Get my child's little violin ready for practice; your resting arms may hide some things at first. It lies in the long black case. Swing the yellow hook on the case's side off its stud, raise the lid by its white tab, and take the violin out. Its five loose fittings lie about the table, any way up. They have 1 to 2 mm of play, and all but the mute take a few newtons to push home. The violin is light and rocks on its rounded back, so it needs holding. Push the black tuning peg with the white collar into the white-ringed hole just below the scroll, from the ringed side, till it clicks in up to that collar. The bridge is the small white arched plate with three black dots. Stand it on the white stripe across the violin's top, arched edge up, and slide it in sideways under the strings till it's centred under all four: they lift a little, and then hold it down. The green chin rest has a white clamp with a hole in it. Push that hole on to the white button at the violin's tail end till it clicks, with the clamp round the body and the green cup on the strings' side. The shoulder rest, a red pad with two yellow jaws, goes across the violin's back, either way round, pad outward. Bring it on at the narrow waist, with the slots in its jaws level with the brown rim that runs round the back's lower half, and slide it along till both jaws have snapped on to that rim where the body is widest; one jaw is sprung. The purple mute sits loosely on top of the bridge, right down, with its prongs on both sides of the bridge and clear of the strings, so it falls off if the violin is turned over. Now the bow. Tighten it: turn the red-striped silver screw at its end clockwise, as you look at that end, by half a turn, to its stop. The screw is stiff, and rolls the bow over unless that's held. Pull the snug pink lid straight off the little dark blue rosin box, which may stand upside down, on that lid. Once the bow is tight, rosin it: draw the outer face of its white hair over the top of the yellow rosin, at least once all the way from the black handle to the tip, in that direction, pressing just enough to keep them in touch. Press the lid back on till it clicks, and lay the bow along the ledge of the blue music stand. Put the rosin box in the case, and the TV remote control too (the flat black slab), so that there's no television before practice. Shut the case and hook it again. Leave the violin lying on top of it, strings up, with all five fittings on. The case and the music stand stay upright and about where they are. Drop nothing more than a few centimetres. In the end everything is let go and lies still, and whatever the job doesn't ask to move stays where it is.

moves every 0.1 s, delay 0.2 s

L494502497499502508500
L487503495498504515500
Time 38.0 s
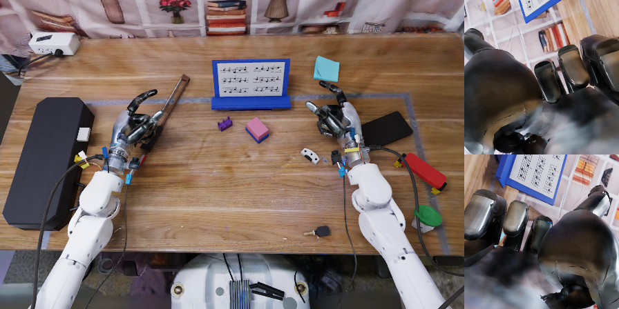C565 R549687373428460557457461419094e585664228 L448686368591484538472544586094e406663229

L481502494498505519500
L483502493498505519500
L484503493498505518500
L485503493498505518500
L485503493498505519500
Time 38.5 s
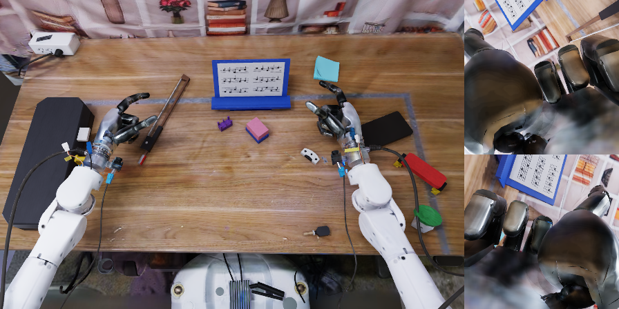C565 R549687373428460557457461419094e585664228 L442687366594511531467538586094e396656227

L485503493498505519500
L485503493497505519500
L486502493497505519500
L486501493498506518500
L486502493498506518500
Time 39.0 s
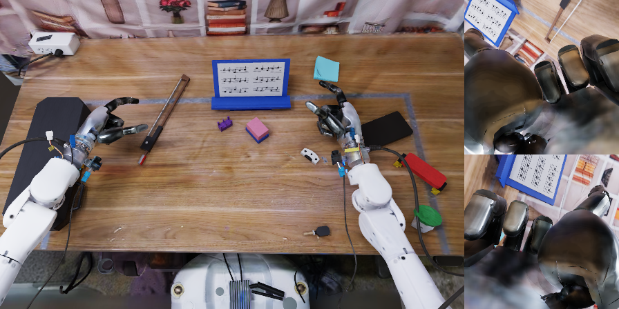C565 R549687373428460557457461419094e585664228 L432690362586546521462530588094e384645226

L485503494498505519500
L486502494498505519500
L486501493498505518500
L486502493498505518500
L486502494498505518472
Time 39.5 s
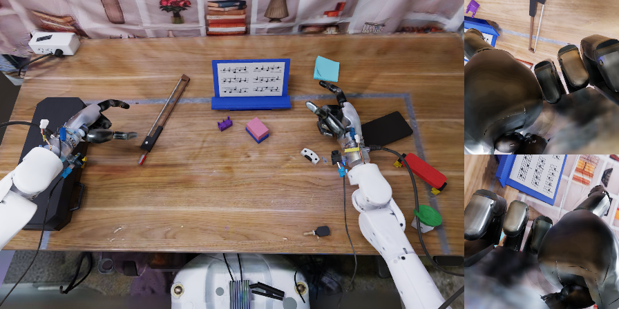C565 R549687373428460557457461419094e585664228 L425692359570571512462522590094e378635227

L487502494497505518472
L486502494497505518466
L486501494498505518476
L486502494498505518484
L487503493498506518493
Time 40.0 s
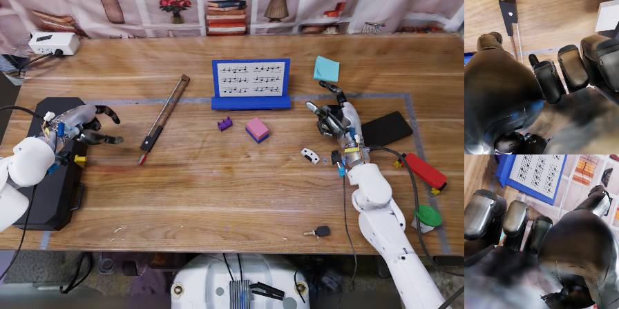C565 R549687373428460557457461419094e585664228 L417694355541591503465513593039e375627229

L487503493498505518500e500498503
L486503493497505518500e501501503
L489502494497505517500
L488502495498505518500
L488503494498505518500
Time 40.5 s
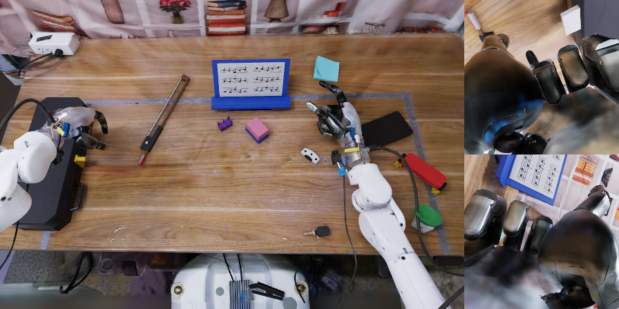C565 R549687373428460557457461419094e585664228 L408696352508600496470506595032e374624230

L487504493497505518500
L487504492497505517500
L487504493498505517500
L488504493498504516500e503506502
L491504493498503514500e503508501
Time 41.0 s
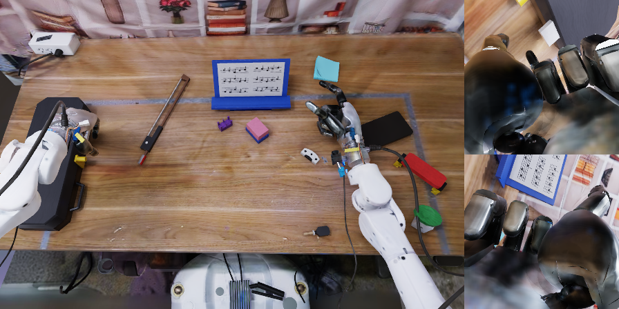C565 R549687373428460557457461419094e585664228 L401697349474596493478501598032e375624232

L495504494498503510500
L498503496498502505500
L498503498499502505500
L495501499499502507500
L495503496498502507500
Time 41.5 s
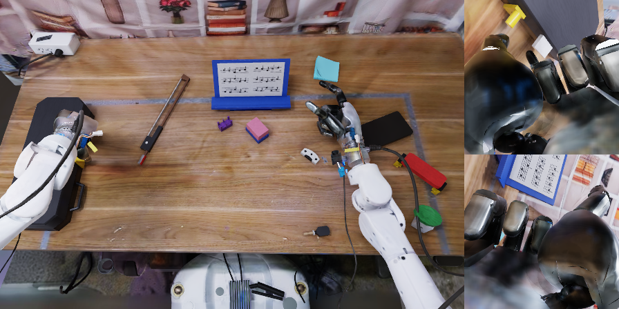C565 R549687373428460557457461419094e585664228 L397698347457590493482499598032e376625233

L495503497499502507500
L496502497499502507500
L500502497499501504500
L502501499e502505498
Le501505498
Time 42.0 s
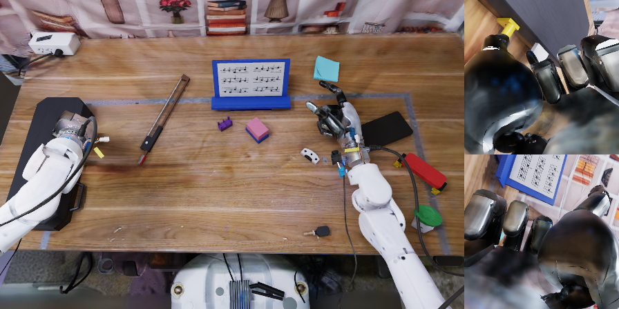C565 R549687373428460557457461419094e585664228 L394699345447585492485500599032e376626234

hold
hold
hold
hold
hold
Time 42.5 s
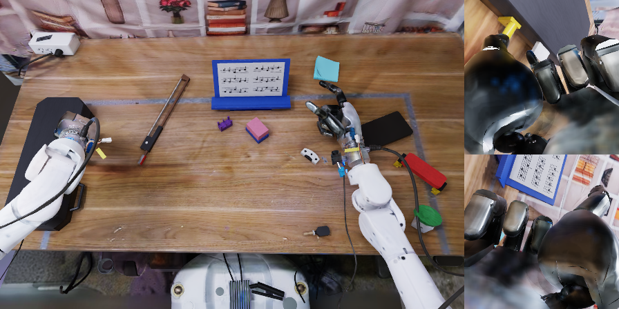C565 R549687373428460557457461419094e585664228 L395699345447584492485500599032e376627234

hold
L498510500
L497517500
L498517499
L497514498
L495511499
L494511498
L496509499
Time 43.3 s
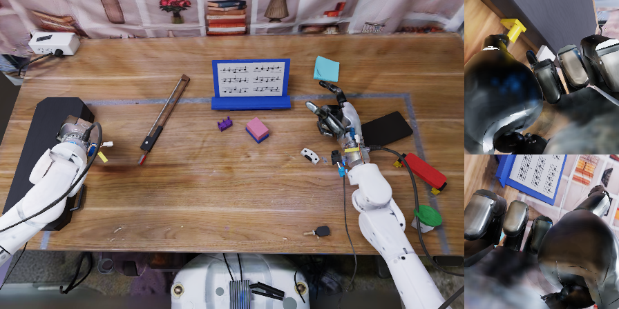C565 R549687373428460557457461419094e585664228 L393705345447584492485499599032e377629233

L497508499
L497507499
L496508498
L496508498
L498506498
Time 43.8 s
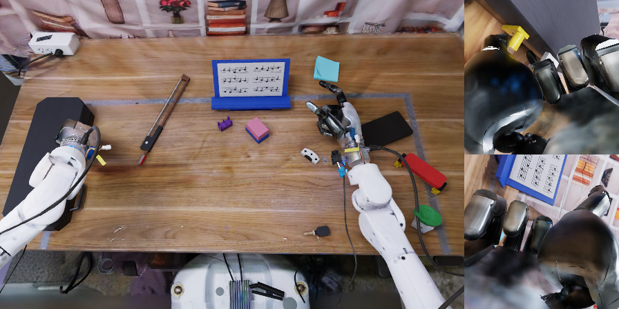C565 R549687373428460557457461419094e585664228 L391708345447584492485499599032e377630233

L499504499
L501502500
hold
hold
L501501499500501500486
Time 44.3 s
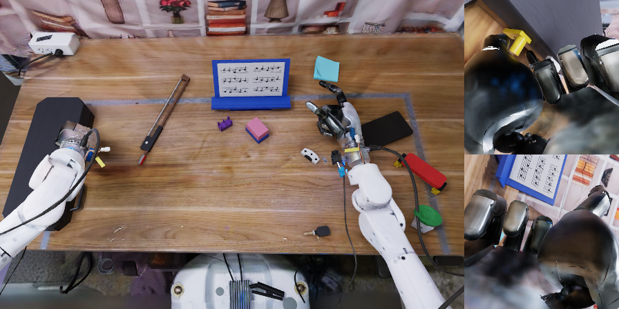C565 R549687373428460557457461419094e585664228 L390710345447584492485499599032e378630233

L501501499500501500486
hold
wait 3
L500501496
L499502492
L499503489
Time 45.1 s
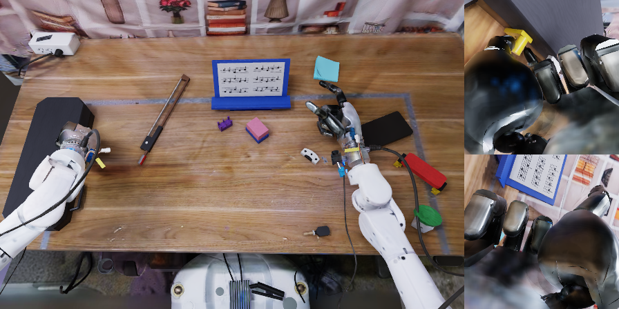C565 R549687373428460557457461419094e585664228 L390710345447584493486499599018e377630232

L499504489
L499504493
L500504494
L500504494
L499504494
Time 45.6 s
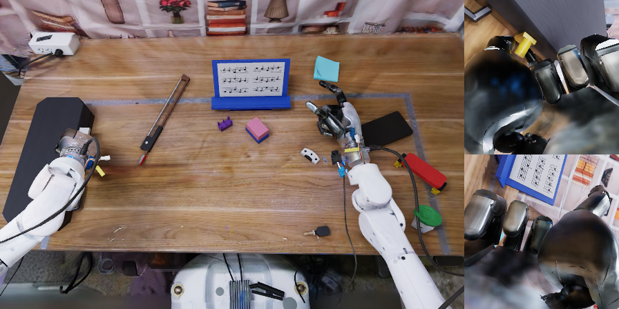C565 R549687373428460557457461419094e585664228 L390712341446584493486499599018e376629230

L499505494
L499506494e501506494
L499506494e501507494
L500505496
L499503498
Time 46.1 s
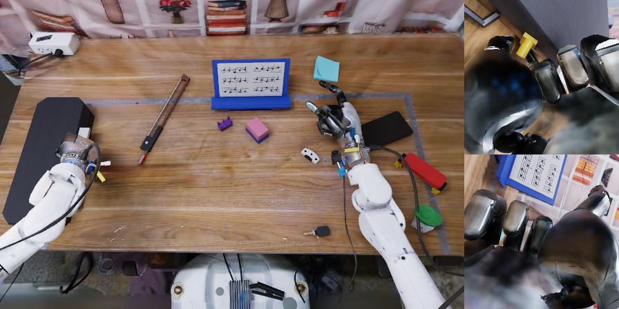C565 R549687373428460557457461419094e585664228 L390714338446584493486499599018e376630228

hold
hold
hold
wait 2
L508486502500500500512
L516472504500500500512
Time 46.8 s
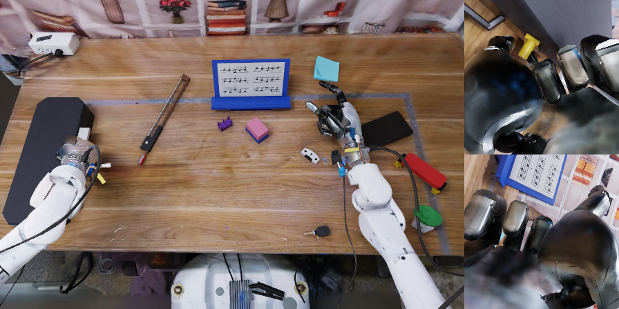C565 R549687373428460557457461419094e585664228 L390715337447584493486500599018e376631227

L520464516501501500506
L517461528503503500500
L508474533502503501532
L501483535501503502532
L498489532500503502515
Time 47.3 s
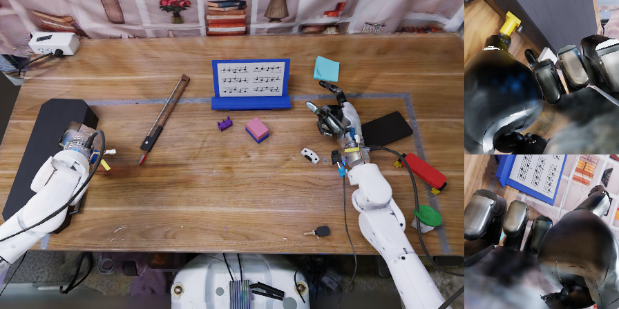C565 R549687373428460557457461419094e585664228 L396704343446584493488500599035e377630231

L499493521
L499494518500501501506
L500495517500502501506
L499494516
L499495514
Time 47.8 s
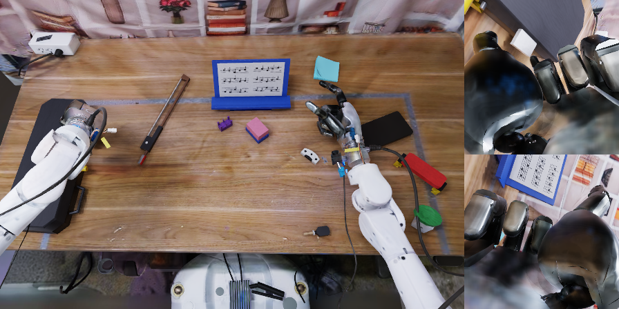C565 R549687373428460557457461419094e585664228 L396700354443582495492500600062e381631239

L500496511500501500500
L501497509
L500497509501501501500
L501498508
L501498508
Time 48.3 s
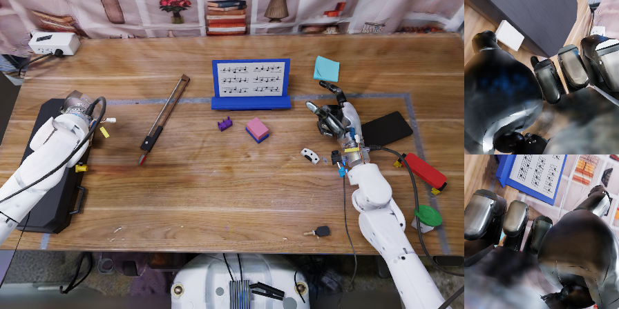C565 R549687373428460557457461419094e585664228 L395697361442582496493500600063e383631243

L500498507500501500500
L500498504
hold
hold
hold
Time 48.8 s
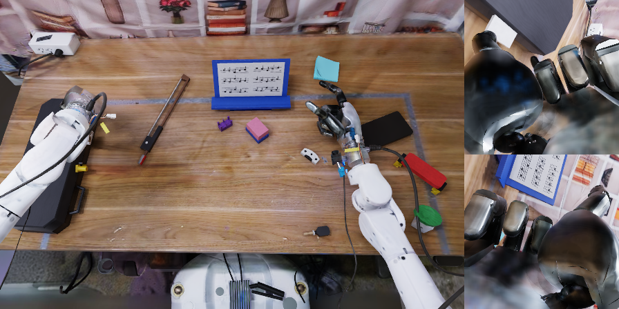C565 R549687373428460557457461419094e585664228 L395697363442581497494500600063e383631245

L500508497
L498514494
L497513493
L495512494
L494510496
L494510496
L495507497
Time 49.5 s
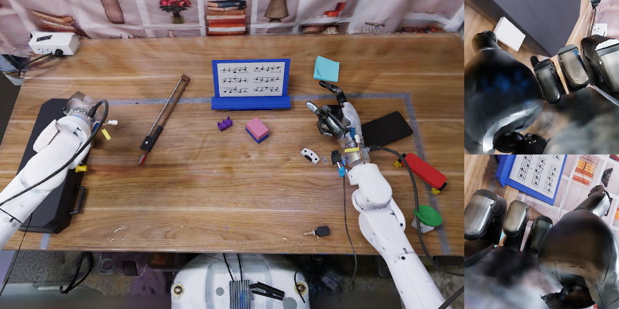C565 R549687373428460557457461419094e585664228 L395701361443582498495499600063e383632243

L495506498
L494507499
L493508499
L494507498
L497505498
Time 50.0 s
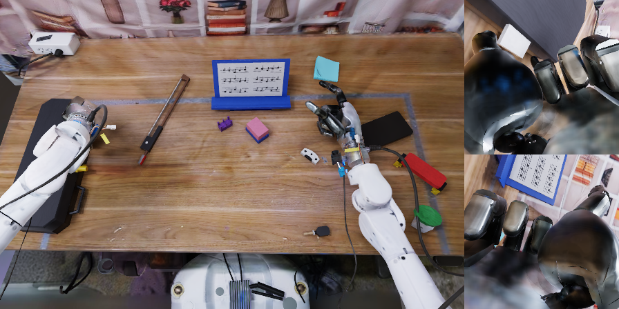C565 R549687373428460557457461419094e585664228 L393705360442582497494499600063e383633242

L498502499
L498501500500500500493
L499500500500500500493
L499500500500500500487
L499500500500500500487
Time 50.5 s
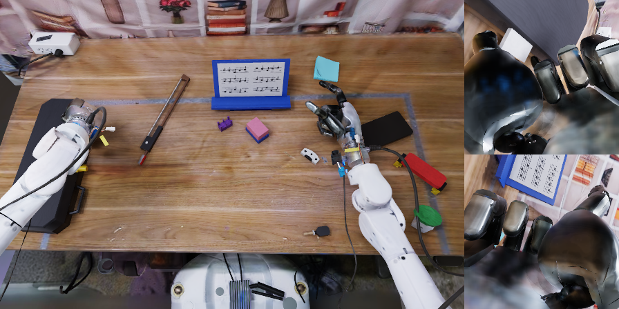C565 R549687373428460557457461419094e585664228 L392706360442582497495499600059e383633242

L499500499500500501487
L499500500500500501487
L499499501500500500487
L499499501500500500487
L499499501500500500493
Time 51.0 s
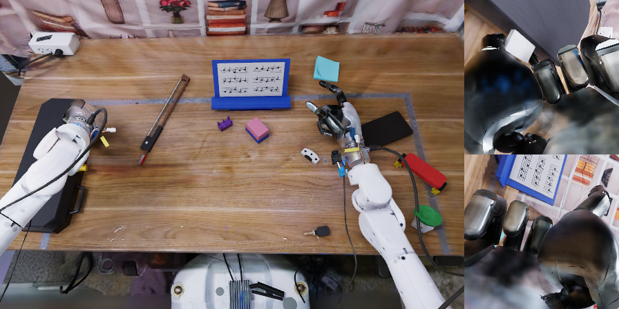C565 R549687373428460557457461419094e585664228 L392707359442581497495500600039e383633242

L499498501501500500493
L499498501501499500493
L499498501
L499498502
L499498501
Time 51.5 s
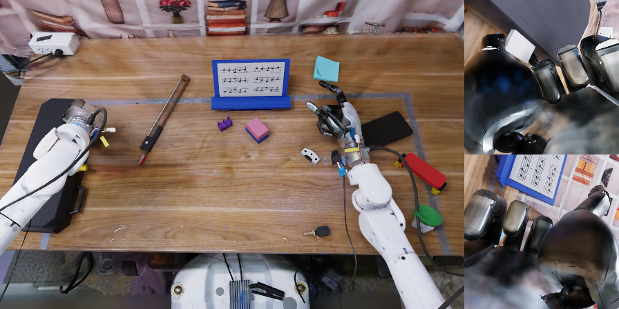C565 R549687373428460557457461419094e585664228 L392707359442582497495500600039e383633242

L499499501
L499499501
L499498501
L499498501
L499498502
L499498502
L499499501
L499499501
L499499501
L494483502
L490469502
L483459503
L479458505
L474460505
L470461506
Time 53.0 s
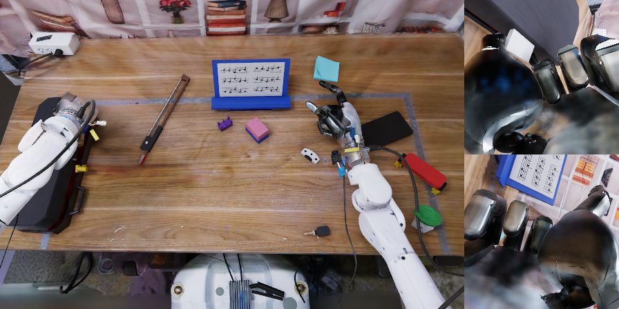C565 R549687373428460557457461419094e585664228 L388696359443582496495501600039e380627241

L465464506502499500490
L462467506502499498490
L458471506501499497490
L457474505501498497490
L468483503501498499490
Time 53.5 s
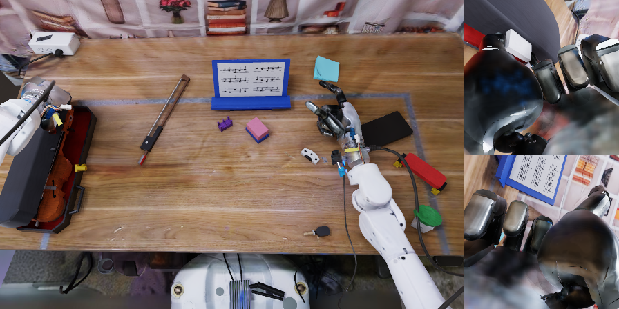C565 R549687373428460557457461419094e585664228 L376682361447585497497501600039e376619239

L468487502501498498490
L465488502501499496490e500498501
L469490501501498498490e501501501
L468493501500498497490
L467496502500499495490
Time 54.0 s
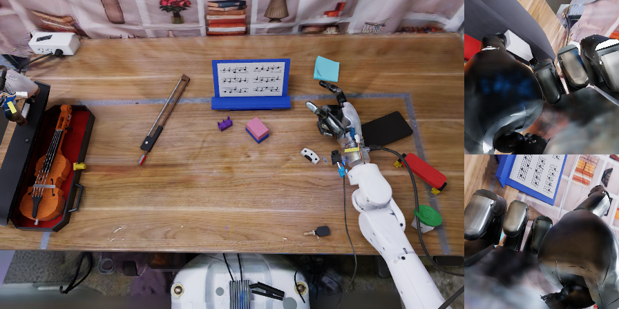C565 R549687373428460557457461419094e585664228 L361675363451587498495499600038e375615239

L472498501500498497490
L474502501500499498490
L476503501
L475504500499499498490
L481506500
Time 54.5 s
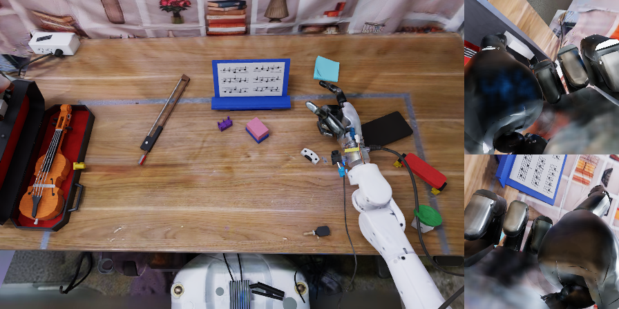C565 R549687373428460557457461419094e585664228 L348673364456590499495498600038e376613243

L485506500
L489506500
L492506500
L496505500
L497505499
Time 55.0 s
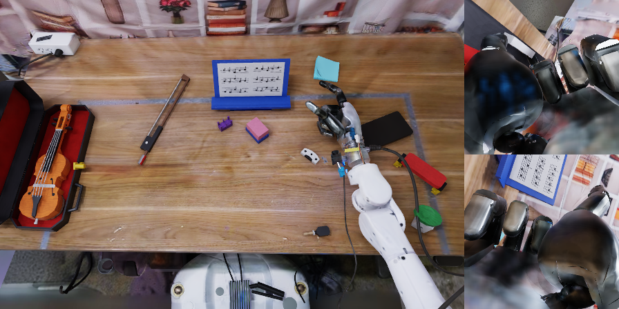C565 R549687373428460557457461419094e585664228 L340674364457590498494499600037e377612247

L497505500
L496506500
L496506500
L497505500
L501504499
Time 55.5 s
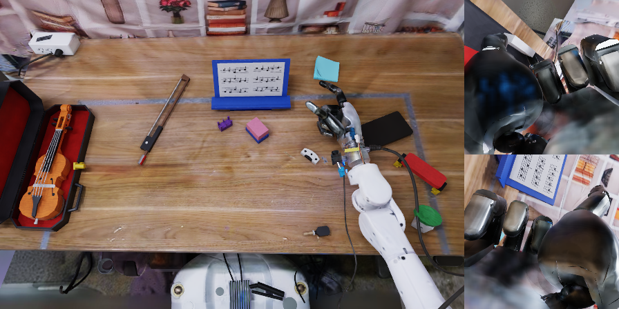C565 R549687373428460557457461419094e585664228 L337675365457590498493499600036e379611250

L503503499
L503503499499501500526
L503503499499501500526
L503503499499501500514
hold
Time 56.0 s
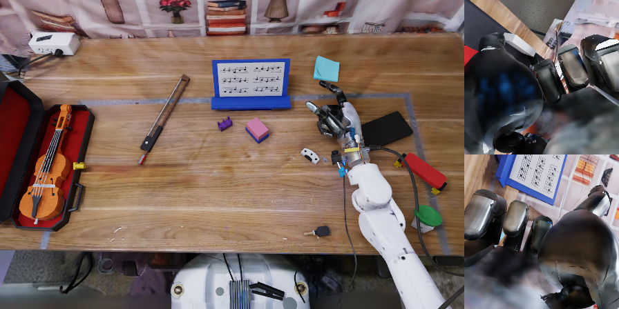C565 R549687373428460557457461419094e585664228 L336676364457590498494499600049e379611251

hold
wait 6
R510497489 L506490500
R520493479 L511479501
R526493474 L512472502
R526493473 L520482499501499498500
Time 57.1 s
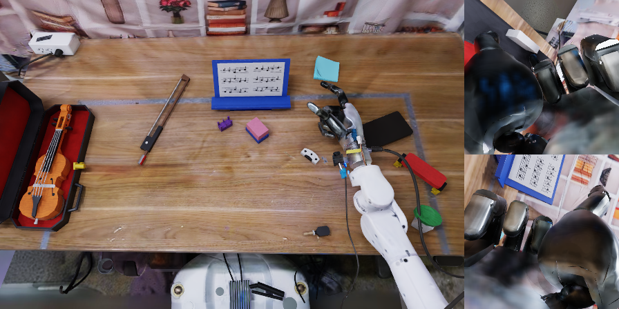C565 R552685370429460557457461419094e588663225 L339673364457590497495501600057e378611249

R525493472 L530493496500498496500
R525494473 L534501494498499496500
R515497484 L534504493498499496500
R506500494 L533506493499499496500
L533509491499499496500
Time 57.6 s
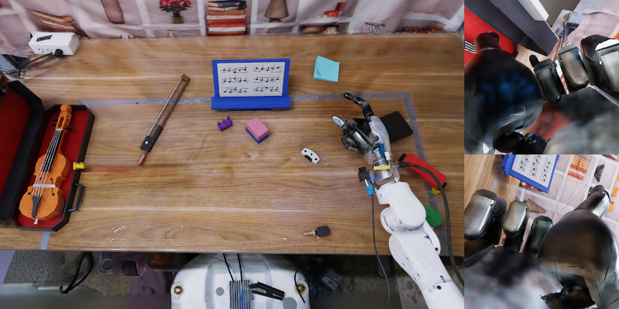C565 R563682359429460558456461419094e596660214 L352669363463593495492502600057e376612244

L522507493
L522506493499499497500e500510493
L528506492499498495500e500512492
L537507492499499494500
L524506494499500497500
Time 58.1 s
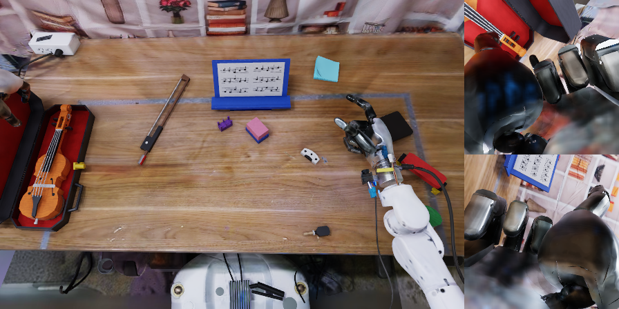C565 R563682358428460558456461419094e597660213 L368672360471595493490505599057e375616239

L524505493499500497500
L529506491499498495500
L535507489499499495500
L522506492499500497500e502512494
L522505492499500497500e502513494
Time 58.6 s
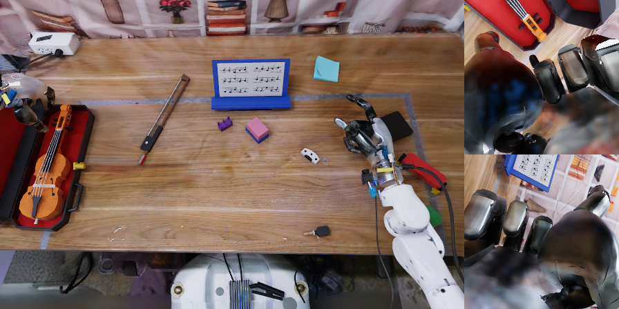C565 R563682358428460557457461419094e597660213 L381675357478597491489507599057e375619236

L529505491500498495500
L536507489500499494500
L524506491499500496500
L523506491499500496500
L528505490500499495500
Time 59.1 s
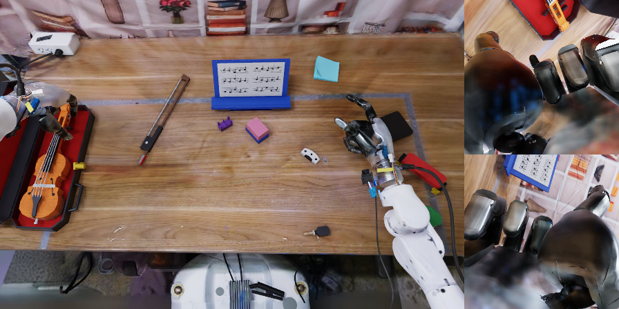C565 R563682358428460557457461419094e597660213 L396679352486598489489509599057e375625233

L536507487500499494500
L524506490499499496500
L524505490499500497500
L529505489500499496500
L536507487500500494500e505516494
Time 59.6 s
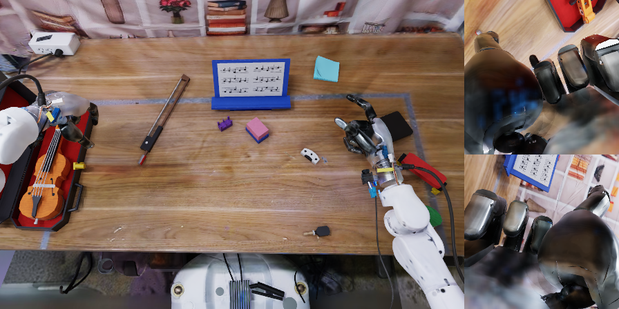C565 R563682358428460557457461419094e597660213 L408681348493599489488510599057e376628230

L524506490499500496500
L523505490500499496500
L527504489500499496500
L535507485500500494500
L524506490500500496500
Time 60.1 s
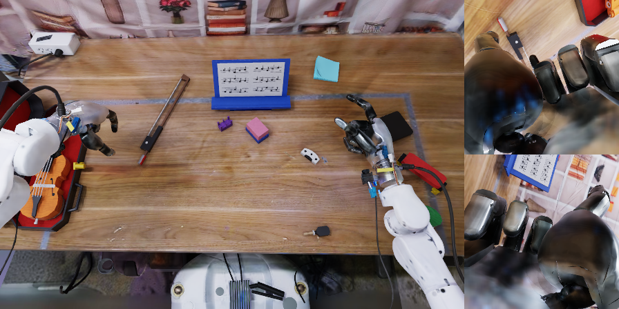C565 R563682358428460557457461419094e597660213 L423684343501599489487512598057e378634228

L524506489500500496500
L529506488500499496500
L536508485500500495500
L525506488499500496500
L524506488500500496493
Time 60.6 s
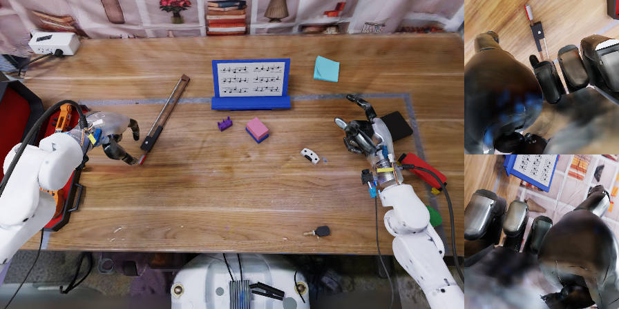C565 R563682358428460557457461419094e597660213 L437687337509599489487512598057e381640226

L528506488500499496493
L536509483500500495500
L525506488500500496500
L525506488500500496494
L529506487500499496494
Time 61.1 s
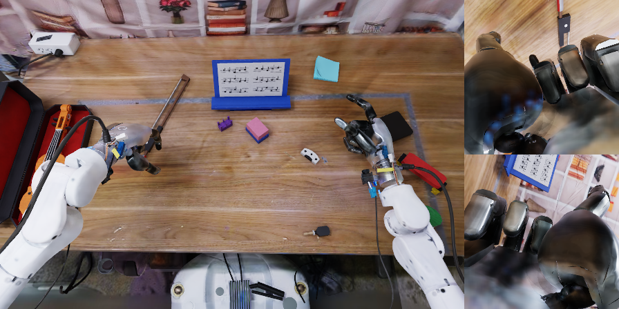C565 R563682358428460557457461419094e597660213 L450690332516598489488513598053e384646225

L537508483500500495500
L525506487500501496500
L524506487500501496500
L528507487500500496500
L536508483500500495500
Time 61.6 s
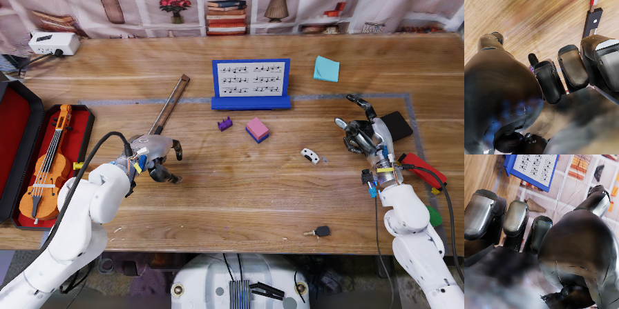C565 R563682358428460557457461419094e597660213 L462692327522597491487512598047e389651223

L525506487500500496500
L525506487500500496500
L529507487500500496500
L537508482500501495500
L525506487500500497500
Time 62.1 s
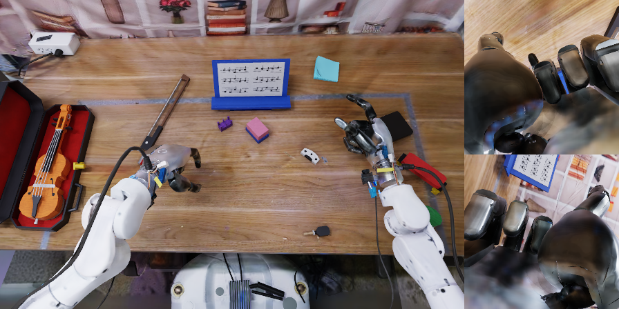C565 R563682358428460557457461419094e597660213 L476695321529595492488512599047e394657221

L524506486500500497500
L529506486501500496500e512509497
L536508482500501495500
L524507487
L524506488500500498500
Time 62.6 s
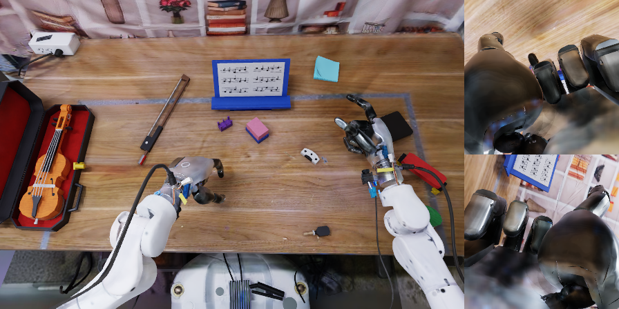C565 R563682358428460557457461419094e597660213 L490698315535594494489511599047e401662219

L527507488501499497500
L536509482501500496500
L523508487
L524509486500501497500
L528508487501500497500
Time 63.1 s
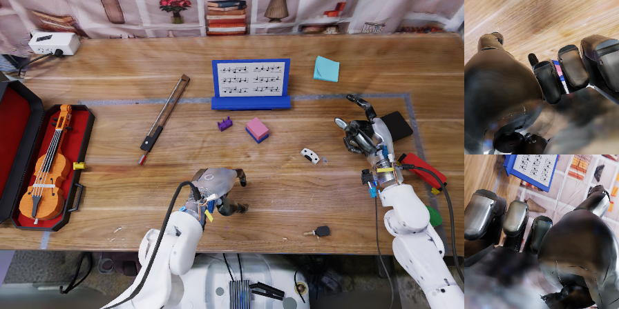C565 R563682358428460557457461419094e597660213 L502700310538592496489509599047e409667217

L534510482500500497500
L524508487
L523508488500500498500
L527508488502500498500
L534510482501501497500
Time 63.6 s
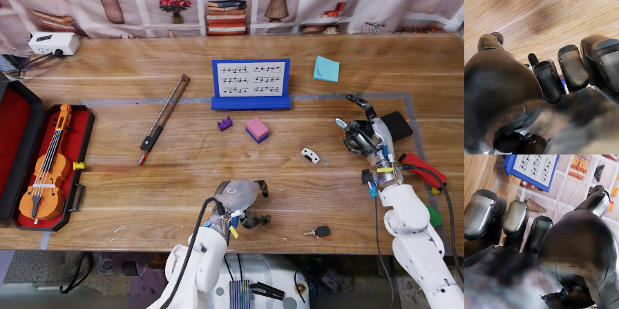C565 R563682358428460557457461419094e597660213 L516703305543591499489506599047e418671214

L523509487
L522508488500500498500
L527508489502500498500
L532510484501500498500
L523508488
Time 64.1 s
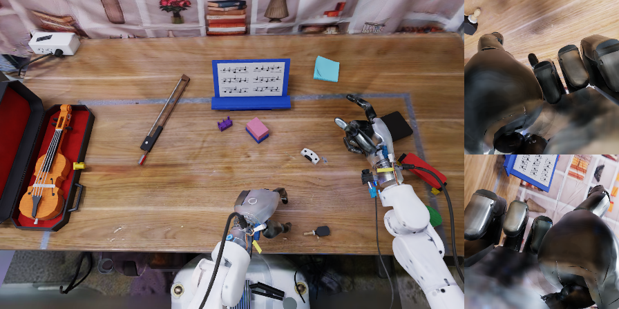C565 R563682358428460557457461419094e597660213 L529706300546589501490504599047e425673211

L519507490501500499500
L516506493
L516507491
L513505493500500499500
L510504495
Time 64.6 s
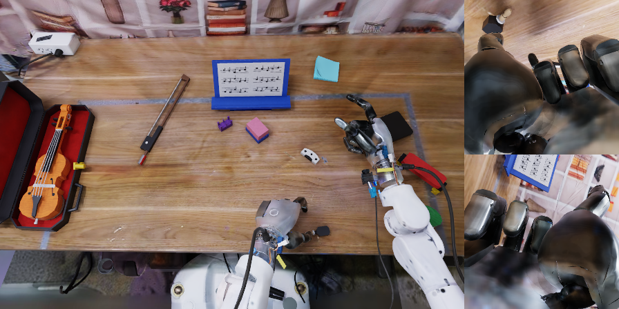C565 R563682358428460557457461419094e597660213 L541709295548588503490502600047e434675208

L508504495500500500500
L507503496
L506503497501500499500
L505503497
L506504496
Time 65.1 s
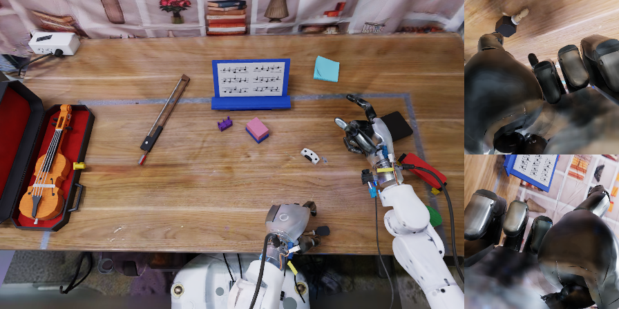C565 R563682358428460557457461419094e597660213 L545710293549587504490501600047e438675207

L504502497
hold
hold
hold
hold
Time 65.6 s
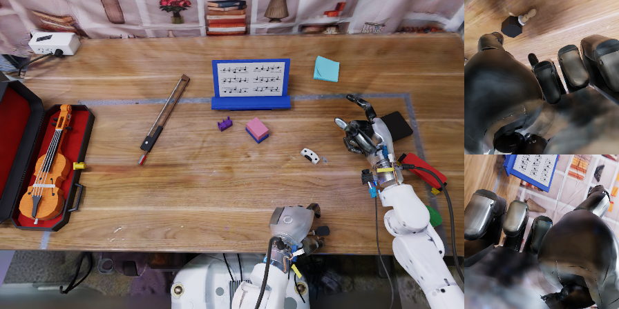C565 R563682358428460557457461419094e597660213 L547711292549587504490500600047e439675206

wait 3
L505508501
L509515502
L508515501
L505512502
L505510502
L505510501
L503506501
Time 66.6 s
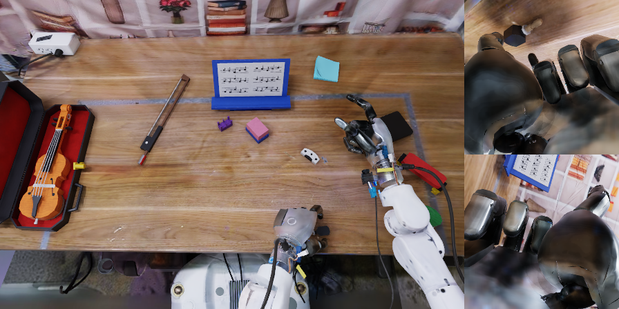C565 R563682358428460557457461419094e597660213 L550716293549587505490500600047e442675206

L503505501500499500500
L504505501
L504507500
L503506501
L501504501500500500482
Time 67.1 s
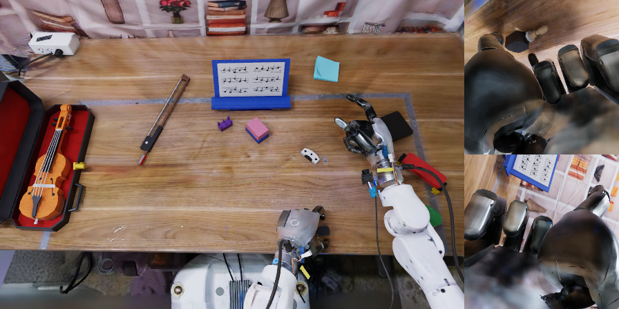C565 R563682358428460557457461419094e597660213 L552720293549587505490500599047e444675206

L500503501500500500482
L500502501500500500495
L499502501
L499502500499500500472
L499502500499500500472
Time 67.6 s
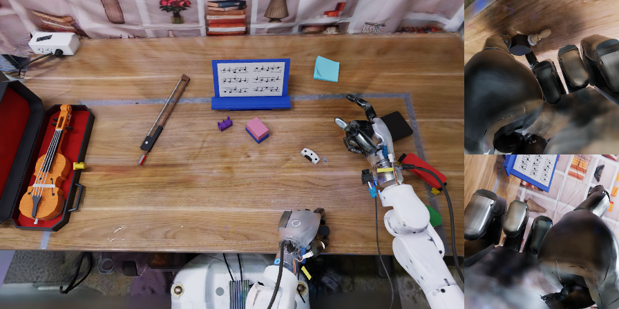C565 R563682358428460557457461419094e597660213 L553720293549587506490499599028e445675206

L499502501499500500481
L499502501499500500481
L499502500499500500481
L498502500
L498502500
L499502500
L499502500
L499502500
L499502500
L499502500
L499502500
L499502500
L499502500
L499502500
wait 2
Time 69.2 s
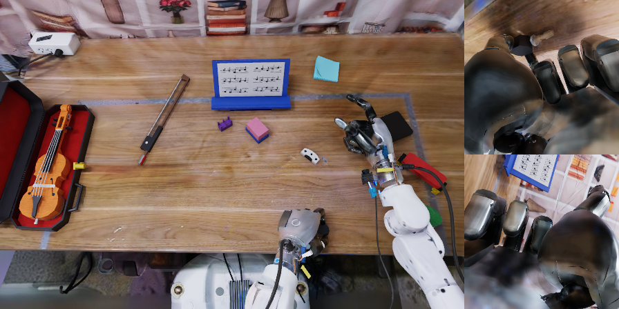C565 R563682358428460557457461419094e597660213 L553720293550587505490500599021e445675206

L499491500
L499480500
L501471500
L504466501
L504477501
L504488501
L503494500
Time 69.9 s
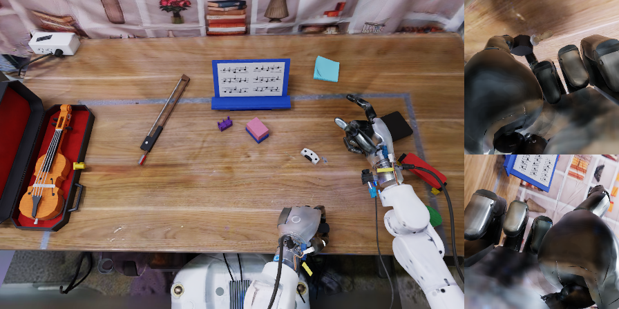C565 R563682358428460557457461419094e597660213 L552713293549587504489502599021e444675208

L502494500
L502494500
L502494501
L503495501
L503495501
L502495500
L503494500
L503494501
L503494501
L503494501
L488495503502505499490
L473495506502509499490
L460497512502510500490
L475494510502506500490
L475493510503506500490
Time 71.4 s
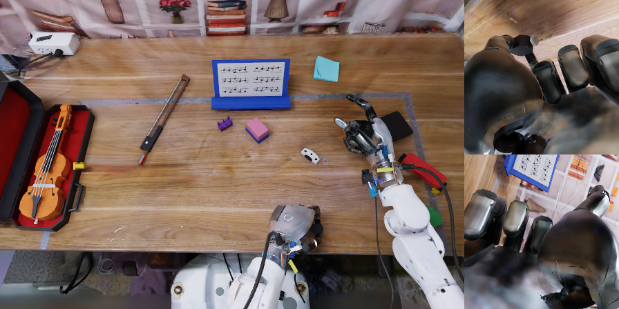C565 R563682358428460557457461419094e597660213 L544713293550587498501502600021e432674210

L472494506502510499490
L460497512502510500490
L475494512503506500490
L476494512503506500490
L472495507502510499490
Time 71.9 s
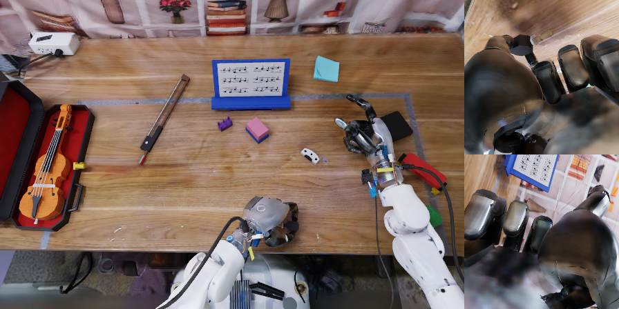C565 R563682358428460557457461419094e597660213 L530713296549587492514501599021e413669214

L460497513503510500490
L474496512503506500490
L475497511502506501490
L471497507501510500490
L460499513502511501490
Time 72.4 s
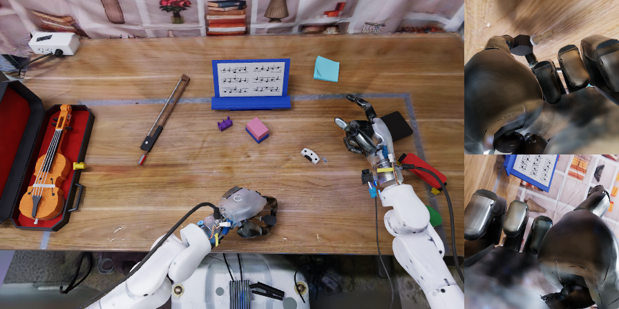C565 R563682358428460557457461419094e597660213 L518712297548586484530501595021e400662218

L474499512503506500490
L475499510503506500490
L471499505501510499490
L461500512501510501490
L475499512502506501490
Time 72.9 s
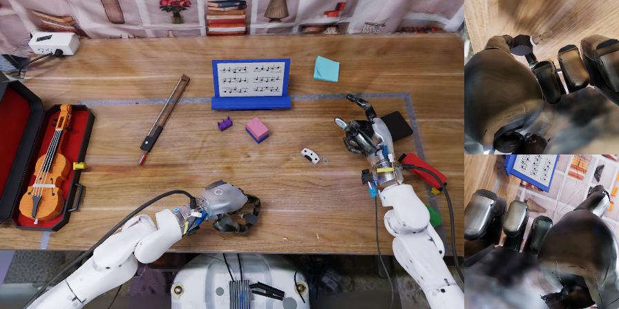C565 R563682358428460557457461419094e597660213 L503713299546586477545500589021e391653223

L476499509502507500490
L471499505501510499490
L461501511501510501490
L476500509501506501490
L477500508501507500490
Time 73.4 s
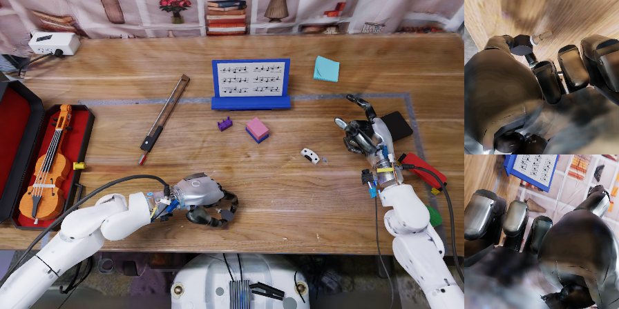C565 R563682358428460557457461419094e597660213 L489713302542586472557499582021e388648229

L475501503501510499490
L472502508501508500490
L478500508501506500490
L489499505500504500490
L496505503
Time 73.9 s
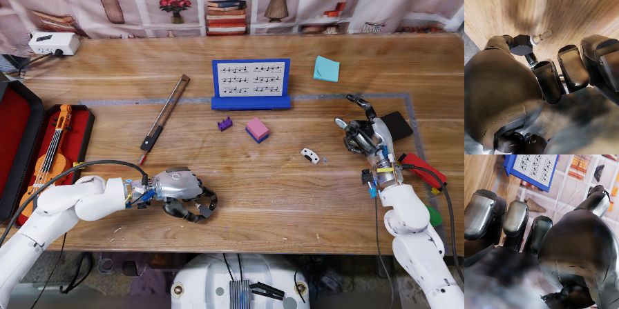C565 R563682358428460557457461419094e597660213 L475713305537587467569498573021e389644238

L499510500
L500511499
L501508499500501499490
L501506500
L501505500
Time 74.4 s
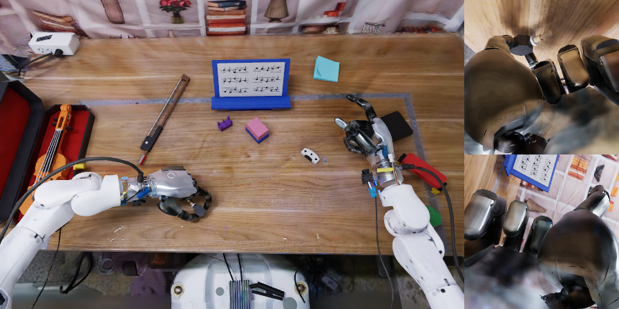C565 R563682358428460557457461419094e597660213 L473717306536587466570498572021e391645241

L501505500
L502506499
L503505498
L503502498
L502501498
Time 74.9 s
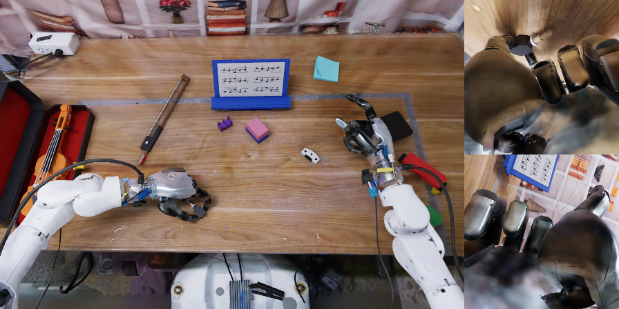C565 R563682358428460557457461419094e597660213 L472720307537587466570498572021e393646243

L502501498500501500523
L502501498500501500523
L502501498500501500518
L502501498
L502501497
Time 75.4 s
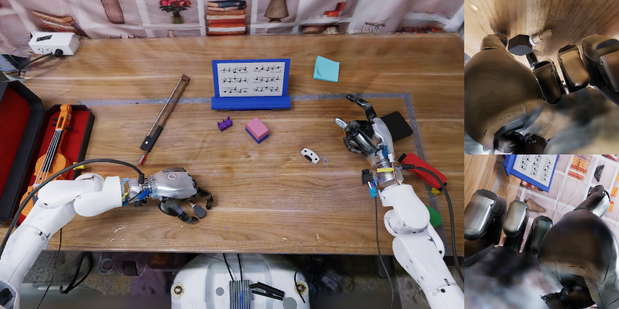C565 R563682358428460557457461419094e597660213 L473720307537587466570498572037e393646243

L502501497
L502501497
L502500497
L502500498
L501501498
L501501498
L501501498
L501501498
L502501498
L502501498
L501500498
L501500498
L501500498
L501500499
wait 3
R486499500502498494500 L497487503
R472499501504495488500 L493473507
R474497501504495490500 L492473509
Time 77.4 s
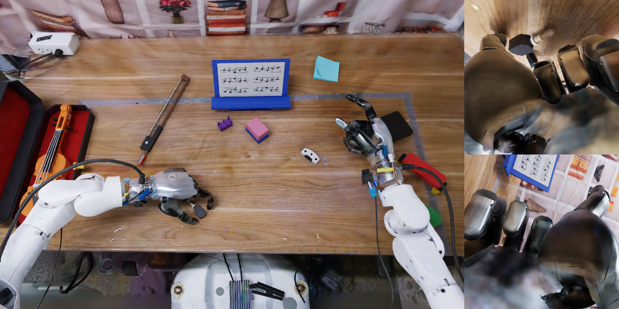C565 R562682358426463557456463418094e597660213 L473719306537586465571499571038e392645243

R473496502504495490500 L486478515501495500500
R467498501505494486500 L479481518501489499500
R476497501504496491500 L483488513501491499500
R478497501504496492500 L481494511500490499500
R473499500505495488500 L475495515499486499500
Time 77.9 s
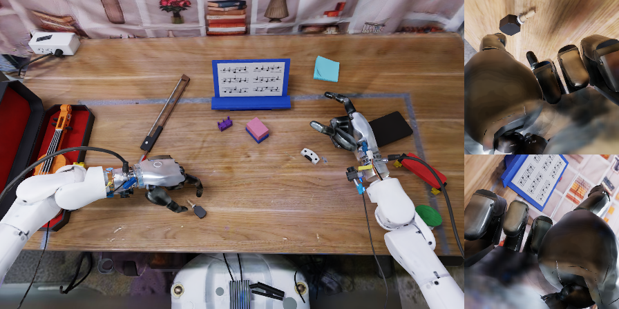C565 R548681358415475547458479412094e597659217 L465709313540586470563498577038e386640239

R477497500504496491500 L475497514500488500500
R479497499505496491500 L476497511500489500500
R477498498506495489500 L473494513500486500500
R478497499505496491500 L471495514500487501500
R479497499506496491500 L472495510501488501500
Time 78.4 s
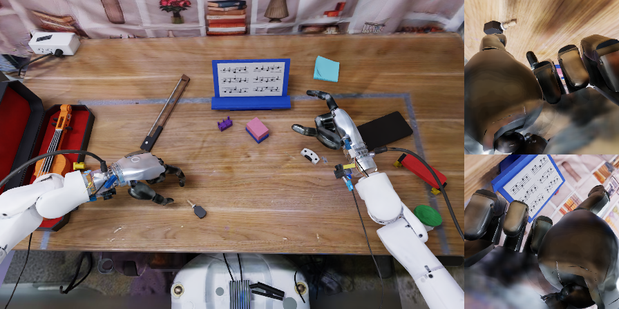C565 R538682357409487539461493408094e597658220 L455707319547586478547498588038e381637233

R478498498506496490500 L470493511501487501500
R479498497506496490500 L467493511500487502500
R476497496508495488500 L482496506500493501500
R472497495509494487500 L495499501
R470496494510493487500
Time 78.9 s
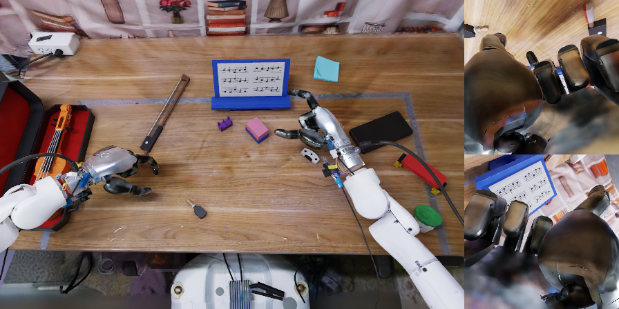C565 R526681356405503531470512405094e597657223 L439704325548587489526498597038e375630225

R471497494511493486500 L501498501
R472497493511494486500 L501498501
R473496493511494487500 L501498501e502506497
R473497491511493488500 L501498501e502507496
R474497491512493488500
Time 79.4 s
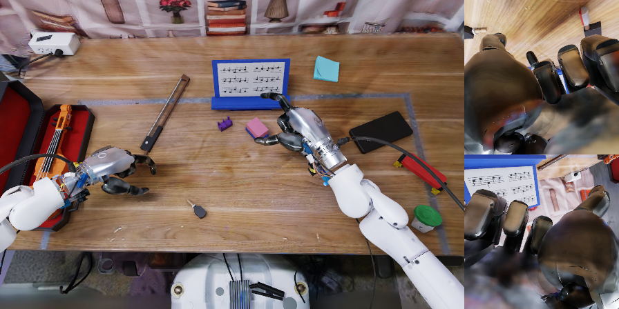C565 R512681352405523522487536408094e597656228 L440704325548587489526498597038e375630224

R475497490512493488500 L498500501
R476497490512493488500
R477498489513493488500
R477499489513492488500
R478500488512492489500
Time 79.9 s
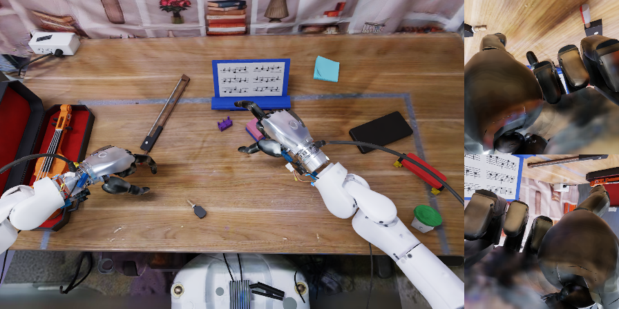C565 R500681347410540518509557418094e597655231 L440704325549587489526498597038e376632223

R479499487513492489500
R479499486513492489485
R480500486513492490485 Le502506497
R481500485513492490482 Le502506497
R482502485513492490487
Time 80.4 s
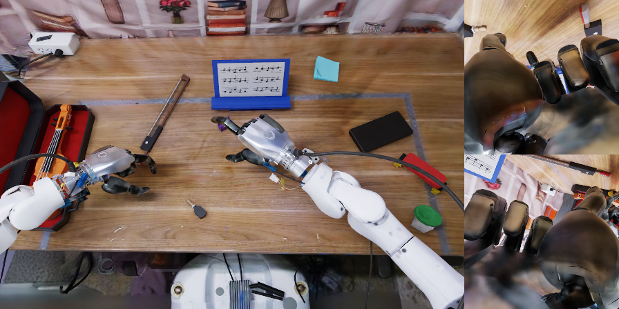C565 R491682341417553517530568434082e597654235 L440704325548587489526498597038e376632223

R482502484513491490483
R483503484513491490488
R485503484513491491488
R486504484513491491492
R487505483513491490500
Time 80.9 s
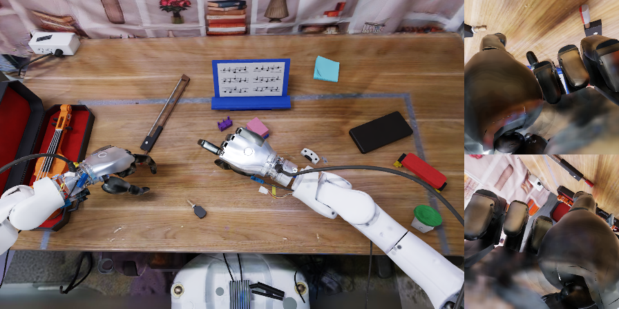C565 R482684333426564520553574458050e597652237 L440704325549587489526498597038e376633223

R487505482513490491500
R488506482513490491500
R489508483513490491500
R491508483513490491500
R492508483513490491500 Le502505497
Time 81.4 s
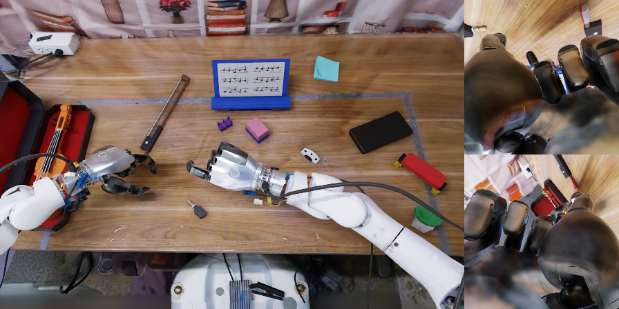C565 R476688324435572525572569489044e597650240 L440704325549587489526498597038e376633223

R493509482513490491500 Le502505497
R494510482512489491500
R496511483512489491500
R497511484513489491500
R498511484512489491500
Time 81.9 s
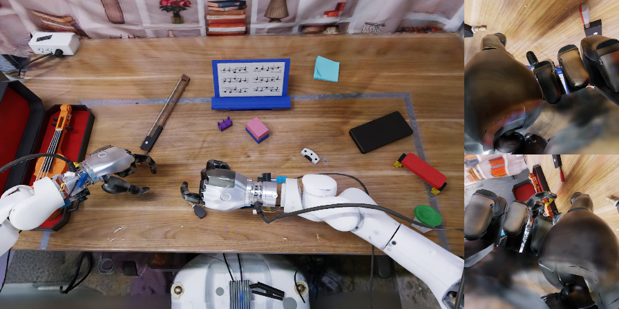C565 R474693316442575531581556515044e598648243 L440704325549587489526498597038e377634222

R499512484512489491500
R501513485512489491500
R502513485512489492500
R503513486512489491500
R504514487512489491500
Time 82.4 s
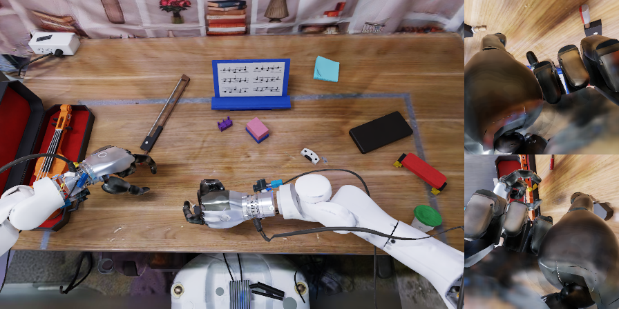C565 R474700309448577538584535542044e599646245 L440704325549587489526498597038e377634222

R505512488511489492500
R505511490509491493500
R504508493507493494500
R502504495503496497500
R502503497503497498500
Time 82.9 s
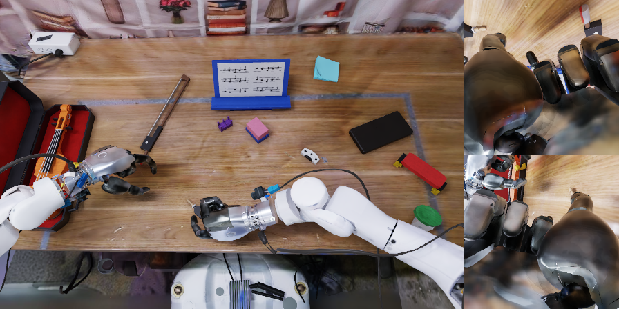C565 R477708303453576545578512562044e600643247 L440704325549587489526498597038e377634222

R503505497504496497500
R503505495504496497500
R503505496504496497500
R503505496504495497500
R503504497503496497500
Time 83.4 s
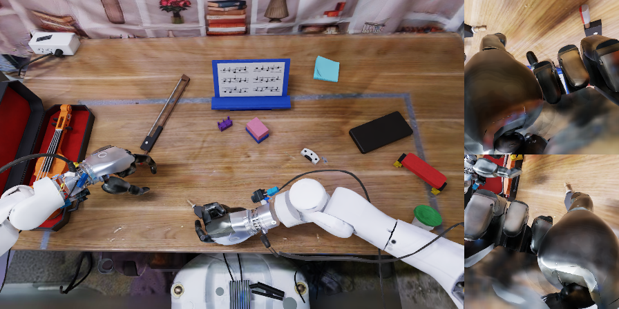C565 R478710302454575547575504566044e600642248 L440704325549587489526498597038e377634222

R501502498
hold
hold
hold
hold
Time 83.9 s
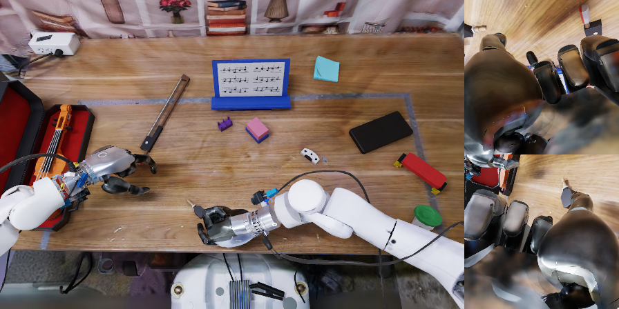C565 R479711301454575548572500569044e600642248 L440704325549587489526498597038e377634222

R494507504501497500500
R490512508500495500500
R490511508499497500500
R491509508500498500500
R492509506
R492508505
R494506504e494497510
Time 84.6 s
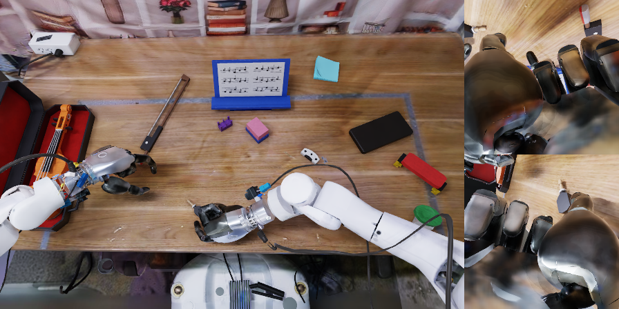C565 R476716304452575546568499573044e595644252 L440704325549587489526498597038e377634222

R495505503e495495510
R496506504
R496505503
R497505502500499501484
R499505501500499500484
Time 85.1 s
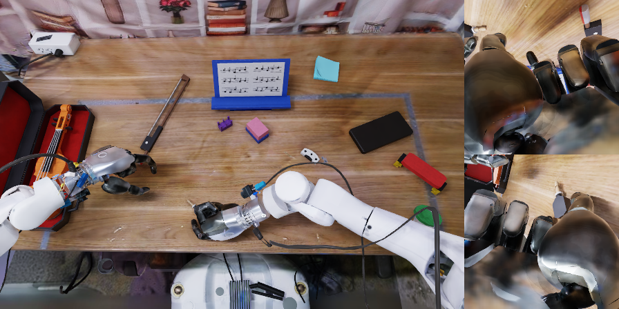C565 R473719306452575545568499573044e592644255 L440704325549587489526498597038e377634222

R499504500
R498501499
R499500500500500501472
R499500500500500501472
R500501499500500500480e501496503
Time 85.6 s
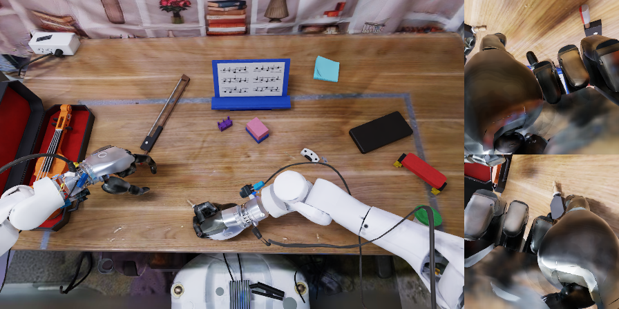C565 R473720307451575545567499574022e591644256 L440704325549587489526498597038e377634222

R500501499500500500480e501496504
R501500501500500500480
hold
hold
hold
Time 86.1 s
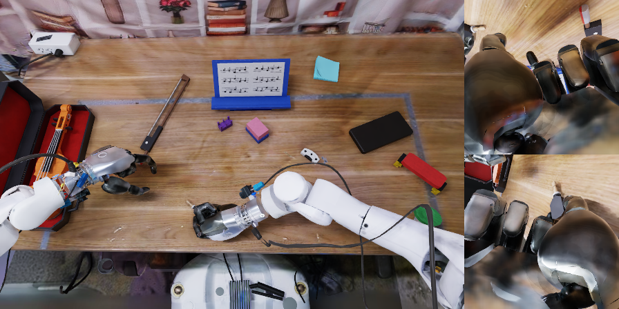C565 R473720306451575545567500574022e591643257 L440704325549587489526498597038e377634222

hold
R500489500
R500478500
R499470502
R499469503
R499481502
R499492502e503493504
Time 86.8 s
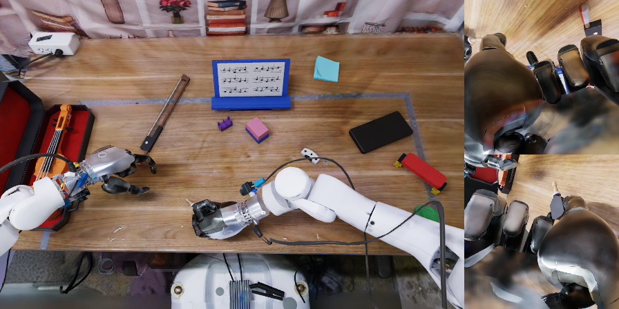C565 R473713306451575544567500574022e593641257 L440704325549587489526498597038e377634222

Re501496503
hold
hold
hold
L496488520500493497500
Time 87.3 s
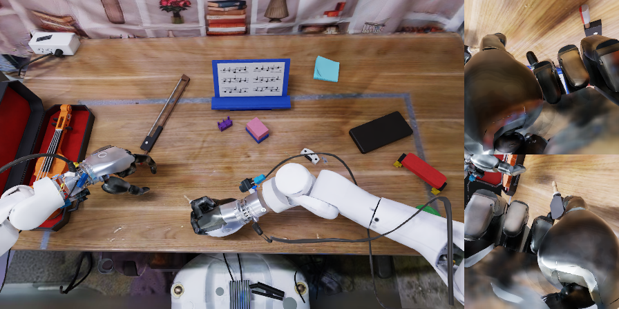C565 R473709306451575545567500574022e595638258 L440704325549587489526498597038e377635222

L493476540500486494500
L490473543501485495500
L490476535501488497500
L490480530500489497500
L494485521501493498500
L492486520501493498500
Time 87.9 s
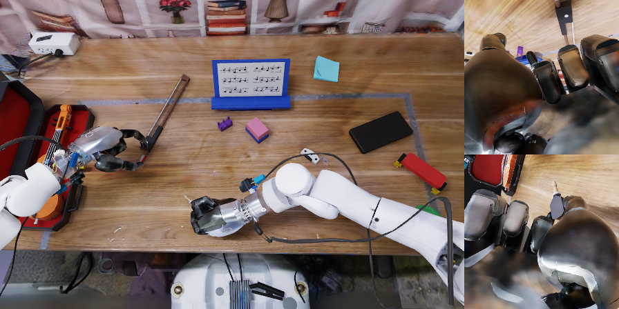C565 R473709306451575545567500574022e595638258 L434694342556583500503498600038e377635224

L487485525501491498500
L483482530501489498500
L489486521501493499500
L487487519501493499500
L482487523501490499500
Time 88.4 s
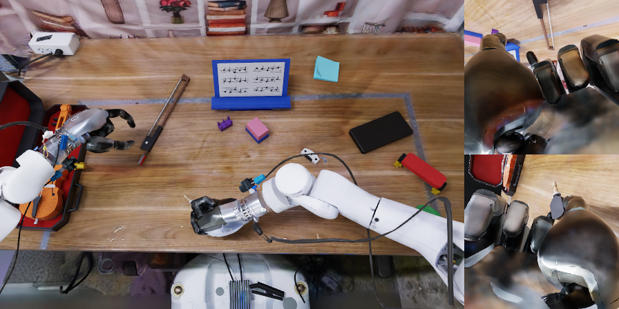C565 R473709306451575545567500574022e595638258 L429689352558581509489497599039e378635225

L477485527501488500500
L486488518501492500500
L484490517502492500500
L478491520502490500500
L472490523501488500500
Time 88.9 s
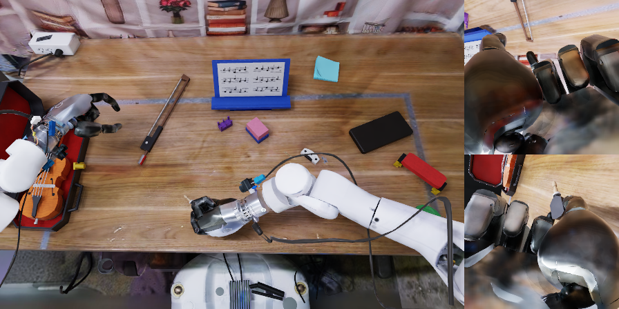C565 R473709306451575545567500574022e595638258 L420684362556581518474496596039e378635227

L481492516501492500500
L479494514501491501500
L472497516501488502500
L469497517502487502500
L470499513502487502506
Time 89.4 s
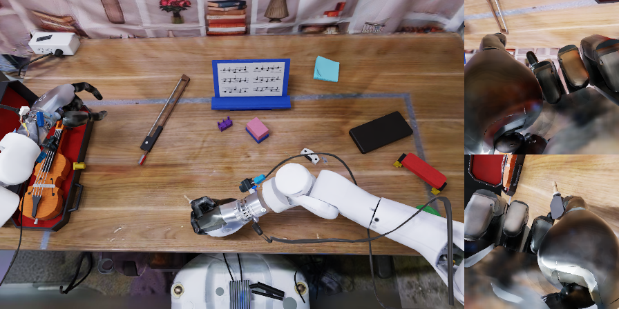C565 R473709306451575545567500574022e595638258 L408682370551581529457495590039e379636228

L467503510501486503506
L472503507501488503500
L474506503500487503522
L471509500500485504522
L478509498500489503510
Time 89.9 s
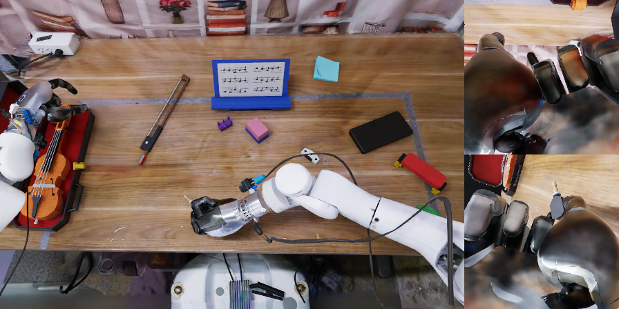C565 R473709306451575545567500574022e595638258 L390684375536583542435490576054e381639229

L480512493499489503515
L476515488499485504514
L483513490499488502507
L487514485498489502500
L482514480497487503500
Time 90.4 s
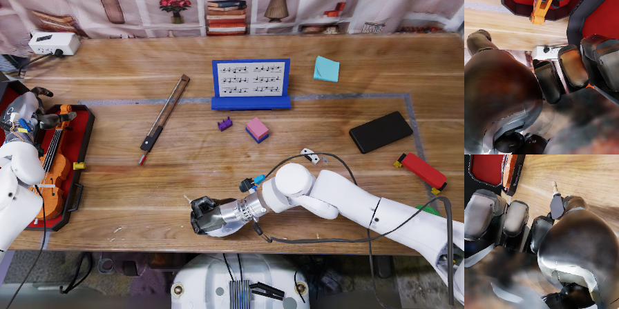C565 R473709306451575545567500574022e595638258 L378690372522586547421487560076e383642228

L487513482497489502500
L491512480497489502500
L490512474496488502500
L493513475496489501500
L494510473495489501500
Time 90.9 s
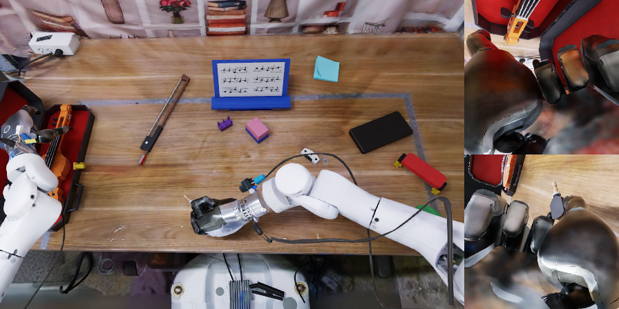C565 R473709306451575545567500574022e595638258 L370697361507589545410487541077e386647227

L494509469494489501500
L496509470494490500500
L498509468493490499500
L499508466493490498500
L499506468493491497500
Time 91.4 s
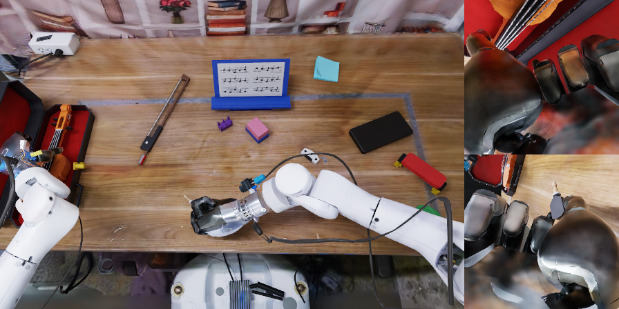C565 R473709306451575545567500574022e595638258 L366701347499593537404489525077e389651225

L502511473494493495500e531530488
L500511471494493495500e526523490
L501510474494494495500
L500507480495495496500
L499503486497496498500e509507497
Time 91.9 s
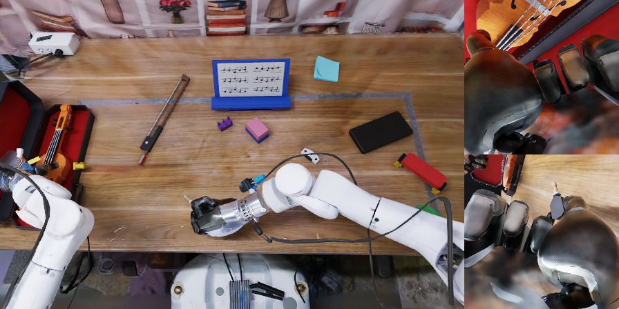C565 R473709306451575545567500574022e595638258 L366703335498596528401493515077e399660222

L500503489498497498500
L500504490498498498500
L498501492498498499500
L499500493e508505498
L500501493498498499500e510506498
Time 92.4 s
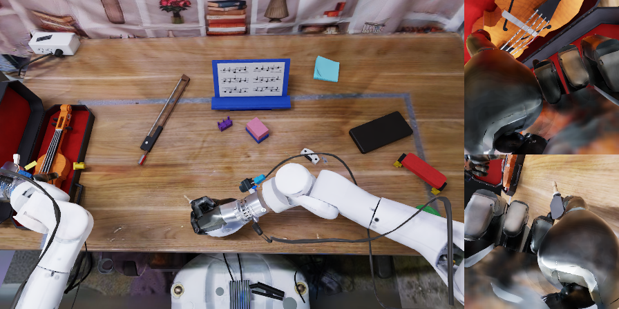C565 R473709306451575545567500574022e595638258 L365704328500598522400498509077e402663220

L500503491498497498500
L499502495
hold
hold
hold
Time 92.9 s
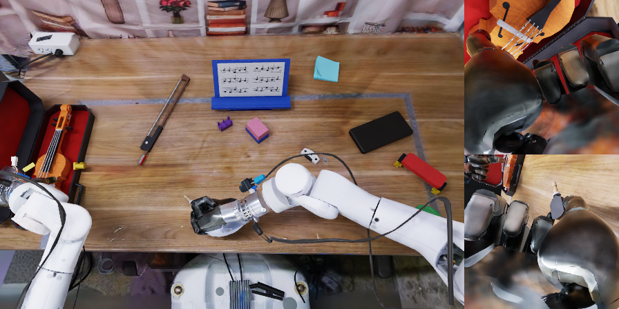C565 R473709306451575545567500574022e595638258 L365705325500598520400499507077e405664220

hold
L499507502500501500500
L500515503
L501517502500501499500e522512497
L500514502e524512498
L499512500
L498510500
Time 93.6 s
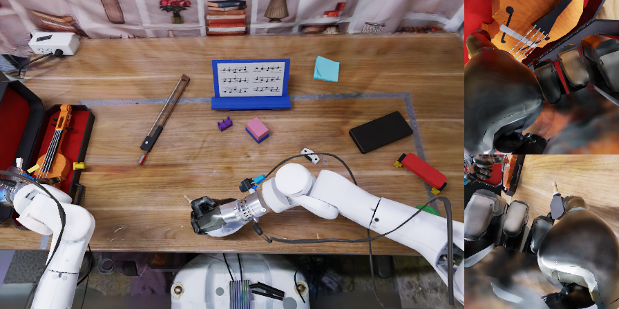C565 R473709306451575545567500574022e595638258 L366709327501598520400499509077e409667219

L500507501
L501506501e519507501
L501506502e523508501
L501510501
L498506501
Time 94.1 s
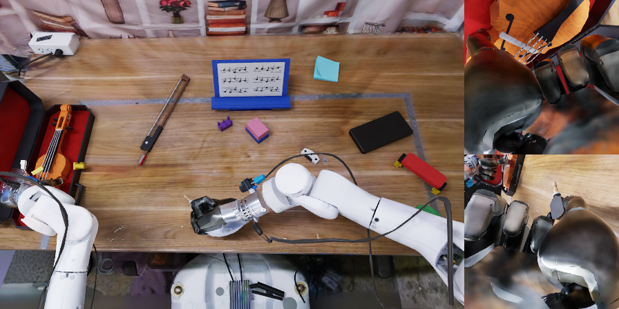C565 R473709306451575545567500574022e595638258 L365713327501598520400499509077e416670219

L500502501
Le506501502
L501499501500500499460e505501501
L501500501500500499460
L500499501500500500460
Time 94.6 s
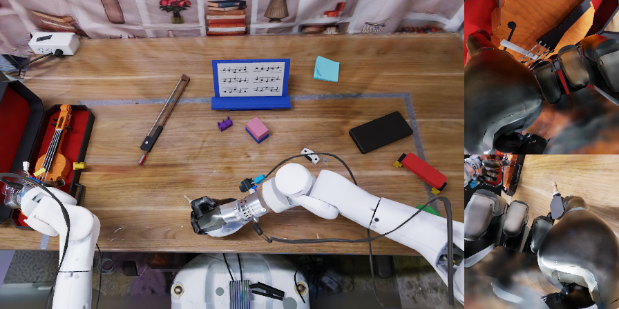C565 R473709306451575545567500574022e595638258 L365715327502598520400500508056e420671219

L500499501500500500460
L500499502500500500460
hold
hold
hold
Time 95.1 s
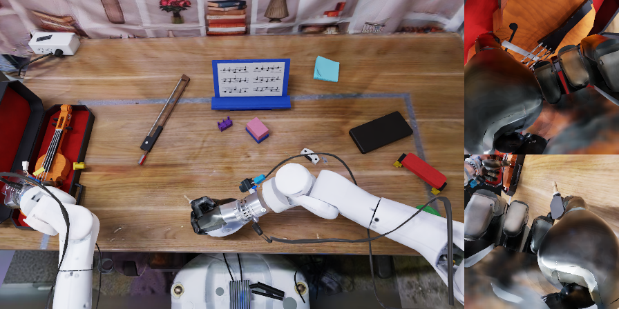C565 R473709306451575545567500574022e595638258 L365715327502598520400501508055e419671220

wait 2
L500484500
L500469500
L499459503
L500458504e496498505
L500474504e503500503
L500490503
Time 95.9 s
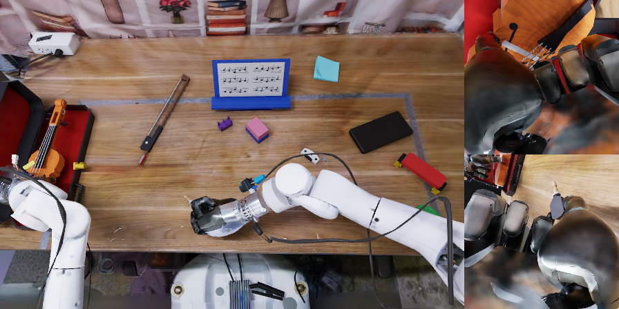C565 R473709306451575545567500574022e595638258 L365703327502598518400500508055e416669221

hold
L500498500
L499498500
L499498500
L499498500
L499498500
L499498500
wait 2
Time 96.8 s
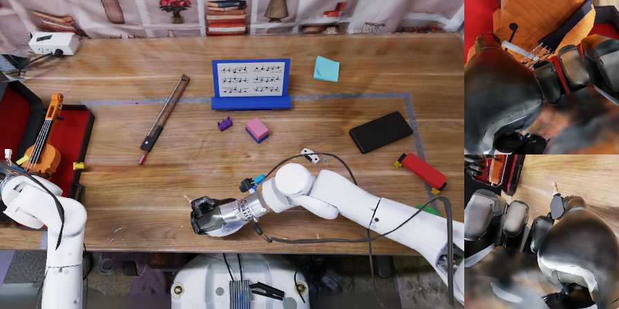C565 R473709306451575545567500574022e595638258 L366701327502598520400501508055e417670221

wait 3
R506481502500504502490 L515490495502507503490
R512462503499507504490 L530479489504514505490
R514458506499509505490 L536479487503515505490
R513463508499510505490 L534484487502513503490
R512470507498509504490 L531487489501512502490
R512471507498508503490 L532488490501512502490
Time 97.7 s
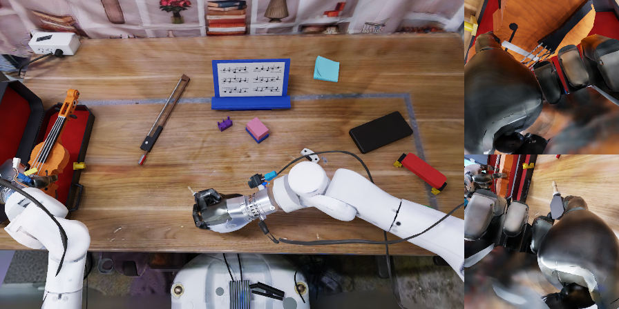C565 R477695308452573549576507565022e603633254 L377692324501597524403494525055e415670209

R512470509498509503490 L534488491501512501490e500499477
R512470510498508503490 L534490491500512500490e500499479
R512470511498507502490 L534491490500512499490
R512470513498507501490 L535493490500512498490
R511469513498507501490 L533493491500511498490
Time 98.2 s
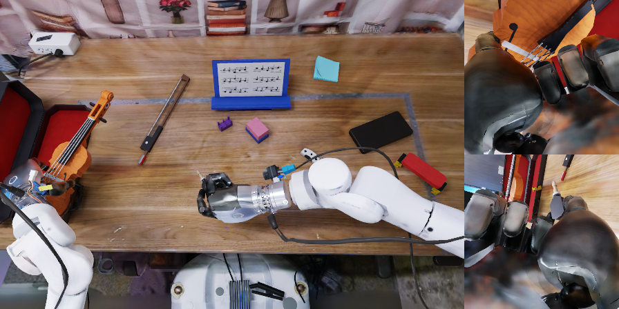C565 R483683312455573551583514553022e609628250 L391686320504597526410492543055e414670199

R507481509500504500490 L533495490501512498490
R503492504 L535496489501513497490
R500499500 L529499489500511497490
L527500489500511497490
L530502487501513496490
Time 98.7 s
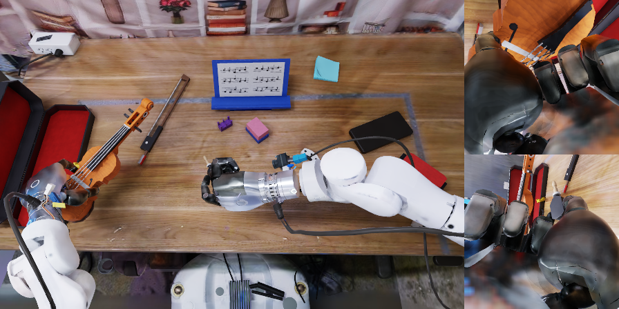C565 R486674315459574553587515547022e612623249 L409684316514596525421496561055e412667189

L521502489501510497490
L515504489501509498490
L516505490501510497490
L515506489500509497490
L507504492500505499490
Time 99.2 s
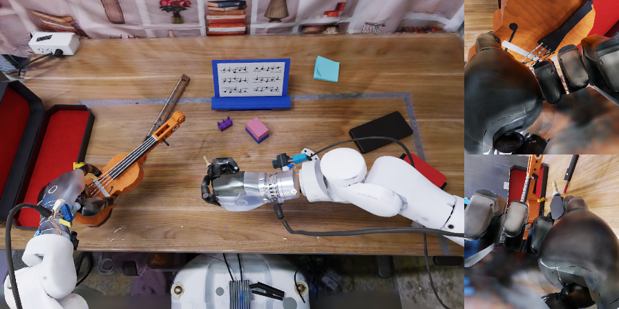C565 R486674315459574553587515547022e612623249 L423685311527594523436500577055e411664179

L505504493501505499490
L507504494501505499490
L505506493500504499490
L505506494500504498490
L504505495500504499490
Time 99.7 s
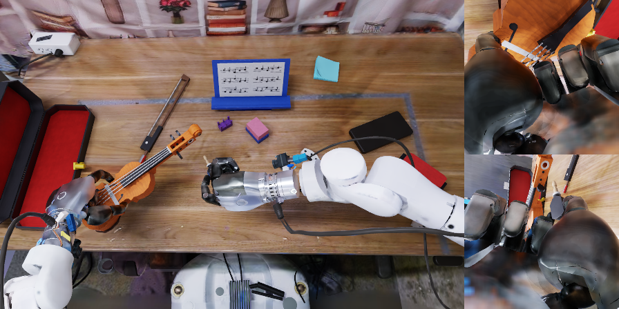C565 R486674315459574553587515547022e612623249 L427686308531593522443500582055e410661172

L503505495500503499490
L504505495500503499490
L503505496500503499490
L501503498
L499502499
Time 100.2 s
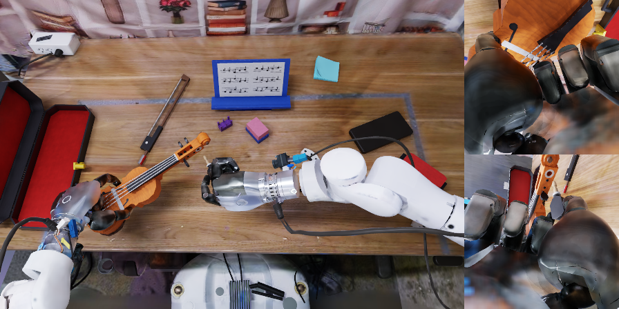C565 R486674315459574553587515547022e612623249 L430687306535592520449500586055e409659169

hold
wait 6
R498500502
R496500505500499500490
R495500507500498499490
R495500505
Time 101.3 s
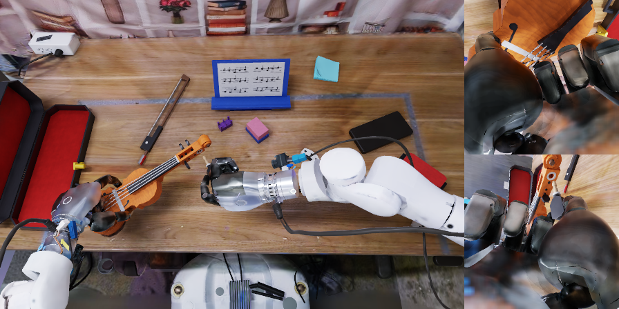C565 R485674316458574553587515547022e611623249 L430688306535592520450500587055e409658169

R497500502
hold
hold
hold
hold
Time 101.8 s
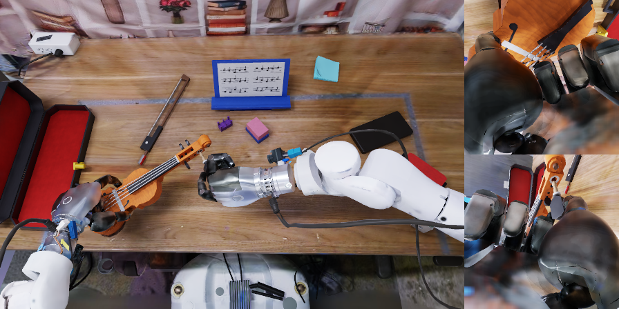C565 R484673317458574552586514548022e610624252 L430688306535592520450500587055e409658169

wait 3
R499500502
R498500504
R497500506
R497500506
R497501505
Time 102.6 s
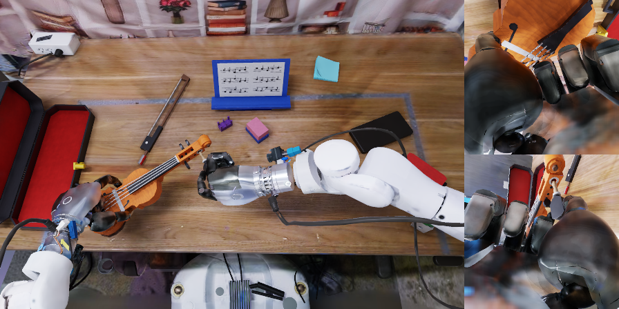C565 R483674319458574552586514548022e609624252 L430688306535592520450500587055e409658169

R497501505501499501490
R496501506
R496500507
R496499506
R496499507
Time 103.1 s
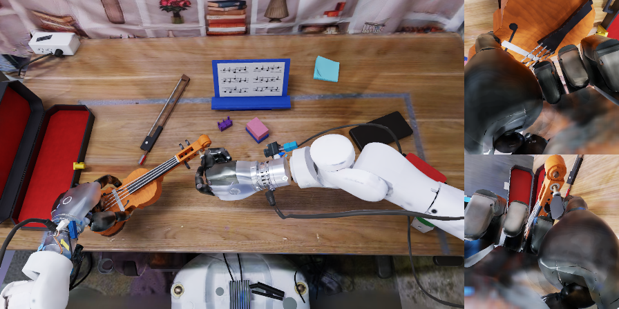C565 R482674321457574552586515549022e607625254 L430688306535592520450500587055e409658169

R497499505
R497499505
R497499506
R497499504
R499499502
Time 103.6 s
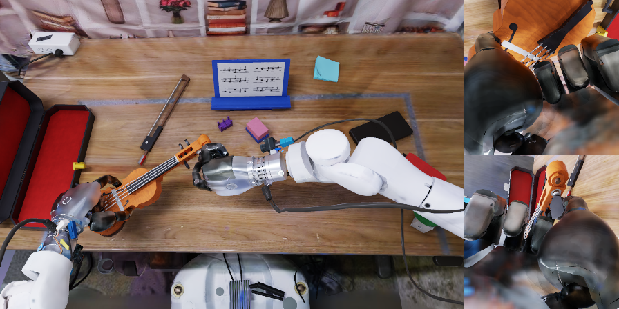C565 R480674324457574552586515549022e605626256 L430688306535592520450500586055e409658169

hold
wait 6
R500499501500501500517
R500499501500501500517
R500499501500500500514
L497500501
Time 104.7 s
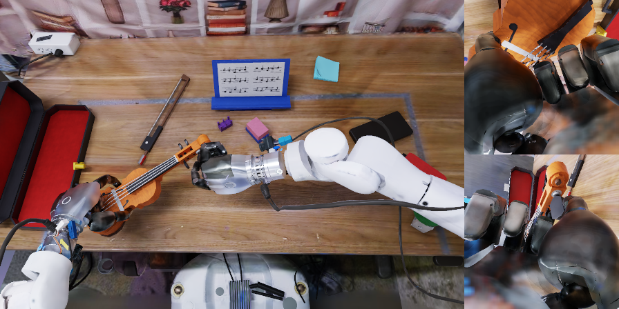C565 R480674325458574553586515548032e605626257 L431688306536591519451501587055e409658169

R500501498 L496500501
R500502498 L498500501
R500502498 L498500501
R500502498 L498500501
R500501498 L497500501
R500501498 L497500501
R500502498 L498500501
R500502498 L498500501
R500501498 L498500501
R500501498 L498500501
R500501498 L498500501
R500501498
R500502498
R500501498
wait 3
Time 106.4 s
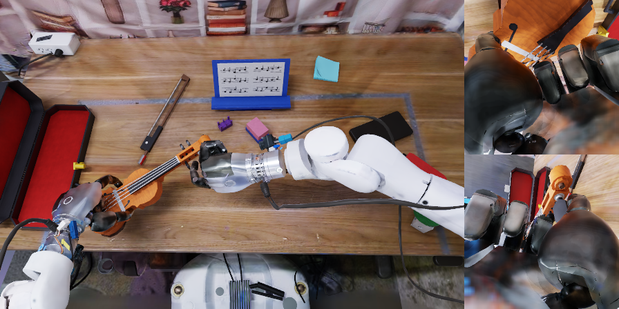C565 R480674324457574552586515549033e606625256 L430688306535592520450500587055e409658169

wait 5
R508501487
R515501474
R513501480
R517493491
R524484498
R526478509 L514501501498502504490
R523476518 L529503502496505507490
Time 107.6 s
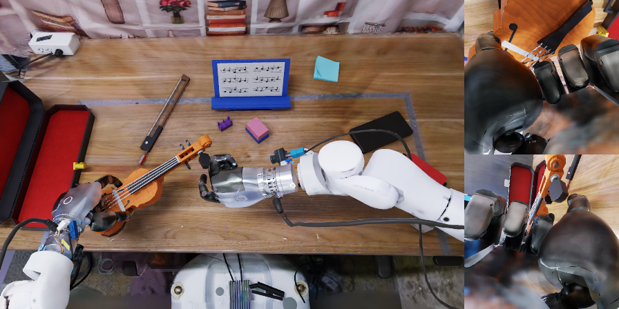C565 R488672316457574551586515549033e611622250 L430688306535592520450500587055e409659170

R521474523 L546502503496508507490
R514484517 L533500502498506503490
R514484517 L533501502498506502490
R517481517 L534504502497506506490
R522475524 L544505502497508506490
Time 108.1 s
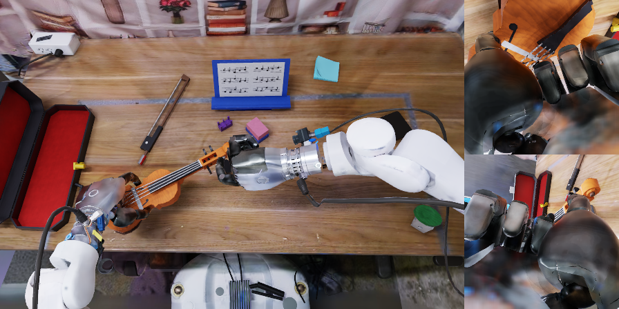C565 R496663322457574551585515550033e614616249 L441690307525596513456500590055e408662179

R515483517 L531503501498506502490
R507493509 L530503501498505501490
R501499502 L532506501498505504490
L543507501497508503490
L530504500498506501490
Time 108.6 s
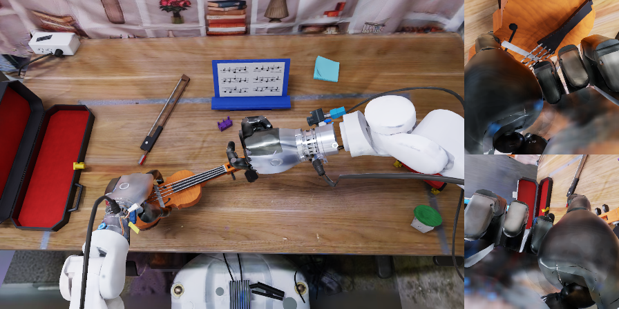C565 R501657328457574552586515549033e615613249 L456692308517598507464499593055e410666189

R501499502 L527503501499505501490
R501499502 L532506501499505501490
L542509500498507501490
L527506499499505500490
Re499505499 L527506500500505499490
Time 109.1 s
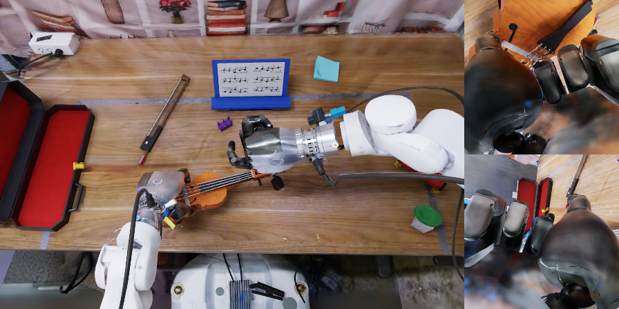C565 R501657328457574552586515549033e615613249 L472695309514599503473501596055e415670197

Re499505499 L531508501500505500490
L540510499499507500490
L526506499500505499490
L525506500500505499490
L530509501500505499490
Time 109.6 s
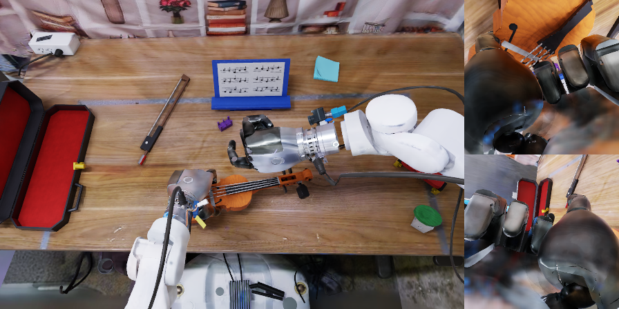C565 R502656329458574552586515549033e615614249 L485698310516599502481501598055e421672201

L539511500500507498490
L525507499500505499490
L525507499500504499490
L531509501500505499490
L539511499499507499490
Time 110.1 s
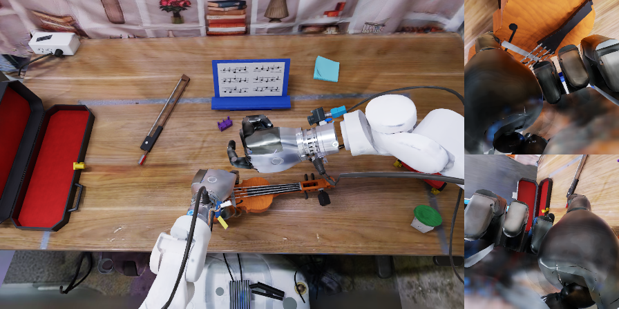C565 R502656329457574552586515549033e615614249 L498702311517599502488500599055e426673205

L525507499500505499490
L524507500500505499490
L527510501499505499490
L530510499499506499490
L524507500500505499490
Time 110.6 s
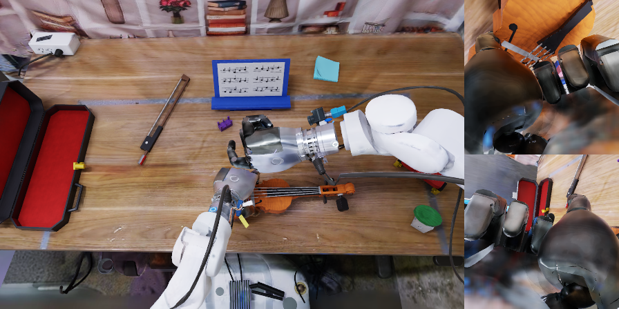C565 R502656329457574552586515549034e615614249 L510706312519598500496501600055e430674208

L515505499
L508508499
L505510499
L504511498
L505509497
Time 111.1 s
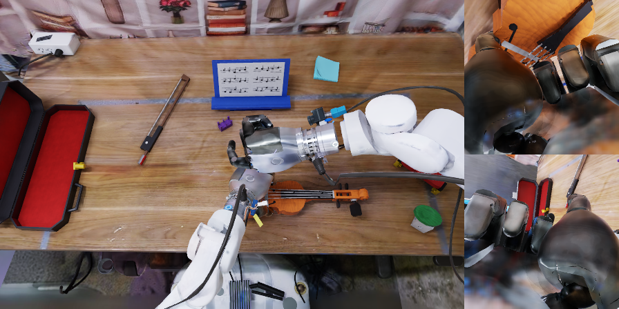C565 R502656329457574552586515549034e615614249 L517710312519598499501501600055e434674211

L505509496
L505507496
L504507496
L503507497
L503507497
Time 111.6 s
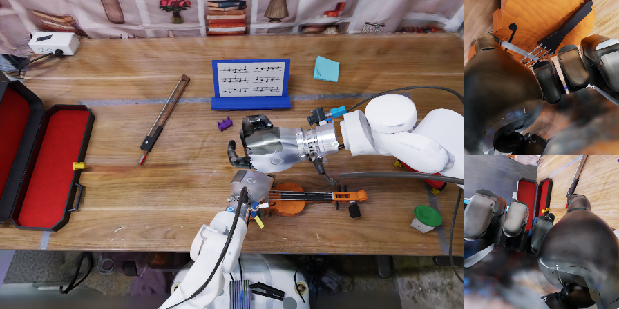C565 R502656329457574552586515549034e615614249 L518714313519598499501501600055e434674210

Re499505499 L502504497
Re499505499 L502502497
L502501497499501500525
L502501497499501500525
L502501497499501500520
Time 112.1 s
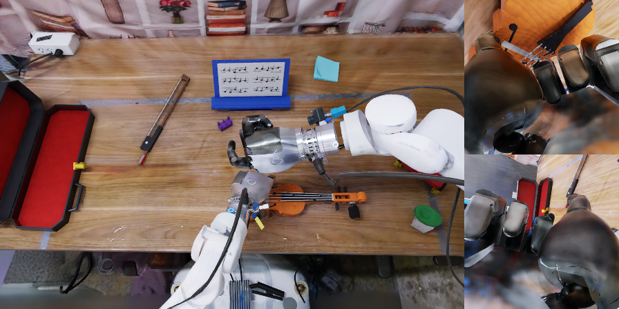C565 R502656329457574552586515549034e614615249 L518716312519598499501501600055e434674210

L501501498
L501502498
L501502498
L501502497
L501502497
L501502497
L501502497
L501502497
L501502497
L501501498
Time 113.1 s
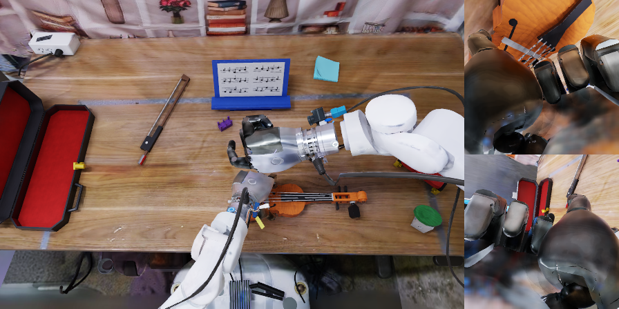C565 R502656329457574552586515549034e614616249 L519715312519598499502501600074e434674211

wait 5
R503504512498507501500 L500486499
R506508524497515503500 L500471499
R510513529496518504500 L501460503
R512516527495518504500 L501458504
R516518526495518502500 L501473503
R518519523495517502500 L501488503
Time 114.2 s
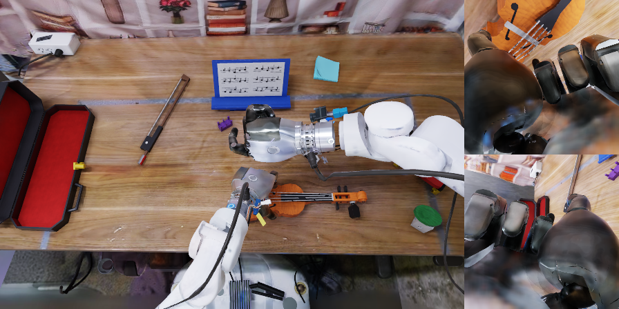C565 R504660338465575556593521530034e614618248 L519706311519598497502503600074e435674212

R520521521494517502500
R522524519493518501500
R514515511496510500500
R514515508496509500516
R520520511494514500516
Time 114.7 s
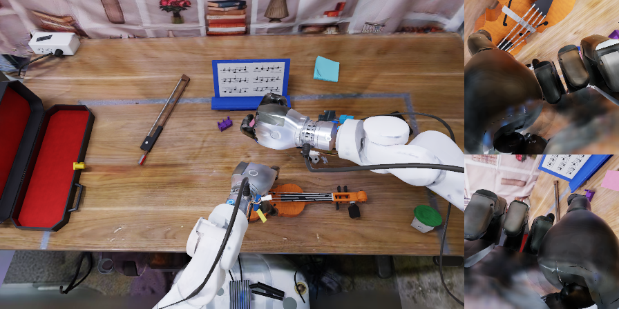C565 R513669349480580557597525499034e614621246 L519701312519598498502502600074e435674214

R516517508495511499507
R516518504495509499525
R521521505494512500525e498510495
R519520505495511499511e498510495
R518520502494510499500
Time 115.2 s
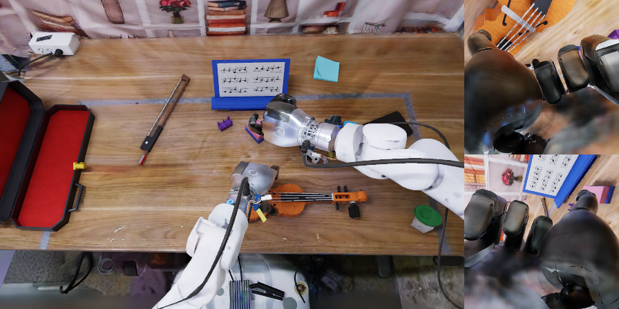C565 R523679353492585552594523476070e614624245 L519701312520598498502502600074e435674214

R521523500493512499500
R520520501494510499500
R520522497494510499500
R524524496493512498500
R521523495493510498500
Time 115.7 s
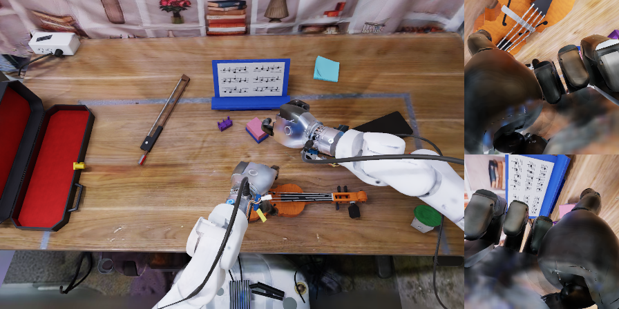C565 R532688354502590543588518457071e613627243 L519701312519598498502502600074e435674214

R522522493493509498500
R523524492492510497500
R522524491493509497500
R513514495496505498500
R510511493496504499500
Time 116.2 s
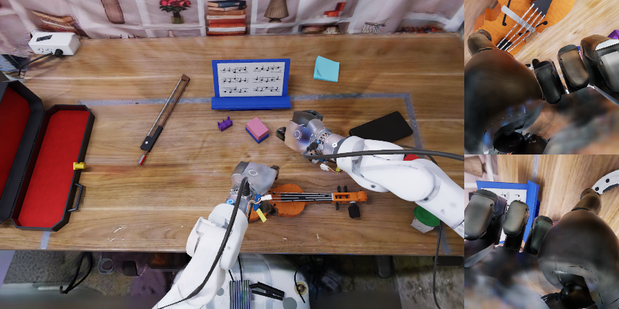C565 R543700350512595530580509440071e613628241 L519701312519598498502502600074e435674214

R511511493496505499500
R512512494496505498500
R510510494497504498500
R508508495498503499500
R506507495498502499500
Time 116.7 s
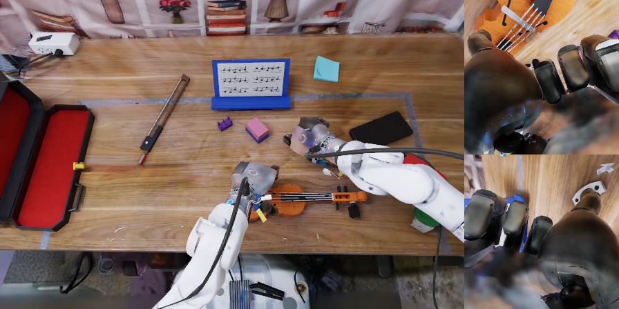C565 R547704348516596523575503434071e614629240 L519701312519598498502502600074e435674214

R507506496498502499500
R507506496498503499500e499505497
R508507496498503499500e499506497
R505505497
R503502499
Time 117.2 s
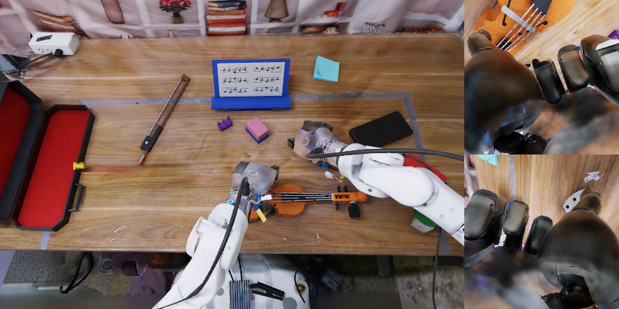C565 R549707346517597519573501432071e613629240 L519701312519598498502502600074e435674214

hold
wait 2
R502510502
R502517503499500500500
R500518501
R499515500
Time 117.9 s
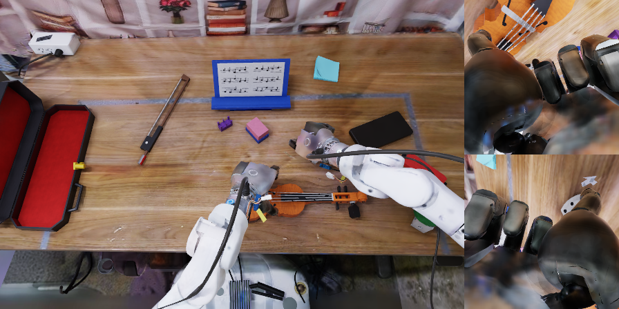C565 R551710347518597519573500431071e613631239 L519701312519598498502502600074e435674214

R500512501
R499511501
R499507500
R499506500
R500507501
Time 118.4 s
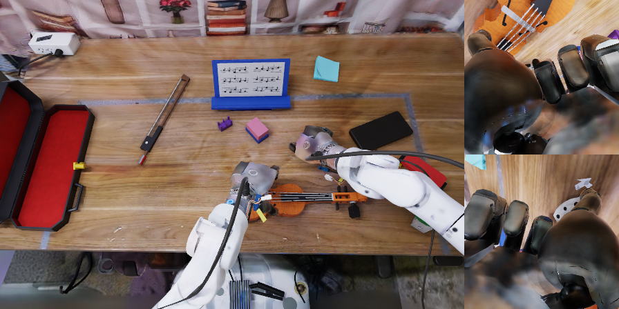C565 R551716347518597518573499431071e611633240 L519701312519598498502502600074e435674214

R500509500
R499507500
R499506499500500500485
R498505499500500500485
R498504499499500500495
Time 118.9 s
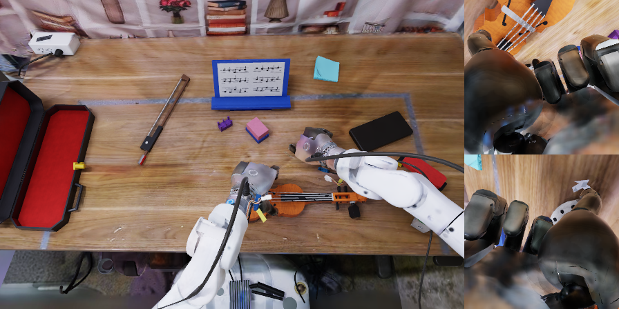C565 R552719348518597518572500431065e610635240 L519701312519598498502502600074e435674214

R498502499
R499501499500499500460
R499501499500499500460
R499501499500500500460
R500501499500500500460
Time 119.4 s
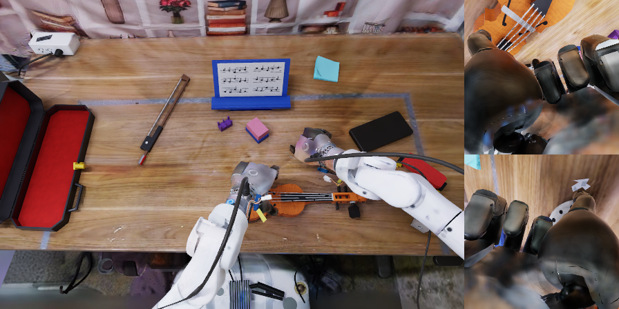C565 R551719348518597518573499431051e610635241 L519701312519598498502502600074e435674214

R500501499500500500460
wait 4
R500490499
R500479499
R500471502
R501468505
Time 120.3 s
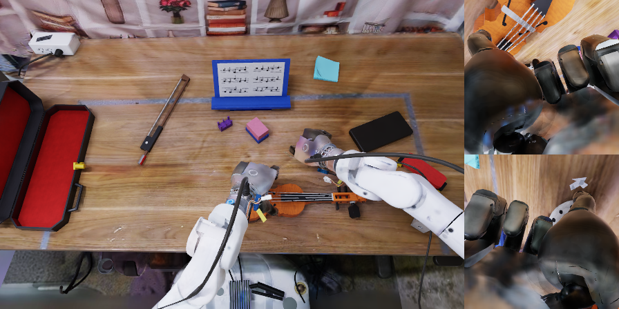C565 R551717346517597517573499431051e611634240 L519701312519598498502502600074e435674214

R501479504
R501490503
R500498501
hold
hold
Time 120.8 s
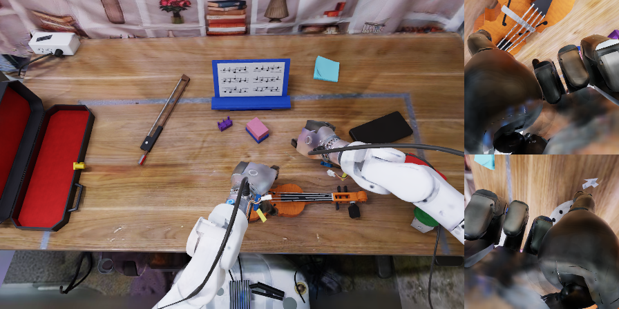C565 R551709347517597518573500431051e612631240 L519701312519598498502502600074e435674214

R489500501501507499490 L486496500
R478502501502513499490 L472491500
R474502497501508501490 L475492502
R474504496501508501490 L475491502
R478503500502511500490 L473491500
R474504497502508501490 L474492503
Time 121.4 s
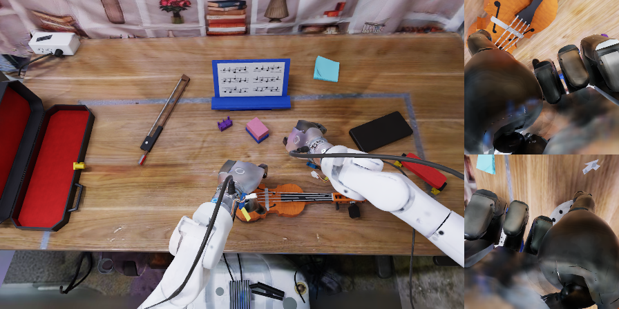C565 R547709348523596517560500420051e607638242 L510698311520598497503502600075e429674213

R477507496501507501490 L487496502
R480509498501509500490 L497499500
R481509498501507501490
R487511497500503501490
R496511498
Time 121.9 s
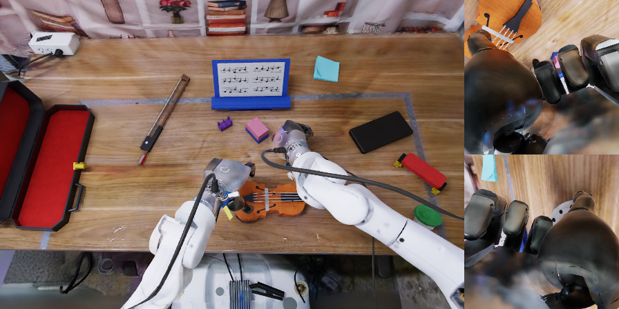C565 R536712348525595517548503412051e599646243 L504696312519598498502501600075e424673212

R499510499
R499509500
R498507500
R499507500
R498507500
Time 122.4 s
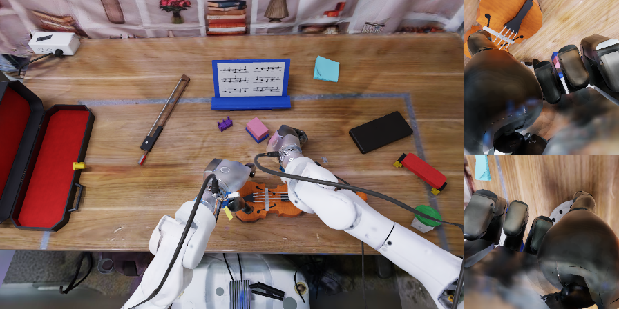C565 R536717347526595517547503412051e597649243 L504696312519598498502502600075e424673212

R499506500
R498503500
hold
R498499501500500500523
R499499501500500500523
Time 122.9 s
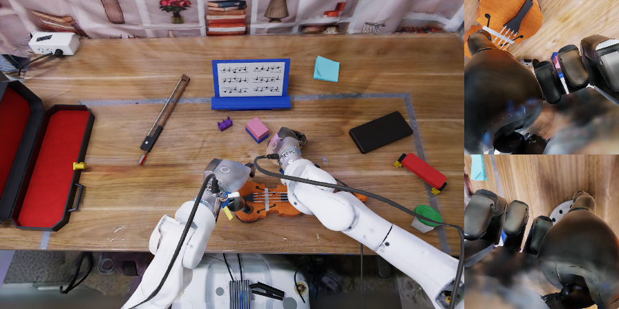C565 R536719347526595516547503412051e596650243 L504696312519598498502502600075e424673212

R499500500500500500518
hold
hold
hold
hold
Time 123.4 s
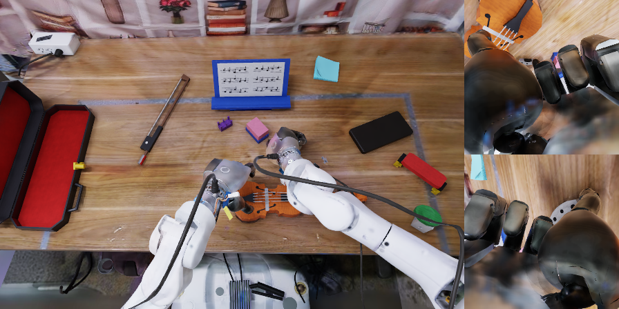C565 R535719347526595516547503412069e596649243 L504696312519598498502502600075e424673212

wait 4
R497483498
R494466496
R495464501499499506500
R499473504496500511500
R508486507494500513500
R509493509493500515500
R515498509492501515500
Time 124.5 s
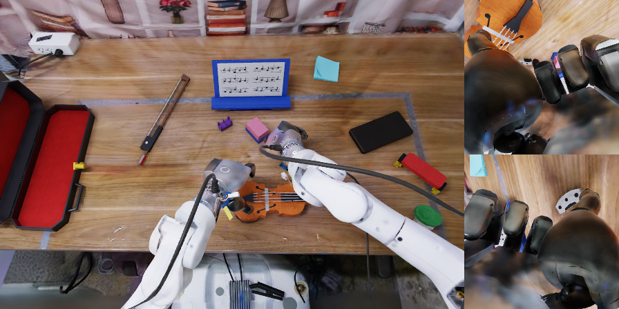C565 R532708345512599508548502412069e600645244 L504696312519598498502502600075e424673212

R515499510492500515500
R515500510492500514500
R515500510492501514500
R513500509492501515500
R514501509492501515500
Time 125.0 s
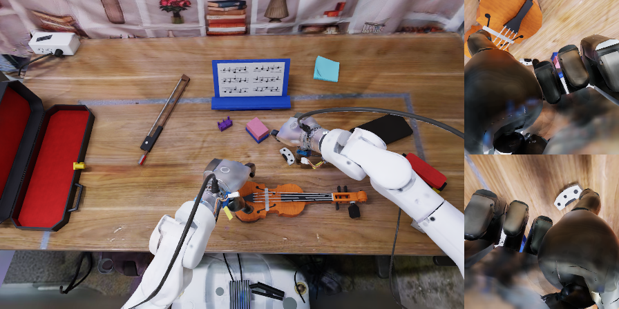C565 R535709347486599493549500413069e604640245 L504696312519598498502502600075e424673212

R511501508495501508500
R509501508495501509500
R503500505493499514500
R508502505495500509500
R508502506495501509500
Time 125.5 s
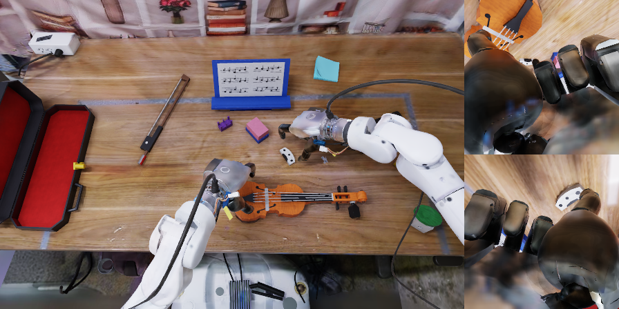C565 R538710349464591480549500413069e603638249 L504696312519598498502502600075e424673212

R504501505492500514500
R506502505494500509500
R506500506499501502500
R500497504
R499498501
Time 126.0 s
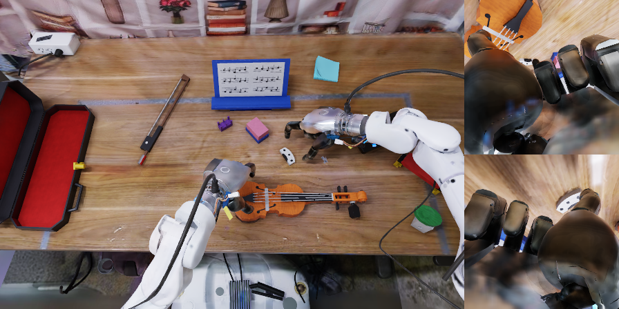C565 R541712350450582471549499413069e597637257 L504696312519598498502502600075e424673212

hold
hold
hold
hold
hold
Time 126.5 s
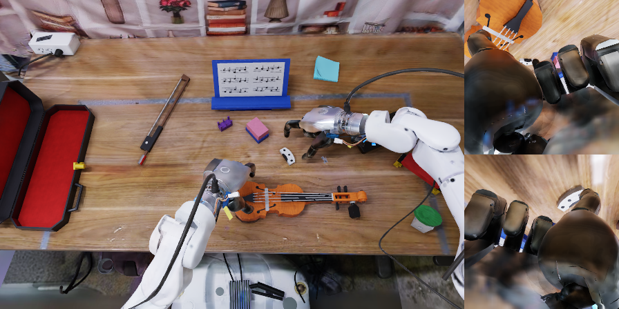C565 R541711351450582471549500413069e597637257 L504696312519598498502502600075e424673212

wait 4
R496508498
R493514495
R491515493
R490513493
R491511495
R493509496
R495507497
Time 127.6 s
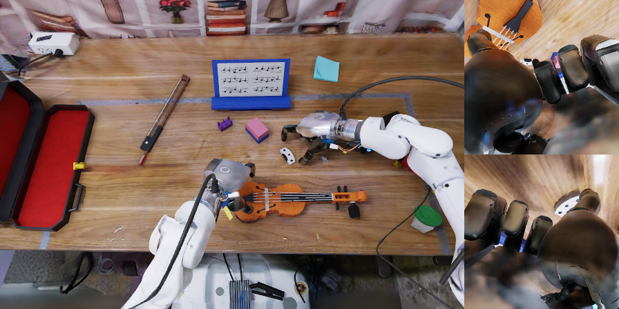C565 R539717349450582472549500413069e596639256 L504696312519598498502502600075e424673212

R495506497
R495507497
R494508496
R494506497
R496505497500499500488
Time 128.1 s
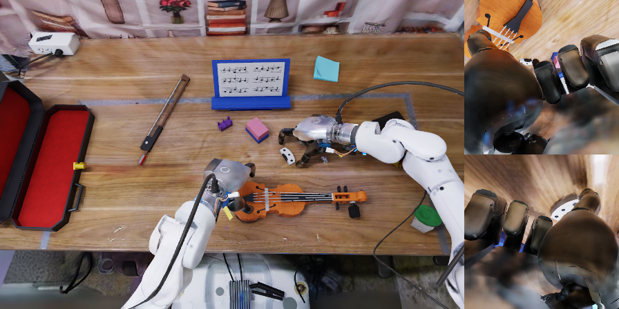C565 R537719348450582472549500413069e595640255 L504696312519598498502502600075e424673212

R497504498500499500488
R498503499499499500495
R498502499
R498502499500500500460
R499502499500500500460
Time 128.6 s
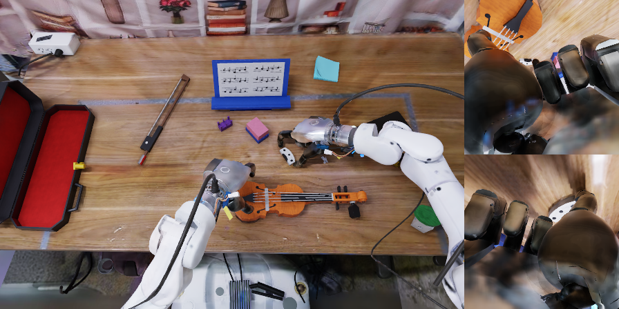C565 R536720348450582472550500413059e595641256 L504696312519598498502502600075e424673212

R499502498500500499460
R500502498500499499460
R500503498499499500460
R501503499
R500502499
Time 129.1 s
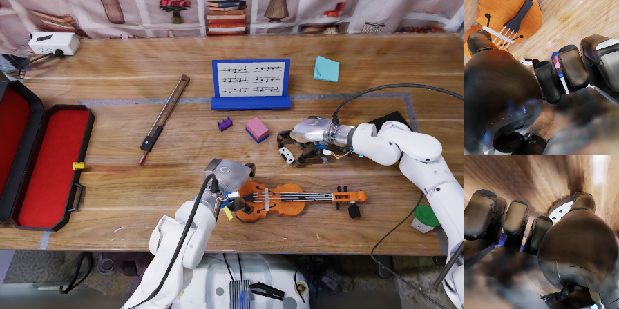C565 R536720348450582472550501413051e595641255 L504696312519598498502502600075e424673212

R500502499
R500502499
R500502499
R500502499
R499502498
R499502499
R500502499
R500502499
R500502499
R500502499
R500502498
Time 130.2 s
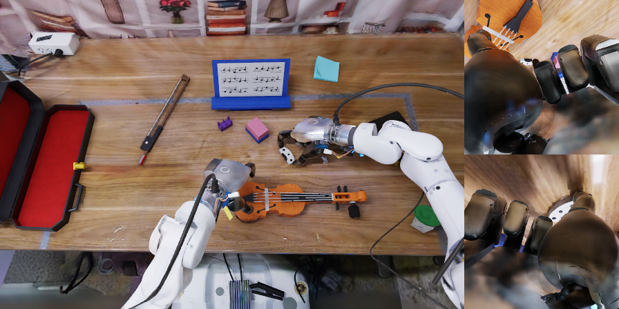C565 R536720348450582471550500413051e595640256 L504696312519598498502502600075e424673212

R500492498
R500481499
R500473501
R500471502
R500483501
R501493501
hold
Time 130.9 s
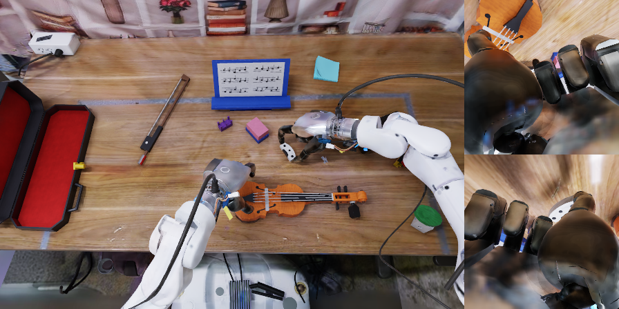C565 R535711348450582471550500413051e598639254 L504696312519598498502502600075e424673212

hold
hold
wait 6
R491500499504499495490 L488490502502500501500
R483500498508497491490 L477480503504499503500
R477498496509496492490 L473477505505499503500
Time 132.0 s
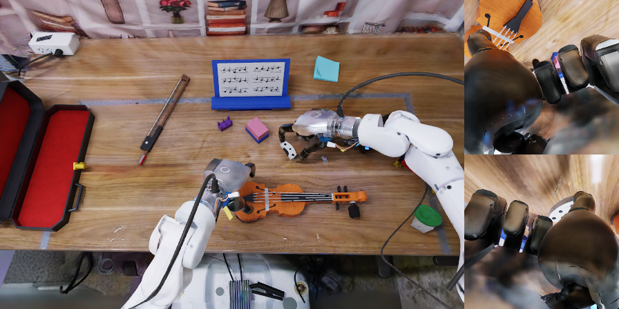C565 R536711348453584473550500413051e599639253 L503695312519598498503501600075e423673211

R477498497509496493490 L475477504505499503500
R477499497510496492490 L472477504505499504500
R478498497509496492490 L474477504505499503500
R477499496508496492490 L473477504505499503500
R477500496509496491490 L472476504505499504500
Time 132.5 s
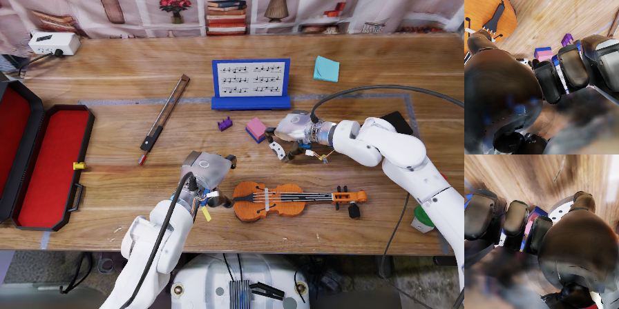C565 R526710348469594485556506417051e600641249 L490683314514599507501493600075e415670211

R474500495508496493490 L473477504504499503500
R473500494508496493490 L473477504504500503500e477489503
R475500496509496491490 L471476505505499504500e475487503
R474500495508496493490 L472476506506499504500
R473500494508496493490 L473476505505499503500
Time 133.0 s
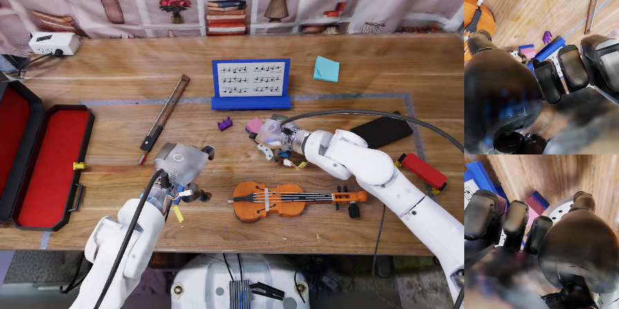C565 R517710347486599500561509422051e598644248 L477672315508599514501486599075e406666212

R475501495509496491490 L471475505505499503500
R474501494508496492490 L472477505505499504500
R474501494507496493490 L472476505505499504500
R474500496508496492490 L472475505505499504500e477482498
R475499496508496492490 L472476505506498503500e477481497
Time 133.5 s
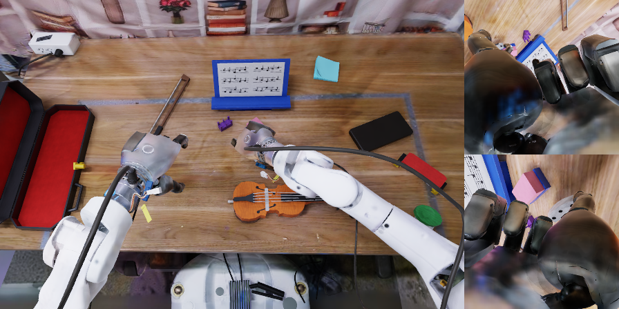C565 R508710346500599514567511426051e593648249 L466662317503598521501479598075e398661211

R470500495510495491490 L483486504504499502500
R468500495512494489490 L493496501
R463502492512494488490
R463502493512494487490
R464503493511494487490
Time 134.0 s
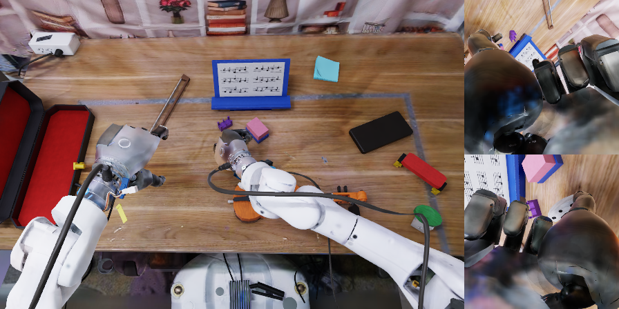C565 R496710346519591536574511434051e583653251 L458655318500597526501474597075e391655210

R465503494512494487490
R466503494512494487488 Le493493503
R466504493512494487495 Le493493503
R468503494512495487500
R471504495510495488500
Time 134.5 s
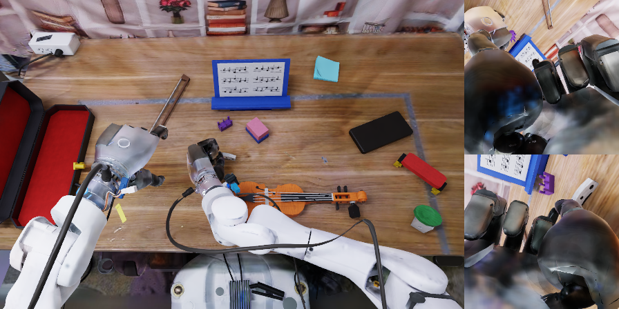C565 R481710345535574558582506443000e569657254 L457655318499597526501474597075e390654210

R478504496507496492500
R487508498504498496500
R493512499502499498500
R495513498 Le495494503
R495511497501499498500 Le494494503
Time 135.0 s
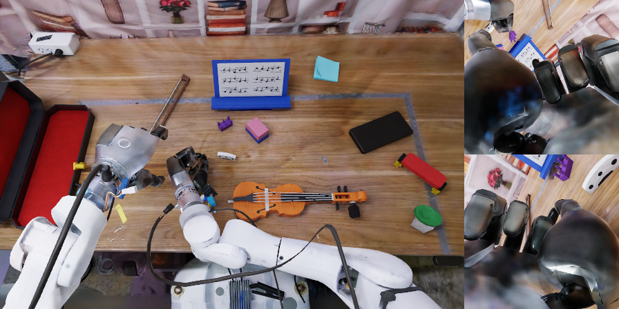C565 R473712344540562568585503447000e559658255 L458655318500597526501474597075e389654211

R495508498
R495507498
R496506499
R497507499
R497507499
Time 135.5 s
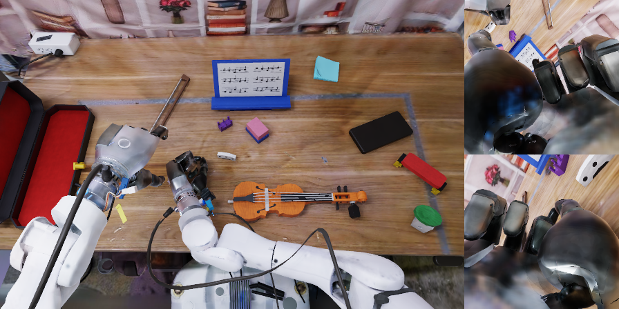C565 R472716343541560569585501448000e556659254 L458655318500597526501474597075e387652211

R497504499
R497501499 Le497496502
R497500499500499500540 Le497496502
R497500499500499500540
R497500499500499500540
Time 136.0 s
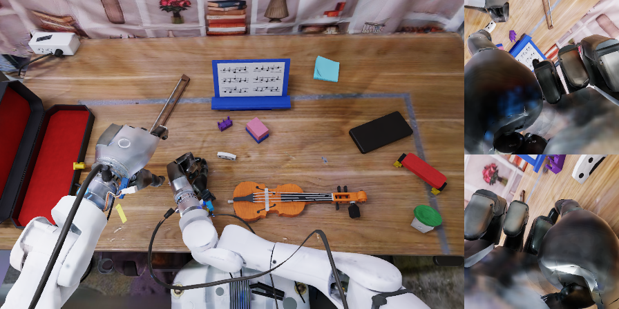C565 R472718343541560569585501448015e556659253 L458655318500597526501474597075e387652211

R497500499500499500536
R497499499501499500524
R498499500501500500508
hold
hold
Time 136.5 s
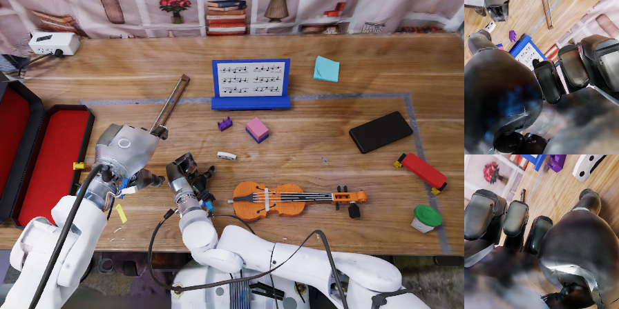C565 R471718343541560569586501448069e556659253 L458655318500597526501474597075e387651211

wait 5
R495489491
R491477483
R489478485
R508480493
R526481498
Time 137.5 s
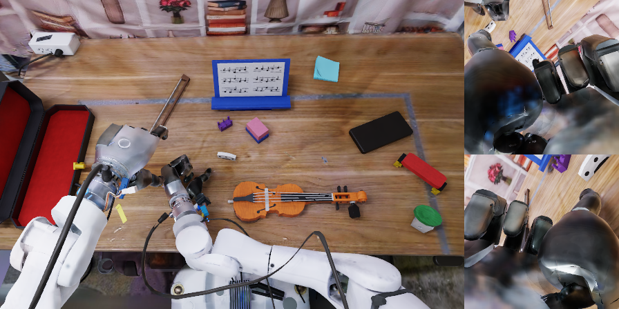C565 R468712338541560569586502448069e557659253 L458655318500597526501474597075e387651211

R525483501
R526487505 L504510504500502504500
R531490506 L509521508499504508500e497494515
R539490509 L511528509498505510500e498495519
R525492507 L508518506499503507500
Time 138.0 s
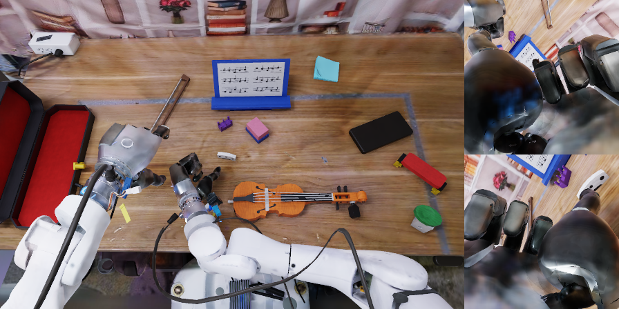C565 R478706338541560569586502448069e567657254 L459657319497596526504474596075e387651213

R524492507 L508518505499504506500
R529491506 L510523507499505508500
R539490509 L510528509499505510500
R525492507 L508519506499503507500
R524492506 L508519505499504507500
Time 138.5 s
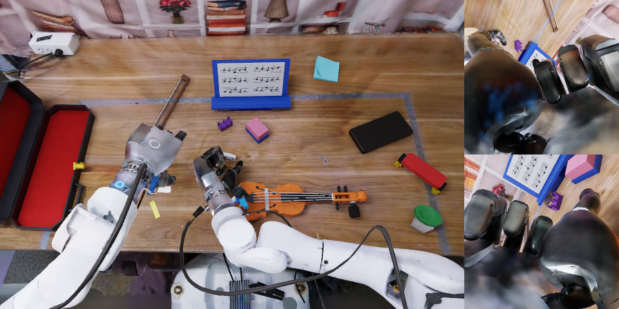C565 R495702341541560569586501448069e582653253 L464669323483595527516476596075e388651220

R529490506 L510522508499505508500
R539489509 L512528509499505509500
R526491507 L508518506499503506500
R525492506 L509519505499504506465
R529491506 L509522508499504509465
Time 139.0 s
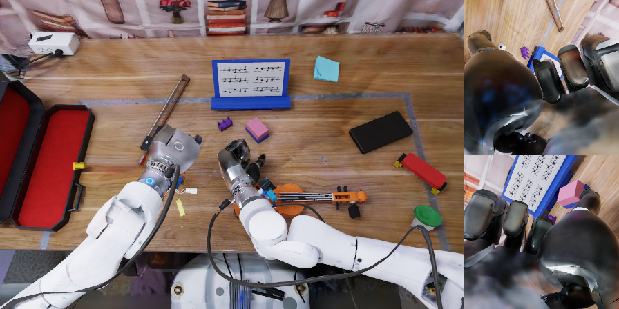C565 R507700343541560569585501448069e593647250 L467678326474593527524479595075e391653226

R539489509 L512528508498505510489
R526491506 L509518505499504506500
R525491506 L508518506499504507489
R529491506 L509522509500504509488
R539489509 L511527508499505510500
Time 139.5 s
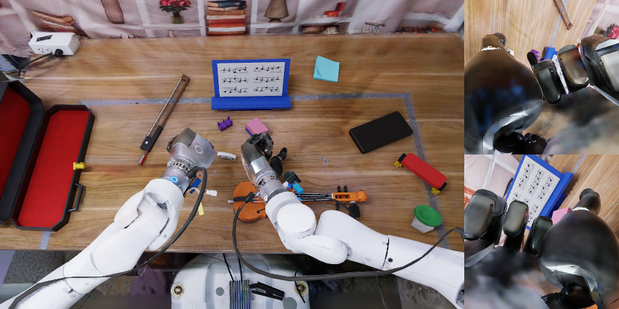C565 R521696346540560569586502449069e603640246 L472688330463588529534484593036e396655232

R526491506 L508519504499503506500
R525491506 L508518506499503506500
R527491505 L509521508499505508500
R534490507 L510523508499505509500
R526491506 L508518506500503507500
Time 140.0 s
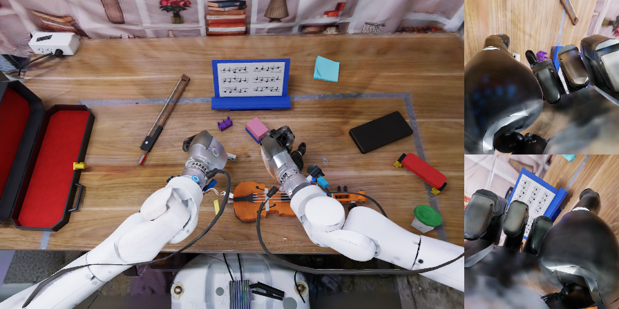C565 R536693349540560569586501448069e610633242 L476699334453583531542491590030e402657237

R513494504 L508516505499503506500
R504496502 L507516504499503505500
R500497501 L506513505500503505500
R500497501 L505511504499502504500
R500498501 L504509503499502503500
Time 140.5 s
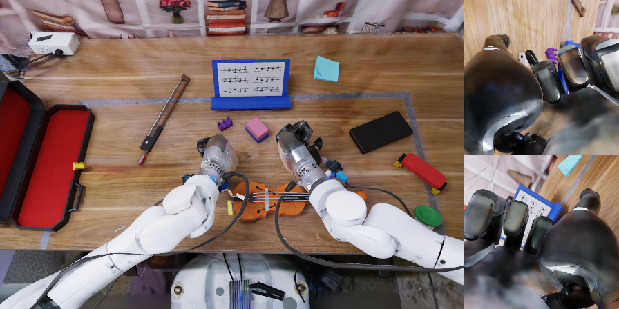C565 R542691350541560569585501448069e614629239 L479707336446577533548496588030e407658241

R501498500 L503507503500501503500
L503507502500501503500
L504508501500502503500
L502508502500502503500
L502505501
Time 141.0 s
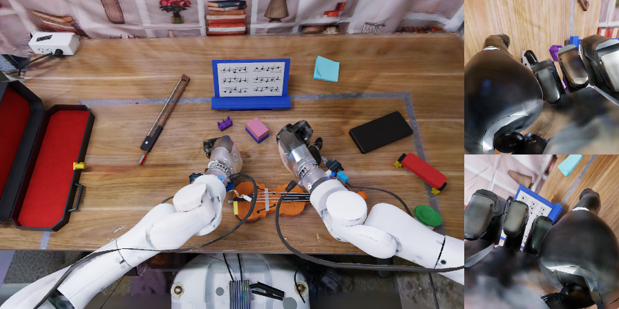C565 R542691350541560569585501448069e614629239 L481710338443575535550498586030e410658243

L501502501
hold
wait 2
R510496511 L510500506500496498500
R521493521 L519499513500492496500
R530489527 L524498515501491496500
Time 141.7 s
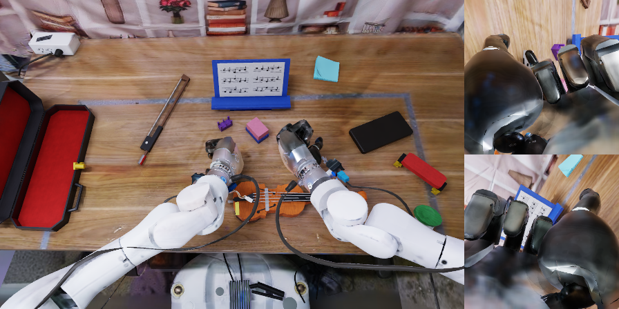C565 R542691350540560569586502449069e614628239 L482712339442574534550499586030e412658244

R530490527 L523499513501491498500
R527491525 L522501509500491500500
R524492521 L519502507500493501500
R519493517 L515501505500494501500
R511496510 L513502501499494501500
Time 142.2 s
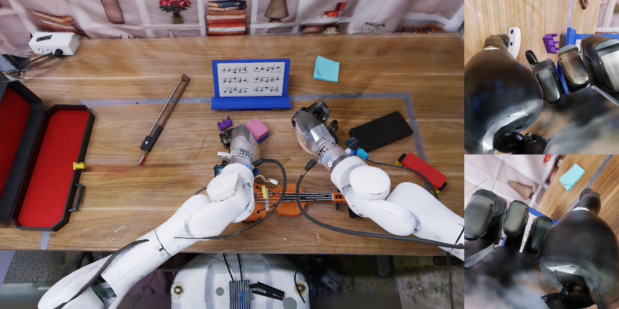C565 R554687362540560569586502449069e616624240 L494711345440576527536496593030e428661249

R505498504 L514501499498495501500
L512501498498496501500
L509500499499496501500
L507501498500497501500
L507501498499497501500e517502496
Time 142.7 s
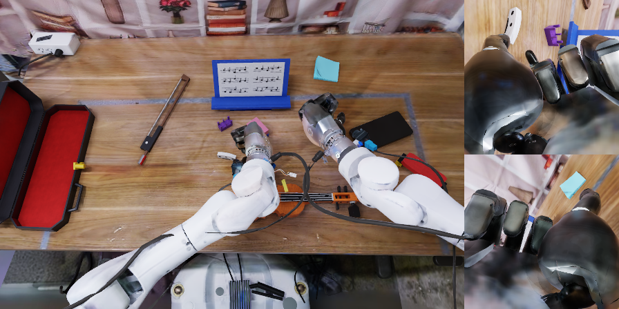C565 R557686365541560569586502448069e616623240 L500711345437575520528498596030e439661251

L507502498499497501500e518502496
L507503497498497501500
L502503497499497501500
hold
Re500504497
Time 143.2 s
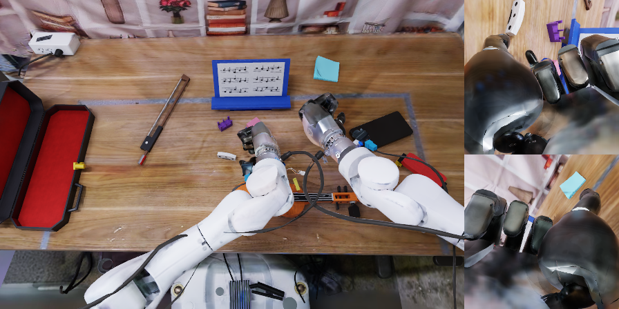C565 R557686365541560569586502448069e616623240 L503712345435574517525499597030e446661251

Re500504497
hold
R497501500
R497501500
hold
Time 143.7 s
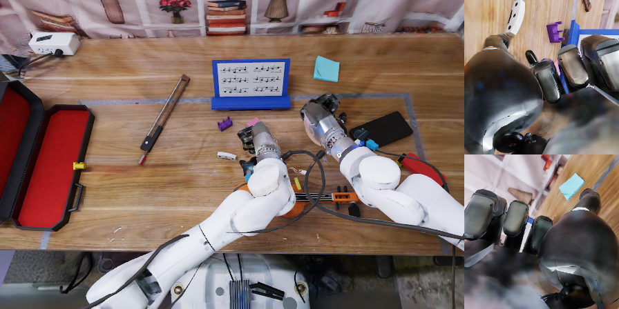C565 R558685365541559569585501448069e616624240 L503711345435574516524499597030e446661251

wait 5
L494507503
L488513505
L487513504
L488511503
L491509503
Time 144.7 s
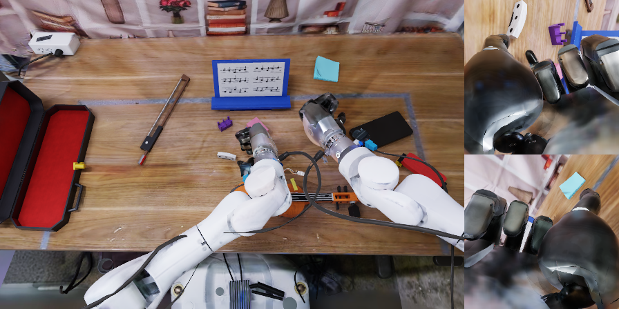C565 R557686365541560569586502448069e616624240 L501714345434574517524499597030e445661251

L490509503
L494505503
L495504502
L495504502e500504494
L493506502e499505493
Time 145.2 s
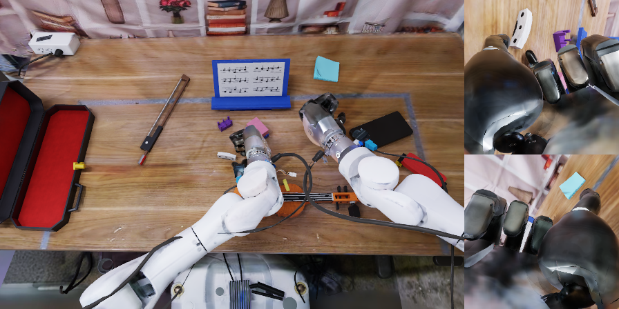C565 R557686365541560569586502448069e616624240 L497718346434574517524499597030e443662249

L495506501
L497505501499501500484
L499504501500501500484
L498503501
L498502501
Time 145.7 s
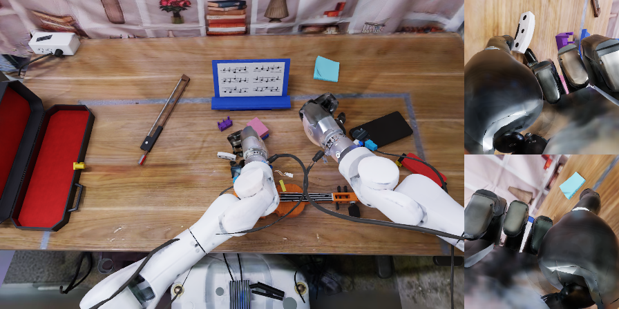C565 R557686365541560569586502448069e616624240 L496720347435574517524500597016e443663248

L499500501500500500487
L499500501500500500486
L499500501500500500495
L499500501500500500495
L499500501500500500495
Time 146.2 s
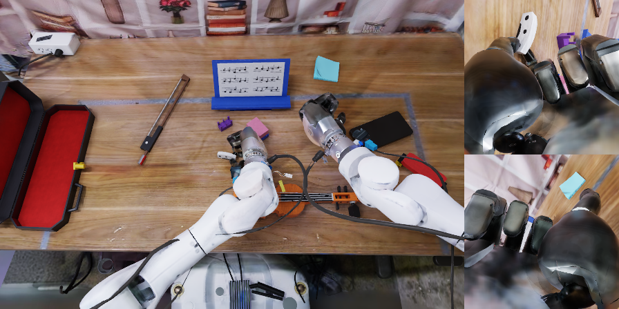C565 R557686365541560569586502448069e616624240 L496721347435574517524500597007e443663248

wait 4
L499489501
L499478501
L501469502
L502468502
L501480502
L501491502
hold
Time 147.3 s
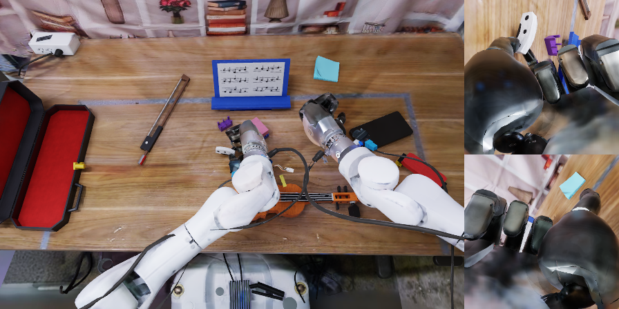C565 R557686365541560569586502448069e616624239 L495711347434574516524500597007e442662250

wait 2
R503495486497501504500
R506490472494503509500
R510485468494504509500
R510485467494504508500
R509487466494504509500
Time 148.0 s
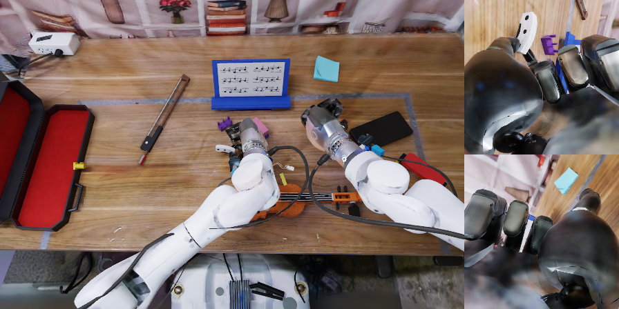C565 R559683356536568563583506445069e619619234 L495710347434574517524500597007e441662250

R509487467495504509500
R508489466495505508500
R508490460493506510500e503497454
R509489454492507512500e503500447
R510487447490509514500e501521434
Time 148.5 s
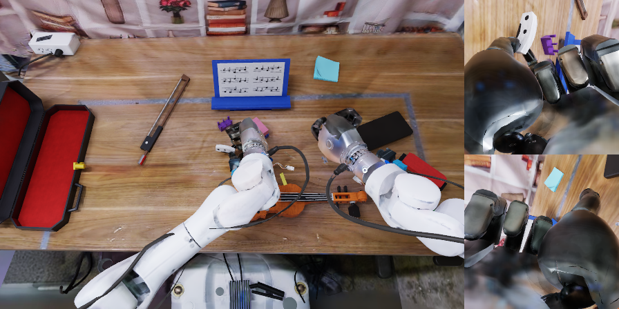C565 R562679345531577556579512440069e623613224 L495710347434574517524500597007e441662250

R512486440489511517500e497535423
R518486442490512516500e495537424
R528489441490516516500e492535421
R531493442490518516500e489529425
R522497464494512509500
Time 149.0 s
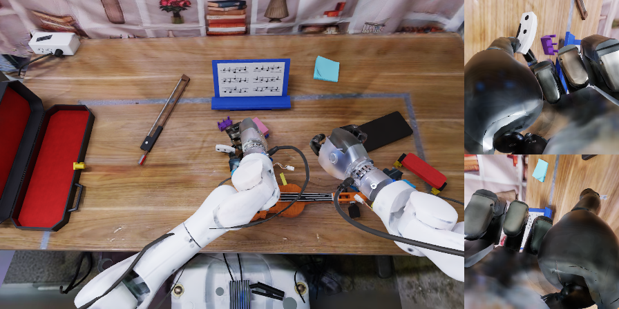C565 R560677327519588543569519430069e622622206 L495710347434574517524500597007e441662250

R508502477496509507489
R500507477495511510489
R496514477494512513481
R494517482494512513486
R492520486493512513500
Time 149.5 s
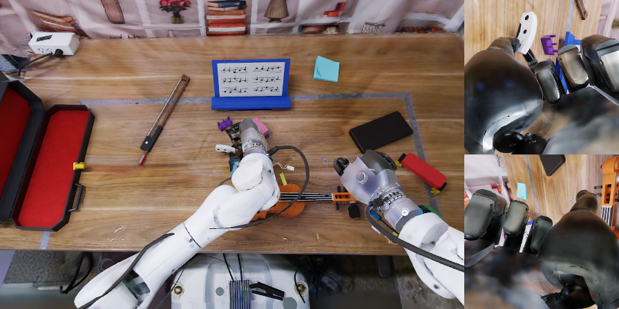C565 R566678313509595530548522415051e618631187 L495710347434574517524500597007e441662250

R489521490493512513500
R487521495493511513500
R486521497492511514500
R487521501492511513500
R487521503492510513500
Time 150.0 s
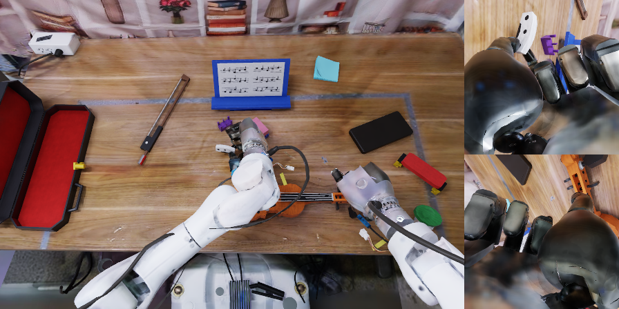C565 R562688308494598518526519405045e614638185 L495710347434574517524500597007e441662250

R490513502495505508500
R493510503495505506500
R492511503494506508500
R492512504494505508500
R495507503496503504500
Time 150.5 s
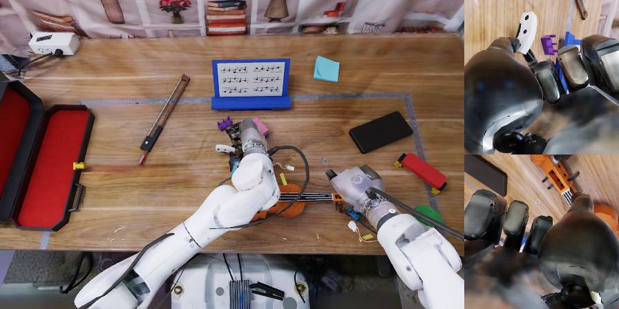C565 R558696309477597508509510401045e609645189 L495710347434574517524500597007e441662250

R496505502497503503500
R495505502497503504500
R495507502496503505500
R495506502496503505500
R496506502497503504500
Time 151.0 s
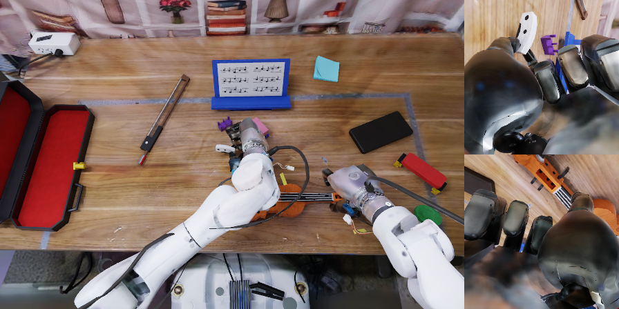C565 R555700310470595503502504400045e607649192 L495710347434574517524500597007e441662250

R496506502497503504500
R497504501497501502500
R498501500
hold
hold
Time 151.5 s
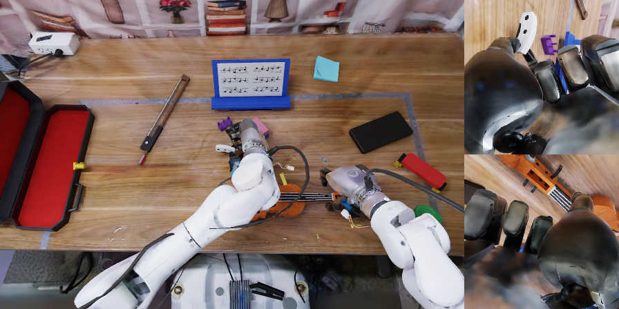C565 R554702311465594500499500400045e605651195 L495710347434574517524500597007e441662250

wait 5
R496509503
R494515504501498500500
R493516503
R495514502
R495512502
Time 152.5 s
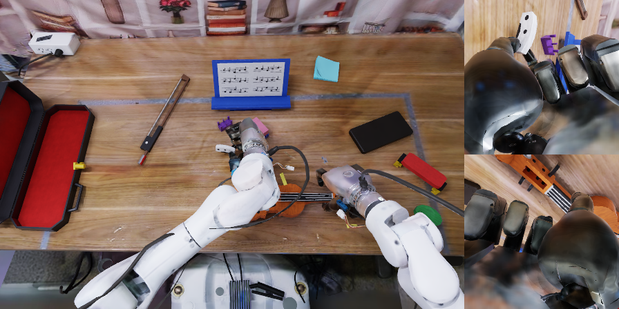C565 R552705312466594500501500400045e605652196 L495710347434574517524500597007e441662250

R495510502
R496508501500499500500
R497507501
R498507501
R498508500
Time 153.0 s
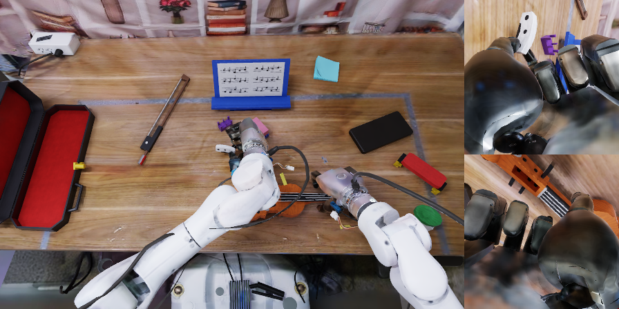C565 R550710312466594499502500400045e604654196 L495710347434574517524500597007e441662250

R497507500
R498504500
hold
R500500501500500501460
R500500501500500501460
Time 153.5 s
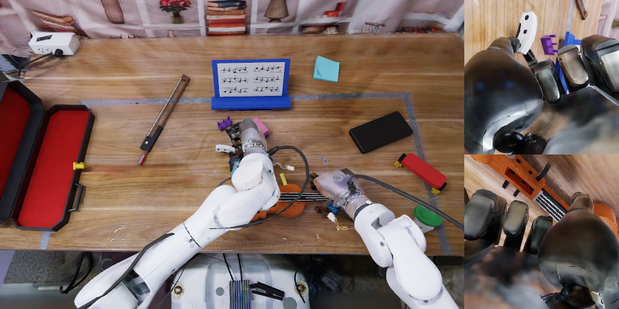C565 R550712312466594499502500400045e603654197 L495710347434574517524500597007e441662250

R501500501500501500484
R501499501500501500484
R500499501500500500484
hold
hold
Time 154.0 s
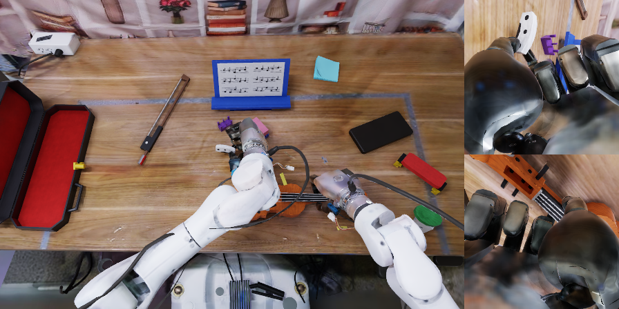C565 R550713312466594499502499400018e603654197 L495710347434574517524500597007e439662250

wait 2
L503490492501508500495
L506480483502516500495
L508476477502520499495
L509477475502520499495
L508477475502520499495
L508477474502520499495
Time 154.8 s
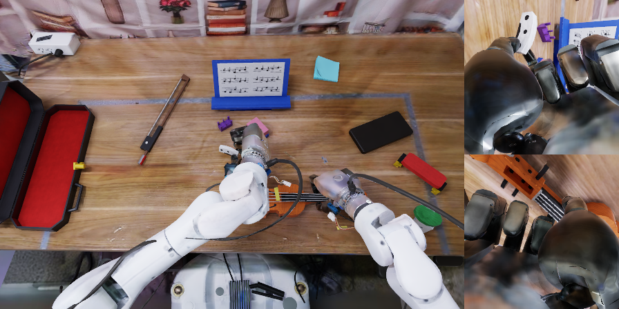C565 R550713312466594498502499400018e603654197 L498703340440574531545498590007e430662248

L509479473502519499495e471496491
L510481471501519499495e473495491
L505490481500511499495
L504491482501511499495
L509492473501516498495
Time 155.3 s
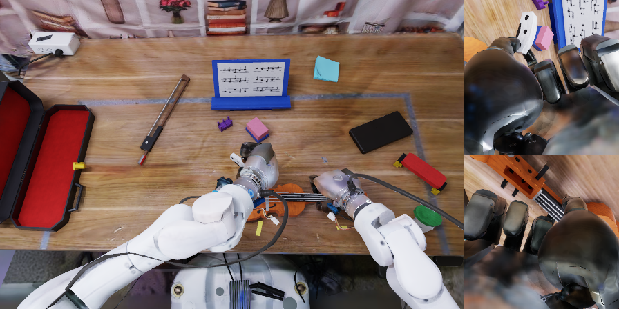C565 R549713312466594498502499400018e603654197 L504693327455574551571495570007e416660245

L506494480501511499495
L505498480500511499495
L509500472500516498495
L505500479500511499495
L505506479500511499495
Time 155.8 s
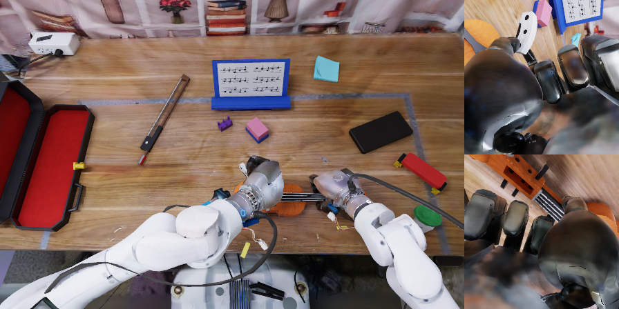C565 R549713312466594499502499400018e603654197 L509690314473574561587492548007e406657242

L510510473500516498495
L505510478500512500495
L504515480500511500495
L508521476500515499495
L504520479499512500495
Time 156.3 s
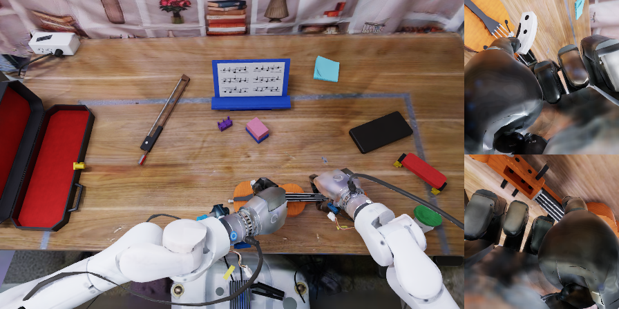C565 R549713312466594499502499400018e603654197 L512692305486574566594490531007e400654239

L502521484499510501495
L502522487500510500495
L501524487499509500495
L500520489499507501495
L500512493499504501495
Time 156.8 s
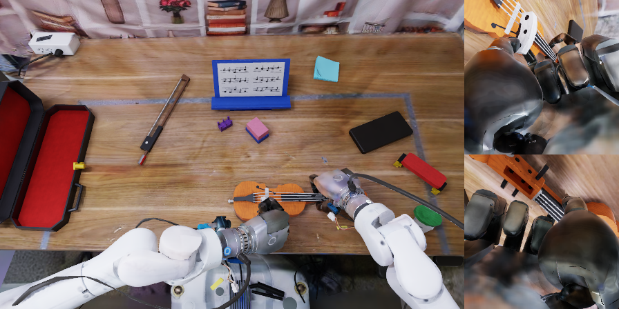C565 R549713312466594499502499400018e603654197 L515701297502573568599488510007e395652237

L499511497499503500495
L499511500
L498512499
L500510498499501500495
L500510497
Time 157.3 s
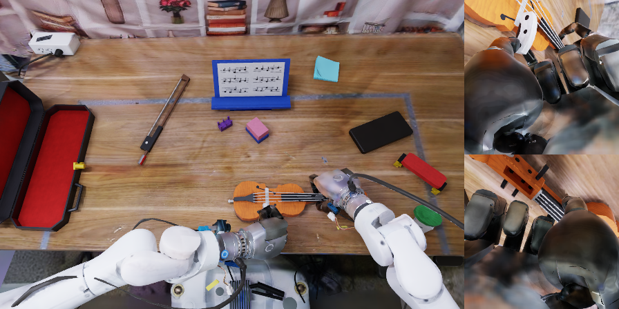C565 R549713312466594499502499400018e603654197 L516706295506573568599488504007e395652236

L500509499500501500495
L500509498
L500507497
L501504498
L501502499
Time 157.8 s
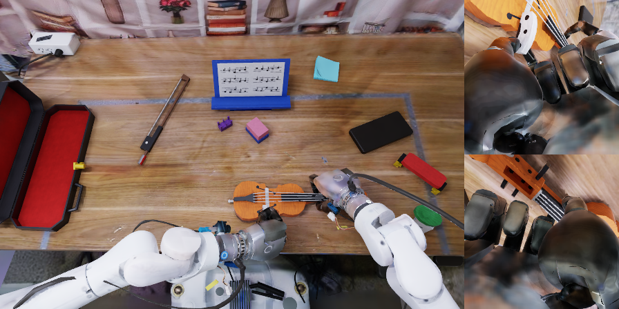C565 R549713312466594499502499400018e603654197 L516710295507573568599489502007e395652236

hold
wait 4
L502502502500503498495
L503504505501504496495
L501505509502503497496
L500505509501502498496
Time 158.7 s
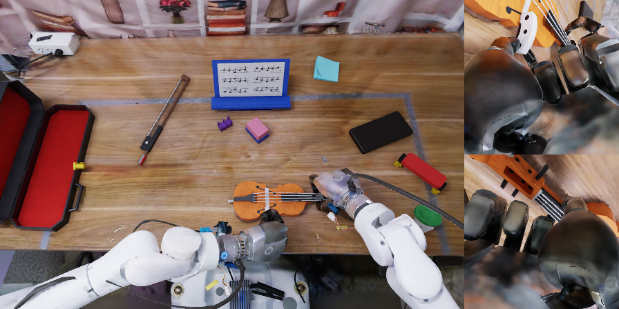C565 R549713312466594499502499400018e603654197 L517711295511573567599486500007e395652236

L500503509
L500501511
L500500510
L499500509
L499500509
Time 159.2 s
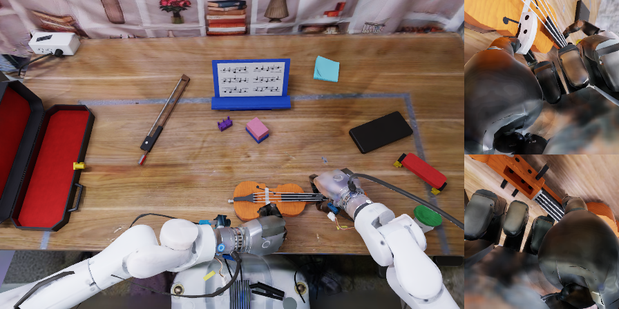C565 R549713312466594499502499400018e603654197 L518712299515572568598483497007e396652237

L498500510
L498501511
L497501512
L497501512
L496500512
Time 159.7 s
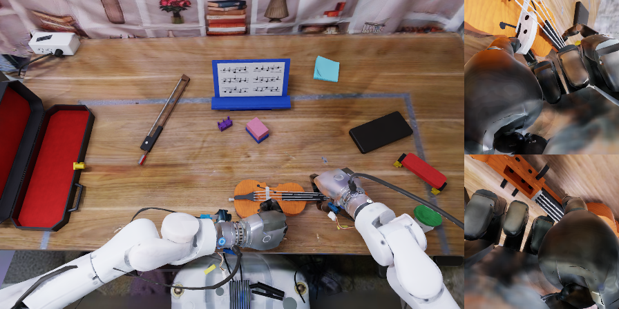C565 R550712313466594499502500400018e603654197 L518712301516572568598482496007e397652239

L496501512
L496501513
L496501513
L496501513
L496501510
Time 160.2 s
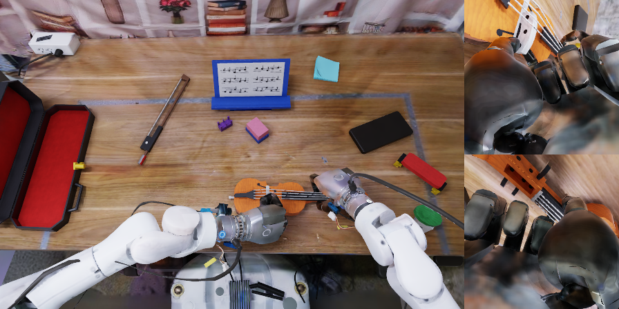C565 R550712313466594499502500400018e603654197 L518712305516572568598482496007e398652241

L496501506
L496501504
L496501504
L496501504
L497501504
L497500504
L497500503
L498500503
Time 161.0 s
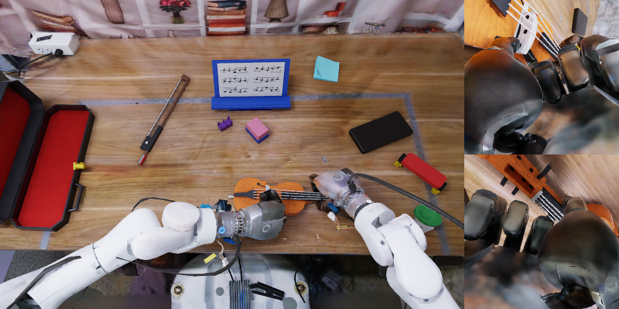C565 R550712313466594499502499400018e603654197 L518712307515572568598483496007e398652242

L498501502
L498501502
L498500502
L498500502
L498501502
L498501502
L498500502
L498500502
L498501502
L498501502
L498500504
L497500505
L497500506
L497500507
L497500507
L498500506
L498500504
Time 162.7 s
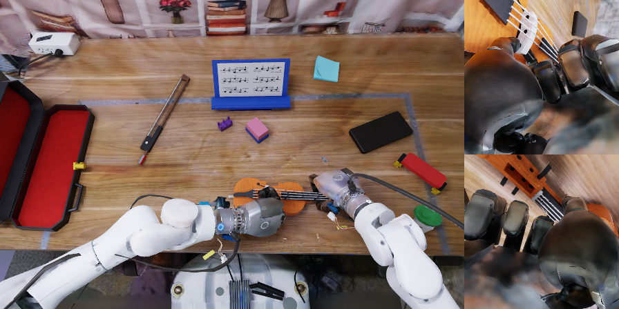C565 R549712312466594499502499400018e603654197 L517712309515572568598483497007e398651243

L499500503
L499501502
L499501502
L499500502
L499500502
L499500502
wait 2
L499500501500502500496
L499501500500504500496
L499501500501505501496
L500500500501505501496
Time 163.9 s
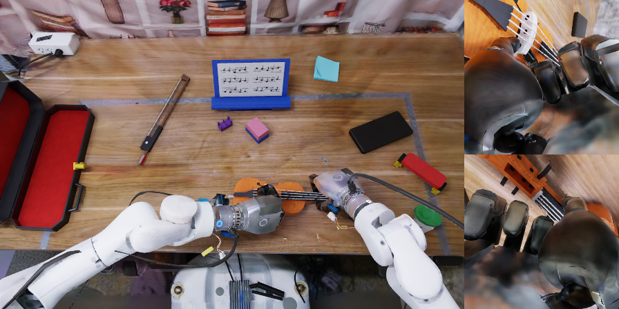C565 R549712312466594499502499400018e603654197 L517712310517572568598483494006e399651244

L500500499500503500496
hold
hold
hold
L501501497
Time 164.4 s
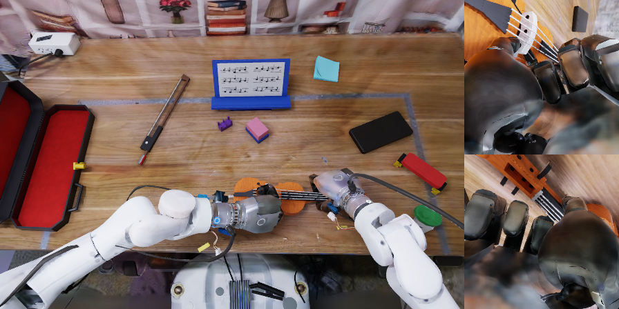C565 R549712312466594499502499400018e603654197 L517712310519572567598483490006e399649245

L502501496
L502500496
L502500496
L502500497
L502500497
L502500497
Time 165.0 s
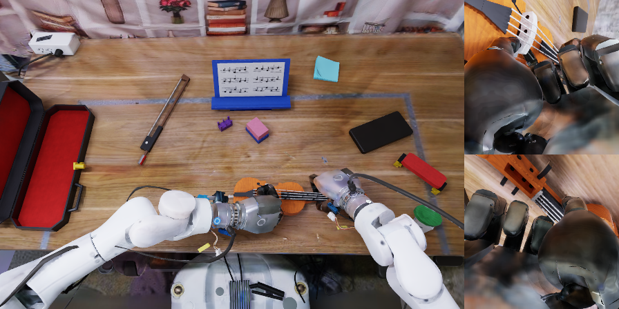C565 R549712312466594499502499400018e603654197 L517712310519571567598484490006e398649245

L502500497
L502500497
L502500497
L501500497
L501500497
L501500498
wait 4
R500500500500500500525 L501500499500500500517
R500500500500500500525 L500500499500500500517
R500500500500500500518 L500500499500500500511
hold
L499501502
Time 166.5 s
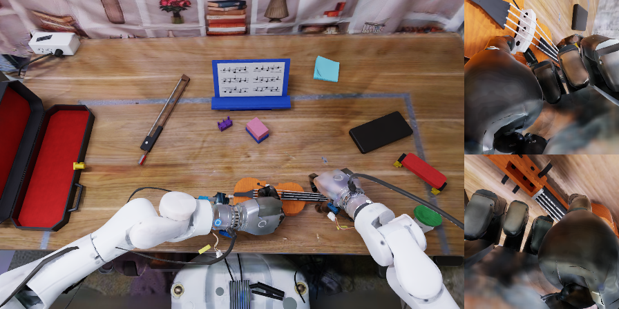C565 R549713312466594499502499400037e603654197 L517712309519571567598483489018e398650245

L498502502
L498501502
L499501502
L499501502
L498501502
L498501502
L499501502
L499501502
L498501502
L498501502
L499501502
L499501502
L498501502
L498501502
L499501502
R500485500 L498489489
R500470500 L498477476
R501461503 L492473482499493497500
R502460503 L485476494499486495500
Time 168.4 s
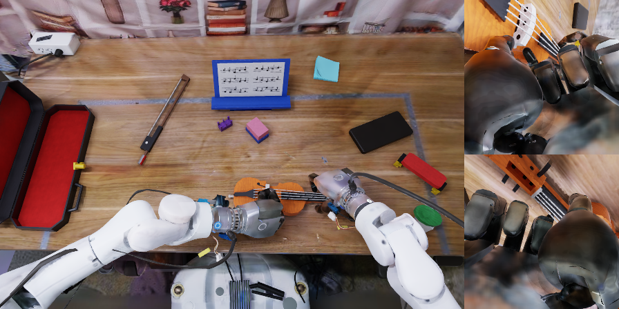C565 R549708312466594498502498400037e604654197 L517708304519572567598484490018e396649242

R502475503 L479485505498483494500
R501489503 L480490508498482493500
L478493513498481494500
L479494512497481494500
L479494513497481494500
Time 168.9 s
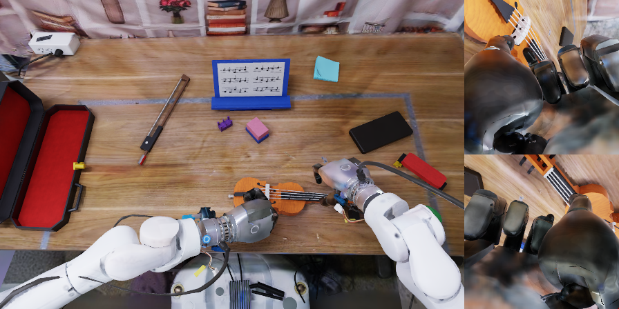C565 R549697313466594499502500400037e605652199 L509701304507574567595474519018e389648231

L478495513497482494500
L478495514497482494500
L477495515497481494500
L478495515497481493500
L479495515498481493500
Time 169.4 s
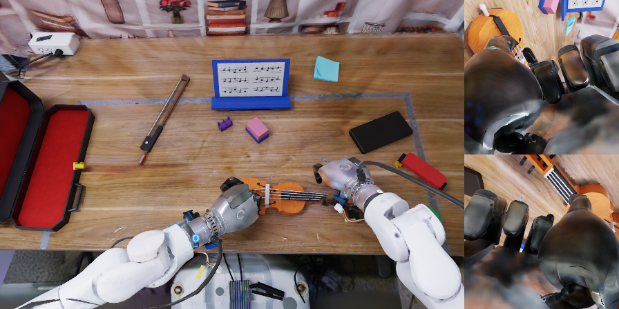C565 R550697313466594499502499400037e605652199 L498698311493577563580466549018e388651222

L478496515498481494500
L478497515497481493500
L477497517497481493500
L477497518497481494500
L476498518498481494500
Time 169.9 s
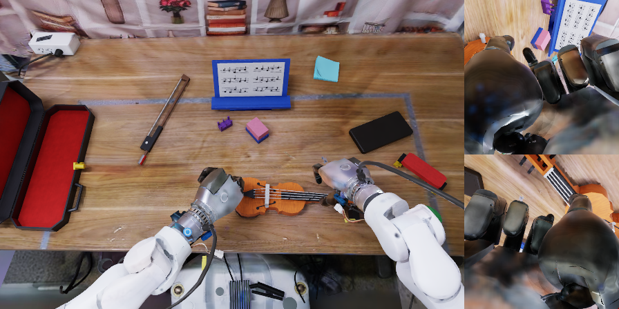C565 R550697313466594499502499400037e605652199 L489697317484581556558462572018e391655216

L477498518498481493500
L476501518497481494506
L476500519497481494506
L476500520498481493513
L475500520498481493512
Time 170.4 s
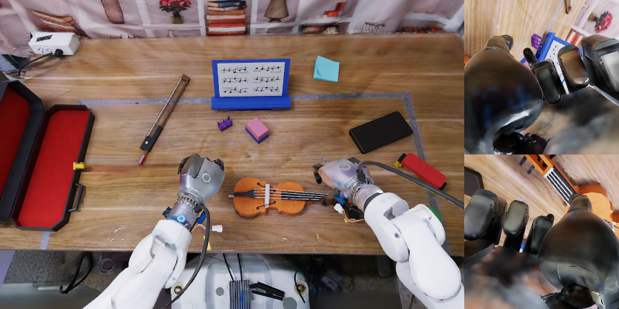C565 R549697313466594499502499400037e605652199 L477696326476587544524461589023e400662213

L475502519497480494516
L475502520498480494512
L477501522498481493509
L476502521497481493505
L475501522498481493500
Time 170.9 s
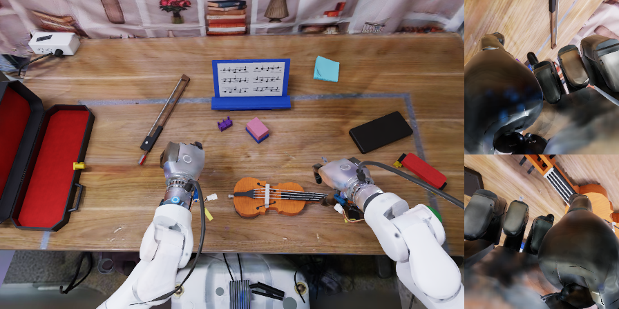C565 R549697313466594499502499400037e605652199 L467698334474591532492465593044e411668214

L475502522498481493500
L475503521498481494500
L476503522498481494500
L477504522498481493500
L476504521498480492500
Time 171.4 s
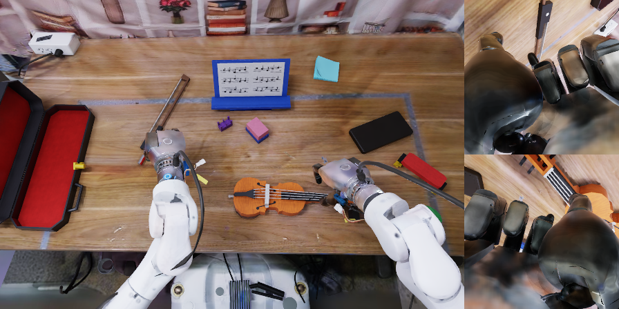C565 R549697313466594499502499400037e605652199 L456700343477595520459472587046e424671221

L476505521497480492500
L476505521497481493500
L476505521498481493500
L477505520498481493500
L485503513498488496500e521492517
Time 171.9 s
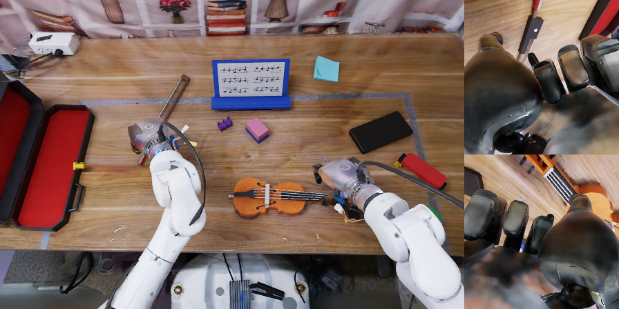C565 R549697313466594499502499400037e605652199 L444704352486599508428484567046e439669234

L487502512499490496500e519491516
L486505511498488494500
L484505511498488495500
L490501508499493497500
L492501507499494498500
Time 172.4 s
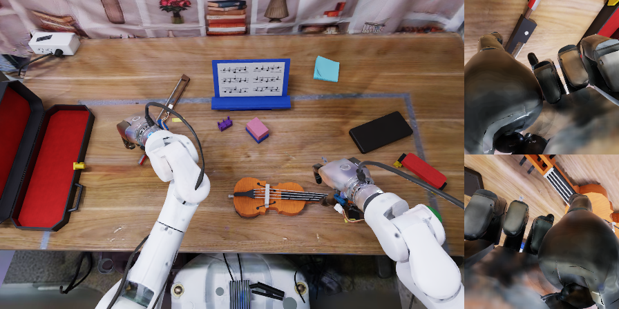C565 R549697313466594499502499400037e605652199 L439706357492600503416492553046e447665243

L492502507499493497500
L492501507500494497500
L492501506500494498500
L492502505499494498500
L493502506499494497500
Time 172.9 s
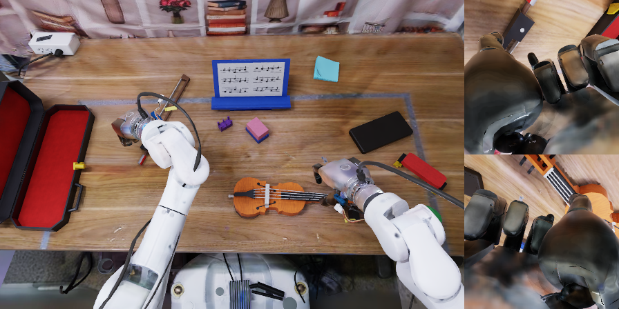C565 R549697313466594499502499400037e605652199 L436708360497600501410497544046e450661250

L493500506500495498500
L495499503
L497499501
hold
hold
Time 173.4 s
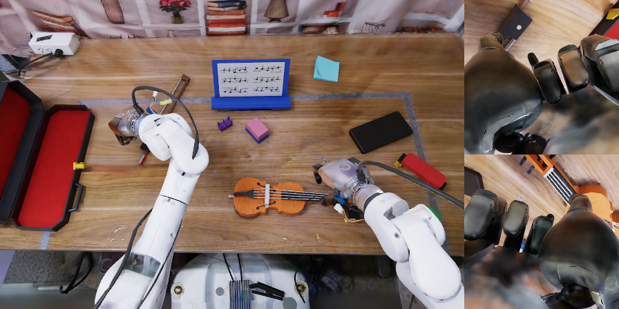C565 R549697313466594499502499400037e605652199 L433708362499600500408500538046e452658254

hold
hold
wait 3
L501510500500501500500
L501518501500502500500
L500518499
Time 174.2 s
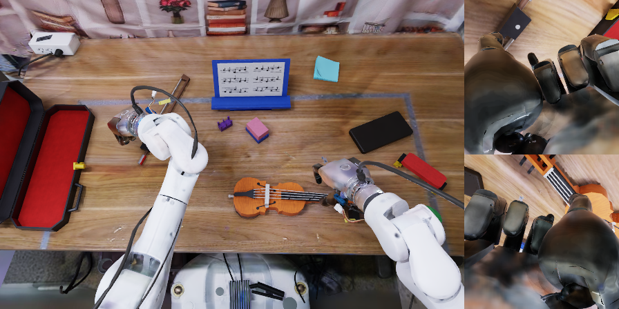C565 R549697313466594499502499400037e605652199 L433709363500600500408500538046e452658254

L499515498
L500513499499501500500
L500512498
L500510499
L501509499
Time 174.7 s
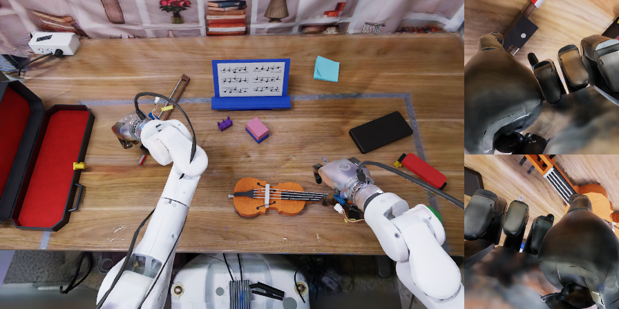C565 R549697313466594499502499400037e605652199 L433716363500600500408500540046e453658253

L501509499
L500507499
L499506499500501500486
L500506500500501500486
L499504499500500500494
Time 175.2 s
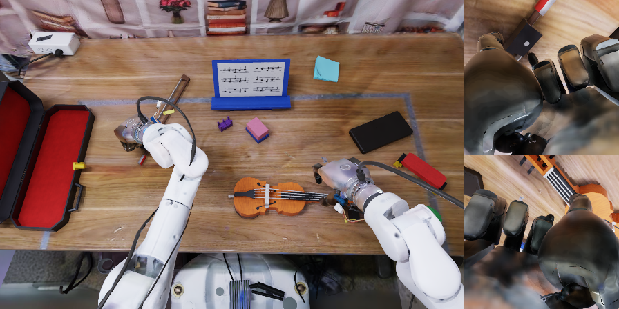C565 R549697313466594499502499400037e605652199 L433719363500600499408500540044e453658253

L499502499
L500501499500500500466
L500501500500500500466
L500501500500500500475
L500501499500500500475
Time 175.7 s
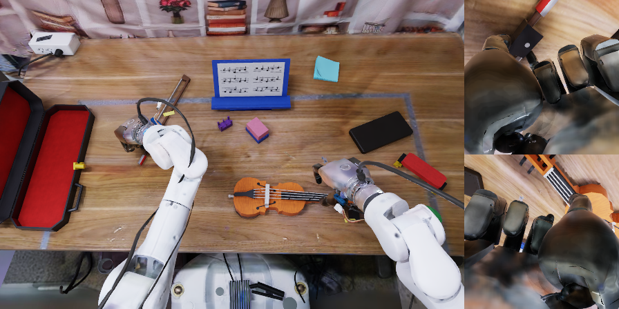C565 R549697313466594499502499400037e605652199 L433720363500600500409500541027e453658253

L500501499500500500475
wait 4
L500490499
L500479499
L500471502
L501470503
L501481503
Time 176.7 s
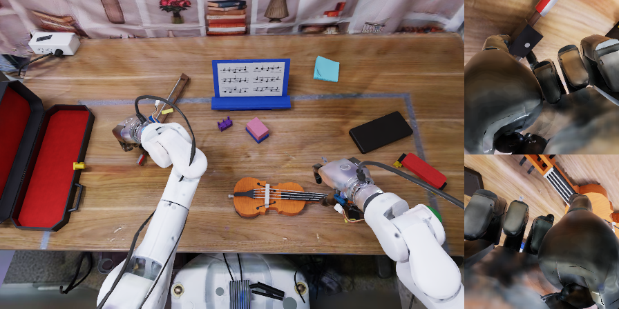C565 R549697313466594499502499400037e605652199 L433716362500600499408500540027e452659252

L500491504
L500497502
L500498501
L500498501
L500498502
L500498502
L500498501
L500498501
L500498501
L500498501
L500498501
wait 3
R493490509505497499500 L499497500500502494490
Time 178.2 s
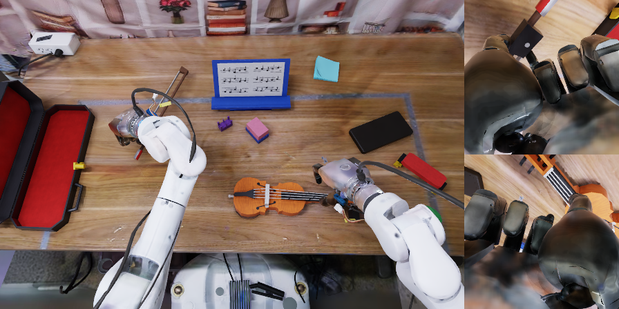C565 R549697313466594499502499400037e605652200 L433710362500600500409500540027e450659252

R486480517510494497500 L498494499500504489490
R483477519511493497500 L494492498501504489490
R482477518511493497500 L494493497501504488490
R482476520511493497500 L495493496500504487490
R482477518510493498500 L493492497500503488490
R482476517511493497500 L493492497500503488490
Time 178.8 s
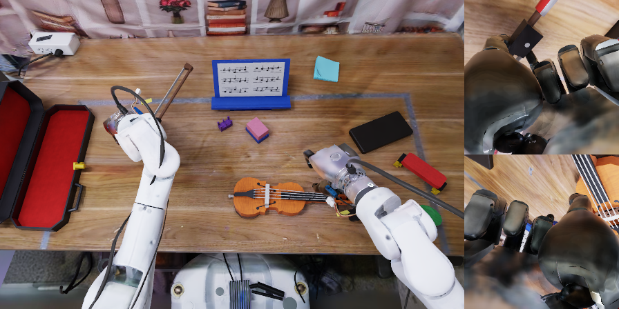C565 R542687321470595512513517402037e606652204 L434707362521598498415519548027e443662249

R480474517511492496500 L494492497500503487490
R480475514510492497500 L493492497500502488490
R481474514511493497500 L493491497499502488490
R479473514511492497500 L495491496498503487490
R479475512510492497500 L494490497498503488490
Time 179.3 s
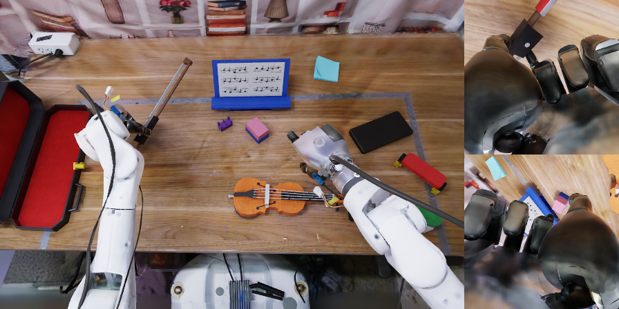C565 R534675329474593527526533409037e606652211 L433703360542591495425538553027e436663247

R480474511511493497500 L493488498498502488490
R478472509511492496500 L495488498497502487490
R479475507510492497500 L495489499497502489490
R479473507510492497500 L495489498496502488490
R477473506511492496500 L497488497496502487490e457486505
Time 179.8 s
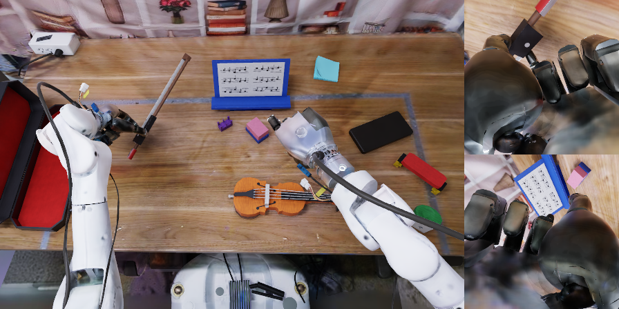C565 R524662335474588540540547421037e605651217 L433698358560579488438556555027e429661249

R478474506510493496500 L492490497496501490490
R477475503510492496500 L494491496494501491490
R476472502511491496500 L500488495493502488490e465479507
R479476501509492497500 L495490496494501491490
R479476500509492496500 L496490496494500491490
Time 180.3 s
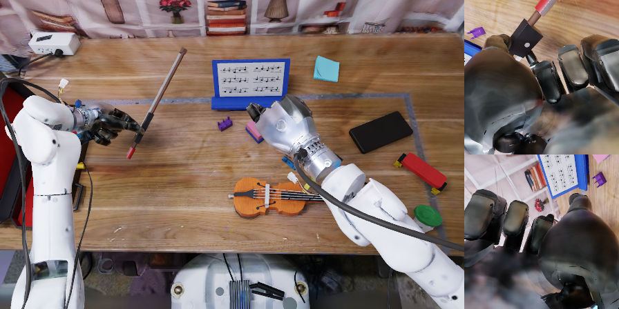C565 R513649337474582552553557437037e605650224 L434692355577560478457574552027e414654252

R476474498511491495500 L501487494492501488490
R478476498510492496500 L498489496493500491490
R478478496509492496500 L497489496493499491490
R476476494511491495500 L502486493491500488490
R479479494509492496500 L499489495492499492490
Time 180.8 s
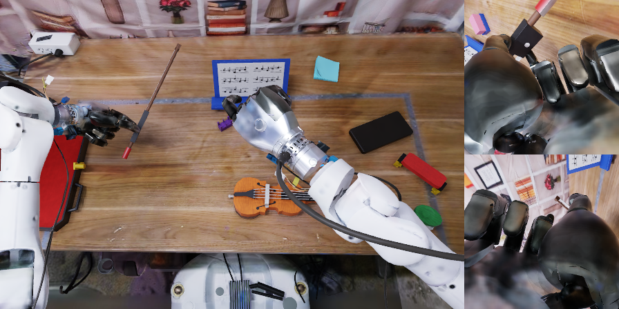C565 R504639336473575560564561453037e605648230 L434687353585544472471585544027e404645255

R478480492509492495500e502491514 L499489496492498492490
R475478490511491494500 L505485493490498488490
R480482491508492495500 L500490495492498492490
R479483489508491494500 L500489494491497493490
R475480486512489492500 L507484490488496488490
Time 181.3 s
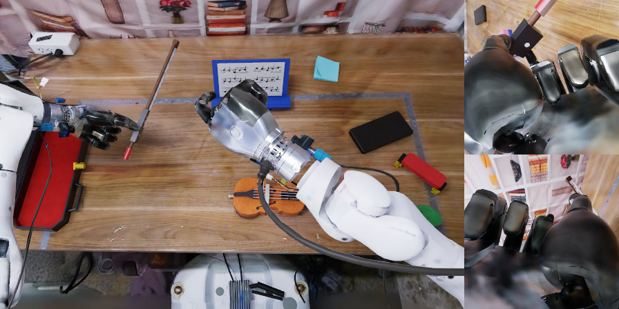C565 R492628332469566569576561475037e604645237 L436679349593520468489595529027e397636258

R471479482513488492500 L507483490486494488490
R472482480512488491500 L506484490486493489490
R473484479512487491500 L508484489486493489490
R474485478512487491500 L510484488487492489490
R477489477512488490500 L512485488487491489490
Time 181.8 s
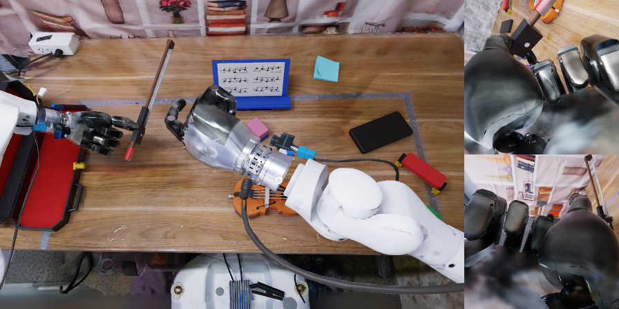C565 R480620324464556575586550504037e604640245 L441670344597492476510599506027e393630258

R478491476512487489500 L513485487488490488490e491507485
R480495476511487489500 L514486487488488488490e479494480
R483498478510488489500 L512489486488488490490
R485502477510488488495 L513492485487486491490e474491471
R486503478511488488495 L517492482485484489490e478502463
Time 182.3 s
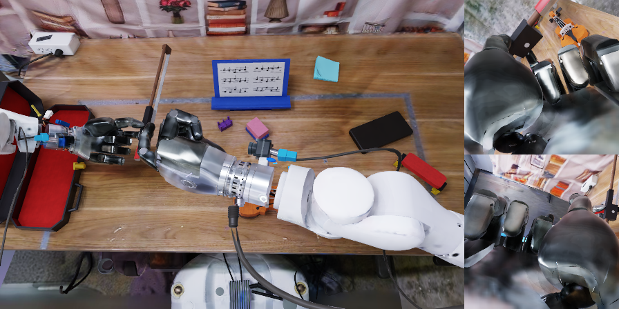C565 R470617313458549576590530531037e603633253 L448662339595469495530595491027e388630252

R489506478510489487500 L520491480485482488490e477508452
R492509479509489487500 L522490479485480486490e474507442
R495511481510489487500 L524491478485477485490e473503434
R498514483509489487500 L526496476484476485490e474500430
R502517485509490486500 L528504474484476485490e480501431
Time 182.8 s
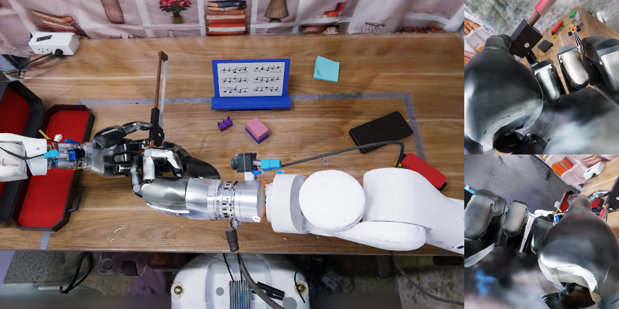C565 R466621303454545576587505549035e603627258 L455656335589456515546588489027e381630240

R505518487509490485500 L529511472486479487490e488504438
R509520489509491485500 L529515472491484489490
R512520492509491485500 L527508478496485489490
R517521495509492484500 L528505482498484488490
R520521498509492484500 L528504483499484487490
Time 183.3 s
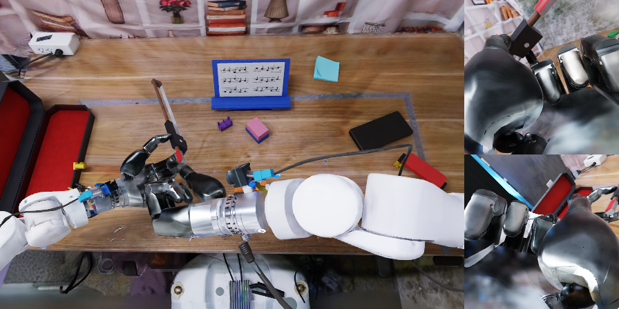C565 R468630297452545576574475562035e604619261 L468656327565443551568573496027e375634214

R524520501509493485500 L518502488498491491490
R524518502507495487500 L508502492498498496490
R519514502505497491500
R516509502505497493500
R515507502504498494500
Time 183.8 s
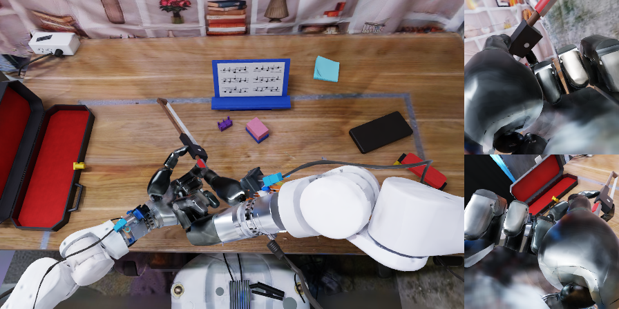C565 R478639298454544577558449563035e609610260 L476657322548436561576564507027e381644202

R513506502503498495500
R510505502502499496500
R509504502502499497500
R507503501502499497500
R507504501501499497500
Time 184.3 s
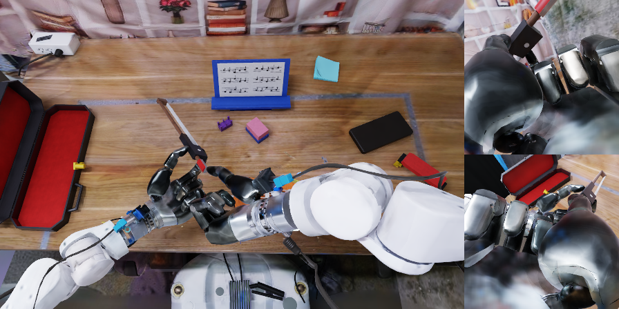C565 R485642300456543579551439561035e612607256 L476657322547436561576564508027e381644202

R507503501502499498500
R507503502502499498500
R505504500
R502502499
R500501499
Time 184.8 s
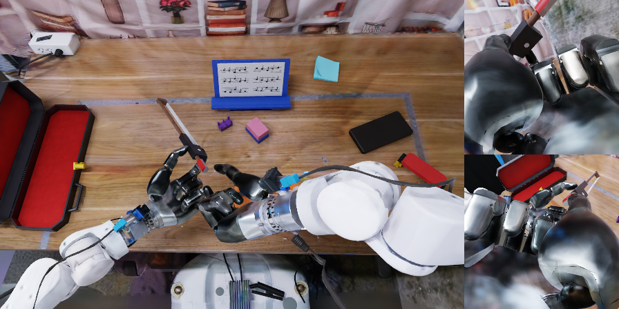C565 R488643301456542580548436560035e614606254 L476657322547436561576564508027e381644202

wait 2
R495504507
R491507513
R491507511
R492507509
R494506509499499500500
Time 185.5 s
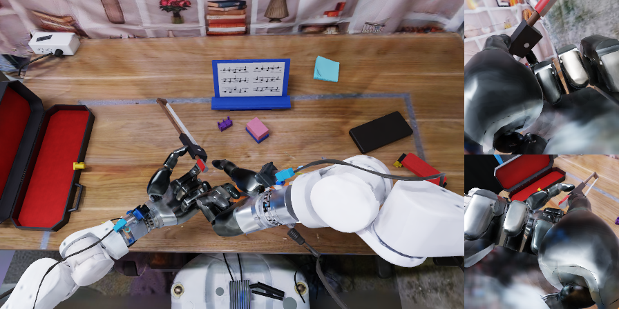C565 R486644304456541580547435560035e612607256 L476657322547436561576564508027e381644202

R494505508e496495507
R495504506e497493507
R497502505
R497502504
R497503506
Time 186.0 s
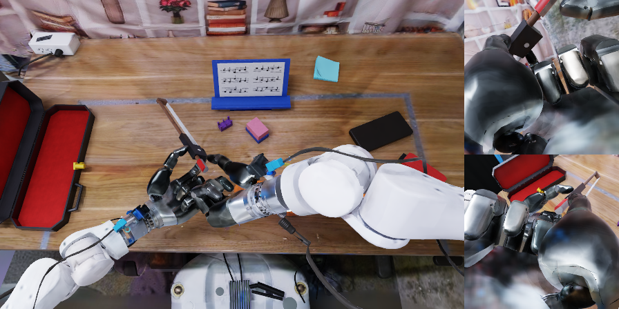C565 R484647308456542579547436561035e610607259 L476657322547436561576564508027e381644202

R496503506
R497503505
R498502502e498495504
Re500494502
R500500501500500499466
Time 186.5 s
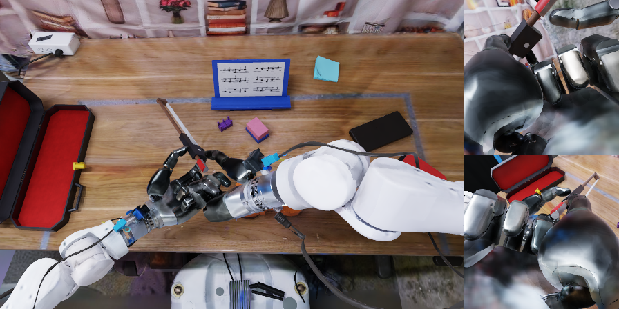C565 R482648310456542579547436561035e609607261 L476657322547436561576564508027e381644202

R501500501500500500466
R500500501500500500491
R500501501500500500491
R500501501500500500491
hold
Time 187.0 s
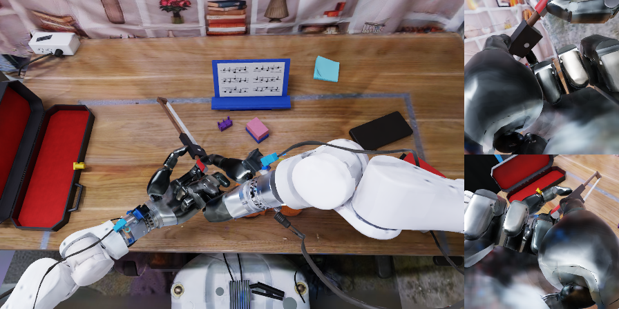C565 R482648310455542579547436561011e609607260 L476657322547436561576564508027e381644202

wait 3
R500500501493507512491 L501500500501499498490
R500500500486513523491 L501500500502498496490
R502502500484515528491 L502501499503498495490
R502503499484515528491 L502502499503498494490
R502504499483516528491 L502503499502498494490
R502504499483516528491 L502503499502497495490
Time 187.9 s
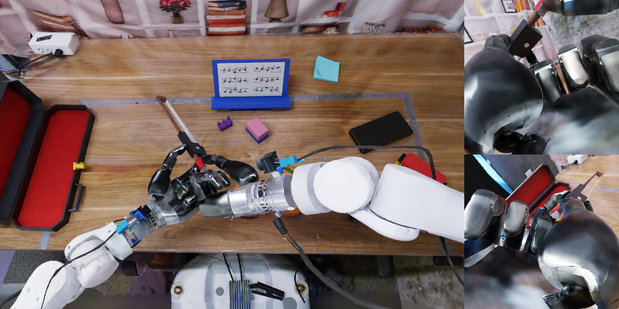C565 R481647310455542579576472559011e615613249 L476656322541431559580558513027e384648201

R502504499483515528491 L502503499502497495490
R502505498483515528491 L502504498502498495490
R502506498483516528491 L502505499502498495490
R502505498483516528491 L502504499502498495490
R501505499483516528491e489541482 L501504500502497495490
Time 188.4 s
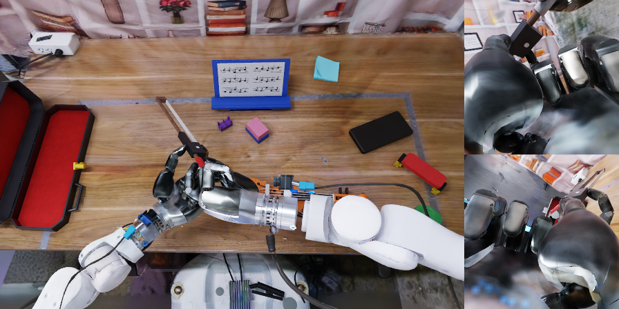C565 R482647310455543579589530535011e617623236 L476656322531424557584550520027e388653199

R500504499482515529491e484547481 L501503500502497495490
R500504500482516529491 L501503500502497494490
R500503500483516529491 L501502500502497494490
R500503499483516529491 L501502500502497494490
R501503499482516529491 L501502500503498495490
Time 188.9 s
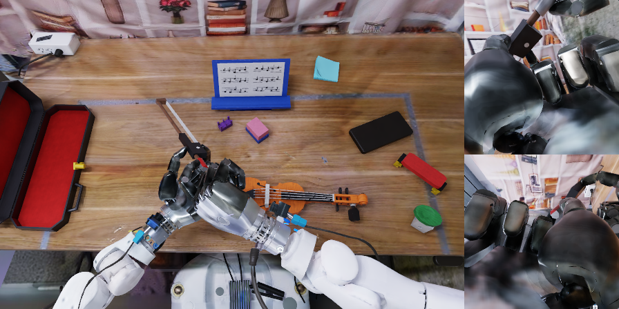C565 R482647310455543578570572501011e610641229 L476656322522419555587541526027e393657198

R500503500482516530491 L501501500503498495490
R500502500483516530491 L501501501502497495490
R500502500483516530491 L501501501502497494490
R500502500483516530491 L500500500503497494490
R500502500482516530491 L500500500503497494490
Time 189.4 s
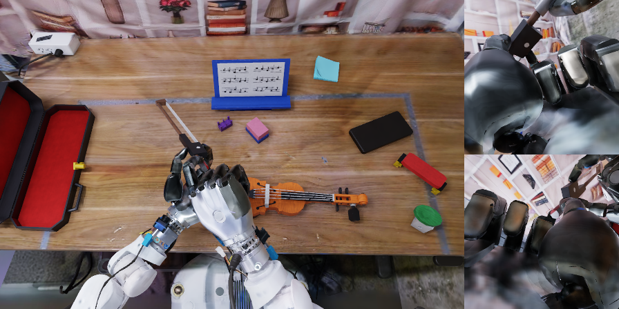C565 R482647310455543578516590460011e586665217 L477657322511415552589531533027e399662197

R500501500482516530491 L501500500503497494490
R500501500490509518491 L501499500502499496490
R500501500497503506491e485502488
Re497500493
hold
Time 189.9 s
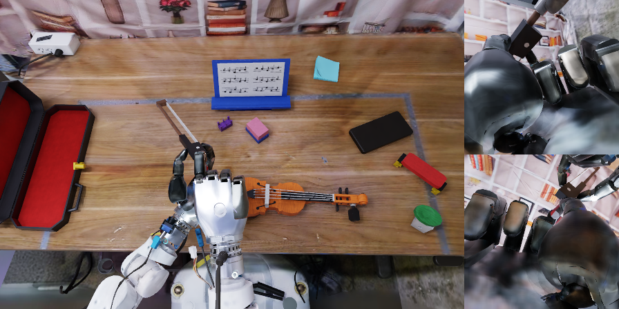C565 R482648310454542578476579443011e563674206 L477657322503413549590524537027e403665197

R501500500499500500523
R500500500499500500523
R500501500499500501516
R501499501
hold
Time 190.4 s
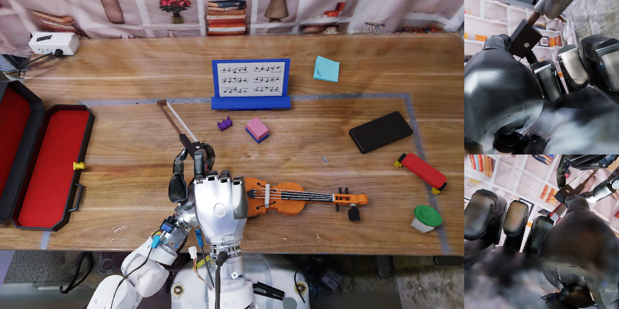C565 R482648310454543578476578442028e562674204 L477656322503413549590523537027e403665198

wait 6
R506495491
R511490481
R515489474
R516491471
R520493470 L506496497503501505490
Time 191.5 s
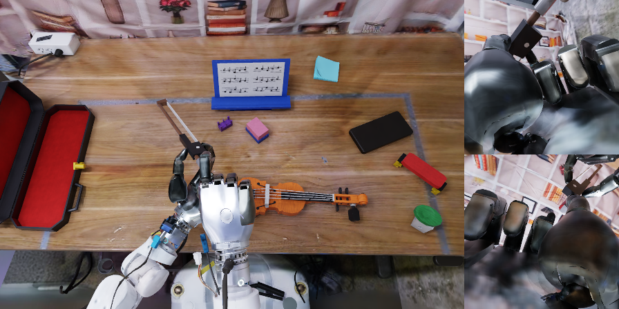C565 R485644306455542579475578443029e565673201 L477656322503413549590523537027e403664198

R522495471 L512492494507502510490
R520497476 L512490494507503510490
R520497476 L512490495507503509490
R522495474e526484473 L514490494508503511490
R500500500500500500500 L500500500500500500490
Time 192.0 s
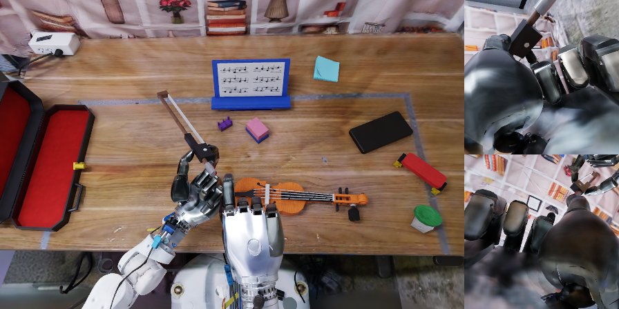C565 R496639294455542579474578443029e575670192 L482653320517410540588532536027e401663199

R500500500500500500500 L500500500500500500490
R503499497 L504501498501500503490
R502499499
hold
hold
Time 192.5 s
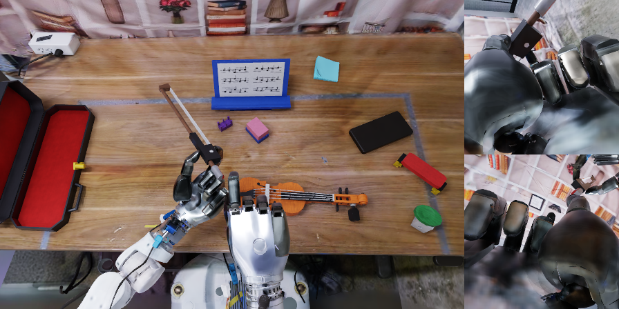C565 R497638294455541580474579445029e576670192 L484652319522410537586535536027e400662201

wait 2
L512497502504503507490
L524494504508505514490
L528491507509506516490
L529490507509506515490
L529489506510507515490
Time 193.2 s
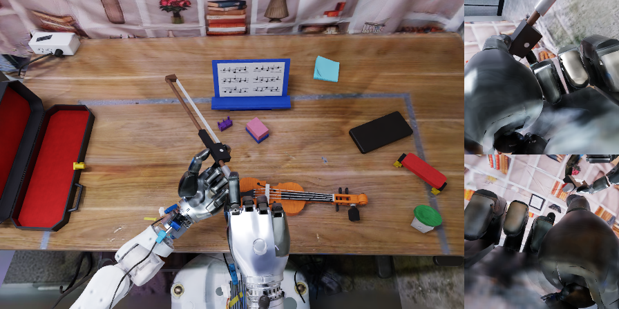C565 R497638294455541580474579445029e576670191 L491651320538412528582546535027e398662207

L529489506511507515490
L526490507512507515490
L525491506512507515490
L524492506512507514490
L523492506512508514490
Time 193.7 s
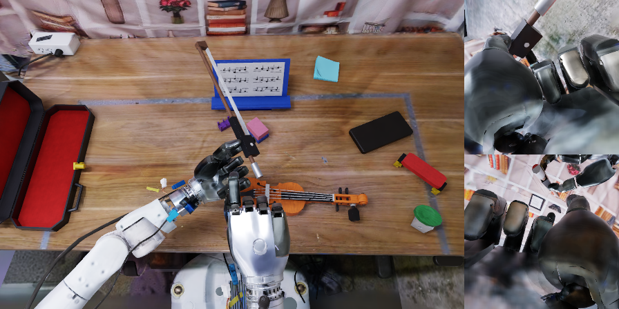C565 R497638294455541580474579445029e576670191 L504648322561421509572559535027e397659219

L521493506513508514490
L519492507514507513490
L517493506514507512490
L516494505514507511490
L514496506514507511490
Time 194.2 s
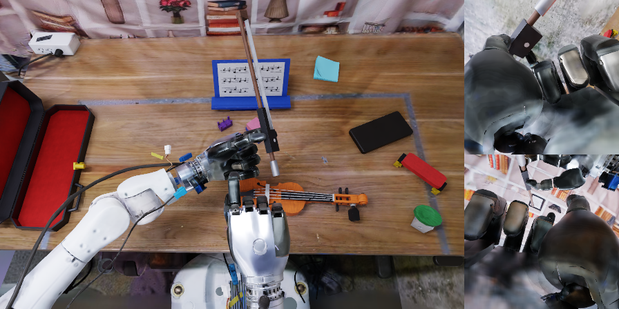C565 R497638294455541580474579445029e576670191 L515646324579442481560568542027e397654236

L512497506514507511490
L509498506515506511490
L507499506516506510490
L504501506516506510490
L502502507515505510490
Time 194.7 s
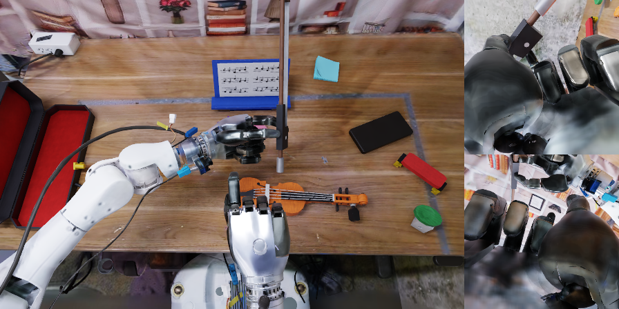C565 R497638294455541580474579445029e576670191 L520646326585465461552567553027e399648247

L499504508516505510490
L496506508516505510490
L492508509516504510490
L490510509516503510490
L486512510516502510490
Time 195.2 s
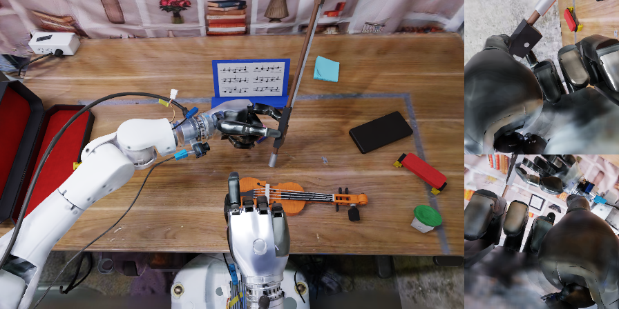C565 R497638294455541580474579445029e576670191 L520649329585494447546559567027e399642254

L484513510516502510490
L480515510516502511490
L478517511515501511490
L474519512515500511490
L472520511515500512490
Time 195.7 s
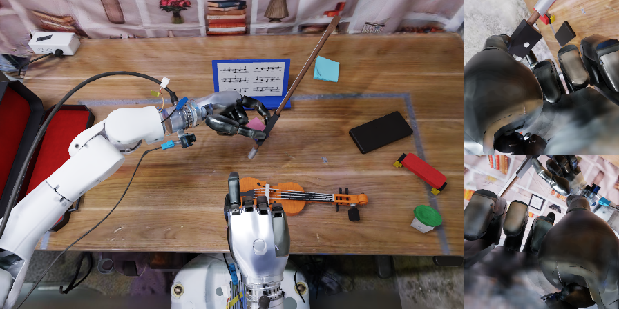C565 R497638294455541580474579445029e576670191 L511657334580530448537544582027e395636256

L482512507509500507490
L483511507508499506490
L477517509510499509490
L478515509508499508490
L479515508508499508490
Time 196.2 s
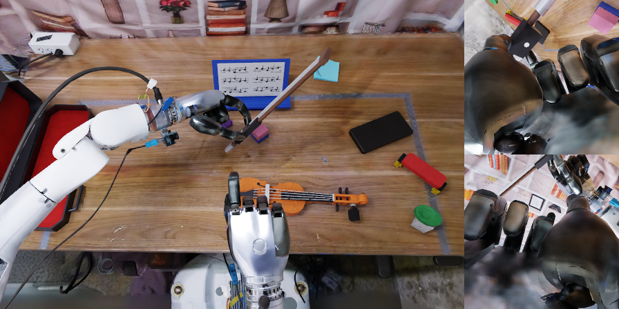C565 R497638294455541580474579445029e576670191 L500666339573553457531531590027e391633254

L475517509510498510490
L476516508508498509490
L477517506507499509490
L474520507508498510490
L474519508507498509490
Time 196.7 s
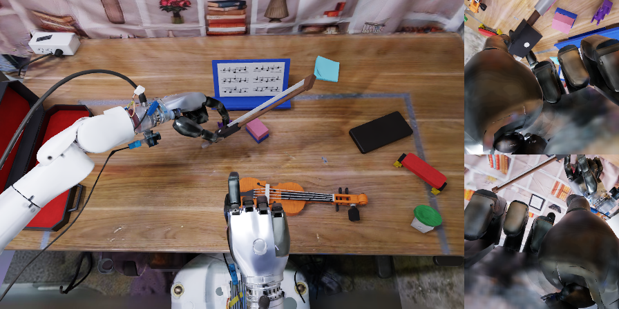C565 R497638294455541580474579445029e576670191 L488674343564570467524522595027e387630251

L474519506506498510490
L473521507506498511490
L473521506506498511490
L474521505505498511490
L472522505505497512490
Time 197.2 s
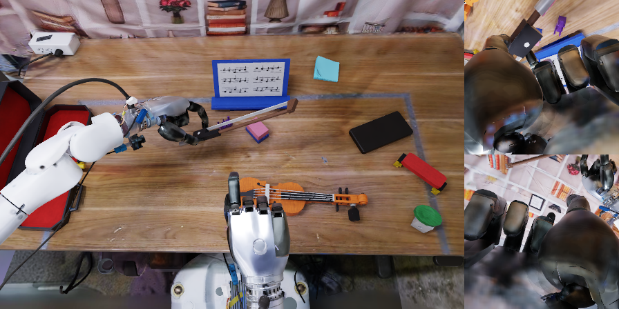C565 R497638294455541580474579445029e576670191 L476683346551583478518514597027e383628248

L474521506505497511490
L475522504504498511490
L474523504504498512490
L474522503504498512490
L475522502503498512490
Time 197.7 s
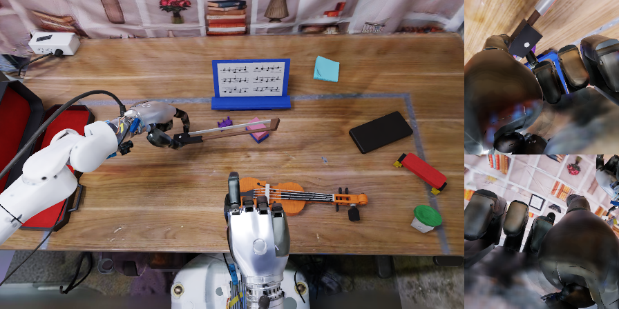C565 R497638294455541580474579445029e576670191 L462693349533594488512508599027e381627245

L475524502502498513490
L477523502502499512490
L479522501502499512490
L479522502502498512490
L482520501501499510490
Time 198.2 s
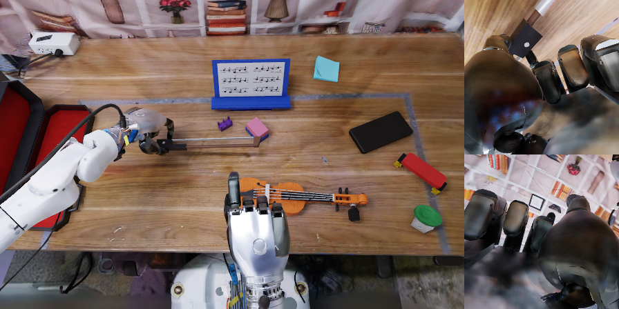C565 R497638294455541580474579445029e576670191 L449705351511599495508504600027e381627244

L489514500500499507490
L493513501500499504490
L497513501
L498513500500500501490
L497512500
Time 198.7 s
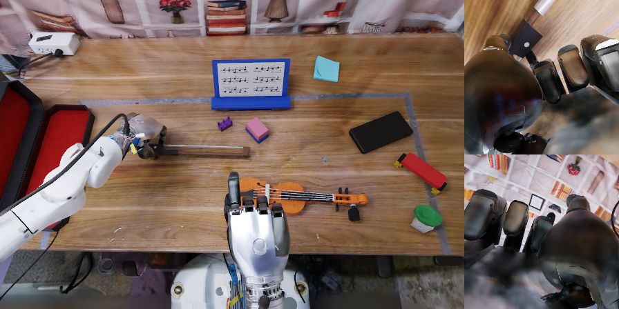C565 R497638294455541580474579445029e576670191 L443713352498600497506503600027e382629245

L499510500e504508499
L498509500500499501490e504508499
L499508500
L499507501
L499506501
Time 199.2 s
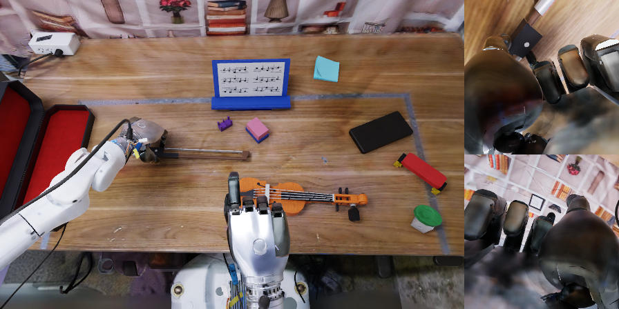C565 R497638294455541580474579445029e576670191 L442717351496600497506503600027e384631245

L499504501
L499503501
L499501501500500500523
L500501500500500500523
L500500500500500500518
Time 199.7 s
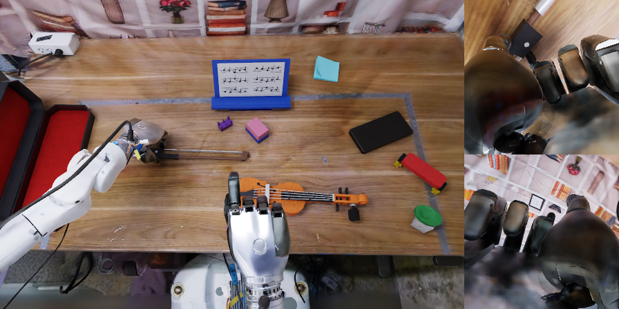C565 R497638294455541580474579445029e576670191 L442719351496600497506504600027e384632245

hold
hold
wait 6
L500484501
L501467501
L515462507502505501500
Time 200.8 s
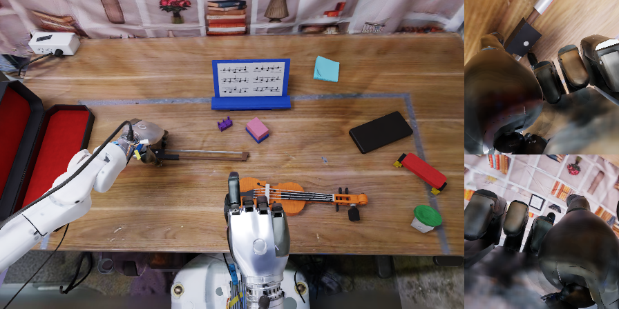C565 R497638294455541580474579445029e576670191 L442719350496600495506505600044e384632246

L529468511503510502500
L539482509503513502500
L539491508503513502500
L536497507502512503500
L535498508502512503500
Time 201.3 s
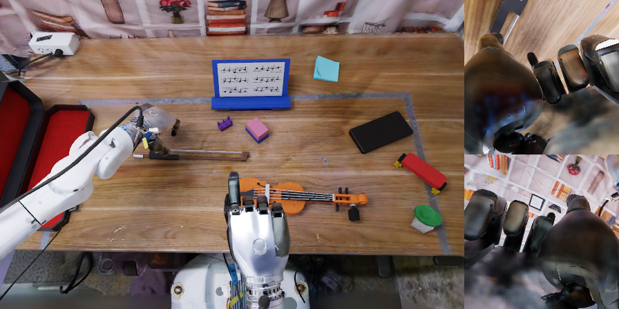C565 R497638294455541580474579445029e576670191 L455706354492600501522501598044e386629250

L536497508502512503500
L535497508502511503500
L535497508502512502508
L535497508502512502508
L534497508502512503500
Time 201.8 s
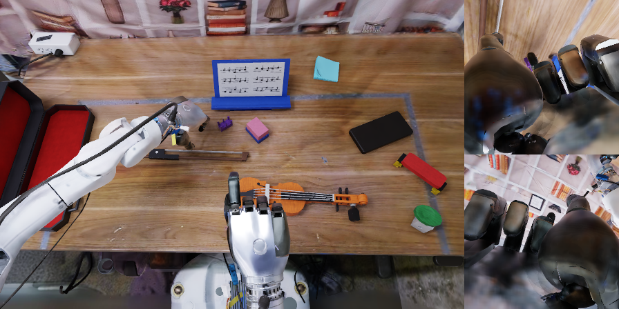C565 R497638294455541580474579445029e576670191 L473705357488599506542499591047e395630260

L536496508502512503506
L536496509502512503505
L535497509502512503500
L535497509502512503500
L534497509502512503500
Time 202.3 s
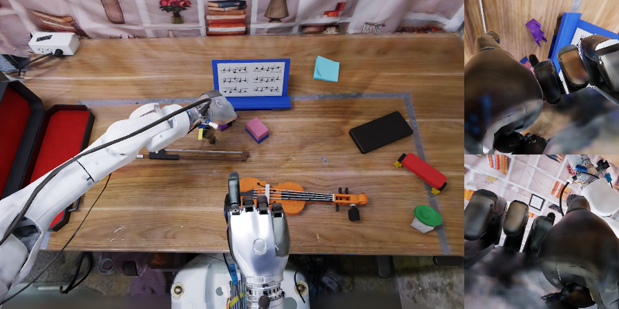C565 R497638294455541580474579445029e576670191 L491704361485598512561499580055e407629270

L531496509502510502500
L519497507502506501500
L515498505501505502500
L515500504501506502500
L518498504501506501500
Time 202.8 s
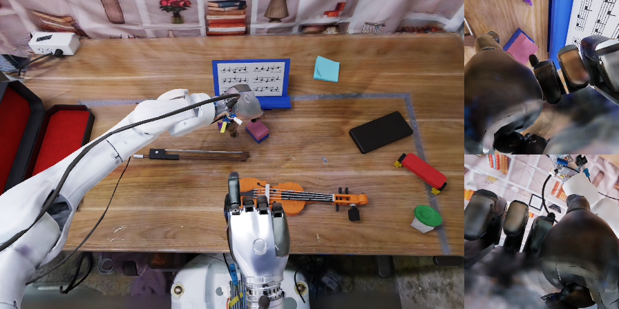C565 R497638294455541580474579445029e576670191 L503703363484597517572499570055e418626277

L513498504501504501500
L509499504501503501500
L508499503501503501500
L507499502501503501500
L508499502
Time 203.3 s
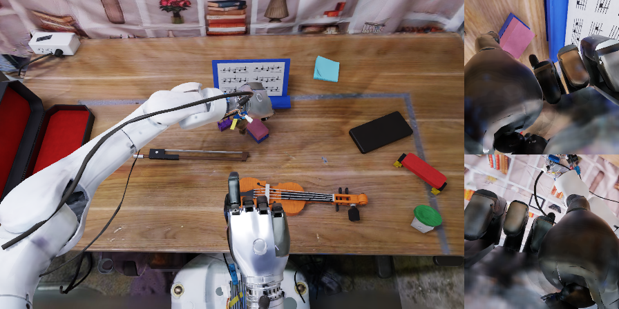C565 R497638294455541580474579445029e576670191 L510703365484597520577499564055e426624280

L508499502500502501500
L507499502500503501500
L504499502
hold
hold
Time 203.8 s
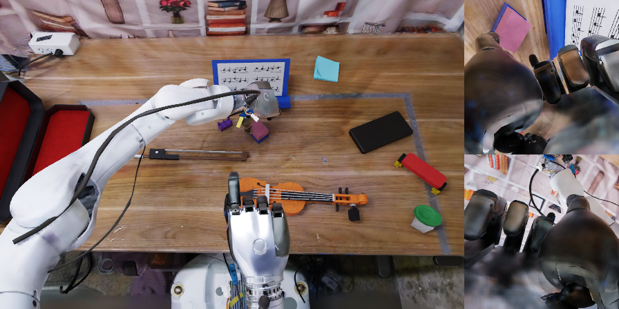C565 R497638294455541580474579445029e576670191 L514703365484596521580500560055e430622281

hold
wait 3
L499509502
L499516503
L498518502
L498516501
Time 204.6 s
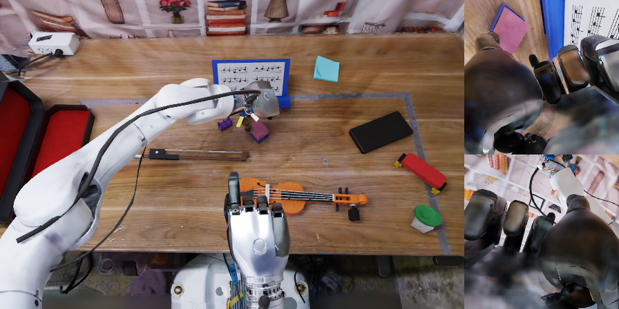C565 R497638294455541580474579445029e576670191 L514704366484596522580500560055e432622281

L498513501
L498511501499501500500
L498509501
L497508502
L498507502
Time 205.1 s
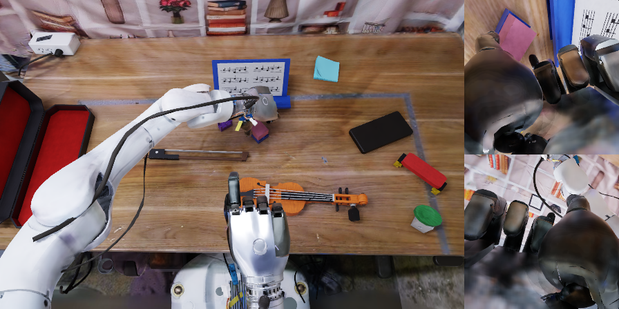C565 R497638294455541580474579445029e576670191 L513711367485596521581500559055e437623281

L498507501
L499507501
L499505500
L499502500
L499501500500500500460
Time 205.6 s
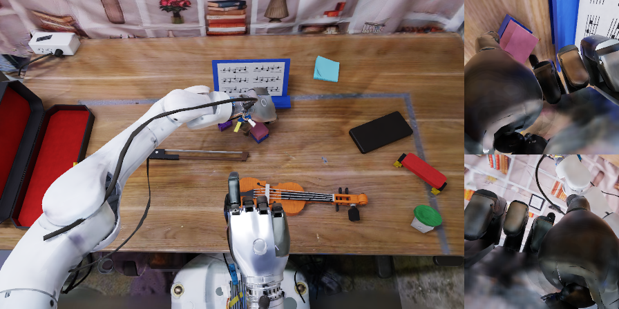C565 R497638294455541580474579445029e576670191 L513713368484596521581500559055e441624281

L499501499500500500460
L500501499500500500467
L500501500500499500467
L499500500500499500467
hold
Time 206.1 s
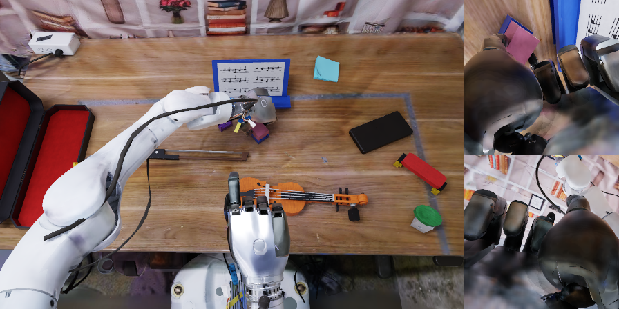C565 R497638294455541580474579445029e576670191 L513714368484596521581500559035e441624281

hold
hold
hold
L500491501
L500481501
L501473501
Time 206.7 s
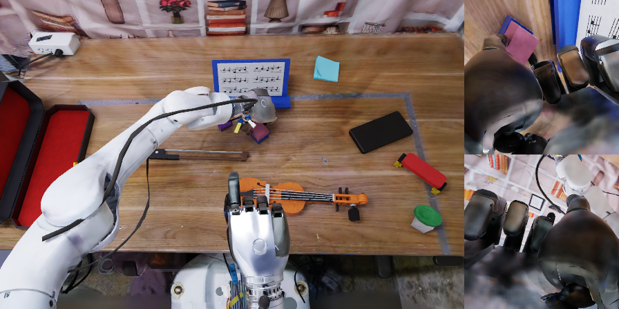C565 R497638294455541580474579445029e576670191 L512713367484596521580501559035e439623281

L502470502
L503480502
L503490502
L501498500
hold
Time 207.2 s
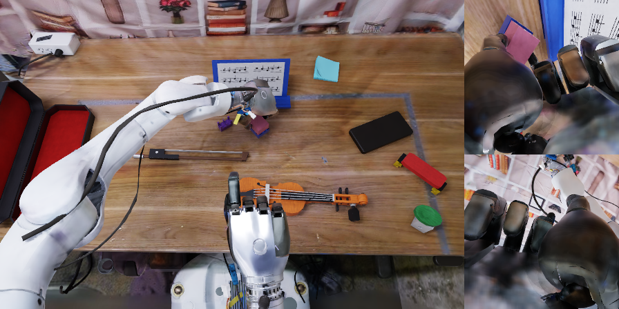C565 R497638294455541580474579445029e576670193 L513704368484596521580500559035e433621282

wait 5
R504501515500498502500 L497493495498500495490
R508501529499495504500 L494487489495499491490
R513494534502496504500 L491486488494498490490
R514491535503496505500e525491532 L492486487494499490490
R513494536502495505500e527487528 L492486485494499490490
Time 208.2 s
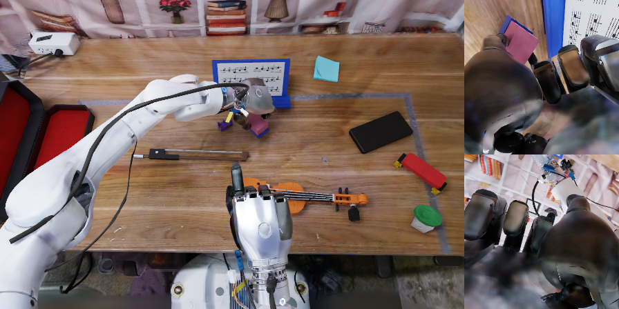C565 R499641303449541576473576441030e582668201 L510700365494599516579496561035e427622281

R515493534502496504500 L492487487495499490490
R516497533501495503500 L492487486495499489490
R516504533499493504500 L492486485494499489490
R516503529500494503500e527478508 L492487486494499490490
R514508513497499505529e510492492 L492485485493498489490
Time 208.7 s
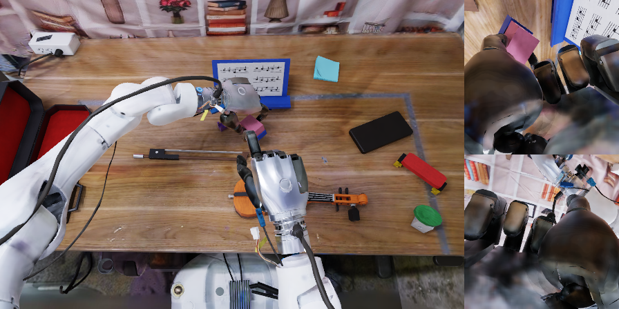C565 R503645319436539566474570433030e595662212 L506693358512599506576487563035e416624277

R511523498491502508529 L490483482492498486490
R504522494492501506513 L492490488495499491490
R502516494493503507500 L491490487495499491490
R502517493491505511500 L492482481493499487490
R501521493489506513500 L487480480492498485490
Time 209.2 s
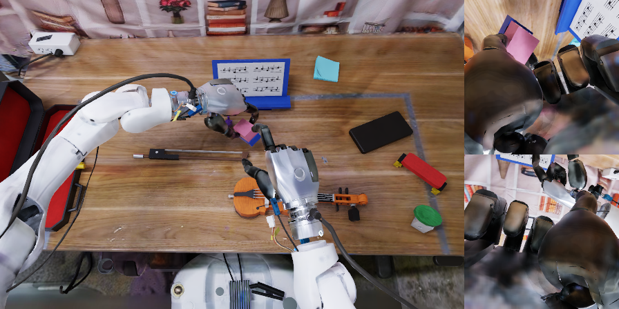C565 R507652321432539563468561427057e599658209 L503686352529596496572481567035e408626272

R502518497489506513500 L487482479491498485490
R503515500490506514500 L488482478491498485490
R504514502490506514500 L487483479491498485490
R504508502494504508500 L488484480492498486490
R504501502499502503500 L491488483493498489490
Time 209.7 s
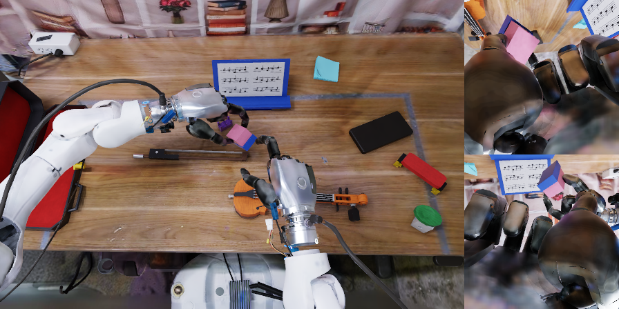C565 R507663319429535561449534421057e591664202 L497673341556581483562472573035e399629264

R502499502e495502494 L493490486495499491490
Re494503494 L497495491497500494490
L497495493497500495490
L496494493497499495490
L495495494498499496490
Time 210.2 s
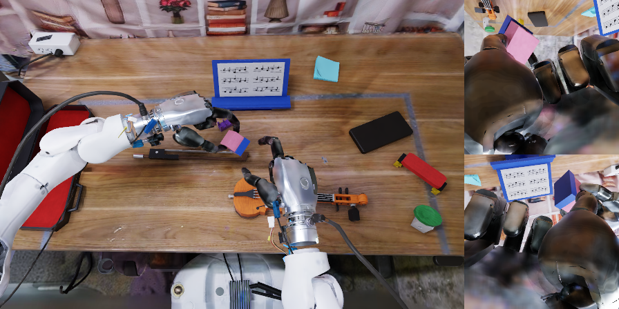C565 R508663319429534562447532422057e587666199 L494668335568570478557470577035e394631259

L497495494498499496490
L498494494498500496490
L498495494498500496490
L498496495498500496490
L498497496498499497490
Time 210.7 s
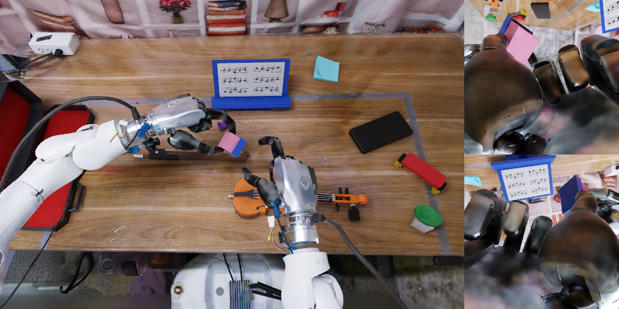C565 R508663319429534562447532422057e587666199 L492666332572565476554469578035e392632256

L499499498
hold
hold
hold
hold
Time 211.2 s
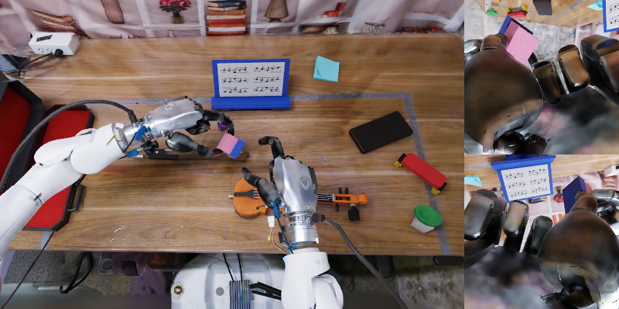C565 R508663319429534562446532422057e586666199 L491665331574563476552469579035e391632255

R492504505
R485507510500499501500
R485507509
R489504508500498501500
R490503507
R492502507
R492502506
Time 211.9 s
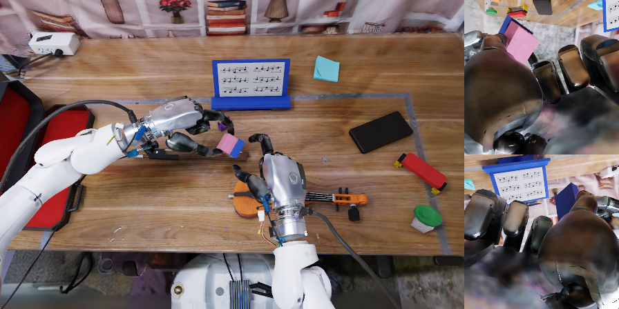C565 R503666323428533560448531421057e583668202 L491665331574563476552469579035e391632255

R494501504
R495501503
R495501504
R494502505
R494501504
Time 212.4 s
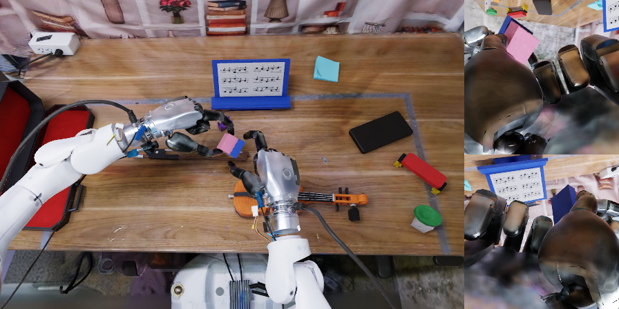C565 R500668326428533560448531420057e581669205 L491665331574563476552469579035e391632255

R496500502
R498499501
R499499501501500500460
R499499500501500500460
R499499499500500500465
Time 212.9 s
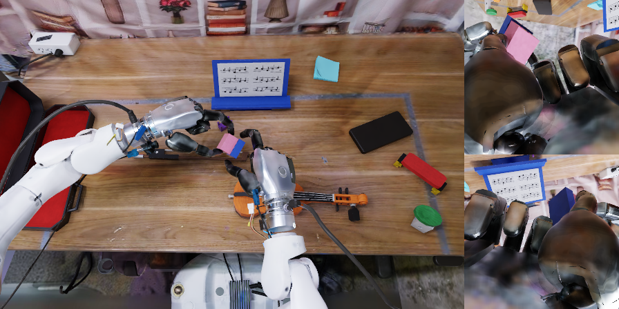C565 R499668327428533561448531421037e579670206 L491665331574562476552469579035e391632255

R499499499500500500465
R499500500500499500465
hold
hold
hold
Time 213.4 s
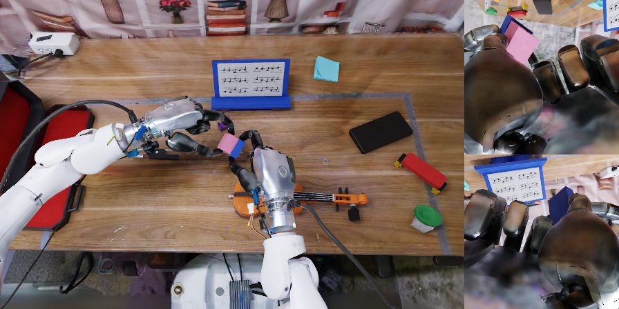C565 R499668327428533561448531421037e579670206 L491665331574562476552469579035e391632255

hold
R503501497
R507503495
R510505495
R511506495
R511505495
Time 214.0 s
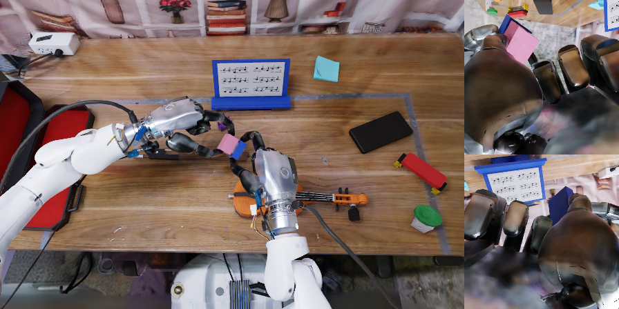C565 R500669326427533560449531420037e582669204 L491665331574562476552469579035e391632255

R511503496
R510502497
R509501497
R509501498
R509502498
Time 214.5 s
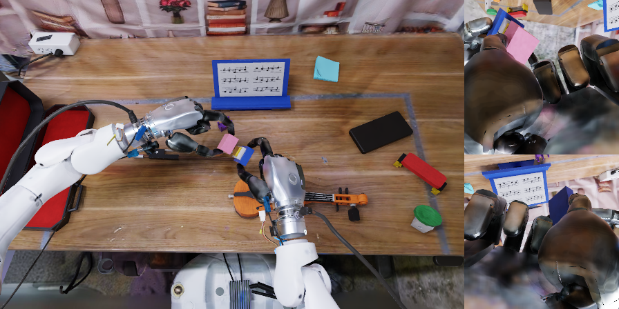C565 R504671324427533560449531420037e585667200 L491665331574562476552469579035e391632255

R508501498
R505500499
R502498500
R502498501
R502498500
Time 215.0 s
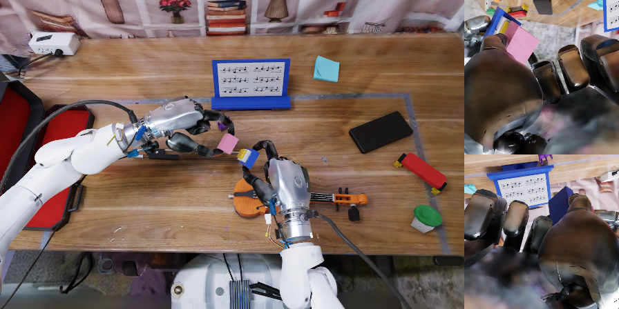C565 R506672323427533560449531420037e587666198 L491665331574562476552469579035e391631255

R502498501
R501499501
hold
R501498501
R501498501
R501499500
R501499500
R501499501
R501499500
L495502497505503506490
L490505495509505512490
R501499501 L488504495511506513490
R501499501 L488505496512506513490
L489509495512506514490
L489510495512506514490
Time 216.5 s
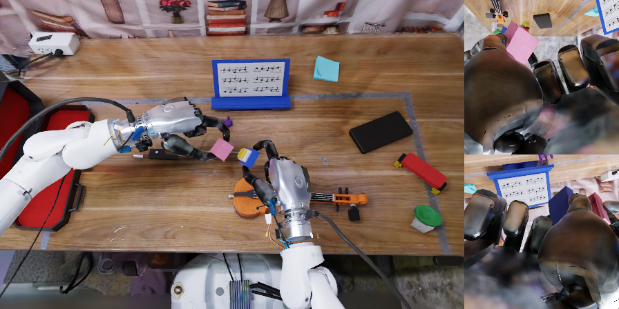C565 R506672323427533560449531420037e587666198 L487669329560578481564469571035e389628255

L489513494511506513490
L489515495511505513490
L490518494511505514490
L490519494511506513490
L490522493511506513490
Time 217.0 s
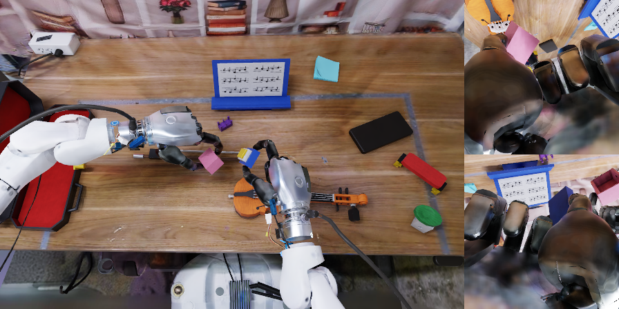C565 R506672323427533560448531420037e587666198 L480678327536593493577474558035e386624254

L490524494511506513490
L491528492511506513490
L491530492511506513490
L491532491510506513490
L492533491509506513490
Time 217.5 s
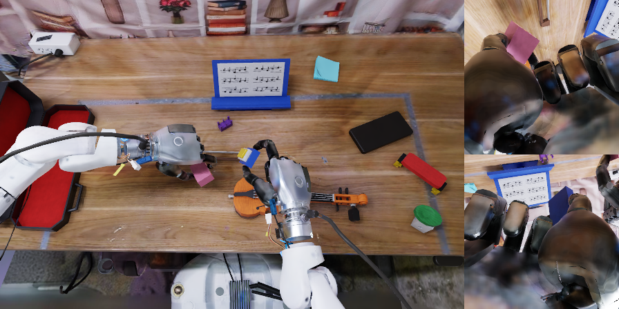C565 R506672323427533560448531420037e587666198 L475691325513599509587484546035e384623252

L496523492506504508490
L497523492505503506490
L495526494506503507490
L496527492504503507490
L498519493503502505490
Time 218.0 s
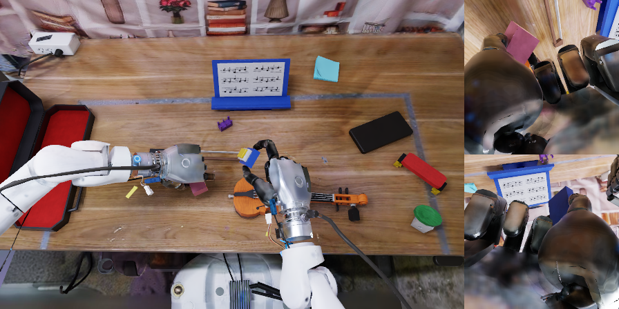C565 R506672323427533560448531420037e587666198 L470704323497597524592494538035e383625249

L500516495502501503490
L501514496
L501513496
L501511498
L500510498
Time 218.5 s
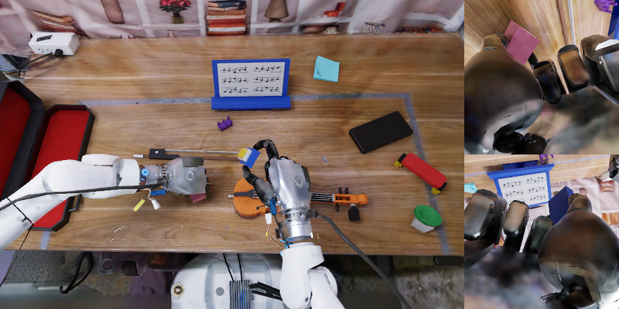C565 R506672323427533560448531420037e587666198 L469713321491596528593498535035e383627248

L501508498
L501508498e503508499
L501509499
L501507499
L501504499
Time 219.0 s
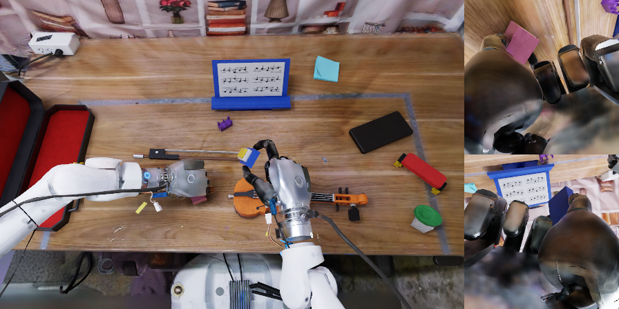C565 R506672323427533560448531420037e587666198 L469717321491596528594498535035e384629248

hold
L501501500500501501523
L501501500500501501523
L500501500500500500519
hold
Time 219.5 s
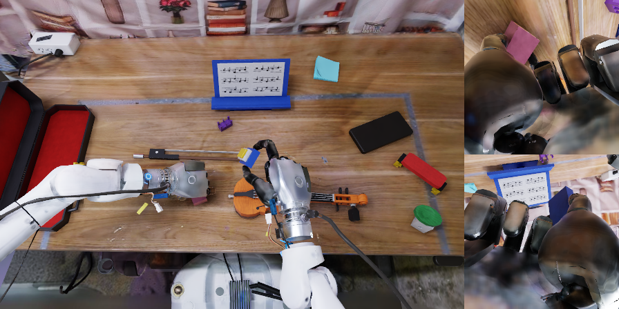C565 R506672323427533560448531420037e587666198 L470717321491596528594499535050e384630248

hold
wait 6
L501483496
L502466493
L497465501500495498500
L490474510499490497500
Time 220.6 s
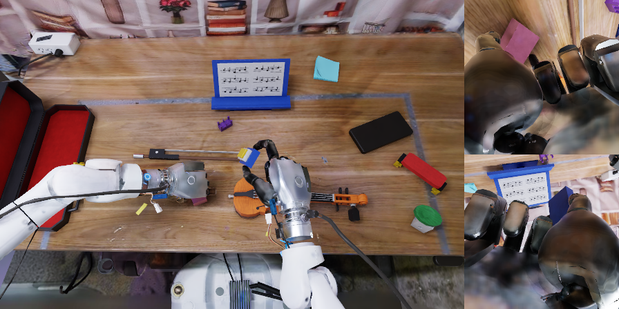C565 R506672323427533560448531420037e587666198 L469712319491596526593499536053e383629246

L482490516497485496500
L481498518496484495500
L478503519495483495500
L478504519495482495500
L478504519495482495500
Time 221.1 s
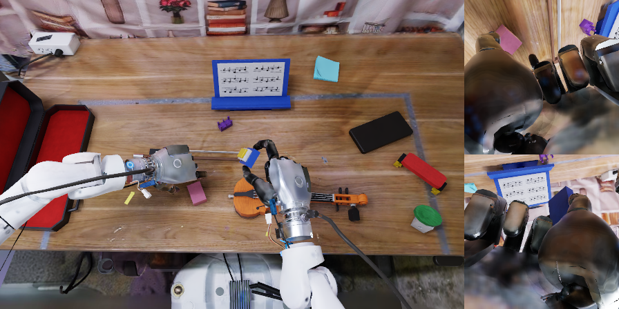C565 R506672323427533560448531420037e587666198 L462706326494598519581494558053e379625242

L478504518495482494500
L478503519495482494500
L477504518495483495500
L478503518495483495495
L478503519495482495495
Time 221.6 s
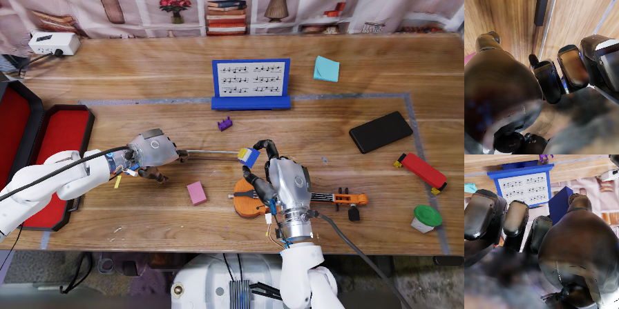C565 R506672323427533560448531420037e587666198 L452707336501600509558492581053e378626239

L479503519495482495500
L480503518495483495500
L489502510498491497500e502508497
L491501509498492497500e502508497
L491501510497489495500
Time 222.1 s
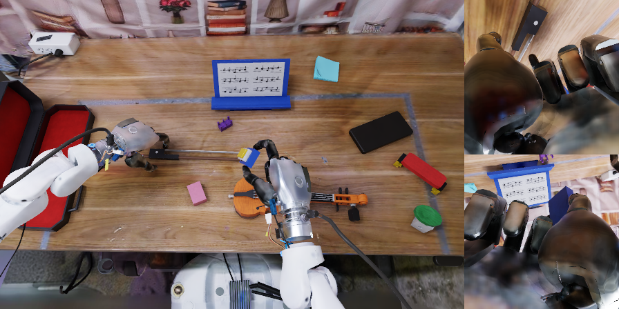C565 R506672323427533560448531420037e587666198 L442708345507600503533495594051e378627238

L488501512497489496500
L494501506498494498500
L496500505499495499500
L496500506498495498500
L497500505498495498500
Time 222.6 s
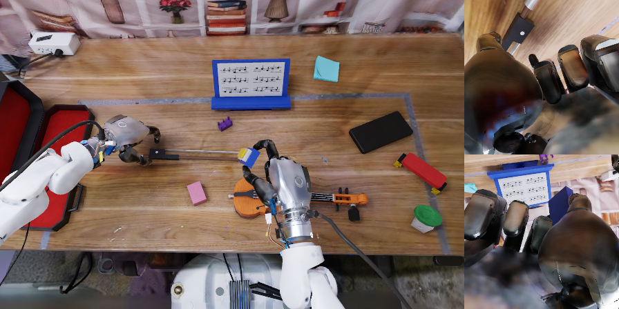C565 R506672323427533560448531420037e587666198 L437708348512599500519497598051e379629237

L496500506499495498500
L496499506499496498500
L497500505499496498500
L497500505499496498500
L500499503
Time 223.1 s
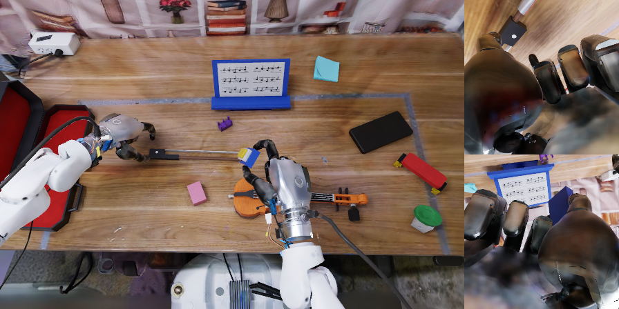C565 R506672323427533560448531420037e587666198 L435709351515599499511499599051e379630237

L501500501
hold
hold
L502499500
L503499500
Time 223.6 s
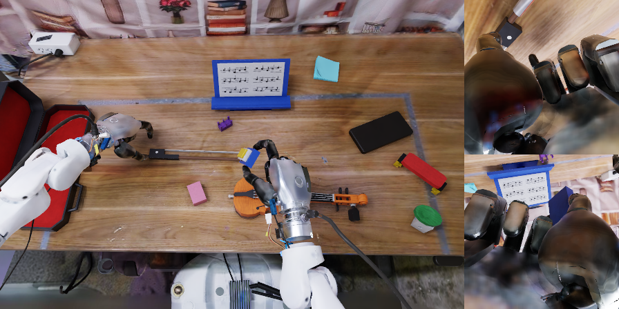C565 R506672323427533560448531420037e587666198 L434709352516599499508500600051e380631238

L502499500
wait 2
L503509499
L504517499
L504518497
L503516497
L503513498
L503512498
L502508498
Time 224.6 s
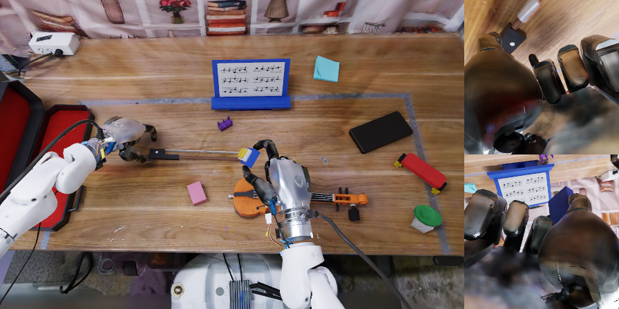C565 R506672323427533560448531420037e587666198 L435715352517599499508500600051e381633239

L501507499
L501508499
L502509499
L502507499
L501506499500500500484
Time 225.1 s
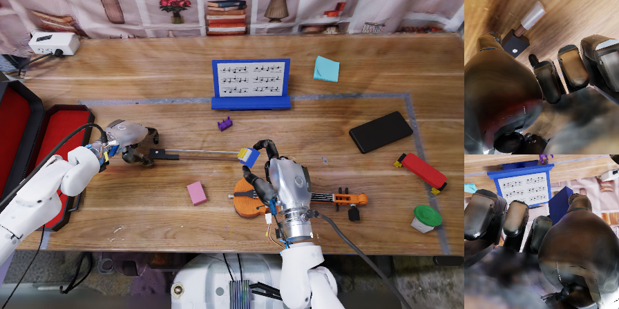C565 R506672323427533560448531420037e587666198 L436719352517599499508500600051e383635239

L501506499500500500484
L501505498500500500495
L501503498
L500502499500500500466
L500501499500500500466
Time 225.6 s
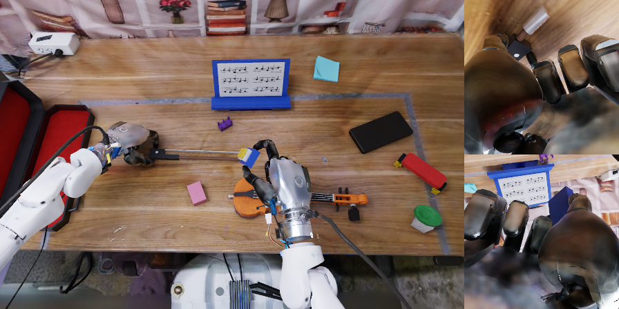C565 R506672323427533560448531420037e587666198 L436720352517599499508500600034e383636239

L500501499500500500475
L500501499500500500475
L500501500500500500475
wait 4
L500490499
L500479499
L500471501
L500469503
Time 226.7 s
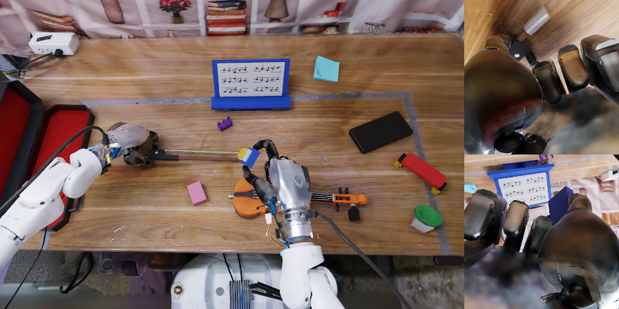C565 R506672323427533560448531420037e587666198 L436718351517599498508501600027e382635239

L501479503
L501489503
L500496501
L499497501
L500497501
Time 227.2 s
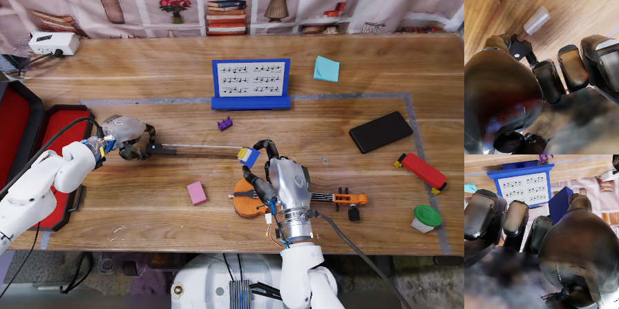C565 R506672323427533560448531420037e588666197 L436711351517599499508500600027e380631238

L500497501
L500497501
L500498501
L500498501
L500497501
L500497501
L500498501
L499498501
R514498502502497506490 L511491497494498495490
R527496504505493512490 L522485493487497490490
R545496508508493509490 L528479494487497489490
R549498509508493507490 L526478496488497489490
R534501507506495503490 L516484498493498493490
R532501507506495503490 L516485499493499494490
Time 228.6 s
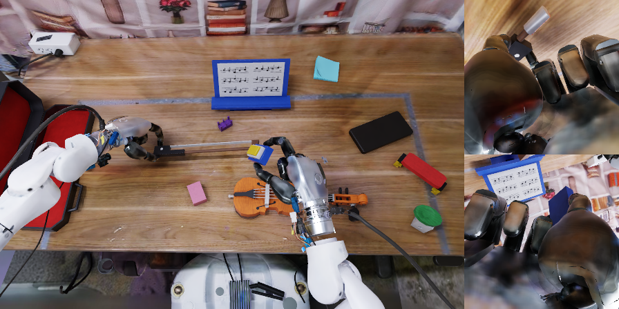C565 R515670324417516553453529417037e596659193 L444707347530594482505517598027e381632240

R533498507507491506490 L520484495488498491490
R531500508506494503490 L518486498492498493490
R533500508504493504490 L516485499492497493490
R533496506504489507490 L523483493487497490490
R528499508504493503490 L517486497492499493490
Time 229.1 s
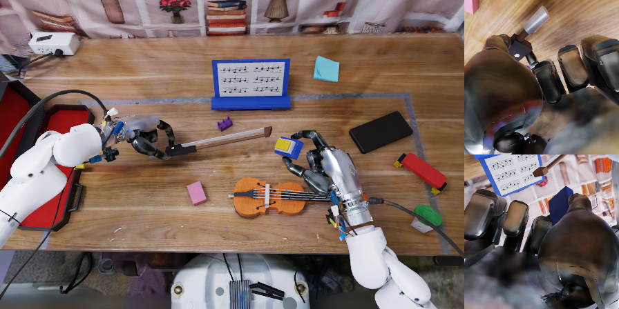C565 R529669327410502543460533415037e605652195 L453701344543584468504533594027e383632244

R521499506499493503490 L516486498492498493490
R516496500495489507490 L521484494488496490490
R513498501497493504490 L528481493486497489490
R505501502 L527481493486497489490
R499502499 L527480493486496488490
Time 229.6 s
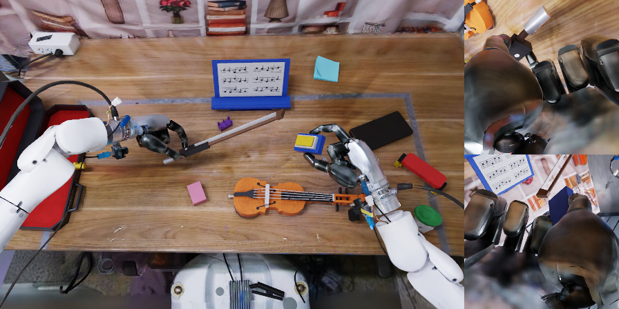C565 R541666329404491528471529409037e608649202 L466694339559565452508554584027e387634248

L526481493485496488490
L526482492485497489490
L526482493486497489490
L527481492486497488490
L527481492485496488490
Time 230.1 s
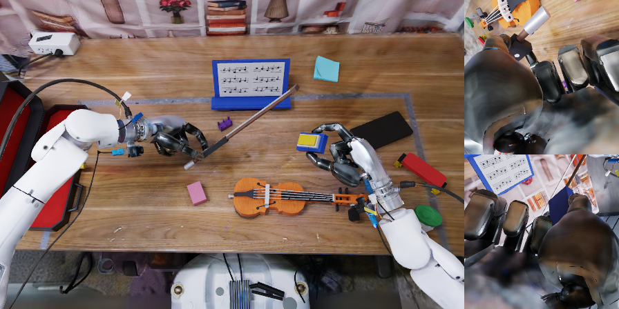C565 R541667329404491528471528409037e609649203 L478687335572539443515571568027e392637251

L526483491485496488490
L526484490485497489490
L526484490485497489490
L527482491485497488490
L527483491485496488490
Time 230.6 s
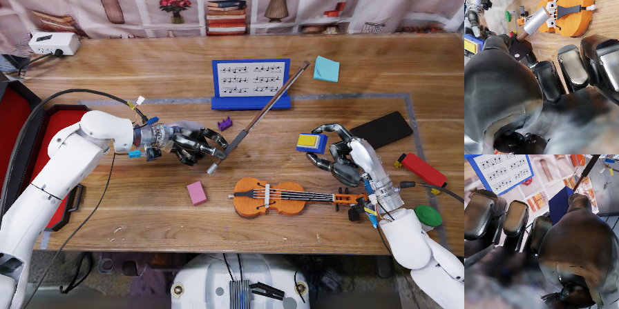C565 R541667329404491527471528409037e609649203 L492678330581507441528583548027e397641253

L527484491485496488490
L526484490485496488490
L527484490485497488490
L526484490485497488490
L527483490485496488490
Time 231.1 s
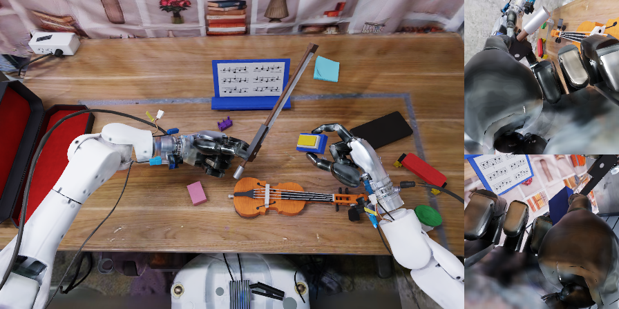C565 R541667328404491527471528408037e609649203 L507669324582470451546585525027e404648252

L515491494492497493490
L513491494493498494490
L514489495491498493490
L517487492491499492490
L509493496495499496490
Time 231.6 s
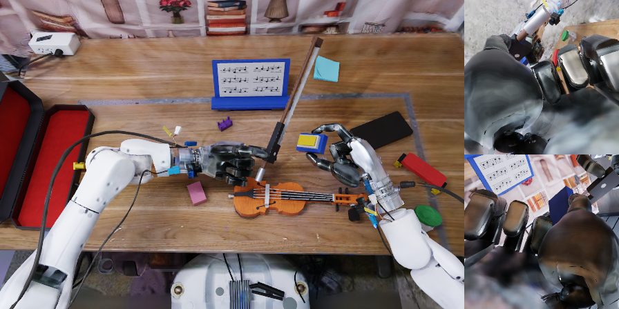C565 R541667328404491527471528408037e609649203 L517664321578450462558581510027e411655249

L507494498496499497490
L508493498496498496490
L508493496496499495490
L506494497496499496490
L506494498496499497490
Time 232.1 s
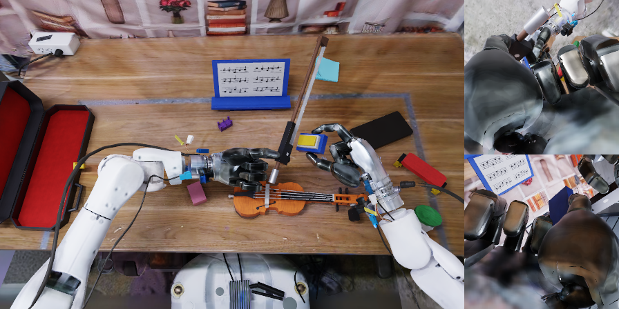C565 R541667328404491527471528408037e609649203 L522661318574441469563577504027e415659247

L505495498497499497490
L505494498497499497490
L505495498497499497490
L502496499
L500497500
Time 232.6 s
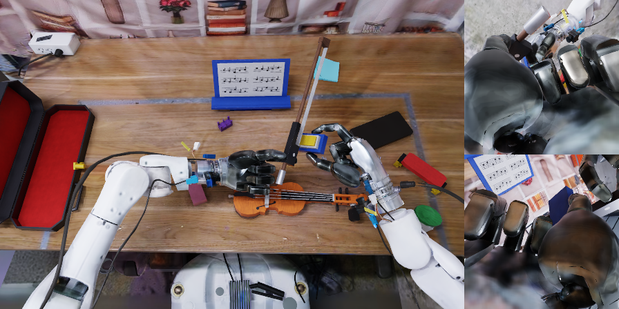C565 R541667328404491527471528408037e609649203 L525660318572436474566575501027e417661245

L499497501
L499498501
L500498500
L500498500
L499498500
L499497501
L499497501
L499497501
L499497501
L499497501
L500498500
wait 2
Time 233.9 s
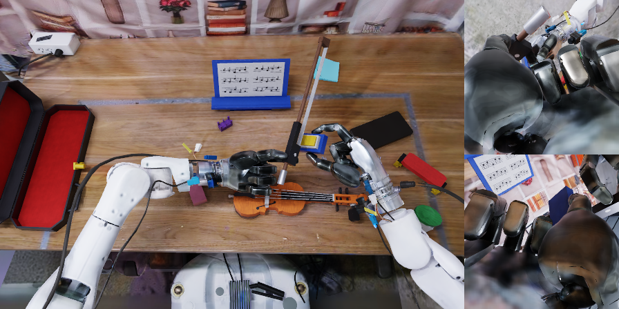C565 R541667328404491527471528408037e609649203 L525659317572435474567574500027e418661244

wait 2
L504503502501499501490
L508505504501499502490
L510506504
L509507503501499502490
L507507502
L506506500
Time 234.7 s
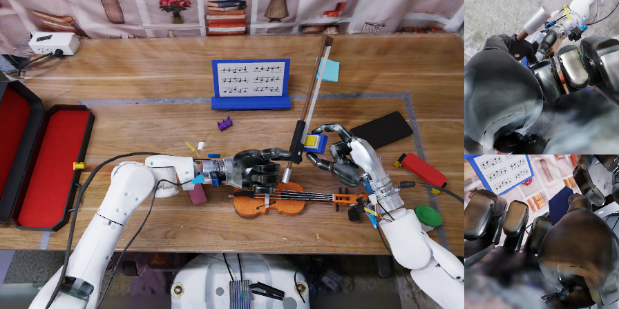C565 R541667328404491527471528408037e609649203 L528661319573437475566575502027e420661245

L504505499
L502503499
L498505490
L495508480
L492512473
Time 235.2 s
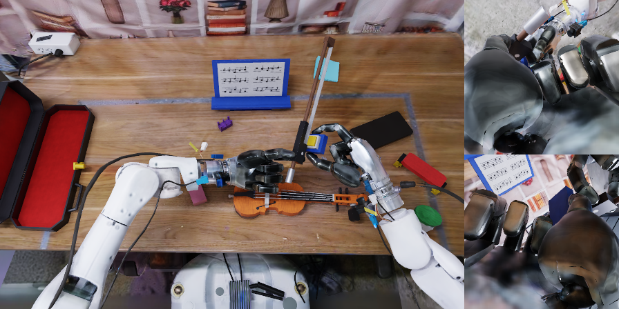C565 R541667329404491527471528408037e609649203 L530662319574438474565576503027e420662244

L491514470
L490515468
L490515467
L491516467
L492516467
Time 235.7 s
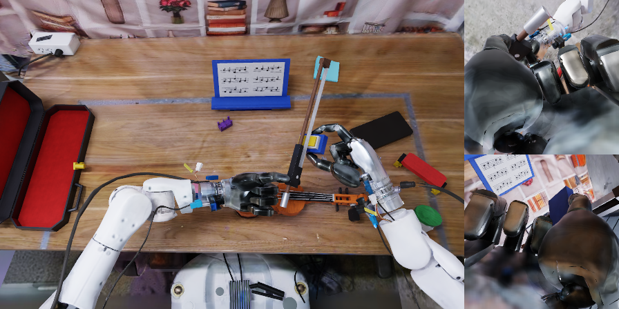C565 R541667328404492527471528408037e609649203 L525667305574437474565576504027e414665232

L492517467
L492518466
L492518466
L492518466
L492519466
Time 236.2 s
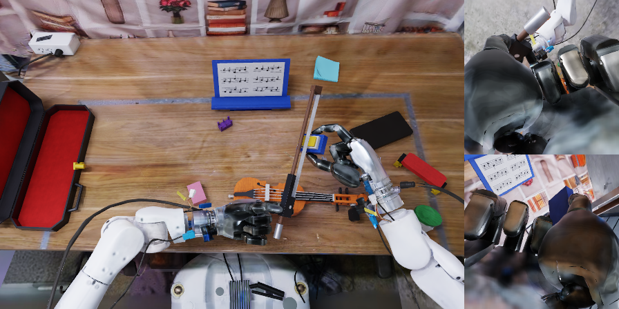C565 R541667328404492527471528408037e609649203 L521672290574437474566575504027e408666218

L492519465
L492519465
L493518466
L496513478
L495509480
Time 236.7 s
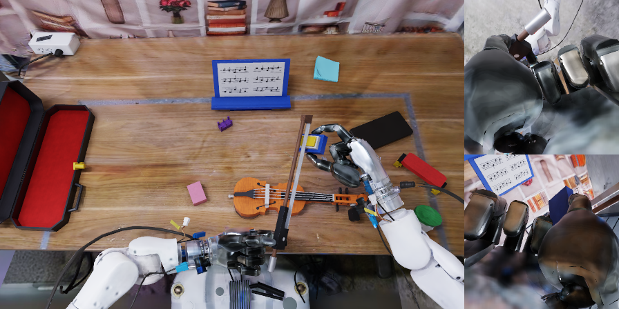C565 R541667328404491527471528408037e609649203 L518678276574438474565575504027e403665206

L494508480
L493508480
L487498485
L481487488
L487489494
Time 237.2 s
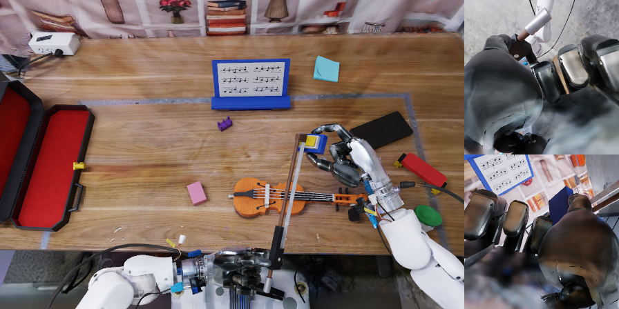C565 R540667328404491527472528408037e609649203 L514681267574438475565576503027e399662199

L495498497
L499502498
hold
hold
hold
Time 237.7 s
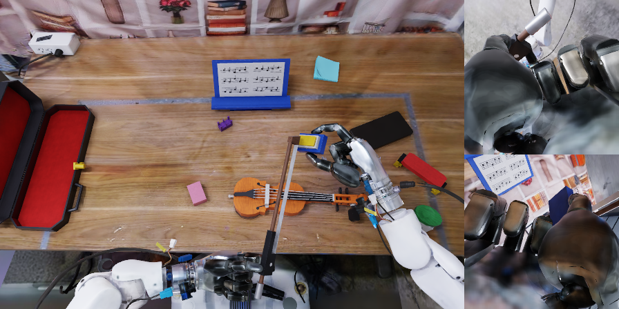C565 R540667328404491527472528408037e609649203 L511678265574438475565576503027e396659197

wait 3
R514496500 L496502514505502504490
R527491500 L492506528510503509490
R524493500 L492504527509502508490
R523494499 L493503527510502508490
R527493498 L492506531512503510490
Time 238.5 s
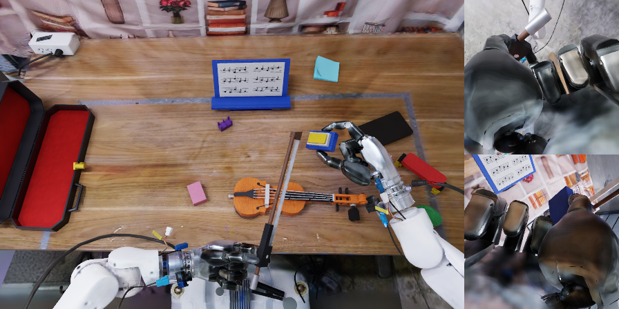C565 R548664329404491528471529409037e611646203 L508680272578447467558581509027e395659204

R523494499 L493503527509502508490
R510499499 L493502527509502508490
R501502498 L492507530511503510490
L493504526509502507490
L494502526509502507490
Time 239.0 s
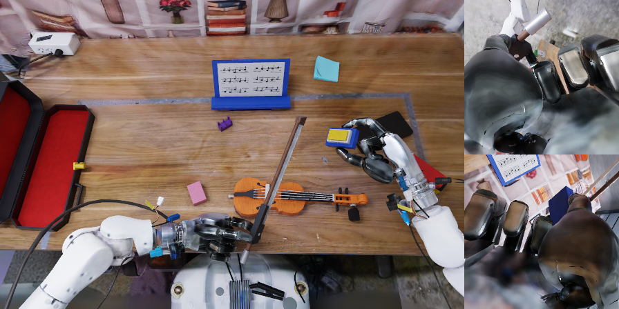C565 R556662329404491528471529409037e613642202 L505683284583465457547586520027e393657215

L492506530511503510490
L493503526509502508490
L494502526509502508490
L492506529511503510490
L493503525509502507490
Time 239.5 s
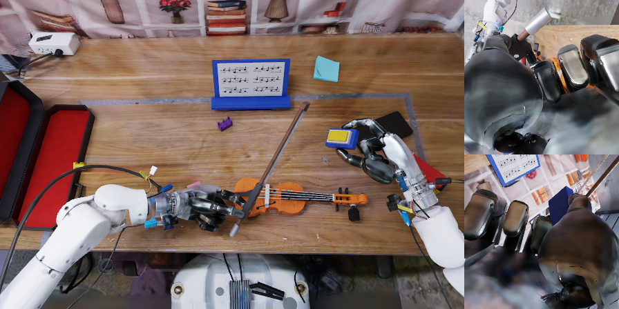C565 R556662328404491527471528409037e613642202 L501686298585487449534588534027e392653228

L494502526509502507490
L493506530511503510490
L494503525509502507490
L494501525509502507490
L492507530511503510490
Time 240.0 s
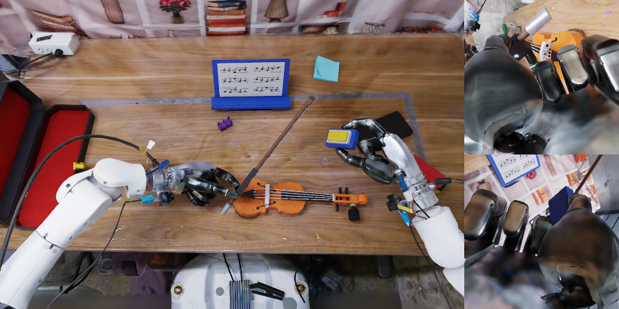C565 R556662328404491527471528408037e613642202 L497688312583510445522584549027e393649238

L494503525509502508490
L495502525509502507490
L493506530511503510490
L495503525509502507490
L496501524509502507490
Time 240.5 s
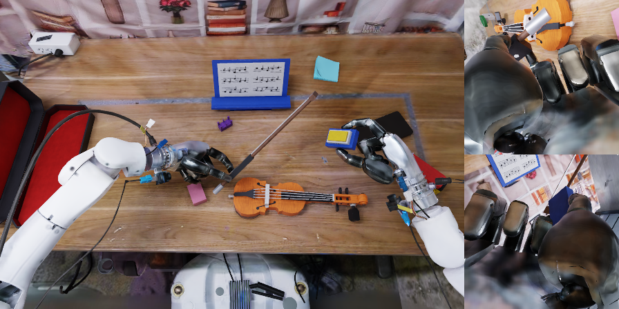C565 R556662328404491527471528408037e613642202 L492691323578530445512578561027e394645245

L493506529511503510490
L495503524508502507490
L496502524509502507490
L493507530512503510490
L495504524509502507490
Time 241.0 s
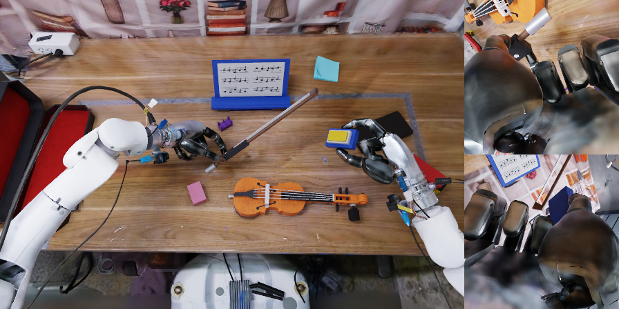C565 R556662328404491527471528408037e613642202 L489693336570550449504568573027e396641252

L496503525508502507490
L493506531511503510490
L495503525509502507490
L495503524509502507490
L492507530511502510490
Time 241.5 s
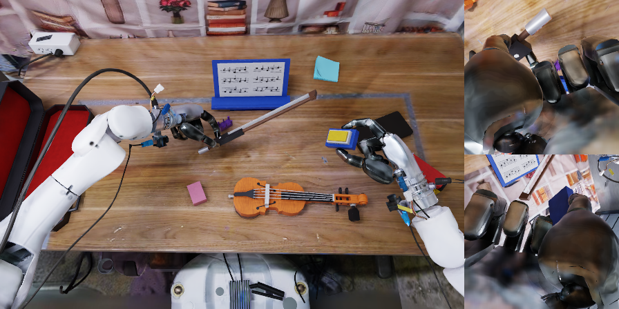C565 R556662328404491527471528408037e613642202 L485696350558570458498553585027e400638259

L495504524508502508490
L496504524509502508490
L493506531512503510490
L495504523508502507490
L495504524508502507490
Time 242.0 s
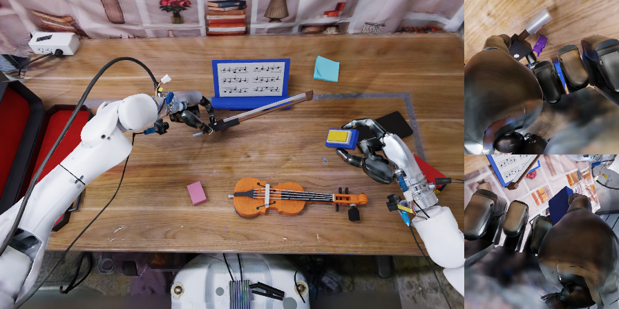C565 R556662328404491527471528408037e613642202 L480699364543585470494536593027e404636264

L492506531512502510490
L495505524509502507490
L496505521508502507490
L493505525509502508490
L494504524509502507490
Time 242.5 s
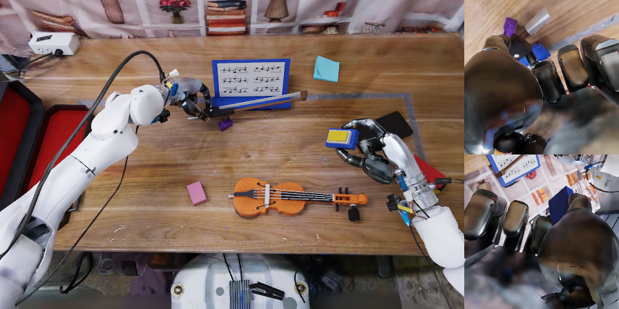C565 R556662328404491527471528408037e613642202 L477701375532593482494521597027e408634268

L497502514505501504490
L498503511504501504490
L498502513505501504490
L498502513504501504490
L498502510504501503490
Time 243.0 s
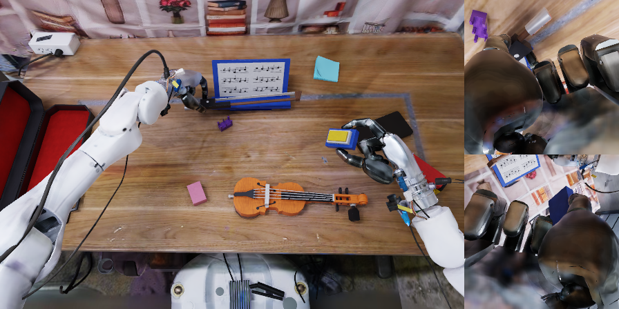C565 R556662328404491527471528408037e613642202 L475703384521597493495508600027e413633271

L498501509503501503490
L498501508503500503490
L499500508503500502490
L499501508503501502490
L499501507502501502490
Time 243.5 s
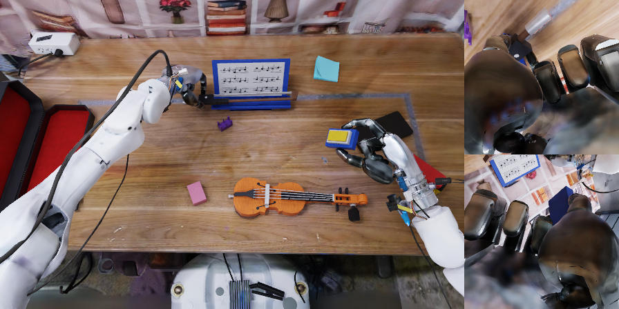C565 R556662328404491527471528408037e613642202 L473704388516599498496503600027e415632272

L500500504
L501499502
L501499502
L501499502
hold
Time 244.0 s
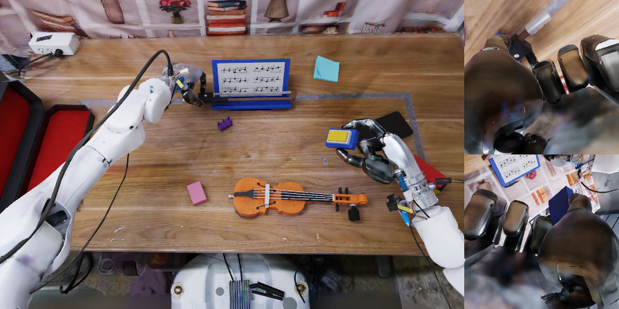C565 R556662328404491527471528408037e613642202 L473705389515599499496502600027e416632273

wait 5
L500506502
L500511504
L499513503
L498508502
L498506502
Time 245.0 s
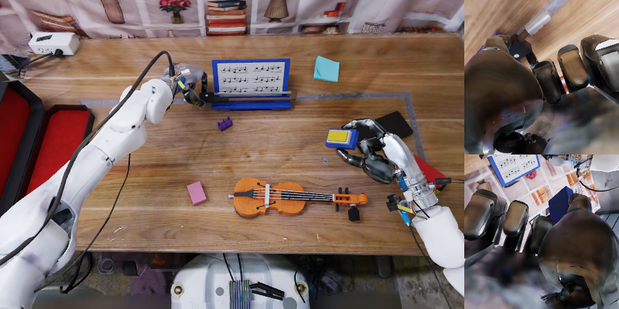C565 R556662328404491527471528408037e613642202 L474707390515599499497501600027e419632274

L499506502
L500508502
L500507501
L499507501
L499507500
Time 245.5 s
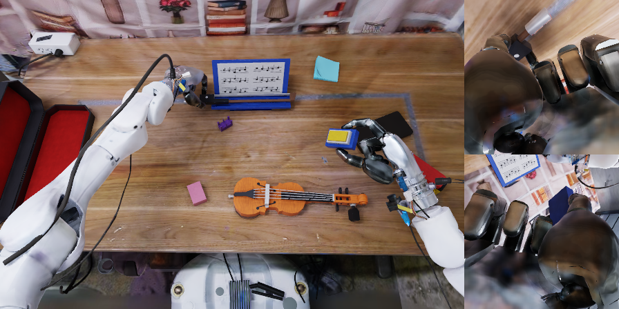C565 R556662328404491527471528408037e613642202 L473711391515599499496501600027e422633274

L499505500
L500502499
L500501499499500500519
L500501499499500500519
L499501500499500500517
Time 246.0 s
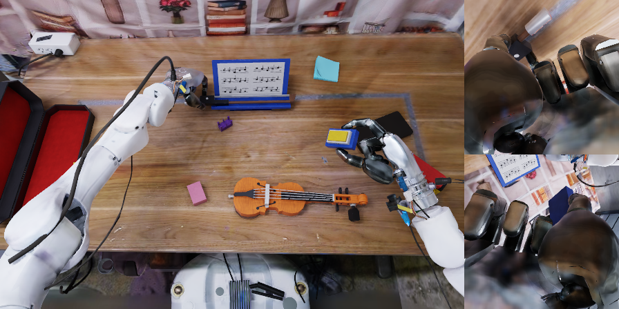C565 R556662328404491527471528408037e613642202 L473712392514599499497501600027e424633275

hold
hold
hold
L500501498
hold
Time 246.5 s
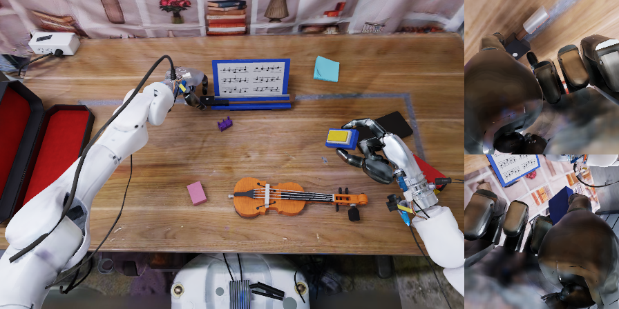C565 R556662328404491527471528408037e613642202 L473712392514599499497502600041e424633275

hold
L498501500
L498501500
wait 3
L494488493
L488474487
L489472478501499499500
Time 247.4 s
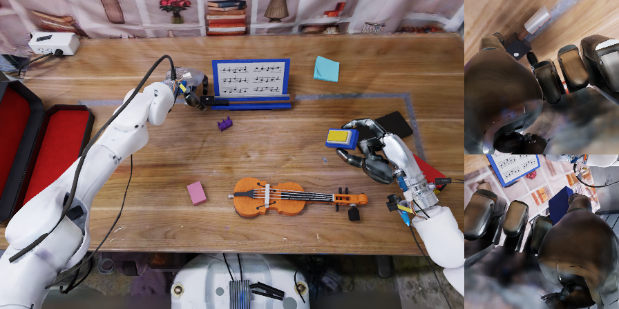C565 R556662328404491527471528408037e613642202 L472711390514599498497503600041e420633273

L494478471502498498500
L500489474
L502498472500498499500
L501501467500496498500
L501503463500497498500
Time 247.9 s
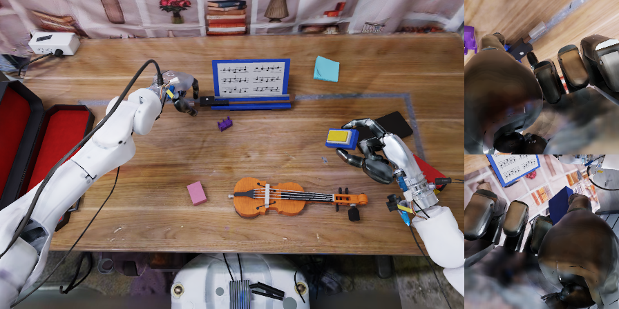C565 R556662328404491527471528408037e613642202 L468703381515599500493501600041e405634265

L501504462500497498500
L501502462501496498500
L501502464501496498500
L501503463501496498518
L501502462501496498518
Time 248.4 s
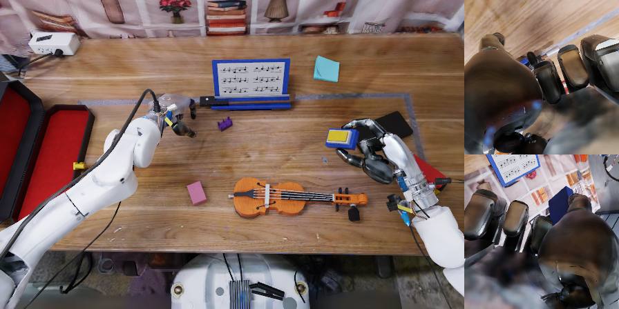C565 R556662328404491527471528408037e613642202 L467704363518598501486501599041e396638254

L501503463500497498508
L501503464500497498517
L499502463501496498517
L500502464501496498508
L500503463500496499500
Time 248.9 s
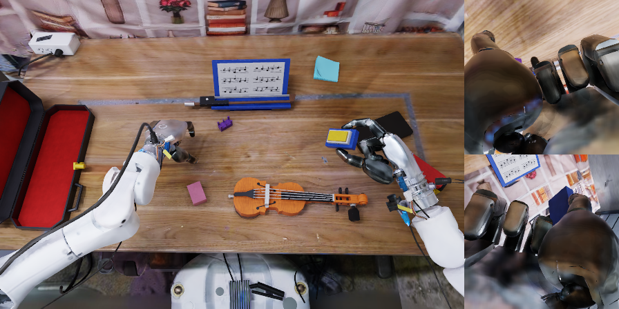C565 R556662328404491527471528408037e613642202 L467705346520598504478501598069e390642244

L500502463500496499500
L501503465500496498500
L502503476
L501502481500499499500
L499500484501498499500
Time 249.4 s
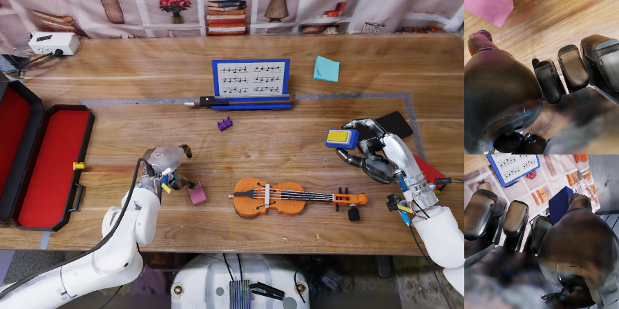C565 R556662328404491527471528408037e613642202 L466707328522597505471501596073e386644234

L499501483
L500500486501498499500
L499499490e501506489
L500500490
L501501491
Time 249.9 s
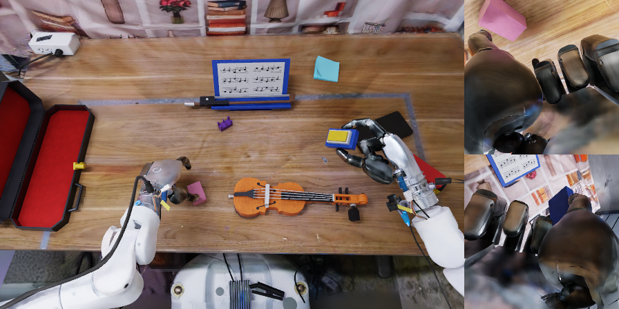C565 R556662328404491527471528408037e613642202 L466707322523597508468500595073e386645229

L501500492500499500500
L499499493
L501500492500499499500
L501500495e502505491
Le502505494
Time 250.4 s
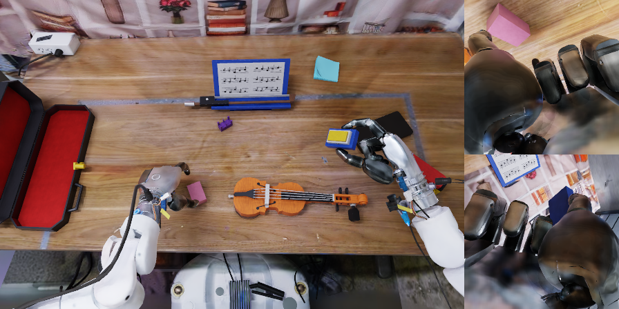C565 R556662328404491527471528408037e613642202 L466707318523597508467500594073e386647226

hold
hold
hold
hold
L502509502
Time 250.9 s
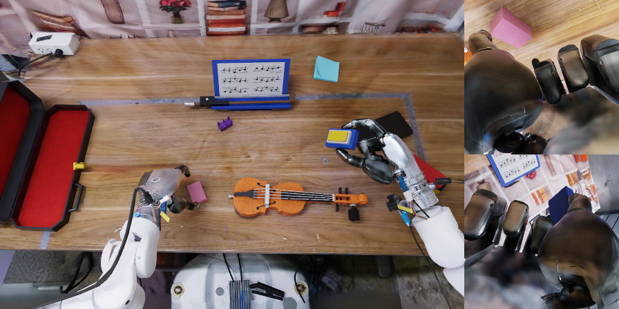C565 R556662328404491527471528408037e613642202 L466707317524597508467500594073e386648225

L503516503500499500500
L502517502
L502515500
L502512500500499500500e508510493
L502511500e508510493
L502509499
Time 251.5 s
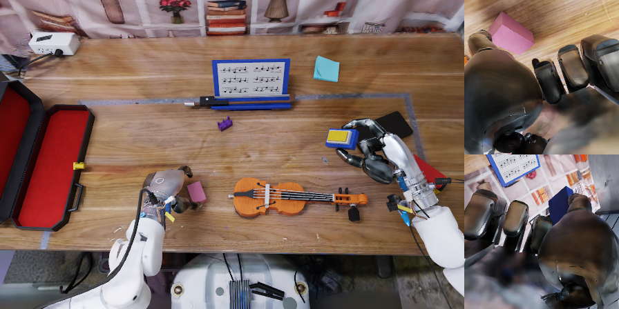C565 R556662328404491527471528408037e613642202 L467713319523597509466500594073e389651224

L500508500
L501506502
L502507501
L502506501
L501504500
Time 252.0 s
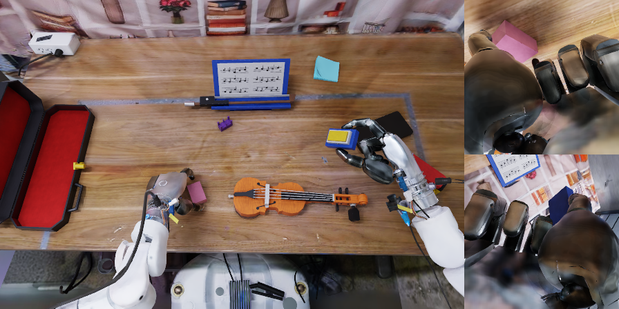C565 R556662328404491527471528408037e613642202 L468717319524597509465500594073e391654222

Le502504495
L501500499500500500460e502503495
L500501499500500500460
L500500500500500500460
L499500500500500500460
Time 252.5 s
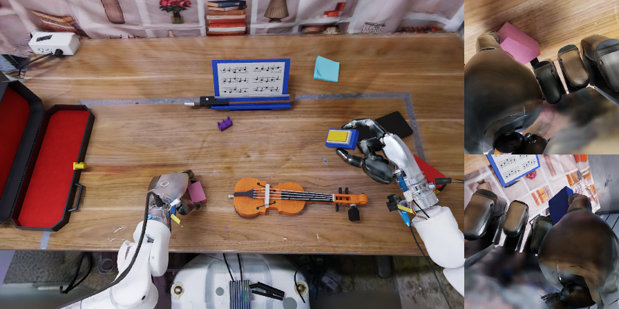C565 R556662328404491527471528408037e613642202 L468718319524597509465500594052e392655221

L499500500500500500460
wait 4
L500490500
L500480500
L501473501
L502472501
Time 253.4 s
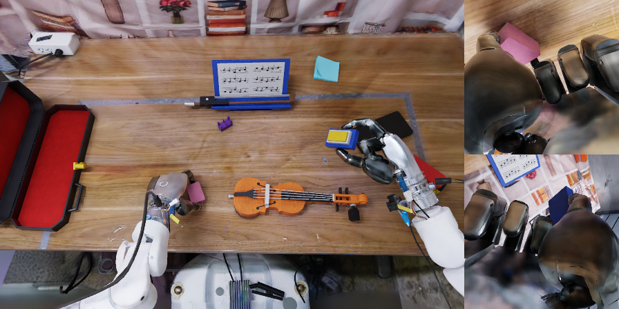C565 R556662328404491527471528408037e613642202 L468715319523597508465501594052e392654222

L502483501
L502492502e502502498
Le503504496
hold
hold
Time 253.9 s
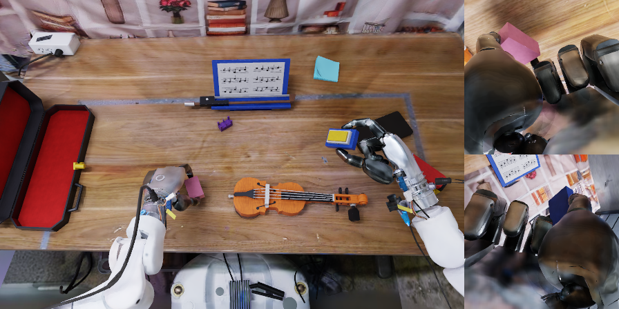C565 R556662328404491527471528408037e613642202 L468708319524597509465500594052e390653223

hold
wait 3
R492508507500502492490 L505500504497499492490
R484516513500504485490 L509500508493498485490
R480515516501505484490 L507496515493497483490
R479514516501505484490 L506494518494496483490
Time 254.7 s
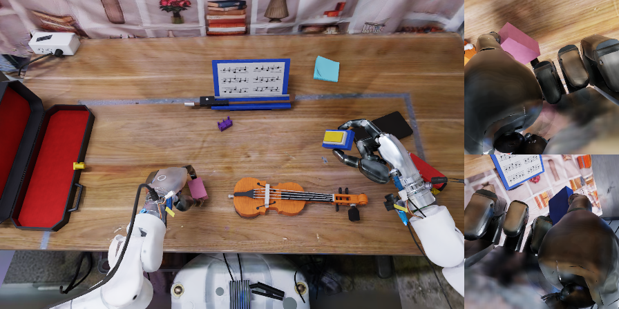C565 R553667331405503530472531409037e614642203 L471709319534594502466510593052e391654221

R478515516501505484490 L507494519494496483490
R478514516501504484490 L509494518494496483490
R477515516501505484490 L511491519494495482490
R477515516501505484490 L513491519493495482490
R475515515500504484490 L514490520493495483490
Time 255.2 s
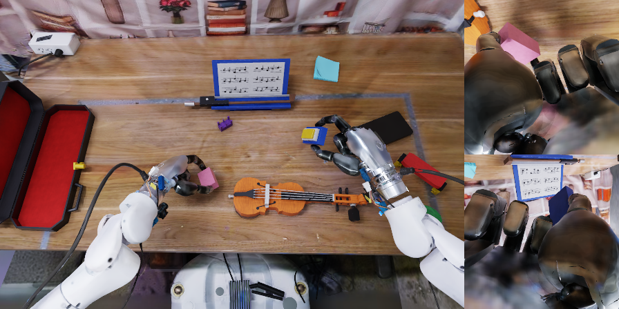C565 R544677339414532539475541412037e613643206 L478707326562578494468533589052e396659220

R475515516500504484490 L516488521493494483490
R474515516500505484490 L519485521494494482490
R473516515500505485490 L520484521494495482490
R480507509500502493490 L520484521493494483490
R489499503 L521482521492494483490
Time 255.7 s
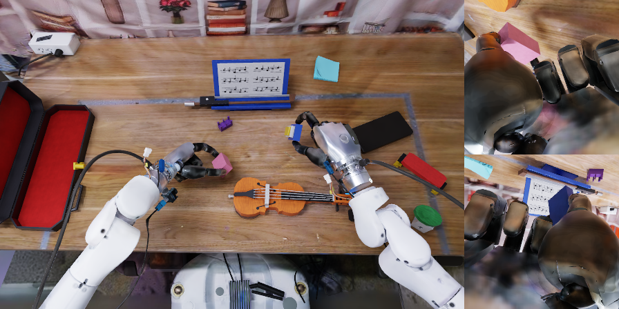C565 R534687347432557547482548414037e608649212 L488702335584553491475554580052e407665223

R498497502 L523481520492494483490
L522481520492494484490
L522481518491494484490
L521482516490494485490
L512488511494496491490
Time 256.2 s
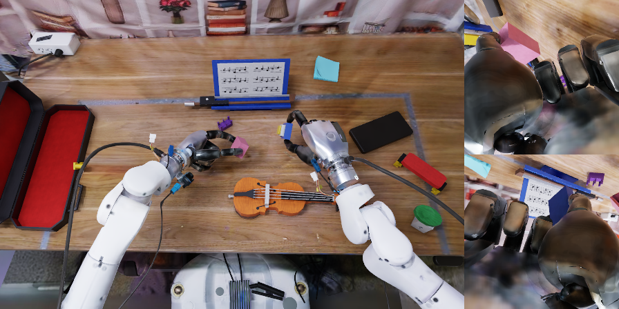C565 R531687348432557546482548414037e606651215 L499694342596527494485570570052e419669228

L510489509495496492490
L511490508493495492490
L513490507493496492490
L508492506496498494490
L505493505496498495490
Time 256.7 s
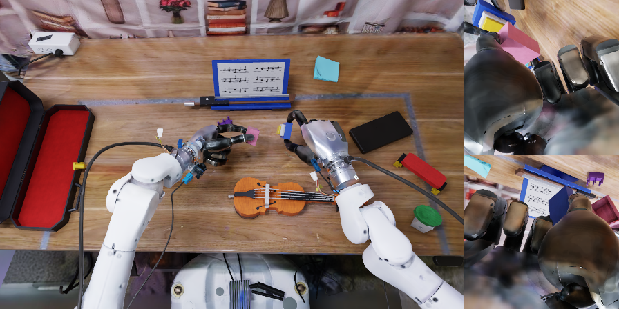C565 R531687348432557546482548414037e606651215 L507688347600508499494581558052e430670232

L505494504495498496490
L507494504496498496490
L506494504496498496490
L505495503496498496490
L505494503496498496490
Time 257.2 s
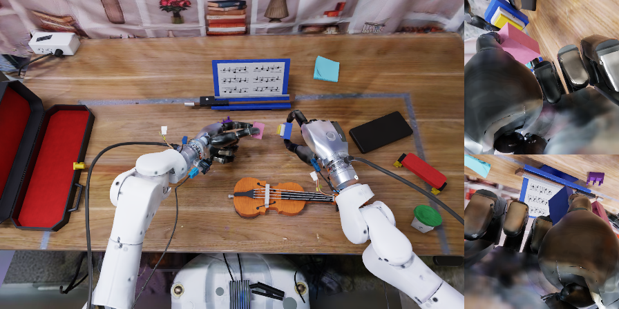C565 R531687348432557546482548414037e606651215 L510686348600500502499586552052e436670234

L504496502497498497490
L502497502
hold
hold
hold
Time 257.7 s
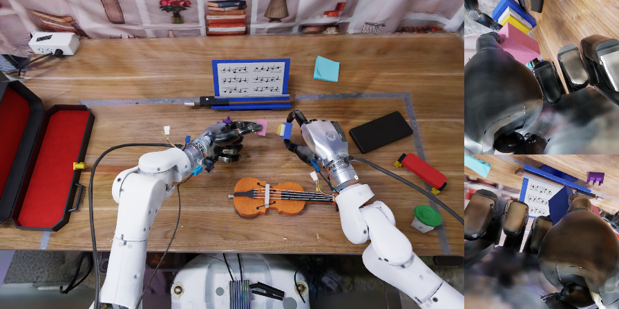C565 R531687348432557546482548414037e606651215 L511684349600496504501588548052e439669235

hold
L505501500
L509502500
L512502499
L508501499
L507501499
L507502500500501500490
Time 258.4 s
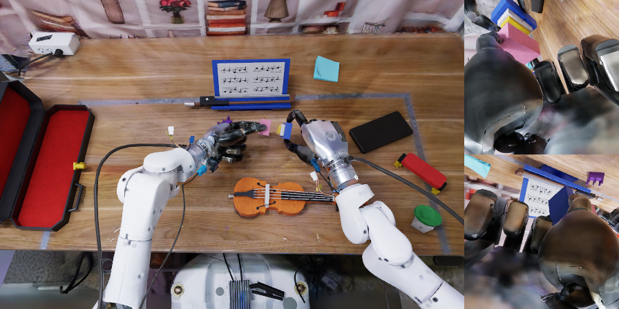C565 R531687348432557546482548414037e606651215 L514685349600496505501588548052e441669235

L509502499
L509501499
L508500499
L504500500
hold
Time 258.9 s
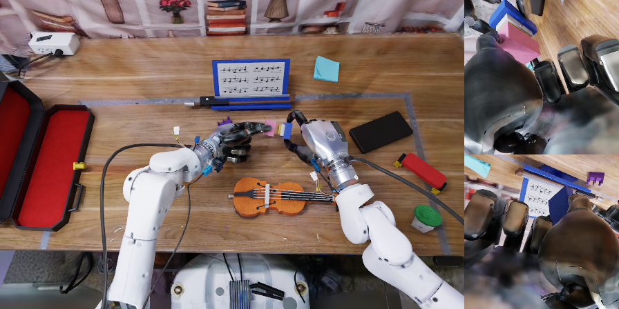C565 R531687348432557546482548414037e606651215 L517686349600496504502588548052e442669235

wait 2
L504500499
L506500499
L508500498
L508501498500501500490
L508501498
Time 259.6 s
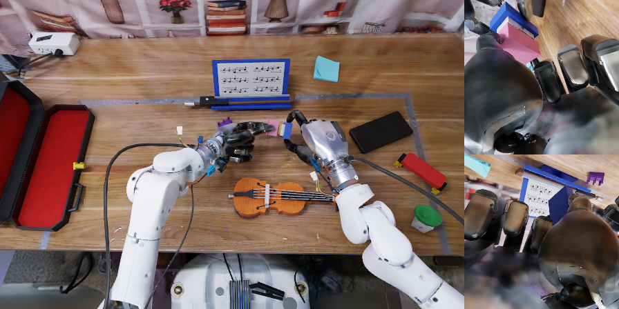C565 R531687348432557546482548414037e606651215 L519686349600496504501588548052e443669235

L508501498
L506500498
L507500498
L508500498
L508500498
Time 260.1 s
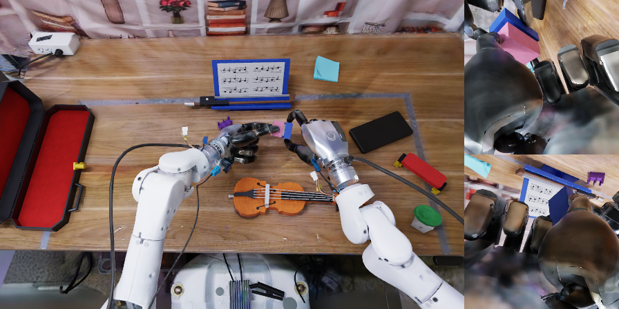C565 R531687348433557547482548414037e606651215 L522686349600496504501588548052e445669235

R498500498 L506500497
R498500498 L505499497
L503499498
L503499498
L503499498
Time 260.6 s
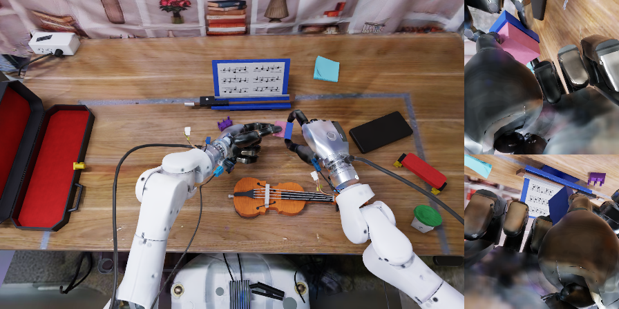C565 R532687348433557547482548414037e606651215 L523686349600496504501588548052e446669235

L503499498
L503499498
R498499499 L502499499
R498499499 L502499499
L502499499
L502500499
L502500499
L502499499
L502499499
L502500499
L502500499
R498500500500500500519 L502499499
R498500500500500500519 L502499499
R498500499500500500517 L502500499
R504502502
R506502503 L497501501
R506502503 L497501501
R506503503 L497501501
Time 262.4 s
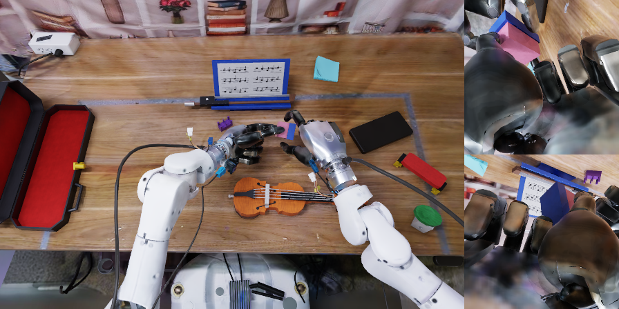C565 R530686347432557546483548414051e607650214 L525686348600496503502588548052e446669235

R514495497 L497500502
R523488491 L497500502
R529484488 L497501501
R529484488 L497501501
R520491494 L497500502
R512498500 L497500502
R507501502 L497500502
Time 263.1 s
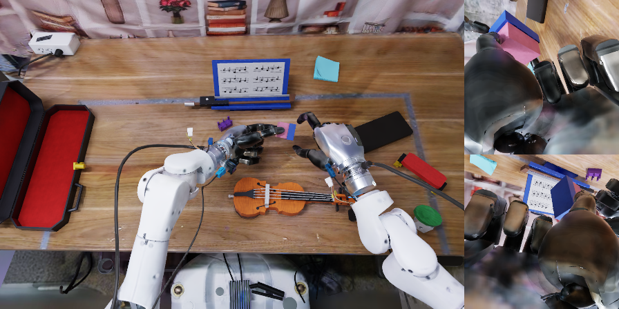C565 R538679341432557546482548414051e612644209 L525686348600496503502588548052e446669235

R507501503 L497500502
R506501503 L497500502
R505501502 L497500502
R505501502 L498501501
R505501502
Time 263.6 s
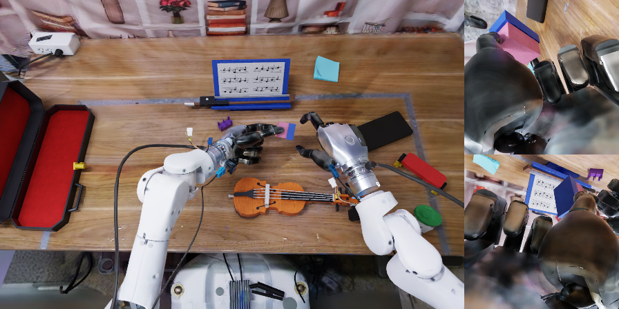C565 R538679341432557546482548414051e613643209 L524686348600496503502588548052e446669235

R505501503
R505501503
R504500502
R503500502
R503500502
R503501501
R503501501
R503501502
R503500502
R503500502
R503501501
R503501501
R503500502
R503500502 L485502502501500503490
R503500502 L471504504502499507490
R503501502 L462504506503498509490
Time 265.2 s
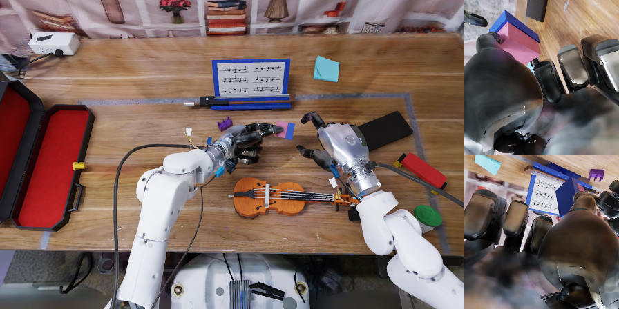C565 R539679341432557546482548414051e613643209 L523687348600497503501588548052e444669235

R502501501 L478499503502499505490
R502501501 L478500503502499505490
L472502504503499507490
L463504506503498509490
L478502503501499505490
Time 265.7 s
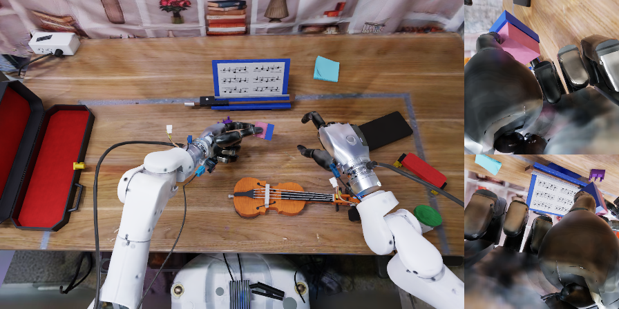C565 R539679342432557546482548414051e613643209 L509688350600508505490585551052e437669235

L479501503502499505490
L472501504503500507490e477496501
L463503506503499509490e472495502
L477501504502499506490
L480499504502499505490
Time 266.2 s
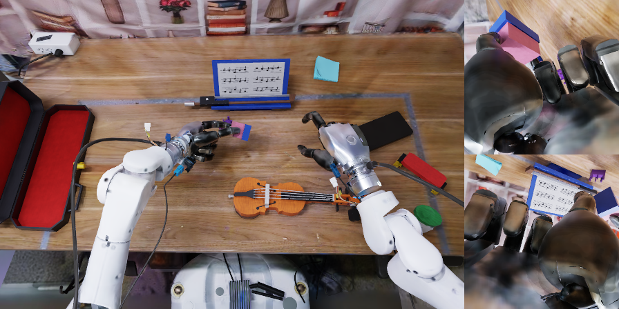C565 R539679342432557546482548414051e613643209 L494691352598520507479582554052e428668235

L473500505502499507490
L463502507502498509490
L478500505502499505490
L478499504502499505490
L472501505502500507490
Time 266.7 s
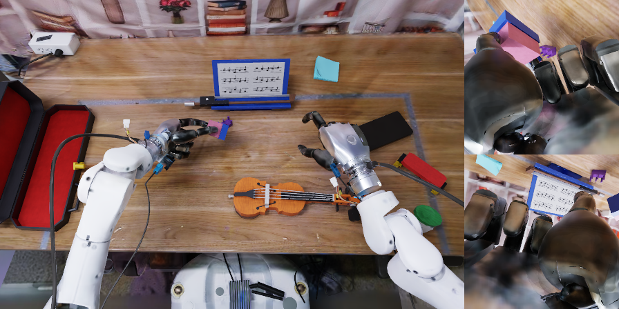C565 R539679342433557547482548414051e613643209 L480692354594531511468577556052e419666236

L463502507502499510490
L478500505502499506490
L479500504502499505490
L472501505502499507490e480490501
L463502507502498510490e477487502
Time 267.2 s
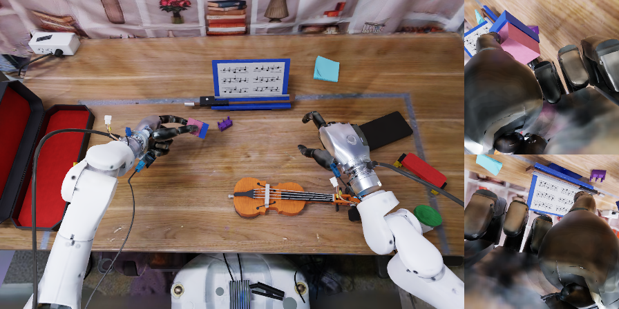C565 R539679342433557547482548414051e613643209 L467693356590542513459571558052e411663236

L477501505501499507490
L480500505501500506490
L472502505502499508490
L463502508502498510490
L478501504501499505490
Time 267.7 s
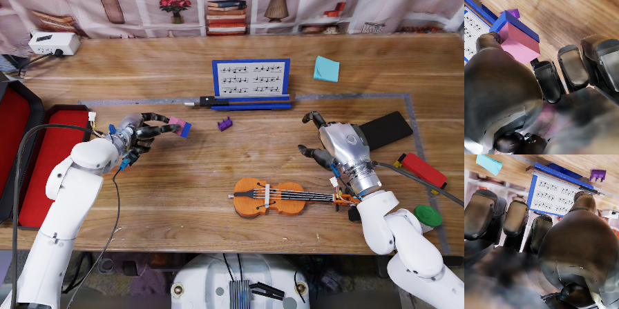C565 R539679342433557547482548414051e613643209 L452694359583553516448563558052e404658236

L478501504501500506490
L472502505501499508490
L463503507501498510490
L479501505501499506490
L479501505501500506490
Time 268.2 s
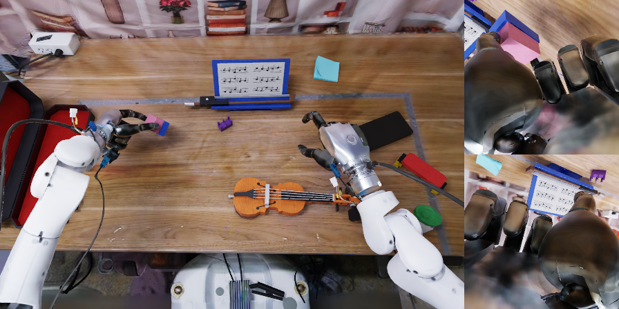C565 R539679342433557547482548414051e613643209 L438695361576562518440555558052e398655236

L472502505501500508490
L462502507501498510490
L478501504500499506490
L480502504500499506490
L472502505501499509490
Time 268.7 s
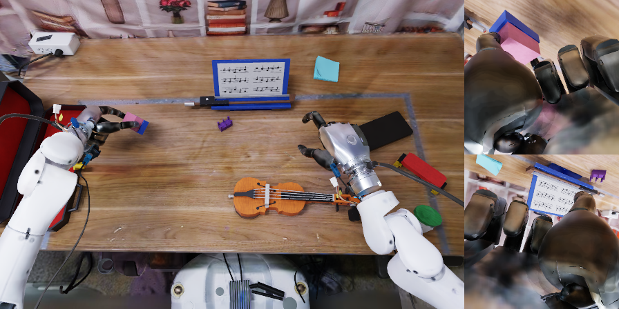C565 R539679342433557547482548414051e613643209 L424695363567572520433546558052e393650236

L463502507501499511490
L477501505500499506490
L478501504500499506490
L472502505500499509490
L463503506500499511490
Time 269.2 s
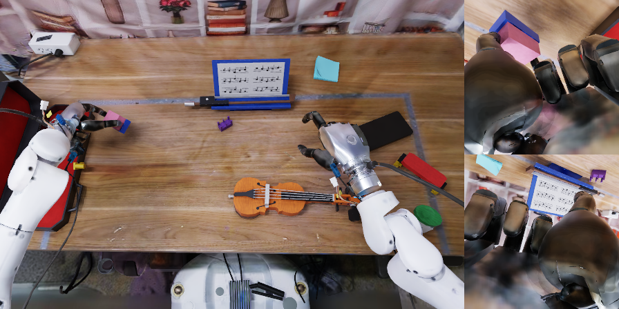C565 R539679342433557547482548414051e613643209 L412696366557579522427537557052e390647237

L478501504500500506490
L478502503500499507490
L471503505500499509490
L463503506500499511490
L477501504500499507490
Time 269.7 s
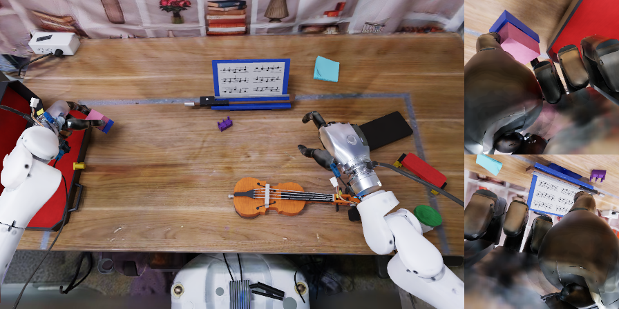C565 R539679342433557547482548414051e613643209 L396698368543587522421525556052e387643238

L478501504500499507490
L471502505500499510490
L461502505499498512490
L477501503499499507490
L479503503499500507490
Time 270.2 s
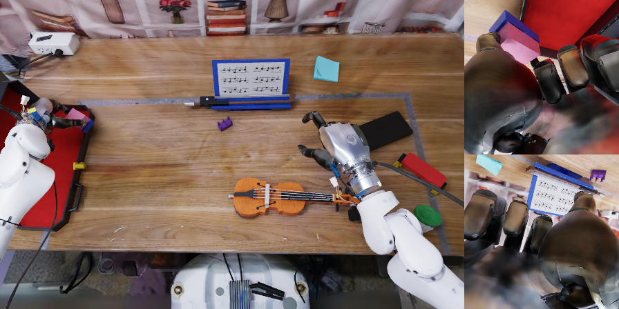C565 R539679342433557547482548414051e613643209 L381699370528594522417512554052e386640240

L472505504499500510490
L464507504499499511490
L478504503500499506490
L491511501
L497517502500500502490
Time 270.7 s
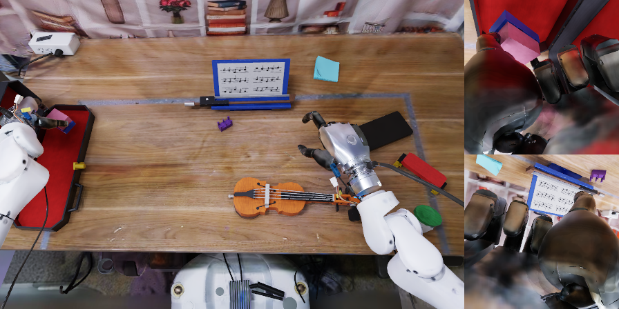C565 R539679342433557547482548414051e613643209 L369701371515597521416502553052e386638242

L498518500
L500515500
L500511501
L501512500
L501510500
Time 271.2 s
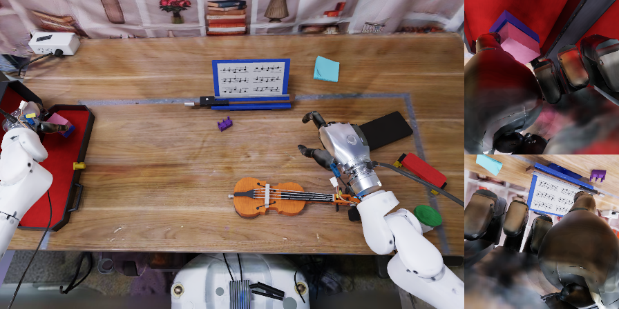C565 R539679342433557547482548414051e613643209 L367708371513597521416500554052e388640243

L500509500
L500507500
L500507500
L501507501
L501507500
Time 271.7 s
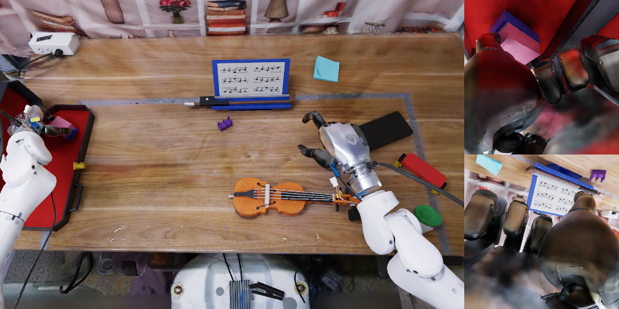C565 R539679342433557547482548414051e613643209 L367712371513597521416500554052e390641244

L501504500
hold
L500501501500500500517
L500501501500500500517
L501501500500500500515
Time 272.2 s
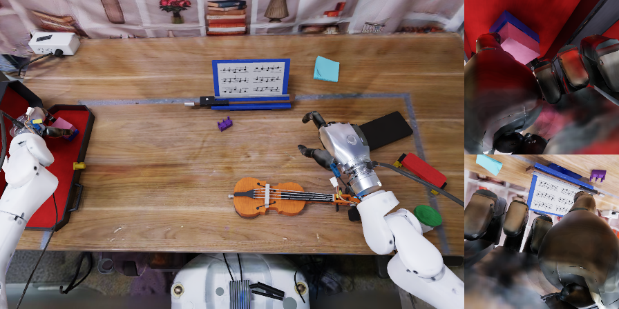C565 R539679342433557547482548414051e613643209 L367713371513597521416500554052e390642244

hold
hold
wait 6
R513505504498498495500 L500489500
R526511508496496490500 L500477500
R531510511496496489500 L498474501
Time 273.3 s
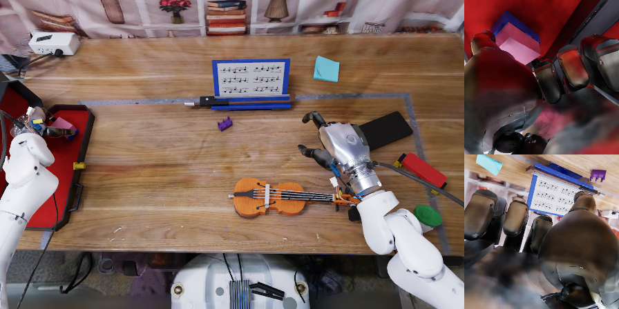C565 R540680342433558546483548414052e614642209 L368713371513597521416500554064e390642244

R531509511496496490500 L498472501
R532511511495496489500 L499470501
R530509511496497489500 L498471502
R530508511496497489500e502494507 L498483502
R531512510495496489500e500498508 L499493501
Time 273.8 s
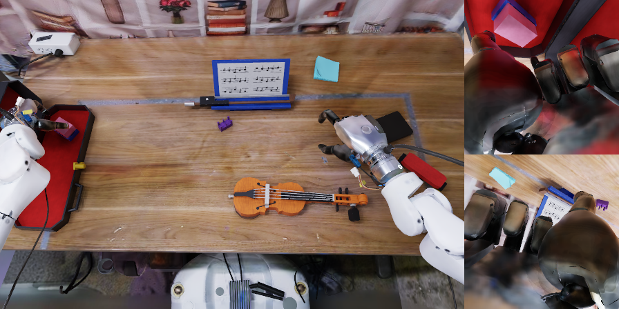C565 R554686346441573536497542409052e618633214 L368702371513597520416500554064e386638242

R530509511496497491500 L499498501
R530508512496497490511 L499498501
R532511511495496489511 L498498500
R529510510496497490505e497503512
R530509511496497490532e496505513
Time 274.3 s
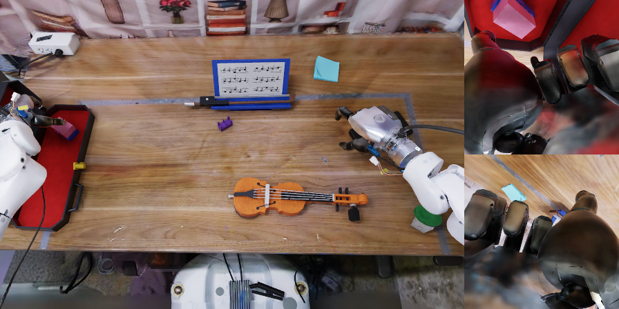C565 R569693351456586524513533406061e619630220 L368699371513597521416500554064e386637242

R529510511495496490531
R528508512496497491514
R527508512496497491500
R529511511495496490500
R526509511496497491500
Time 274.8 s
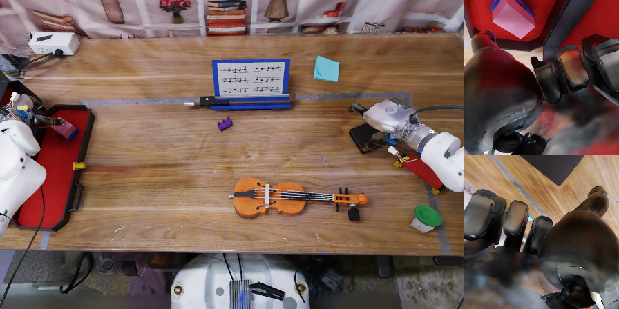C565 R582698355470594515523523405091e617630227 L368699371513597521416500554064e385637242

R527508512496497491500
R526510510495496491500
R525509510496497492500
R514503508498499495500
R510503506498499496500
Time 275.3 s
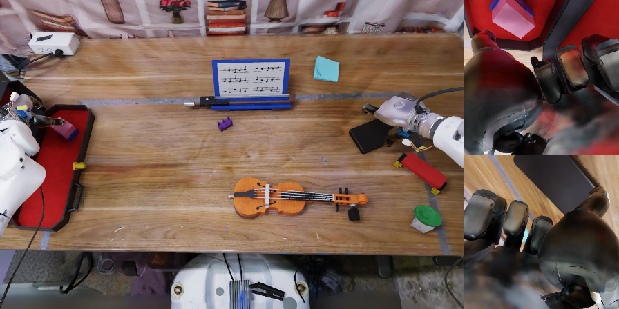C565 R598705360488599505533509406091e614629238 L368699371513597521416500554064e385637242

R510505505498498496500
R511505505498498496500
R509503505498498497500
R506502504499499498500
R505502503499499498500
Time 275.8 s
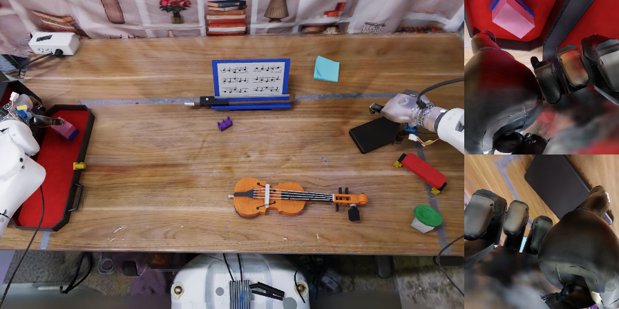C565 R604707362495600501537503407091e612628244 L368699371513597521416500554064e385637242

R505503502499499498500
R504503503499499498500
R504503503499499498500
R502502502
hold
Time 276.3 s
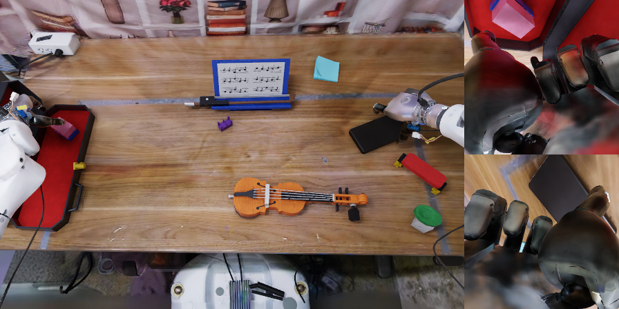C565 R607708363500600500538500407091e610628247 L368699371513597521416500554064e385637242

hold
R498500500
R498500500
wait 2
R498509501
R497517501
R497518500
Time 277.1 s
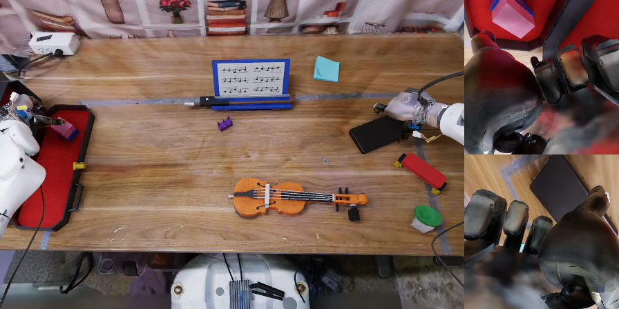C565 R607709364500600500538500408091e609628248 L368699371513597521416500554064e385637242

R498515500
R500512500
R499510500
R500506500
R500506500
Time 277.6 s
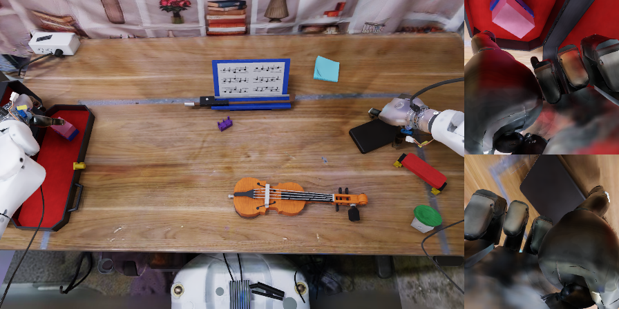C565 R606716364500600500538500408091e607630250 L368699371513597521416500554064e385637242

R501507500
R500508500
R500506500
R500504500501499500494
R500502501501499500494
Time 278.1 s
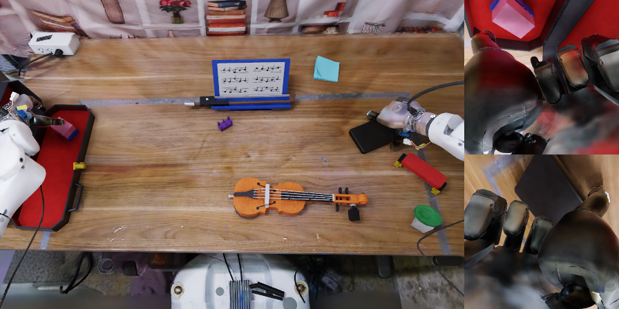C565 R606719364499600499538500408091e606631251 L368699371513597521416500554064e385637242

hold
R501502499
R501502499499501499460
R501501499499501499460
R501502499500500500460
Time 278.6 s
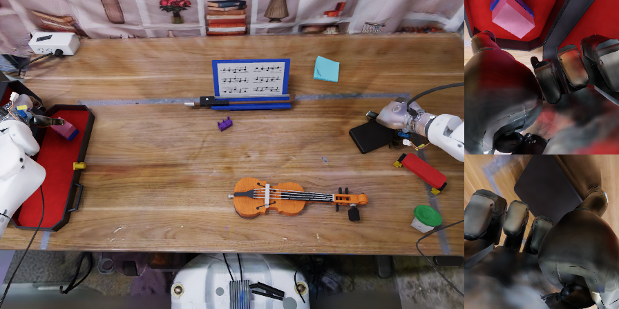C565 R606719364499600500539501408084e606631251 L368699371513597521416500554064e385637242

R501502499500500500460
R501502498500500500460
R500502498
R500502498
R501502498
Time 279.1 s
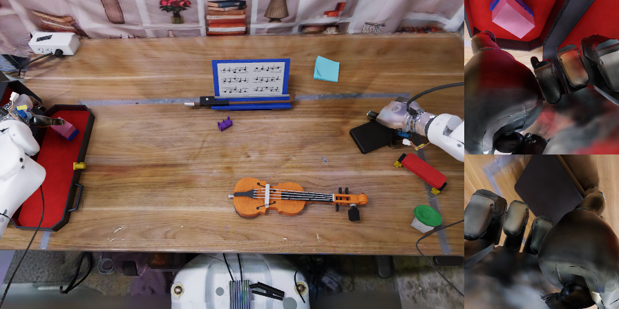C565 R606719364500600501539501408081e606631251 L368699371513597521416500554064e385637242

R501502498
R501502498
R500502498
R500502498
R500502498
R501502498
R501502498
R500502499
R500502499
R500502498
R500491498
R501481498
R502473501
R503470504
R502480503
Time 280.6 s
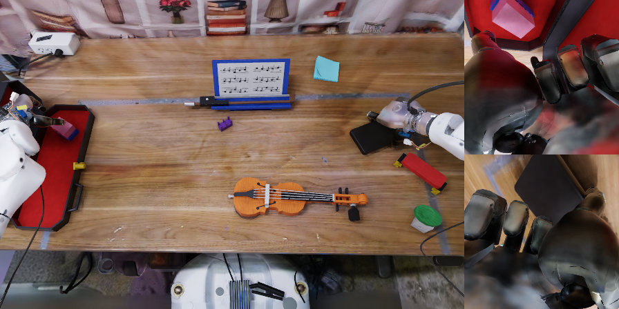C565 R606716363499600499539500408081e608630249 L368699371513597521416500554064e385637242

R502491503
R501496502
R501497502
R501497502
R501497502
R501497502
R501497502
R501497502
R501497502
R501497501
R501498501
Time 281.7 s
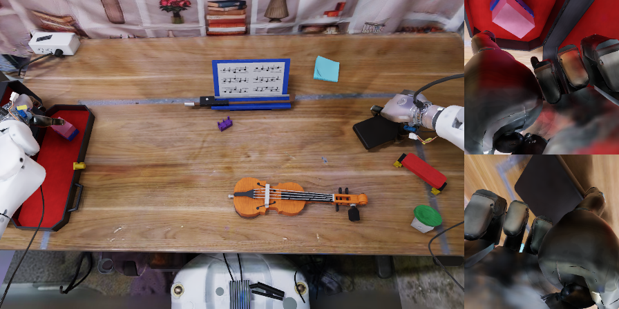C565 R606710363500600500539500408081e609628248 L368699371513597521416500554065e385637242

hold
hold
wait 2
R486499498499499501490
R471498496499498501490
R461498496499497502490
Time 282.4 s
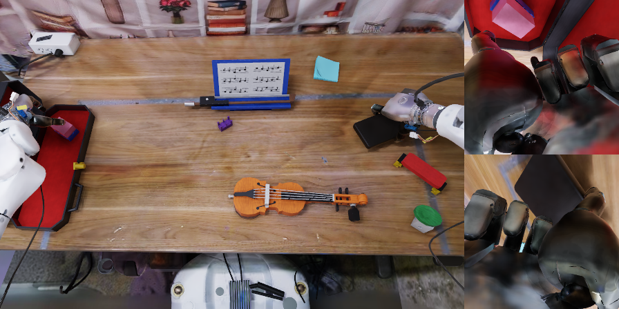C565 R605709364499600500539500408081e609628248 L368699371513597521416500554065e385637242

R476500497
R476499497499498501490
R468498496
R458498496499497502490
R473500497499497502490
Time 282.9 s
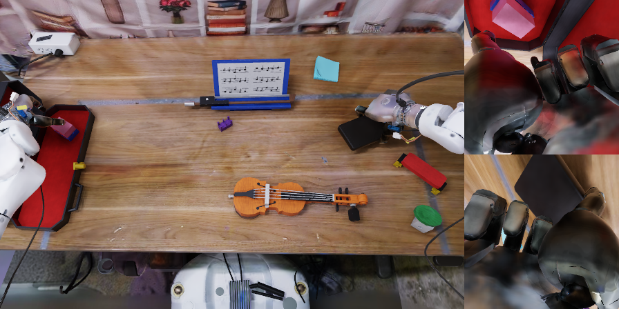C565 R593708362498600498541499409081e609630247 L368699371513597521416500554065e385637242

R475500497
R469499496499499501490
R458499495498497502490
R473499497
R474499498
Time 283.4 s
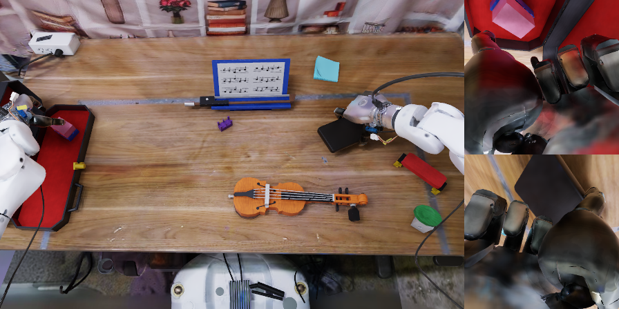C565 R576708360496600495544498410081e608633246 L368699371513597521416500554065e385637242

R468499497499499501490
R457500495499498503490
R472500496
R474501495499499501490
R468501495498499501490
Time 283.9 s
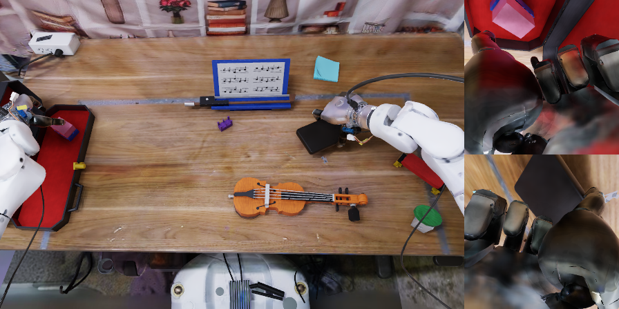C565 R562707359493600494545498411081e605637248 L368699371513597521416500554065e385637242

R457500495498498502490
R472500496
R473499497
R469500496
R457501494499498502490
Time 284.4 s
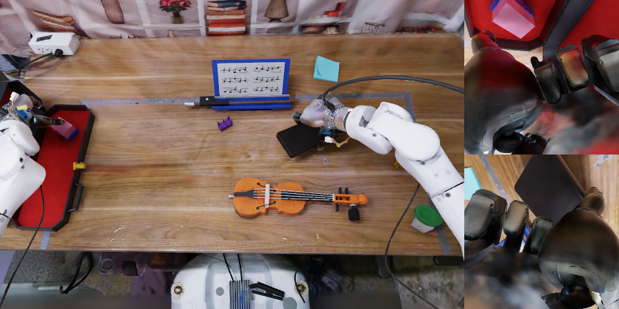C565 R550707358493599492545496411081e601640249 L368699371513597521416500554065e385637242

R471502495
R474501496
R469499496
R456499494499499501490
R470500495
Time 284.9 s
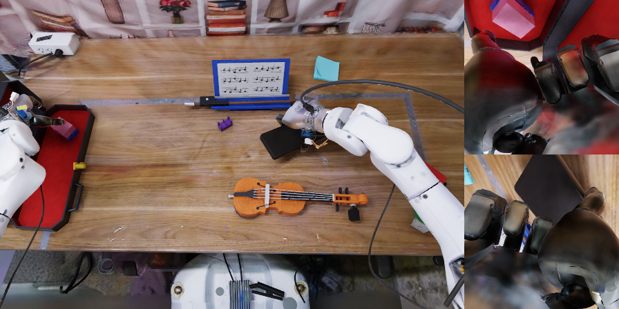C565 R537707356492599491546496411081e596643251 L368699371513597521416500554065e385637242

R473500496
R469501497
R457501494499498501490
R471500495
R474500496
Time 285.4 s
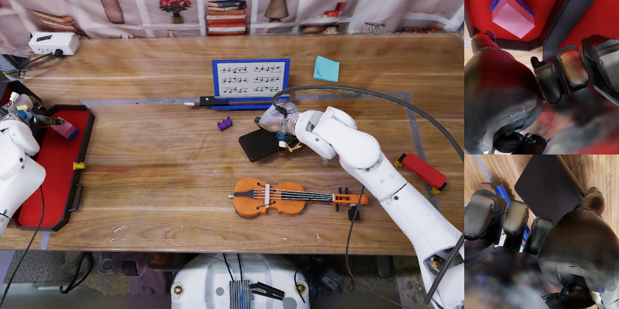C565 R520707354492599490547495412081e588647254 L368699371513597521416500554065e385637242

R470501497
R457501493500499500490
R472501495
R473502495
R469502497500500499490
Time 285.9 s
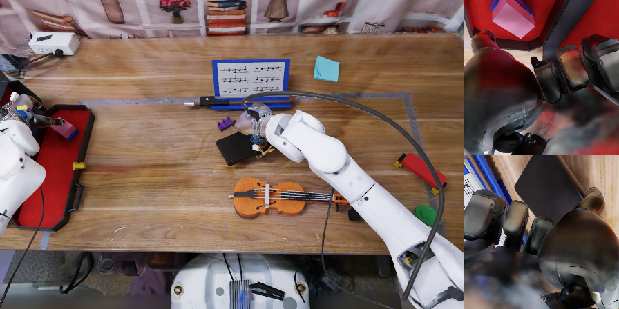C565 R506708352492599490547495412081e580650257 L368699371513597521416500554065e385637242

R458502493
R471501495
R474502496500499499490
R470502497501500498490
R458502493501499499490
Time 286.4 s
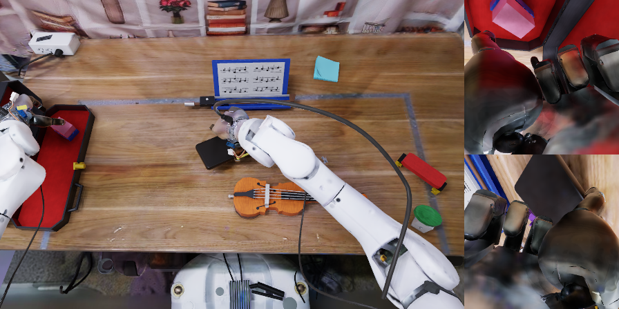C565 R494709351494599491546494412081e571651260 L368699371513597521416500554065e385637242

R472502494
R474502495501499498490
R470503497501500497490
R457502492501499498490
R472501494
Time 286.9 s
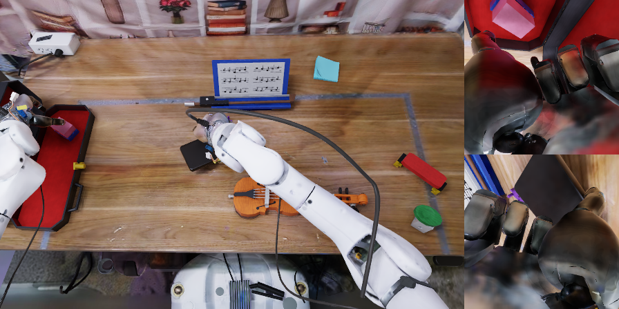C565 R479710350497600493546495412081e560652262 L368699371513597521416500554065e385637242

R474502495501499499490
R470504497502499498490
R459504494502498497490
R472502495
R474502496502499498490
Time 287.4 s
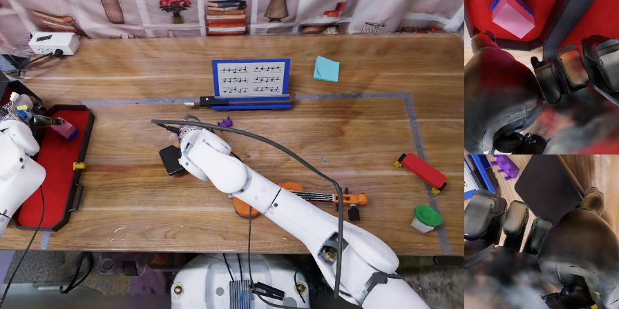C565 R464711348501600496547496412081e548650263 L368699371513597521416500554065e385637242

R473504498503500498490
R467504494502499498490
R473503495502499498490
R484501498
R492506498
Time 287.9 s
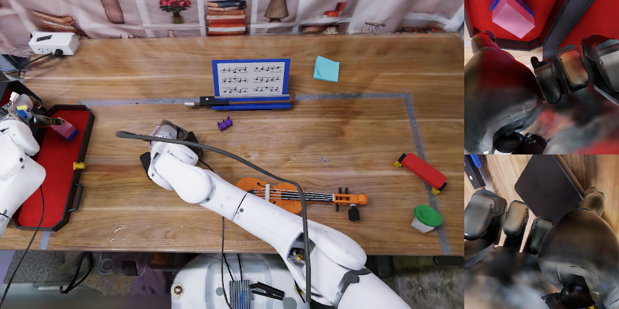C565 R452712346505600499547497412081e536648263 L368699371513597521416500554065e385637242

R496510499
R496511498
R496510497e496497501
R496508498e496496502
R498505501
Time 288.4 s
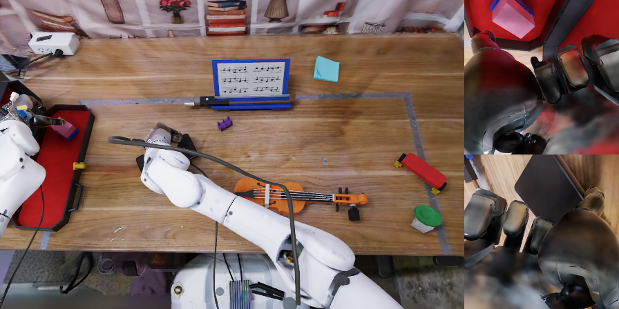C565 R450716346505600499547497412081e532647262 L368699371513597521416500554065e385637242

R499505501
R497506499
R498506498
R499505497
R499504497
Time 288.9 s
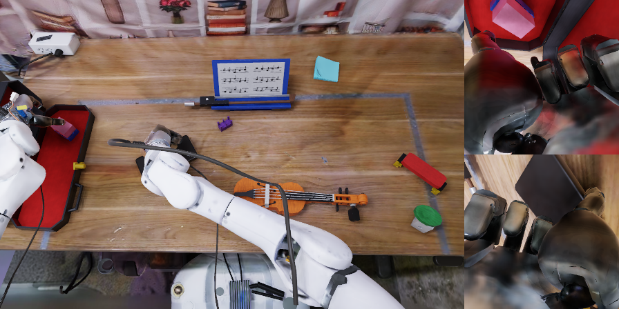C565 R449718347505600500547498412081e531646263 L368699371513597521416500554065e385637242

R499504496500499499515
R499504496500499499515
R499504496499500499513
R500502497
R499501498
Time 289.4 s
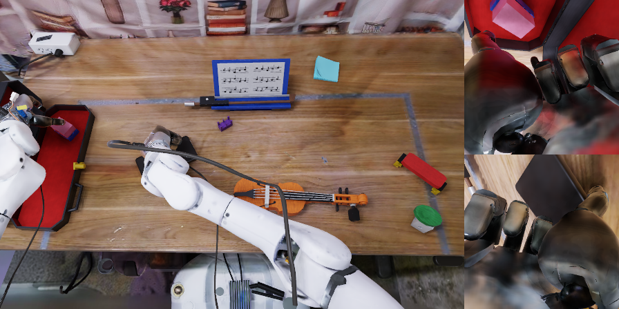C565 R449719346505600500548498412090e530646263 L368699371513597521416500554065e385637242

R499501498
R499501498
R499501498
R499501498
R499501498
R499501498
R499501498
hold
R500491499 L514503494500503501500
R499481499 L527506488500506502500
R499474502 L534509485500508503500
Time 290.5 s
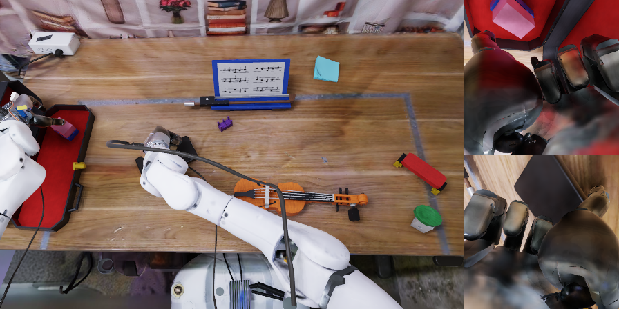C565 R449719345506600499547496412091e531646263 L369699371513597521416500555065e385637241

R505474507 L534511485499510504500
R511475510 L534511485498512504500
R514479510 L531511486497512503500
R522484514 L529511486496512504500
R530490517 L530511487496512504500
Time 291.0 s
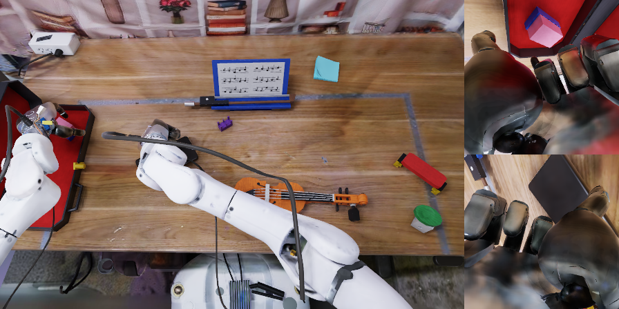C565 R451709346506600499548496412091e534645265 L384702365511598518426496567065e383638236

R532493518 L528510488496511503500
R532493518 L529510488496511504510
R532492518 L530509488496512504510
R532492518 L530508489496512503505
R530491518 L529507489496510503519
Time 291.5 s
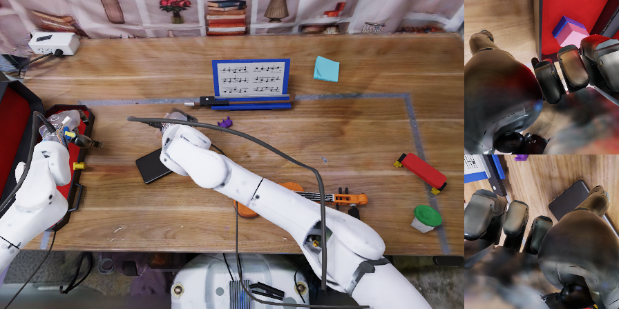C565 R465705353506600499548496412091e546645268 L399707359506599509442497582073e381636234

R530491518 L533506489496510504519
R531492519 L536506488496510503509
R520494513 L538505488497508502500
R507496506 L538504487497506502500
R500497502 L539503487497505502500
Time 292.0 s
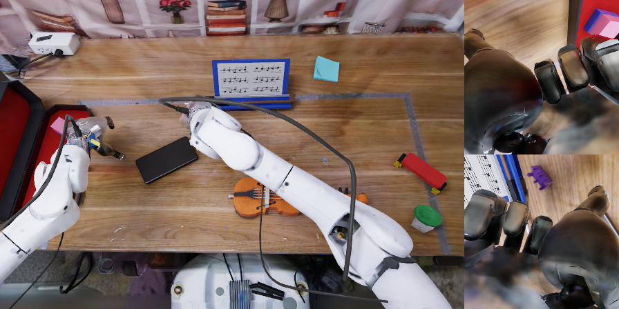C565 R479703360506600499547496412091e554644270 L413709353501600502456499590091e381636235

R500497502 L538501487498502501500
R500497502 L539499487
R500498502 L537499487499499500500
R500498502 L525500491
R501498502 L521500493500498499500
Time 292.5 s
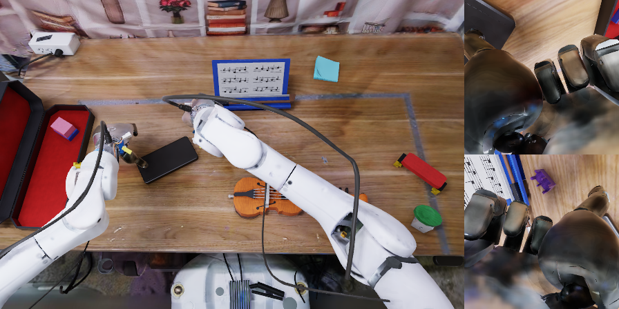C565 R478703360506600499548496412091e555644270 L430709347498600499458500591091e385639238

R501498502 L518498494500497499500
R501498502 L521498493500497499500
R501499502 L516498494
R501499502 L514500495500499499500
L511500496500498499500
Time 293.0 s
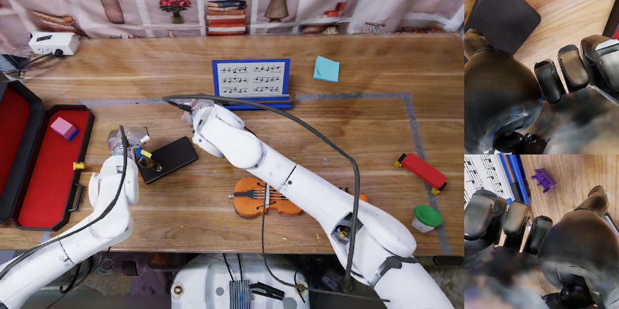C565 R478702360506600499548496412091e555644270 L438709344498600499454500589091e389643241

L510499497
L510499497500499500500
L509499497e509511499
L510499497500499500500e510512497
L505503496
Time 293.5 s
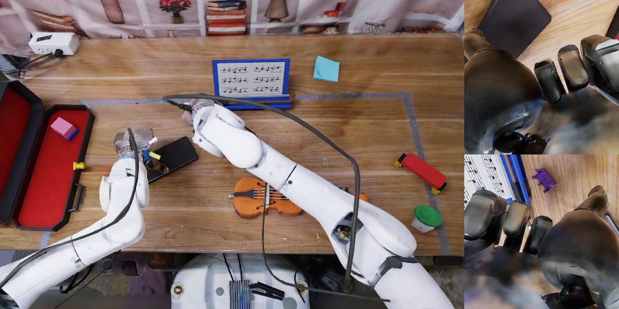C565 R478702360506600500548497412091e555644270 L442708343498600500452500588091e392644243

L502503498
hold
hold
hold
L502509502500501499500
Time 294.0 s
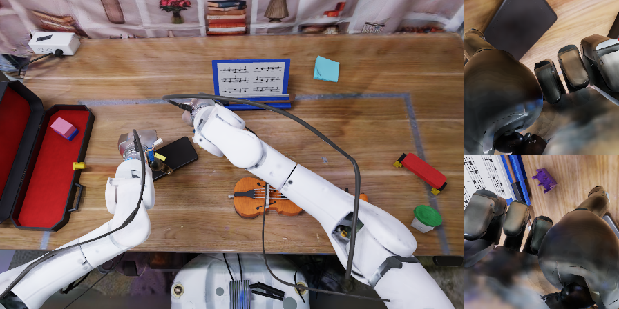C565 R478702360506600500548497412091e555644270 L444708342499600499451500587091e394648242

L503516503500502499500
L502517502
L501514501500501500500
L501512501
L500511501499501500500
L501507500e505507494
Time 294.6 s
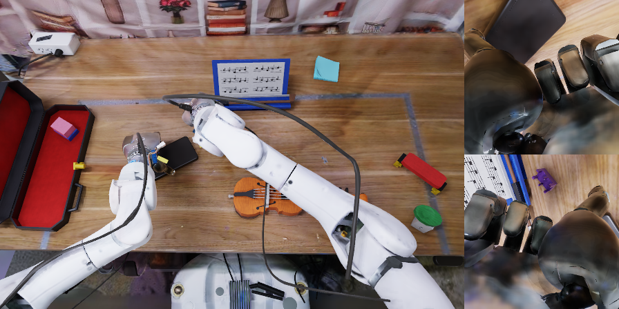C565 R478702360506600500548497412091e555644270 L445714343499600500453500588091e396650241

L500505501e505508493
L501508499
L500509499
L500507500
L500505499500500500494
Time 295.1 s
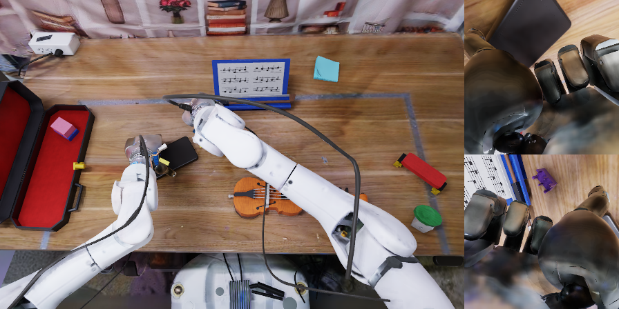C565 R478702360506600500548497412091e555644270 L445718344499600499454501589091e398652239

L500503500500500500494
hold
hold
L501500500501501500460
L501500500501501500460
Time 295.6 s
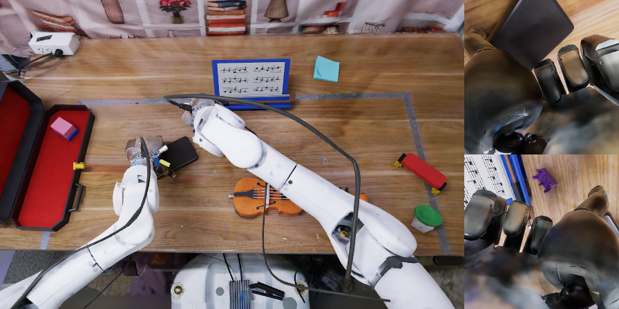C565 R478702360506600500548497412091e555644270 L445720344499600499453501589088e398653239

L500500499500500500460
L500500499499500500460
L500501499499500500460
hold
hold
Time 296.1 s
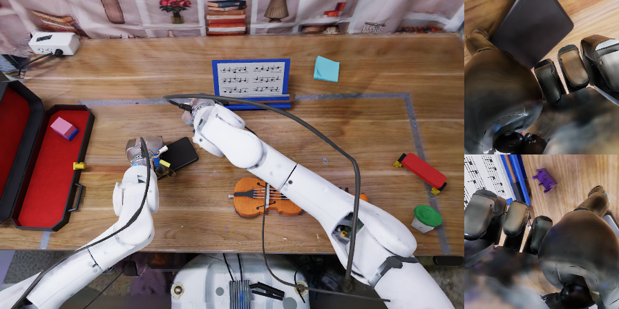C565 R478702360506600500548497412091e555644270 L445720344499600499454501589081e398653239

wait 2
L500490500
L500479500
L501471502
L501469503
L501481502
L501491502
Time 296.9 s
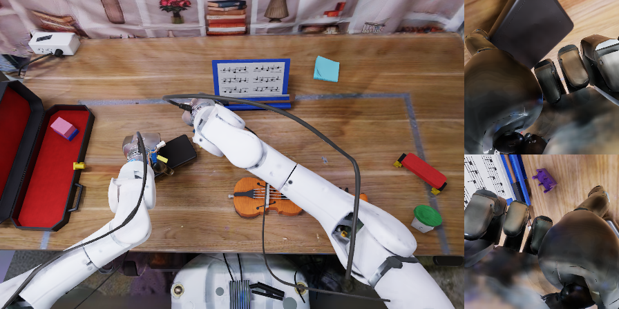C565 R478702360506600500548497412091e555644270 L445712343499600498454502589081e396651240

L501498501
L500498501
L500498501
L500498501
L500498501
L500498501
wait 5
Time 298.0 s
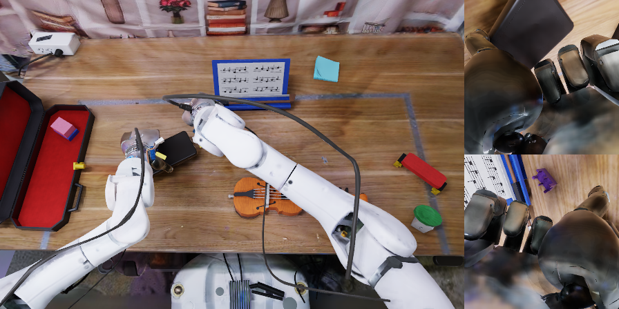C565 R478702360506600500548497412091e555644270 L445710343499600498454501589081e395649241

hold
hold
L486494502504499499490
L473488504508497499490
L465486504508496499490
L466488502506497497490
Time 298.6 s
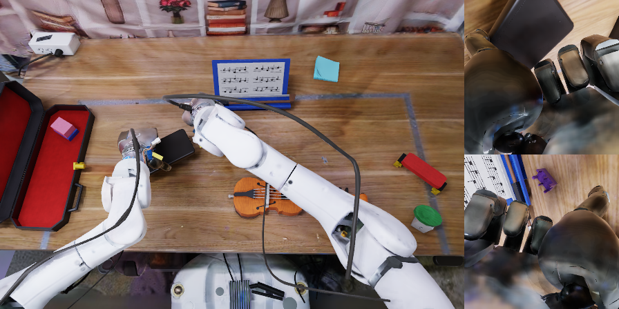C565 R478702360506600500548497412091e555644270 L440706345500600505453496588081e392648238

L464488502506498497490
L463487502506498497490
L463488500504498497490
L462489499503497497490
L462489499503497496490
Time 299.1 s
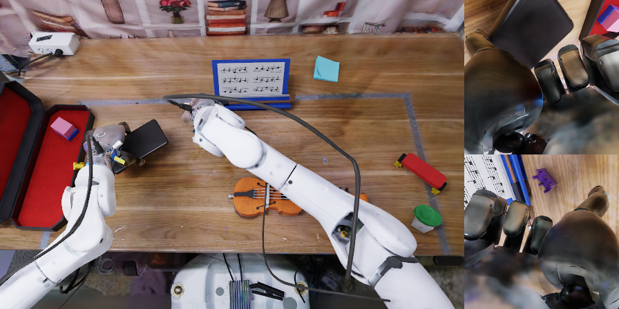C565 R478702360506600500548497412091e555644270 L425701346505599514449490586081e385645227

L462491497501497496490
L460493496500496497490
L459493496500495497490
L460496493498493497490
L459498490497491498490
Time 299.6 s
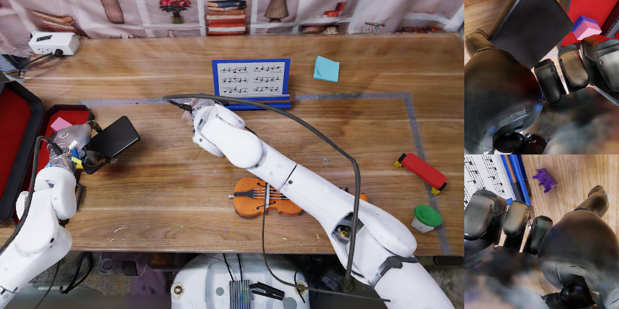C565 R478702360506600500548497412091e555644270 L408696345511598517444492583081e378638218

L462500490496490498490
L463502488495488498490
L464504486494487499490
L473504489495490499490
L475505488495488499490
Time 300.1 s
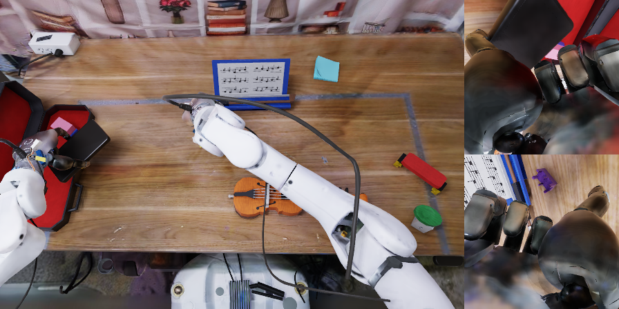C565 R478702360506600500548497412091e555644270 L389696340513598513431500572081e376635214

L472506486494484500490
L473508485493483501490
L478510485493483501490
L480510486494483501490
L482510487494483501490
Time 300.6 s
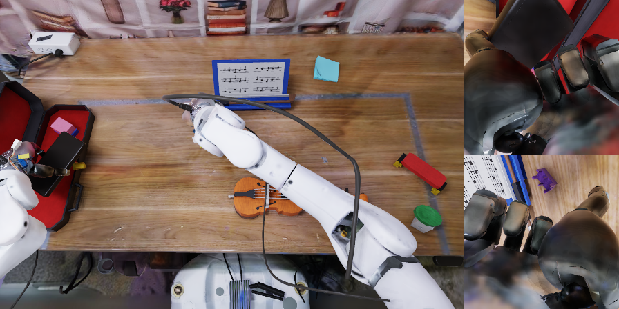C565 R478702360506600500548497412091e555644270 L375699332510599505415506552081e377635218

L484513487494484501490
L487518487494484500490
L494529488495489498490
L499531492497494497490e523528500
L498520497e518522497
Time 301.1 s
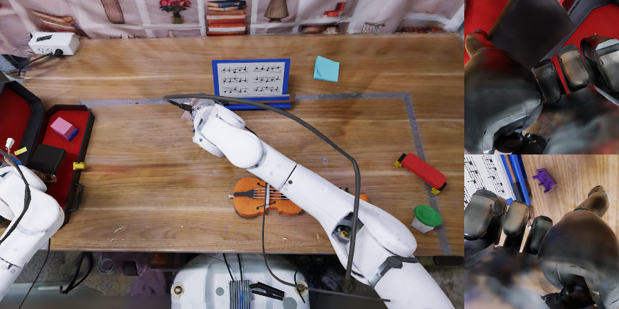C565 R478702360506600500548497412091e555644270 L366706326508600498403508524081e384644225

L500518497
L499516497
L500513498
L500511498e515515497
L500510498e517517496
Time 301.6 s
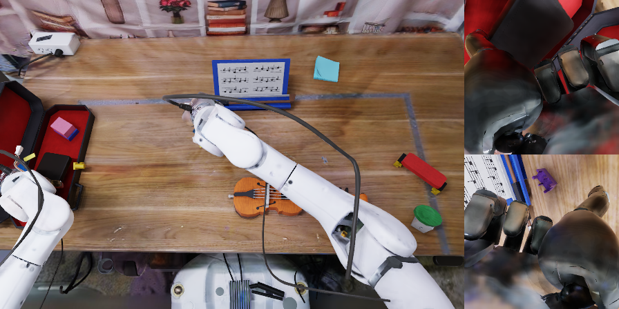C565 R478702360506600500548497412091e555644270 L366713325508600498403508523081e391653224

L501511496
L500510496
L499509498
L500509498e513511498
L500506498e512510499
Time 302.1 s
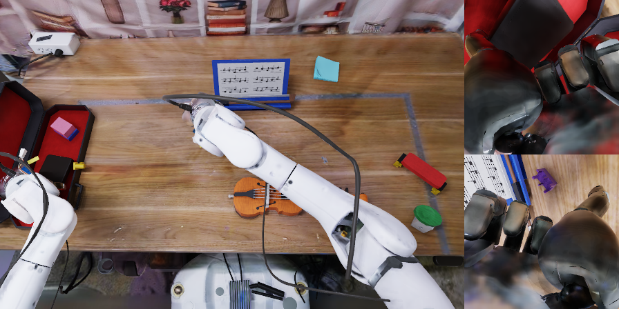C565 R478702360506600500548497412091e555644270 L366716325508600498403508523081e395657223

L501505497
L499503498499499500515
L500502499499500500515
L502502499499500500513
L502503499
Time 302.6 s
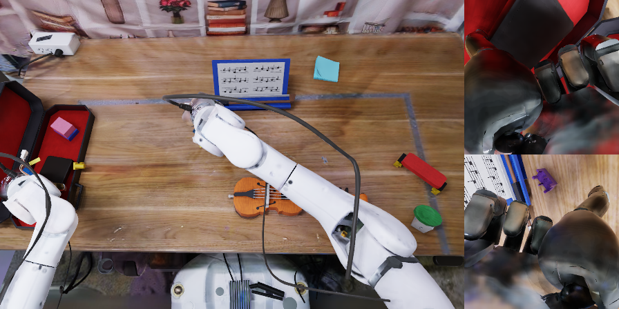C565 R478702360506600500548497412091e555644270 L365717325507600497403508522085e398659222

L501503499
L501503498
L501503498
L501503498
L501503498
L501503498
L501503498
L501502499
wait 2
L500484499
L500466499
L497453506501504501500
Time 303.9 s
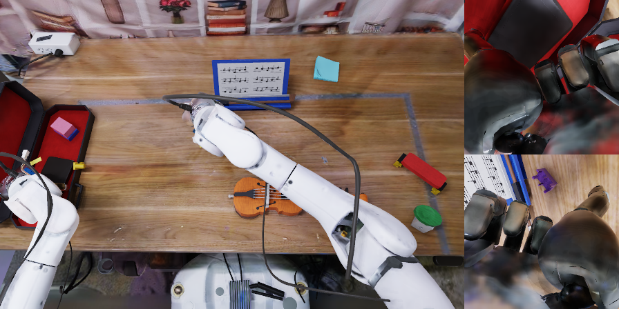C565 R478702360506600500548497412091e555644270 L366717325508600496403508522091e397658223

L497454510501508502500
L492461514501514504500e484487493
L489468516500518505500e485487490
L487471516499518505500
L484468519499518506500
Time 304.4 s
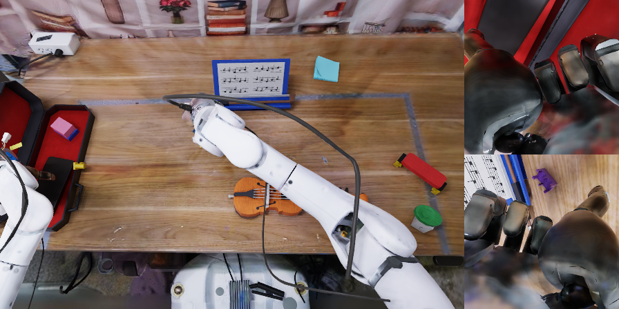C565 R478702360506600500548497412091e555644270 L364698329504600494408506540091e387650222

L484465522499518506500
L482463523499517506500
L481461527499517506500e482468510
L480460530498518506500e483465515
L477460532497518507479
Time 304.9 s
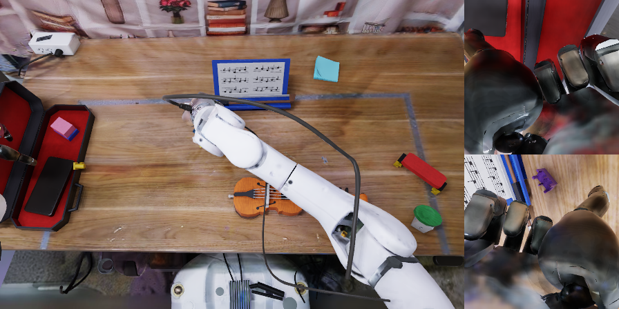C565 R478702360506600500548497412092e555644270 L359683340493599491426501567091e380639223

L477462533497517506479
L476466534497517506487
L475469534497517506495
L477478529498515505500
L480485522499512503500
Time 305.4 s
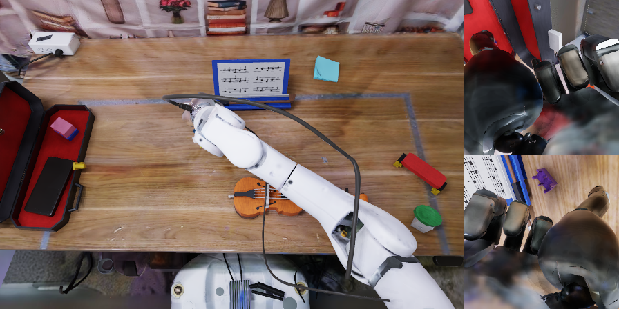C565 R478702360506600500548497412092e555644270 L350669354480597489450500586068e376626233

L484490516499510502500
L490494511499506501500
L492496509500505501500
L493499508500506502500
L493500506500506502500
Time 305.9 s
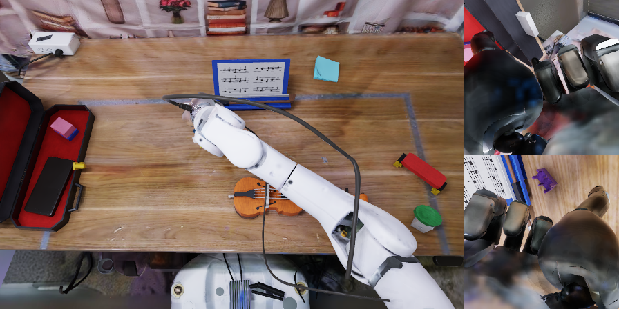C565 R478702360506600500548497412092e555644270 L342664362473596490467500594066e378617245

L495500505500505501500
L495500505500505501500
L495501505500505501500
L495500505500504500500
L497499504
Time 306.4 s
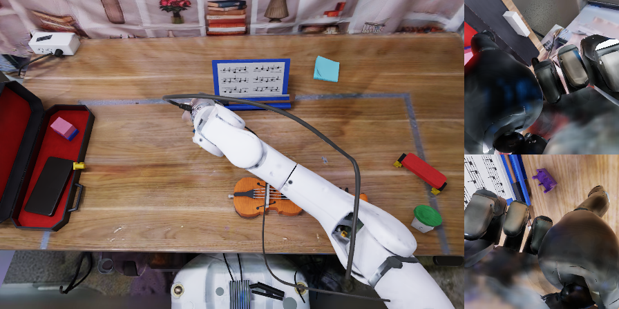C565 R478702360506600500548497412092e555644270 L338665365469595493476500597066e379613250

L499498503
L501499501
hold
hold
hold
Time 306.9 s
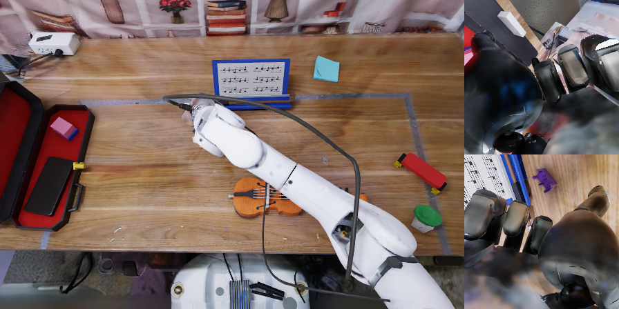C565 R478702360506600500548497412092e555644270 L338665366469595494479500598066e381611253

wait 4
L494508500
L489516500
L492515499
L496512500
L496511501
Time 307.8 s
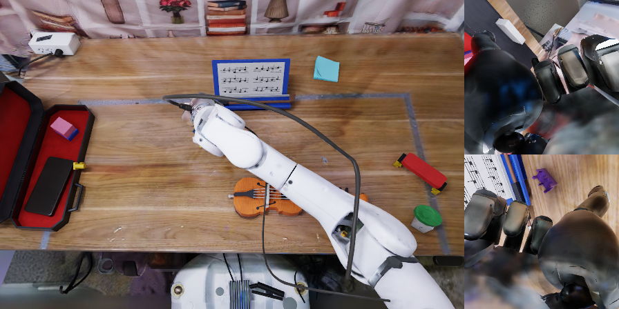C565 R478702360506600500548497412092e555644270 L334668366469595494479499598066e382610255

L496512500
L497509500
L498507500
L499507500
L500508500
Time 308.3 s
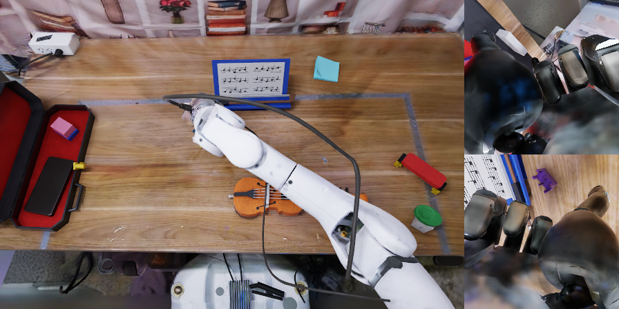C565 R478702360506600500548497412092e555644270 L332673365469595494479499598066e383609258

L500508500
L500508500e506495509
L500504501e505495507
L503500502e503495505
L502499502500501500493
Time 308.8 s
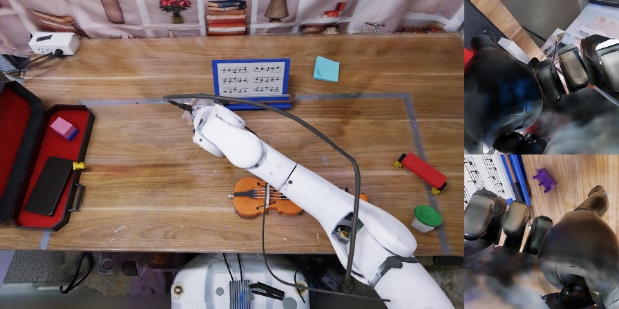C565 R478702360506600500548497412092e555644270 L330677365469595493479500598066e385608260

L500501500499501501493e501497502
L501500500500500500487
L500500500500500501487
L498502498499500501487e501499502
L500502500499500500487e503497504
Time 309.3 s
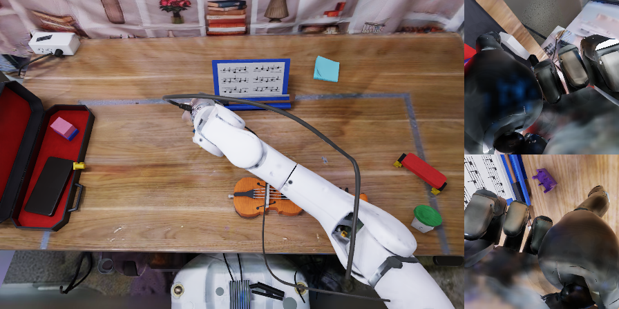C565 R478702360506600500548497412092e555644270 L331676365469595494479499598046e385607261

L500500501500500499487
L500499501500500500487
L500500501500500501493e499503497
L499500501501500501493
L499500501501500500493
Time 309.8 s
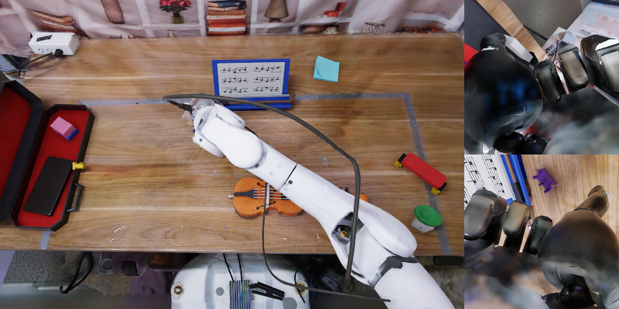C565 R478702360506600500548497412092e555644270 L331677365469595493479501598039e386606261

hold
hold
hold
L514497499
L529493498
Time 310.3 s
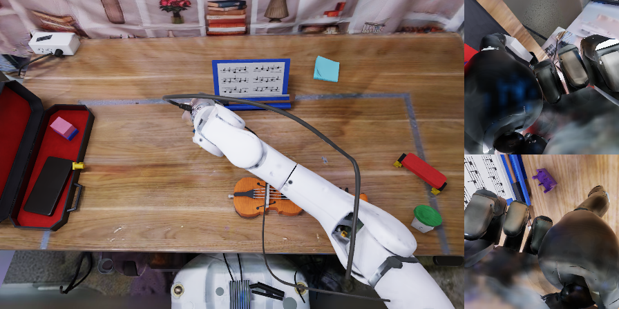C565 R478702360506600500548497412092e555644270 L331677365469595493479500598039e385608259

L526496498
L527499498
L535498498
L529500498
L530503498499503503490
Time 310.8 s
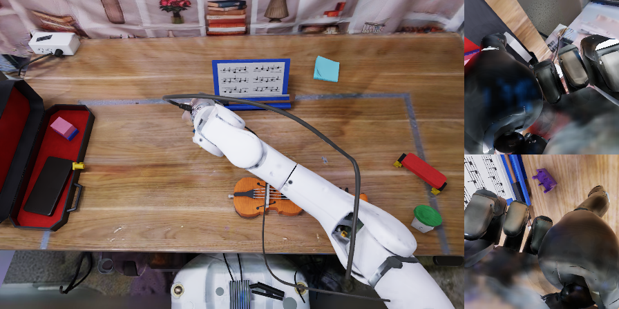C565 R478702360506600500548497412092e555644270 L343673365469595493477499597038e379616248

L535505497498501504490
L531505498499502503490
L532508498499503503490
L536511497498502504490
L531510498498502503490
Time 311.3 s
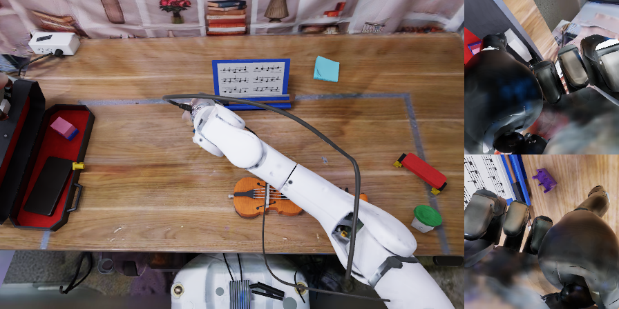C565 R478702360506600500548497412092e555644270 L354674364463593493478499597037e378621242

L530513497498502503487
L529515496499500505487
L527514496498501503489
L527518497498501502493
L527520498499500504495
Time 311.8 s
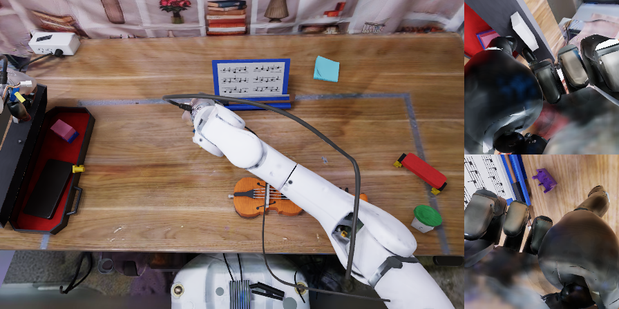C565 R478702360506600500548497412092e555644270 L369679363457590491479500598008e379626241

L526518498499502502500
L525522497499502501500
L522524497
L521522496
L518524496
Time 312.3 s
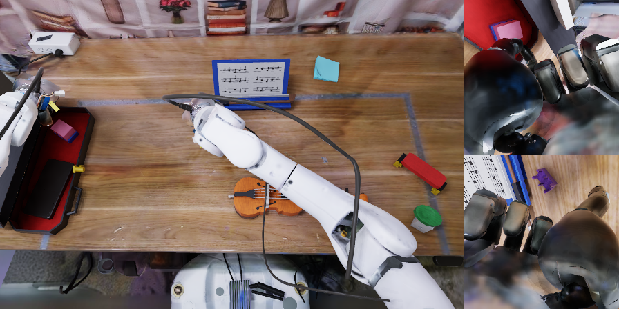C565 R478702360506600500548497412092e555644270 L377685363453588491479498598000e381631241

L514523499
L517526498
L512522497
L508518498
L506515499
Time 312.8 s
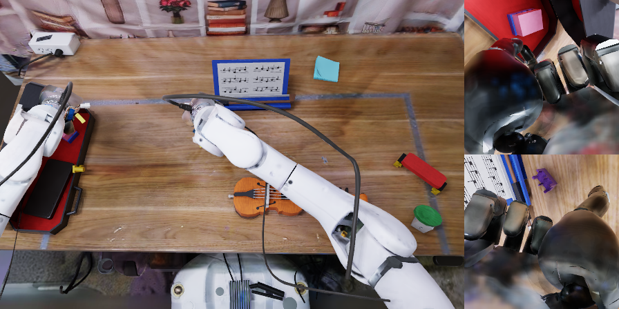C565 R478702360506600500548497412092e555644270 L386697362453588491479499598000e385637242

L505513499
L504509499
L503508499
L503508499
L503509498
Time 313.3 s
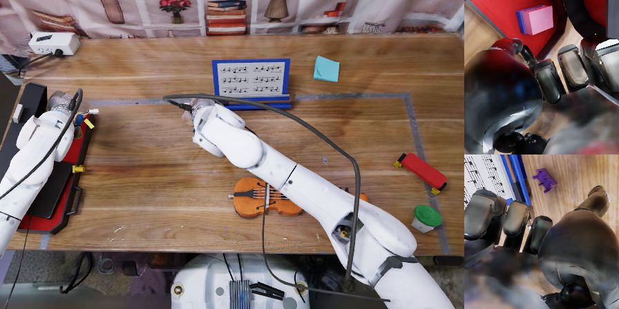C565 R478702360506600500548497412092e555644270 L387701362453588491479499598000e387639242

L504510499
L504509499
L503506499
L501503499
L501502499499500500540
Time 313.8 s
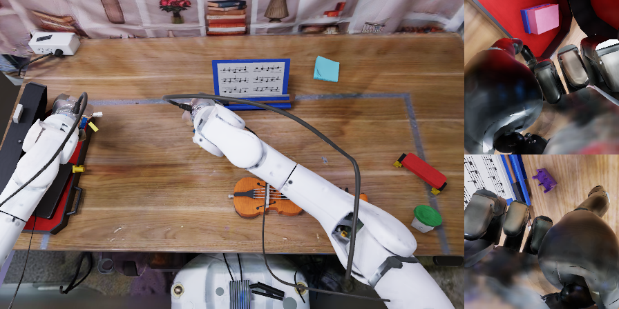C565 R478702360506600500548497412092e555644270 L388704362453588491479499598000e387640242

L501502499499500500540
L501502500499500500540
L502501500500500500524
L502501500500501500511
L502501499
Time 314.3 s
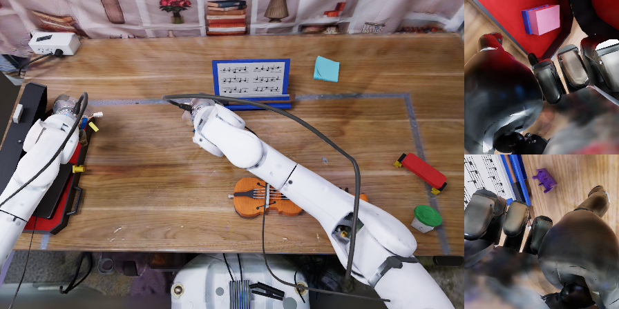C565 R478702360506600500548497412092e555644270 L388705362453588490479500598051e388640242

hold
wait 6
L507487502
L513475503
L515473495
L512479484501501501500
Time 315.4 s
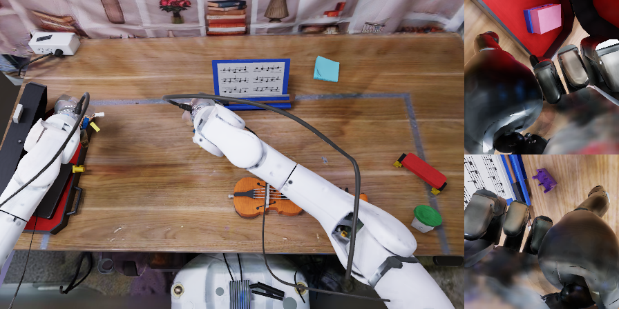C565 R478702360506600500548497412092e555644270 L391702362453588490480501598057e387639241

L508496472500503503493
L506507468499503503493
L503511469498503503487
L501507481499502502487
L500505486500501501487
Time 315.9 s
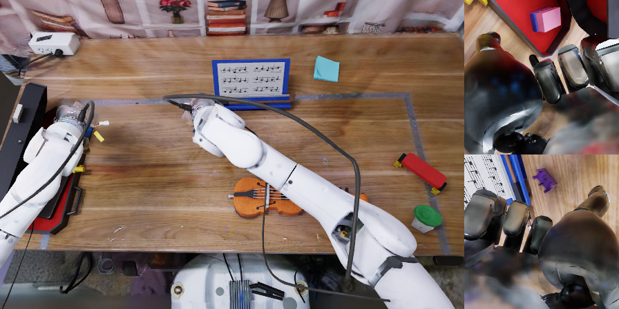C565 R478702360506600500548497412092e555644270 L395698350450586492484500599046e382638235

L501505486500501501493
L501505486
L501505488500501501500
L500503491
L500503492500501501500
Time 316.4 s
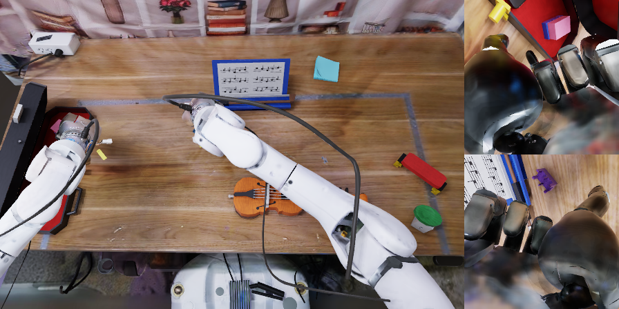C565 R478702360506600500548497412092e555644270 L396701344448585492486500599032e380637229

L500502493
L500502493
L500502494500501501500
L499501496
hold
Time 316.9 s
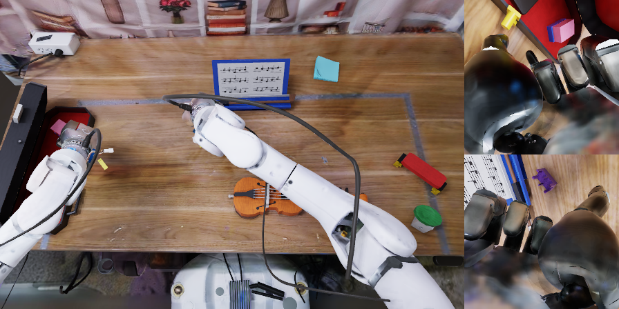C565 R478702360506600500548497412092e555644270 L396702340447584493488500599032e378636226

hold
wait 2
L486485509501501499500
L472471518501503499500
L461459526502503500500
L462456528503504499500
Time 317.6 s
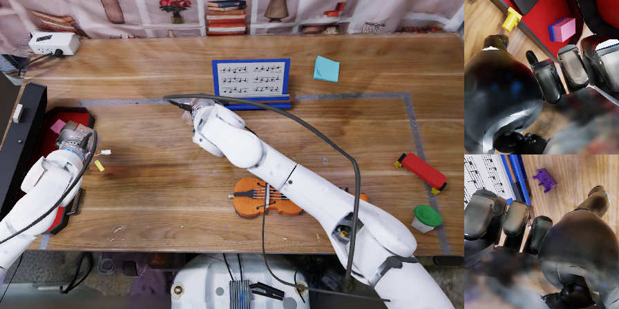C565 R478702360506600500548497412092e555644270 L392698342448585494491501600032e377632226

L464456527503505497518
L464456526502504497518
L463456526502504496524e500490514
L465455526501505495518e503492519
L463456524500505492508
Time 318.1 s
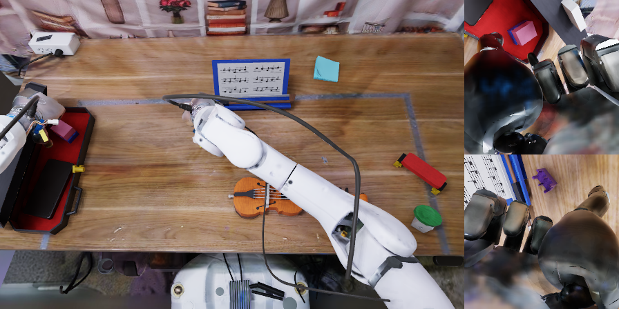C565 R478702360506600500548497412092e555644270 L376679354452588501501499600055e373620231

L460456522499505491500
L473472514499502494500
L490486508
L502498503
L502502500
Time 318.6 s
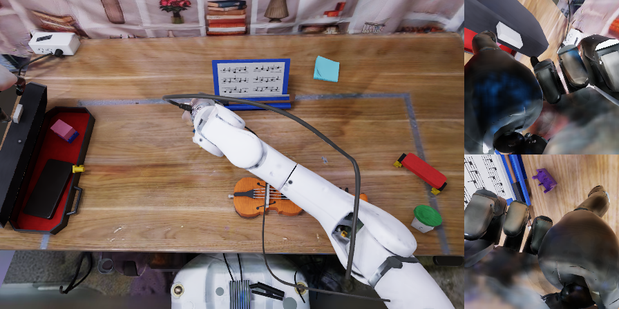C565 R478702360506600500548497412092e555644270 L363664361462592503508500600063e375615240

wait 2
L498510500
L496517500500499500500
L496517498
L497515498
L497513500
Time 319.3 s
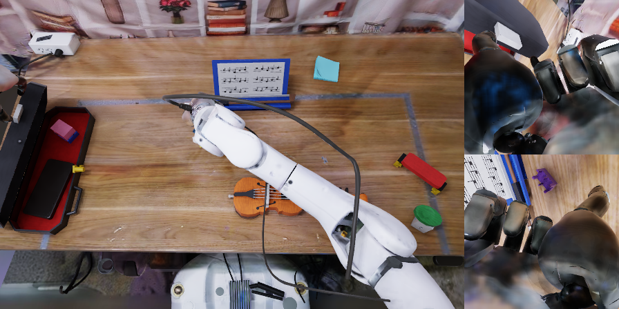C565 R478702360506600500548497412092e555644270 L362667361462592503507500600063e375616241

L496513499
L498509499
L497508499
L498509500
L497510500
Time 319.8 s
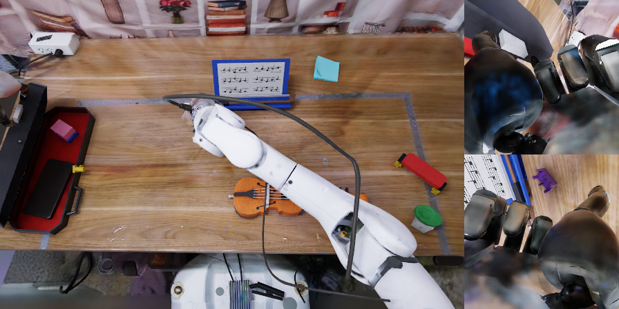C565 R478702360506600500548497412092e555644270 L361672361462592503507500600063e376617241

L498510500
L499507499
L500503500
hold
L500501500500500500493
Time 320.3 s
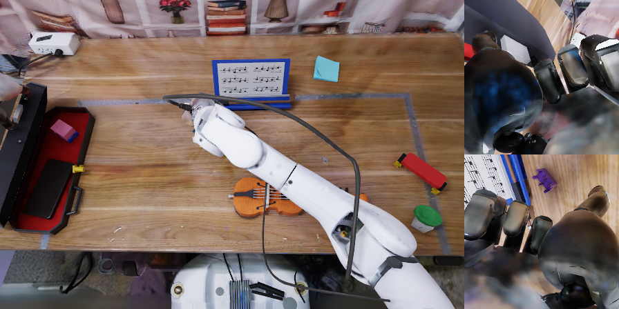C565 R478702360506600500548497412092e555644270 L360675361462592503507500600063e376618241

L501501500500500500493
L501501500500500500487
L500501500500500500487
L500500500500500500487
L500500500500500500487
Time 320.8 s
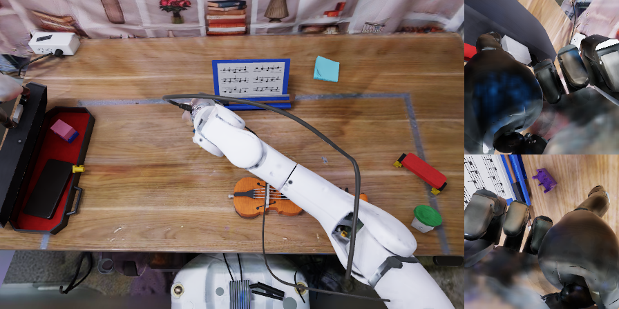C565 R478702360506600500548497412092e555644270 L360675361462592503507500600046e376618241

L499500500500500500487
L499500500500500500487
L500500500500500500493
L500500500500500500493
L499500500500500500493
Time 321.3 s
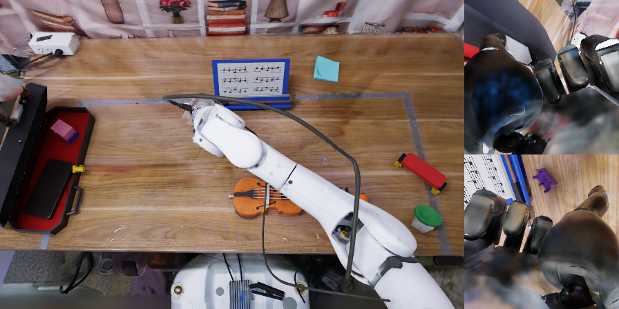C565 R478702360506600500548497412092e555644270 L360675361462592503507500600038e376618241

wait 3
L511504499500500502490
L523509498500499504490
L531514497500500505490
L534517497500501504490
L532520497500501504490
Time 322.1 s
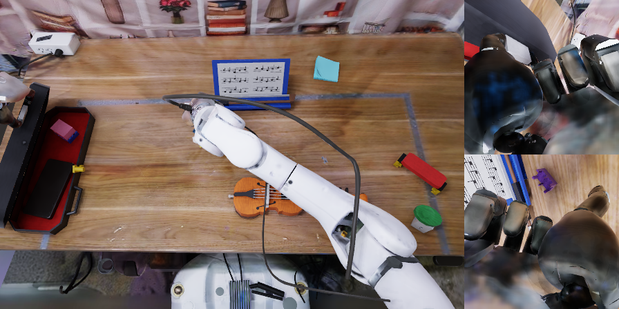C565 R478702360506600500548497412092e555644270 L365677361457590502506500600038e376621238

L532522497500501503490
L530525497
L529527497
L526528497
L523529497
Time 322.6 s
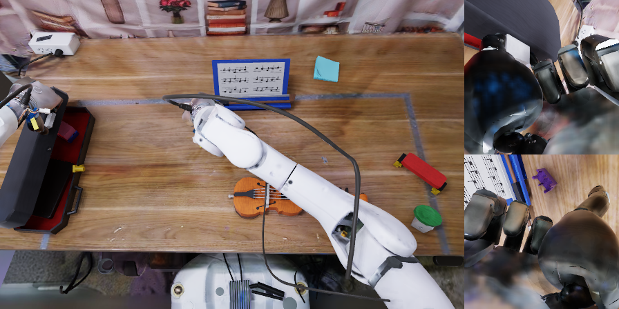C565 R478702360506600500548497412092e555644270 L377685360452588503506499600038e377626236

L519528497
L516526497
L512522497
L510518498
L508516498
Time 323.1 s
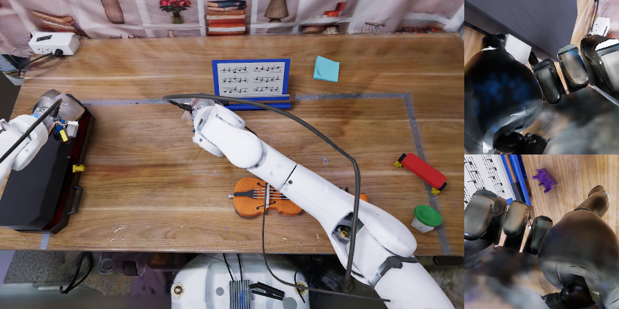C565 R478702360506600500548497412092e555644270 L385697360452588504506499600038e380632236

L507514498
L506511498
L505510498
L505510498
L505511498
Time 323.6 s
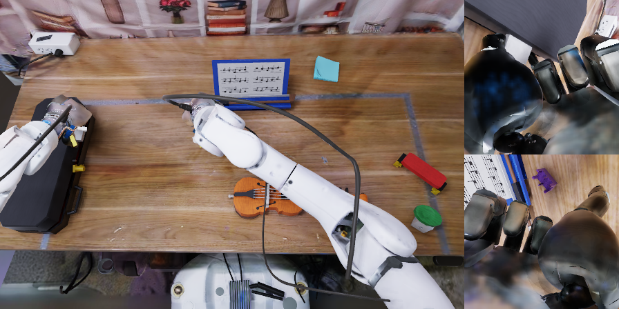C565 R478702360506600500548497412092e555644270 L387702360452588504506499600038e381635236

L505511498
L504508498
L503505498
L503503498
L503503499
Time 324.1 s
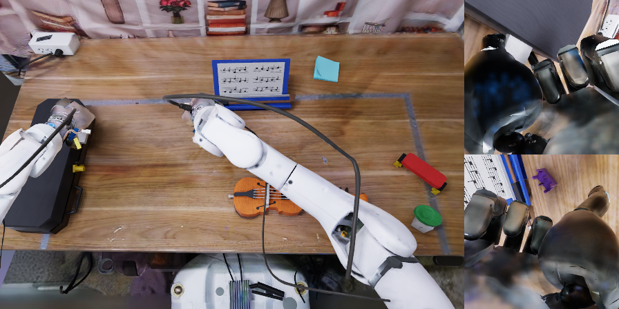C565 R478702360506600500548497412092e555644270 L388704359452588504506499600038e382636236

L503503499
L503503499
L503502499
L503502499
L502502499
L502502499
L502502499
L502502499
L502502499
L502501499
L502501499
L502501499
L502501499
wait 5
L500501500
L500503500
L500502500
hold
L499500500500500501524
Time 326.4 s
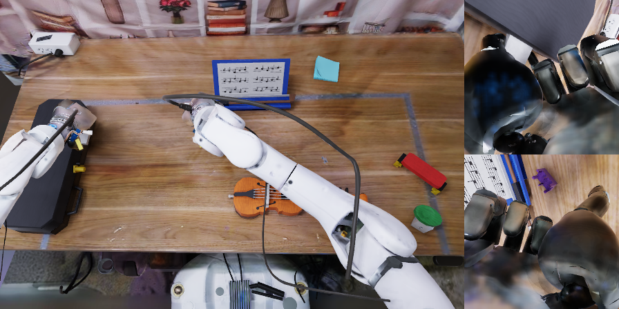C565 R478702360506600500548497412092e555644270 L389706359453588503506500600038e382636236

L499500500500500501524
L499500501501500501514
L495498502
L494497502
L494496503
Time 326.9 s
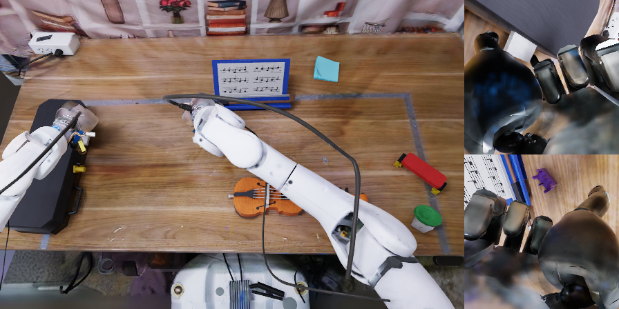C565 R478702360506600500548497412092e555644270 L390707358453588503507501600057e382637236

L494495503
L494495503
L494495503
L493495503
L493495503
L494496503
L497497502
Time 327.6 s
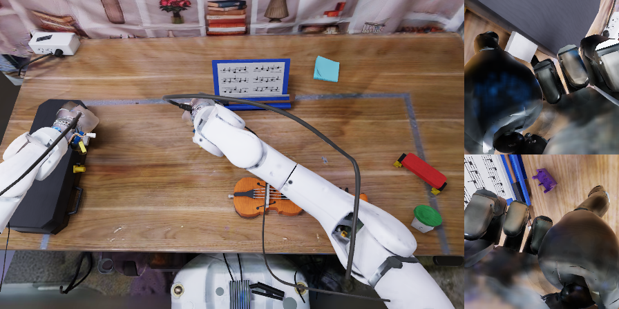C565 R478702360506600500548497412092e555644270 L390707358452588503507500600057e382637236

L498499501
L498499501
L498499501
L498499501
L498499501
L499499501
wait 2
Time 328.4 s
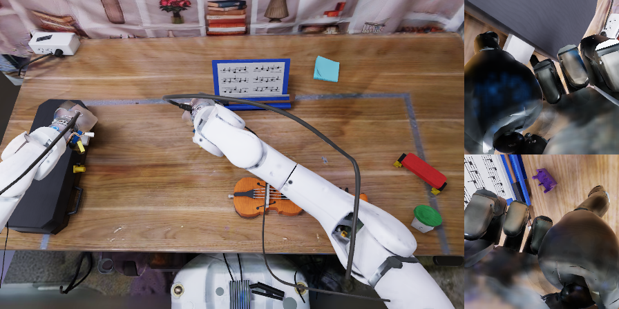C565 R478702360506600500548497412092e555644270 L389707359452588504507500600057e382637235

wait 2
L506488500
L513476499
L516473493500499500500
L514479485500497501500
L510495473500495502493
L508506468500494502493
L505512469499495503487
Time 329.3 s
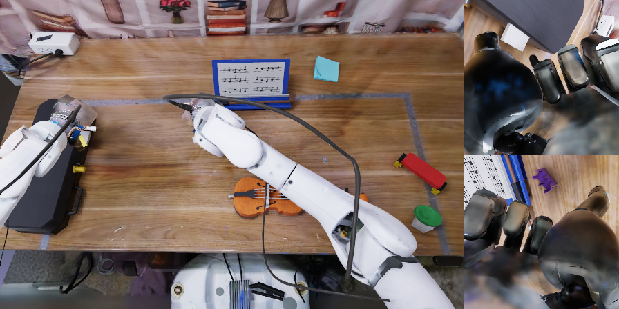C565 R478702360506600500548497412092e555644270 L394697354451587501501499600056e380635233

L504509481499498502487
L504507485499498501487
L501504485499497501493
L503505484499497501500
L502504487
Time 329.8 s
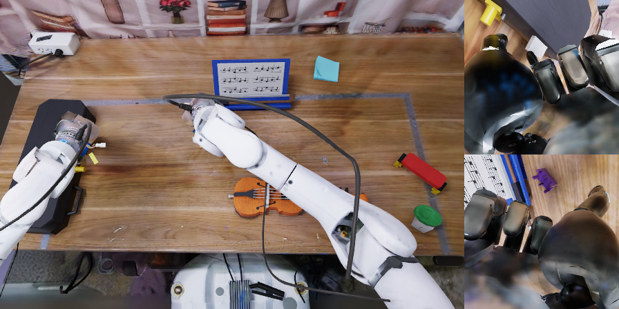C565 R478702360506600500548497412092e555644270 L395700345448585498495500600034e379637226

L503504489500499500500
L501504490500498501500
L501504490
L503504491499499500500
L502504491
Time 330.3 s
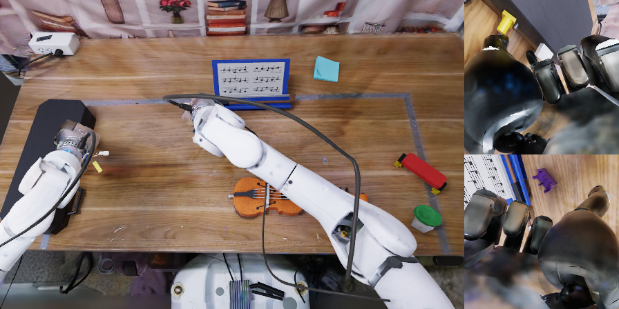C565 R478702360506600500548497412092e555644270 L395701340447584496491499600032e378637223

L501502494
L501501497
hold
hold
hold
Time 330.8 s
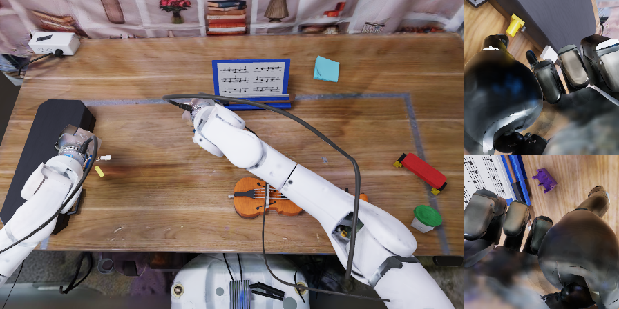C565 R478702360506600500548497412092e555644270 L396702337447585495490500599032e378637222

hold
L496509499
L492516498
L491517497
L493516497
L494513498
L495512497
L497510497
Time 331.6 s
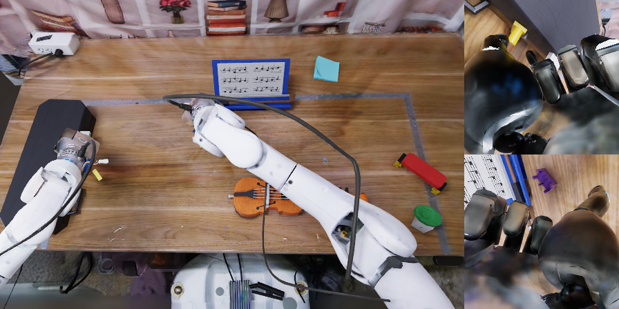C565 R478702360506600500548497412092e555644270 L392707337447584495490499599032e378638221

L497509498
L497509498
L497509498
L497510498
L498508498
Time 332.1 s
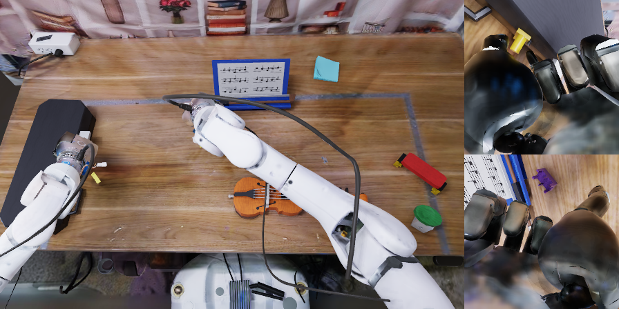C565 R478702360506600500548497412092e555644270 L390710337447584495490499599032e379639220

L500505498
L501503499
L501502499
L501502499
L501502499
L501502499
L501502499
L501502499
L501501503500499500494
L500501507500499500494
L500497509
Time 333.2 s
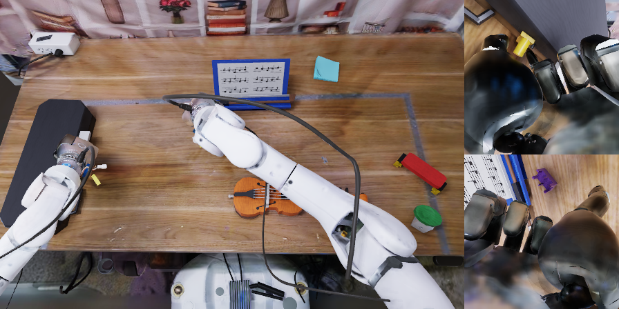C565 R478702360506600500548497412092e555644270 L390712337447584495490500599029e379639221

L500493510
L500493509
L500494509
L500495507
L500496507
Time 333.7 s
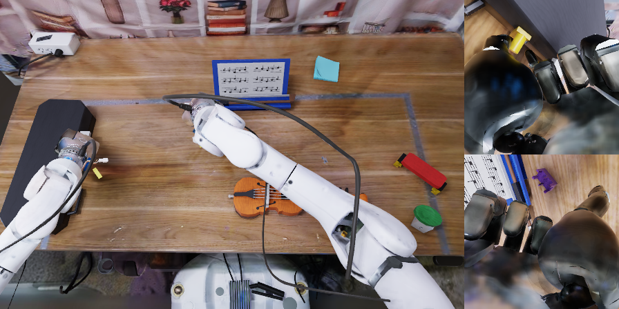C565 R478702360506600500548497412092e555644270 L390711341447584494489500599027e380640223

L500497508
L500498508
L500498505
L499497503
L499497503
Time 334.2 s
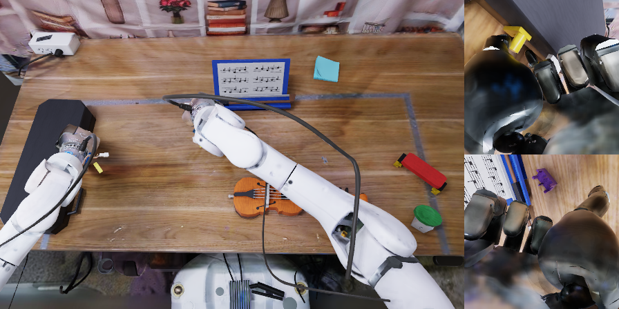C565 R478702360506600500548497412092e555644270 L391711343447584494489501599027e381641225

L499497503
L499497502
L499497502
L499497502
L499497502
L499497502
L499497502
L499497502
L499498502
L499498502
L499498502
L499498501
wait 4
L499499497
L499499492
L506491493
L514483496
L519478499
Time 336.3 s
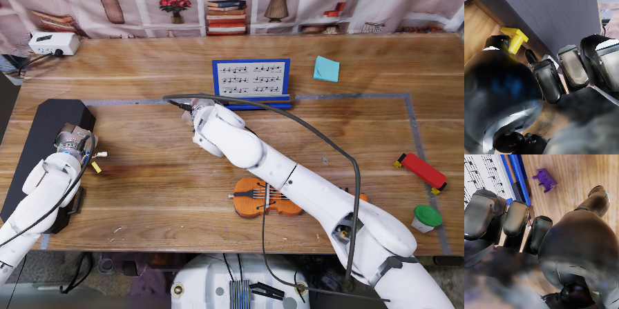C565 R478702360506600500548497412092e555644270 L390708342446584495488499599027e380640225

L519475501
L512486500
L506496500
L502504497
L502505497
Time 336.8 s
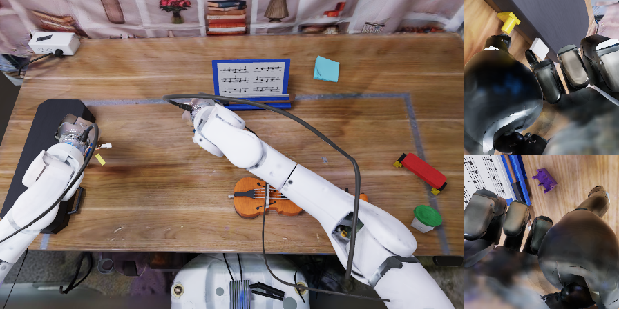C565 R478702360506600500548497412092e557645269 L396698343447584495489499599027e380639226

L502505496
L502505496
L502505496
L501505497
L501505497
L501504497
L501504497
L501504497
L501504497
R514501496501503506500 L501504497
R529503492501507512500 L501503498
R528506492500507509500 L501503499
R525504486502506507500
R523499480504506508500
R529501477504507508500
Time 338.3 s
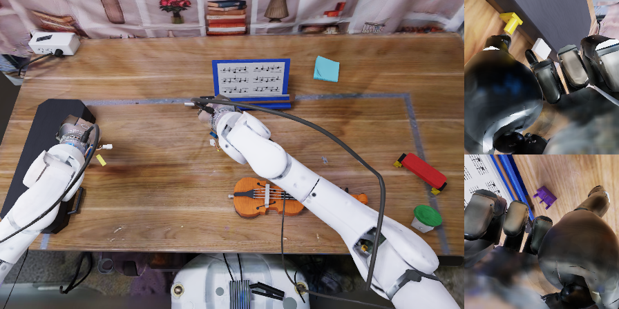C565 R487703358494600501541504409092e566650263 L397699342447584494489500599027e380639226

R526501473505507504500
R522498469505506501500
R519498465504506501500
R518499464504507499487
R516500463503507497487
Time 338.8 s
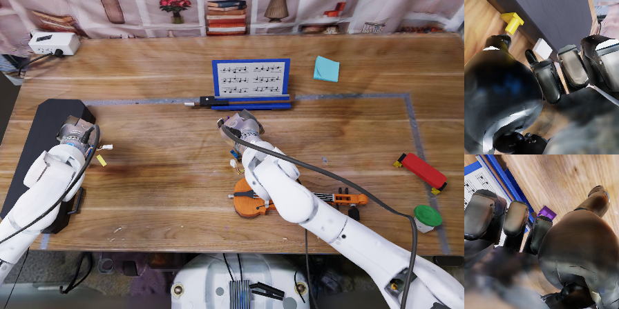C565 R501700346488598514528516405092e580658247 L397699342447584494489500599027e380639226

R513501461502506496495
R506502475500503498500
R506505475498505497500
R514503471498509494500
R509505466497508494500
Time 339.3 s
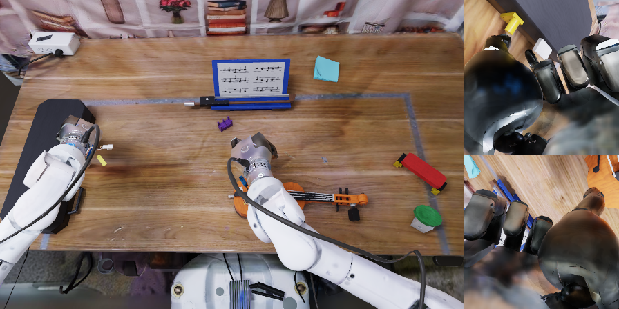C565 R508700333495598519519519404080e583661237 L397699342447584494489500599027e380639226

R507507470495508495500
R507508476494508495500
R506506482495507496500e458528455
R505508485495506498500
R507512485493506499500
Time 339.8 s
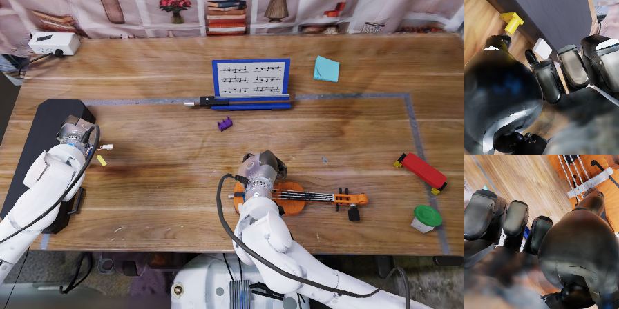C565 R515700321510598514506514401080e577666231 L397699342447584494489500599027e380639226

R508509489495506498500
R505508490495505500500
R504507492495504500500e470505478
R505505494496504499500e470503481
R503506493496504499500
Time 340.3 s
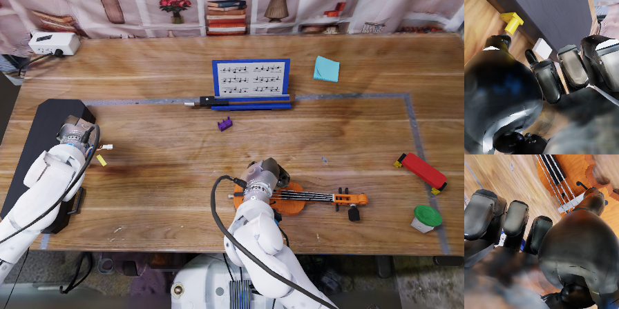C565 R518703316515599506499506400080e560674215 L397699342447584494489500599027e380639226

R504506493496504499500
R502504495498502499500e479499487
R500502497e486500490
R499503497
hold
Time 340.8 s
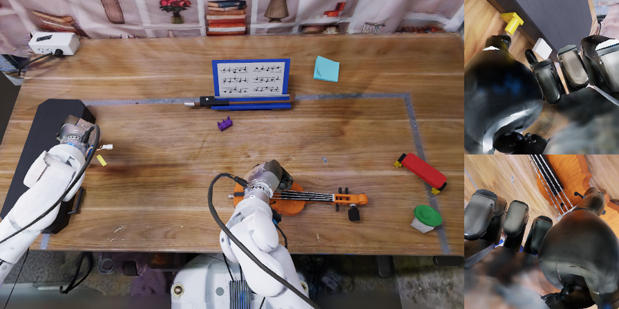C565 R519705314518598501494502400080e549674209 L397699342447584494489500599027e380639226

hold
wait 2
R500508500499500501500
R501515500498499501500
R503517499e487499488
R504514499e482498485
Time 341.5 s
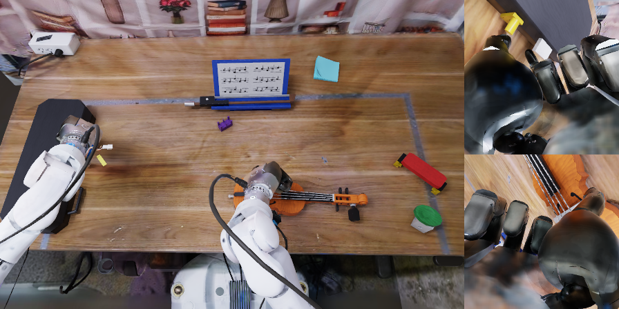C565 R519707314517599500494501400080e548674207 L397699342447584494489500599027e380639226

R502514496
R503511498498500500500
R502507499e487498493
R502506500e485497491
R500509498
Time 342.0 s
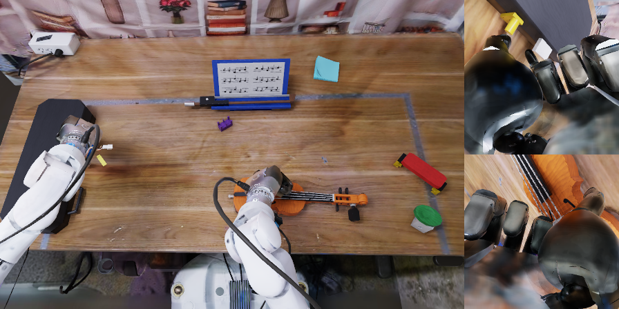C565 R521712315518598499495500400080e544674203 L397699342447584494489500599027e380639226

R502509498
R502506499
R501504499
R501502500e494499497
R501501500500500499460e494499497
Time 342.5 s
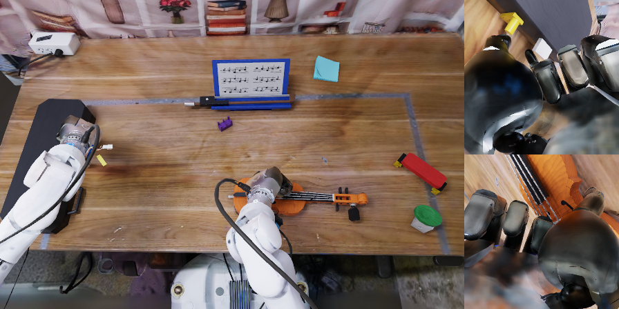C565 R521715314517599498495499400080e540673200 L397699342447584494489500599027e380639226

R500501499500500500460
R500501499499500500460
R500501499499500500460
R500501499500500500460
hold
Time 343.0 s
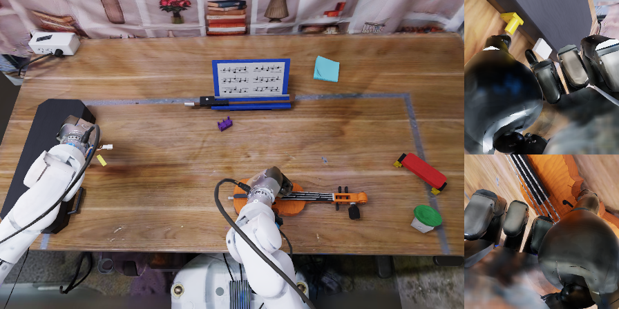C565 R521715314517599499495500400064e539673200 L397699342447584494489500599027e380639226

hold
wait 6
R500491499
R500481499
R500472502
R499468506
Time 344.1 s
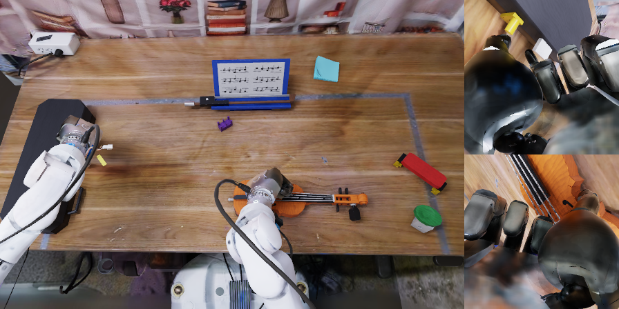C565 R521714312518598497495498400064e539673200 L397699342447584494489500599027e380639226

R499478506e489498504
R499488505e491498502
R500495503
R501496503
R500496503
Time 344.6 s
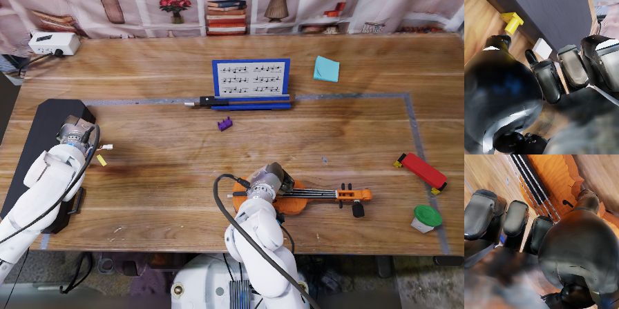C565 R521707313517598498496498400064e537672201 L397699342447584494489500599027e380639226

R500496503
R500496503
R500496503
R500496503
R500497502
R500498501
R500499501
hold
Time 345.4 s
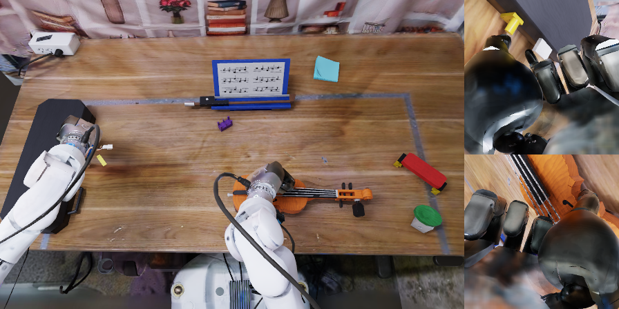C565 R521706314517599498495499400064e537672201 L397699342447584494489500599027e380639226

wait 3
R496500501500492500490
R492499502501485500490
R494498503502482498490
R495499502502482498490
R493499503502481498490e514502499
R493498504502481498490e512502502
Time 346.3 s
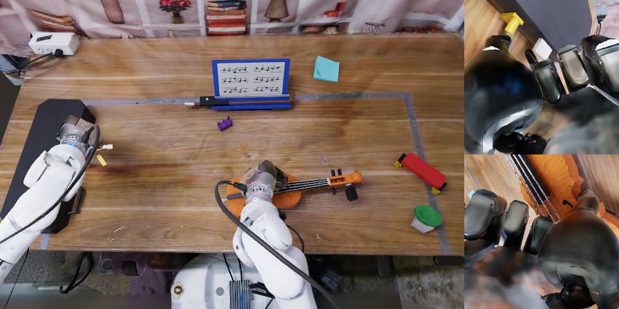C565 R516705315516599504516501401064e542673201 L397699342447584494489500599027e380639226

R491499504501482499490
R492498506502482498490
R490497508503482498490
R488498509503482498490
R486499510503482497490
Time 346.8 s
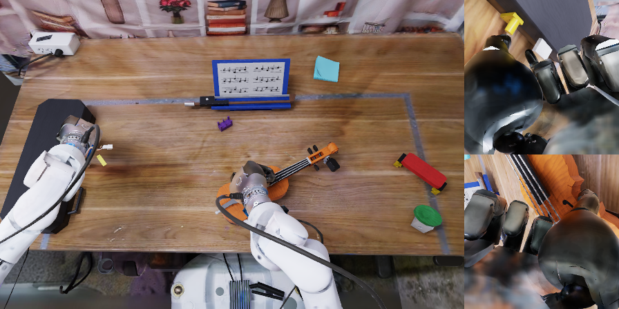C565 R508704317514598513552504415064e551674205 L397699342447584494489500599027e380639226

R485499511503481497490
R482498512503481497490
R481498514503482497490
R477499514503482497490
R473499514503481497490
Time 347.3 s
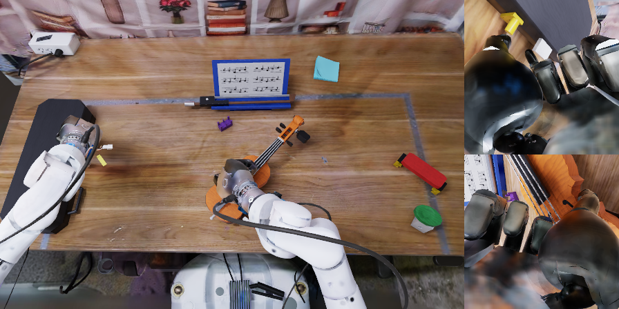C565 R498703322511597523577506437064e559673217 L397699342447584494489500599027e380639226

R470499514502481497490e514488543
R468499515502481497490e513485546
R482500512502489497490
R481500510502490496490
R472502509501486496490
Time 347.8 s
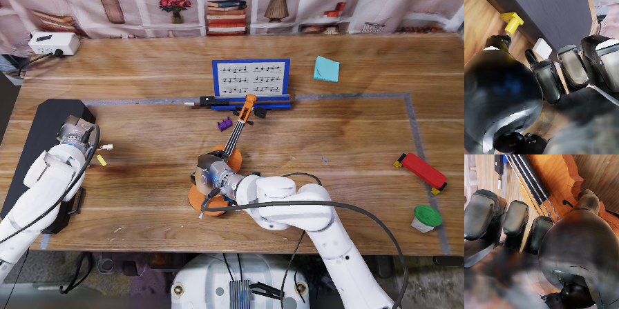C565 R485703327507596529592505461064e563669234 L397699342447584494489500599027e380639226

R473500507500487498490e503483534
R473500507500488498490e501481535
R471504508500487496490
R474503506500488496490
R471501502498487497490
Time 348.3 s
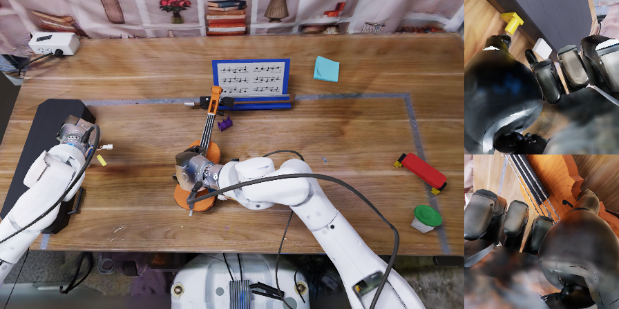C565 R472704330504595531598501482064e563662248 L397699342447584494489500599027e380639226

R468503499497485497490e489471537
R475502500498489498490e493475530
R478504498497488498490
R475508493495485498490
R481504494496490498490
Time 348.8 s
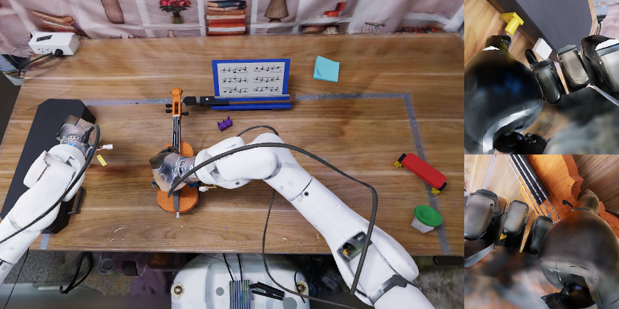C565 R457706330501596527600498507064e556650264 L397699342447584494489500599027e380639226

R486503493496491499490
R485506490495489500490e490475518
R485507490496489499490e488475518
R494510498499494498490
R499512500
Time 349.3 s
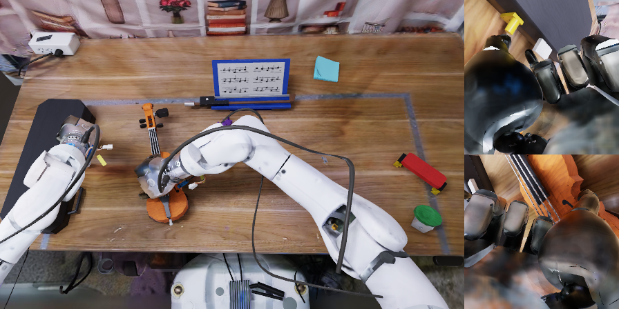C565 R447708324496598518597499526064e551641272 L397699342447584494489500599027e380639226

R500513499499499500490
R498510498
R499508498
R498506499499499500490
R499507499e497497502
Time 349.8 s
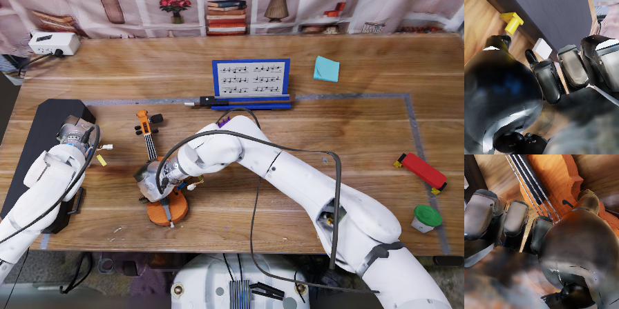C565 R446713324496598518595498530064e548637274 L397699342447584494489500599027e380639226

R500507500
R501506501
R501504501
R500502500
R501502500500501500525
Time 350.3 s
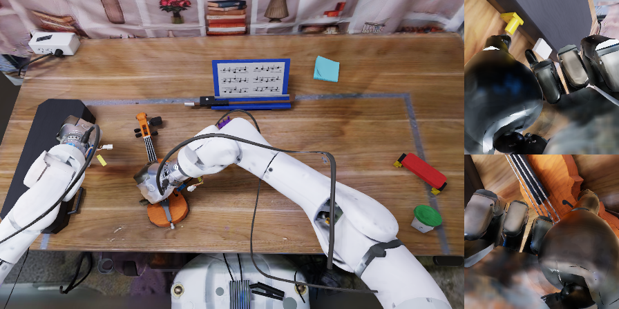C565 R445715323496598517595499531064e547637274 L397699342447584494489500599027e380639226

R501502500500501500525
R501502500500500500520
R503503500
R503503500
R503503500
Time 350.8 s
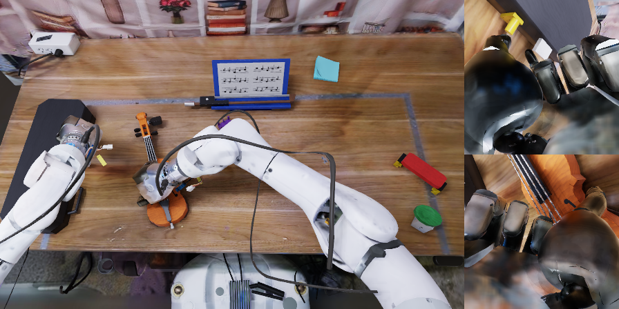C565 R445715323495598517595499531084e547637274 L397699342447584494489500599027e380639226

R503503500
R503503500
R503503500
R503503500
R503503501
R502502500
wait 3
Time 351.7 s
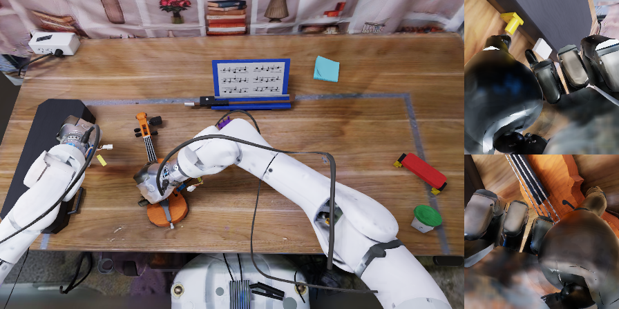C565 R445715324496598517595499531084e547637274 L397699342447584494489500599027e380639226

R501484500
R501466500
R507459504500504501500
R516461506500508502500
R528480506499513503500
R534494505499515504500e541520483
R528502502499512503500e535513487
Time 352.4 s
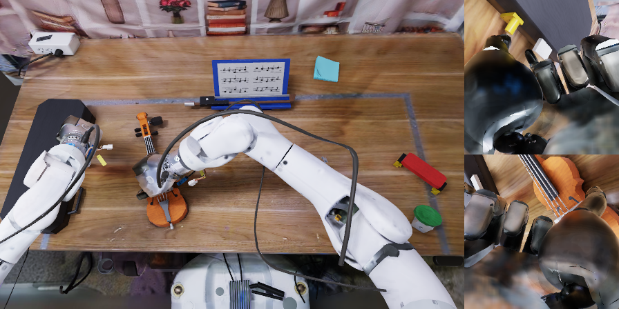C565 R451700324496599516598500521084e555639273 L397699342447584494489500599026e380639226

R531504503499512502500
R532502501498514503500
R528502502499512502500
R528501502499512502500
R531500502498514504500
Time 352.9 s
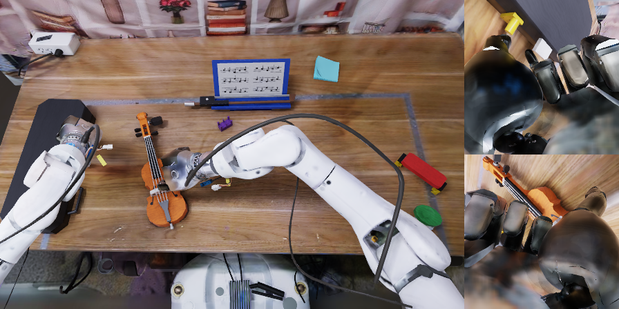C565 R465701325495599515600505500084e569646265 L397699342447584494489500599027e380639226

R529502503499512503500
R529503502499512502500
R531500501498514503500
R528501502498512502500
R529502502499512503500
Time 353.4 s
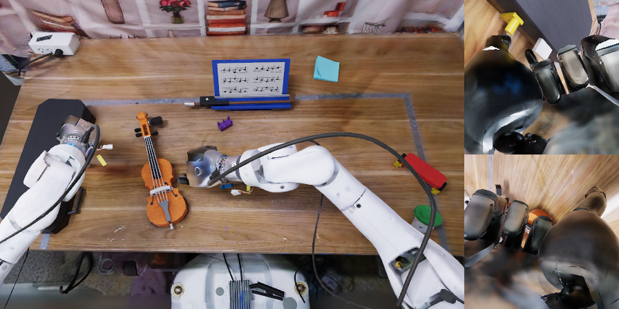C565 R481701327494599513596509475084e581653253 L397699342447584494489500599026e380639226

R532501502499514504500
R529502501498512502500
R529502501498512502500
R532500503499514503500
R529502502499512502500
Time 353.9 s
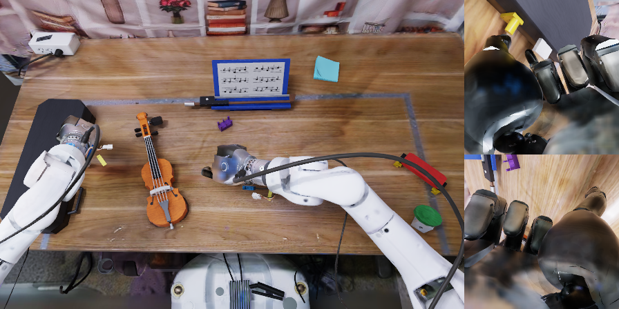C565 R494701328492599512589513456084e589655242 L397699342447584494489500599026e380639226

R528502501498512502500
R533501502498514503500e515499477
R529501502499512502500e514498481
R529502501499512502500
R532501501498514503500
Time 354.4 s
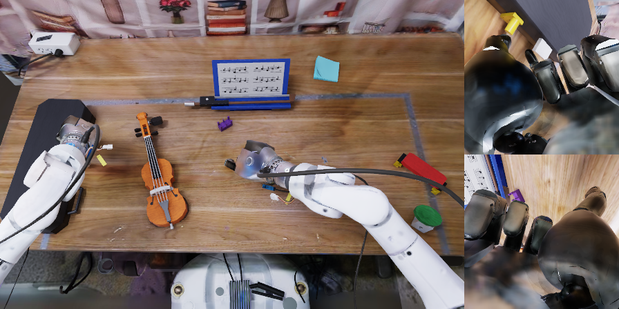C565 R510702329491599512576515436084e595656231 L397699342447584494489500599026e380639226

R529502502498512502500
R529501502499512502495
R533501502499514503495
R528502501498512502500
R529502501498512502487
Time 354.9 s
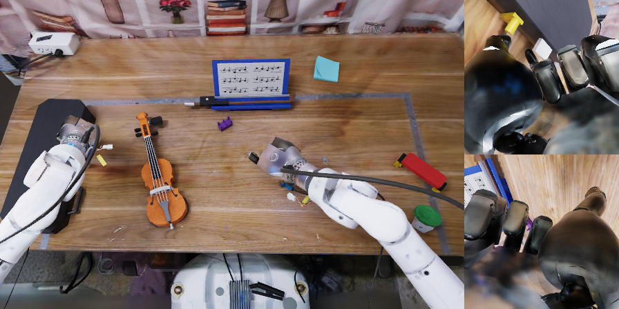C565 R522702330489599512561516422083e599656223 L397699342447584494489500599026e380639226

R532500502499515503487
R528500502499512503500
R527501501498512503487
R533501503498515503487
R527500502499512502500
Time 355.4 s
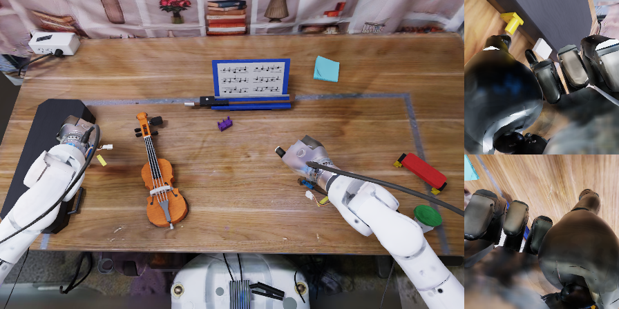C565 R537703331487599512542516411064e600657215 L397699342447584494489500599026e380639226

R526500502499512503496
R531500503499514504500
R527501502499512503500e501500492
R528501501498512502500
R533501502498514502500
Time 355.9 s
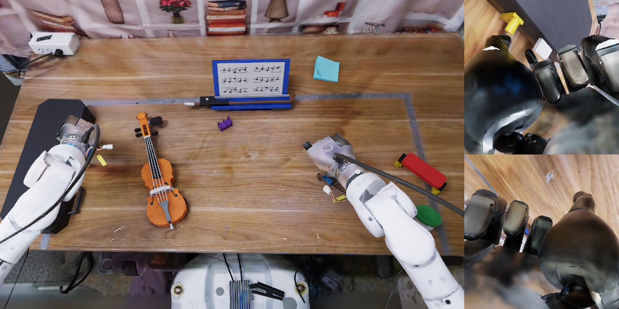C565 R551703333485598513520515403051e600658210 L397699342447584494489500599026e380639226

R528500503499512502500
R528501502499512503500
R533502503498515504500
R528501503499512503500
R527501503499512502500
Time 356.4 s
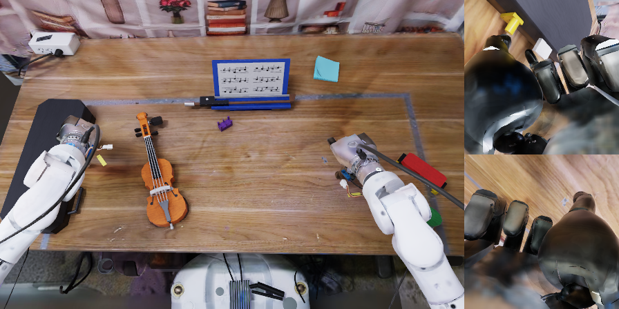C565 R566703333484598513498513401051e599658207 L397699342447584494489500599026e380639226

R533501503498515503500
R528501503499512503500
R528499504500512503500
R533500503499515503500
R528500503499513502500
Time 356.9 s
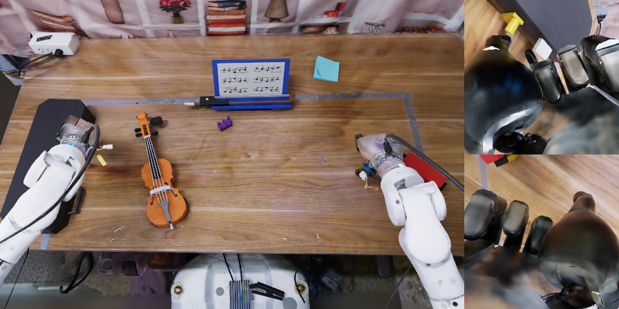C565 R581704335482597514474510404051e597660208 L397699342447584494489500599026e380639226

R527499504499512503500
R532500504498514504500
R528499504499512503500
R527499505500512502500
R528501504499513503500
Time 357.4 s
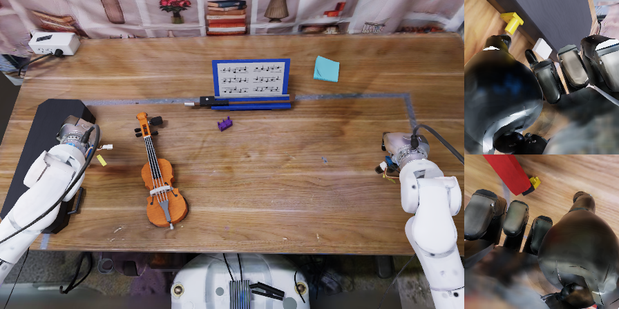C565 R595704336482597515454505411051e595661211 L397699342447584494489500599026e380639226

R527501503499512503500e502497512
R516499503500507501500e504496508
R513499502499505500500
R512501501499506501500
R514499502499506501500
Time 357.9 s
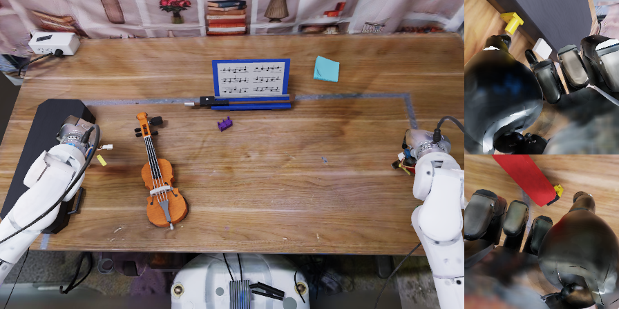C565 R606704337481597517439502421051e595661215 L397699342447584494489500599026e380639226

R511500502500505502500
R509500502500504501500
R509500502500504501500
R508500502500504501500
R507501501500504501500
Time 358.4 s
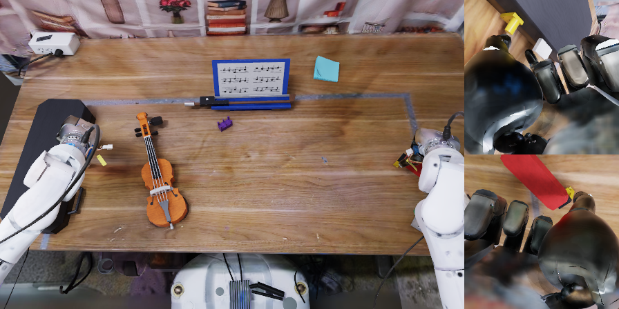C565 R611704337481597518433501426051e595661217 L397699342447584494489500599026e380639226

R507500501500503501500e505496504
R504500501e505496503
R503499501
hold
hold
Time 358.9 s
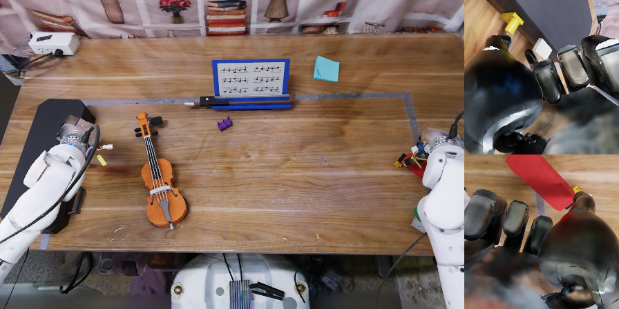C565 R614704338481596518430499429051e595660219 L397699342447584494489500599026e380639226

hold
R499509503500499500500
R498515505
R496517504499498501500
R495515503
R497512503
R496511502
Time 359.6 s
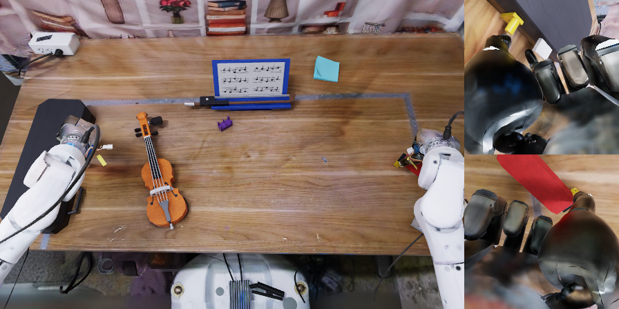C565 R613710339480596518431499427051e594661220 L397699342447584494489500599026e380639226

R497508502
R497507501
R497507501
R497508501
R498507501
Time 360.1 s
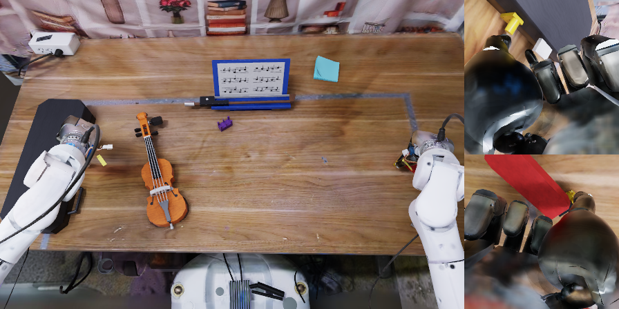C565 R612714340480596518431499427051e593661220 L397699342447584494489500599026e380639226

R498504501
R498502501
R499501501500499500460
R499501500500499500460
R500501500500500500476
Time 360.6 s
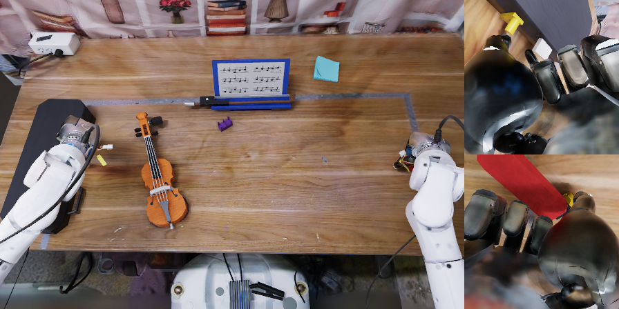C565 R612715340480596517432499427027e592662220 L397699342447584494489500599026e380639226

R500500500500500500476
R500500500500500500476
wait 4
R500490500
R500480500
R501473501
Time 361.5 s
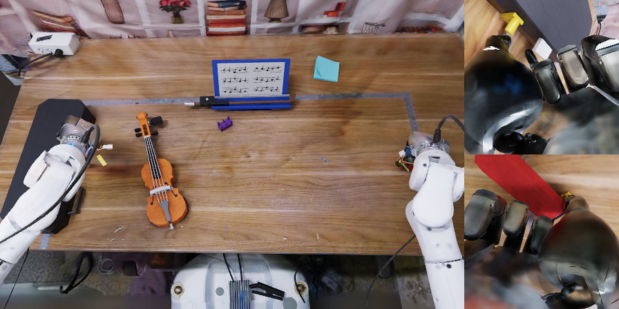C565 R611715340480597517432498427026e593661220 L397699342447584494489500599026e380639226

R502471502
R502482502
R502491502
R501498501
R501498500
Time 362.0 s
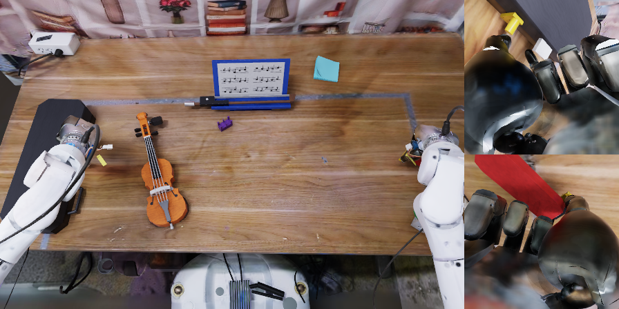C565 R612706340480597517432499427026e595660221 L397699342447584494489500599026e380639227

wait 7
R486495505506499505490 L514498501498499493500
R473491510512497510490 L529496502496498485500
R468490511515496512490 L534491506496498483500
R470491510514496511490 L533490507496498483500
R482495506509498507490 L520492506498499490500
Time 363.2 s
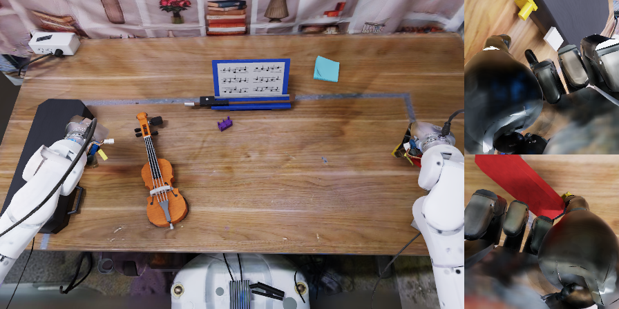C565 R605703343471592527434501425026e593662218 L405700342459591489488506599026e382640228

R482495507508498507490 L520493505498498490500
R477492511511496509490 L529494504496498486500
R480494509509497507490 L523494504497498489500
R482494508508497507490 L522492505498498490500
R476491511510495509490 L530492504496498487500
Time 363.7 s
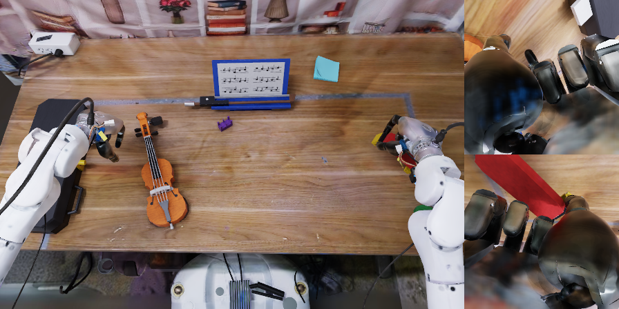C565 R593699348456580541438506421026e587666212 L419697344482597483488515598026e386643233

R482494509509496507490 L525493504497499489500e504499511
R483496509508496507490 L524492506497498489500e503497511
R478494511509495509490 L528493505496498487500
R481494510508496508490 L526494504497499489500
R481493511508496508490 L526494504497498489518
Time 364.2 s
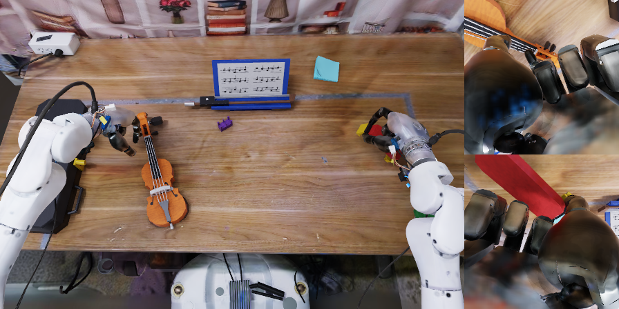C565 R583695353442566548444511418026e583668210 L433694345503597476490524597026e389644238

R477491513509494509490e498500505 L530492505496497487518
R480493511507495508490e500500506 L526493504496498489508e506499510
R480494511507494508490 L526492505496498489518e505498511
R475491513508493509490 L529492506496498487518
R479493511506495508490 L527493505497499489508
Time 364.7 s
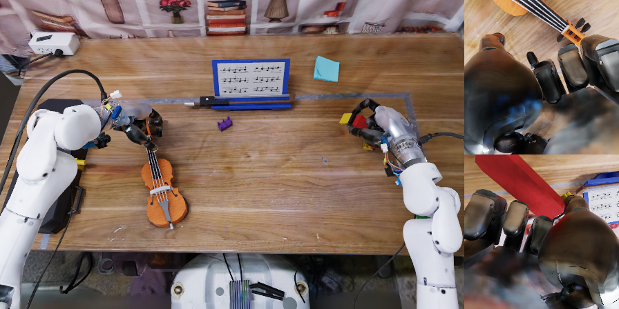C565 R571690359427547550451515414026e581669212 L448690347526592469493533594049e395647243

R477492511506494509490 L526493505496499489500
R472489513507492511490 L530490506496498486500
R477491512505494509490 L525492505496498489500
R476491511504494510490 L525493506496498489500e508500508
R470488512505492512490 L530491507496498486500e510501509
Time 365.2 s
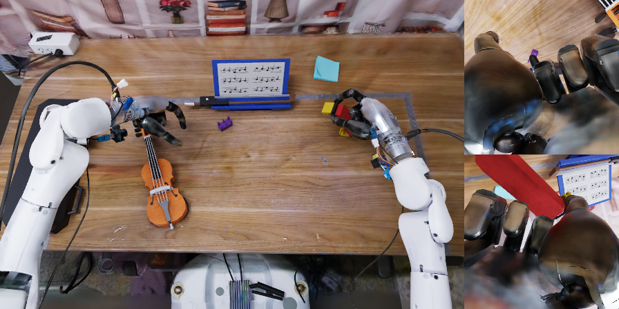C565 R561686364416531546458517411026e580669218 L462687349544582464499540592057e400649247

R474491510504494509490 L524494505497498490500
R474491509502494510490 L525495505496498489500
R468488509502492514490 L530492506495498486500
R472491508501493511490 L524493506496499489500
R471492506499494510490 L523493507496499488500
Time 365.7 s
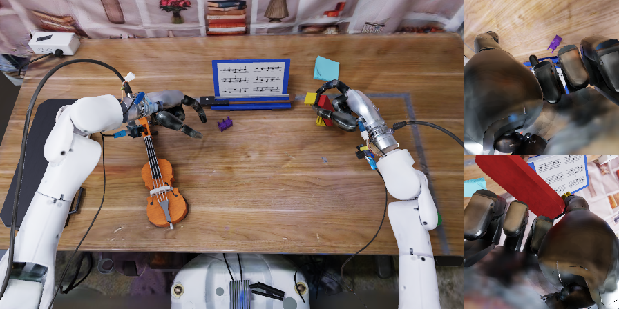C565 R548681368408511537465515408026e577668227 L476683351562568461506546589057e406650251

R467489504497493513490 L528491509496498486500
R471491502498494511490 L522495507496498489500
R471492500496495510490 L509498503498499495500
R467491498493495513490 L500499503
R471493497495496510490 L499499502
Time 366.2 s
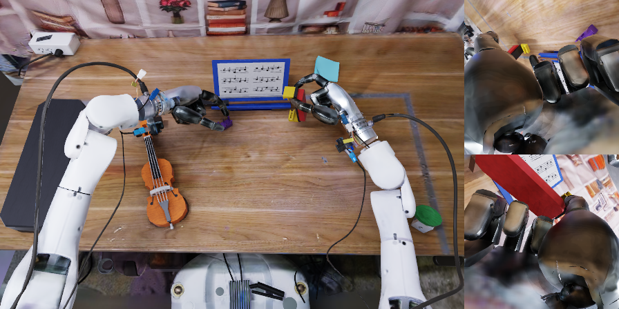C565 R535677369404494527473506404026e571667234 L489680353574552458514550585057e414653254

R471494494493497509490e491504493
R467495491489497512490e489506487
R471497491493497508490
R471498489491498507490
R470497487487500510490
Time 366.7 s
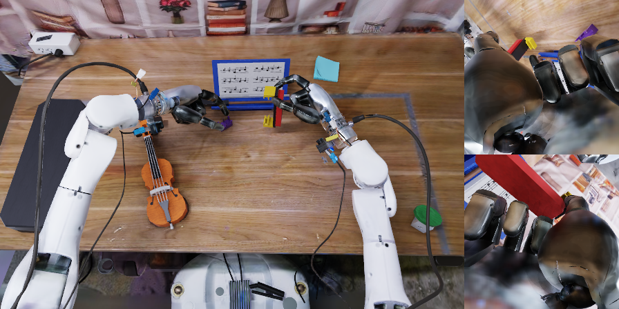C565 R522674367405479524479488403026e566669232 L488680354575551458514550585057e414653254

R475495488492499507490
R478497488492500505490
R480498488490501506490
R476497486490501507490
R485498492495500504490
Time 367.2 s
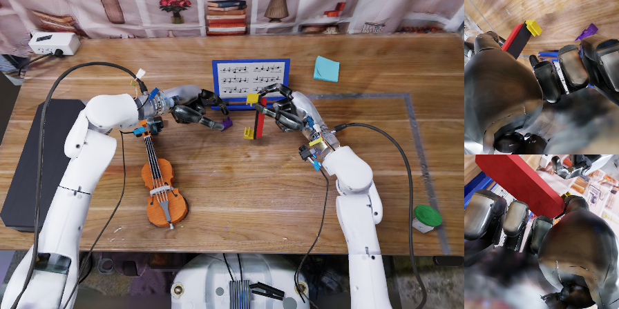C565 R511674362408473528481468407026e560672225 L488680354575551458514550585057e414653254

R488498493496500503490
R489499493495501503490
R487498493495501503490
R489498494496501502490
R491498495497500502490
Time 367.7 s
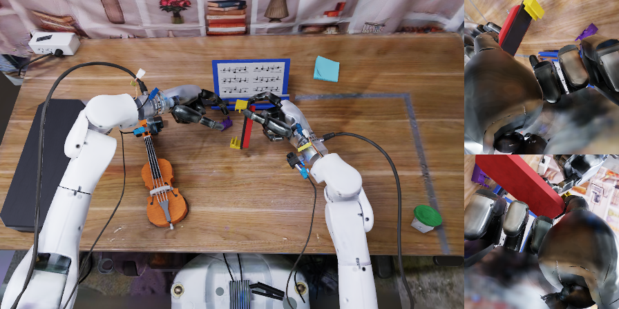C565 R505674358410471533482457412026e555673220 L488680354575551458514550585057e414653254

R491498495497500502490
R491499496496501502490
R491498496496501503490
R493498497
R496498499
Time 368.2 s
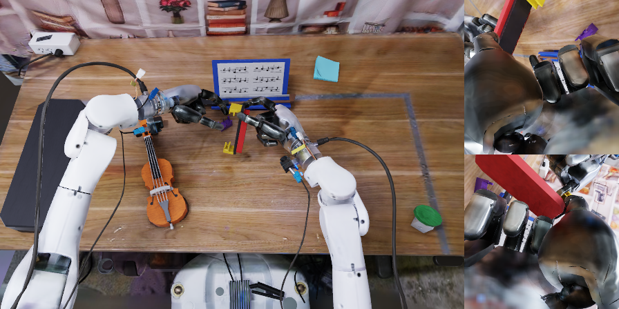C565 R501674356411471536482449416026e552673218 L488680354575551458514550585057e414653254

R498499500
R498499500
R498498500
R498498500
R498498500
R498499500
R498499500
R498499500
R498499500
R498499500
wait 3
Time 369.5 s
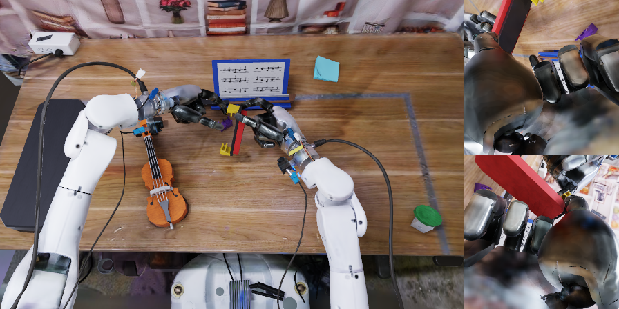C565 R500673355412470536483449416026e551673218 L488680354575551458514550585057e414653254

hold
L509505495500501500500
L515509491
L515510490499502500500
L513510491
L511509493
L510509492500502501500
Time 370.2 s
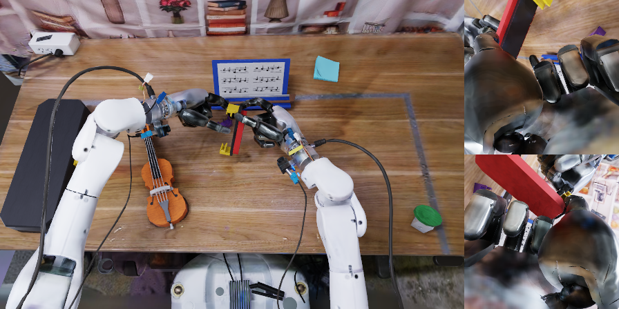C565 R500673355412470536483449416026e551673218 L493682352575551457515550585057e415654253

L508507493
L506505495
L505505496
L506505495
L507506495
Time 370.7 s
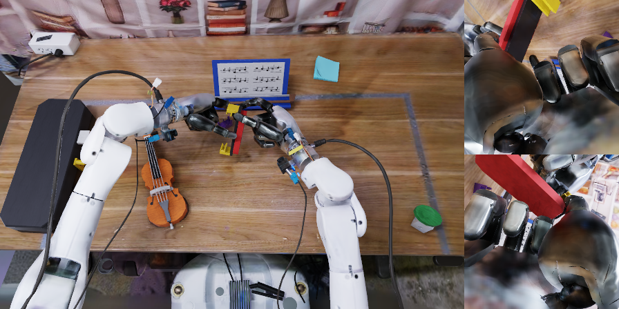C565 R500673355412470536483449416026e551673218 L496684350574551456516550585057e417655252

L507506495
L504505496
L502503497
L501502498499500500460
L501502498499500500460
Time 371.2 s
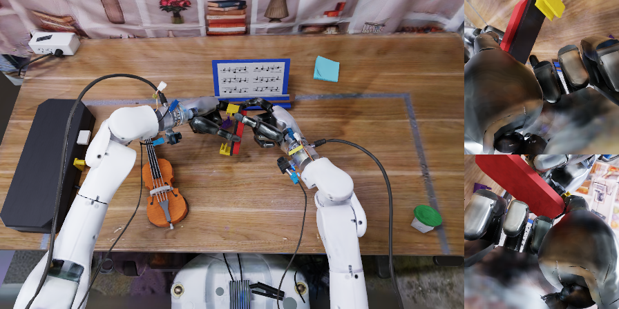C565 R500673355412470536483449416026e551673218 L498686349574551456516550585057e417656252

L501502498500500500465
L501501498500500500465
L501501498500500500465
L501501498
L501501498
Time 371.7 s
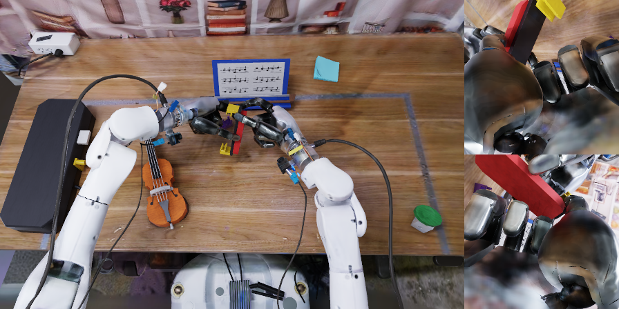C565 R500673355412470536483449416026e551673218 L499686349574551456516550585037e417656251

L501501498
L501501498
L500501499
L500501499
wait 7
R500500500500500500517
R500500500500500500517
R500500500500500500515
hold
hold
hold
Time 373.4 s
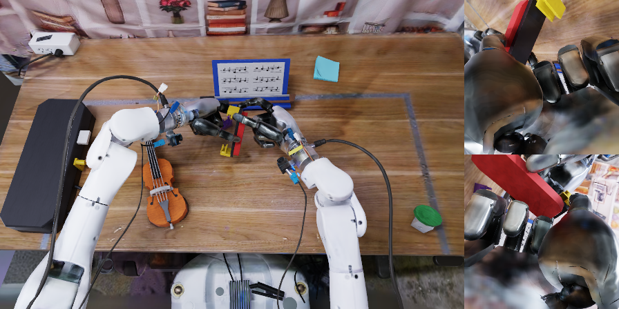C565 R500673355412470536483449416038e551674217 L499686348574551456516550585037e417657251

hold
R508503497
R515505494
R518507493
R512506496
R509504497
R509504496
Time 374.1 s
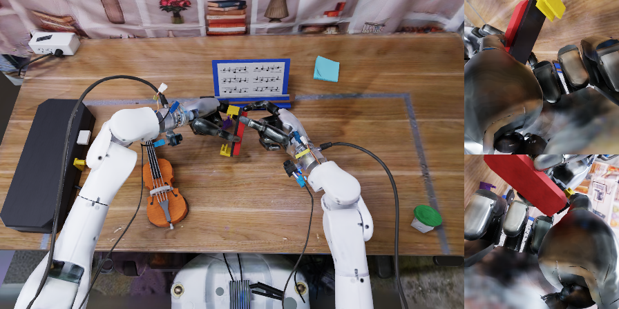C565 R504674353412470536483449416038e553674216 L499686348574551456516550585037e417657251

R511505496
R510504496
R509503497
R509504497
R509504497
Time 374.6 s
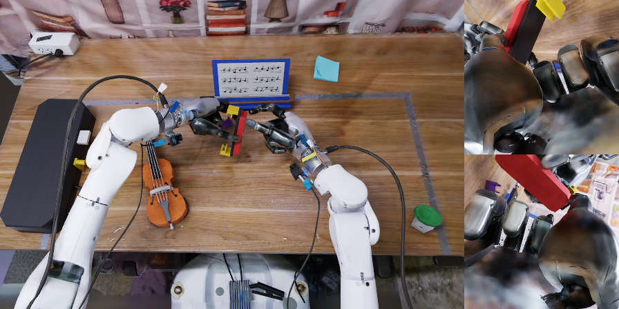C565 R508676352412470536483449416038e554674214 L499686348574551456516550585037e417657251

R506503498
R503502499
R502501499
R502501499
R502502499
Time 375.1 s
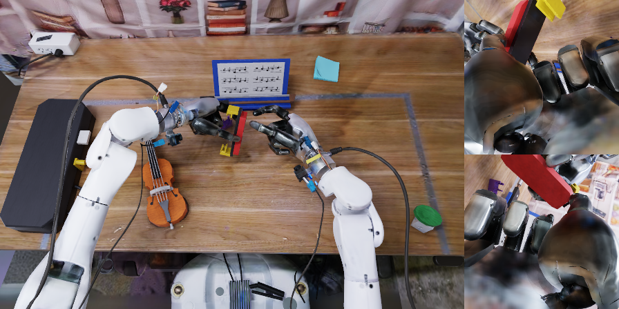C565 R510676351412470536483449416038e556674215 L499686348574551456516550585037e417656251

R501502499
R501502499
R502502499
R502502500
R501501500
R501501499
R501501500
R502501500
R509498512502497499500 L501501500504504501490
R516495525503495500500 L502502500508507501490
R523493535504496500500 L502503500509508502490
R516495524503498499500 L501504500505505501490
R521495517499502499500 L501503500506506501490
R528493515497504499500 L502503499509508502490
R536491517496506499500 L502504499510508502490
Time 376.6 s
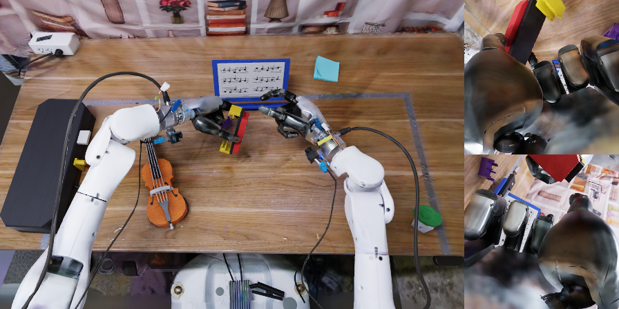C565 R516674361410468530488452413038e560672226 L499686349569557455524540588037e417655253

R524492511498504499500 L503505499512510502490
R510496504 L503507498514512503490
R503500500 L504507497514513503490
R502501500 L504507497514513503490
R502501500 L504508497515512503490
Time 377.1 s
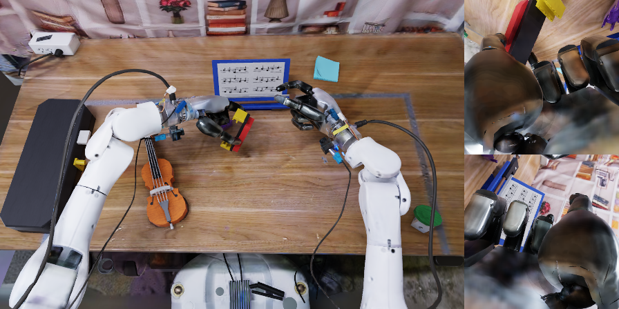C565 R525671366412470536483449416038e563671229 L501688348559569458539522590037e418652257

R502501500 L506507496515512503490
R502501500 L506508494514513504490
L506507494514513504490
L506507493514513504490
L506507492514513504490
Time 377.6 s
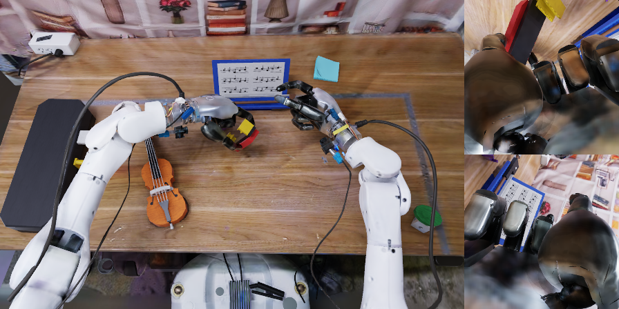C565 R525671366412470536483449416038e563671229 L503692346546583467557501582037e420646264

L507508492514513504490
L507508491514513503490
L506507490514514504490
L506507489514514504490
L506507489514513504490
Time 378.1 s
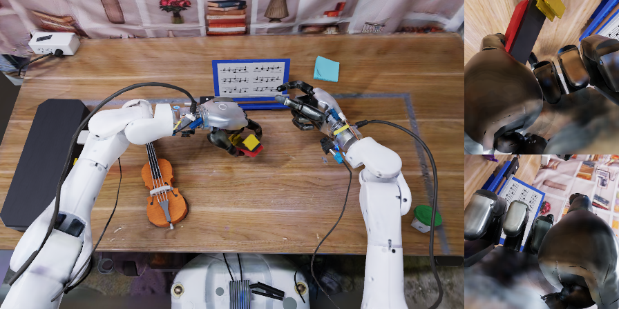C565 R525671366412470536483449416038e563671229 L505696343533592481574486565037e422640269

L506508487514513504490
L505508486514514505490
L506508485513515505490e492492503
L505508485513515504490e491491503
L502511484514515506490
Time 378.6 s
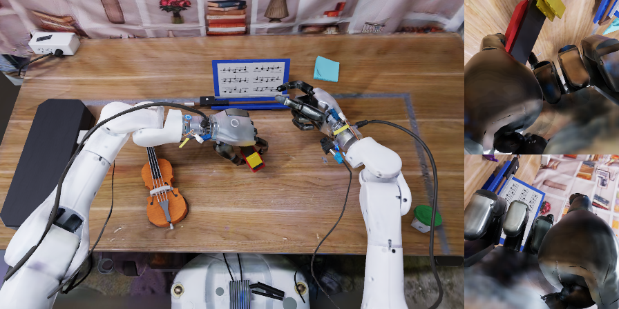C565 R525671366412470536483449416038e563671229 L508700338524597499588479542037e421638271

L503511482513515506490
L505509482513515504490
L503508482512515504490
L502509481512515505490
L502508480512516504490
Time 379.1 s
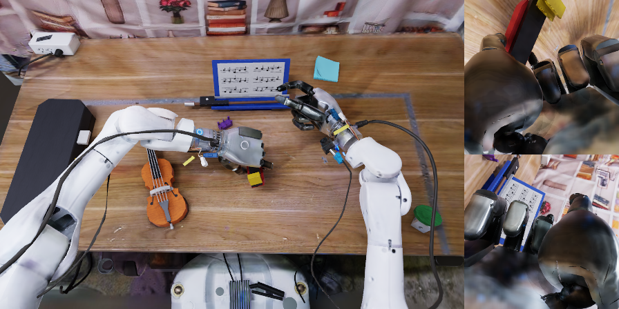C565 R525671366412470536483449416038e563671229 L509705331518597517597480513037e417635271

L502507479511516504490
L500507478511516504490
L500507478511517504490
L498507477510517503490
L498506477510517503490
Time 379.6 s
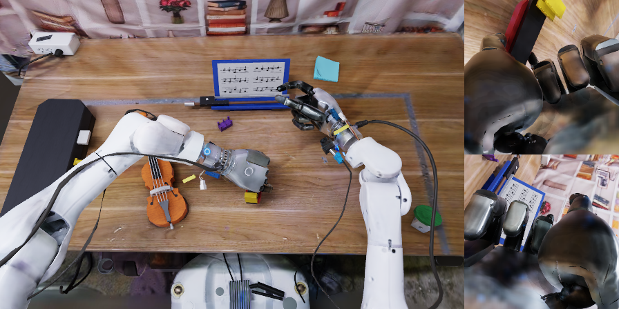C565 R525671366412470536483449416038e563671229 L509708322517593533598488482037e413634270

L496506476510517503490
L496505476509517502490
L497504484505511501490e493491502
L498508491502505501490e498495502
L497512496501503501490
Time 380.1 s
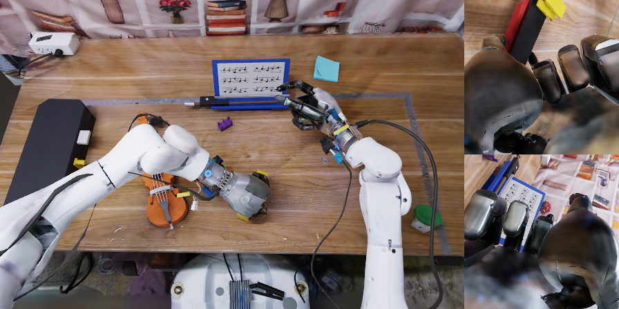C565 R525671366412470536483449416038e563671229 L508711312524587543589497455037e409632270

L498514495501503501490
L499512496
L500510495
L499508496500501501490
L499509496
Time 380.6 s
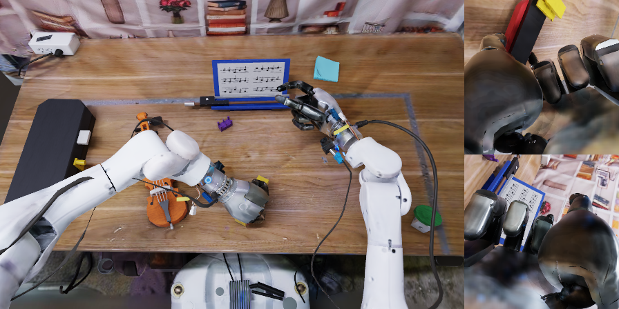C565 R525671366412470536483449416038e563671229 L507715311526586544587499450037e409631270

L501509497
L500509497
L500506497
L500504498e500497502
L500502498500501500523e500496502
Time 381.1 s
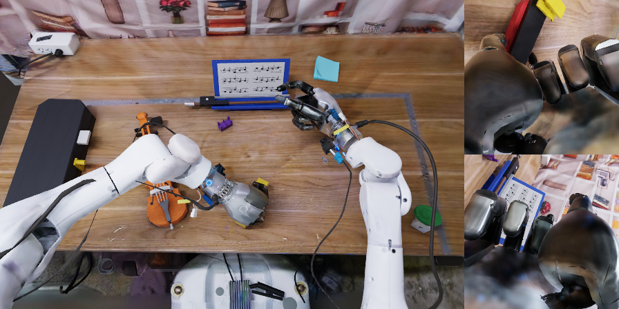C565 R525671366412470536483449416038e563671229 L507718310525586544587500450037e409632270

L499502500500501500523
L499502500500500500520
L498503500
L499502499
L499502499
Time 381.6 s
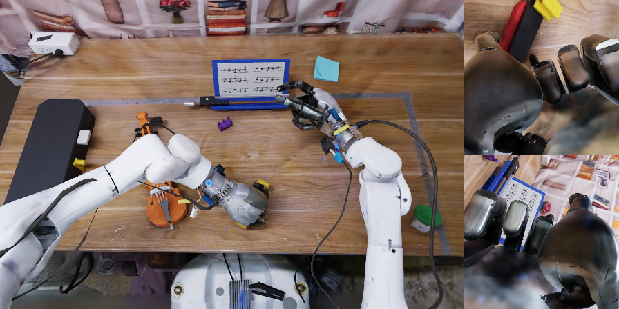C565 R525671366412470536483449416038e563671229 L507718310526586543586499449055e409631270

L499502499
L499502499
L499502499
L499502499
L499502498
L499502498
L499501499
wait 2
R508504493503497493500 L497489496
R516508485507494486500 L495478492
R521511481508493483500 L495470492
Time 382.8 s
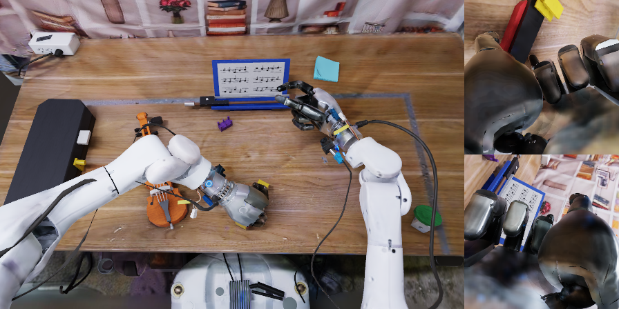C565 R526672365410473534482451415038e566670228 L506718309526587543586499449055e408630270

R520513480507492484500 L495468493
R520513480507492484500 L497480497
R522512481507493483500 L500491501
R522512481507493483500 L500498501
R521511481507493483500
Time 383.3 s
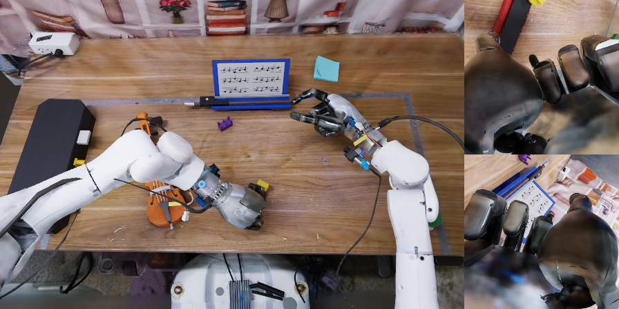C565 R535676357402494521482468407038e577668225 L505707306526586543586499449055e403627269

R521511480507492483500
R521511480507492484500
R523511481507493484500
R523511480507493483500
R522510480507492483500
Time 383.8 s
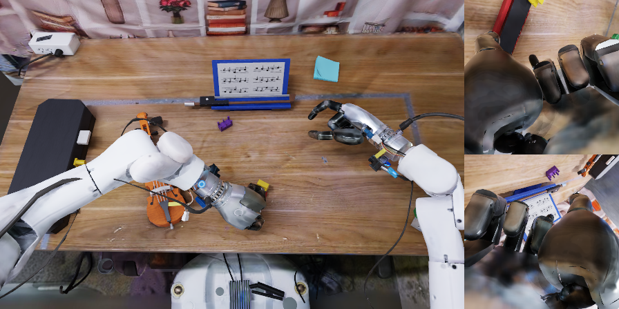C565 R546680347403521509488486402038e588664220 L505707306526586543586499449055e403627269

R522510480507492483500
R522510480507493483500
R522510480507493484500
R522508480507492484500e520484487
R523508480507493484500e520484487
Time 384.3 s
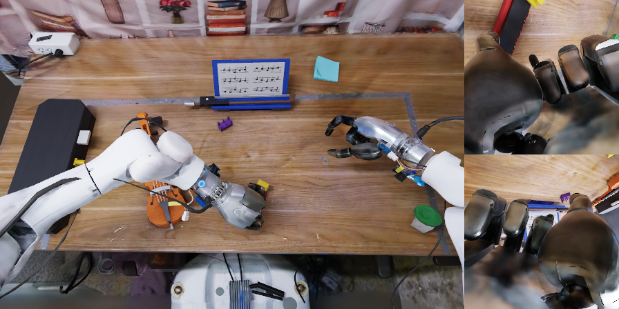C565 R558685337414551501501503400038e599658214 L505707306526586543586499449055e403627269

R523510480507493483500
R521509479507492483500
R522507480507492484510
R522507480507493484510
R522507480507493484510
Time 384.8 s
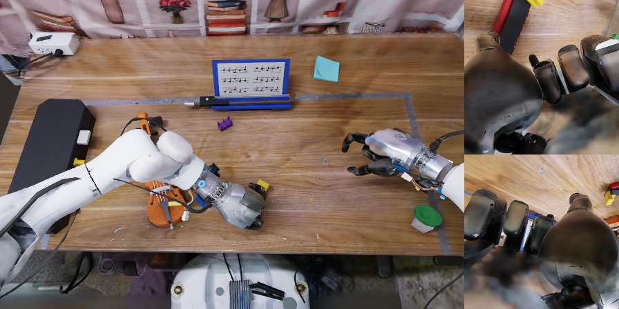C565 R568689328431573499515513402040e606652208 L505707306526586543586499449055e403627269

R521506479507492484507
R522506479507492484505
R521506479508492484500
R521506480508492484500
R520505479507493485500
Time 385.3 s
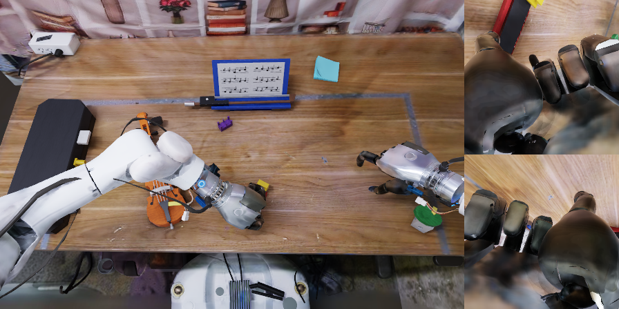C565 R580693318459591503536519409053e610647199 L505707306526586543586499449055e403627269

R520505479507493485500
R520506479507493485500
R520505479507492485500
R520505479507492485500
R520505479508493485500
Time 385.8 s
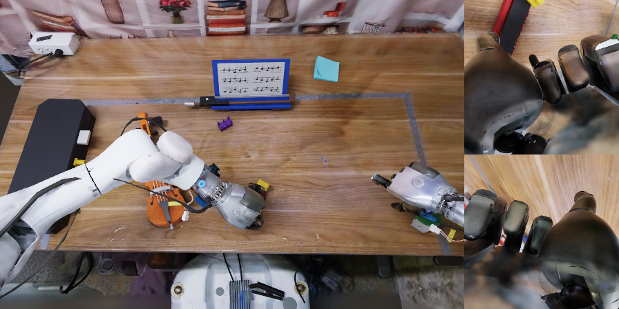C565 R590697309484598511552518417053e609646190 L505707306526586543586499449055e403627269

R519505479508493485500e497490468
R517506478507492486500e499485467
R518508476506492485500
R510505484503496492500
R507505485502496493500
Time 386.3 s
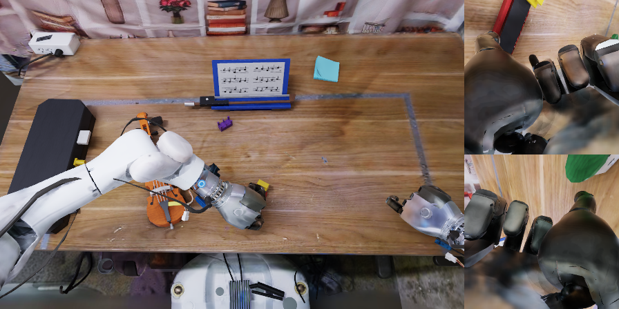C565 R603700299512596526569511428053e607643176 L505707306526586543586499449055e403627269

R512504487504495490500
R511506485504495491500
R505505490502497496500
R504504491501498497500
R507503492502498495500
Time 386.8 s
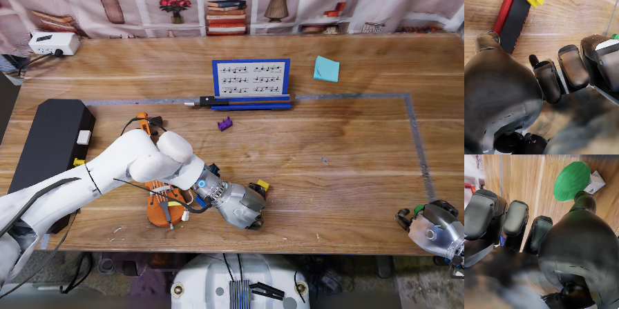C565 R607701294522592532575505434053e606638167 L505707306526586543586499449055e403627269

R506504492502498495500
R504504492501499497500
R504504493501499497500
R505503493502498496500
R504503493502498497500
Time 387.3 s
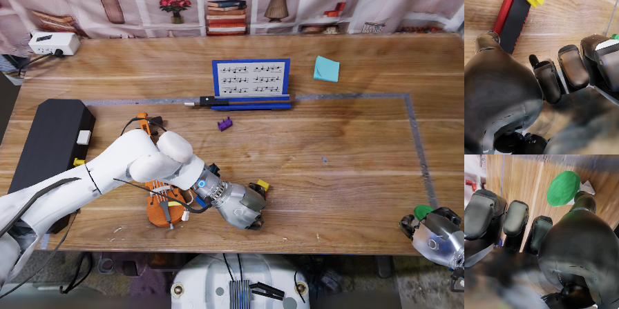C565 R610702291529588537578501437053e605636163 L505707306526586543586499449055e403627269

R502504494
R500503496
R500503498
R500502499
R500502499
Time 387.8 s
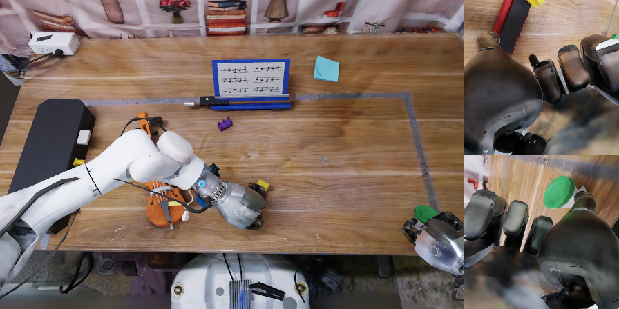C565 R611703289531587539579500439053e605634161 L505707306526586543586499449055e403627269

R501502499
R501502499
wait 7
R502508504500499499500
R504514507
R503514507499498500500
R503511507
R504509506
R502508505
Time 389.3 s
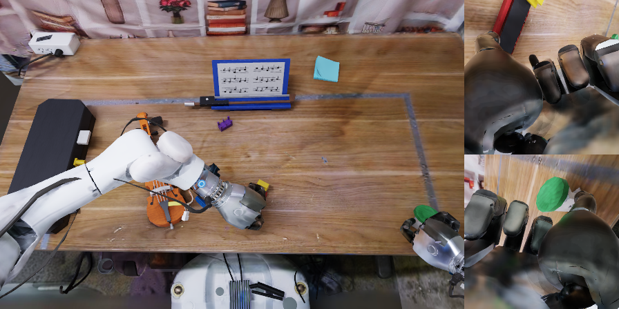C565 R613708291531587539580499440053e605636163 L505707306526586543586499449055e403627269

R501506504
R501505504
R502506504
R502506504
R501505503
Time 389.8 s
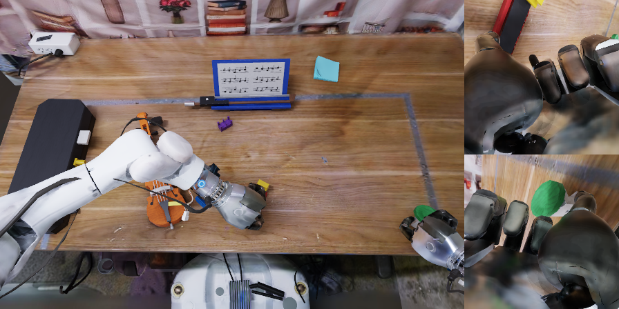C565 R615712293530587539580499440053e606637166 L505707306526586543586499449055e403627269

R500502502
hold
R500500501500499500460
R500500501500499500460
R501500500500500499469
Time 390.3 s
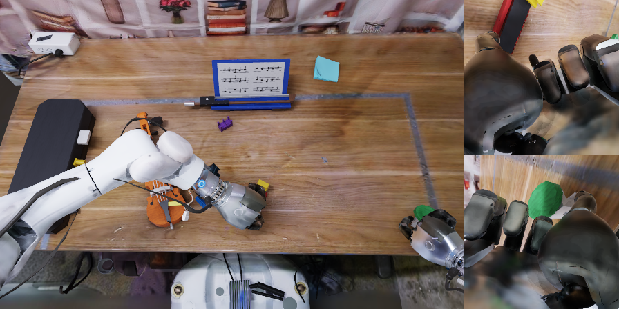C565 R615713294530587539580499440033e606638167 L505707306526586543586499449055e403627269

R500500500500500499469
R500500500500500500469
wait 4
R500490500
R500480500
R502473501
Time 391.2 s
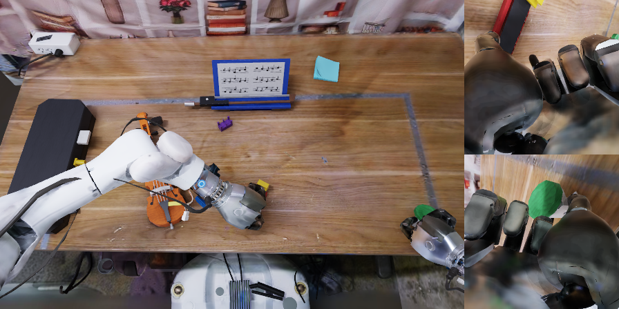C565 R614713293530587539580499440033e607637167 L505707306526586543586499449055e403627269

R503472501
R502482501
R502492502
hold
hold
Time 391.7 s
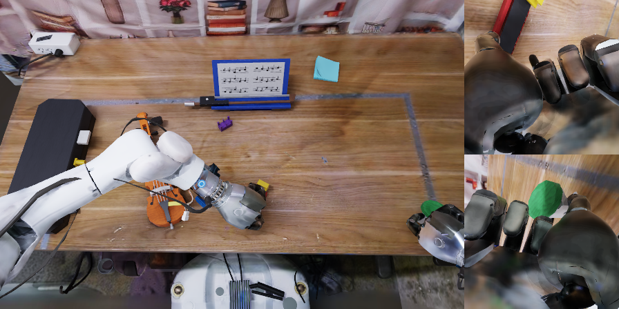C565 R615704294530587539580499441033e608635166 L505707306526586543586499449055e401626268

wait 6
L481488500496493500500
L462476501491486500500
L456476506492485501500
L463481506494487501500
L469486503495489501500
L468489504494489501500
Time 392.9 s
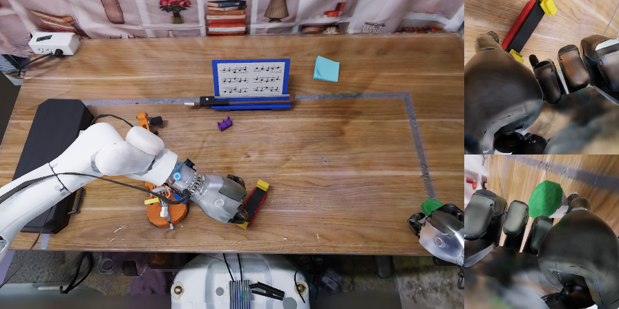C565 R615703294530587539580499440033e608635166 L492699306519591537594495465055e393623263

L466490505493487501500
L470492506494489501500
L468496508494489501516
L466497509493487501516
L470500509494488501508
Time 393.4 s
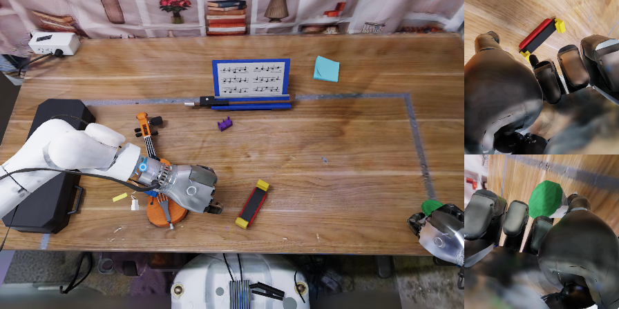C565 R615703294530587539580499440033e608635166 L476693308511595529599492487063e385618256

L471503511494489501509
L469506512492488501508
L471507512493489502500
L473510514493489502500
L472513515492489501500
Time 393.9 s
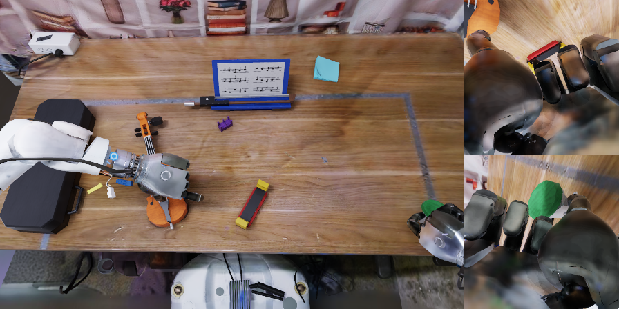C565 R615703294530587539580499440033e608635166 L461694313504598518599494508077e382616254

L472515516493490501500
L479513514494492501500e506497510
L486512512495494501500e508496512
L489510510496495501500
L491509508496496500500
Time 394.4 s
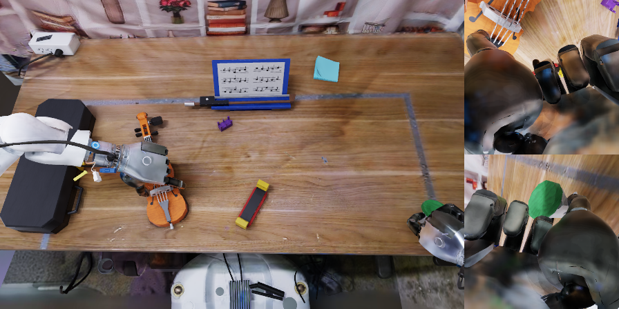C565 R615703294530587539580499440033e608635166 L449700320501600508597497524077e384616256

L493507506497497500500
L494506505498498501500
L495505504498498500500
L496505504498498500500
L495505504498498500500e505494508
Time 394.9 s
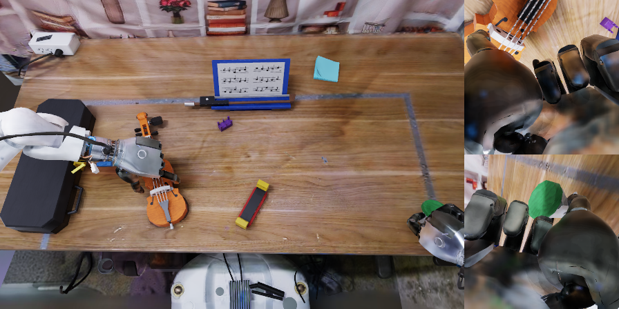C565 R615703294530587539580499440033e608635166 L446703323500600503596499529077e387615260

L496505504498498500500e505493508
L496504503
L499502501
hold
hold
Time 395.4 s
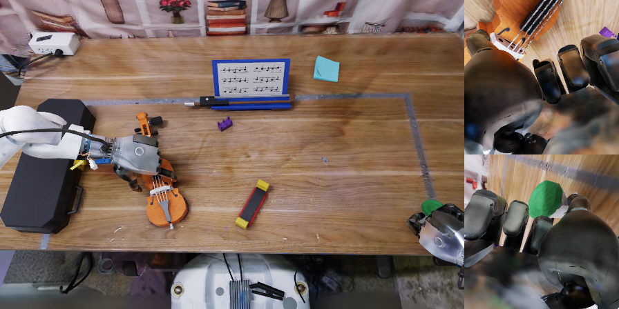C565 R615703294530587539580499440033e608635166 L444704324500600501595500531077e388614262

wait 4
L501509500
L502516500
L501518497499501501500
L500516497
L501513499
L500511499
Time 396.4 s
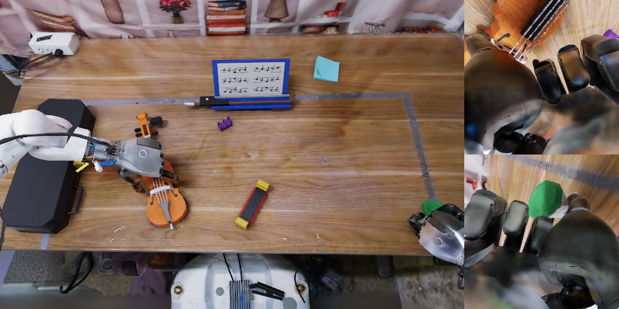C565 R615703294530587539580499440033e608635166 L445709325500600501595500530077e390616263

L500509498
L499508498
L499509498
L499509499e503499504
L500508499e503498504
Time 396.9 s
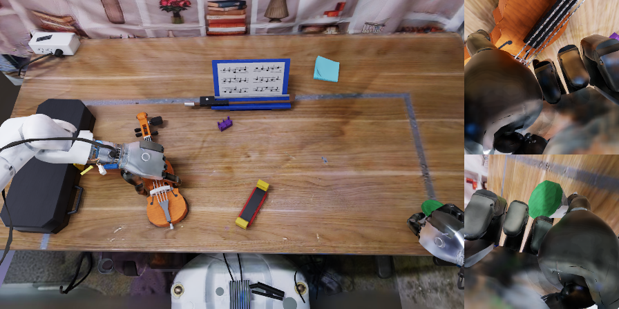C565 R615703294530587539580499440033e608635166 L445713325500600501595500530077e392618264

L498505499
L499502499
L500500500500500500460
L500500500500500500460
L500500500500500500460
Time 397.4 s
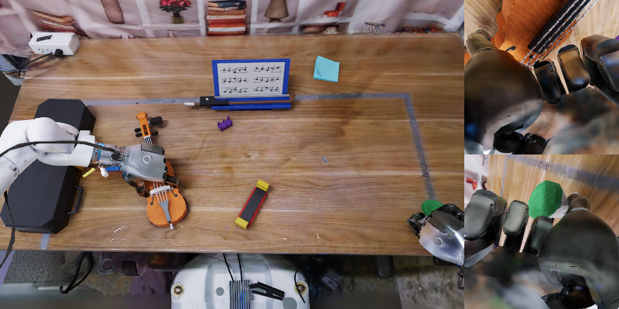C565 R615703294530587539580499440033e608635166 L445716324499600500595500530056e393618265

L500500500500500500460
L500500500500500500460
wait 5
L500490500
L500480500
L500472502
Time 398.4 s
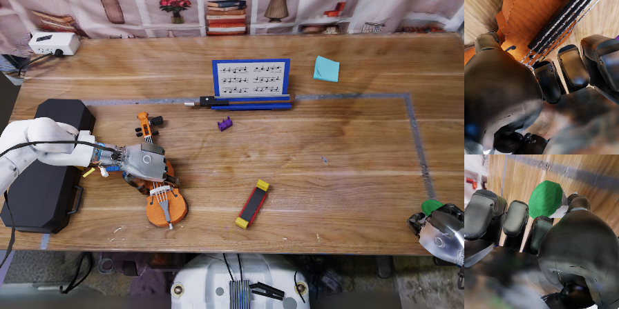C565 R615703294530587539580499440033e608635166 L445715324499600500595501530055e392617264

L501470503
L501481503
L501491503
L500497501
L500498501
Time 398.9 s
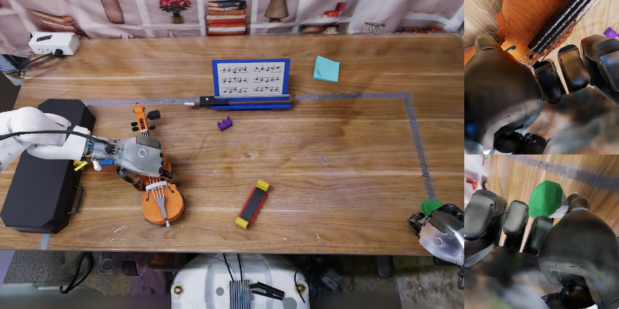C565 R615703294530587539580499440033e608635166 L444706324499600500595501531055e389613263

L500498501
L501498501
L501497501
L501497501
L501497501
L500498501
L500498502
L500497501
L501497501
L501497501
L501498501
L501498501
R487494498500498500490 L513492500500501501490
R473488496501495500490 L525487499500501503490
R465485495501494501490 L534482499500501503490
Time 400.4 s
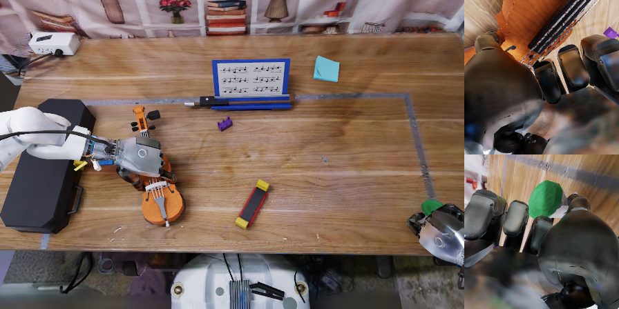C565 R613703294530587539581499441033e608634165 L445706324498600500595502531055e389613263

R477491496500497501490 L523487500
R478491496501496500490 L521488500500502502490
R473488495501494500490 L525487499500501503490
R466486493500493501490 L534483498500502503490
R478490496500496500490 L522489498e504490507
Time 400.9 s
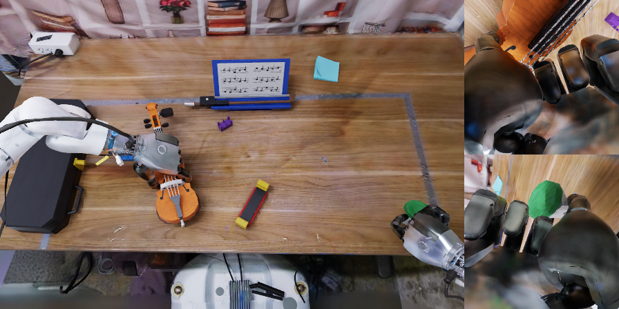C565 R601697292526587543585500448033e607633163 L457701323493600498595507530055e391612265

R479490496500495499490 L521489499500501502490e505490507
R473488494500494500490 L524488498500501504490
R466485494500492500490 L532484498500502504490
R478490496500495500490e505491500 L522489498
R478491496500494500490e506491501 L520489499501501502490
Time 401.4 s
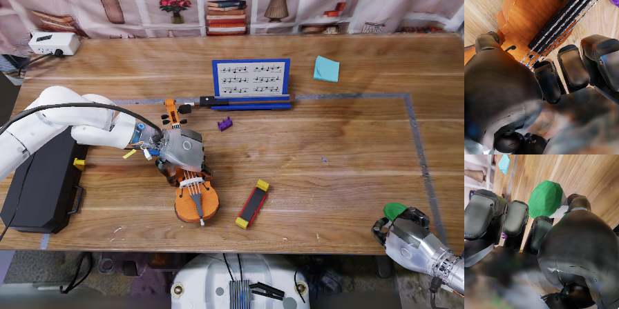C565 R585691289521587545591500458033e608630162 L472694322487599497595513529055e394608269

R473490494499492499490 L524488498500501503490
R465486493499491500490 L533484497500502503490
R478490496500494500490 L522489499
R478491496500494500490 L520489499500501503490
R472490494499492500490 L525488498499500504490
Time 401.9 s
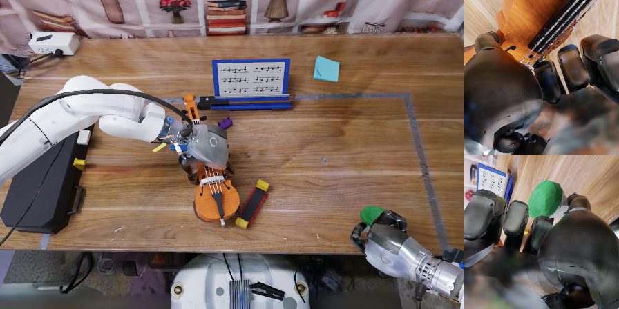C565 R572686286515587547595500469033e611627164 L483689321483599497595517527055e400605274

R465488494499490500490 L533484498500501503490
R478492497500493500490 L521489500
R477492497500493501490 L520489499500501503490
R470492496499491502490 L525488498499501504490
R464491495499489502490 L532484498500502503490
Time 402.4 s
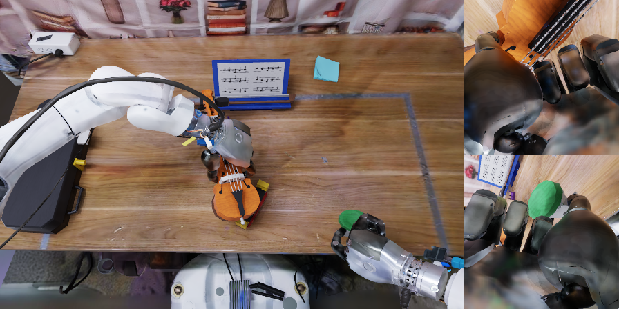C565 R559682283508588546598501481033e614626168 L494685320477597495593524527055e407603279

R477494497499493501490 L520489500
R476496497499493503490 L507495502
R470496498500491504490 L500499502
R463496496499490506490
R475498497499493504490
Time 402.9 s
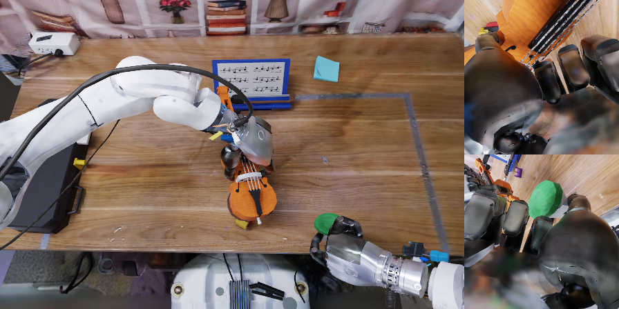C565 R544678281497589545600505497033e617626176 L503681319474597495593526525055e413600282

R476500499500493504490
R469500500501492507490
R465500498501491508490
R475501498500494505490
R480502499500495505490
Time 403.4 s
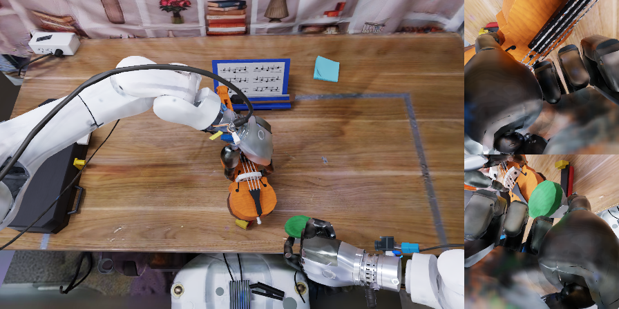C565 R531677280483588544599514510033e619626183 L503681319474597495593526525055e413600282

R481502500501496505490
R483503500500496505490
R486502499500496504490
R489502501501497503490
R490501500500498503490
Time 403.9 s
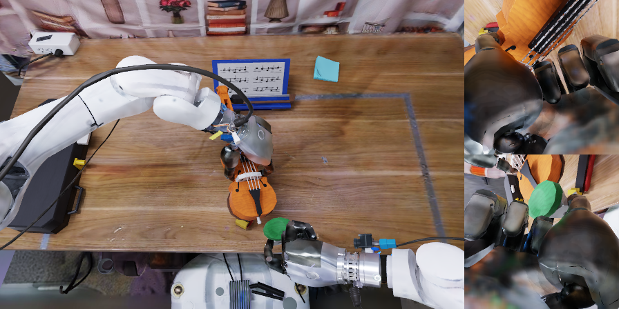C565 R521678280472586543596522519033e620627189 L503680319474597496593526525055e413600282

R492501500
R493501500500498502490
R493501501501498502490
R493501500501498502490
R495500500
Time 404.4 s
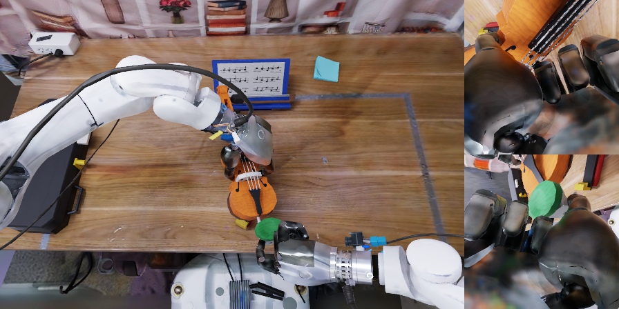C565 R517679280467584543594526522033e620628192 L503680319474597496593526525055e413600282

R498500500
hold
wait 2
R498500504
R497500506
R497500508
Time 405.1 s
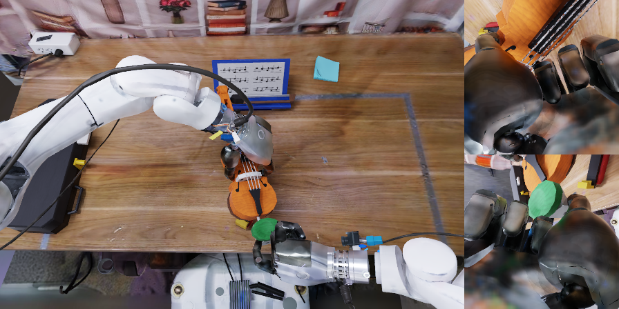C565 R515679280465584543594527523033e620628194 L503680319474597496593526525055e413600282

R497500507501499499490
R497500508
R497500508
R498500506501500500490
R499500503e498506499
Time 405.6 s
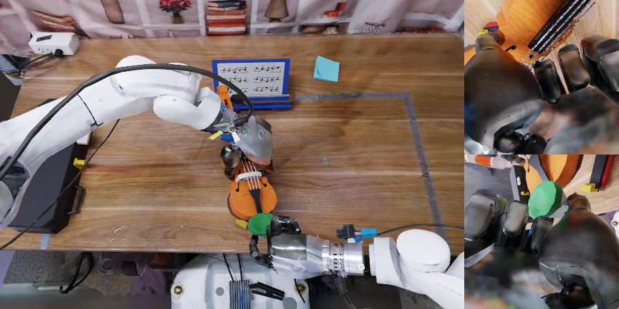C565 R513679284466583543594526524033e620628198 L503680319474597496593526525055e413600282

Re498505498
hold
hold
hold
R499500501
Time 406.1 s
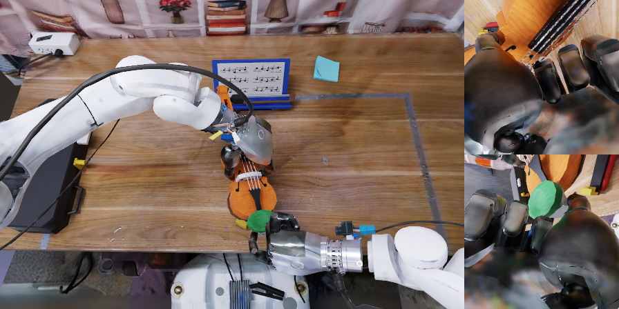C565 R513679285466583544594525524033e620629199 L503680319474597496593526525055e413600282

R498500503
R498500505
R499500507
R500500507
R500500507e498507505
R499501508e497508505
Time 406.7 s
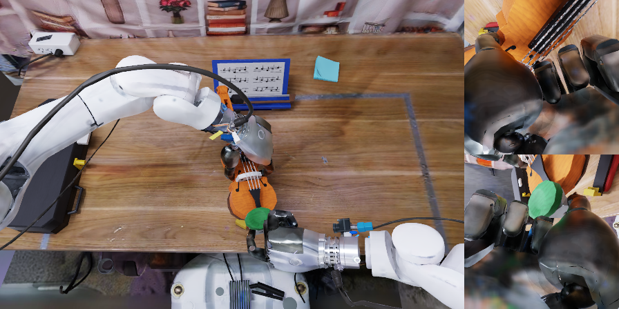C565 R512678286465583544593526525033e620630201 L503680319474597496593526525055e413600282

R498500508
R499499508
R499500508
R498500509
R498499509
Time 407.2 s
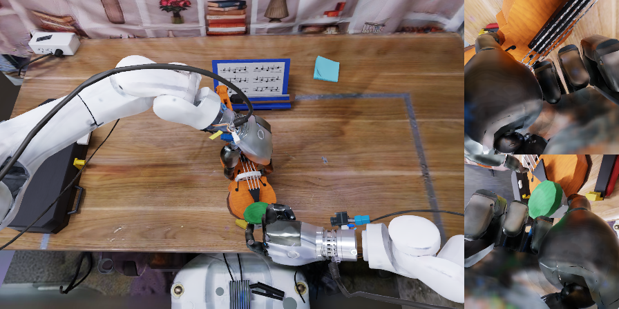C565 R512679289465583543593526524033e619631204 L502681320474596496593526525055e413600282

R499499506
R500500503e498505500
R501499502e498504499
L501499498
L501499498
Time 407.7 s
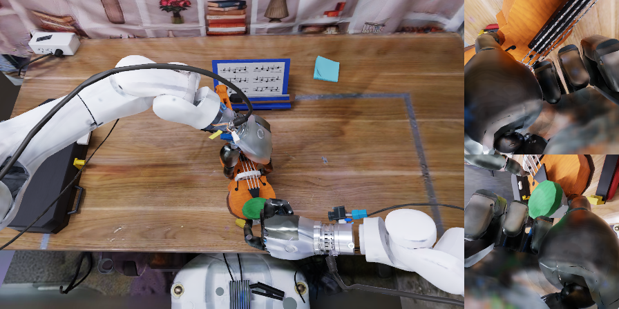C565 R511679291466583543593526525033e619632207 L502681320474596496593526526055e413600282

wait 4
R500500501500501500517
R500500501500501500517
R500500501500501500514
L498502502
L498502502
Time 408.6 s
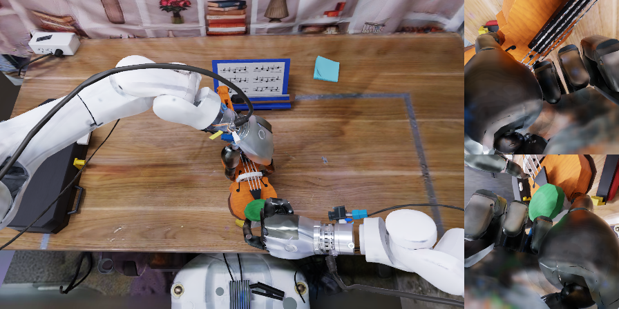C565 R511678292466583544594526524044e619633206 L503680319475597495593526525055e413600282

L498502502
L498501502
L499501502
L499500502
L499500502
L499500502
L499500502
L498500502
L498500502
hold
L499500501
hold
L499500502
L499500501
L499500501
hold
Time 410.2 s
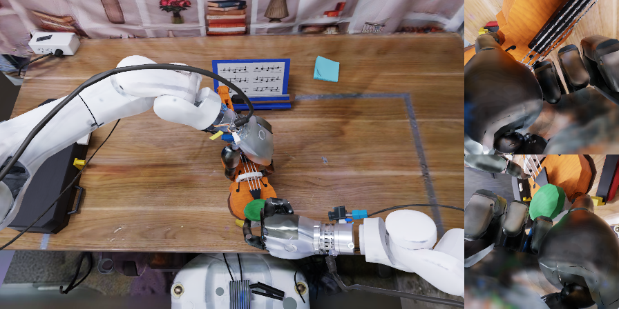C565 R511678292466583544594526523044e619633206 L503680319474597495593526525055e413600281

hold
L484498501
L469495502
L465495503
R505505502 L460496505
R506505503 L458497504
R508508505500501497500 L456498505501500504490
R512512508500502495500 L466501503501500504490
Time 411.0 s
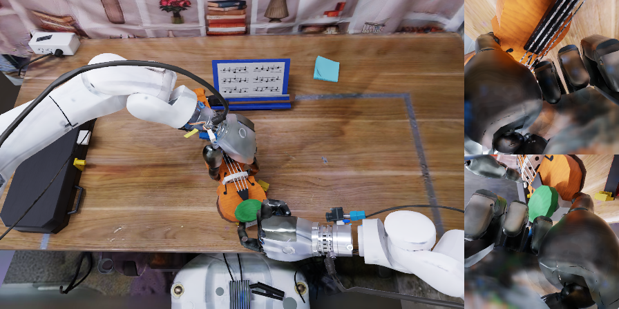C565 R508676290462582543592529525046e619633206 L493677319478597494594523525055e406599279

R516513510500503495500 L500500500500500500490
R514512511501503495500 L500500500500500500490
R504502504 L509499491499503498490
R501499502 L497499496
R503499504 L500500497
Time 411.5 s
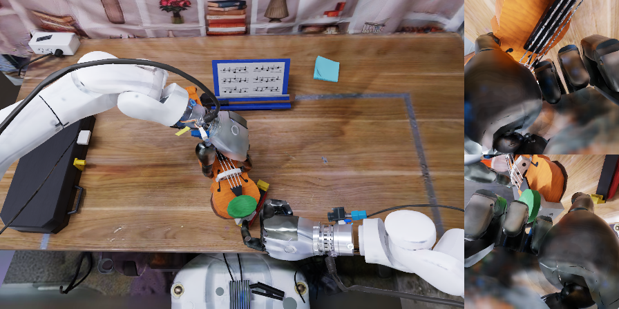C565 R510679291466583543593526524046e619632206 L490677320477597495594523526055e404598278

R503500504 L501500497
R502500504 L500500497
R506496495 L500500497
R509492489 L500500497
R508491486
R504495491
R503495492
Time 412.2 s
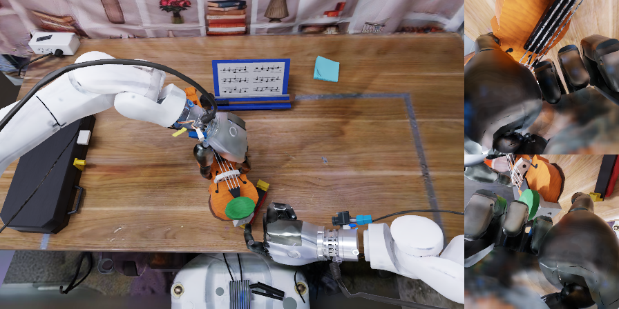C565 R512677288466583544594525524046e619631203 L490676319478597495594523525055e403598277

R504495492
R503495492
R503496494
R503496494
R503496494
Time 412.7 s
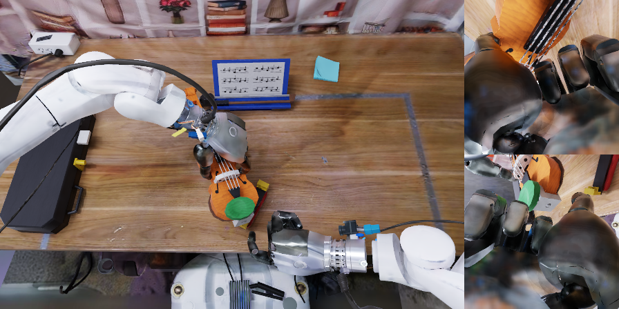C565 R514675284466583544594525524046e619630197 L490676319478597495594523525055e403598277

R503495494
R502496496
R501498499
hold
hold
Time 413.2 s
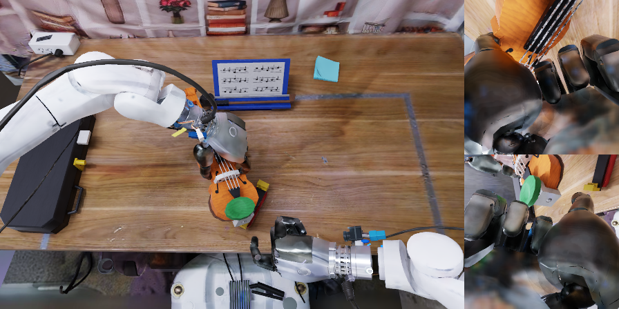C565 R515673281466583544594525524046e619630194 L490676319478597495594523525055e403598277

hold
R496499505495502500500 L487498494
R491499509491504500500 L474496487
R491501514491504498500 L466495485
R495501509495502498500 L480496491
R497503511495502498500 L480496491
R495505513491503499500 L473495488
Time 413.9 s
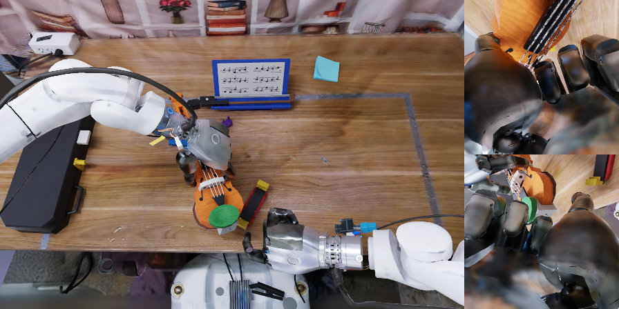C565 R512673284468588535595528516046e620629204 L480675314478597494594523525055e394597271

R496506518490504498500e496506535 L465494487
R498504514495502498500e493514521 L480495492
R497503515495502500500 L481495492
R498506517491504500500 L474494488
R499509522490505498500 L466493487
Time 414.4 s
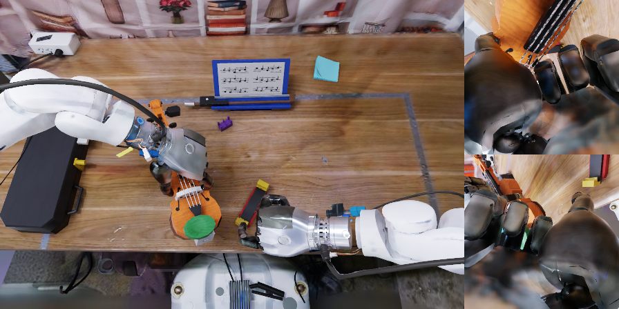C565 R509675289470593523596529507046e619630217 L468673308478597494594523525055e386596263

R499505516494503499500 L481495493
R501509520492504499500 L495497499
R503516526486506499500 L501498501
R506521534485507499500 L500499502
R506521535485507499500 L500499502
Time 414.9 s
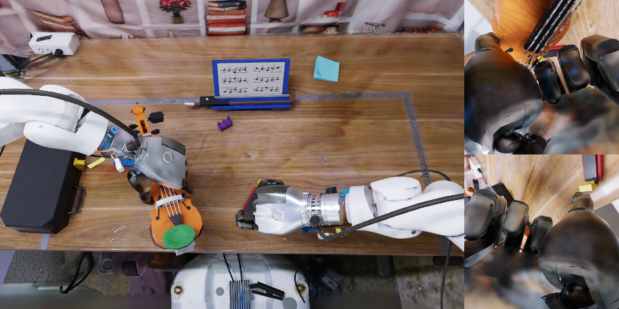C565 R509680296473596509596527496046e616633227 L460672304478597494594523525055e381595257

R505514523491505499500 L500499502
R506515522491505499500 L500499502
R508520524486506499500 L500499502
R507516520490505499500 L500499502
R507515520491505499500
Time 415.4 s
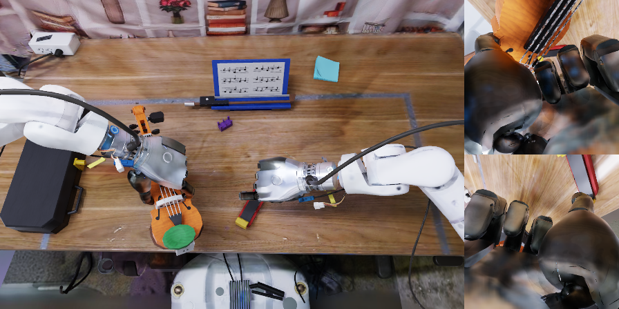C565 R512690310474596487595522478046e608637241 L460672304478597494594523525055e381595257

R508519521487507499500
R511524526484509498500e483493531
R510522523484508498500e483490531
R509515516491504497500
R507513513492504498500
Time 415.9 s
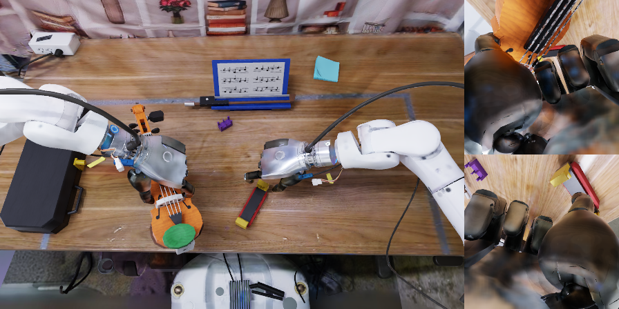C565 R515698319473592471592516464046e601637252 L460672304478597495594523525055e381595257

R505512512490505499500
R506514512491505498500
R504508508494503498500
R503506506495503499500e494491512
R503506506495503499500e494490512
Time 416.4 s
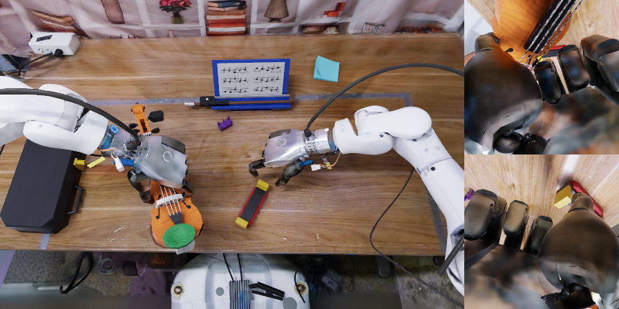C565 R518704325473587459589507456046e594635261 L460672304478597495594523525055e381595257

R506508506495503498500
R505508506495503499500
R503506505495502499500
R503506506495502499500
R502504505497502499500
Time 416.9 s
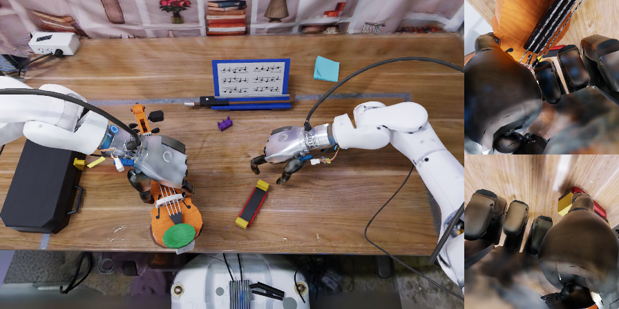C565 R519707327471583453587502451046e590632266 L460672304478597495594523525055e381595257

R502502503e499494505
R501501501e501494503
R504501501
R502500501
R502499501
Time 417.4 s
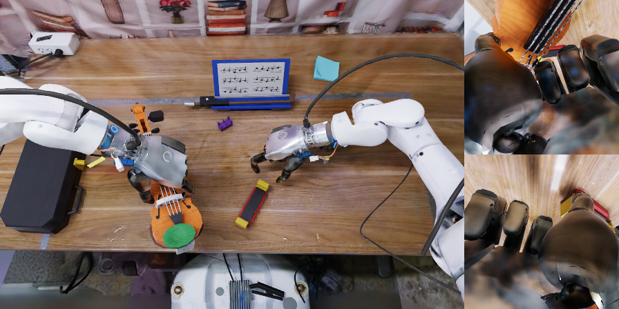C565 R520709328471582450586500450046e588631269 L460672304478597495594523525055e381595257

hold
R502500501
R502500501
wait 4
R498508497500499500500
R494513494
R490513492499498501500
R491511492e494501503
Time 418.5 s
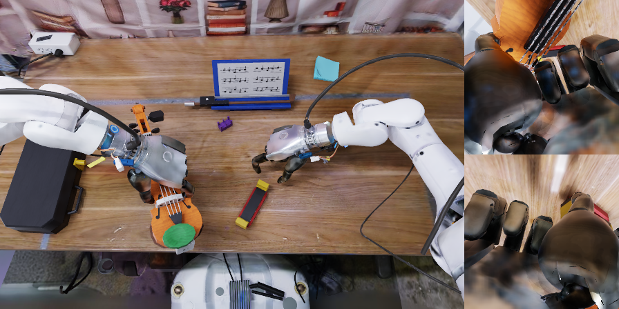C565 R520711328472582450586500450046e587631269 L460672304478597495594523525055e381595257

R493509494
R497508495500498500500
R498506496
R495504497
R495505496
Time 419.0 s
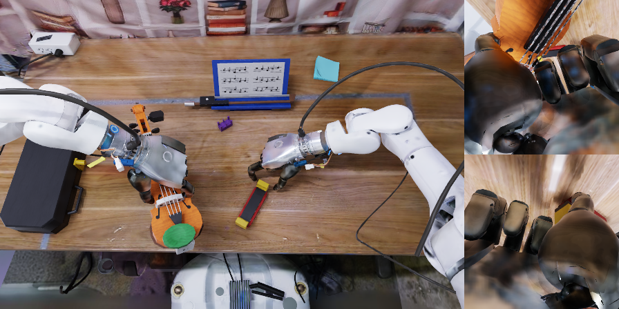C565 R518715325472582449588500452046e585632269 L460672304478597495594523525055e381595257

R495506495
R496505496e504497500
R497502498e504496501
R502502498
R501501499500500499460
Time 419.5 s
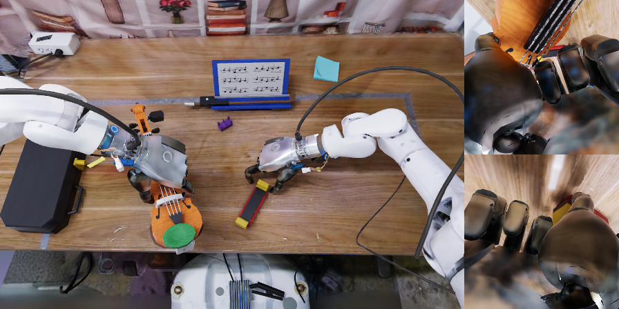C565 R516717324471581449588501452046e585632269 L460672304478597495594523525055e381595257

R500500500500500500460
R500500499500500500474
R499500499500500500474
R499500499500500500474
hold
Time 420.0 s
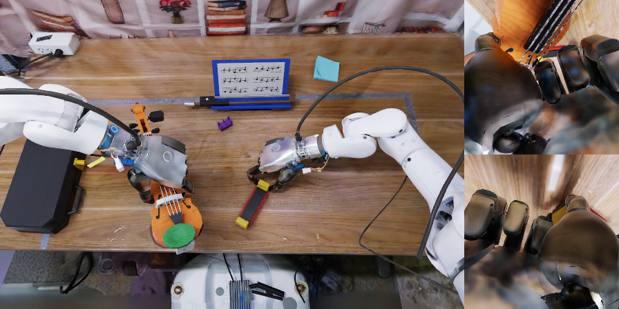C565 R516717324472581449588500452028e586632269 L460672304478597495594523525055e381595257

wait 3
L512508502501494499490
L525515505502488497490
L524517500502489497490
L525518498502489497490
L529519500502487497490
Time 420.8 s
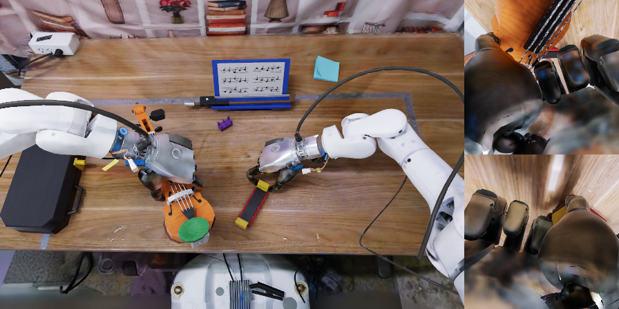C565 R516717324472581449588500452028e586632269 L467676307481598496591519537055e380597256

L526517498501489497490
L526519497501489497490
L529520500502487496490
L526518497501490496490
L528519495501490496490
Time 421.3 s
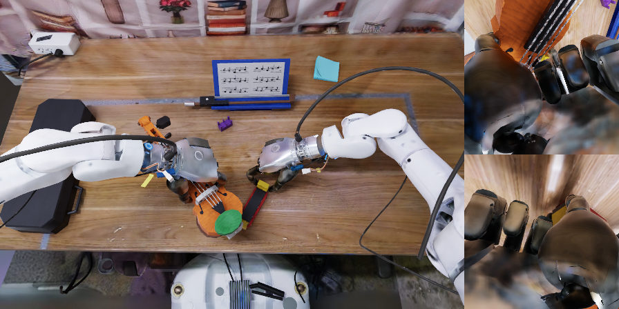C565 R516717324472581449588500452028e586632269 L478683310486599497581513557055e380602254

L530521500502487497490
L528519497501490497490
L526518494501491497490
L524517498502490497490e511526504
L522516496501492497490e512526504
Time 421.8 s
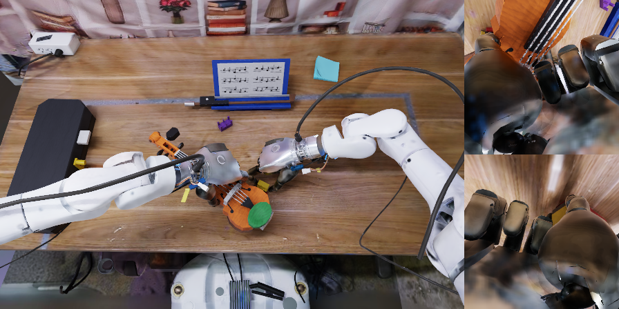C565 R516717324472581449588500452028e586632269 L493691312492600500567505574055e383611257

L519513495500494497490
L511507497500496499490
L506508497
L504510498500499499490
L503511499
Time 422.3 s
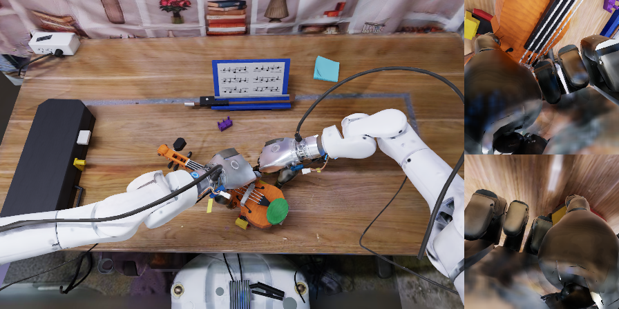C565 R516717324472581449588500452028e586632269 L500696312495600501559502580055e388619259

L502510499
L503509499500499500490
L503509499
L503509498
L502507499500499500490
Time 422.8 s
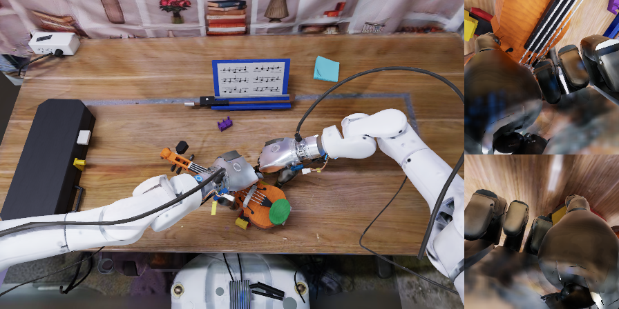C565 R516717324472581449588500452028e586632269 L501701312496600501558502582055e389622259

L501504499
L500502498
L500501498
L500501498
L500501498
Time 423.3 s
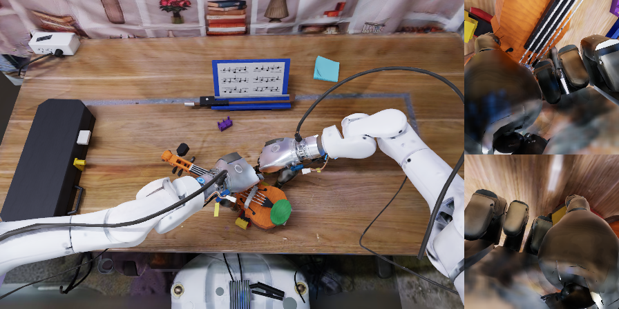C565 R516717324472581449588500452028e586632269 L501702312496600501557502582055e390623260

L500501498
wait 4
L501503501501501500490
L501506501501502500490
L501508501500502500490
L501508501500503500490
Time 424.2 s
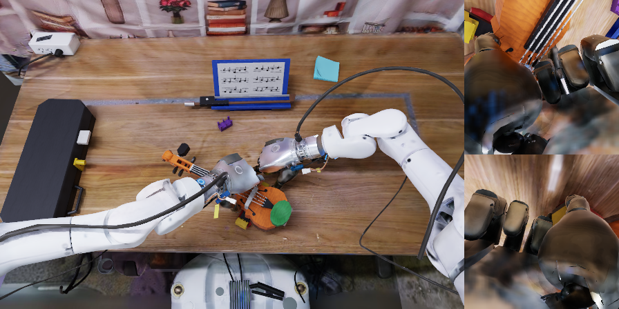C565 R516717324472581449588500452028e586632269 L501703312496600502558501582055e390623259

L502507501
L501507502500502501490
L501504501
hold
L501499502
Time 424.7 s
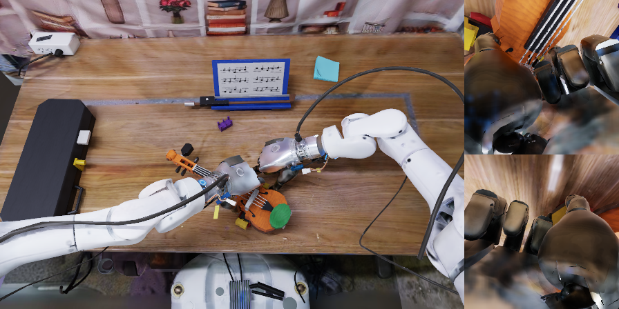C565 R516717324472581449588500452028e586632269 L502707312495600502561502579055e391624260

L501499502
hold
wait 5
L497500502
L495500504
L492500506
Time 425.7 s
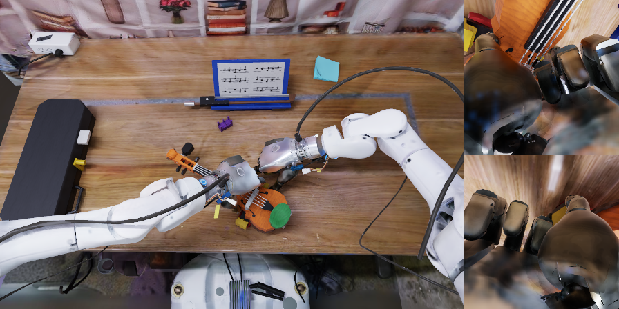C565 R516717324472581449588500452028e586632269 L502706313495600502562502579055e391624260

L491499507
L491499507
L492499507
L491499507
L490499508
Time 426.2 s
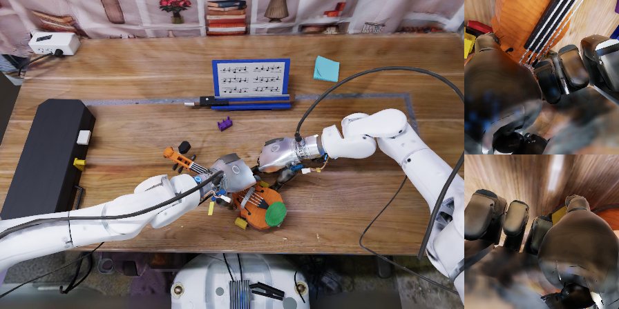C565 R516717324472581449588500452028e586632269 L499707314495600502562502579055e389623259

L490500508
L491500507
L493500505
L493500505
L492500506
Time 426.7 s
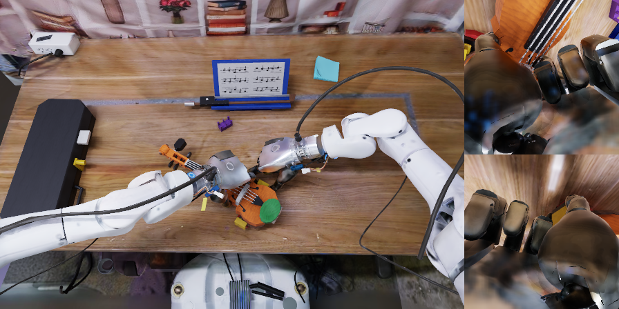C565 R516717324472581449588500452028e586632269 L496707316495600502562501579055e388621258

L492500506
L491500507
L490500508
L491500507
L495499505
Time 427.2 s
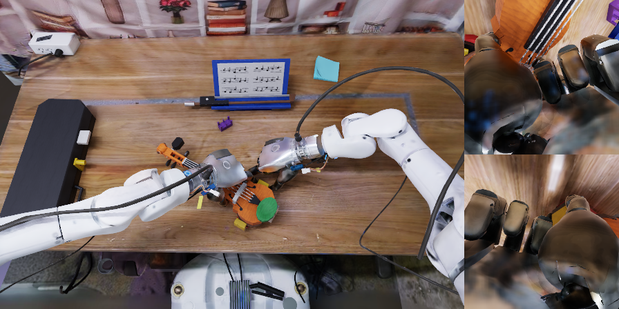C565 R516717324472581449588500452028e586632269 L494707318495600502562502578055e387621258

L498499502
L498499502
L498499502
L499499502
L499499502
L499499502
L499499502
L499499502
L499499502
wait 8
R500500500500500500517
R500500500500500500517
R500500500500500500515
L501501498
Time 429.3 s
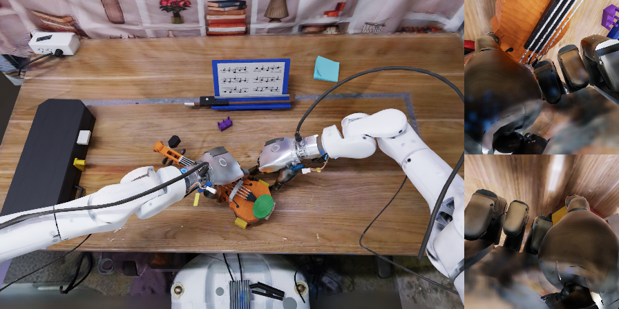C565 R516717324472581449588500452037e586632269 L492706320495600502561501579055e387620258

L501502496
L501501497
L501501497
L501502497
L501502497
L501501497
L501502497
L501502497
L501502497
L501502497
L501502497
L501501497
L501501498
L501500498
L501500498
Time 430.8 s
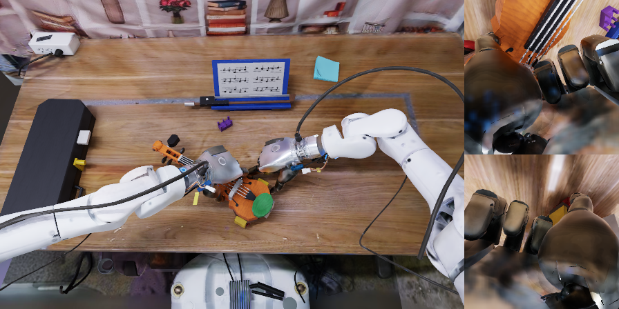C565 R516717324472581449588500452040e586631269 L492707319495600502561501579055e387620258

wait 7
R504489507
R508478514
R514469518501502500500
R517467517501504500500
R529466512501509499500
R536464509501513499500
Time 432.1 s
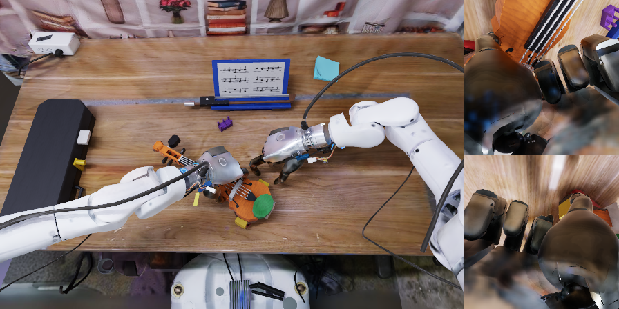C565 R520707329470581450586500449040e590627268 L492707319495600502561501579055e387620258

R541465505500513499500
R539467503500513499500e539477470
R538465505501514499500e535476469
R539465504500513499500
R523479502500507499500
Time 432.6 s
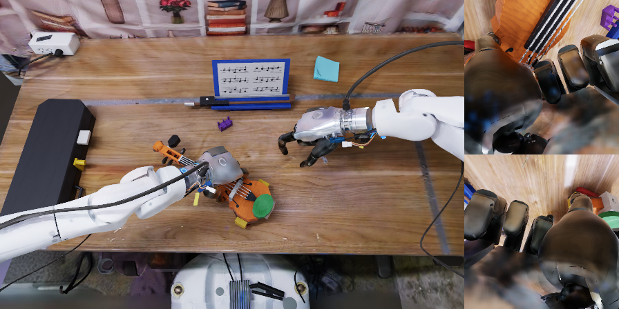C565 R536690333459581458573501431040e606620258 L492707319495600502561501579055e387620258

R508493501
R499499498
hold
hold
hold
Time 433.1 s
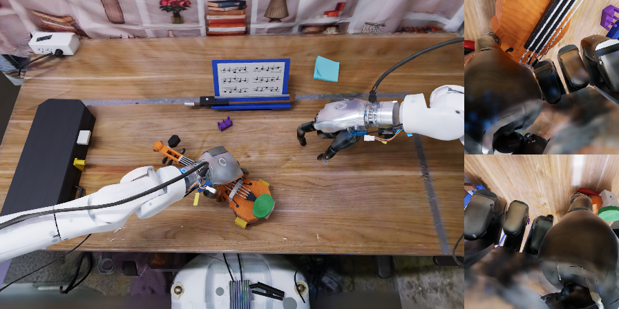C565 R544683334456581461566500425040e613615252 L492707319495600502561501579055e386619256

hold
L490483501500497499490
L480466502499494497490
L470468507500490496490
L466479510500488497490
L465490506498488497490
L466490506499489496490
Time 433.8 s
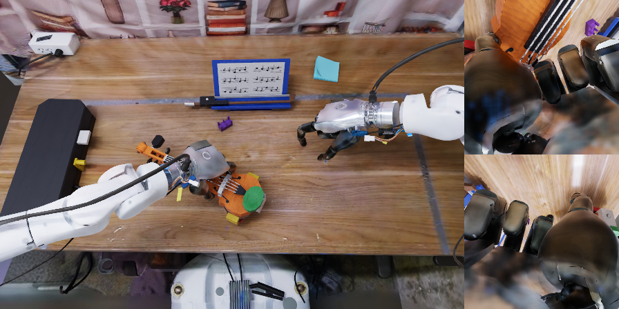C565 R544683334457581461566500425040e613615251 L481697320499600499551501586055e380614250

L464489507500488496490
L464489508499488497490
L466489508499488498490
L466488510500488498490
L467488510500488498490
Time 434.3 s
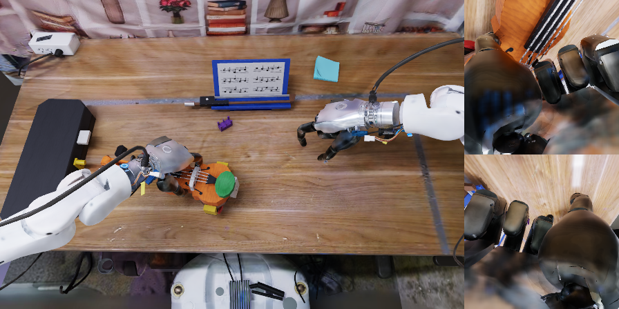C565 R544683334457581461566500425040e613615251 L466694321505600496534502594055e373609239

L467488510501487498490
L467486511501487498490
L470488512500488499490
L483492509501493500490
L495494504502499499490
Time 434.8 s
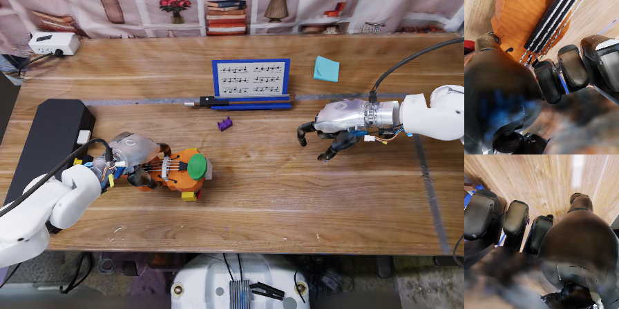C565 R544683334457581461566500425040e613615251 L448689326510599495509504599055e370605230

L486493504501495498490e499518478
L471490508501489497490e498521471
L463489510501486498490e498518469
L453487511501482498490e498514468
L445484514501478497490e499510470
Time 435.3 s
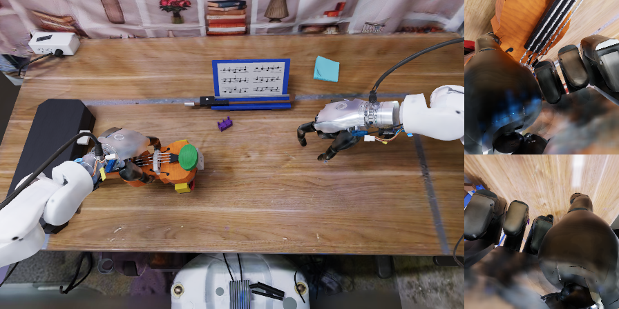C565 R544683334457581461566500425040e613615251 L445687328511599497504502600055e369606227

L447484514501478498490e499506474
L444483515501477498490e499505478
L445484516501477498490e500507484
L459489513501483499490
L469492512501486499490
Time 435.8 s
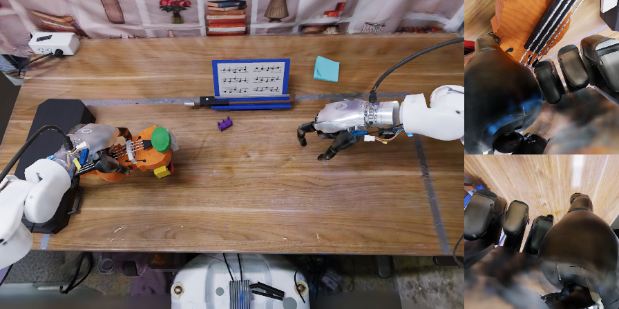C565 R544683334457581461566500425040e613615251 L425682334514599501475502597055e369610220

L471493513501485499490
L476492513502488500490e504524499
L476492514502488500490e505529501
L473494514501485498490
L477493513501488499490
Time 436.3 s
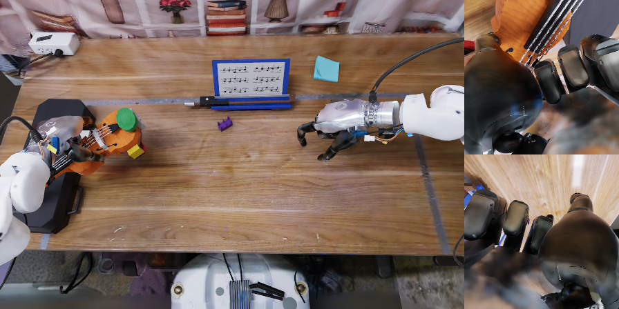C565 R544683334457581461566500425040e613615251 L411680339514599505453502588055e370617219

L478493514502488500490
L472494516502484500490e508520514
L479496512501489500490e507517510
L482497513501489499490
L474498515501485500490
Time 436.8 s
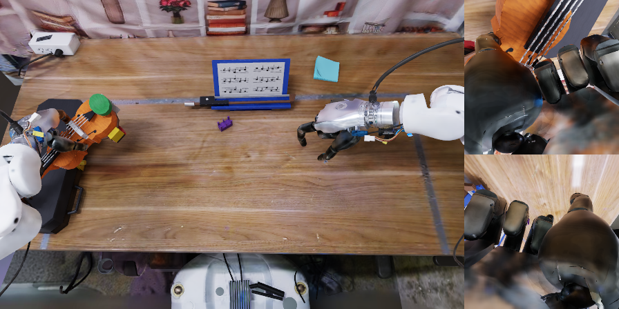C565 R544683334457581461566500425040e613615251 L399678344513599510435501576055e373625223

L467497518501481500490
L469498519501481500490
L471500519501481501490
L471501518501482501490
L483499512501490501490e513509518
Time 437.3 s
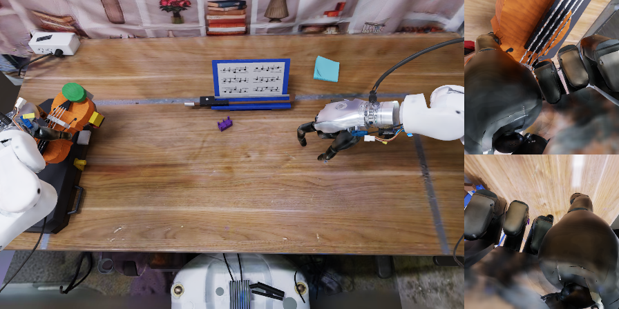C565 R544683334457581461566500425040e613615251 L384680351509599513414501550055e379631234

L484499511501491501490e518518515
L483503510500488500490
L482507508499488500490
L489502506500493500490
L491501505500494500490
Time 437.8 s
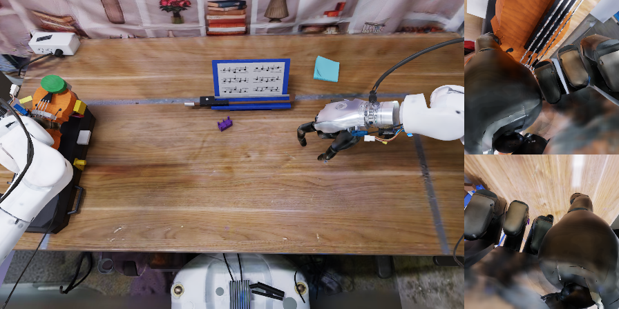C565 R544683334457581461566500425040e613615251 L376681355505599515406500534055e386637243

L489500505500493501490e514509510
L489500506501494501490
L491501505501495500490
L490499504500495501490
L490497505500495501490
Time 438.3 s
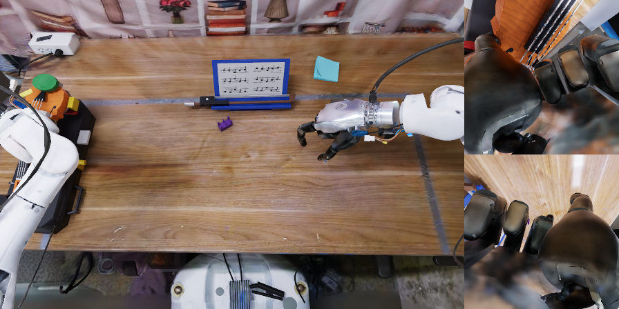C565 R544683334457581461566500425040e613615251 L372683357503599515403500523055e394641249

L492499505500495501490e515508508
L494500504501496501490e515510505
L496502501
L496500499
L496497500
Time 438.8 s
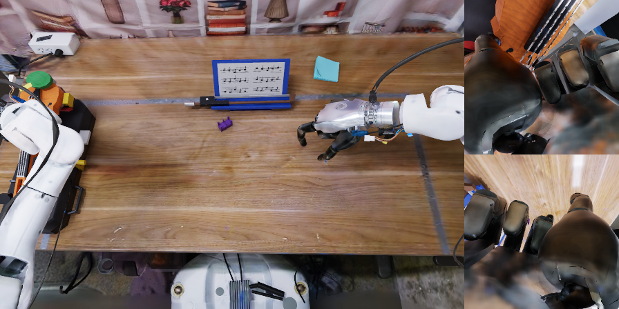C565 R544683334457581461566500425040e613615251 L369684359502599515401499517055e398644252

L497497501
L497497501
L497497501
L497497501
L497497501
L498497501
L498498500
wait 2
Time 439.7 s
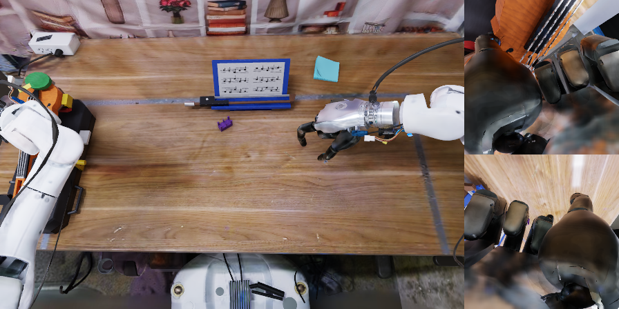C565 R544683334457581461566500425040e613615251 L369683359501599516401499516055e399644252

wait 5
L500508500
L500514500
L502518499
L501515499e515515497
L501512499e517516497
L502514497
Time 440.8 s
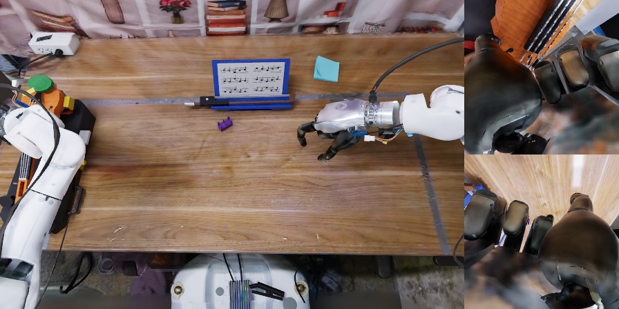C565 R544683334457581461566500425040e613615251 L368687359500599516401497517055e401646251

L501513497
L500508499
L501508500e514510498
L501509500e516512498
L502510498
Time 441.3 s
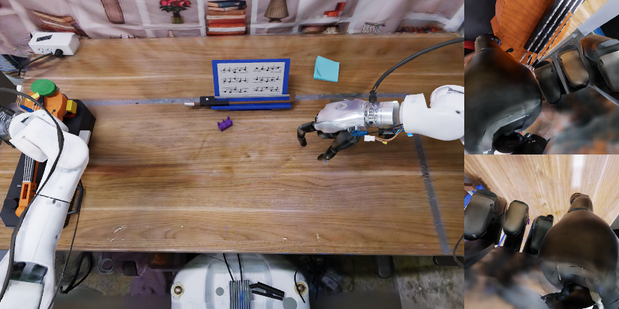C565 R544683334457581461566500425040e613615251 L368690359500599516401497517055e405651250

L500506497
L500502499
L501502500499500499525
L501502500499500499525
L501501500500500500520
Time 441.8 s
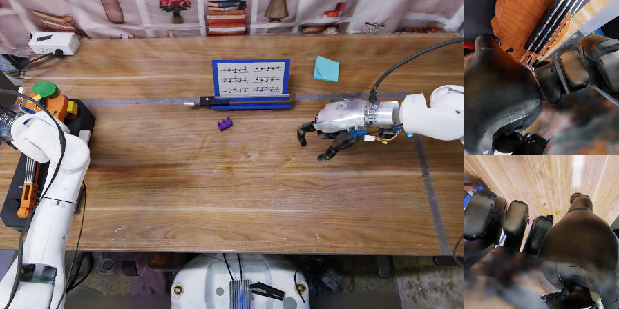C565 R544683334457581461566500425040e613615251 L368692359501599516401498516055e409653250

L502504499
L503505498
L504505498
L504505498
L504505499
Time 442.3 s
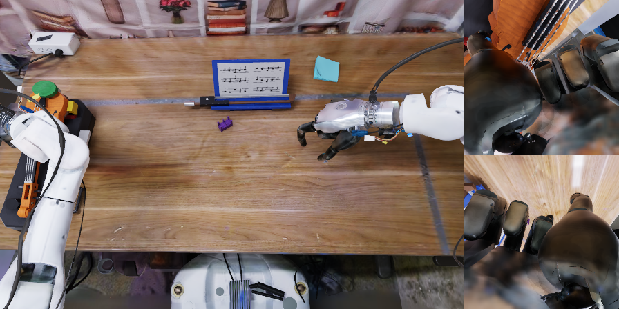C565 R544683334457581461566500425040e613615251 L368691359500599517401497516074e408653250

L504505499
L504506498
L504506498
L504505498
L504505499
L503506499
L503506498
L504506498
L504505498
L504505499
L504505499
L503506498
L503489498
L504472499
L508461502501502500500
L515462502502504500500
L527480502503508502500e506511491
L537495502505511503500e516524483
L541511499504511501500
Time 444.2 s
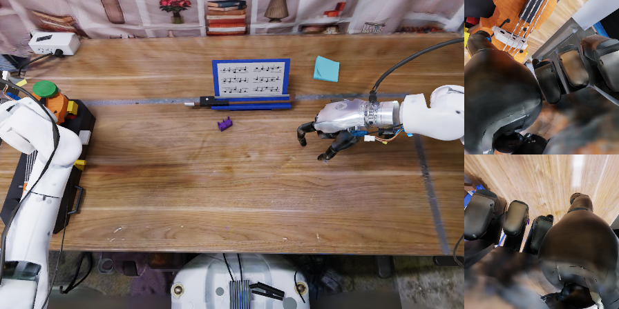C565 R544683334457581461566500425040e613615251 L370675359498598519402495519074e404650250

L536511498503510501500
L539511500503511502500
L542512501503512502500e514518481
L543515500502512501500e515518482
L540516500501511499500
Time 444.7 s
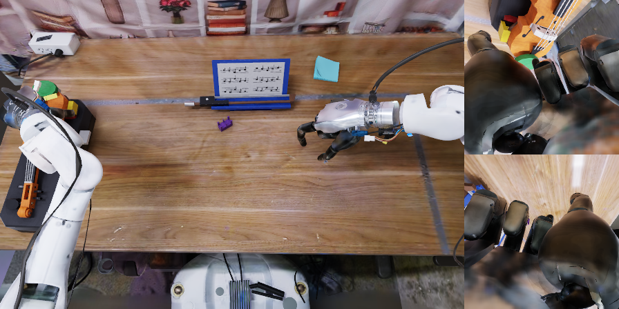C565 R544683334457581461566500425040e613615251 L390675361497596529409485538074e409659242

L539515501501511500500
L540515501501511500500
L541518501500511499500
L540518502500511499500
L540518502500510499496
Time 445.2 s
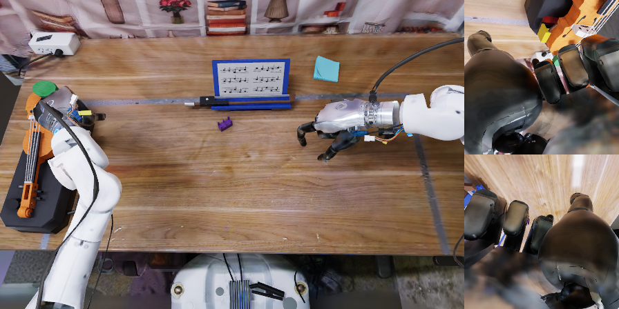C565 R544683334457581461566500425040e613615251 L405679363501594534416482552074e413664236

L540519501499509498500
L540519502499509498500
L539519502500509498477
L539521501499509497477
L539522501499508497493
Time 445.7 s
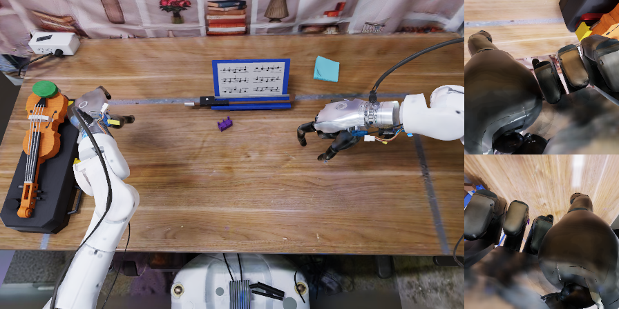C565 R544683334457581461566500425040e613615251 L423684366508593535426482564065e417666233

L538521501500507498493
L539522500499507497491
L539523500499507497500
L538521501500506497500
L539522499500505497500
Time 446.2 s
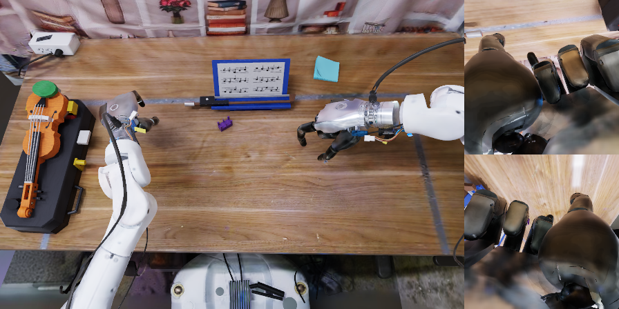C565 R544683334457581461566500425040e613615251 L440691368516592536434483573040e423668231

L540522499499505497500
L541522498500504497500
L540520499501503497500
L541521498501504496500
L540522497501503497500
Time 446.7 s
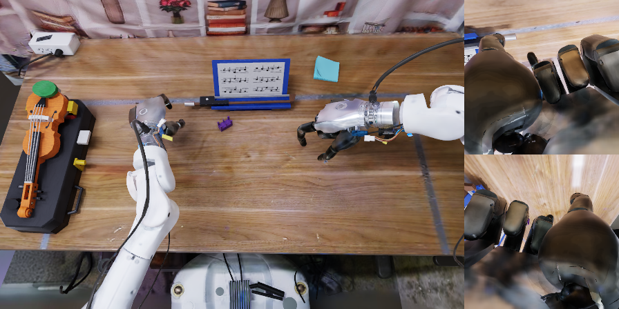C565 R544683334457581461566500425040e613615251 L457698370522590538438482577040e431670231

L539521496501501498500
L538520496501501497500
L527515496
L522513496500501499500
L521512496501500499500
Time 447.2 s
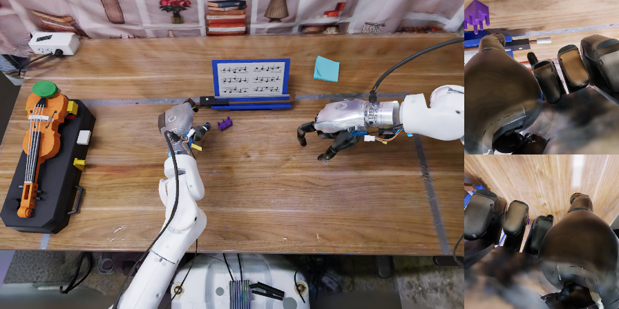C565 R544683334457581461566500425040e613615251 L474704370526587542439481577040e441671230

L522512495501500499500
L519512495e507499501
L516511496499501499500e505499501
L513507497
L512506498500500499500
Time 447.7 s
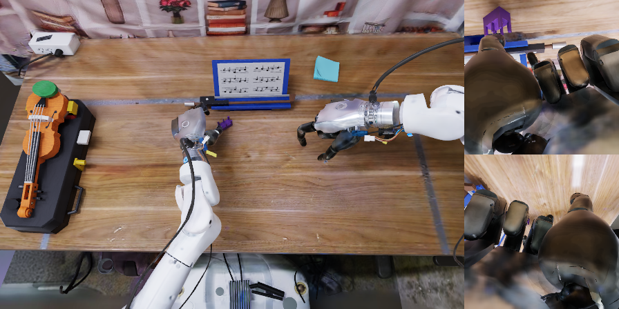C565 R544683334457581461566500425040e613615251 L481707369527585545438479576040e446671230

L512506498
L513507497500501499500
L512507497
L509507496
L507506496
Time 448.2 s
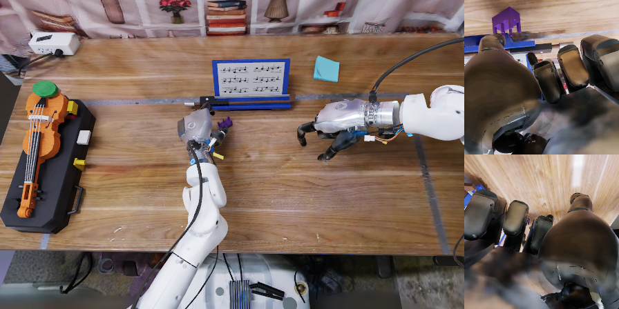C565 R544683334457581461566500425040e613615251 L485708370527584547438477575040e448670230

L505504497
L505504497
L505504497
L505504497
L505504497
L504504498
L503503498
L501502499
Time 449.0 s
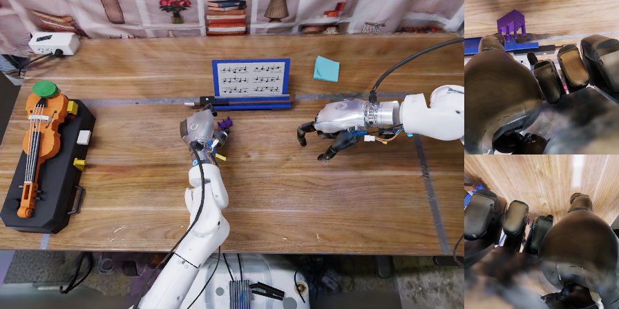C565 R544683334457581461566500425040e613615251 L486709369528584547439478576040e449670230

L501502499
hold
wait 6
L503508505
L505514509
L502512509
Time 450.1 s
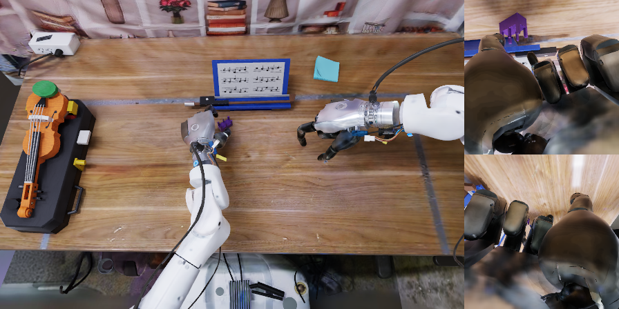C565 R544683334457581461566500425040e613615251 L487710369528584546439479576040e449670231

L500509509
L501508509
L501507508
L500505507
L499504506
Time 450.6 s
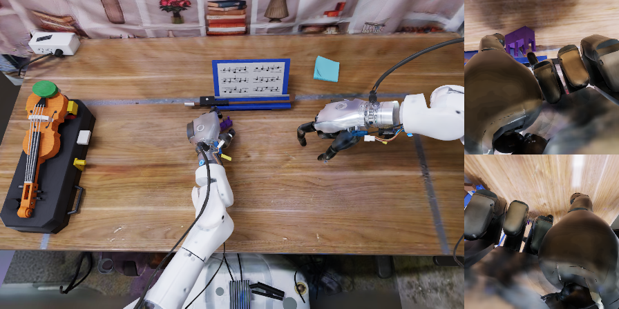C565 R544683334457581461566500425040e613615251 L489717372528584546439479576040e452668235

L499504505
L499503505
L499503504501499500484
L498504502501499500484
L498504501e495499505
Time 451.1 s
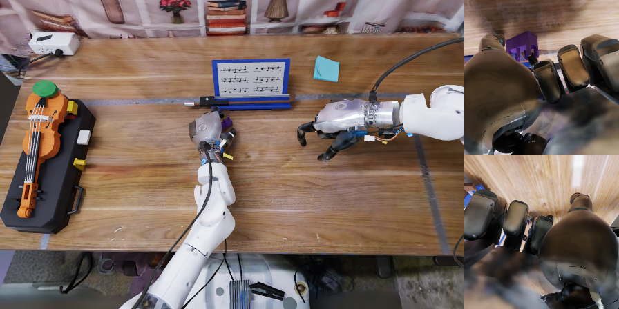C565 R544683334457581461566500425040e613615251 L490719374528584546439479576035e453667237

L497502501e494499505
L497501500499500502477
L497502500499500501476
L497501500500500501484
L497501500500500500484
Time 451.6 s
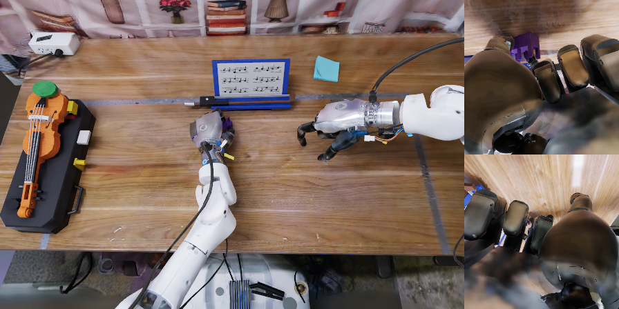C565 R544683334457581461566500425040e613615251 L491720374528584547439478576018e453666238

L497501500500500500484
L497501500
L497501500
L497501500
L497501500
L497501500
L498501500
L498501500
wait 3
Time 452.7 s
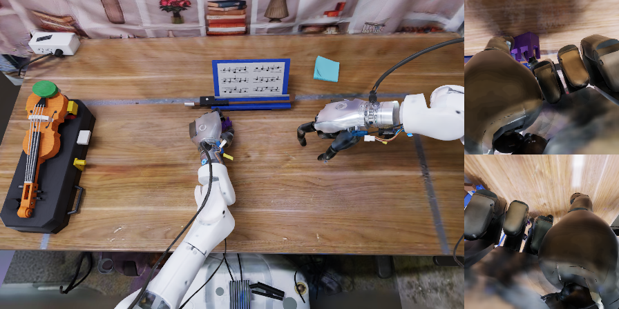C565 R544683334457581461566500425040e613615251 L490720374528584547439478576018e452667238

hold
L499490500
L499479500
L502470501
L505466502
L505478501
L504489501
L504497500
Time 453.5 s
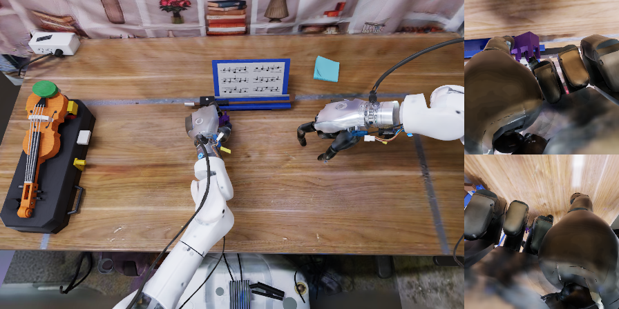C565 R544683334457581461566500425040e613615251 L489711374528584546438479576018e450667237

L503497500
L502497501
L502498501
L502498501
L502498501
L502498501
L502498500
L502498501
L502498501
L502498501
L498498498499503508490
L495498496499506515490
L493498496499507517490
L495499496499508517490
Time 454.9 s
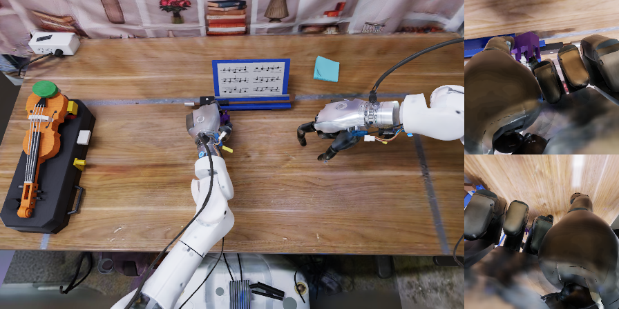C565 R544683334457581461566500425040e613615251 L488710373520587544444473579018e447667238

L495498496499508518490
L494498495498507518490
L495498495498507518490
L495498496499508518490
L495498496499508517490
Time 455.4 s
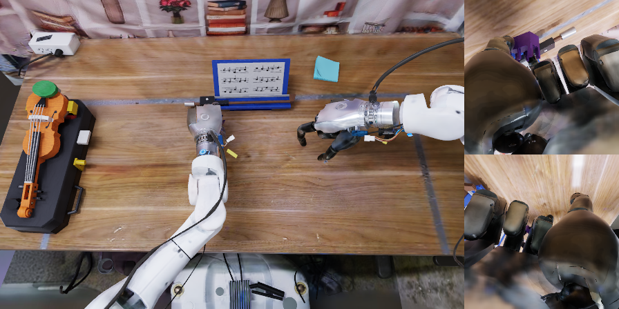C565 R544683334457581461566500425040e613615251 L484710371497592539465462586018e438666242

L494499496498508517490
L495499496498508518490
L494498496499508518490
L495499495499508518490
L494499495498508518490
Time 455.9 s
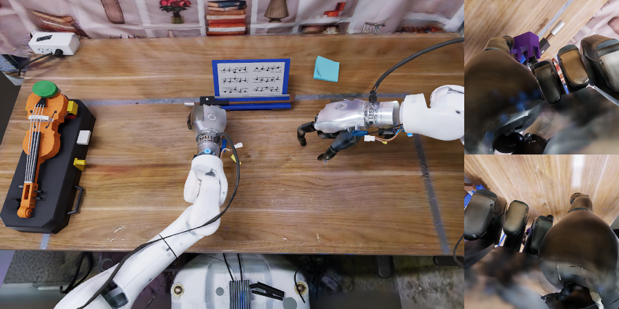C565 R544683334457581461566500425040e613615251 L480711369475589538487458590018e430664245

L494499495498508517490
L494498496499508517490
L494499496498508518490
L494500495498508518490
L493498496499508518490
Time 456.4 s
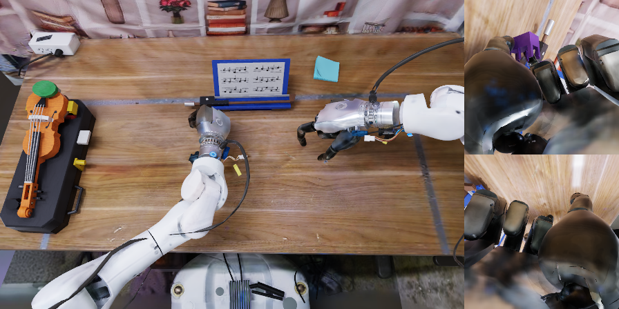C565 R544683334457581461566500425040e613615251 L476711366451578540515462591018e422659249

L493499495498507518490
L494499495498507518490
L494499496499508517490
L493500496499508517490
L492500495498507518490
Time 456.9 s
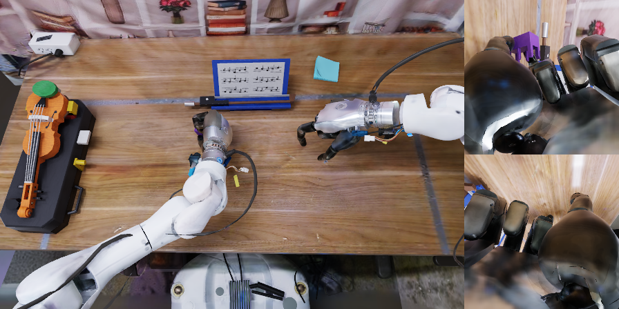C565 R544683334457581461566500425040e613615251 L473711363436562545536472589018e418656253

L496505497499505512490
L499508499500503505490
L499511499
L500510499500500501490
L501509499500500502490
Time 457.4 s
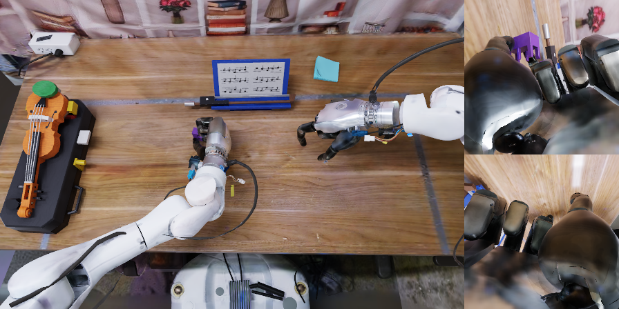C565 R544683334457581461566500425040e613615251 L470714362429550550548482586018e416653255

L501507499
L501507499
L501508499
L501508499
L501504499
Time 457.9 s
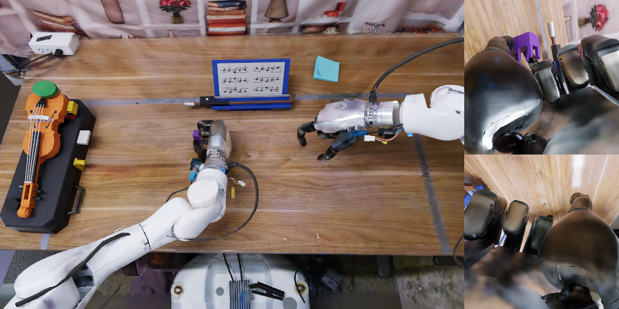C565 R544683334457581461566500425040e613615251 L470718362428548550548483586018e417654254

hold
L501500499500501500523
L501500499500501500523
L500500499500500500517
hold
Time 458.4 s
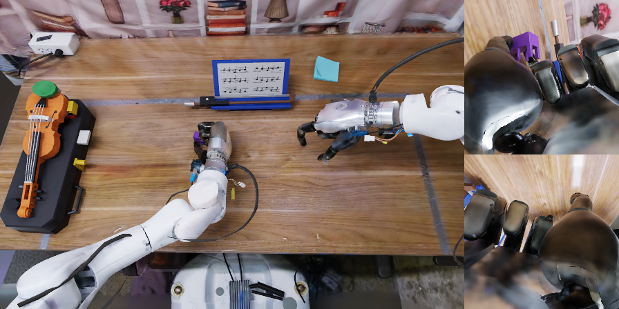C565 R544683334457581461566500425040e613615251 L470719362428548550549483586026e418655254

hold
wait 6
L510488493
L520476487
L520470489497501494500
L513469494495500489500
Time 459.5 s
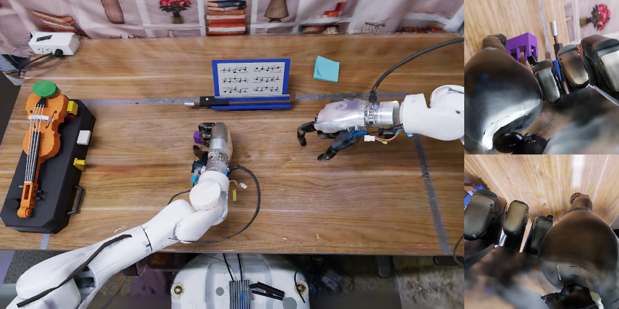C565 R544683334457581461566500425041e613615251 L474715359427548549548484586035e416654254

L499470503494498486500
L495475507493498484500
L491478509493498484500
L491479509493498484500
L490482509493498484500
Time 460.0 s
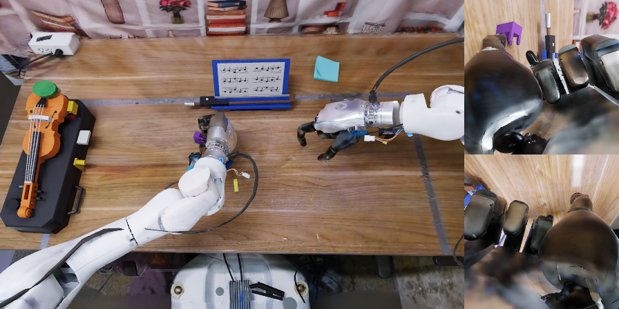C565 R544683334457581461566500425041e613615251 L476706357440569541543485589035e410650255

L490485509493498484500
L489489508493498484500
L489490508493498484500
L488493508492498485500
L487496508492497485500
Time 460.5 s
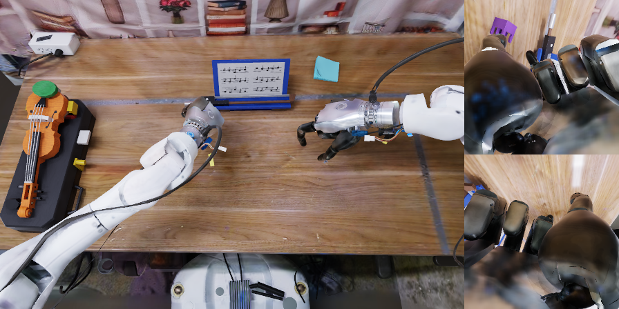C565 R544683334457581461566500425041e613615251 L474700359463589527537487592035e402646253

L487499508492497485500
L487501508492497484500
L487504508492497484500
L486506508492497485500
L486509507492498486500
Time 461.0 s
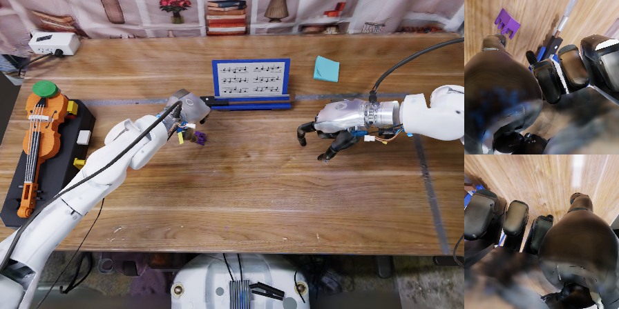C565 R544683334457581461566500425041e613615251 L471700361494599510531493595035e398643252

L487509507493498487500
L490506507495498491500
L493504506496498493500
L496504505496498493500
L495505505497498493500
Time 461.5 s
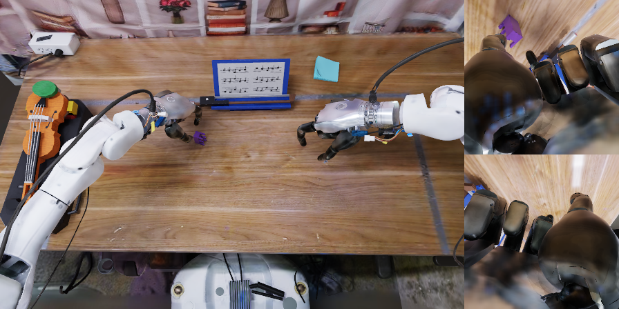C565 R544683334457581461566500425041e613615251 L467705362514599498528498596035e398643253

L495505505497499492500
L495504504497499494500
L495501504499499497500
L498497504
L500497503
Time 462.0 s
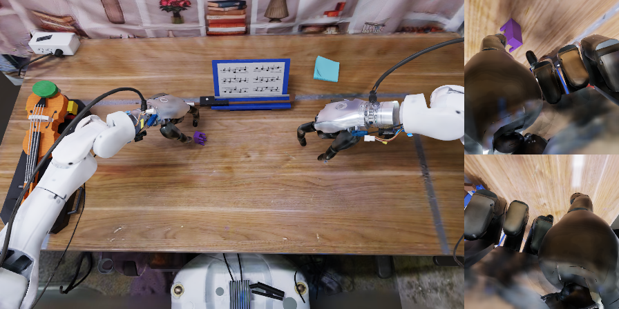C565 R544683334457581461566500425041e613615251 L466708363524597492527501596035e400643254

L500497503
L500497502
L499497502
L499497502
L499497502
L499498502
L499499502
hold
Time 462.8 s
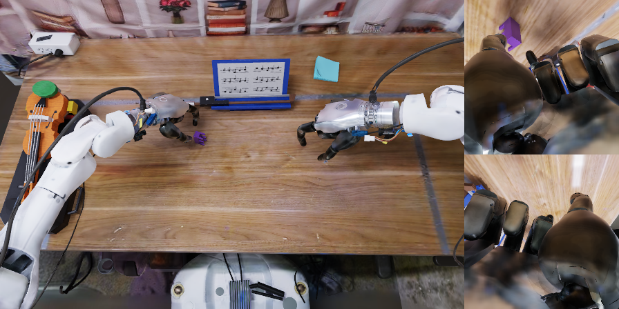C565 R544683334457581461566500425041e613615251 L466707363525597493527500596035e401643255

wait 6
L503508500500504500500
L505515500500506500500
L504517499499506501500
L503515499499504501500
L503512500
L502510499500502500500
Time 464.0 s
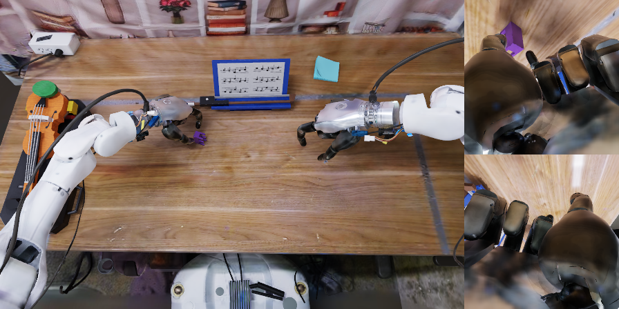C565 R544683334457581461566500425041e613615251 L467712363524597491534500594035e404642259

L502508499
L501508500
L502508499
L502509498
L502507498
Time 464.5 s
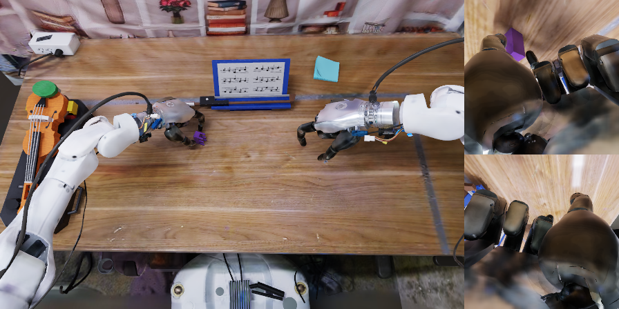C565 R544683334457581461566500425041e613615251 L468716363524597491536500593035e407642261

L501505498
L501502499
L500502499499500500463
L501502499499500500463
L500501499500500500486
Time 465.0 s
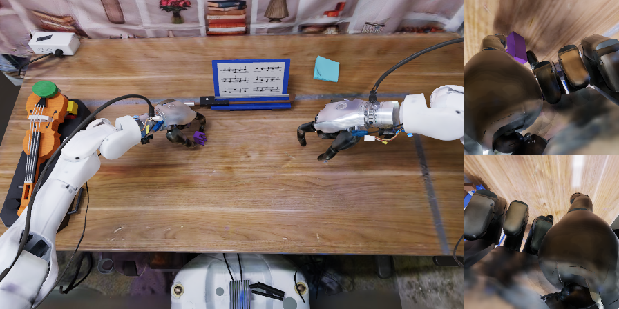C565 R544683334457581461566500425041e613615251 L469718363524597491536500593016e408642261

L500501498500501501486
L500501499500500501486
L499502499
L499502499
L499502498
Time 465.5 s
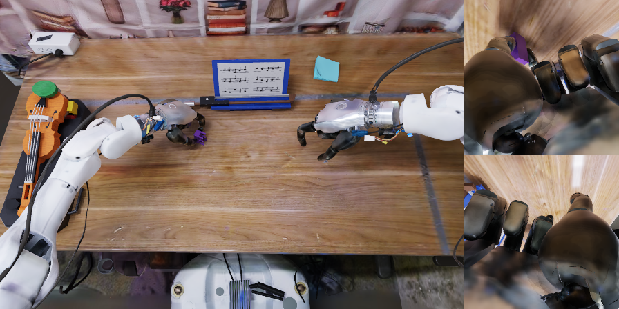C565 R544683334457581461566500425041e613615251 L469717363524597491536500593016e408642262

L499502499
L499502499
L498501499
L498501499
L498501499
L499502499
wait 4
L499491499
L499481499
L500473501
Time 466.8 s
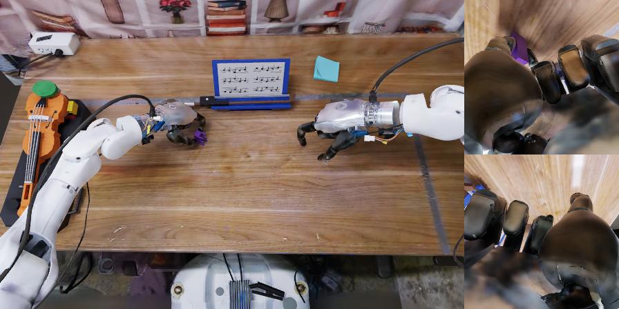C565 R544683334457581461566500425041e613615251 L469717363523597490536501593016e407642261

L501472502
L500483501
L500493501
hold
hold
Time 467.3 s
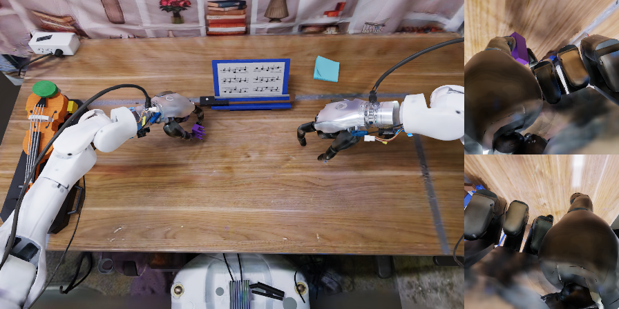C565 R544683334457581461566500425041e613615251 L469708363523597491536500593016e402640258

L483487499503498507490
L466474499506496514490
L460466499508495516490
L463467498508496516490
L463471497507496516490
L462471498507496516490
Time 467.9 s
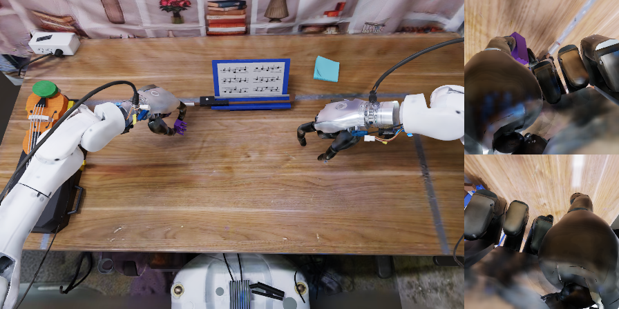C565 R544683334457581461566500425041e613615251 L453698363501600500529500596016e393637252

L466475498507496515490
L470478498507496514490
L478485497505497510490
L476486498504498510490
L470485498505497513490
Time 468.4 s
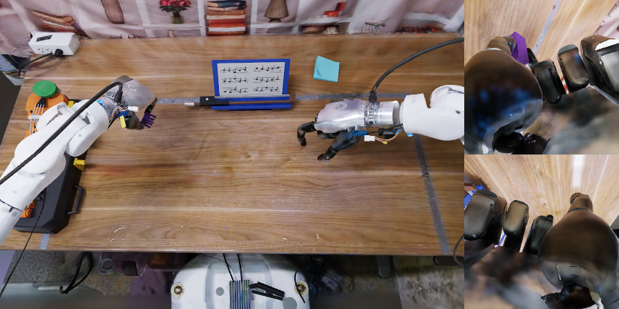C565 R544683334457581461566500425041e613615251 L436687362476596510522495597016e384632246

L475486499505497511490
L477488498505497510490
L471488498505496513490
L475490498504497510490
L477492498504498510490
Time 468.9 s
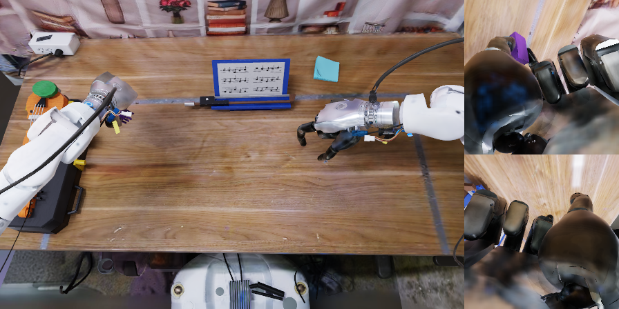C565 R544683334457581461566500425041e613615251 L423681362457589516518491598016e381629242

L470491498505496513490
L477494497504497510490
L478496497503497510490
L470495497504496513490
L476496497504497510490
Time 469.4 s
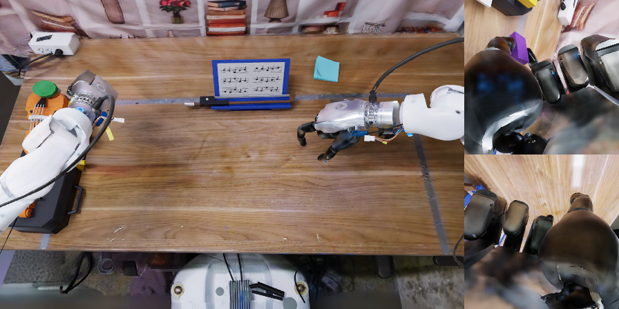C565 R544683334457581461566500425041e613615251 L408675362437575520514486598016e378626239

L476498497504497510490
L470498497505497513490
L476500497503497510490
L475503496503496510490
L468500498505496513490
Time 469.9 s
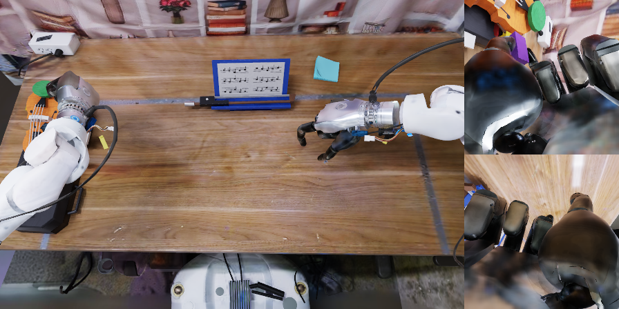C565 R544683334457581461566500425041e613615251 L394672361422559521512480597016e377626236

L475503497503497510490
L475505496502496510490
L473503498504496511490
L474505497503497510490
L486506497501498505490
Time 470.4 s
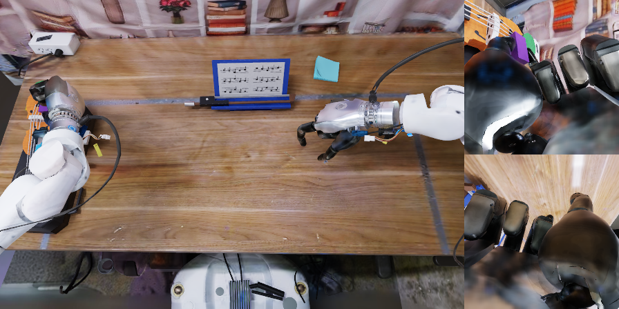C565 R544683334457581461566500425041e613615251 L380670361411540520510473596016e377627234

L489505498501498504490e503509497
L488502500502498505490e503510497
L487505498501498505490
L489503499501499504490
L491503499501499503490
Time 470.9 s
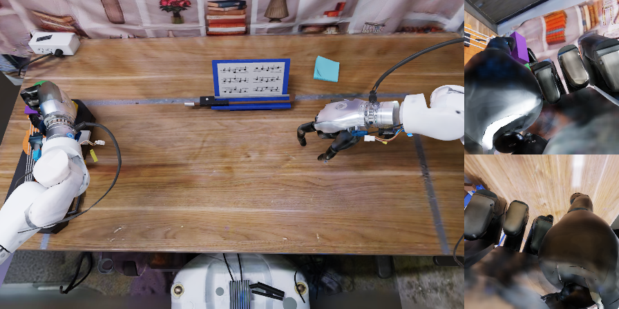C565 R544683334457581461566500425041e613615251 L373672360406530519510471595016e378630233

L492503499501499503490
L493503499501499503490
L494503500501499503490
L494503500
L497503499
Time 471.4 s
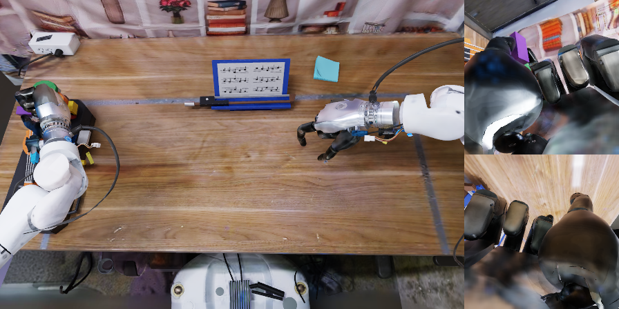C565 R544683334457581461566500425041e613615251 L369672360404524518510470595016e378631233

hold
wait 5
L500503501
L501506502
L501507502
L502507502499499499490
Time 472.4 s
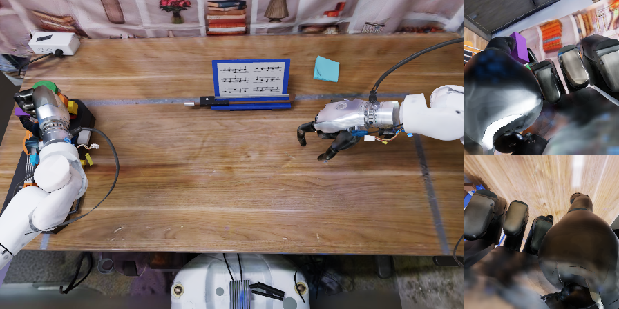C565 R544683334457581461566500425041e613615251 L368673360404523517510470595016e379632233

L501507503
L501506503
L501504502
L501501501
hold
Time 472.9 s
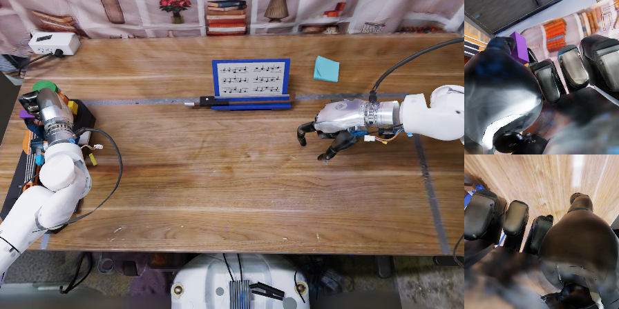C565 R544683334457581461566500425041e613615251 L368677361404524516509471595016e380634234

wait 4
L501500502
L501501504
L501504503
L500505502
L500506501
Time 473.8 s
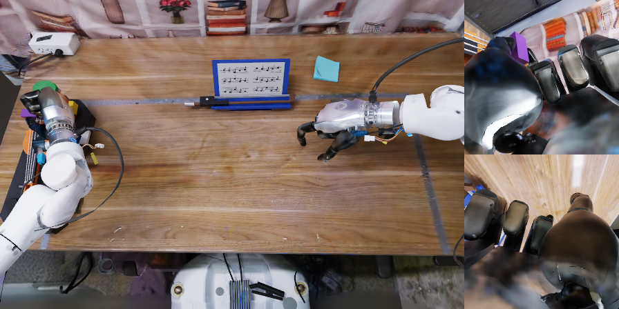C565 R544683334457581461566500425041e613615251 L368677362404524516509470595016e381635235

L500505501
L500506501
L500506501
L500504501
hold
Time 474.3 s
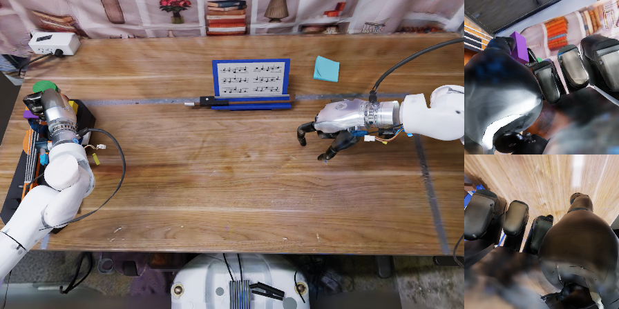C565 R544683334457581461566500425041e613615251 L368680362404524516509470595016e382636236

hold
hold
L501500500500500499516
L501500500500500499516
L500500500500500500512
hold
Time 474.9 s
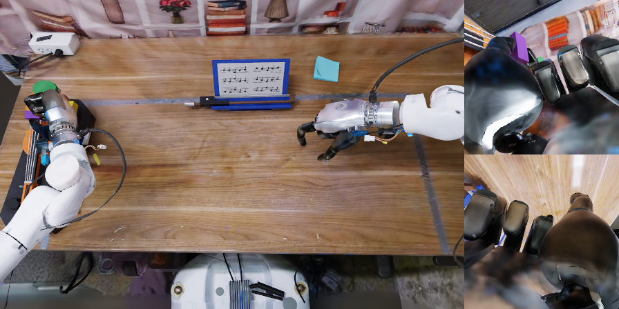C565 R544683334457581461566500425041e613615251 L368681362404525516508470595021e382637236

hold
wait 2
L503495499500500500506
L505491497500500500506
L509486496
L512483495
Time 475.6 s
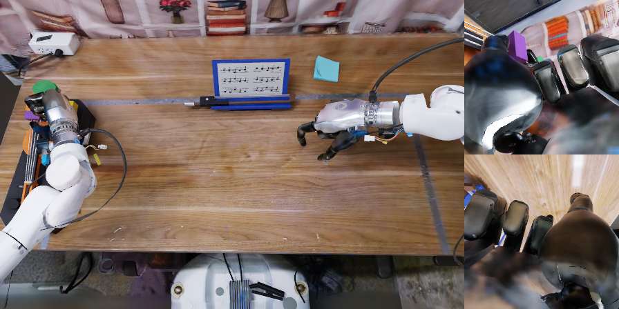C565 R544683334457581461566500425041e613615251 L370679362404524516509471595031e382636236

L522481495
L529479494
L522485497
L523487497
L525487494
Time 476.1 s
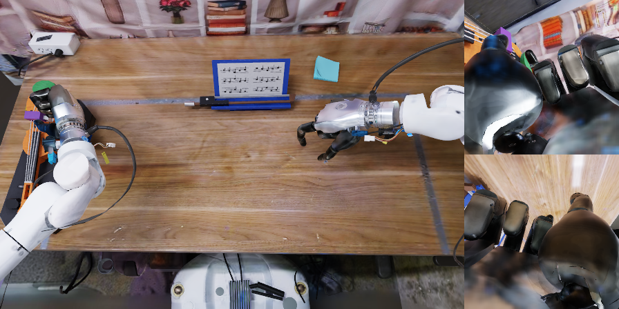C565 R544683334457581461566500425041e613615251 L378672359404524516508471595032e381635236

L530487495
L519493497
L515494498
L514493497
L516493497e506508501
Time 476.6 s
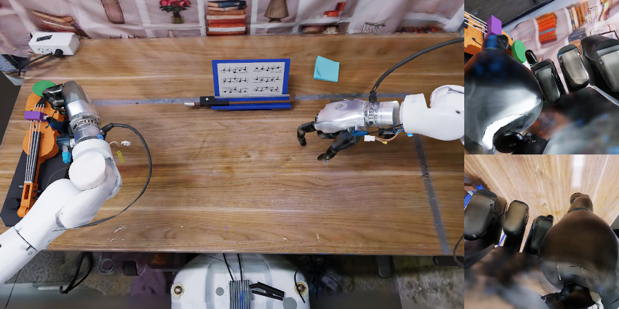C565 R544683334457581461566500425041e613615251 L388667357404524516508470595032e383636238

L513495498e506509500
L509497497
L507497497
L507496498
L507496498
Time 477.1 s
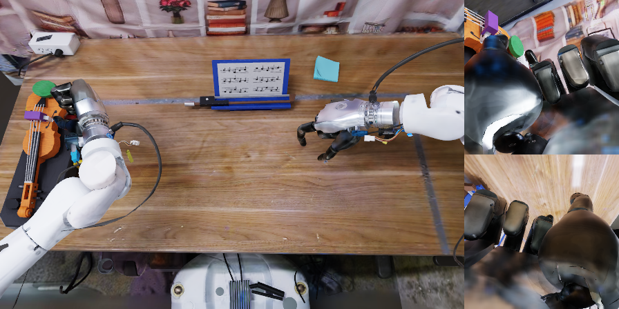C565 R544683334457581461566500425041e613615251 L394664356404524516509470595032e385638239

L507496499e506508500
L506497499e506509498
L502500498
hold
hold
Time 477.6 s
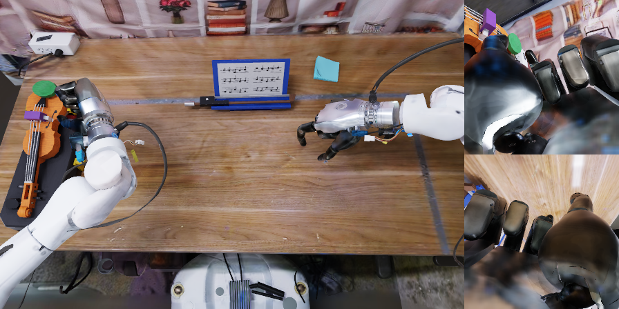C565 R544683334457581461566500425041e613615251 L397663356404524516508470595032e386640239

hold
hold
hold
hold
hold
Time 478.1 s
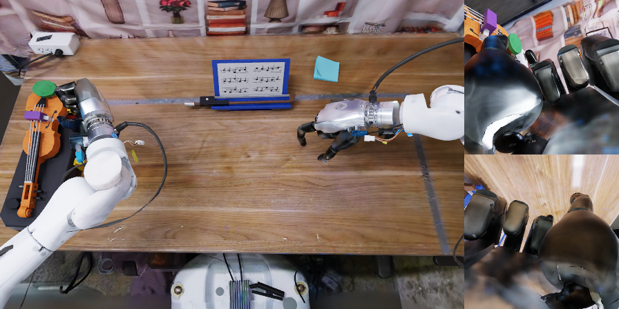C565 R544683334457581461566500425041e613615251 L397663356404525516508470595032e386641239

hold
hold
hold
hold
hold
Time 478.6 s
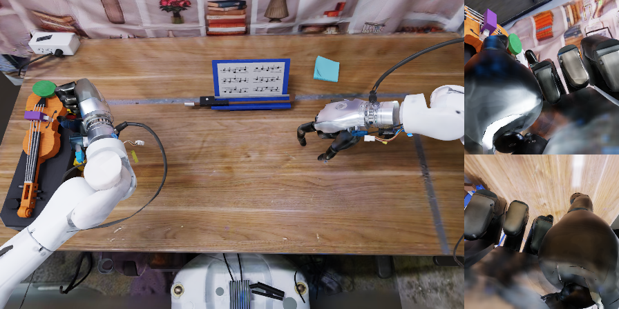C565 R544683334457581461566500425041e613615251 L397663356404524516508470595032e386641239

hold
hold
hold
hold
hold
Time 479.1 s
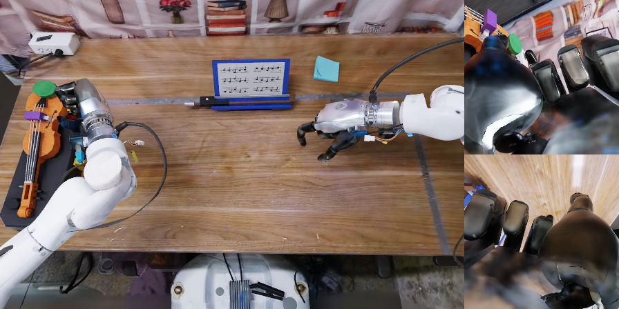C565 R544683334457581461566500425041e613615251 L397663356404524516508470595032e386641238

done
